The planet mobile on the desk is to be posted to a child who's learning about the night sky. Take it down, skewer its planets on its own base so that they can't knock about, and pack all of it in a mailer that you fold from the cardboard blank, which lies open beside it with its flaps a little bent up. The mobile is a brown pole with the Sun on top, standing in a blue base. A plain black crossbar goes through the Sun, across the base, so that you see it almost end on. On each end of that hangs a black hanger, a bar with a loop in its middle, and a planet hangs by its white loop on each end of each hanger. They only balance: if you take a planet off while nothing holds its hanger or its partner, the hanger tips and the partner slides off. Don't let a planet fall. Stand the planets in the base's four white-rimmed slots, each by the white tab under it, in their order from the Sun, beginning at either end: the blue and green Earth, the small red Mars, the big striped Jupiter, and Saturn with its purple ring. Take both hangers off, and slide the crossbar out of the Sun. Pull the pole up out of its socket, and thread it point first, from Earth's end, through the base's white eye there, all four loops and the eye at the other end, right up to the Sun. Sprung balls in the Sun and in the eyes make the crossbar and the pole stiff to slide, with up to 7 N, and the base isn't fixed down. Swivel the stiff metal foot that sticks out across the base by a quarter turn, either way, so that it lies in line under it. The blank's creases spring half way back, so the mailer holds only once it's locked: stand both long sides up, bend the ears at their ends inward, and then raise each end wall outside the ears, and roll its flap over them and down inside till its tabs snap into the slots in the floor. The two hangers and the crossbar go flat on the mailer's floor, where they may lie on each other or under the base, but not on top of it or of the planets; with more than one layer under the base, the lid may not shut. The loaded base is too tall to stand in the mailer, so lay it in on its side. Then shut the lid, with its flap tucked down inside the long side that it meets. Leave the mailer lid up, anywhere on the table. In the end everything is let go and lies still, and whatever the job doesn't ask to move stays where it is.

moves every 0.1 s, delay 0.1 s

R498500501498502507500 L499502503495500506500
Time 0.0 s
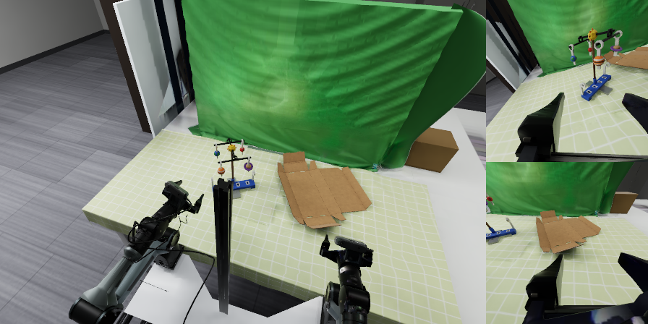C543 R584689359523536590597498476100 L451681408539522590586526456100

R497500502496504515500 L498505506490500513500
R496499503494505520492 L498505509486501518500
R495496505494506522492 L499505510485502519500
R496496506493507522491 L500506511485504519493
R496497507492508522495 L501507511484505518493
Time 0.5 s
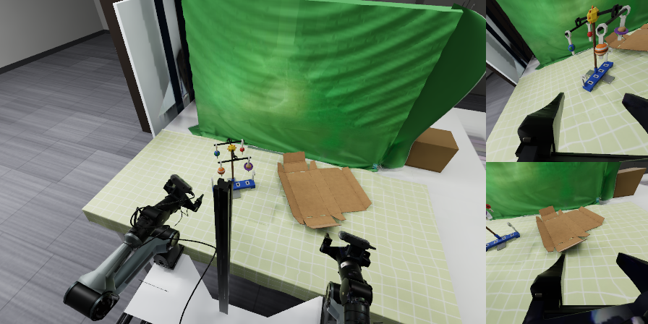C543 R583690360519549585593518469091 L451684411533545583579534450097

R496498508491509521493 L502508513483507517494
R496499509491510520495 L503509514482509515500
R497500510491510520493 L506510515481511512500
R497499508494509513495 L507506510488509507500
R497500509493509511500 L508507510487509506500
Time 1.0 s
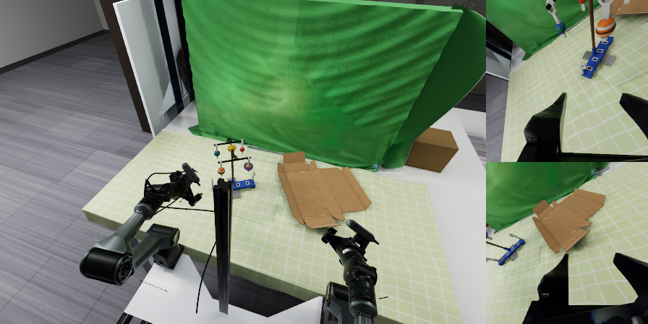C543 R582690363512563576580539455080 L452687416529569566564537433092

R498501510492511511494 L508510514485510506494
R499502513490514513494 L509513518482513506494
R499503514490516514493 L510515521482516503494
R499504515489515513495 L510517522482517501500
R497506516489516513492 L510519524483518498495
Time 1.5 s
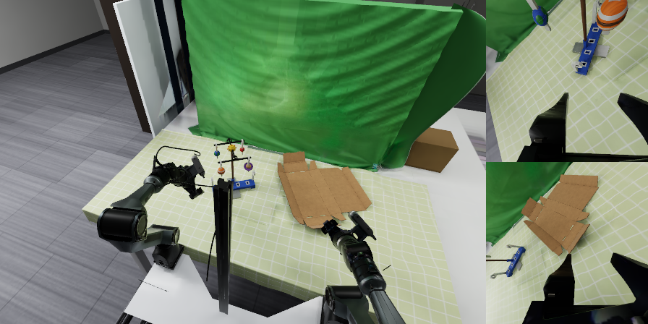C543 R580692367511575565562546436071 L454693424532584543548525416083

R497508517489516512494 L510521525483518496500
R496510517489517511492 L510524527485519493495
R496512517489517510495 L510525528486519490500
R496511516491515507493 L513527521490514491500
R497510513493513505494 L516526513494509493500
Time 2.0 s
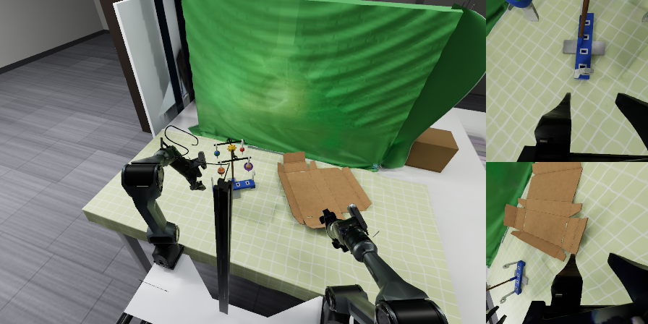C543 R578696374511586550537543417059 L457704435545588516527503404077

R498507510494510503500 L516523507497504495500
R499506508495508502500 L514519506499503496500
R499505507496506501500 L512516506499502497500
R499506507496506501495 L509511503
R499505507496506501495 L506506501
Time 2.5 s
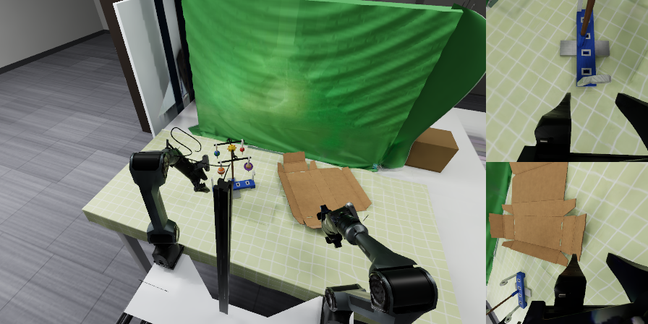C543 R577700377513590542524538411054 L461711437549586511522499403077

R499506507496506500500 L504502501
R499506506496506500500 L504502501
R499506506496506500500 L504502501
R499506506496506500500 L504501500
R500504505496504500500 L503501501
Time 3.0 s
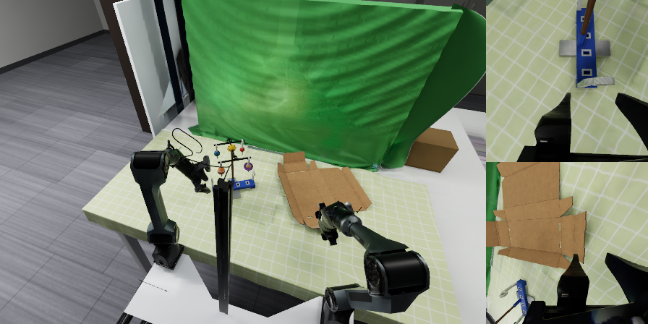C543 R576703379514592536514534407052 L462712437550586510522499403077

R501502503497502499500 L501500501
R501500502
hold
hold
hold
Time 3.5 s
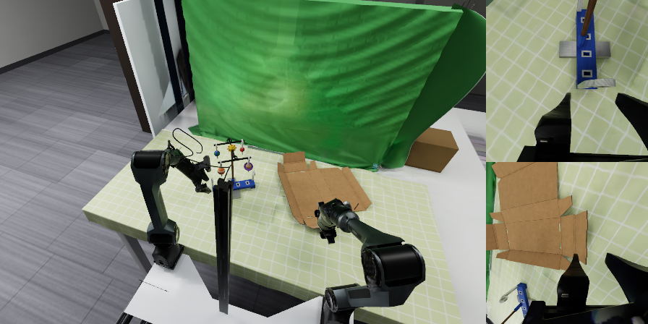C543 R576703380515593535513533407052 L462712438550586510522499403077

hold
hold
hold
hold
hold
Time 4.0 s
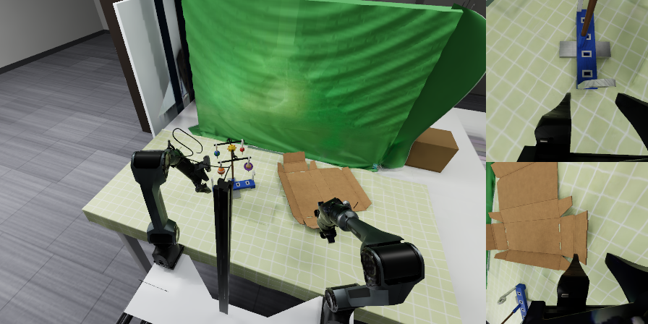C543 R576703380515593534513532406052 L462712438550586510522499403077

R501510505500500500489 L506510501500500500491
R502520510500500500489 L512519503501500499491
R502526513501500500484 L517526504501500499488
R502529515501499501489 L518530503501499499492
R502521509501500501465 L512521501
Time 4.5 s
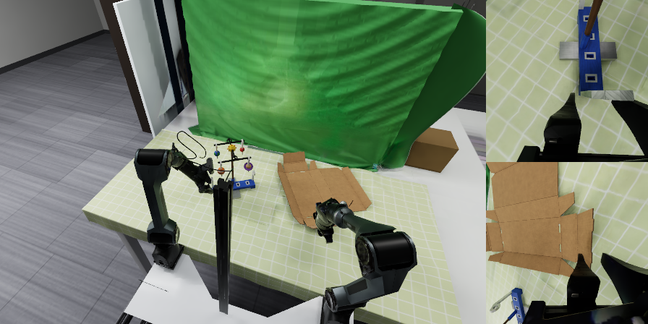C543 R576710384516593533514531406031 L467719439551585511522499402062

R502511503501500501469 L505511500
R501504499501500501484 L501504499
R502503497 L500503497
R501503497 L500502497
R501503497 L500502497
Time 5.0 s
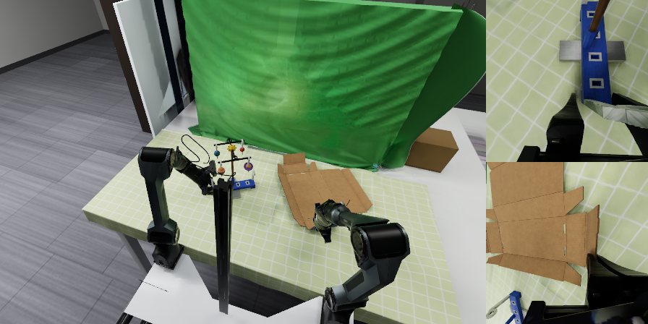C543 R577712386515593534514532406003 L468721440552585512523500403061

R501503497 L500502497499500501464
R501502498 L500501498499500500464
R501501498 L500501499499500500479
L499501499499500500484
L499501499499500500484
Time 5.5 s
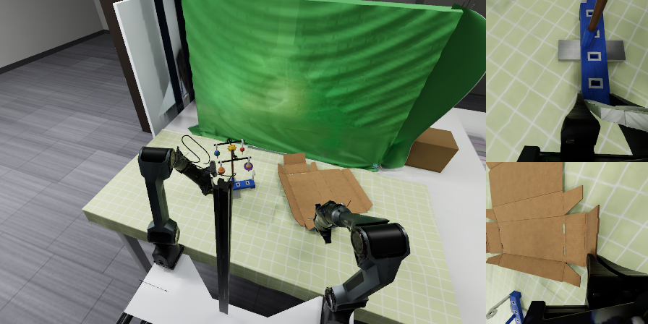C543 R577713385515593535514533407003 L468721440551585512523500403042

L500501499499500500484
R512496496499494500498
R523492492500488500499
R530491488499483499498 L499498499500500499490
R531492487499480500499 L499496499500499498490
R532493489499479499499 L499494498500498497490
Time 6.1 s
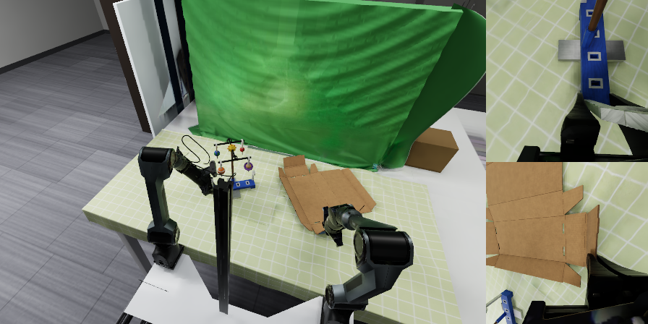C543 R587712380510594532526528408003 L468721440551585512523500403042

R533494490499478498498 L499492497501497496490
R533495491499478498499 L498491497501495496490
R534494493498478498499 L498490497501494496490
R535494498498478498499 L498491498502493497490
R536495502498479497499 L498491500503492497490
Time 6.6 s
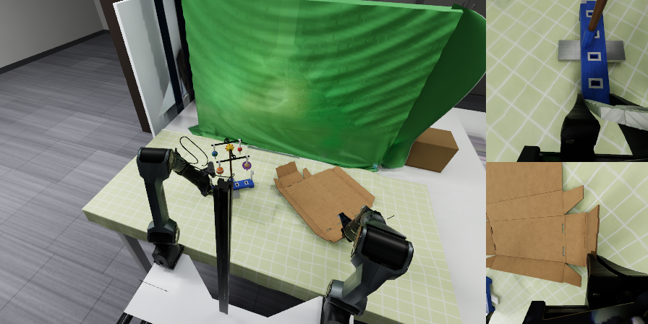C543 R601711375502595530550525417003 L467721437553584513528497404042

R538496505498479497499 L497491502503490498490
R539496508498479497498 L496491502503489498490
R539496512498479497498 L495491502503488499490
R538496514498479497499 L495491502503487499490
R538497518498480496499 L494491503503486499490
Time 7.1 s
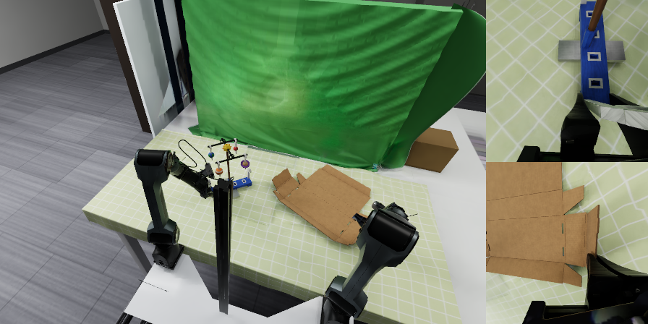C543 R617711377497597526572520433003 L465721435551584520540497408042

R539497520499480496499 L494491503503485498490
R538497521499480496499 L494491504503485498490
R537497520498479495498 L494491504503485499490
R535497519498479495499 L494490505504486499490
R534497518498479494498 L494490505504486499490
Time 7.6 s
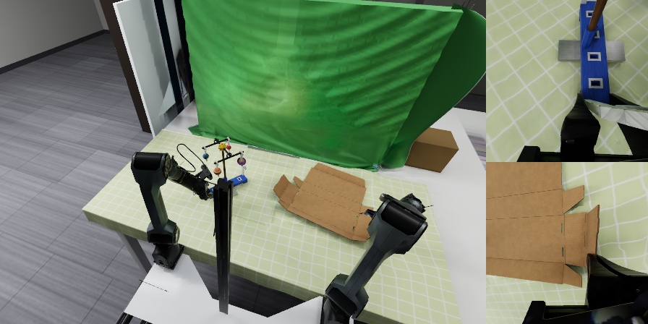C543 R632712385494597523587516454003 L462721434546584528555498416042

R532497517498479494499 L495490504503487499490
R531497517498479495499 L496490505503488499490
R529498518498479495498 L497491505503489499490
R528498519499480495499 L497493505503489499490
R519498513499486496498 L497495505502491500490
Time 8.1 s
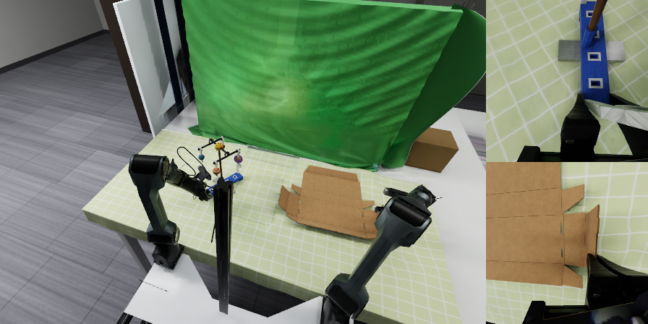C543 R644712392494598519597511479003 L461721433541584534566498425042

R510497507500492497498 L497497505501492501490
R504497503500496498529 L497499505501493502490
R503497502500498498529 L496500505500493502490
R501483499500498497520 L495500504500494502490
R498468496500498497500 L496500504500495501490
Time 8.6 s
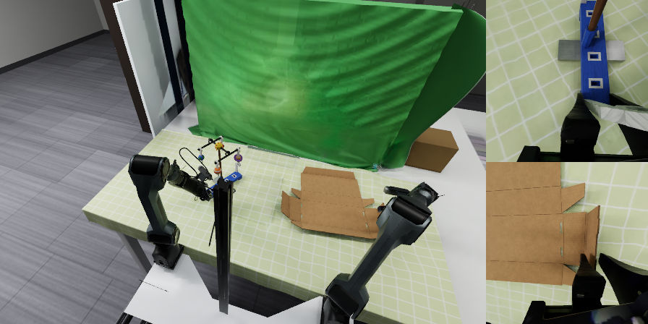C543 R646712393494598518598509485030 L461721433539585535568499427042

R497463496501499496500 L495500504500495501490
R486463499502499492500 L495499504500496501490
R474468500502499489500 L495499504500496501490
R464473500501499487500 L495499504500496501490
R475481503502499490500 L496500503501496500490
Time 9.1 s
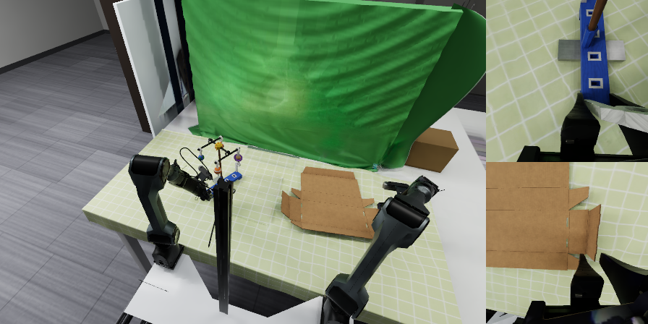C543 R638701390501599517599501488030 L461721433539585535569499427042

R476482504505498489506 L496500503501497500524
R472481504507497488506 L497500502501498501524
R465479504508496486500 L499499501500500500517
R475482506507497489500 L503499499
R475482506509496489500 L498488492500503499500
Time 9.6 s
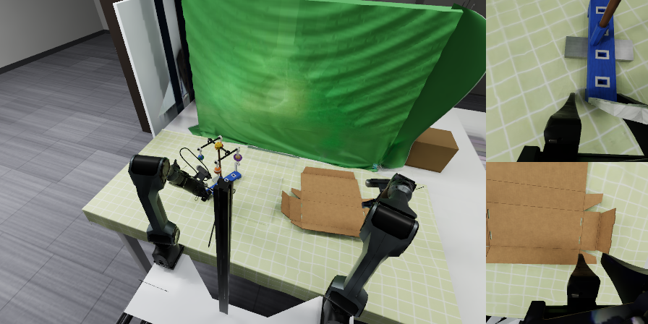C543 R625695390514597522599488493036 L459722435535586538573500432065

R471481505511495489500 L492477486501503499500
R469480505511494489500 L489472483
R468479507513493489506 L492467483
R467479507514493490506 L495462484500502499500
R469480507514493491500 L497462486
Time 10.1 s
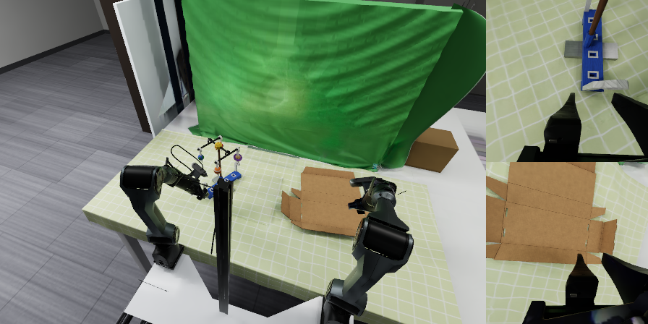C543 R613690390523591535597475500041 L456711429537585538572499431065

R470481508515492492500 L501459491502502499492
R470481508515492493500 L505457494503501499492
R469481508515491494500 L507454495503501498495
R468481508516491495505 L508453495503501498494
R468481508516490496505 L509453494503501498494
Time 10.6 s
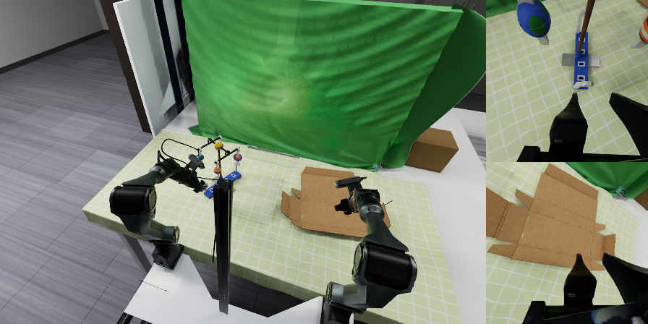C543 R600685391526582552594466506043 L457694427540583540572499431055

R468482508516490498500 L509454494503501498500
R467482509516490499500 L509453494504501498494
R467482509516489499500 L509453494504501498494
R467481508516489500500 L509453494504501498500
R465481508516489501505 L511454496503501498495
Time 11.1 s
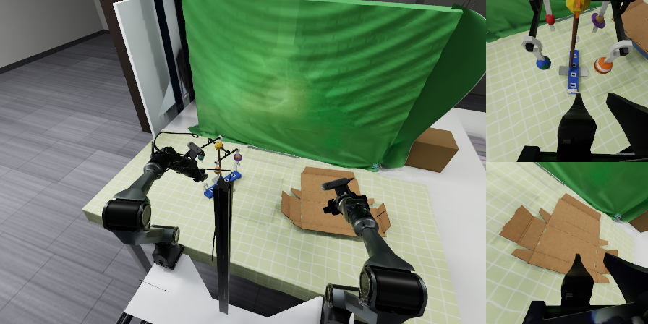C543 R588681393519571568592462514045 L461676425543580542572498431046

R463481508516488502505 L514454499503501499495
R465482508515489503500 L514458500504501499500
R462481509515487504500 L519471510503500499500
R458480509515486505500 L525485520
R462482508513488505500 L524493523
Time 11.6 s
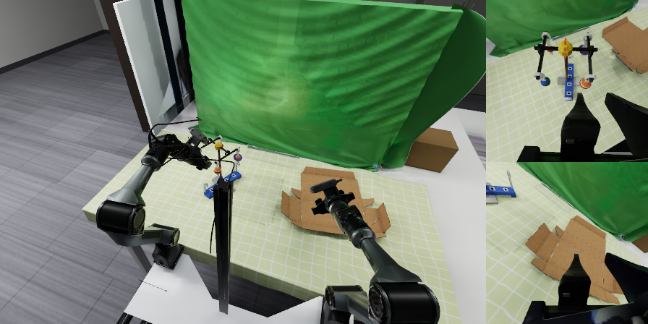C543 R574677396505559580590462522050 L468662426545577544571499430042

R461482508513487507505 L526498528
R458481508513486508505 L528500531
R461483507511487507500 L525498529503500500500
R459483508510487508500 L516497520503500500500
R456485509509486509500 L507496511503500500500
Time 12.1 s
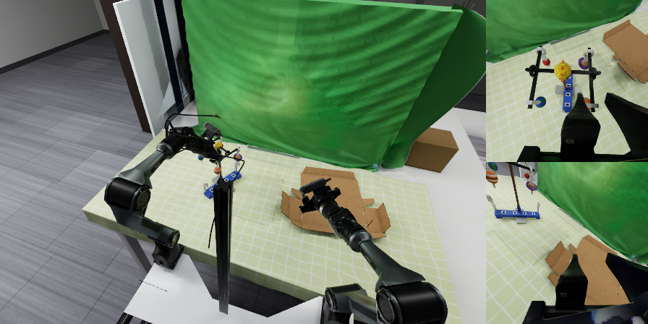C543 R559672398487548587588466532054 L477664436544579543572498430042

R459488508507486509500 L503495505503500500500
R458487509507486510506 L502494504503500500500
R455486509506485511506 L503494504503501500500
R457486509506485510500 L503495504503501500500
R455484510505485512500 L502496504
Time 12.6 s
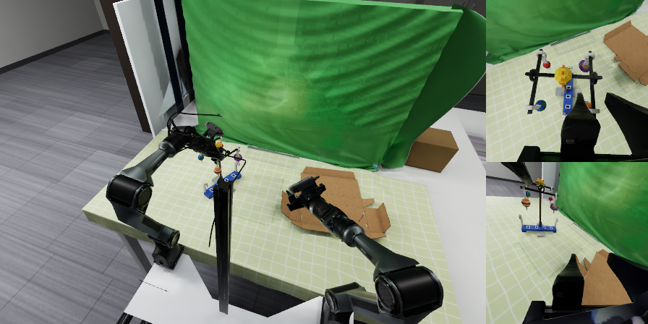C543 R544670401467540585585473546059 L478663437544578544572498430042

R453484511504484512500 L501498502
R457485509503485511500
R456485509502485512506
R454485510501484512506
R459486508501485511500
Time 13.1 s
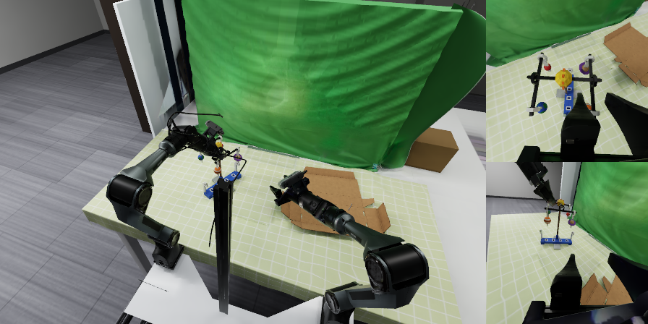C543 R529668406447533578578484560064 L478663437544578544572499430042

R459487508501485511500
R460488507500485511500
R461488507500486511500
R471489504500489509500
R475490502500491507506
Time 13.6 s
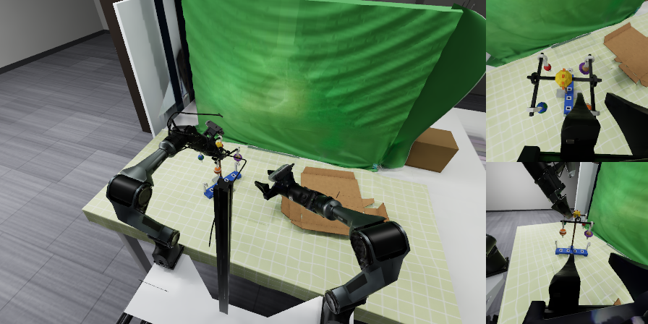C543 R515666410431528567568493573065 L478663438544578544572499430042

R478490502500492506506
R479490502501492506500
R480490502501492506500
R482491501501493506500
R483491500500493505500
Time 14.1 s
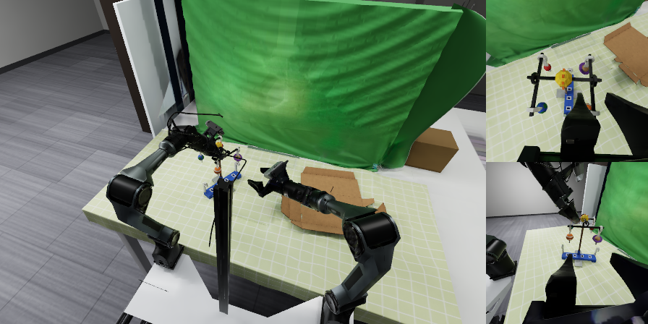C543 R510666412425525561563497578070 L478663438544578544571499430042

R484491500500494505500
R484491500500494505500
R486492499501494504500
R489491499501495504500
R491491498501496503500
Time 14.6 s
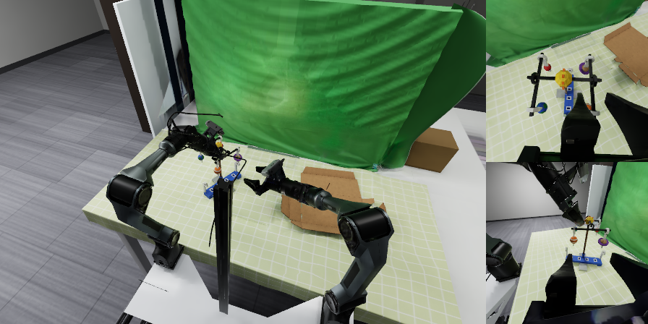C543 R506666412421523557559500581070 L478663438544578544571499430042

R493492498501497503500
R494492498501498502500
R494492498501498502500
R495492498501498502500
R495494498
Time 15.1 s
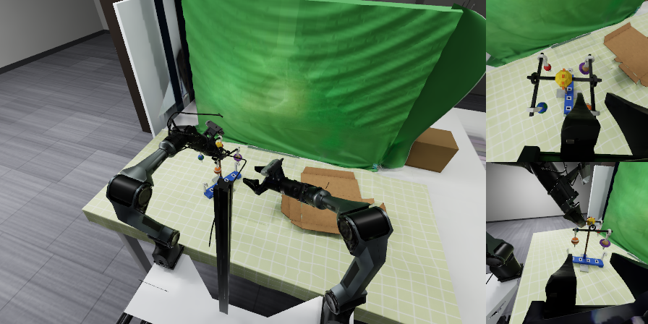C543 R506665412421522557558501581070 L478663438544578544571499430042

R497496498
R498497499
hold
hold
hold
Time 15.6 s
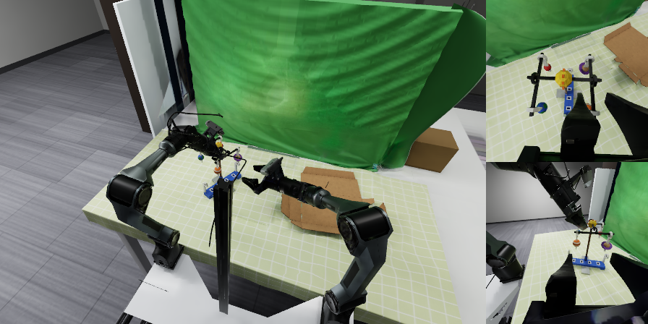C543 R505664412420521556557501582070 L478663438544578544571499430042

hold
L505505502501501499484
L511510503502502498484
L512513504502502498489
L512516504
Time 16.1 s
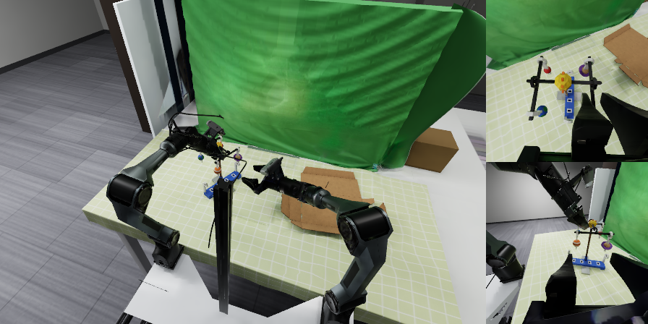C543 R505664412420521556557501582070 L480664439546576546570501429025

L510515504
L509514504
L506510502
L503507500
L502505499498500499477
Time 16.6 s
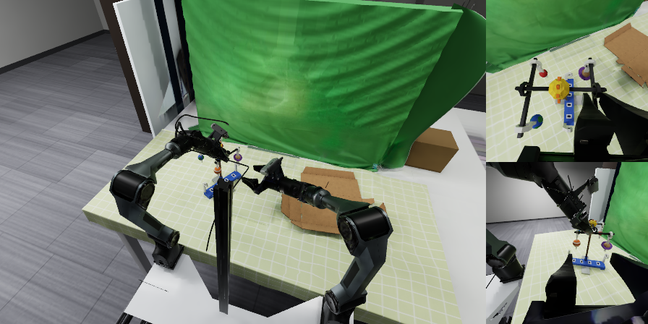C543 R505664412420521556557501582070 L483668441546576546570502428023

L501504498498500499477
L501504498498500499491
L501504498498499499495
L500504498498499499495
L500503499499499500495
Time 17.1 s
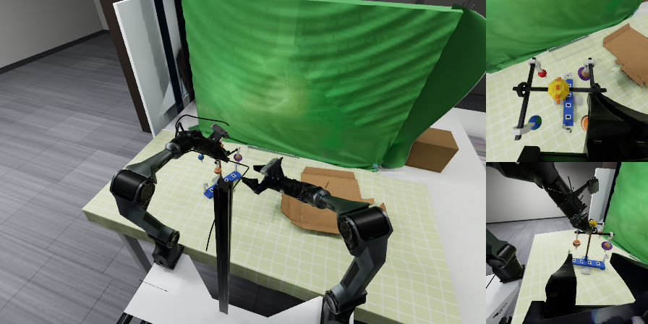C543 R505664412420521556557501582070 L483668441547576546570500428006

L500502499
L499502499
L499500499
L499498499
L502498496
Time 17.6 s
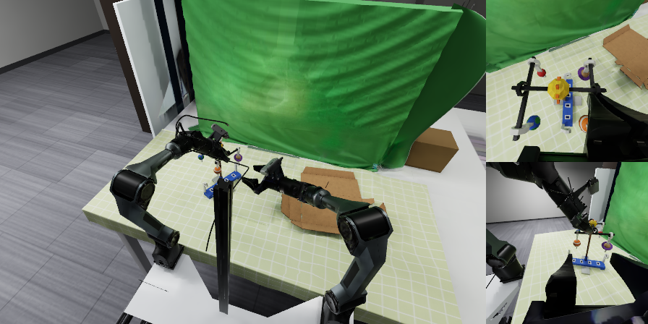C543 R505664412420521556557501582070 L483668441547575546570500429006

L505498493
L507498491
L508497490
L508497489
L508497489
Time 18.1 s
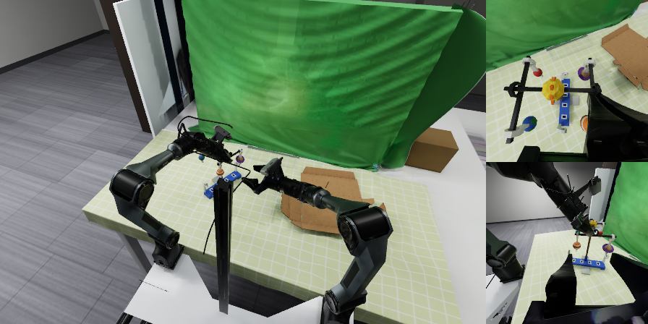C543 R505664412420521556557501582070 L486669438546576545570499429006

L504497491
L501495494
L498491495
L497489493
L495488488503499499495
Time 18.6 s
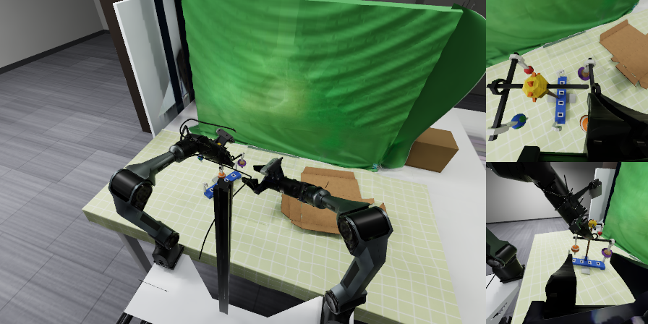C543 R505664412420521556557501582070 L487670435546578544570499429006

L493488485
L490488480502497499495
L488488478502496500495
L484487474501494500495
L481487473501493500495
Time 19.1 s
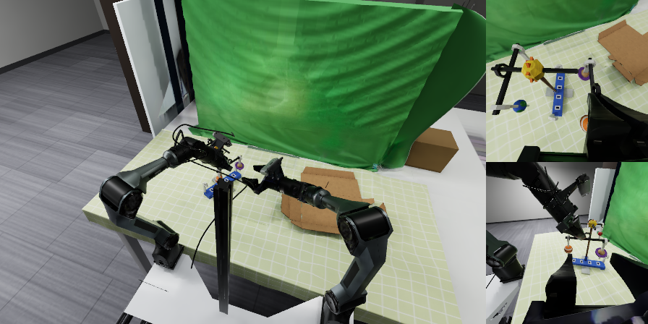C543 R505664412420521556557501582070 L484668427544578545573499432006

R490503506 L479487472502492500495
R480505513 L479488472502492500495
R475508517 L480488476502492500495
R478510519 L483489482502493500495
R483509517 L486490487502494500495
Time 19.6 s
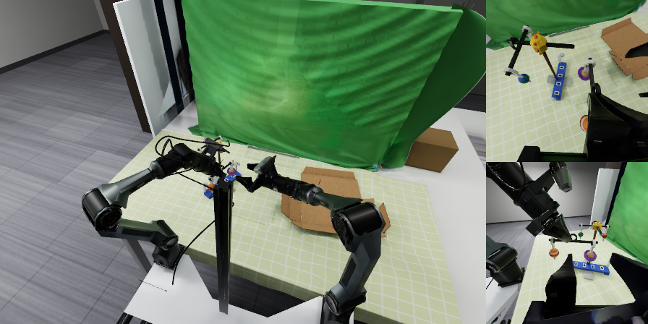C543 R497665415418520554555501583070 L477666415538578549579499439006

R491507512 L490492493502496500495
R493507510 L493492496502497500495
R493507510 L494493498
R493507509 L495492498
R493506509 L495492499
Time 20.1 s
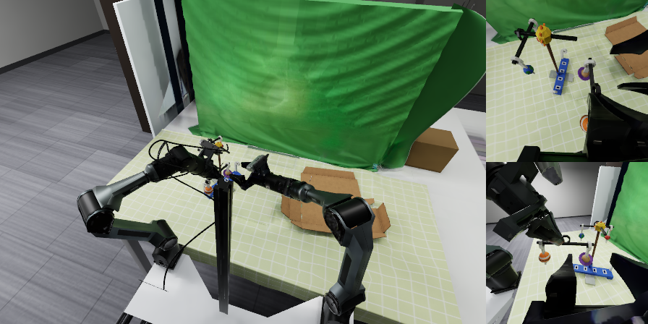C543 R492666419419521554556501583070 L475665413536579550582500442006

R494506508 L496492499
R494506508 L496492499
R495506508 L496492498
R497506507 L496493499
R499505506 L496493500
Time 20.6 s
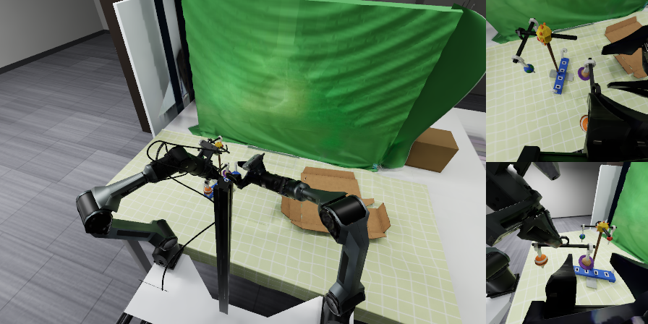C543 R489667421419521554556501583070 L475665412536579550582500442006

R500505504 L496493501
R501504504 L497493501
R501504504 L497493501
R502505503 L497494501
R501504503 L498495500
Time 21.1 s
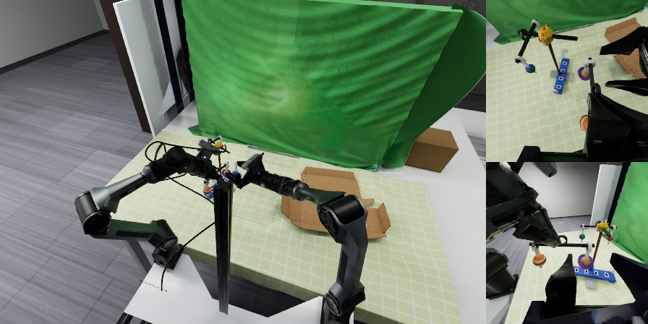C543 R489667421419521555556501583070 L474664412536578551582501442006

R501502501 L500497500
L500497501
L501498501
L501498501
hold
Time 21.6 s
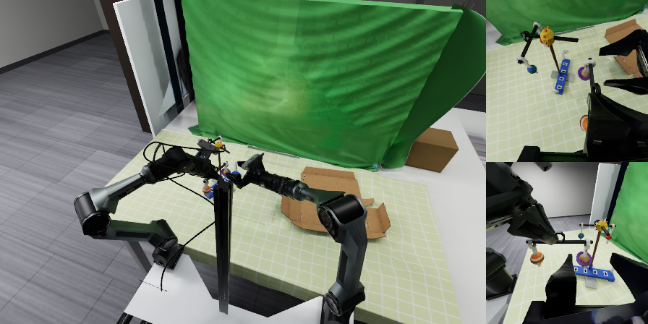C543 R489668422420521556557501582070 L474664412536578552582501442006

hold
hold
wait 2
R496503502500501500479
R493505505500501500479
R490506507500501500467
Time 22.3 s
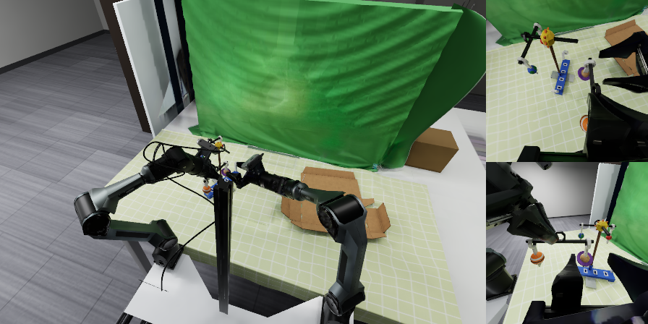C543 R489669422420522556557501582051 L474663412536577552582501442006

R489506509501501501476
R488503510501501501485
R487501511501501500495
R486500511
R486499511
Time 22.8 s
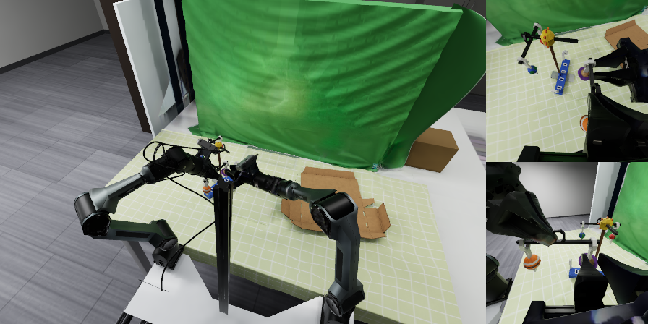C543 R484671425421522557558501581024 L474663412536577552582501442006

R491500507
R496499504
R499499502
R499498502
R499498502500500501477
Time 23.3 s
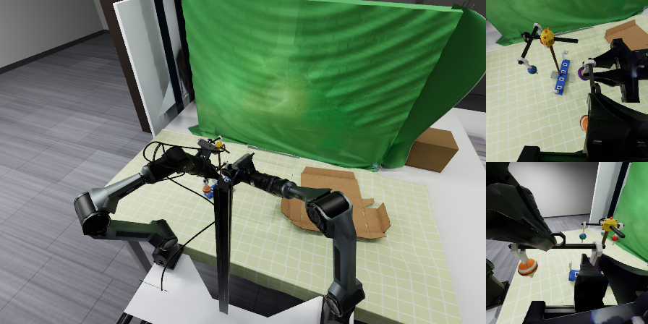C543 R481672427421522557558500581024 L474663412536577552582501442006

R500498502500500501477
R500498501500500501491
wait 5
R500497500
R500496500
R503496505
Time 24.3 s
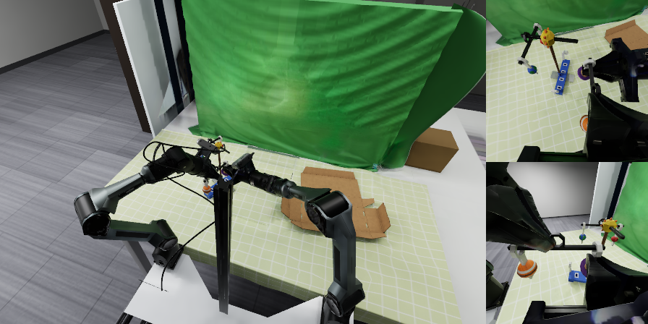C543 R481671427421521557559501581005 L474663412536577552582501442006

R507497510
R509499512
R512502513
R511502513
R511502513
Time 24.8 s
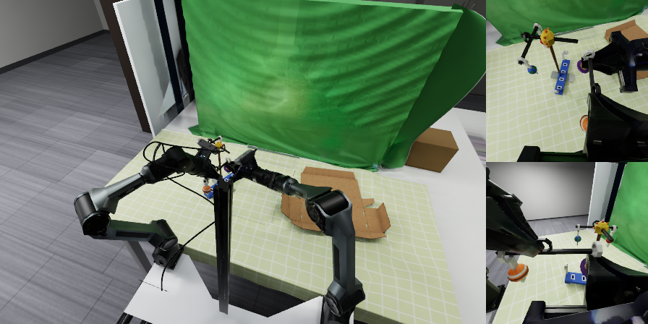C543 R484670432421521558559501581005 L474663412536577552582501442006

R507501508
R503501503
R500515500
R499530499
R499536499
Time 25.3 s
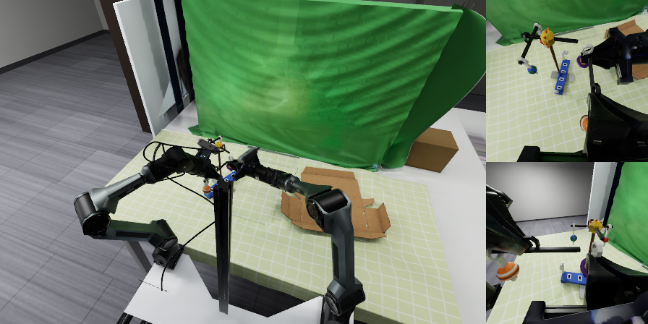C543 R486673435420520557558501581005 L474663412536577552582501442006

R492540497500503499496
R483538496500506499496
R477535495500508499496
R470532495500509499496
R468530497500510499496
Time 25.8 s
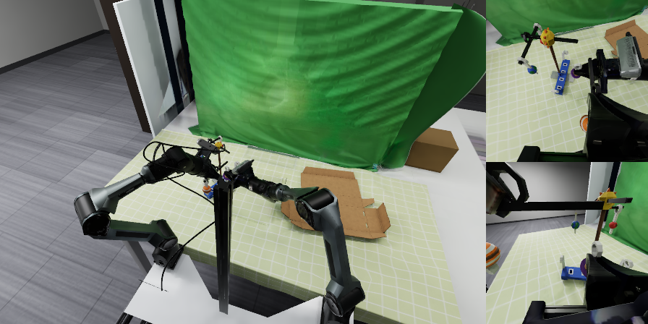C543 R479688434425520563564502576005 L474663412536577552582501442006

R469527499500510498496
R473520506501507498496
R478514510501504498496
R483510511
R489507508
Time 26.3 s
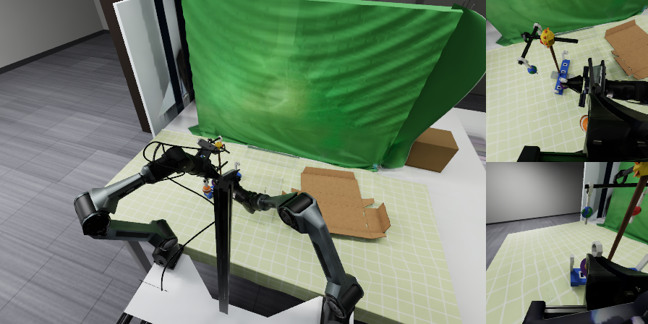C543 R468697436431521569571501570005 L474663412536577552582501442006

R492506506
R491505505
R491505504
R491505503
R492504503
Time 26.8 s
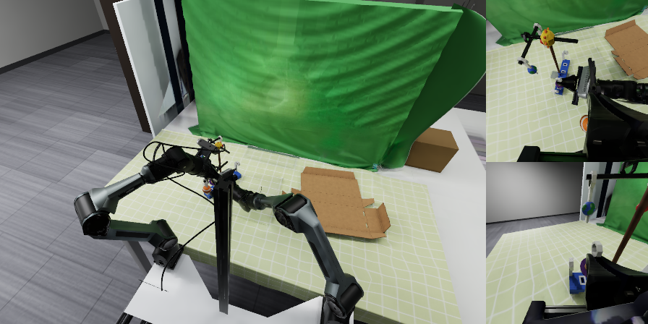C543 R465699439432521570572501570005 L474663412536577552582501442006

R492504503
R492504503
R494503502
R496502500
R497501498
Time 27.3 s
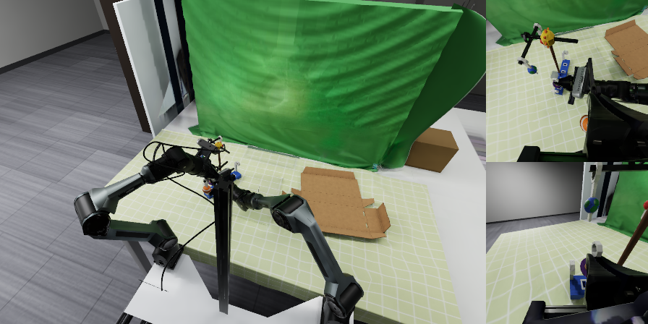C543 R463700441432522570572501570005 L474663412536577552582501442006

R498500498
R498500498
R498500498
hold
hold
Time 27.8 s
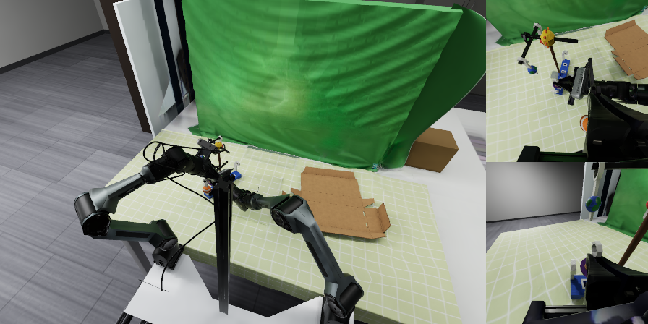C543 R463701440432522570571500570005 L474663412536577552582501442006

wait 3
R501503499
R502507498
R502511497
R502514496
R502513497
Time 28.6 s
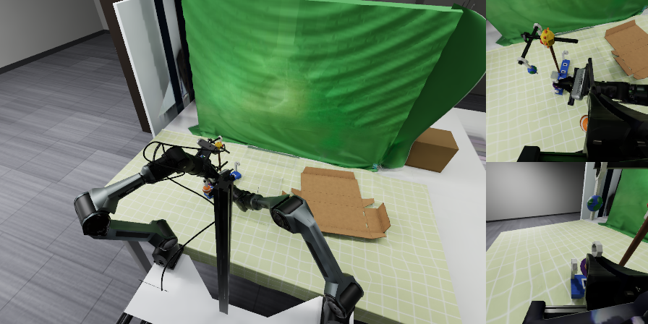C543 R463702440432522570571499570005 L474663412536577552582501442006

R502509497
R502509498
R501510498
R501513498
R501514499
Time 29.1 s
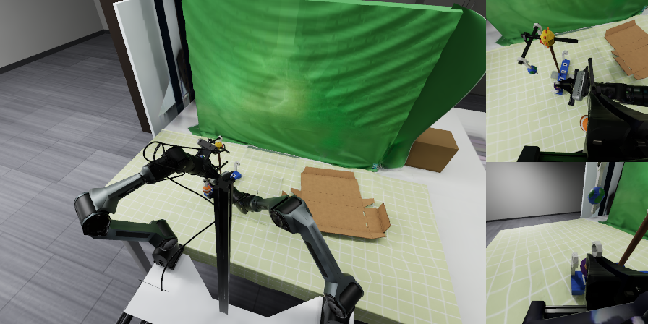C543 R463705440432522570571499570005 L474663412536577552582501442006

R501511499
R501510499
R501509499
R501509499
R502508499
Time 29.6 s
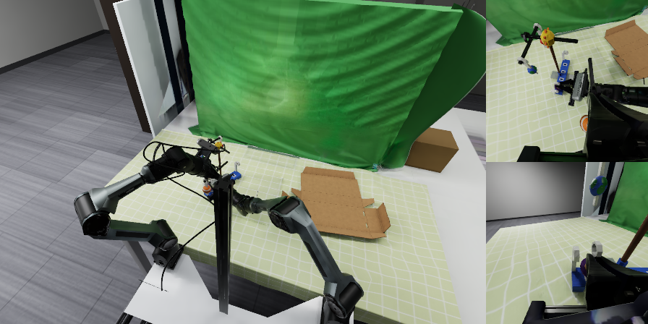C543 R463707439431521569571499570005 L474663412536577552582501442006

R502508499
R502508499
R502508499
R502508499
R502508499
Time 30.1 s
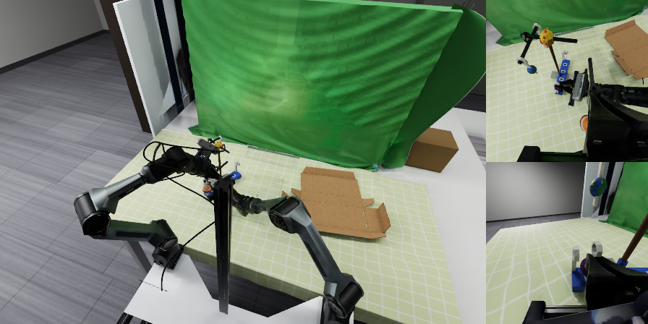C543 R463707439431521570571500570005 L474663412536577552582501442006

R502508499
R501507499
R501507499
R501506500
R501505500
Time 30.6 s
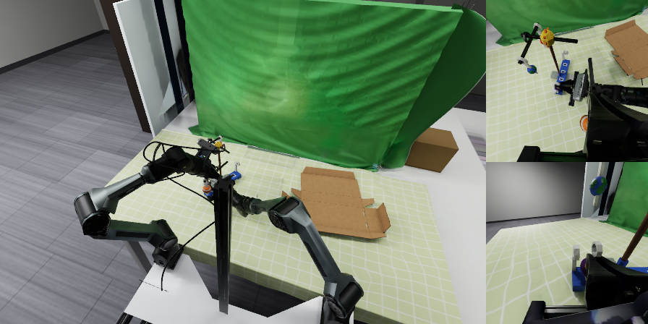C543 R463708439431521570571500570005 L474663412536577552582501442006

R501504500
R501498501
R501498501
R501498501
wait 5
R499499499500501500516
R499499500500501500516
R500498500500501501511
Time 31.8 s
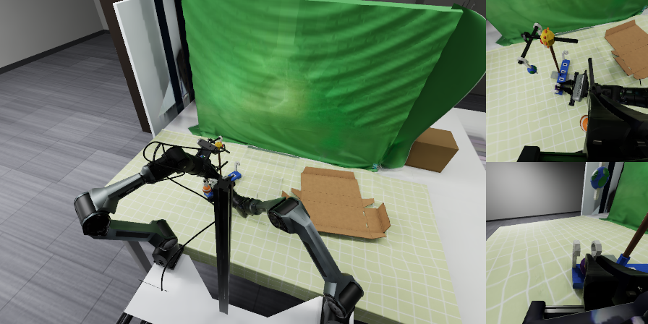C543 R464710439432522570572500570019 L474663412536577552582501442006

R499497500
R499497499
R499498499
R507496492498500498500
R514494484495499495500
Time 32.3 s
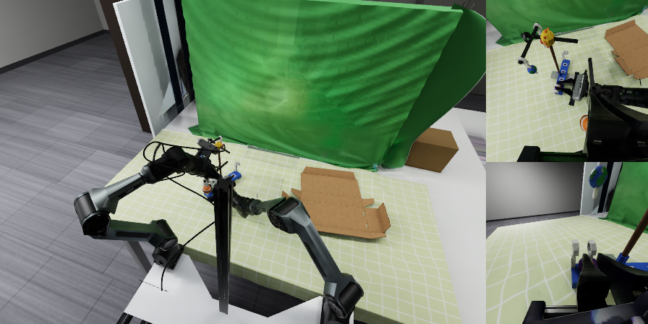C543 R464710439432523570572500569020 L474663412536577552582501442006

R519490475495499495500
R521484470496498496500
R516476467501497501510
R511472464505495505510
R507469463508494509505
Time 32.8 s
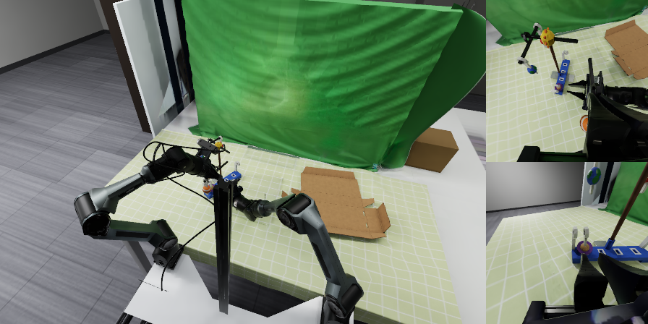C543 R473707426433532567571501570029 L474663412536577552582501442006

R504467462510494510508
R504466462510494511508
R504466462510494511500
R505466462510494511508
R506467462510494510507
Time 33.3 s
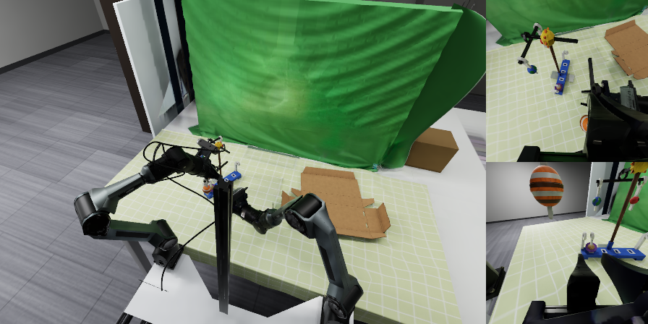C543 R477698410426519565566502575040 L474663412536577552582501442006

R506468462510494510500
R506460459510493510507
R507452455510493510507
R504439466506494505500
R501431478503495501500
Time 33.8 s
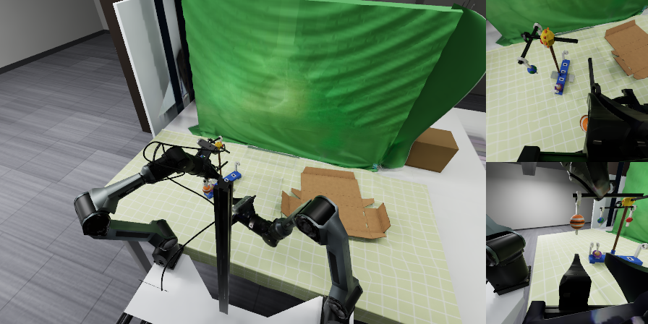C543 R481684394421506560561501579049 L474663412536577552582501442006

R492445496502497501506
R483464506502498502506
R480481510502499503509
R483489508503499504506
R487497507502499503500
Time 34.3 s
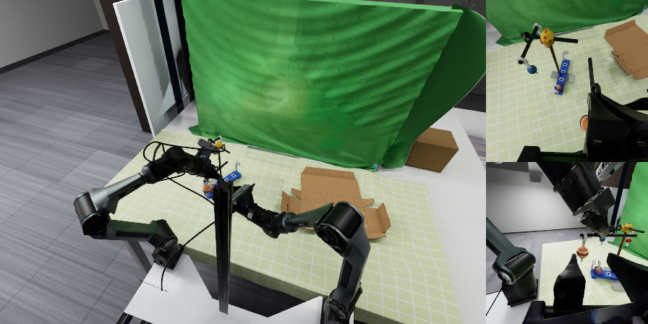C543 R477669395419504559559499581060 L474663412536577552582501442006

R489499507502499503500
R489495507503499504500
R489493507503500505500
R490493506503500505500
R493493505503500504500
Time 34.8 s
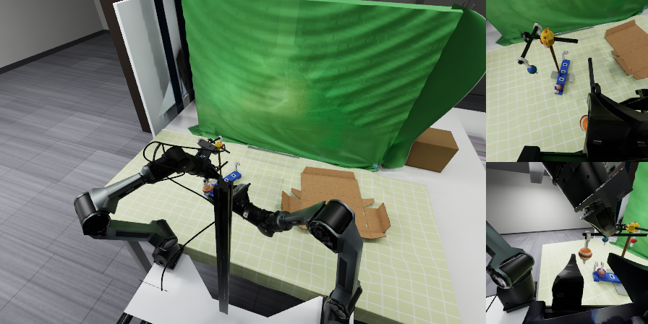C543 R473671397419502559559500581060 L474663412536577552582501442006

R495493504503499503500
R496492502503499503500
R497492502502499503500
R497492502502500503500
R497493502502500503500
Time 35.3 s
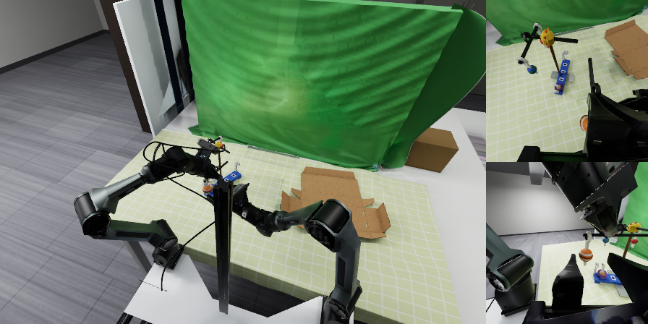C543 R473671397419501559559500581060 L474663412536577552582501442006

R498494502502500502500
R498496501
R499498501
hold
hold
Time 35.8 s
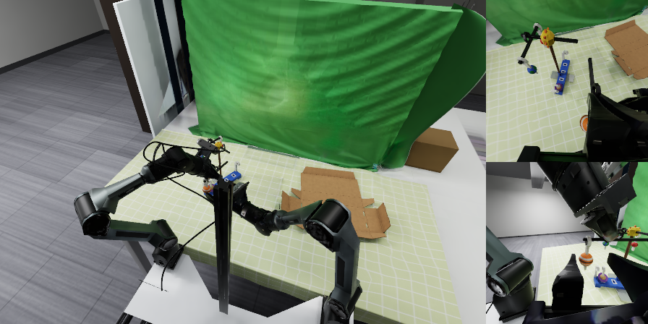C543 R472669398419499559559500581060 L474663412536577552582501442006

hold
R497500503500500500481
R493499506500499500481
R490499508500499500474
R489501509499499500482
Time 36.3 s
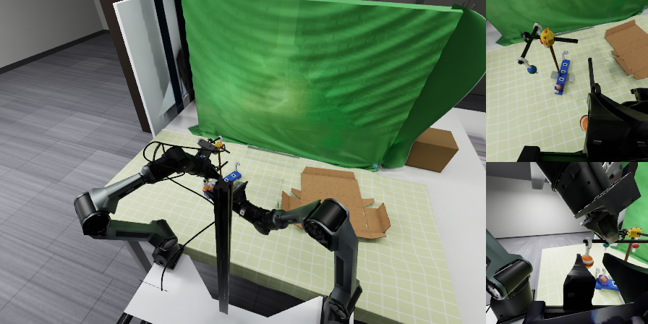C543 R470668399419497558558500581033 L474663412536577552582501442006

R488503508499499499490
R488503508
R488502508
R488502508
R491502505
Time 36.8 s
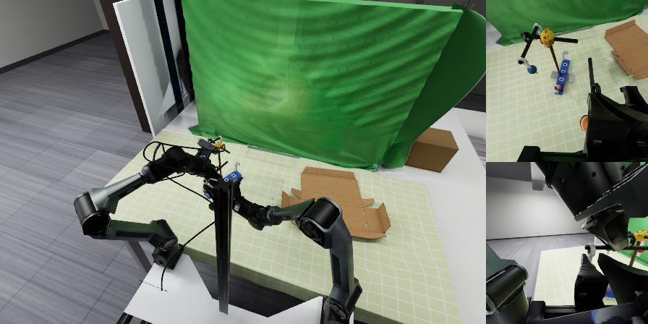C543 R466668404419496559559499581024 L474663412536577552582501442006

R495503501
R497504499
R498504498
R498504498498499499477
R498503498498499499477
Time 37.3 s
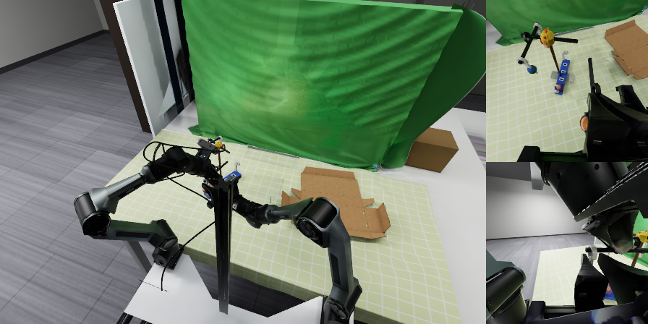C543 R465668404419497559559500581010 L474663412536577552582501442006

R498502498499499499491
R499502498499499499494
R499502498499500499495
R499502498499500499495
R499502499
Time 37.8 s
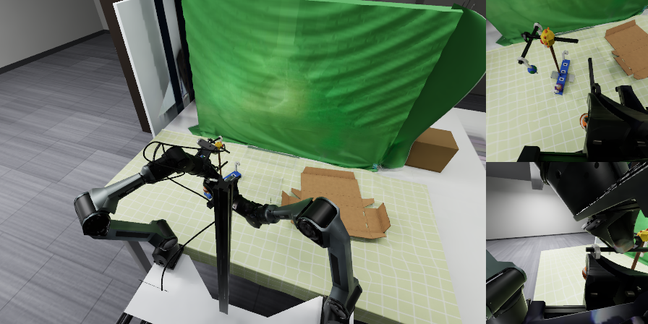C543 R465668404419498558558501581007 L474663412536578552582501443006

R500502499
R500500499
R500498499
R496498494
R493498490
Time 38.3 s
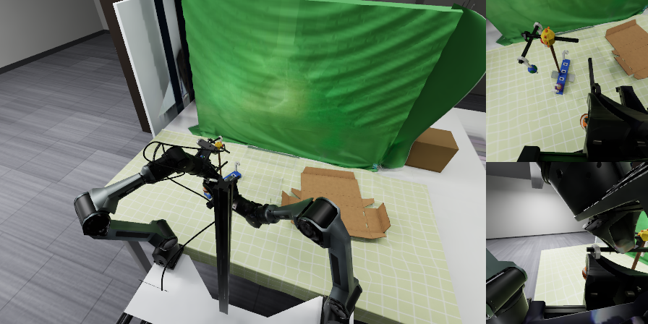C543 R464668404418499558558500582007 L474663412536578552582501443006

R491498487
R491498487
R492499487
R493498488
R499496494
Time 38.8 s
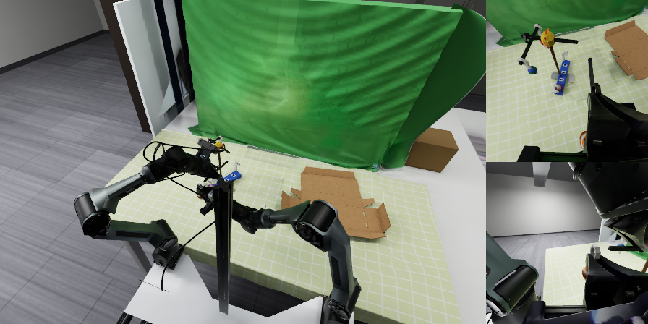C543 R458669396417501556556500583007 L474663413536577552582501442006

R503495500502502502495
R505510504502502502495
R505524505502502502495
R506527505502502502495
R511528515501504502495
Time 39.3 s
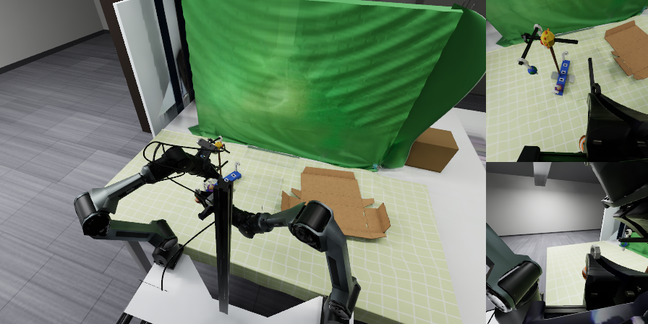C543 R458676395417501556556500583007 L474663413536577552582501442006

R516524526502505502495
R517518530502505503495
R520512536503506503495
R520504539503506504495
R521500542503506504495
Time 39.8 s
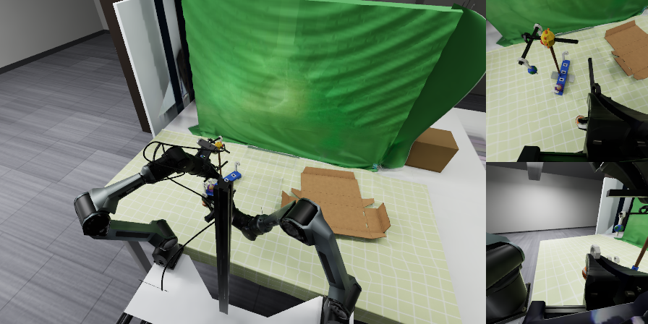C543 R463687405421503561561500579007 L474663412536577552582501442006

R522499544503506504495
R522500544503506504495
R522502542503505503495
R522502542502505503495
R523503543502506503495
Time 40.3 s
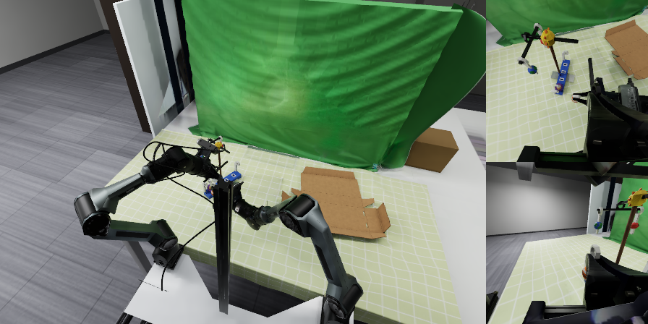C543 R471691421425502566566500575006 L474663412536577552582501442006

R523504543502506503495
R520506544502506502495
R517506543502505502495
R514505538502504502495
R505505531501503502495
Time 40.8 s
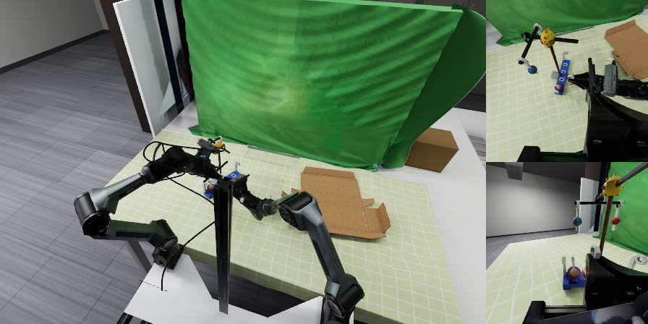C543 R477695438430501571571500570006 L474663412536577552582501442006

R498504524501502502495
R494503520
R496500514
R497499511
R496498509
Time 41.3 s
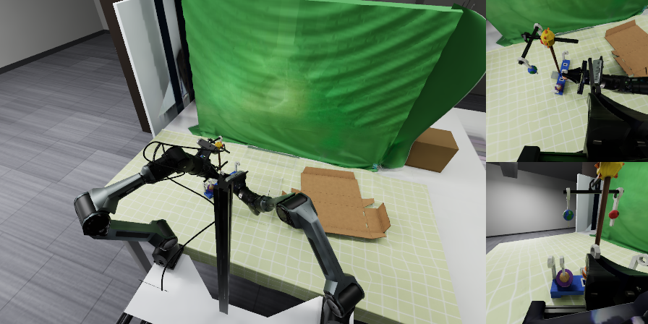C543 R475699445431502572572500569006 L474663412536577552582501442006

R496498509502501502495
R496498508
R496498508502501502495
R497497509502501502495
R498496509502501502495
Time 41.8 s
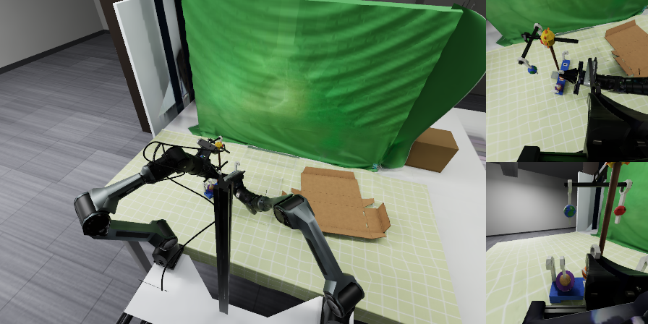C543 R472701447431502572572500569006 L474663412536577552582501442006

R500495507502501502495
R502494505502501502495
R502494503502501503495
R503493503502501503495
R503493503502501503495
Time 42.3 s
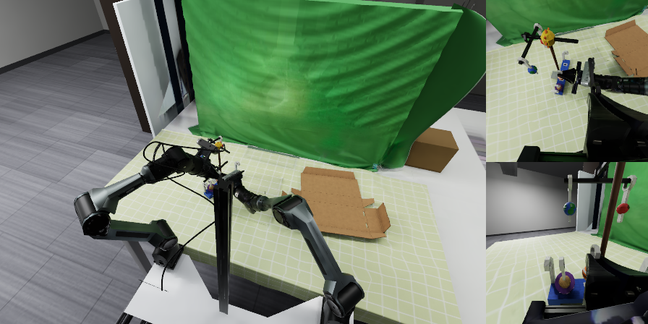C543 R471702447431502572572500569006 L474663412536577552582501442006

R503492504502501503495
R503493503502501502495
R503494503
R503496502
R502497502
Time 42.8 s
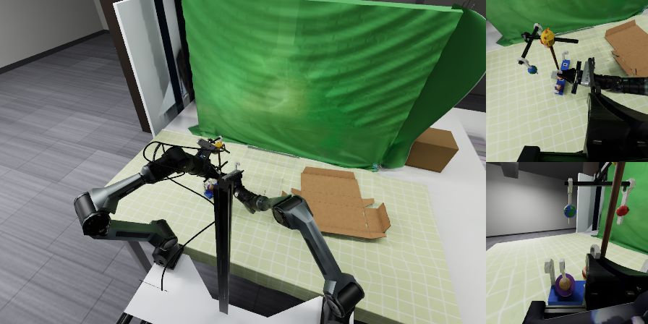C543 R471700448431500572572500569006 L474663412536577552582501442006

R501498501
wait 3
R500504500
R500508500
R500508500
R500507500
R500507500
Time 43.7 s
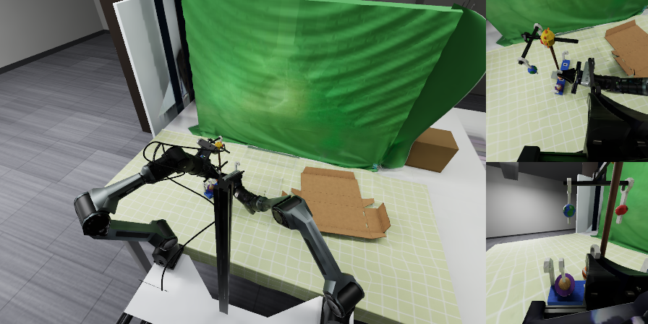C543 R471702448431500572572501569006 L474663412536577552582501442006

R500508500
R500510500
R500512500
R500510500
R500509500
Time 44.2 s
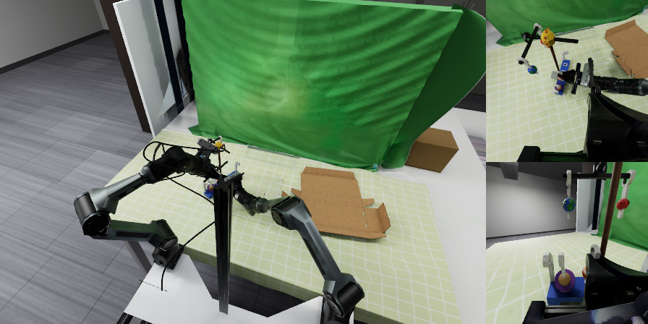C543 R471705448431500572572501569006 L474663412536577552582501442006

R500509500
R500508500
R500506500
R500504500
hold
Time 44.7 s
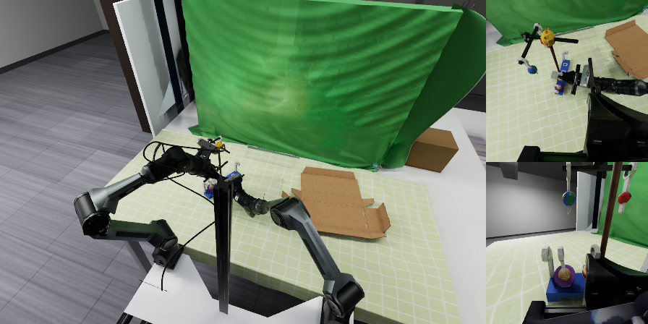C543 R471707448431500572572501569006 L474663412536577552582501442006

hold
hold
hold
hold
R501501500500500500515
R500501500500500500515
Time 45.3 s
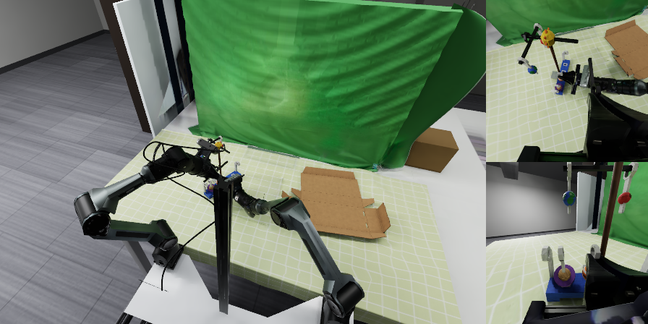C543 R471707448431499572572500569009 L474663412536577552582501442006

R501501500500500500511
hold
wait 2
R508501491497500497500
R516502483494500495500
R522493476493500493500
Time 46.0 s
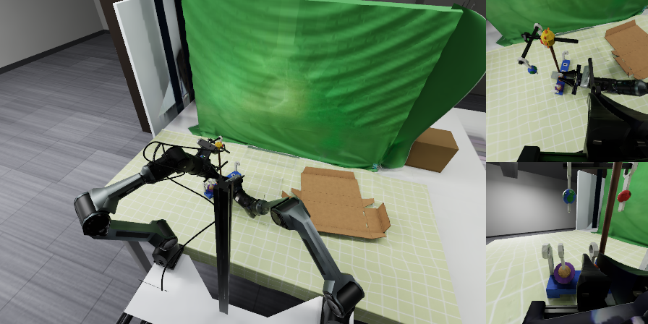C543 R473709446431504572573501569020 L474663412536577552582501442006

R524480474494500494500
R521462475493499499500
R517452475492499504500
R510457478489499511506
R506467481486499515506
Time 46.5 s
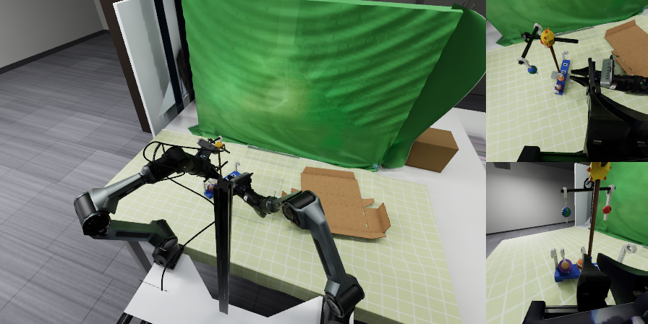C543 R482694437432509573573509568023 L474663412536577552582501442006

R503479483483499517507
R501485484482498517500
R500486484482498517506
R499485484483498517500
R498485484483499517505
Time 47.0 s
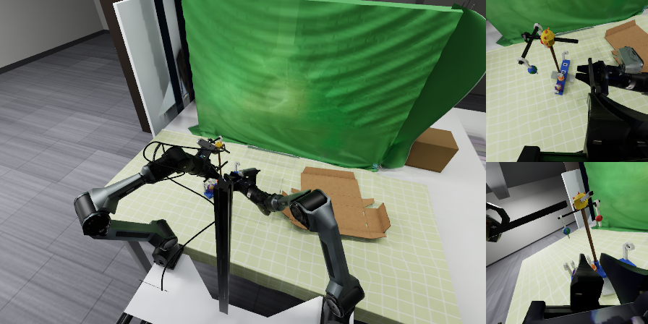C543 R484686433431508572568542561032 L474663412536577552582501442006

R497485484483499517500
R497485484483499518506
R498485484482499518505
R499486485482499518506
R500485485482499518500
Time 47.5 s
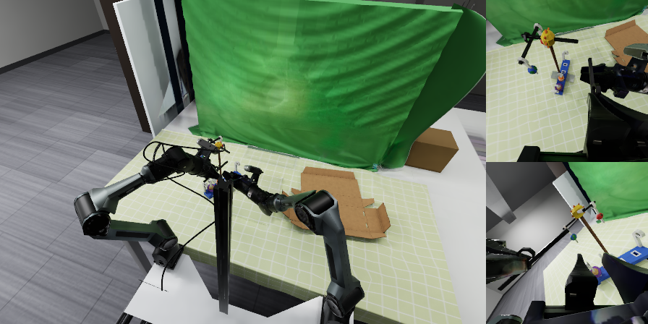C543 R483679428429506570554569549041 L474663412536577552582501442006

R500485485483500518506
R500485485483500518500
R499486485482500518505
R500486485482499518500
R500486485482499518506
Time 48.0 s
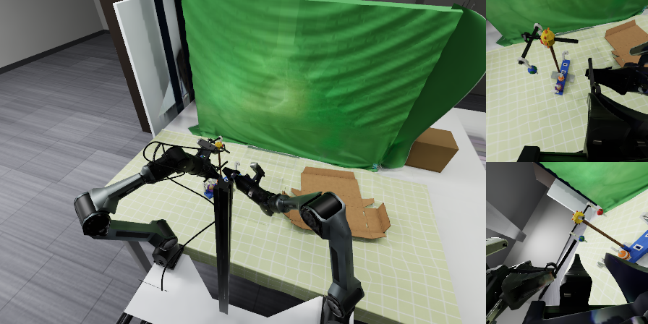C543 R484673424429503570534589530049 L474663412536577552582501442006

R500486485482499518505
R499486485482500518506
R500486485482500518500
R500486485483500518506
R500486485483500518500
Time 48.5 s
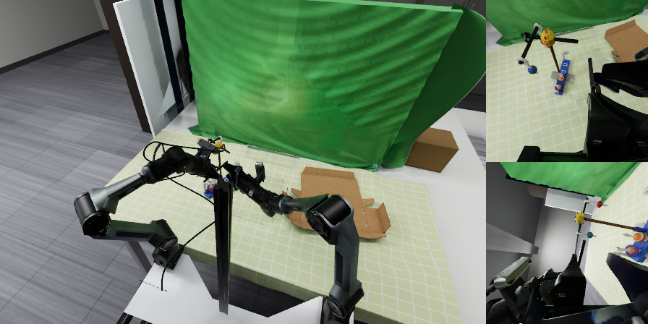C543 R484666419429500571509599508058 L474663412536577552582501442006

R500492488488499512500
R499497492492499506500
R499501495496499502500
R499502495
R499501495
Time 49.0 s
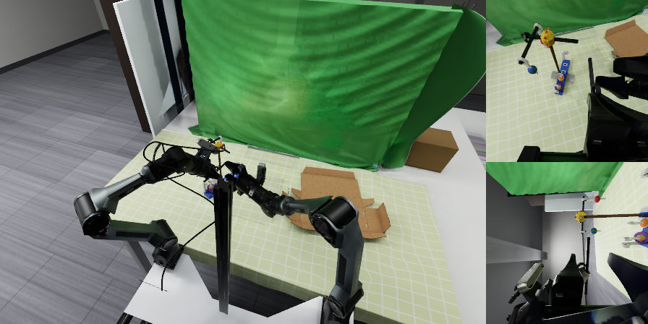C543 R484664418430499571498600499060 L474663412536577552582501442006

R499501495
R499500496
R499500497
hold
hold
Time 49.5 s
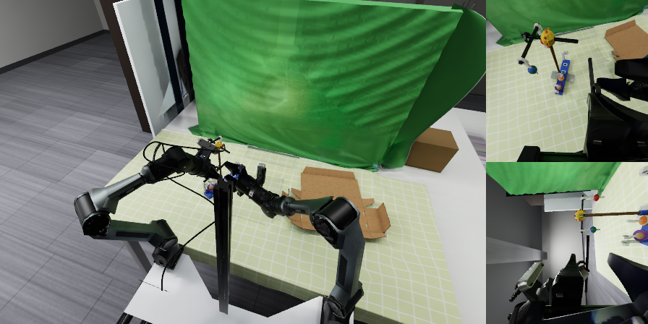C543 R484664417429500571498600498060 L474663412536577552582501442006

hold
hold
hold
R495500505500500500481
R490500508500500500481
R487499510501500500490
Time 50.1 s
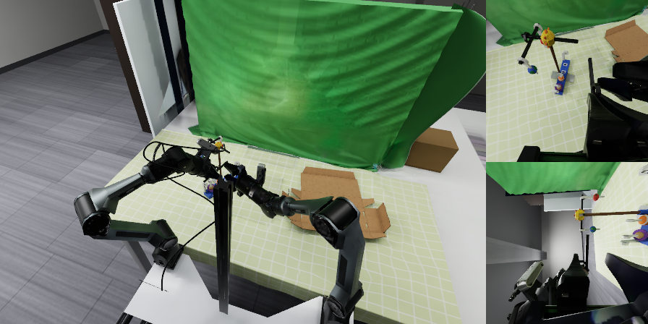C543 R483663417429500571498600498043 L474663412536577552582501442006

R488501510
R491504509500501499493
R492504509500501499493
R492503510
R492503510
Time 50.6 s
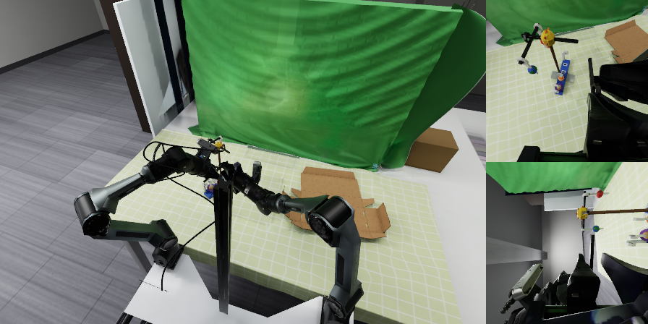C543 R479663420429500571497600498035 L474663412536577552582501442006

R492503510
R493504508
R495504506500500498465
R497504504500500498465
R498503504501500499481
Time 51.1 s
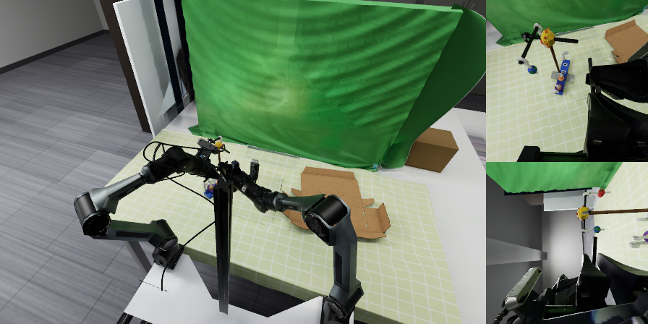C543 R478663421429501571498600497006 L474663412536577552582501443006

R498502503501500500495
R498502504
R499502503
R499501503
R500501502
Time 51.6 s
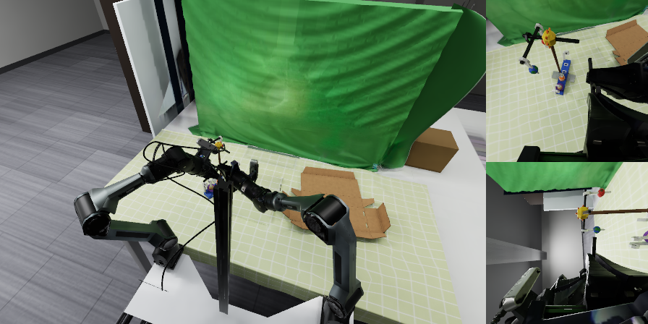C543 R477663422429500571498600498005 L473663413535577553582501443006

R500501501
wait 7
L501500499500499499523
L501500499500499499523
L500500500500499500516
R501498499 L497501502
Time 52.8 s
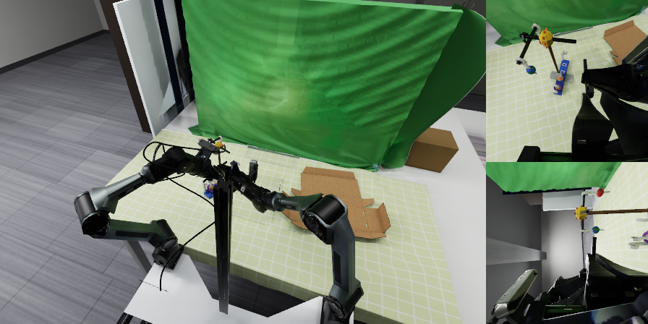C543 R477665422429501571499600497006 L475663412537577552582500442028

R501496499 L496500503
R501496499 L497500502
R501497499 L497501502
R500497499 L493492496502499500500
R500497499 L489483490504500498500
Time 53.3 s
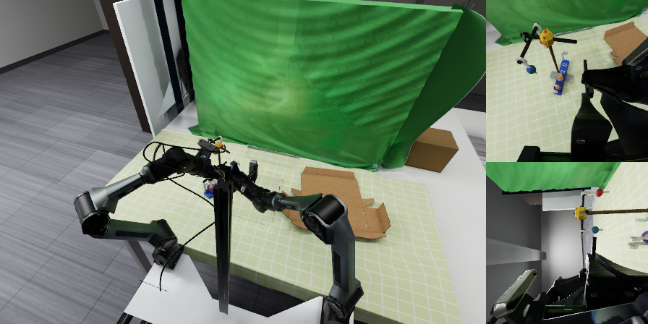C543 R477665422429501571499600497006 L474663412536577552582500443028

R501497499 L486479494504501497500
R501498500 L484477501505501497500
R515502496497502496496 L487485512503503499500
R528507491494504493496 L492493517501504499500
R539511489491506490496 L496497521500505499500
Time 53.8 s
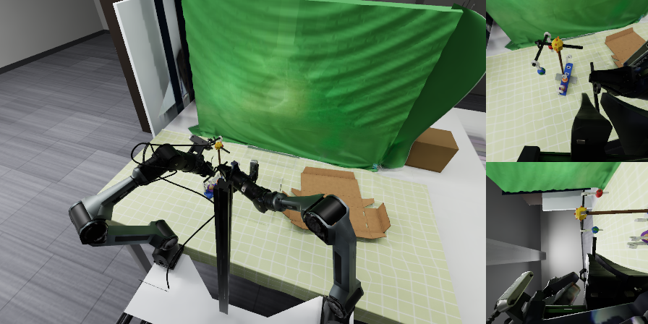C543 R480664421430504571501600495006 L468657413537574555582501443028

R530511493493505492496 L500497516501505498500
R531513494493505492496 L501499518501505499505
R536514493492506491496 L500500521501505499505
R542516491491507490496 L499500525501505500500
R531513494493505493496 L501499519501504499500
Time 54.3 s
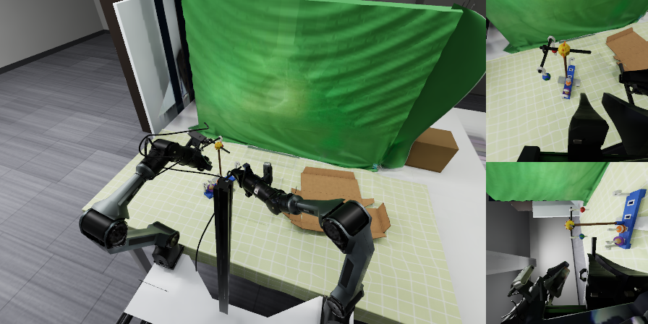C543 R495667417437519575512598485006 L466658421540575553579501439032

R531514494493506493496 L501498519501503499500
R536515494492507492496 L499499522500503499500
R542518492491508491496 L498499526500504499500
R532514495492506493496 L499499519501503499500
R532515495492506494496 L500500518500504499500
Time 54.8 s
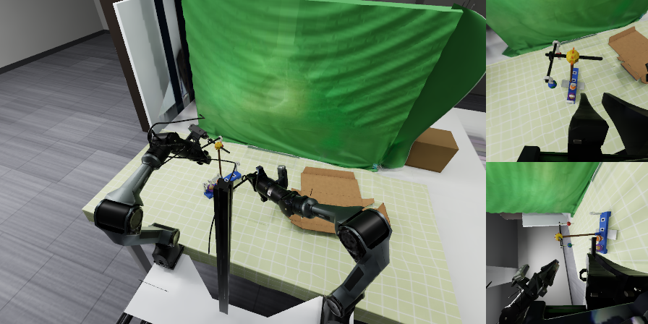C543 R508671414446532578519595474006 L465660430541576550577500437032

R536516494491507493496 L499500521500503500500
R542519493490509492496 L498500526500504500500
R530516494493506493496 L499500518500503499500
R531517495492507494496 L499500517500503499505
R535518495491508494496 L498500519500504499505
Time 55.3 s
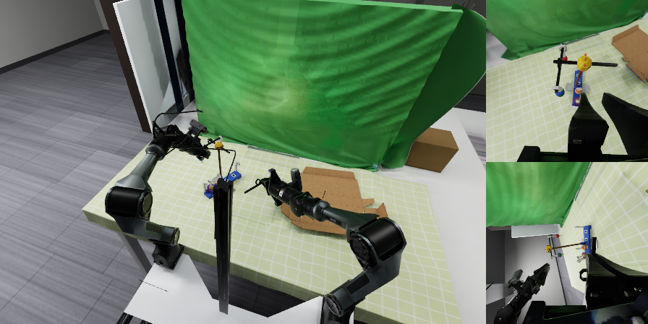C543 R521675413456543579524590464006 L464661438542576549576500434034

R542520494490509492496 L497501524500504500500
R531516494492507494496 L499501517499504500500
R531516494491507495496 L499501518499504499500
R534518495490509494496 L498501520499504499500
R540520495489508495496 L497501523499504499500
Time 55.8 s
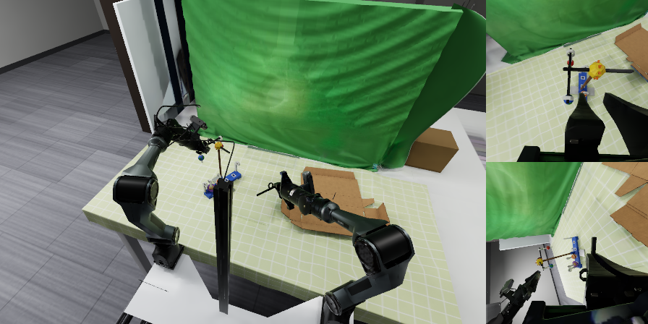C543 R536680411468554578525584452006 L462662447543577547573500432037

R527516495491507495495 L499501516500503499500
R527517495491509494495 L499501517500503499500
R533518495489511494495 L498501521499504499500
R537518496489512493495 L497500524499504499500
R541518499489512493495 L499500515499503499500
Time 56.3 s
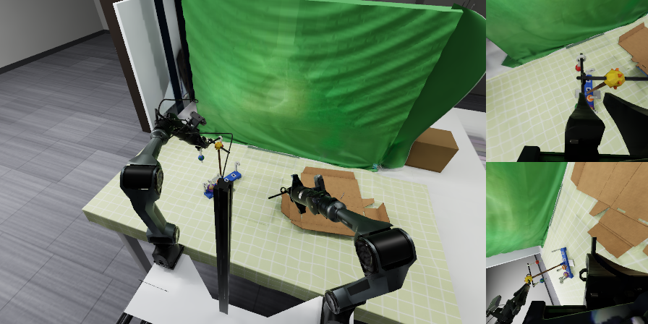C543 R549686409482566573525574438006 L460663456544578544571500429037

R542518500488512494495 L501499506
R537518500488511495495 L502498501
R537522499486511496495 L502498500
R539524499485511496495 L502498500
R535523499486510496495 L502498499
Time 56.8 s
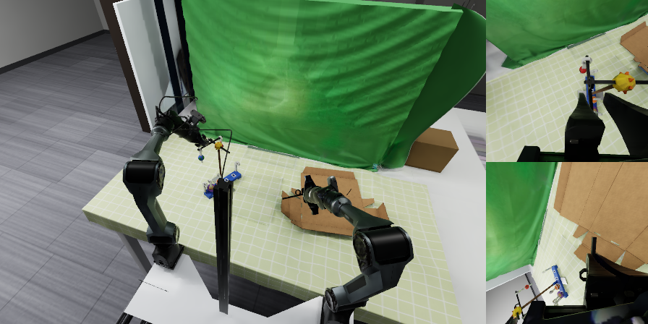C543 R565691410498577564518564425006 L460664458545578544570499429037

R535523499485510497495 L502498499
R537524500485511497495
R535523500486510498495
R535524499485511498495
R537525499484511498495
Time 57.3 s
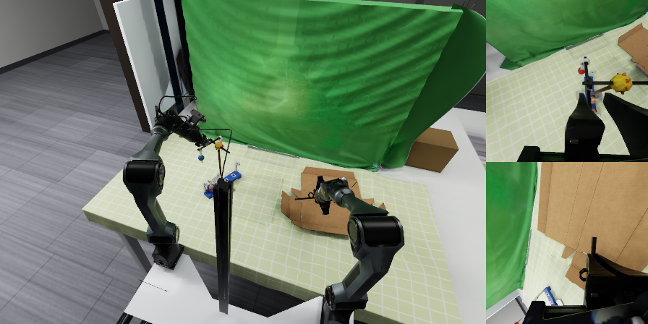C543 R580698411509586550508549413006 L460663457546578543570499428037

R534523499485510499495
R536524499485510499495
R536525500485510500495
R535525500485510500495
R523520498489507500495
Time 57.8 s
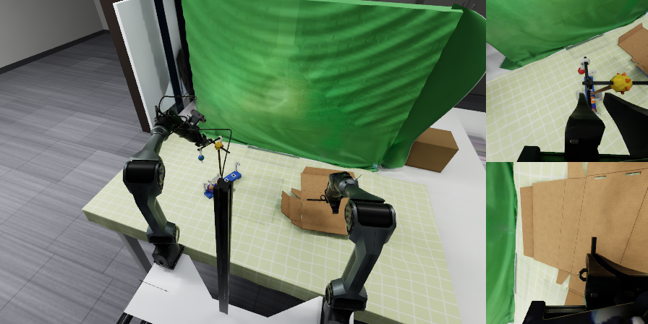C543 R595706412517593532495534406006 L460663457546578543570499428037

R519517497491506501495
R517516498492505501495
R518516499492505501495
R516515498492505501495
R512514497492504501495
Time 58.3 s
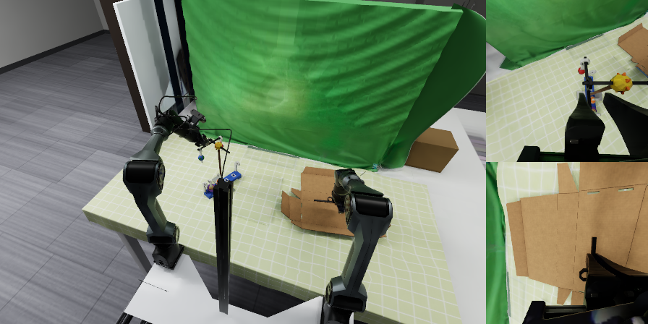C543 R602710413519595524488526404006 L460663457546578543570499428037

R510512497493503501495
R508512496494503501495
R508511496494503501495
R508511497494503501495
R508511497495503501495
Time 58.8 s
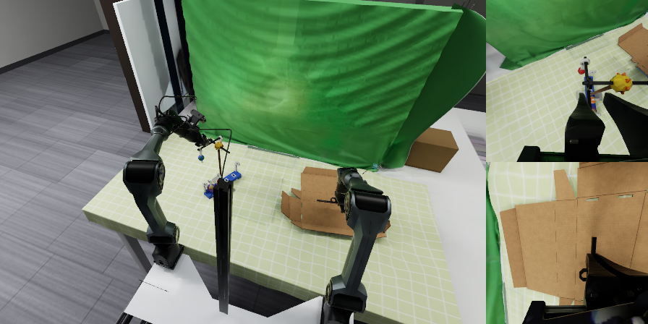C543 R606712414520596519485522404006 L460663457546578543570499428037

R506510496495502501495
R503509496496501501495
R501507496496501501495
R500507496497500501495
R500507496497500501495
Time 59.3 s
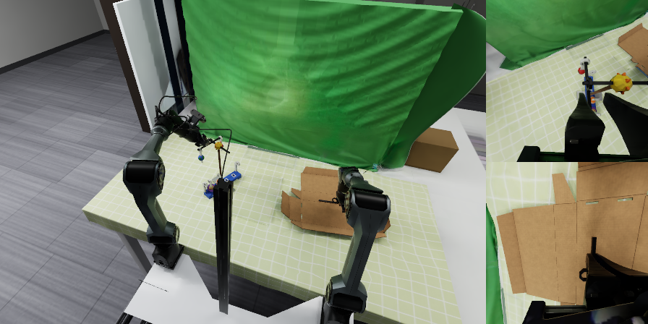C543 R607713414520596518484521404006 L460663457546578543570499428037

R500507496497500501495
R500506496
R500504497
R500502499
hold
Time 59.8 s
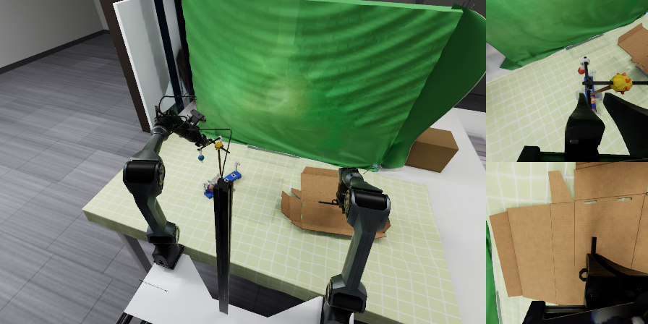C543 R607714413520597515483518403006 L460663457546578543570499428037

hold
hold
hold
R502510500 L502507503501499499489
R503521500 L504513505501498498489
R502526500 L506515507501498498491
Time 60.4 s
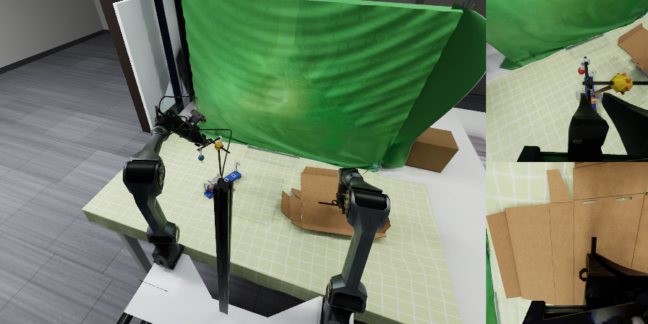C543 R607717413519597514483518403006 L460664458546577544570498429027

R501527500 L506515507
R501518499 L508513507
R502509499 L508512507
R502504499501500499514 L506509505
R501504499500500499512 L504506503
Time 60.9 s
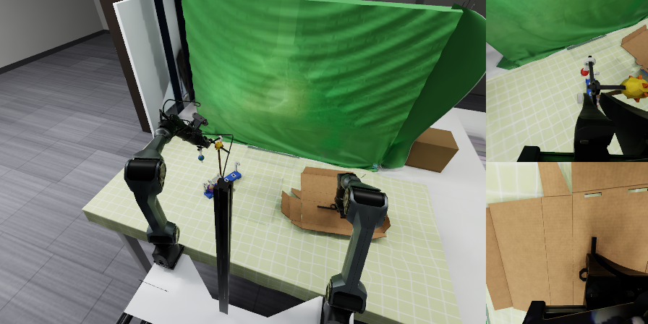C543 R607722413519597515483518403008 L462669460547576545571498430023

R501504498500500499509 L502504501
R501505495 L502503500
R500505495 L502503500
R500504495 L502502501
R500504495 L502502500500500500477
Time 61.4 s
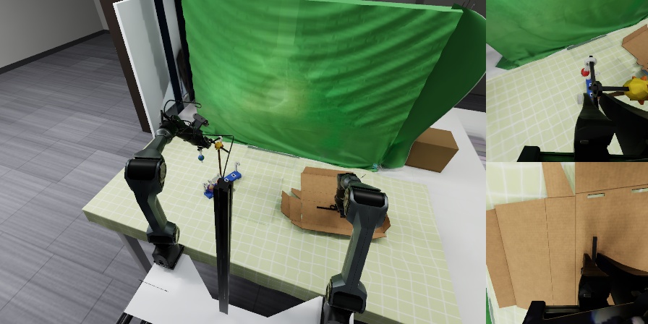C543 R608722414519597517483520404017 L463670461547576545571498430023

R500504496 L501501500500500500477
R500504497 L500501500500500500491
R500503497 L500501500500500500495
R500503497 L500501500500500500495
R500503497 L500501500500500500495
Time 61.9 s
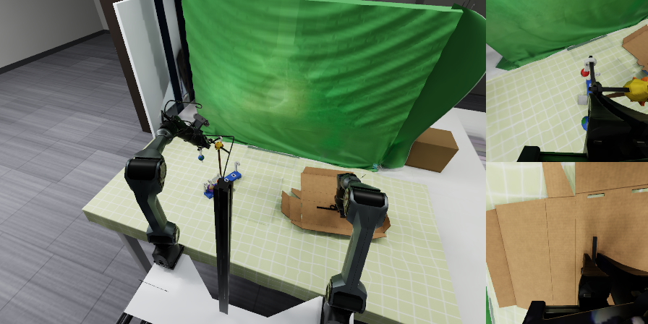C543 R608722414520597517483520404017 L463670461547576545571498430006

R498489495
R496474493
R496476494
R487468499503492498500 L500498499
R477462504508486496500 L500496499
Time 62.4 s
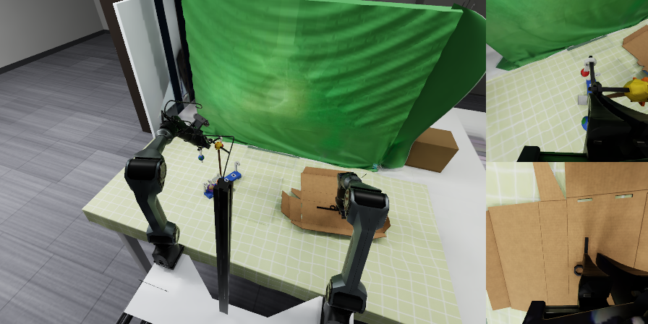C543 R607719410520597512484515403017 L463670461547576545571498430006

R470461505510480494505 L497496502
R467463507512477493505 L494496505
R468466508513476493505 L491496508
R469468509514476493500 L490496510
R469468509514476493500 L489496511
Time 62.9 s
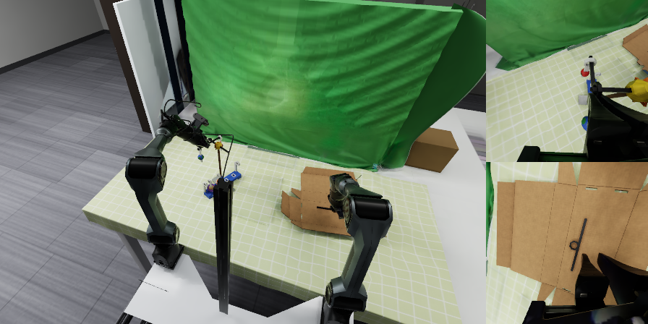C543 R595710407521594526513524404023 L462670462547576544571498429006

R468468509515476493500 L489496511
R467468509515475493506 L489496506
R467468510515476493506 L490496501
R466468510515476494506 L488494494501497500495
R466468510516476494500 L485494488501496500495
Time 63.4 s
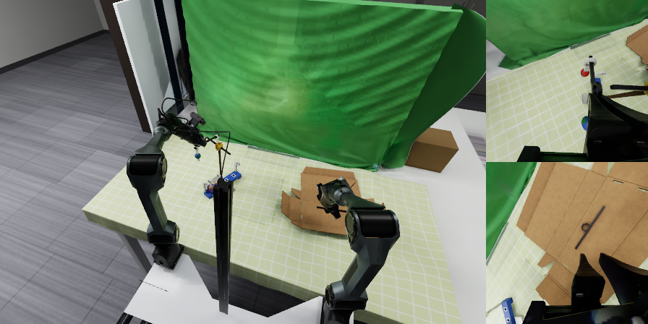C543 R583703406518588544544533417030 L458671464546577544571497430006

R465467509516476494500 L481493481501494500495
R465467509516476494500 L477491478502492500495
R464467509517476495505 L476490474502491501495
R464467508517476495505 L476490472502490501495
R462467508517476495506 L479490469503490501495
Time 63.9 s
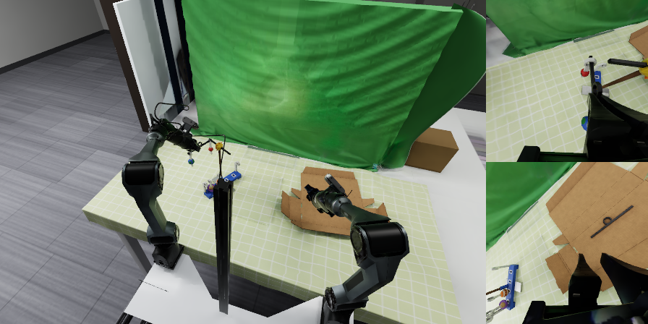C543 R571696406507579561569540440036 L451671454542578547577496436006

R462467508517476495500 L481491466502489501495
R461467508517476495505 L487491465502489501495
R461466507517477496500 L491490464502489502495
R460466507517478497500 L499490464502491502495
R459466506517477497500 L504490464502492502495
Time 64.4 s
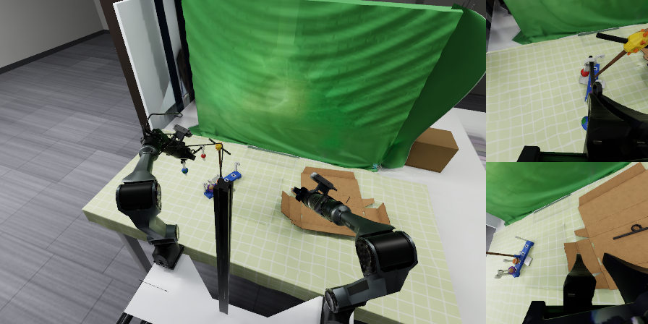C543 R558690407492568573587540472042 L447670439535578552584497446006

R459466506515476498506 L513490465502494501495
R470471505512483499506 L509491477502495501495
R481476504508491501500 L503493490502496500495
R490480503506496501500 L498493499503497500495
R493481504506497501500 L497494501503498500495
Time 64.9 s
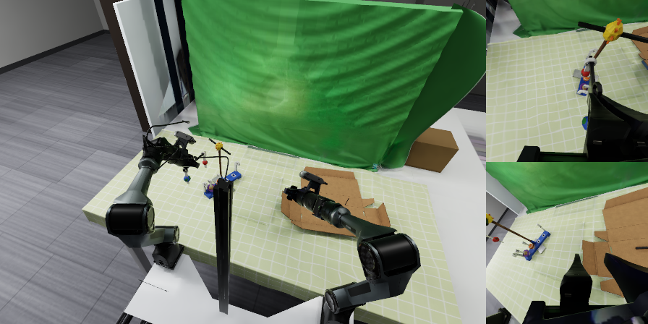C543 R549686408479562576592539493047 L451669430533579552586498450006

R494482504506498502500 L497493501503499501495
R494482504505498502500 L497493501503499501495
R495484504505499502500 L497493502503499501495
R496488504503499502500 L498495502
R497492503 L499496502
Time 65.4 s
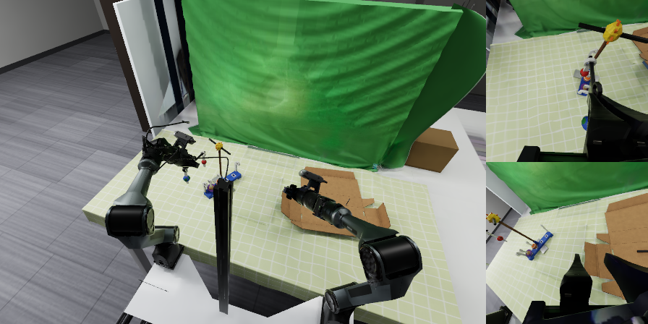C543 R548682408477559577592540496047 L450668430532578554587499450006

R498496502 L499497501
R499498501 L500498501
hold
hold
hold
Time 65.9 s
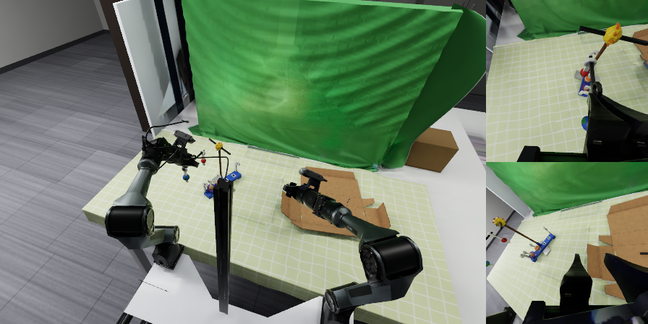C543 R548681409477558578591542496047 L450667430531578555587500451006

hold
hold
hold
hold
R492497500504496498500 L508499492
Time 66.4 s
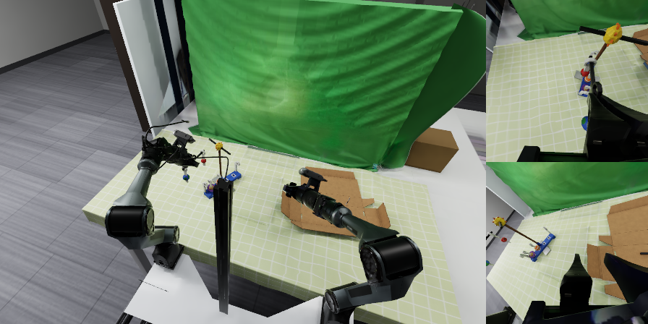C543 R548681409477558578591541497047 L450667430531578555587500451006

R483493500507491497500 L516498483
R476490500511487496500 L521498477
R473489501512486496500 L522500475499499499495
R470489501513485495507 L526501475498500499495
R468491500512483495507 L529501475498502500495
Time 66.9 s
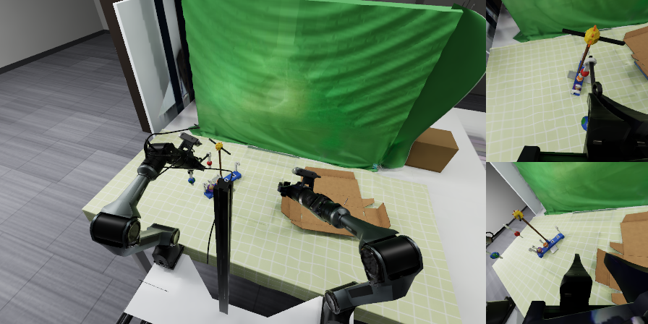C543 R538676409465549580592536518050 L459665422533577555586500449006

R465493500512481494507 L530500477499503500495
R463495501512480495500 L528500479499503500495
R462494502512479494505 L523500483499502501495
R461491503513479495500 L519499486499502501495
R461491504514479495505 L513500491
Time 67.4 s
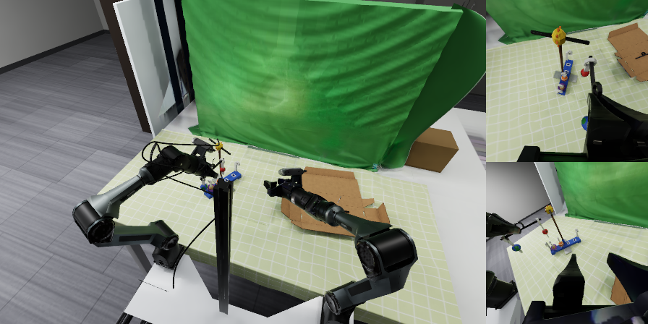C543 R524671410447537576585524548059 L472663414537576553583499444006

R461491504514479496500 L508502495
R461492504515479496506 L503504498
R461493504515480496505 L500505500499500503495
R461493504515480497506 L499505501499500503495
R461493505515480497500 L499505501499500503495
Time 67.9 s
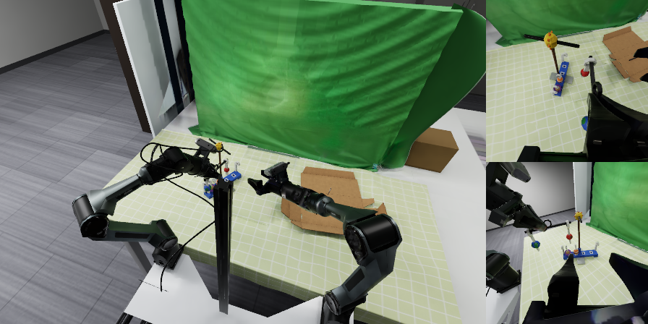C543 R508666412428525564568508573068 L474662412539575553582498443006

R467499509510486498500 L499506501499500503495
R471505513505492499500 L499505501499500503495
R477509516 L499505501
R481510516 L499503500
R486509514 L499502500
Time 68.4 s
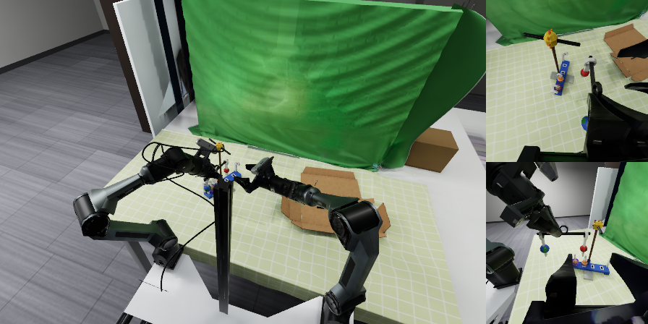C543 R496666416419521555556499583070 L474663412537577553582499443006

R492508511
R494508510
R495508510
R495509510
R495509510
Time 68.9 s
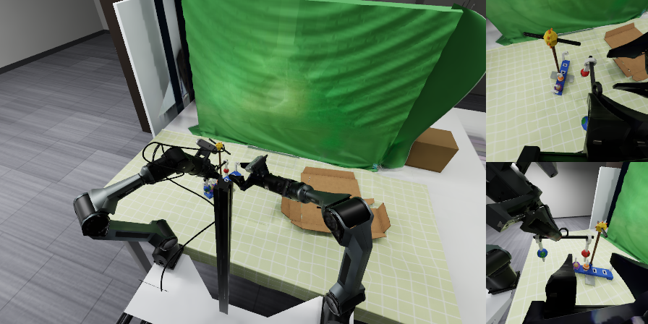C543 R492666419419520555556499583070 L474663412537577553582499443006

R495509510
R495508510
R497508508
R499507506
R500507505
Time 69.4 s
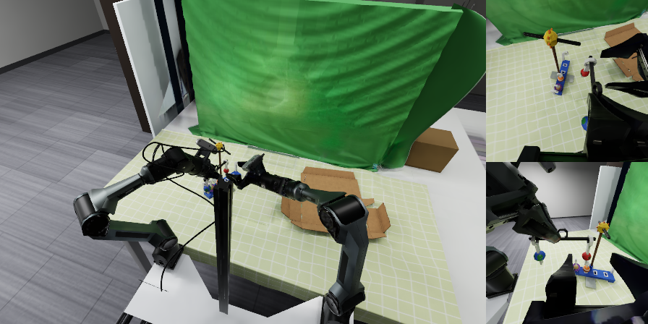C543 R489667421419520555556499583070 L474663412537577553582499443006

R501507505
R501507504
R502507504
R501506503
R501504502
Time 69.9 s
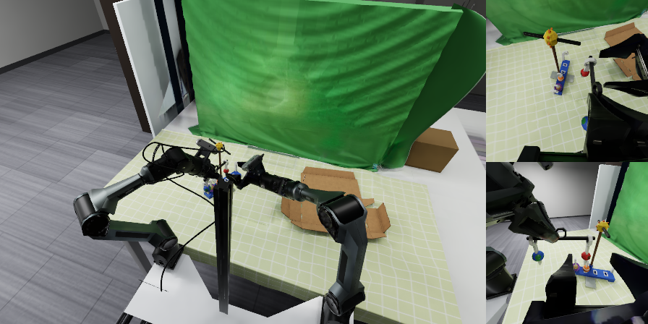C543 R490668421420521556557500582070 L474663412537577553582499443006

R501502501
hold
hold
hold
R496500503500500500479
R493500505500500500479
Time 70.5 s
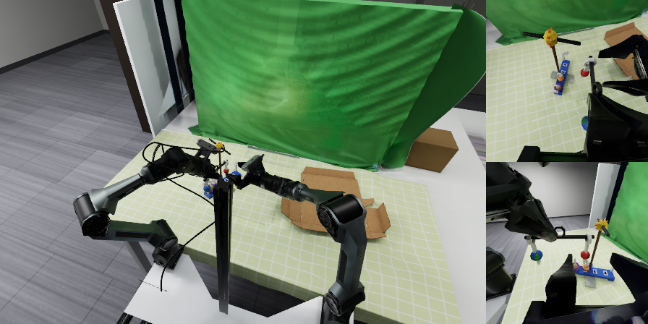C543 R490669422420521556558500582060 L474663412537577553582499443006

R490500508500500500467
R488500508500500500476
R487500509500500501485
R486500509499500501495
R486500509
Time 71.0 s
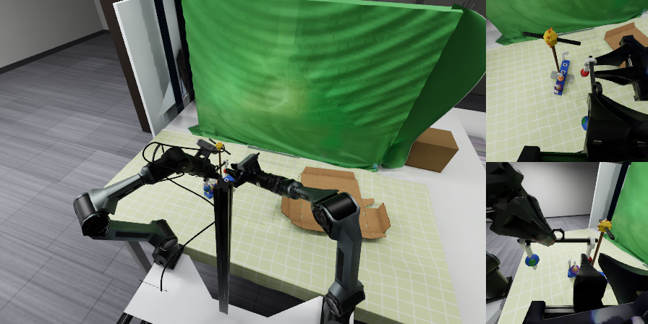C543 R485670425420521556557499582024 L474663412537577553582499443006

R486500509
R491500506
R495500503
R498499501
R499498500
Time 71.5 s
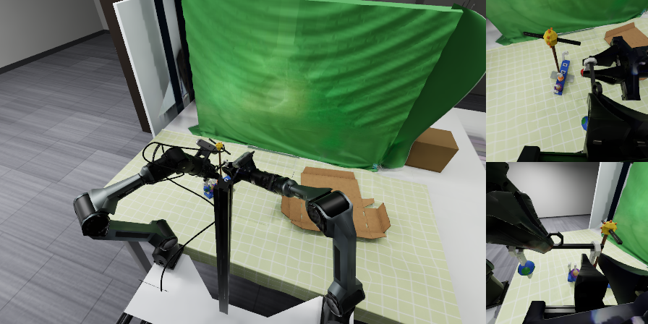C543 R482670428420522556558500582024 L474663412537577553582499443006

R499498500500500500477
R499498499500500500477
R499499499500500500491
hold
hold
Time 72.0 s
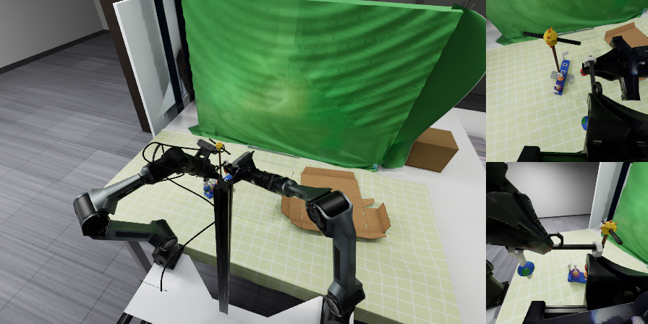C543 R481670428420522556558500582005 L474663412537577552582499443006

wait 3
R500497500
R500496500
R503496505
R507496509
R510497513
R513500516
R513502517
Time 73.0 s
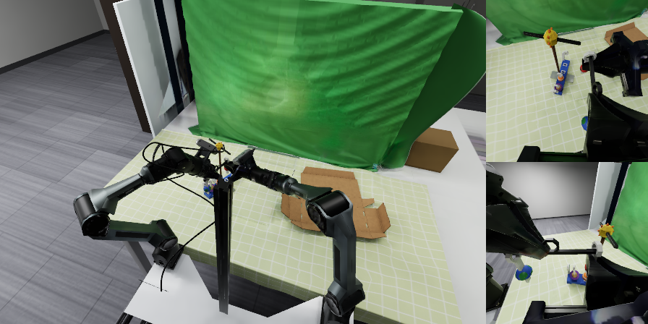C543 R483669431421522557558500581005 L474663412537577552582499443006

R512501516
R508501510
R504500504
R502515501
R501530501
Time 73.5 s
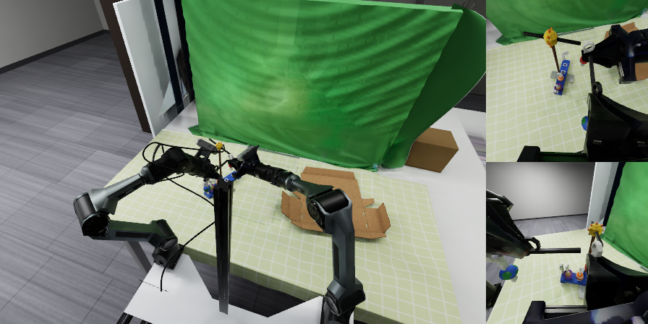C543 R486670435420522557558501581005 L474663412537577552582499443006

R502536501
R504541509500503500496
R505540517500507500496
R506537521501508501496
R504534527501510501496
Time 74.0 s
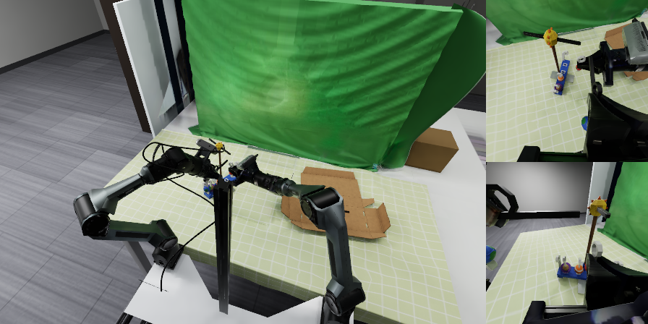C543 R487686439424523560562501578005 L474663412537577552582499443006

R501528531502511501496
R499521532502511501496
R494516527502508500496
R491513522501504500496
R489510517
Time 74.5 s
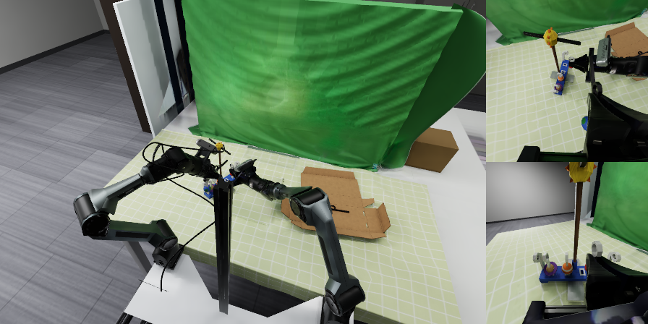C543 R485696450432522569571501570005 L474663412537577552582499443006

R492507511
R493505509
R493505507
R493504507
R493504506
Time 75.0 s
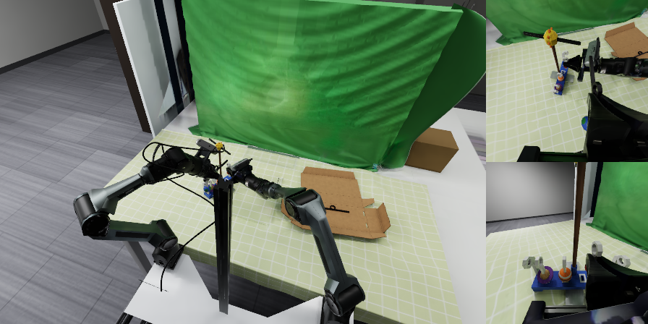C543 R482699454432522570572500570005 L474663412537577552582499443006

R494504506
R494504506
R494505505
R496503503
R498502501
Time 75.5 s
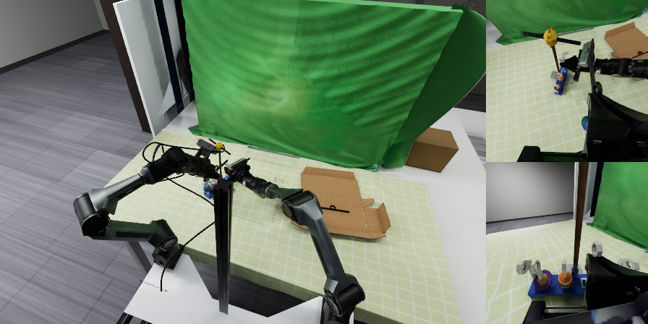C543 R480701456432522570572501569005 L474663412537577552582499443006

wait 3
R500504500
R500508500
R499511499
R499511499
R499506499
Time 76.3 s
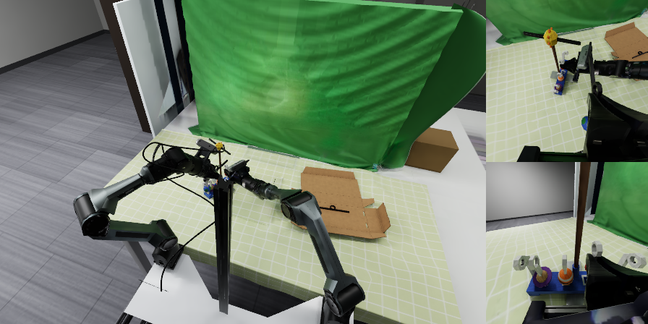C543 R479705456432524570572501570005 L474663412537577552582499443006

hold
R499501499
R499504499
R500507500
R500508500
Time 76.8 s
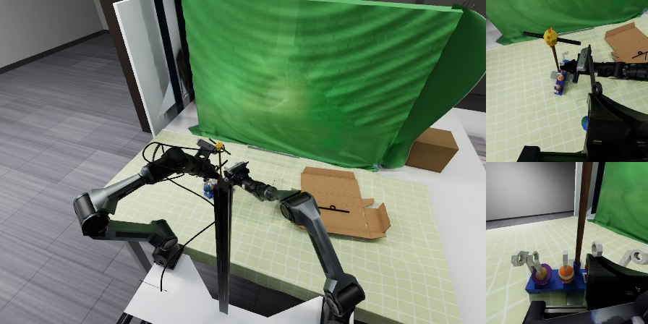C543 R479707455432523569572501570005 L474663412537577552582499443006

R500506500
R501506500
R501506501
R501504501
R501502501
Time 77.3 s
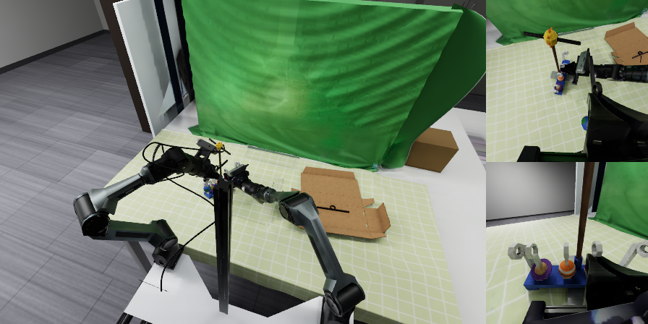C543 R479710455432523569571501570005 L474663412537577552582499443006

hold
hold
hold
hold
hold
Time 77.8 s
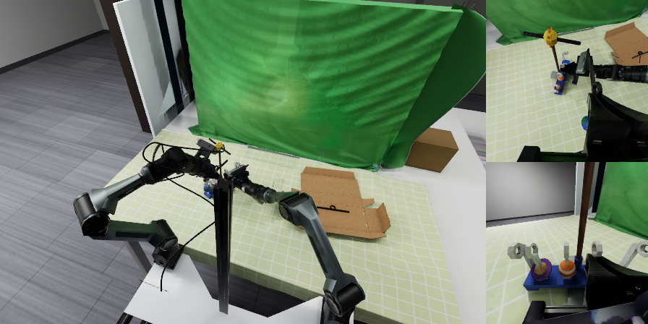C543 R479710455432522569571501570005 L474663412537577552582499443006

hold
hold
hold
hold
R501500500500501499516
R501500500500501499516
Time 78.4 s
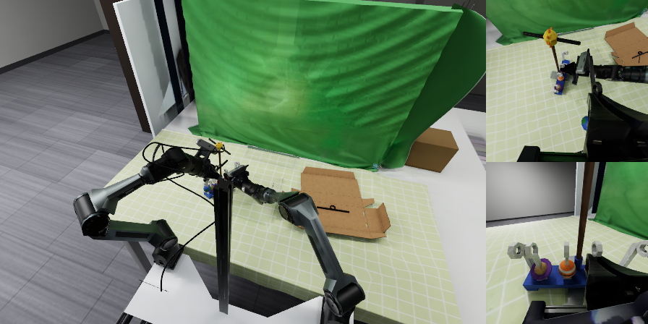C543 R479709455432522570571500570009 L474663412537577552582499443006

R501501500500501500511
hold
hold
hold
R507499491497500497500
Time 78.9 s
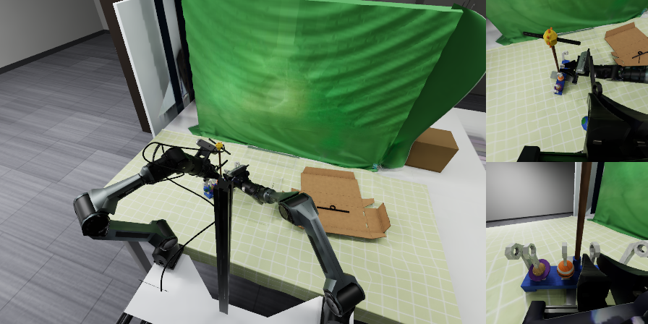C543 R479710456432522570572500569020 L474663412537577552582499443006

R515497483494500494500
R518490473494499494500
R518483467496498495500
R510478463500497500508
R503476461504496503508
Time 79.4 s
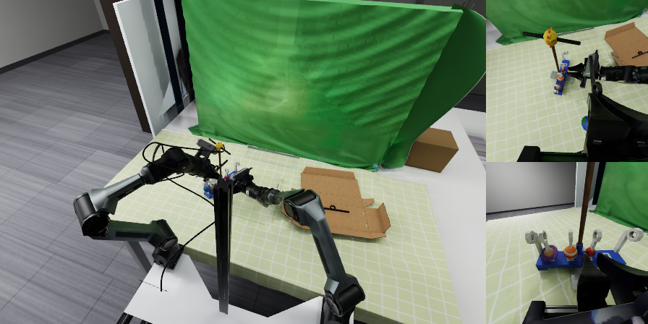C543 R485709444434533567571501570023 L474663412537577552582499443006

R497474460507495506500
R494472459507495507507
R493471459508495508506
R494471459508496508500
R496477474506497506500
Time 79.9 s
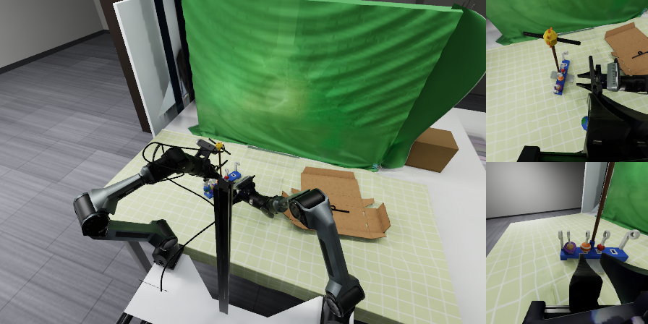C543 R484702427427524564567501575032 L474663412537577552582499443006

R497478474506498506507
R497477469506497506507
R496475461507496507500
R495473459507496508506
R495473459508496508506
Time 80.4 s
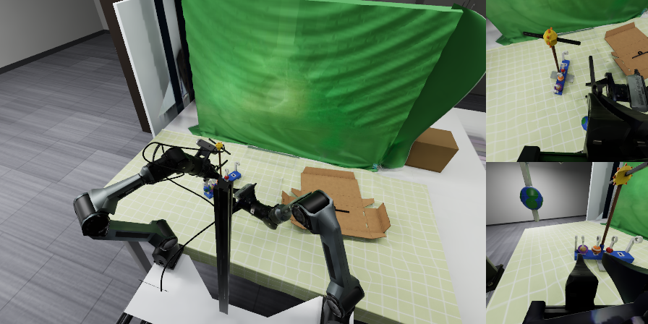C543 R483696413423515562563501578041 L474663412537577552582499443006

R496473459508496508500
R496467454507496508506
R496459450507495508505
R496445462504496504500
R498436477502498500500
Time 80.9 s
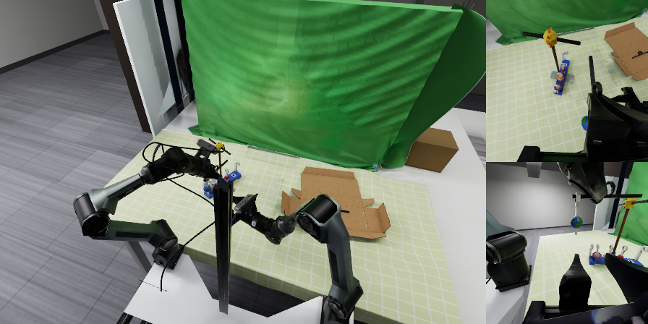C543 R481683394418504557558500582049 L474663412537577552582499443006

R493447495501499500506
R486464507500500501506
R484482511500500502509
R486490509501500503507
R489497507500500503500
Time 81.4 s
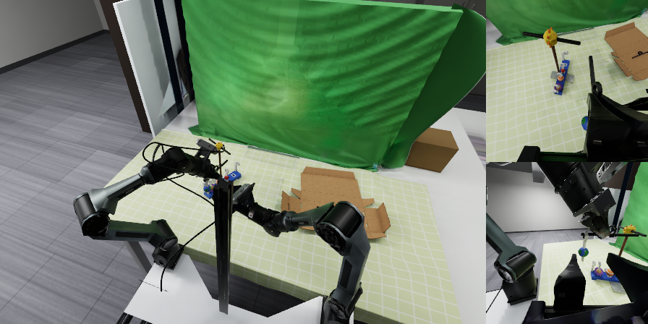C543 R477669395418503557557498582060 L474663412537577552582499443006

R490501507500500503500
R490498506501500503500
R490496506502500504500
R491495506502500504500
R494495504502500503500
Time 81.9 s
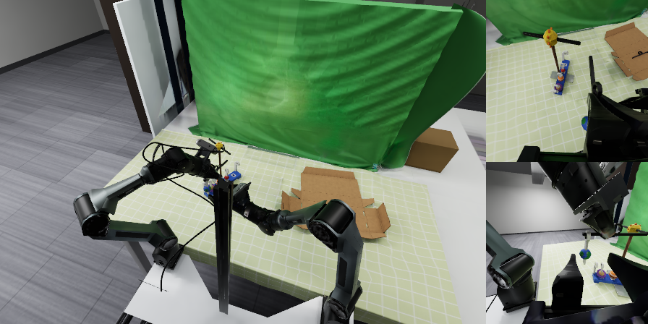C543 R474671397418501558558500582060 L474663412537577552582499443006

R496495502
R497494501
R497494501
R498494501
R498495501
R498496501
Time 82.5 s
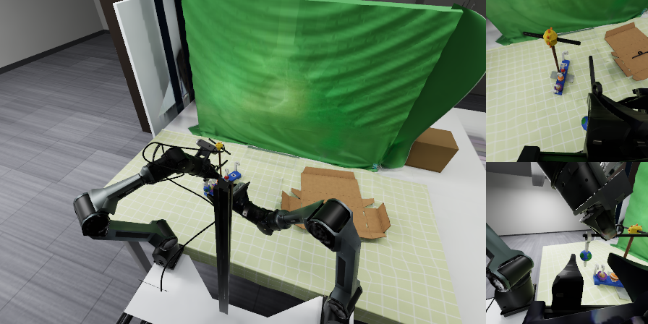C543 R473670398418500558558500582060 L474663412537577552582499443006

R499497501
hold
hold
hold
R496500503500499500481
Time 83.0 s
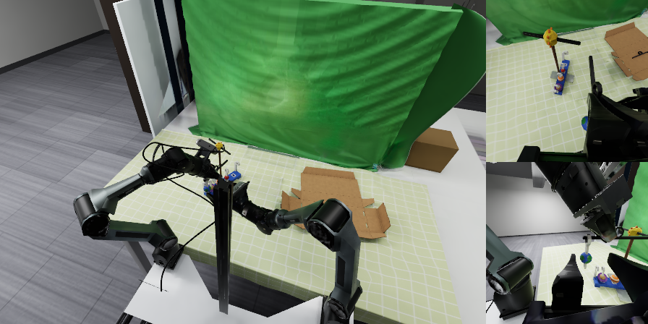C543 R473669398418499558558499582060 L474663412537577552582499443006

R493500505500499500481
R490500508500499500473
R489501509499499500482
R488502509499499499490
R488503508
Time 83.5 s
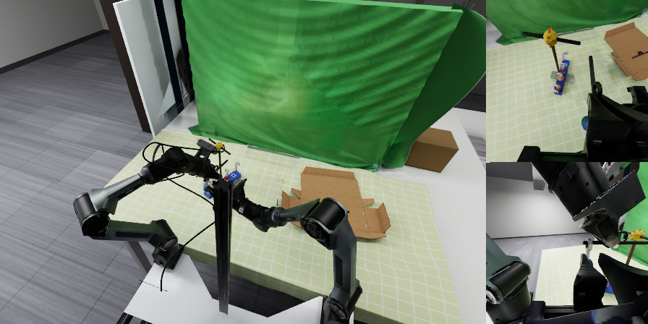C543 R469668401418497558558499582024 L474663412537577553582499443006

R488503507
R487503506
R491503503
R495504501
R498505499
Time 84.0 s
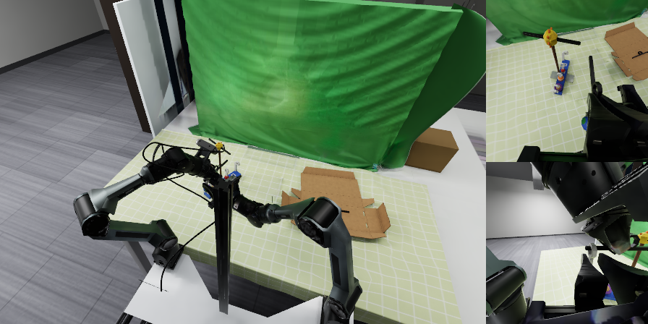C543 R465668404418497558558499582024 L474663412537577553582499443006

R498504499
R498504499498499499477
R498504499498499499477
R499503498499499499491
R499503499499500499495
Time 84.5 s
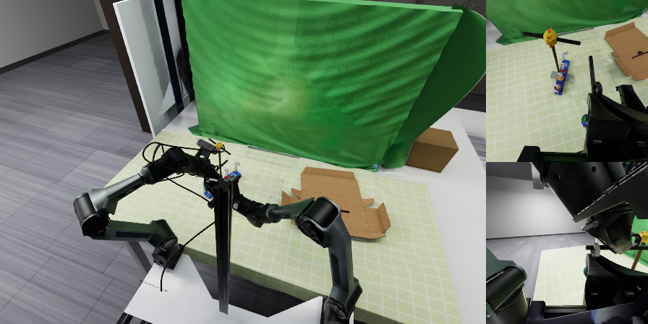C543 R465668404418498557557500582006 L474663412537577552582499443006

R500503499499500499495
R500502499500500499495
R499502499
R500502499
R500500499
R500498499
R496499494
R493498490
R491498486
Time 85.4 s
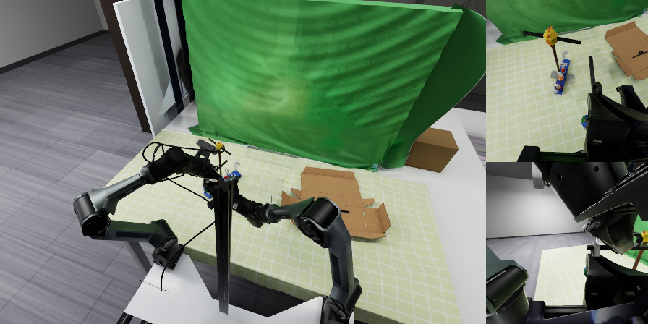C543 R464668403417498556556500583006 L474664412536577552583500444006

R491498485
R492498486
R493499486
R498495493
R502493499
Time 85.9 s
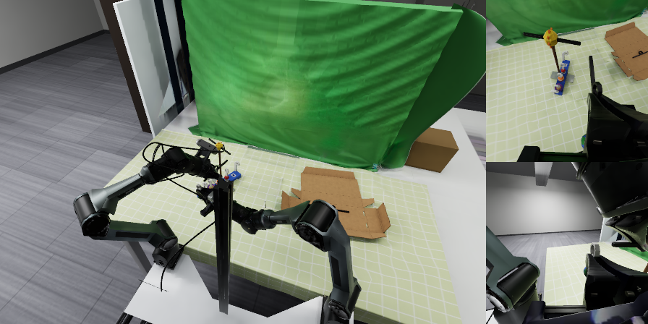C543 R459670396417501555555499583006 L474663412537577553582500443006

R505508503501502502495
R505523504501502502495
R505526504501502502495
R512526514501503502495
R518521524502504503495
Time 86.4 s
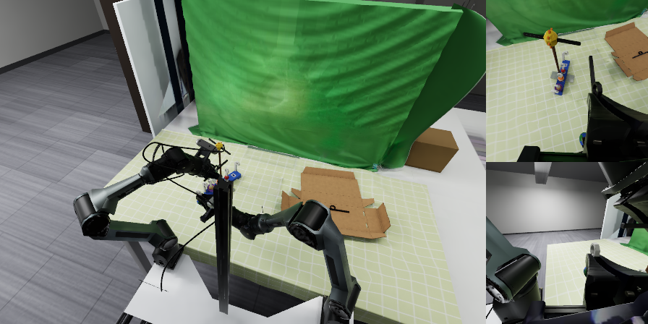C543 R459679395417502555555500583006 L474663412537577553582500443006

R520514527502504504495
R523509532502504503495
R524503535502504503495
R524499538503504504495
R525496540503504504495
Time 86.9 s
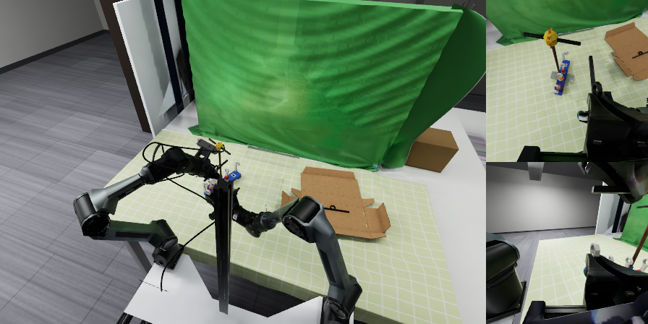C543 R467687408420503560560500580006 L474663412537577553582500443006

R525496540503504504495
R525496539503504504495
R525496539503504503495
R525497539502504503495
R525497539502504503495
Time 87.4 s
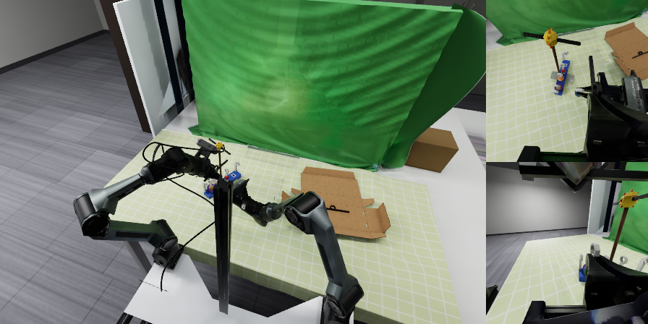C543 R476690423423502564564500577006 L474663412537577553582500443006

R525499539502504503495
R526500540502504502495
R526501539502504502495
R526501539501504502495
R526501540501504502495
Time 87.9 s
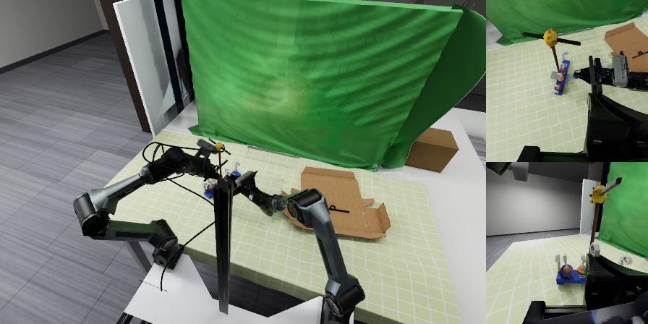C543 R485693439426501568568500574006 L474663412537577553582500443006

R526500539502504502495
R523501540502504502495
R520502540502504502495
R516502535501503502495
R506502528
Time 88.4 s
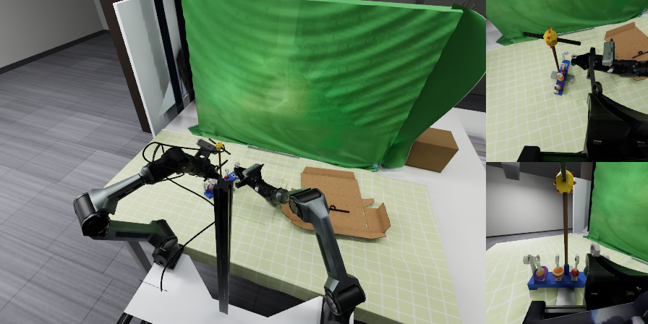C543 R492697454430501571571500570006 L474663412537577553582500443006

R498502522
R494501518
R496498512
R495496508
R494495507
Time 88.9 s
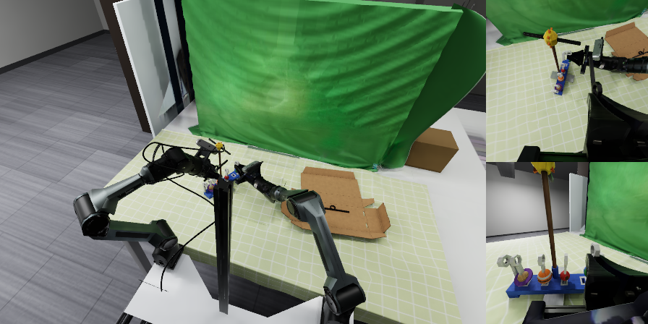C543 R491700461431502572572501569006 L474663412537577553582500443006

R494495507503500502495
R494495507502500502495
R495495507
R495495507
R497494506502500502495
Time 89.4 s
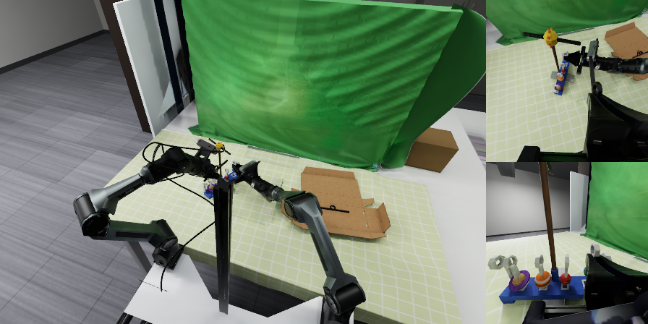C543 R488702463431502572572500569006 L474663412537577553582500443006

R499493504502500502495
R500492503502500502495
R500491502502500502495
R501491501502500502495
R501491501502500502495
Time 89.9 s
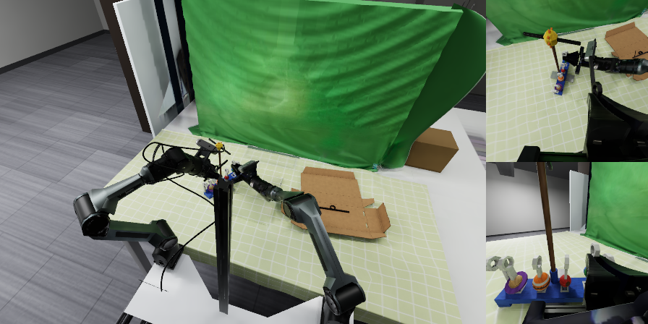C543 R488703464431502572572500569006 L474663412537577553582500443006

R501491501502500502495
R501492501502500502495
R501492501
R501493501
R501495501
R501497500
R501498500
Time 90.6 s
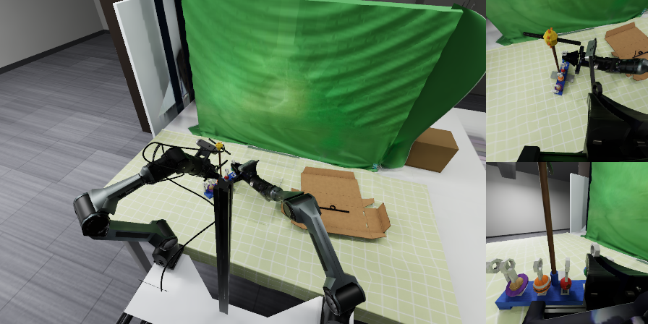C543 R487701464431500572572500569006 L474663412537577553582500443006

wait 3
R500503499
R499507499
R500507499
R501507500
R501511500
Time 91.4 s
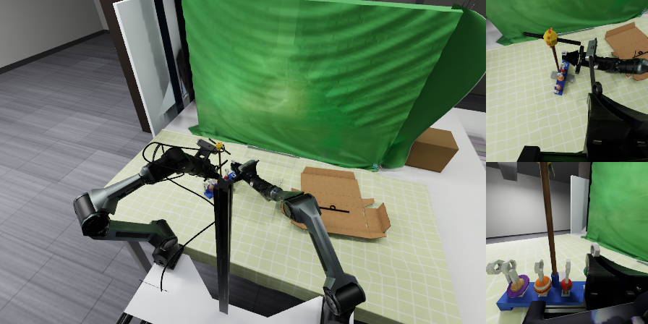C543 R487701464430499572572500570006 L474663412537577553582500443006

R501515500
R501517500
R502517501
R502513501
R501511502
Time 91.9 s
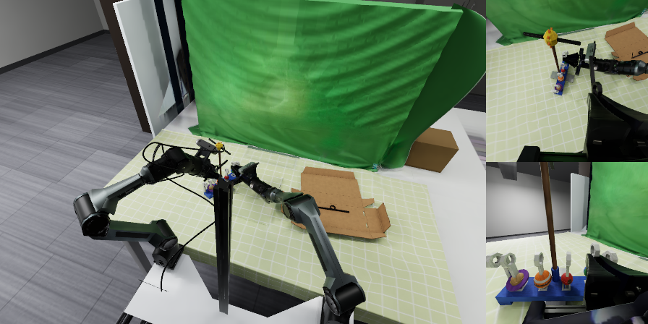C543 R487705463430500571571501570006 L474663412537577553582500443006

R501511502
R501510501
R501508501
R501506501
R502506501
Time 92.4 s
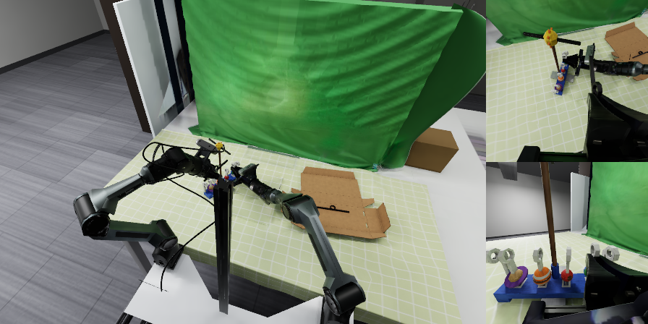C543 R487706463430499571571501570006 L474663412537577553582500443006

R502506501
R502506502
R501506501
R501505501
R500502501
R500501501
hold
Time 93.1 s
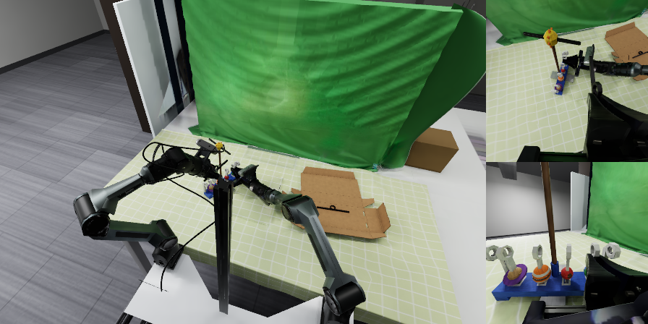C543 R487707463430499572572500570006 L474663412537577553582500443006

hold
R500500500500500500515
R500500500500500500515
R500500500500500500510
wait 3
R508502492497500497500
R516502483494500494500
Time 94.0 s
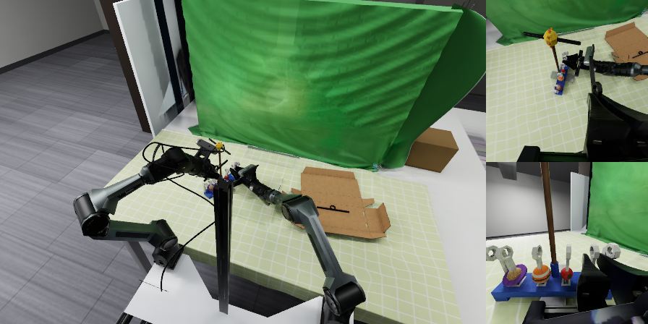C543 R487708463430500572572501570020 L474663412537577553582500443006

R523494476493500493500
R526481474494500493500
R521462473494499499500
R515450473494499504500
R506454474490499511506
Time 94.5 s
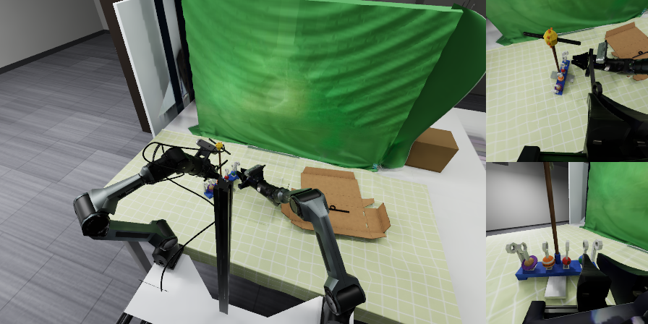C543 R496700453432511572573504568020 L474663412537577553582500443006

R500464474487499515506
R495476476484499517507
R493483476483499518500
R490483476483499518506
R491482477483500519500
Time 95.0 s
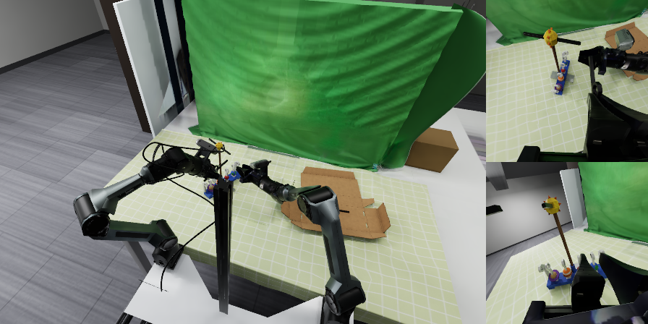C543 R496689445430510571569533564030 L474663412537577553582500443006

R492481478483500519506
R492481479483500519500
R492481479483500519505
R492482478483500519500
R492482478483500519506
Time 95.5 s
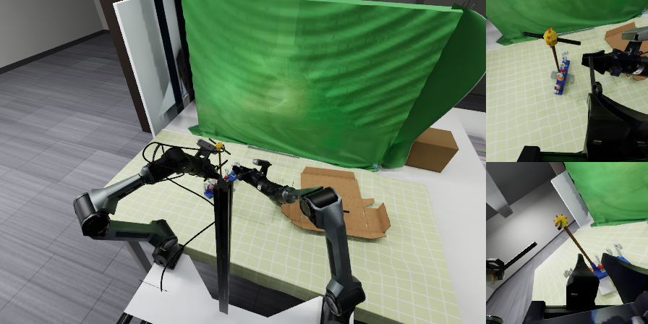C543 R492681438429508570558563552038 L474663412537577553582500443006

R493482478483500519505
R493482478483500519506
R493482478483500519500
R492482478483500519506
R493483478483500519500
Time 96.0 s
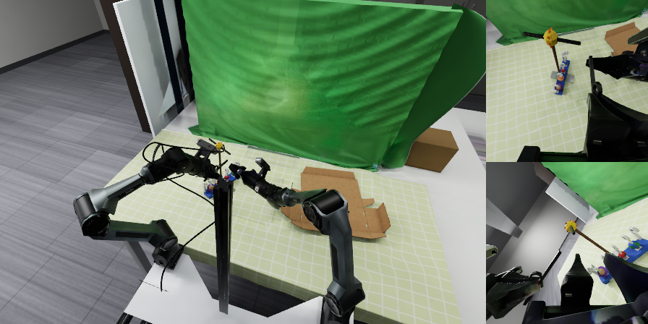C543 R489674430428505569539585534048 L474663412537577553582500443006

R493483478483500519506
R493483478483500518500
R493483478483500518505
R493483478483500518500
R493484478483500519506
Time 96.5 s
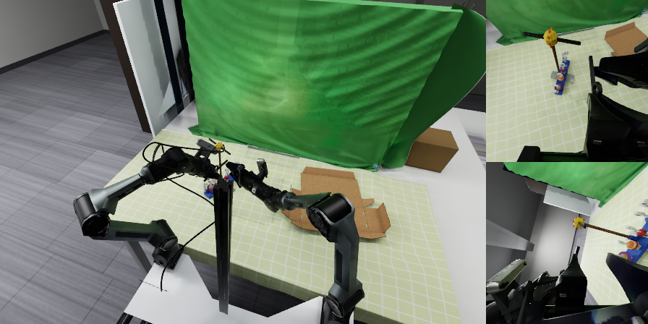C543 R486667422428503569516598512056 L474663412537577553582500443006

R493484478483500519505
R496489484488500513500
R499494490494500507500
R501498495498500502500
R501500496
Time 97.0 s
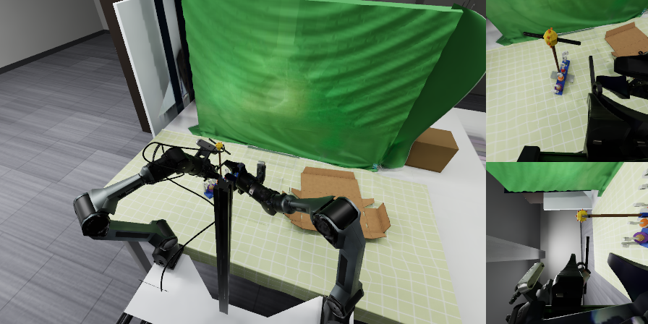C543 R484663418429502570501600498060 L474663412537577553582500443006

R500499496
R500499496
R500499496
R500499498
hold
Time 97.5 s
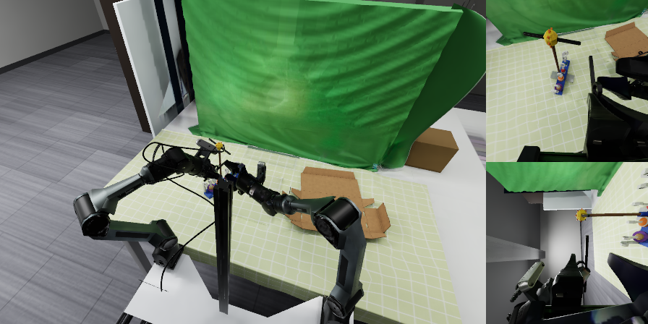C543 R484663417428502570501600498060 L474663412537577553582500443006

hold
hold
R494500504500500500481
R489500507500500500481
R487500509500500500490
R488502510
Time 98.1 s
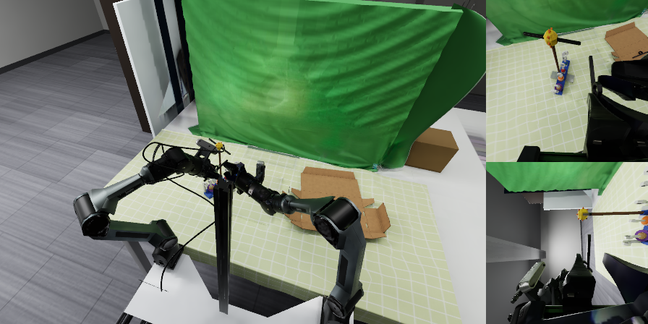C543 R482662418428501570499600498042 L474663412537577553582500443006

R490504510500500499493
R491504510500500499493
R491504509
R491504509
R491504509
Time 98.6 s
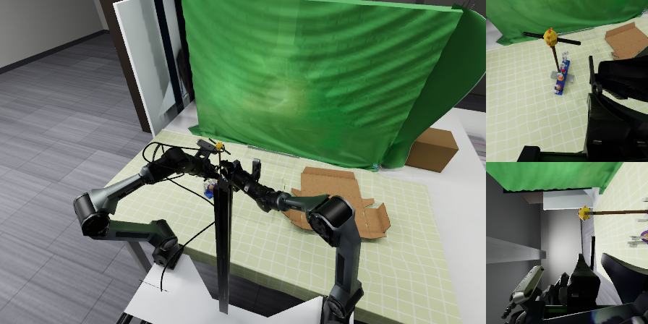C543 R479662421428501570499600498036 L474663412537577553582500443006

R493504508
R495504506
R497504504
R498503503501500499465
R498503503501500499465
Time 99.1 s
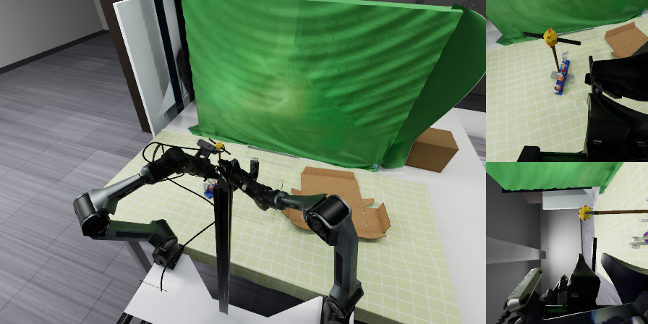C543 R478662422428501570500600497020 L474663412537577553582500443006

R498503503501500499480
R498502502501500499495
R499502502
R499502502
R499502501
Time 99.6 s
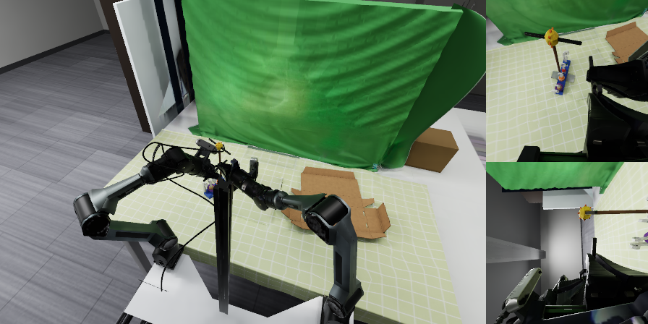C543 R477662422428501570500600498005 L473663413536577553583500444006

R500502501
R500502501
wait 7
L501500499500501500523
L501500499500501500523
L501500500500500500516
R501495499 L498499503
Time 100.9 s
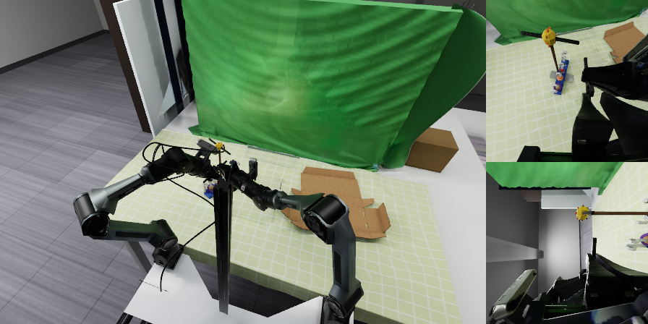C543 R477665423428504570504600498006 L474663412537577552582499443027

R501492498500500503496 L497499503
R501492498500500503496 L497500503
R501493499500500503496 L497500502
R501493499 L493491497502499500500
R501493499 L490483490504499498500
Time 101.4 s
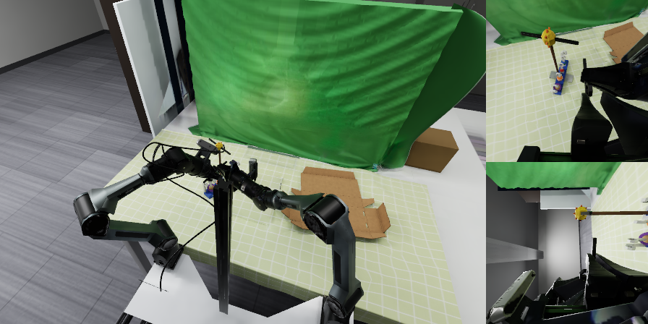C543 R477665423428503570502600497006 L474663412537577552582499443028

R501495499 L488482494505501497500
R500497499 L486482500507502495500
R514503494497502497496 L490491509506504495506
R528509490494504493496 L497499513504505495506
R538513487491505490496 L501506515503506496500
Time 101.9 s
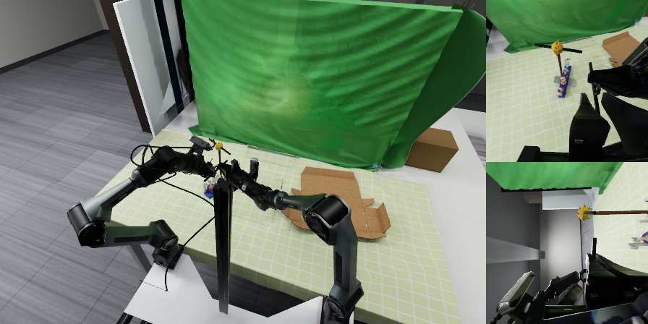C543 R480663421429504570502600496006 L470658414542571557581500441033

R530513491493505491496 L502506510502505497500
R531515492493505491496 L502505511502505497500
R535517490492505490496 L502507513502504497500
R541519489491506489496 L502509517502505497500
R531517492493505491496 L502509512501504498500
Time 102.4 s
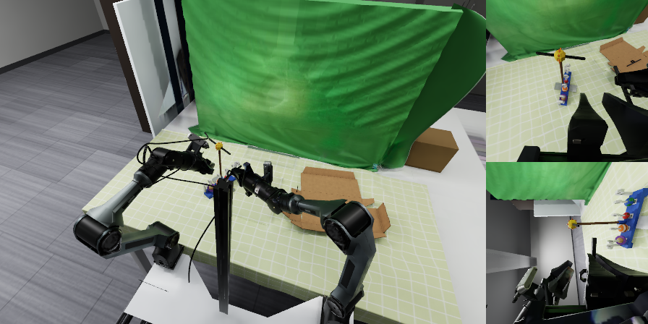C543 R495665416436518575511598486006 L470659420548566558577500437033

R531517491493505491496 L502508513501504497506
R535518491492506490496 L502508514501504497506
R541520490491507490496 L502510518502505497500
R531517492493505492496 L502508513501504497500
R531518492492505492496 L502508513502503497500
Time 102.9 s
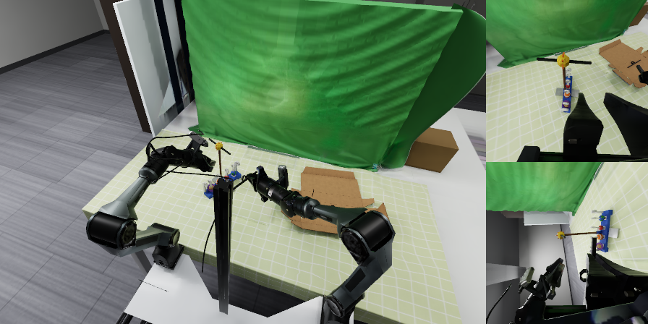C543 R508669413444530577519595476006 L470661426553563557574500432038

R535519491492506491496 L502508515501503497500
R542521490490508490496 L502509518502504496500
R532519492492506492496 L502508513501503497500
R532519493492506492495 L502507513501504497506
R536520492491507492495 L501508514501503496506
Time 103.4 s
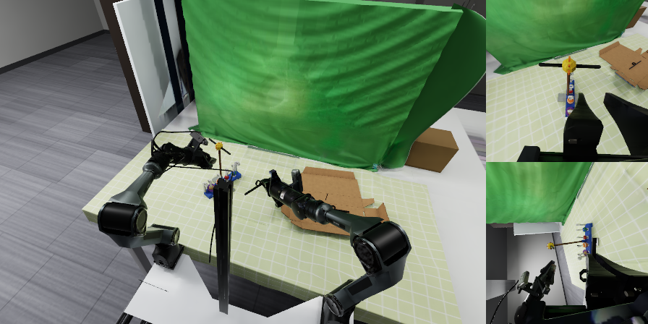C543 R521673410454541579523591466006 L470664432557560556571500429041

R542522491490509491495 L501509517502504496500
R532519492491507493495 L502507512501504497500
R532520492491507493495 L502507512501504497500
R535521492490508492495 L502508514501504496500
R541524491488509491495 L502508516501505495500
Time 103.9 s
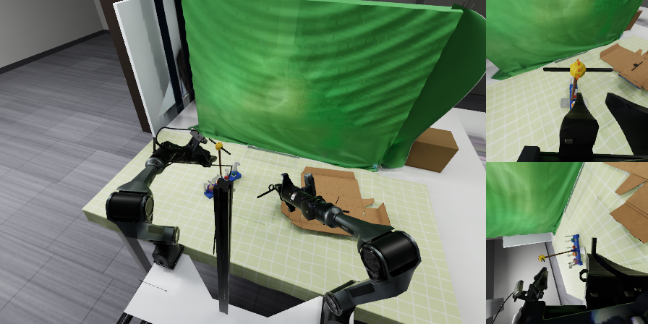C543 R536678408467552579525585454006 L469667440560556556568500427044

R529519493490507493495 L503505510501504496500
R529520492490508493495 L504503511501505496507
R534521492489509493495 L504503514502505495507
R539522493488511492495 L504504517502506495500
R542524492487511492495 L504502511502504496500
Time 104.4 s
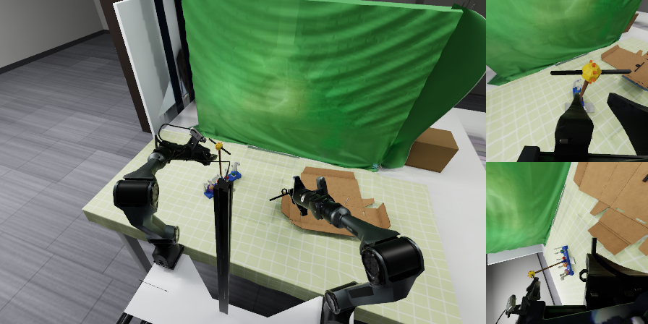C543 R549684406480563575524577441006 L469670447564553555565500424050

R544524493486512492495 L504499504501503497500
R539522494486511493495 L504497499500502497500
R539523495485511494495 L503497498500502497500
R541525496484512494495 L504498498499502497500
R537524496485510495495 L504498498499502497500
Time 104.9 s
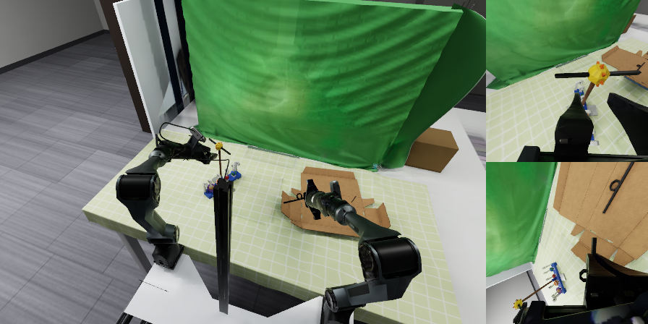C543 R566690404497575566518565427006 L469670448566552555564501423050

R537525496484510496495 L503498498
R538526496483511496495 L502499499
R534524496484510496495
R536524496483510497495
R539525496483511497495
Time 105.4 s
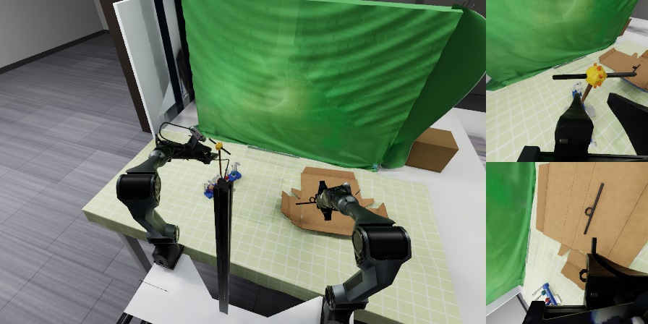C543 R580697404509585552508551414006 L470670448568551553563499422050

R536524496484510497495
R535525495483510498495
R536525495483510499495
R536524495484510499495
R524519494488506499495
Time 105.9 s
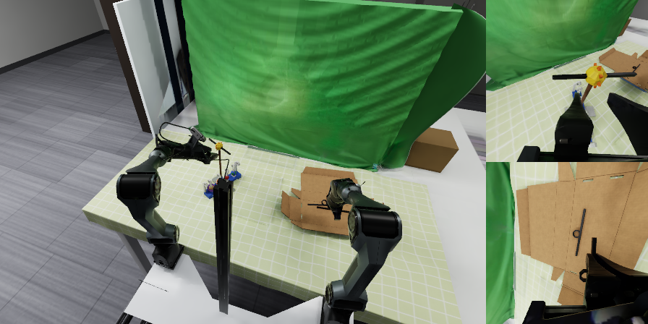C543 R594705405517592534494535407006 L470670448568551553563499422050

R519517495489505500495
R518516495490504500495
R519516495490504500495
R516515495490504500495
R513514495491503500495
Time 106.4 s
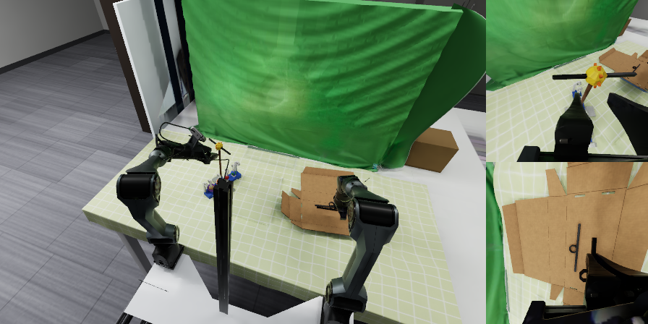C543 R601709405519595525488528405006 L470670448568551553563499422050

R511512494492503500495
R510512494492502500495
R510512494492502500495
R510512494492502500495
R509511493493502500495
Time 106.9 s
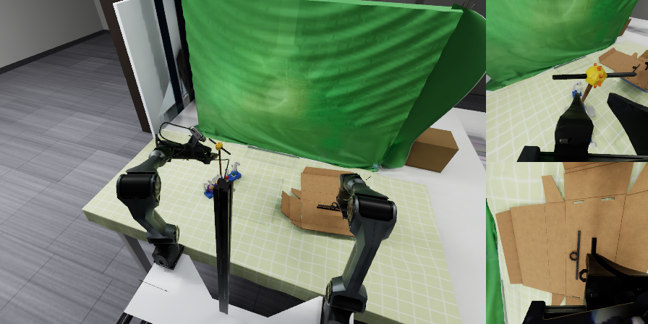C543 R605711406520596521485524404006 L470670448568551553563499422050

R506509493494501500495
R504508493494500500495
R503507493495500500495
R502507493495500500495
R502507493495500500495
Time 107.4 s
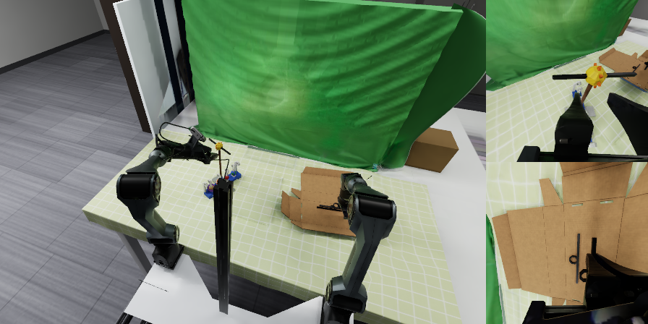C543 R606711406520596520483523404006 L470670448568551553563499422050

R502507493495500500495
R502506495496500500495
R502503497
hold
hold
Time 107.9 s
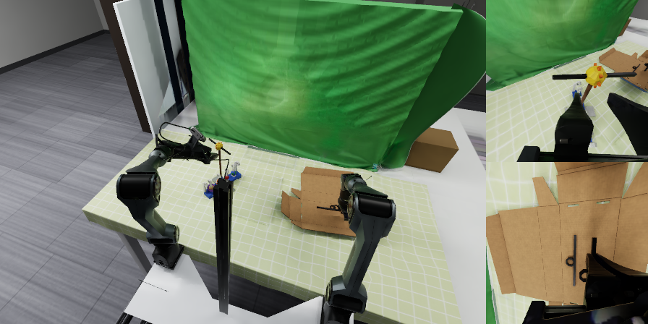C543 R606713404519597516483519403006 L470670448568551553563499422050

hold
hold
R501512500 L505503503500499500492
R501525500 L510507507500499500492
R501530499 L513510510500499500487
R500529499 L514511512500499501491
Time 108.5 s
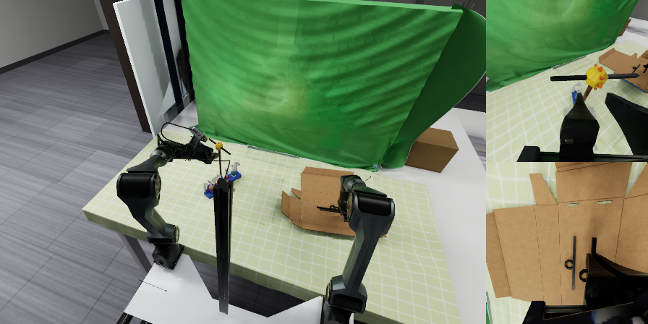C543 R607719404520597514484517403006 L472672449568551553563498422039

R499519499 L514511512501499501487
R499509500 L514510512501499501491
R499504499501501500514 L509506509501498500495
R499503499501500500512 L504502506
R498503498500500501509 L501500503
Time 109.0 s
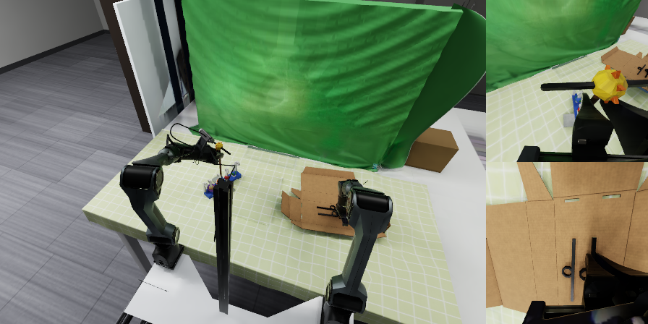C543 R607722405520597516485519403016 L477676453567551554563498423026

R498504496
R498504495
R498504496
R498504496 L500500500500500501481
R498503496 L500500500500500501481
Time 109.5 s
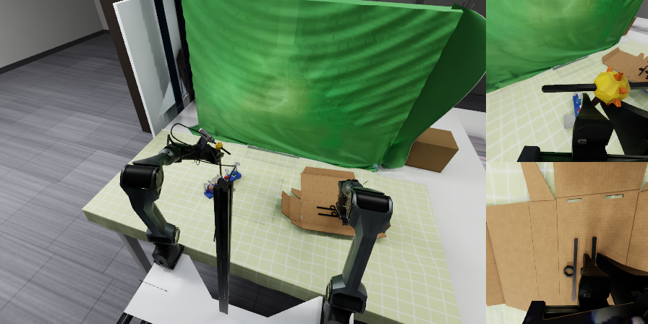C543 R607722405520597516485520403017 L477675453567551554564499423015

R498503496 L500500500500500500493
R499503497
R499503497
R499503497
R497488496
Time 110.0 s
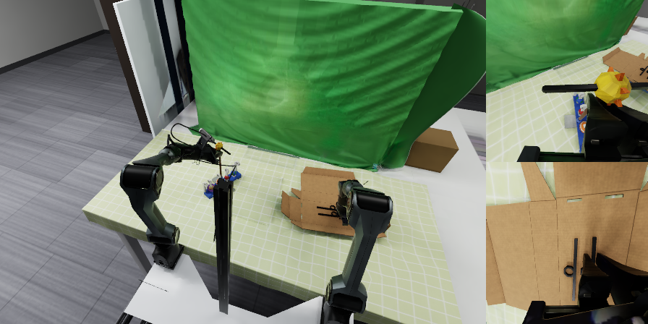C543 R607722405520597517485520403017 L477675453566551555564499423009

R495473494
R485464496504498501500
R476456504512495502500
R478461510514494501500
R473464515517492502500
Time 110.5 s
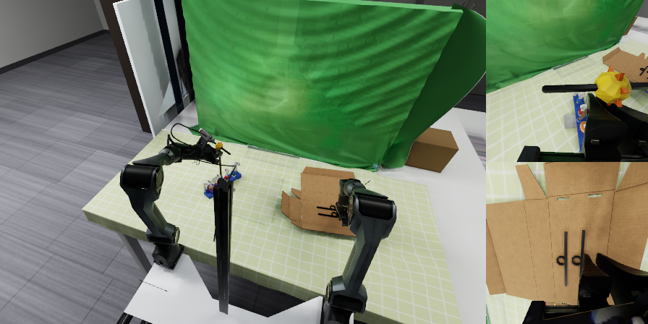C543 R601714400516597518484520403017 L477675453566551555564499423009

R468465517520490502500
R473469517519491501500
R470467519520491501507
R467465519522490502507
R471467518520491501500
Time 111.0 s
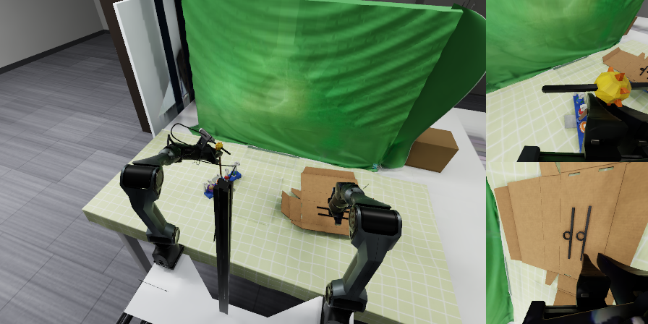C543 R589707402509593536494537407023 L477675453566551555564499423009

R469466519520491502500
R466464519521491502500
R470466518520491501500
R467465519521491501505
R464463520521490501505
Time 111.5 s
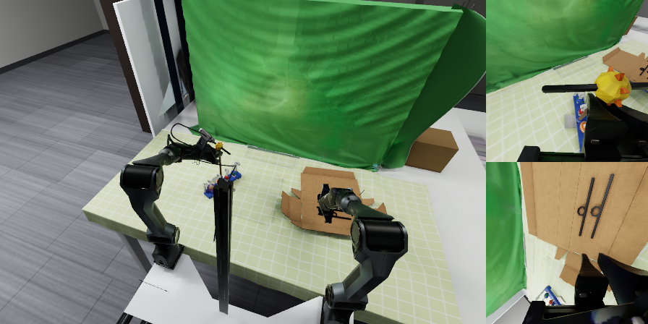C543 R577700404500584554501554416026 L477675453566551555564499423009

R466464519520491501500
R464463519520491502500
R462462519521491502500
R461462519521492503500
R460461520521492503506
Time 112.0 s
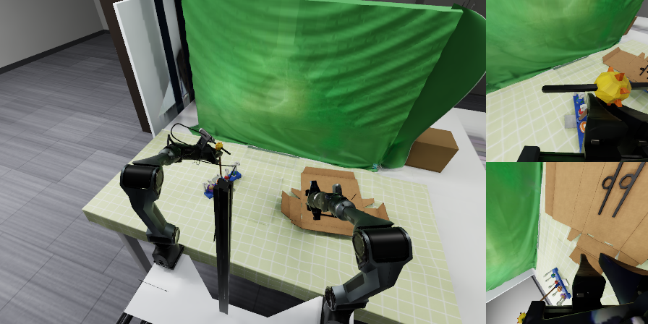C543 R562694408490573568508569428028 L477675453567551555564499423009

R458460520520491502506
R457460520520489504500
R469466516517492503500
R481471512513498500500
R489477509509500499500
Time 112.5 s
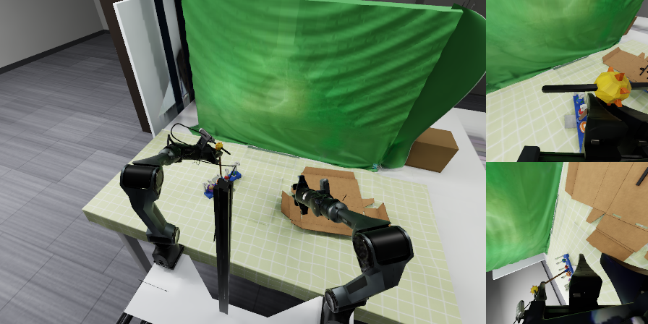C543 R550687412480560577513580441033 L477675453567551555564499423009

R478475511511499500500
R466470515514497501500
R459466519517496500500
R471469517514498500500
R470467519515498501506
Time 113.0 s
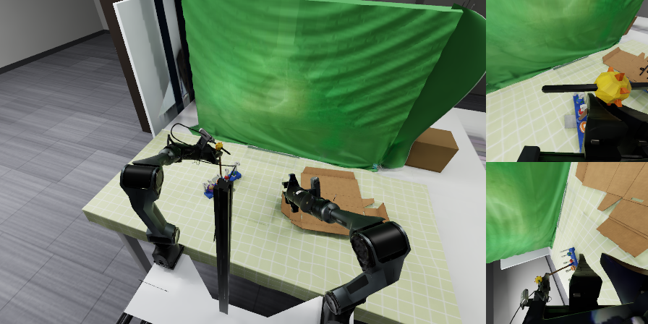C543 R539684414476553581513585449033 L477675453567551555564499423009

R466466520516497501506
R459463522517497502500
R468466518514498502500
R468466518514499503500
R465466519515500503500
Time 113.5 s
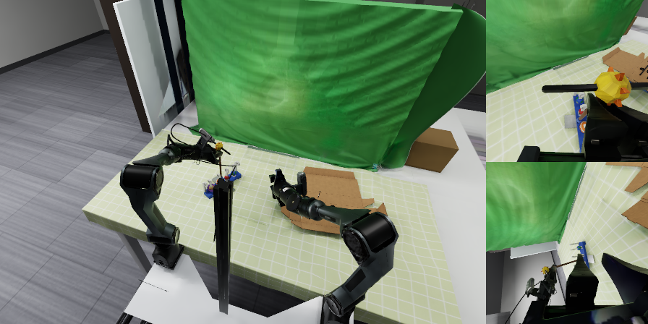C543 R527679419473543586515590459038 L477675453567551555564499423009

R458464521516500503500
R469467517514500502500
R469467517514501503507
R465467518514502503507
R458465520516503504500
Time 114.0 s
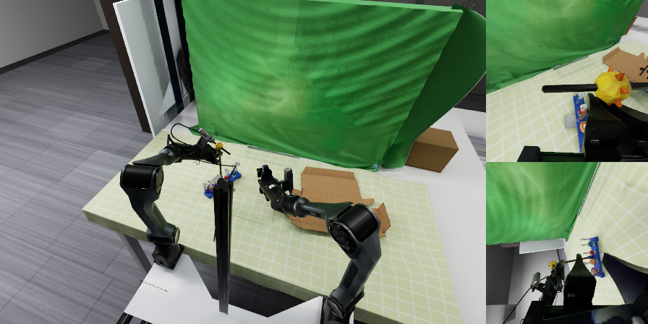C543 R514675424473533590514594470044 L477675453567551554564499423009

R469468515513502503500
R470468515513503504500
R466467517514504504500
R461465518515505505500
R469468513513504504500
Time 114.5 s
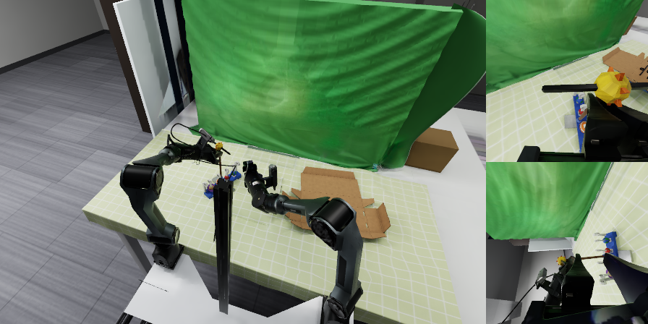C543 R500672431476521595511598481045 L477675453567551554564499423009

R474470511511505505506
R478471511511505505506
R479471510510505505500
R481472508510504505500
R484472507509503504500
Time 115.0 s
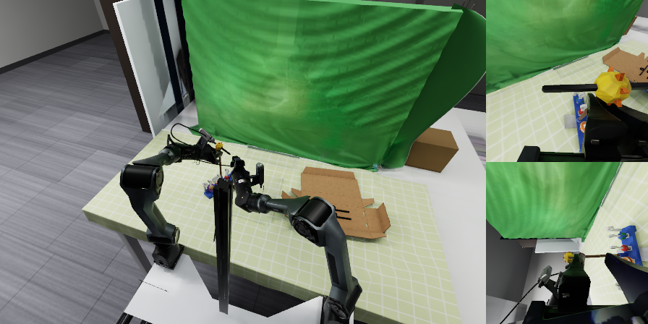C543 R491670434480513597507599488050 L477675453567551554564499423009

R487473506508503504500
R488474505508502504500
R489474504508502504500
R489474503508502504500
R489474503508502504500
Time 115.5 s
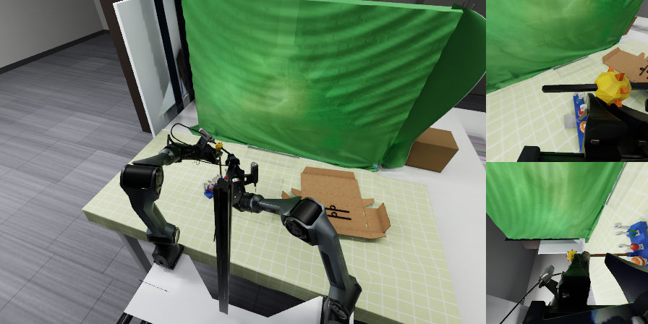C543 R487669437483509598505599491050 L477675453567551554564499423009

R491474502507502504500
R494475501506501503500
R496476500505501503500
R497476500505501503500
R497476500506501503500
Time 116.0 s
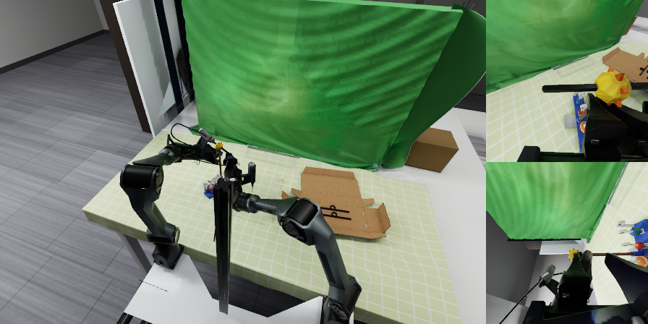C543 R486669437484508598505600492050 L477675453567551554564499423009

R496476500506500503500
R497480499505500502500
R498486499503500501500
R499490499
R499492499
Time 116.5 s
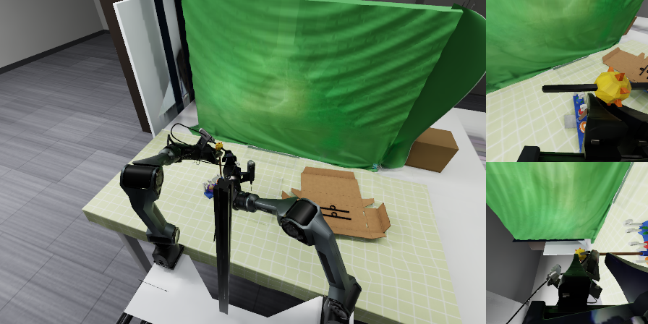C543 R485664437485504599502600496050 L477675453567551554564499423009

R500495500
R500496500
R500496500
R501498500
R500499500
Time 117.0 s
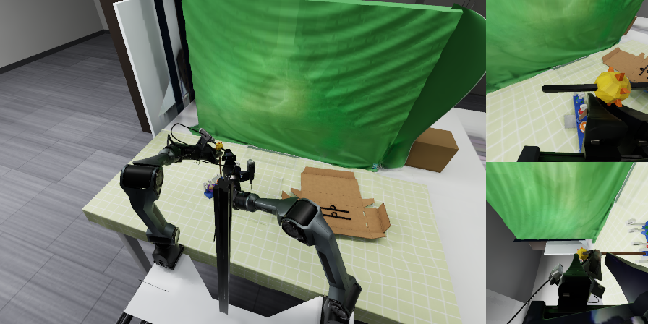C543 R485663437484503599502600497050 L477675453567551554564499423009

hold
hold
hold
R499505505501501501482
R498509509502502502482
R497510514501502502486
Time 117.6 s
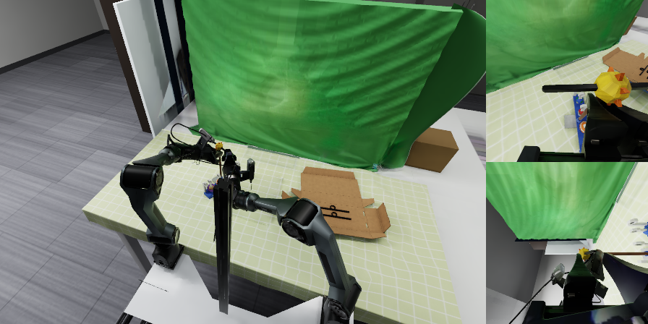C543 R484662438485501599501600499033 L477675453567551554564499423009

R498513517500501501494
R498511518499501500494
R499510519
R499510514
R499512508
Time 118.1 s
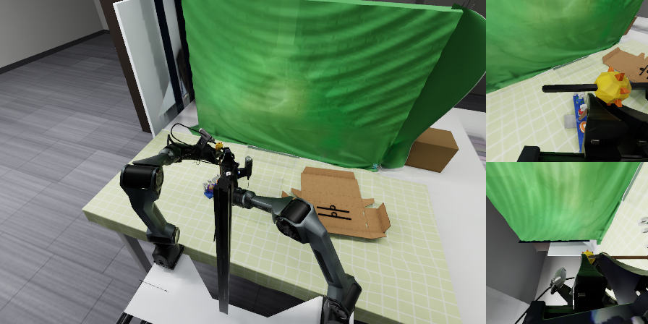C543 R483662444486499599500600501025 L477675453567551554564499423009

R500513505497500499481
R500513504497500499481
R500512503497500500493
R501507502
R501507502
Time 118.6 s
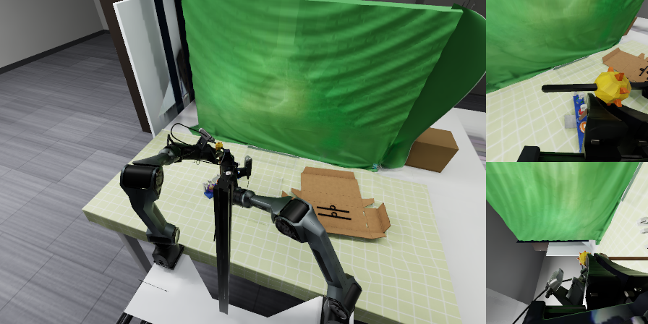C543 R483664444486500599500600500006 L477675453567551555564499423009

R501506502
R501506502499500500506
R501506501
R503505499 L498500502
R505505496 L496500504
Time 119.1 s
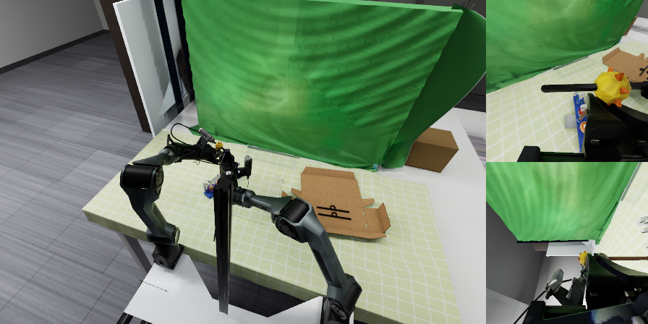C543 R483664444486500599499600500006 L477675453567551555564499423009

R507504494 L495500505
R509504492 L494500506
R510503491 L492500508
R510503490 L490500510
R511504490 L490500511501497501500
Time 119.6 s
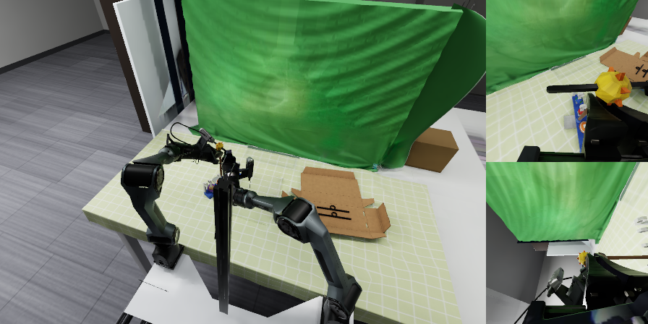C543 R484664442485501599499600499006 L478675453569551551560498420009

R511503491 L490500511501496501500
R511503491 L489500511501495501500
R511503490 L490500510501495501500
R511503491 L490500511501495501500
R510503493 L489500511501495502500
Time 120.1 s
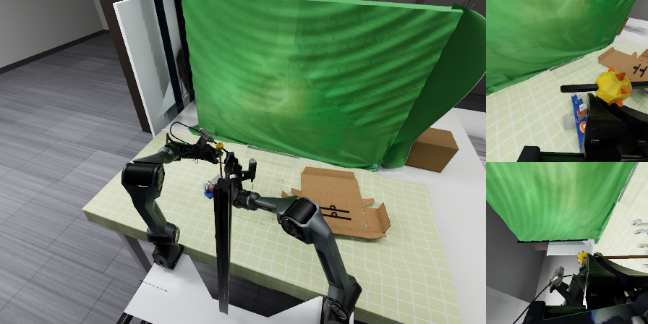C543 R487664440484501599499600499006 L478675453570550550559497420009

R507503495 L491499510501495501500
R505503497 L493499507501496501500
R505503497 L494500506501497502500
R505503497 L494500505501497502500
R504503497 L494500505501497501500
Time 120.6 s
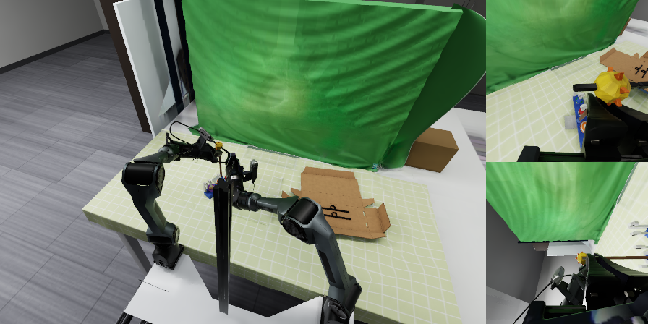C543 R488664439485500599500600500006 L477675454569551551561497421009

R503503498 L495499504
R502502499 L496500504
R502502500 L496500504
R501502500 L496500503
R501502500 L496500503
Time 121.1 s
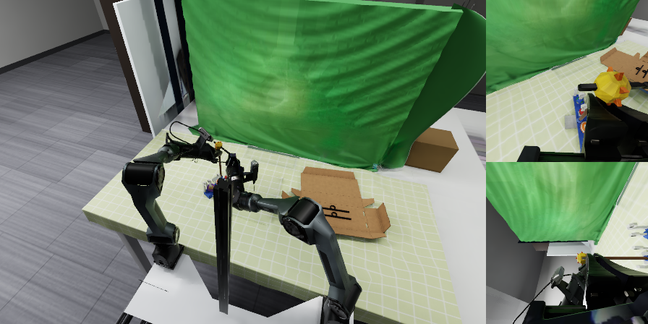C543 R488664438485500599500600500006 L477675454569551551561497421009

R501502501 L496500503
L496500503
L496500503
L496500503
L496500503
L496500503
R505501495 L496500503
R510502490 L496500503
R513502486 L497500502
R513502485 L498500501
R513501485 L498500500
R512500484 L499500499
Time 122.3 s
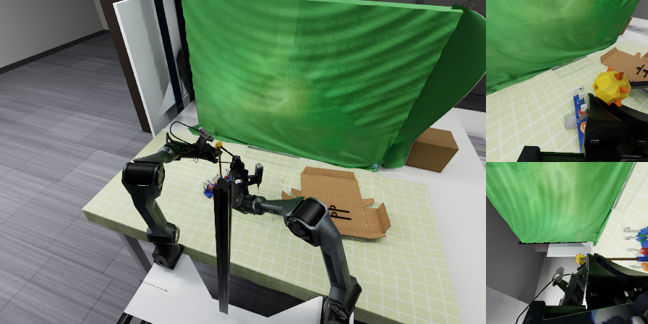C543 R494665434486501599500600499006 L477675455568551552561498421009

R510499485 L500500498
R505499487 L504500494
R501493489501497501500 L509500490500504499500
R497482492504497503500 L512500487499506499500
R496477493505497504500 L513500486499507498500
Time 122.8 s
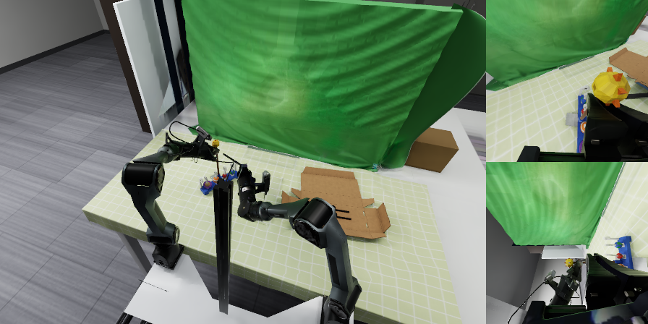C543 R500671429489506599504600495006 L473675458564551558567500426009

R496478493505497504500 L514500485499507498500
R497479492505497504500 L514500485499507499500
R496478492505497504500 L514500485499507499500
R495478493505497503500 L513500487499506498500
R492478495505497503500 L510500489499505499500
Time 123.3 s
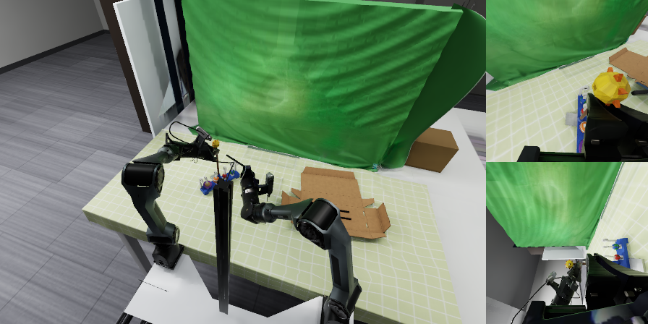C543 R503670427490506599503600494006 L474675457564551558567501425009

R490478496505496503500 L509500491499505499500
R489479497505496503500 L508500492498504498500
R489479497505496503500 L507500494499503499500
R488479497505496503500 L504500496
R488479498505496504500
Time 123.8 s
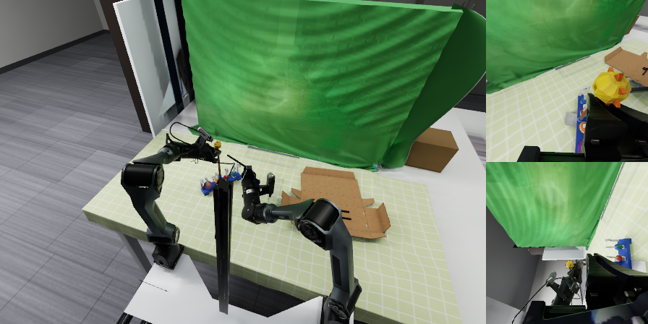C543 R504670427489505599503600495006 L476675455566551555564500423009

R490482498504497503500
R493487499503498503500
R496491500
R498496500
hold
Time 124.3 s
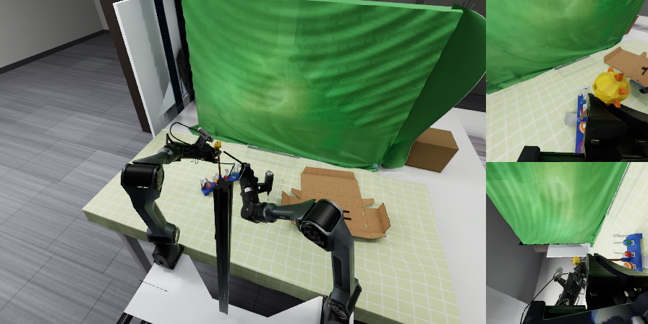C543 R501665426486502599500600498006 L476675455566551555564500423009

hold
hold
hold
R514500494496499498500 L500500501500500499532
R527501487492497497500 L500500501500500499532
R537503482488496495500 L499499501500500500520
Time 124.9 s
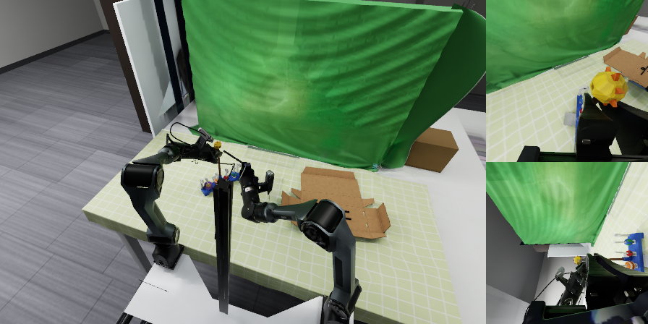C543 R503663424485503599499600497006 L476676454567551554563499422038

R541508482487496494500 L487502496499501503513
R541511482487496494500 L477505489498503505511
R541514481487495494500 L468507483497504507506
R541515481487496495500 L466508480496505508511
R541515480488496495500 L466509478495505509511
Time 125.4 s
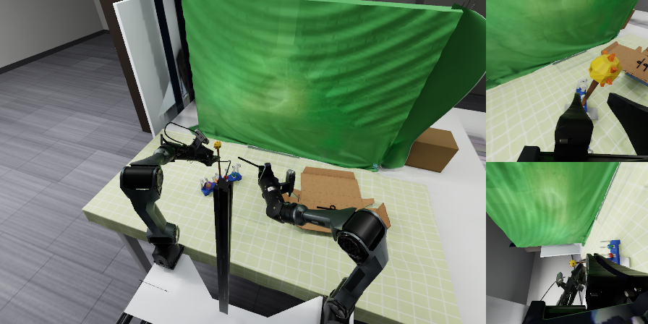C543 R521662417480518596504598482006 L469677449566557549560499420056

R540515480489496495500 L466509478495506509505
R540516481489497495500 L466512478495505509511
R540517481489498495500 L466513478495505509510
R540518481488499495500 L467514479495505509505
R540520481488500496500 L474522482495505510505
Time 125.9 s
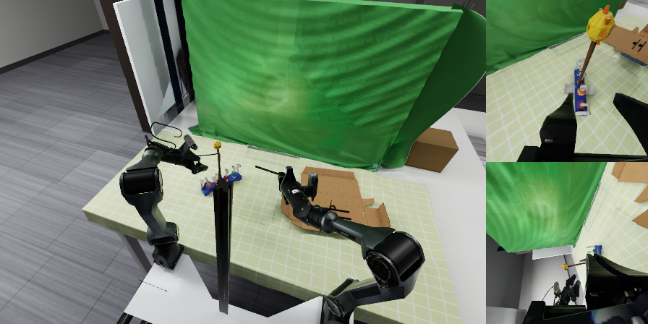C543 R538664410479530593508595471006 L456682440563567539555498416070

R540521482488501496500 L481529486496504510505
R540522482487502497500 L485534489496503510500
R539523482486502498490 L490539494496501510500
R539524482486503499495 L494542499496499510500
R538525482487502500495 L498544501496499510500
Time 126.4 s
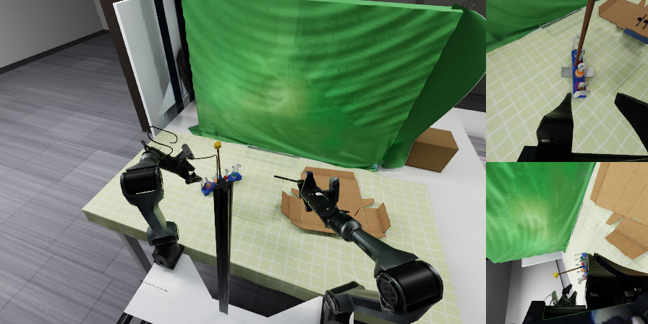C543 R556669404485543589510590458006 L452694435556577532552497415075

R523518487489502499496 L498531502498499508500
R522519487487502500496 L498531502498499508500
R526522486485504501496 L498535502497499508500
R534523485483506500496 L499540502496499509500
R536523486483506501496 L498530502498499507500
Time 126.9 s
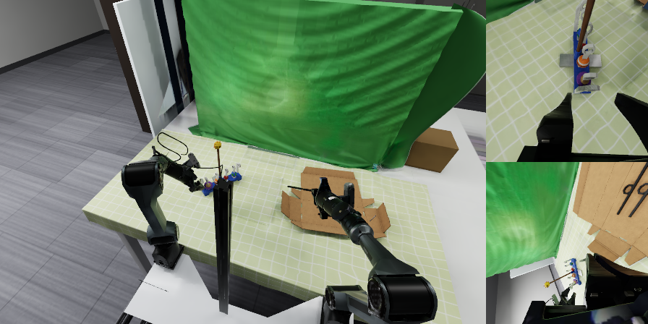C543 R569676399490556582508583444006 L453707434548583528553498415075

R537523487482506503496 L497516503500500504500
R531523489483504504496 L496507503
R530527489482503506496 L497504503
R530530489480502508496 L497504503
R523525491484501507496 L497504503
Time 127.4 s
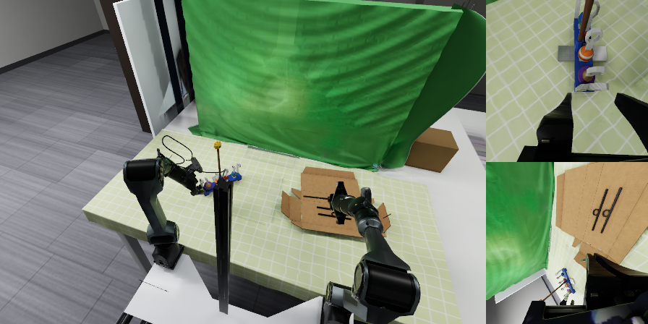C543 R585682395494572569500569428006 L453711434546585527553499415075

R522526492483501510496 L497503503
R525527492482501512496 L498502502
R519523493485501510496
R517523493486500510496
R516523493487499511496
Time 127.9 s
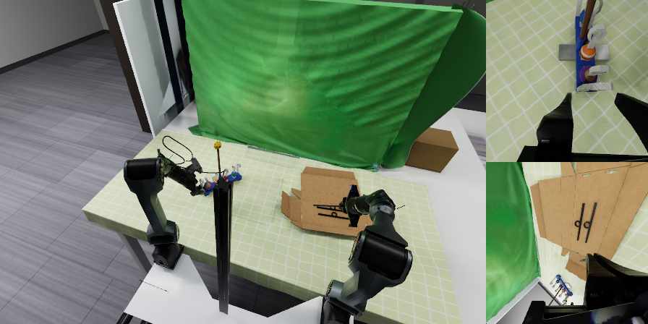C543 R594690393488583555491554416006 L453711435545585528553499415075

R516523493487499511496
R509518493490498509496
R506515494491498508496
R506514495492498508496
R506514495492498508496
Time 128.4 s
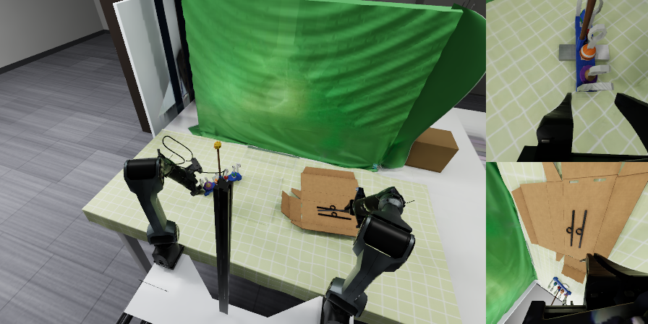C543 R601695393480587545486543411006 L453711435545585528553499415075

R504514494493498508496
R503513494494498507496
R503512495494499507496
R503511495494499507496
R502511495494499507496
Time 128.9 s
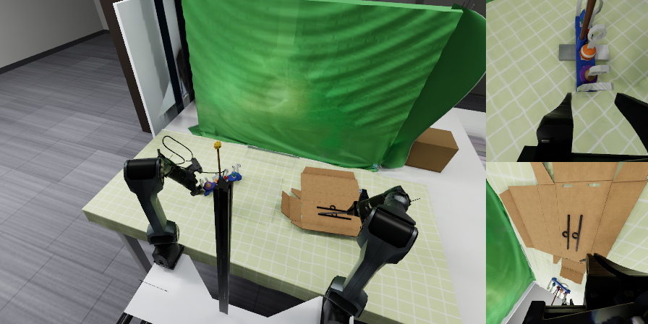C543 R604698392475588540485537408006 L453711435545585528553499415075

R500510495495499506496
R498508495496499505496
R497506496497499504496
R496505496498499504496
R496505496498500504496
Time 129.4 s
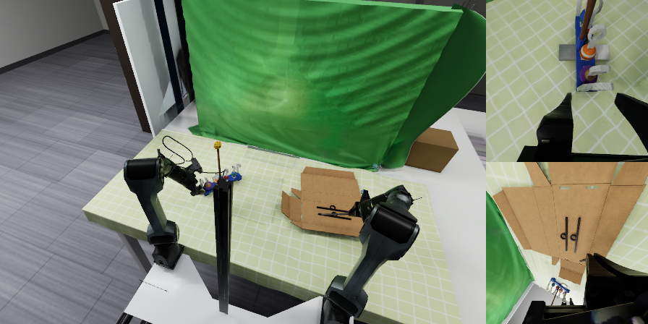C543 R605699392474589538485535407006 L453711435545585528553499415075

R496506496498500504496
R496505496498500503496
R497504497499499503496
R498502498
R498501499
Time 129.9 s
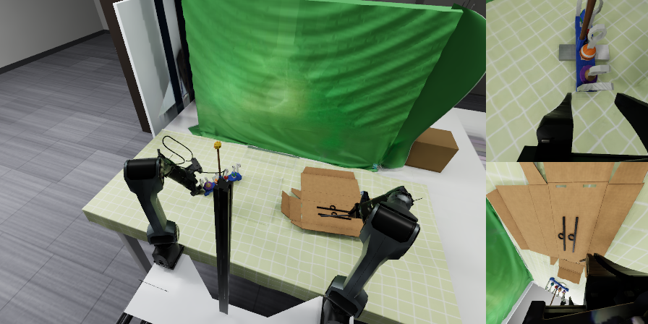C543 R605700391471589535485532406006 L453711435545585528553499415075

hold
hold
hold
hold
hold
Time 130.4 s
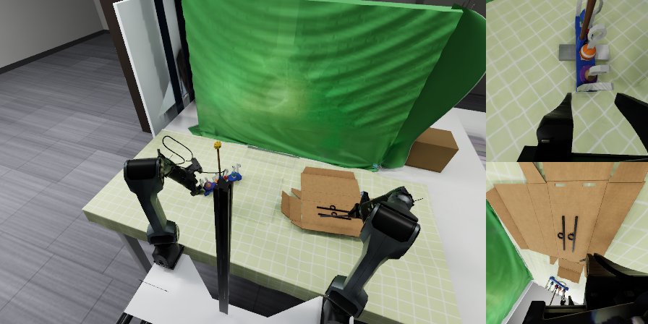C543 R605700391470589536485533407006 L453711435545585528553499415075

hold
R499510500499501500507 L503510502499499502493
R499520501 L506520505498499503493
R504526503499502497500 L509527507497499504489
R509528506500502493500 L511530506497500504492
R514526508500503490500 L508520504
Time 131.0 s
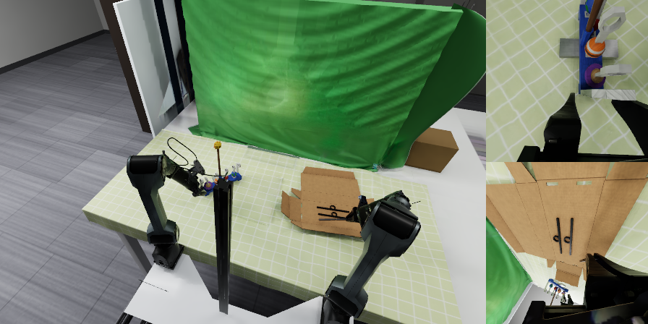C543 R605707390471589534483530406006 L454719436541587525554498416062

R516526509500503488500 L504509503
R516527509499504488500 L502501502501500500464
R516529509498504487500 L501499501501500500464
R514530509498504487500 L501499501501501500479
R512530509497504486500 L501499500501501500484
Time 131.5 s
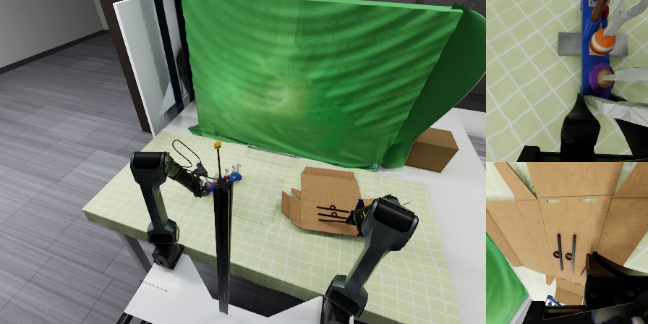C543 R609718394485593535483532407006 L455722437541588525555499416042

R509521506498503490500 L502496498502501499484
R506511503499501493500 L502492497502501497484
R504505501500500496514 L503491492502502496490
R504504501500500497512 L504489488502503495490
R504504499499500497506 L507489484502504496490
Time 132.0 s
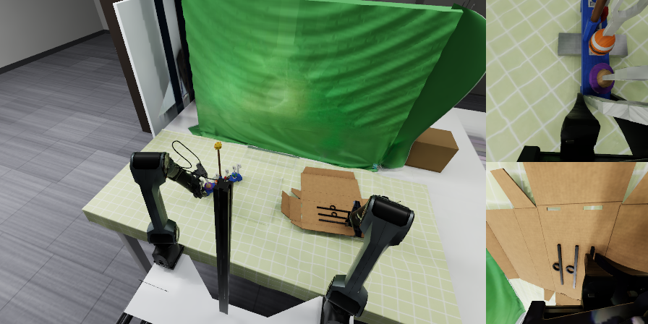C543 R610721396493594535483533407017 L455722435542587525553499415042

R502505496 L508490482502504497490
R502491493 L509491480502504497490
R502476490 L510492478502505497490
R501478491 L509492484502505497490
R491471495502492498500 L509492484501505497490
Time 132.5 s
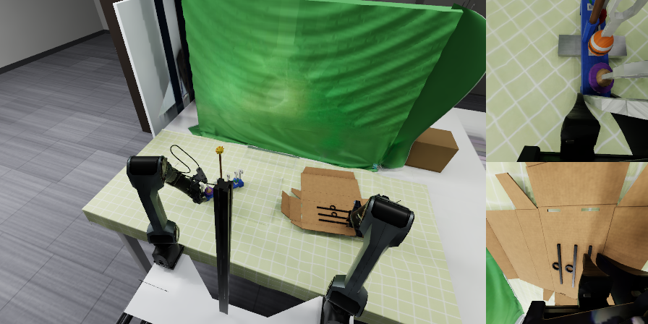C543 R610719393493595532483530406017 L457721427544587524549499413042

R482467500506485497500 L510492481501505498490
R485473501506487497500 L509492485501504497490
R478477502506484497505 L509493484501505497490
R471478503507481497505 L509493483501505498490
R465476505509477496505 L509495482501505499490
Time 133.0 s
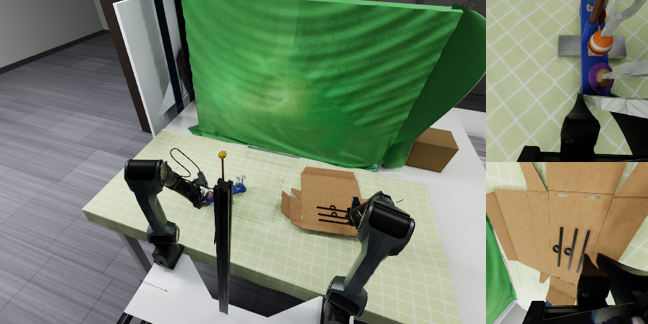C543 R604710393490593536502536407021 L459721421545587522545499411042

R464474506510476496500 L509497483500505499490
R464475506510476496500 L507500489500503501490
R464476506510476496500 L505503492499502503490
R464476507511476495505 L503503494
R464477507511476496505 L501502494
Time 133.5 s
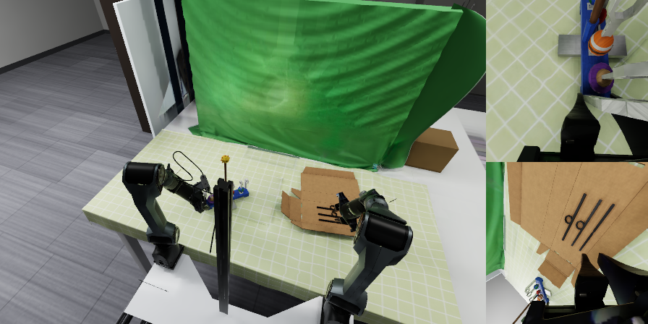C543 R589703394481589541533545417026 L461721417544587520542500409042

R465477507511476496500 L500501495
R465477507512476496500 L500501495
R465478507512476496500 L500501495499502500517
R464478508512476496500 L500501495499502500517
R464478508512477497506 L500500496500502500512
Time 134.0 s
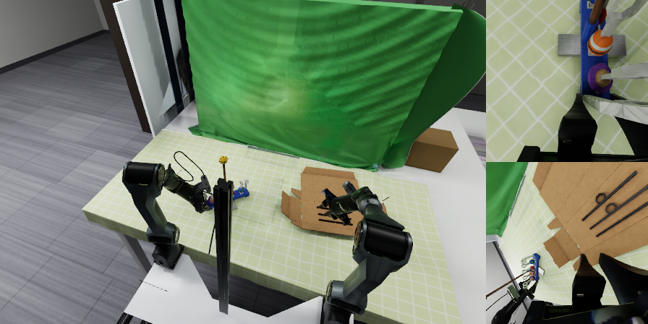C543 R576696396471584545559553439028 L461721417544588520541500409057

R465478509513477497506 L500499497
R465476510513477497505 L501499499
R465475511514476497500
R464474513515476497500
R464474513515476497500
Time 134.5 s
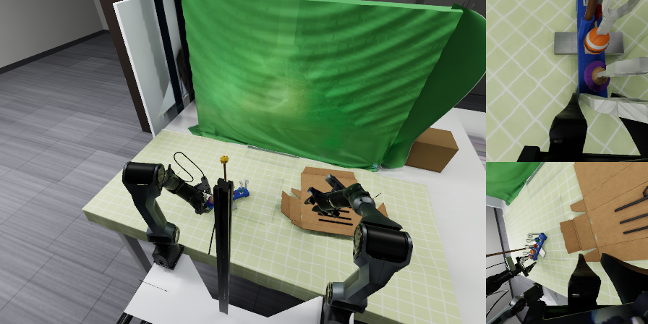C543 R562692398459580544576557469035 L461722416544588519540499408058

R464475514515477498505
R464477514515477498505
R463479514514477499505
R463480514514477499500
R462480514515478499500
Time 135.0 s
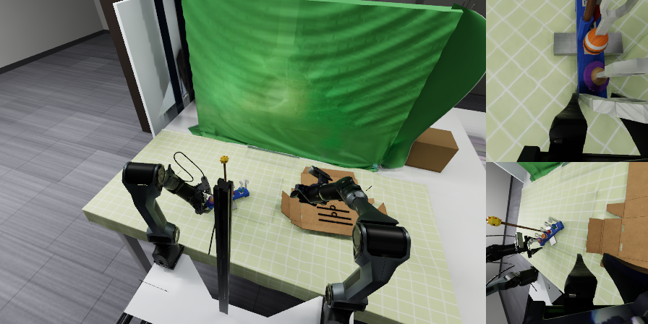C543 R548685403447573542582557504041 L461721416544588519540500408058

R462480514515478499500
R462480514516478500505
R461480515516478500505
R461480515517478501505
R460480516517479501500
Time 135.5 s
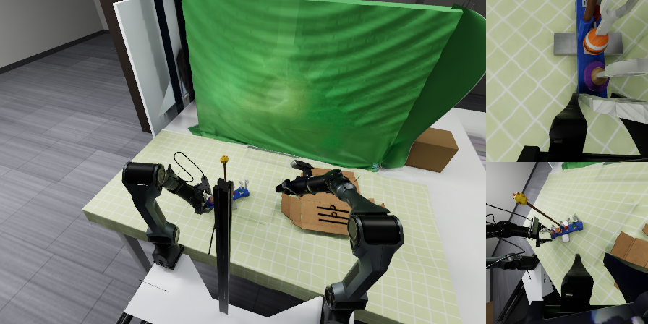C543 R533681408435566537576553539047 L461721416544588519540500408058

R460480516517479501500
R460480516518479502500
R460481516518480502500
R459481516519480503500
R458480516520481503506
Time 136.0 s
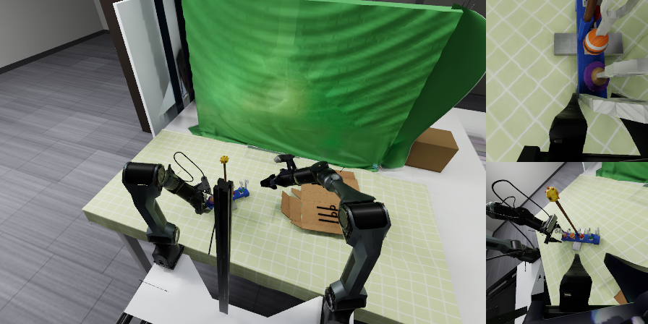C543 R518677414425558531560542568048 L461721416544588519540500408058

R459480516520481503506
R459480517521482504506
R459481517521483504500
R471484511515488504500
R474484510514490504500
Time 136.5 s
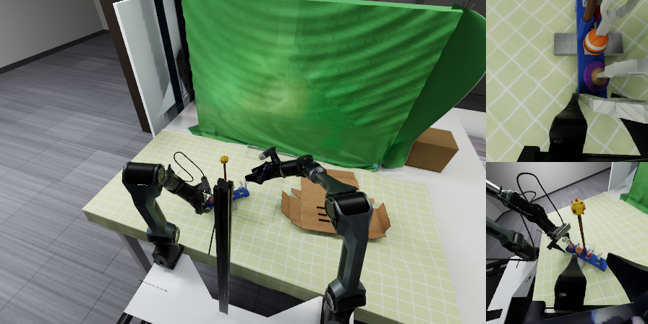C543 R503674421416549525541524588056 L461721416544588519540500408058

R475484510514490504500
R474484510514490504500
R481486506510493503500
R484486504509494503500
R485486504509494503500
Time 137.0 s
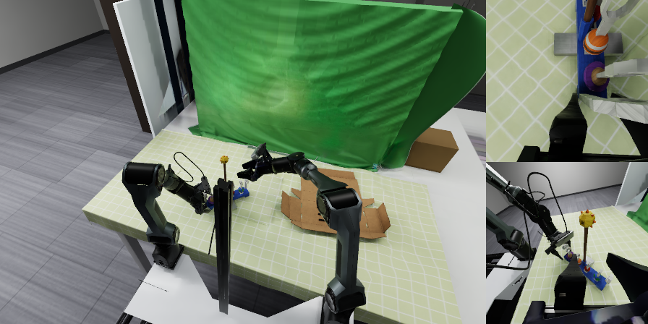C543 R497673425413544523531514594056 L461721416544588519540500408058

R485486504509494504500
R485486503508495504500
R486486503507495503500
R487486503507495503500
R487486503507495503500
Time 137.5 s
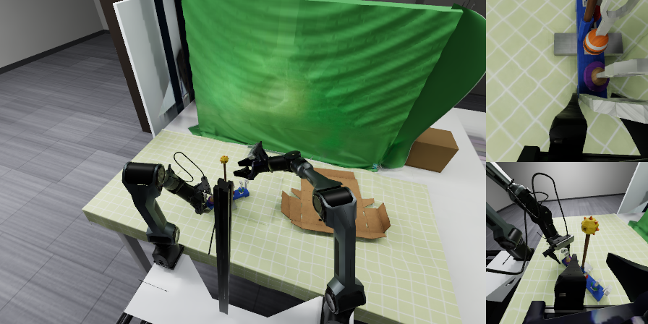C543 R492672427411540521526507596056 L461721416544588519540500408058

R489487502506496503500
R491488500505497503500
R493488499504498502500
R495488498503498502500
R495488499502499502500
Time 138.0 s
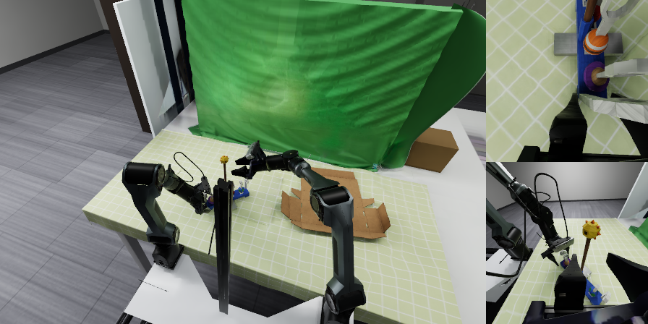C543 R491672428410539520523504597056 L461721416544588519540500408058

R496488499502499502500
R496488499502499502500
R496490498
R497493498
R499495499
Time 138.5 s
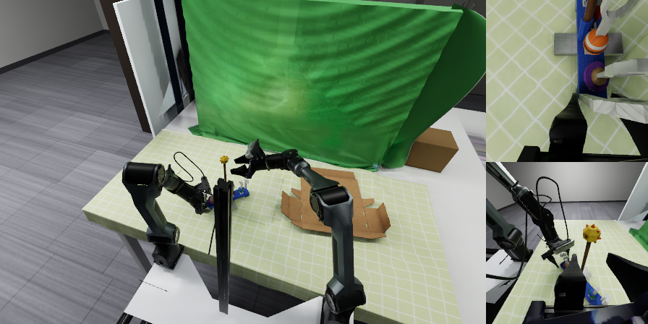C543 R490671428410538520522503597056 L461721416544588519540500408058

R500496500
R500497500
R500498500
R501498500
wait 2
R491502505500499500483
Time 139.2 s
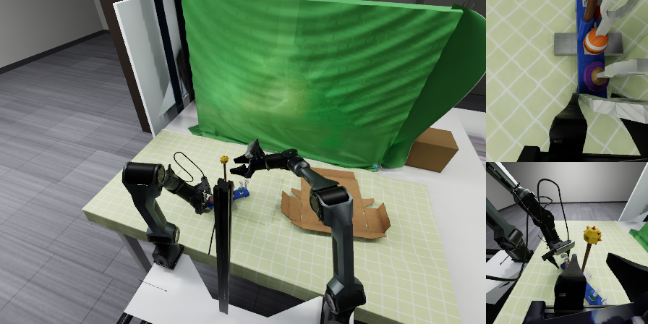C543 R489670428409537520522502597056 L461721416544588519540500408058

R482506510500498500483
R477510512500498500480
R477518510498498499488
R480520508498500498490
R482520508498501497495
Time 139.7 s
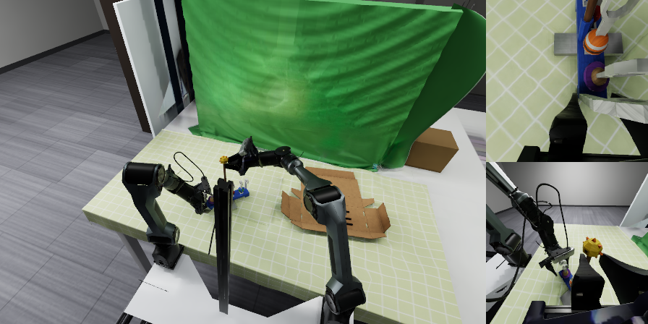C543 R481669431408535517519501598027 L461721416544588519540500408058

R489517507499501497500
R495513505
R499511504499501498476
R500511504499501498476
R500508504499501498489
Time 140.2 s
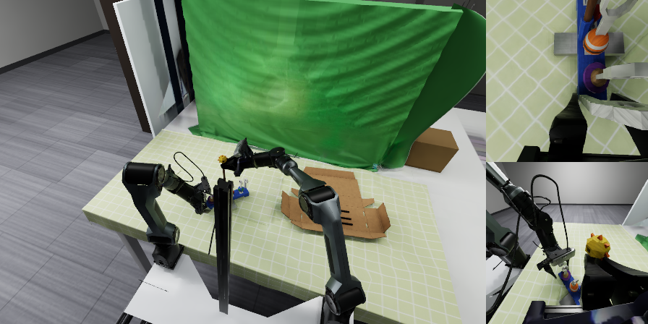C543 R478672431408536517519503598010 L461721416544588519540500408058

R500508503500501498491
R500507503501501498491
R500507502501501499491
R500506502
R500506502
R500500502
R500494502
R500488502
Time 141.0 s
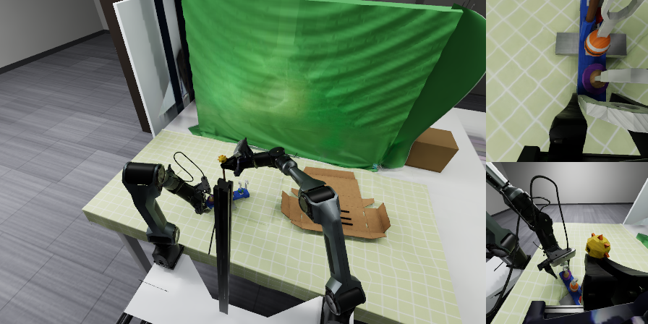C543 R478672431408536517519503598010 L461721416544588519540500408058

R501483501
R502478501
R502473502
R502475501
R503476501
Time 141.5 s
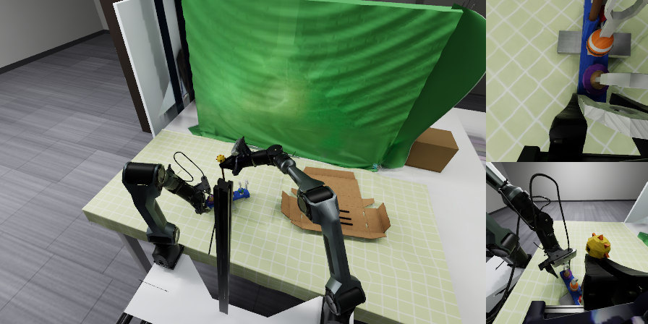C543 R477671431410540516518503598009 L461721416544588519540500408058

R504477501501501503492
R503477501501501503492
R503477501501501503492
R503477500501500504492
R503479500501500504492
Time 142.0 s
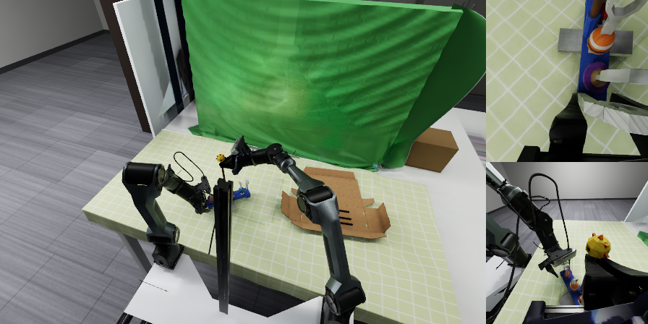C543 R477670431410540516518503598009 L461721416544588519540500408058

R502482500501501503492
R501485500
R500487500
R500491500
R500495500
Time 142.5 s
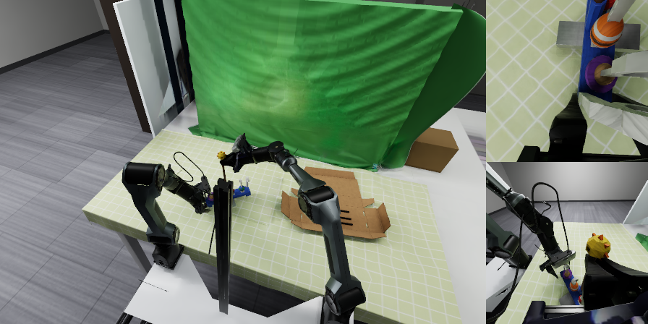C543 R478667432409539516519503598009 L461721416544588520540500409058

R500497500
hold
hold
hold
hold
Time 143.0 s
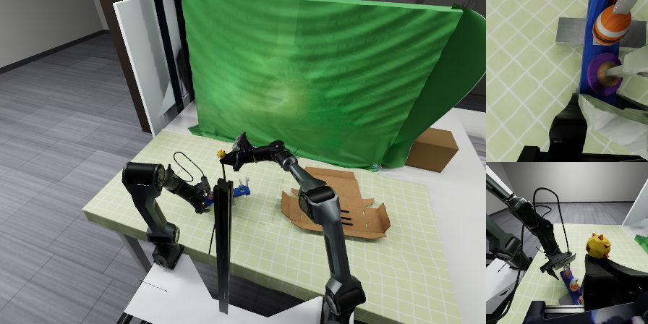C543 R478665432409538516519503598009 L461721416544588520540500409058

hold
R500502501
R500502501
R500502501
R500502501
hold
R500506501501500501492
R500511500501500502492
R500514501502500503492
R499514501502500503492
R498513501
R498513501 L502499499
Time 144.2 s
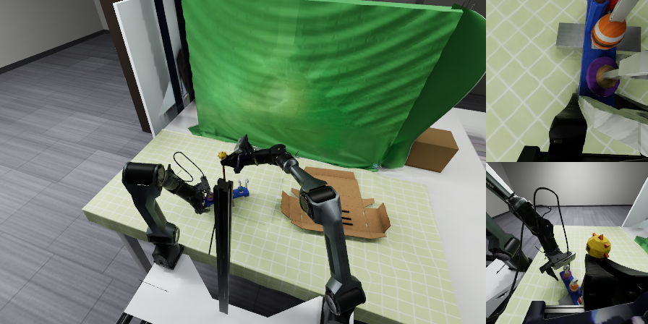C543 R479668432407533517519503598009 L461721416543588520541501409058

R498515501502500500492 L502499498
R499516501 L502499499
R499517502 L502499499
R498515502
R498513501
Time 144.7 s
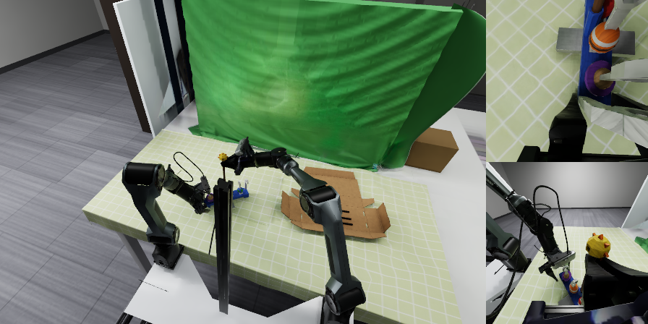C543 R479669431407531517519503598009 L461721416543588520541500409058

R498512502501500498514
R498512502501500498512
R498512501500499498508
R497511496498497499500 L495501505501498502500
R497511495497497499500 L494501506502498502500
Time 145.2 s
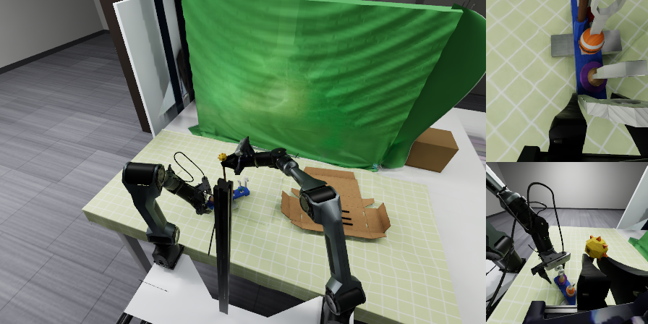C543 R479670434408532521522499597020 L463721414546587517538497408058

R497509495497497499500 L494501505502498502500
R498509495498498499500 L495501505501498502500
R499508497 L497501504
R499507498 L498500503
R500507498 L499500502
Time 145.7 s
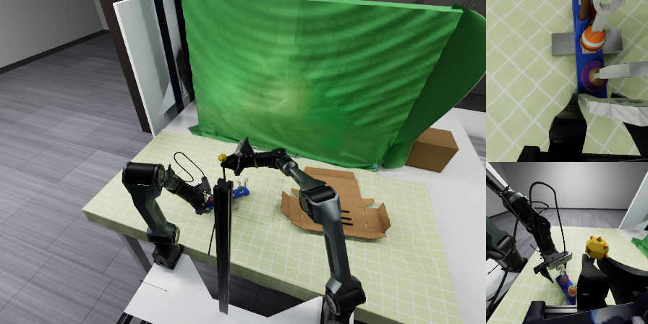C543 R478670433407531519520500598020 L462721415544588518539499408058

R500506499
R500504499
R501503500
R501502500
hold
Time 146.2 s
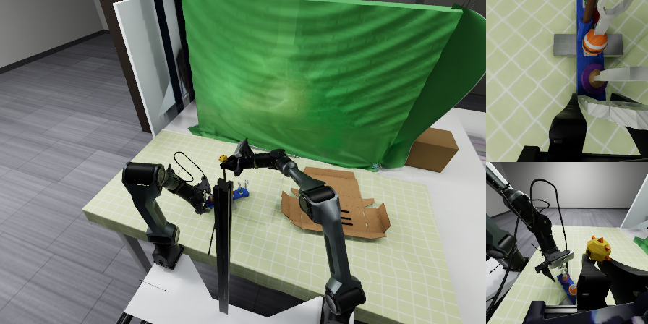C543 R478672432407532518520501598020 L461721416544588519540499408058

hold
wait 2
R500504501
R499508501
R499507502
R499504502
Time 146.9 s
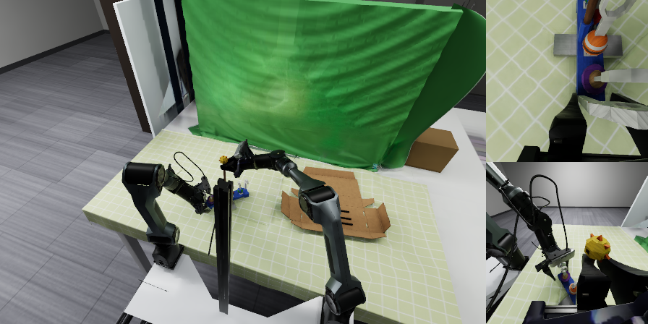C543 R478673432407533518520501598020 L461721416544588519540499408058

R499501501500500501480
R499500501500500501480
R499500501500500501492
R499499501500500501492
R500499501500500501492
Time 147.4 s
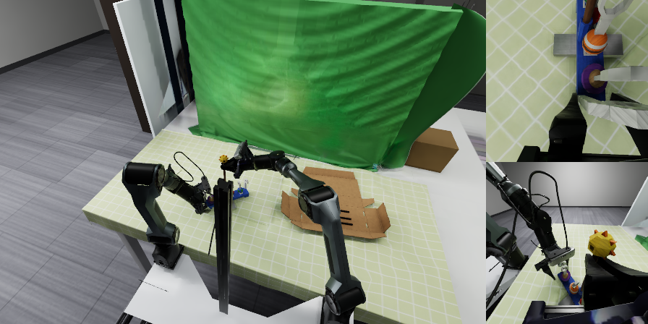C543 R478674432407533518519501598009 L461721416544588519540499408058

hold
hold
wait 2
R500498498502500501492
R502497495504500502492
R502495495504500502492
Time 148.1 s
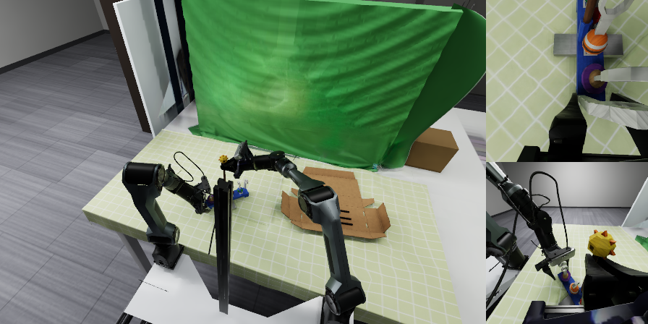C543 R478674432407532518519500598009 L461721416544588519540499408058

R502493496503501501492
R502491497
R502489498
R502485498
R502481498
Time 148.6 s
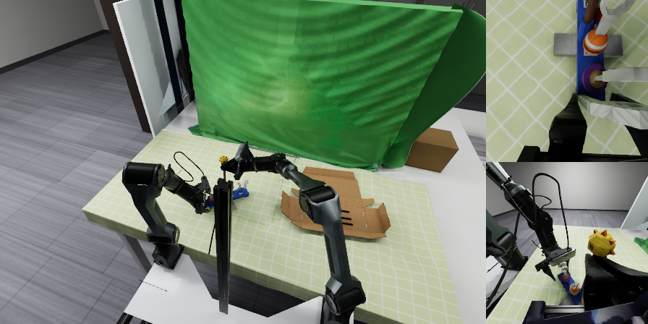C543 R478674431407530519519499598009 L461721416544588519540499408058

R502478498
R502474498
R501474497503500500492
R501475497504499501492
R501476497504499501492
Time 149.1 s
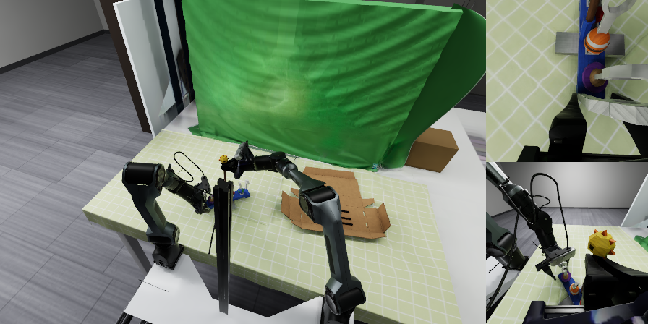C543 R478673431407532519520501598009 L461721416544588519540499408058

R501477497504499501492
R500478496504499501492
R500478496504499501492
R500480496503499501492
R500484497
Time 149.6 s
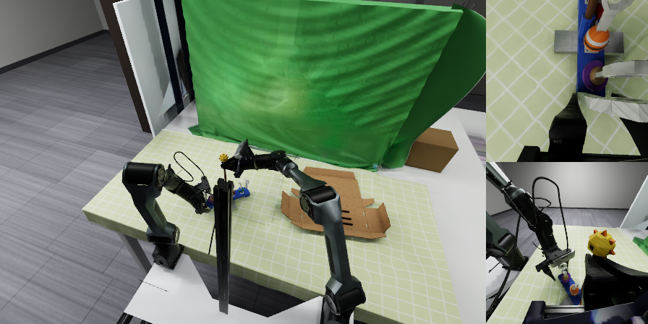C543 R479670431407532519520498598009 L461721416544588519540499408058

R500490498
R500495499
hold
hold
hold
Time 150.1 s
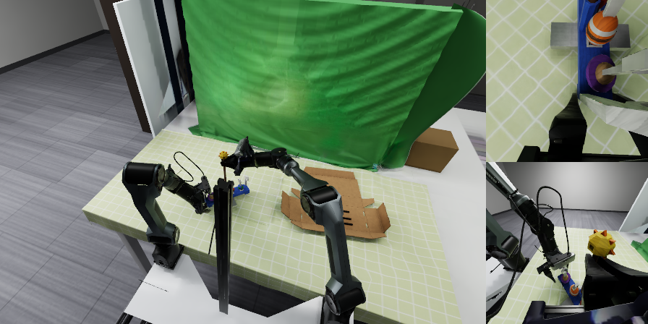C543 R478668431407531519519498598009 L461721416544588519540499408058

R500504500
R500507500
R500510500
R500513500
R500515500 L501500503500500500494
R500516501 L501499507500499500494
R500514501 L501499506
R500512502 L501499505
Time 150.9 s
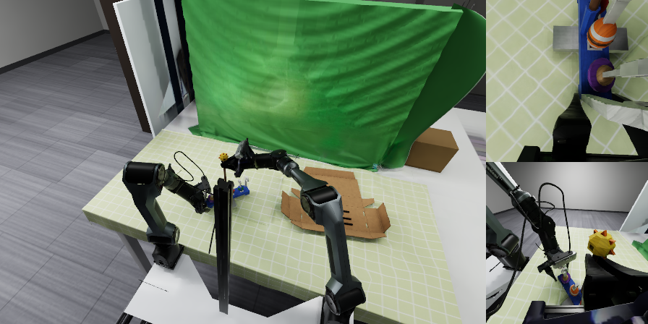C543 R479669430407530519518496598009 L461721417544588519541499409053

R500511502 L501499503501500500473
R500510502 L501499503501500500473
R500510502 L501499502501500500484
R500511503 L501499502501501500484
R500510503 L501499502501501500484
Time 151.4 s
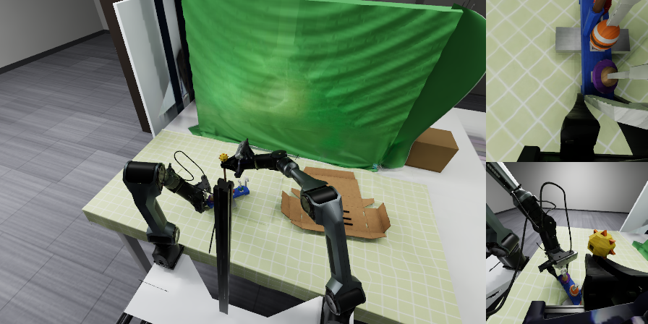C543 R479670430406530519518496598009 L461721417544588519541499409042

R500509503 L502499501
R501508502 L502498501
R501507502 L502498501
R500507502 L502498501
R501504501500501500492 L502498501
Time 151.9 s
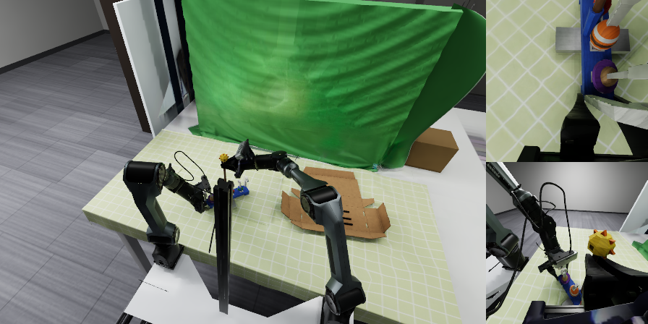C543 R479670430406529519519497598009 L461722417543588519541499409042

R501501499 L502498501
R501499499 L502498500
R500496498 L502498500
R499494498 L502499500
R499492498 L501499500
R499489498
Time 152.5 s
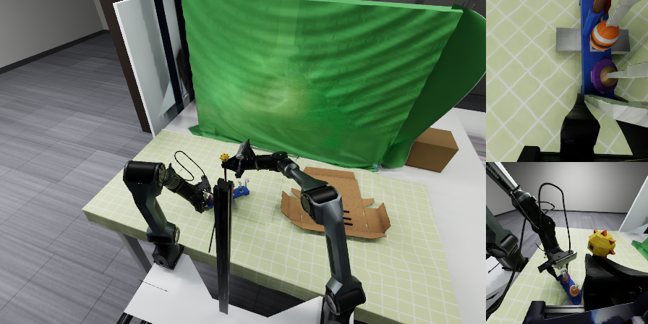C543 R479670431406529520520498598009 L461722417543588519541500409042

R498487498
R498487498
R498485498
R498483498
R498482498
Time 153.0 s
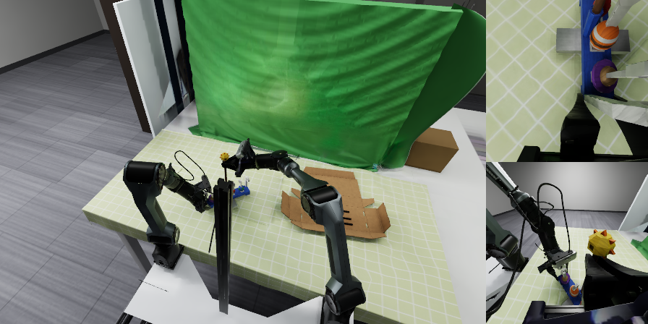C543 R479670431407530520520498598009 L462721417544588519541499409042

R498483498
R498484498 L498501500
R498484498 L498501500
R499484498 L498501500
R499486498 L498502500
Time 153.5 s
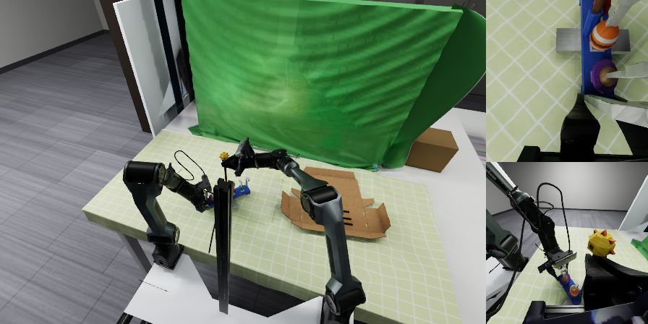C543 R479669431407531519520498598009 L462721418545587519541499409042

R500487498 L498502500
R500488498 L498502500
R500489498 L498502500
R500490498 L498502500
R500491499 L498502500
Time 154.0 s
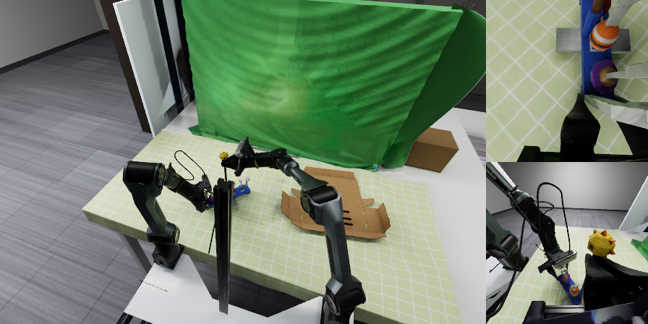C543 R479669431407532519520498598009 L462721418545587519541499409042

R500492499 L498502499
R500492499 L498502499
R500493499 L499502499
R500493499 L499502498
R500494499 L499501499
R500494499 L499501499
R500495500 L499501499
R500495500 L499501499
R500495499 L499501499
R499496499
R499496499
R500496500
R500496500
R500497500
R499497499
R499497499
R500497500
R500498500 L499502499
R500498500 L499502499
L499501499
L499502499
L500502499
L499502499
R499499500 L499502498498499501490
R499499499 L499502498497499501490
R498499499500500499492 L499502498496499502490
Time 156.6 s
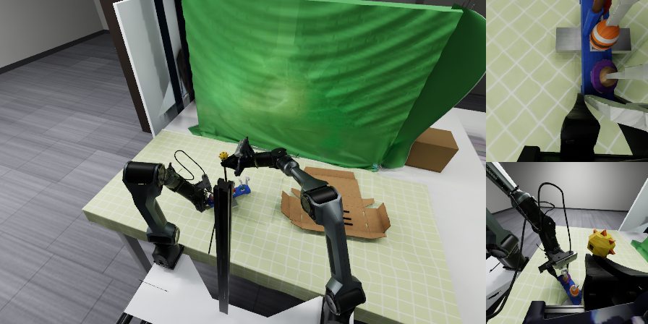C543 R479668431407532519519497598009 L462720418544588519540500408042

R498499499 L499502498496498502490
L499504497496497501490
L499505497497497501490
R499497499 L499506497497497500490
R499496499 L499508497497497500490
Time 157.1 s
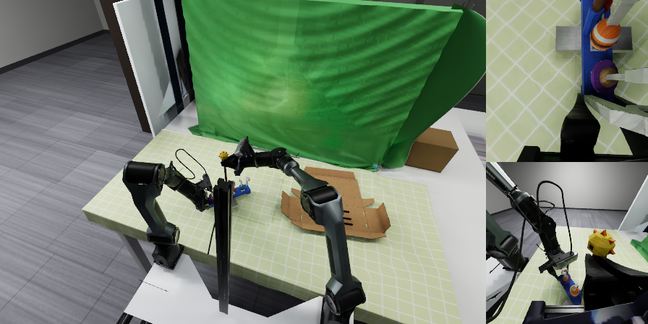C543 R479668431407532520520498598009 L462720418543588518539500408042

R499494499 L499509497497498501490
R498493498 L498510497497498501490
R499492498 L498509497497498501490
R499491498 L497509497498498501490
R499490498 L496509497497498501490
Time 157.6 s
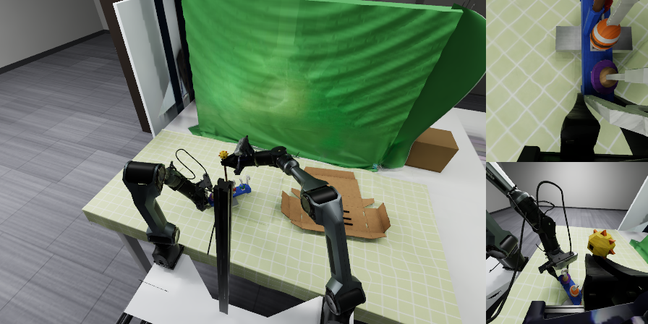C543 R479667431408533520520497598009 L463720419544588519539500408042

R499488498 L496509496497498502490
R498489498 L496509496497498502514
R499490498 L495509496497498502513
R499491498 L496509496497498502509
R500506501 L500504497
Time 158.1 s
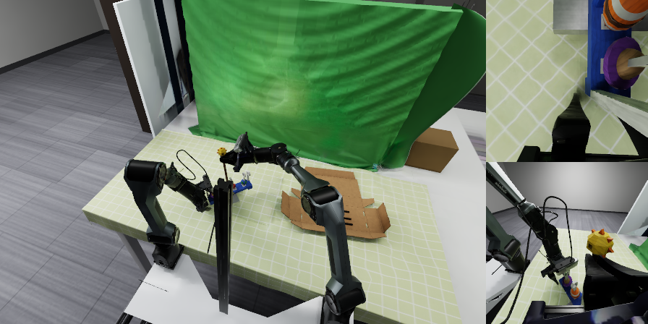C543 R478662430407531519519496598009 L462722418542589518540500408054

R500507502 L500503496
R501507502 L500503496
R501506502 L500503496
R500506502 L500503496
R500506501 L500503496
R500505501 L500503496
R500505501 L500503496
R500504501 L500503496497499499500
R500504501 L500503497
R500504501 L501503497
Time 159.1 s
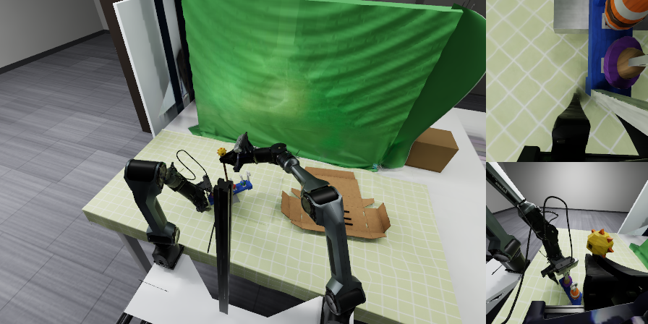C543 R478663430407532519519496598009 L462722418542589517540499408054

R500502501 L501501498
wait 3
R501506501
R502511502499500500492
R503516503499500501492
R503519503
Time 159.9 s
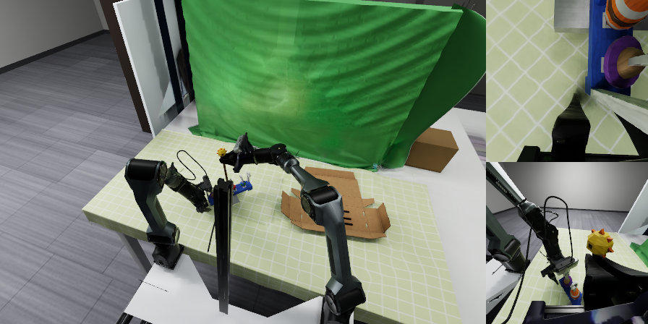C543 R478663430407531519519497598009 L462723418542589517540498409054

R503518503
R503520503498500500492 L501497499501500499510
R503522503 L502495499502500498510
R503522502 L501495499502500499506
R503524502498499499492 L501493501503501498511
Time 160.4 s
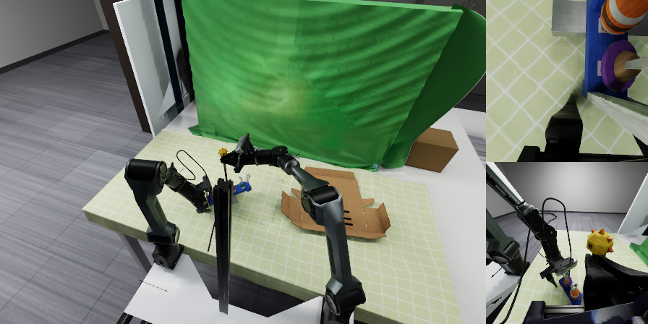C543 R478664431406528520520499598009 L462723417542589517541497409064

R504526503 L502490501504501498511
R504528504498499499492 L503491501504502498506
R505530505498499498492 L503492502504502498500
R506529505498499497492 L504492504504502498500
R505528504498499497492 L504492504503501498500
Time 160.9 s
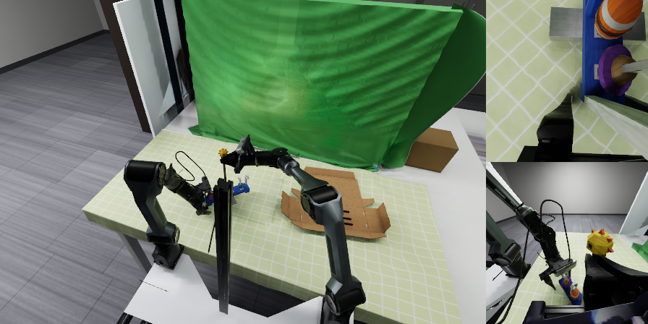C543 R478665431405525519520502598009 L461723416543589517541497409074

R505527503499500496492 L504492504503501498500
R505527503499500496492 L504492504503501498500
R505527503499499495492 L504492503503501498500
R504528502499499495492 L503494503503501499500
R503526501499499495492 L502495503
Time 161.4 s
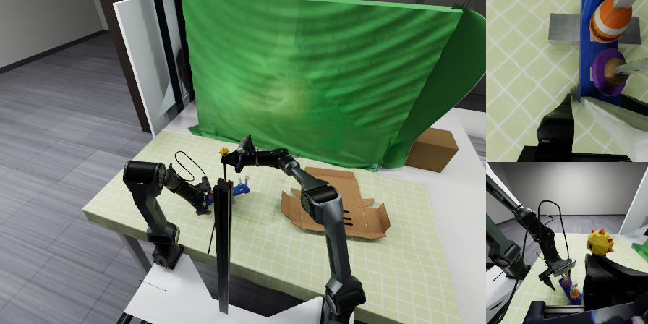C543 R479665432405524520521502598009 L462722416543588517540498408074

R500524499499499495492 L502496504
R500523499499499496492 L501498503
R500521499498499496492 L501498503
R500519500498500496492 L501498502
R501515501498500497492 L501499502
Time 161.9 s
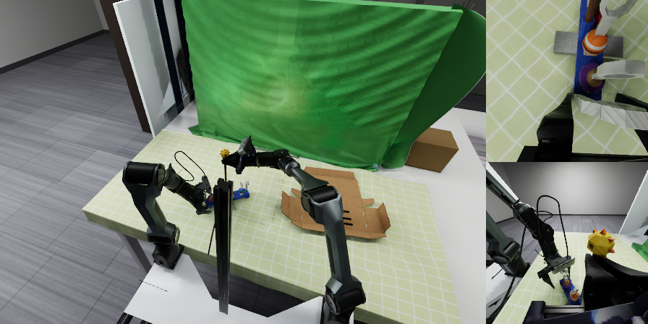C543 R479668432405525519520502598009 L462721416544588518540499409074

R501508500 L500499502
R500504500
R500504500
R500503500
R500503500
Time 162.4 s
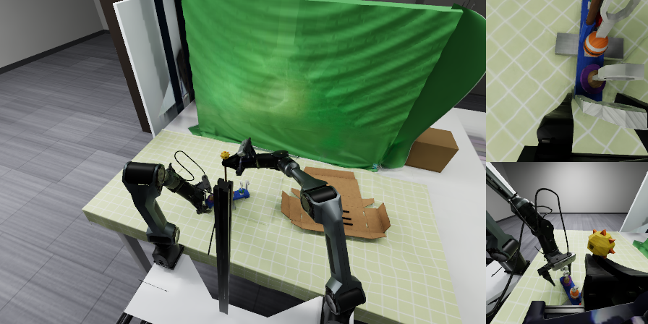C543 R479669432405526518519501598009 L462721417544588519540500408074

R500502501
hold
hold
hold
hold
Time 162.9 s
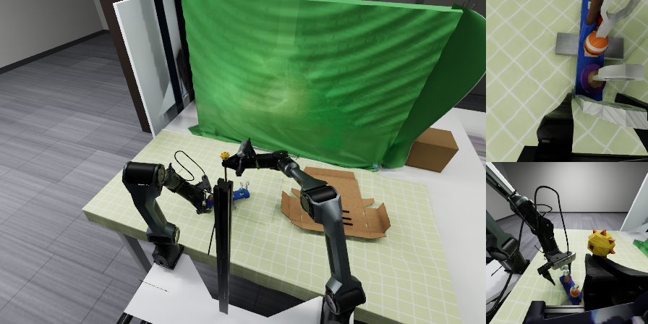C543 R479670432405527518520502598009 L462721417544588519540500408074

R500500499 L495501503500505500500
R500500498501500500492 L490501506500509500500
L491502505499508500500
R500497498 L494503501499506500500
R500494498 L497504498498503500500
R500491499 L499504497
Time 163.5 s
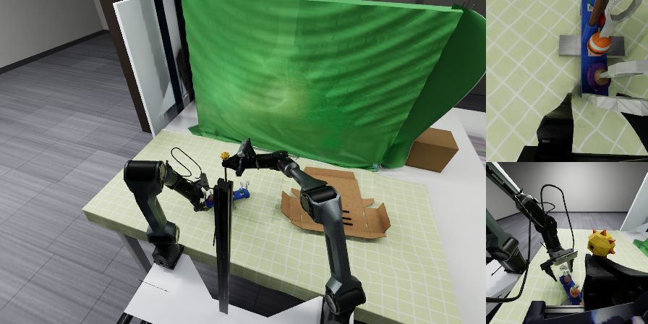C543 R479670432406527518520502598009 L460720419546587516534500406074

R500489499 L499504497
R500486498 L498504497
R500484498 L499503498
R500482498 L499502499
R500479498
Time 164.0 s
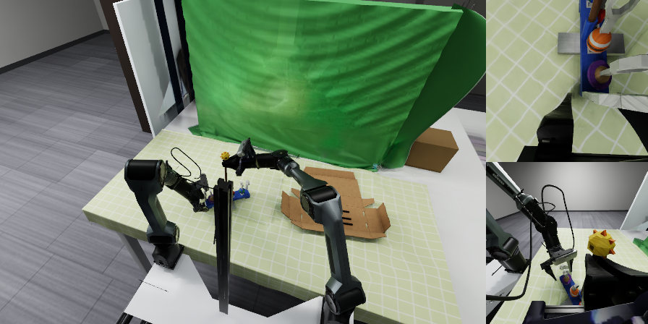C543 R480670432406529518520502598009 L459721419546588515533499405074

R500480498
R500480498502500502492
R499480498503500503492
R499480498503500503492
R499480498503500503492
R499480498503500503492
R499481498503500503492
R499482498503500503492
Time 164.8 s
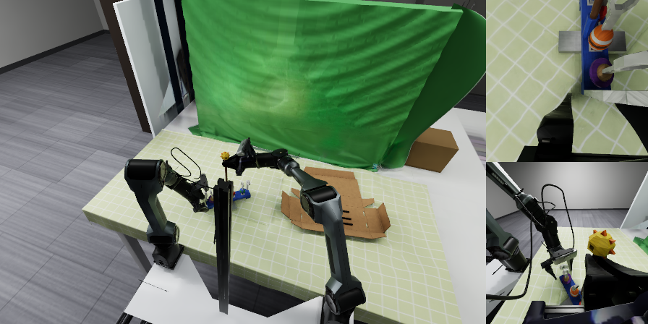C543 R480670432406530518520502598009 L459721419546588515533499405074

R499484498502500503492
R499490499
R499498500
R499503500
R499504500
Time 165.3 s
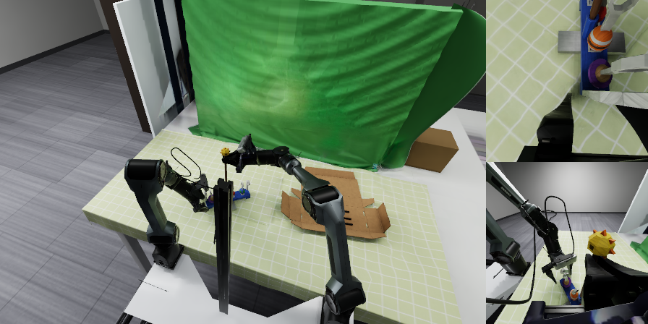C543 R480664432406527519520501598009 L459721419546588515533499405074

R499504500
R499504500
R500504500
R500504500
R500504500
R500504501
R500503501
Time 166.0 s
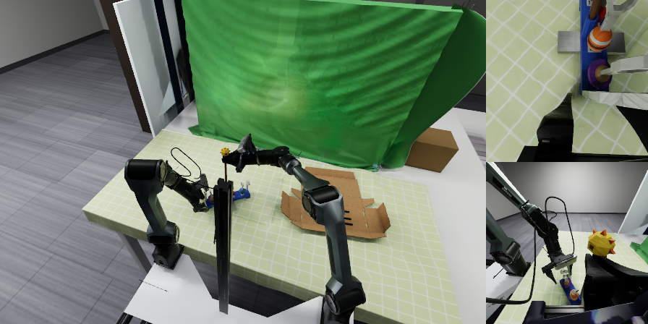C543 R480664432406527519520501598009 L459721419546588515533499405074

R500496501 L504501501500500500482
R500489500 L508501502500500500482
R500483500 L507501502500500501491
R501479499 L504501502
R501486498 L502500503
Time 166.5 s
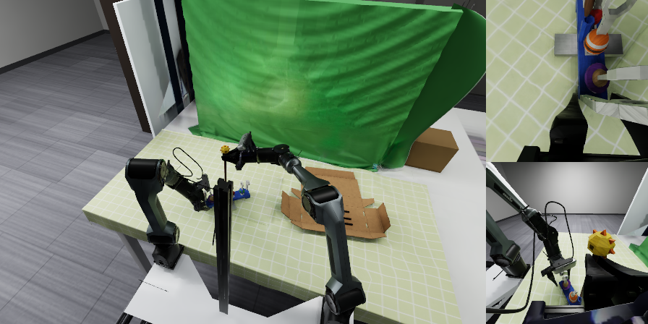C543 R480660433405526520521501598009 L461721418546588513531498405057

R501492498 L500500503
R508494485498503499492 L500500502
R516494473496506500492 L500501502
R524497479491510500492 L500501502501499500468
R529497492487513501492 L500500501501499500468
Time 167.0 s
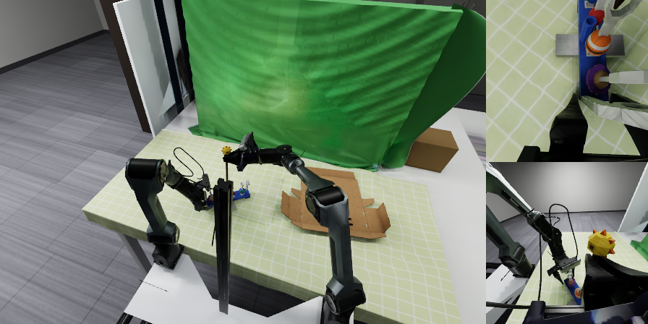C543 R483659426406527521524506597009 L461721419545588514532499405044

R531501509483515501492 L500500500500499500482
R533506521480516501492 L500500500500499499484
R533509527479516502492 L500500500500499499484
R533513527480515501492 L500500500500500500484
R533515528480515501492 L500502500
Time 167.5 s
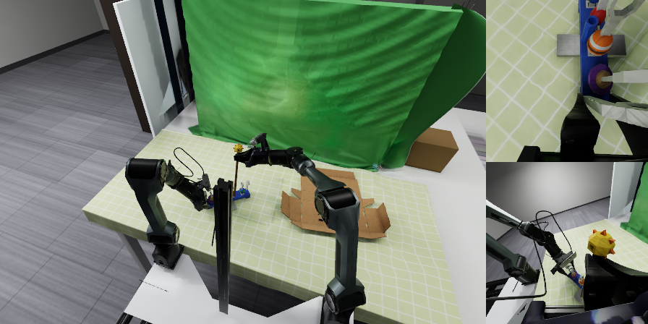C543 R495661432410531532541531586009 L461721419546588515532499405042

R533518528480515501492 L500504500
R534520528480515501492 L500504499
R535520527480516501492 L500504499
R536521526480516501492 L499503499
R536521525481516502492 L499503499
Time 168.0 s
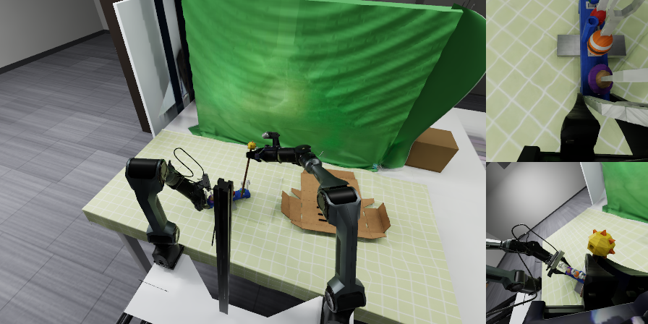C543 R507668443417538540555554564009 L462721419546587515532499405042

R537522524481516502492 L499504499
R537522523481516502492 L499504499
R538522522481517502492 L499503499
R538523521482517502492 L499503498
R538523519482517503492 L499503498
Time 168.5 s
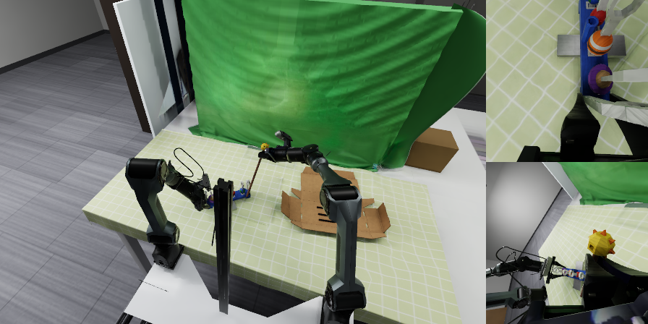C543 R521676451423546545562570535009 L462721419546587515532499405042

R538523517483517503492 L499503499
R538523515483518503492 L499503498
R537523514483518503492 L499503499
R537523513483518504492 L499503499
R537523512483518504492 L499503499
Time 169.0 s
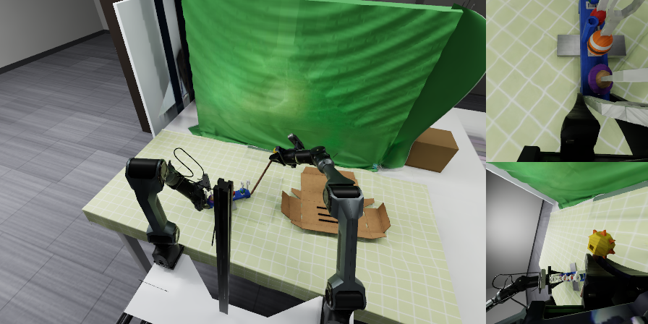C543 R534686457431553549561579502009 L462721419546587515532499405042

R536522510483518504492 L499503499
R536522509483518504492 L499503499
R534521507483518504492 L499503499
R533521505484518504492 L499503499
R532520504484518505492 L499503499
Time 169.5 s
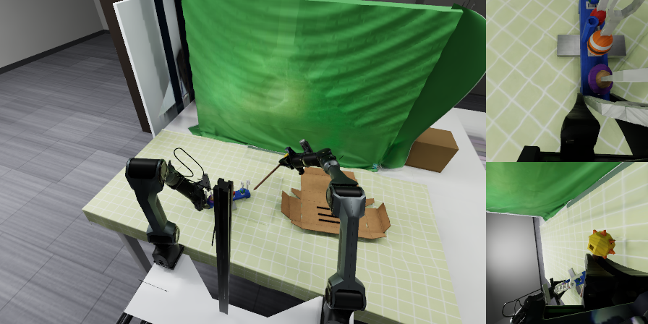C543 R546695459438560550551580469009 L462721419546587515532499405042

R531519503484518505492 L499503499
R529518502484519505492 L499503499
R527517501485518504492 L499503499
R520511502490513502492 L499503499
R518510501491512502492 L499503499
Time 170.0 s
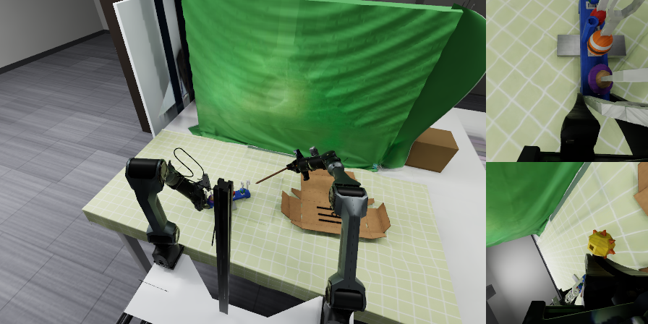C543 R555702459444566550535574442009 L462721419546587515532499405042

R517508501491512502492 L499503499
R517508501491513502492 L499503499
R514506501494509500492 L499503499
R508503501497506499492 L499503499
R503501500499503498492 L499503499
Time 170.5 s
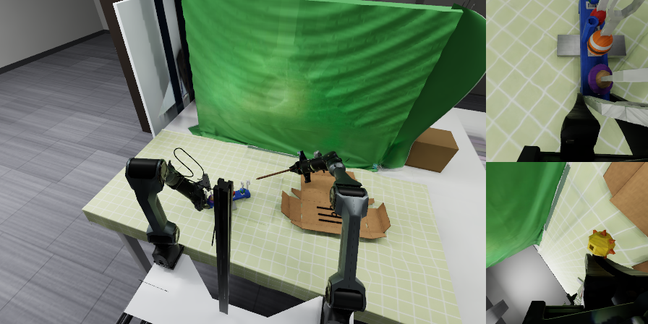C543 R558704459446569549525569432009 L462721419546587515532499405042

R501500500500502498492 L499503499
R499501499500502498492 L499503499
R497501498500502498492 L499503499
R497500497 L499503499
R498497498 L499503499
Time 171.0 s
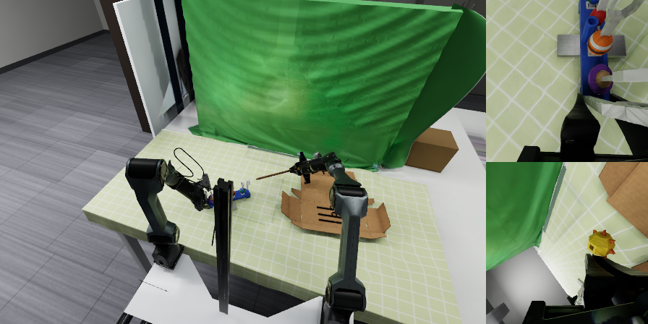C543 R557706458447569549524568430009 L462721419546587515532499405042

R500494500 L499503499
R502493501502501498492 L499503499
R502493501 L499503499
R501495500 L499503499
R501498500 L499503499
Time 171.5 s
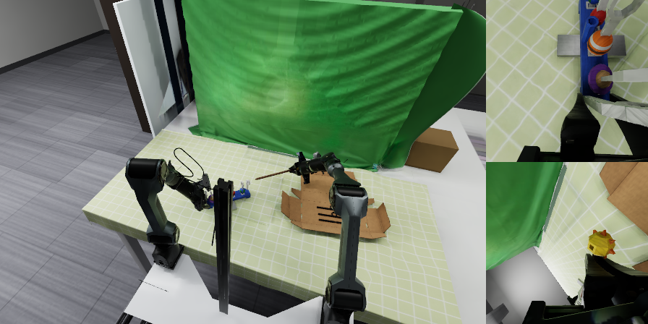C543 R557704458448569551524569431009 L462721419546587515532499405042

L499503499
L499503499
L499503499
L499503499
L499503499
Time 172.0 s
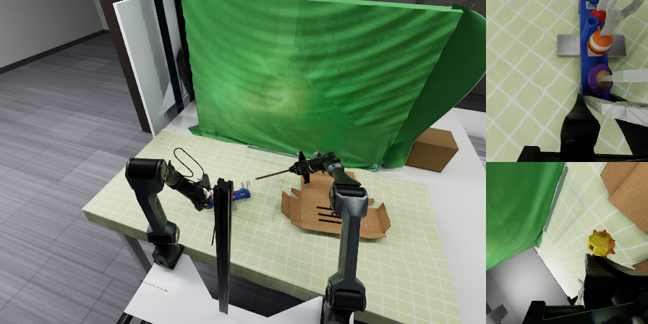C543 R557705458449569551525568431009 L462721419546587515532499405042

L499503499
L499503499
R496501497 L499503499
R493502495500501500492 L499503499
R493501496 L499503499
R492499497 L499503499
R492498497 L499503499
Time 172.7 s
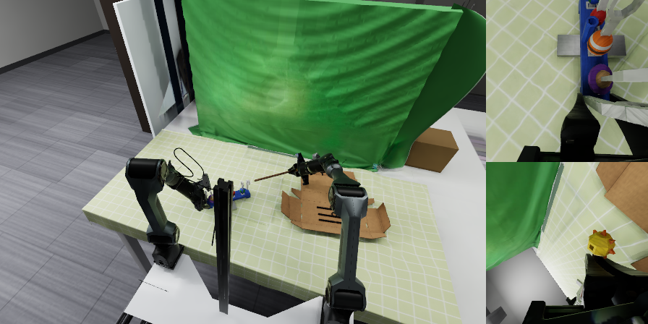C543 R555706456450571550525567430009 L462721419546587515532499405042

R492498497 L499503499
R491498497 L499503499
R491498498 L499503499
R493497499 L499503499
R495497500 L499503499
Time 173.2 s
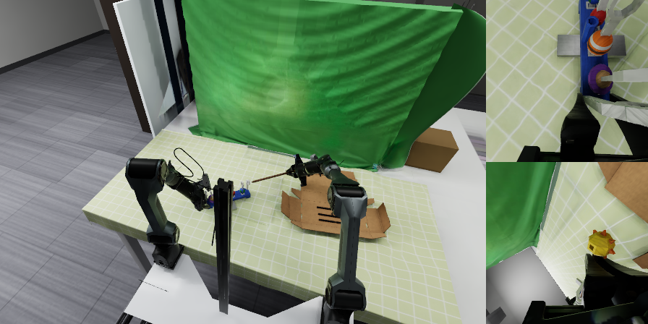C543 R553706455450571550525567430009 L462721419546587515532499405042

R497497501 L499503499
R498497501 L499503499
R498497501 L499503499
R499498501 L499503499
L499503499
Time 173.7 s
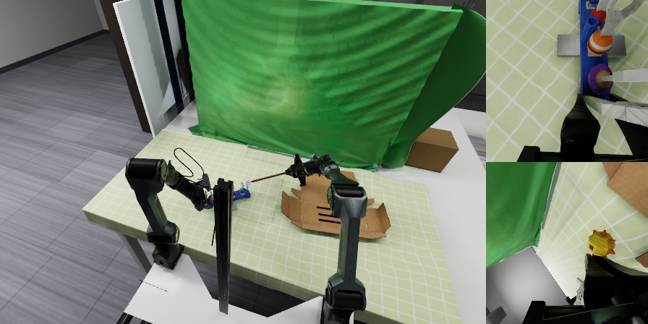C543 R552706455450570551525568431009 L462721419546587515532499405042

L499503499
L499503499
L499503499
L499503499
L499503499
L499503499
L499503499
R497500499 L499503499
R494500498 L499503499
R492500497 L499503499
R491500496 L499503499
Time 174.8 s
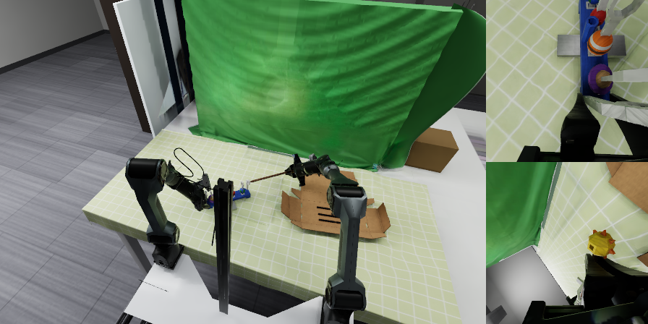C543 R551705455450570551525568431009 L462721419546587515532499405042

R490500496 L499503499
R490499497 L499503498
R489499497 L499503499
R488500496 L499503499
R482500494499501500492 L499503499
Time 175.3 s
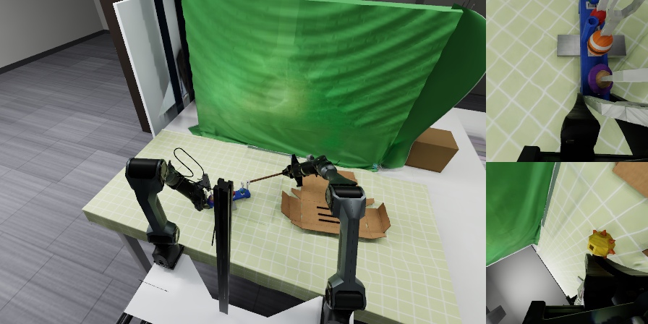C543 R548705454451570552525569432009 L462721419546587515533499405042

R475501491 L499503498
R469502489 L499503499
R468502488 L499503498
R471501489 L499503498
R473500489499500500492 L499503498
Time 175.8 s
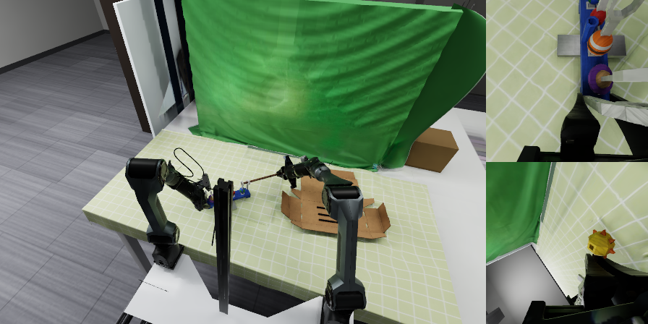C543 R540705451452570553525569432009 L462721419546587515533499406042

R473500489 L499503498
R473500489 L499503498
R480500492 L499503498
R482500492 L499503498
R483500493 L499503498
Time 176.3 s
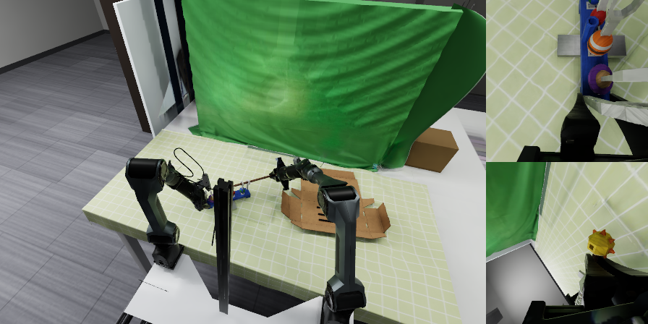C543 R532705448452570553525569432009 L462721419546587515533499406042

R482500492 L500503498
R485500494 L500503498
R487500494 L499503498
R487500494 L500503498
R486500494 L500503498
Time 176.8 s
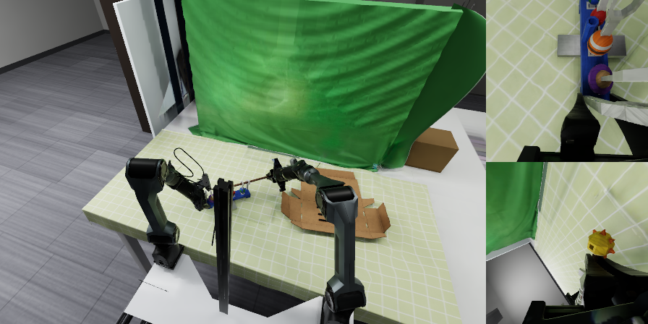C543 R529705447452570553525569432009 L462721419546587515533499406042

R485499494 L499503498
R485499494 L500503498
R488500494 L500503497
R491499496 L499503498
R493500496 L500503497
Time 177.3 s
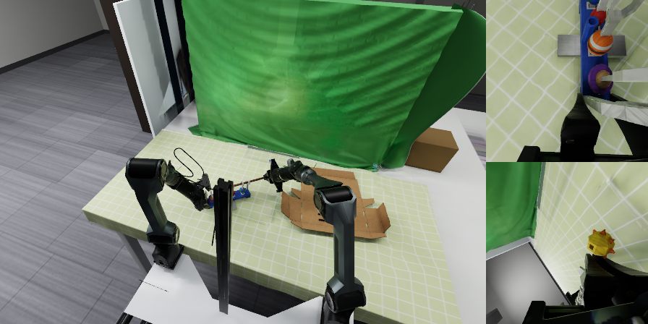C543 R526705446452570553525569432009 L462721419546587515533499406042

R494500497 L500503497
R494500497 L499503498
R494500497 L499503498
R495499497 L500503497
R496499498 L499503498
R498499498 L499503498
L500503497
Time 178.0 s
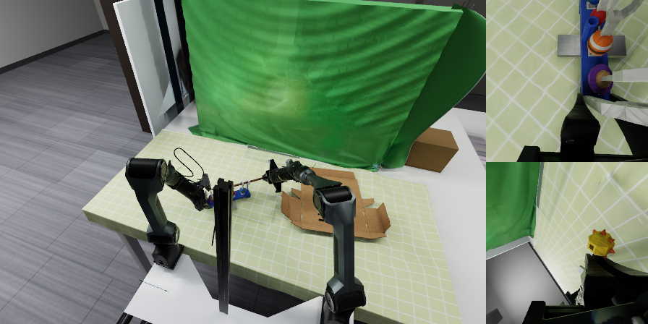C543 R525705445452571552525568431009 L462721420546587515533499406042

L499503497
L499503498
L500503498
L499503498
R491499497 L499503498
R483500495 L500503498
R476500492 L500503498
R474500492 L499503498
R475499493 L499503497
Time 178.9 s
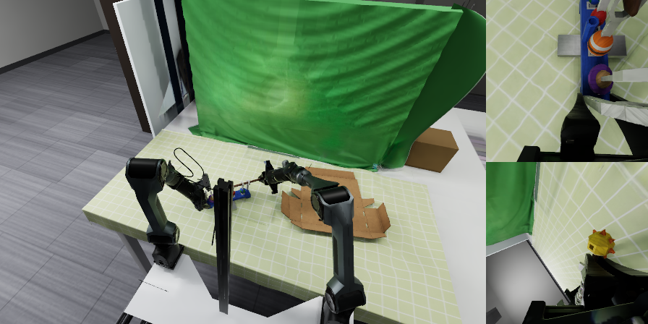C543 R518705442451571551526568431009 L462721420546587515533499405042

R476500493 L500503497
R476500494 L499503498
R476499494 L499503497
R485499497 L500502497
R494500501 L499503498
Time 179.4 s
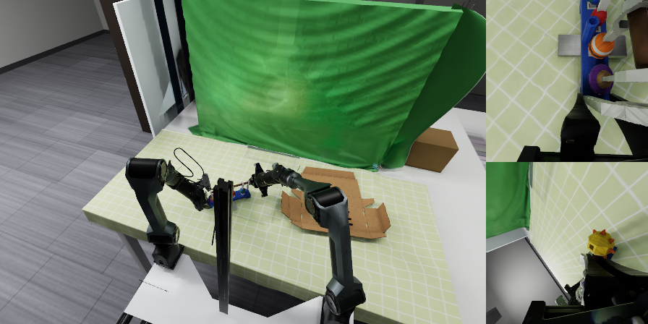C543 R508705439452571551526567431009 L462721420546587516533499406042

R498500502501501500514 L499503498
R499500502 L500502498
R499500502501501500534 L500502497
R499502501500500499525 L499502498
R500503501500500499513 L499503498
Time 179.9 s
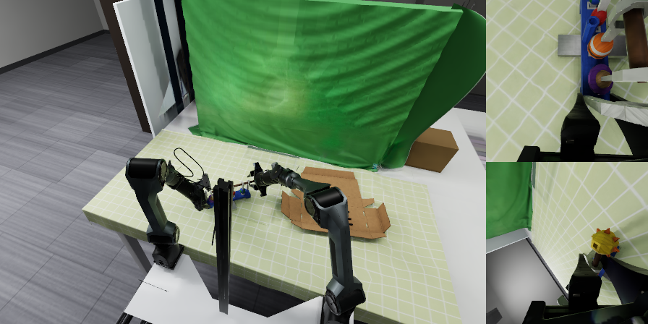C543 R507704439452570552525568431044 L462721420546587516533500405042

R503504503 L500502498
R506503505 L499502498
R506503505 L499503498
R504503504 L499502498
R504502504 L499502498
R504502504 L500502498
R510503505 L499503498
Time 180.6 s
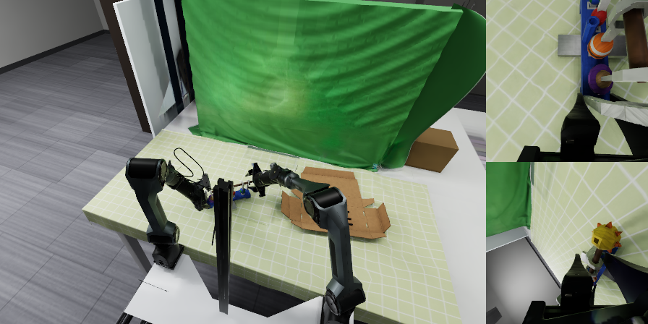C543 R507703439452571552525568431046 L462721420546587516533500405042

R514503506 L499503498
R515502506 L499502498
R509502503 L500502498
R506503501 L500502498
R504503500498500502500 L499503498
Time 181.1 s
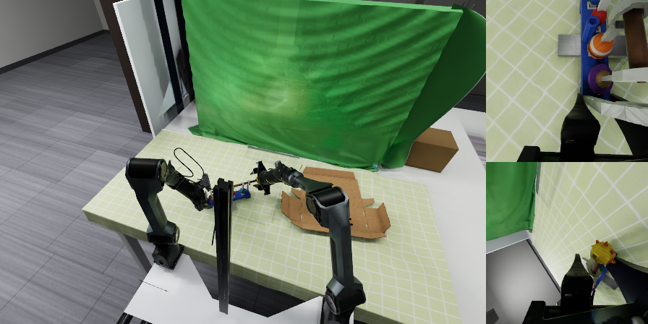C543 R512704442453570553527569433046 L462721420546587516533500405042

R505502500498500502500 L499502498
R506502500 L500502498
R506502500 L500502498
R505502500 L499503498
R502502499498500502500 L499503498
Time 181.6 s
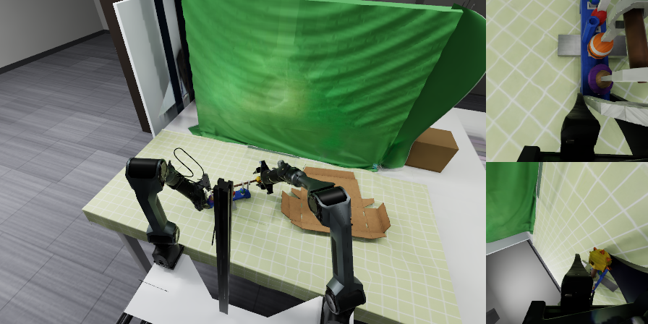C543 R516704443453570554526569433046 L462721420546587516533500405042

R500502498 L500502498
R498502497498500502469 L500502497
R497502497498500502469 L500502498
R497501497498500502482 L499502498
R497500497498500502484 L499503497
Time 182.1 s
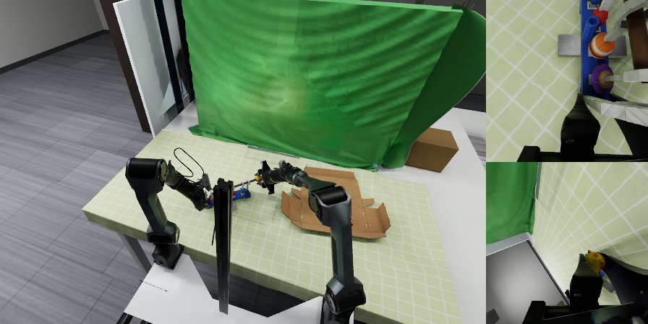C543 R517705443453570553527569432032 L462721420546587516533499406042

R497500497498500502484 L499503498
R497499497499500502485 L499502498
R497499498 L499502497
L499503498
L499503498
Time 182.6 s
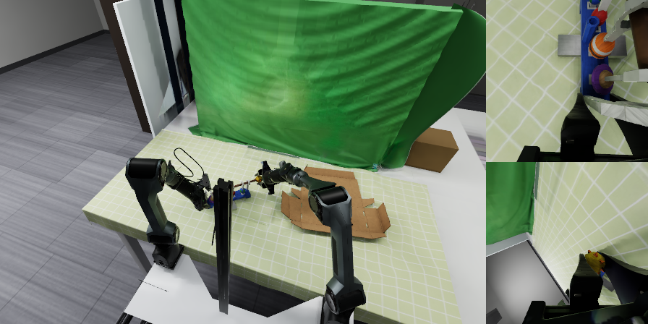C543 R517705443452570552525568431032 L462721420546587516533499406042

L499502498
L499502497
L499502498
L499503498
L499503498
L499503498
L499502498
L499502497
L499502498
L499503498
R498499499500501499490 L499503498
R497499498500502499490 L499502498
R496499497500503499490 L499503497
R496499497500503499490 L499503497
R498499498 L499502498
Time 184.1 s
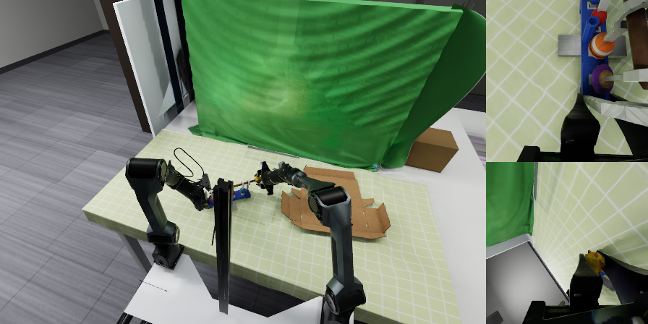C543 R516705442454571554523568430032 L462721420546587516533499406042

L499502497
L499502497
L499503498
L499503498
L499502498
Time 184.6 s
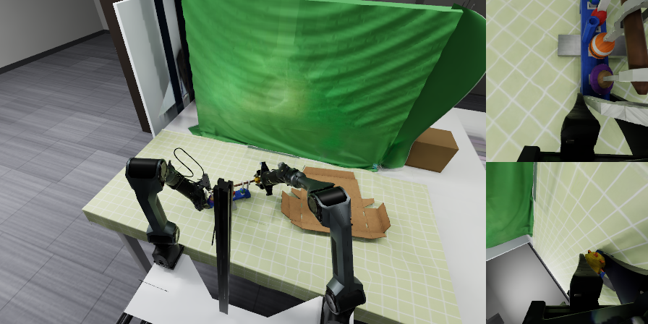C543 R515705442455571554522568430032 L462721420546587516533499406042

L499502498
L499503497
L499503498
L499503498
L499502497
L499502497
L499502498
R498499500 L499503498
R496499499501501500490 L499503498
R493499498 L499503498
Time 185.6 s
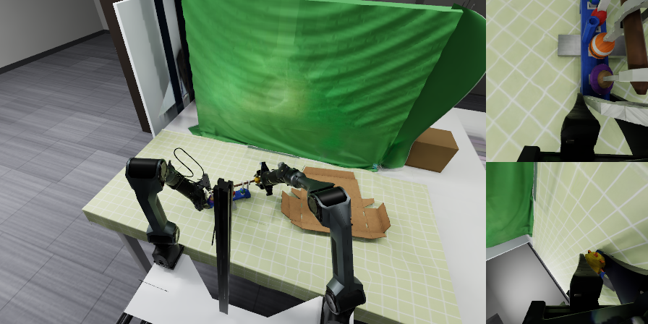C543 R515705441455571554523568430032 L462721420546587516533499406042

R491500497 L499502498
R489500497 L499502498
R490500497 L499502497
R489500497 L499503498
R489499497 L499503498
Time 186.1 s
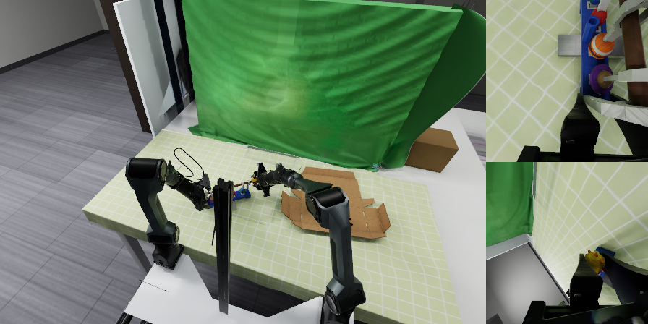C543 R512705440455571555522568430032 L462721420546587516533500405042

R488499497 L499502498
R487499497 L499502498
R484499496 L499502497
R482500495 L499502498
R482500495 L499503498
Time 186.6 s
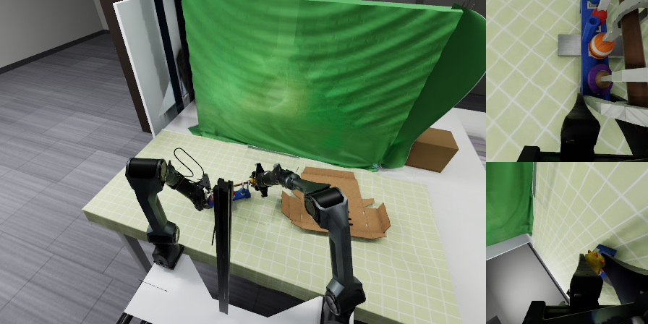C543 R510705439457571555522568430032 L462721420546587516533499406042

R483500495 L499502498
R484500495 L499502498
R484500495 L499502498
R484500495 L499502498
R484500495 L499503498
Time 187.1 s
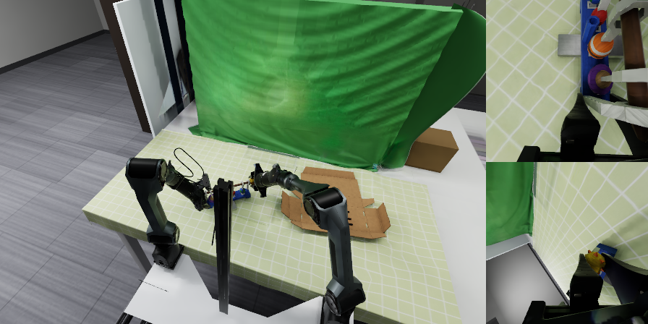C543 R510705439458571556522568430032 L462721420546587516533499406042

R490500497 L499503498
R495500499 L499502498
R496500499499498501520 L499502497
R495500499499498501520 L499502498
R496501499499499501513 L499503498
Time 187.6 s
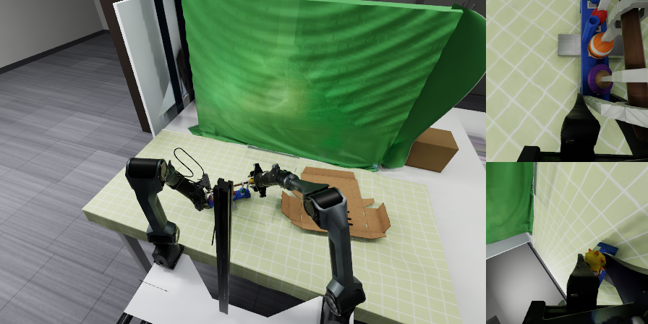C543 R506704438455571555523568431049 L462721420546587516533500405042

R506502504 L499502498
R510503506 L499502498
R512503507 L499502498
R515495498 L499502498
R518487489 L499502498
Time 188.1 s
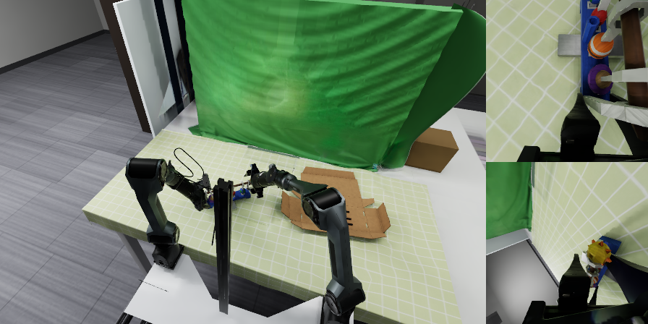C543 R506703438455571555523568431050 L462721420546587516532500405042

R510493478500497497491 L499502498
R501503472500492494491 L499502498
R493515470500489491486 L499502498
R488521469500488490490 L499503498
R491516478500491493495 L499502498
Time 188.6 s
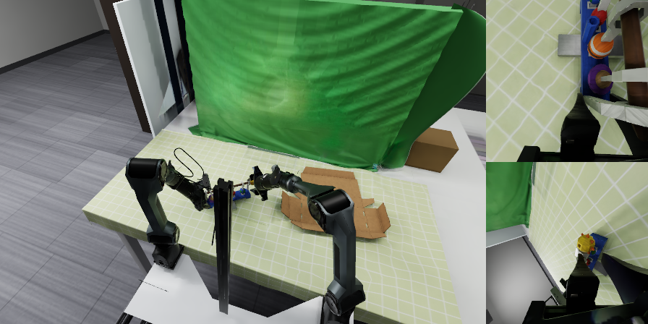C543 R507703428454573550533567433033 L462721420546587516532500405042

R493514482501492493489 L499502498
R494513484502492493489 L499502498
R494513484502492493495 L499503498
R495510488501494495500 L499502498
R497509490501495495490 L499502498
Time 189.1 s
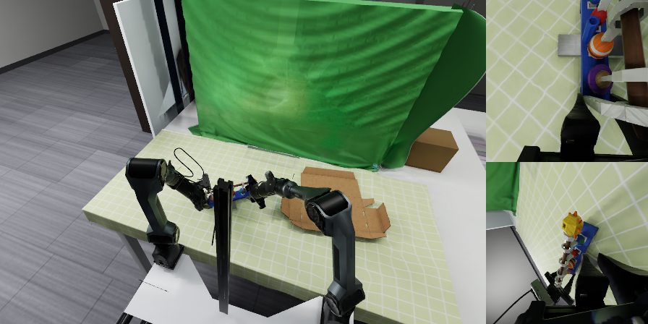C543 R503707422454576546544564437022 L462721420546587516532500405042

R498508491502495495490 L499502498
R498509490501495495495 L499502498
R498509491501496496500 L499503498
R498508492501496496500 L499503498
R498508492501496496500 L499502498
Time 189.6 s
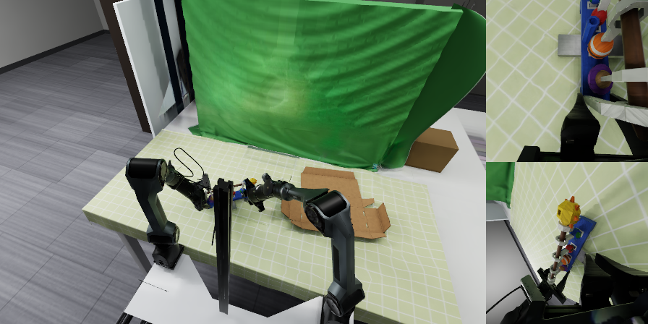C543 R502709419455578544550563440013 L462721420546587516532500405042

R498508491501496496500 L499502498
R499507493501497497500 L499502498
R501506496501498498500 L499502498
R502504498 L499502498
R502504498 L499503498
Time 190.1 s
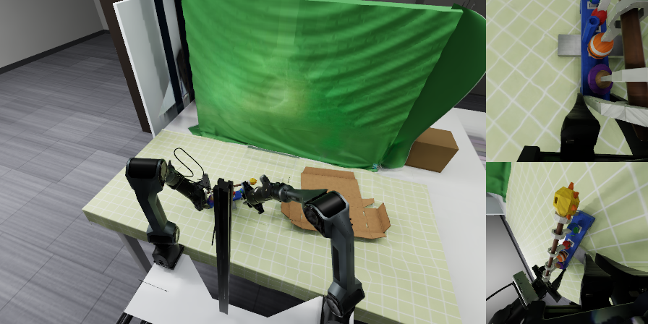C543 R501710417455579543554562443013 L462721420546587516532500405042

R502504498 L499502498
R502503499 L499502498
R501502499 L499502498
L499502498
L499502498
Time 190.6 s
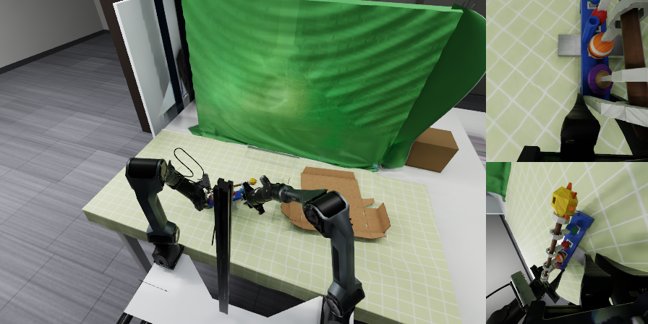C543 R501711416456579543555562443013 L462721420546587516532500405042

L499503498
L499502498
L499502498
L499502498
L499502498
R487505495499501499500 L499502498
R474510489498501498500 L499503498
R472511489 L499502498
R470514490498501497494 L499502498
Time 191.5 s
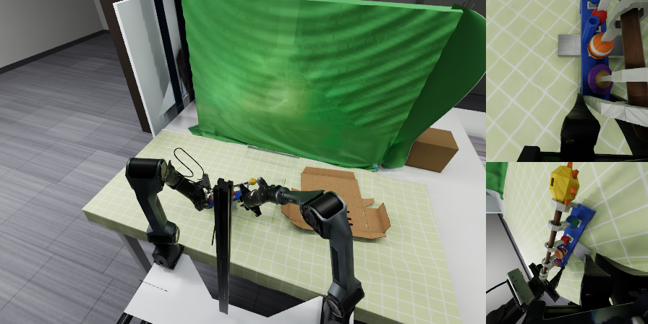C543 R495712413457580542555560442013 L462721420546587516532500405042

R468516491498501497494 L499502498
R472514493498502498500 L499502498
R470517492498501497496 L499503498
R468519491497501496500 L499503498
R476516494497501496500 L499502498
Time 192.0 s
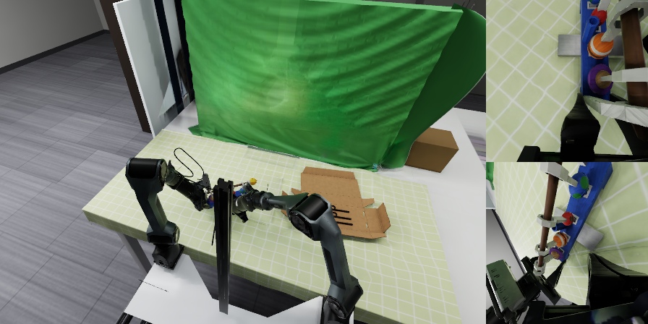C543 R482717409459581542556558441000 L462721420546587516532500405042

R487515503498501497500 L499502498
R494515512499501497500 L499502498
R497516518 L499502498
R498517520 L499502498
R508513517 L499502498
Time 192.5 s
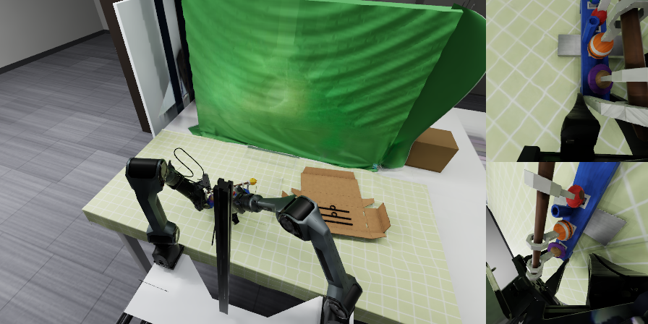C543 R476721411460582541557557441000 L462721420546587516532500405042

R517510512 L499503498
R522507507 L499503498
R524506503 L499502498
R525504502 L499502498
R529505504 L499502498
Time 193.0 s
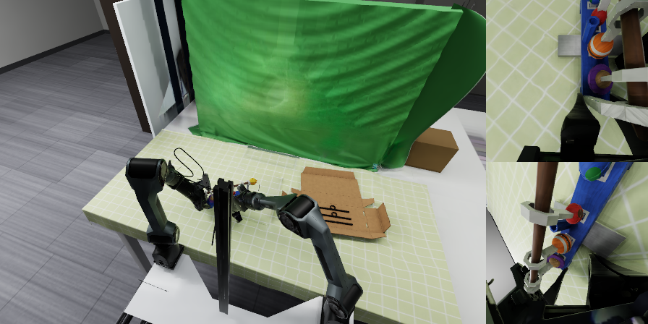C543 R480722413459582541557558442000 L462721420546587516532500405042

R532507508498502498500 L499502498
R534507510498503498500 L499502498
R533507513498503498500 L499502498
R533507515498502498500 L499502498
R530507517498502498500 L499502498
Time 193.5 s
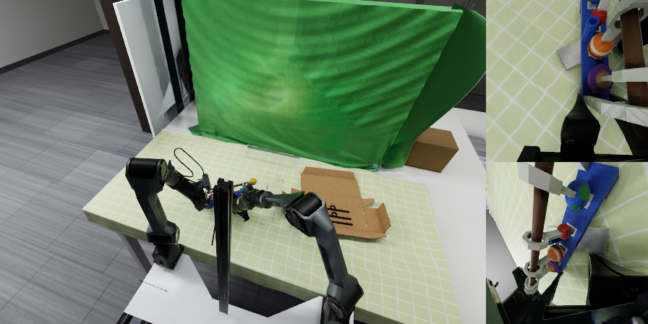C543 R488722415459582540558557442000 L462721420546587516532500405042

R528506519 L499502498
R523505516498503499500 L499502498
R519504517 L499502498
R515504518 L499502498
R514503520 L499502498
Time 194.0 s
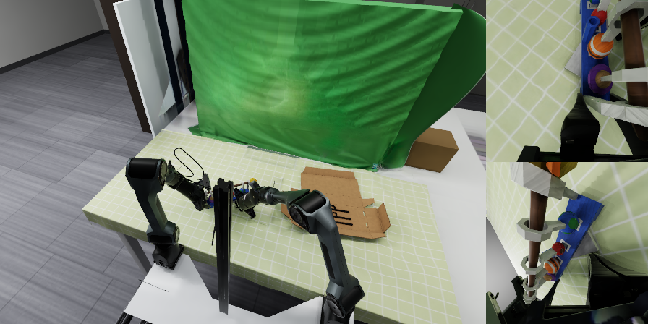C543 R494723418460583538558555440000 L462721420546587516533500405042

R512503518 L499502498
R510503517 L499502498
R508503518 L499502498
R507503519 L499502498
R507503519 L499502498
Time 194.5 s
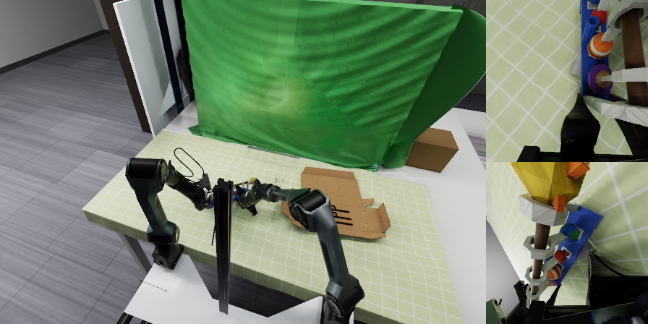C543 R495723422460584538557555439000 L462721420546587516534499406042

R506503517 L499502497
R505503513 L499502497
R505503511 L499502498
R504503510 L499502497
R504503510 L499502497
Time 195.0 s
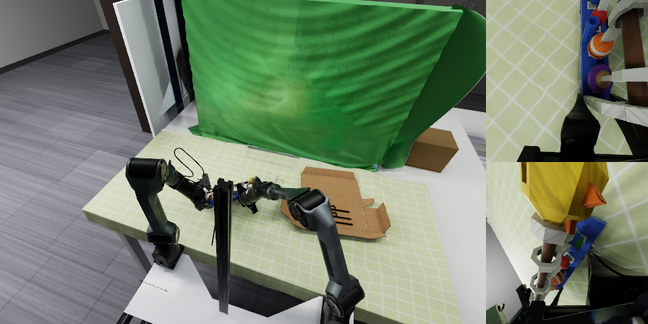C543 R496723424461584538557555439000 L462721420546587516534499406042

R504503510 L499502498
R504503507 L499502498
R504503505 L499502497
R503503503 L499502497
R503503503 L499502497
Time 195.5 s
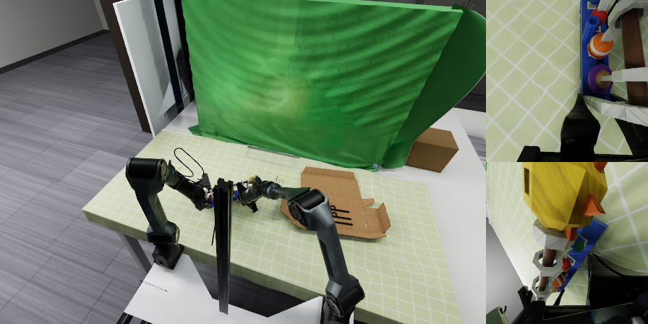C543 R496723426461583539557556439000 L462721420546587516535498407042

R503503502 L499502497501503501490
R502503501 L499502497501503501490
R502503501 L499502497501503501490
R502502500 L499502497500503501490
R501502499 L499502496500503501490
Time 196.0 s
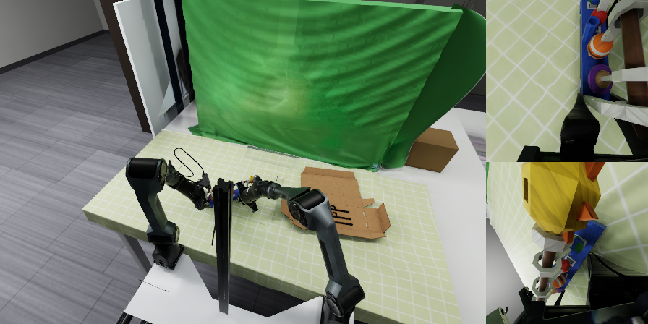C543 R496723427461583540556556439000 L462721420546587517536499407042

R501502499 L499502496500503501490
R501502499 L499502497
R501502499 L499502497
R501502499 L499502497
R501502499 L499502497
R501502499 L499502497
L499502497
L500502497
L499502497
L499502497
L500502497
R505495487 L499500497
R509488475 L499498497
R510477468 L499495498500501499490
R505466464 L500492499500499497490
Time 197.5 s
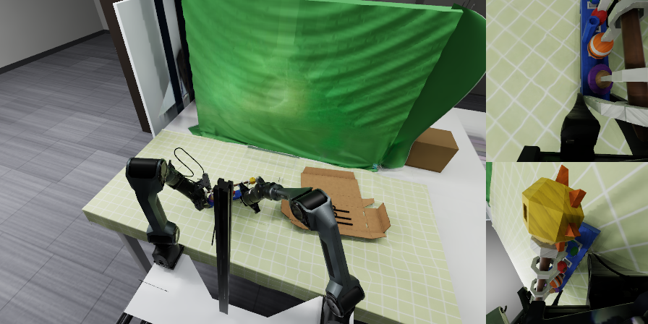C543 R501723423462583541556555438000 L462721420546587516533500405042

R499461470 L500492500500498496490
R501455477501496500514 L501490502500497496490
R504452479501495498506 L501489505501495495490
R507451478501495497500 L502488507501494495490
R519460483502494495500 L501488510501492495490
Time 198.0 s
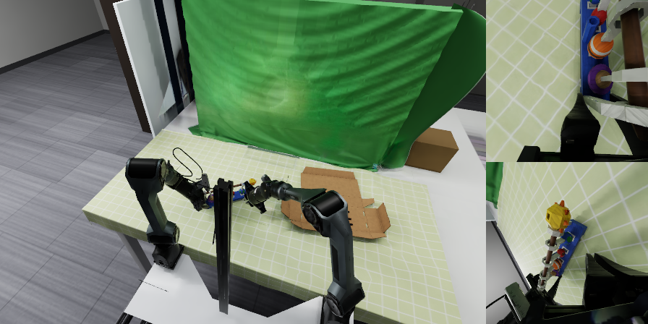C543 R505709417463583541556555439004 L461721419546587515531500405042

R529471488502494493506 L502489513501490495490
R537479492502493491506 L501489516501489495490
R526484492502493493500 L502489516501489496490
R525484492502493493506 L501489519501488496490
R528483493502493493505 L500489522501486496490
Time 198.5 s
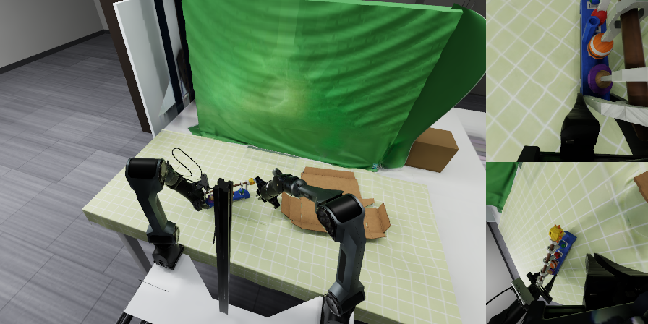C543 R519703417469585542562552442010 L460721419547587515533499405042

R534483493502492492500 L500489525502484496490
R525484493502493494500 L500489525502485496490
R524485493501493494506 L499488527502484496490
R527485493501494494506 L498489529502484497490
R532485493501493492500 L498489530502483497490
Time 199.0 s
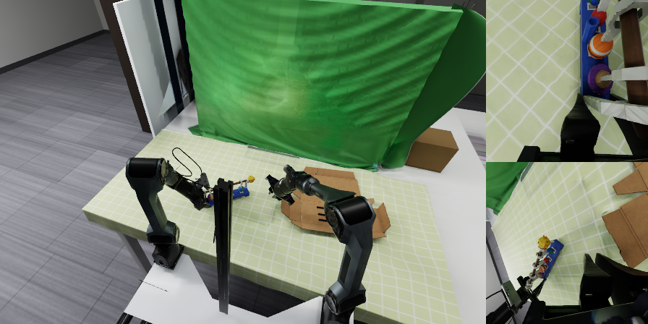C543 R534701418475587543570547446017 L461721421547587517537498407042

R522486493500494495500 L498489528503484497490
R522487493500494495506 L497489528503483497490
R526487493500494494506 L497489529503483497490
R533486494500494493500 L496489530502483497490
R522487494500495495500 L497489528502484497490
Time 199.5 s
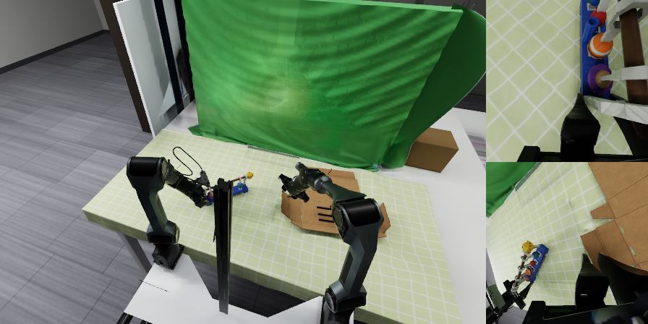C543 R549700419482589542576540448022 L460721424546587520543498410042

R522488494500494495506 L497490526502484498490
R525488495500494495506 L497492525502484499490
R531488496500493493500 L496493526501484499490
R521487496500494495500 L496493525501485499490
R520487498500494496506 L495495523501485499490
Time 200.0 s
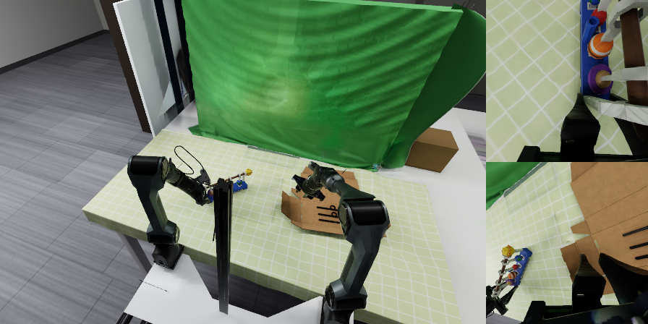C543 R564700419488591540580533450028 L460721427544587522548498412042

R524487499499494495506 L495497521501486501490
R531488500499494494500 L494499521500487502490
R520491499499494496500 L494499520500487501490
R520494499498494496506 L494499518500487500490
R524495500498493496506 L493499517500487500490
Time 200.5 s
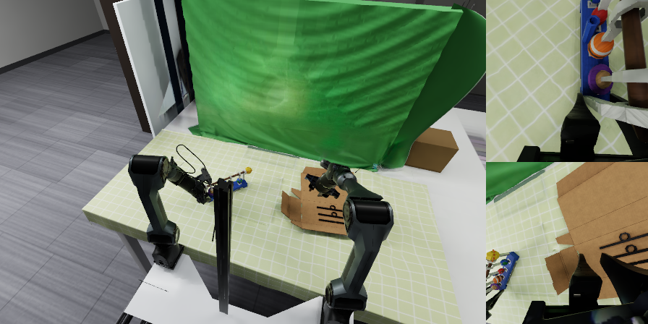C543 R578699420493592539584527453036 L461721428543588522548498413042

R531495501497493495500 L493499517500487500490
R520494500498494496500 L493499517501487500490
R519494500498493497506 L493499517501487500490
R523495501498493496506 L493499517501487500490
R529496502497492495500 L493499517500487500490
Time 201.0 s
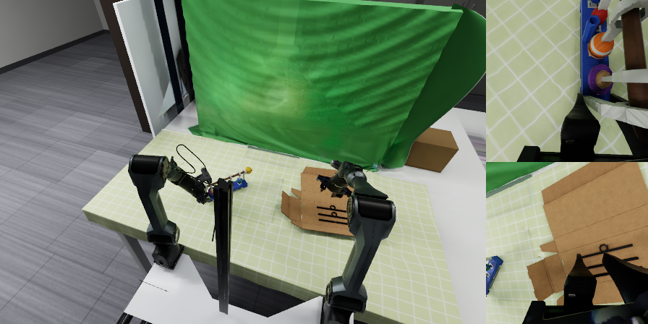C543 R593701421497593536588520456043 L461721429543588522548498413042

R519495501498493497500 L493499517500487500490
R519496501498492497506 L493499517501487500525
R522497502497492497506 L493499517501487500525
R529498503497491496500 L495497516501488499518
R518496502498493498500 L500493510500491497500
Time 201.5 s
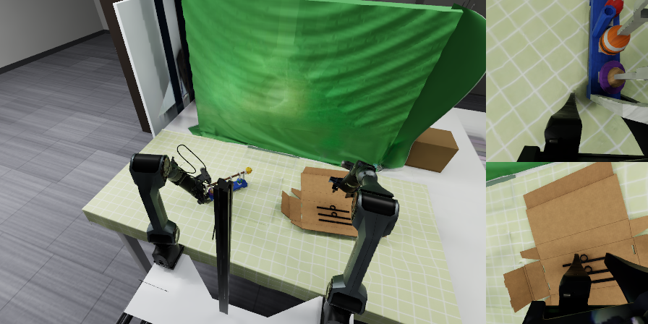C543 R608704422500595532591513460049 L459723431539589525554500416066

R519496502498492498506 L494486501500495497500
R522497503498491497506 L487478495501497498500
R528498504498490496500 L482471489
R517496503498492498500 L488476488
R517497504498492498506 L495476481500503498494
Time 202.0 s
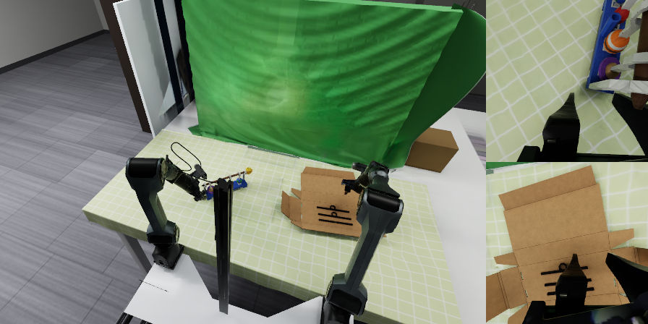C543 R622708422502596529594508466054 L453717431537588529561501420067

R521498504498491497506 L500474475499503498494
R528500505498489497500 L502470470499503498500
R518497504499491498500 L502478475498503499500
R518498504499491497506 L510480473498503499487
R521499506499490497506 L518479469498503499487
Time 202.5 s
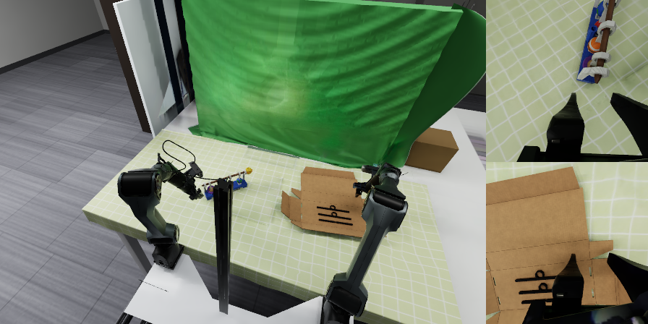C543 R635712423504596527596504473062 L452708425538588529560501420055

R527500507499489496500 L524476465499503499493
R517497505499491497500 L519482471499503499500
R503493503499493499500 L523486474498502499491
R492489504500495500500 L530487476499503500491
R488487505500495500500 L536485475
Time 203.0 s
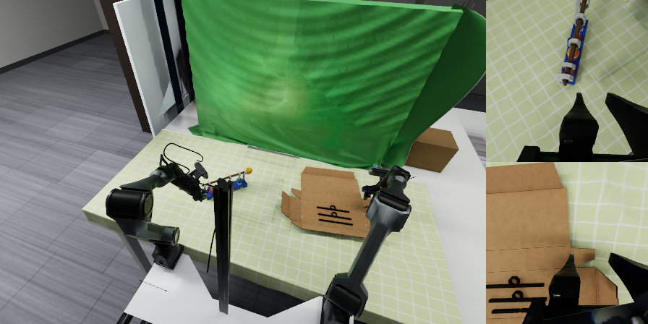C543 R645716423505596527598500480065 L462701415539588527559499419040

R488487505500496500500 L538488484500502500500
R489487505500496500500 L540490493502502499500
R491488505501497500500 L542492499503502498500
R493489504 L529496500
R495491503 L529497500
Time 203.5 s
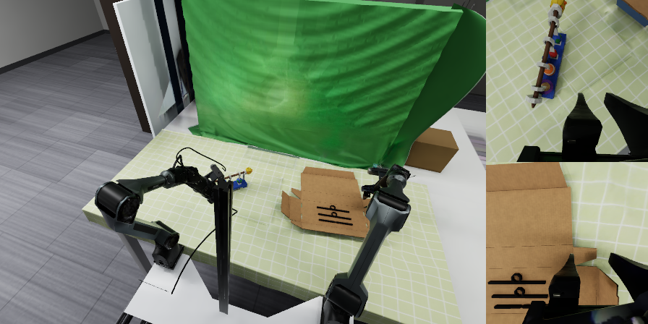C543 R643714424504596526598501482065 L478699411541587526557498418040

R497494502 L534497500501502500500
R499498501 L541496500501503499500
L529496501502502499500
L530496500502502499494
L534496500502503499494
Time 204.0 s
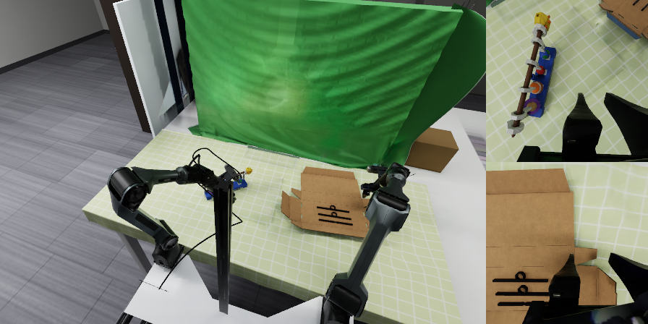C543 R643712424504596527599500483065 L491700411542587526556498417037

L541495501502504499500
L530495501502503499500
L530495501502502499500
L534496500502503500500
L541495500502503499500
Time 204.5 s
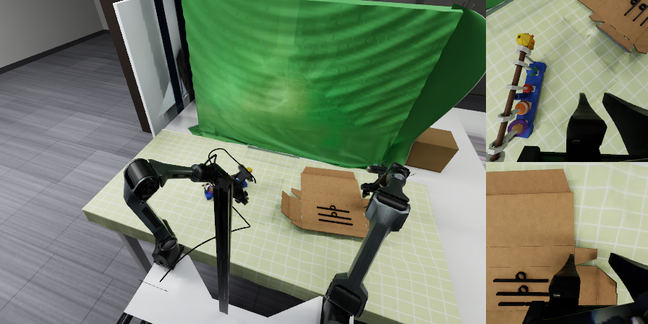C543 R643712424504596527598500483065 L506700412543587525553498415034

L529495500502503499500
L529495500502502499495
L534495500502503499495
L542494500502503499500
L529494500502503500500
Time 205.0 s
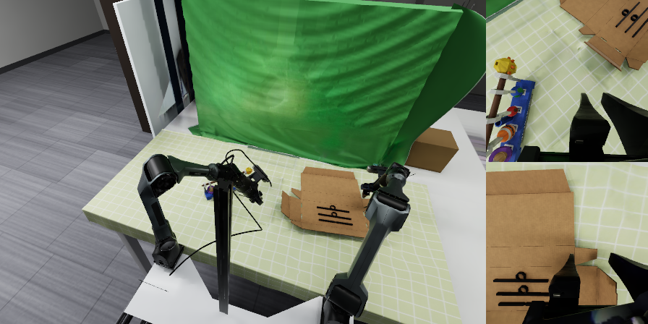C543 R643712424504596527598500483065 L521700413545586525551498414030

L528495499502503500500
L531496499502503501500
L538496499502503500500
L526495499
L526495499501502501495
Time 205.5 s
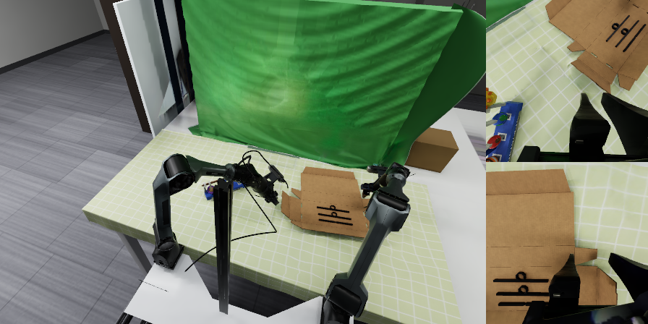C543 R643712424504596527598500483065 L535701413547585525549498413030

L531495499501503501495
L539494499502503500500
L526495498502503501500
L526494498
L530494499502503501500
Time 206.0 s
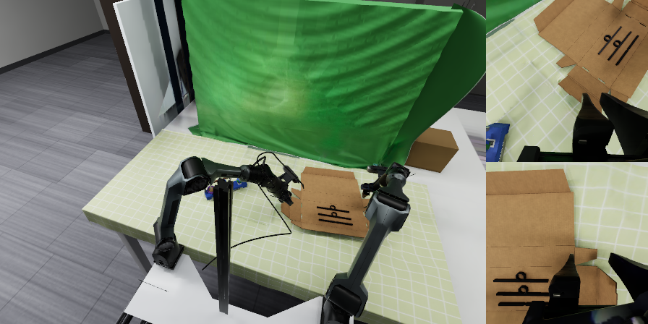C543 R643712424504596527598500483065 L549702413548584524547498412025

L538494499502503500500
L526494499
L526496499
L530497499501502501500
L534498499502503500500
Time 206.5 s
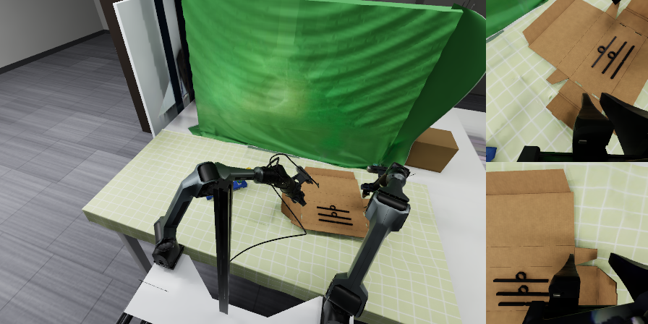C543 R643712424504596527598500483065 L563703414549584524545499411025

L524497498502503500500
L512504497501502501495
L504508497501502501495
L502510498
L502508498
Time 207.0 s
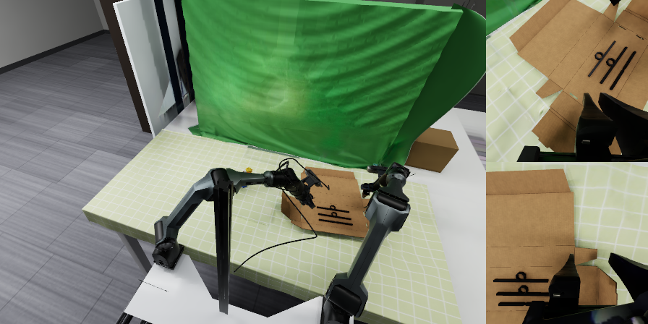C543 R643712424504596527598500483065 L570708414549584523544499410021

L502506498
L501504498
L501502498
L501501498
L501501498
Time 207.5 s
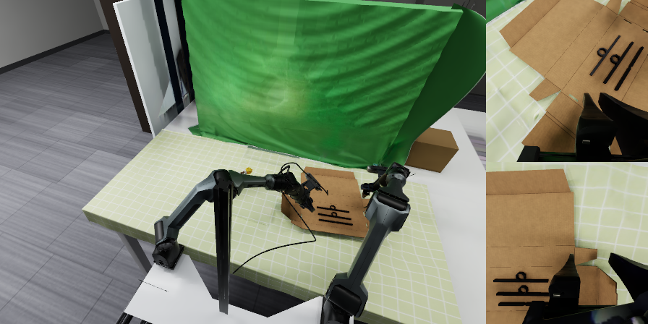C543 R643712424504596527598500483065 L571713414550584523544498410021

L500501498
L500499498
L499496498
L499494498
L499492498
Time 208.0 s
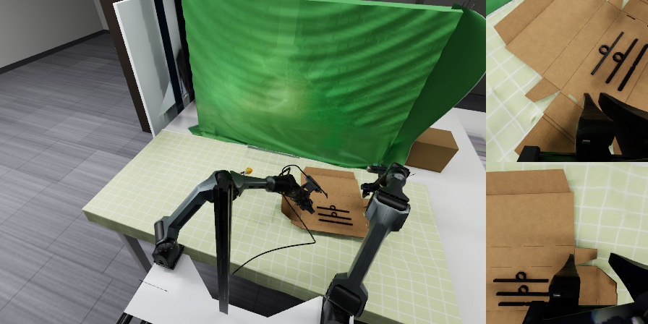C543 R643712424504596527598500483065 L571715414550584523544498410021

L499492498
L499492498
L499492499
L499492500
L499493500
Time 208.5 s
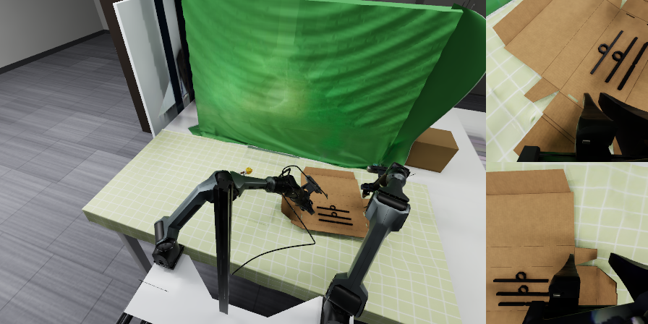C543 R643712424504596527598500483065 L571715413550584523543499410021

L499495500
L499498500
hold
hold
hold
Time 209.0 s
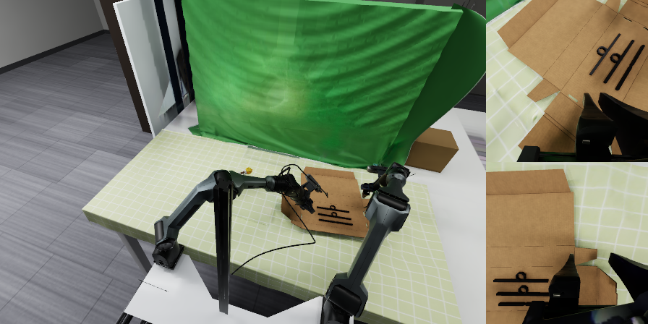C543 R643712424504596527598500483065 L571714413550584523543500410021

hold
L503510498500500500486
L506520496500500500486
R501511502 L506524496500500500488
R502522503 L505527497
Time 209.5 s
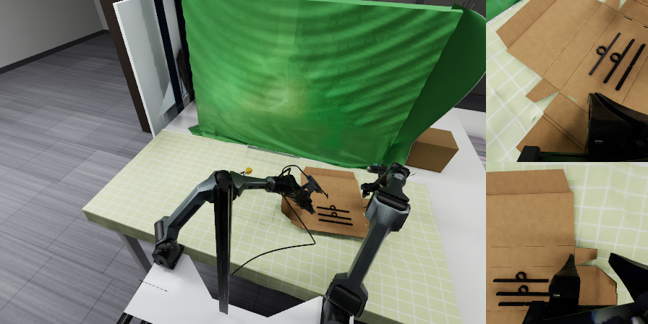C543 R643712424504596527598500483065 L572716412550583524542500409000

R501529504 L503526499
R499532504 L503523500
R494524502499499501484 L502517500
R490515501499499501484 L502512500
R490505500499499501487 L502508500
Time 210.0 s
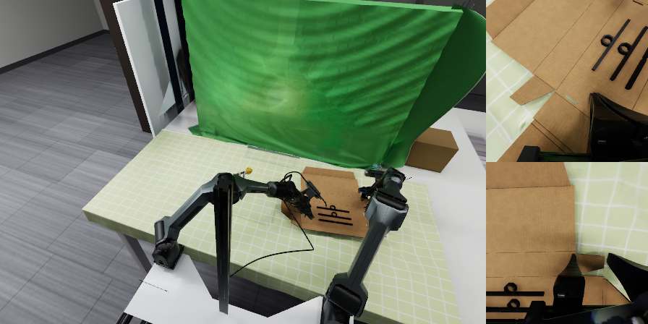C543 R642721426504596528598500483050 L572722412550584524542501409000

R492499499499499500494 L501508500
R494494498499500500492 L501508500
R494491497499500500494 L501507500
R492490496499500500491 L501507500
R491490495499500501493 L500507500
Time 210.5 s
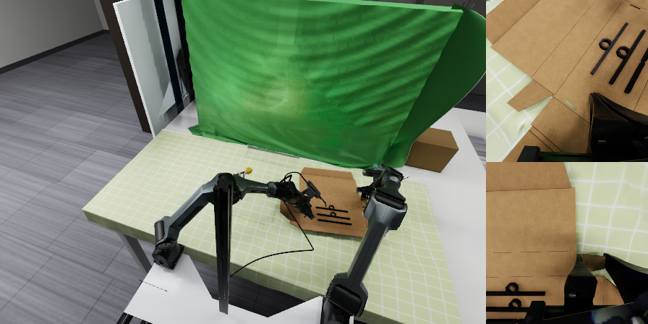C543 R641719427505596528599500483037 L573722412551583524543500410000

R489490495498500501484 L499507500
R487491495498500501487 L499506500
R486495495497500501473 L498506500
R487498496497499501478 L498506499
R490501495497500501492 L498491500
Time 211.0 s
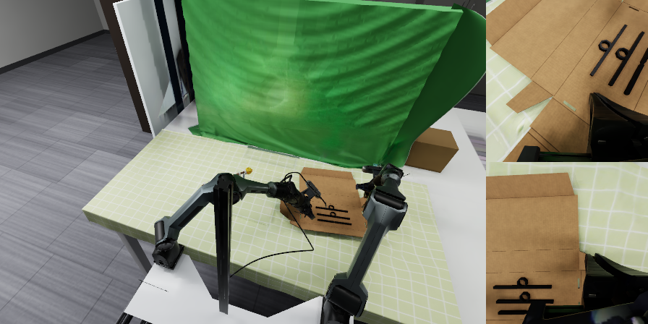C543 R637714428504596529599501484003 L574722412552582524543500410000

R497504493 L497475500
R498503493 L497469500
R499503493 L498457501499501499514
R499503493 L499443502499502496506
R499503494 L501442503500502494500
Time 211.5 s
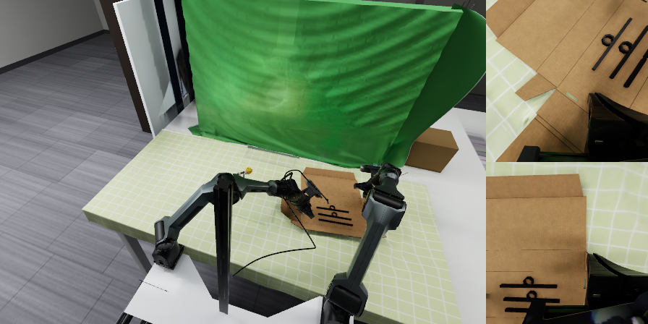C543 R637714427504596529599501483003 L571718411546586522542500409008

R491502497502500494498 L490452510496504490500
R483500500505499488498 L478464517492505487506
R477499504510498484498 L469475522489507485512
R474498507513498483498 L468479524488507484510
R474497508516497485498 L470478522489508483510
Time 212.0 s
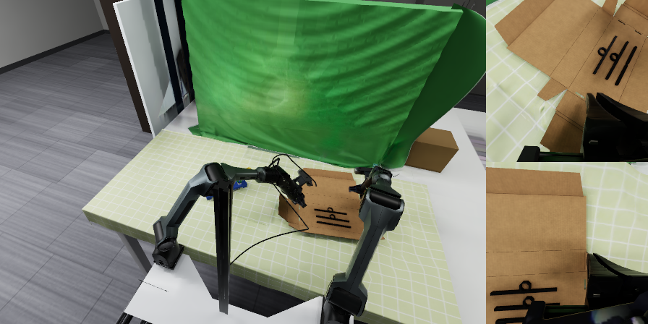C543 R630713425518592535598487485003 L561711416556583506535483408014

R474497508518497487498 L471477521490508482507
R474498507520495491498 L470477521490508481510
R474498506522494493498 L469478519489508482507
R476498505522494496498 L470479518490509483510
R477499504521495499498 L472479516491508484507
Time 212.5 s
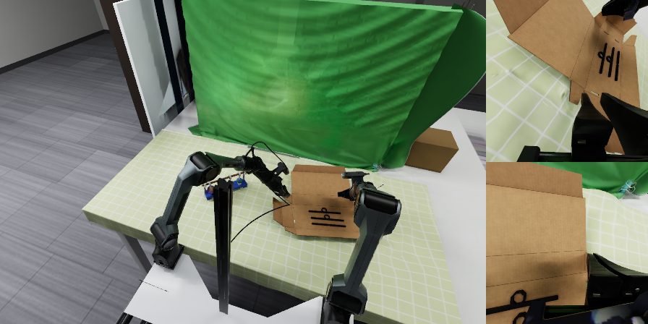C543 R621711426527576559596475487003 L547710425570570487523460411030

R482500503516496501498 L480480511493507487500
R485502503513497503498 L483484508494506489507
R487503502510497504498 L486487505495506490507
R489503501509498504498 L488488505496505491500
R491503501508498504498 L489488505496504492500
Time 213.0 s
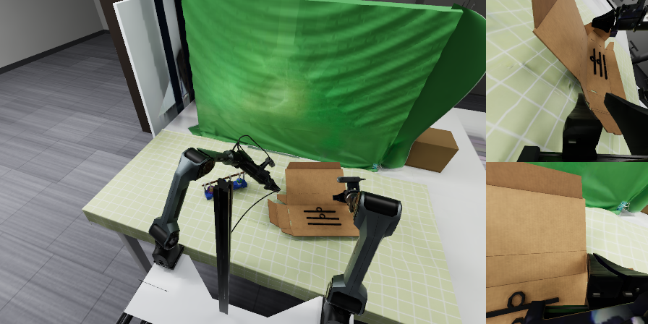C543 R615710427523564573597478489003 L539708430577559475511449414040

R494504500507499504499 L491488505497503493500
R495504500506499504498 L493487504498503493500
R497505501504500503499 L497486504499502494500
R496505501506499505498 L500485502500501495500
R493505500509498507499 L502485502501501495500
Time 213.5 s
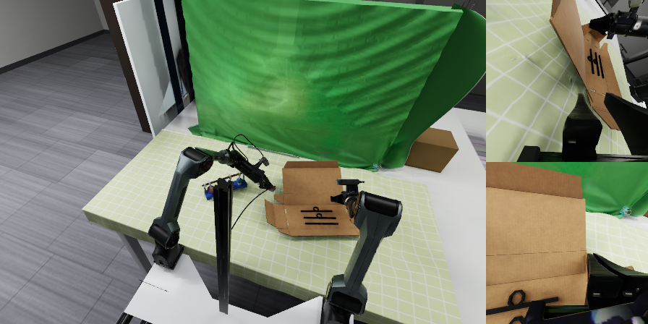C543 R613710427519559579598482490003 L535709431578555471508445417040

R491505500512497508499 L503484502502501495500
R493505501509498507499 L503484502502501496500
R496505501505499505499 L503485502502501496500
R498506500502500503499 L502487502502500496500
R499506500 L501489501502500497500
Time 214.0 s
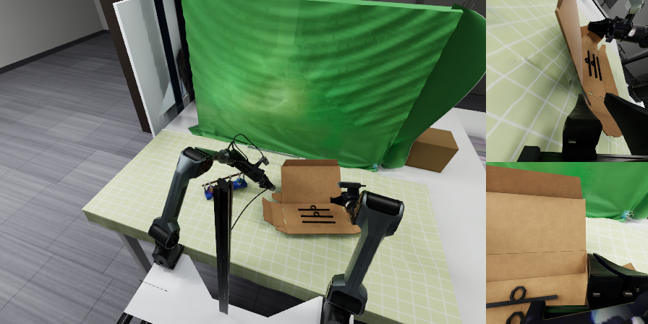C543 R611709426514551585599488491003 L536707431579554470506445417040

R499506500 L501491501
R500507500 L500495500
R500506500
R500506499
R500506499
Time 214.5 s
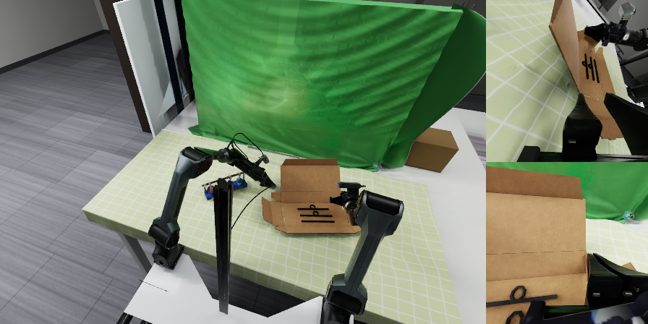C543 R611709427513549586599489491003 L536705431580553471505446416040

R500505498
R501505498
R501505498
R500505498
R500504499
R500504499
R500504498
R500504499
R500504499
R500504499
R501504499
R501504498
R500504499
R500504499
R500504499
R500504499 L507508502500502500500
R500504499 L513516503500504500500
R500504499 L519521502500504500505
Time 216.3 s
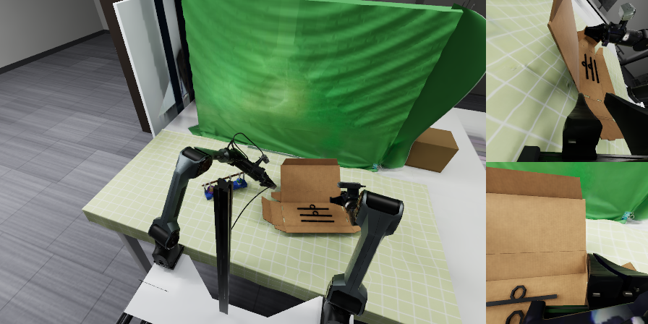C543 R611709427513549586599489491003 L537706433580552471505446416040

R501504498 L521524497499504501505
R501504498 L523522491499504501500
R500504499 L524519490
R500504499 L524518490
R500504499 L524518491
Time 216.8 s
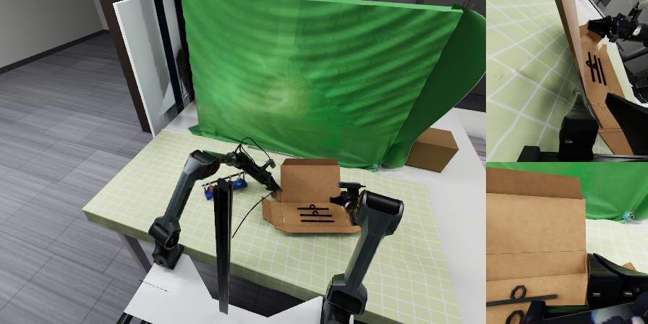C543 R611709427513549586599489491003 L545713430579553467501446416044

R500504499 L517515495499499500478
R500504499 L510511499499499500478
R500504499 L505508502500500501467
R500504498 L504506502500500500477
R500504498 L503505500500501500491
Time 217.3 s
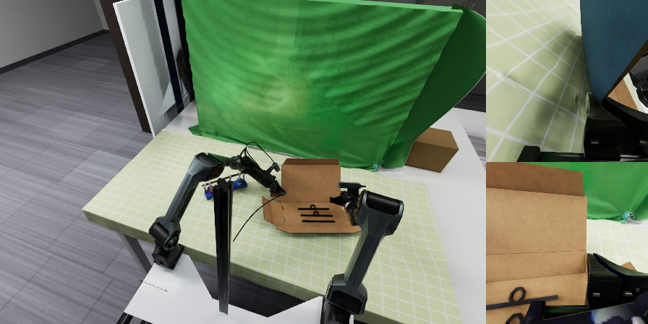C543 R611710427513549586599490491003 L549716430579552468503444417006

R500502499 L502506500
R500502499 L502506500
R500502499 L503506500
R500502499499500500539 L502505499
R500501499499500500539 L502504499
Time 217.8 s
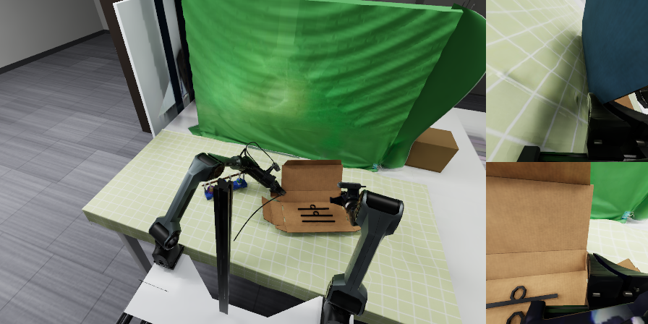C543 R611712426513552584599490490013 L549716429579551466501444417003

R500496501501499499527 L501506500
R500480509506499498507 L499506501
R501478510507499498500 L499506501
R500480509507499498500 L499506501
R500483508506499498500 L499505501
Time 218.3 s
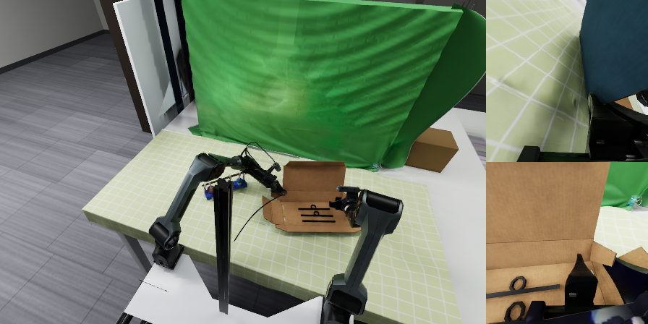C543 R611714425513555583599491490040 L550716429579551466500445416003

R499476498504499498500 L499505501
R498469488 L499505501
R499466477498501497500 L499505500
R499472469493502495500 L499504500
R502488474492503496500 L499504501
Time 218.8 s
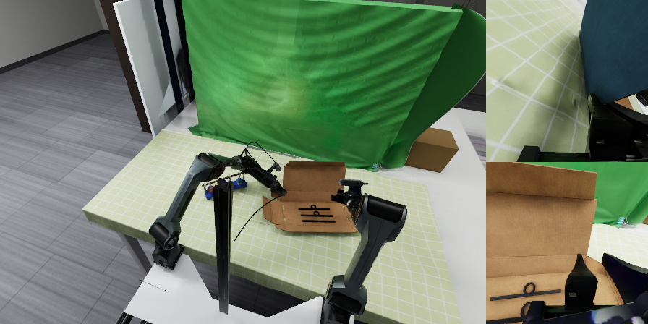C543 R610699422515549586599487491040 L550716429579551466500445416003

R505498472488505493506 L501502499504501501498
R508503467484507490506 L502500498507502501498
R510505459479507489508 L503499498513503501498
R510507456476507491505 L503499497517503500498
R509512454474506497507 L501499497519503500498
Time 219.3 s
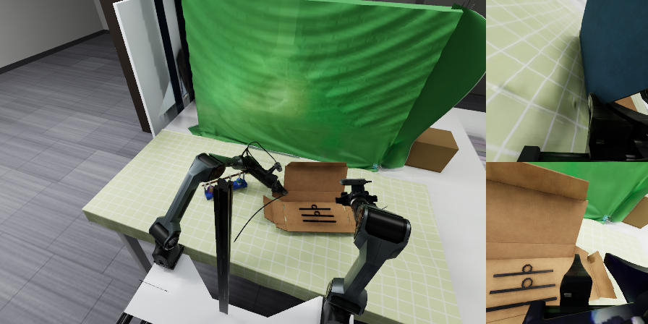C543 R613694411528560575595471488049 L551715429579554470498453411003

R507516453473505501506 L499500497519503500498
R507519454474504508507 L499501497518503500498
R506519458477501512505 L498501497517502500498
R502515471485500511500 L497502498512501500498
R499515477489500513500 L497502498511501500498
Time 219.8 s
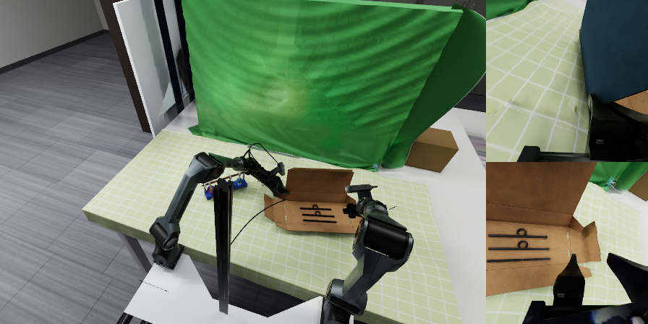C543 R616700394526582551596474492058 L552714428578559481495476403003

R500515479490500513500 L497503498510501500498
R501515479490501514500 L497503498510501500498
R498514484492500511500 L496503499507501500498
R497515486494500511507 L496503500506500500499
R497515488495500511507 L496503500505500500498
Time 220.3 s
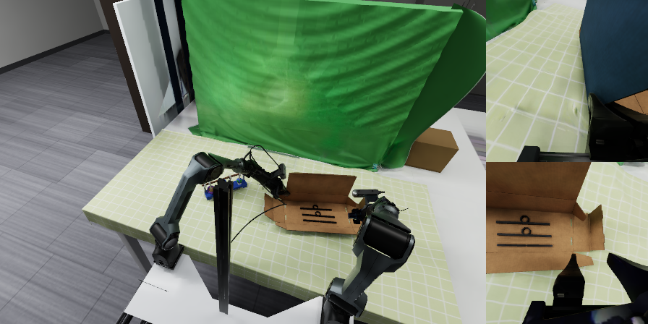C543 R617702388516588544599485494061 L553714427579560487493488401003

R498514489495500511500 L496503500505500501498
R497514490496500510500 L496503500505500501498
R497513490496500510500 L496503500505499500498
R497513490496501510500 L495503500504499500498
R497512490496501510500 L495503500504499500498
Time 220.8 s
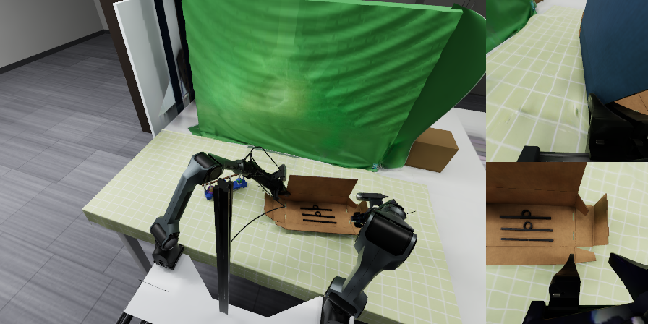C543 R618705385508591541600494493064 L553714427579561491492496400003

R496510493497500508500 L496503501
R496508495497499506500 L496503501
R495507497498499505500 L495503501
R496507497498500504500 L495503501
R496507497498500504500 L495503501
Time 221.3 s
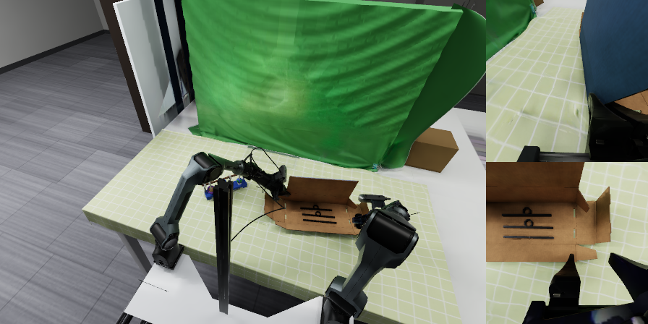C543 R618705384505592540600498493064 L553714427579561493491500400003

R496507497498500504500 L495503501
R496505497498500503500 L495503501
R497503498 L495503501
R499502499 L495503501
L495504501
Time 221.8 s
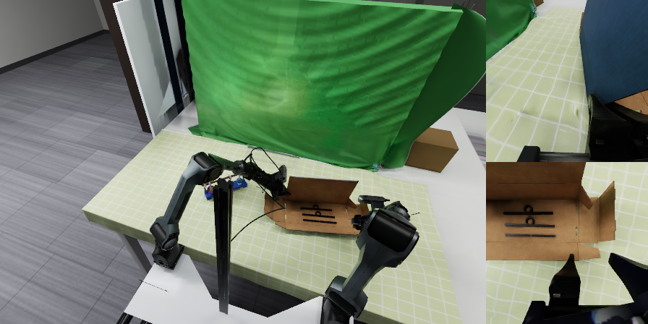C543 R617707383502592538600500493064 L553714427579561493491500400003

L495503501
L495503501
L495503501
R503511499 L495504501
R506523498500502500500 L495503501
R509531497 L495503501
R510534495500502499500 L495503501
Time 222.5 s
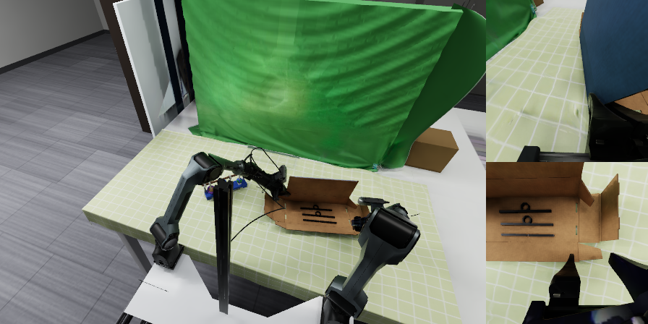C543 R618713383501593538600502492065 L553714427579561493491500400003

R503523497501501499487 L495504501
R496513498501501499487 L495503501
R494502501500501499487 L495503501
R494497502500500499492 L495503501
R495493503500500499492 L495504501
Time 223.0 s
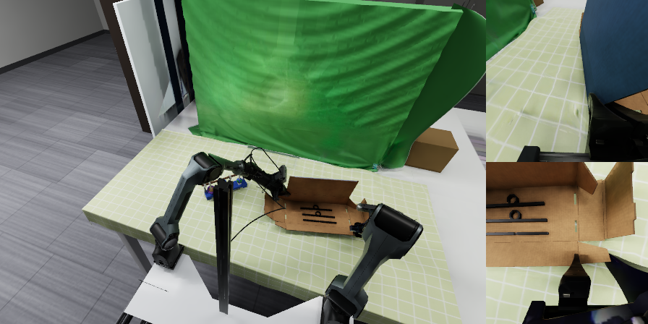C543 R619718383503592538599502488046 L553714427579561493491500400003

R494489505500499499495 L495503501
R492487506500498499490 L495503501498498501498
R491487506500498499492 L495504501498498501498
R489487506500498500484 L496503500498498501498
R488488506499498500487 L496503500
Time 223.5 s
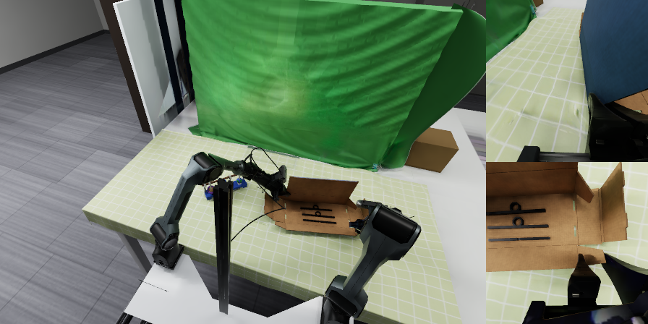C543 R617715385504592539599501487029 L553714427579561493491500400003

R489490505499498500472 L497503500
R491491504500498499477 L497503499
R494493502500498499492 L497503499
R501494502 L498502500
R502494504494500498500 L498502500
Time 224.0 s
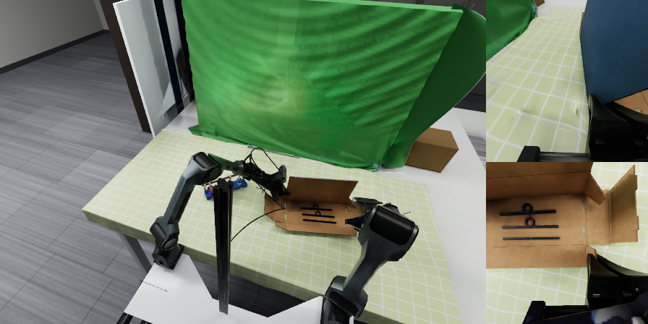C543 R613714386501593537599503490003 L553714427579561494492500400003

R502493507487500499500 L498502500
R503493509482501500498 L498502500
R503496508480501501499 L498502499
R503497508479501501499
R503497507478501501499
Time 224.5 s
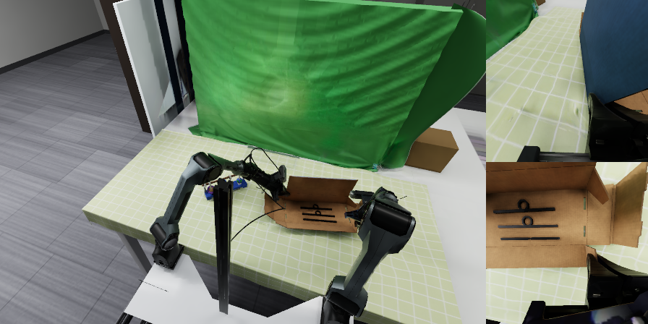C543 R614712389499599514600502491003 L553714427579561494493499400003

R502497504485501500499
R501498501492501499499
R501498500498501499524
R501498500499501499524
R501498500500500499515
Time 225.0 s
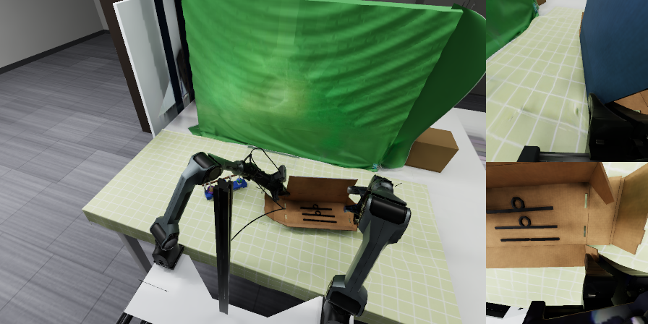C543 R614711391498600502599502490024 L553714427579561494493498400003

hold
hold
hold
hold
R500497486
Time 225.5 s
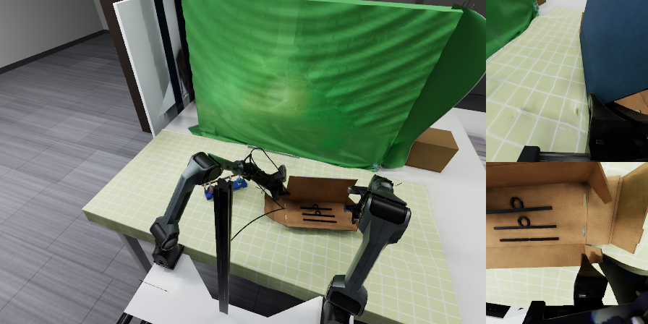C543 R614711390499600502599501490025 L553714427579561494494498400003

R500495472
R500494462501498500500
R502495459502495501500
R506498475506488502517
R509502489509483503517
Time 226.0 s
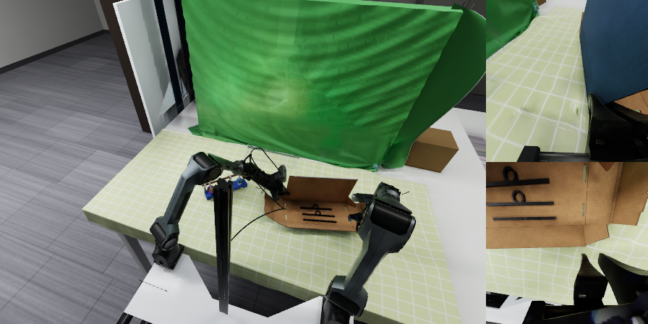C543 R615709377498600501600502495033 L553714427579561494494498400003

R510503500512480503521
R510504502513479503513
R510505502513478502519
R510507502513478501513
R510509502513478500519
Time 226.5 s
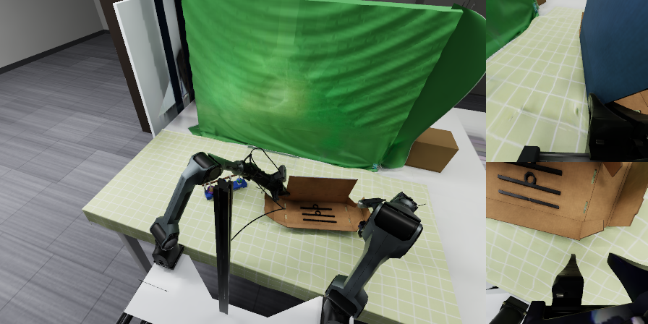C543 R620710377492598516597504525065 L553714427579561494494498400003

R510509502513479499513
R510509502513480497519
R510509502513480495513
R505513509510487493514
R500517515508493493508
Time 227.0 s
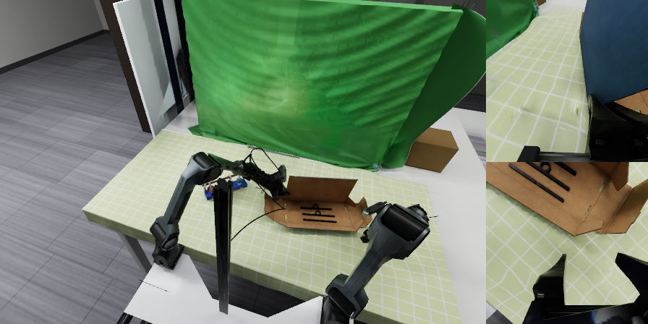C543 R625713378490595530585493552094 L553714427579561494494498400003

R497517520505501495506
R495516522503504498500
R495512523501506501500
R496509523499507504500
R499504523498506506500
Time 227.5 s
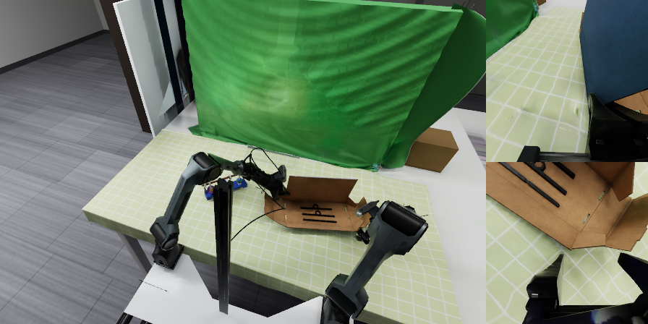C543 R623718386494594533586488549099 L553714427579561494494498400003

R501501522497504506500
R501500520497503506500
R500500521497503507500 L501502497501504500498
R500499521498503507500 L501501495501504500498
R500499521498503507500 L502501495502504500498
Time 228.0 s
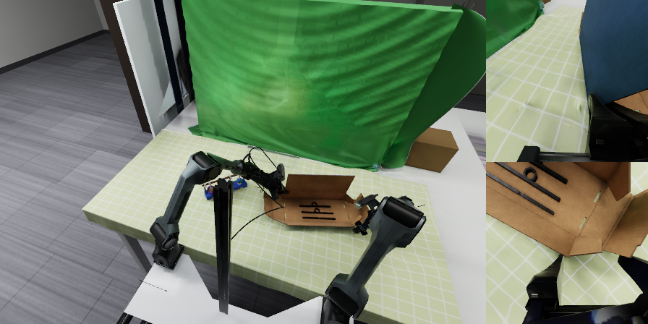C543 R624719393487595528588498548099 L551714430579561496498497400003

R500499516500503504500 L503502493502505500498
R500499516500503504500 L503501492502505500498
R500499516500503503500 L503501492502505500498
R500499516500503504500 L503502492502505500498
R500499513500502503500 L503501492502505500498
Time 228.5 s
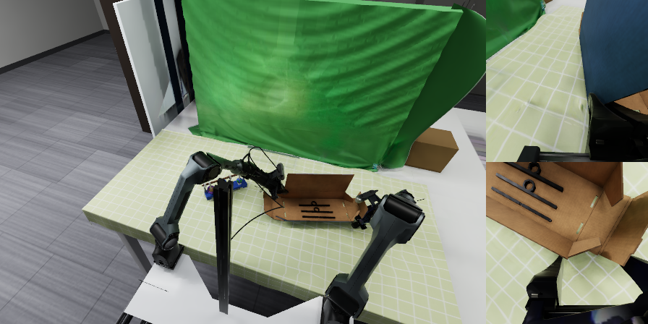C543 R624718397482595526588504547099 L551714430579561497498497400003

R500499512500502503500 L503501492502505500498
R500499513500502503500 L503501492501505500498
R500499514499503504500 L503501492501505500498
R500499512500502503500 L503501492501505500498
R500500509 L503501492501504500498
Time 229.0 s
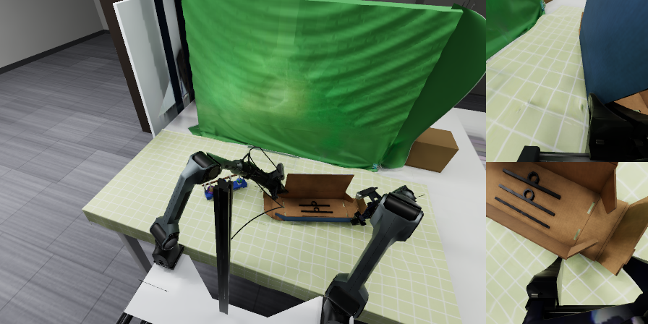C543 R624718400478595523588510546099 L551714430579561497498497400003

R501500507 L503501493501504500498
R501499506 L503501493501504500498
R501499506 L503501493501503500498
R501499506 L503501493500503500498
R501499506 L502501493500503500498
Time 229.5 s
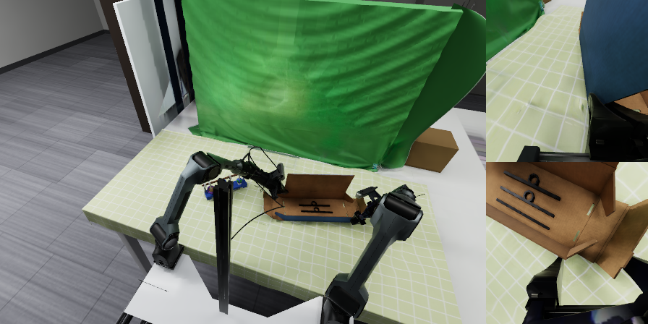C543 R624718400477595523588510546099 L551714430579561497497498400003

R501499505 L502501493
R501499505 L502501493
R501499504 L502501493
R501499503 L502501493
R501499503 L502501493
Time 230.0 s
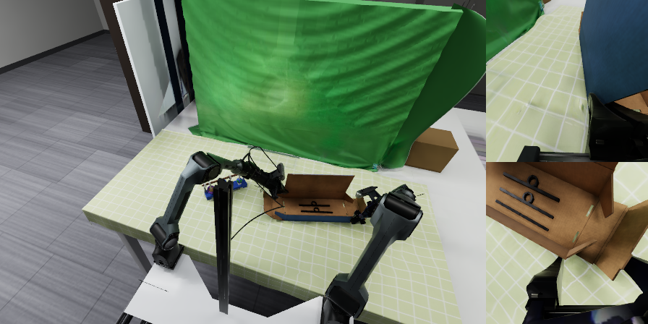C543 R624718401477595523588510546099 L551714430579561497497499400003

R501499502 L502501493
R501500502 L502501493
R501500502 L502501493
R500499502 L502501493
L502501493
L502501493
L502501493
L502501493
R497502499500504502494 L503501494498503500498
R494505497500507505494 L503501494496503500498
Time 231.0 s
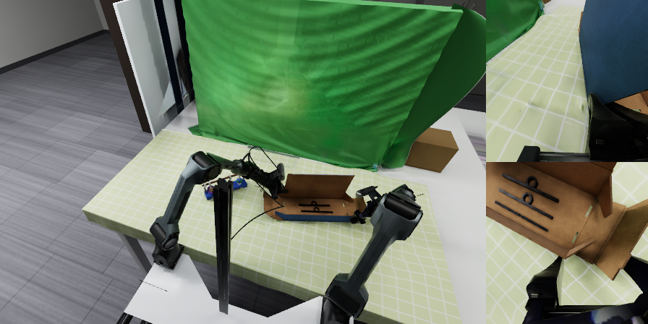C543 R624718402477594524589510545098 L551714430579562497497499400003

R491507495500509507493 L502500494493502500498
R490508492499510508500 L502501493492502500498
R488507492498505508489 L502501492493502500498
R487505493498499507490 L502501492494502499498
R487500495498495505491 L502501491495502499498
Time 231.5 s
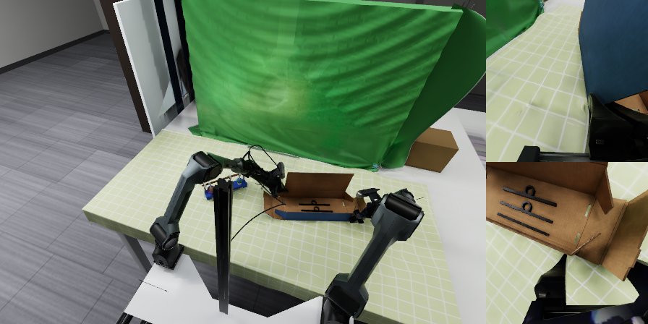C543 R623720402474593528592515535083 L551714431579562494497495400003

R487495494498494503495 L502501490496502499498
R486493494500494498500 L502500491496502499498
R485491495502495492500 L502501491496502499498
R482490495504495487500 L502501491496502500498
R481491496505495486500 L502501490496502500498
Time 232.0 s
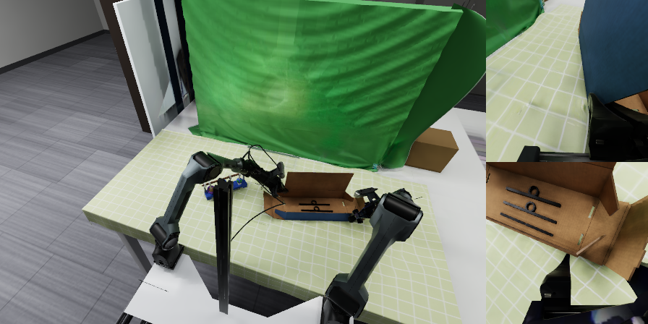C543 R621718401481593530593507536078 L551714432579562494497495400003

R480493496505495487500 L502501490496502499498
R478494496504494488500 L502501490496502499498
R475496496502494490500 L502501490497502499498
R473497495501495493500 L503501490496502499498
R472500494500495496500 L503501490496502500498
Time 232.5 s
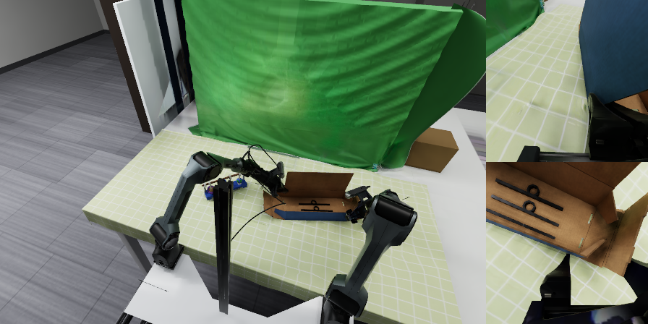C543 R617715403500592539592485536078 L551714432579562494496495400003

R473503493498494498500 L503501489496502499498
R475504493497494500500 L503501489496502499498
R475504493496495501500 L503501489497502499498
R476505492496495502500 L503501488499502499498
R476505491496495502500 L503501488500502499498
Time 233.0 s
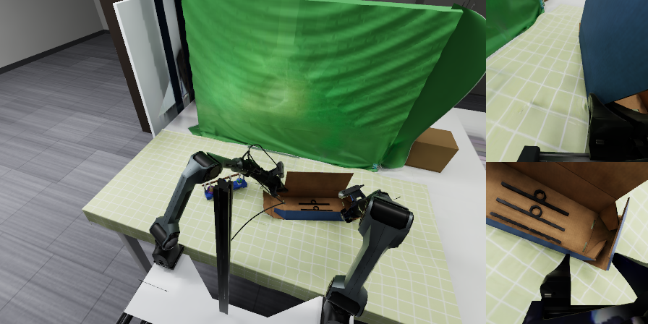C543 R613714403504591542591480535078 L551714432579561494496495400003

R476506491495494502500 L503500488
R478507491495494503500 L504500489502502499498
R481508490495494503500 L504500488503501500498
R483508489494494503500 L504499488
R484508489494494503500 L504500489
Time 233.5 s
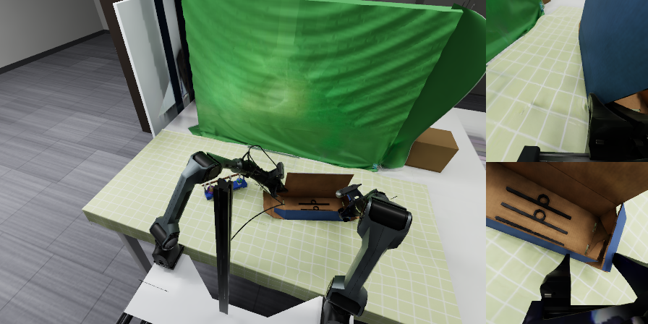C543 R611713404505590543591479535078 L551714432579561496496499400003

R484508489494494503500 L504500489
R484508489495494503500 L504500489
R486508490495495503500 L504500489
R488508490495496502500 L504499489
R490508491495497503500 L504499489
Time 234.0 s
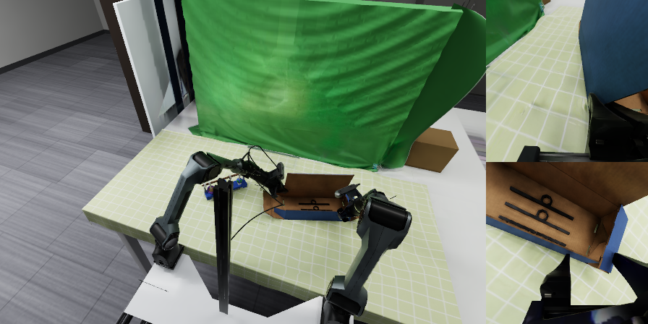C543 R610713404504590542590479537078 L551714432579561497496500400003

R491507491496497503500 L504500489
R493507492496498502500 L504499490
R495507493497499502500 L504500490
R496507494497500502500 L504500490
R497506494497500502500 L503500489
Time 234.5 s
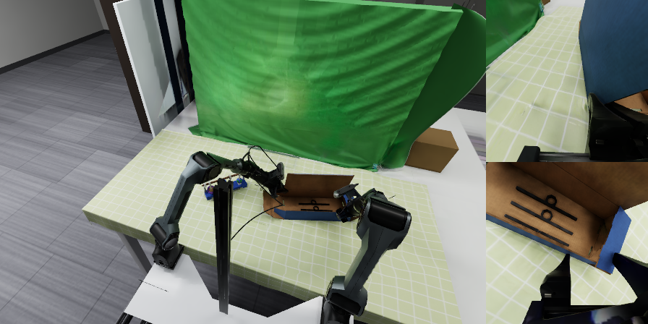C543 R609713403503591542590479539078 L551714432579561497495501400003

R497506494497500502500 L503500489
R497506494498500502500 L503500489
R497506494498500502500 L504500490
R497507494497500502500 L504500490
R498506494497500502500 L503500489
R498506495 L503500489
R497506494 L504499490
R497506494 L504500490
R497507494498500502500 L503500490
R504502495499501498500 L503500489
R510499495500502495500 L503500489
R518500495500503496505 L504499491495501500498
R525501496500504498505 L504499492491500500498
R530503496499506503505 L503501492488500500498
R533506498497507508500 L502500492486500500498
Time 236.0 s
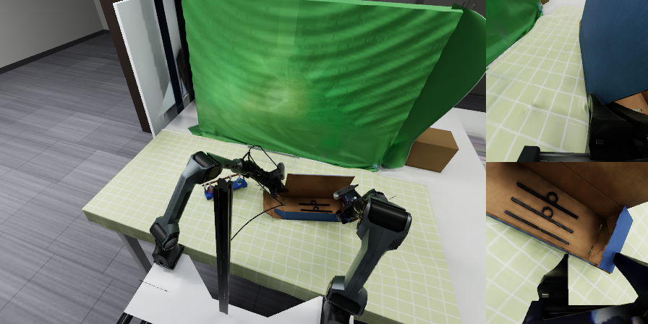C543 R610713401502592539590481540084 L551714431579562495494499400003

R529508500496507513500 L502500492487499500498
R524507502495506517500 L502500492490499500498
R518505504496503516495 L502501491492499500498
R514504505496500515495 L502501491492499500498
R510500506500499506492 L502500491493499500498
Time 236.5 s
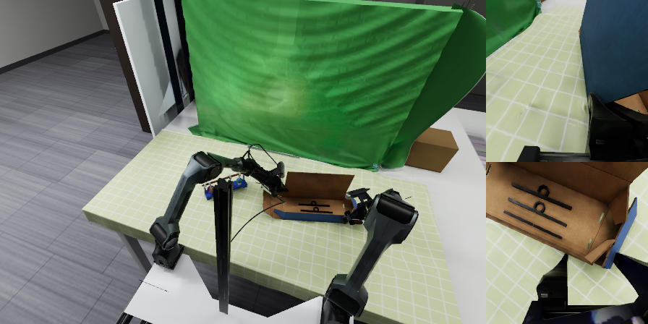C543 R614718399480594528593509537082 L552714432579561491493495400003

R506497507503499499494 L502500491493499500498
R501496507506500492500 L502500491493499500498
R498495508507501488500 L502500491493499500498
R495493508508502486500 L502500491493499500498
R493491509508502486500 L502501492493499500498
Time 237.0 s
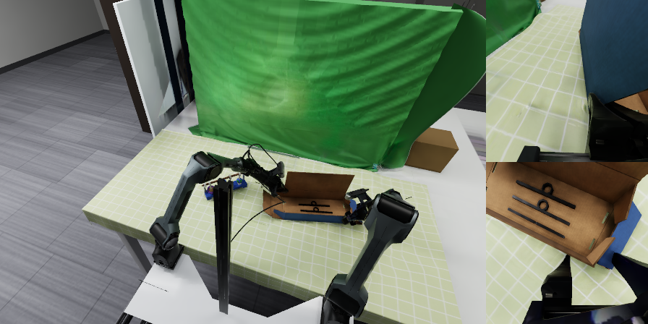C543 R612718399484594529592503540077 L551714432579561491493494400003

R494490510508502487500 L502500492493499500498
R499489511508503489500 L502500492493498500498
R505488511508503490500 L503501492494498500498
R509487511508503491500 L503500491495498500498
R509486512507503491500 L502501491497498500498
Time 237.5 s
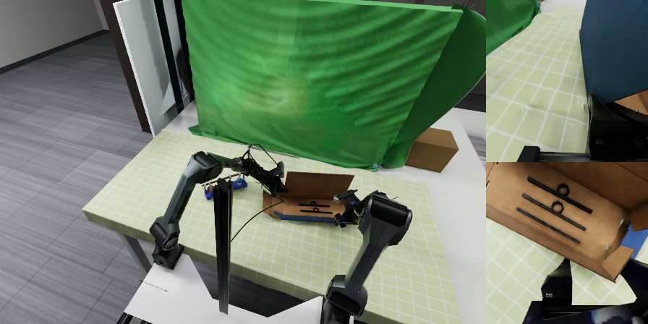C543 R604719398490595531591497541076 L551714431579561490493494400003

R509486513507503491500 L502501491498498500498
R511486513508503492500 L503499492
R514485514508503492500 L503499492500497500498
R517484514508504493500 L503500491501497500498
R518484514508504493500 L503500492500497500498
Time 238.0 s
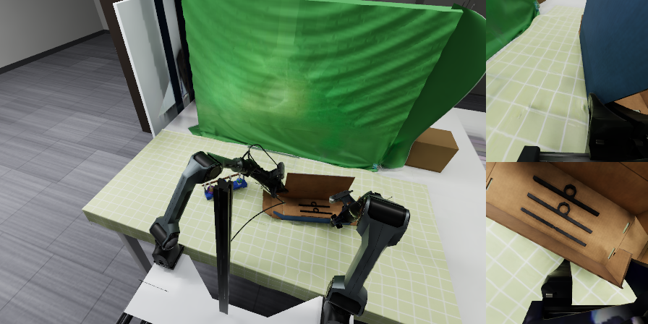C543 R601719397491595530591495542076 L551714431579561493491499400003

R519484514508504493500 L503499493498497500498
R519484514508503493500 L503499493496497500498
R519484515508503493500 L503499493496497500498
R518486513507503494500 L503499493496497500498
R516488512506503495500 L503500493496497500498
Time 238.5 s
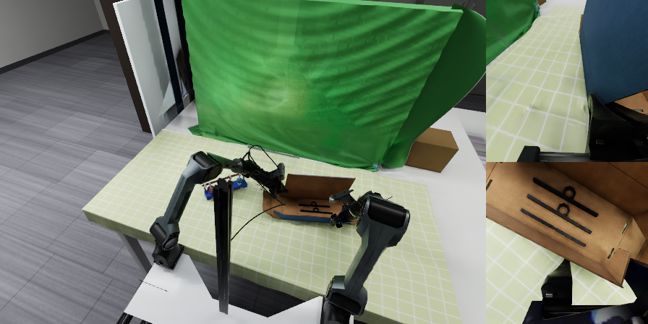C543 R602718398493594532591493541076 L552714431579561494492501400003

R513491510505502496500 L503499493496498500498
R511493508504502497500 L502499492497499500498
R508494506503502497500 L502499492
R507495505502501498500 L502499492
R505497504 L502499492
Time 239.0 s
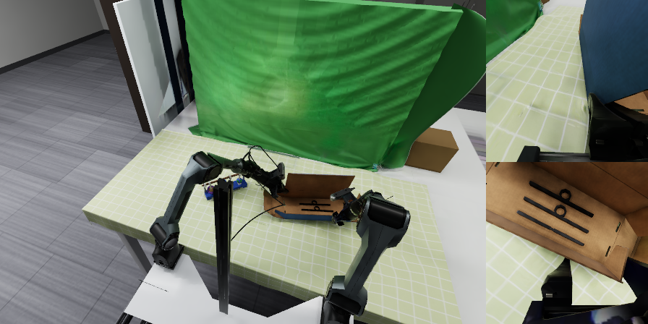C543 R604716400496594535591489540076 L552714431579561496495499400003

R504498502 L501499491
L501499491
L501499491
L501499491
L501499491
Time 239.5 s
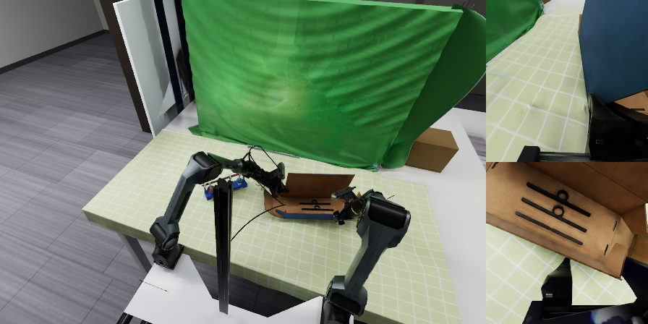C543 R605716401497593536591488540076 L552714431579561496496498400003

L501499491
L501499491
L501499491
R507498501502503495500 L501499491
R515495502504505490500 L501499491
R520492501505506486505 L501499491
R520492499505506485505 L501499490
R518494497504504485508 L501499490
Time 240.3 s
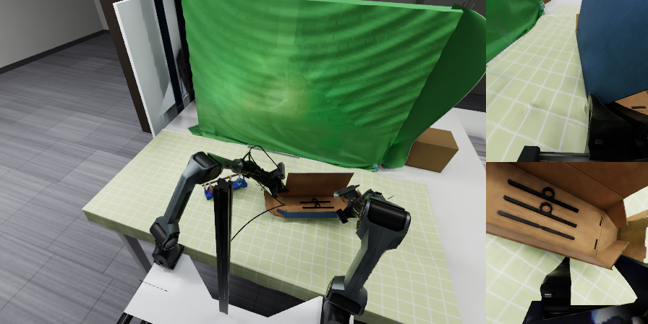C543 R613712402513590542591473531081 L552714432579561496496499400004

R516495496503503485505 L501499490
R515498496501503490509 L501499490
R515500496500503495507 L501499490
R514504495498503502510 L501499490
R514506495497504506507 L501499490
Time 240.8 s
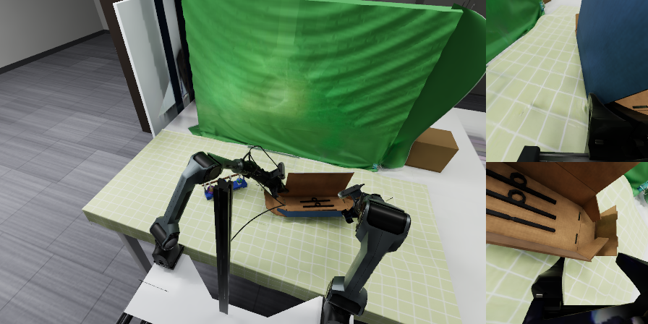C543 R621709402528585545588459523095 L552714432579561496496499400004

R509508496496502507500 L501499490
R503515495494501512500 L501499490
R499519495493500515500 L501499490
R497520495493500516500 L501499490
R493518495494499513500 L501499490
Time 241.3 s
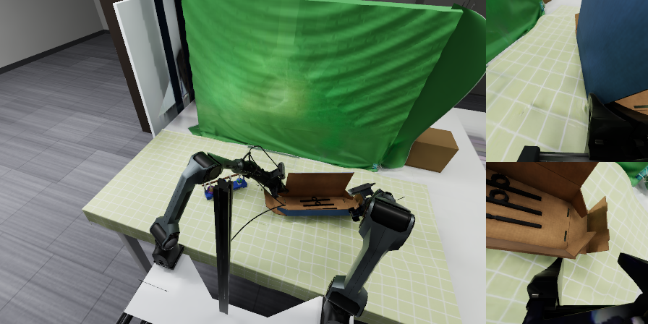C543 R627710402520589542593470520098 L552714432579561497497499400004

R489518496494498514496 L501499490
R487519496494497516500 L501499490498502499498
R485520496494497519500 L501499490
R484517496494497515500 L501499490
R483515496495497511500 L501499490498503500498
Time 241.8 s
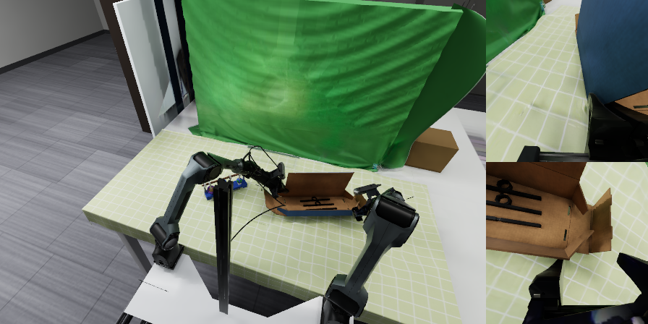C543 R628713402507592539597484520096 L552714432579561497497499400004

R484513495496497507500 L501499490498503500498
R484512495496497506500 L501499490
R484512495496497506500 L500500489498502500498
R484512495496498507500 L500501489498502500498
R485511495496498506500 L500500489498502500498
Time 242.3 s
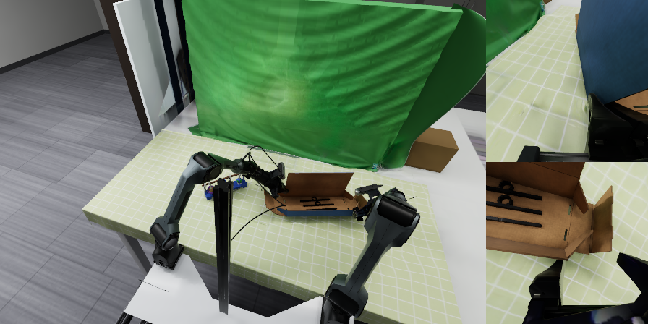C543 R628714402505592538597486521095 L552714432579561497497499400003

R487509496497498505500 L501499490498502500498
R490505498498498503500 L501499490498502500498
R492504498 L501499490498502500498
R494503499 L501499490498502500498
R497501499 L501499490498502500498
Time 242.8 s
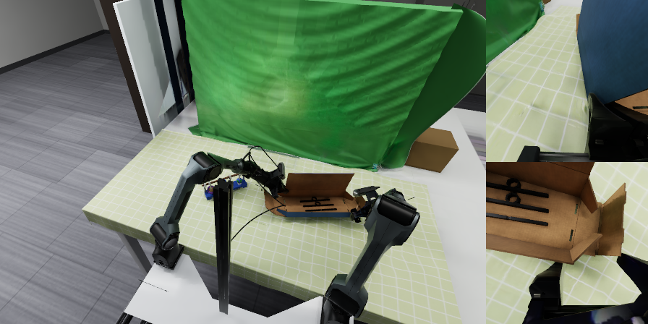C543 R625715401501593536597490523095 L552714431579561497496499400003

L501499490498502500498
L501499490498502500498
L501499491498502500498
L501499490498502500498
R501501497499493499500 L501499490497502500498
R501502494498484499500 L500500490497502500498
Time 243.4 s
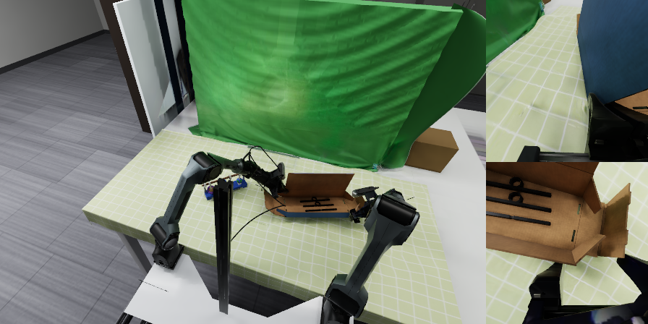C543 R624716401500594535597491524095 L552714431579561496496499400003

R501503491498478498500 L500500490497502500498
R503503490498475498500 L500500490497501500498
R505503491499477498500 L500500491496500500498
R507503492499480499500 L501499492496500500498
R507501498498491501500 L501499493496499500498
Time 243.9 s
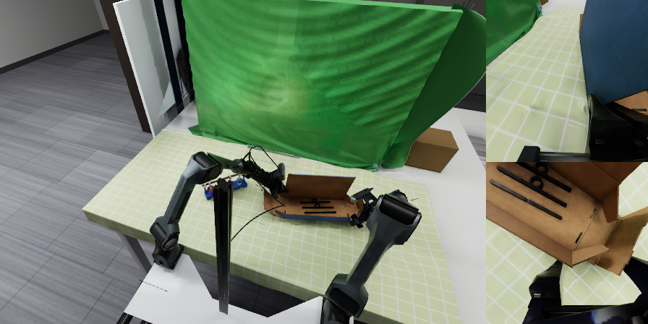C543 R622717399489594532585492552095 L552714431579561495494501400003

R506500503497501503500 L501499493496499500498
R506499504497506503500 L501499493496499500498
R507499504497509503500 L501499493496499500498
R506499506497510504500 L501499493496499500498
R505498507497510503500 L501499493497500500498
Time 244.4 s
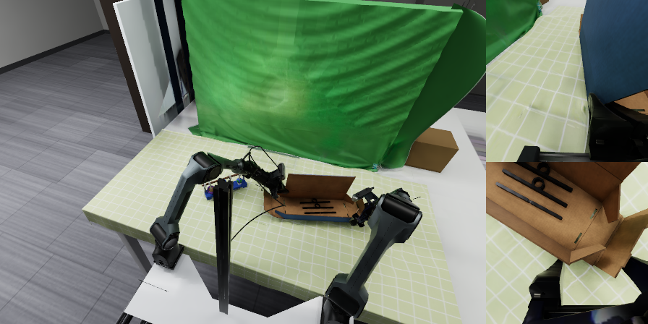C543 R623718400485594529588499548095 L552714431579561496495499400003

R503498508497512503500 L501499493
R502498509498513503500 L501499493
R501498509499510502500 L501499493
R500498508500506501500 L501499492
R500497508501503501500 L501499492
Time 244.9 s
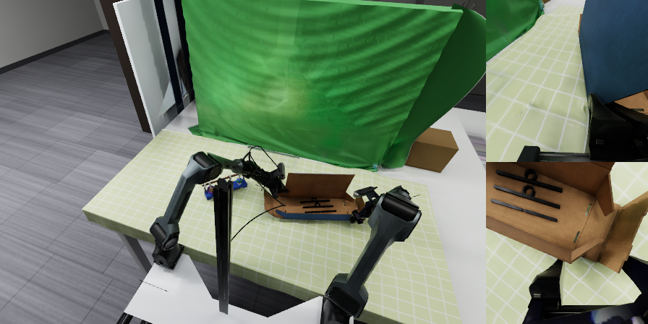C543 R623718401485595527593504537095 L552714431579562496497498400003

R500497507 L501499492
R501497507 L501499492
R501496507 L501499492
R501497506 L501499492
R501497505 L501499491
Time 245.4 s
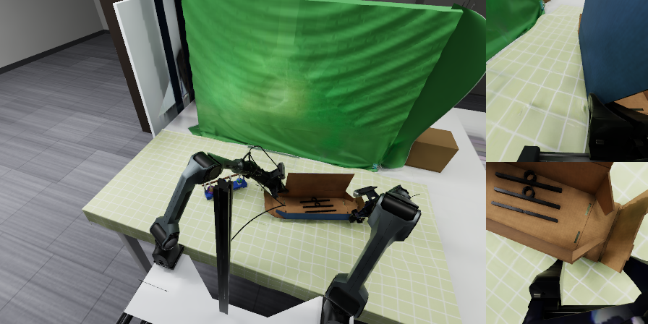C543 R624718402485595527593504536095 L552714431579562496497497400003

R500498503 L501499491
R500498502 L501499491500503499498
L501499491500503499498
L501499491500503499498
L501499491500504499498
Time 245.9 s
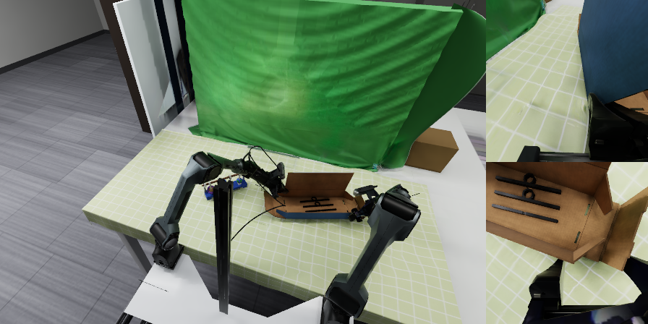C543 R624718403485595528593505535095 L552714431579561496498497400003

L501499491500504500498
L501499491501504500498
R498500499501504498489 L501499491500504499498
R495499497501508496489 L501499490500504500498
R495497497502508490493 L502499491501504499498
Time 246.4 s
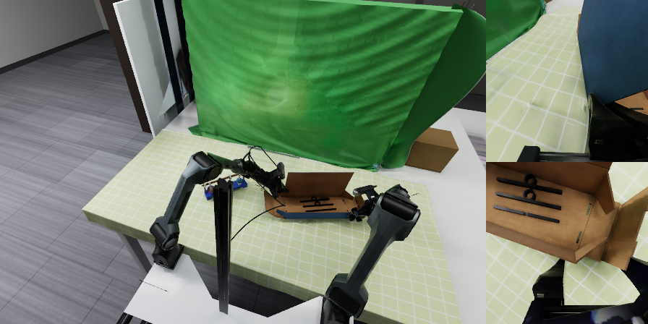C543 R622718403486595528595504532085 L552714432579561496498497400003

R495493498503505485500 L501499491500504499498
R494492499503502481500 L502499490501504500498
R494491499503500479500 L502499490500504500498
R493491499502500480500 L502499490500504499498
R491491499501499480500 L502499489500504500498
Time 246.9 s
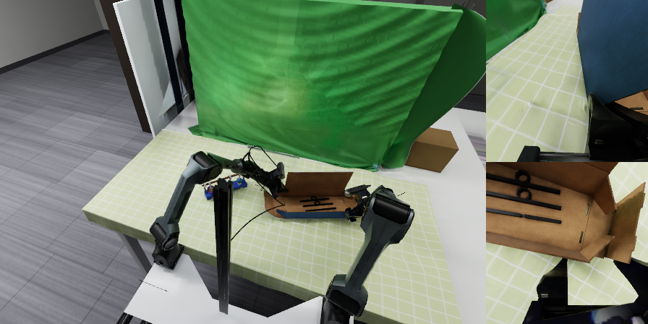C543 R619716402509594532595481527084 L552714432579561497498497400003

R490492499501499482505 L502499489500504500498
R490492500501499483505 L502499489500504499498
R491492501502499484505 L502499489500504500498
R492491502502499485500 L502499490500503500498
R491490504502498487500 L502499490
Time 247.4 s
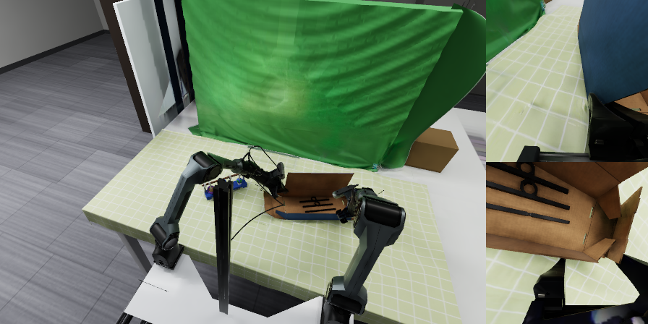C543 R614714401529591529590464525090 L552714432579561497497498400003

R490490505502498489500 L502499490
R493491506503497492500 L502499490
R498493506503497495500 L502499490
R510495505503496500500 L502499490
R518497505503495504500 L502499490
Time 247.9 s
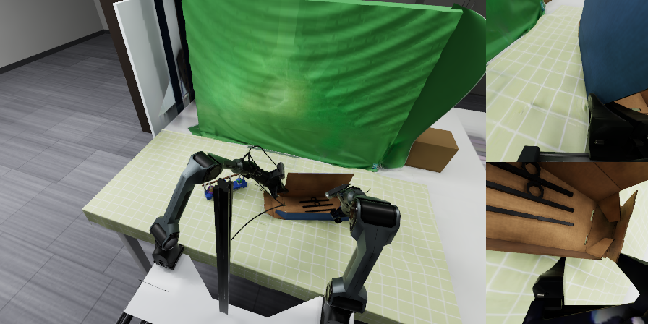C543 R611713401535589529588458523090 L552714432579561497497498400003

R525499506503494508500 L502499490
R528500506503494509500 L502499490
R525499506503495506500 L502499490
R523500505503495507500 L502499490499503499498
R523501504502496507500 L502499490499503499498
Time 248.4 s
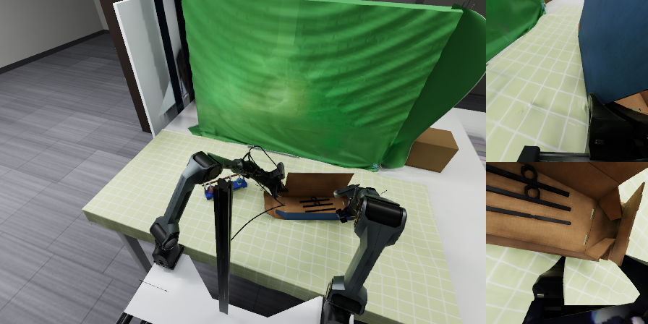C543 R615715402518594531593474526090 L552714432579561497498498400003

R524501503502496508500 L502499490499503499498
R521499502502498504500 L502499490499503499498
R520500501501498505495 L502499490500504500498
R520502501500498508495 L502499490500504500498
R519502500500498508500 L502499490499504499498
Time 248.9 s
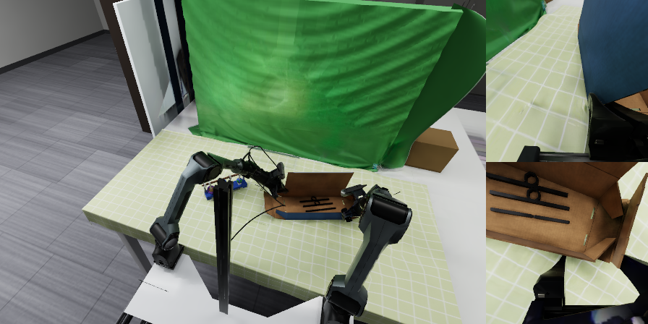C543 R617716403501595531595489528087 L552714432579561497498497400003

R516504499498498511500 L501500489499504500498
R515506498497498513500 L501500489500504500498
R514504497498498509500 L501500489500504500498
R513502496500499503500 L502499489500504500498
R512501496 L502499489500504499498
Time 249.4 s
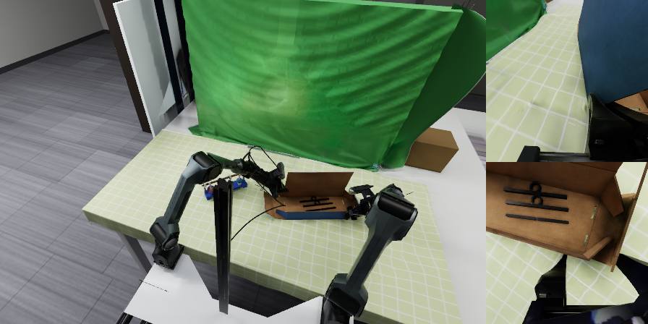C543 R619718403484595528595508530086 L552714432579561497499497400003

R512500496 L502499489500504499498
R512500496 L502499489500504500498
R512501496 L502499490500504500498
R511501497 L502499490500504499498
R508501498 L502499490500504499498
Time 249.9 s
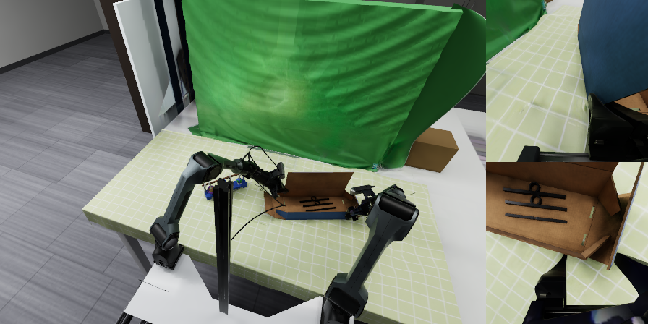C543 R620718403484594529595507530086 L552714432579561497498497400003

R505501498 L502499489500504500498
R503501499 L502499490500504500498
R502501499 L502499490500504499498
L502499490500504499498
L502499490500504500498
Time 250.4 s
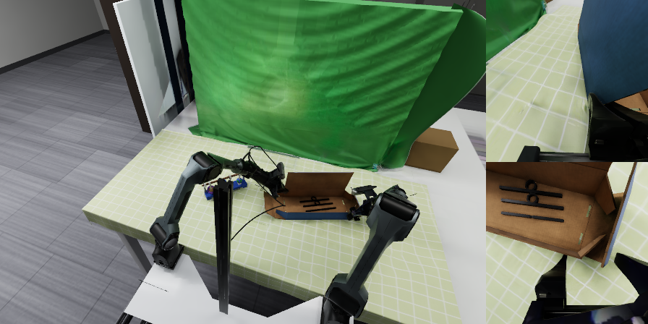C543 R621718403486595529595505530086 L552714432579561497498497400003

L502499490500504500498
L502499490499504499498
L502499490499503500498
R498502500500497506494 L502499491497504500498
R496505501500495511494 L502499492494504500498
R492503501501495508494 L501500492492503500498
R487499502502496503500 L501500492491503500498
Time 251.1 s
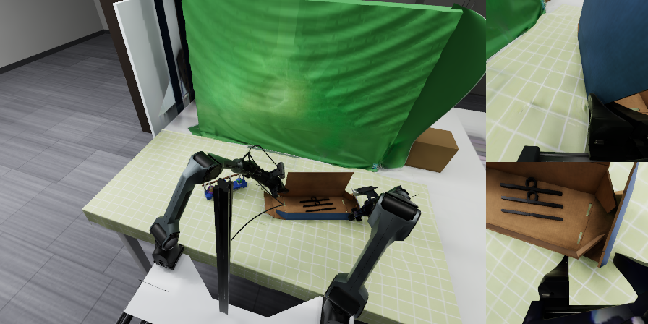C543 R622719403480594528594510533080 L552714432579562495498495400003

R485496502503497496500 L501500491493503500498
R483494501504498491500 L501500491494503500498
R479493501505499489500 L501500491496503499498
R477492502505498489500 L501500491496503499498
R475493502504498491500 L502500490497503499498
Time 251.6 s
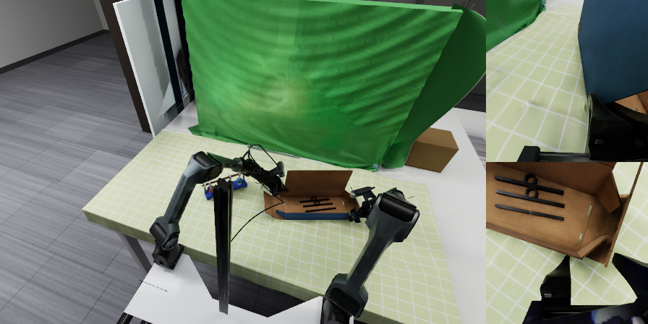C543 R621718402493594534594495534078 L551714432579561493498491400003

R473493502504498492500 L502500490497503499498
R473494502503499495500 L502500490499503499498
R475495502502499498500 L502500490501503499498
R475497501501499500500 L502500490503503499498
R474498500 L503499490504503499498
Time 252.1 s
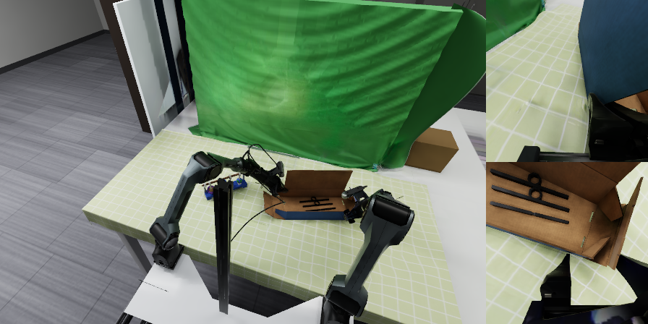C543 R617716403505592538592481534078 L551714432579561493497491400003

R472499500499498502500 L503499490505503499498
R471500500499498503500 L504499489505503499498
R472501500498498504500 L504499490504502500498
R475502499498497504500 L504499490503502500498
R476503498497497505500 L504499490
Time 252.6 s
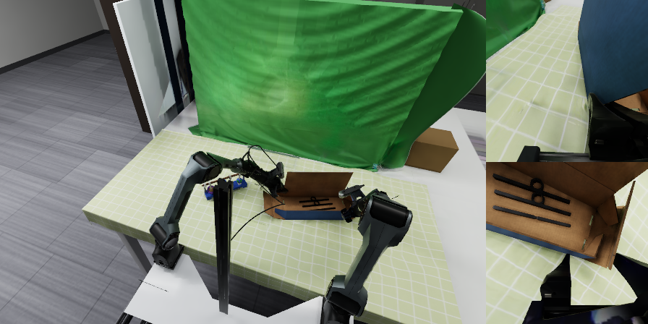C543 R615715404508591540592478532078 L551714432579561495497496400003

R477503498497496504500 L504499490
R477504498497496505500 L504499490
R477504498497496505500 L504499490
R477504498497496504500 L504499490
R477504498497496505500 L504499490
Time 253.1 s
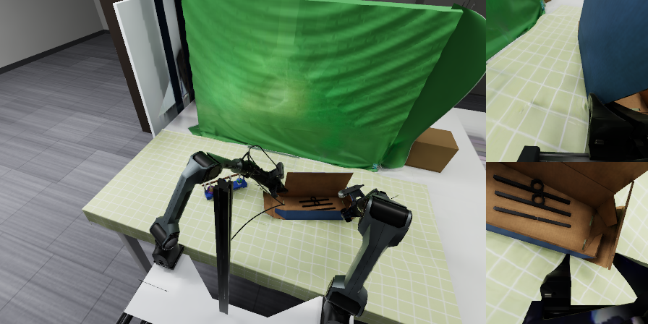C543 R615714404508591540592478532078 L551714432579561496497497400003

R480504497497497505500 L504499490
R482506495497497504500 L504499490
R483506495497497504500 L504499490
R482506495497497504500 L504499490
R483506495497497504500 L504498490
R483507495497497504500 L504499490
R484507495496497505500 L504499490
R484507495496497505500 L504499490
R483507495497497504500 L504499490
R484506496497498504500 L504499490
R485506496497498504500 L504499490
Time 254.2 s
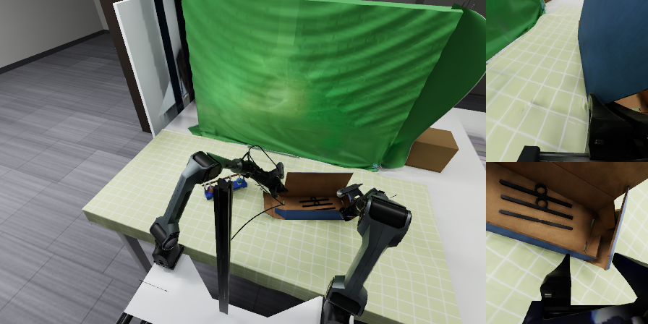C543 R613714405507591541592478533078 L551714432579561496497497400003

R486507496497498504500 L504498490
R486507496497498504500 L504499490
R486507496497498504500 L504499490
R486506496497498504500 L504499490
R486507496497498504500 L504499490
R486507496497498504500 L504499490
R486507496497498504500 L504499490
R486507496497498504500 L504499490
R486507496497498504500 L504499490
R494505495499497499505 L504499490
R502502495500497494505 L504499490
R509502495501497491506 L504499490
R518500495502497489500 L504499490
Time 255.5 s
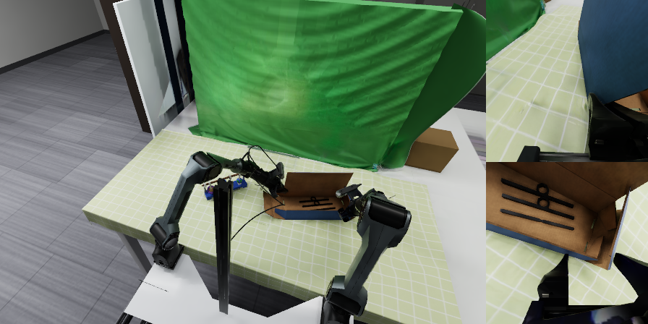C543 R613714404509590542591475534084 L551714432579561496497497400003

R525501495501497494500 L504499490
R531501495499498500500 L504499491
R528503496496500509500 L504499492496502500498
R523505497494502515500 L503498493493502500498
R517506498493502519500 L502500493490502500498
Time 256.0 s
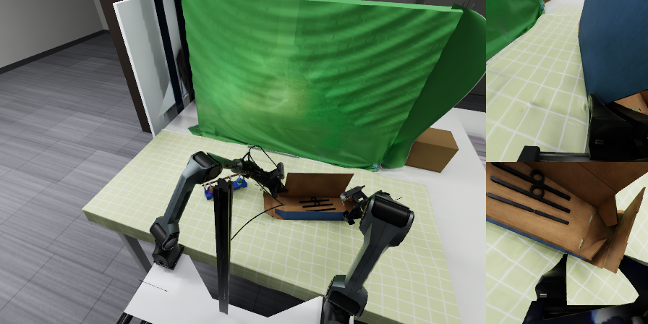C543 R618716403502592538590481540086 L551714431579562495497496400003

R514506498493502520500 L502500494489502500498
R511506498493502520500 L502499494492502500498
R509506498492502520500 L502499493495502500498
R506505498493501518496 L502500493497502500498
R503503498494500515495 L502500492497502499498
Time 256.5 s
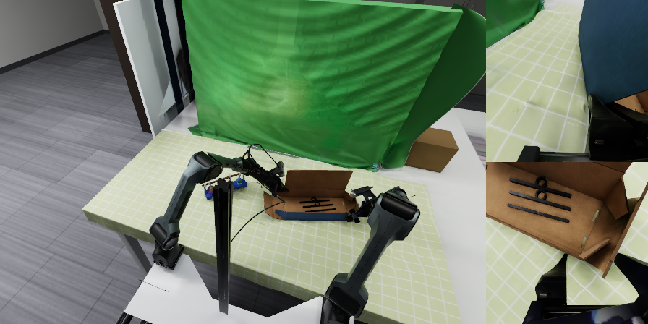C543 R619720403475593526590513541085 L551714432579561491497489401003

R499501498497500509500 L502499493497502499498
R496499498499501504500 L502499493498502499498
R494498498501502498500 L502500492497502499498
R491497498503501495500 L502500493498502500498
R488495499504501494500 L502499493498502500498
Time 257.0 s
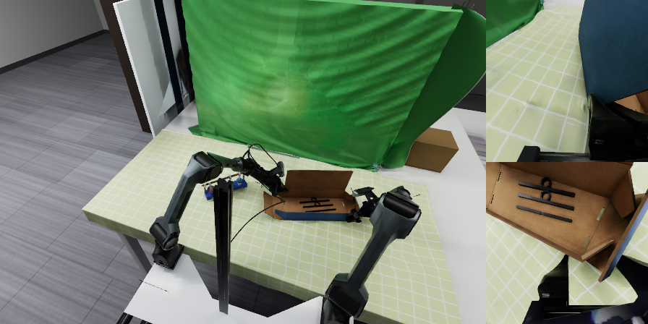C543 R618720402471593524589517542082 L551714432579561490496489401003

R487494501504500493500 L502499493497502499498
R488494502504500494500 L502500493497501499498
R489494502504500495500 L502500493
R489495502503500496500 L503499493
R487495502503500498500 L503499493
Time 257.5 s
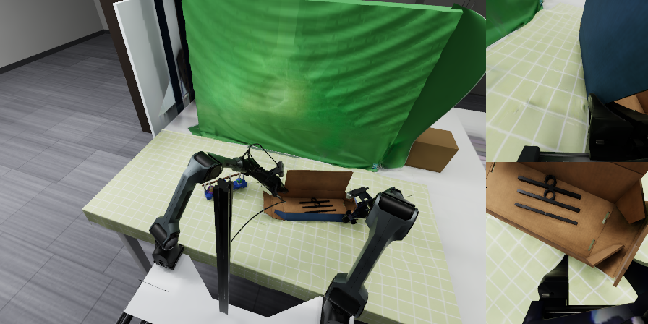C543 R615720401480594527590507543082 L551714432578561490496489401003

R486495502502500499500 L503499493
R484495502502499500500 L503499493
R486496503 L503499493
R487496503 L503500493
R488496503 L503500493
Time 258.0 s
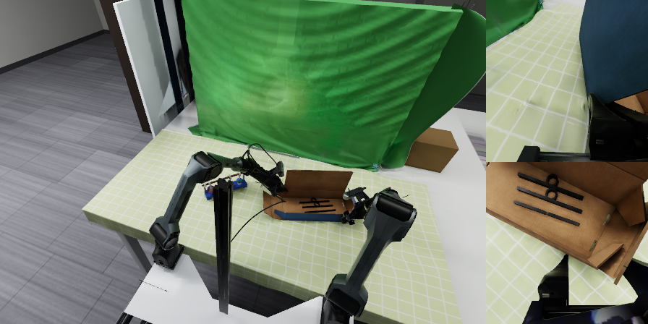C543 R613719401484594529590502544082 L551714432579561490496488401003

R489497503 L503499493
R489497503 L503499493
R489496503 L503500493
R489496503 L503500493
R489497503 L503499493
R489497502 L503499493
R489496503 L503499493
R489496503 L503500493
R489496503 L503500493
R489497503 L503499493
R489497502 L503499493
R487496502501500501500 L503499493
R484495501502499499500 L503499493
R483494501503499499500 L503500493
R483494500503498499500 L504499493
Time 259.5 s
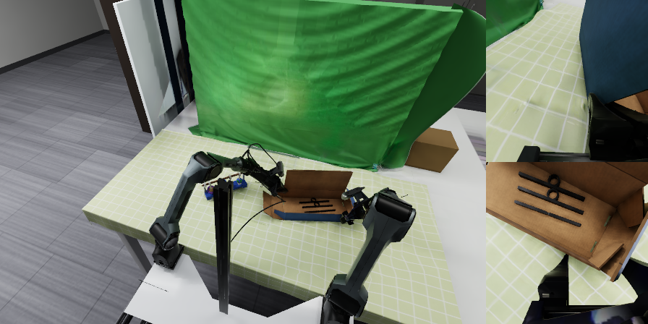C543 R612719401486594530589499545082 L551714432579561490496488401003

R483495499502498499500 L504499493
R484495499502499499500 L504499493
R488495500 L504499493
R492496500 L504499493
R495496500 L504500493
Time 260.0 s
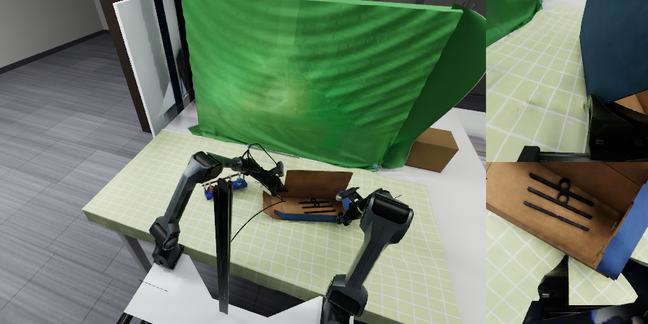C543 R608718401488594531588496547082 L551714432579561489495489401003

R495496500 L504500493
R495496500 L504499493
R496497501 L504499493
R496497501 L504500493
R497497502 L504500494
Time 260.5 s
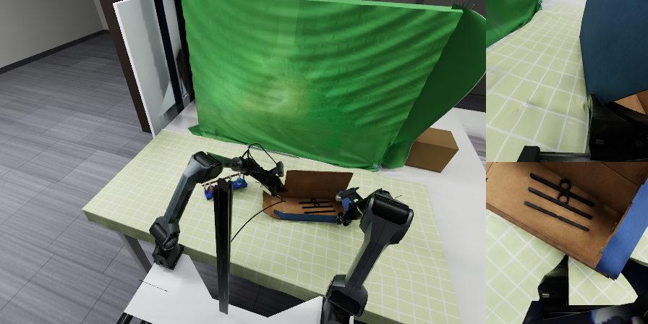C543 R607718400488594532588496547082 L551714432579561489495489401003

R498498502 L504499494
R499499502 L504500493497500500498
R499499502 L504499493497500500498
R499499502 L504499494497500500498
R498499502 L504499494497500500498
R499499502 L504499493497500500498
R499499501 L504499493497500500498
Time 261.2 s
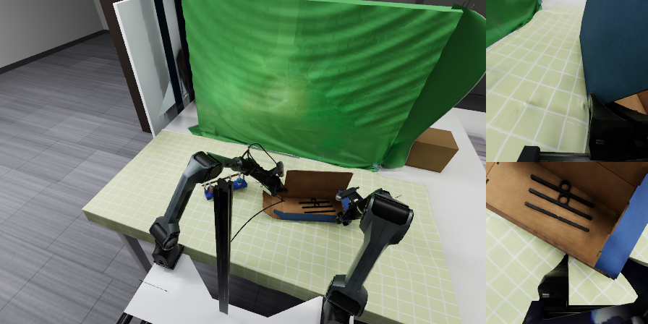C543 R607718400488594532588496547082 L551714432578561489495489401003

R499499501 L504499493497500500498
R499499501 L504499493497500500498
R499499501 L504499493497500500498
R499499501 L504499493497500500498
R496499501 L504499493500500499498
R494498501501500499500 L504500492503500499498
R495498501 L504500491506500499498
R497499501 L505499491508499499498
R496496498499496506510 L505499492505499499498
R495492496497493512510 L505499493
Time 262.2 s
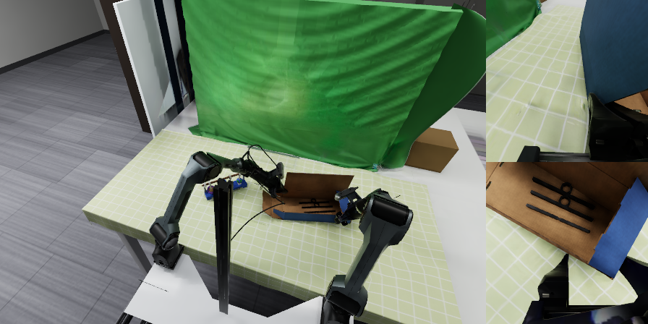C543 R606717400487594532589497546086 L551714431579561494493498400003

R496488497495494517506 L505499494
R499488497493496520500 L505499494
R499490497492501520500 L505498494
R499492498493507520500 L505499494
R499495500494513518491 L505499494
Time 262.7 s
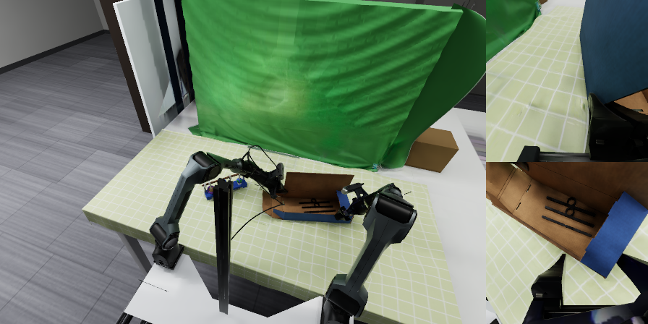C543 R605711402465589528588521544092 L551714430579561494492500400003

R500498500494516516491 L504499495498497500498
R500501499495517514492 L503499497497497500498
R499502499497517512500 L503499499497497500498
R500503498497518511494 L503498500497497500498
R500505497497519511495 L503499499497496500498
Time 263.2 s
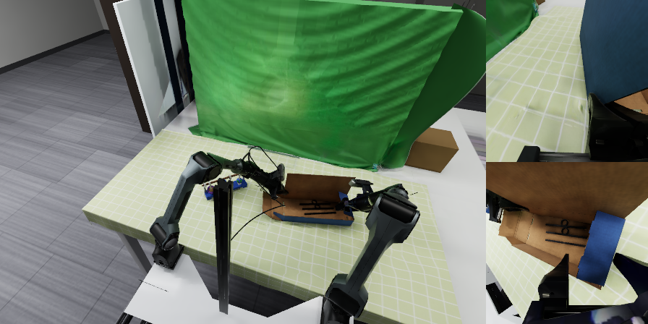C543 R605708406459583537591537517080 L551714429579561493491500400003

R502504495498516514493 L502500499497497500498
R503503493500514517495 L502500499497497500498
R505503492502511519490 L502499499497496500498
R505505491504510521492 L502500500497496500498
R503507490502504515500 L501500501497496500498
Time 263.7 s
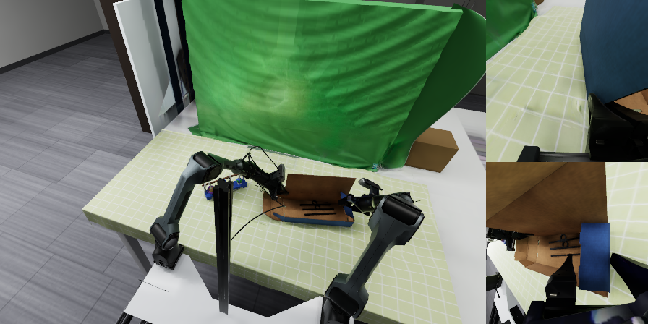C543 R608706408454573551583555496067 L552714428579561492491500400003

R501511490498500508487 L502499502497496500498
R502514489495497503487 L502499502497496500498
R501514489494496502493 L501499503497496500498
R499515489489492498490 L501500502497496500498
R499518488483489494490 L501500502497496500498
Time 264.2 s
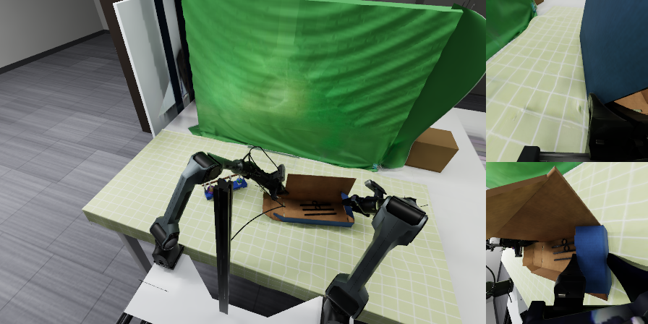C543 R609706408453571552581559494055 L552714428579561492491499400003

R499517488485491495492 L501500502497496500498
R498517487489493498494 L501500502498496500498
R499517487493496501495 L501500502498496500498
R499516487494496501495 L501500502498496500498
R499516487494496501505 L501499503498496500498
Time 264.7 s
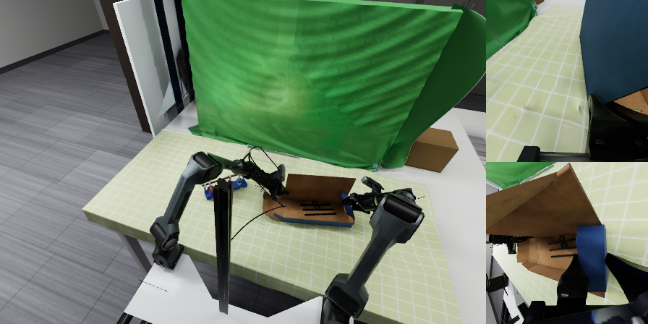C543 R609707408454577544584553493052 L552714428579561492491499400003

R499516487494496502500 L501499503498496500498
R499515488495497501500 L501499503498496500498
R499514489496497501500 L501499503498496500498
R499514489496498501500 L501499503498496500498
R499514489496498501500 L501499503498496500498
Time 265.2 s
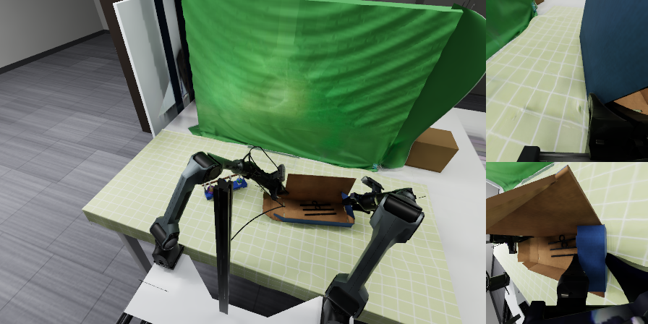C543 R609707408454577543584554493052 L552714428579561492491499400003

R499513489496498501500 L501499503498496500498
R499513489496498501500 L501499502498496500498
R499513489496498501500 L501499502498496500498
R499514489496498501500 L501499503498496500498
R499514489496498501500 L502499503498496500498
R499513489496498501500 L502499503498496500498
R499513489496498501500 L501499503498496500498
R499513489496498501500 L501500502498496500498
R497511489496498501514 L501500502498496500498
R496508489496499501500 L501499502498496500498
R496504490496499500496 L501499503498496500498
R498495495499501498492 L500499506498495500499
R496491495500499494500 L500499507497494500498
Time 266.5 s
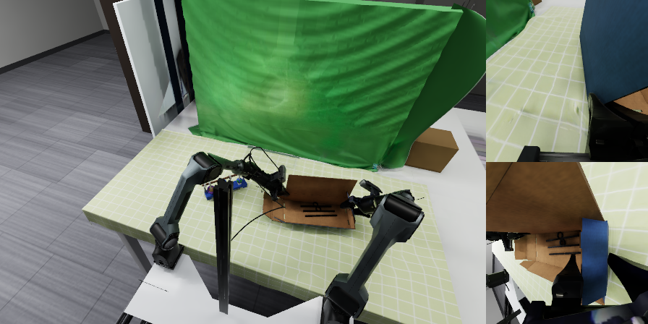C543 R609710405453580538584554491056 L552714427579561491489500401003

R494487495501497491500 L499500508497494500498
R493486494501492486500 L499500508497494500498
R493485494502489483500 L499500509497493501498
R494486493503485483500 L499500510498493501498
R494487492504482485500 L499500511498493501498
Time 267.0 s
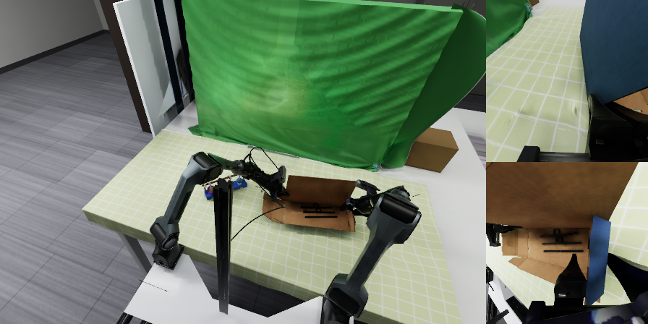C543 R607709403464587533592538499056 L552714426579561489487499401003

R494489491505478486500 L499500511498492501498
R494491491506477486500 L500500512498492501498
R494491491506476487500 L499500512498492501498
R493491490505476487500 L500500513498492501498
R492492488506476487509 L500500513498491501498
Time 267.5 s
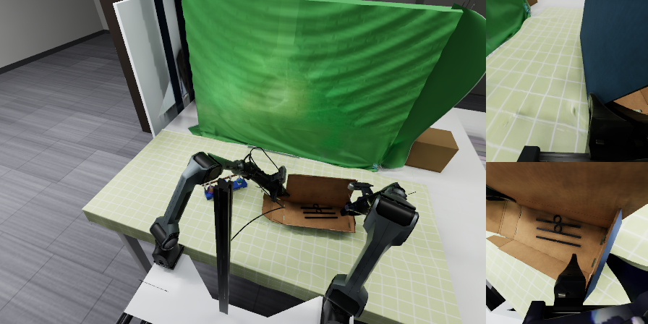C543 R608709399472592528594521526057 L552714425578561488486499401003

R492494485507476487509 L500500514498491501498
R493496483509476486512 L500500515498491501498
R494497482509477486508 L500500515498490501498
R495499484510483483508 L500500516498490501498
R496500488511488481505 L499500517498489501498
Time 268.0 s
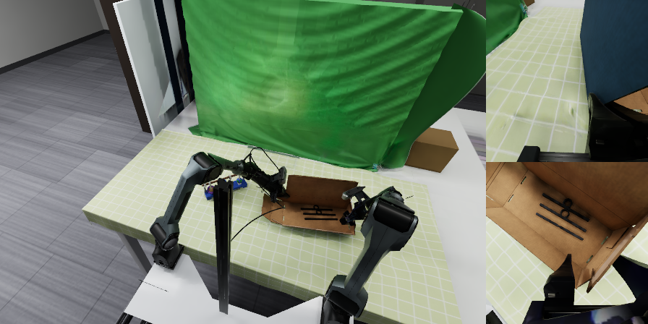C543 R606710393482594529585500552075 L552714424578561487483500401003

R497501493511495480505 L499500518497489501498
R498501498512499479500 L499501519497488501498
R498499503510507482496 L499500520497488501498
R498497506509513485495 L499500520497488501498
R497495509507515491493 L499501520497488501498
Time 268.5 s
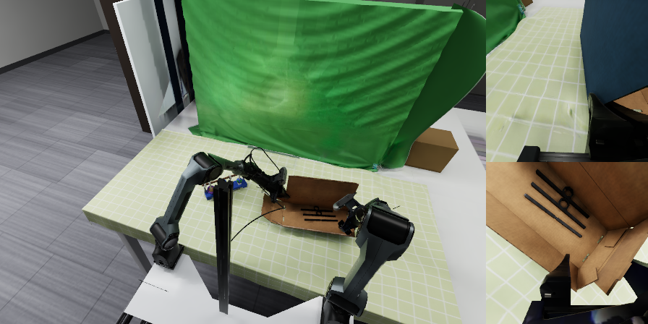C543 R606712392508591541584472547076 L552714423578561486483500402003

R497493511505513493495 L499500520497488501498
R497493511503509495495 L499500520497488501498
R497493512502506496500 L499500520498488501498
R498493512502502496500 L499500520498488501498
R497493513503502497500 L499500520498488501498
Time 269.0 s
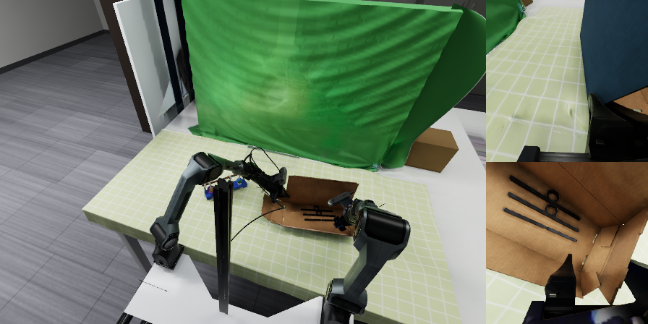C543 R606713394520590539589467532071 L552714423578561486483499401003

R497493515503502497500 L499500520498488501498
R498493516503502497500 L499500520498488500498
R498493514503500497500 L499500520498489500498
R497493512504498498500 L499500520498489501498
R497492511504497498500 L499500520498489501498
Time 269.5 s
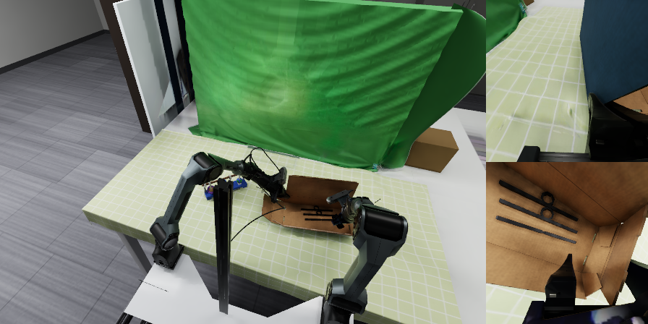C543 R606713395524590536590465527071 L552714423578561487484499401003

R497492511504497498500 L499500520499489501498
R497492511504497499500 L499500520498489500498
R497493511504496499500 L499500520498489500498
R498493510504496498500 L499500520499489501499
R498493510504497499500 L499500520499490501498
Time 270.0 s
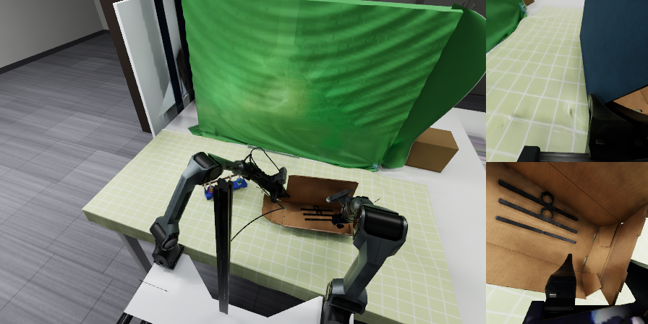C543 R606713395524590536590465527071 L552714423578561487484498401003

R497493510504497499500 L499500519499490501498
R497493510504497499500 L499500520499489500498
R497493510504497499500 L499500520499489500498
R497493510504497499500 L499500520499490501498
R497493509504497499500 L499500520499490501498
R498494509504497499500 L499500519499490501499
R497494509504497499500 L499500520499489500498
R497494509504497499500 L499500520499489501498
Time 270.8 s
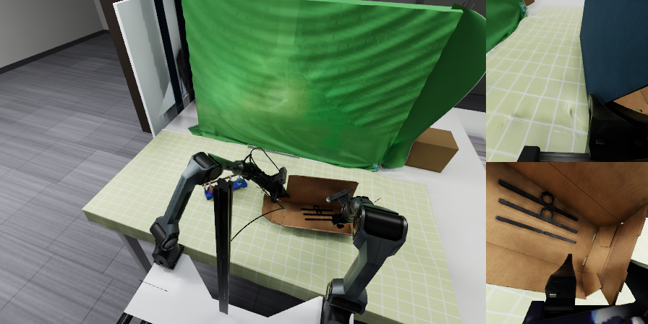C543 R606713395524590536590465527071 L552714423578561487484498401003

R497494509504497499500 L499501519499490501498
R497494509504497499500 L499500519499490501498
R497494509504497499500 L499500520499490501498
R497494509504497499500 L499500520499490501498
R500494505503498504500 L499500516499491500498
R502494501501498509500 L499500512499494500498
R503494497499497514506 L498500509499496501498
R505495493498497516506 L498500505499498501498
R505495488496494517507 L499500506499497500498
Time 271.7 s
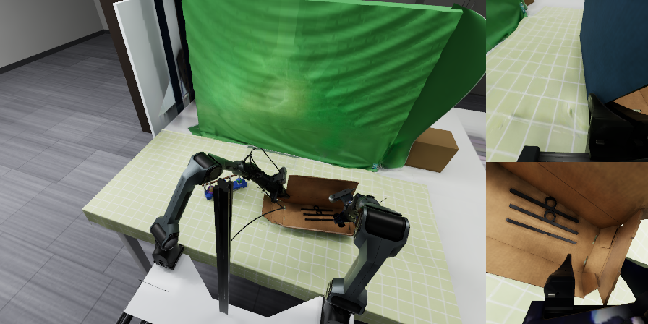C543 R606711396511592537592477532076 L552714423578561486484498401003

R506496483495491517500 L499500507498496500498
R505496480495488517505 L499500508498496500498
R504495479496486517500 L499500508498495501498
R503496478497487513508 L499500509498494501498
R502497479497488509507 L499500511498494501498
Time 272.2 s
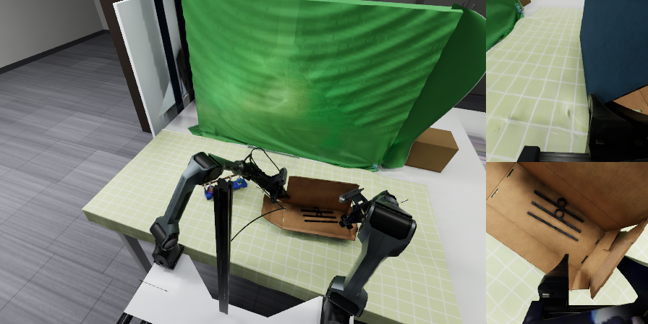C543 R607709391486594532587496549085 L552714422578561484481499402003

R501498481498491506500 L498500511498494500498
R502499485498495505500 L498500512498493500498
R501500485498496504507 L498500512498493501498
R500500484498496504507 L498500512499494501498
R500500483498495504500 L498500512499493501498
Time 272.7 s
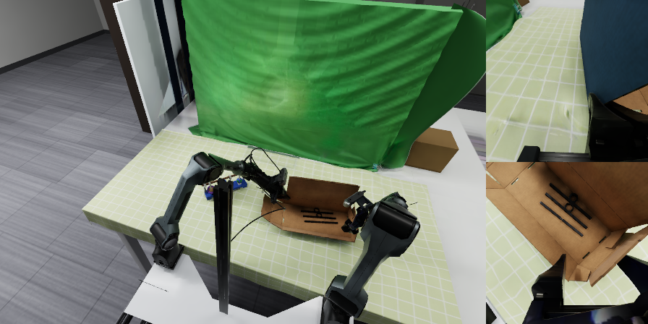C543 R607709387480594529580499560094 L552714422578561484481499402003

R500500482498495504500 L498500512498493500499
R500500484498497504500 L498500512498493501498
R499500487498499504500 L498500512499493501498
R499500489498501504500 L498500513499493501498
R499500490498501504500 L498500513498493501498
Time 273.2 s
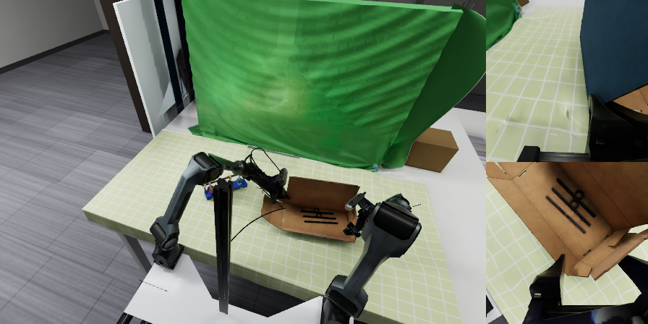C543 R608709385478594528576498565095 L552714421578561484480499402003

R499500490498501504500 L498500513498493501498
R499501490498501504500 L498500513498493500498
R499501492498502503500 L498500513498493500498
R499501495 L498500513499493501498
R499501497 L498500513499493501498
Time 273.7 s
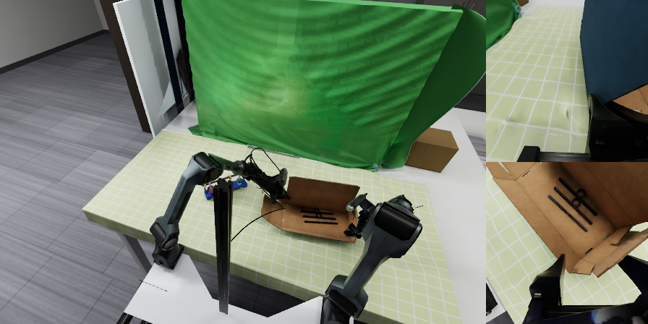C543 R608708384476593527577501564095 L552714421577561483480498402003

R499501497 L498500513499493501498
R499501498 L498500513499493500498
L498500513498493500498
L498500513499493501498
L498500513499493501498
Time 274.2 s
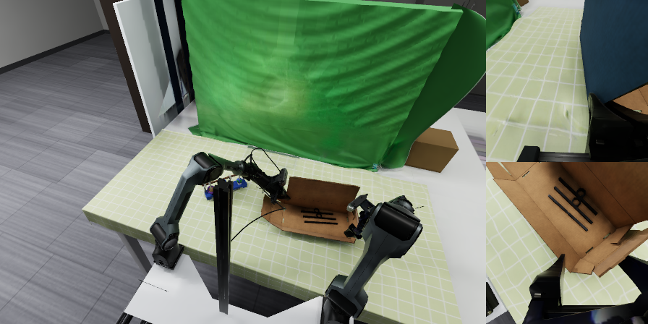C543 R608709383476593527577502564095 L552714421577561483480498402003

R498502494502500498500 L498500513499493501498
R497503488503501496500 L498500513499493500498
R499501491503501496500 L498500513498493500498
R501500493504500495500 L498500513499493501498
R502500493505500494500 L498500514499493501498
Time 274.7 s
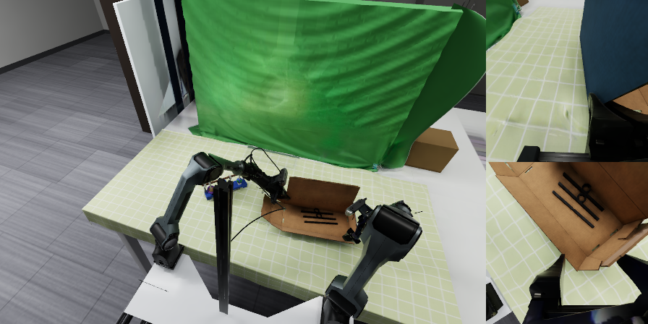C543 R605710379477593527578501562095 L552714421577561483480499402003

R502500493505500493500 L498500514499493501498
R503498498505501494500 L498500514499493500498
R504497499504501495500 L498500514499493500498
R504498498504501495500 L498500513499493501498
R503498496505500494500 L498500513499493501498
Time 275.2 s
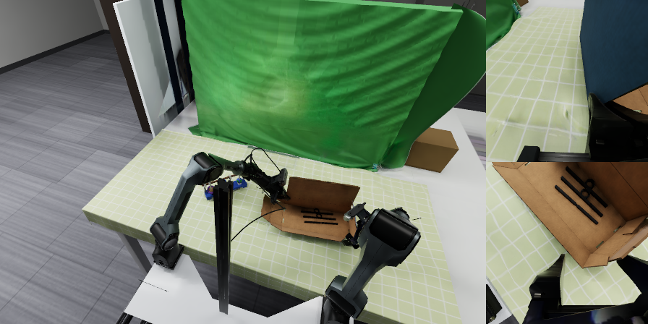C543 R604711375481593531579496561095 L552714421577561483480498402003

R503498496505500494500 L498500513499493501498
R504498498504500495500 L498500513499493501498
R505497501503500496500 L498500513499493501498
R505496502502500497500 L498500513499493500498
R505496503502500497500 L498500513499493500498
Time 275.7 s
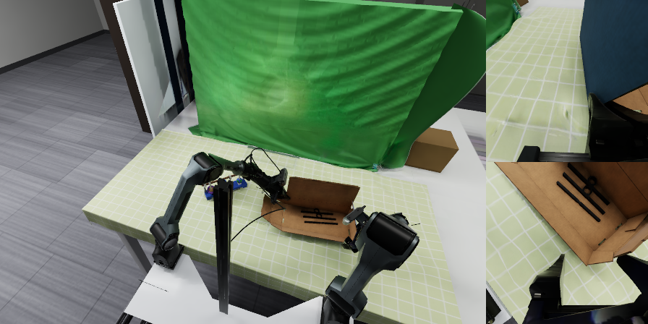C543 R604712373484593533579492561095 L552714421577561483480498402003

R505496503502500497500 L498500513499493501498
R504497503502500497500 L498500513499493501498
R504497503 L498500513499493501498
R503498502 L498500513499493501498
R502499501 L498500513499494500498
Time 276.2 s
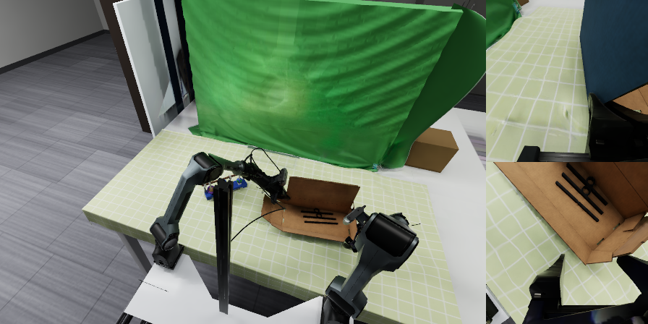C543 R605711374486593534579490561095 L552714421577561483481498402003

L498500513499494500498
L498500513500494500498
L498500513500494501498
L498500513500494501498
L498500513500494501498
R500503501500503493500 L498500513499494500498
R500507501501505485500 L498500513499494500498
R500510502500508480500 L498500513500494500498
R501511502500509478500 L498500513500494501498
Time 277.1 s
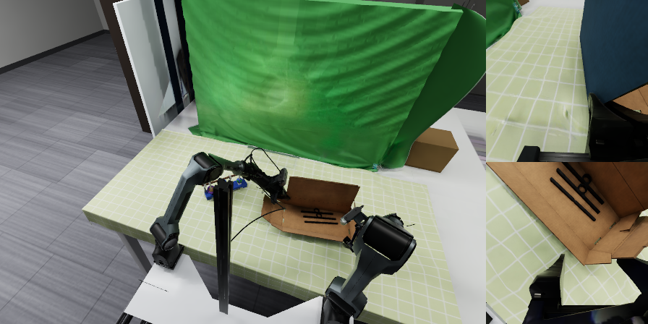C543 R605712375500593537580477556095 L552714421577561483481498402003

R501509505499510484500 L498500513500494501498
R501507508499510489500 L498500513500494500498
R500504510498509497500 L498500513500494500498
R500503512499508501500 L498500513500494500498
R500501515500507505494 L498500513500494501498
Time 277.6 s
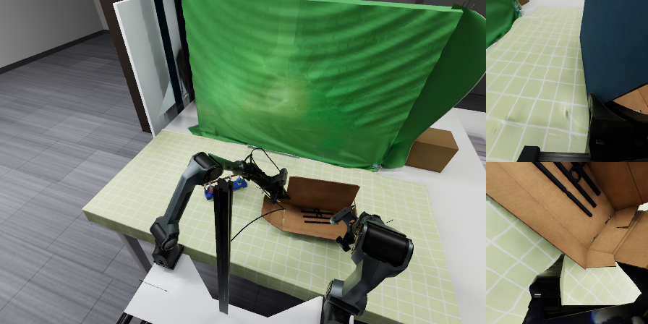C543 R605714376518593533582467547095 L552714421578561483481497402003

R500499517501507506494 L498500513500494501498
R500497518502508506494 L498500512500495500498
R500497518504509506500 L499500512501495500498
R500498515503506505500 L498500512502496500498
R499498516504506503500 L498500512502496500498
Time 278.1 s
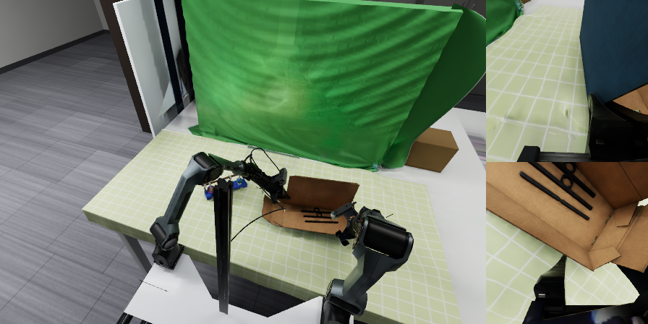C543 R605714380515594532588473539088 L552714422578561484483495402003

R500498516504507502500 L498500512502496500498
R500497515504507502500 L498500512502496500498
R501497516504508500493 L498500512502496500498
R501497517504508499493 L498500512502496500498
R502497516504507499500 L498500512502496500498
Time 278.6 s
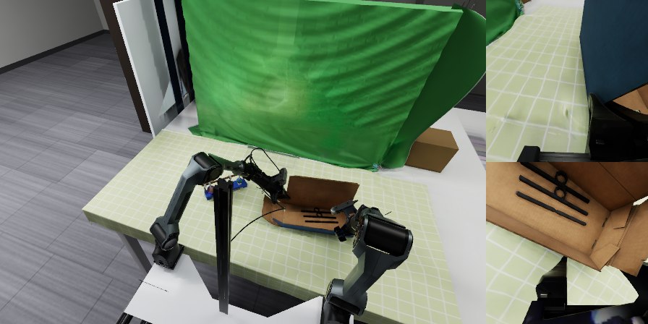C543 R604714382515593533592475529082 L552714422578561484483495402003

R503497514503504498500 L498500512502496500498
R503497513503502498500 L498500512502496500498
R503497513504501499500 L498500512502496500498
R503497513504501499500 L498500512502496500498
R503497513504500499500 L498500512502496500498
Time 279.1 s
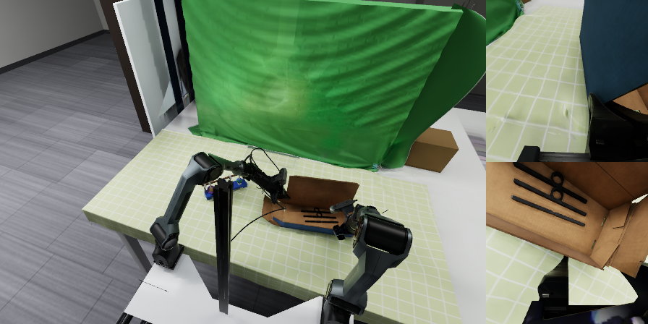C543 R604714383517593532593474527082 L552714422578561484484495401003

R503497512504501499500 L498500511502497500498
R502496509503501499500 L498500511502497500498
R501496507 L498500511503498500498
R500497505 L498500510503498500498
R500497504 L498500510503498500498
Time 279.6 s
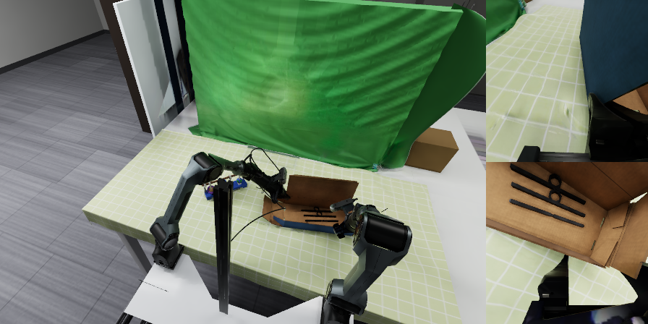C543 R605714385517593533593473525082 L552714422578561485486494401003

R500498503 L499500509503498500498
R500498501 L499500509504499500498
L499500509504499500498
L499500509504499500498
L499500509504499500498
L499500509504499500498
L499500509504499500498
L499500509504499500498
L499500509504499500498
R499498501501500495500 L499500509504499500498
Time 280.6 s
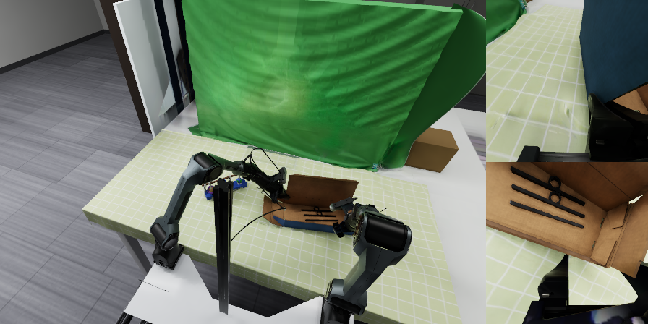C543 R605714385518592534593473525082 L552714422578561485486493401003

R498496501501500490500 L499500509504499500498
R498496500501500486495 L499500509504499500498
R498496499501501485495 L499500508504499500498
R497497499501501487494 L499500508504499500498
R496497499499500488500 L499500508504500500498
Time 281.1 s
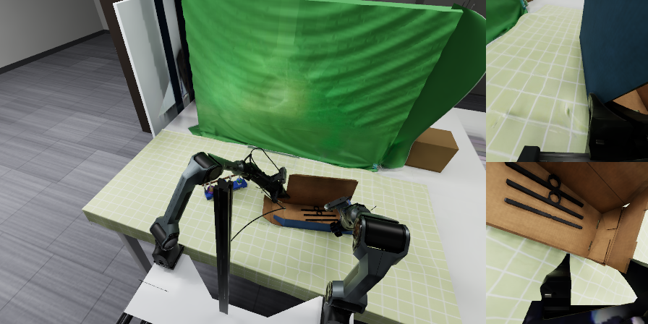C543 R604712387533587535587457525076 L552714423578561485487493401003

R496498498498499491495 L499500508504500500498
R495499498497497493500 L499500507504500500498
R495501498496495496494 L499500507504500500498
R495503498495494497495 L499500507504500500498
R496504498495492499492 L499500507504500500498
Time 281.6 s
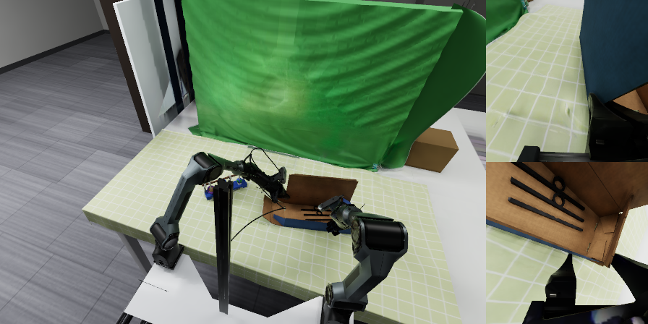C543 R601711388539585535582451529068 L552714423578561486487493401003

R497504498494491500494 L499500507504500500498
R498506498494490503492 L499500507504500500498
R498506498494490504494 L499500507504500500498
R499507497492494509493 L499500507504500500498
R500509496491497513495 L499500507504500500498
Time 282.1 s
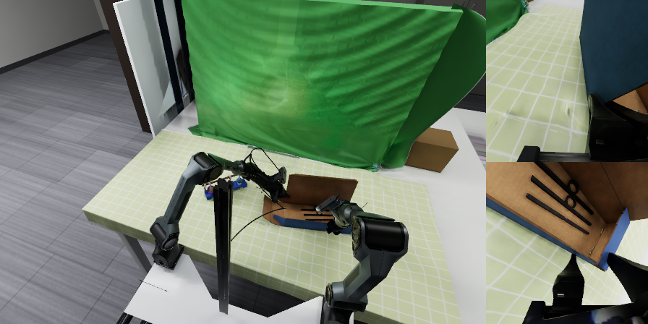C543 R599712389530589535580457542057 L552714423578561486487493401003

R501508495492499510500 L499500507504500500498
R500508494494500506500 L499500507504500500498
R501508493495500502500 L499500507504500500498
R502508491495500501500 L499500507504500500498
R503508491495501501500 L499500507504500500498
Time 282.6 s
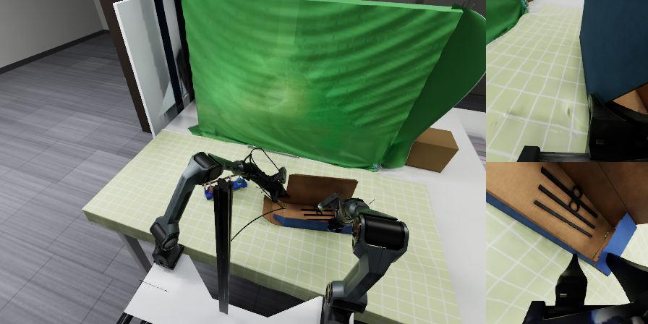C543 R598712389522592532582465545054 L552714423578561486487493401003

R503508491495501501500 L499500507504500500498
R502508492496501500500 L499500507504500500498
R502507492496501500500 L499500507504500500498
R502506493497501500500 L499500507504500500498
R501506493497501500500 L499500507504500500498
R501506493 L499500507504500500498
R501505494 L499500507504500500498
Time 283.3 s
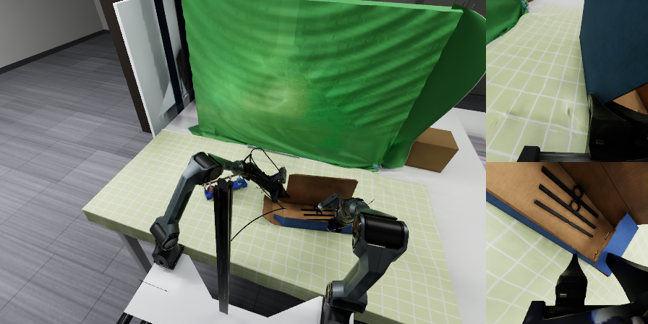C543 R598712389521592532582466545054 L552714423578561486487493401003

R501505494 L499500507504500500498
R500505494 L499500507504500500498
R500505494 L499500507504500500498
R500505494 L499500507504500500498
R500505494 L499500507504500500498
R500505494 L499500507504500500498
R500505494 L499500507504500500498
R500505494 L499500507504500500498
R500505494 L499500507504500500498
R500503493500500497505 L499500507504500500498
R499501492502500493505 L499500507504500500498
R497501491502499493508 L499500507504500500498
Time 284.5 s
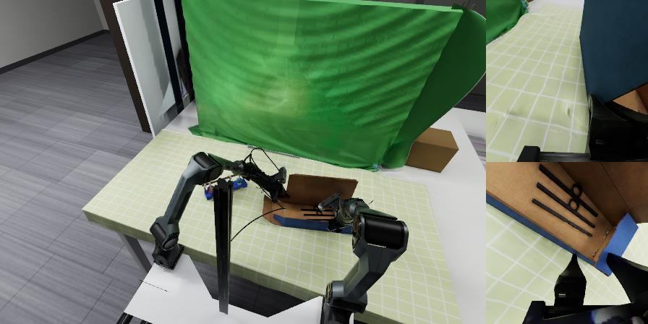C543 R599712389524591532582463543059 L552714423578561486487493401003

R496500490501499495506 L499500507504500500498
R495499490499498498507 L499500507504500500498
R493498491499499501505 L499500507504500500498
R494497493 L499500507504500500498
R495496495 L499500507503499500498
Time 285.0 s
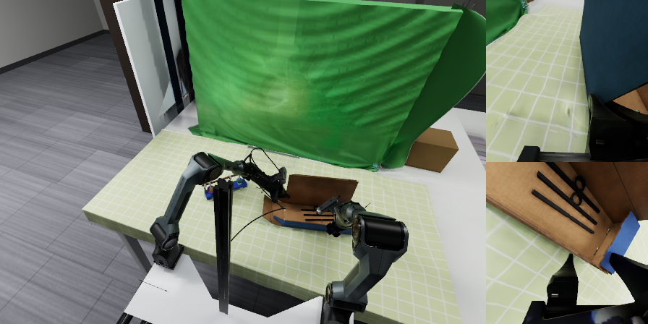C543 R598713387527591532581461543068 L552714423578561485486494401003

R496496495 L499500507503499500498
R497496496 L499500508
R497496496 L499500507
R497496496 L498500507
R498497497 L498500508
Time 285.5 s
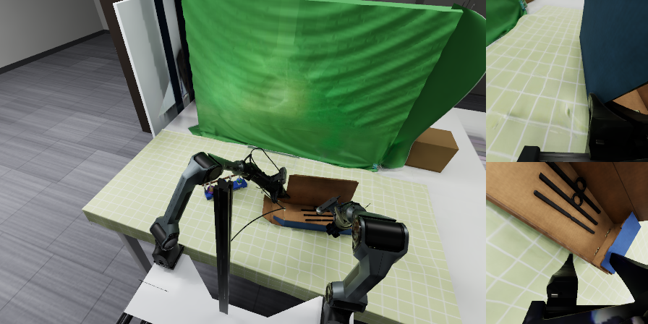C543 R598713386527591532581461544068 L552714423578561485485495401003

R499497499 L499500508
L499500508
L498500508
L498500508
L499500508
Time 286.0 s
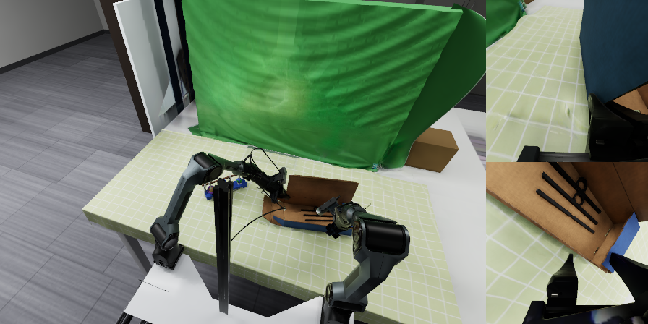C543 R597713386527591532580461545068 L552714423578561485485496401003

L499500508
R500501501499499505500 L498500508
R499503502497499509500 L498500508
R499504503497499512495 L498500508
R499505504496501514495 L499500508
R500506503496500510500 L499500508
R500505501497500505500 L498500508
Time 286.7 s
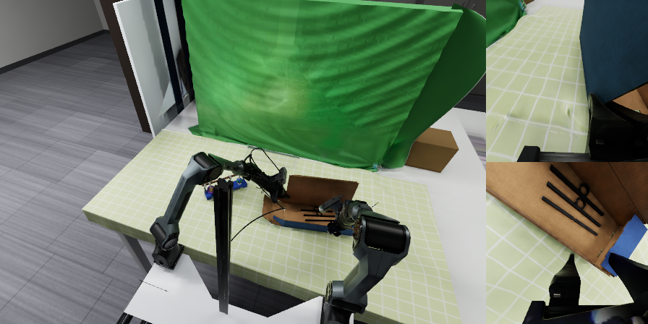C543 R596713386513595530585474547064 L552714423578561485485496401003

R502504503499502501500 L499500508
R503504505499504500500 L499500508
R504504507500505500500 L498500508
R504504508501505499500 L499500508
R504503510501504498500 L499500508
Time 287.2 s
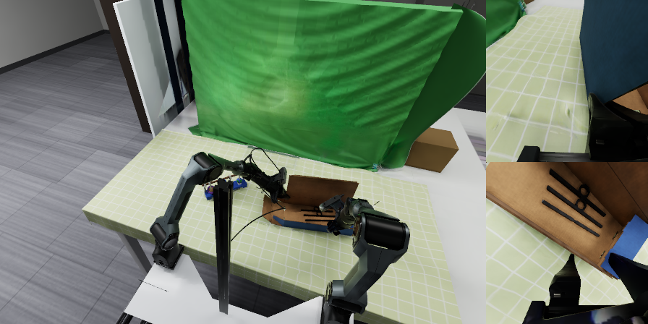C543 R596714387512595528586476544064 L552714423578561485485496401003

R505502512502505498500 L498500508
R505501512503504499500 L498500508
R505500512503503499500 L499500508
R505500512503502499500 L499500508
R505500512503502500500 L498500508
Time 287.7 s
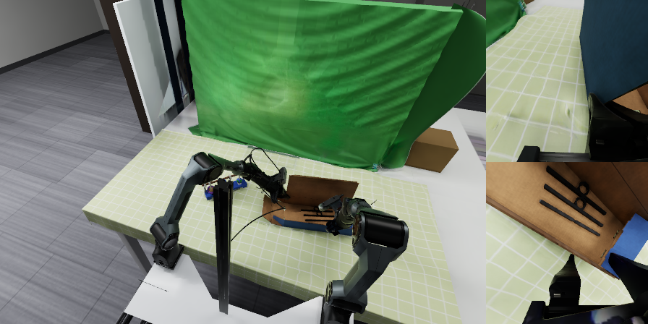C543 R596714387514595527587475542064 L552714423578561485485496401003

R505500511503502500500 L498500508
R505500511503502499500 L499500508
R503499510503501499500 L499500508
R503499509503501500500 L498500507
R503499508503501500500 L498500506
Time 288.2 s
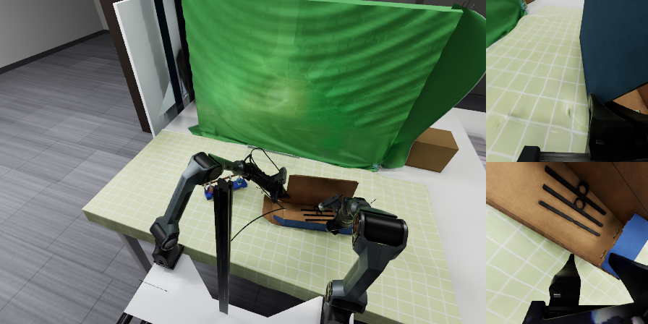C543 R596714388515595527587475542064 L552714423578561486485495401003

R502499508503501500500 L499500506
R502499507503501500500 L498500506
R502499507503501500500 L498500506
R502499507503501500500 L499500506
R502499507503501500500 L498500506
R502499507503501500500 L498500506
R502499507503501500500 L498500506
R502499507503501500500 L499500506
R502499507503501500500 L498500506
R505496509507503493505 L498500506
R507493510510505486505 L498500506
R511492509512508486513 L498500506
R513491508511509490511 L498500505
R514491507509509497516 L498500504
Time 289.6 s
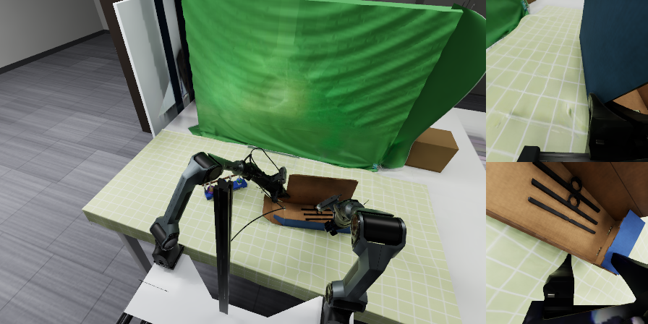C543 R599714389530590532585460534078 L552714424578561487487495401003

R514492505507509502511 L498500503
R516493504506509505514 L499500502
R517494503505510507510 L499500502
R520495503504508509505 L499500502
R520497503504505510500 L499500501
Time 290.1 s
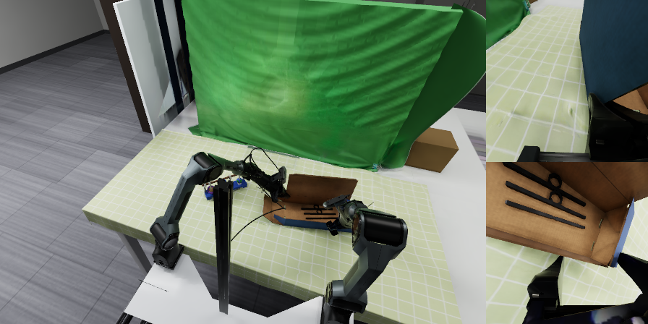C543 R605714388528591531591464521098 L552714424578561488488495401003

R514497505504502507500 L498500501
R510500506505501511500
R509502506504501515500
R505503507504499517490
R498504507504498517490
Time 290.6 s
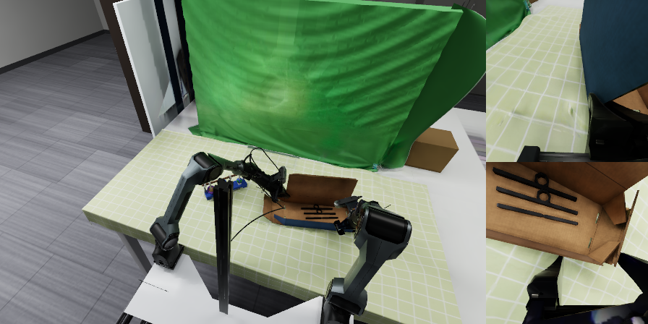C543 R610715388512594533596481519095 L552715424578561488488496401003

R494502506503496511486
R489502505501495506490
R486501504500494503487 L500500498
R484502502499493502491 L501500497
R482503502499492502489 L501500497
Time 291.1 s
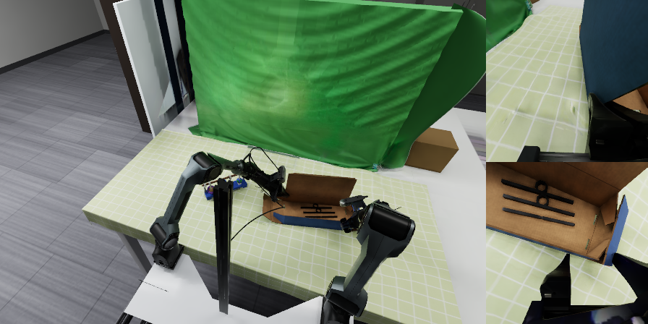C543 R611715390507593537596484522075 L552715425578561489489496401003

R480503502499491502492 L501500496
R480503501499492503495 L501500496
R481504499498494503500 L501500496
R482504498498496504500 L502500495
R482504498498497504500 L502500495
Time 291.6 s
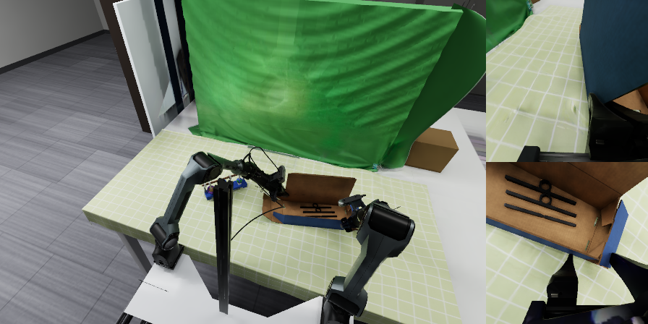C543 R611715391507592538595482527068 L551715426578561489489497401003

R482504498498496504500 L502500495
R482504498498496504500 L502500495
R482504498498496504500 L502500495
R482504498498497505500 L502500495
R482504497498497505500 L502500495
R482504497498497505500 L502500495
R483504498498497504500 L502500495
R483504498498497504500 L502500495
R483504498498497504500 L502500495
R485504497498497504500 L502500495
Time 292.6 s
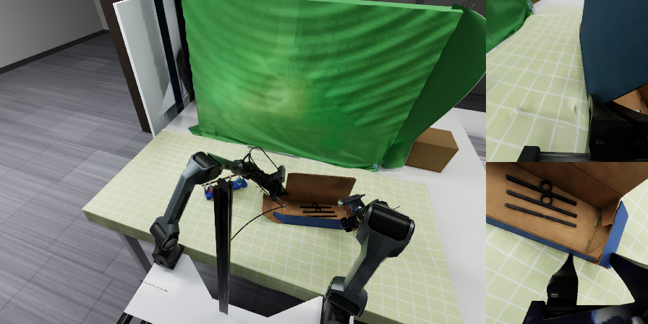C543 R610715392507592538594482527068 L551715426578561489489497401003

R485504497498497504500 L502500494
R485504497498497504500 L502500494
R485504497498498504500 L502500494
R485504497498498504500 L502500494
R485504497498498504500 L502500494
R485504497498498504500 L502500494
R485504497498497504500 L502500494
R485504497498498504500 L502500494
R485504497498498504500 L502500494
R491502495497498502505 L502500494
R497501494497499499505 L502500494
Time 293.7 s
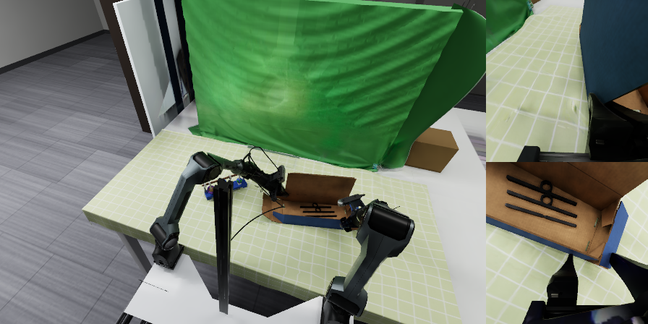C543 R610715392507592539594482527069 L551715426578561489489497401003

R502500493497499497509 L502500494
R508498492497500495506 L502500494
R512497490497501494511 L502500494
R515495491498503493509 L502500494
R510493494499501490500 L502500494
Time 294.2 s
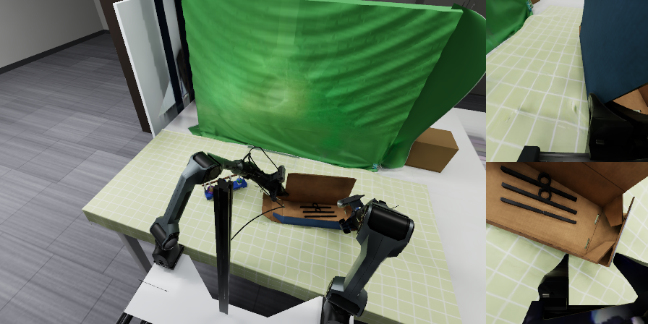C543 R612716390510593534594480527085 L551715426578561489488497401003

R504491497501499486500 L502500494
R499490500502498484493 L502500494
R497490501502497483493 L502500494
R495490501502497485494 L502500494
R494490502503497486500 L502500494
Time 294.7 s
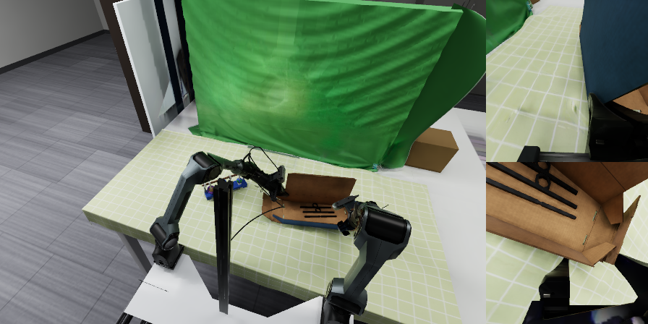C543 R611714388527590533588463530079 L551715426578561489488498401003

R497492502503498490500 L502500494
R499493503503498494500 L502500495
R507495502503501504507 L502500495
R513496501502504511507 L502500494
R518498501503505517509 L502500495
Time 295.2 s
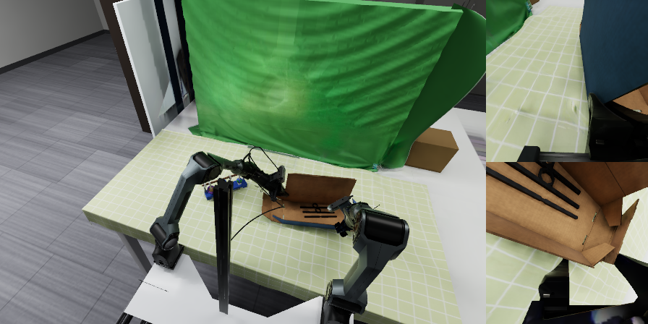C543 R610714388529589534587460530084 L551715426578561489488498401003

R520500502503505519506 L502500495
R515499502503503513500 L502499495
R513500502503502514500 L502500494
R514501502503501514500 L502500494
R513500502503501513500 L502500495
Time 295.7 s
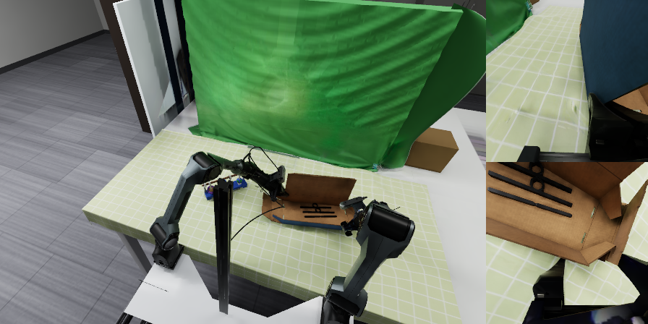C543 R614716388508594533595483525090 L551715426578561489488498401003

R510501502502500514500 L502500495
R509502502501500515500 L502500494
R508501502501500513500 L502500495
R506502502501501515500 L502500494
R505502501500500517500 L502499494
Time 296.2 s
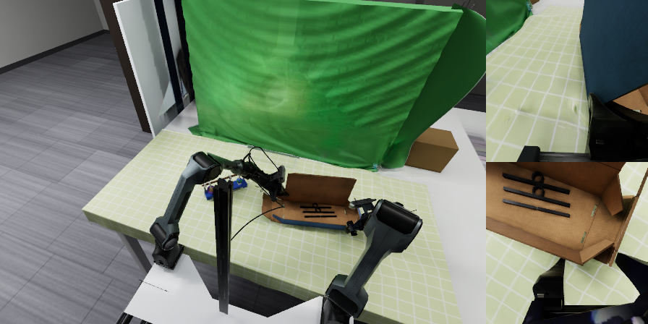C543 R615719388488594533597504526090 L551715426578561489488498401003

R505501502500501514500 L502500494
R505498501501501508500 L502500495
R505496501501501503500 L502500495
R505495501 L502499494
R505495501 L502500494
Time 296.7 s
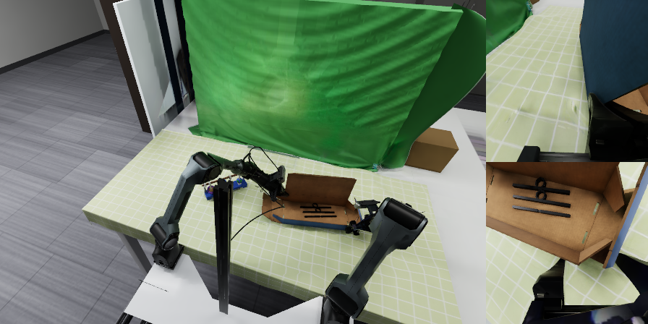C543 R616720388476592531595516525090 L551715426578561489488498401003

R505495501 L502500494
R505496501 L502500494
R504497501 L502500494
R503498501 L502500494
R502498501 L502500494
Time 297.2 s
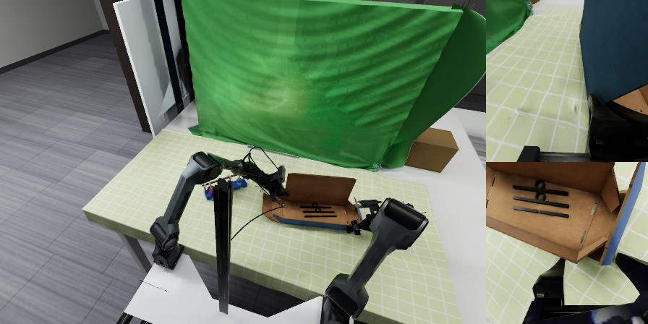C543 R617720388476592532596516524090 L551715426578561489488498401003

L502500494
L502500494
L502500494
L502500494
R498499501500498502494 L502500495497502500498
R496500502499497503494 L502500496495501500498
R494501501499497504492 L502499496493502500498
R491503500498497504494 L502500496492502500498
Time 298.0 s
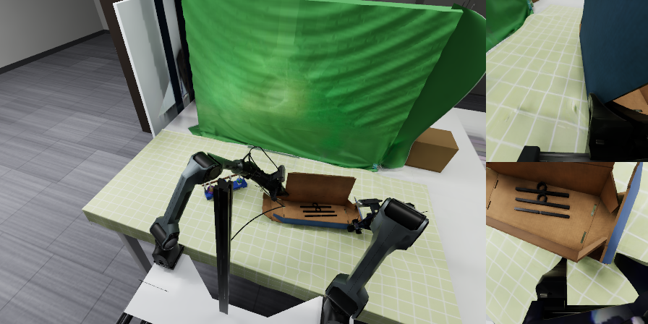C543 R617718389474591532595517526083 L551715426578561488489494401003

R489504499498497503500 L502500496494502500498
R487504500499498501500 L502500495496503500498
R485503499499498498500 L502500495497503500498
R483502500500498496500 L502500494498502499498
R482501500501498495500 L502499494
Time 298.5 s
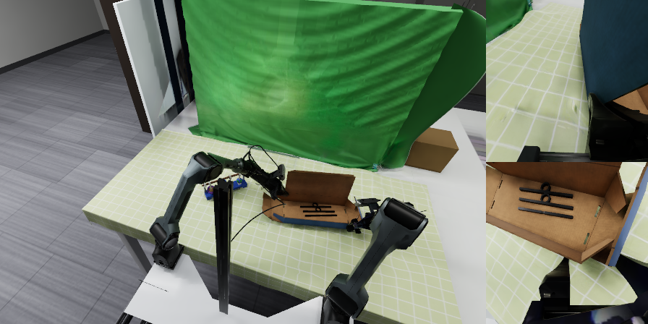C543 R615718389475591532595516528080 L551715427578561485489490401003

R482500500501498494500 L502500494
R482500500501498494500 L502500494
R480499500501497495500 L502500494
R478500500501497497500 L502500494
R476500500500496498500 L502500494
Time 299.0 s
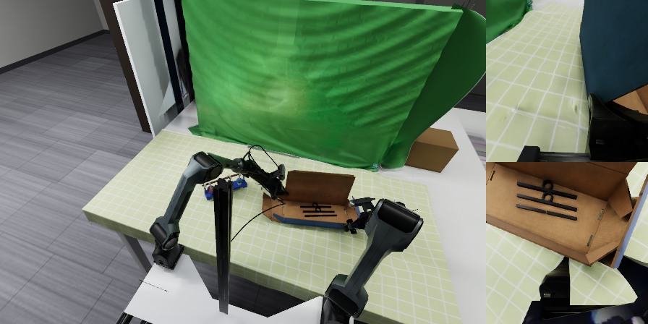C543 R612718389485593534596504529080 L551715427578561485489490401003

R475501500500496498500 L502500494
R475501499500496498500 L502500494
R478502498500497499500 L502500493
R478501498500496500500 L502500493
R478501498500496499500 L502500494
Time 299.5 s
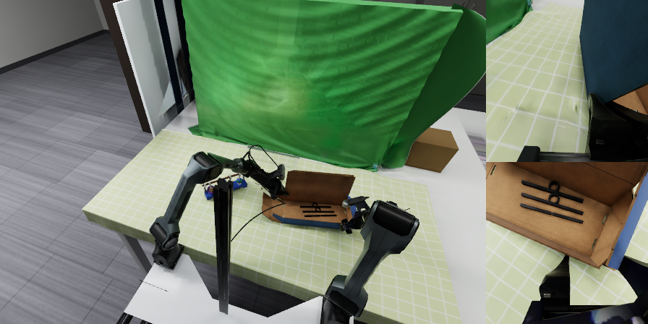C543 R609717390491593536595498531080 L551715427578561485488491401003

R479502498499496499500 L502500493
R479502498499496499500 L502500493
R480502497499496499500 L503500493
R481502496499495500500 L503500493497501500498
R484503496499496500500 L503500493497501500498
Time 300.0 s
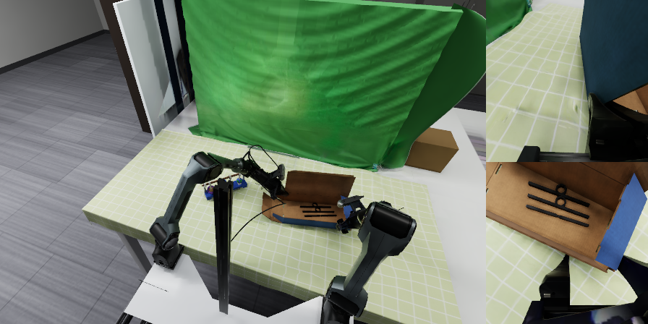C543 R605716391493592538594493533080 L551715427578561485488491401003

R486503496498496501500 L503500493497501500498
R487503496498497501500 L503500493497501500498
R487503496498497502500 L503499493497501500498
R487503496498497502500 L503499493497501500498
R487503496498497502500 L503500493497501500498
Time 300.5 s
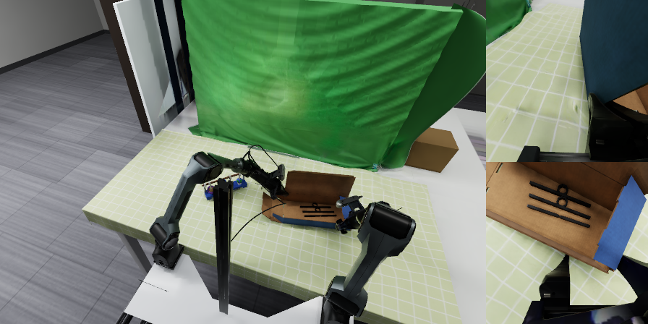C543 R604716391493592538594493534080 L551715427578561485488492401003

R489503496499497502500 L503500493497501500498
R492503496499497501500 L503500493497501500498
R493503497499498501500 L503500493497500500498
R493502498498497501500 L503500493496500500498
R494502498498497502500 L503500494496500500498
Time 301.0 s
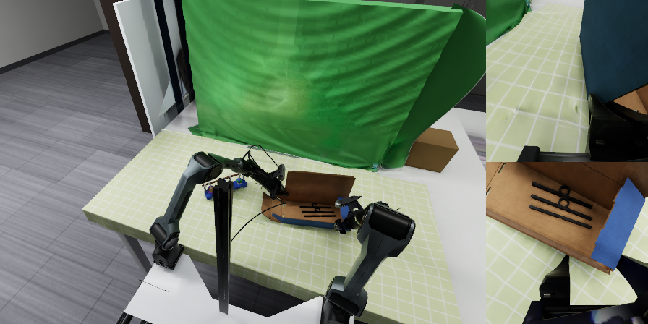C543 R604716390494592538594493533080 L551715427578561485487492401003

R494502498499498502500 L503500493496500500498
R494502498499498502500 L503499493496500499498
R495502498499498501500 L503500493496500500498
R495502498 L503500493497500500498
R495502498 L503500493497500499498
R495502498 L503500493496500500498
R496502498 L503500493497500500498
R496502498 L503500493497500500498
R495502498 L503500493497500500498
R495502498 L503500493496500500498
R496502498 L504499493497500500498
R496502498 L503500493497500500498
R496501499498498500500 L503500493498500499498
R497501501497498499500 L503500492500500499498
R497501502496498497494 L503500491502500499498
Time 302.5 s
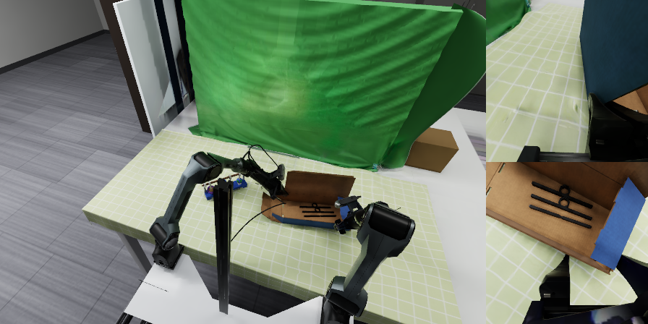C543 R603716390494593537594493534080 L551715427578561485487493401003

R498500503496498496494 L504499491504500499498
R499499504497499496492 L505499492
R500499505497499496494 L506500491
R500499505498499497500 L506500491
R499499505 L507500491
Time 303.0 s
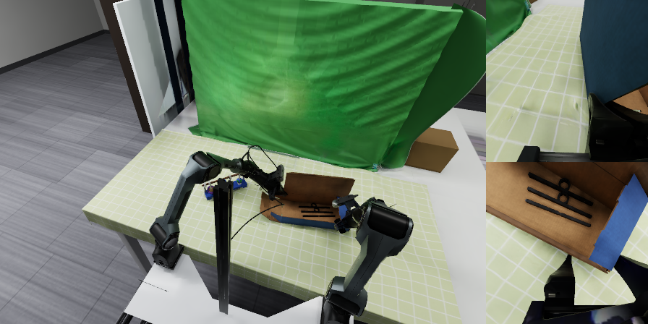C543 R603716390498595532593490535072 L550715427578561488486498401003

R499499505 L507500491
R499499505 L507500491
R499499505 L507500491
R499499506 L507500491
R499499505 L507500491
R499499505 L507500491
R499499505 L507500491
R499499505 L507500491
R499499505 L507500491
R499499505 L507500491
R499499505 L507500491
R501498504502501497500 L507500491
R502497502502502494500 L507500491
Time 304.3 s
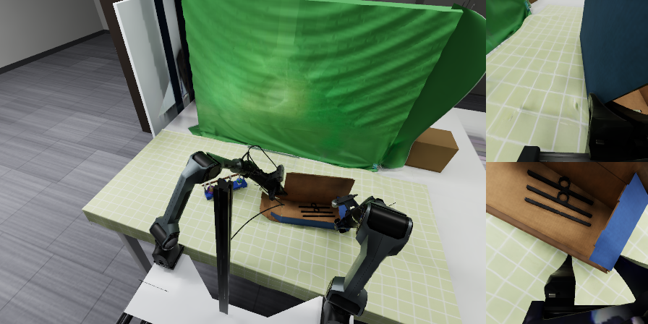C543 R603716390499595531593490536072 L550715427578561488486498401003

R502495502502501487504 L507500491
R503492503503501481500 L507500492497499500498
R503490505505498478500 L507500492496498500498
R504488508506495478500 L507500492496497500498
R503488510507493483492 L507500493495496500498
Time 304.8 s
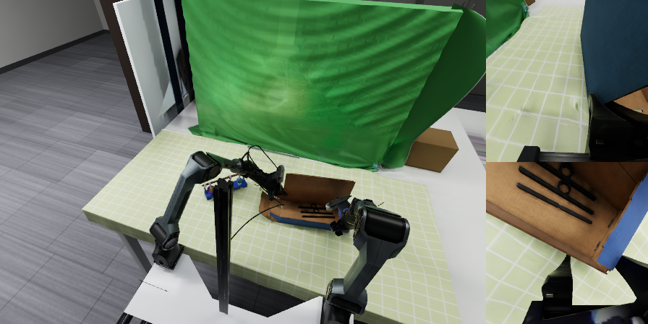C543 R602716386518595527589473537076 L550715426578562487482501402003

R502489514508491488492 L507500493494496500498
R500490517508491495492 L507500493494495500498
R498492518508491499495 L507500493493495500498
R497493519508491501493 L507500494493494500498
R495494519508491502494 L507500494493494500498
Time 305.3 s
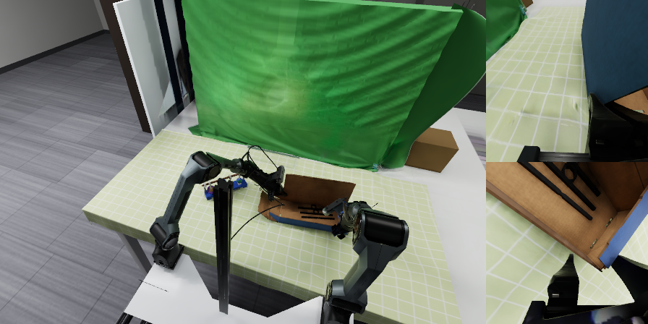C543 R603716384522594526583468545065 L550715426578562487481503402003

R496493520508492501500 L507500494492494500498
R496492521509493500500 L508500494492494500498
R497492522509494499500 L508500494492494500498
R497492522509495498500 L508500494492494500498
R497492522509495498500 L508500494492494500498
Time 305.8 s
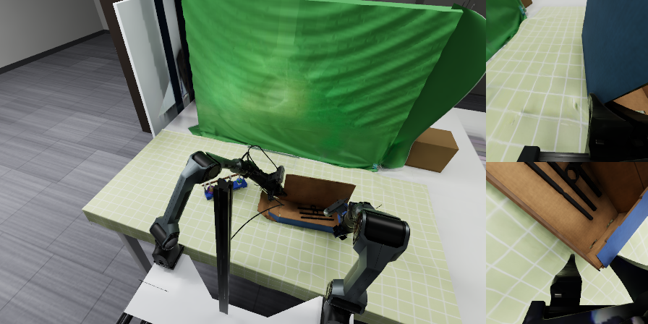C543 R602716384518595526583471547062 L549715426577562487480504402003

R497492522509495498500 L508500494492494500498
R497492522509495497500 L508500494492494500498
R497492522509495497500 L508500494492494500498
R497492522509496498500 L508500494492494500498
R497492522509496498500 L508500494492494500498
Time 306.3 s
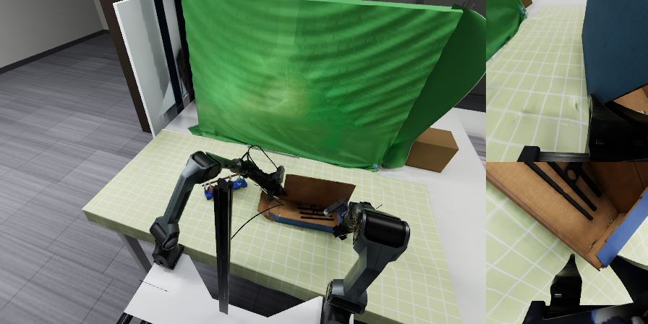C543 R602716384518595527583471547062 L549715426577562487480504402003

R497492522509495497500 L508500494492494500498
R497492522509495497500 L508500494492494500498
R497492522509496498500 L508500494492494500498
R500500500500500500500 L508500494492494500498
L508500494492494500498
R500499502 L508500494492494500498
R500499504 L508500494492493500498
R501499505 L508500494492493500498
R501499506 L508500494492493500498
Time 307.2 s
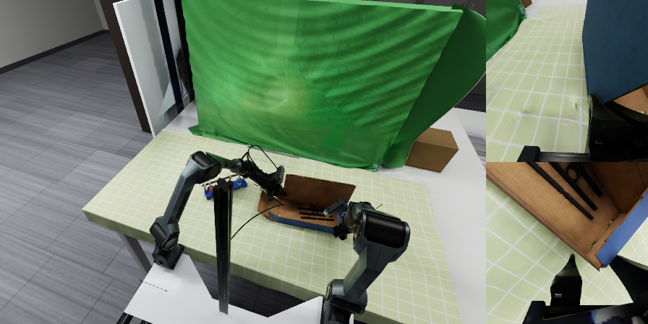C543 R602716383518595525584472547062 L549715426577562487480504402003

R501499506 L508500494492493500498
R501499508504503503500 L508500494492493500498
R502498510506506506500 L508500494492494500498
R503497513507508508500 L508500494492494500498
R504497515508508508500 L508500494492493500498
R506497516507506507500 L508500494492493500498
R509497518507504504500 L508500494492493500498
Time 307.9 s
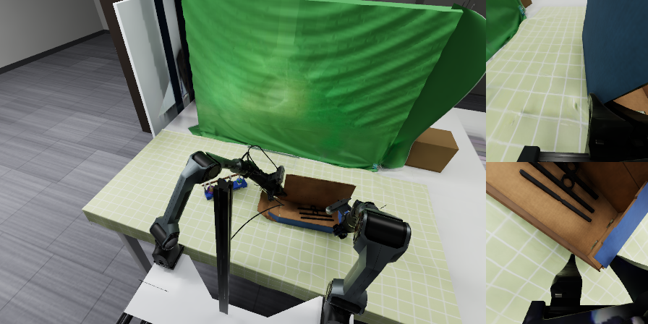C543 R601716384510596527590480539062 L549715426577562487480503402003

R511497519506502503500 L508500494492494500498
R512496519506502501500 L508500494492494500498
R510497516505502500500 L508500494493494500498
R510496516505503500504 L508500494493495500498
R511496518506503500500 L508500494493495500498
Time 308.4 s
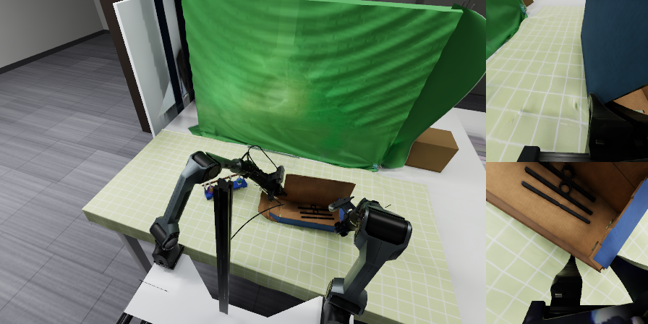C543 R602716386505596529590483539063 L550715426577562487482502402003

R512496519506502500500 L508500494494495500498
R514495518505501500500 L508500494494496500498
R513495516505502499500 L508500493494496500498
R512496514505503499500 L508500493495497499498
R511496513505503498500 L508500493496497499498
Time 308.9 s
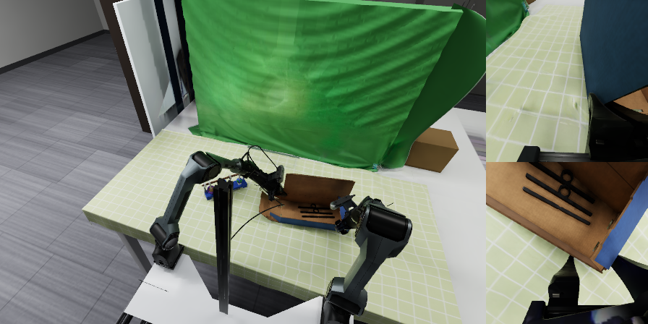C543 R603716388502595530590485541066 L550715426577562487484500401003

R511496512505503498500 L508500493496497499498
R510496512505504498500 L508500493496497499498
R510496512504504498500 L508500493496497499498
R510496512504504498500 L508500493496498500498
R510496512504504498500 L508500493496498500498
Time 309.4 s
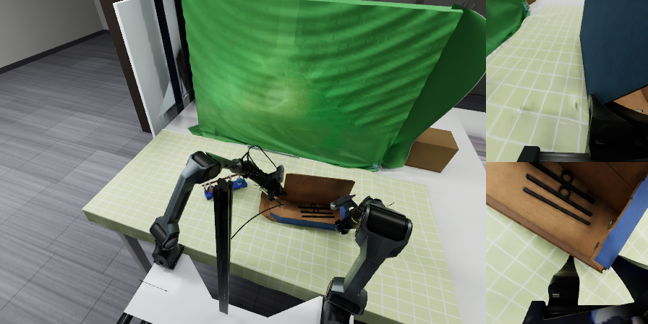C543 R603716389502595530590485541066 L550715427578562488484500401003

R510496512505504498500 L508500493496497499498
R510496512505504498500 L508499493496497499498
R510496511504504498500 L508500493496498500498
R510496512504504498500 L508500493496498500498
R510496512505504498500 L508500493496498499498
R510496512505504498500 L508499493496497499498
R511496513505505498500 L508499493496498499498
R512496514505507498500 L508500493496498500499
R514495514505509498500 L508500493496498500498
R515495515506511498500 L508500493496498499498
R517494516506512498500 L508499493496497499498
R518493516506513497500 L508499493496498499499
R518493516506511497500 L508500493496498500498
R518493515506509496500 L508500493496498500498
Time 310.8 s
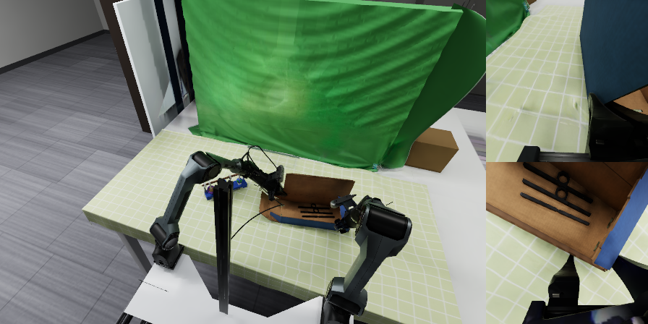C543 R603716389503596528593487535066 L550715427578562488485500401003

R518493515506507496500 L508500493496498499498
R518493515507507496500 L508499493496498499498
R518493515507506496500 L508499493496498499498
R518493515507506496500 L508500493496498500498
R517493514507506496500 L508500492496498500498
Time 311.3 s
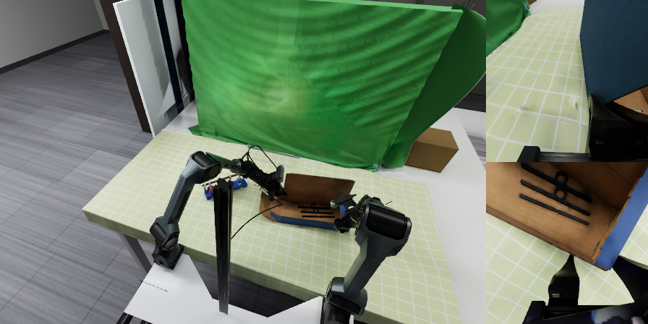C543 R604716390503596528593487533066 L550715427578562488486499401003

R515494512506505497500 L508499492496499499498
R512494509505504497500 L507499492497500499498
R509495506504502498500 L507499491
R507496504503502498500 L507499490
R505497503 L506499490499502499498
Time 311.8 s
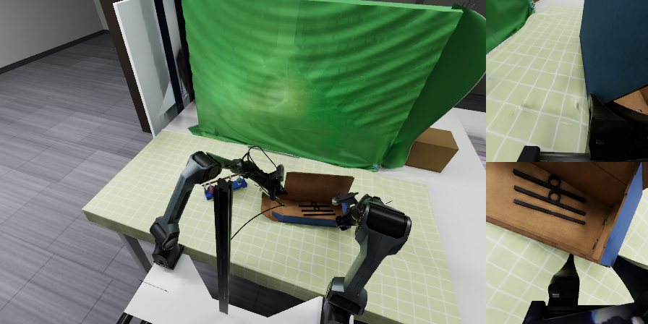C543 R606715392507594532594484529066 L550715428578562490490497401003

R502498502 L505499490499503499498
L504500490499503499498
L504500489499503499498
L504499490499504499498
L503500490499504499498
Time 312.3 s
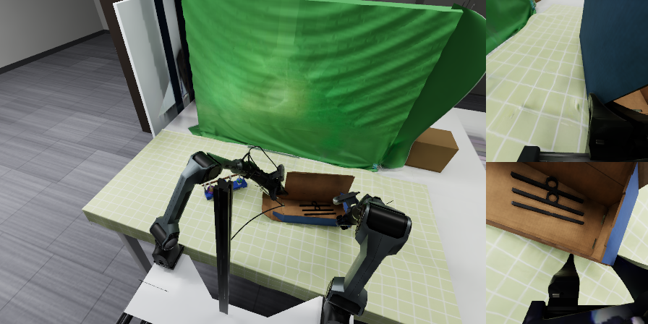C543 R607715393508594533594483528066 L551715428578562491491497400003

L503499489499504499498
L503499489499504499498
R501498500497497496500 L503500489499504499498
R502496501495495491500 L503499489499504499498
R502495501494493488506 L503499489499504499498
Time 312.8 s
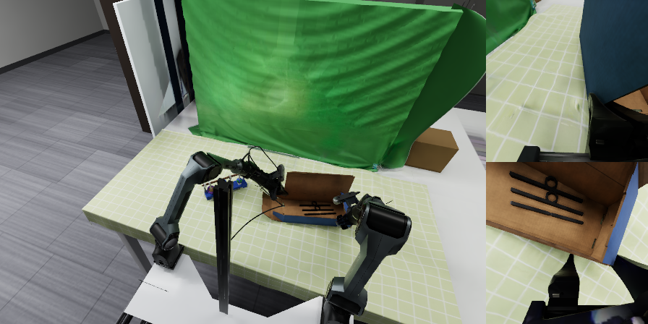C543 R608714393510594532594480529066 L551715428578562491491497400003

R501495501494492487506 L503500489499504499498
R500494501495493487506 L503500489499504499498
R499494500496494487500 L503499489499504499498
R499496499497496490500 L503500489499504499498
R498497498499498494500 L503499489499504499498
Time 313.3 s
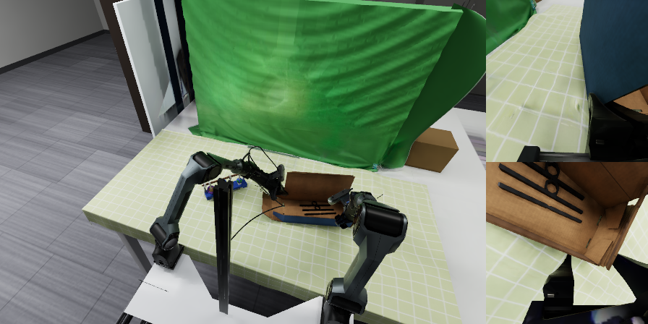C543 R609713394525593528586466538074 L551715428578561491491497400003

R496499498498498498500 L503500489499504499498
R493500498497498499500 L503500489499504499498
R491501497496498500500 L503499489499504499498
R488501498495497501500 L503499489499504499498
R488503498495497503500 L502500489498504500498
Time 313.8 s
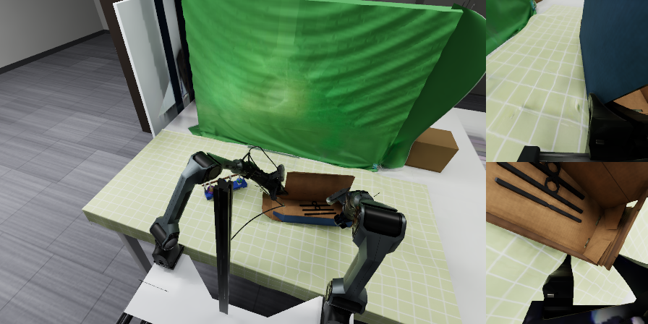C543 R608712394527593526585465539074 L551715428578561491490498400003

R488504498494497505500 L503500489498504500498
R487506498493497507500 L503499489498503499498
R488508498493498509500 L503499489498503499498
R490509496494499507500 L502500489498503499498
R491510495495499505500 L502500489498503499498
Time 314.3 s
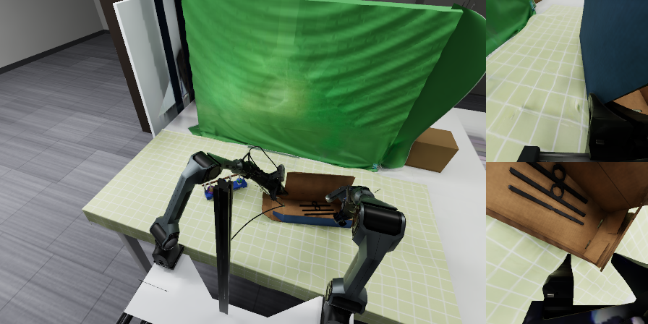C543 R606711395521595522586472542074 L551715428578562491490498401003

R492510495496499503500 L502500489498503500498
R492510495496499503500 L502500489498503500498
R492509495496499503500 L503499490498503499498
R492510495496499503500 L503499489498503499498
R493509495496499502500 L502500489498503500498
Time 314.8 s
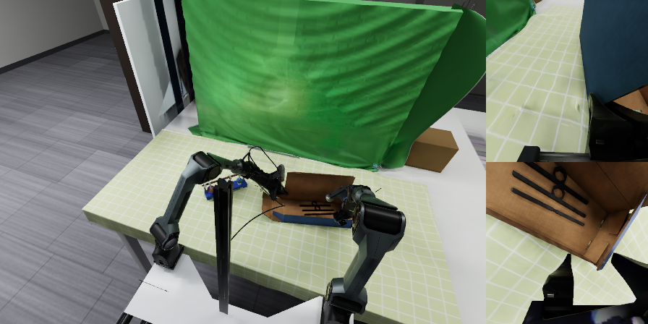C543 R606711395520596522586473542074 L551715428578561491490498401003

R494508494497499502500 L502499490498503500498
R495507494497499501500 L503499490498503499498
R497505494 L503500489498503499498
R498505495 L502499489498503499498
R498504495 L502500489498503500498
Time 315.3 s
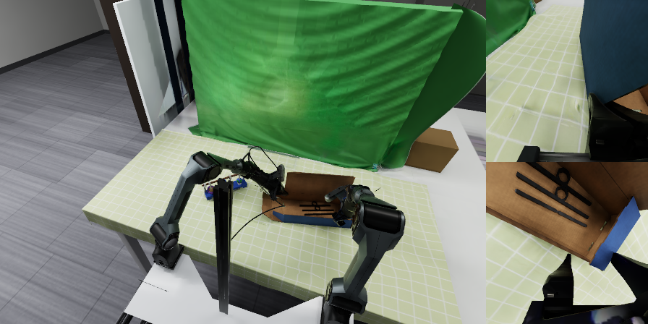C543 R605712395519596521586474543074 L551715428578561491490498401003

R498504495 L502500489498503500498
R498504495 L503500490498503499498
R498504495 L503500490498503499498
R498504496 L502499489498503500498
R499503496 L502499489498503500498
R499503496 L503500490498503499498
R500503496 L503500489498503499498
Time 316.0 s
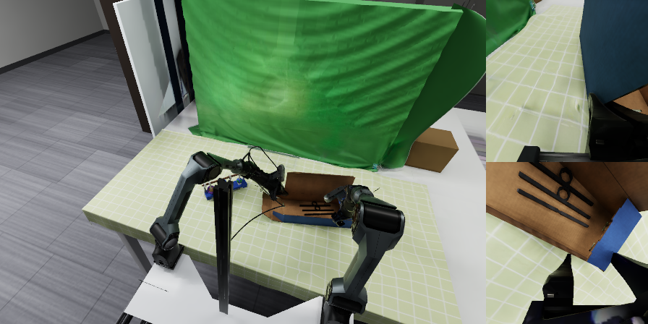C543 R605712395518596521586474544074 L551715428578561491490498401003

R500502496 L502499489498503500498
R501502496 L502500489498503500498
R500502496 L503500490498503499498
R500502497 L503499489498503499498
R500502497 L502499490498503499498
R501502497 L502500489498503500498
R500502497 L503500489498503500498
R500502497 L503500490498503499498
R500502497 L502499490498503499498
R498502496499499501500 L502499489498503500498
R496502495499497501500 L503500489498503500498
R495503495498495501500 L503499490498503499498
R493503494498495501500 L503499490498503499498
R492503494498496501500 L502500489498503500498
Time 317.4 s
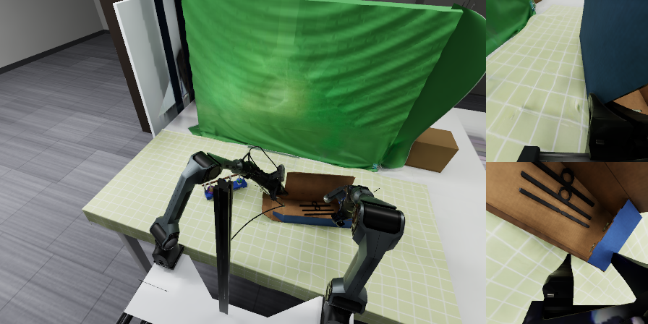C543 R604712395518596522585474546074 L551715428578561491490498401003

R491503494498496502500 L502499489498503500498
R490503494497496502500 L503499490498503499498
R490503493497497502500 L503500490498503499498
R491503493497498501500 L502500490498503500498
R494502494498498501500 L502499490498503500498
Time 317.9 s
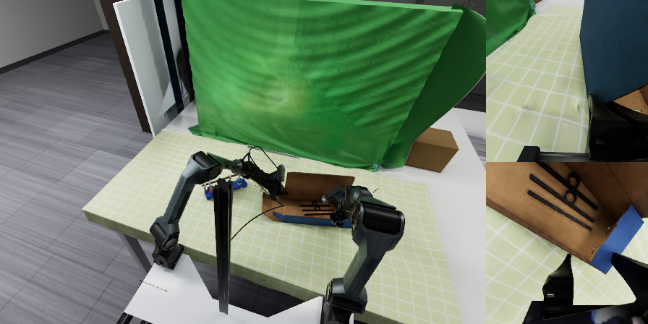C543 R601713395516596522583475550074 L551715428578561491490498401003

R497500496 L502499490497503499498
R503497498 L502499491497502499498
R504497497 L502499491497502500498
R504497497 L502500491497502500498
R504497498 L502500491497502500498
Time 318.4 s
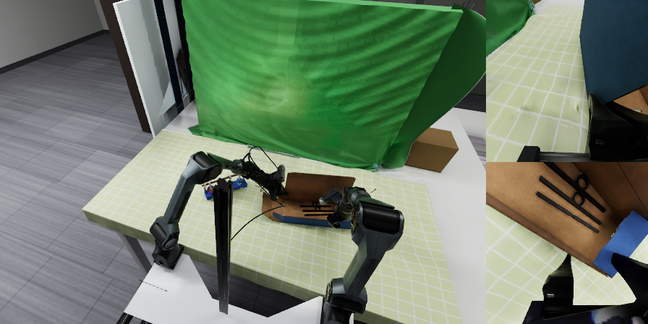C543 R599714394514597521583477550074 L551715427578561490489498401003

R503497498 L502499491497502500498
R503497499 L502499491497502500498
R502498499 L502499491497502499498
R502498500 L501500493
R502498501 L501500493
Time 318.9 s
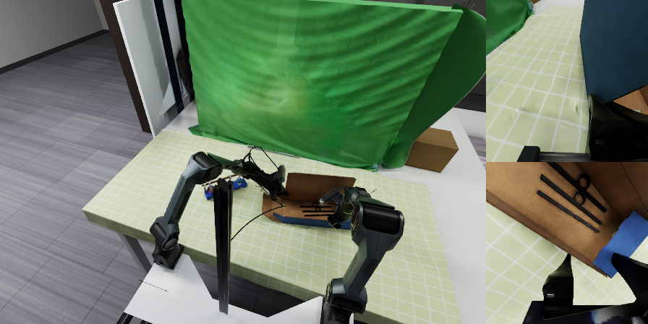C543 R600714393514597520583477551074 L551715427578561490489498401003

R502498501 L501500493
R501498502 L501499494
R501498502 L501499494
R501499501 L500499494
L500500494
L500500494
L500499495
L500499495
L500500495
L500500495
L500499495
L500499495
R500497500501497507500 L500500495
R501495498502494514500 L500500495
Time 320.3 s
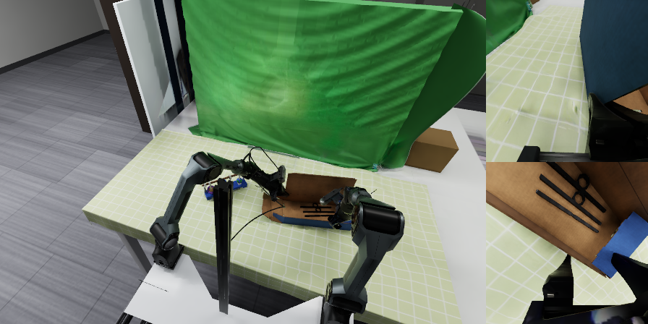C543 R600713393513597520583478551074 L552715426578561489488498401003

R501494498501492519494 L500499495
R500493498500492522494 L500500495
R499493501498493523491 L500500496
R499493503497494524494 L500500497
R500495505498499520489 L500499497
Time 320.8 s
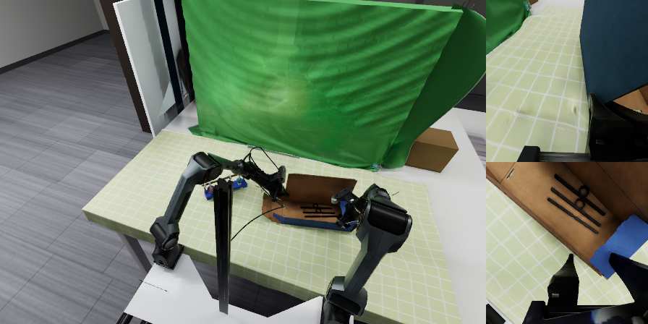C543 R602710392484597520582502557064 L552715426578561488487498401003

R501496506499504517491 L500500497
R502499507500510511487 L500500498
R502500508501515507490
R503501509501518504486
R504502510501520503490
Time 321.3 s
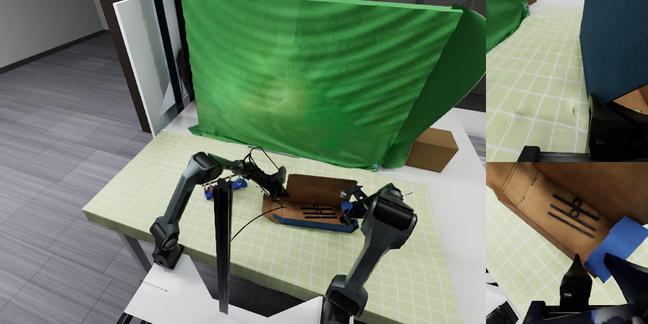C543 R603709394472593523588515546042 L552715425578561487486498401003

R504503508502520499489
R504504507502520494493
R504504506502520489491
R504504506502519486494
R505504504502517484492
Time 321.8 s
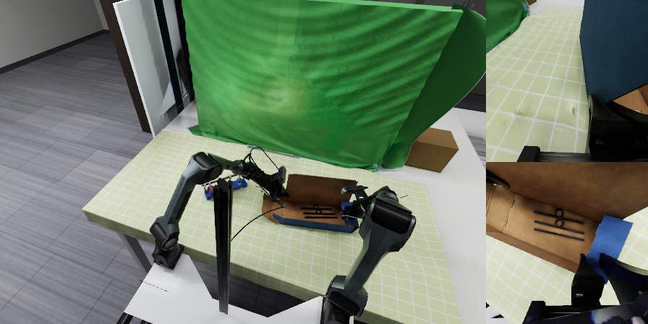C543 R605710396488594532598506518027 L552715425578561487486498401003

R505504504501516484494
R506504503500515483492
R506504502500515482494
R506504501499514481492
R505502501498513481494
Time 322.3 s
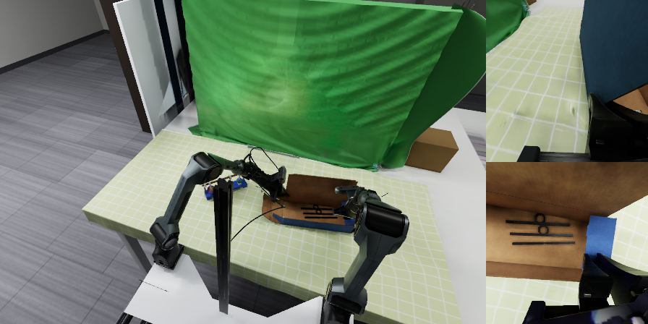C543 R607711397519593531598482497014 L552715425578561487486498401003

R505501501499508486500
R504501500499504492500
R501503499498501497500
R499505499
R499505499
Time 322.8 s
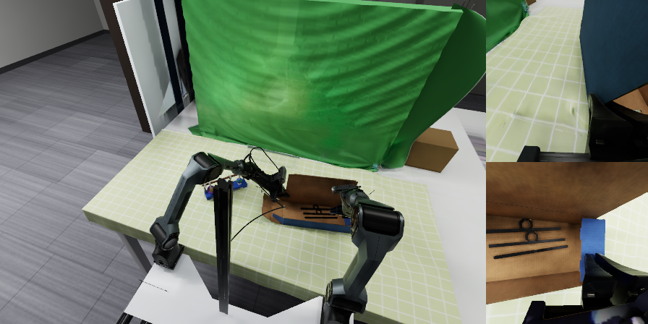C543 R608710398532590530595470489011 L552715425578561487485498401003

R499505499
R499504499
R499503500
hold
hold
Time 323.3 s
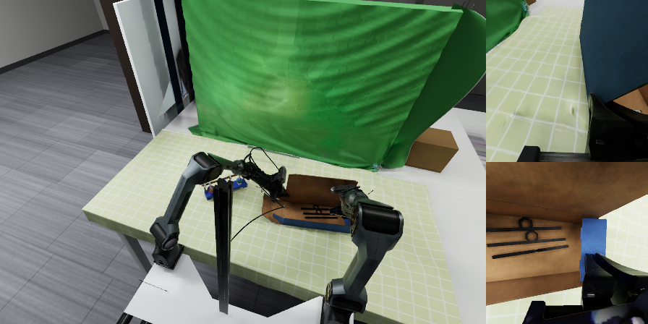C543 R608711398532590529595469490011 L552715425578561487485498401003

hold
hold
hold
R503500498500501500513
R506499497500502500513
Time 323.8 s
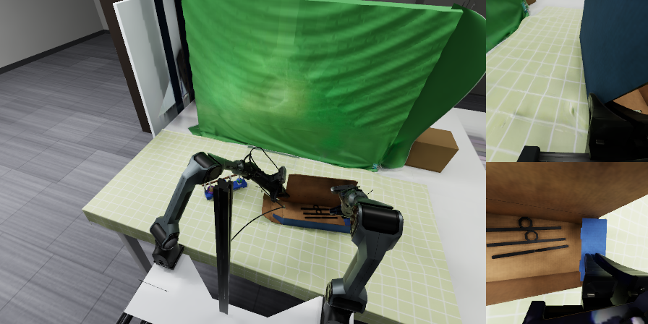C543 R608711398532590529595469490016 L552715425578561487485498401003

R509499496500503502521
R511497496500504503515
R511498495502503507520
R511499495503502511514
R510501494504501516514
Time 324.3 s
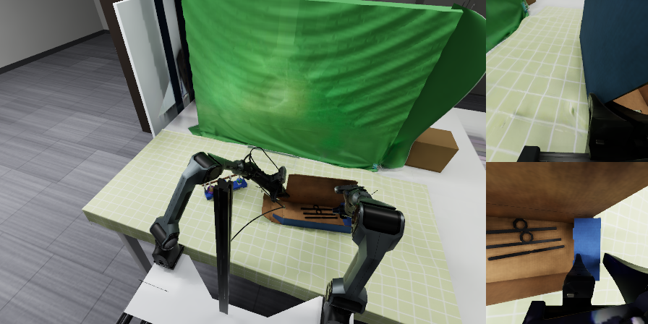C543 R612710397528592529596475487049 L552715425578561487485498401003

R508503494504500519508
R505504495505500522500
R502505497505499523500 L499500502
R500505497505499523500 L499500502
R499505498506499524500 L499500502
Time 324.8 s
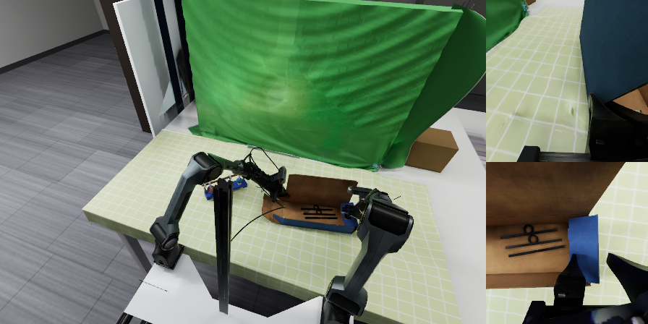C543 R613712396500594535598507483057 L552715424578561487485497401003

R496503498505498518490 L499500502
R494501499504498514490 L498500502
R493500499502498507489 L499500502
R494499499501498503494 L499500502
R494499500500499500493 L498500502
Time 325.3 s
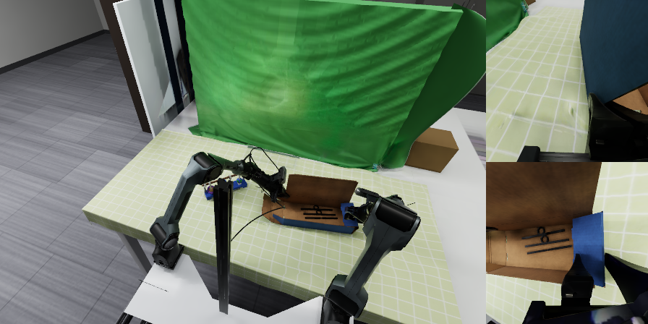C543 R611713396482591538595526484043 L552715424578561486485497401003

R493499500500499498495 L499500502
R492499500500499497495 L499500502
R491499500500500497500 L499500502
R490497500501500496495 L499500502
R489496501501499496500 L499500502
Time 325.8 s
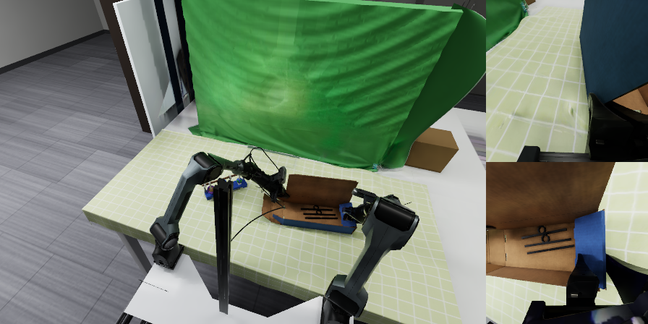C543 R610715396485591537596523484036 L552715424578561486485497401003

R489495500 L499500502
R490495500 L499500502
R491495500 L499500502
R491495500 L499500502
R491494500 L499500502
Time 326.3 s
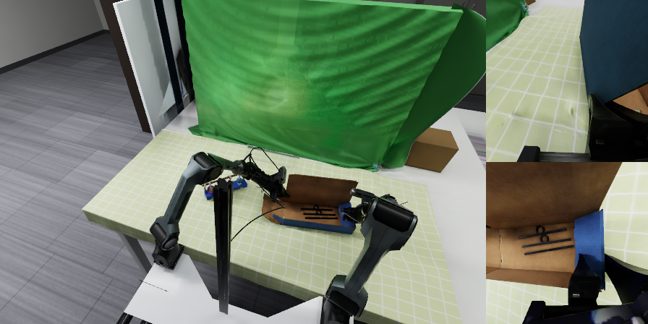C543 R609715396487592537597520484034 L552715424578561486485497401003

R491495500 L499500502
R492495500 L499500502
R494495500 L499500503
R494496501 L499500503
R495496502 L500500503
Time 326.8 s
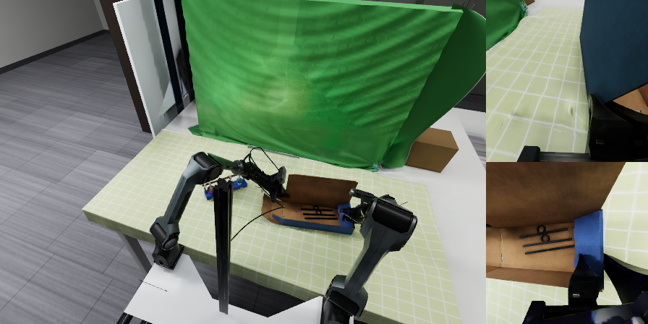C543 R608714396487592537597520484034 L552715424578560485484496401003

R496497502 L500500503
R496498502 L500500503
R497498502 L500500503
R497498501 L501500503
R497498501 L501500503
R497498501 L501500503
R497499501 L501500503
R497499501 L501500503
R498499501 L501500503
R497499501 L501500503
R498499501 L501500503
R498499501 L501500503
R498499501 L501500503
R499502500499500501500 L501500503
R500505499498500500500 L501500503
R501507498498500498494 L501500503
R503510498497500497494 L501500503
R502509498497500497500 L501500503
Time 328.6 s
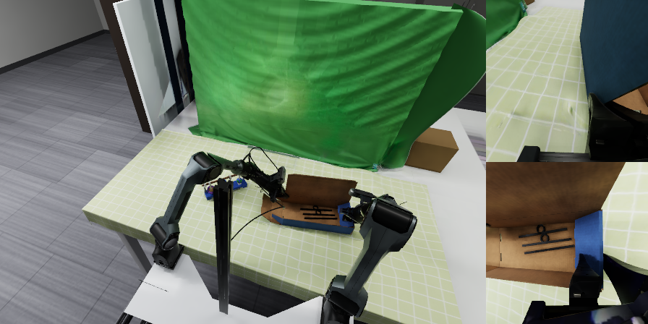C543 R608714396489592537597518485031 L551715424578560485484496401003

R502510497497500496494 L501500503
R504512496496500495495 L501500503
R503511497497500496500 L501500503
R502509497498500498500 L501500503
R503509497498501495492 L501500503
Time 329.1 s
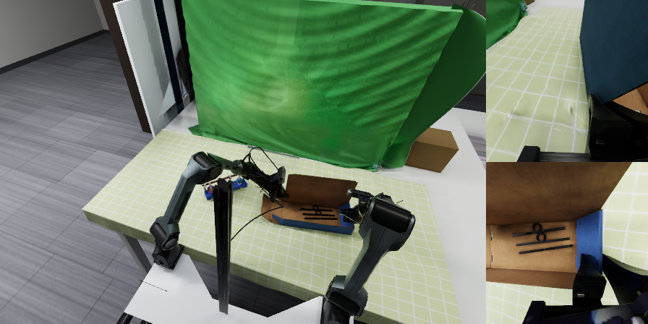C543 R609715396493594535598513485027 L551715424578560485484496401003

R505510496497501492492 L501500503
R505510496497501490489 L501500503
R505509496496501490492 L501500503
R504509497497501493489 L501500503
R504509496498501497491 L501500503
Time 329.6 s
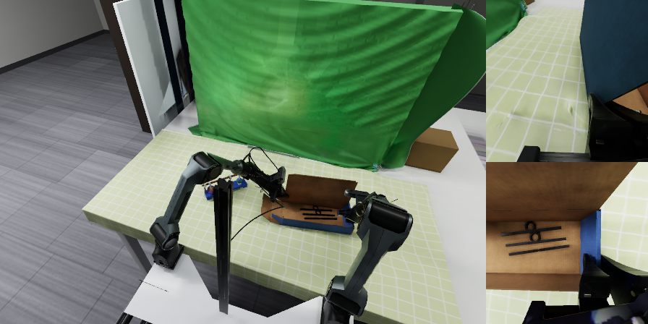C543 R610715396505594533599500485012 L551715424578560485484496401003

R502509496498501499488 L501500503
R501509496498500500490 L501500503
R500509496498500500493 L501500503
R500509497498500500493 L501500503
R500509496498500500493 L501500503
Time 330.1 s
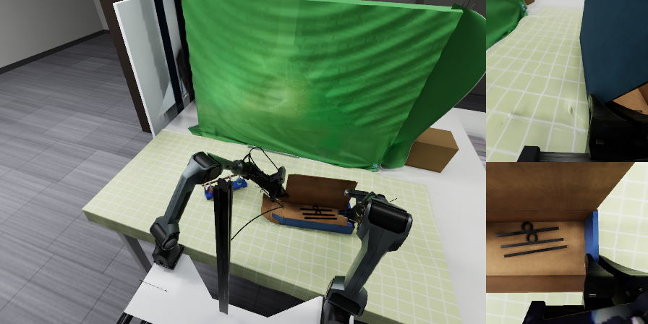C543 R611715396506594533599500484009 L551715424578560485484496401003

R500509496 L501500503
R500509497 L501500503
R500509497 L501500503
R500509497 L501500503
R500509497 L501500503
R500509497 L501500503
R500509497 L501500503
R500509497 L501500503
R500509497 L501500503
R500509497 L501500503
R500509497 L501500503
R500509497 L501500503
R500509497 L501500503
R500509497 L501500503
R500509497 L501500503
R500509497 L501500503
R500509497 L501500503
R500506497 L501500503501498501522
R500504498 L501500503501498501522
R502502497 L502496505501497500515
R507499497 L506481513504497496500
R506499497 L505482512504497497500
R507500498 L505483511503498497500
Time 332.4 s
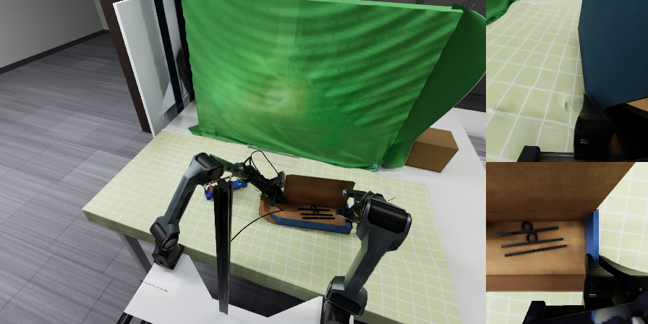C543 R609716396504595532599501484009 L550720422575564484485493401024

R508500498 L505484508502499497500
R509500499 L503487505502499497500
R509500499 L501491503
R510500499 L500495502
R509500499
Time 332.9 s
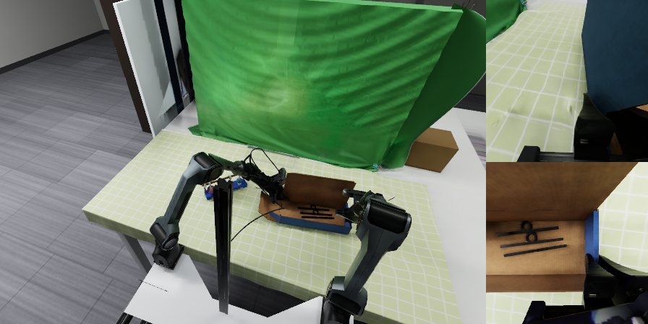C543 R608715395503595531599502484009 L551716424577562486486496401024

R509500500
R507500500
R506500500
R504500501
R503500501
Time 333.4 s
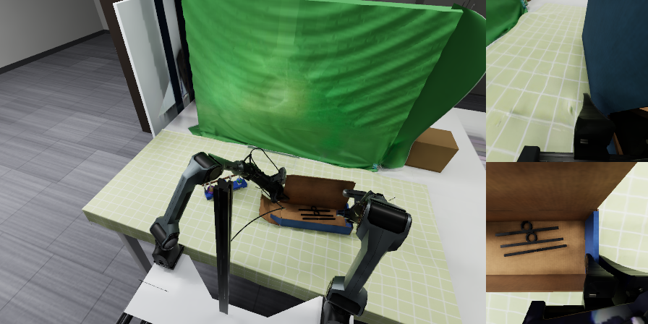C543 R609715395504595531599500486009 L552716424578562486486496401024

R502500501
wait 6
L489500499502501508500
L478500497504501515500
L470501497505501521500
L467502496505501523500
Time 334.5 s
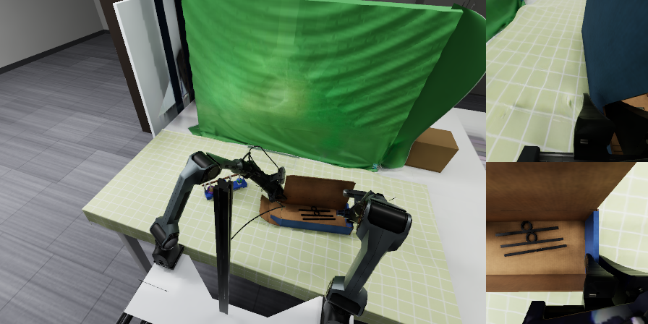C543 R609715395504595531599500486009 L546715424570571488485497401024

L473503487504500520500
L479503479503500516500
L485503472502500512500
L489503470502500509500
L489502470501501509506
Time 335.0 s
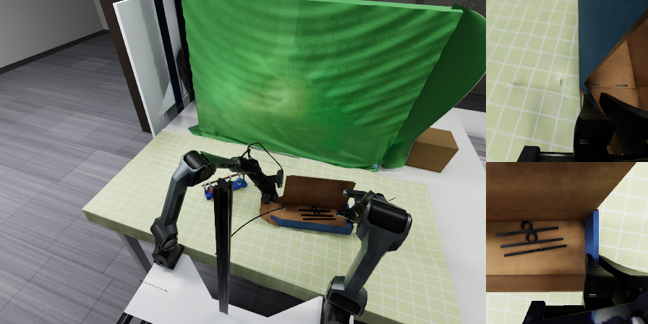C543 R610715395504595531599500486009 L537714417554584492486499401024

L489501472501501509506
L485496485501501509514
L481491497501501508511
L481491499501500507525
L484493496501500506521
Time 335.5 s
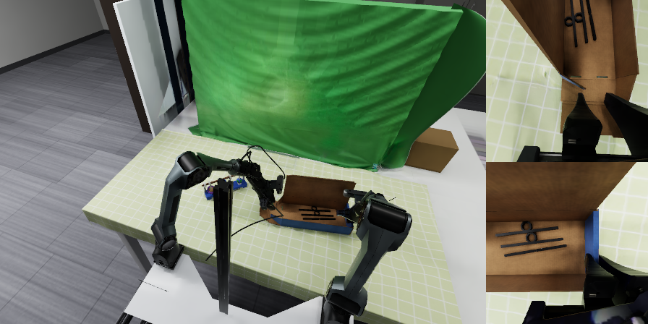C543 R610715395504595531599500485009 L532712410545589492484499401050

L488497492500500505531
L491499489500500504522
L495503486500500503529
L499506484500500502519
L507511490501500502505
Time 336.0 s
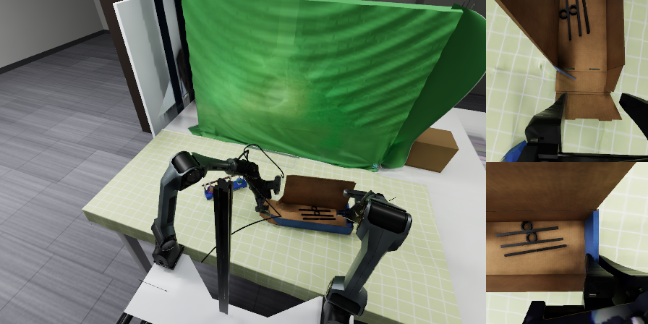C543 R610715395504595531599500485009 L528711406541591492485498401099

L515515498
L518513504501500500479
L519511507501500499481
L516507507500500498469
L515505506500500497478
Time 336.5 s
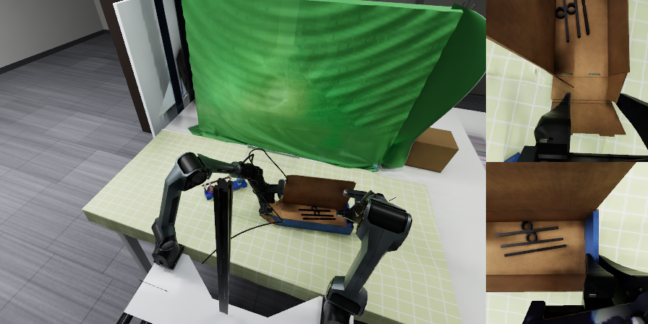C543 R610715395504595531599500485009 L533714407541591492485498401067

L514504505500500496468
L514504506500500496478
L511503506501500497489
L508503505
L503488506500499493500
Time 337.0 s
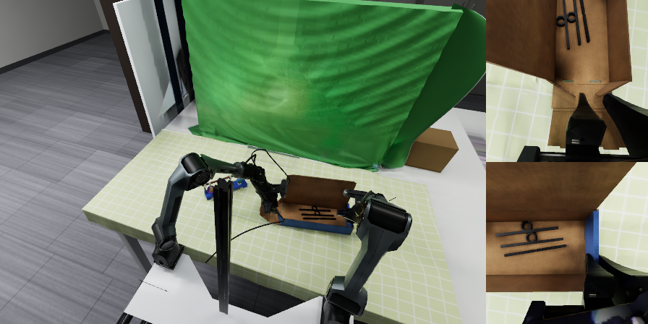C543 R610715395505595531599500485009 L536714407544589491484498401035

L500473508499499487500
L499472507499499487500
L508468509499499486500
L517467510499499485500
L517474507499500488500
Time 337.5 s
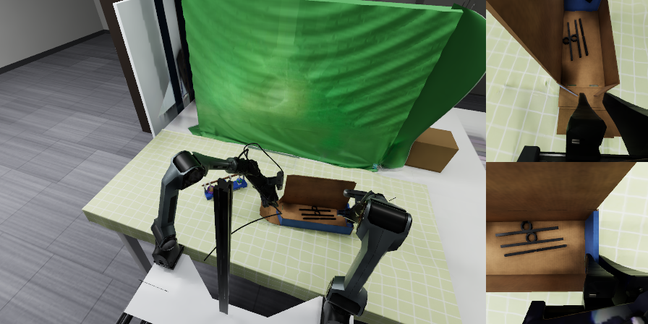C543 R610715395505595531599500485009 L538704409559580490485498401035

L524475509499501490492
L531476512499500491492
L527483511499500494500
L520496516498500497500
L514505522497500499500
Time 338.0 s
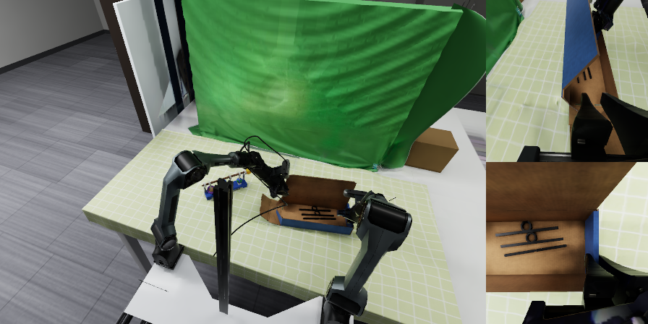C543 R610715395505595531599500485009 L548694414569572490484502401027

L510510528
L508512530
L506516527
L505519524
L504521523
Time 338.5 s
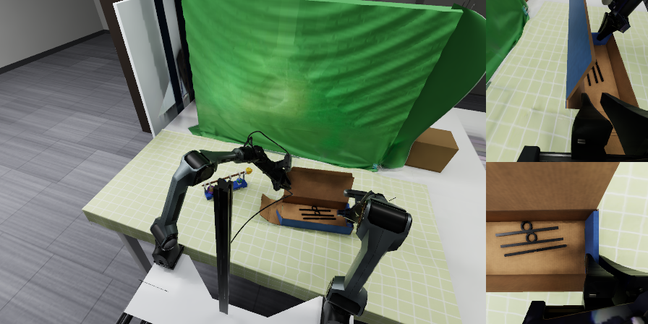C543 R610715395505595531599500485009 L551697425569571488484499401027

L504523524
L503518517
L502513511
L492500497
L482490487
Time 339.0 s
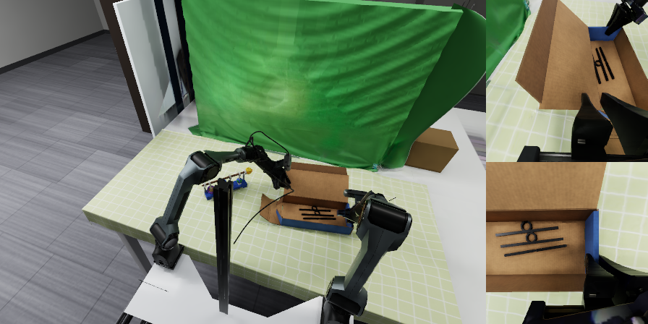C543 R610715395505595531599500485009 L551702429569572487484498401027

L479486483
L476481483499496500500
L472480484497492500500
L476486489496491501500
R496500504 L477492495493487501500
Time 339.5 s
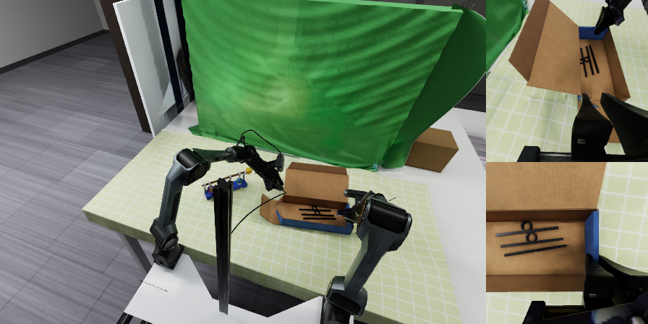C543 R610715395505595531599500485009 L540695421568572489488495401027

R492500508500498500493 L476497499490482502500
R489500510 L474500500488479503500
R487500512500497500493 L474500501488477502500
R487500513500497500493 L474500501488477502495
R487500513 L474502500488477502495
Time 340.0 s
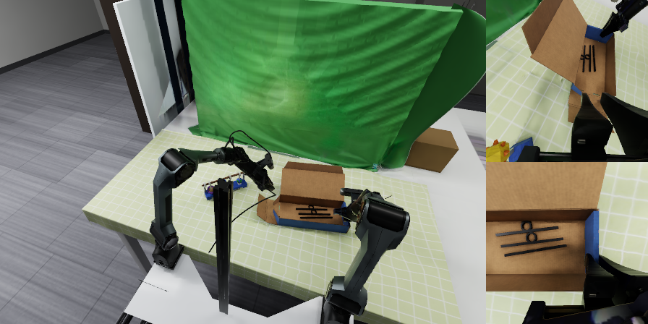C543 R606716398503595531599501488009 L529694420567574496514481403025

R487500513500498500492 L476503500487477501500
R488500513500498500493 L476504500488477501500
R492500510 L477505500488477501500
R496500506 L478506500488477501500
R499499503 L479507499488477501500
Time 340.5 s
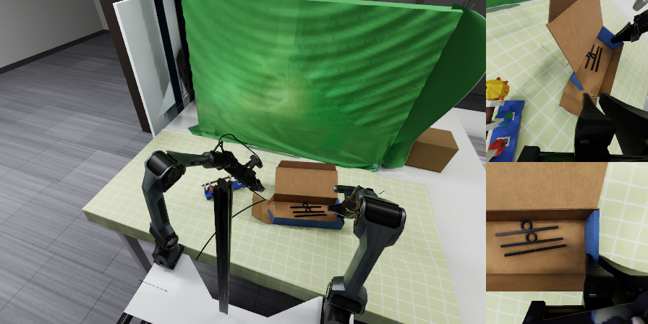C543 R602716401502595531600501492009 L519695418566575504543466416023

R500499503 L480508499488477501500
R500500503 L480510499488477501495
R500500503 L481512499488477501495
R500500502 L482513499488478501500
L483514498488478501500
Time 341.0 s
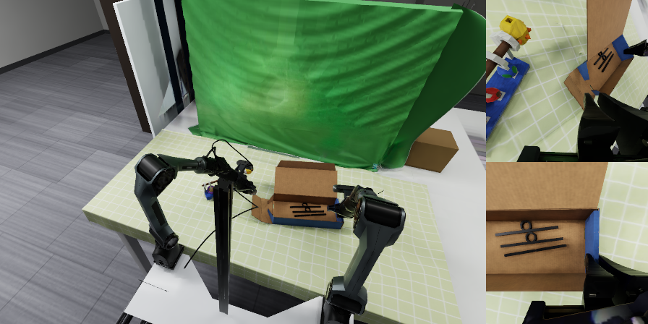C543 R601716402502595531600500492009 L511699416563577510566454441018

L484516498488478501500
L485517497488478501500
L487517497489480501500
L490516497490482501500
L494513497492485501500
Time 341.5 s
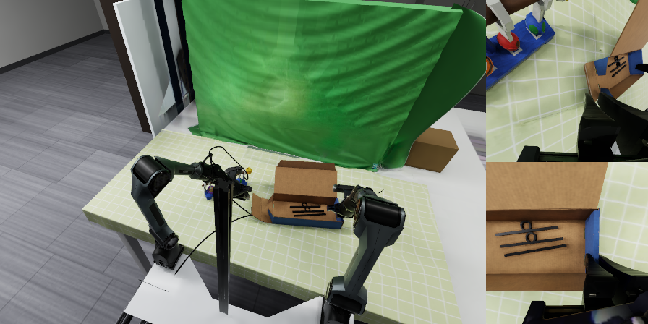C543 R601716402502595531600500491009 L504706414557581514580448471018

L497511498493488501495
L498510498495490501495
L497511498496492502500
L497512498496493502500
L497512498495494502500
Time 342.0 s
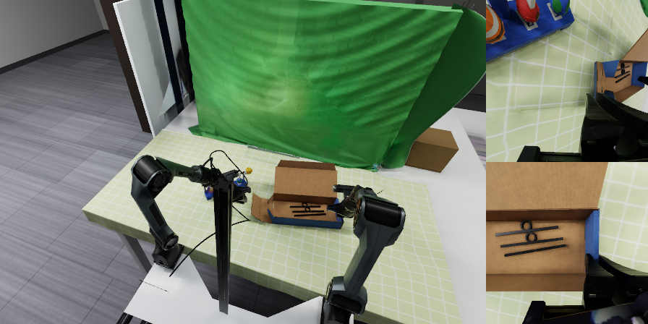C543 R601716402502595531600500491009 L503708413555582516583446488014

L498512498496495502500
L498511498497496502500
L499509499498498502500
L500507500
L501506500
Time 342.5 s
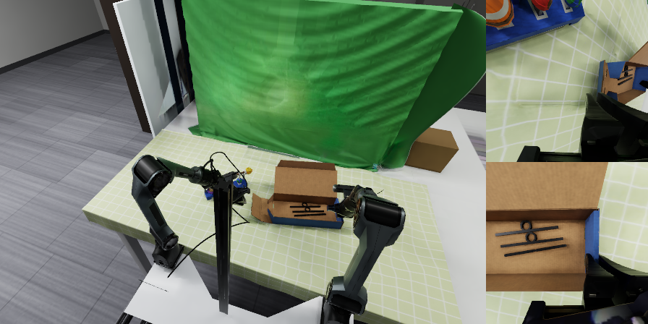C543 R601716402502595531600500491009 L502710413554583516584446493014

L501506500
L500506500
L500504500
L501502501
hold
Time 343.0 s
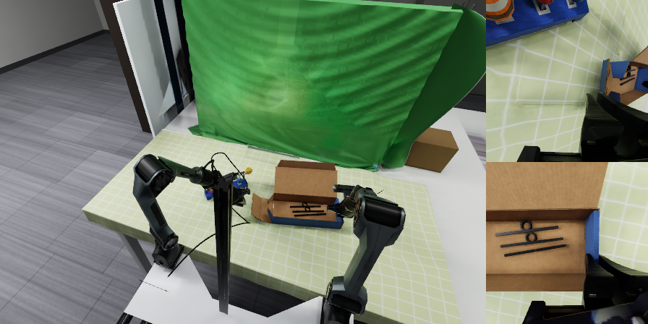C543 R601716402502595531600500491009 L502711412553583515585447494014

hold
hold
hold
L507502502501500501500
L513506503501501502500
L518509504
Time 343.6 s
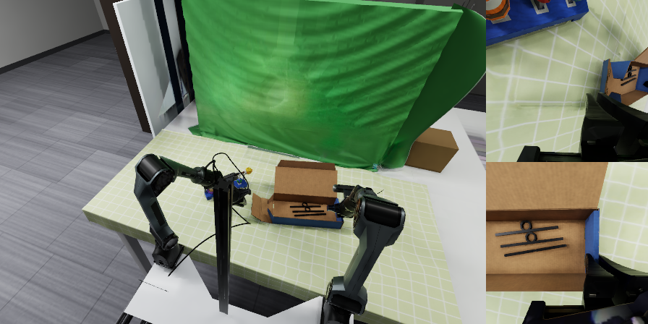C543 R601716402502595531600500491009 L504712413552584515585448494014

L519510504500501503500
L518503502
L516496501
L511491500501500507518
L507490499501500512518
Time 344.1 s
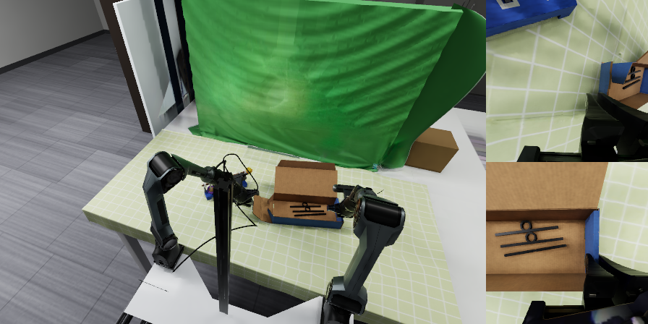C543 R601716402502595531600500491009 L511713414549586516587451492022

L506492498500500511520
L507495498500499506512
L511497497499500499513
L514497496498500495508
L516500497498500492510
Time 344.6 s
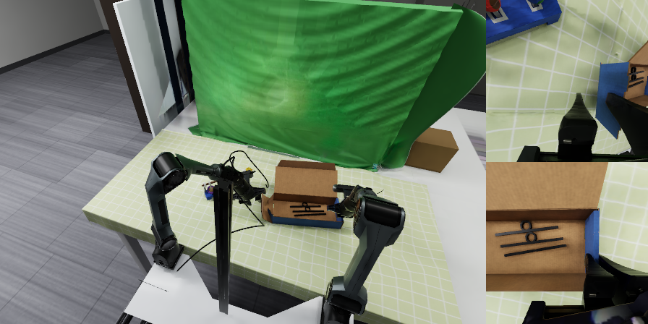C543 R601716402502595531600500491009 L515711414543589516590458492049

L517501497499500490507
L516502498500500491500
L509503499500500494500
L507503499500499495506
L507503498500499495506
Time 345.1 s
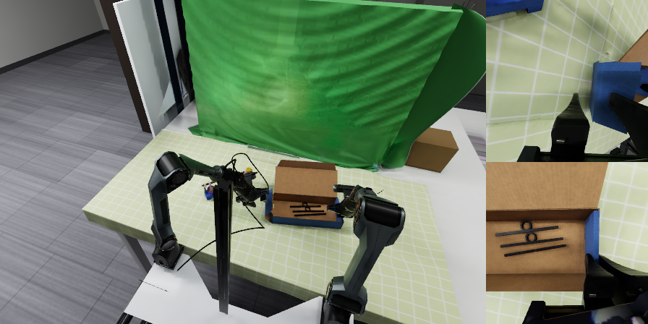C543 R601716402502595531600500491009 L521711413552584515585448492058

L507505498500499495500
L508506497500500495500
L507506497500500495500
L504504497
L500503498
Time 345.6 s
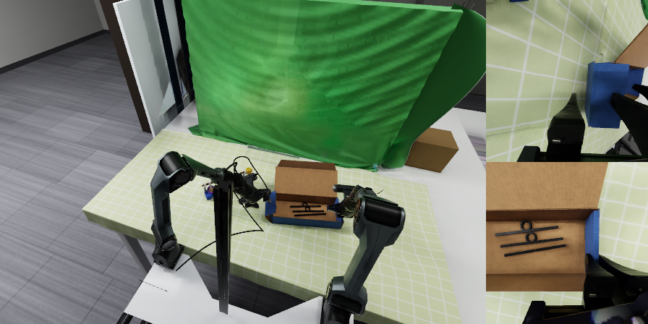C543 R601716402502595531600500491009 L524712413559579516581442493060

L498503498
L498504497
L498504497
L498504497
L498503498
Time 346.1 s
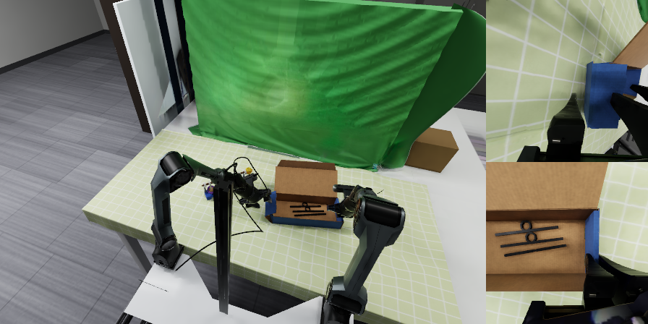C543 R601716402502595531600500491009 L525712413559579517581441493061

L498503498
L498502498
L499502498
L499501499
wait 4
L506502498500500499494
L512502498501500498494
L516502498501500498490
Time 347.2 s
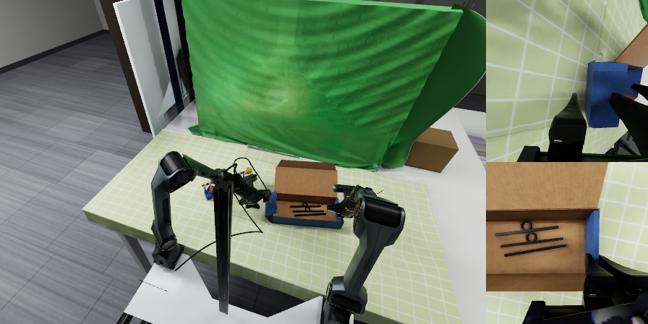C543 R601716402502595531600500491009 L525713413559579516581441493056

L519501499501500498492
L514501499
L513500499501499501494
L512499500501499503495
L512499500501499504500
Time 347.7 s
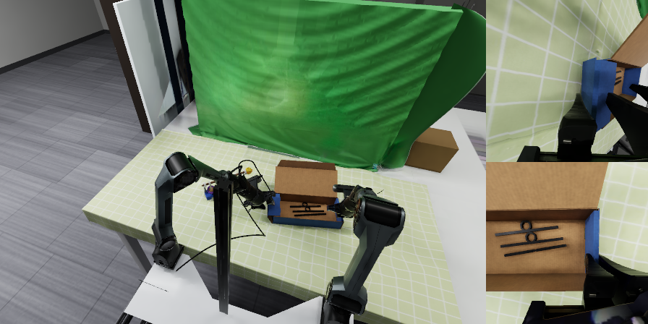C543 R601716402502595531600500491009 L530713412559579517581441493044

L511499500501499504500
L511498500501499504500
L511498500501499504500
L510497500501499504500
L507497501
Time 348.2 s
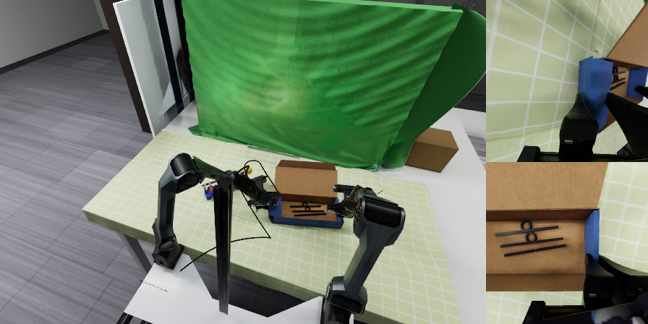C543 R601716402502595531600500491009 L533713412553582519585447492044

L505498501
L504498501
L504497501
L504497501
L504498501
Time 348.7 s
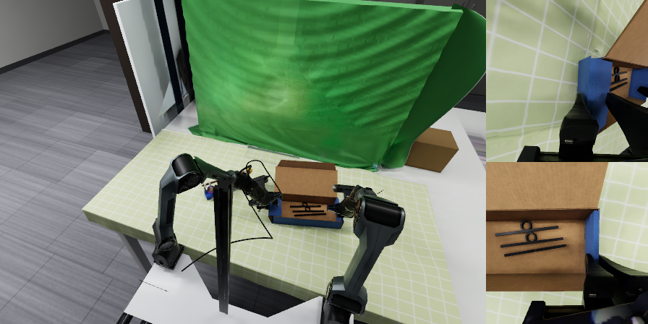C543 R601716402502595531600500491009 L533713412552583519585449492044

L504498501
L503498501
L502498501
L501498500
L501498500
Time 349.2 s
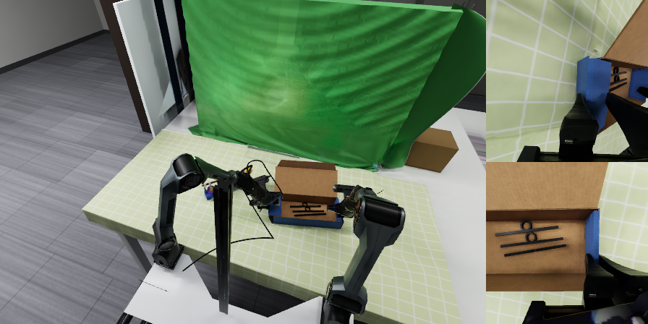C543 R601716402502595531600500491009 L534713412552583519585448493044

hold
L501498500
hold
hold
L504498500502500501491
L507498500503499503491
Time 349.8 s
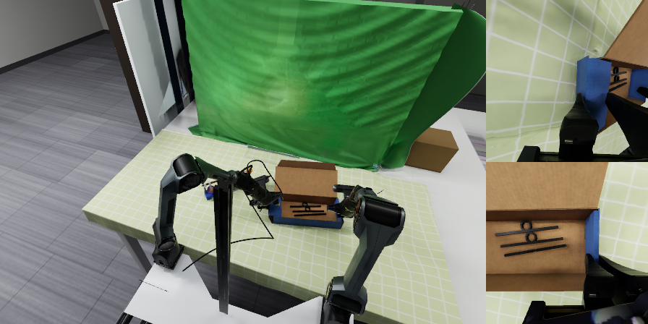C543 R601716402502595531600500491009 L534713412551584520586449493042

L508497500503499503494
L509498500506498505493
L509499500508497508494
L508501501511495510492
L507502501513495512500
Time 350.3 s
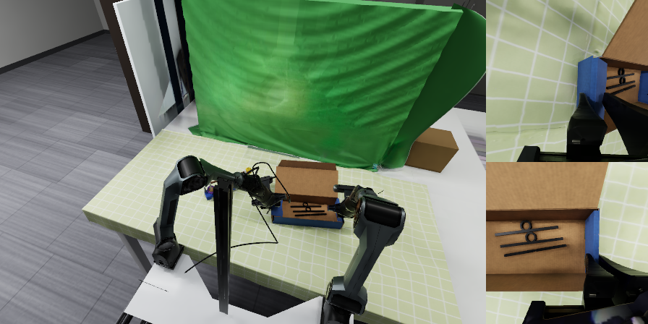C543 R602716402503595531600500491009 L536714412540587528592461491032

L505501501510496507500
L504500501505498503500
L503499501
L503499501
L504499501
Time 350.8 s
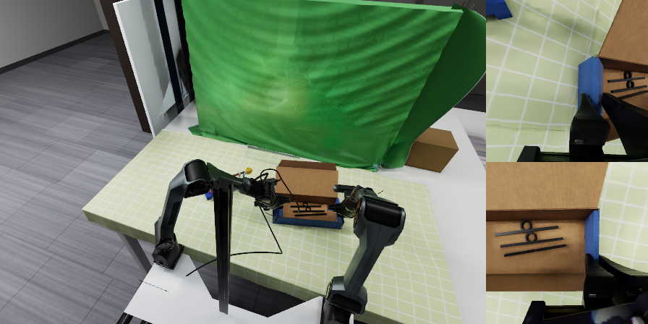C543 R602716402503595531600500491009 L536714412532587537595469492030

L504499501
L503499501
L503499500
L503499500
L503499500
L503499500
L502499500
L502499500
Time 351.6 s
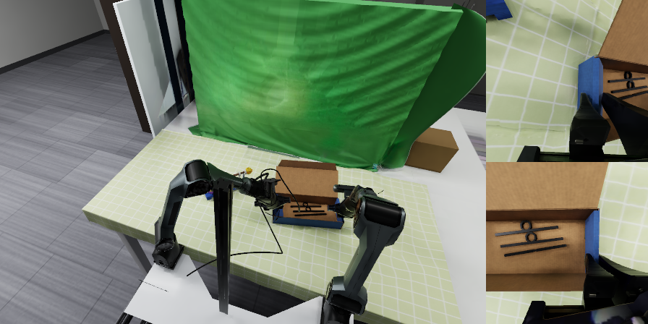C543 R602716402503595531600500491009 L536715412532587537595469492030

L502499500
hold
hold
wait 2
L500503500501501506500
L500506501502501512500
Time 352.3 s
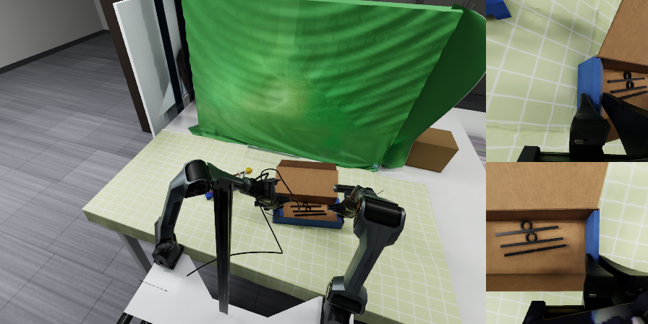C543 R602716402503595531600500490009 L537715412531587537595469492030

L498508500502502517495
L497511498502502520495
L497509497501502516500
L497507496500502509500
L497506496500501504500
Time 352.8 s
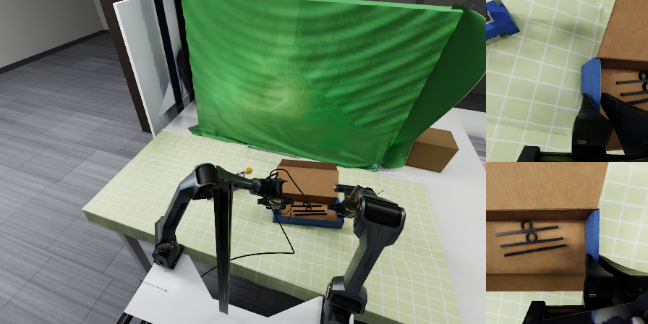C543 R602716402503595531599500490009 L537716414515591539599488490026

L494505496500501509481
L491504496501500514481
L493503496501501514491
L497502495500501508491
L497502495500501505492
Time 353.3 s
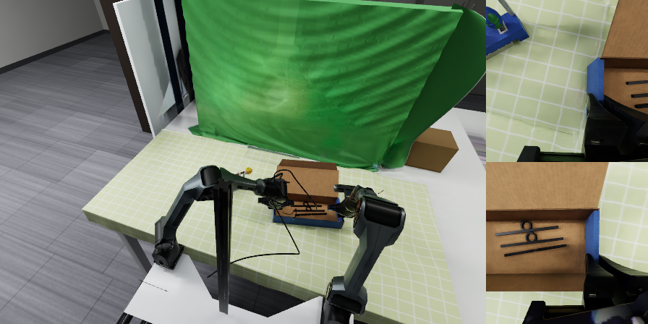C543 R602716402503595531599500490009 L535717414504591540599501490009

L498502495500501503493
L498502495500501502493
L498502495
L498501496
L498501496
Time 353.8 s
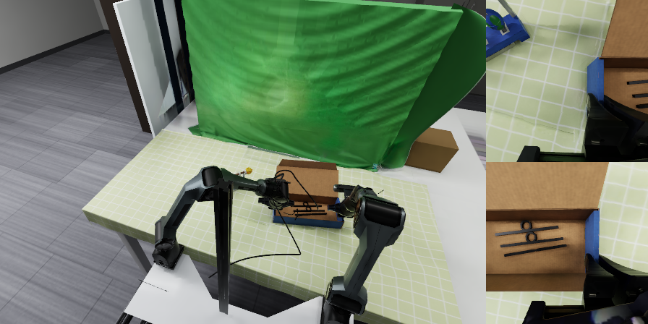C543 R602716402503595531600500491009 L534717414503591540599501490009

L498501497
L499501498
L499501498
L499501498
L499501498
L499501499
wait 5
R500500500500500500519
R500500500500500500519
R501499501501501500513
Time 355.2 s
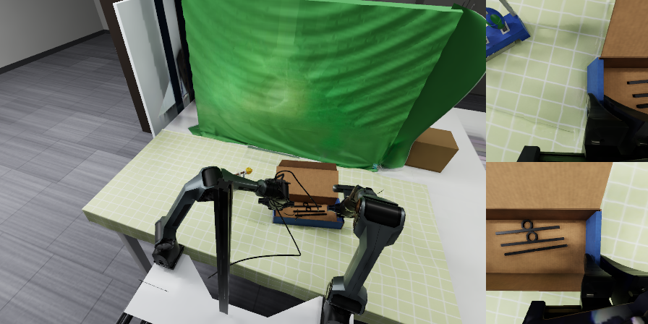C543 R600716401502596529600500495025 L535717413503591540599502488009

R506499502502504500500 L498501501
R506499502502504500500 L498501501
R505499501502504500500 L498501501
R505499501501503500500 L498501501
R503499500 L498501501
R502485500 L498501501
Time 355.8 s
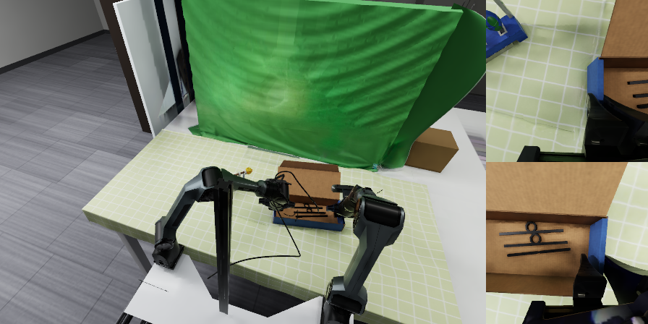C543 R601716402502595531600500493026 L535717413504591541599502487009

R502470500 L498501501
R498465499499493499500 L498500501
R493467499499485497500 L498500501
R489477498498478495509 L498500501
R488486497497475495509 L498501501
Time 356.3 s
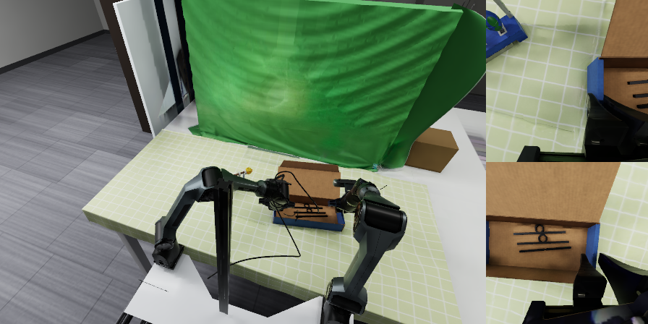C543 R600707402500595530600500501030 L535717413504591541599502487009

R486490498497473495509 L498500501
R486491498497472496506
R485491499497473497508
R484492499498473497505
R484493499498473498507
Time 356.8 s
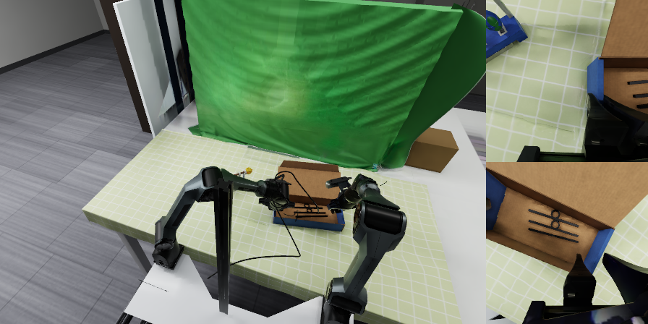C543 R595704401495597525593496536043 L535717413504591541599502487009

R484495498498473498505
R484495498497473498508
R484497498497473499506
R484499498497473499507
R484500497497473500505
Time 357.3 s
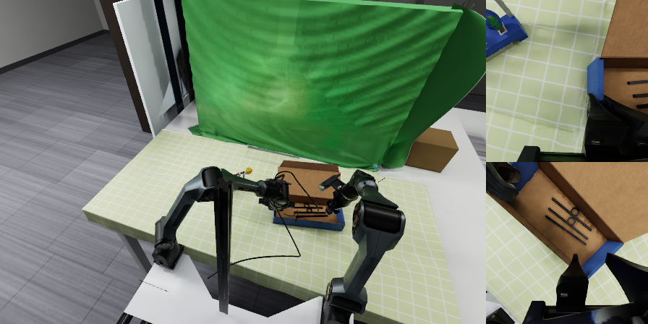C543 R589703401489597521575495566055 L535717413504591541599502487009

R484501497497473501507
R484501497497473501505
R484502497497473501507
R483502497497473502505
R484503497497473502507
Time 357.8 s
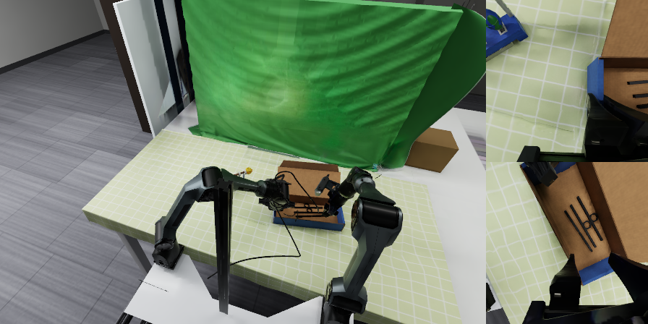C543 R584703400482598513548497588065 L535717413504591541599502488009

R484503496497472503506
R484503496497472503508
R484504496498473504505
R484506496498473504507
R483508496498473505505
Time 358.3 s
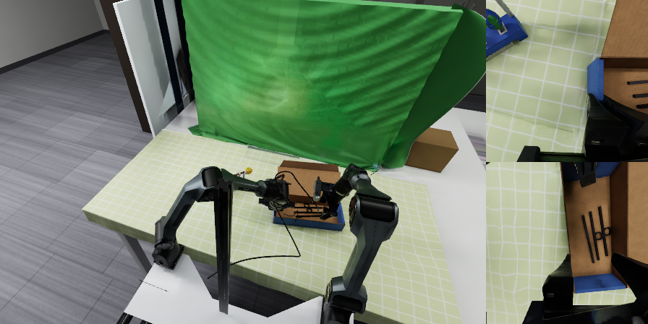C543 R579705400475597504515500599077 L535717413504591541599502488009

R487516496498480504500
R491520496498488503500
R495521497498493502500
R496517497498496501500
R497515497499497501500
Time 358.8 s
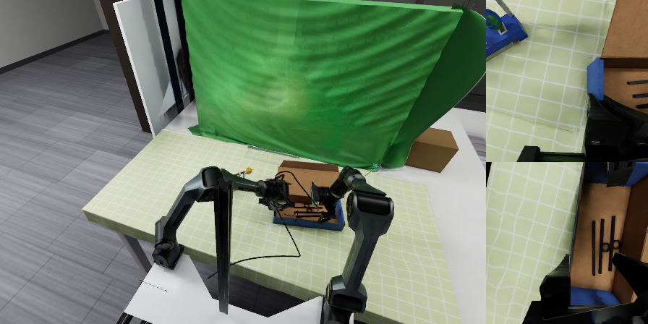C543 R576711400472596499498501600079 L535717413504591541599502488009

R497514497
R497513497
R497513496
R497512496
R497512496
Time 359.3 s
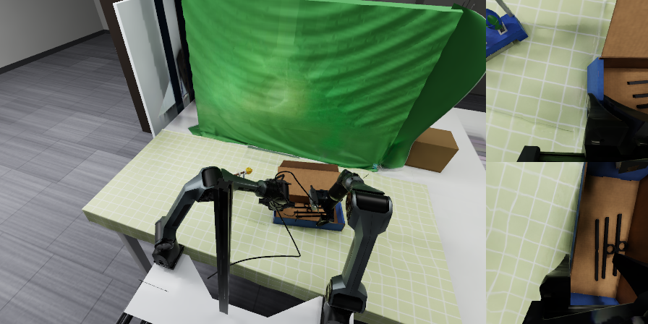C543 R576716400472596499498500600079 L535717413504591541599501488009

R497512497
R497509496
R497506496
R497503496
R497503496
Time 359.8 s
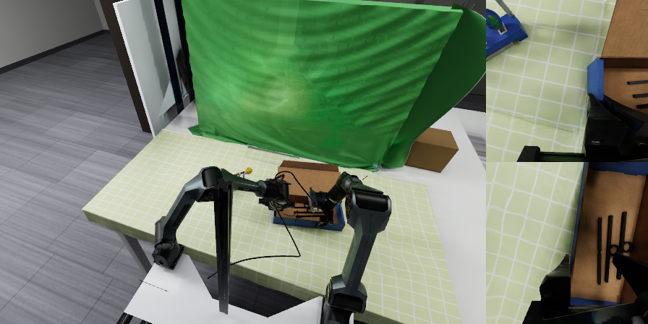C543 R576718400472596499498500600079 L535717413504591541599501488009

R497503496498498501500
R497502496
R498501497
R499500497
R499500498
hold
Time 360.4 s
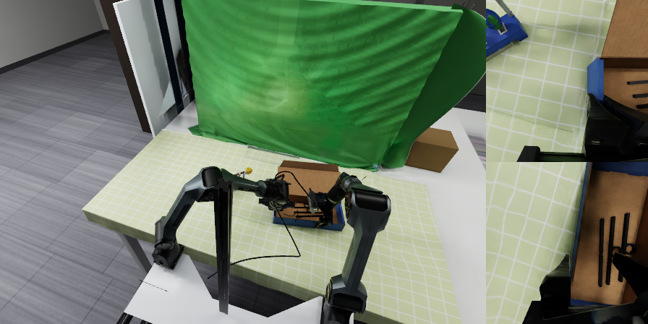C543 R575719399471596498497501600079 L535717413504591541599501488009

hold
hold
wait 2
R499503497500502499500
R498507494500504499500
R498511495500504499500
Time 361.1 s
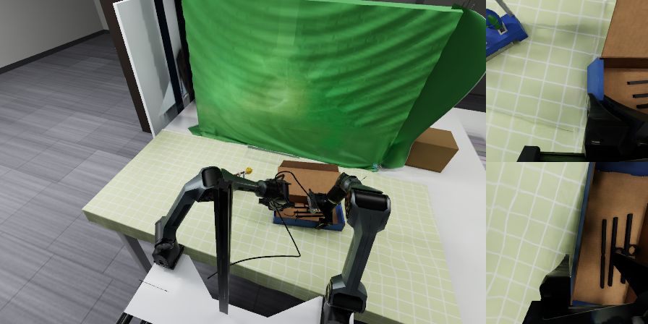C543 R575720397471596496497504600079 L535717413504591541599501488009

R500512500502503499500
R501507504502502499500
R501504503
R499502495501504500500
R497502487501507499500
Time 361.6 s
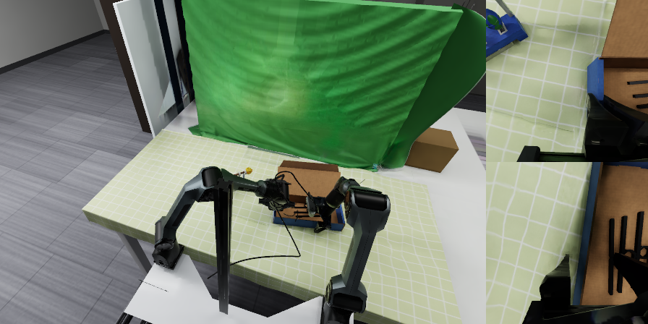C543 R574722396471596497499503600079 L535717413504591541599501488009

R496502480501509499500
R495501476500510499500
R495501477500509500500
R496501478500508500500
R498500481500505499500
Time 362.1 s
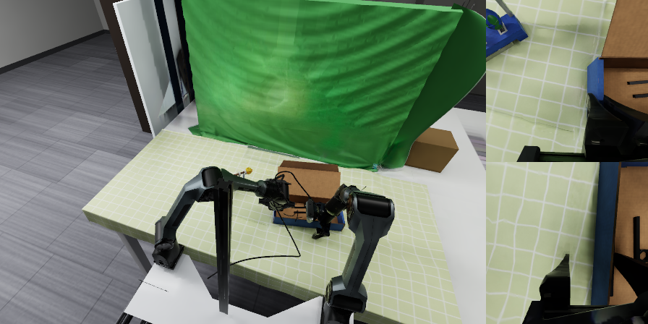C543 R572722388471596501510501600079 L535717413504591541599501488009

R499500484500503499500
R501500490
R502500495
R502493500
R502486502
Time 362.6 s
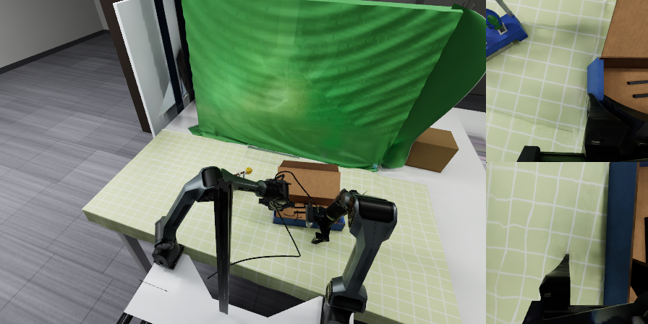C543 R571722384471596501511502599079 L535717413504591541599501488009

R502475503500502499500
R503465505501503499500
R504460505502503498500
R503458503502503498500
R504470503501502498500
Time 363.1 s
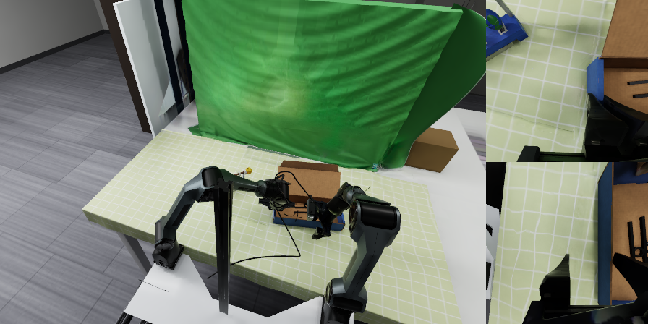C543 R570711385470595502515503599079 L535717413504591541599501488009

R504482502
R505492502
R505494503502501498500
R505494504503501498500
R504494504502501498500
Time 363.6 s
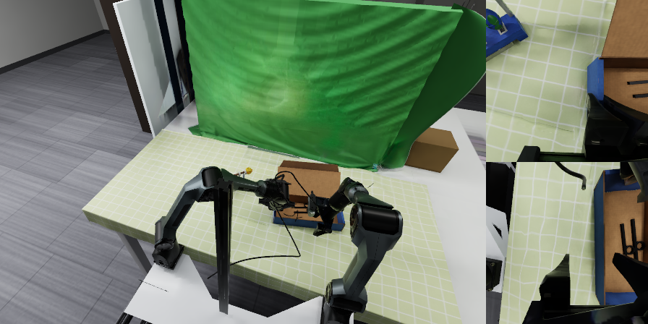C543 R570708385470595501515504599079 L535717413504591541599501488009

R504496503
R503497502
hold
hold
hold
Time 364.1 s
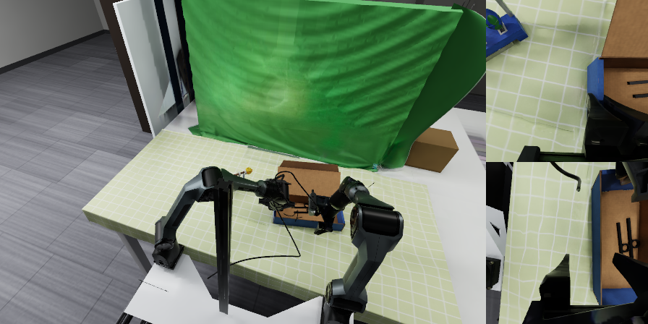C543 R571707385472596502516502599079 L535717413504591541599501488009

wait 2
L500500500500500500523
L500500500500500500523
L501500500500500500516
L504496501
L504495502
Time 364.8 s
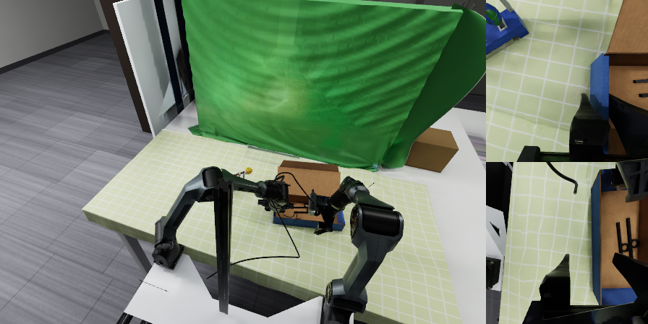C543 R571707385472596502516502599079 L534718412502592540599503488030

L504495502
L503496501
L502497501
L501498501
L500485501500501497500
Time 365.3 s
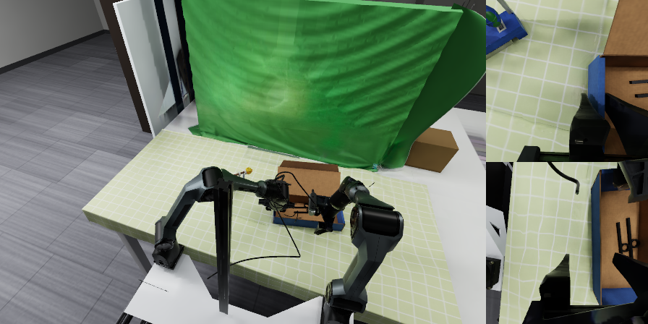C543 R571707385472596502516502599079 L535718412503592540599502488030

L500472500499502495500
L490463496498506496500
L479462493496510497500
L476471492496510499500
R492495501505501498500 L471478491496511501500
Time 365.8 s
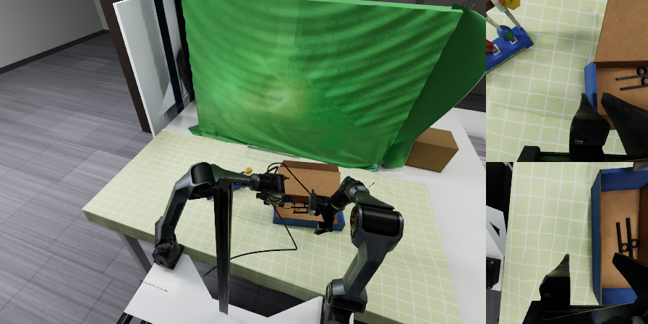C543 R571707385472596502516502599079 L531706411510593536598497480030

R485490503510502497500 L467481489496513501500
R480487504514503496500 L464481488495514501500
R477488504515504497500 L464481489496515499500
R475488505515505499500 L464481490496515497500
R475488506515505500500 L464482490497514497500
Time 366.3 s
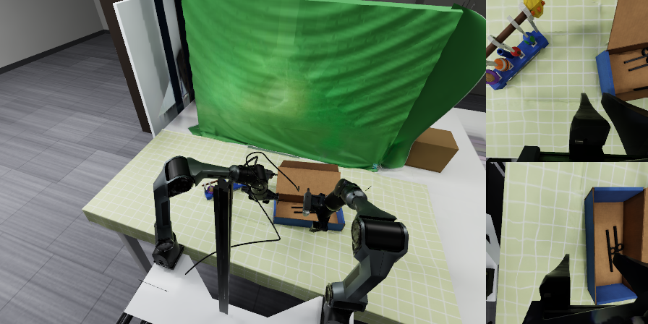C543 R564701386477595519518485597079 L515698407513595528593498463030

R474488507515506501495 L464482491498514495500
R473487508515506503495 L463483492499513494500
R473487508515506504500 L463484493499513494500
R472488509515506505500 L463485495501511493500
R471489510514507507500 L462486496502511492500
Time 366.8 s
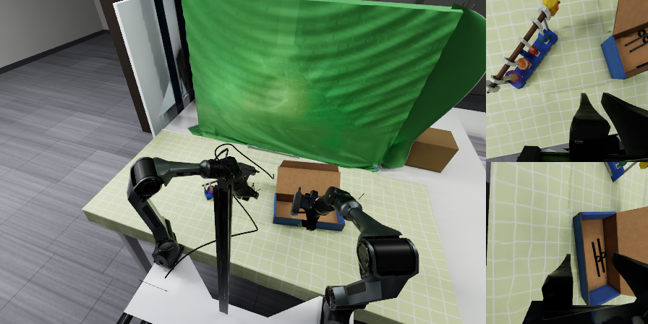C543 R554695389477589539524466591075 L499691404523595522585492448030

R472489511514507508500 L463487496503510491500
R471490512513507509494 L463488498506508490500
R470490513513507511494 L462489499508506490500
R471491513512508511500 L462490501509505490500
R470492514511508513500 L462492503511502491500
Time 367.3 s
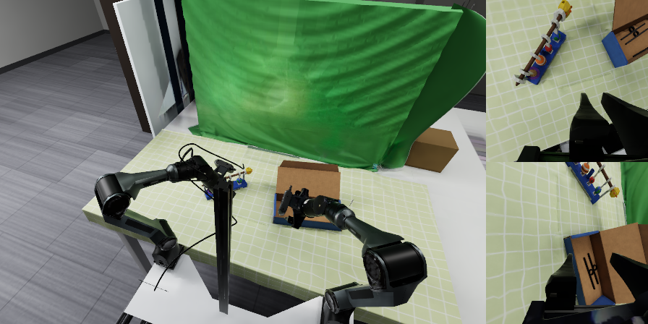C543 R542691393471578556535454582070 L481686404536590526579486440030

R469493516510509514500 L462493505514499491500
R472496515508508513500 L466494506514498492500
R471500518507509513494 L465496508515495495500
R473503518507510511494 L464497510517493496500
R478504515505507511500 L476498508513495497500
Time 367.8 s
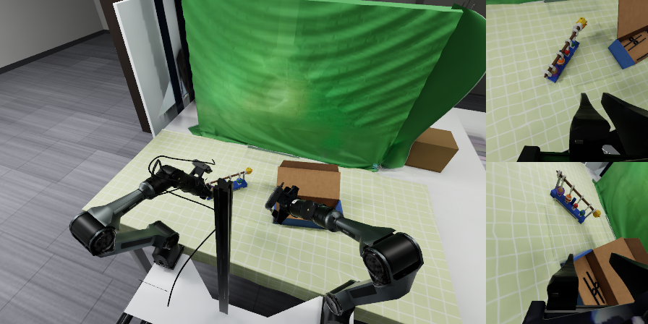C543 R529689399466565568552453571065 L465684406540581543581490442030

R485502512504504509500 L486498505509498498500
R478503516505504512500 L482498508510495500500
R469505521507505515500 L471499512513490501500
R473504518506505513500 L475500510512491501500
R472503521506507515494 L487499506508496500500
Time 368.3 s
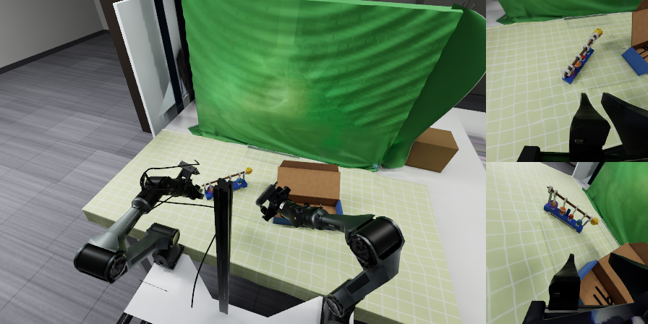C543 R520691405462556574563458565065 L454684409535574558587499450030

R470504525506508517494 L497499503504499499500
R475504522505507515500 L500498503
R475506523506507516500 L501499502
R473509525506507518500
R477507521506506515500
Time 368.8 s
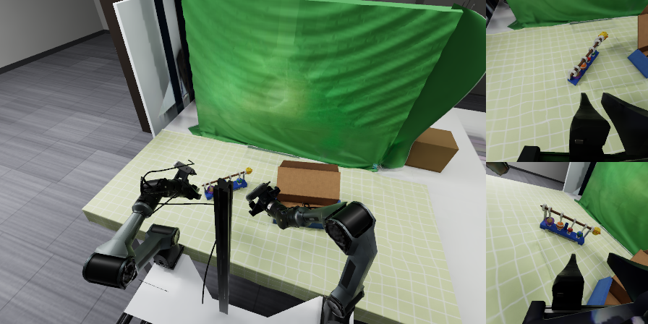C543 R510695414459544580576468556059 L454684410535572560587500450030

R477509522506506516495
R475511525507507517495
R480509521506506515500
R482510520506505515500
R483510519506504515500
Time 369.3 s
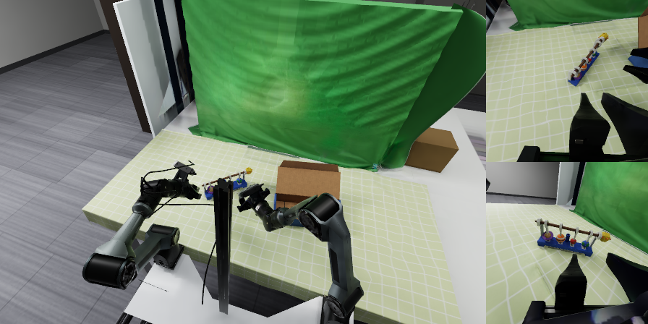C543 R501700422458531586585481548055 L454684410534571561587500451030

R482510519506504515500
R487506512505503510500
R489505509505502508495
R491504509505502508500
R492505509505502508500
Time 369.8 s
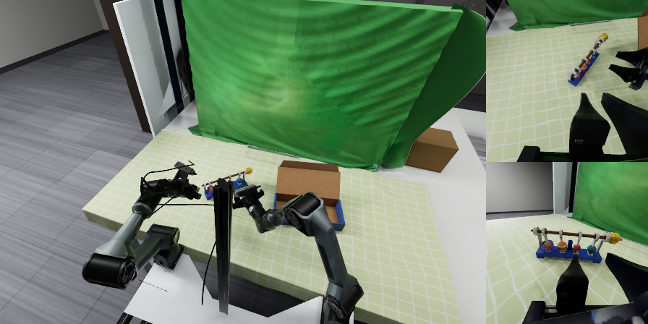C543 R496704429458521588589491545051 L454684410535571561587500451030

R493505507504502507500
R493504506504502506500
R494503505504502506500
R494503505504501505500
R495504505503501505500
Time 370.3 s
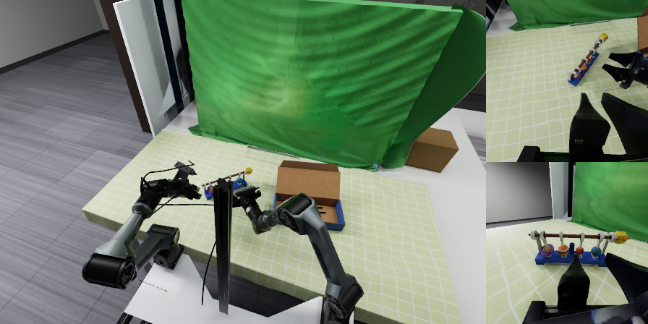C543 R493707432458515590590497543051 L454684410535571561587500451030

R496503503503501504500
R498501501502501503500
R499499500502501502500
hold
hold
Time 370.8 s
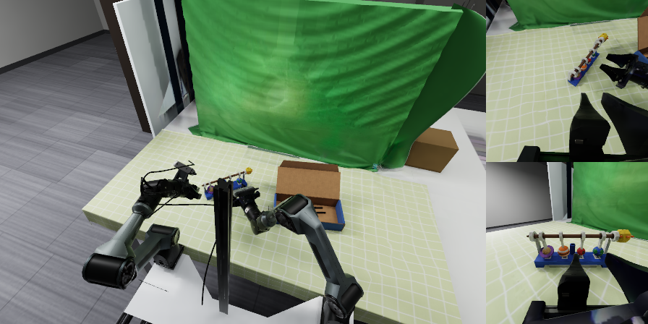C543 R493707433458513590591499542051 L454684410535571561587500451030

hold
hold
hold
hold
hold
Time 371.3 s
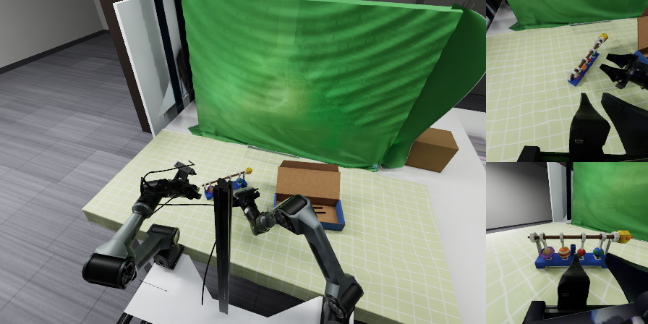C543 R492707432458511590591499542051 L454684410535571561587500451030

hold
R495502507501500500490
R492503514502500500490
R489504519502501500485
R490505521501501500489
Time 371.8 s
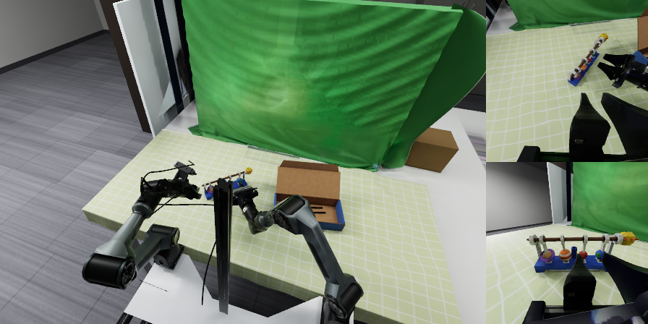C543 R489707436458508591591500542036 L454684410535571561587500451030

R491506521501501499488
R492507521500501499493
R494506519
R497506517
R498505516
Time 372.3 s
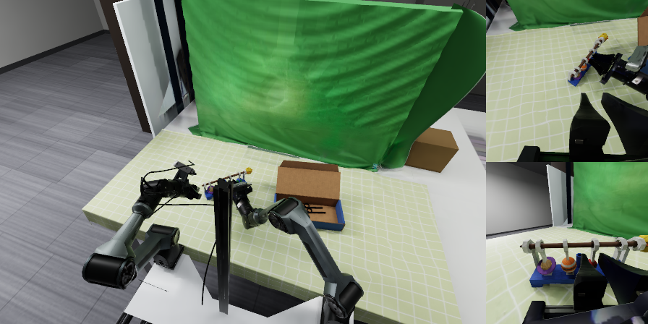C543 R484708443459506591591501541025 L454684410535571561587500451030

R498504516
R500504511
R502504507
R503501504499500498493
R503499503499500498493
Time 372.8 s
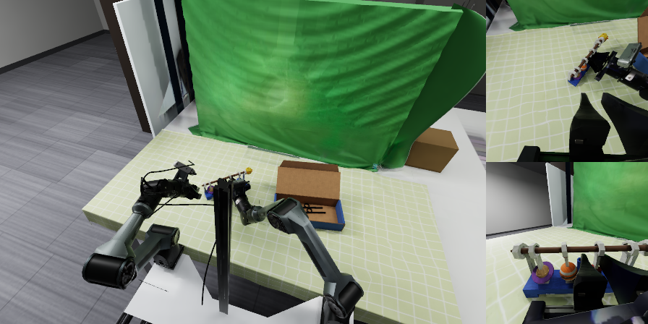C543 R483709446459506591591501541022 L454684410535571561587500451030

R503499502499500498479
R503499502499500498481
R503500502499500498494
R502500501
R502499501
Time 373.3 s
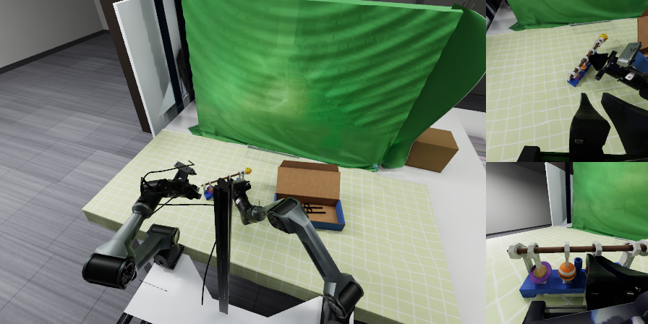C543 R484709447459506591591501541005 L454684410535571561587500451030

R502499501
hold
hold
hold
hold
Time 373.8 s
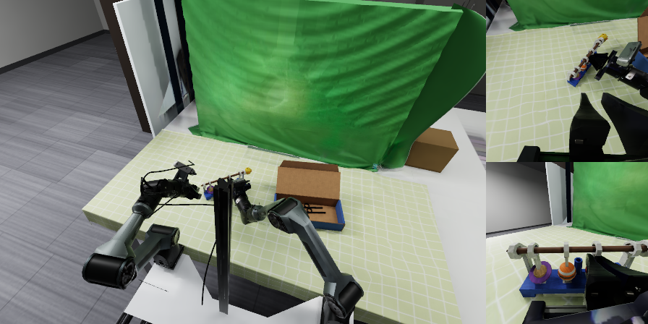C543 R483709447459508591591500541005 L454684410535571561587500451030

R502488501
R501476501
R501465501
R501457500
R510449491498500501496
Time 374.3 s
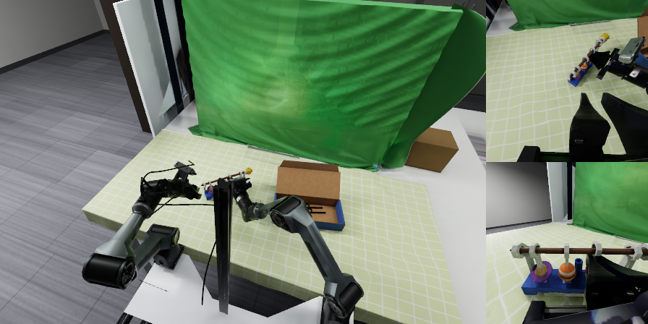C543 R484707446458515590591498542005 L454684410535571561587500451030

R519443482494499501496
R525448476491498501496
R527455474490498501496
R526464475490498501496
R526470475490499501496
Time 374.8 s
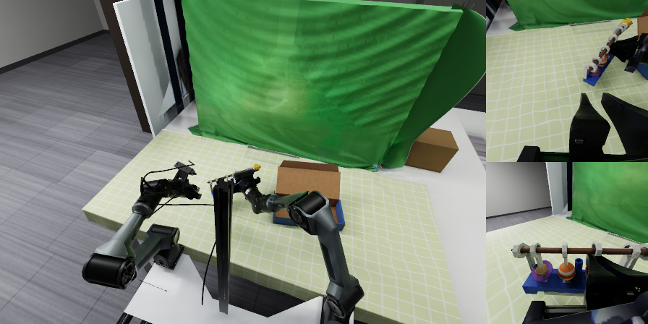C543 R496695436458534584590500545005 L454684410535571561587500451030

R527471476490500502496
R528472477490501502496
R530473479490502502496
R532476480490502501496
R532478481491503501496
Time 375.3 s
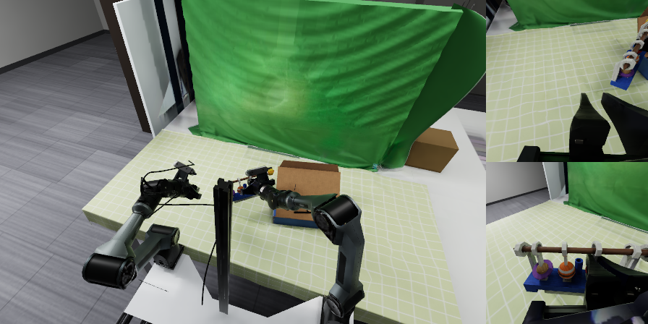C543 R510690425460552576590506543005 L454684410535571561587500451030

R533481483491504501496
R534484485490505500496
R534486486490506500496
R536489488489508499496
R537491490488509498496
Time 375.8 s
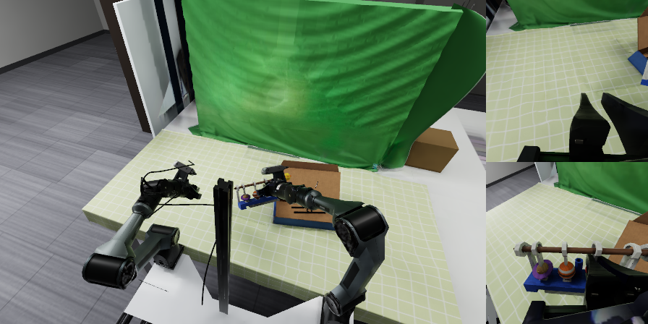C543 R526689416467568566593510536005 L454684410535571561587500451030

R533492493490509498496
R533493496490509498496
R533492498490510499496
R527490501493509500496
R528493502492509499496
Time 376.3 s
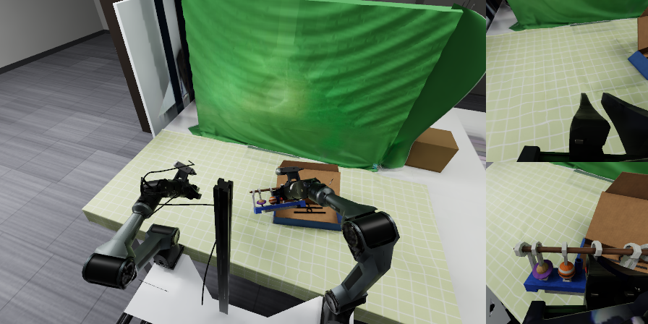C543 R542692411481583552597509522005 L454684410535571561587500451030

R530496503490511498496
R524495504492509499496
R527501505490510498496
R530506505488511498496
R523505506490509498496
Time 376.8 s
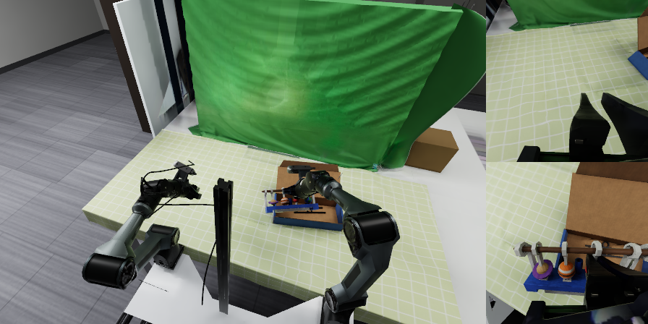C543 R555694410491592539599506508005 L454684410535571561587500451030

R524506506490509498496
R523506507490509498496
R523506507490510498496
R515503506494507499496
R511502506496506499496
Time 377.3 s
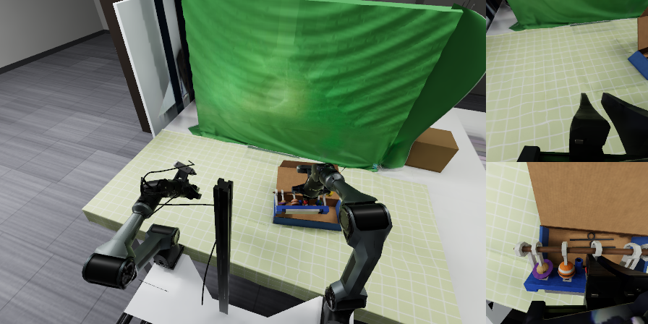C543 R566698410498597524600502497005 L454684410535571561587500451030

R510502507496505499496
R510502508496505499496
R510502507496505500496
R508501506497505500496
R506500506498504500496
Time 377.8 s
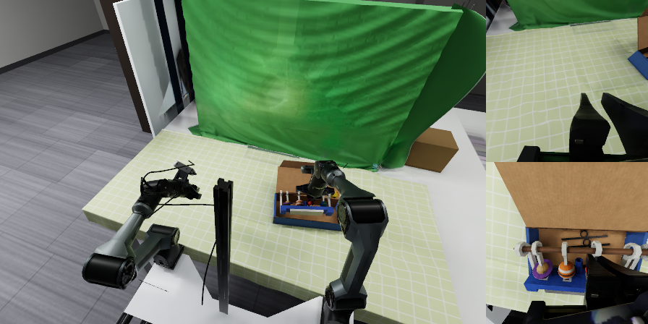C543 R570701410501598517600501491005 L454684410535571561587500451030

R505500506498504500496
R506500506498504499496
R505500506498504499496
R502499506
R500497506
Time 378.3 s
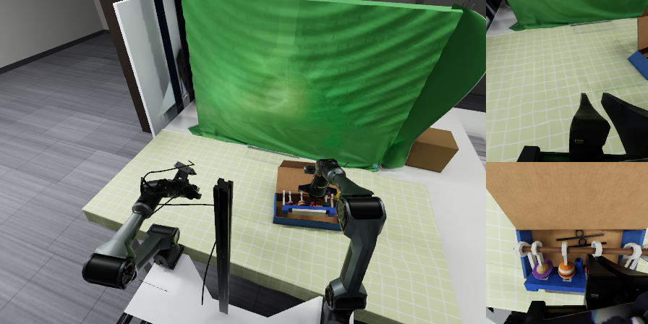C543 R573702410503599513599499488005 L454684410535571561587500451030

R499497506
R499497506
R499497505
R499497504
R499498503
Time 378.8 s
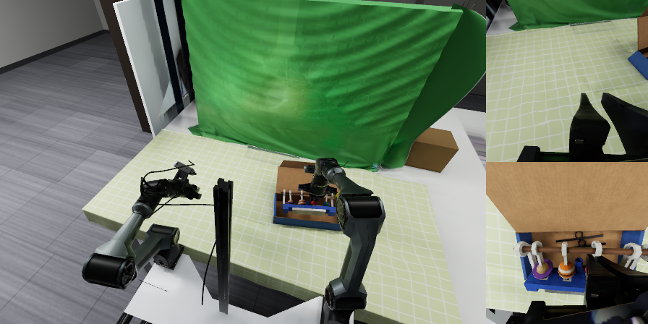C543 R573702411503599513599499487005 L454684410535571561587500451030

R499499501
hold
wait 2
R499507499496498506496 L509504510494504501500
R499514499493497511496 L518508520487509502500
R499519499492497511496 L526509528484513502495
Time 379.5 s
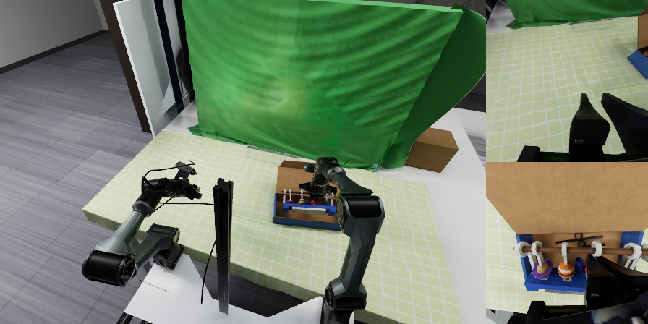C543 R573703412500599511599502487005 L456686412536575555585497448030

R497521498494498508496 L530509531485515501495
R496516499496499505496 L525508524488512501500
R497514500497500503496 L526509522490513500500
R497515499497500503496 L529512522490514499500
R498516500498500503496 L532511524491515498500
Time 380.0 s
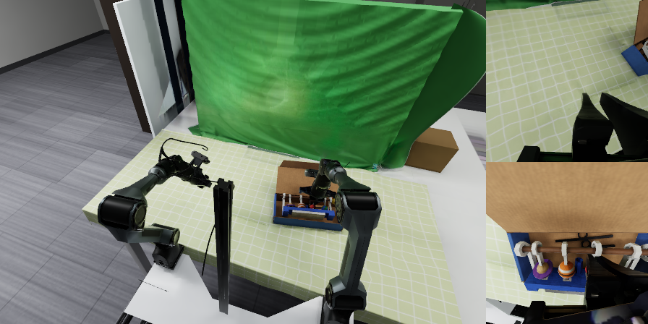C543 R573710411494600503599507488005 L467689424543584534576487436026

R498515500498500502496 L534511524493515497493
R499515501 L536512523494516496493
R499515500498500502496 L537512523495516496500
R499511499 L527509515496512497500
R499509498 L528508514497512496495
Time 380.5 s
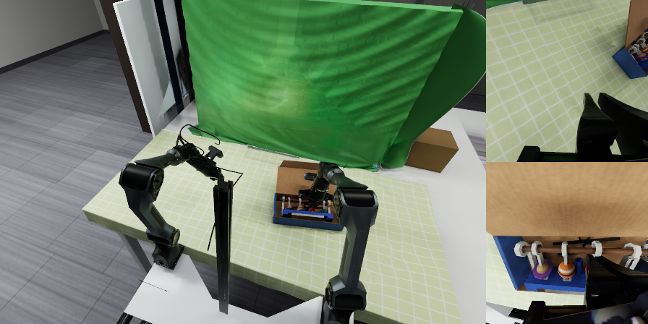C543 R573716411493600499599507488005 L480694434552583519562479425019

R499508499499500502496 L532509515498513495495
R500509498498500502496 L538511517499515494500
R500508498 L529509512499512496500
R499507498498501502496 L530509511500512495500
R498506499498501502496 L534509512500513494500
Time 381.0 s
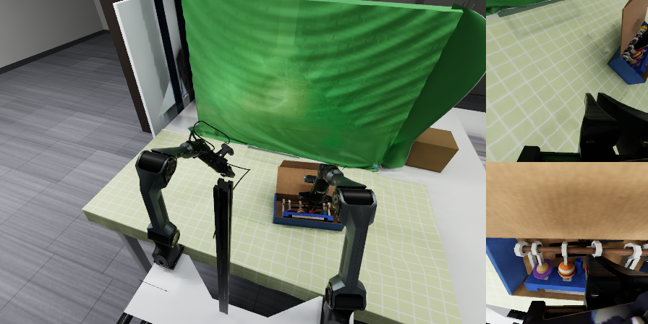C543 R574719410493600497599507488005 L492698441559580511550475417015

R498506500498501502496 L539511514501515493500
R498504500 L530508509500512495500
R498503499 L531508508501512494494
R498502498 L535508508502512493494
R498501498 L541510510503514491500
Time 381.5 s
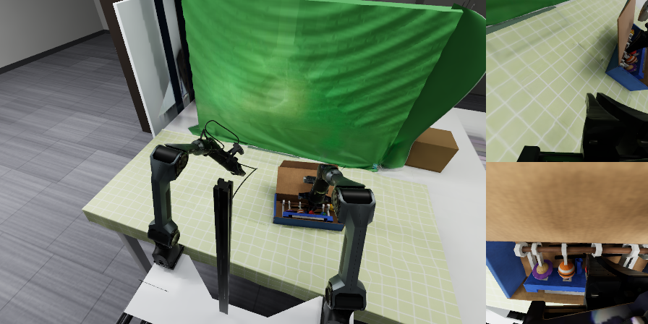C543 R574720411493600496599507488005 L505702447566575503535473410008

R498502498 L531508506502511493500
R498502498 L532508505503511493500
R498501498 L536508505503512492500
R498501498 L540508506504513491500
R498501499 L531507503503511493500
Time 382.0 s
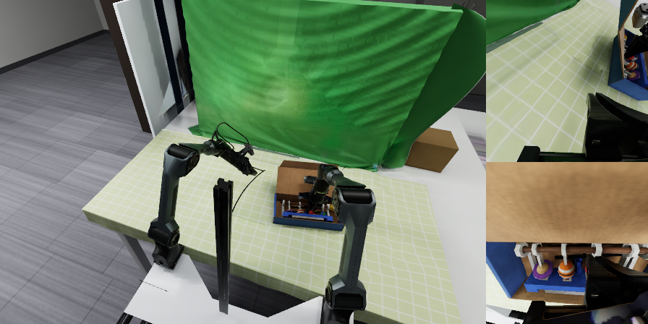C543 R574720411491600496599508487005 L519706451573568497519476405008

R499501499 L527506501503509493493
R499501499 L523504500503508494493
R499501499 L522504500503508494500
L519503499502507495500
L516503499501506496500
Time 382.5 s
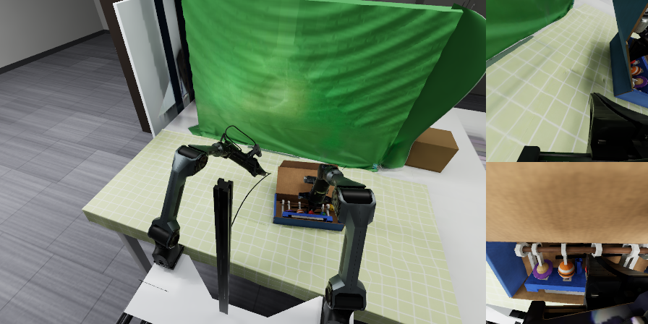C543 R574720411491600496599508487005 L529708453578563494510479403000

L513502498501506496500
L512502498501505496500
L511502497501505497500
L511502497501505497500
L510501497501505497500
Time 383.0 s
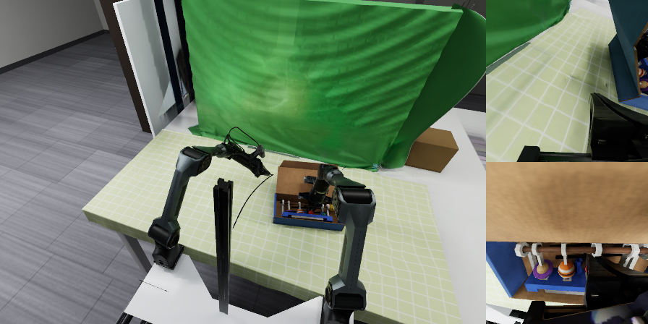C543 R574720411491600496599508487005 L533709454579561493506481402000

L508501497500504497500
L505500497500504498500
L503500496500503499500
L502500496500503499500
L502500496499503499500
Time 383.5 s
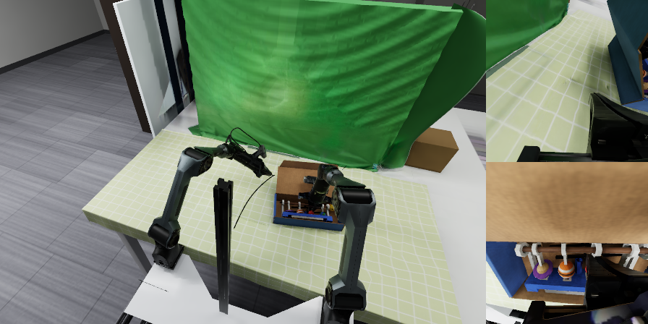C543 R574720411491600496599508487005 L534709454580559492504482402000

L501500496
L501500497
L501500498
hold
hold
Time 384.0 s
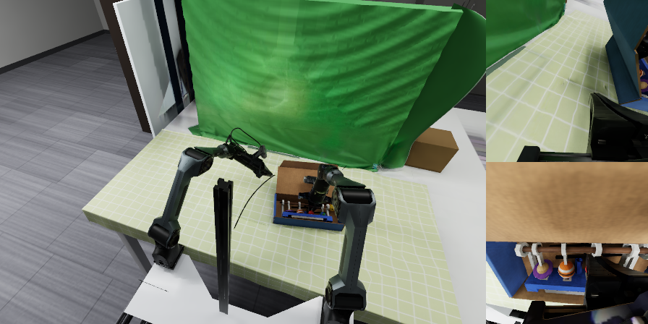C543 R574720411491600496599508487005 L535709453580559490502481402000

hold
R500502498
R499503496
R499503496
R499503496
R500503497500500500514
R500503497500500500512
R500503497500500500508
hold
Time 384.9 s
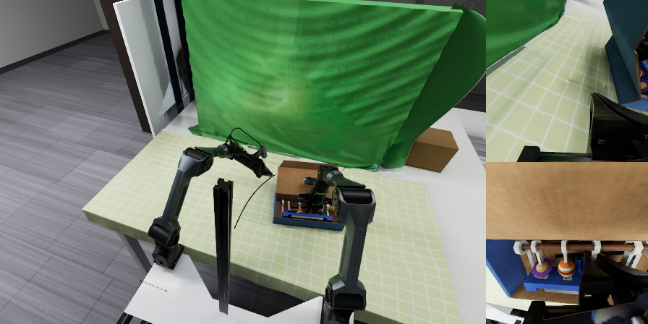C543 R573721409490599495599509486016 L535709453580559490501481402000

hold
hold
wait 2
R502487501505500499500
R503476501509500499500
R501465497514499498505
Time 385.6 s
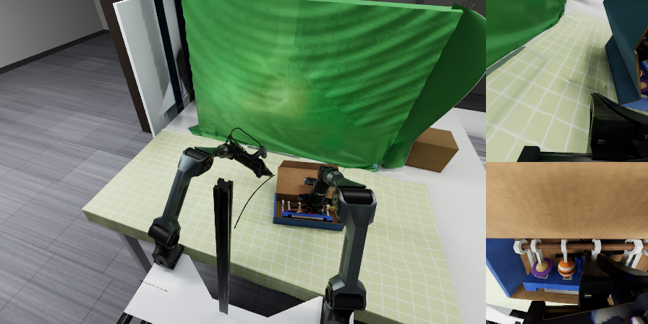C543 R573719409491600498599509487016 L535709453580559490501481402000

R498460494517499497505
R492460483521496497514
R486461474522494496512
R483462468523492496517
R482462467523491495512
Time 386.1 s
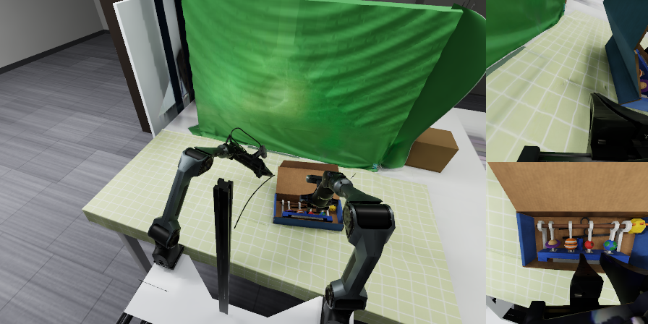C543 R569703399493597523599509494037 L535709453580559490501481402000

R482462467523491495517
R482461467523491495512
R482461467523492496517
R482460467523493496512
R489473480516496497506
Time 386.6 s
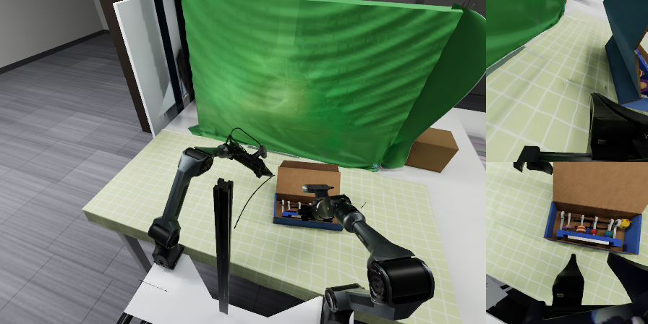C543 R561688382493586551599502510064 L535709453580559490501481402000

R497484493509499499500
R500492501504500499500
R500495503
R500495504
R501495504
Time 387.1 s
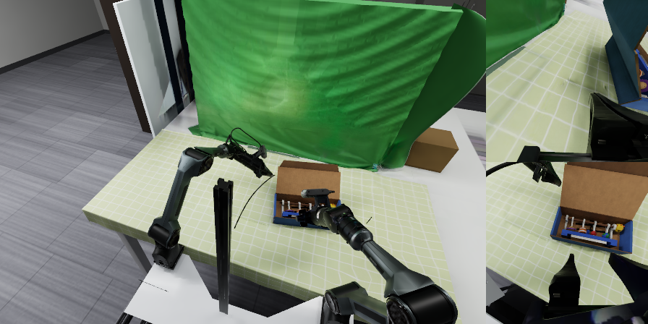C543 R560685380494583556599499511065 L535709453580559490501481402000

R500496503
R500496503
R500496503
R499497502
R499497502
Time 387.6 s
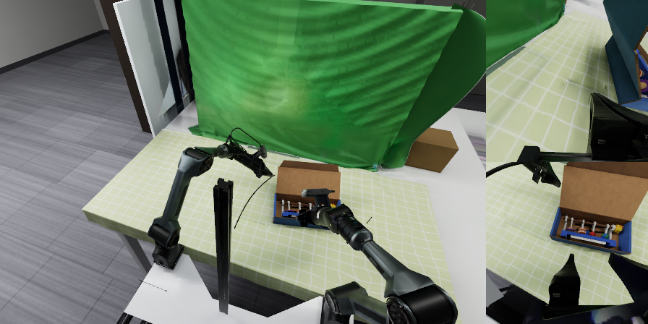C543 R560685380494582557599499511065 L535709453580559490501481402000

R499498501
hold
hold
hold
L513497496
L526494492
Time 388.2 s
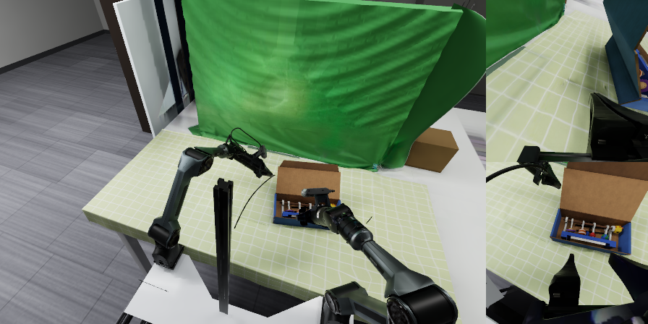C543 R560685380494582557599499511065 L536709453580558490501481402000

L532488487
L531485485
L517477483
L505468483
L497462479
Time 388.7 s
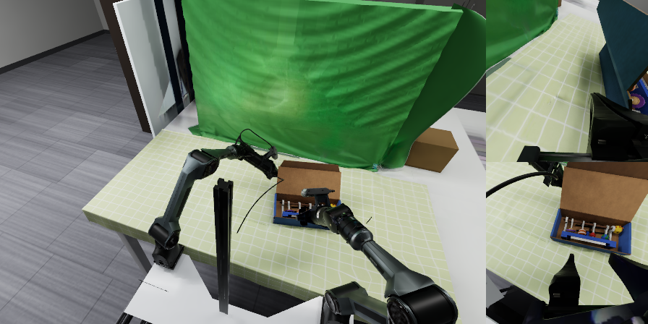C543 R560685380494582557599499511065 L546703445580558488500480402000

L494461474
L494469467
L493476463
L495484475
L495489474
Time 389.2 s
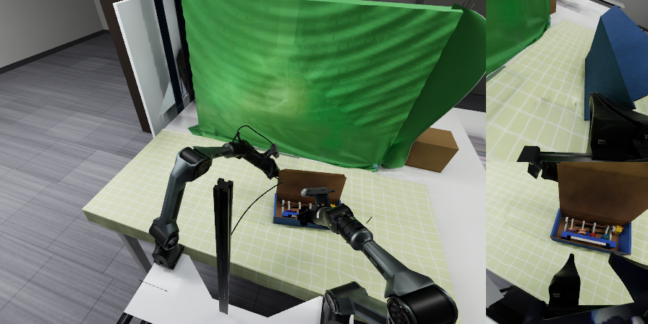C543 R560685380494582557599499511065 L544691432580559488499481402000

L495490470
L496493476
L496496472
L495501468
L495501474
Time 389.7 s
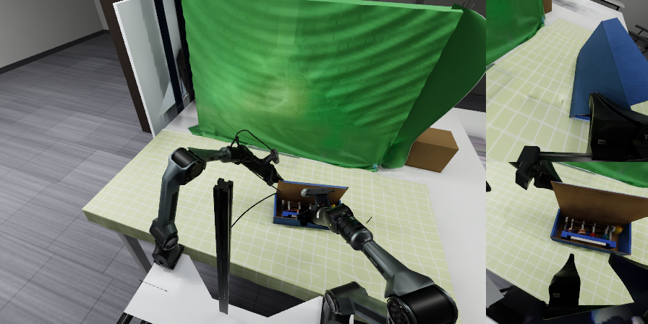C543 R560685380494582557599499511065 L543690421580559489501480402000

L496507473
L495513472
L496511478
L497505488
L498499497
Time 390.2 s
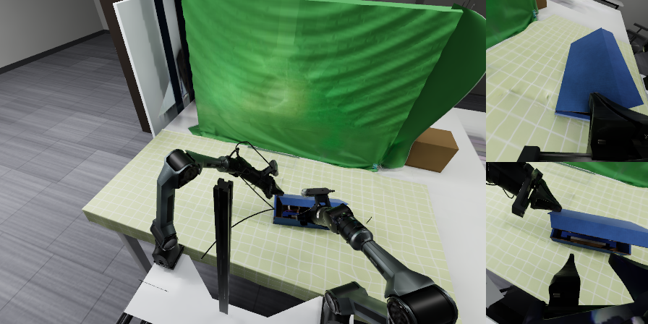C543 R560685380494582557599499511065 L542695411580559489501481402000

L488488500
L479479502
L474475503506500502514
L473477503509500504506
L479488502514499507500
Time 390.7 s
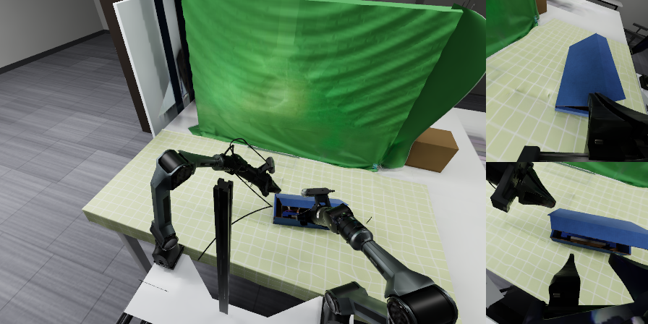C543 R560685380494582557599499511065 L536687411580560492500486401008

L486497500517499509500
L491503501521498509506
L493504502523498508507
L493503503524498506507
L493502503524499505500
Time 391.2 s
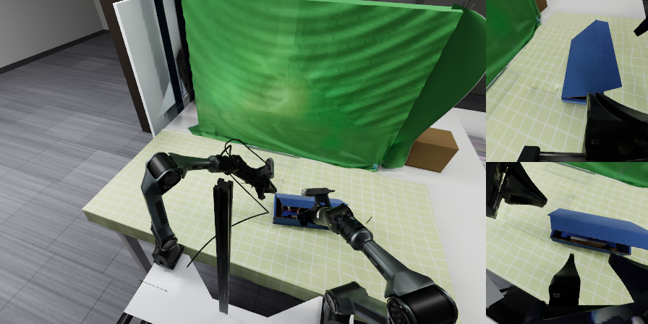C543 R560685380494582557599499511065 L533688409572569507499511401010

L494500503524499503506
L494499503524500501500
L495499504525501499506
L495498504525503497500
L496497503524504495507
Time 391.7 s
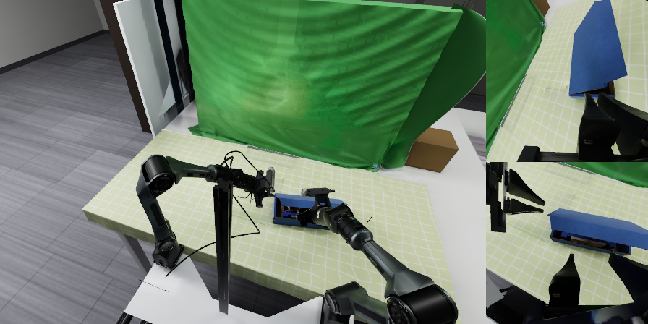C543 R560685380494582557599499511065 L531691408570567526495541409019

L496496502524506494505
L497496501523509491508
L498495499521511489506
L499494495517514486509
L499494495514515485507
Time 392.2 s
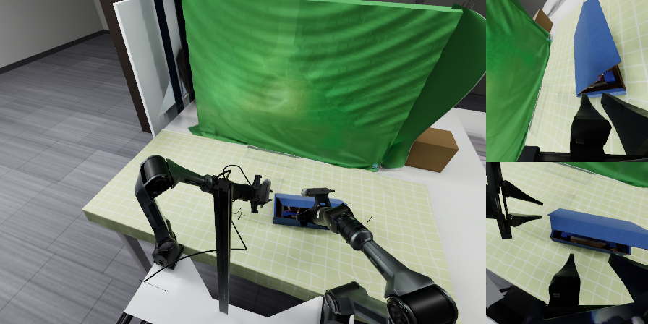C543 R560685380494582557599499511065 L529692408578552534488566426032

L499495497508511488500
L501497496504507492500
L501497498501502496500
L500498499
hold
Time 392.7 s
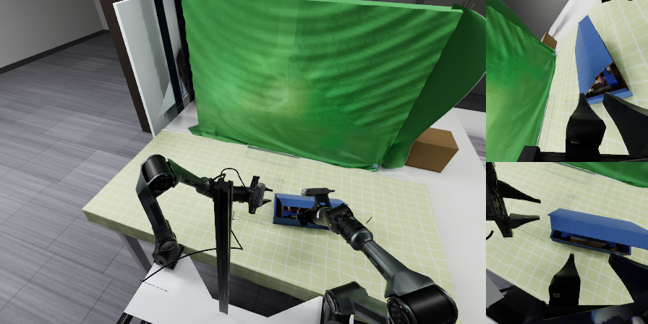C543 R560685380494582557599499511065 L529691407585542530488572432035

hold
L507503502
L515507505501500499500
L521510507502500499493
L525508508503500498493
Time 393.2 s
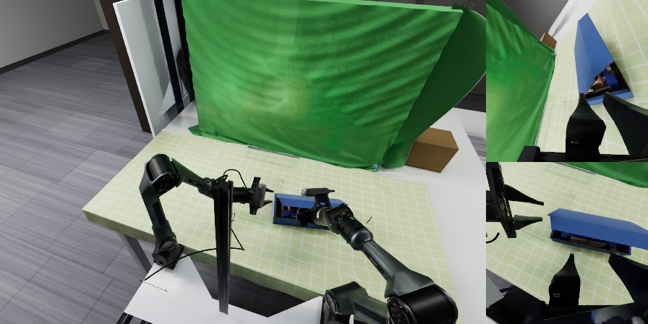C543 R560685380494582557599499511065 L532694408585542530488572432033

R504500505499494496500 L526508507503500498492
R507500510497489493500 L526507507503500498495
R509500513495484490500 L518503505
R508503513494483489500 L510499503
R508507516493485490500 L505496501501500499476
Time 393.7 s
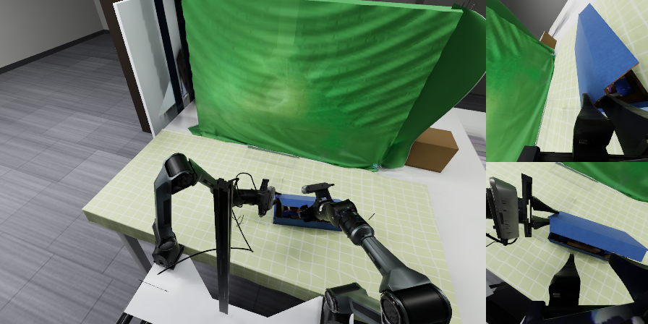C543 R562682385494582556596490525065 L539698411586541531489574433025

R508508521493487492500 L503496500501500499476
R506506525494492496500 L503496500501500499490
R504506526496496499500 L501501498
R503506525496499500500 L501501497
R503506523497500501500 L501501497
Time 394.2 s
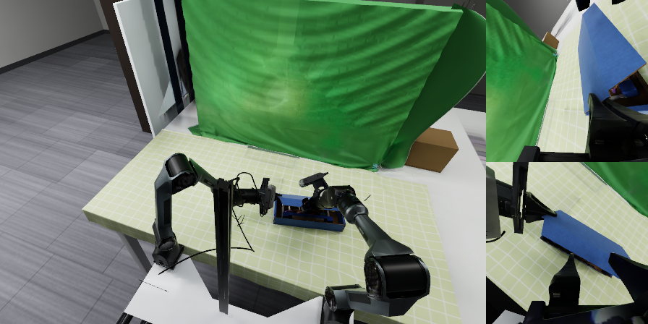C543 R565683395494586551592484537065 L540697412586539532491574433003

R503505519 L501501498
R502510511498500500500 L501501498
R501514505499501499500 L500501498
R500516502499501498500
R501515498500501495500
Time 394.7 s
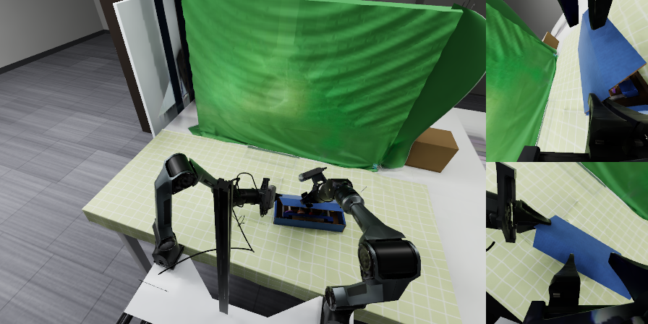C543 R566684401495585552592483536065 L540697411586539532491574433003

R500515496501500491500 L500501498
R501513495502500489500
R501511495503501488500
R502510495505501486505
R503514495506501484505
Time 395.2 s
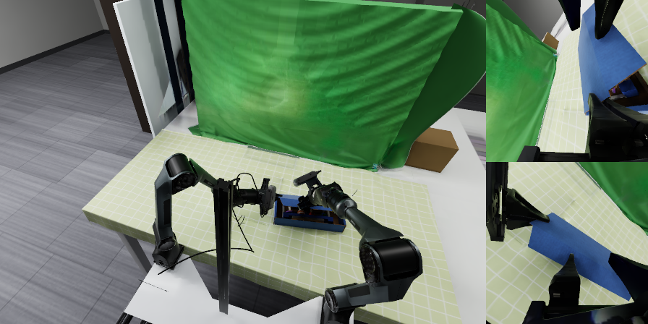C543 R565686401507581558588467535067 L540697411586539532491574433003

R504515494503501487500
R504515494500501492500
R505514493497501496500
R505515493495501498500
R505515493495501498500
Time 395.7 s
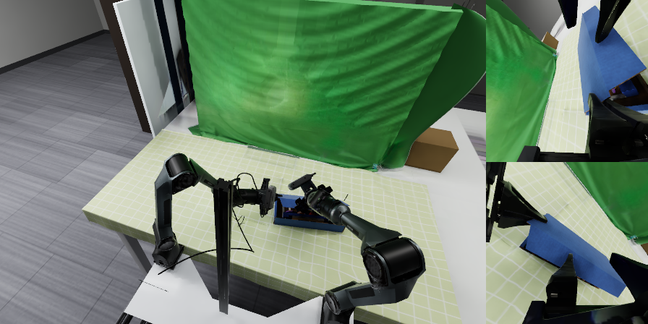C543 R565686401514576564584457532069 L540697411586540532491574434003

R505515492495501498500
R504515493495501498500
R504513493495501498500
R504512494496501498500
R503509495496500499500
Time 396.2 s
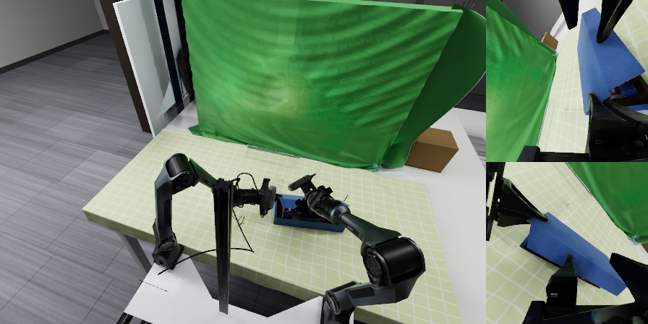C543 R565688400515576563584457533069 L540697411586540532490575434003

R503505497
hold
R501498501
R501497502
R501497502
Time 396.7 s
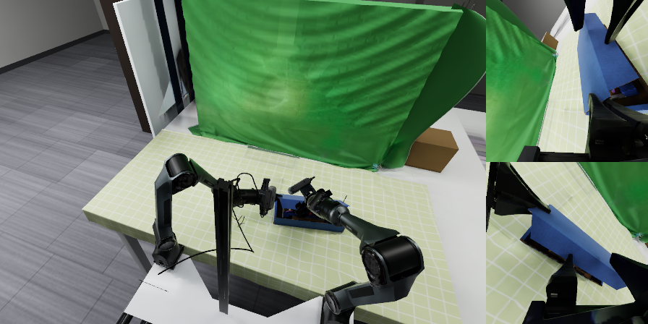C543 R565690399515578560583457535069 L540697411586540532490575434003

R501497502
R500497502
R500497502
R500497502
R500498502
R500498502
R502504500504500495500 L499502497503500499498
R503509498507500491500 L499503495506500499498
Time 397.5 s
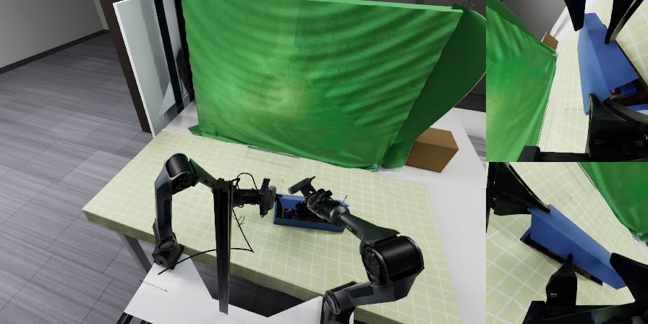C543 R565690399516578561583457535069 L540697411586540532490575434003

R503514498506500493500 L499505494509500499498
R503516499503500496500 L499506494510501499498
R502513499 L500504496508501499498
R500511499500499501500 L500504496508501499498
R498509500 L500505496508501500498
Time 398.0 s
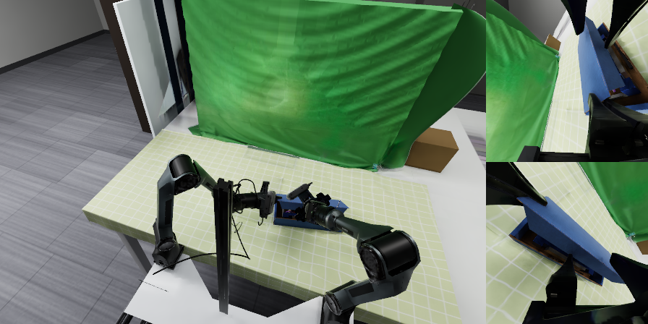C543 R567696398522574563580449532069 L540698410587535536493580441003

R497508501502498503500 L500505496509501500498
R496505502502499503500 L500504497507501500498
R495504502502499503500 L500505497507501500498
R495504501502498503500 L500505497508501500498
R494505501502498504500 L500505497508501500498
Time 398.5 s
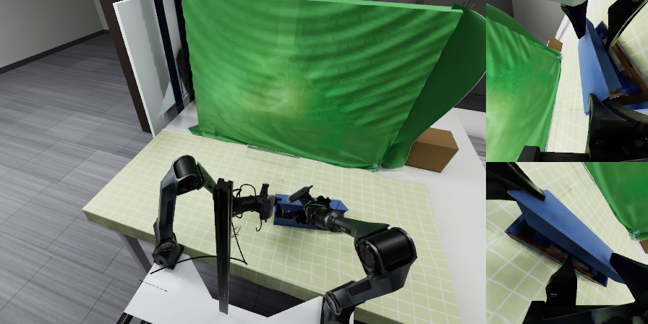C543 R568699398521575563580450532069 L540700409587531539494585447003

R494502501502498503500 L500504497506501500498
R494499502502498503500 L500503498504501501498
R494497502502498503500 L500503498503501501498
R494497502502498503500 L500502498
R494497502502498502500 L500502499
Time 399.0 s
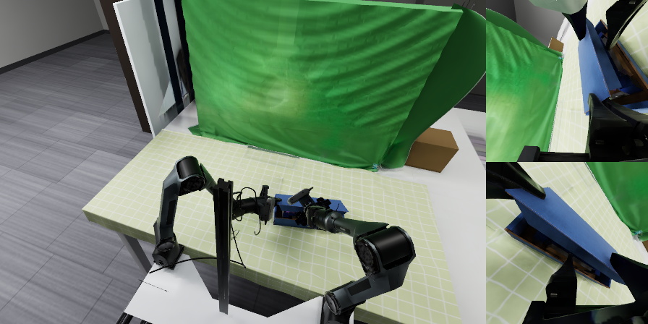C543 R568701398520575563581451533069 L539700408587529540494587450003

R494496502502499502500 L500502499
R495496502 L500502499
R495496502 L501502499
R496497502
R497497502
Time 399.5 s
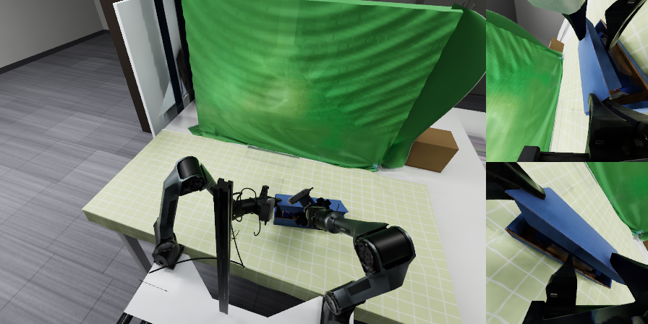C543 R568701397520575563581451532069 L539700408587528540494587451003

R498497502
R498497502
R498497501
R498497501
R498497501
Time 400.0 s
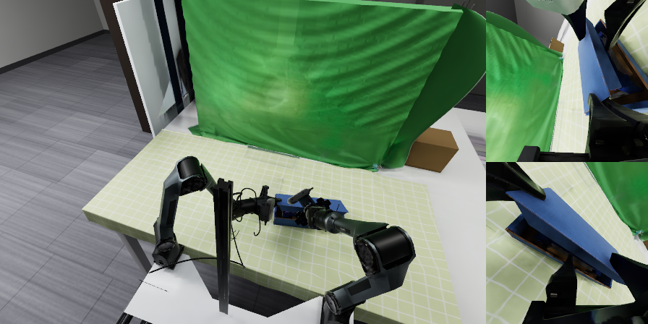C543 R567701397519575564581452532069 L539700408587528540494587452003

R499497501
R500498501
R500498501
R500498501
R500498501
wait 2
R501502500499500502500 L500503498501500500498
R501504500498499504500 L499505497503500500498
R500507499496499505500 L499507496505500499498
R499509499495499505500 L499508496506500499498
R499509498494499505500 L498509496506500499498
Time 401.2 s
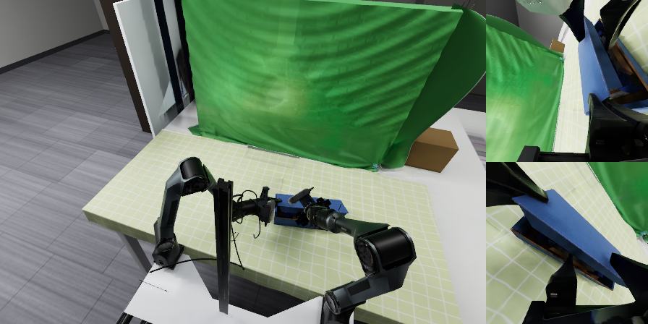C543 R567702397515577562582455535069 L540701408587525542495590457003

R499510498493498506500 L497509496506501500498
R499510498493499507500 L497510496506500500498
R499510497493499508500 L497510496505500500498
R499509497495500506500 L496508496
R499507499497500504500 L496507497
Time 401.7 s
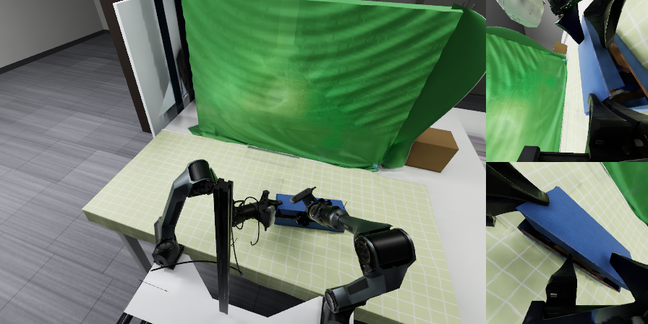C543 R567703396508582556585465539069 L540703407588520543496594466003

R498506499498501502500 L496506498
R498506500 L496506498
R499506500 L496506498
R499506500 L496506498
R499505500 L497505498
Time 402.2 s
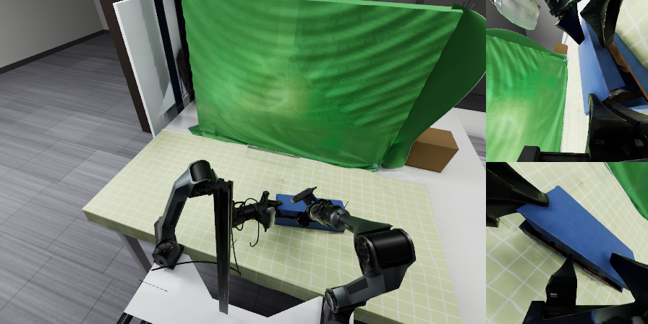C543 R567703396508583556585465540069 L540703407588519543496594467003

R499505500 L498504499
R499504500 L497504499
R499504500 L498503499
R499503500 L498503499
R500502499 L499503499
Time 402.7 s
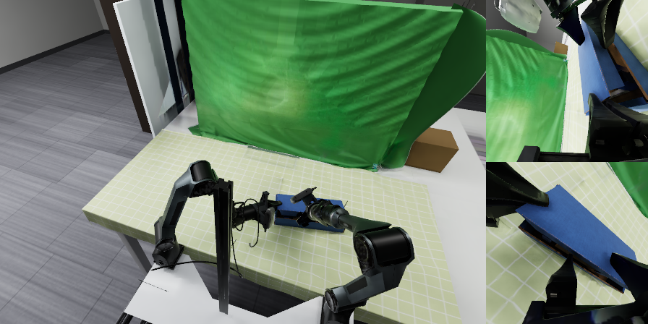C543 R567704396507583555585466540069 L540703407588519544496594467003

L499502500
hold
R500502498498500502500 L499503499
R499504498497500503500 L499504499500500500498
R500504498498500502500 L499505499
R500503498 L500506498501500499498
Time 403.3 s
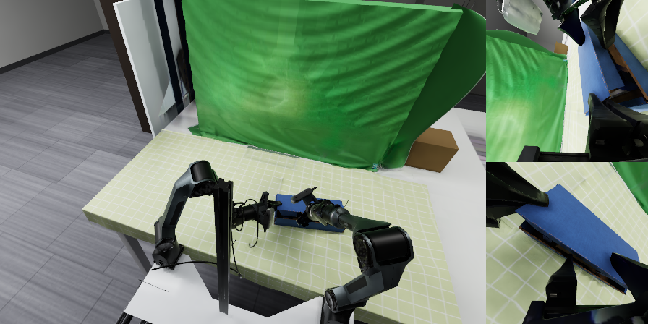C543 R566705396505584554586469541070 L540703407588519544496595468003

R500502498 L500506499
R500502498 L500505499
R500501498 L500505499
R500501498 L500505499
L500505499
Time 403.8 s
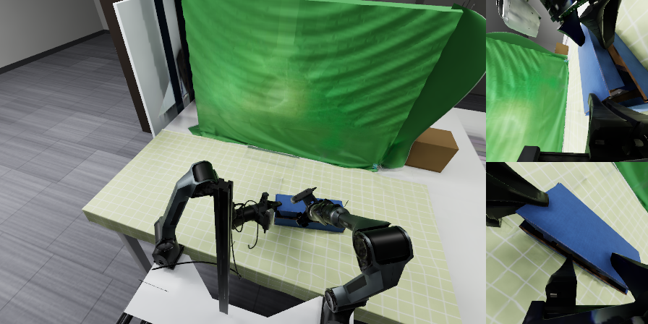C543 R566705396505584553586469541070 L540704407588518544496595469003

L500505499
L500504499
L500504500
L500504500
L500504499
L500504500
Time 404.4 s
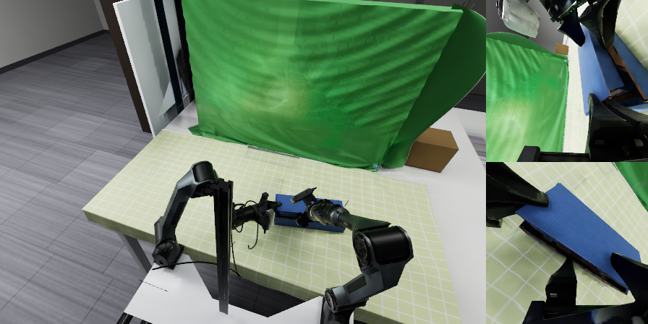C543 R566705396505584553586469540070 L540704407588517544496595470003

L500504500
L500504500
R500502499499500502500 L500506499500500501498
R500504498498500505500 L500508498501500502498
R500504498498500504500 L500508499
R500504498 L500507499
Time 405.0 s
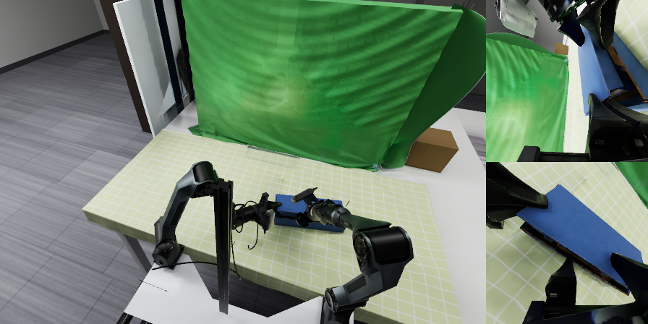C543 R566705396502585553588473540070 L540704406588518544496595470003

R500504498 L500506499
R500503498 L500506499
R500503498 L500506499
R500504498 L500506499
R500503498 L500506499
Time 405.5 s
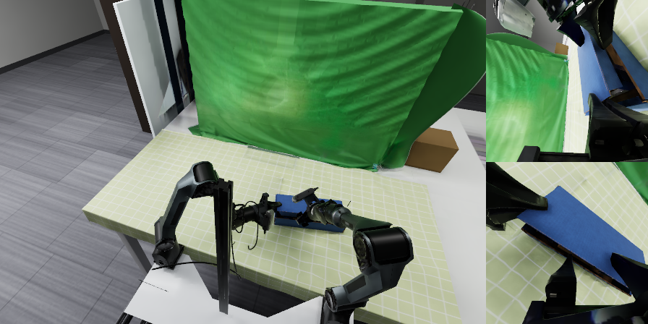C543 R566705396502585553588473540070 L540704406588518544496595470003

R500503498 L500506499
R500503498 L500506499
R500503498 L500506499
R500503498 L500506499
R500503499 L500506499
R501503499 L500506499
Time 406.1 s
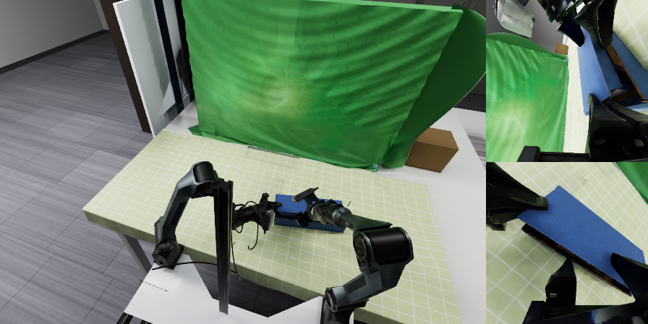C543 R566705396502585553588473540070 L540704406588518544496595470003

R501503499 L500506499
R500502499 L500506499
R500502499 L500506499
R501502499 L500506499
R501502499 L500506499
R501502499 L500506500
L500506500
L500506499
L500506500
L500506500
R500501496 L500505500
R499500493 L500505500
R500500494 L500505500
R500500491 L500505500
R500499488 L500505500
R500500488 L500505500
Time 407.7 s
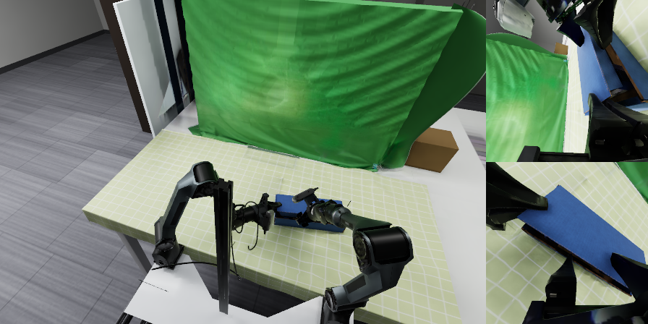C543 R566705396501585553588474540070 L540705406588518544495595471003

R500500490 L500505501
R501500492 L500504501
R501500492 L500504501
R501500492 L500504501
R501500492 L500504501
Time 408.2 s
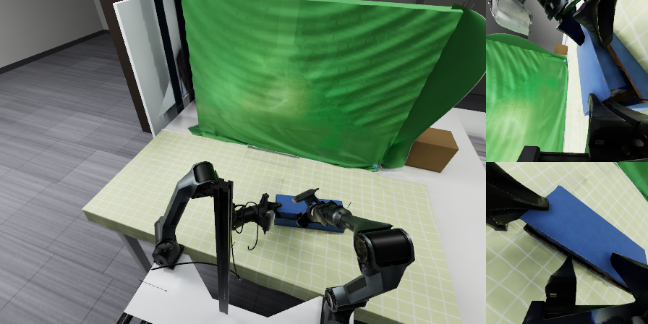C543 R566705395501585553589475539070 L540705406588518544495595471003

R501500494 L500504501
R501500496 L500504501
R501500498 L500504502
R501500498 L500504502
L500504502
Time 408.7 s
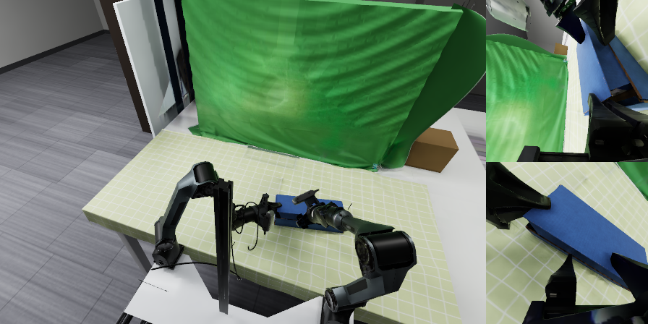C543 R566705394501585553589474539070 L540705406588518544495595471003

L500503502
L500504502
L500504502
L500503502
L500504502
R501501500 L500503502499500501514
R500503500 L500502502499500501510
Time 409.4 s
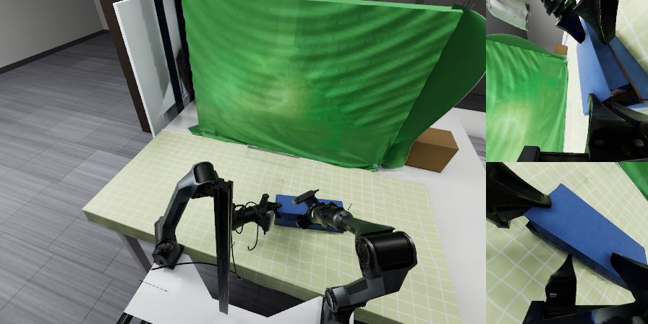C543 R566706392502586551588474539070 L540706405588520543493595470007

R499500503 L500498503500499500505
R497495509503499501500 L499495506
R497494510504499501500 L491493502501498501500
R496494510504499501500 L482491498500498502500
R496494510504499502500 L474487496499498502505
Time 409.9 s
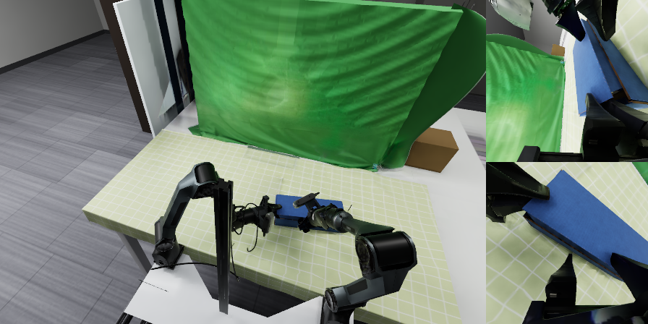C543 R567707390503587549588474540070 L539707402589522541491594468011

R496495510504499502500 L471482499500497501505
R496496509501499506500 L472472507501496500515
R497497507498500511500 L474463513502496498513
R497498505495500514500 L479449518504496494519
R497499503494500516500 L484436521507495489513
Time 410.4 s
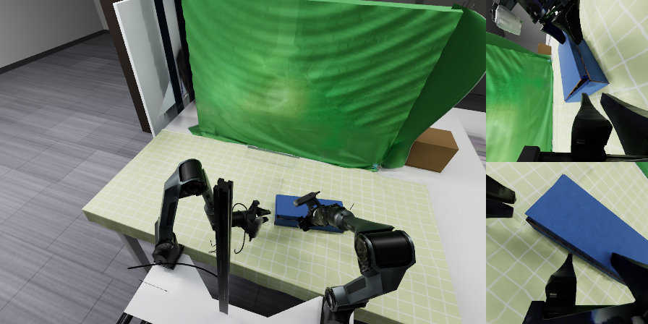C543 R566707392495588548590483541070 L525708397585537536477590462034

R497502500493500516495 L491444521507495488506
R497503499492499516495 L497455520507495488500
R496504498492499516500 L502463519507495489500
R496504498492499516500 L503464518507495489500
R496504498492499516500 L503463519507495488500
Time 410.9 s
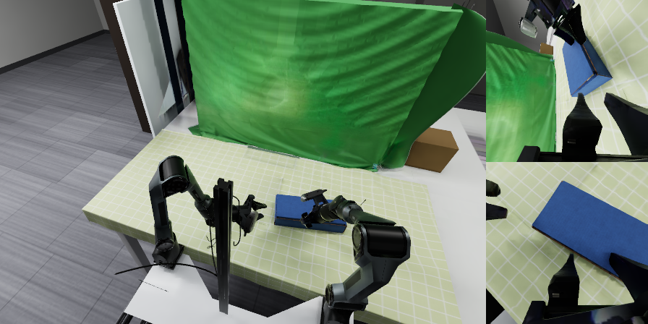C543 R566708392478589539591505540066 L522703398585537536477589461040

R496504498491499516500 L504462519508495488500
R496503498494499512500 L504468516507496489500
R496504497495499507500 L504477511505497492500
R496506496497499504500 L502486507503498495500
R497506496497499503500 L501494504
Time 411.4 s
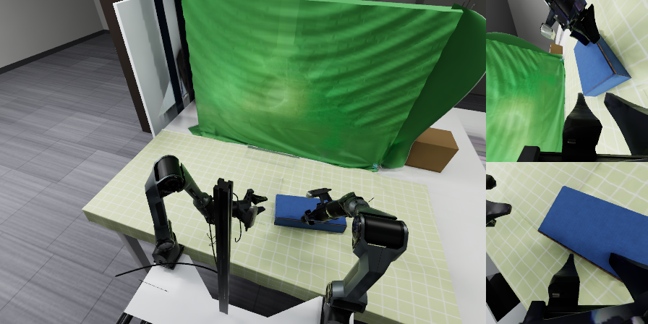C543 R566708393467588535590518540066 L523695402587526541488593466040

R497494495497500502500 L500498502
R496482493498502501500
R497477487501508499500
R500474483505512495500
R501477481508516493500
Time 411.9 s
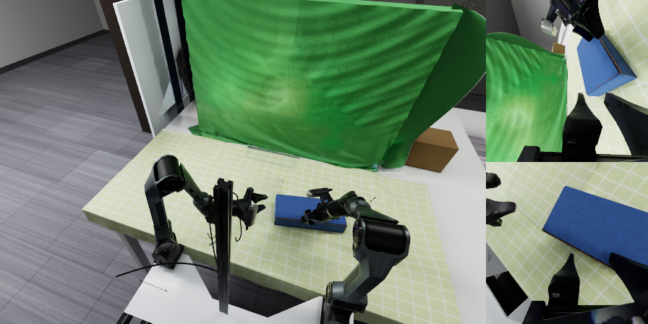C543 R565703389468588535592519534066 L523694402587525542489594467040

R503480481509518492500
R505482483509517492500
R505483486509515492500
R505485490508513494500
R504488495507509496500
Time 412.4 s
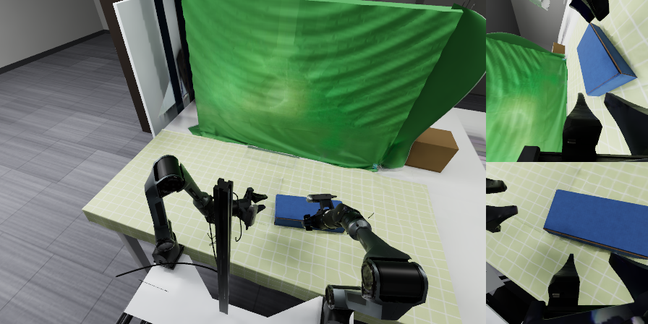C543 R565698380486588546599508515066 L523694402587525542489594467040

R504488497507507497500
R503488497507506496500
R502487497507507496500
R502488497507507497500
R502488497507507497500
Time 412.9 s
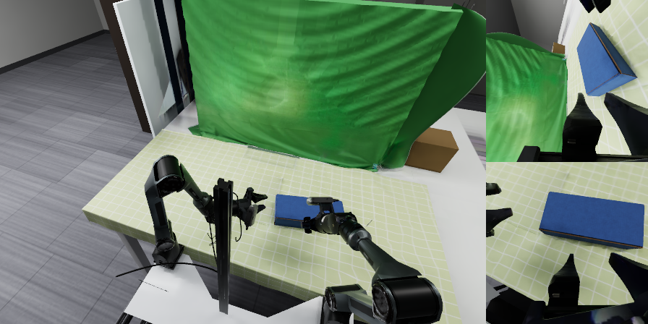C543 R566696378496586551600502505066 L523694402587525542489594467040

R502489496506506498500
R502490498505504499500
R502492499503502499500
R501494500
R500494501
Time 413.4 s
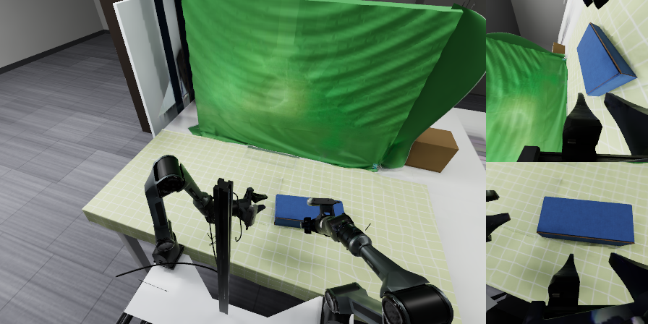C543 R567695376500585553600499500066 L523694402587525542489594467040

R500494502503500500500
R500494502503500500500
R500494502
R500496501
R500497501
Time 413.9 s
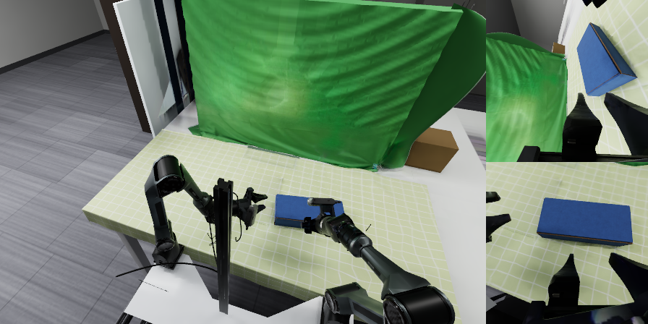C543 R567694377501584555600499500066 L523694402587525542489594467040

R500498501
hold
hold
hold
hold
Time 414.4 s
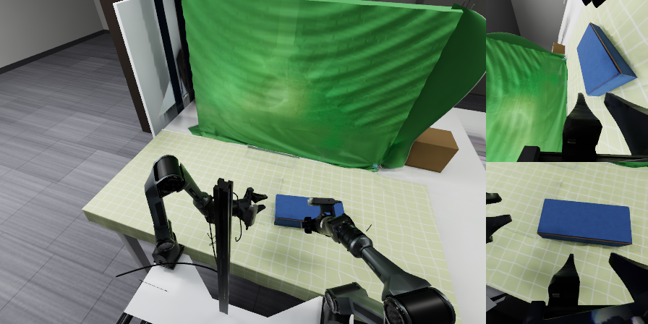C543 R567694377500584555600499500066 L523694402587525542489594467040

hold
hold
hold
hold
hold
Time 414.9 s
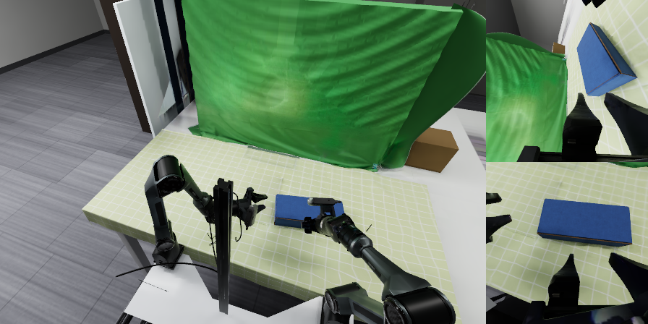C543 R567694377500584555600499500066 L523694402587525542489594467040

hold
hold
hold
hold
hold
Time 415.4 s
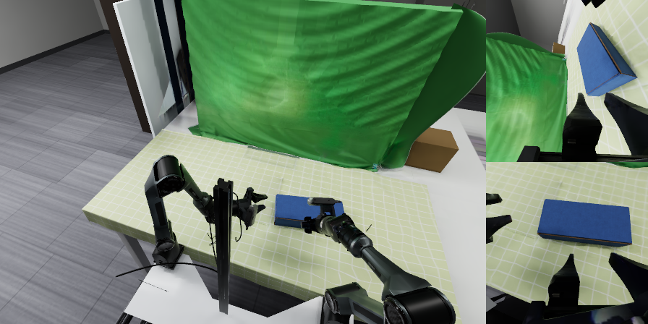C543 R567694377500584555600499500066 L523694402587525542489594467040

done
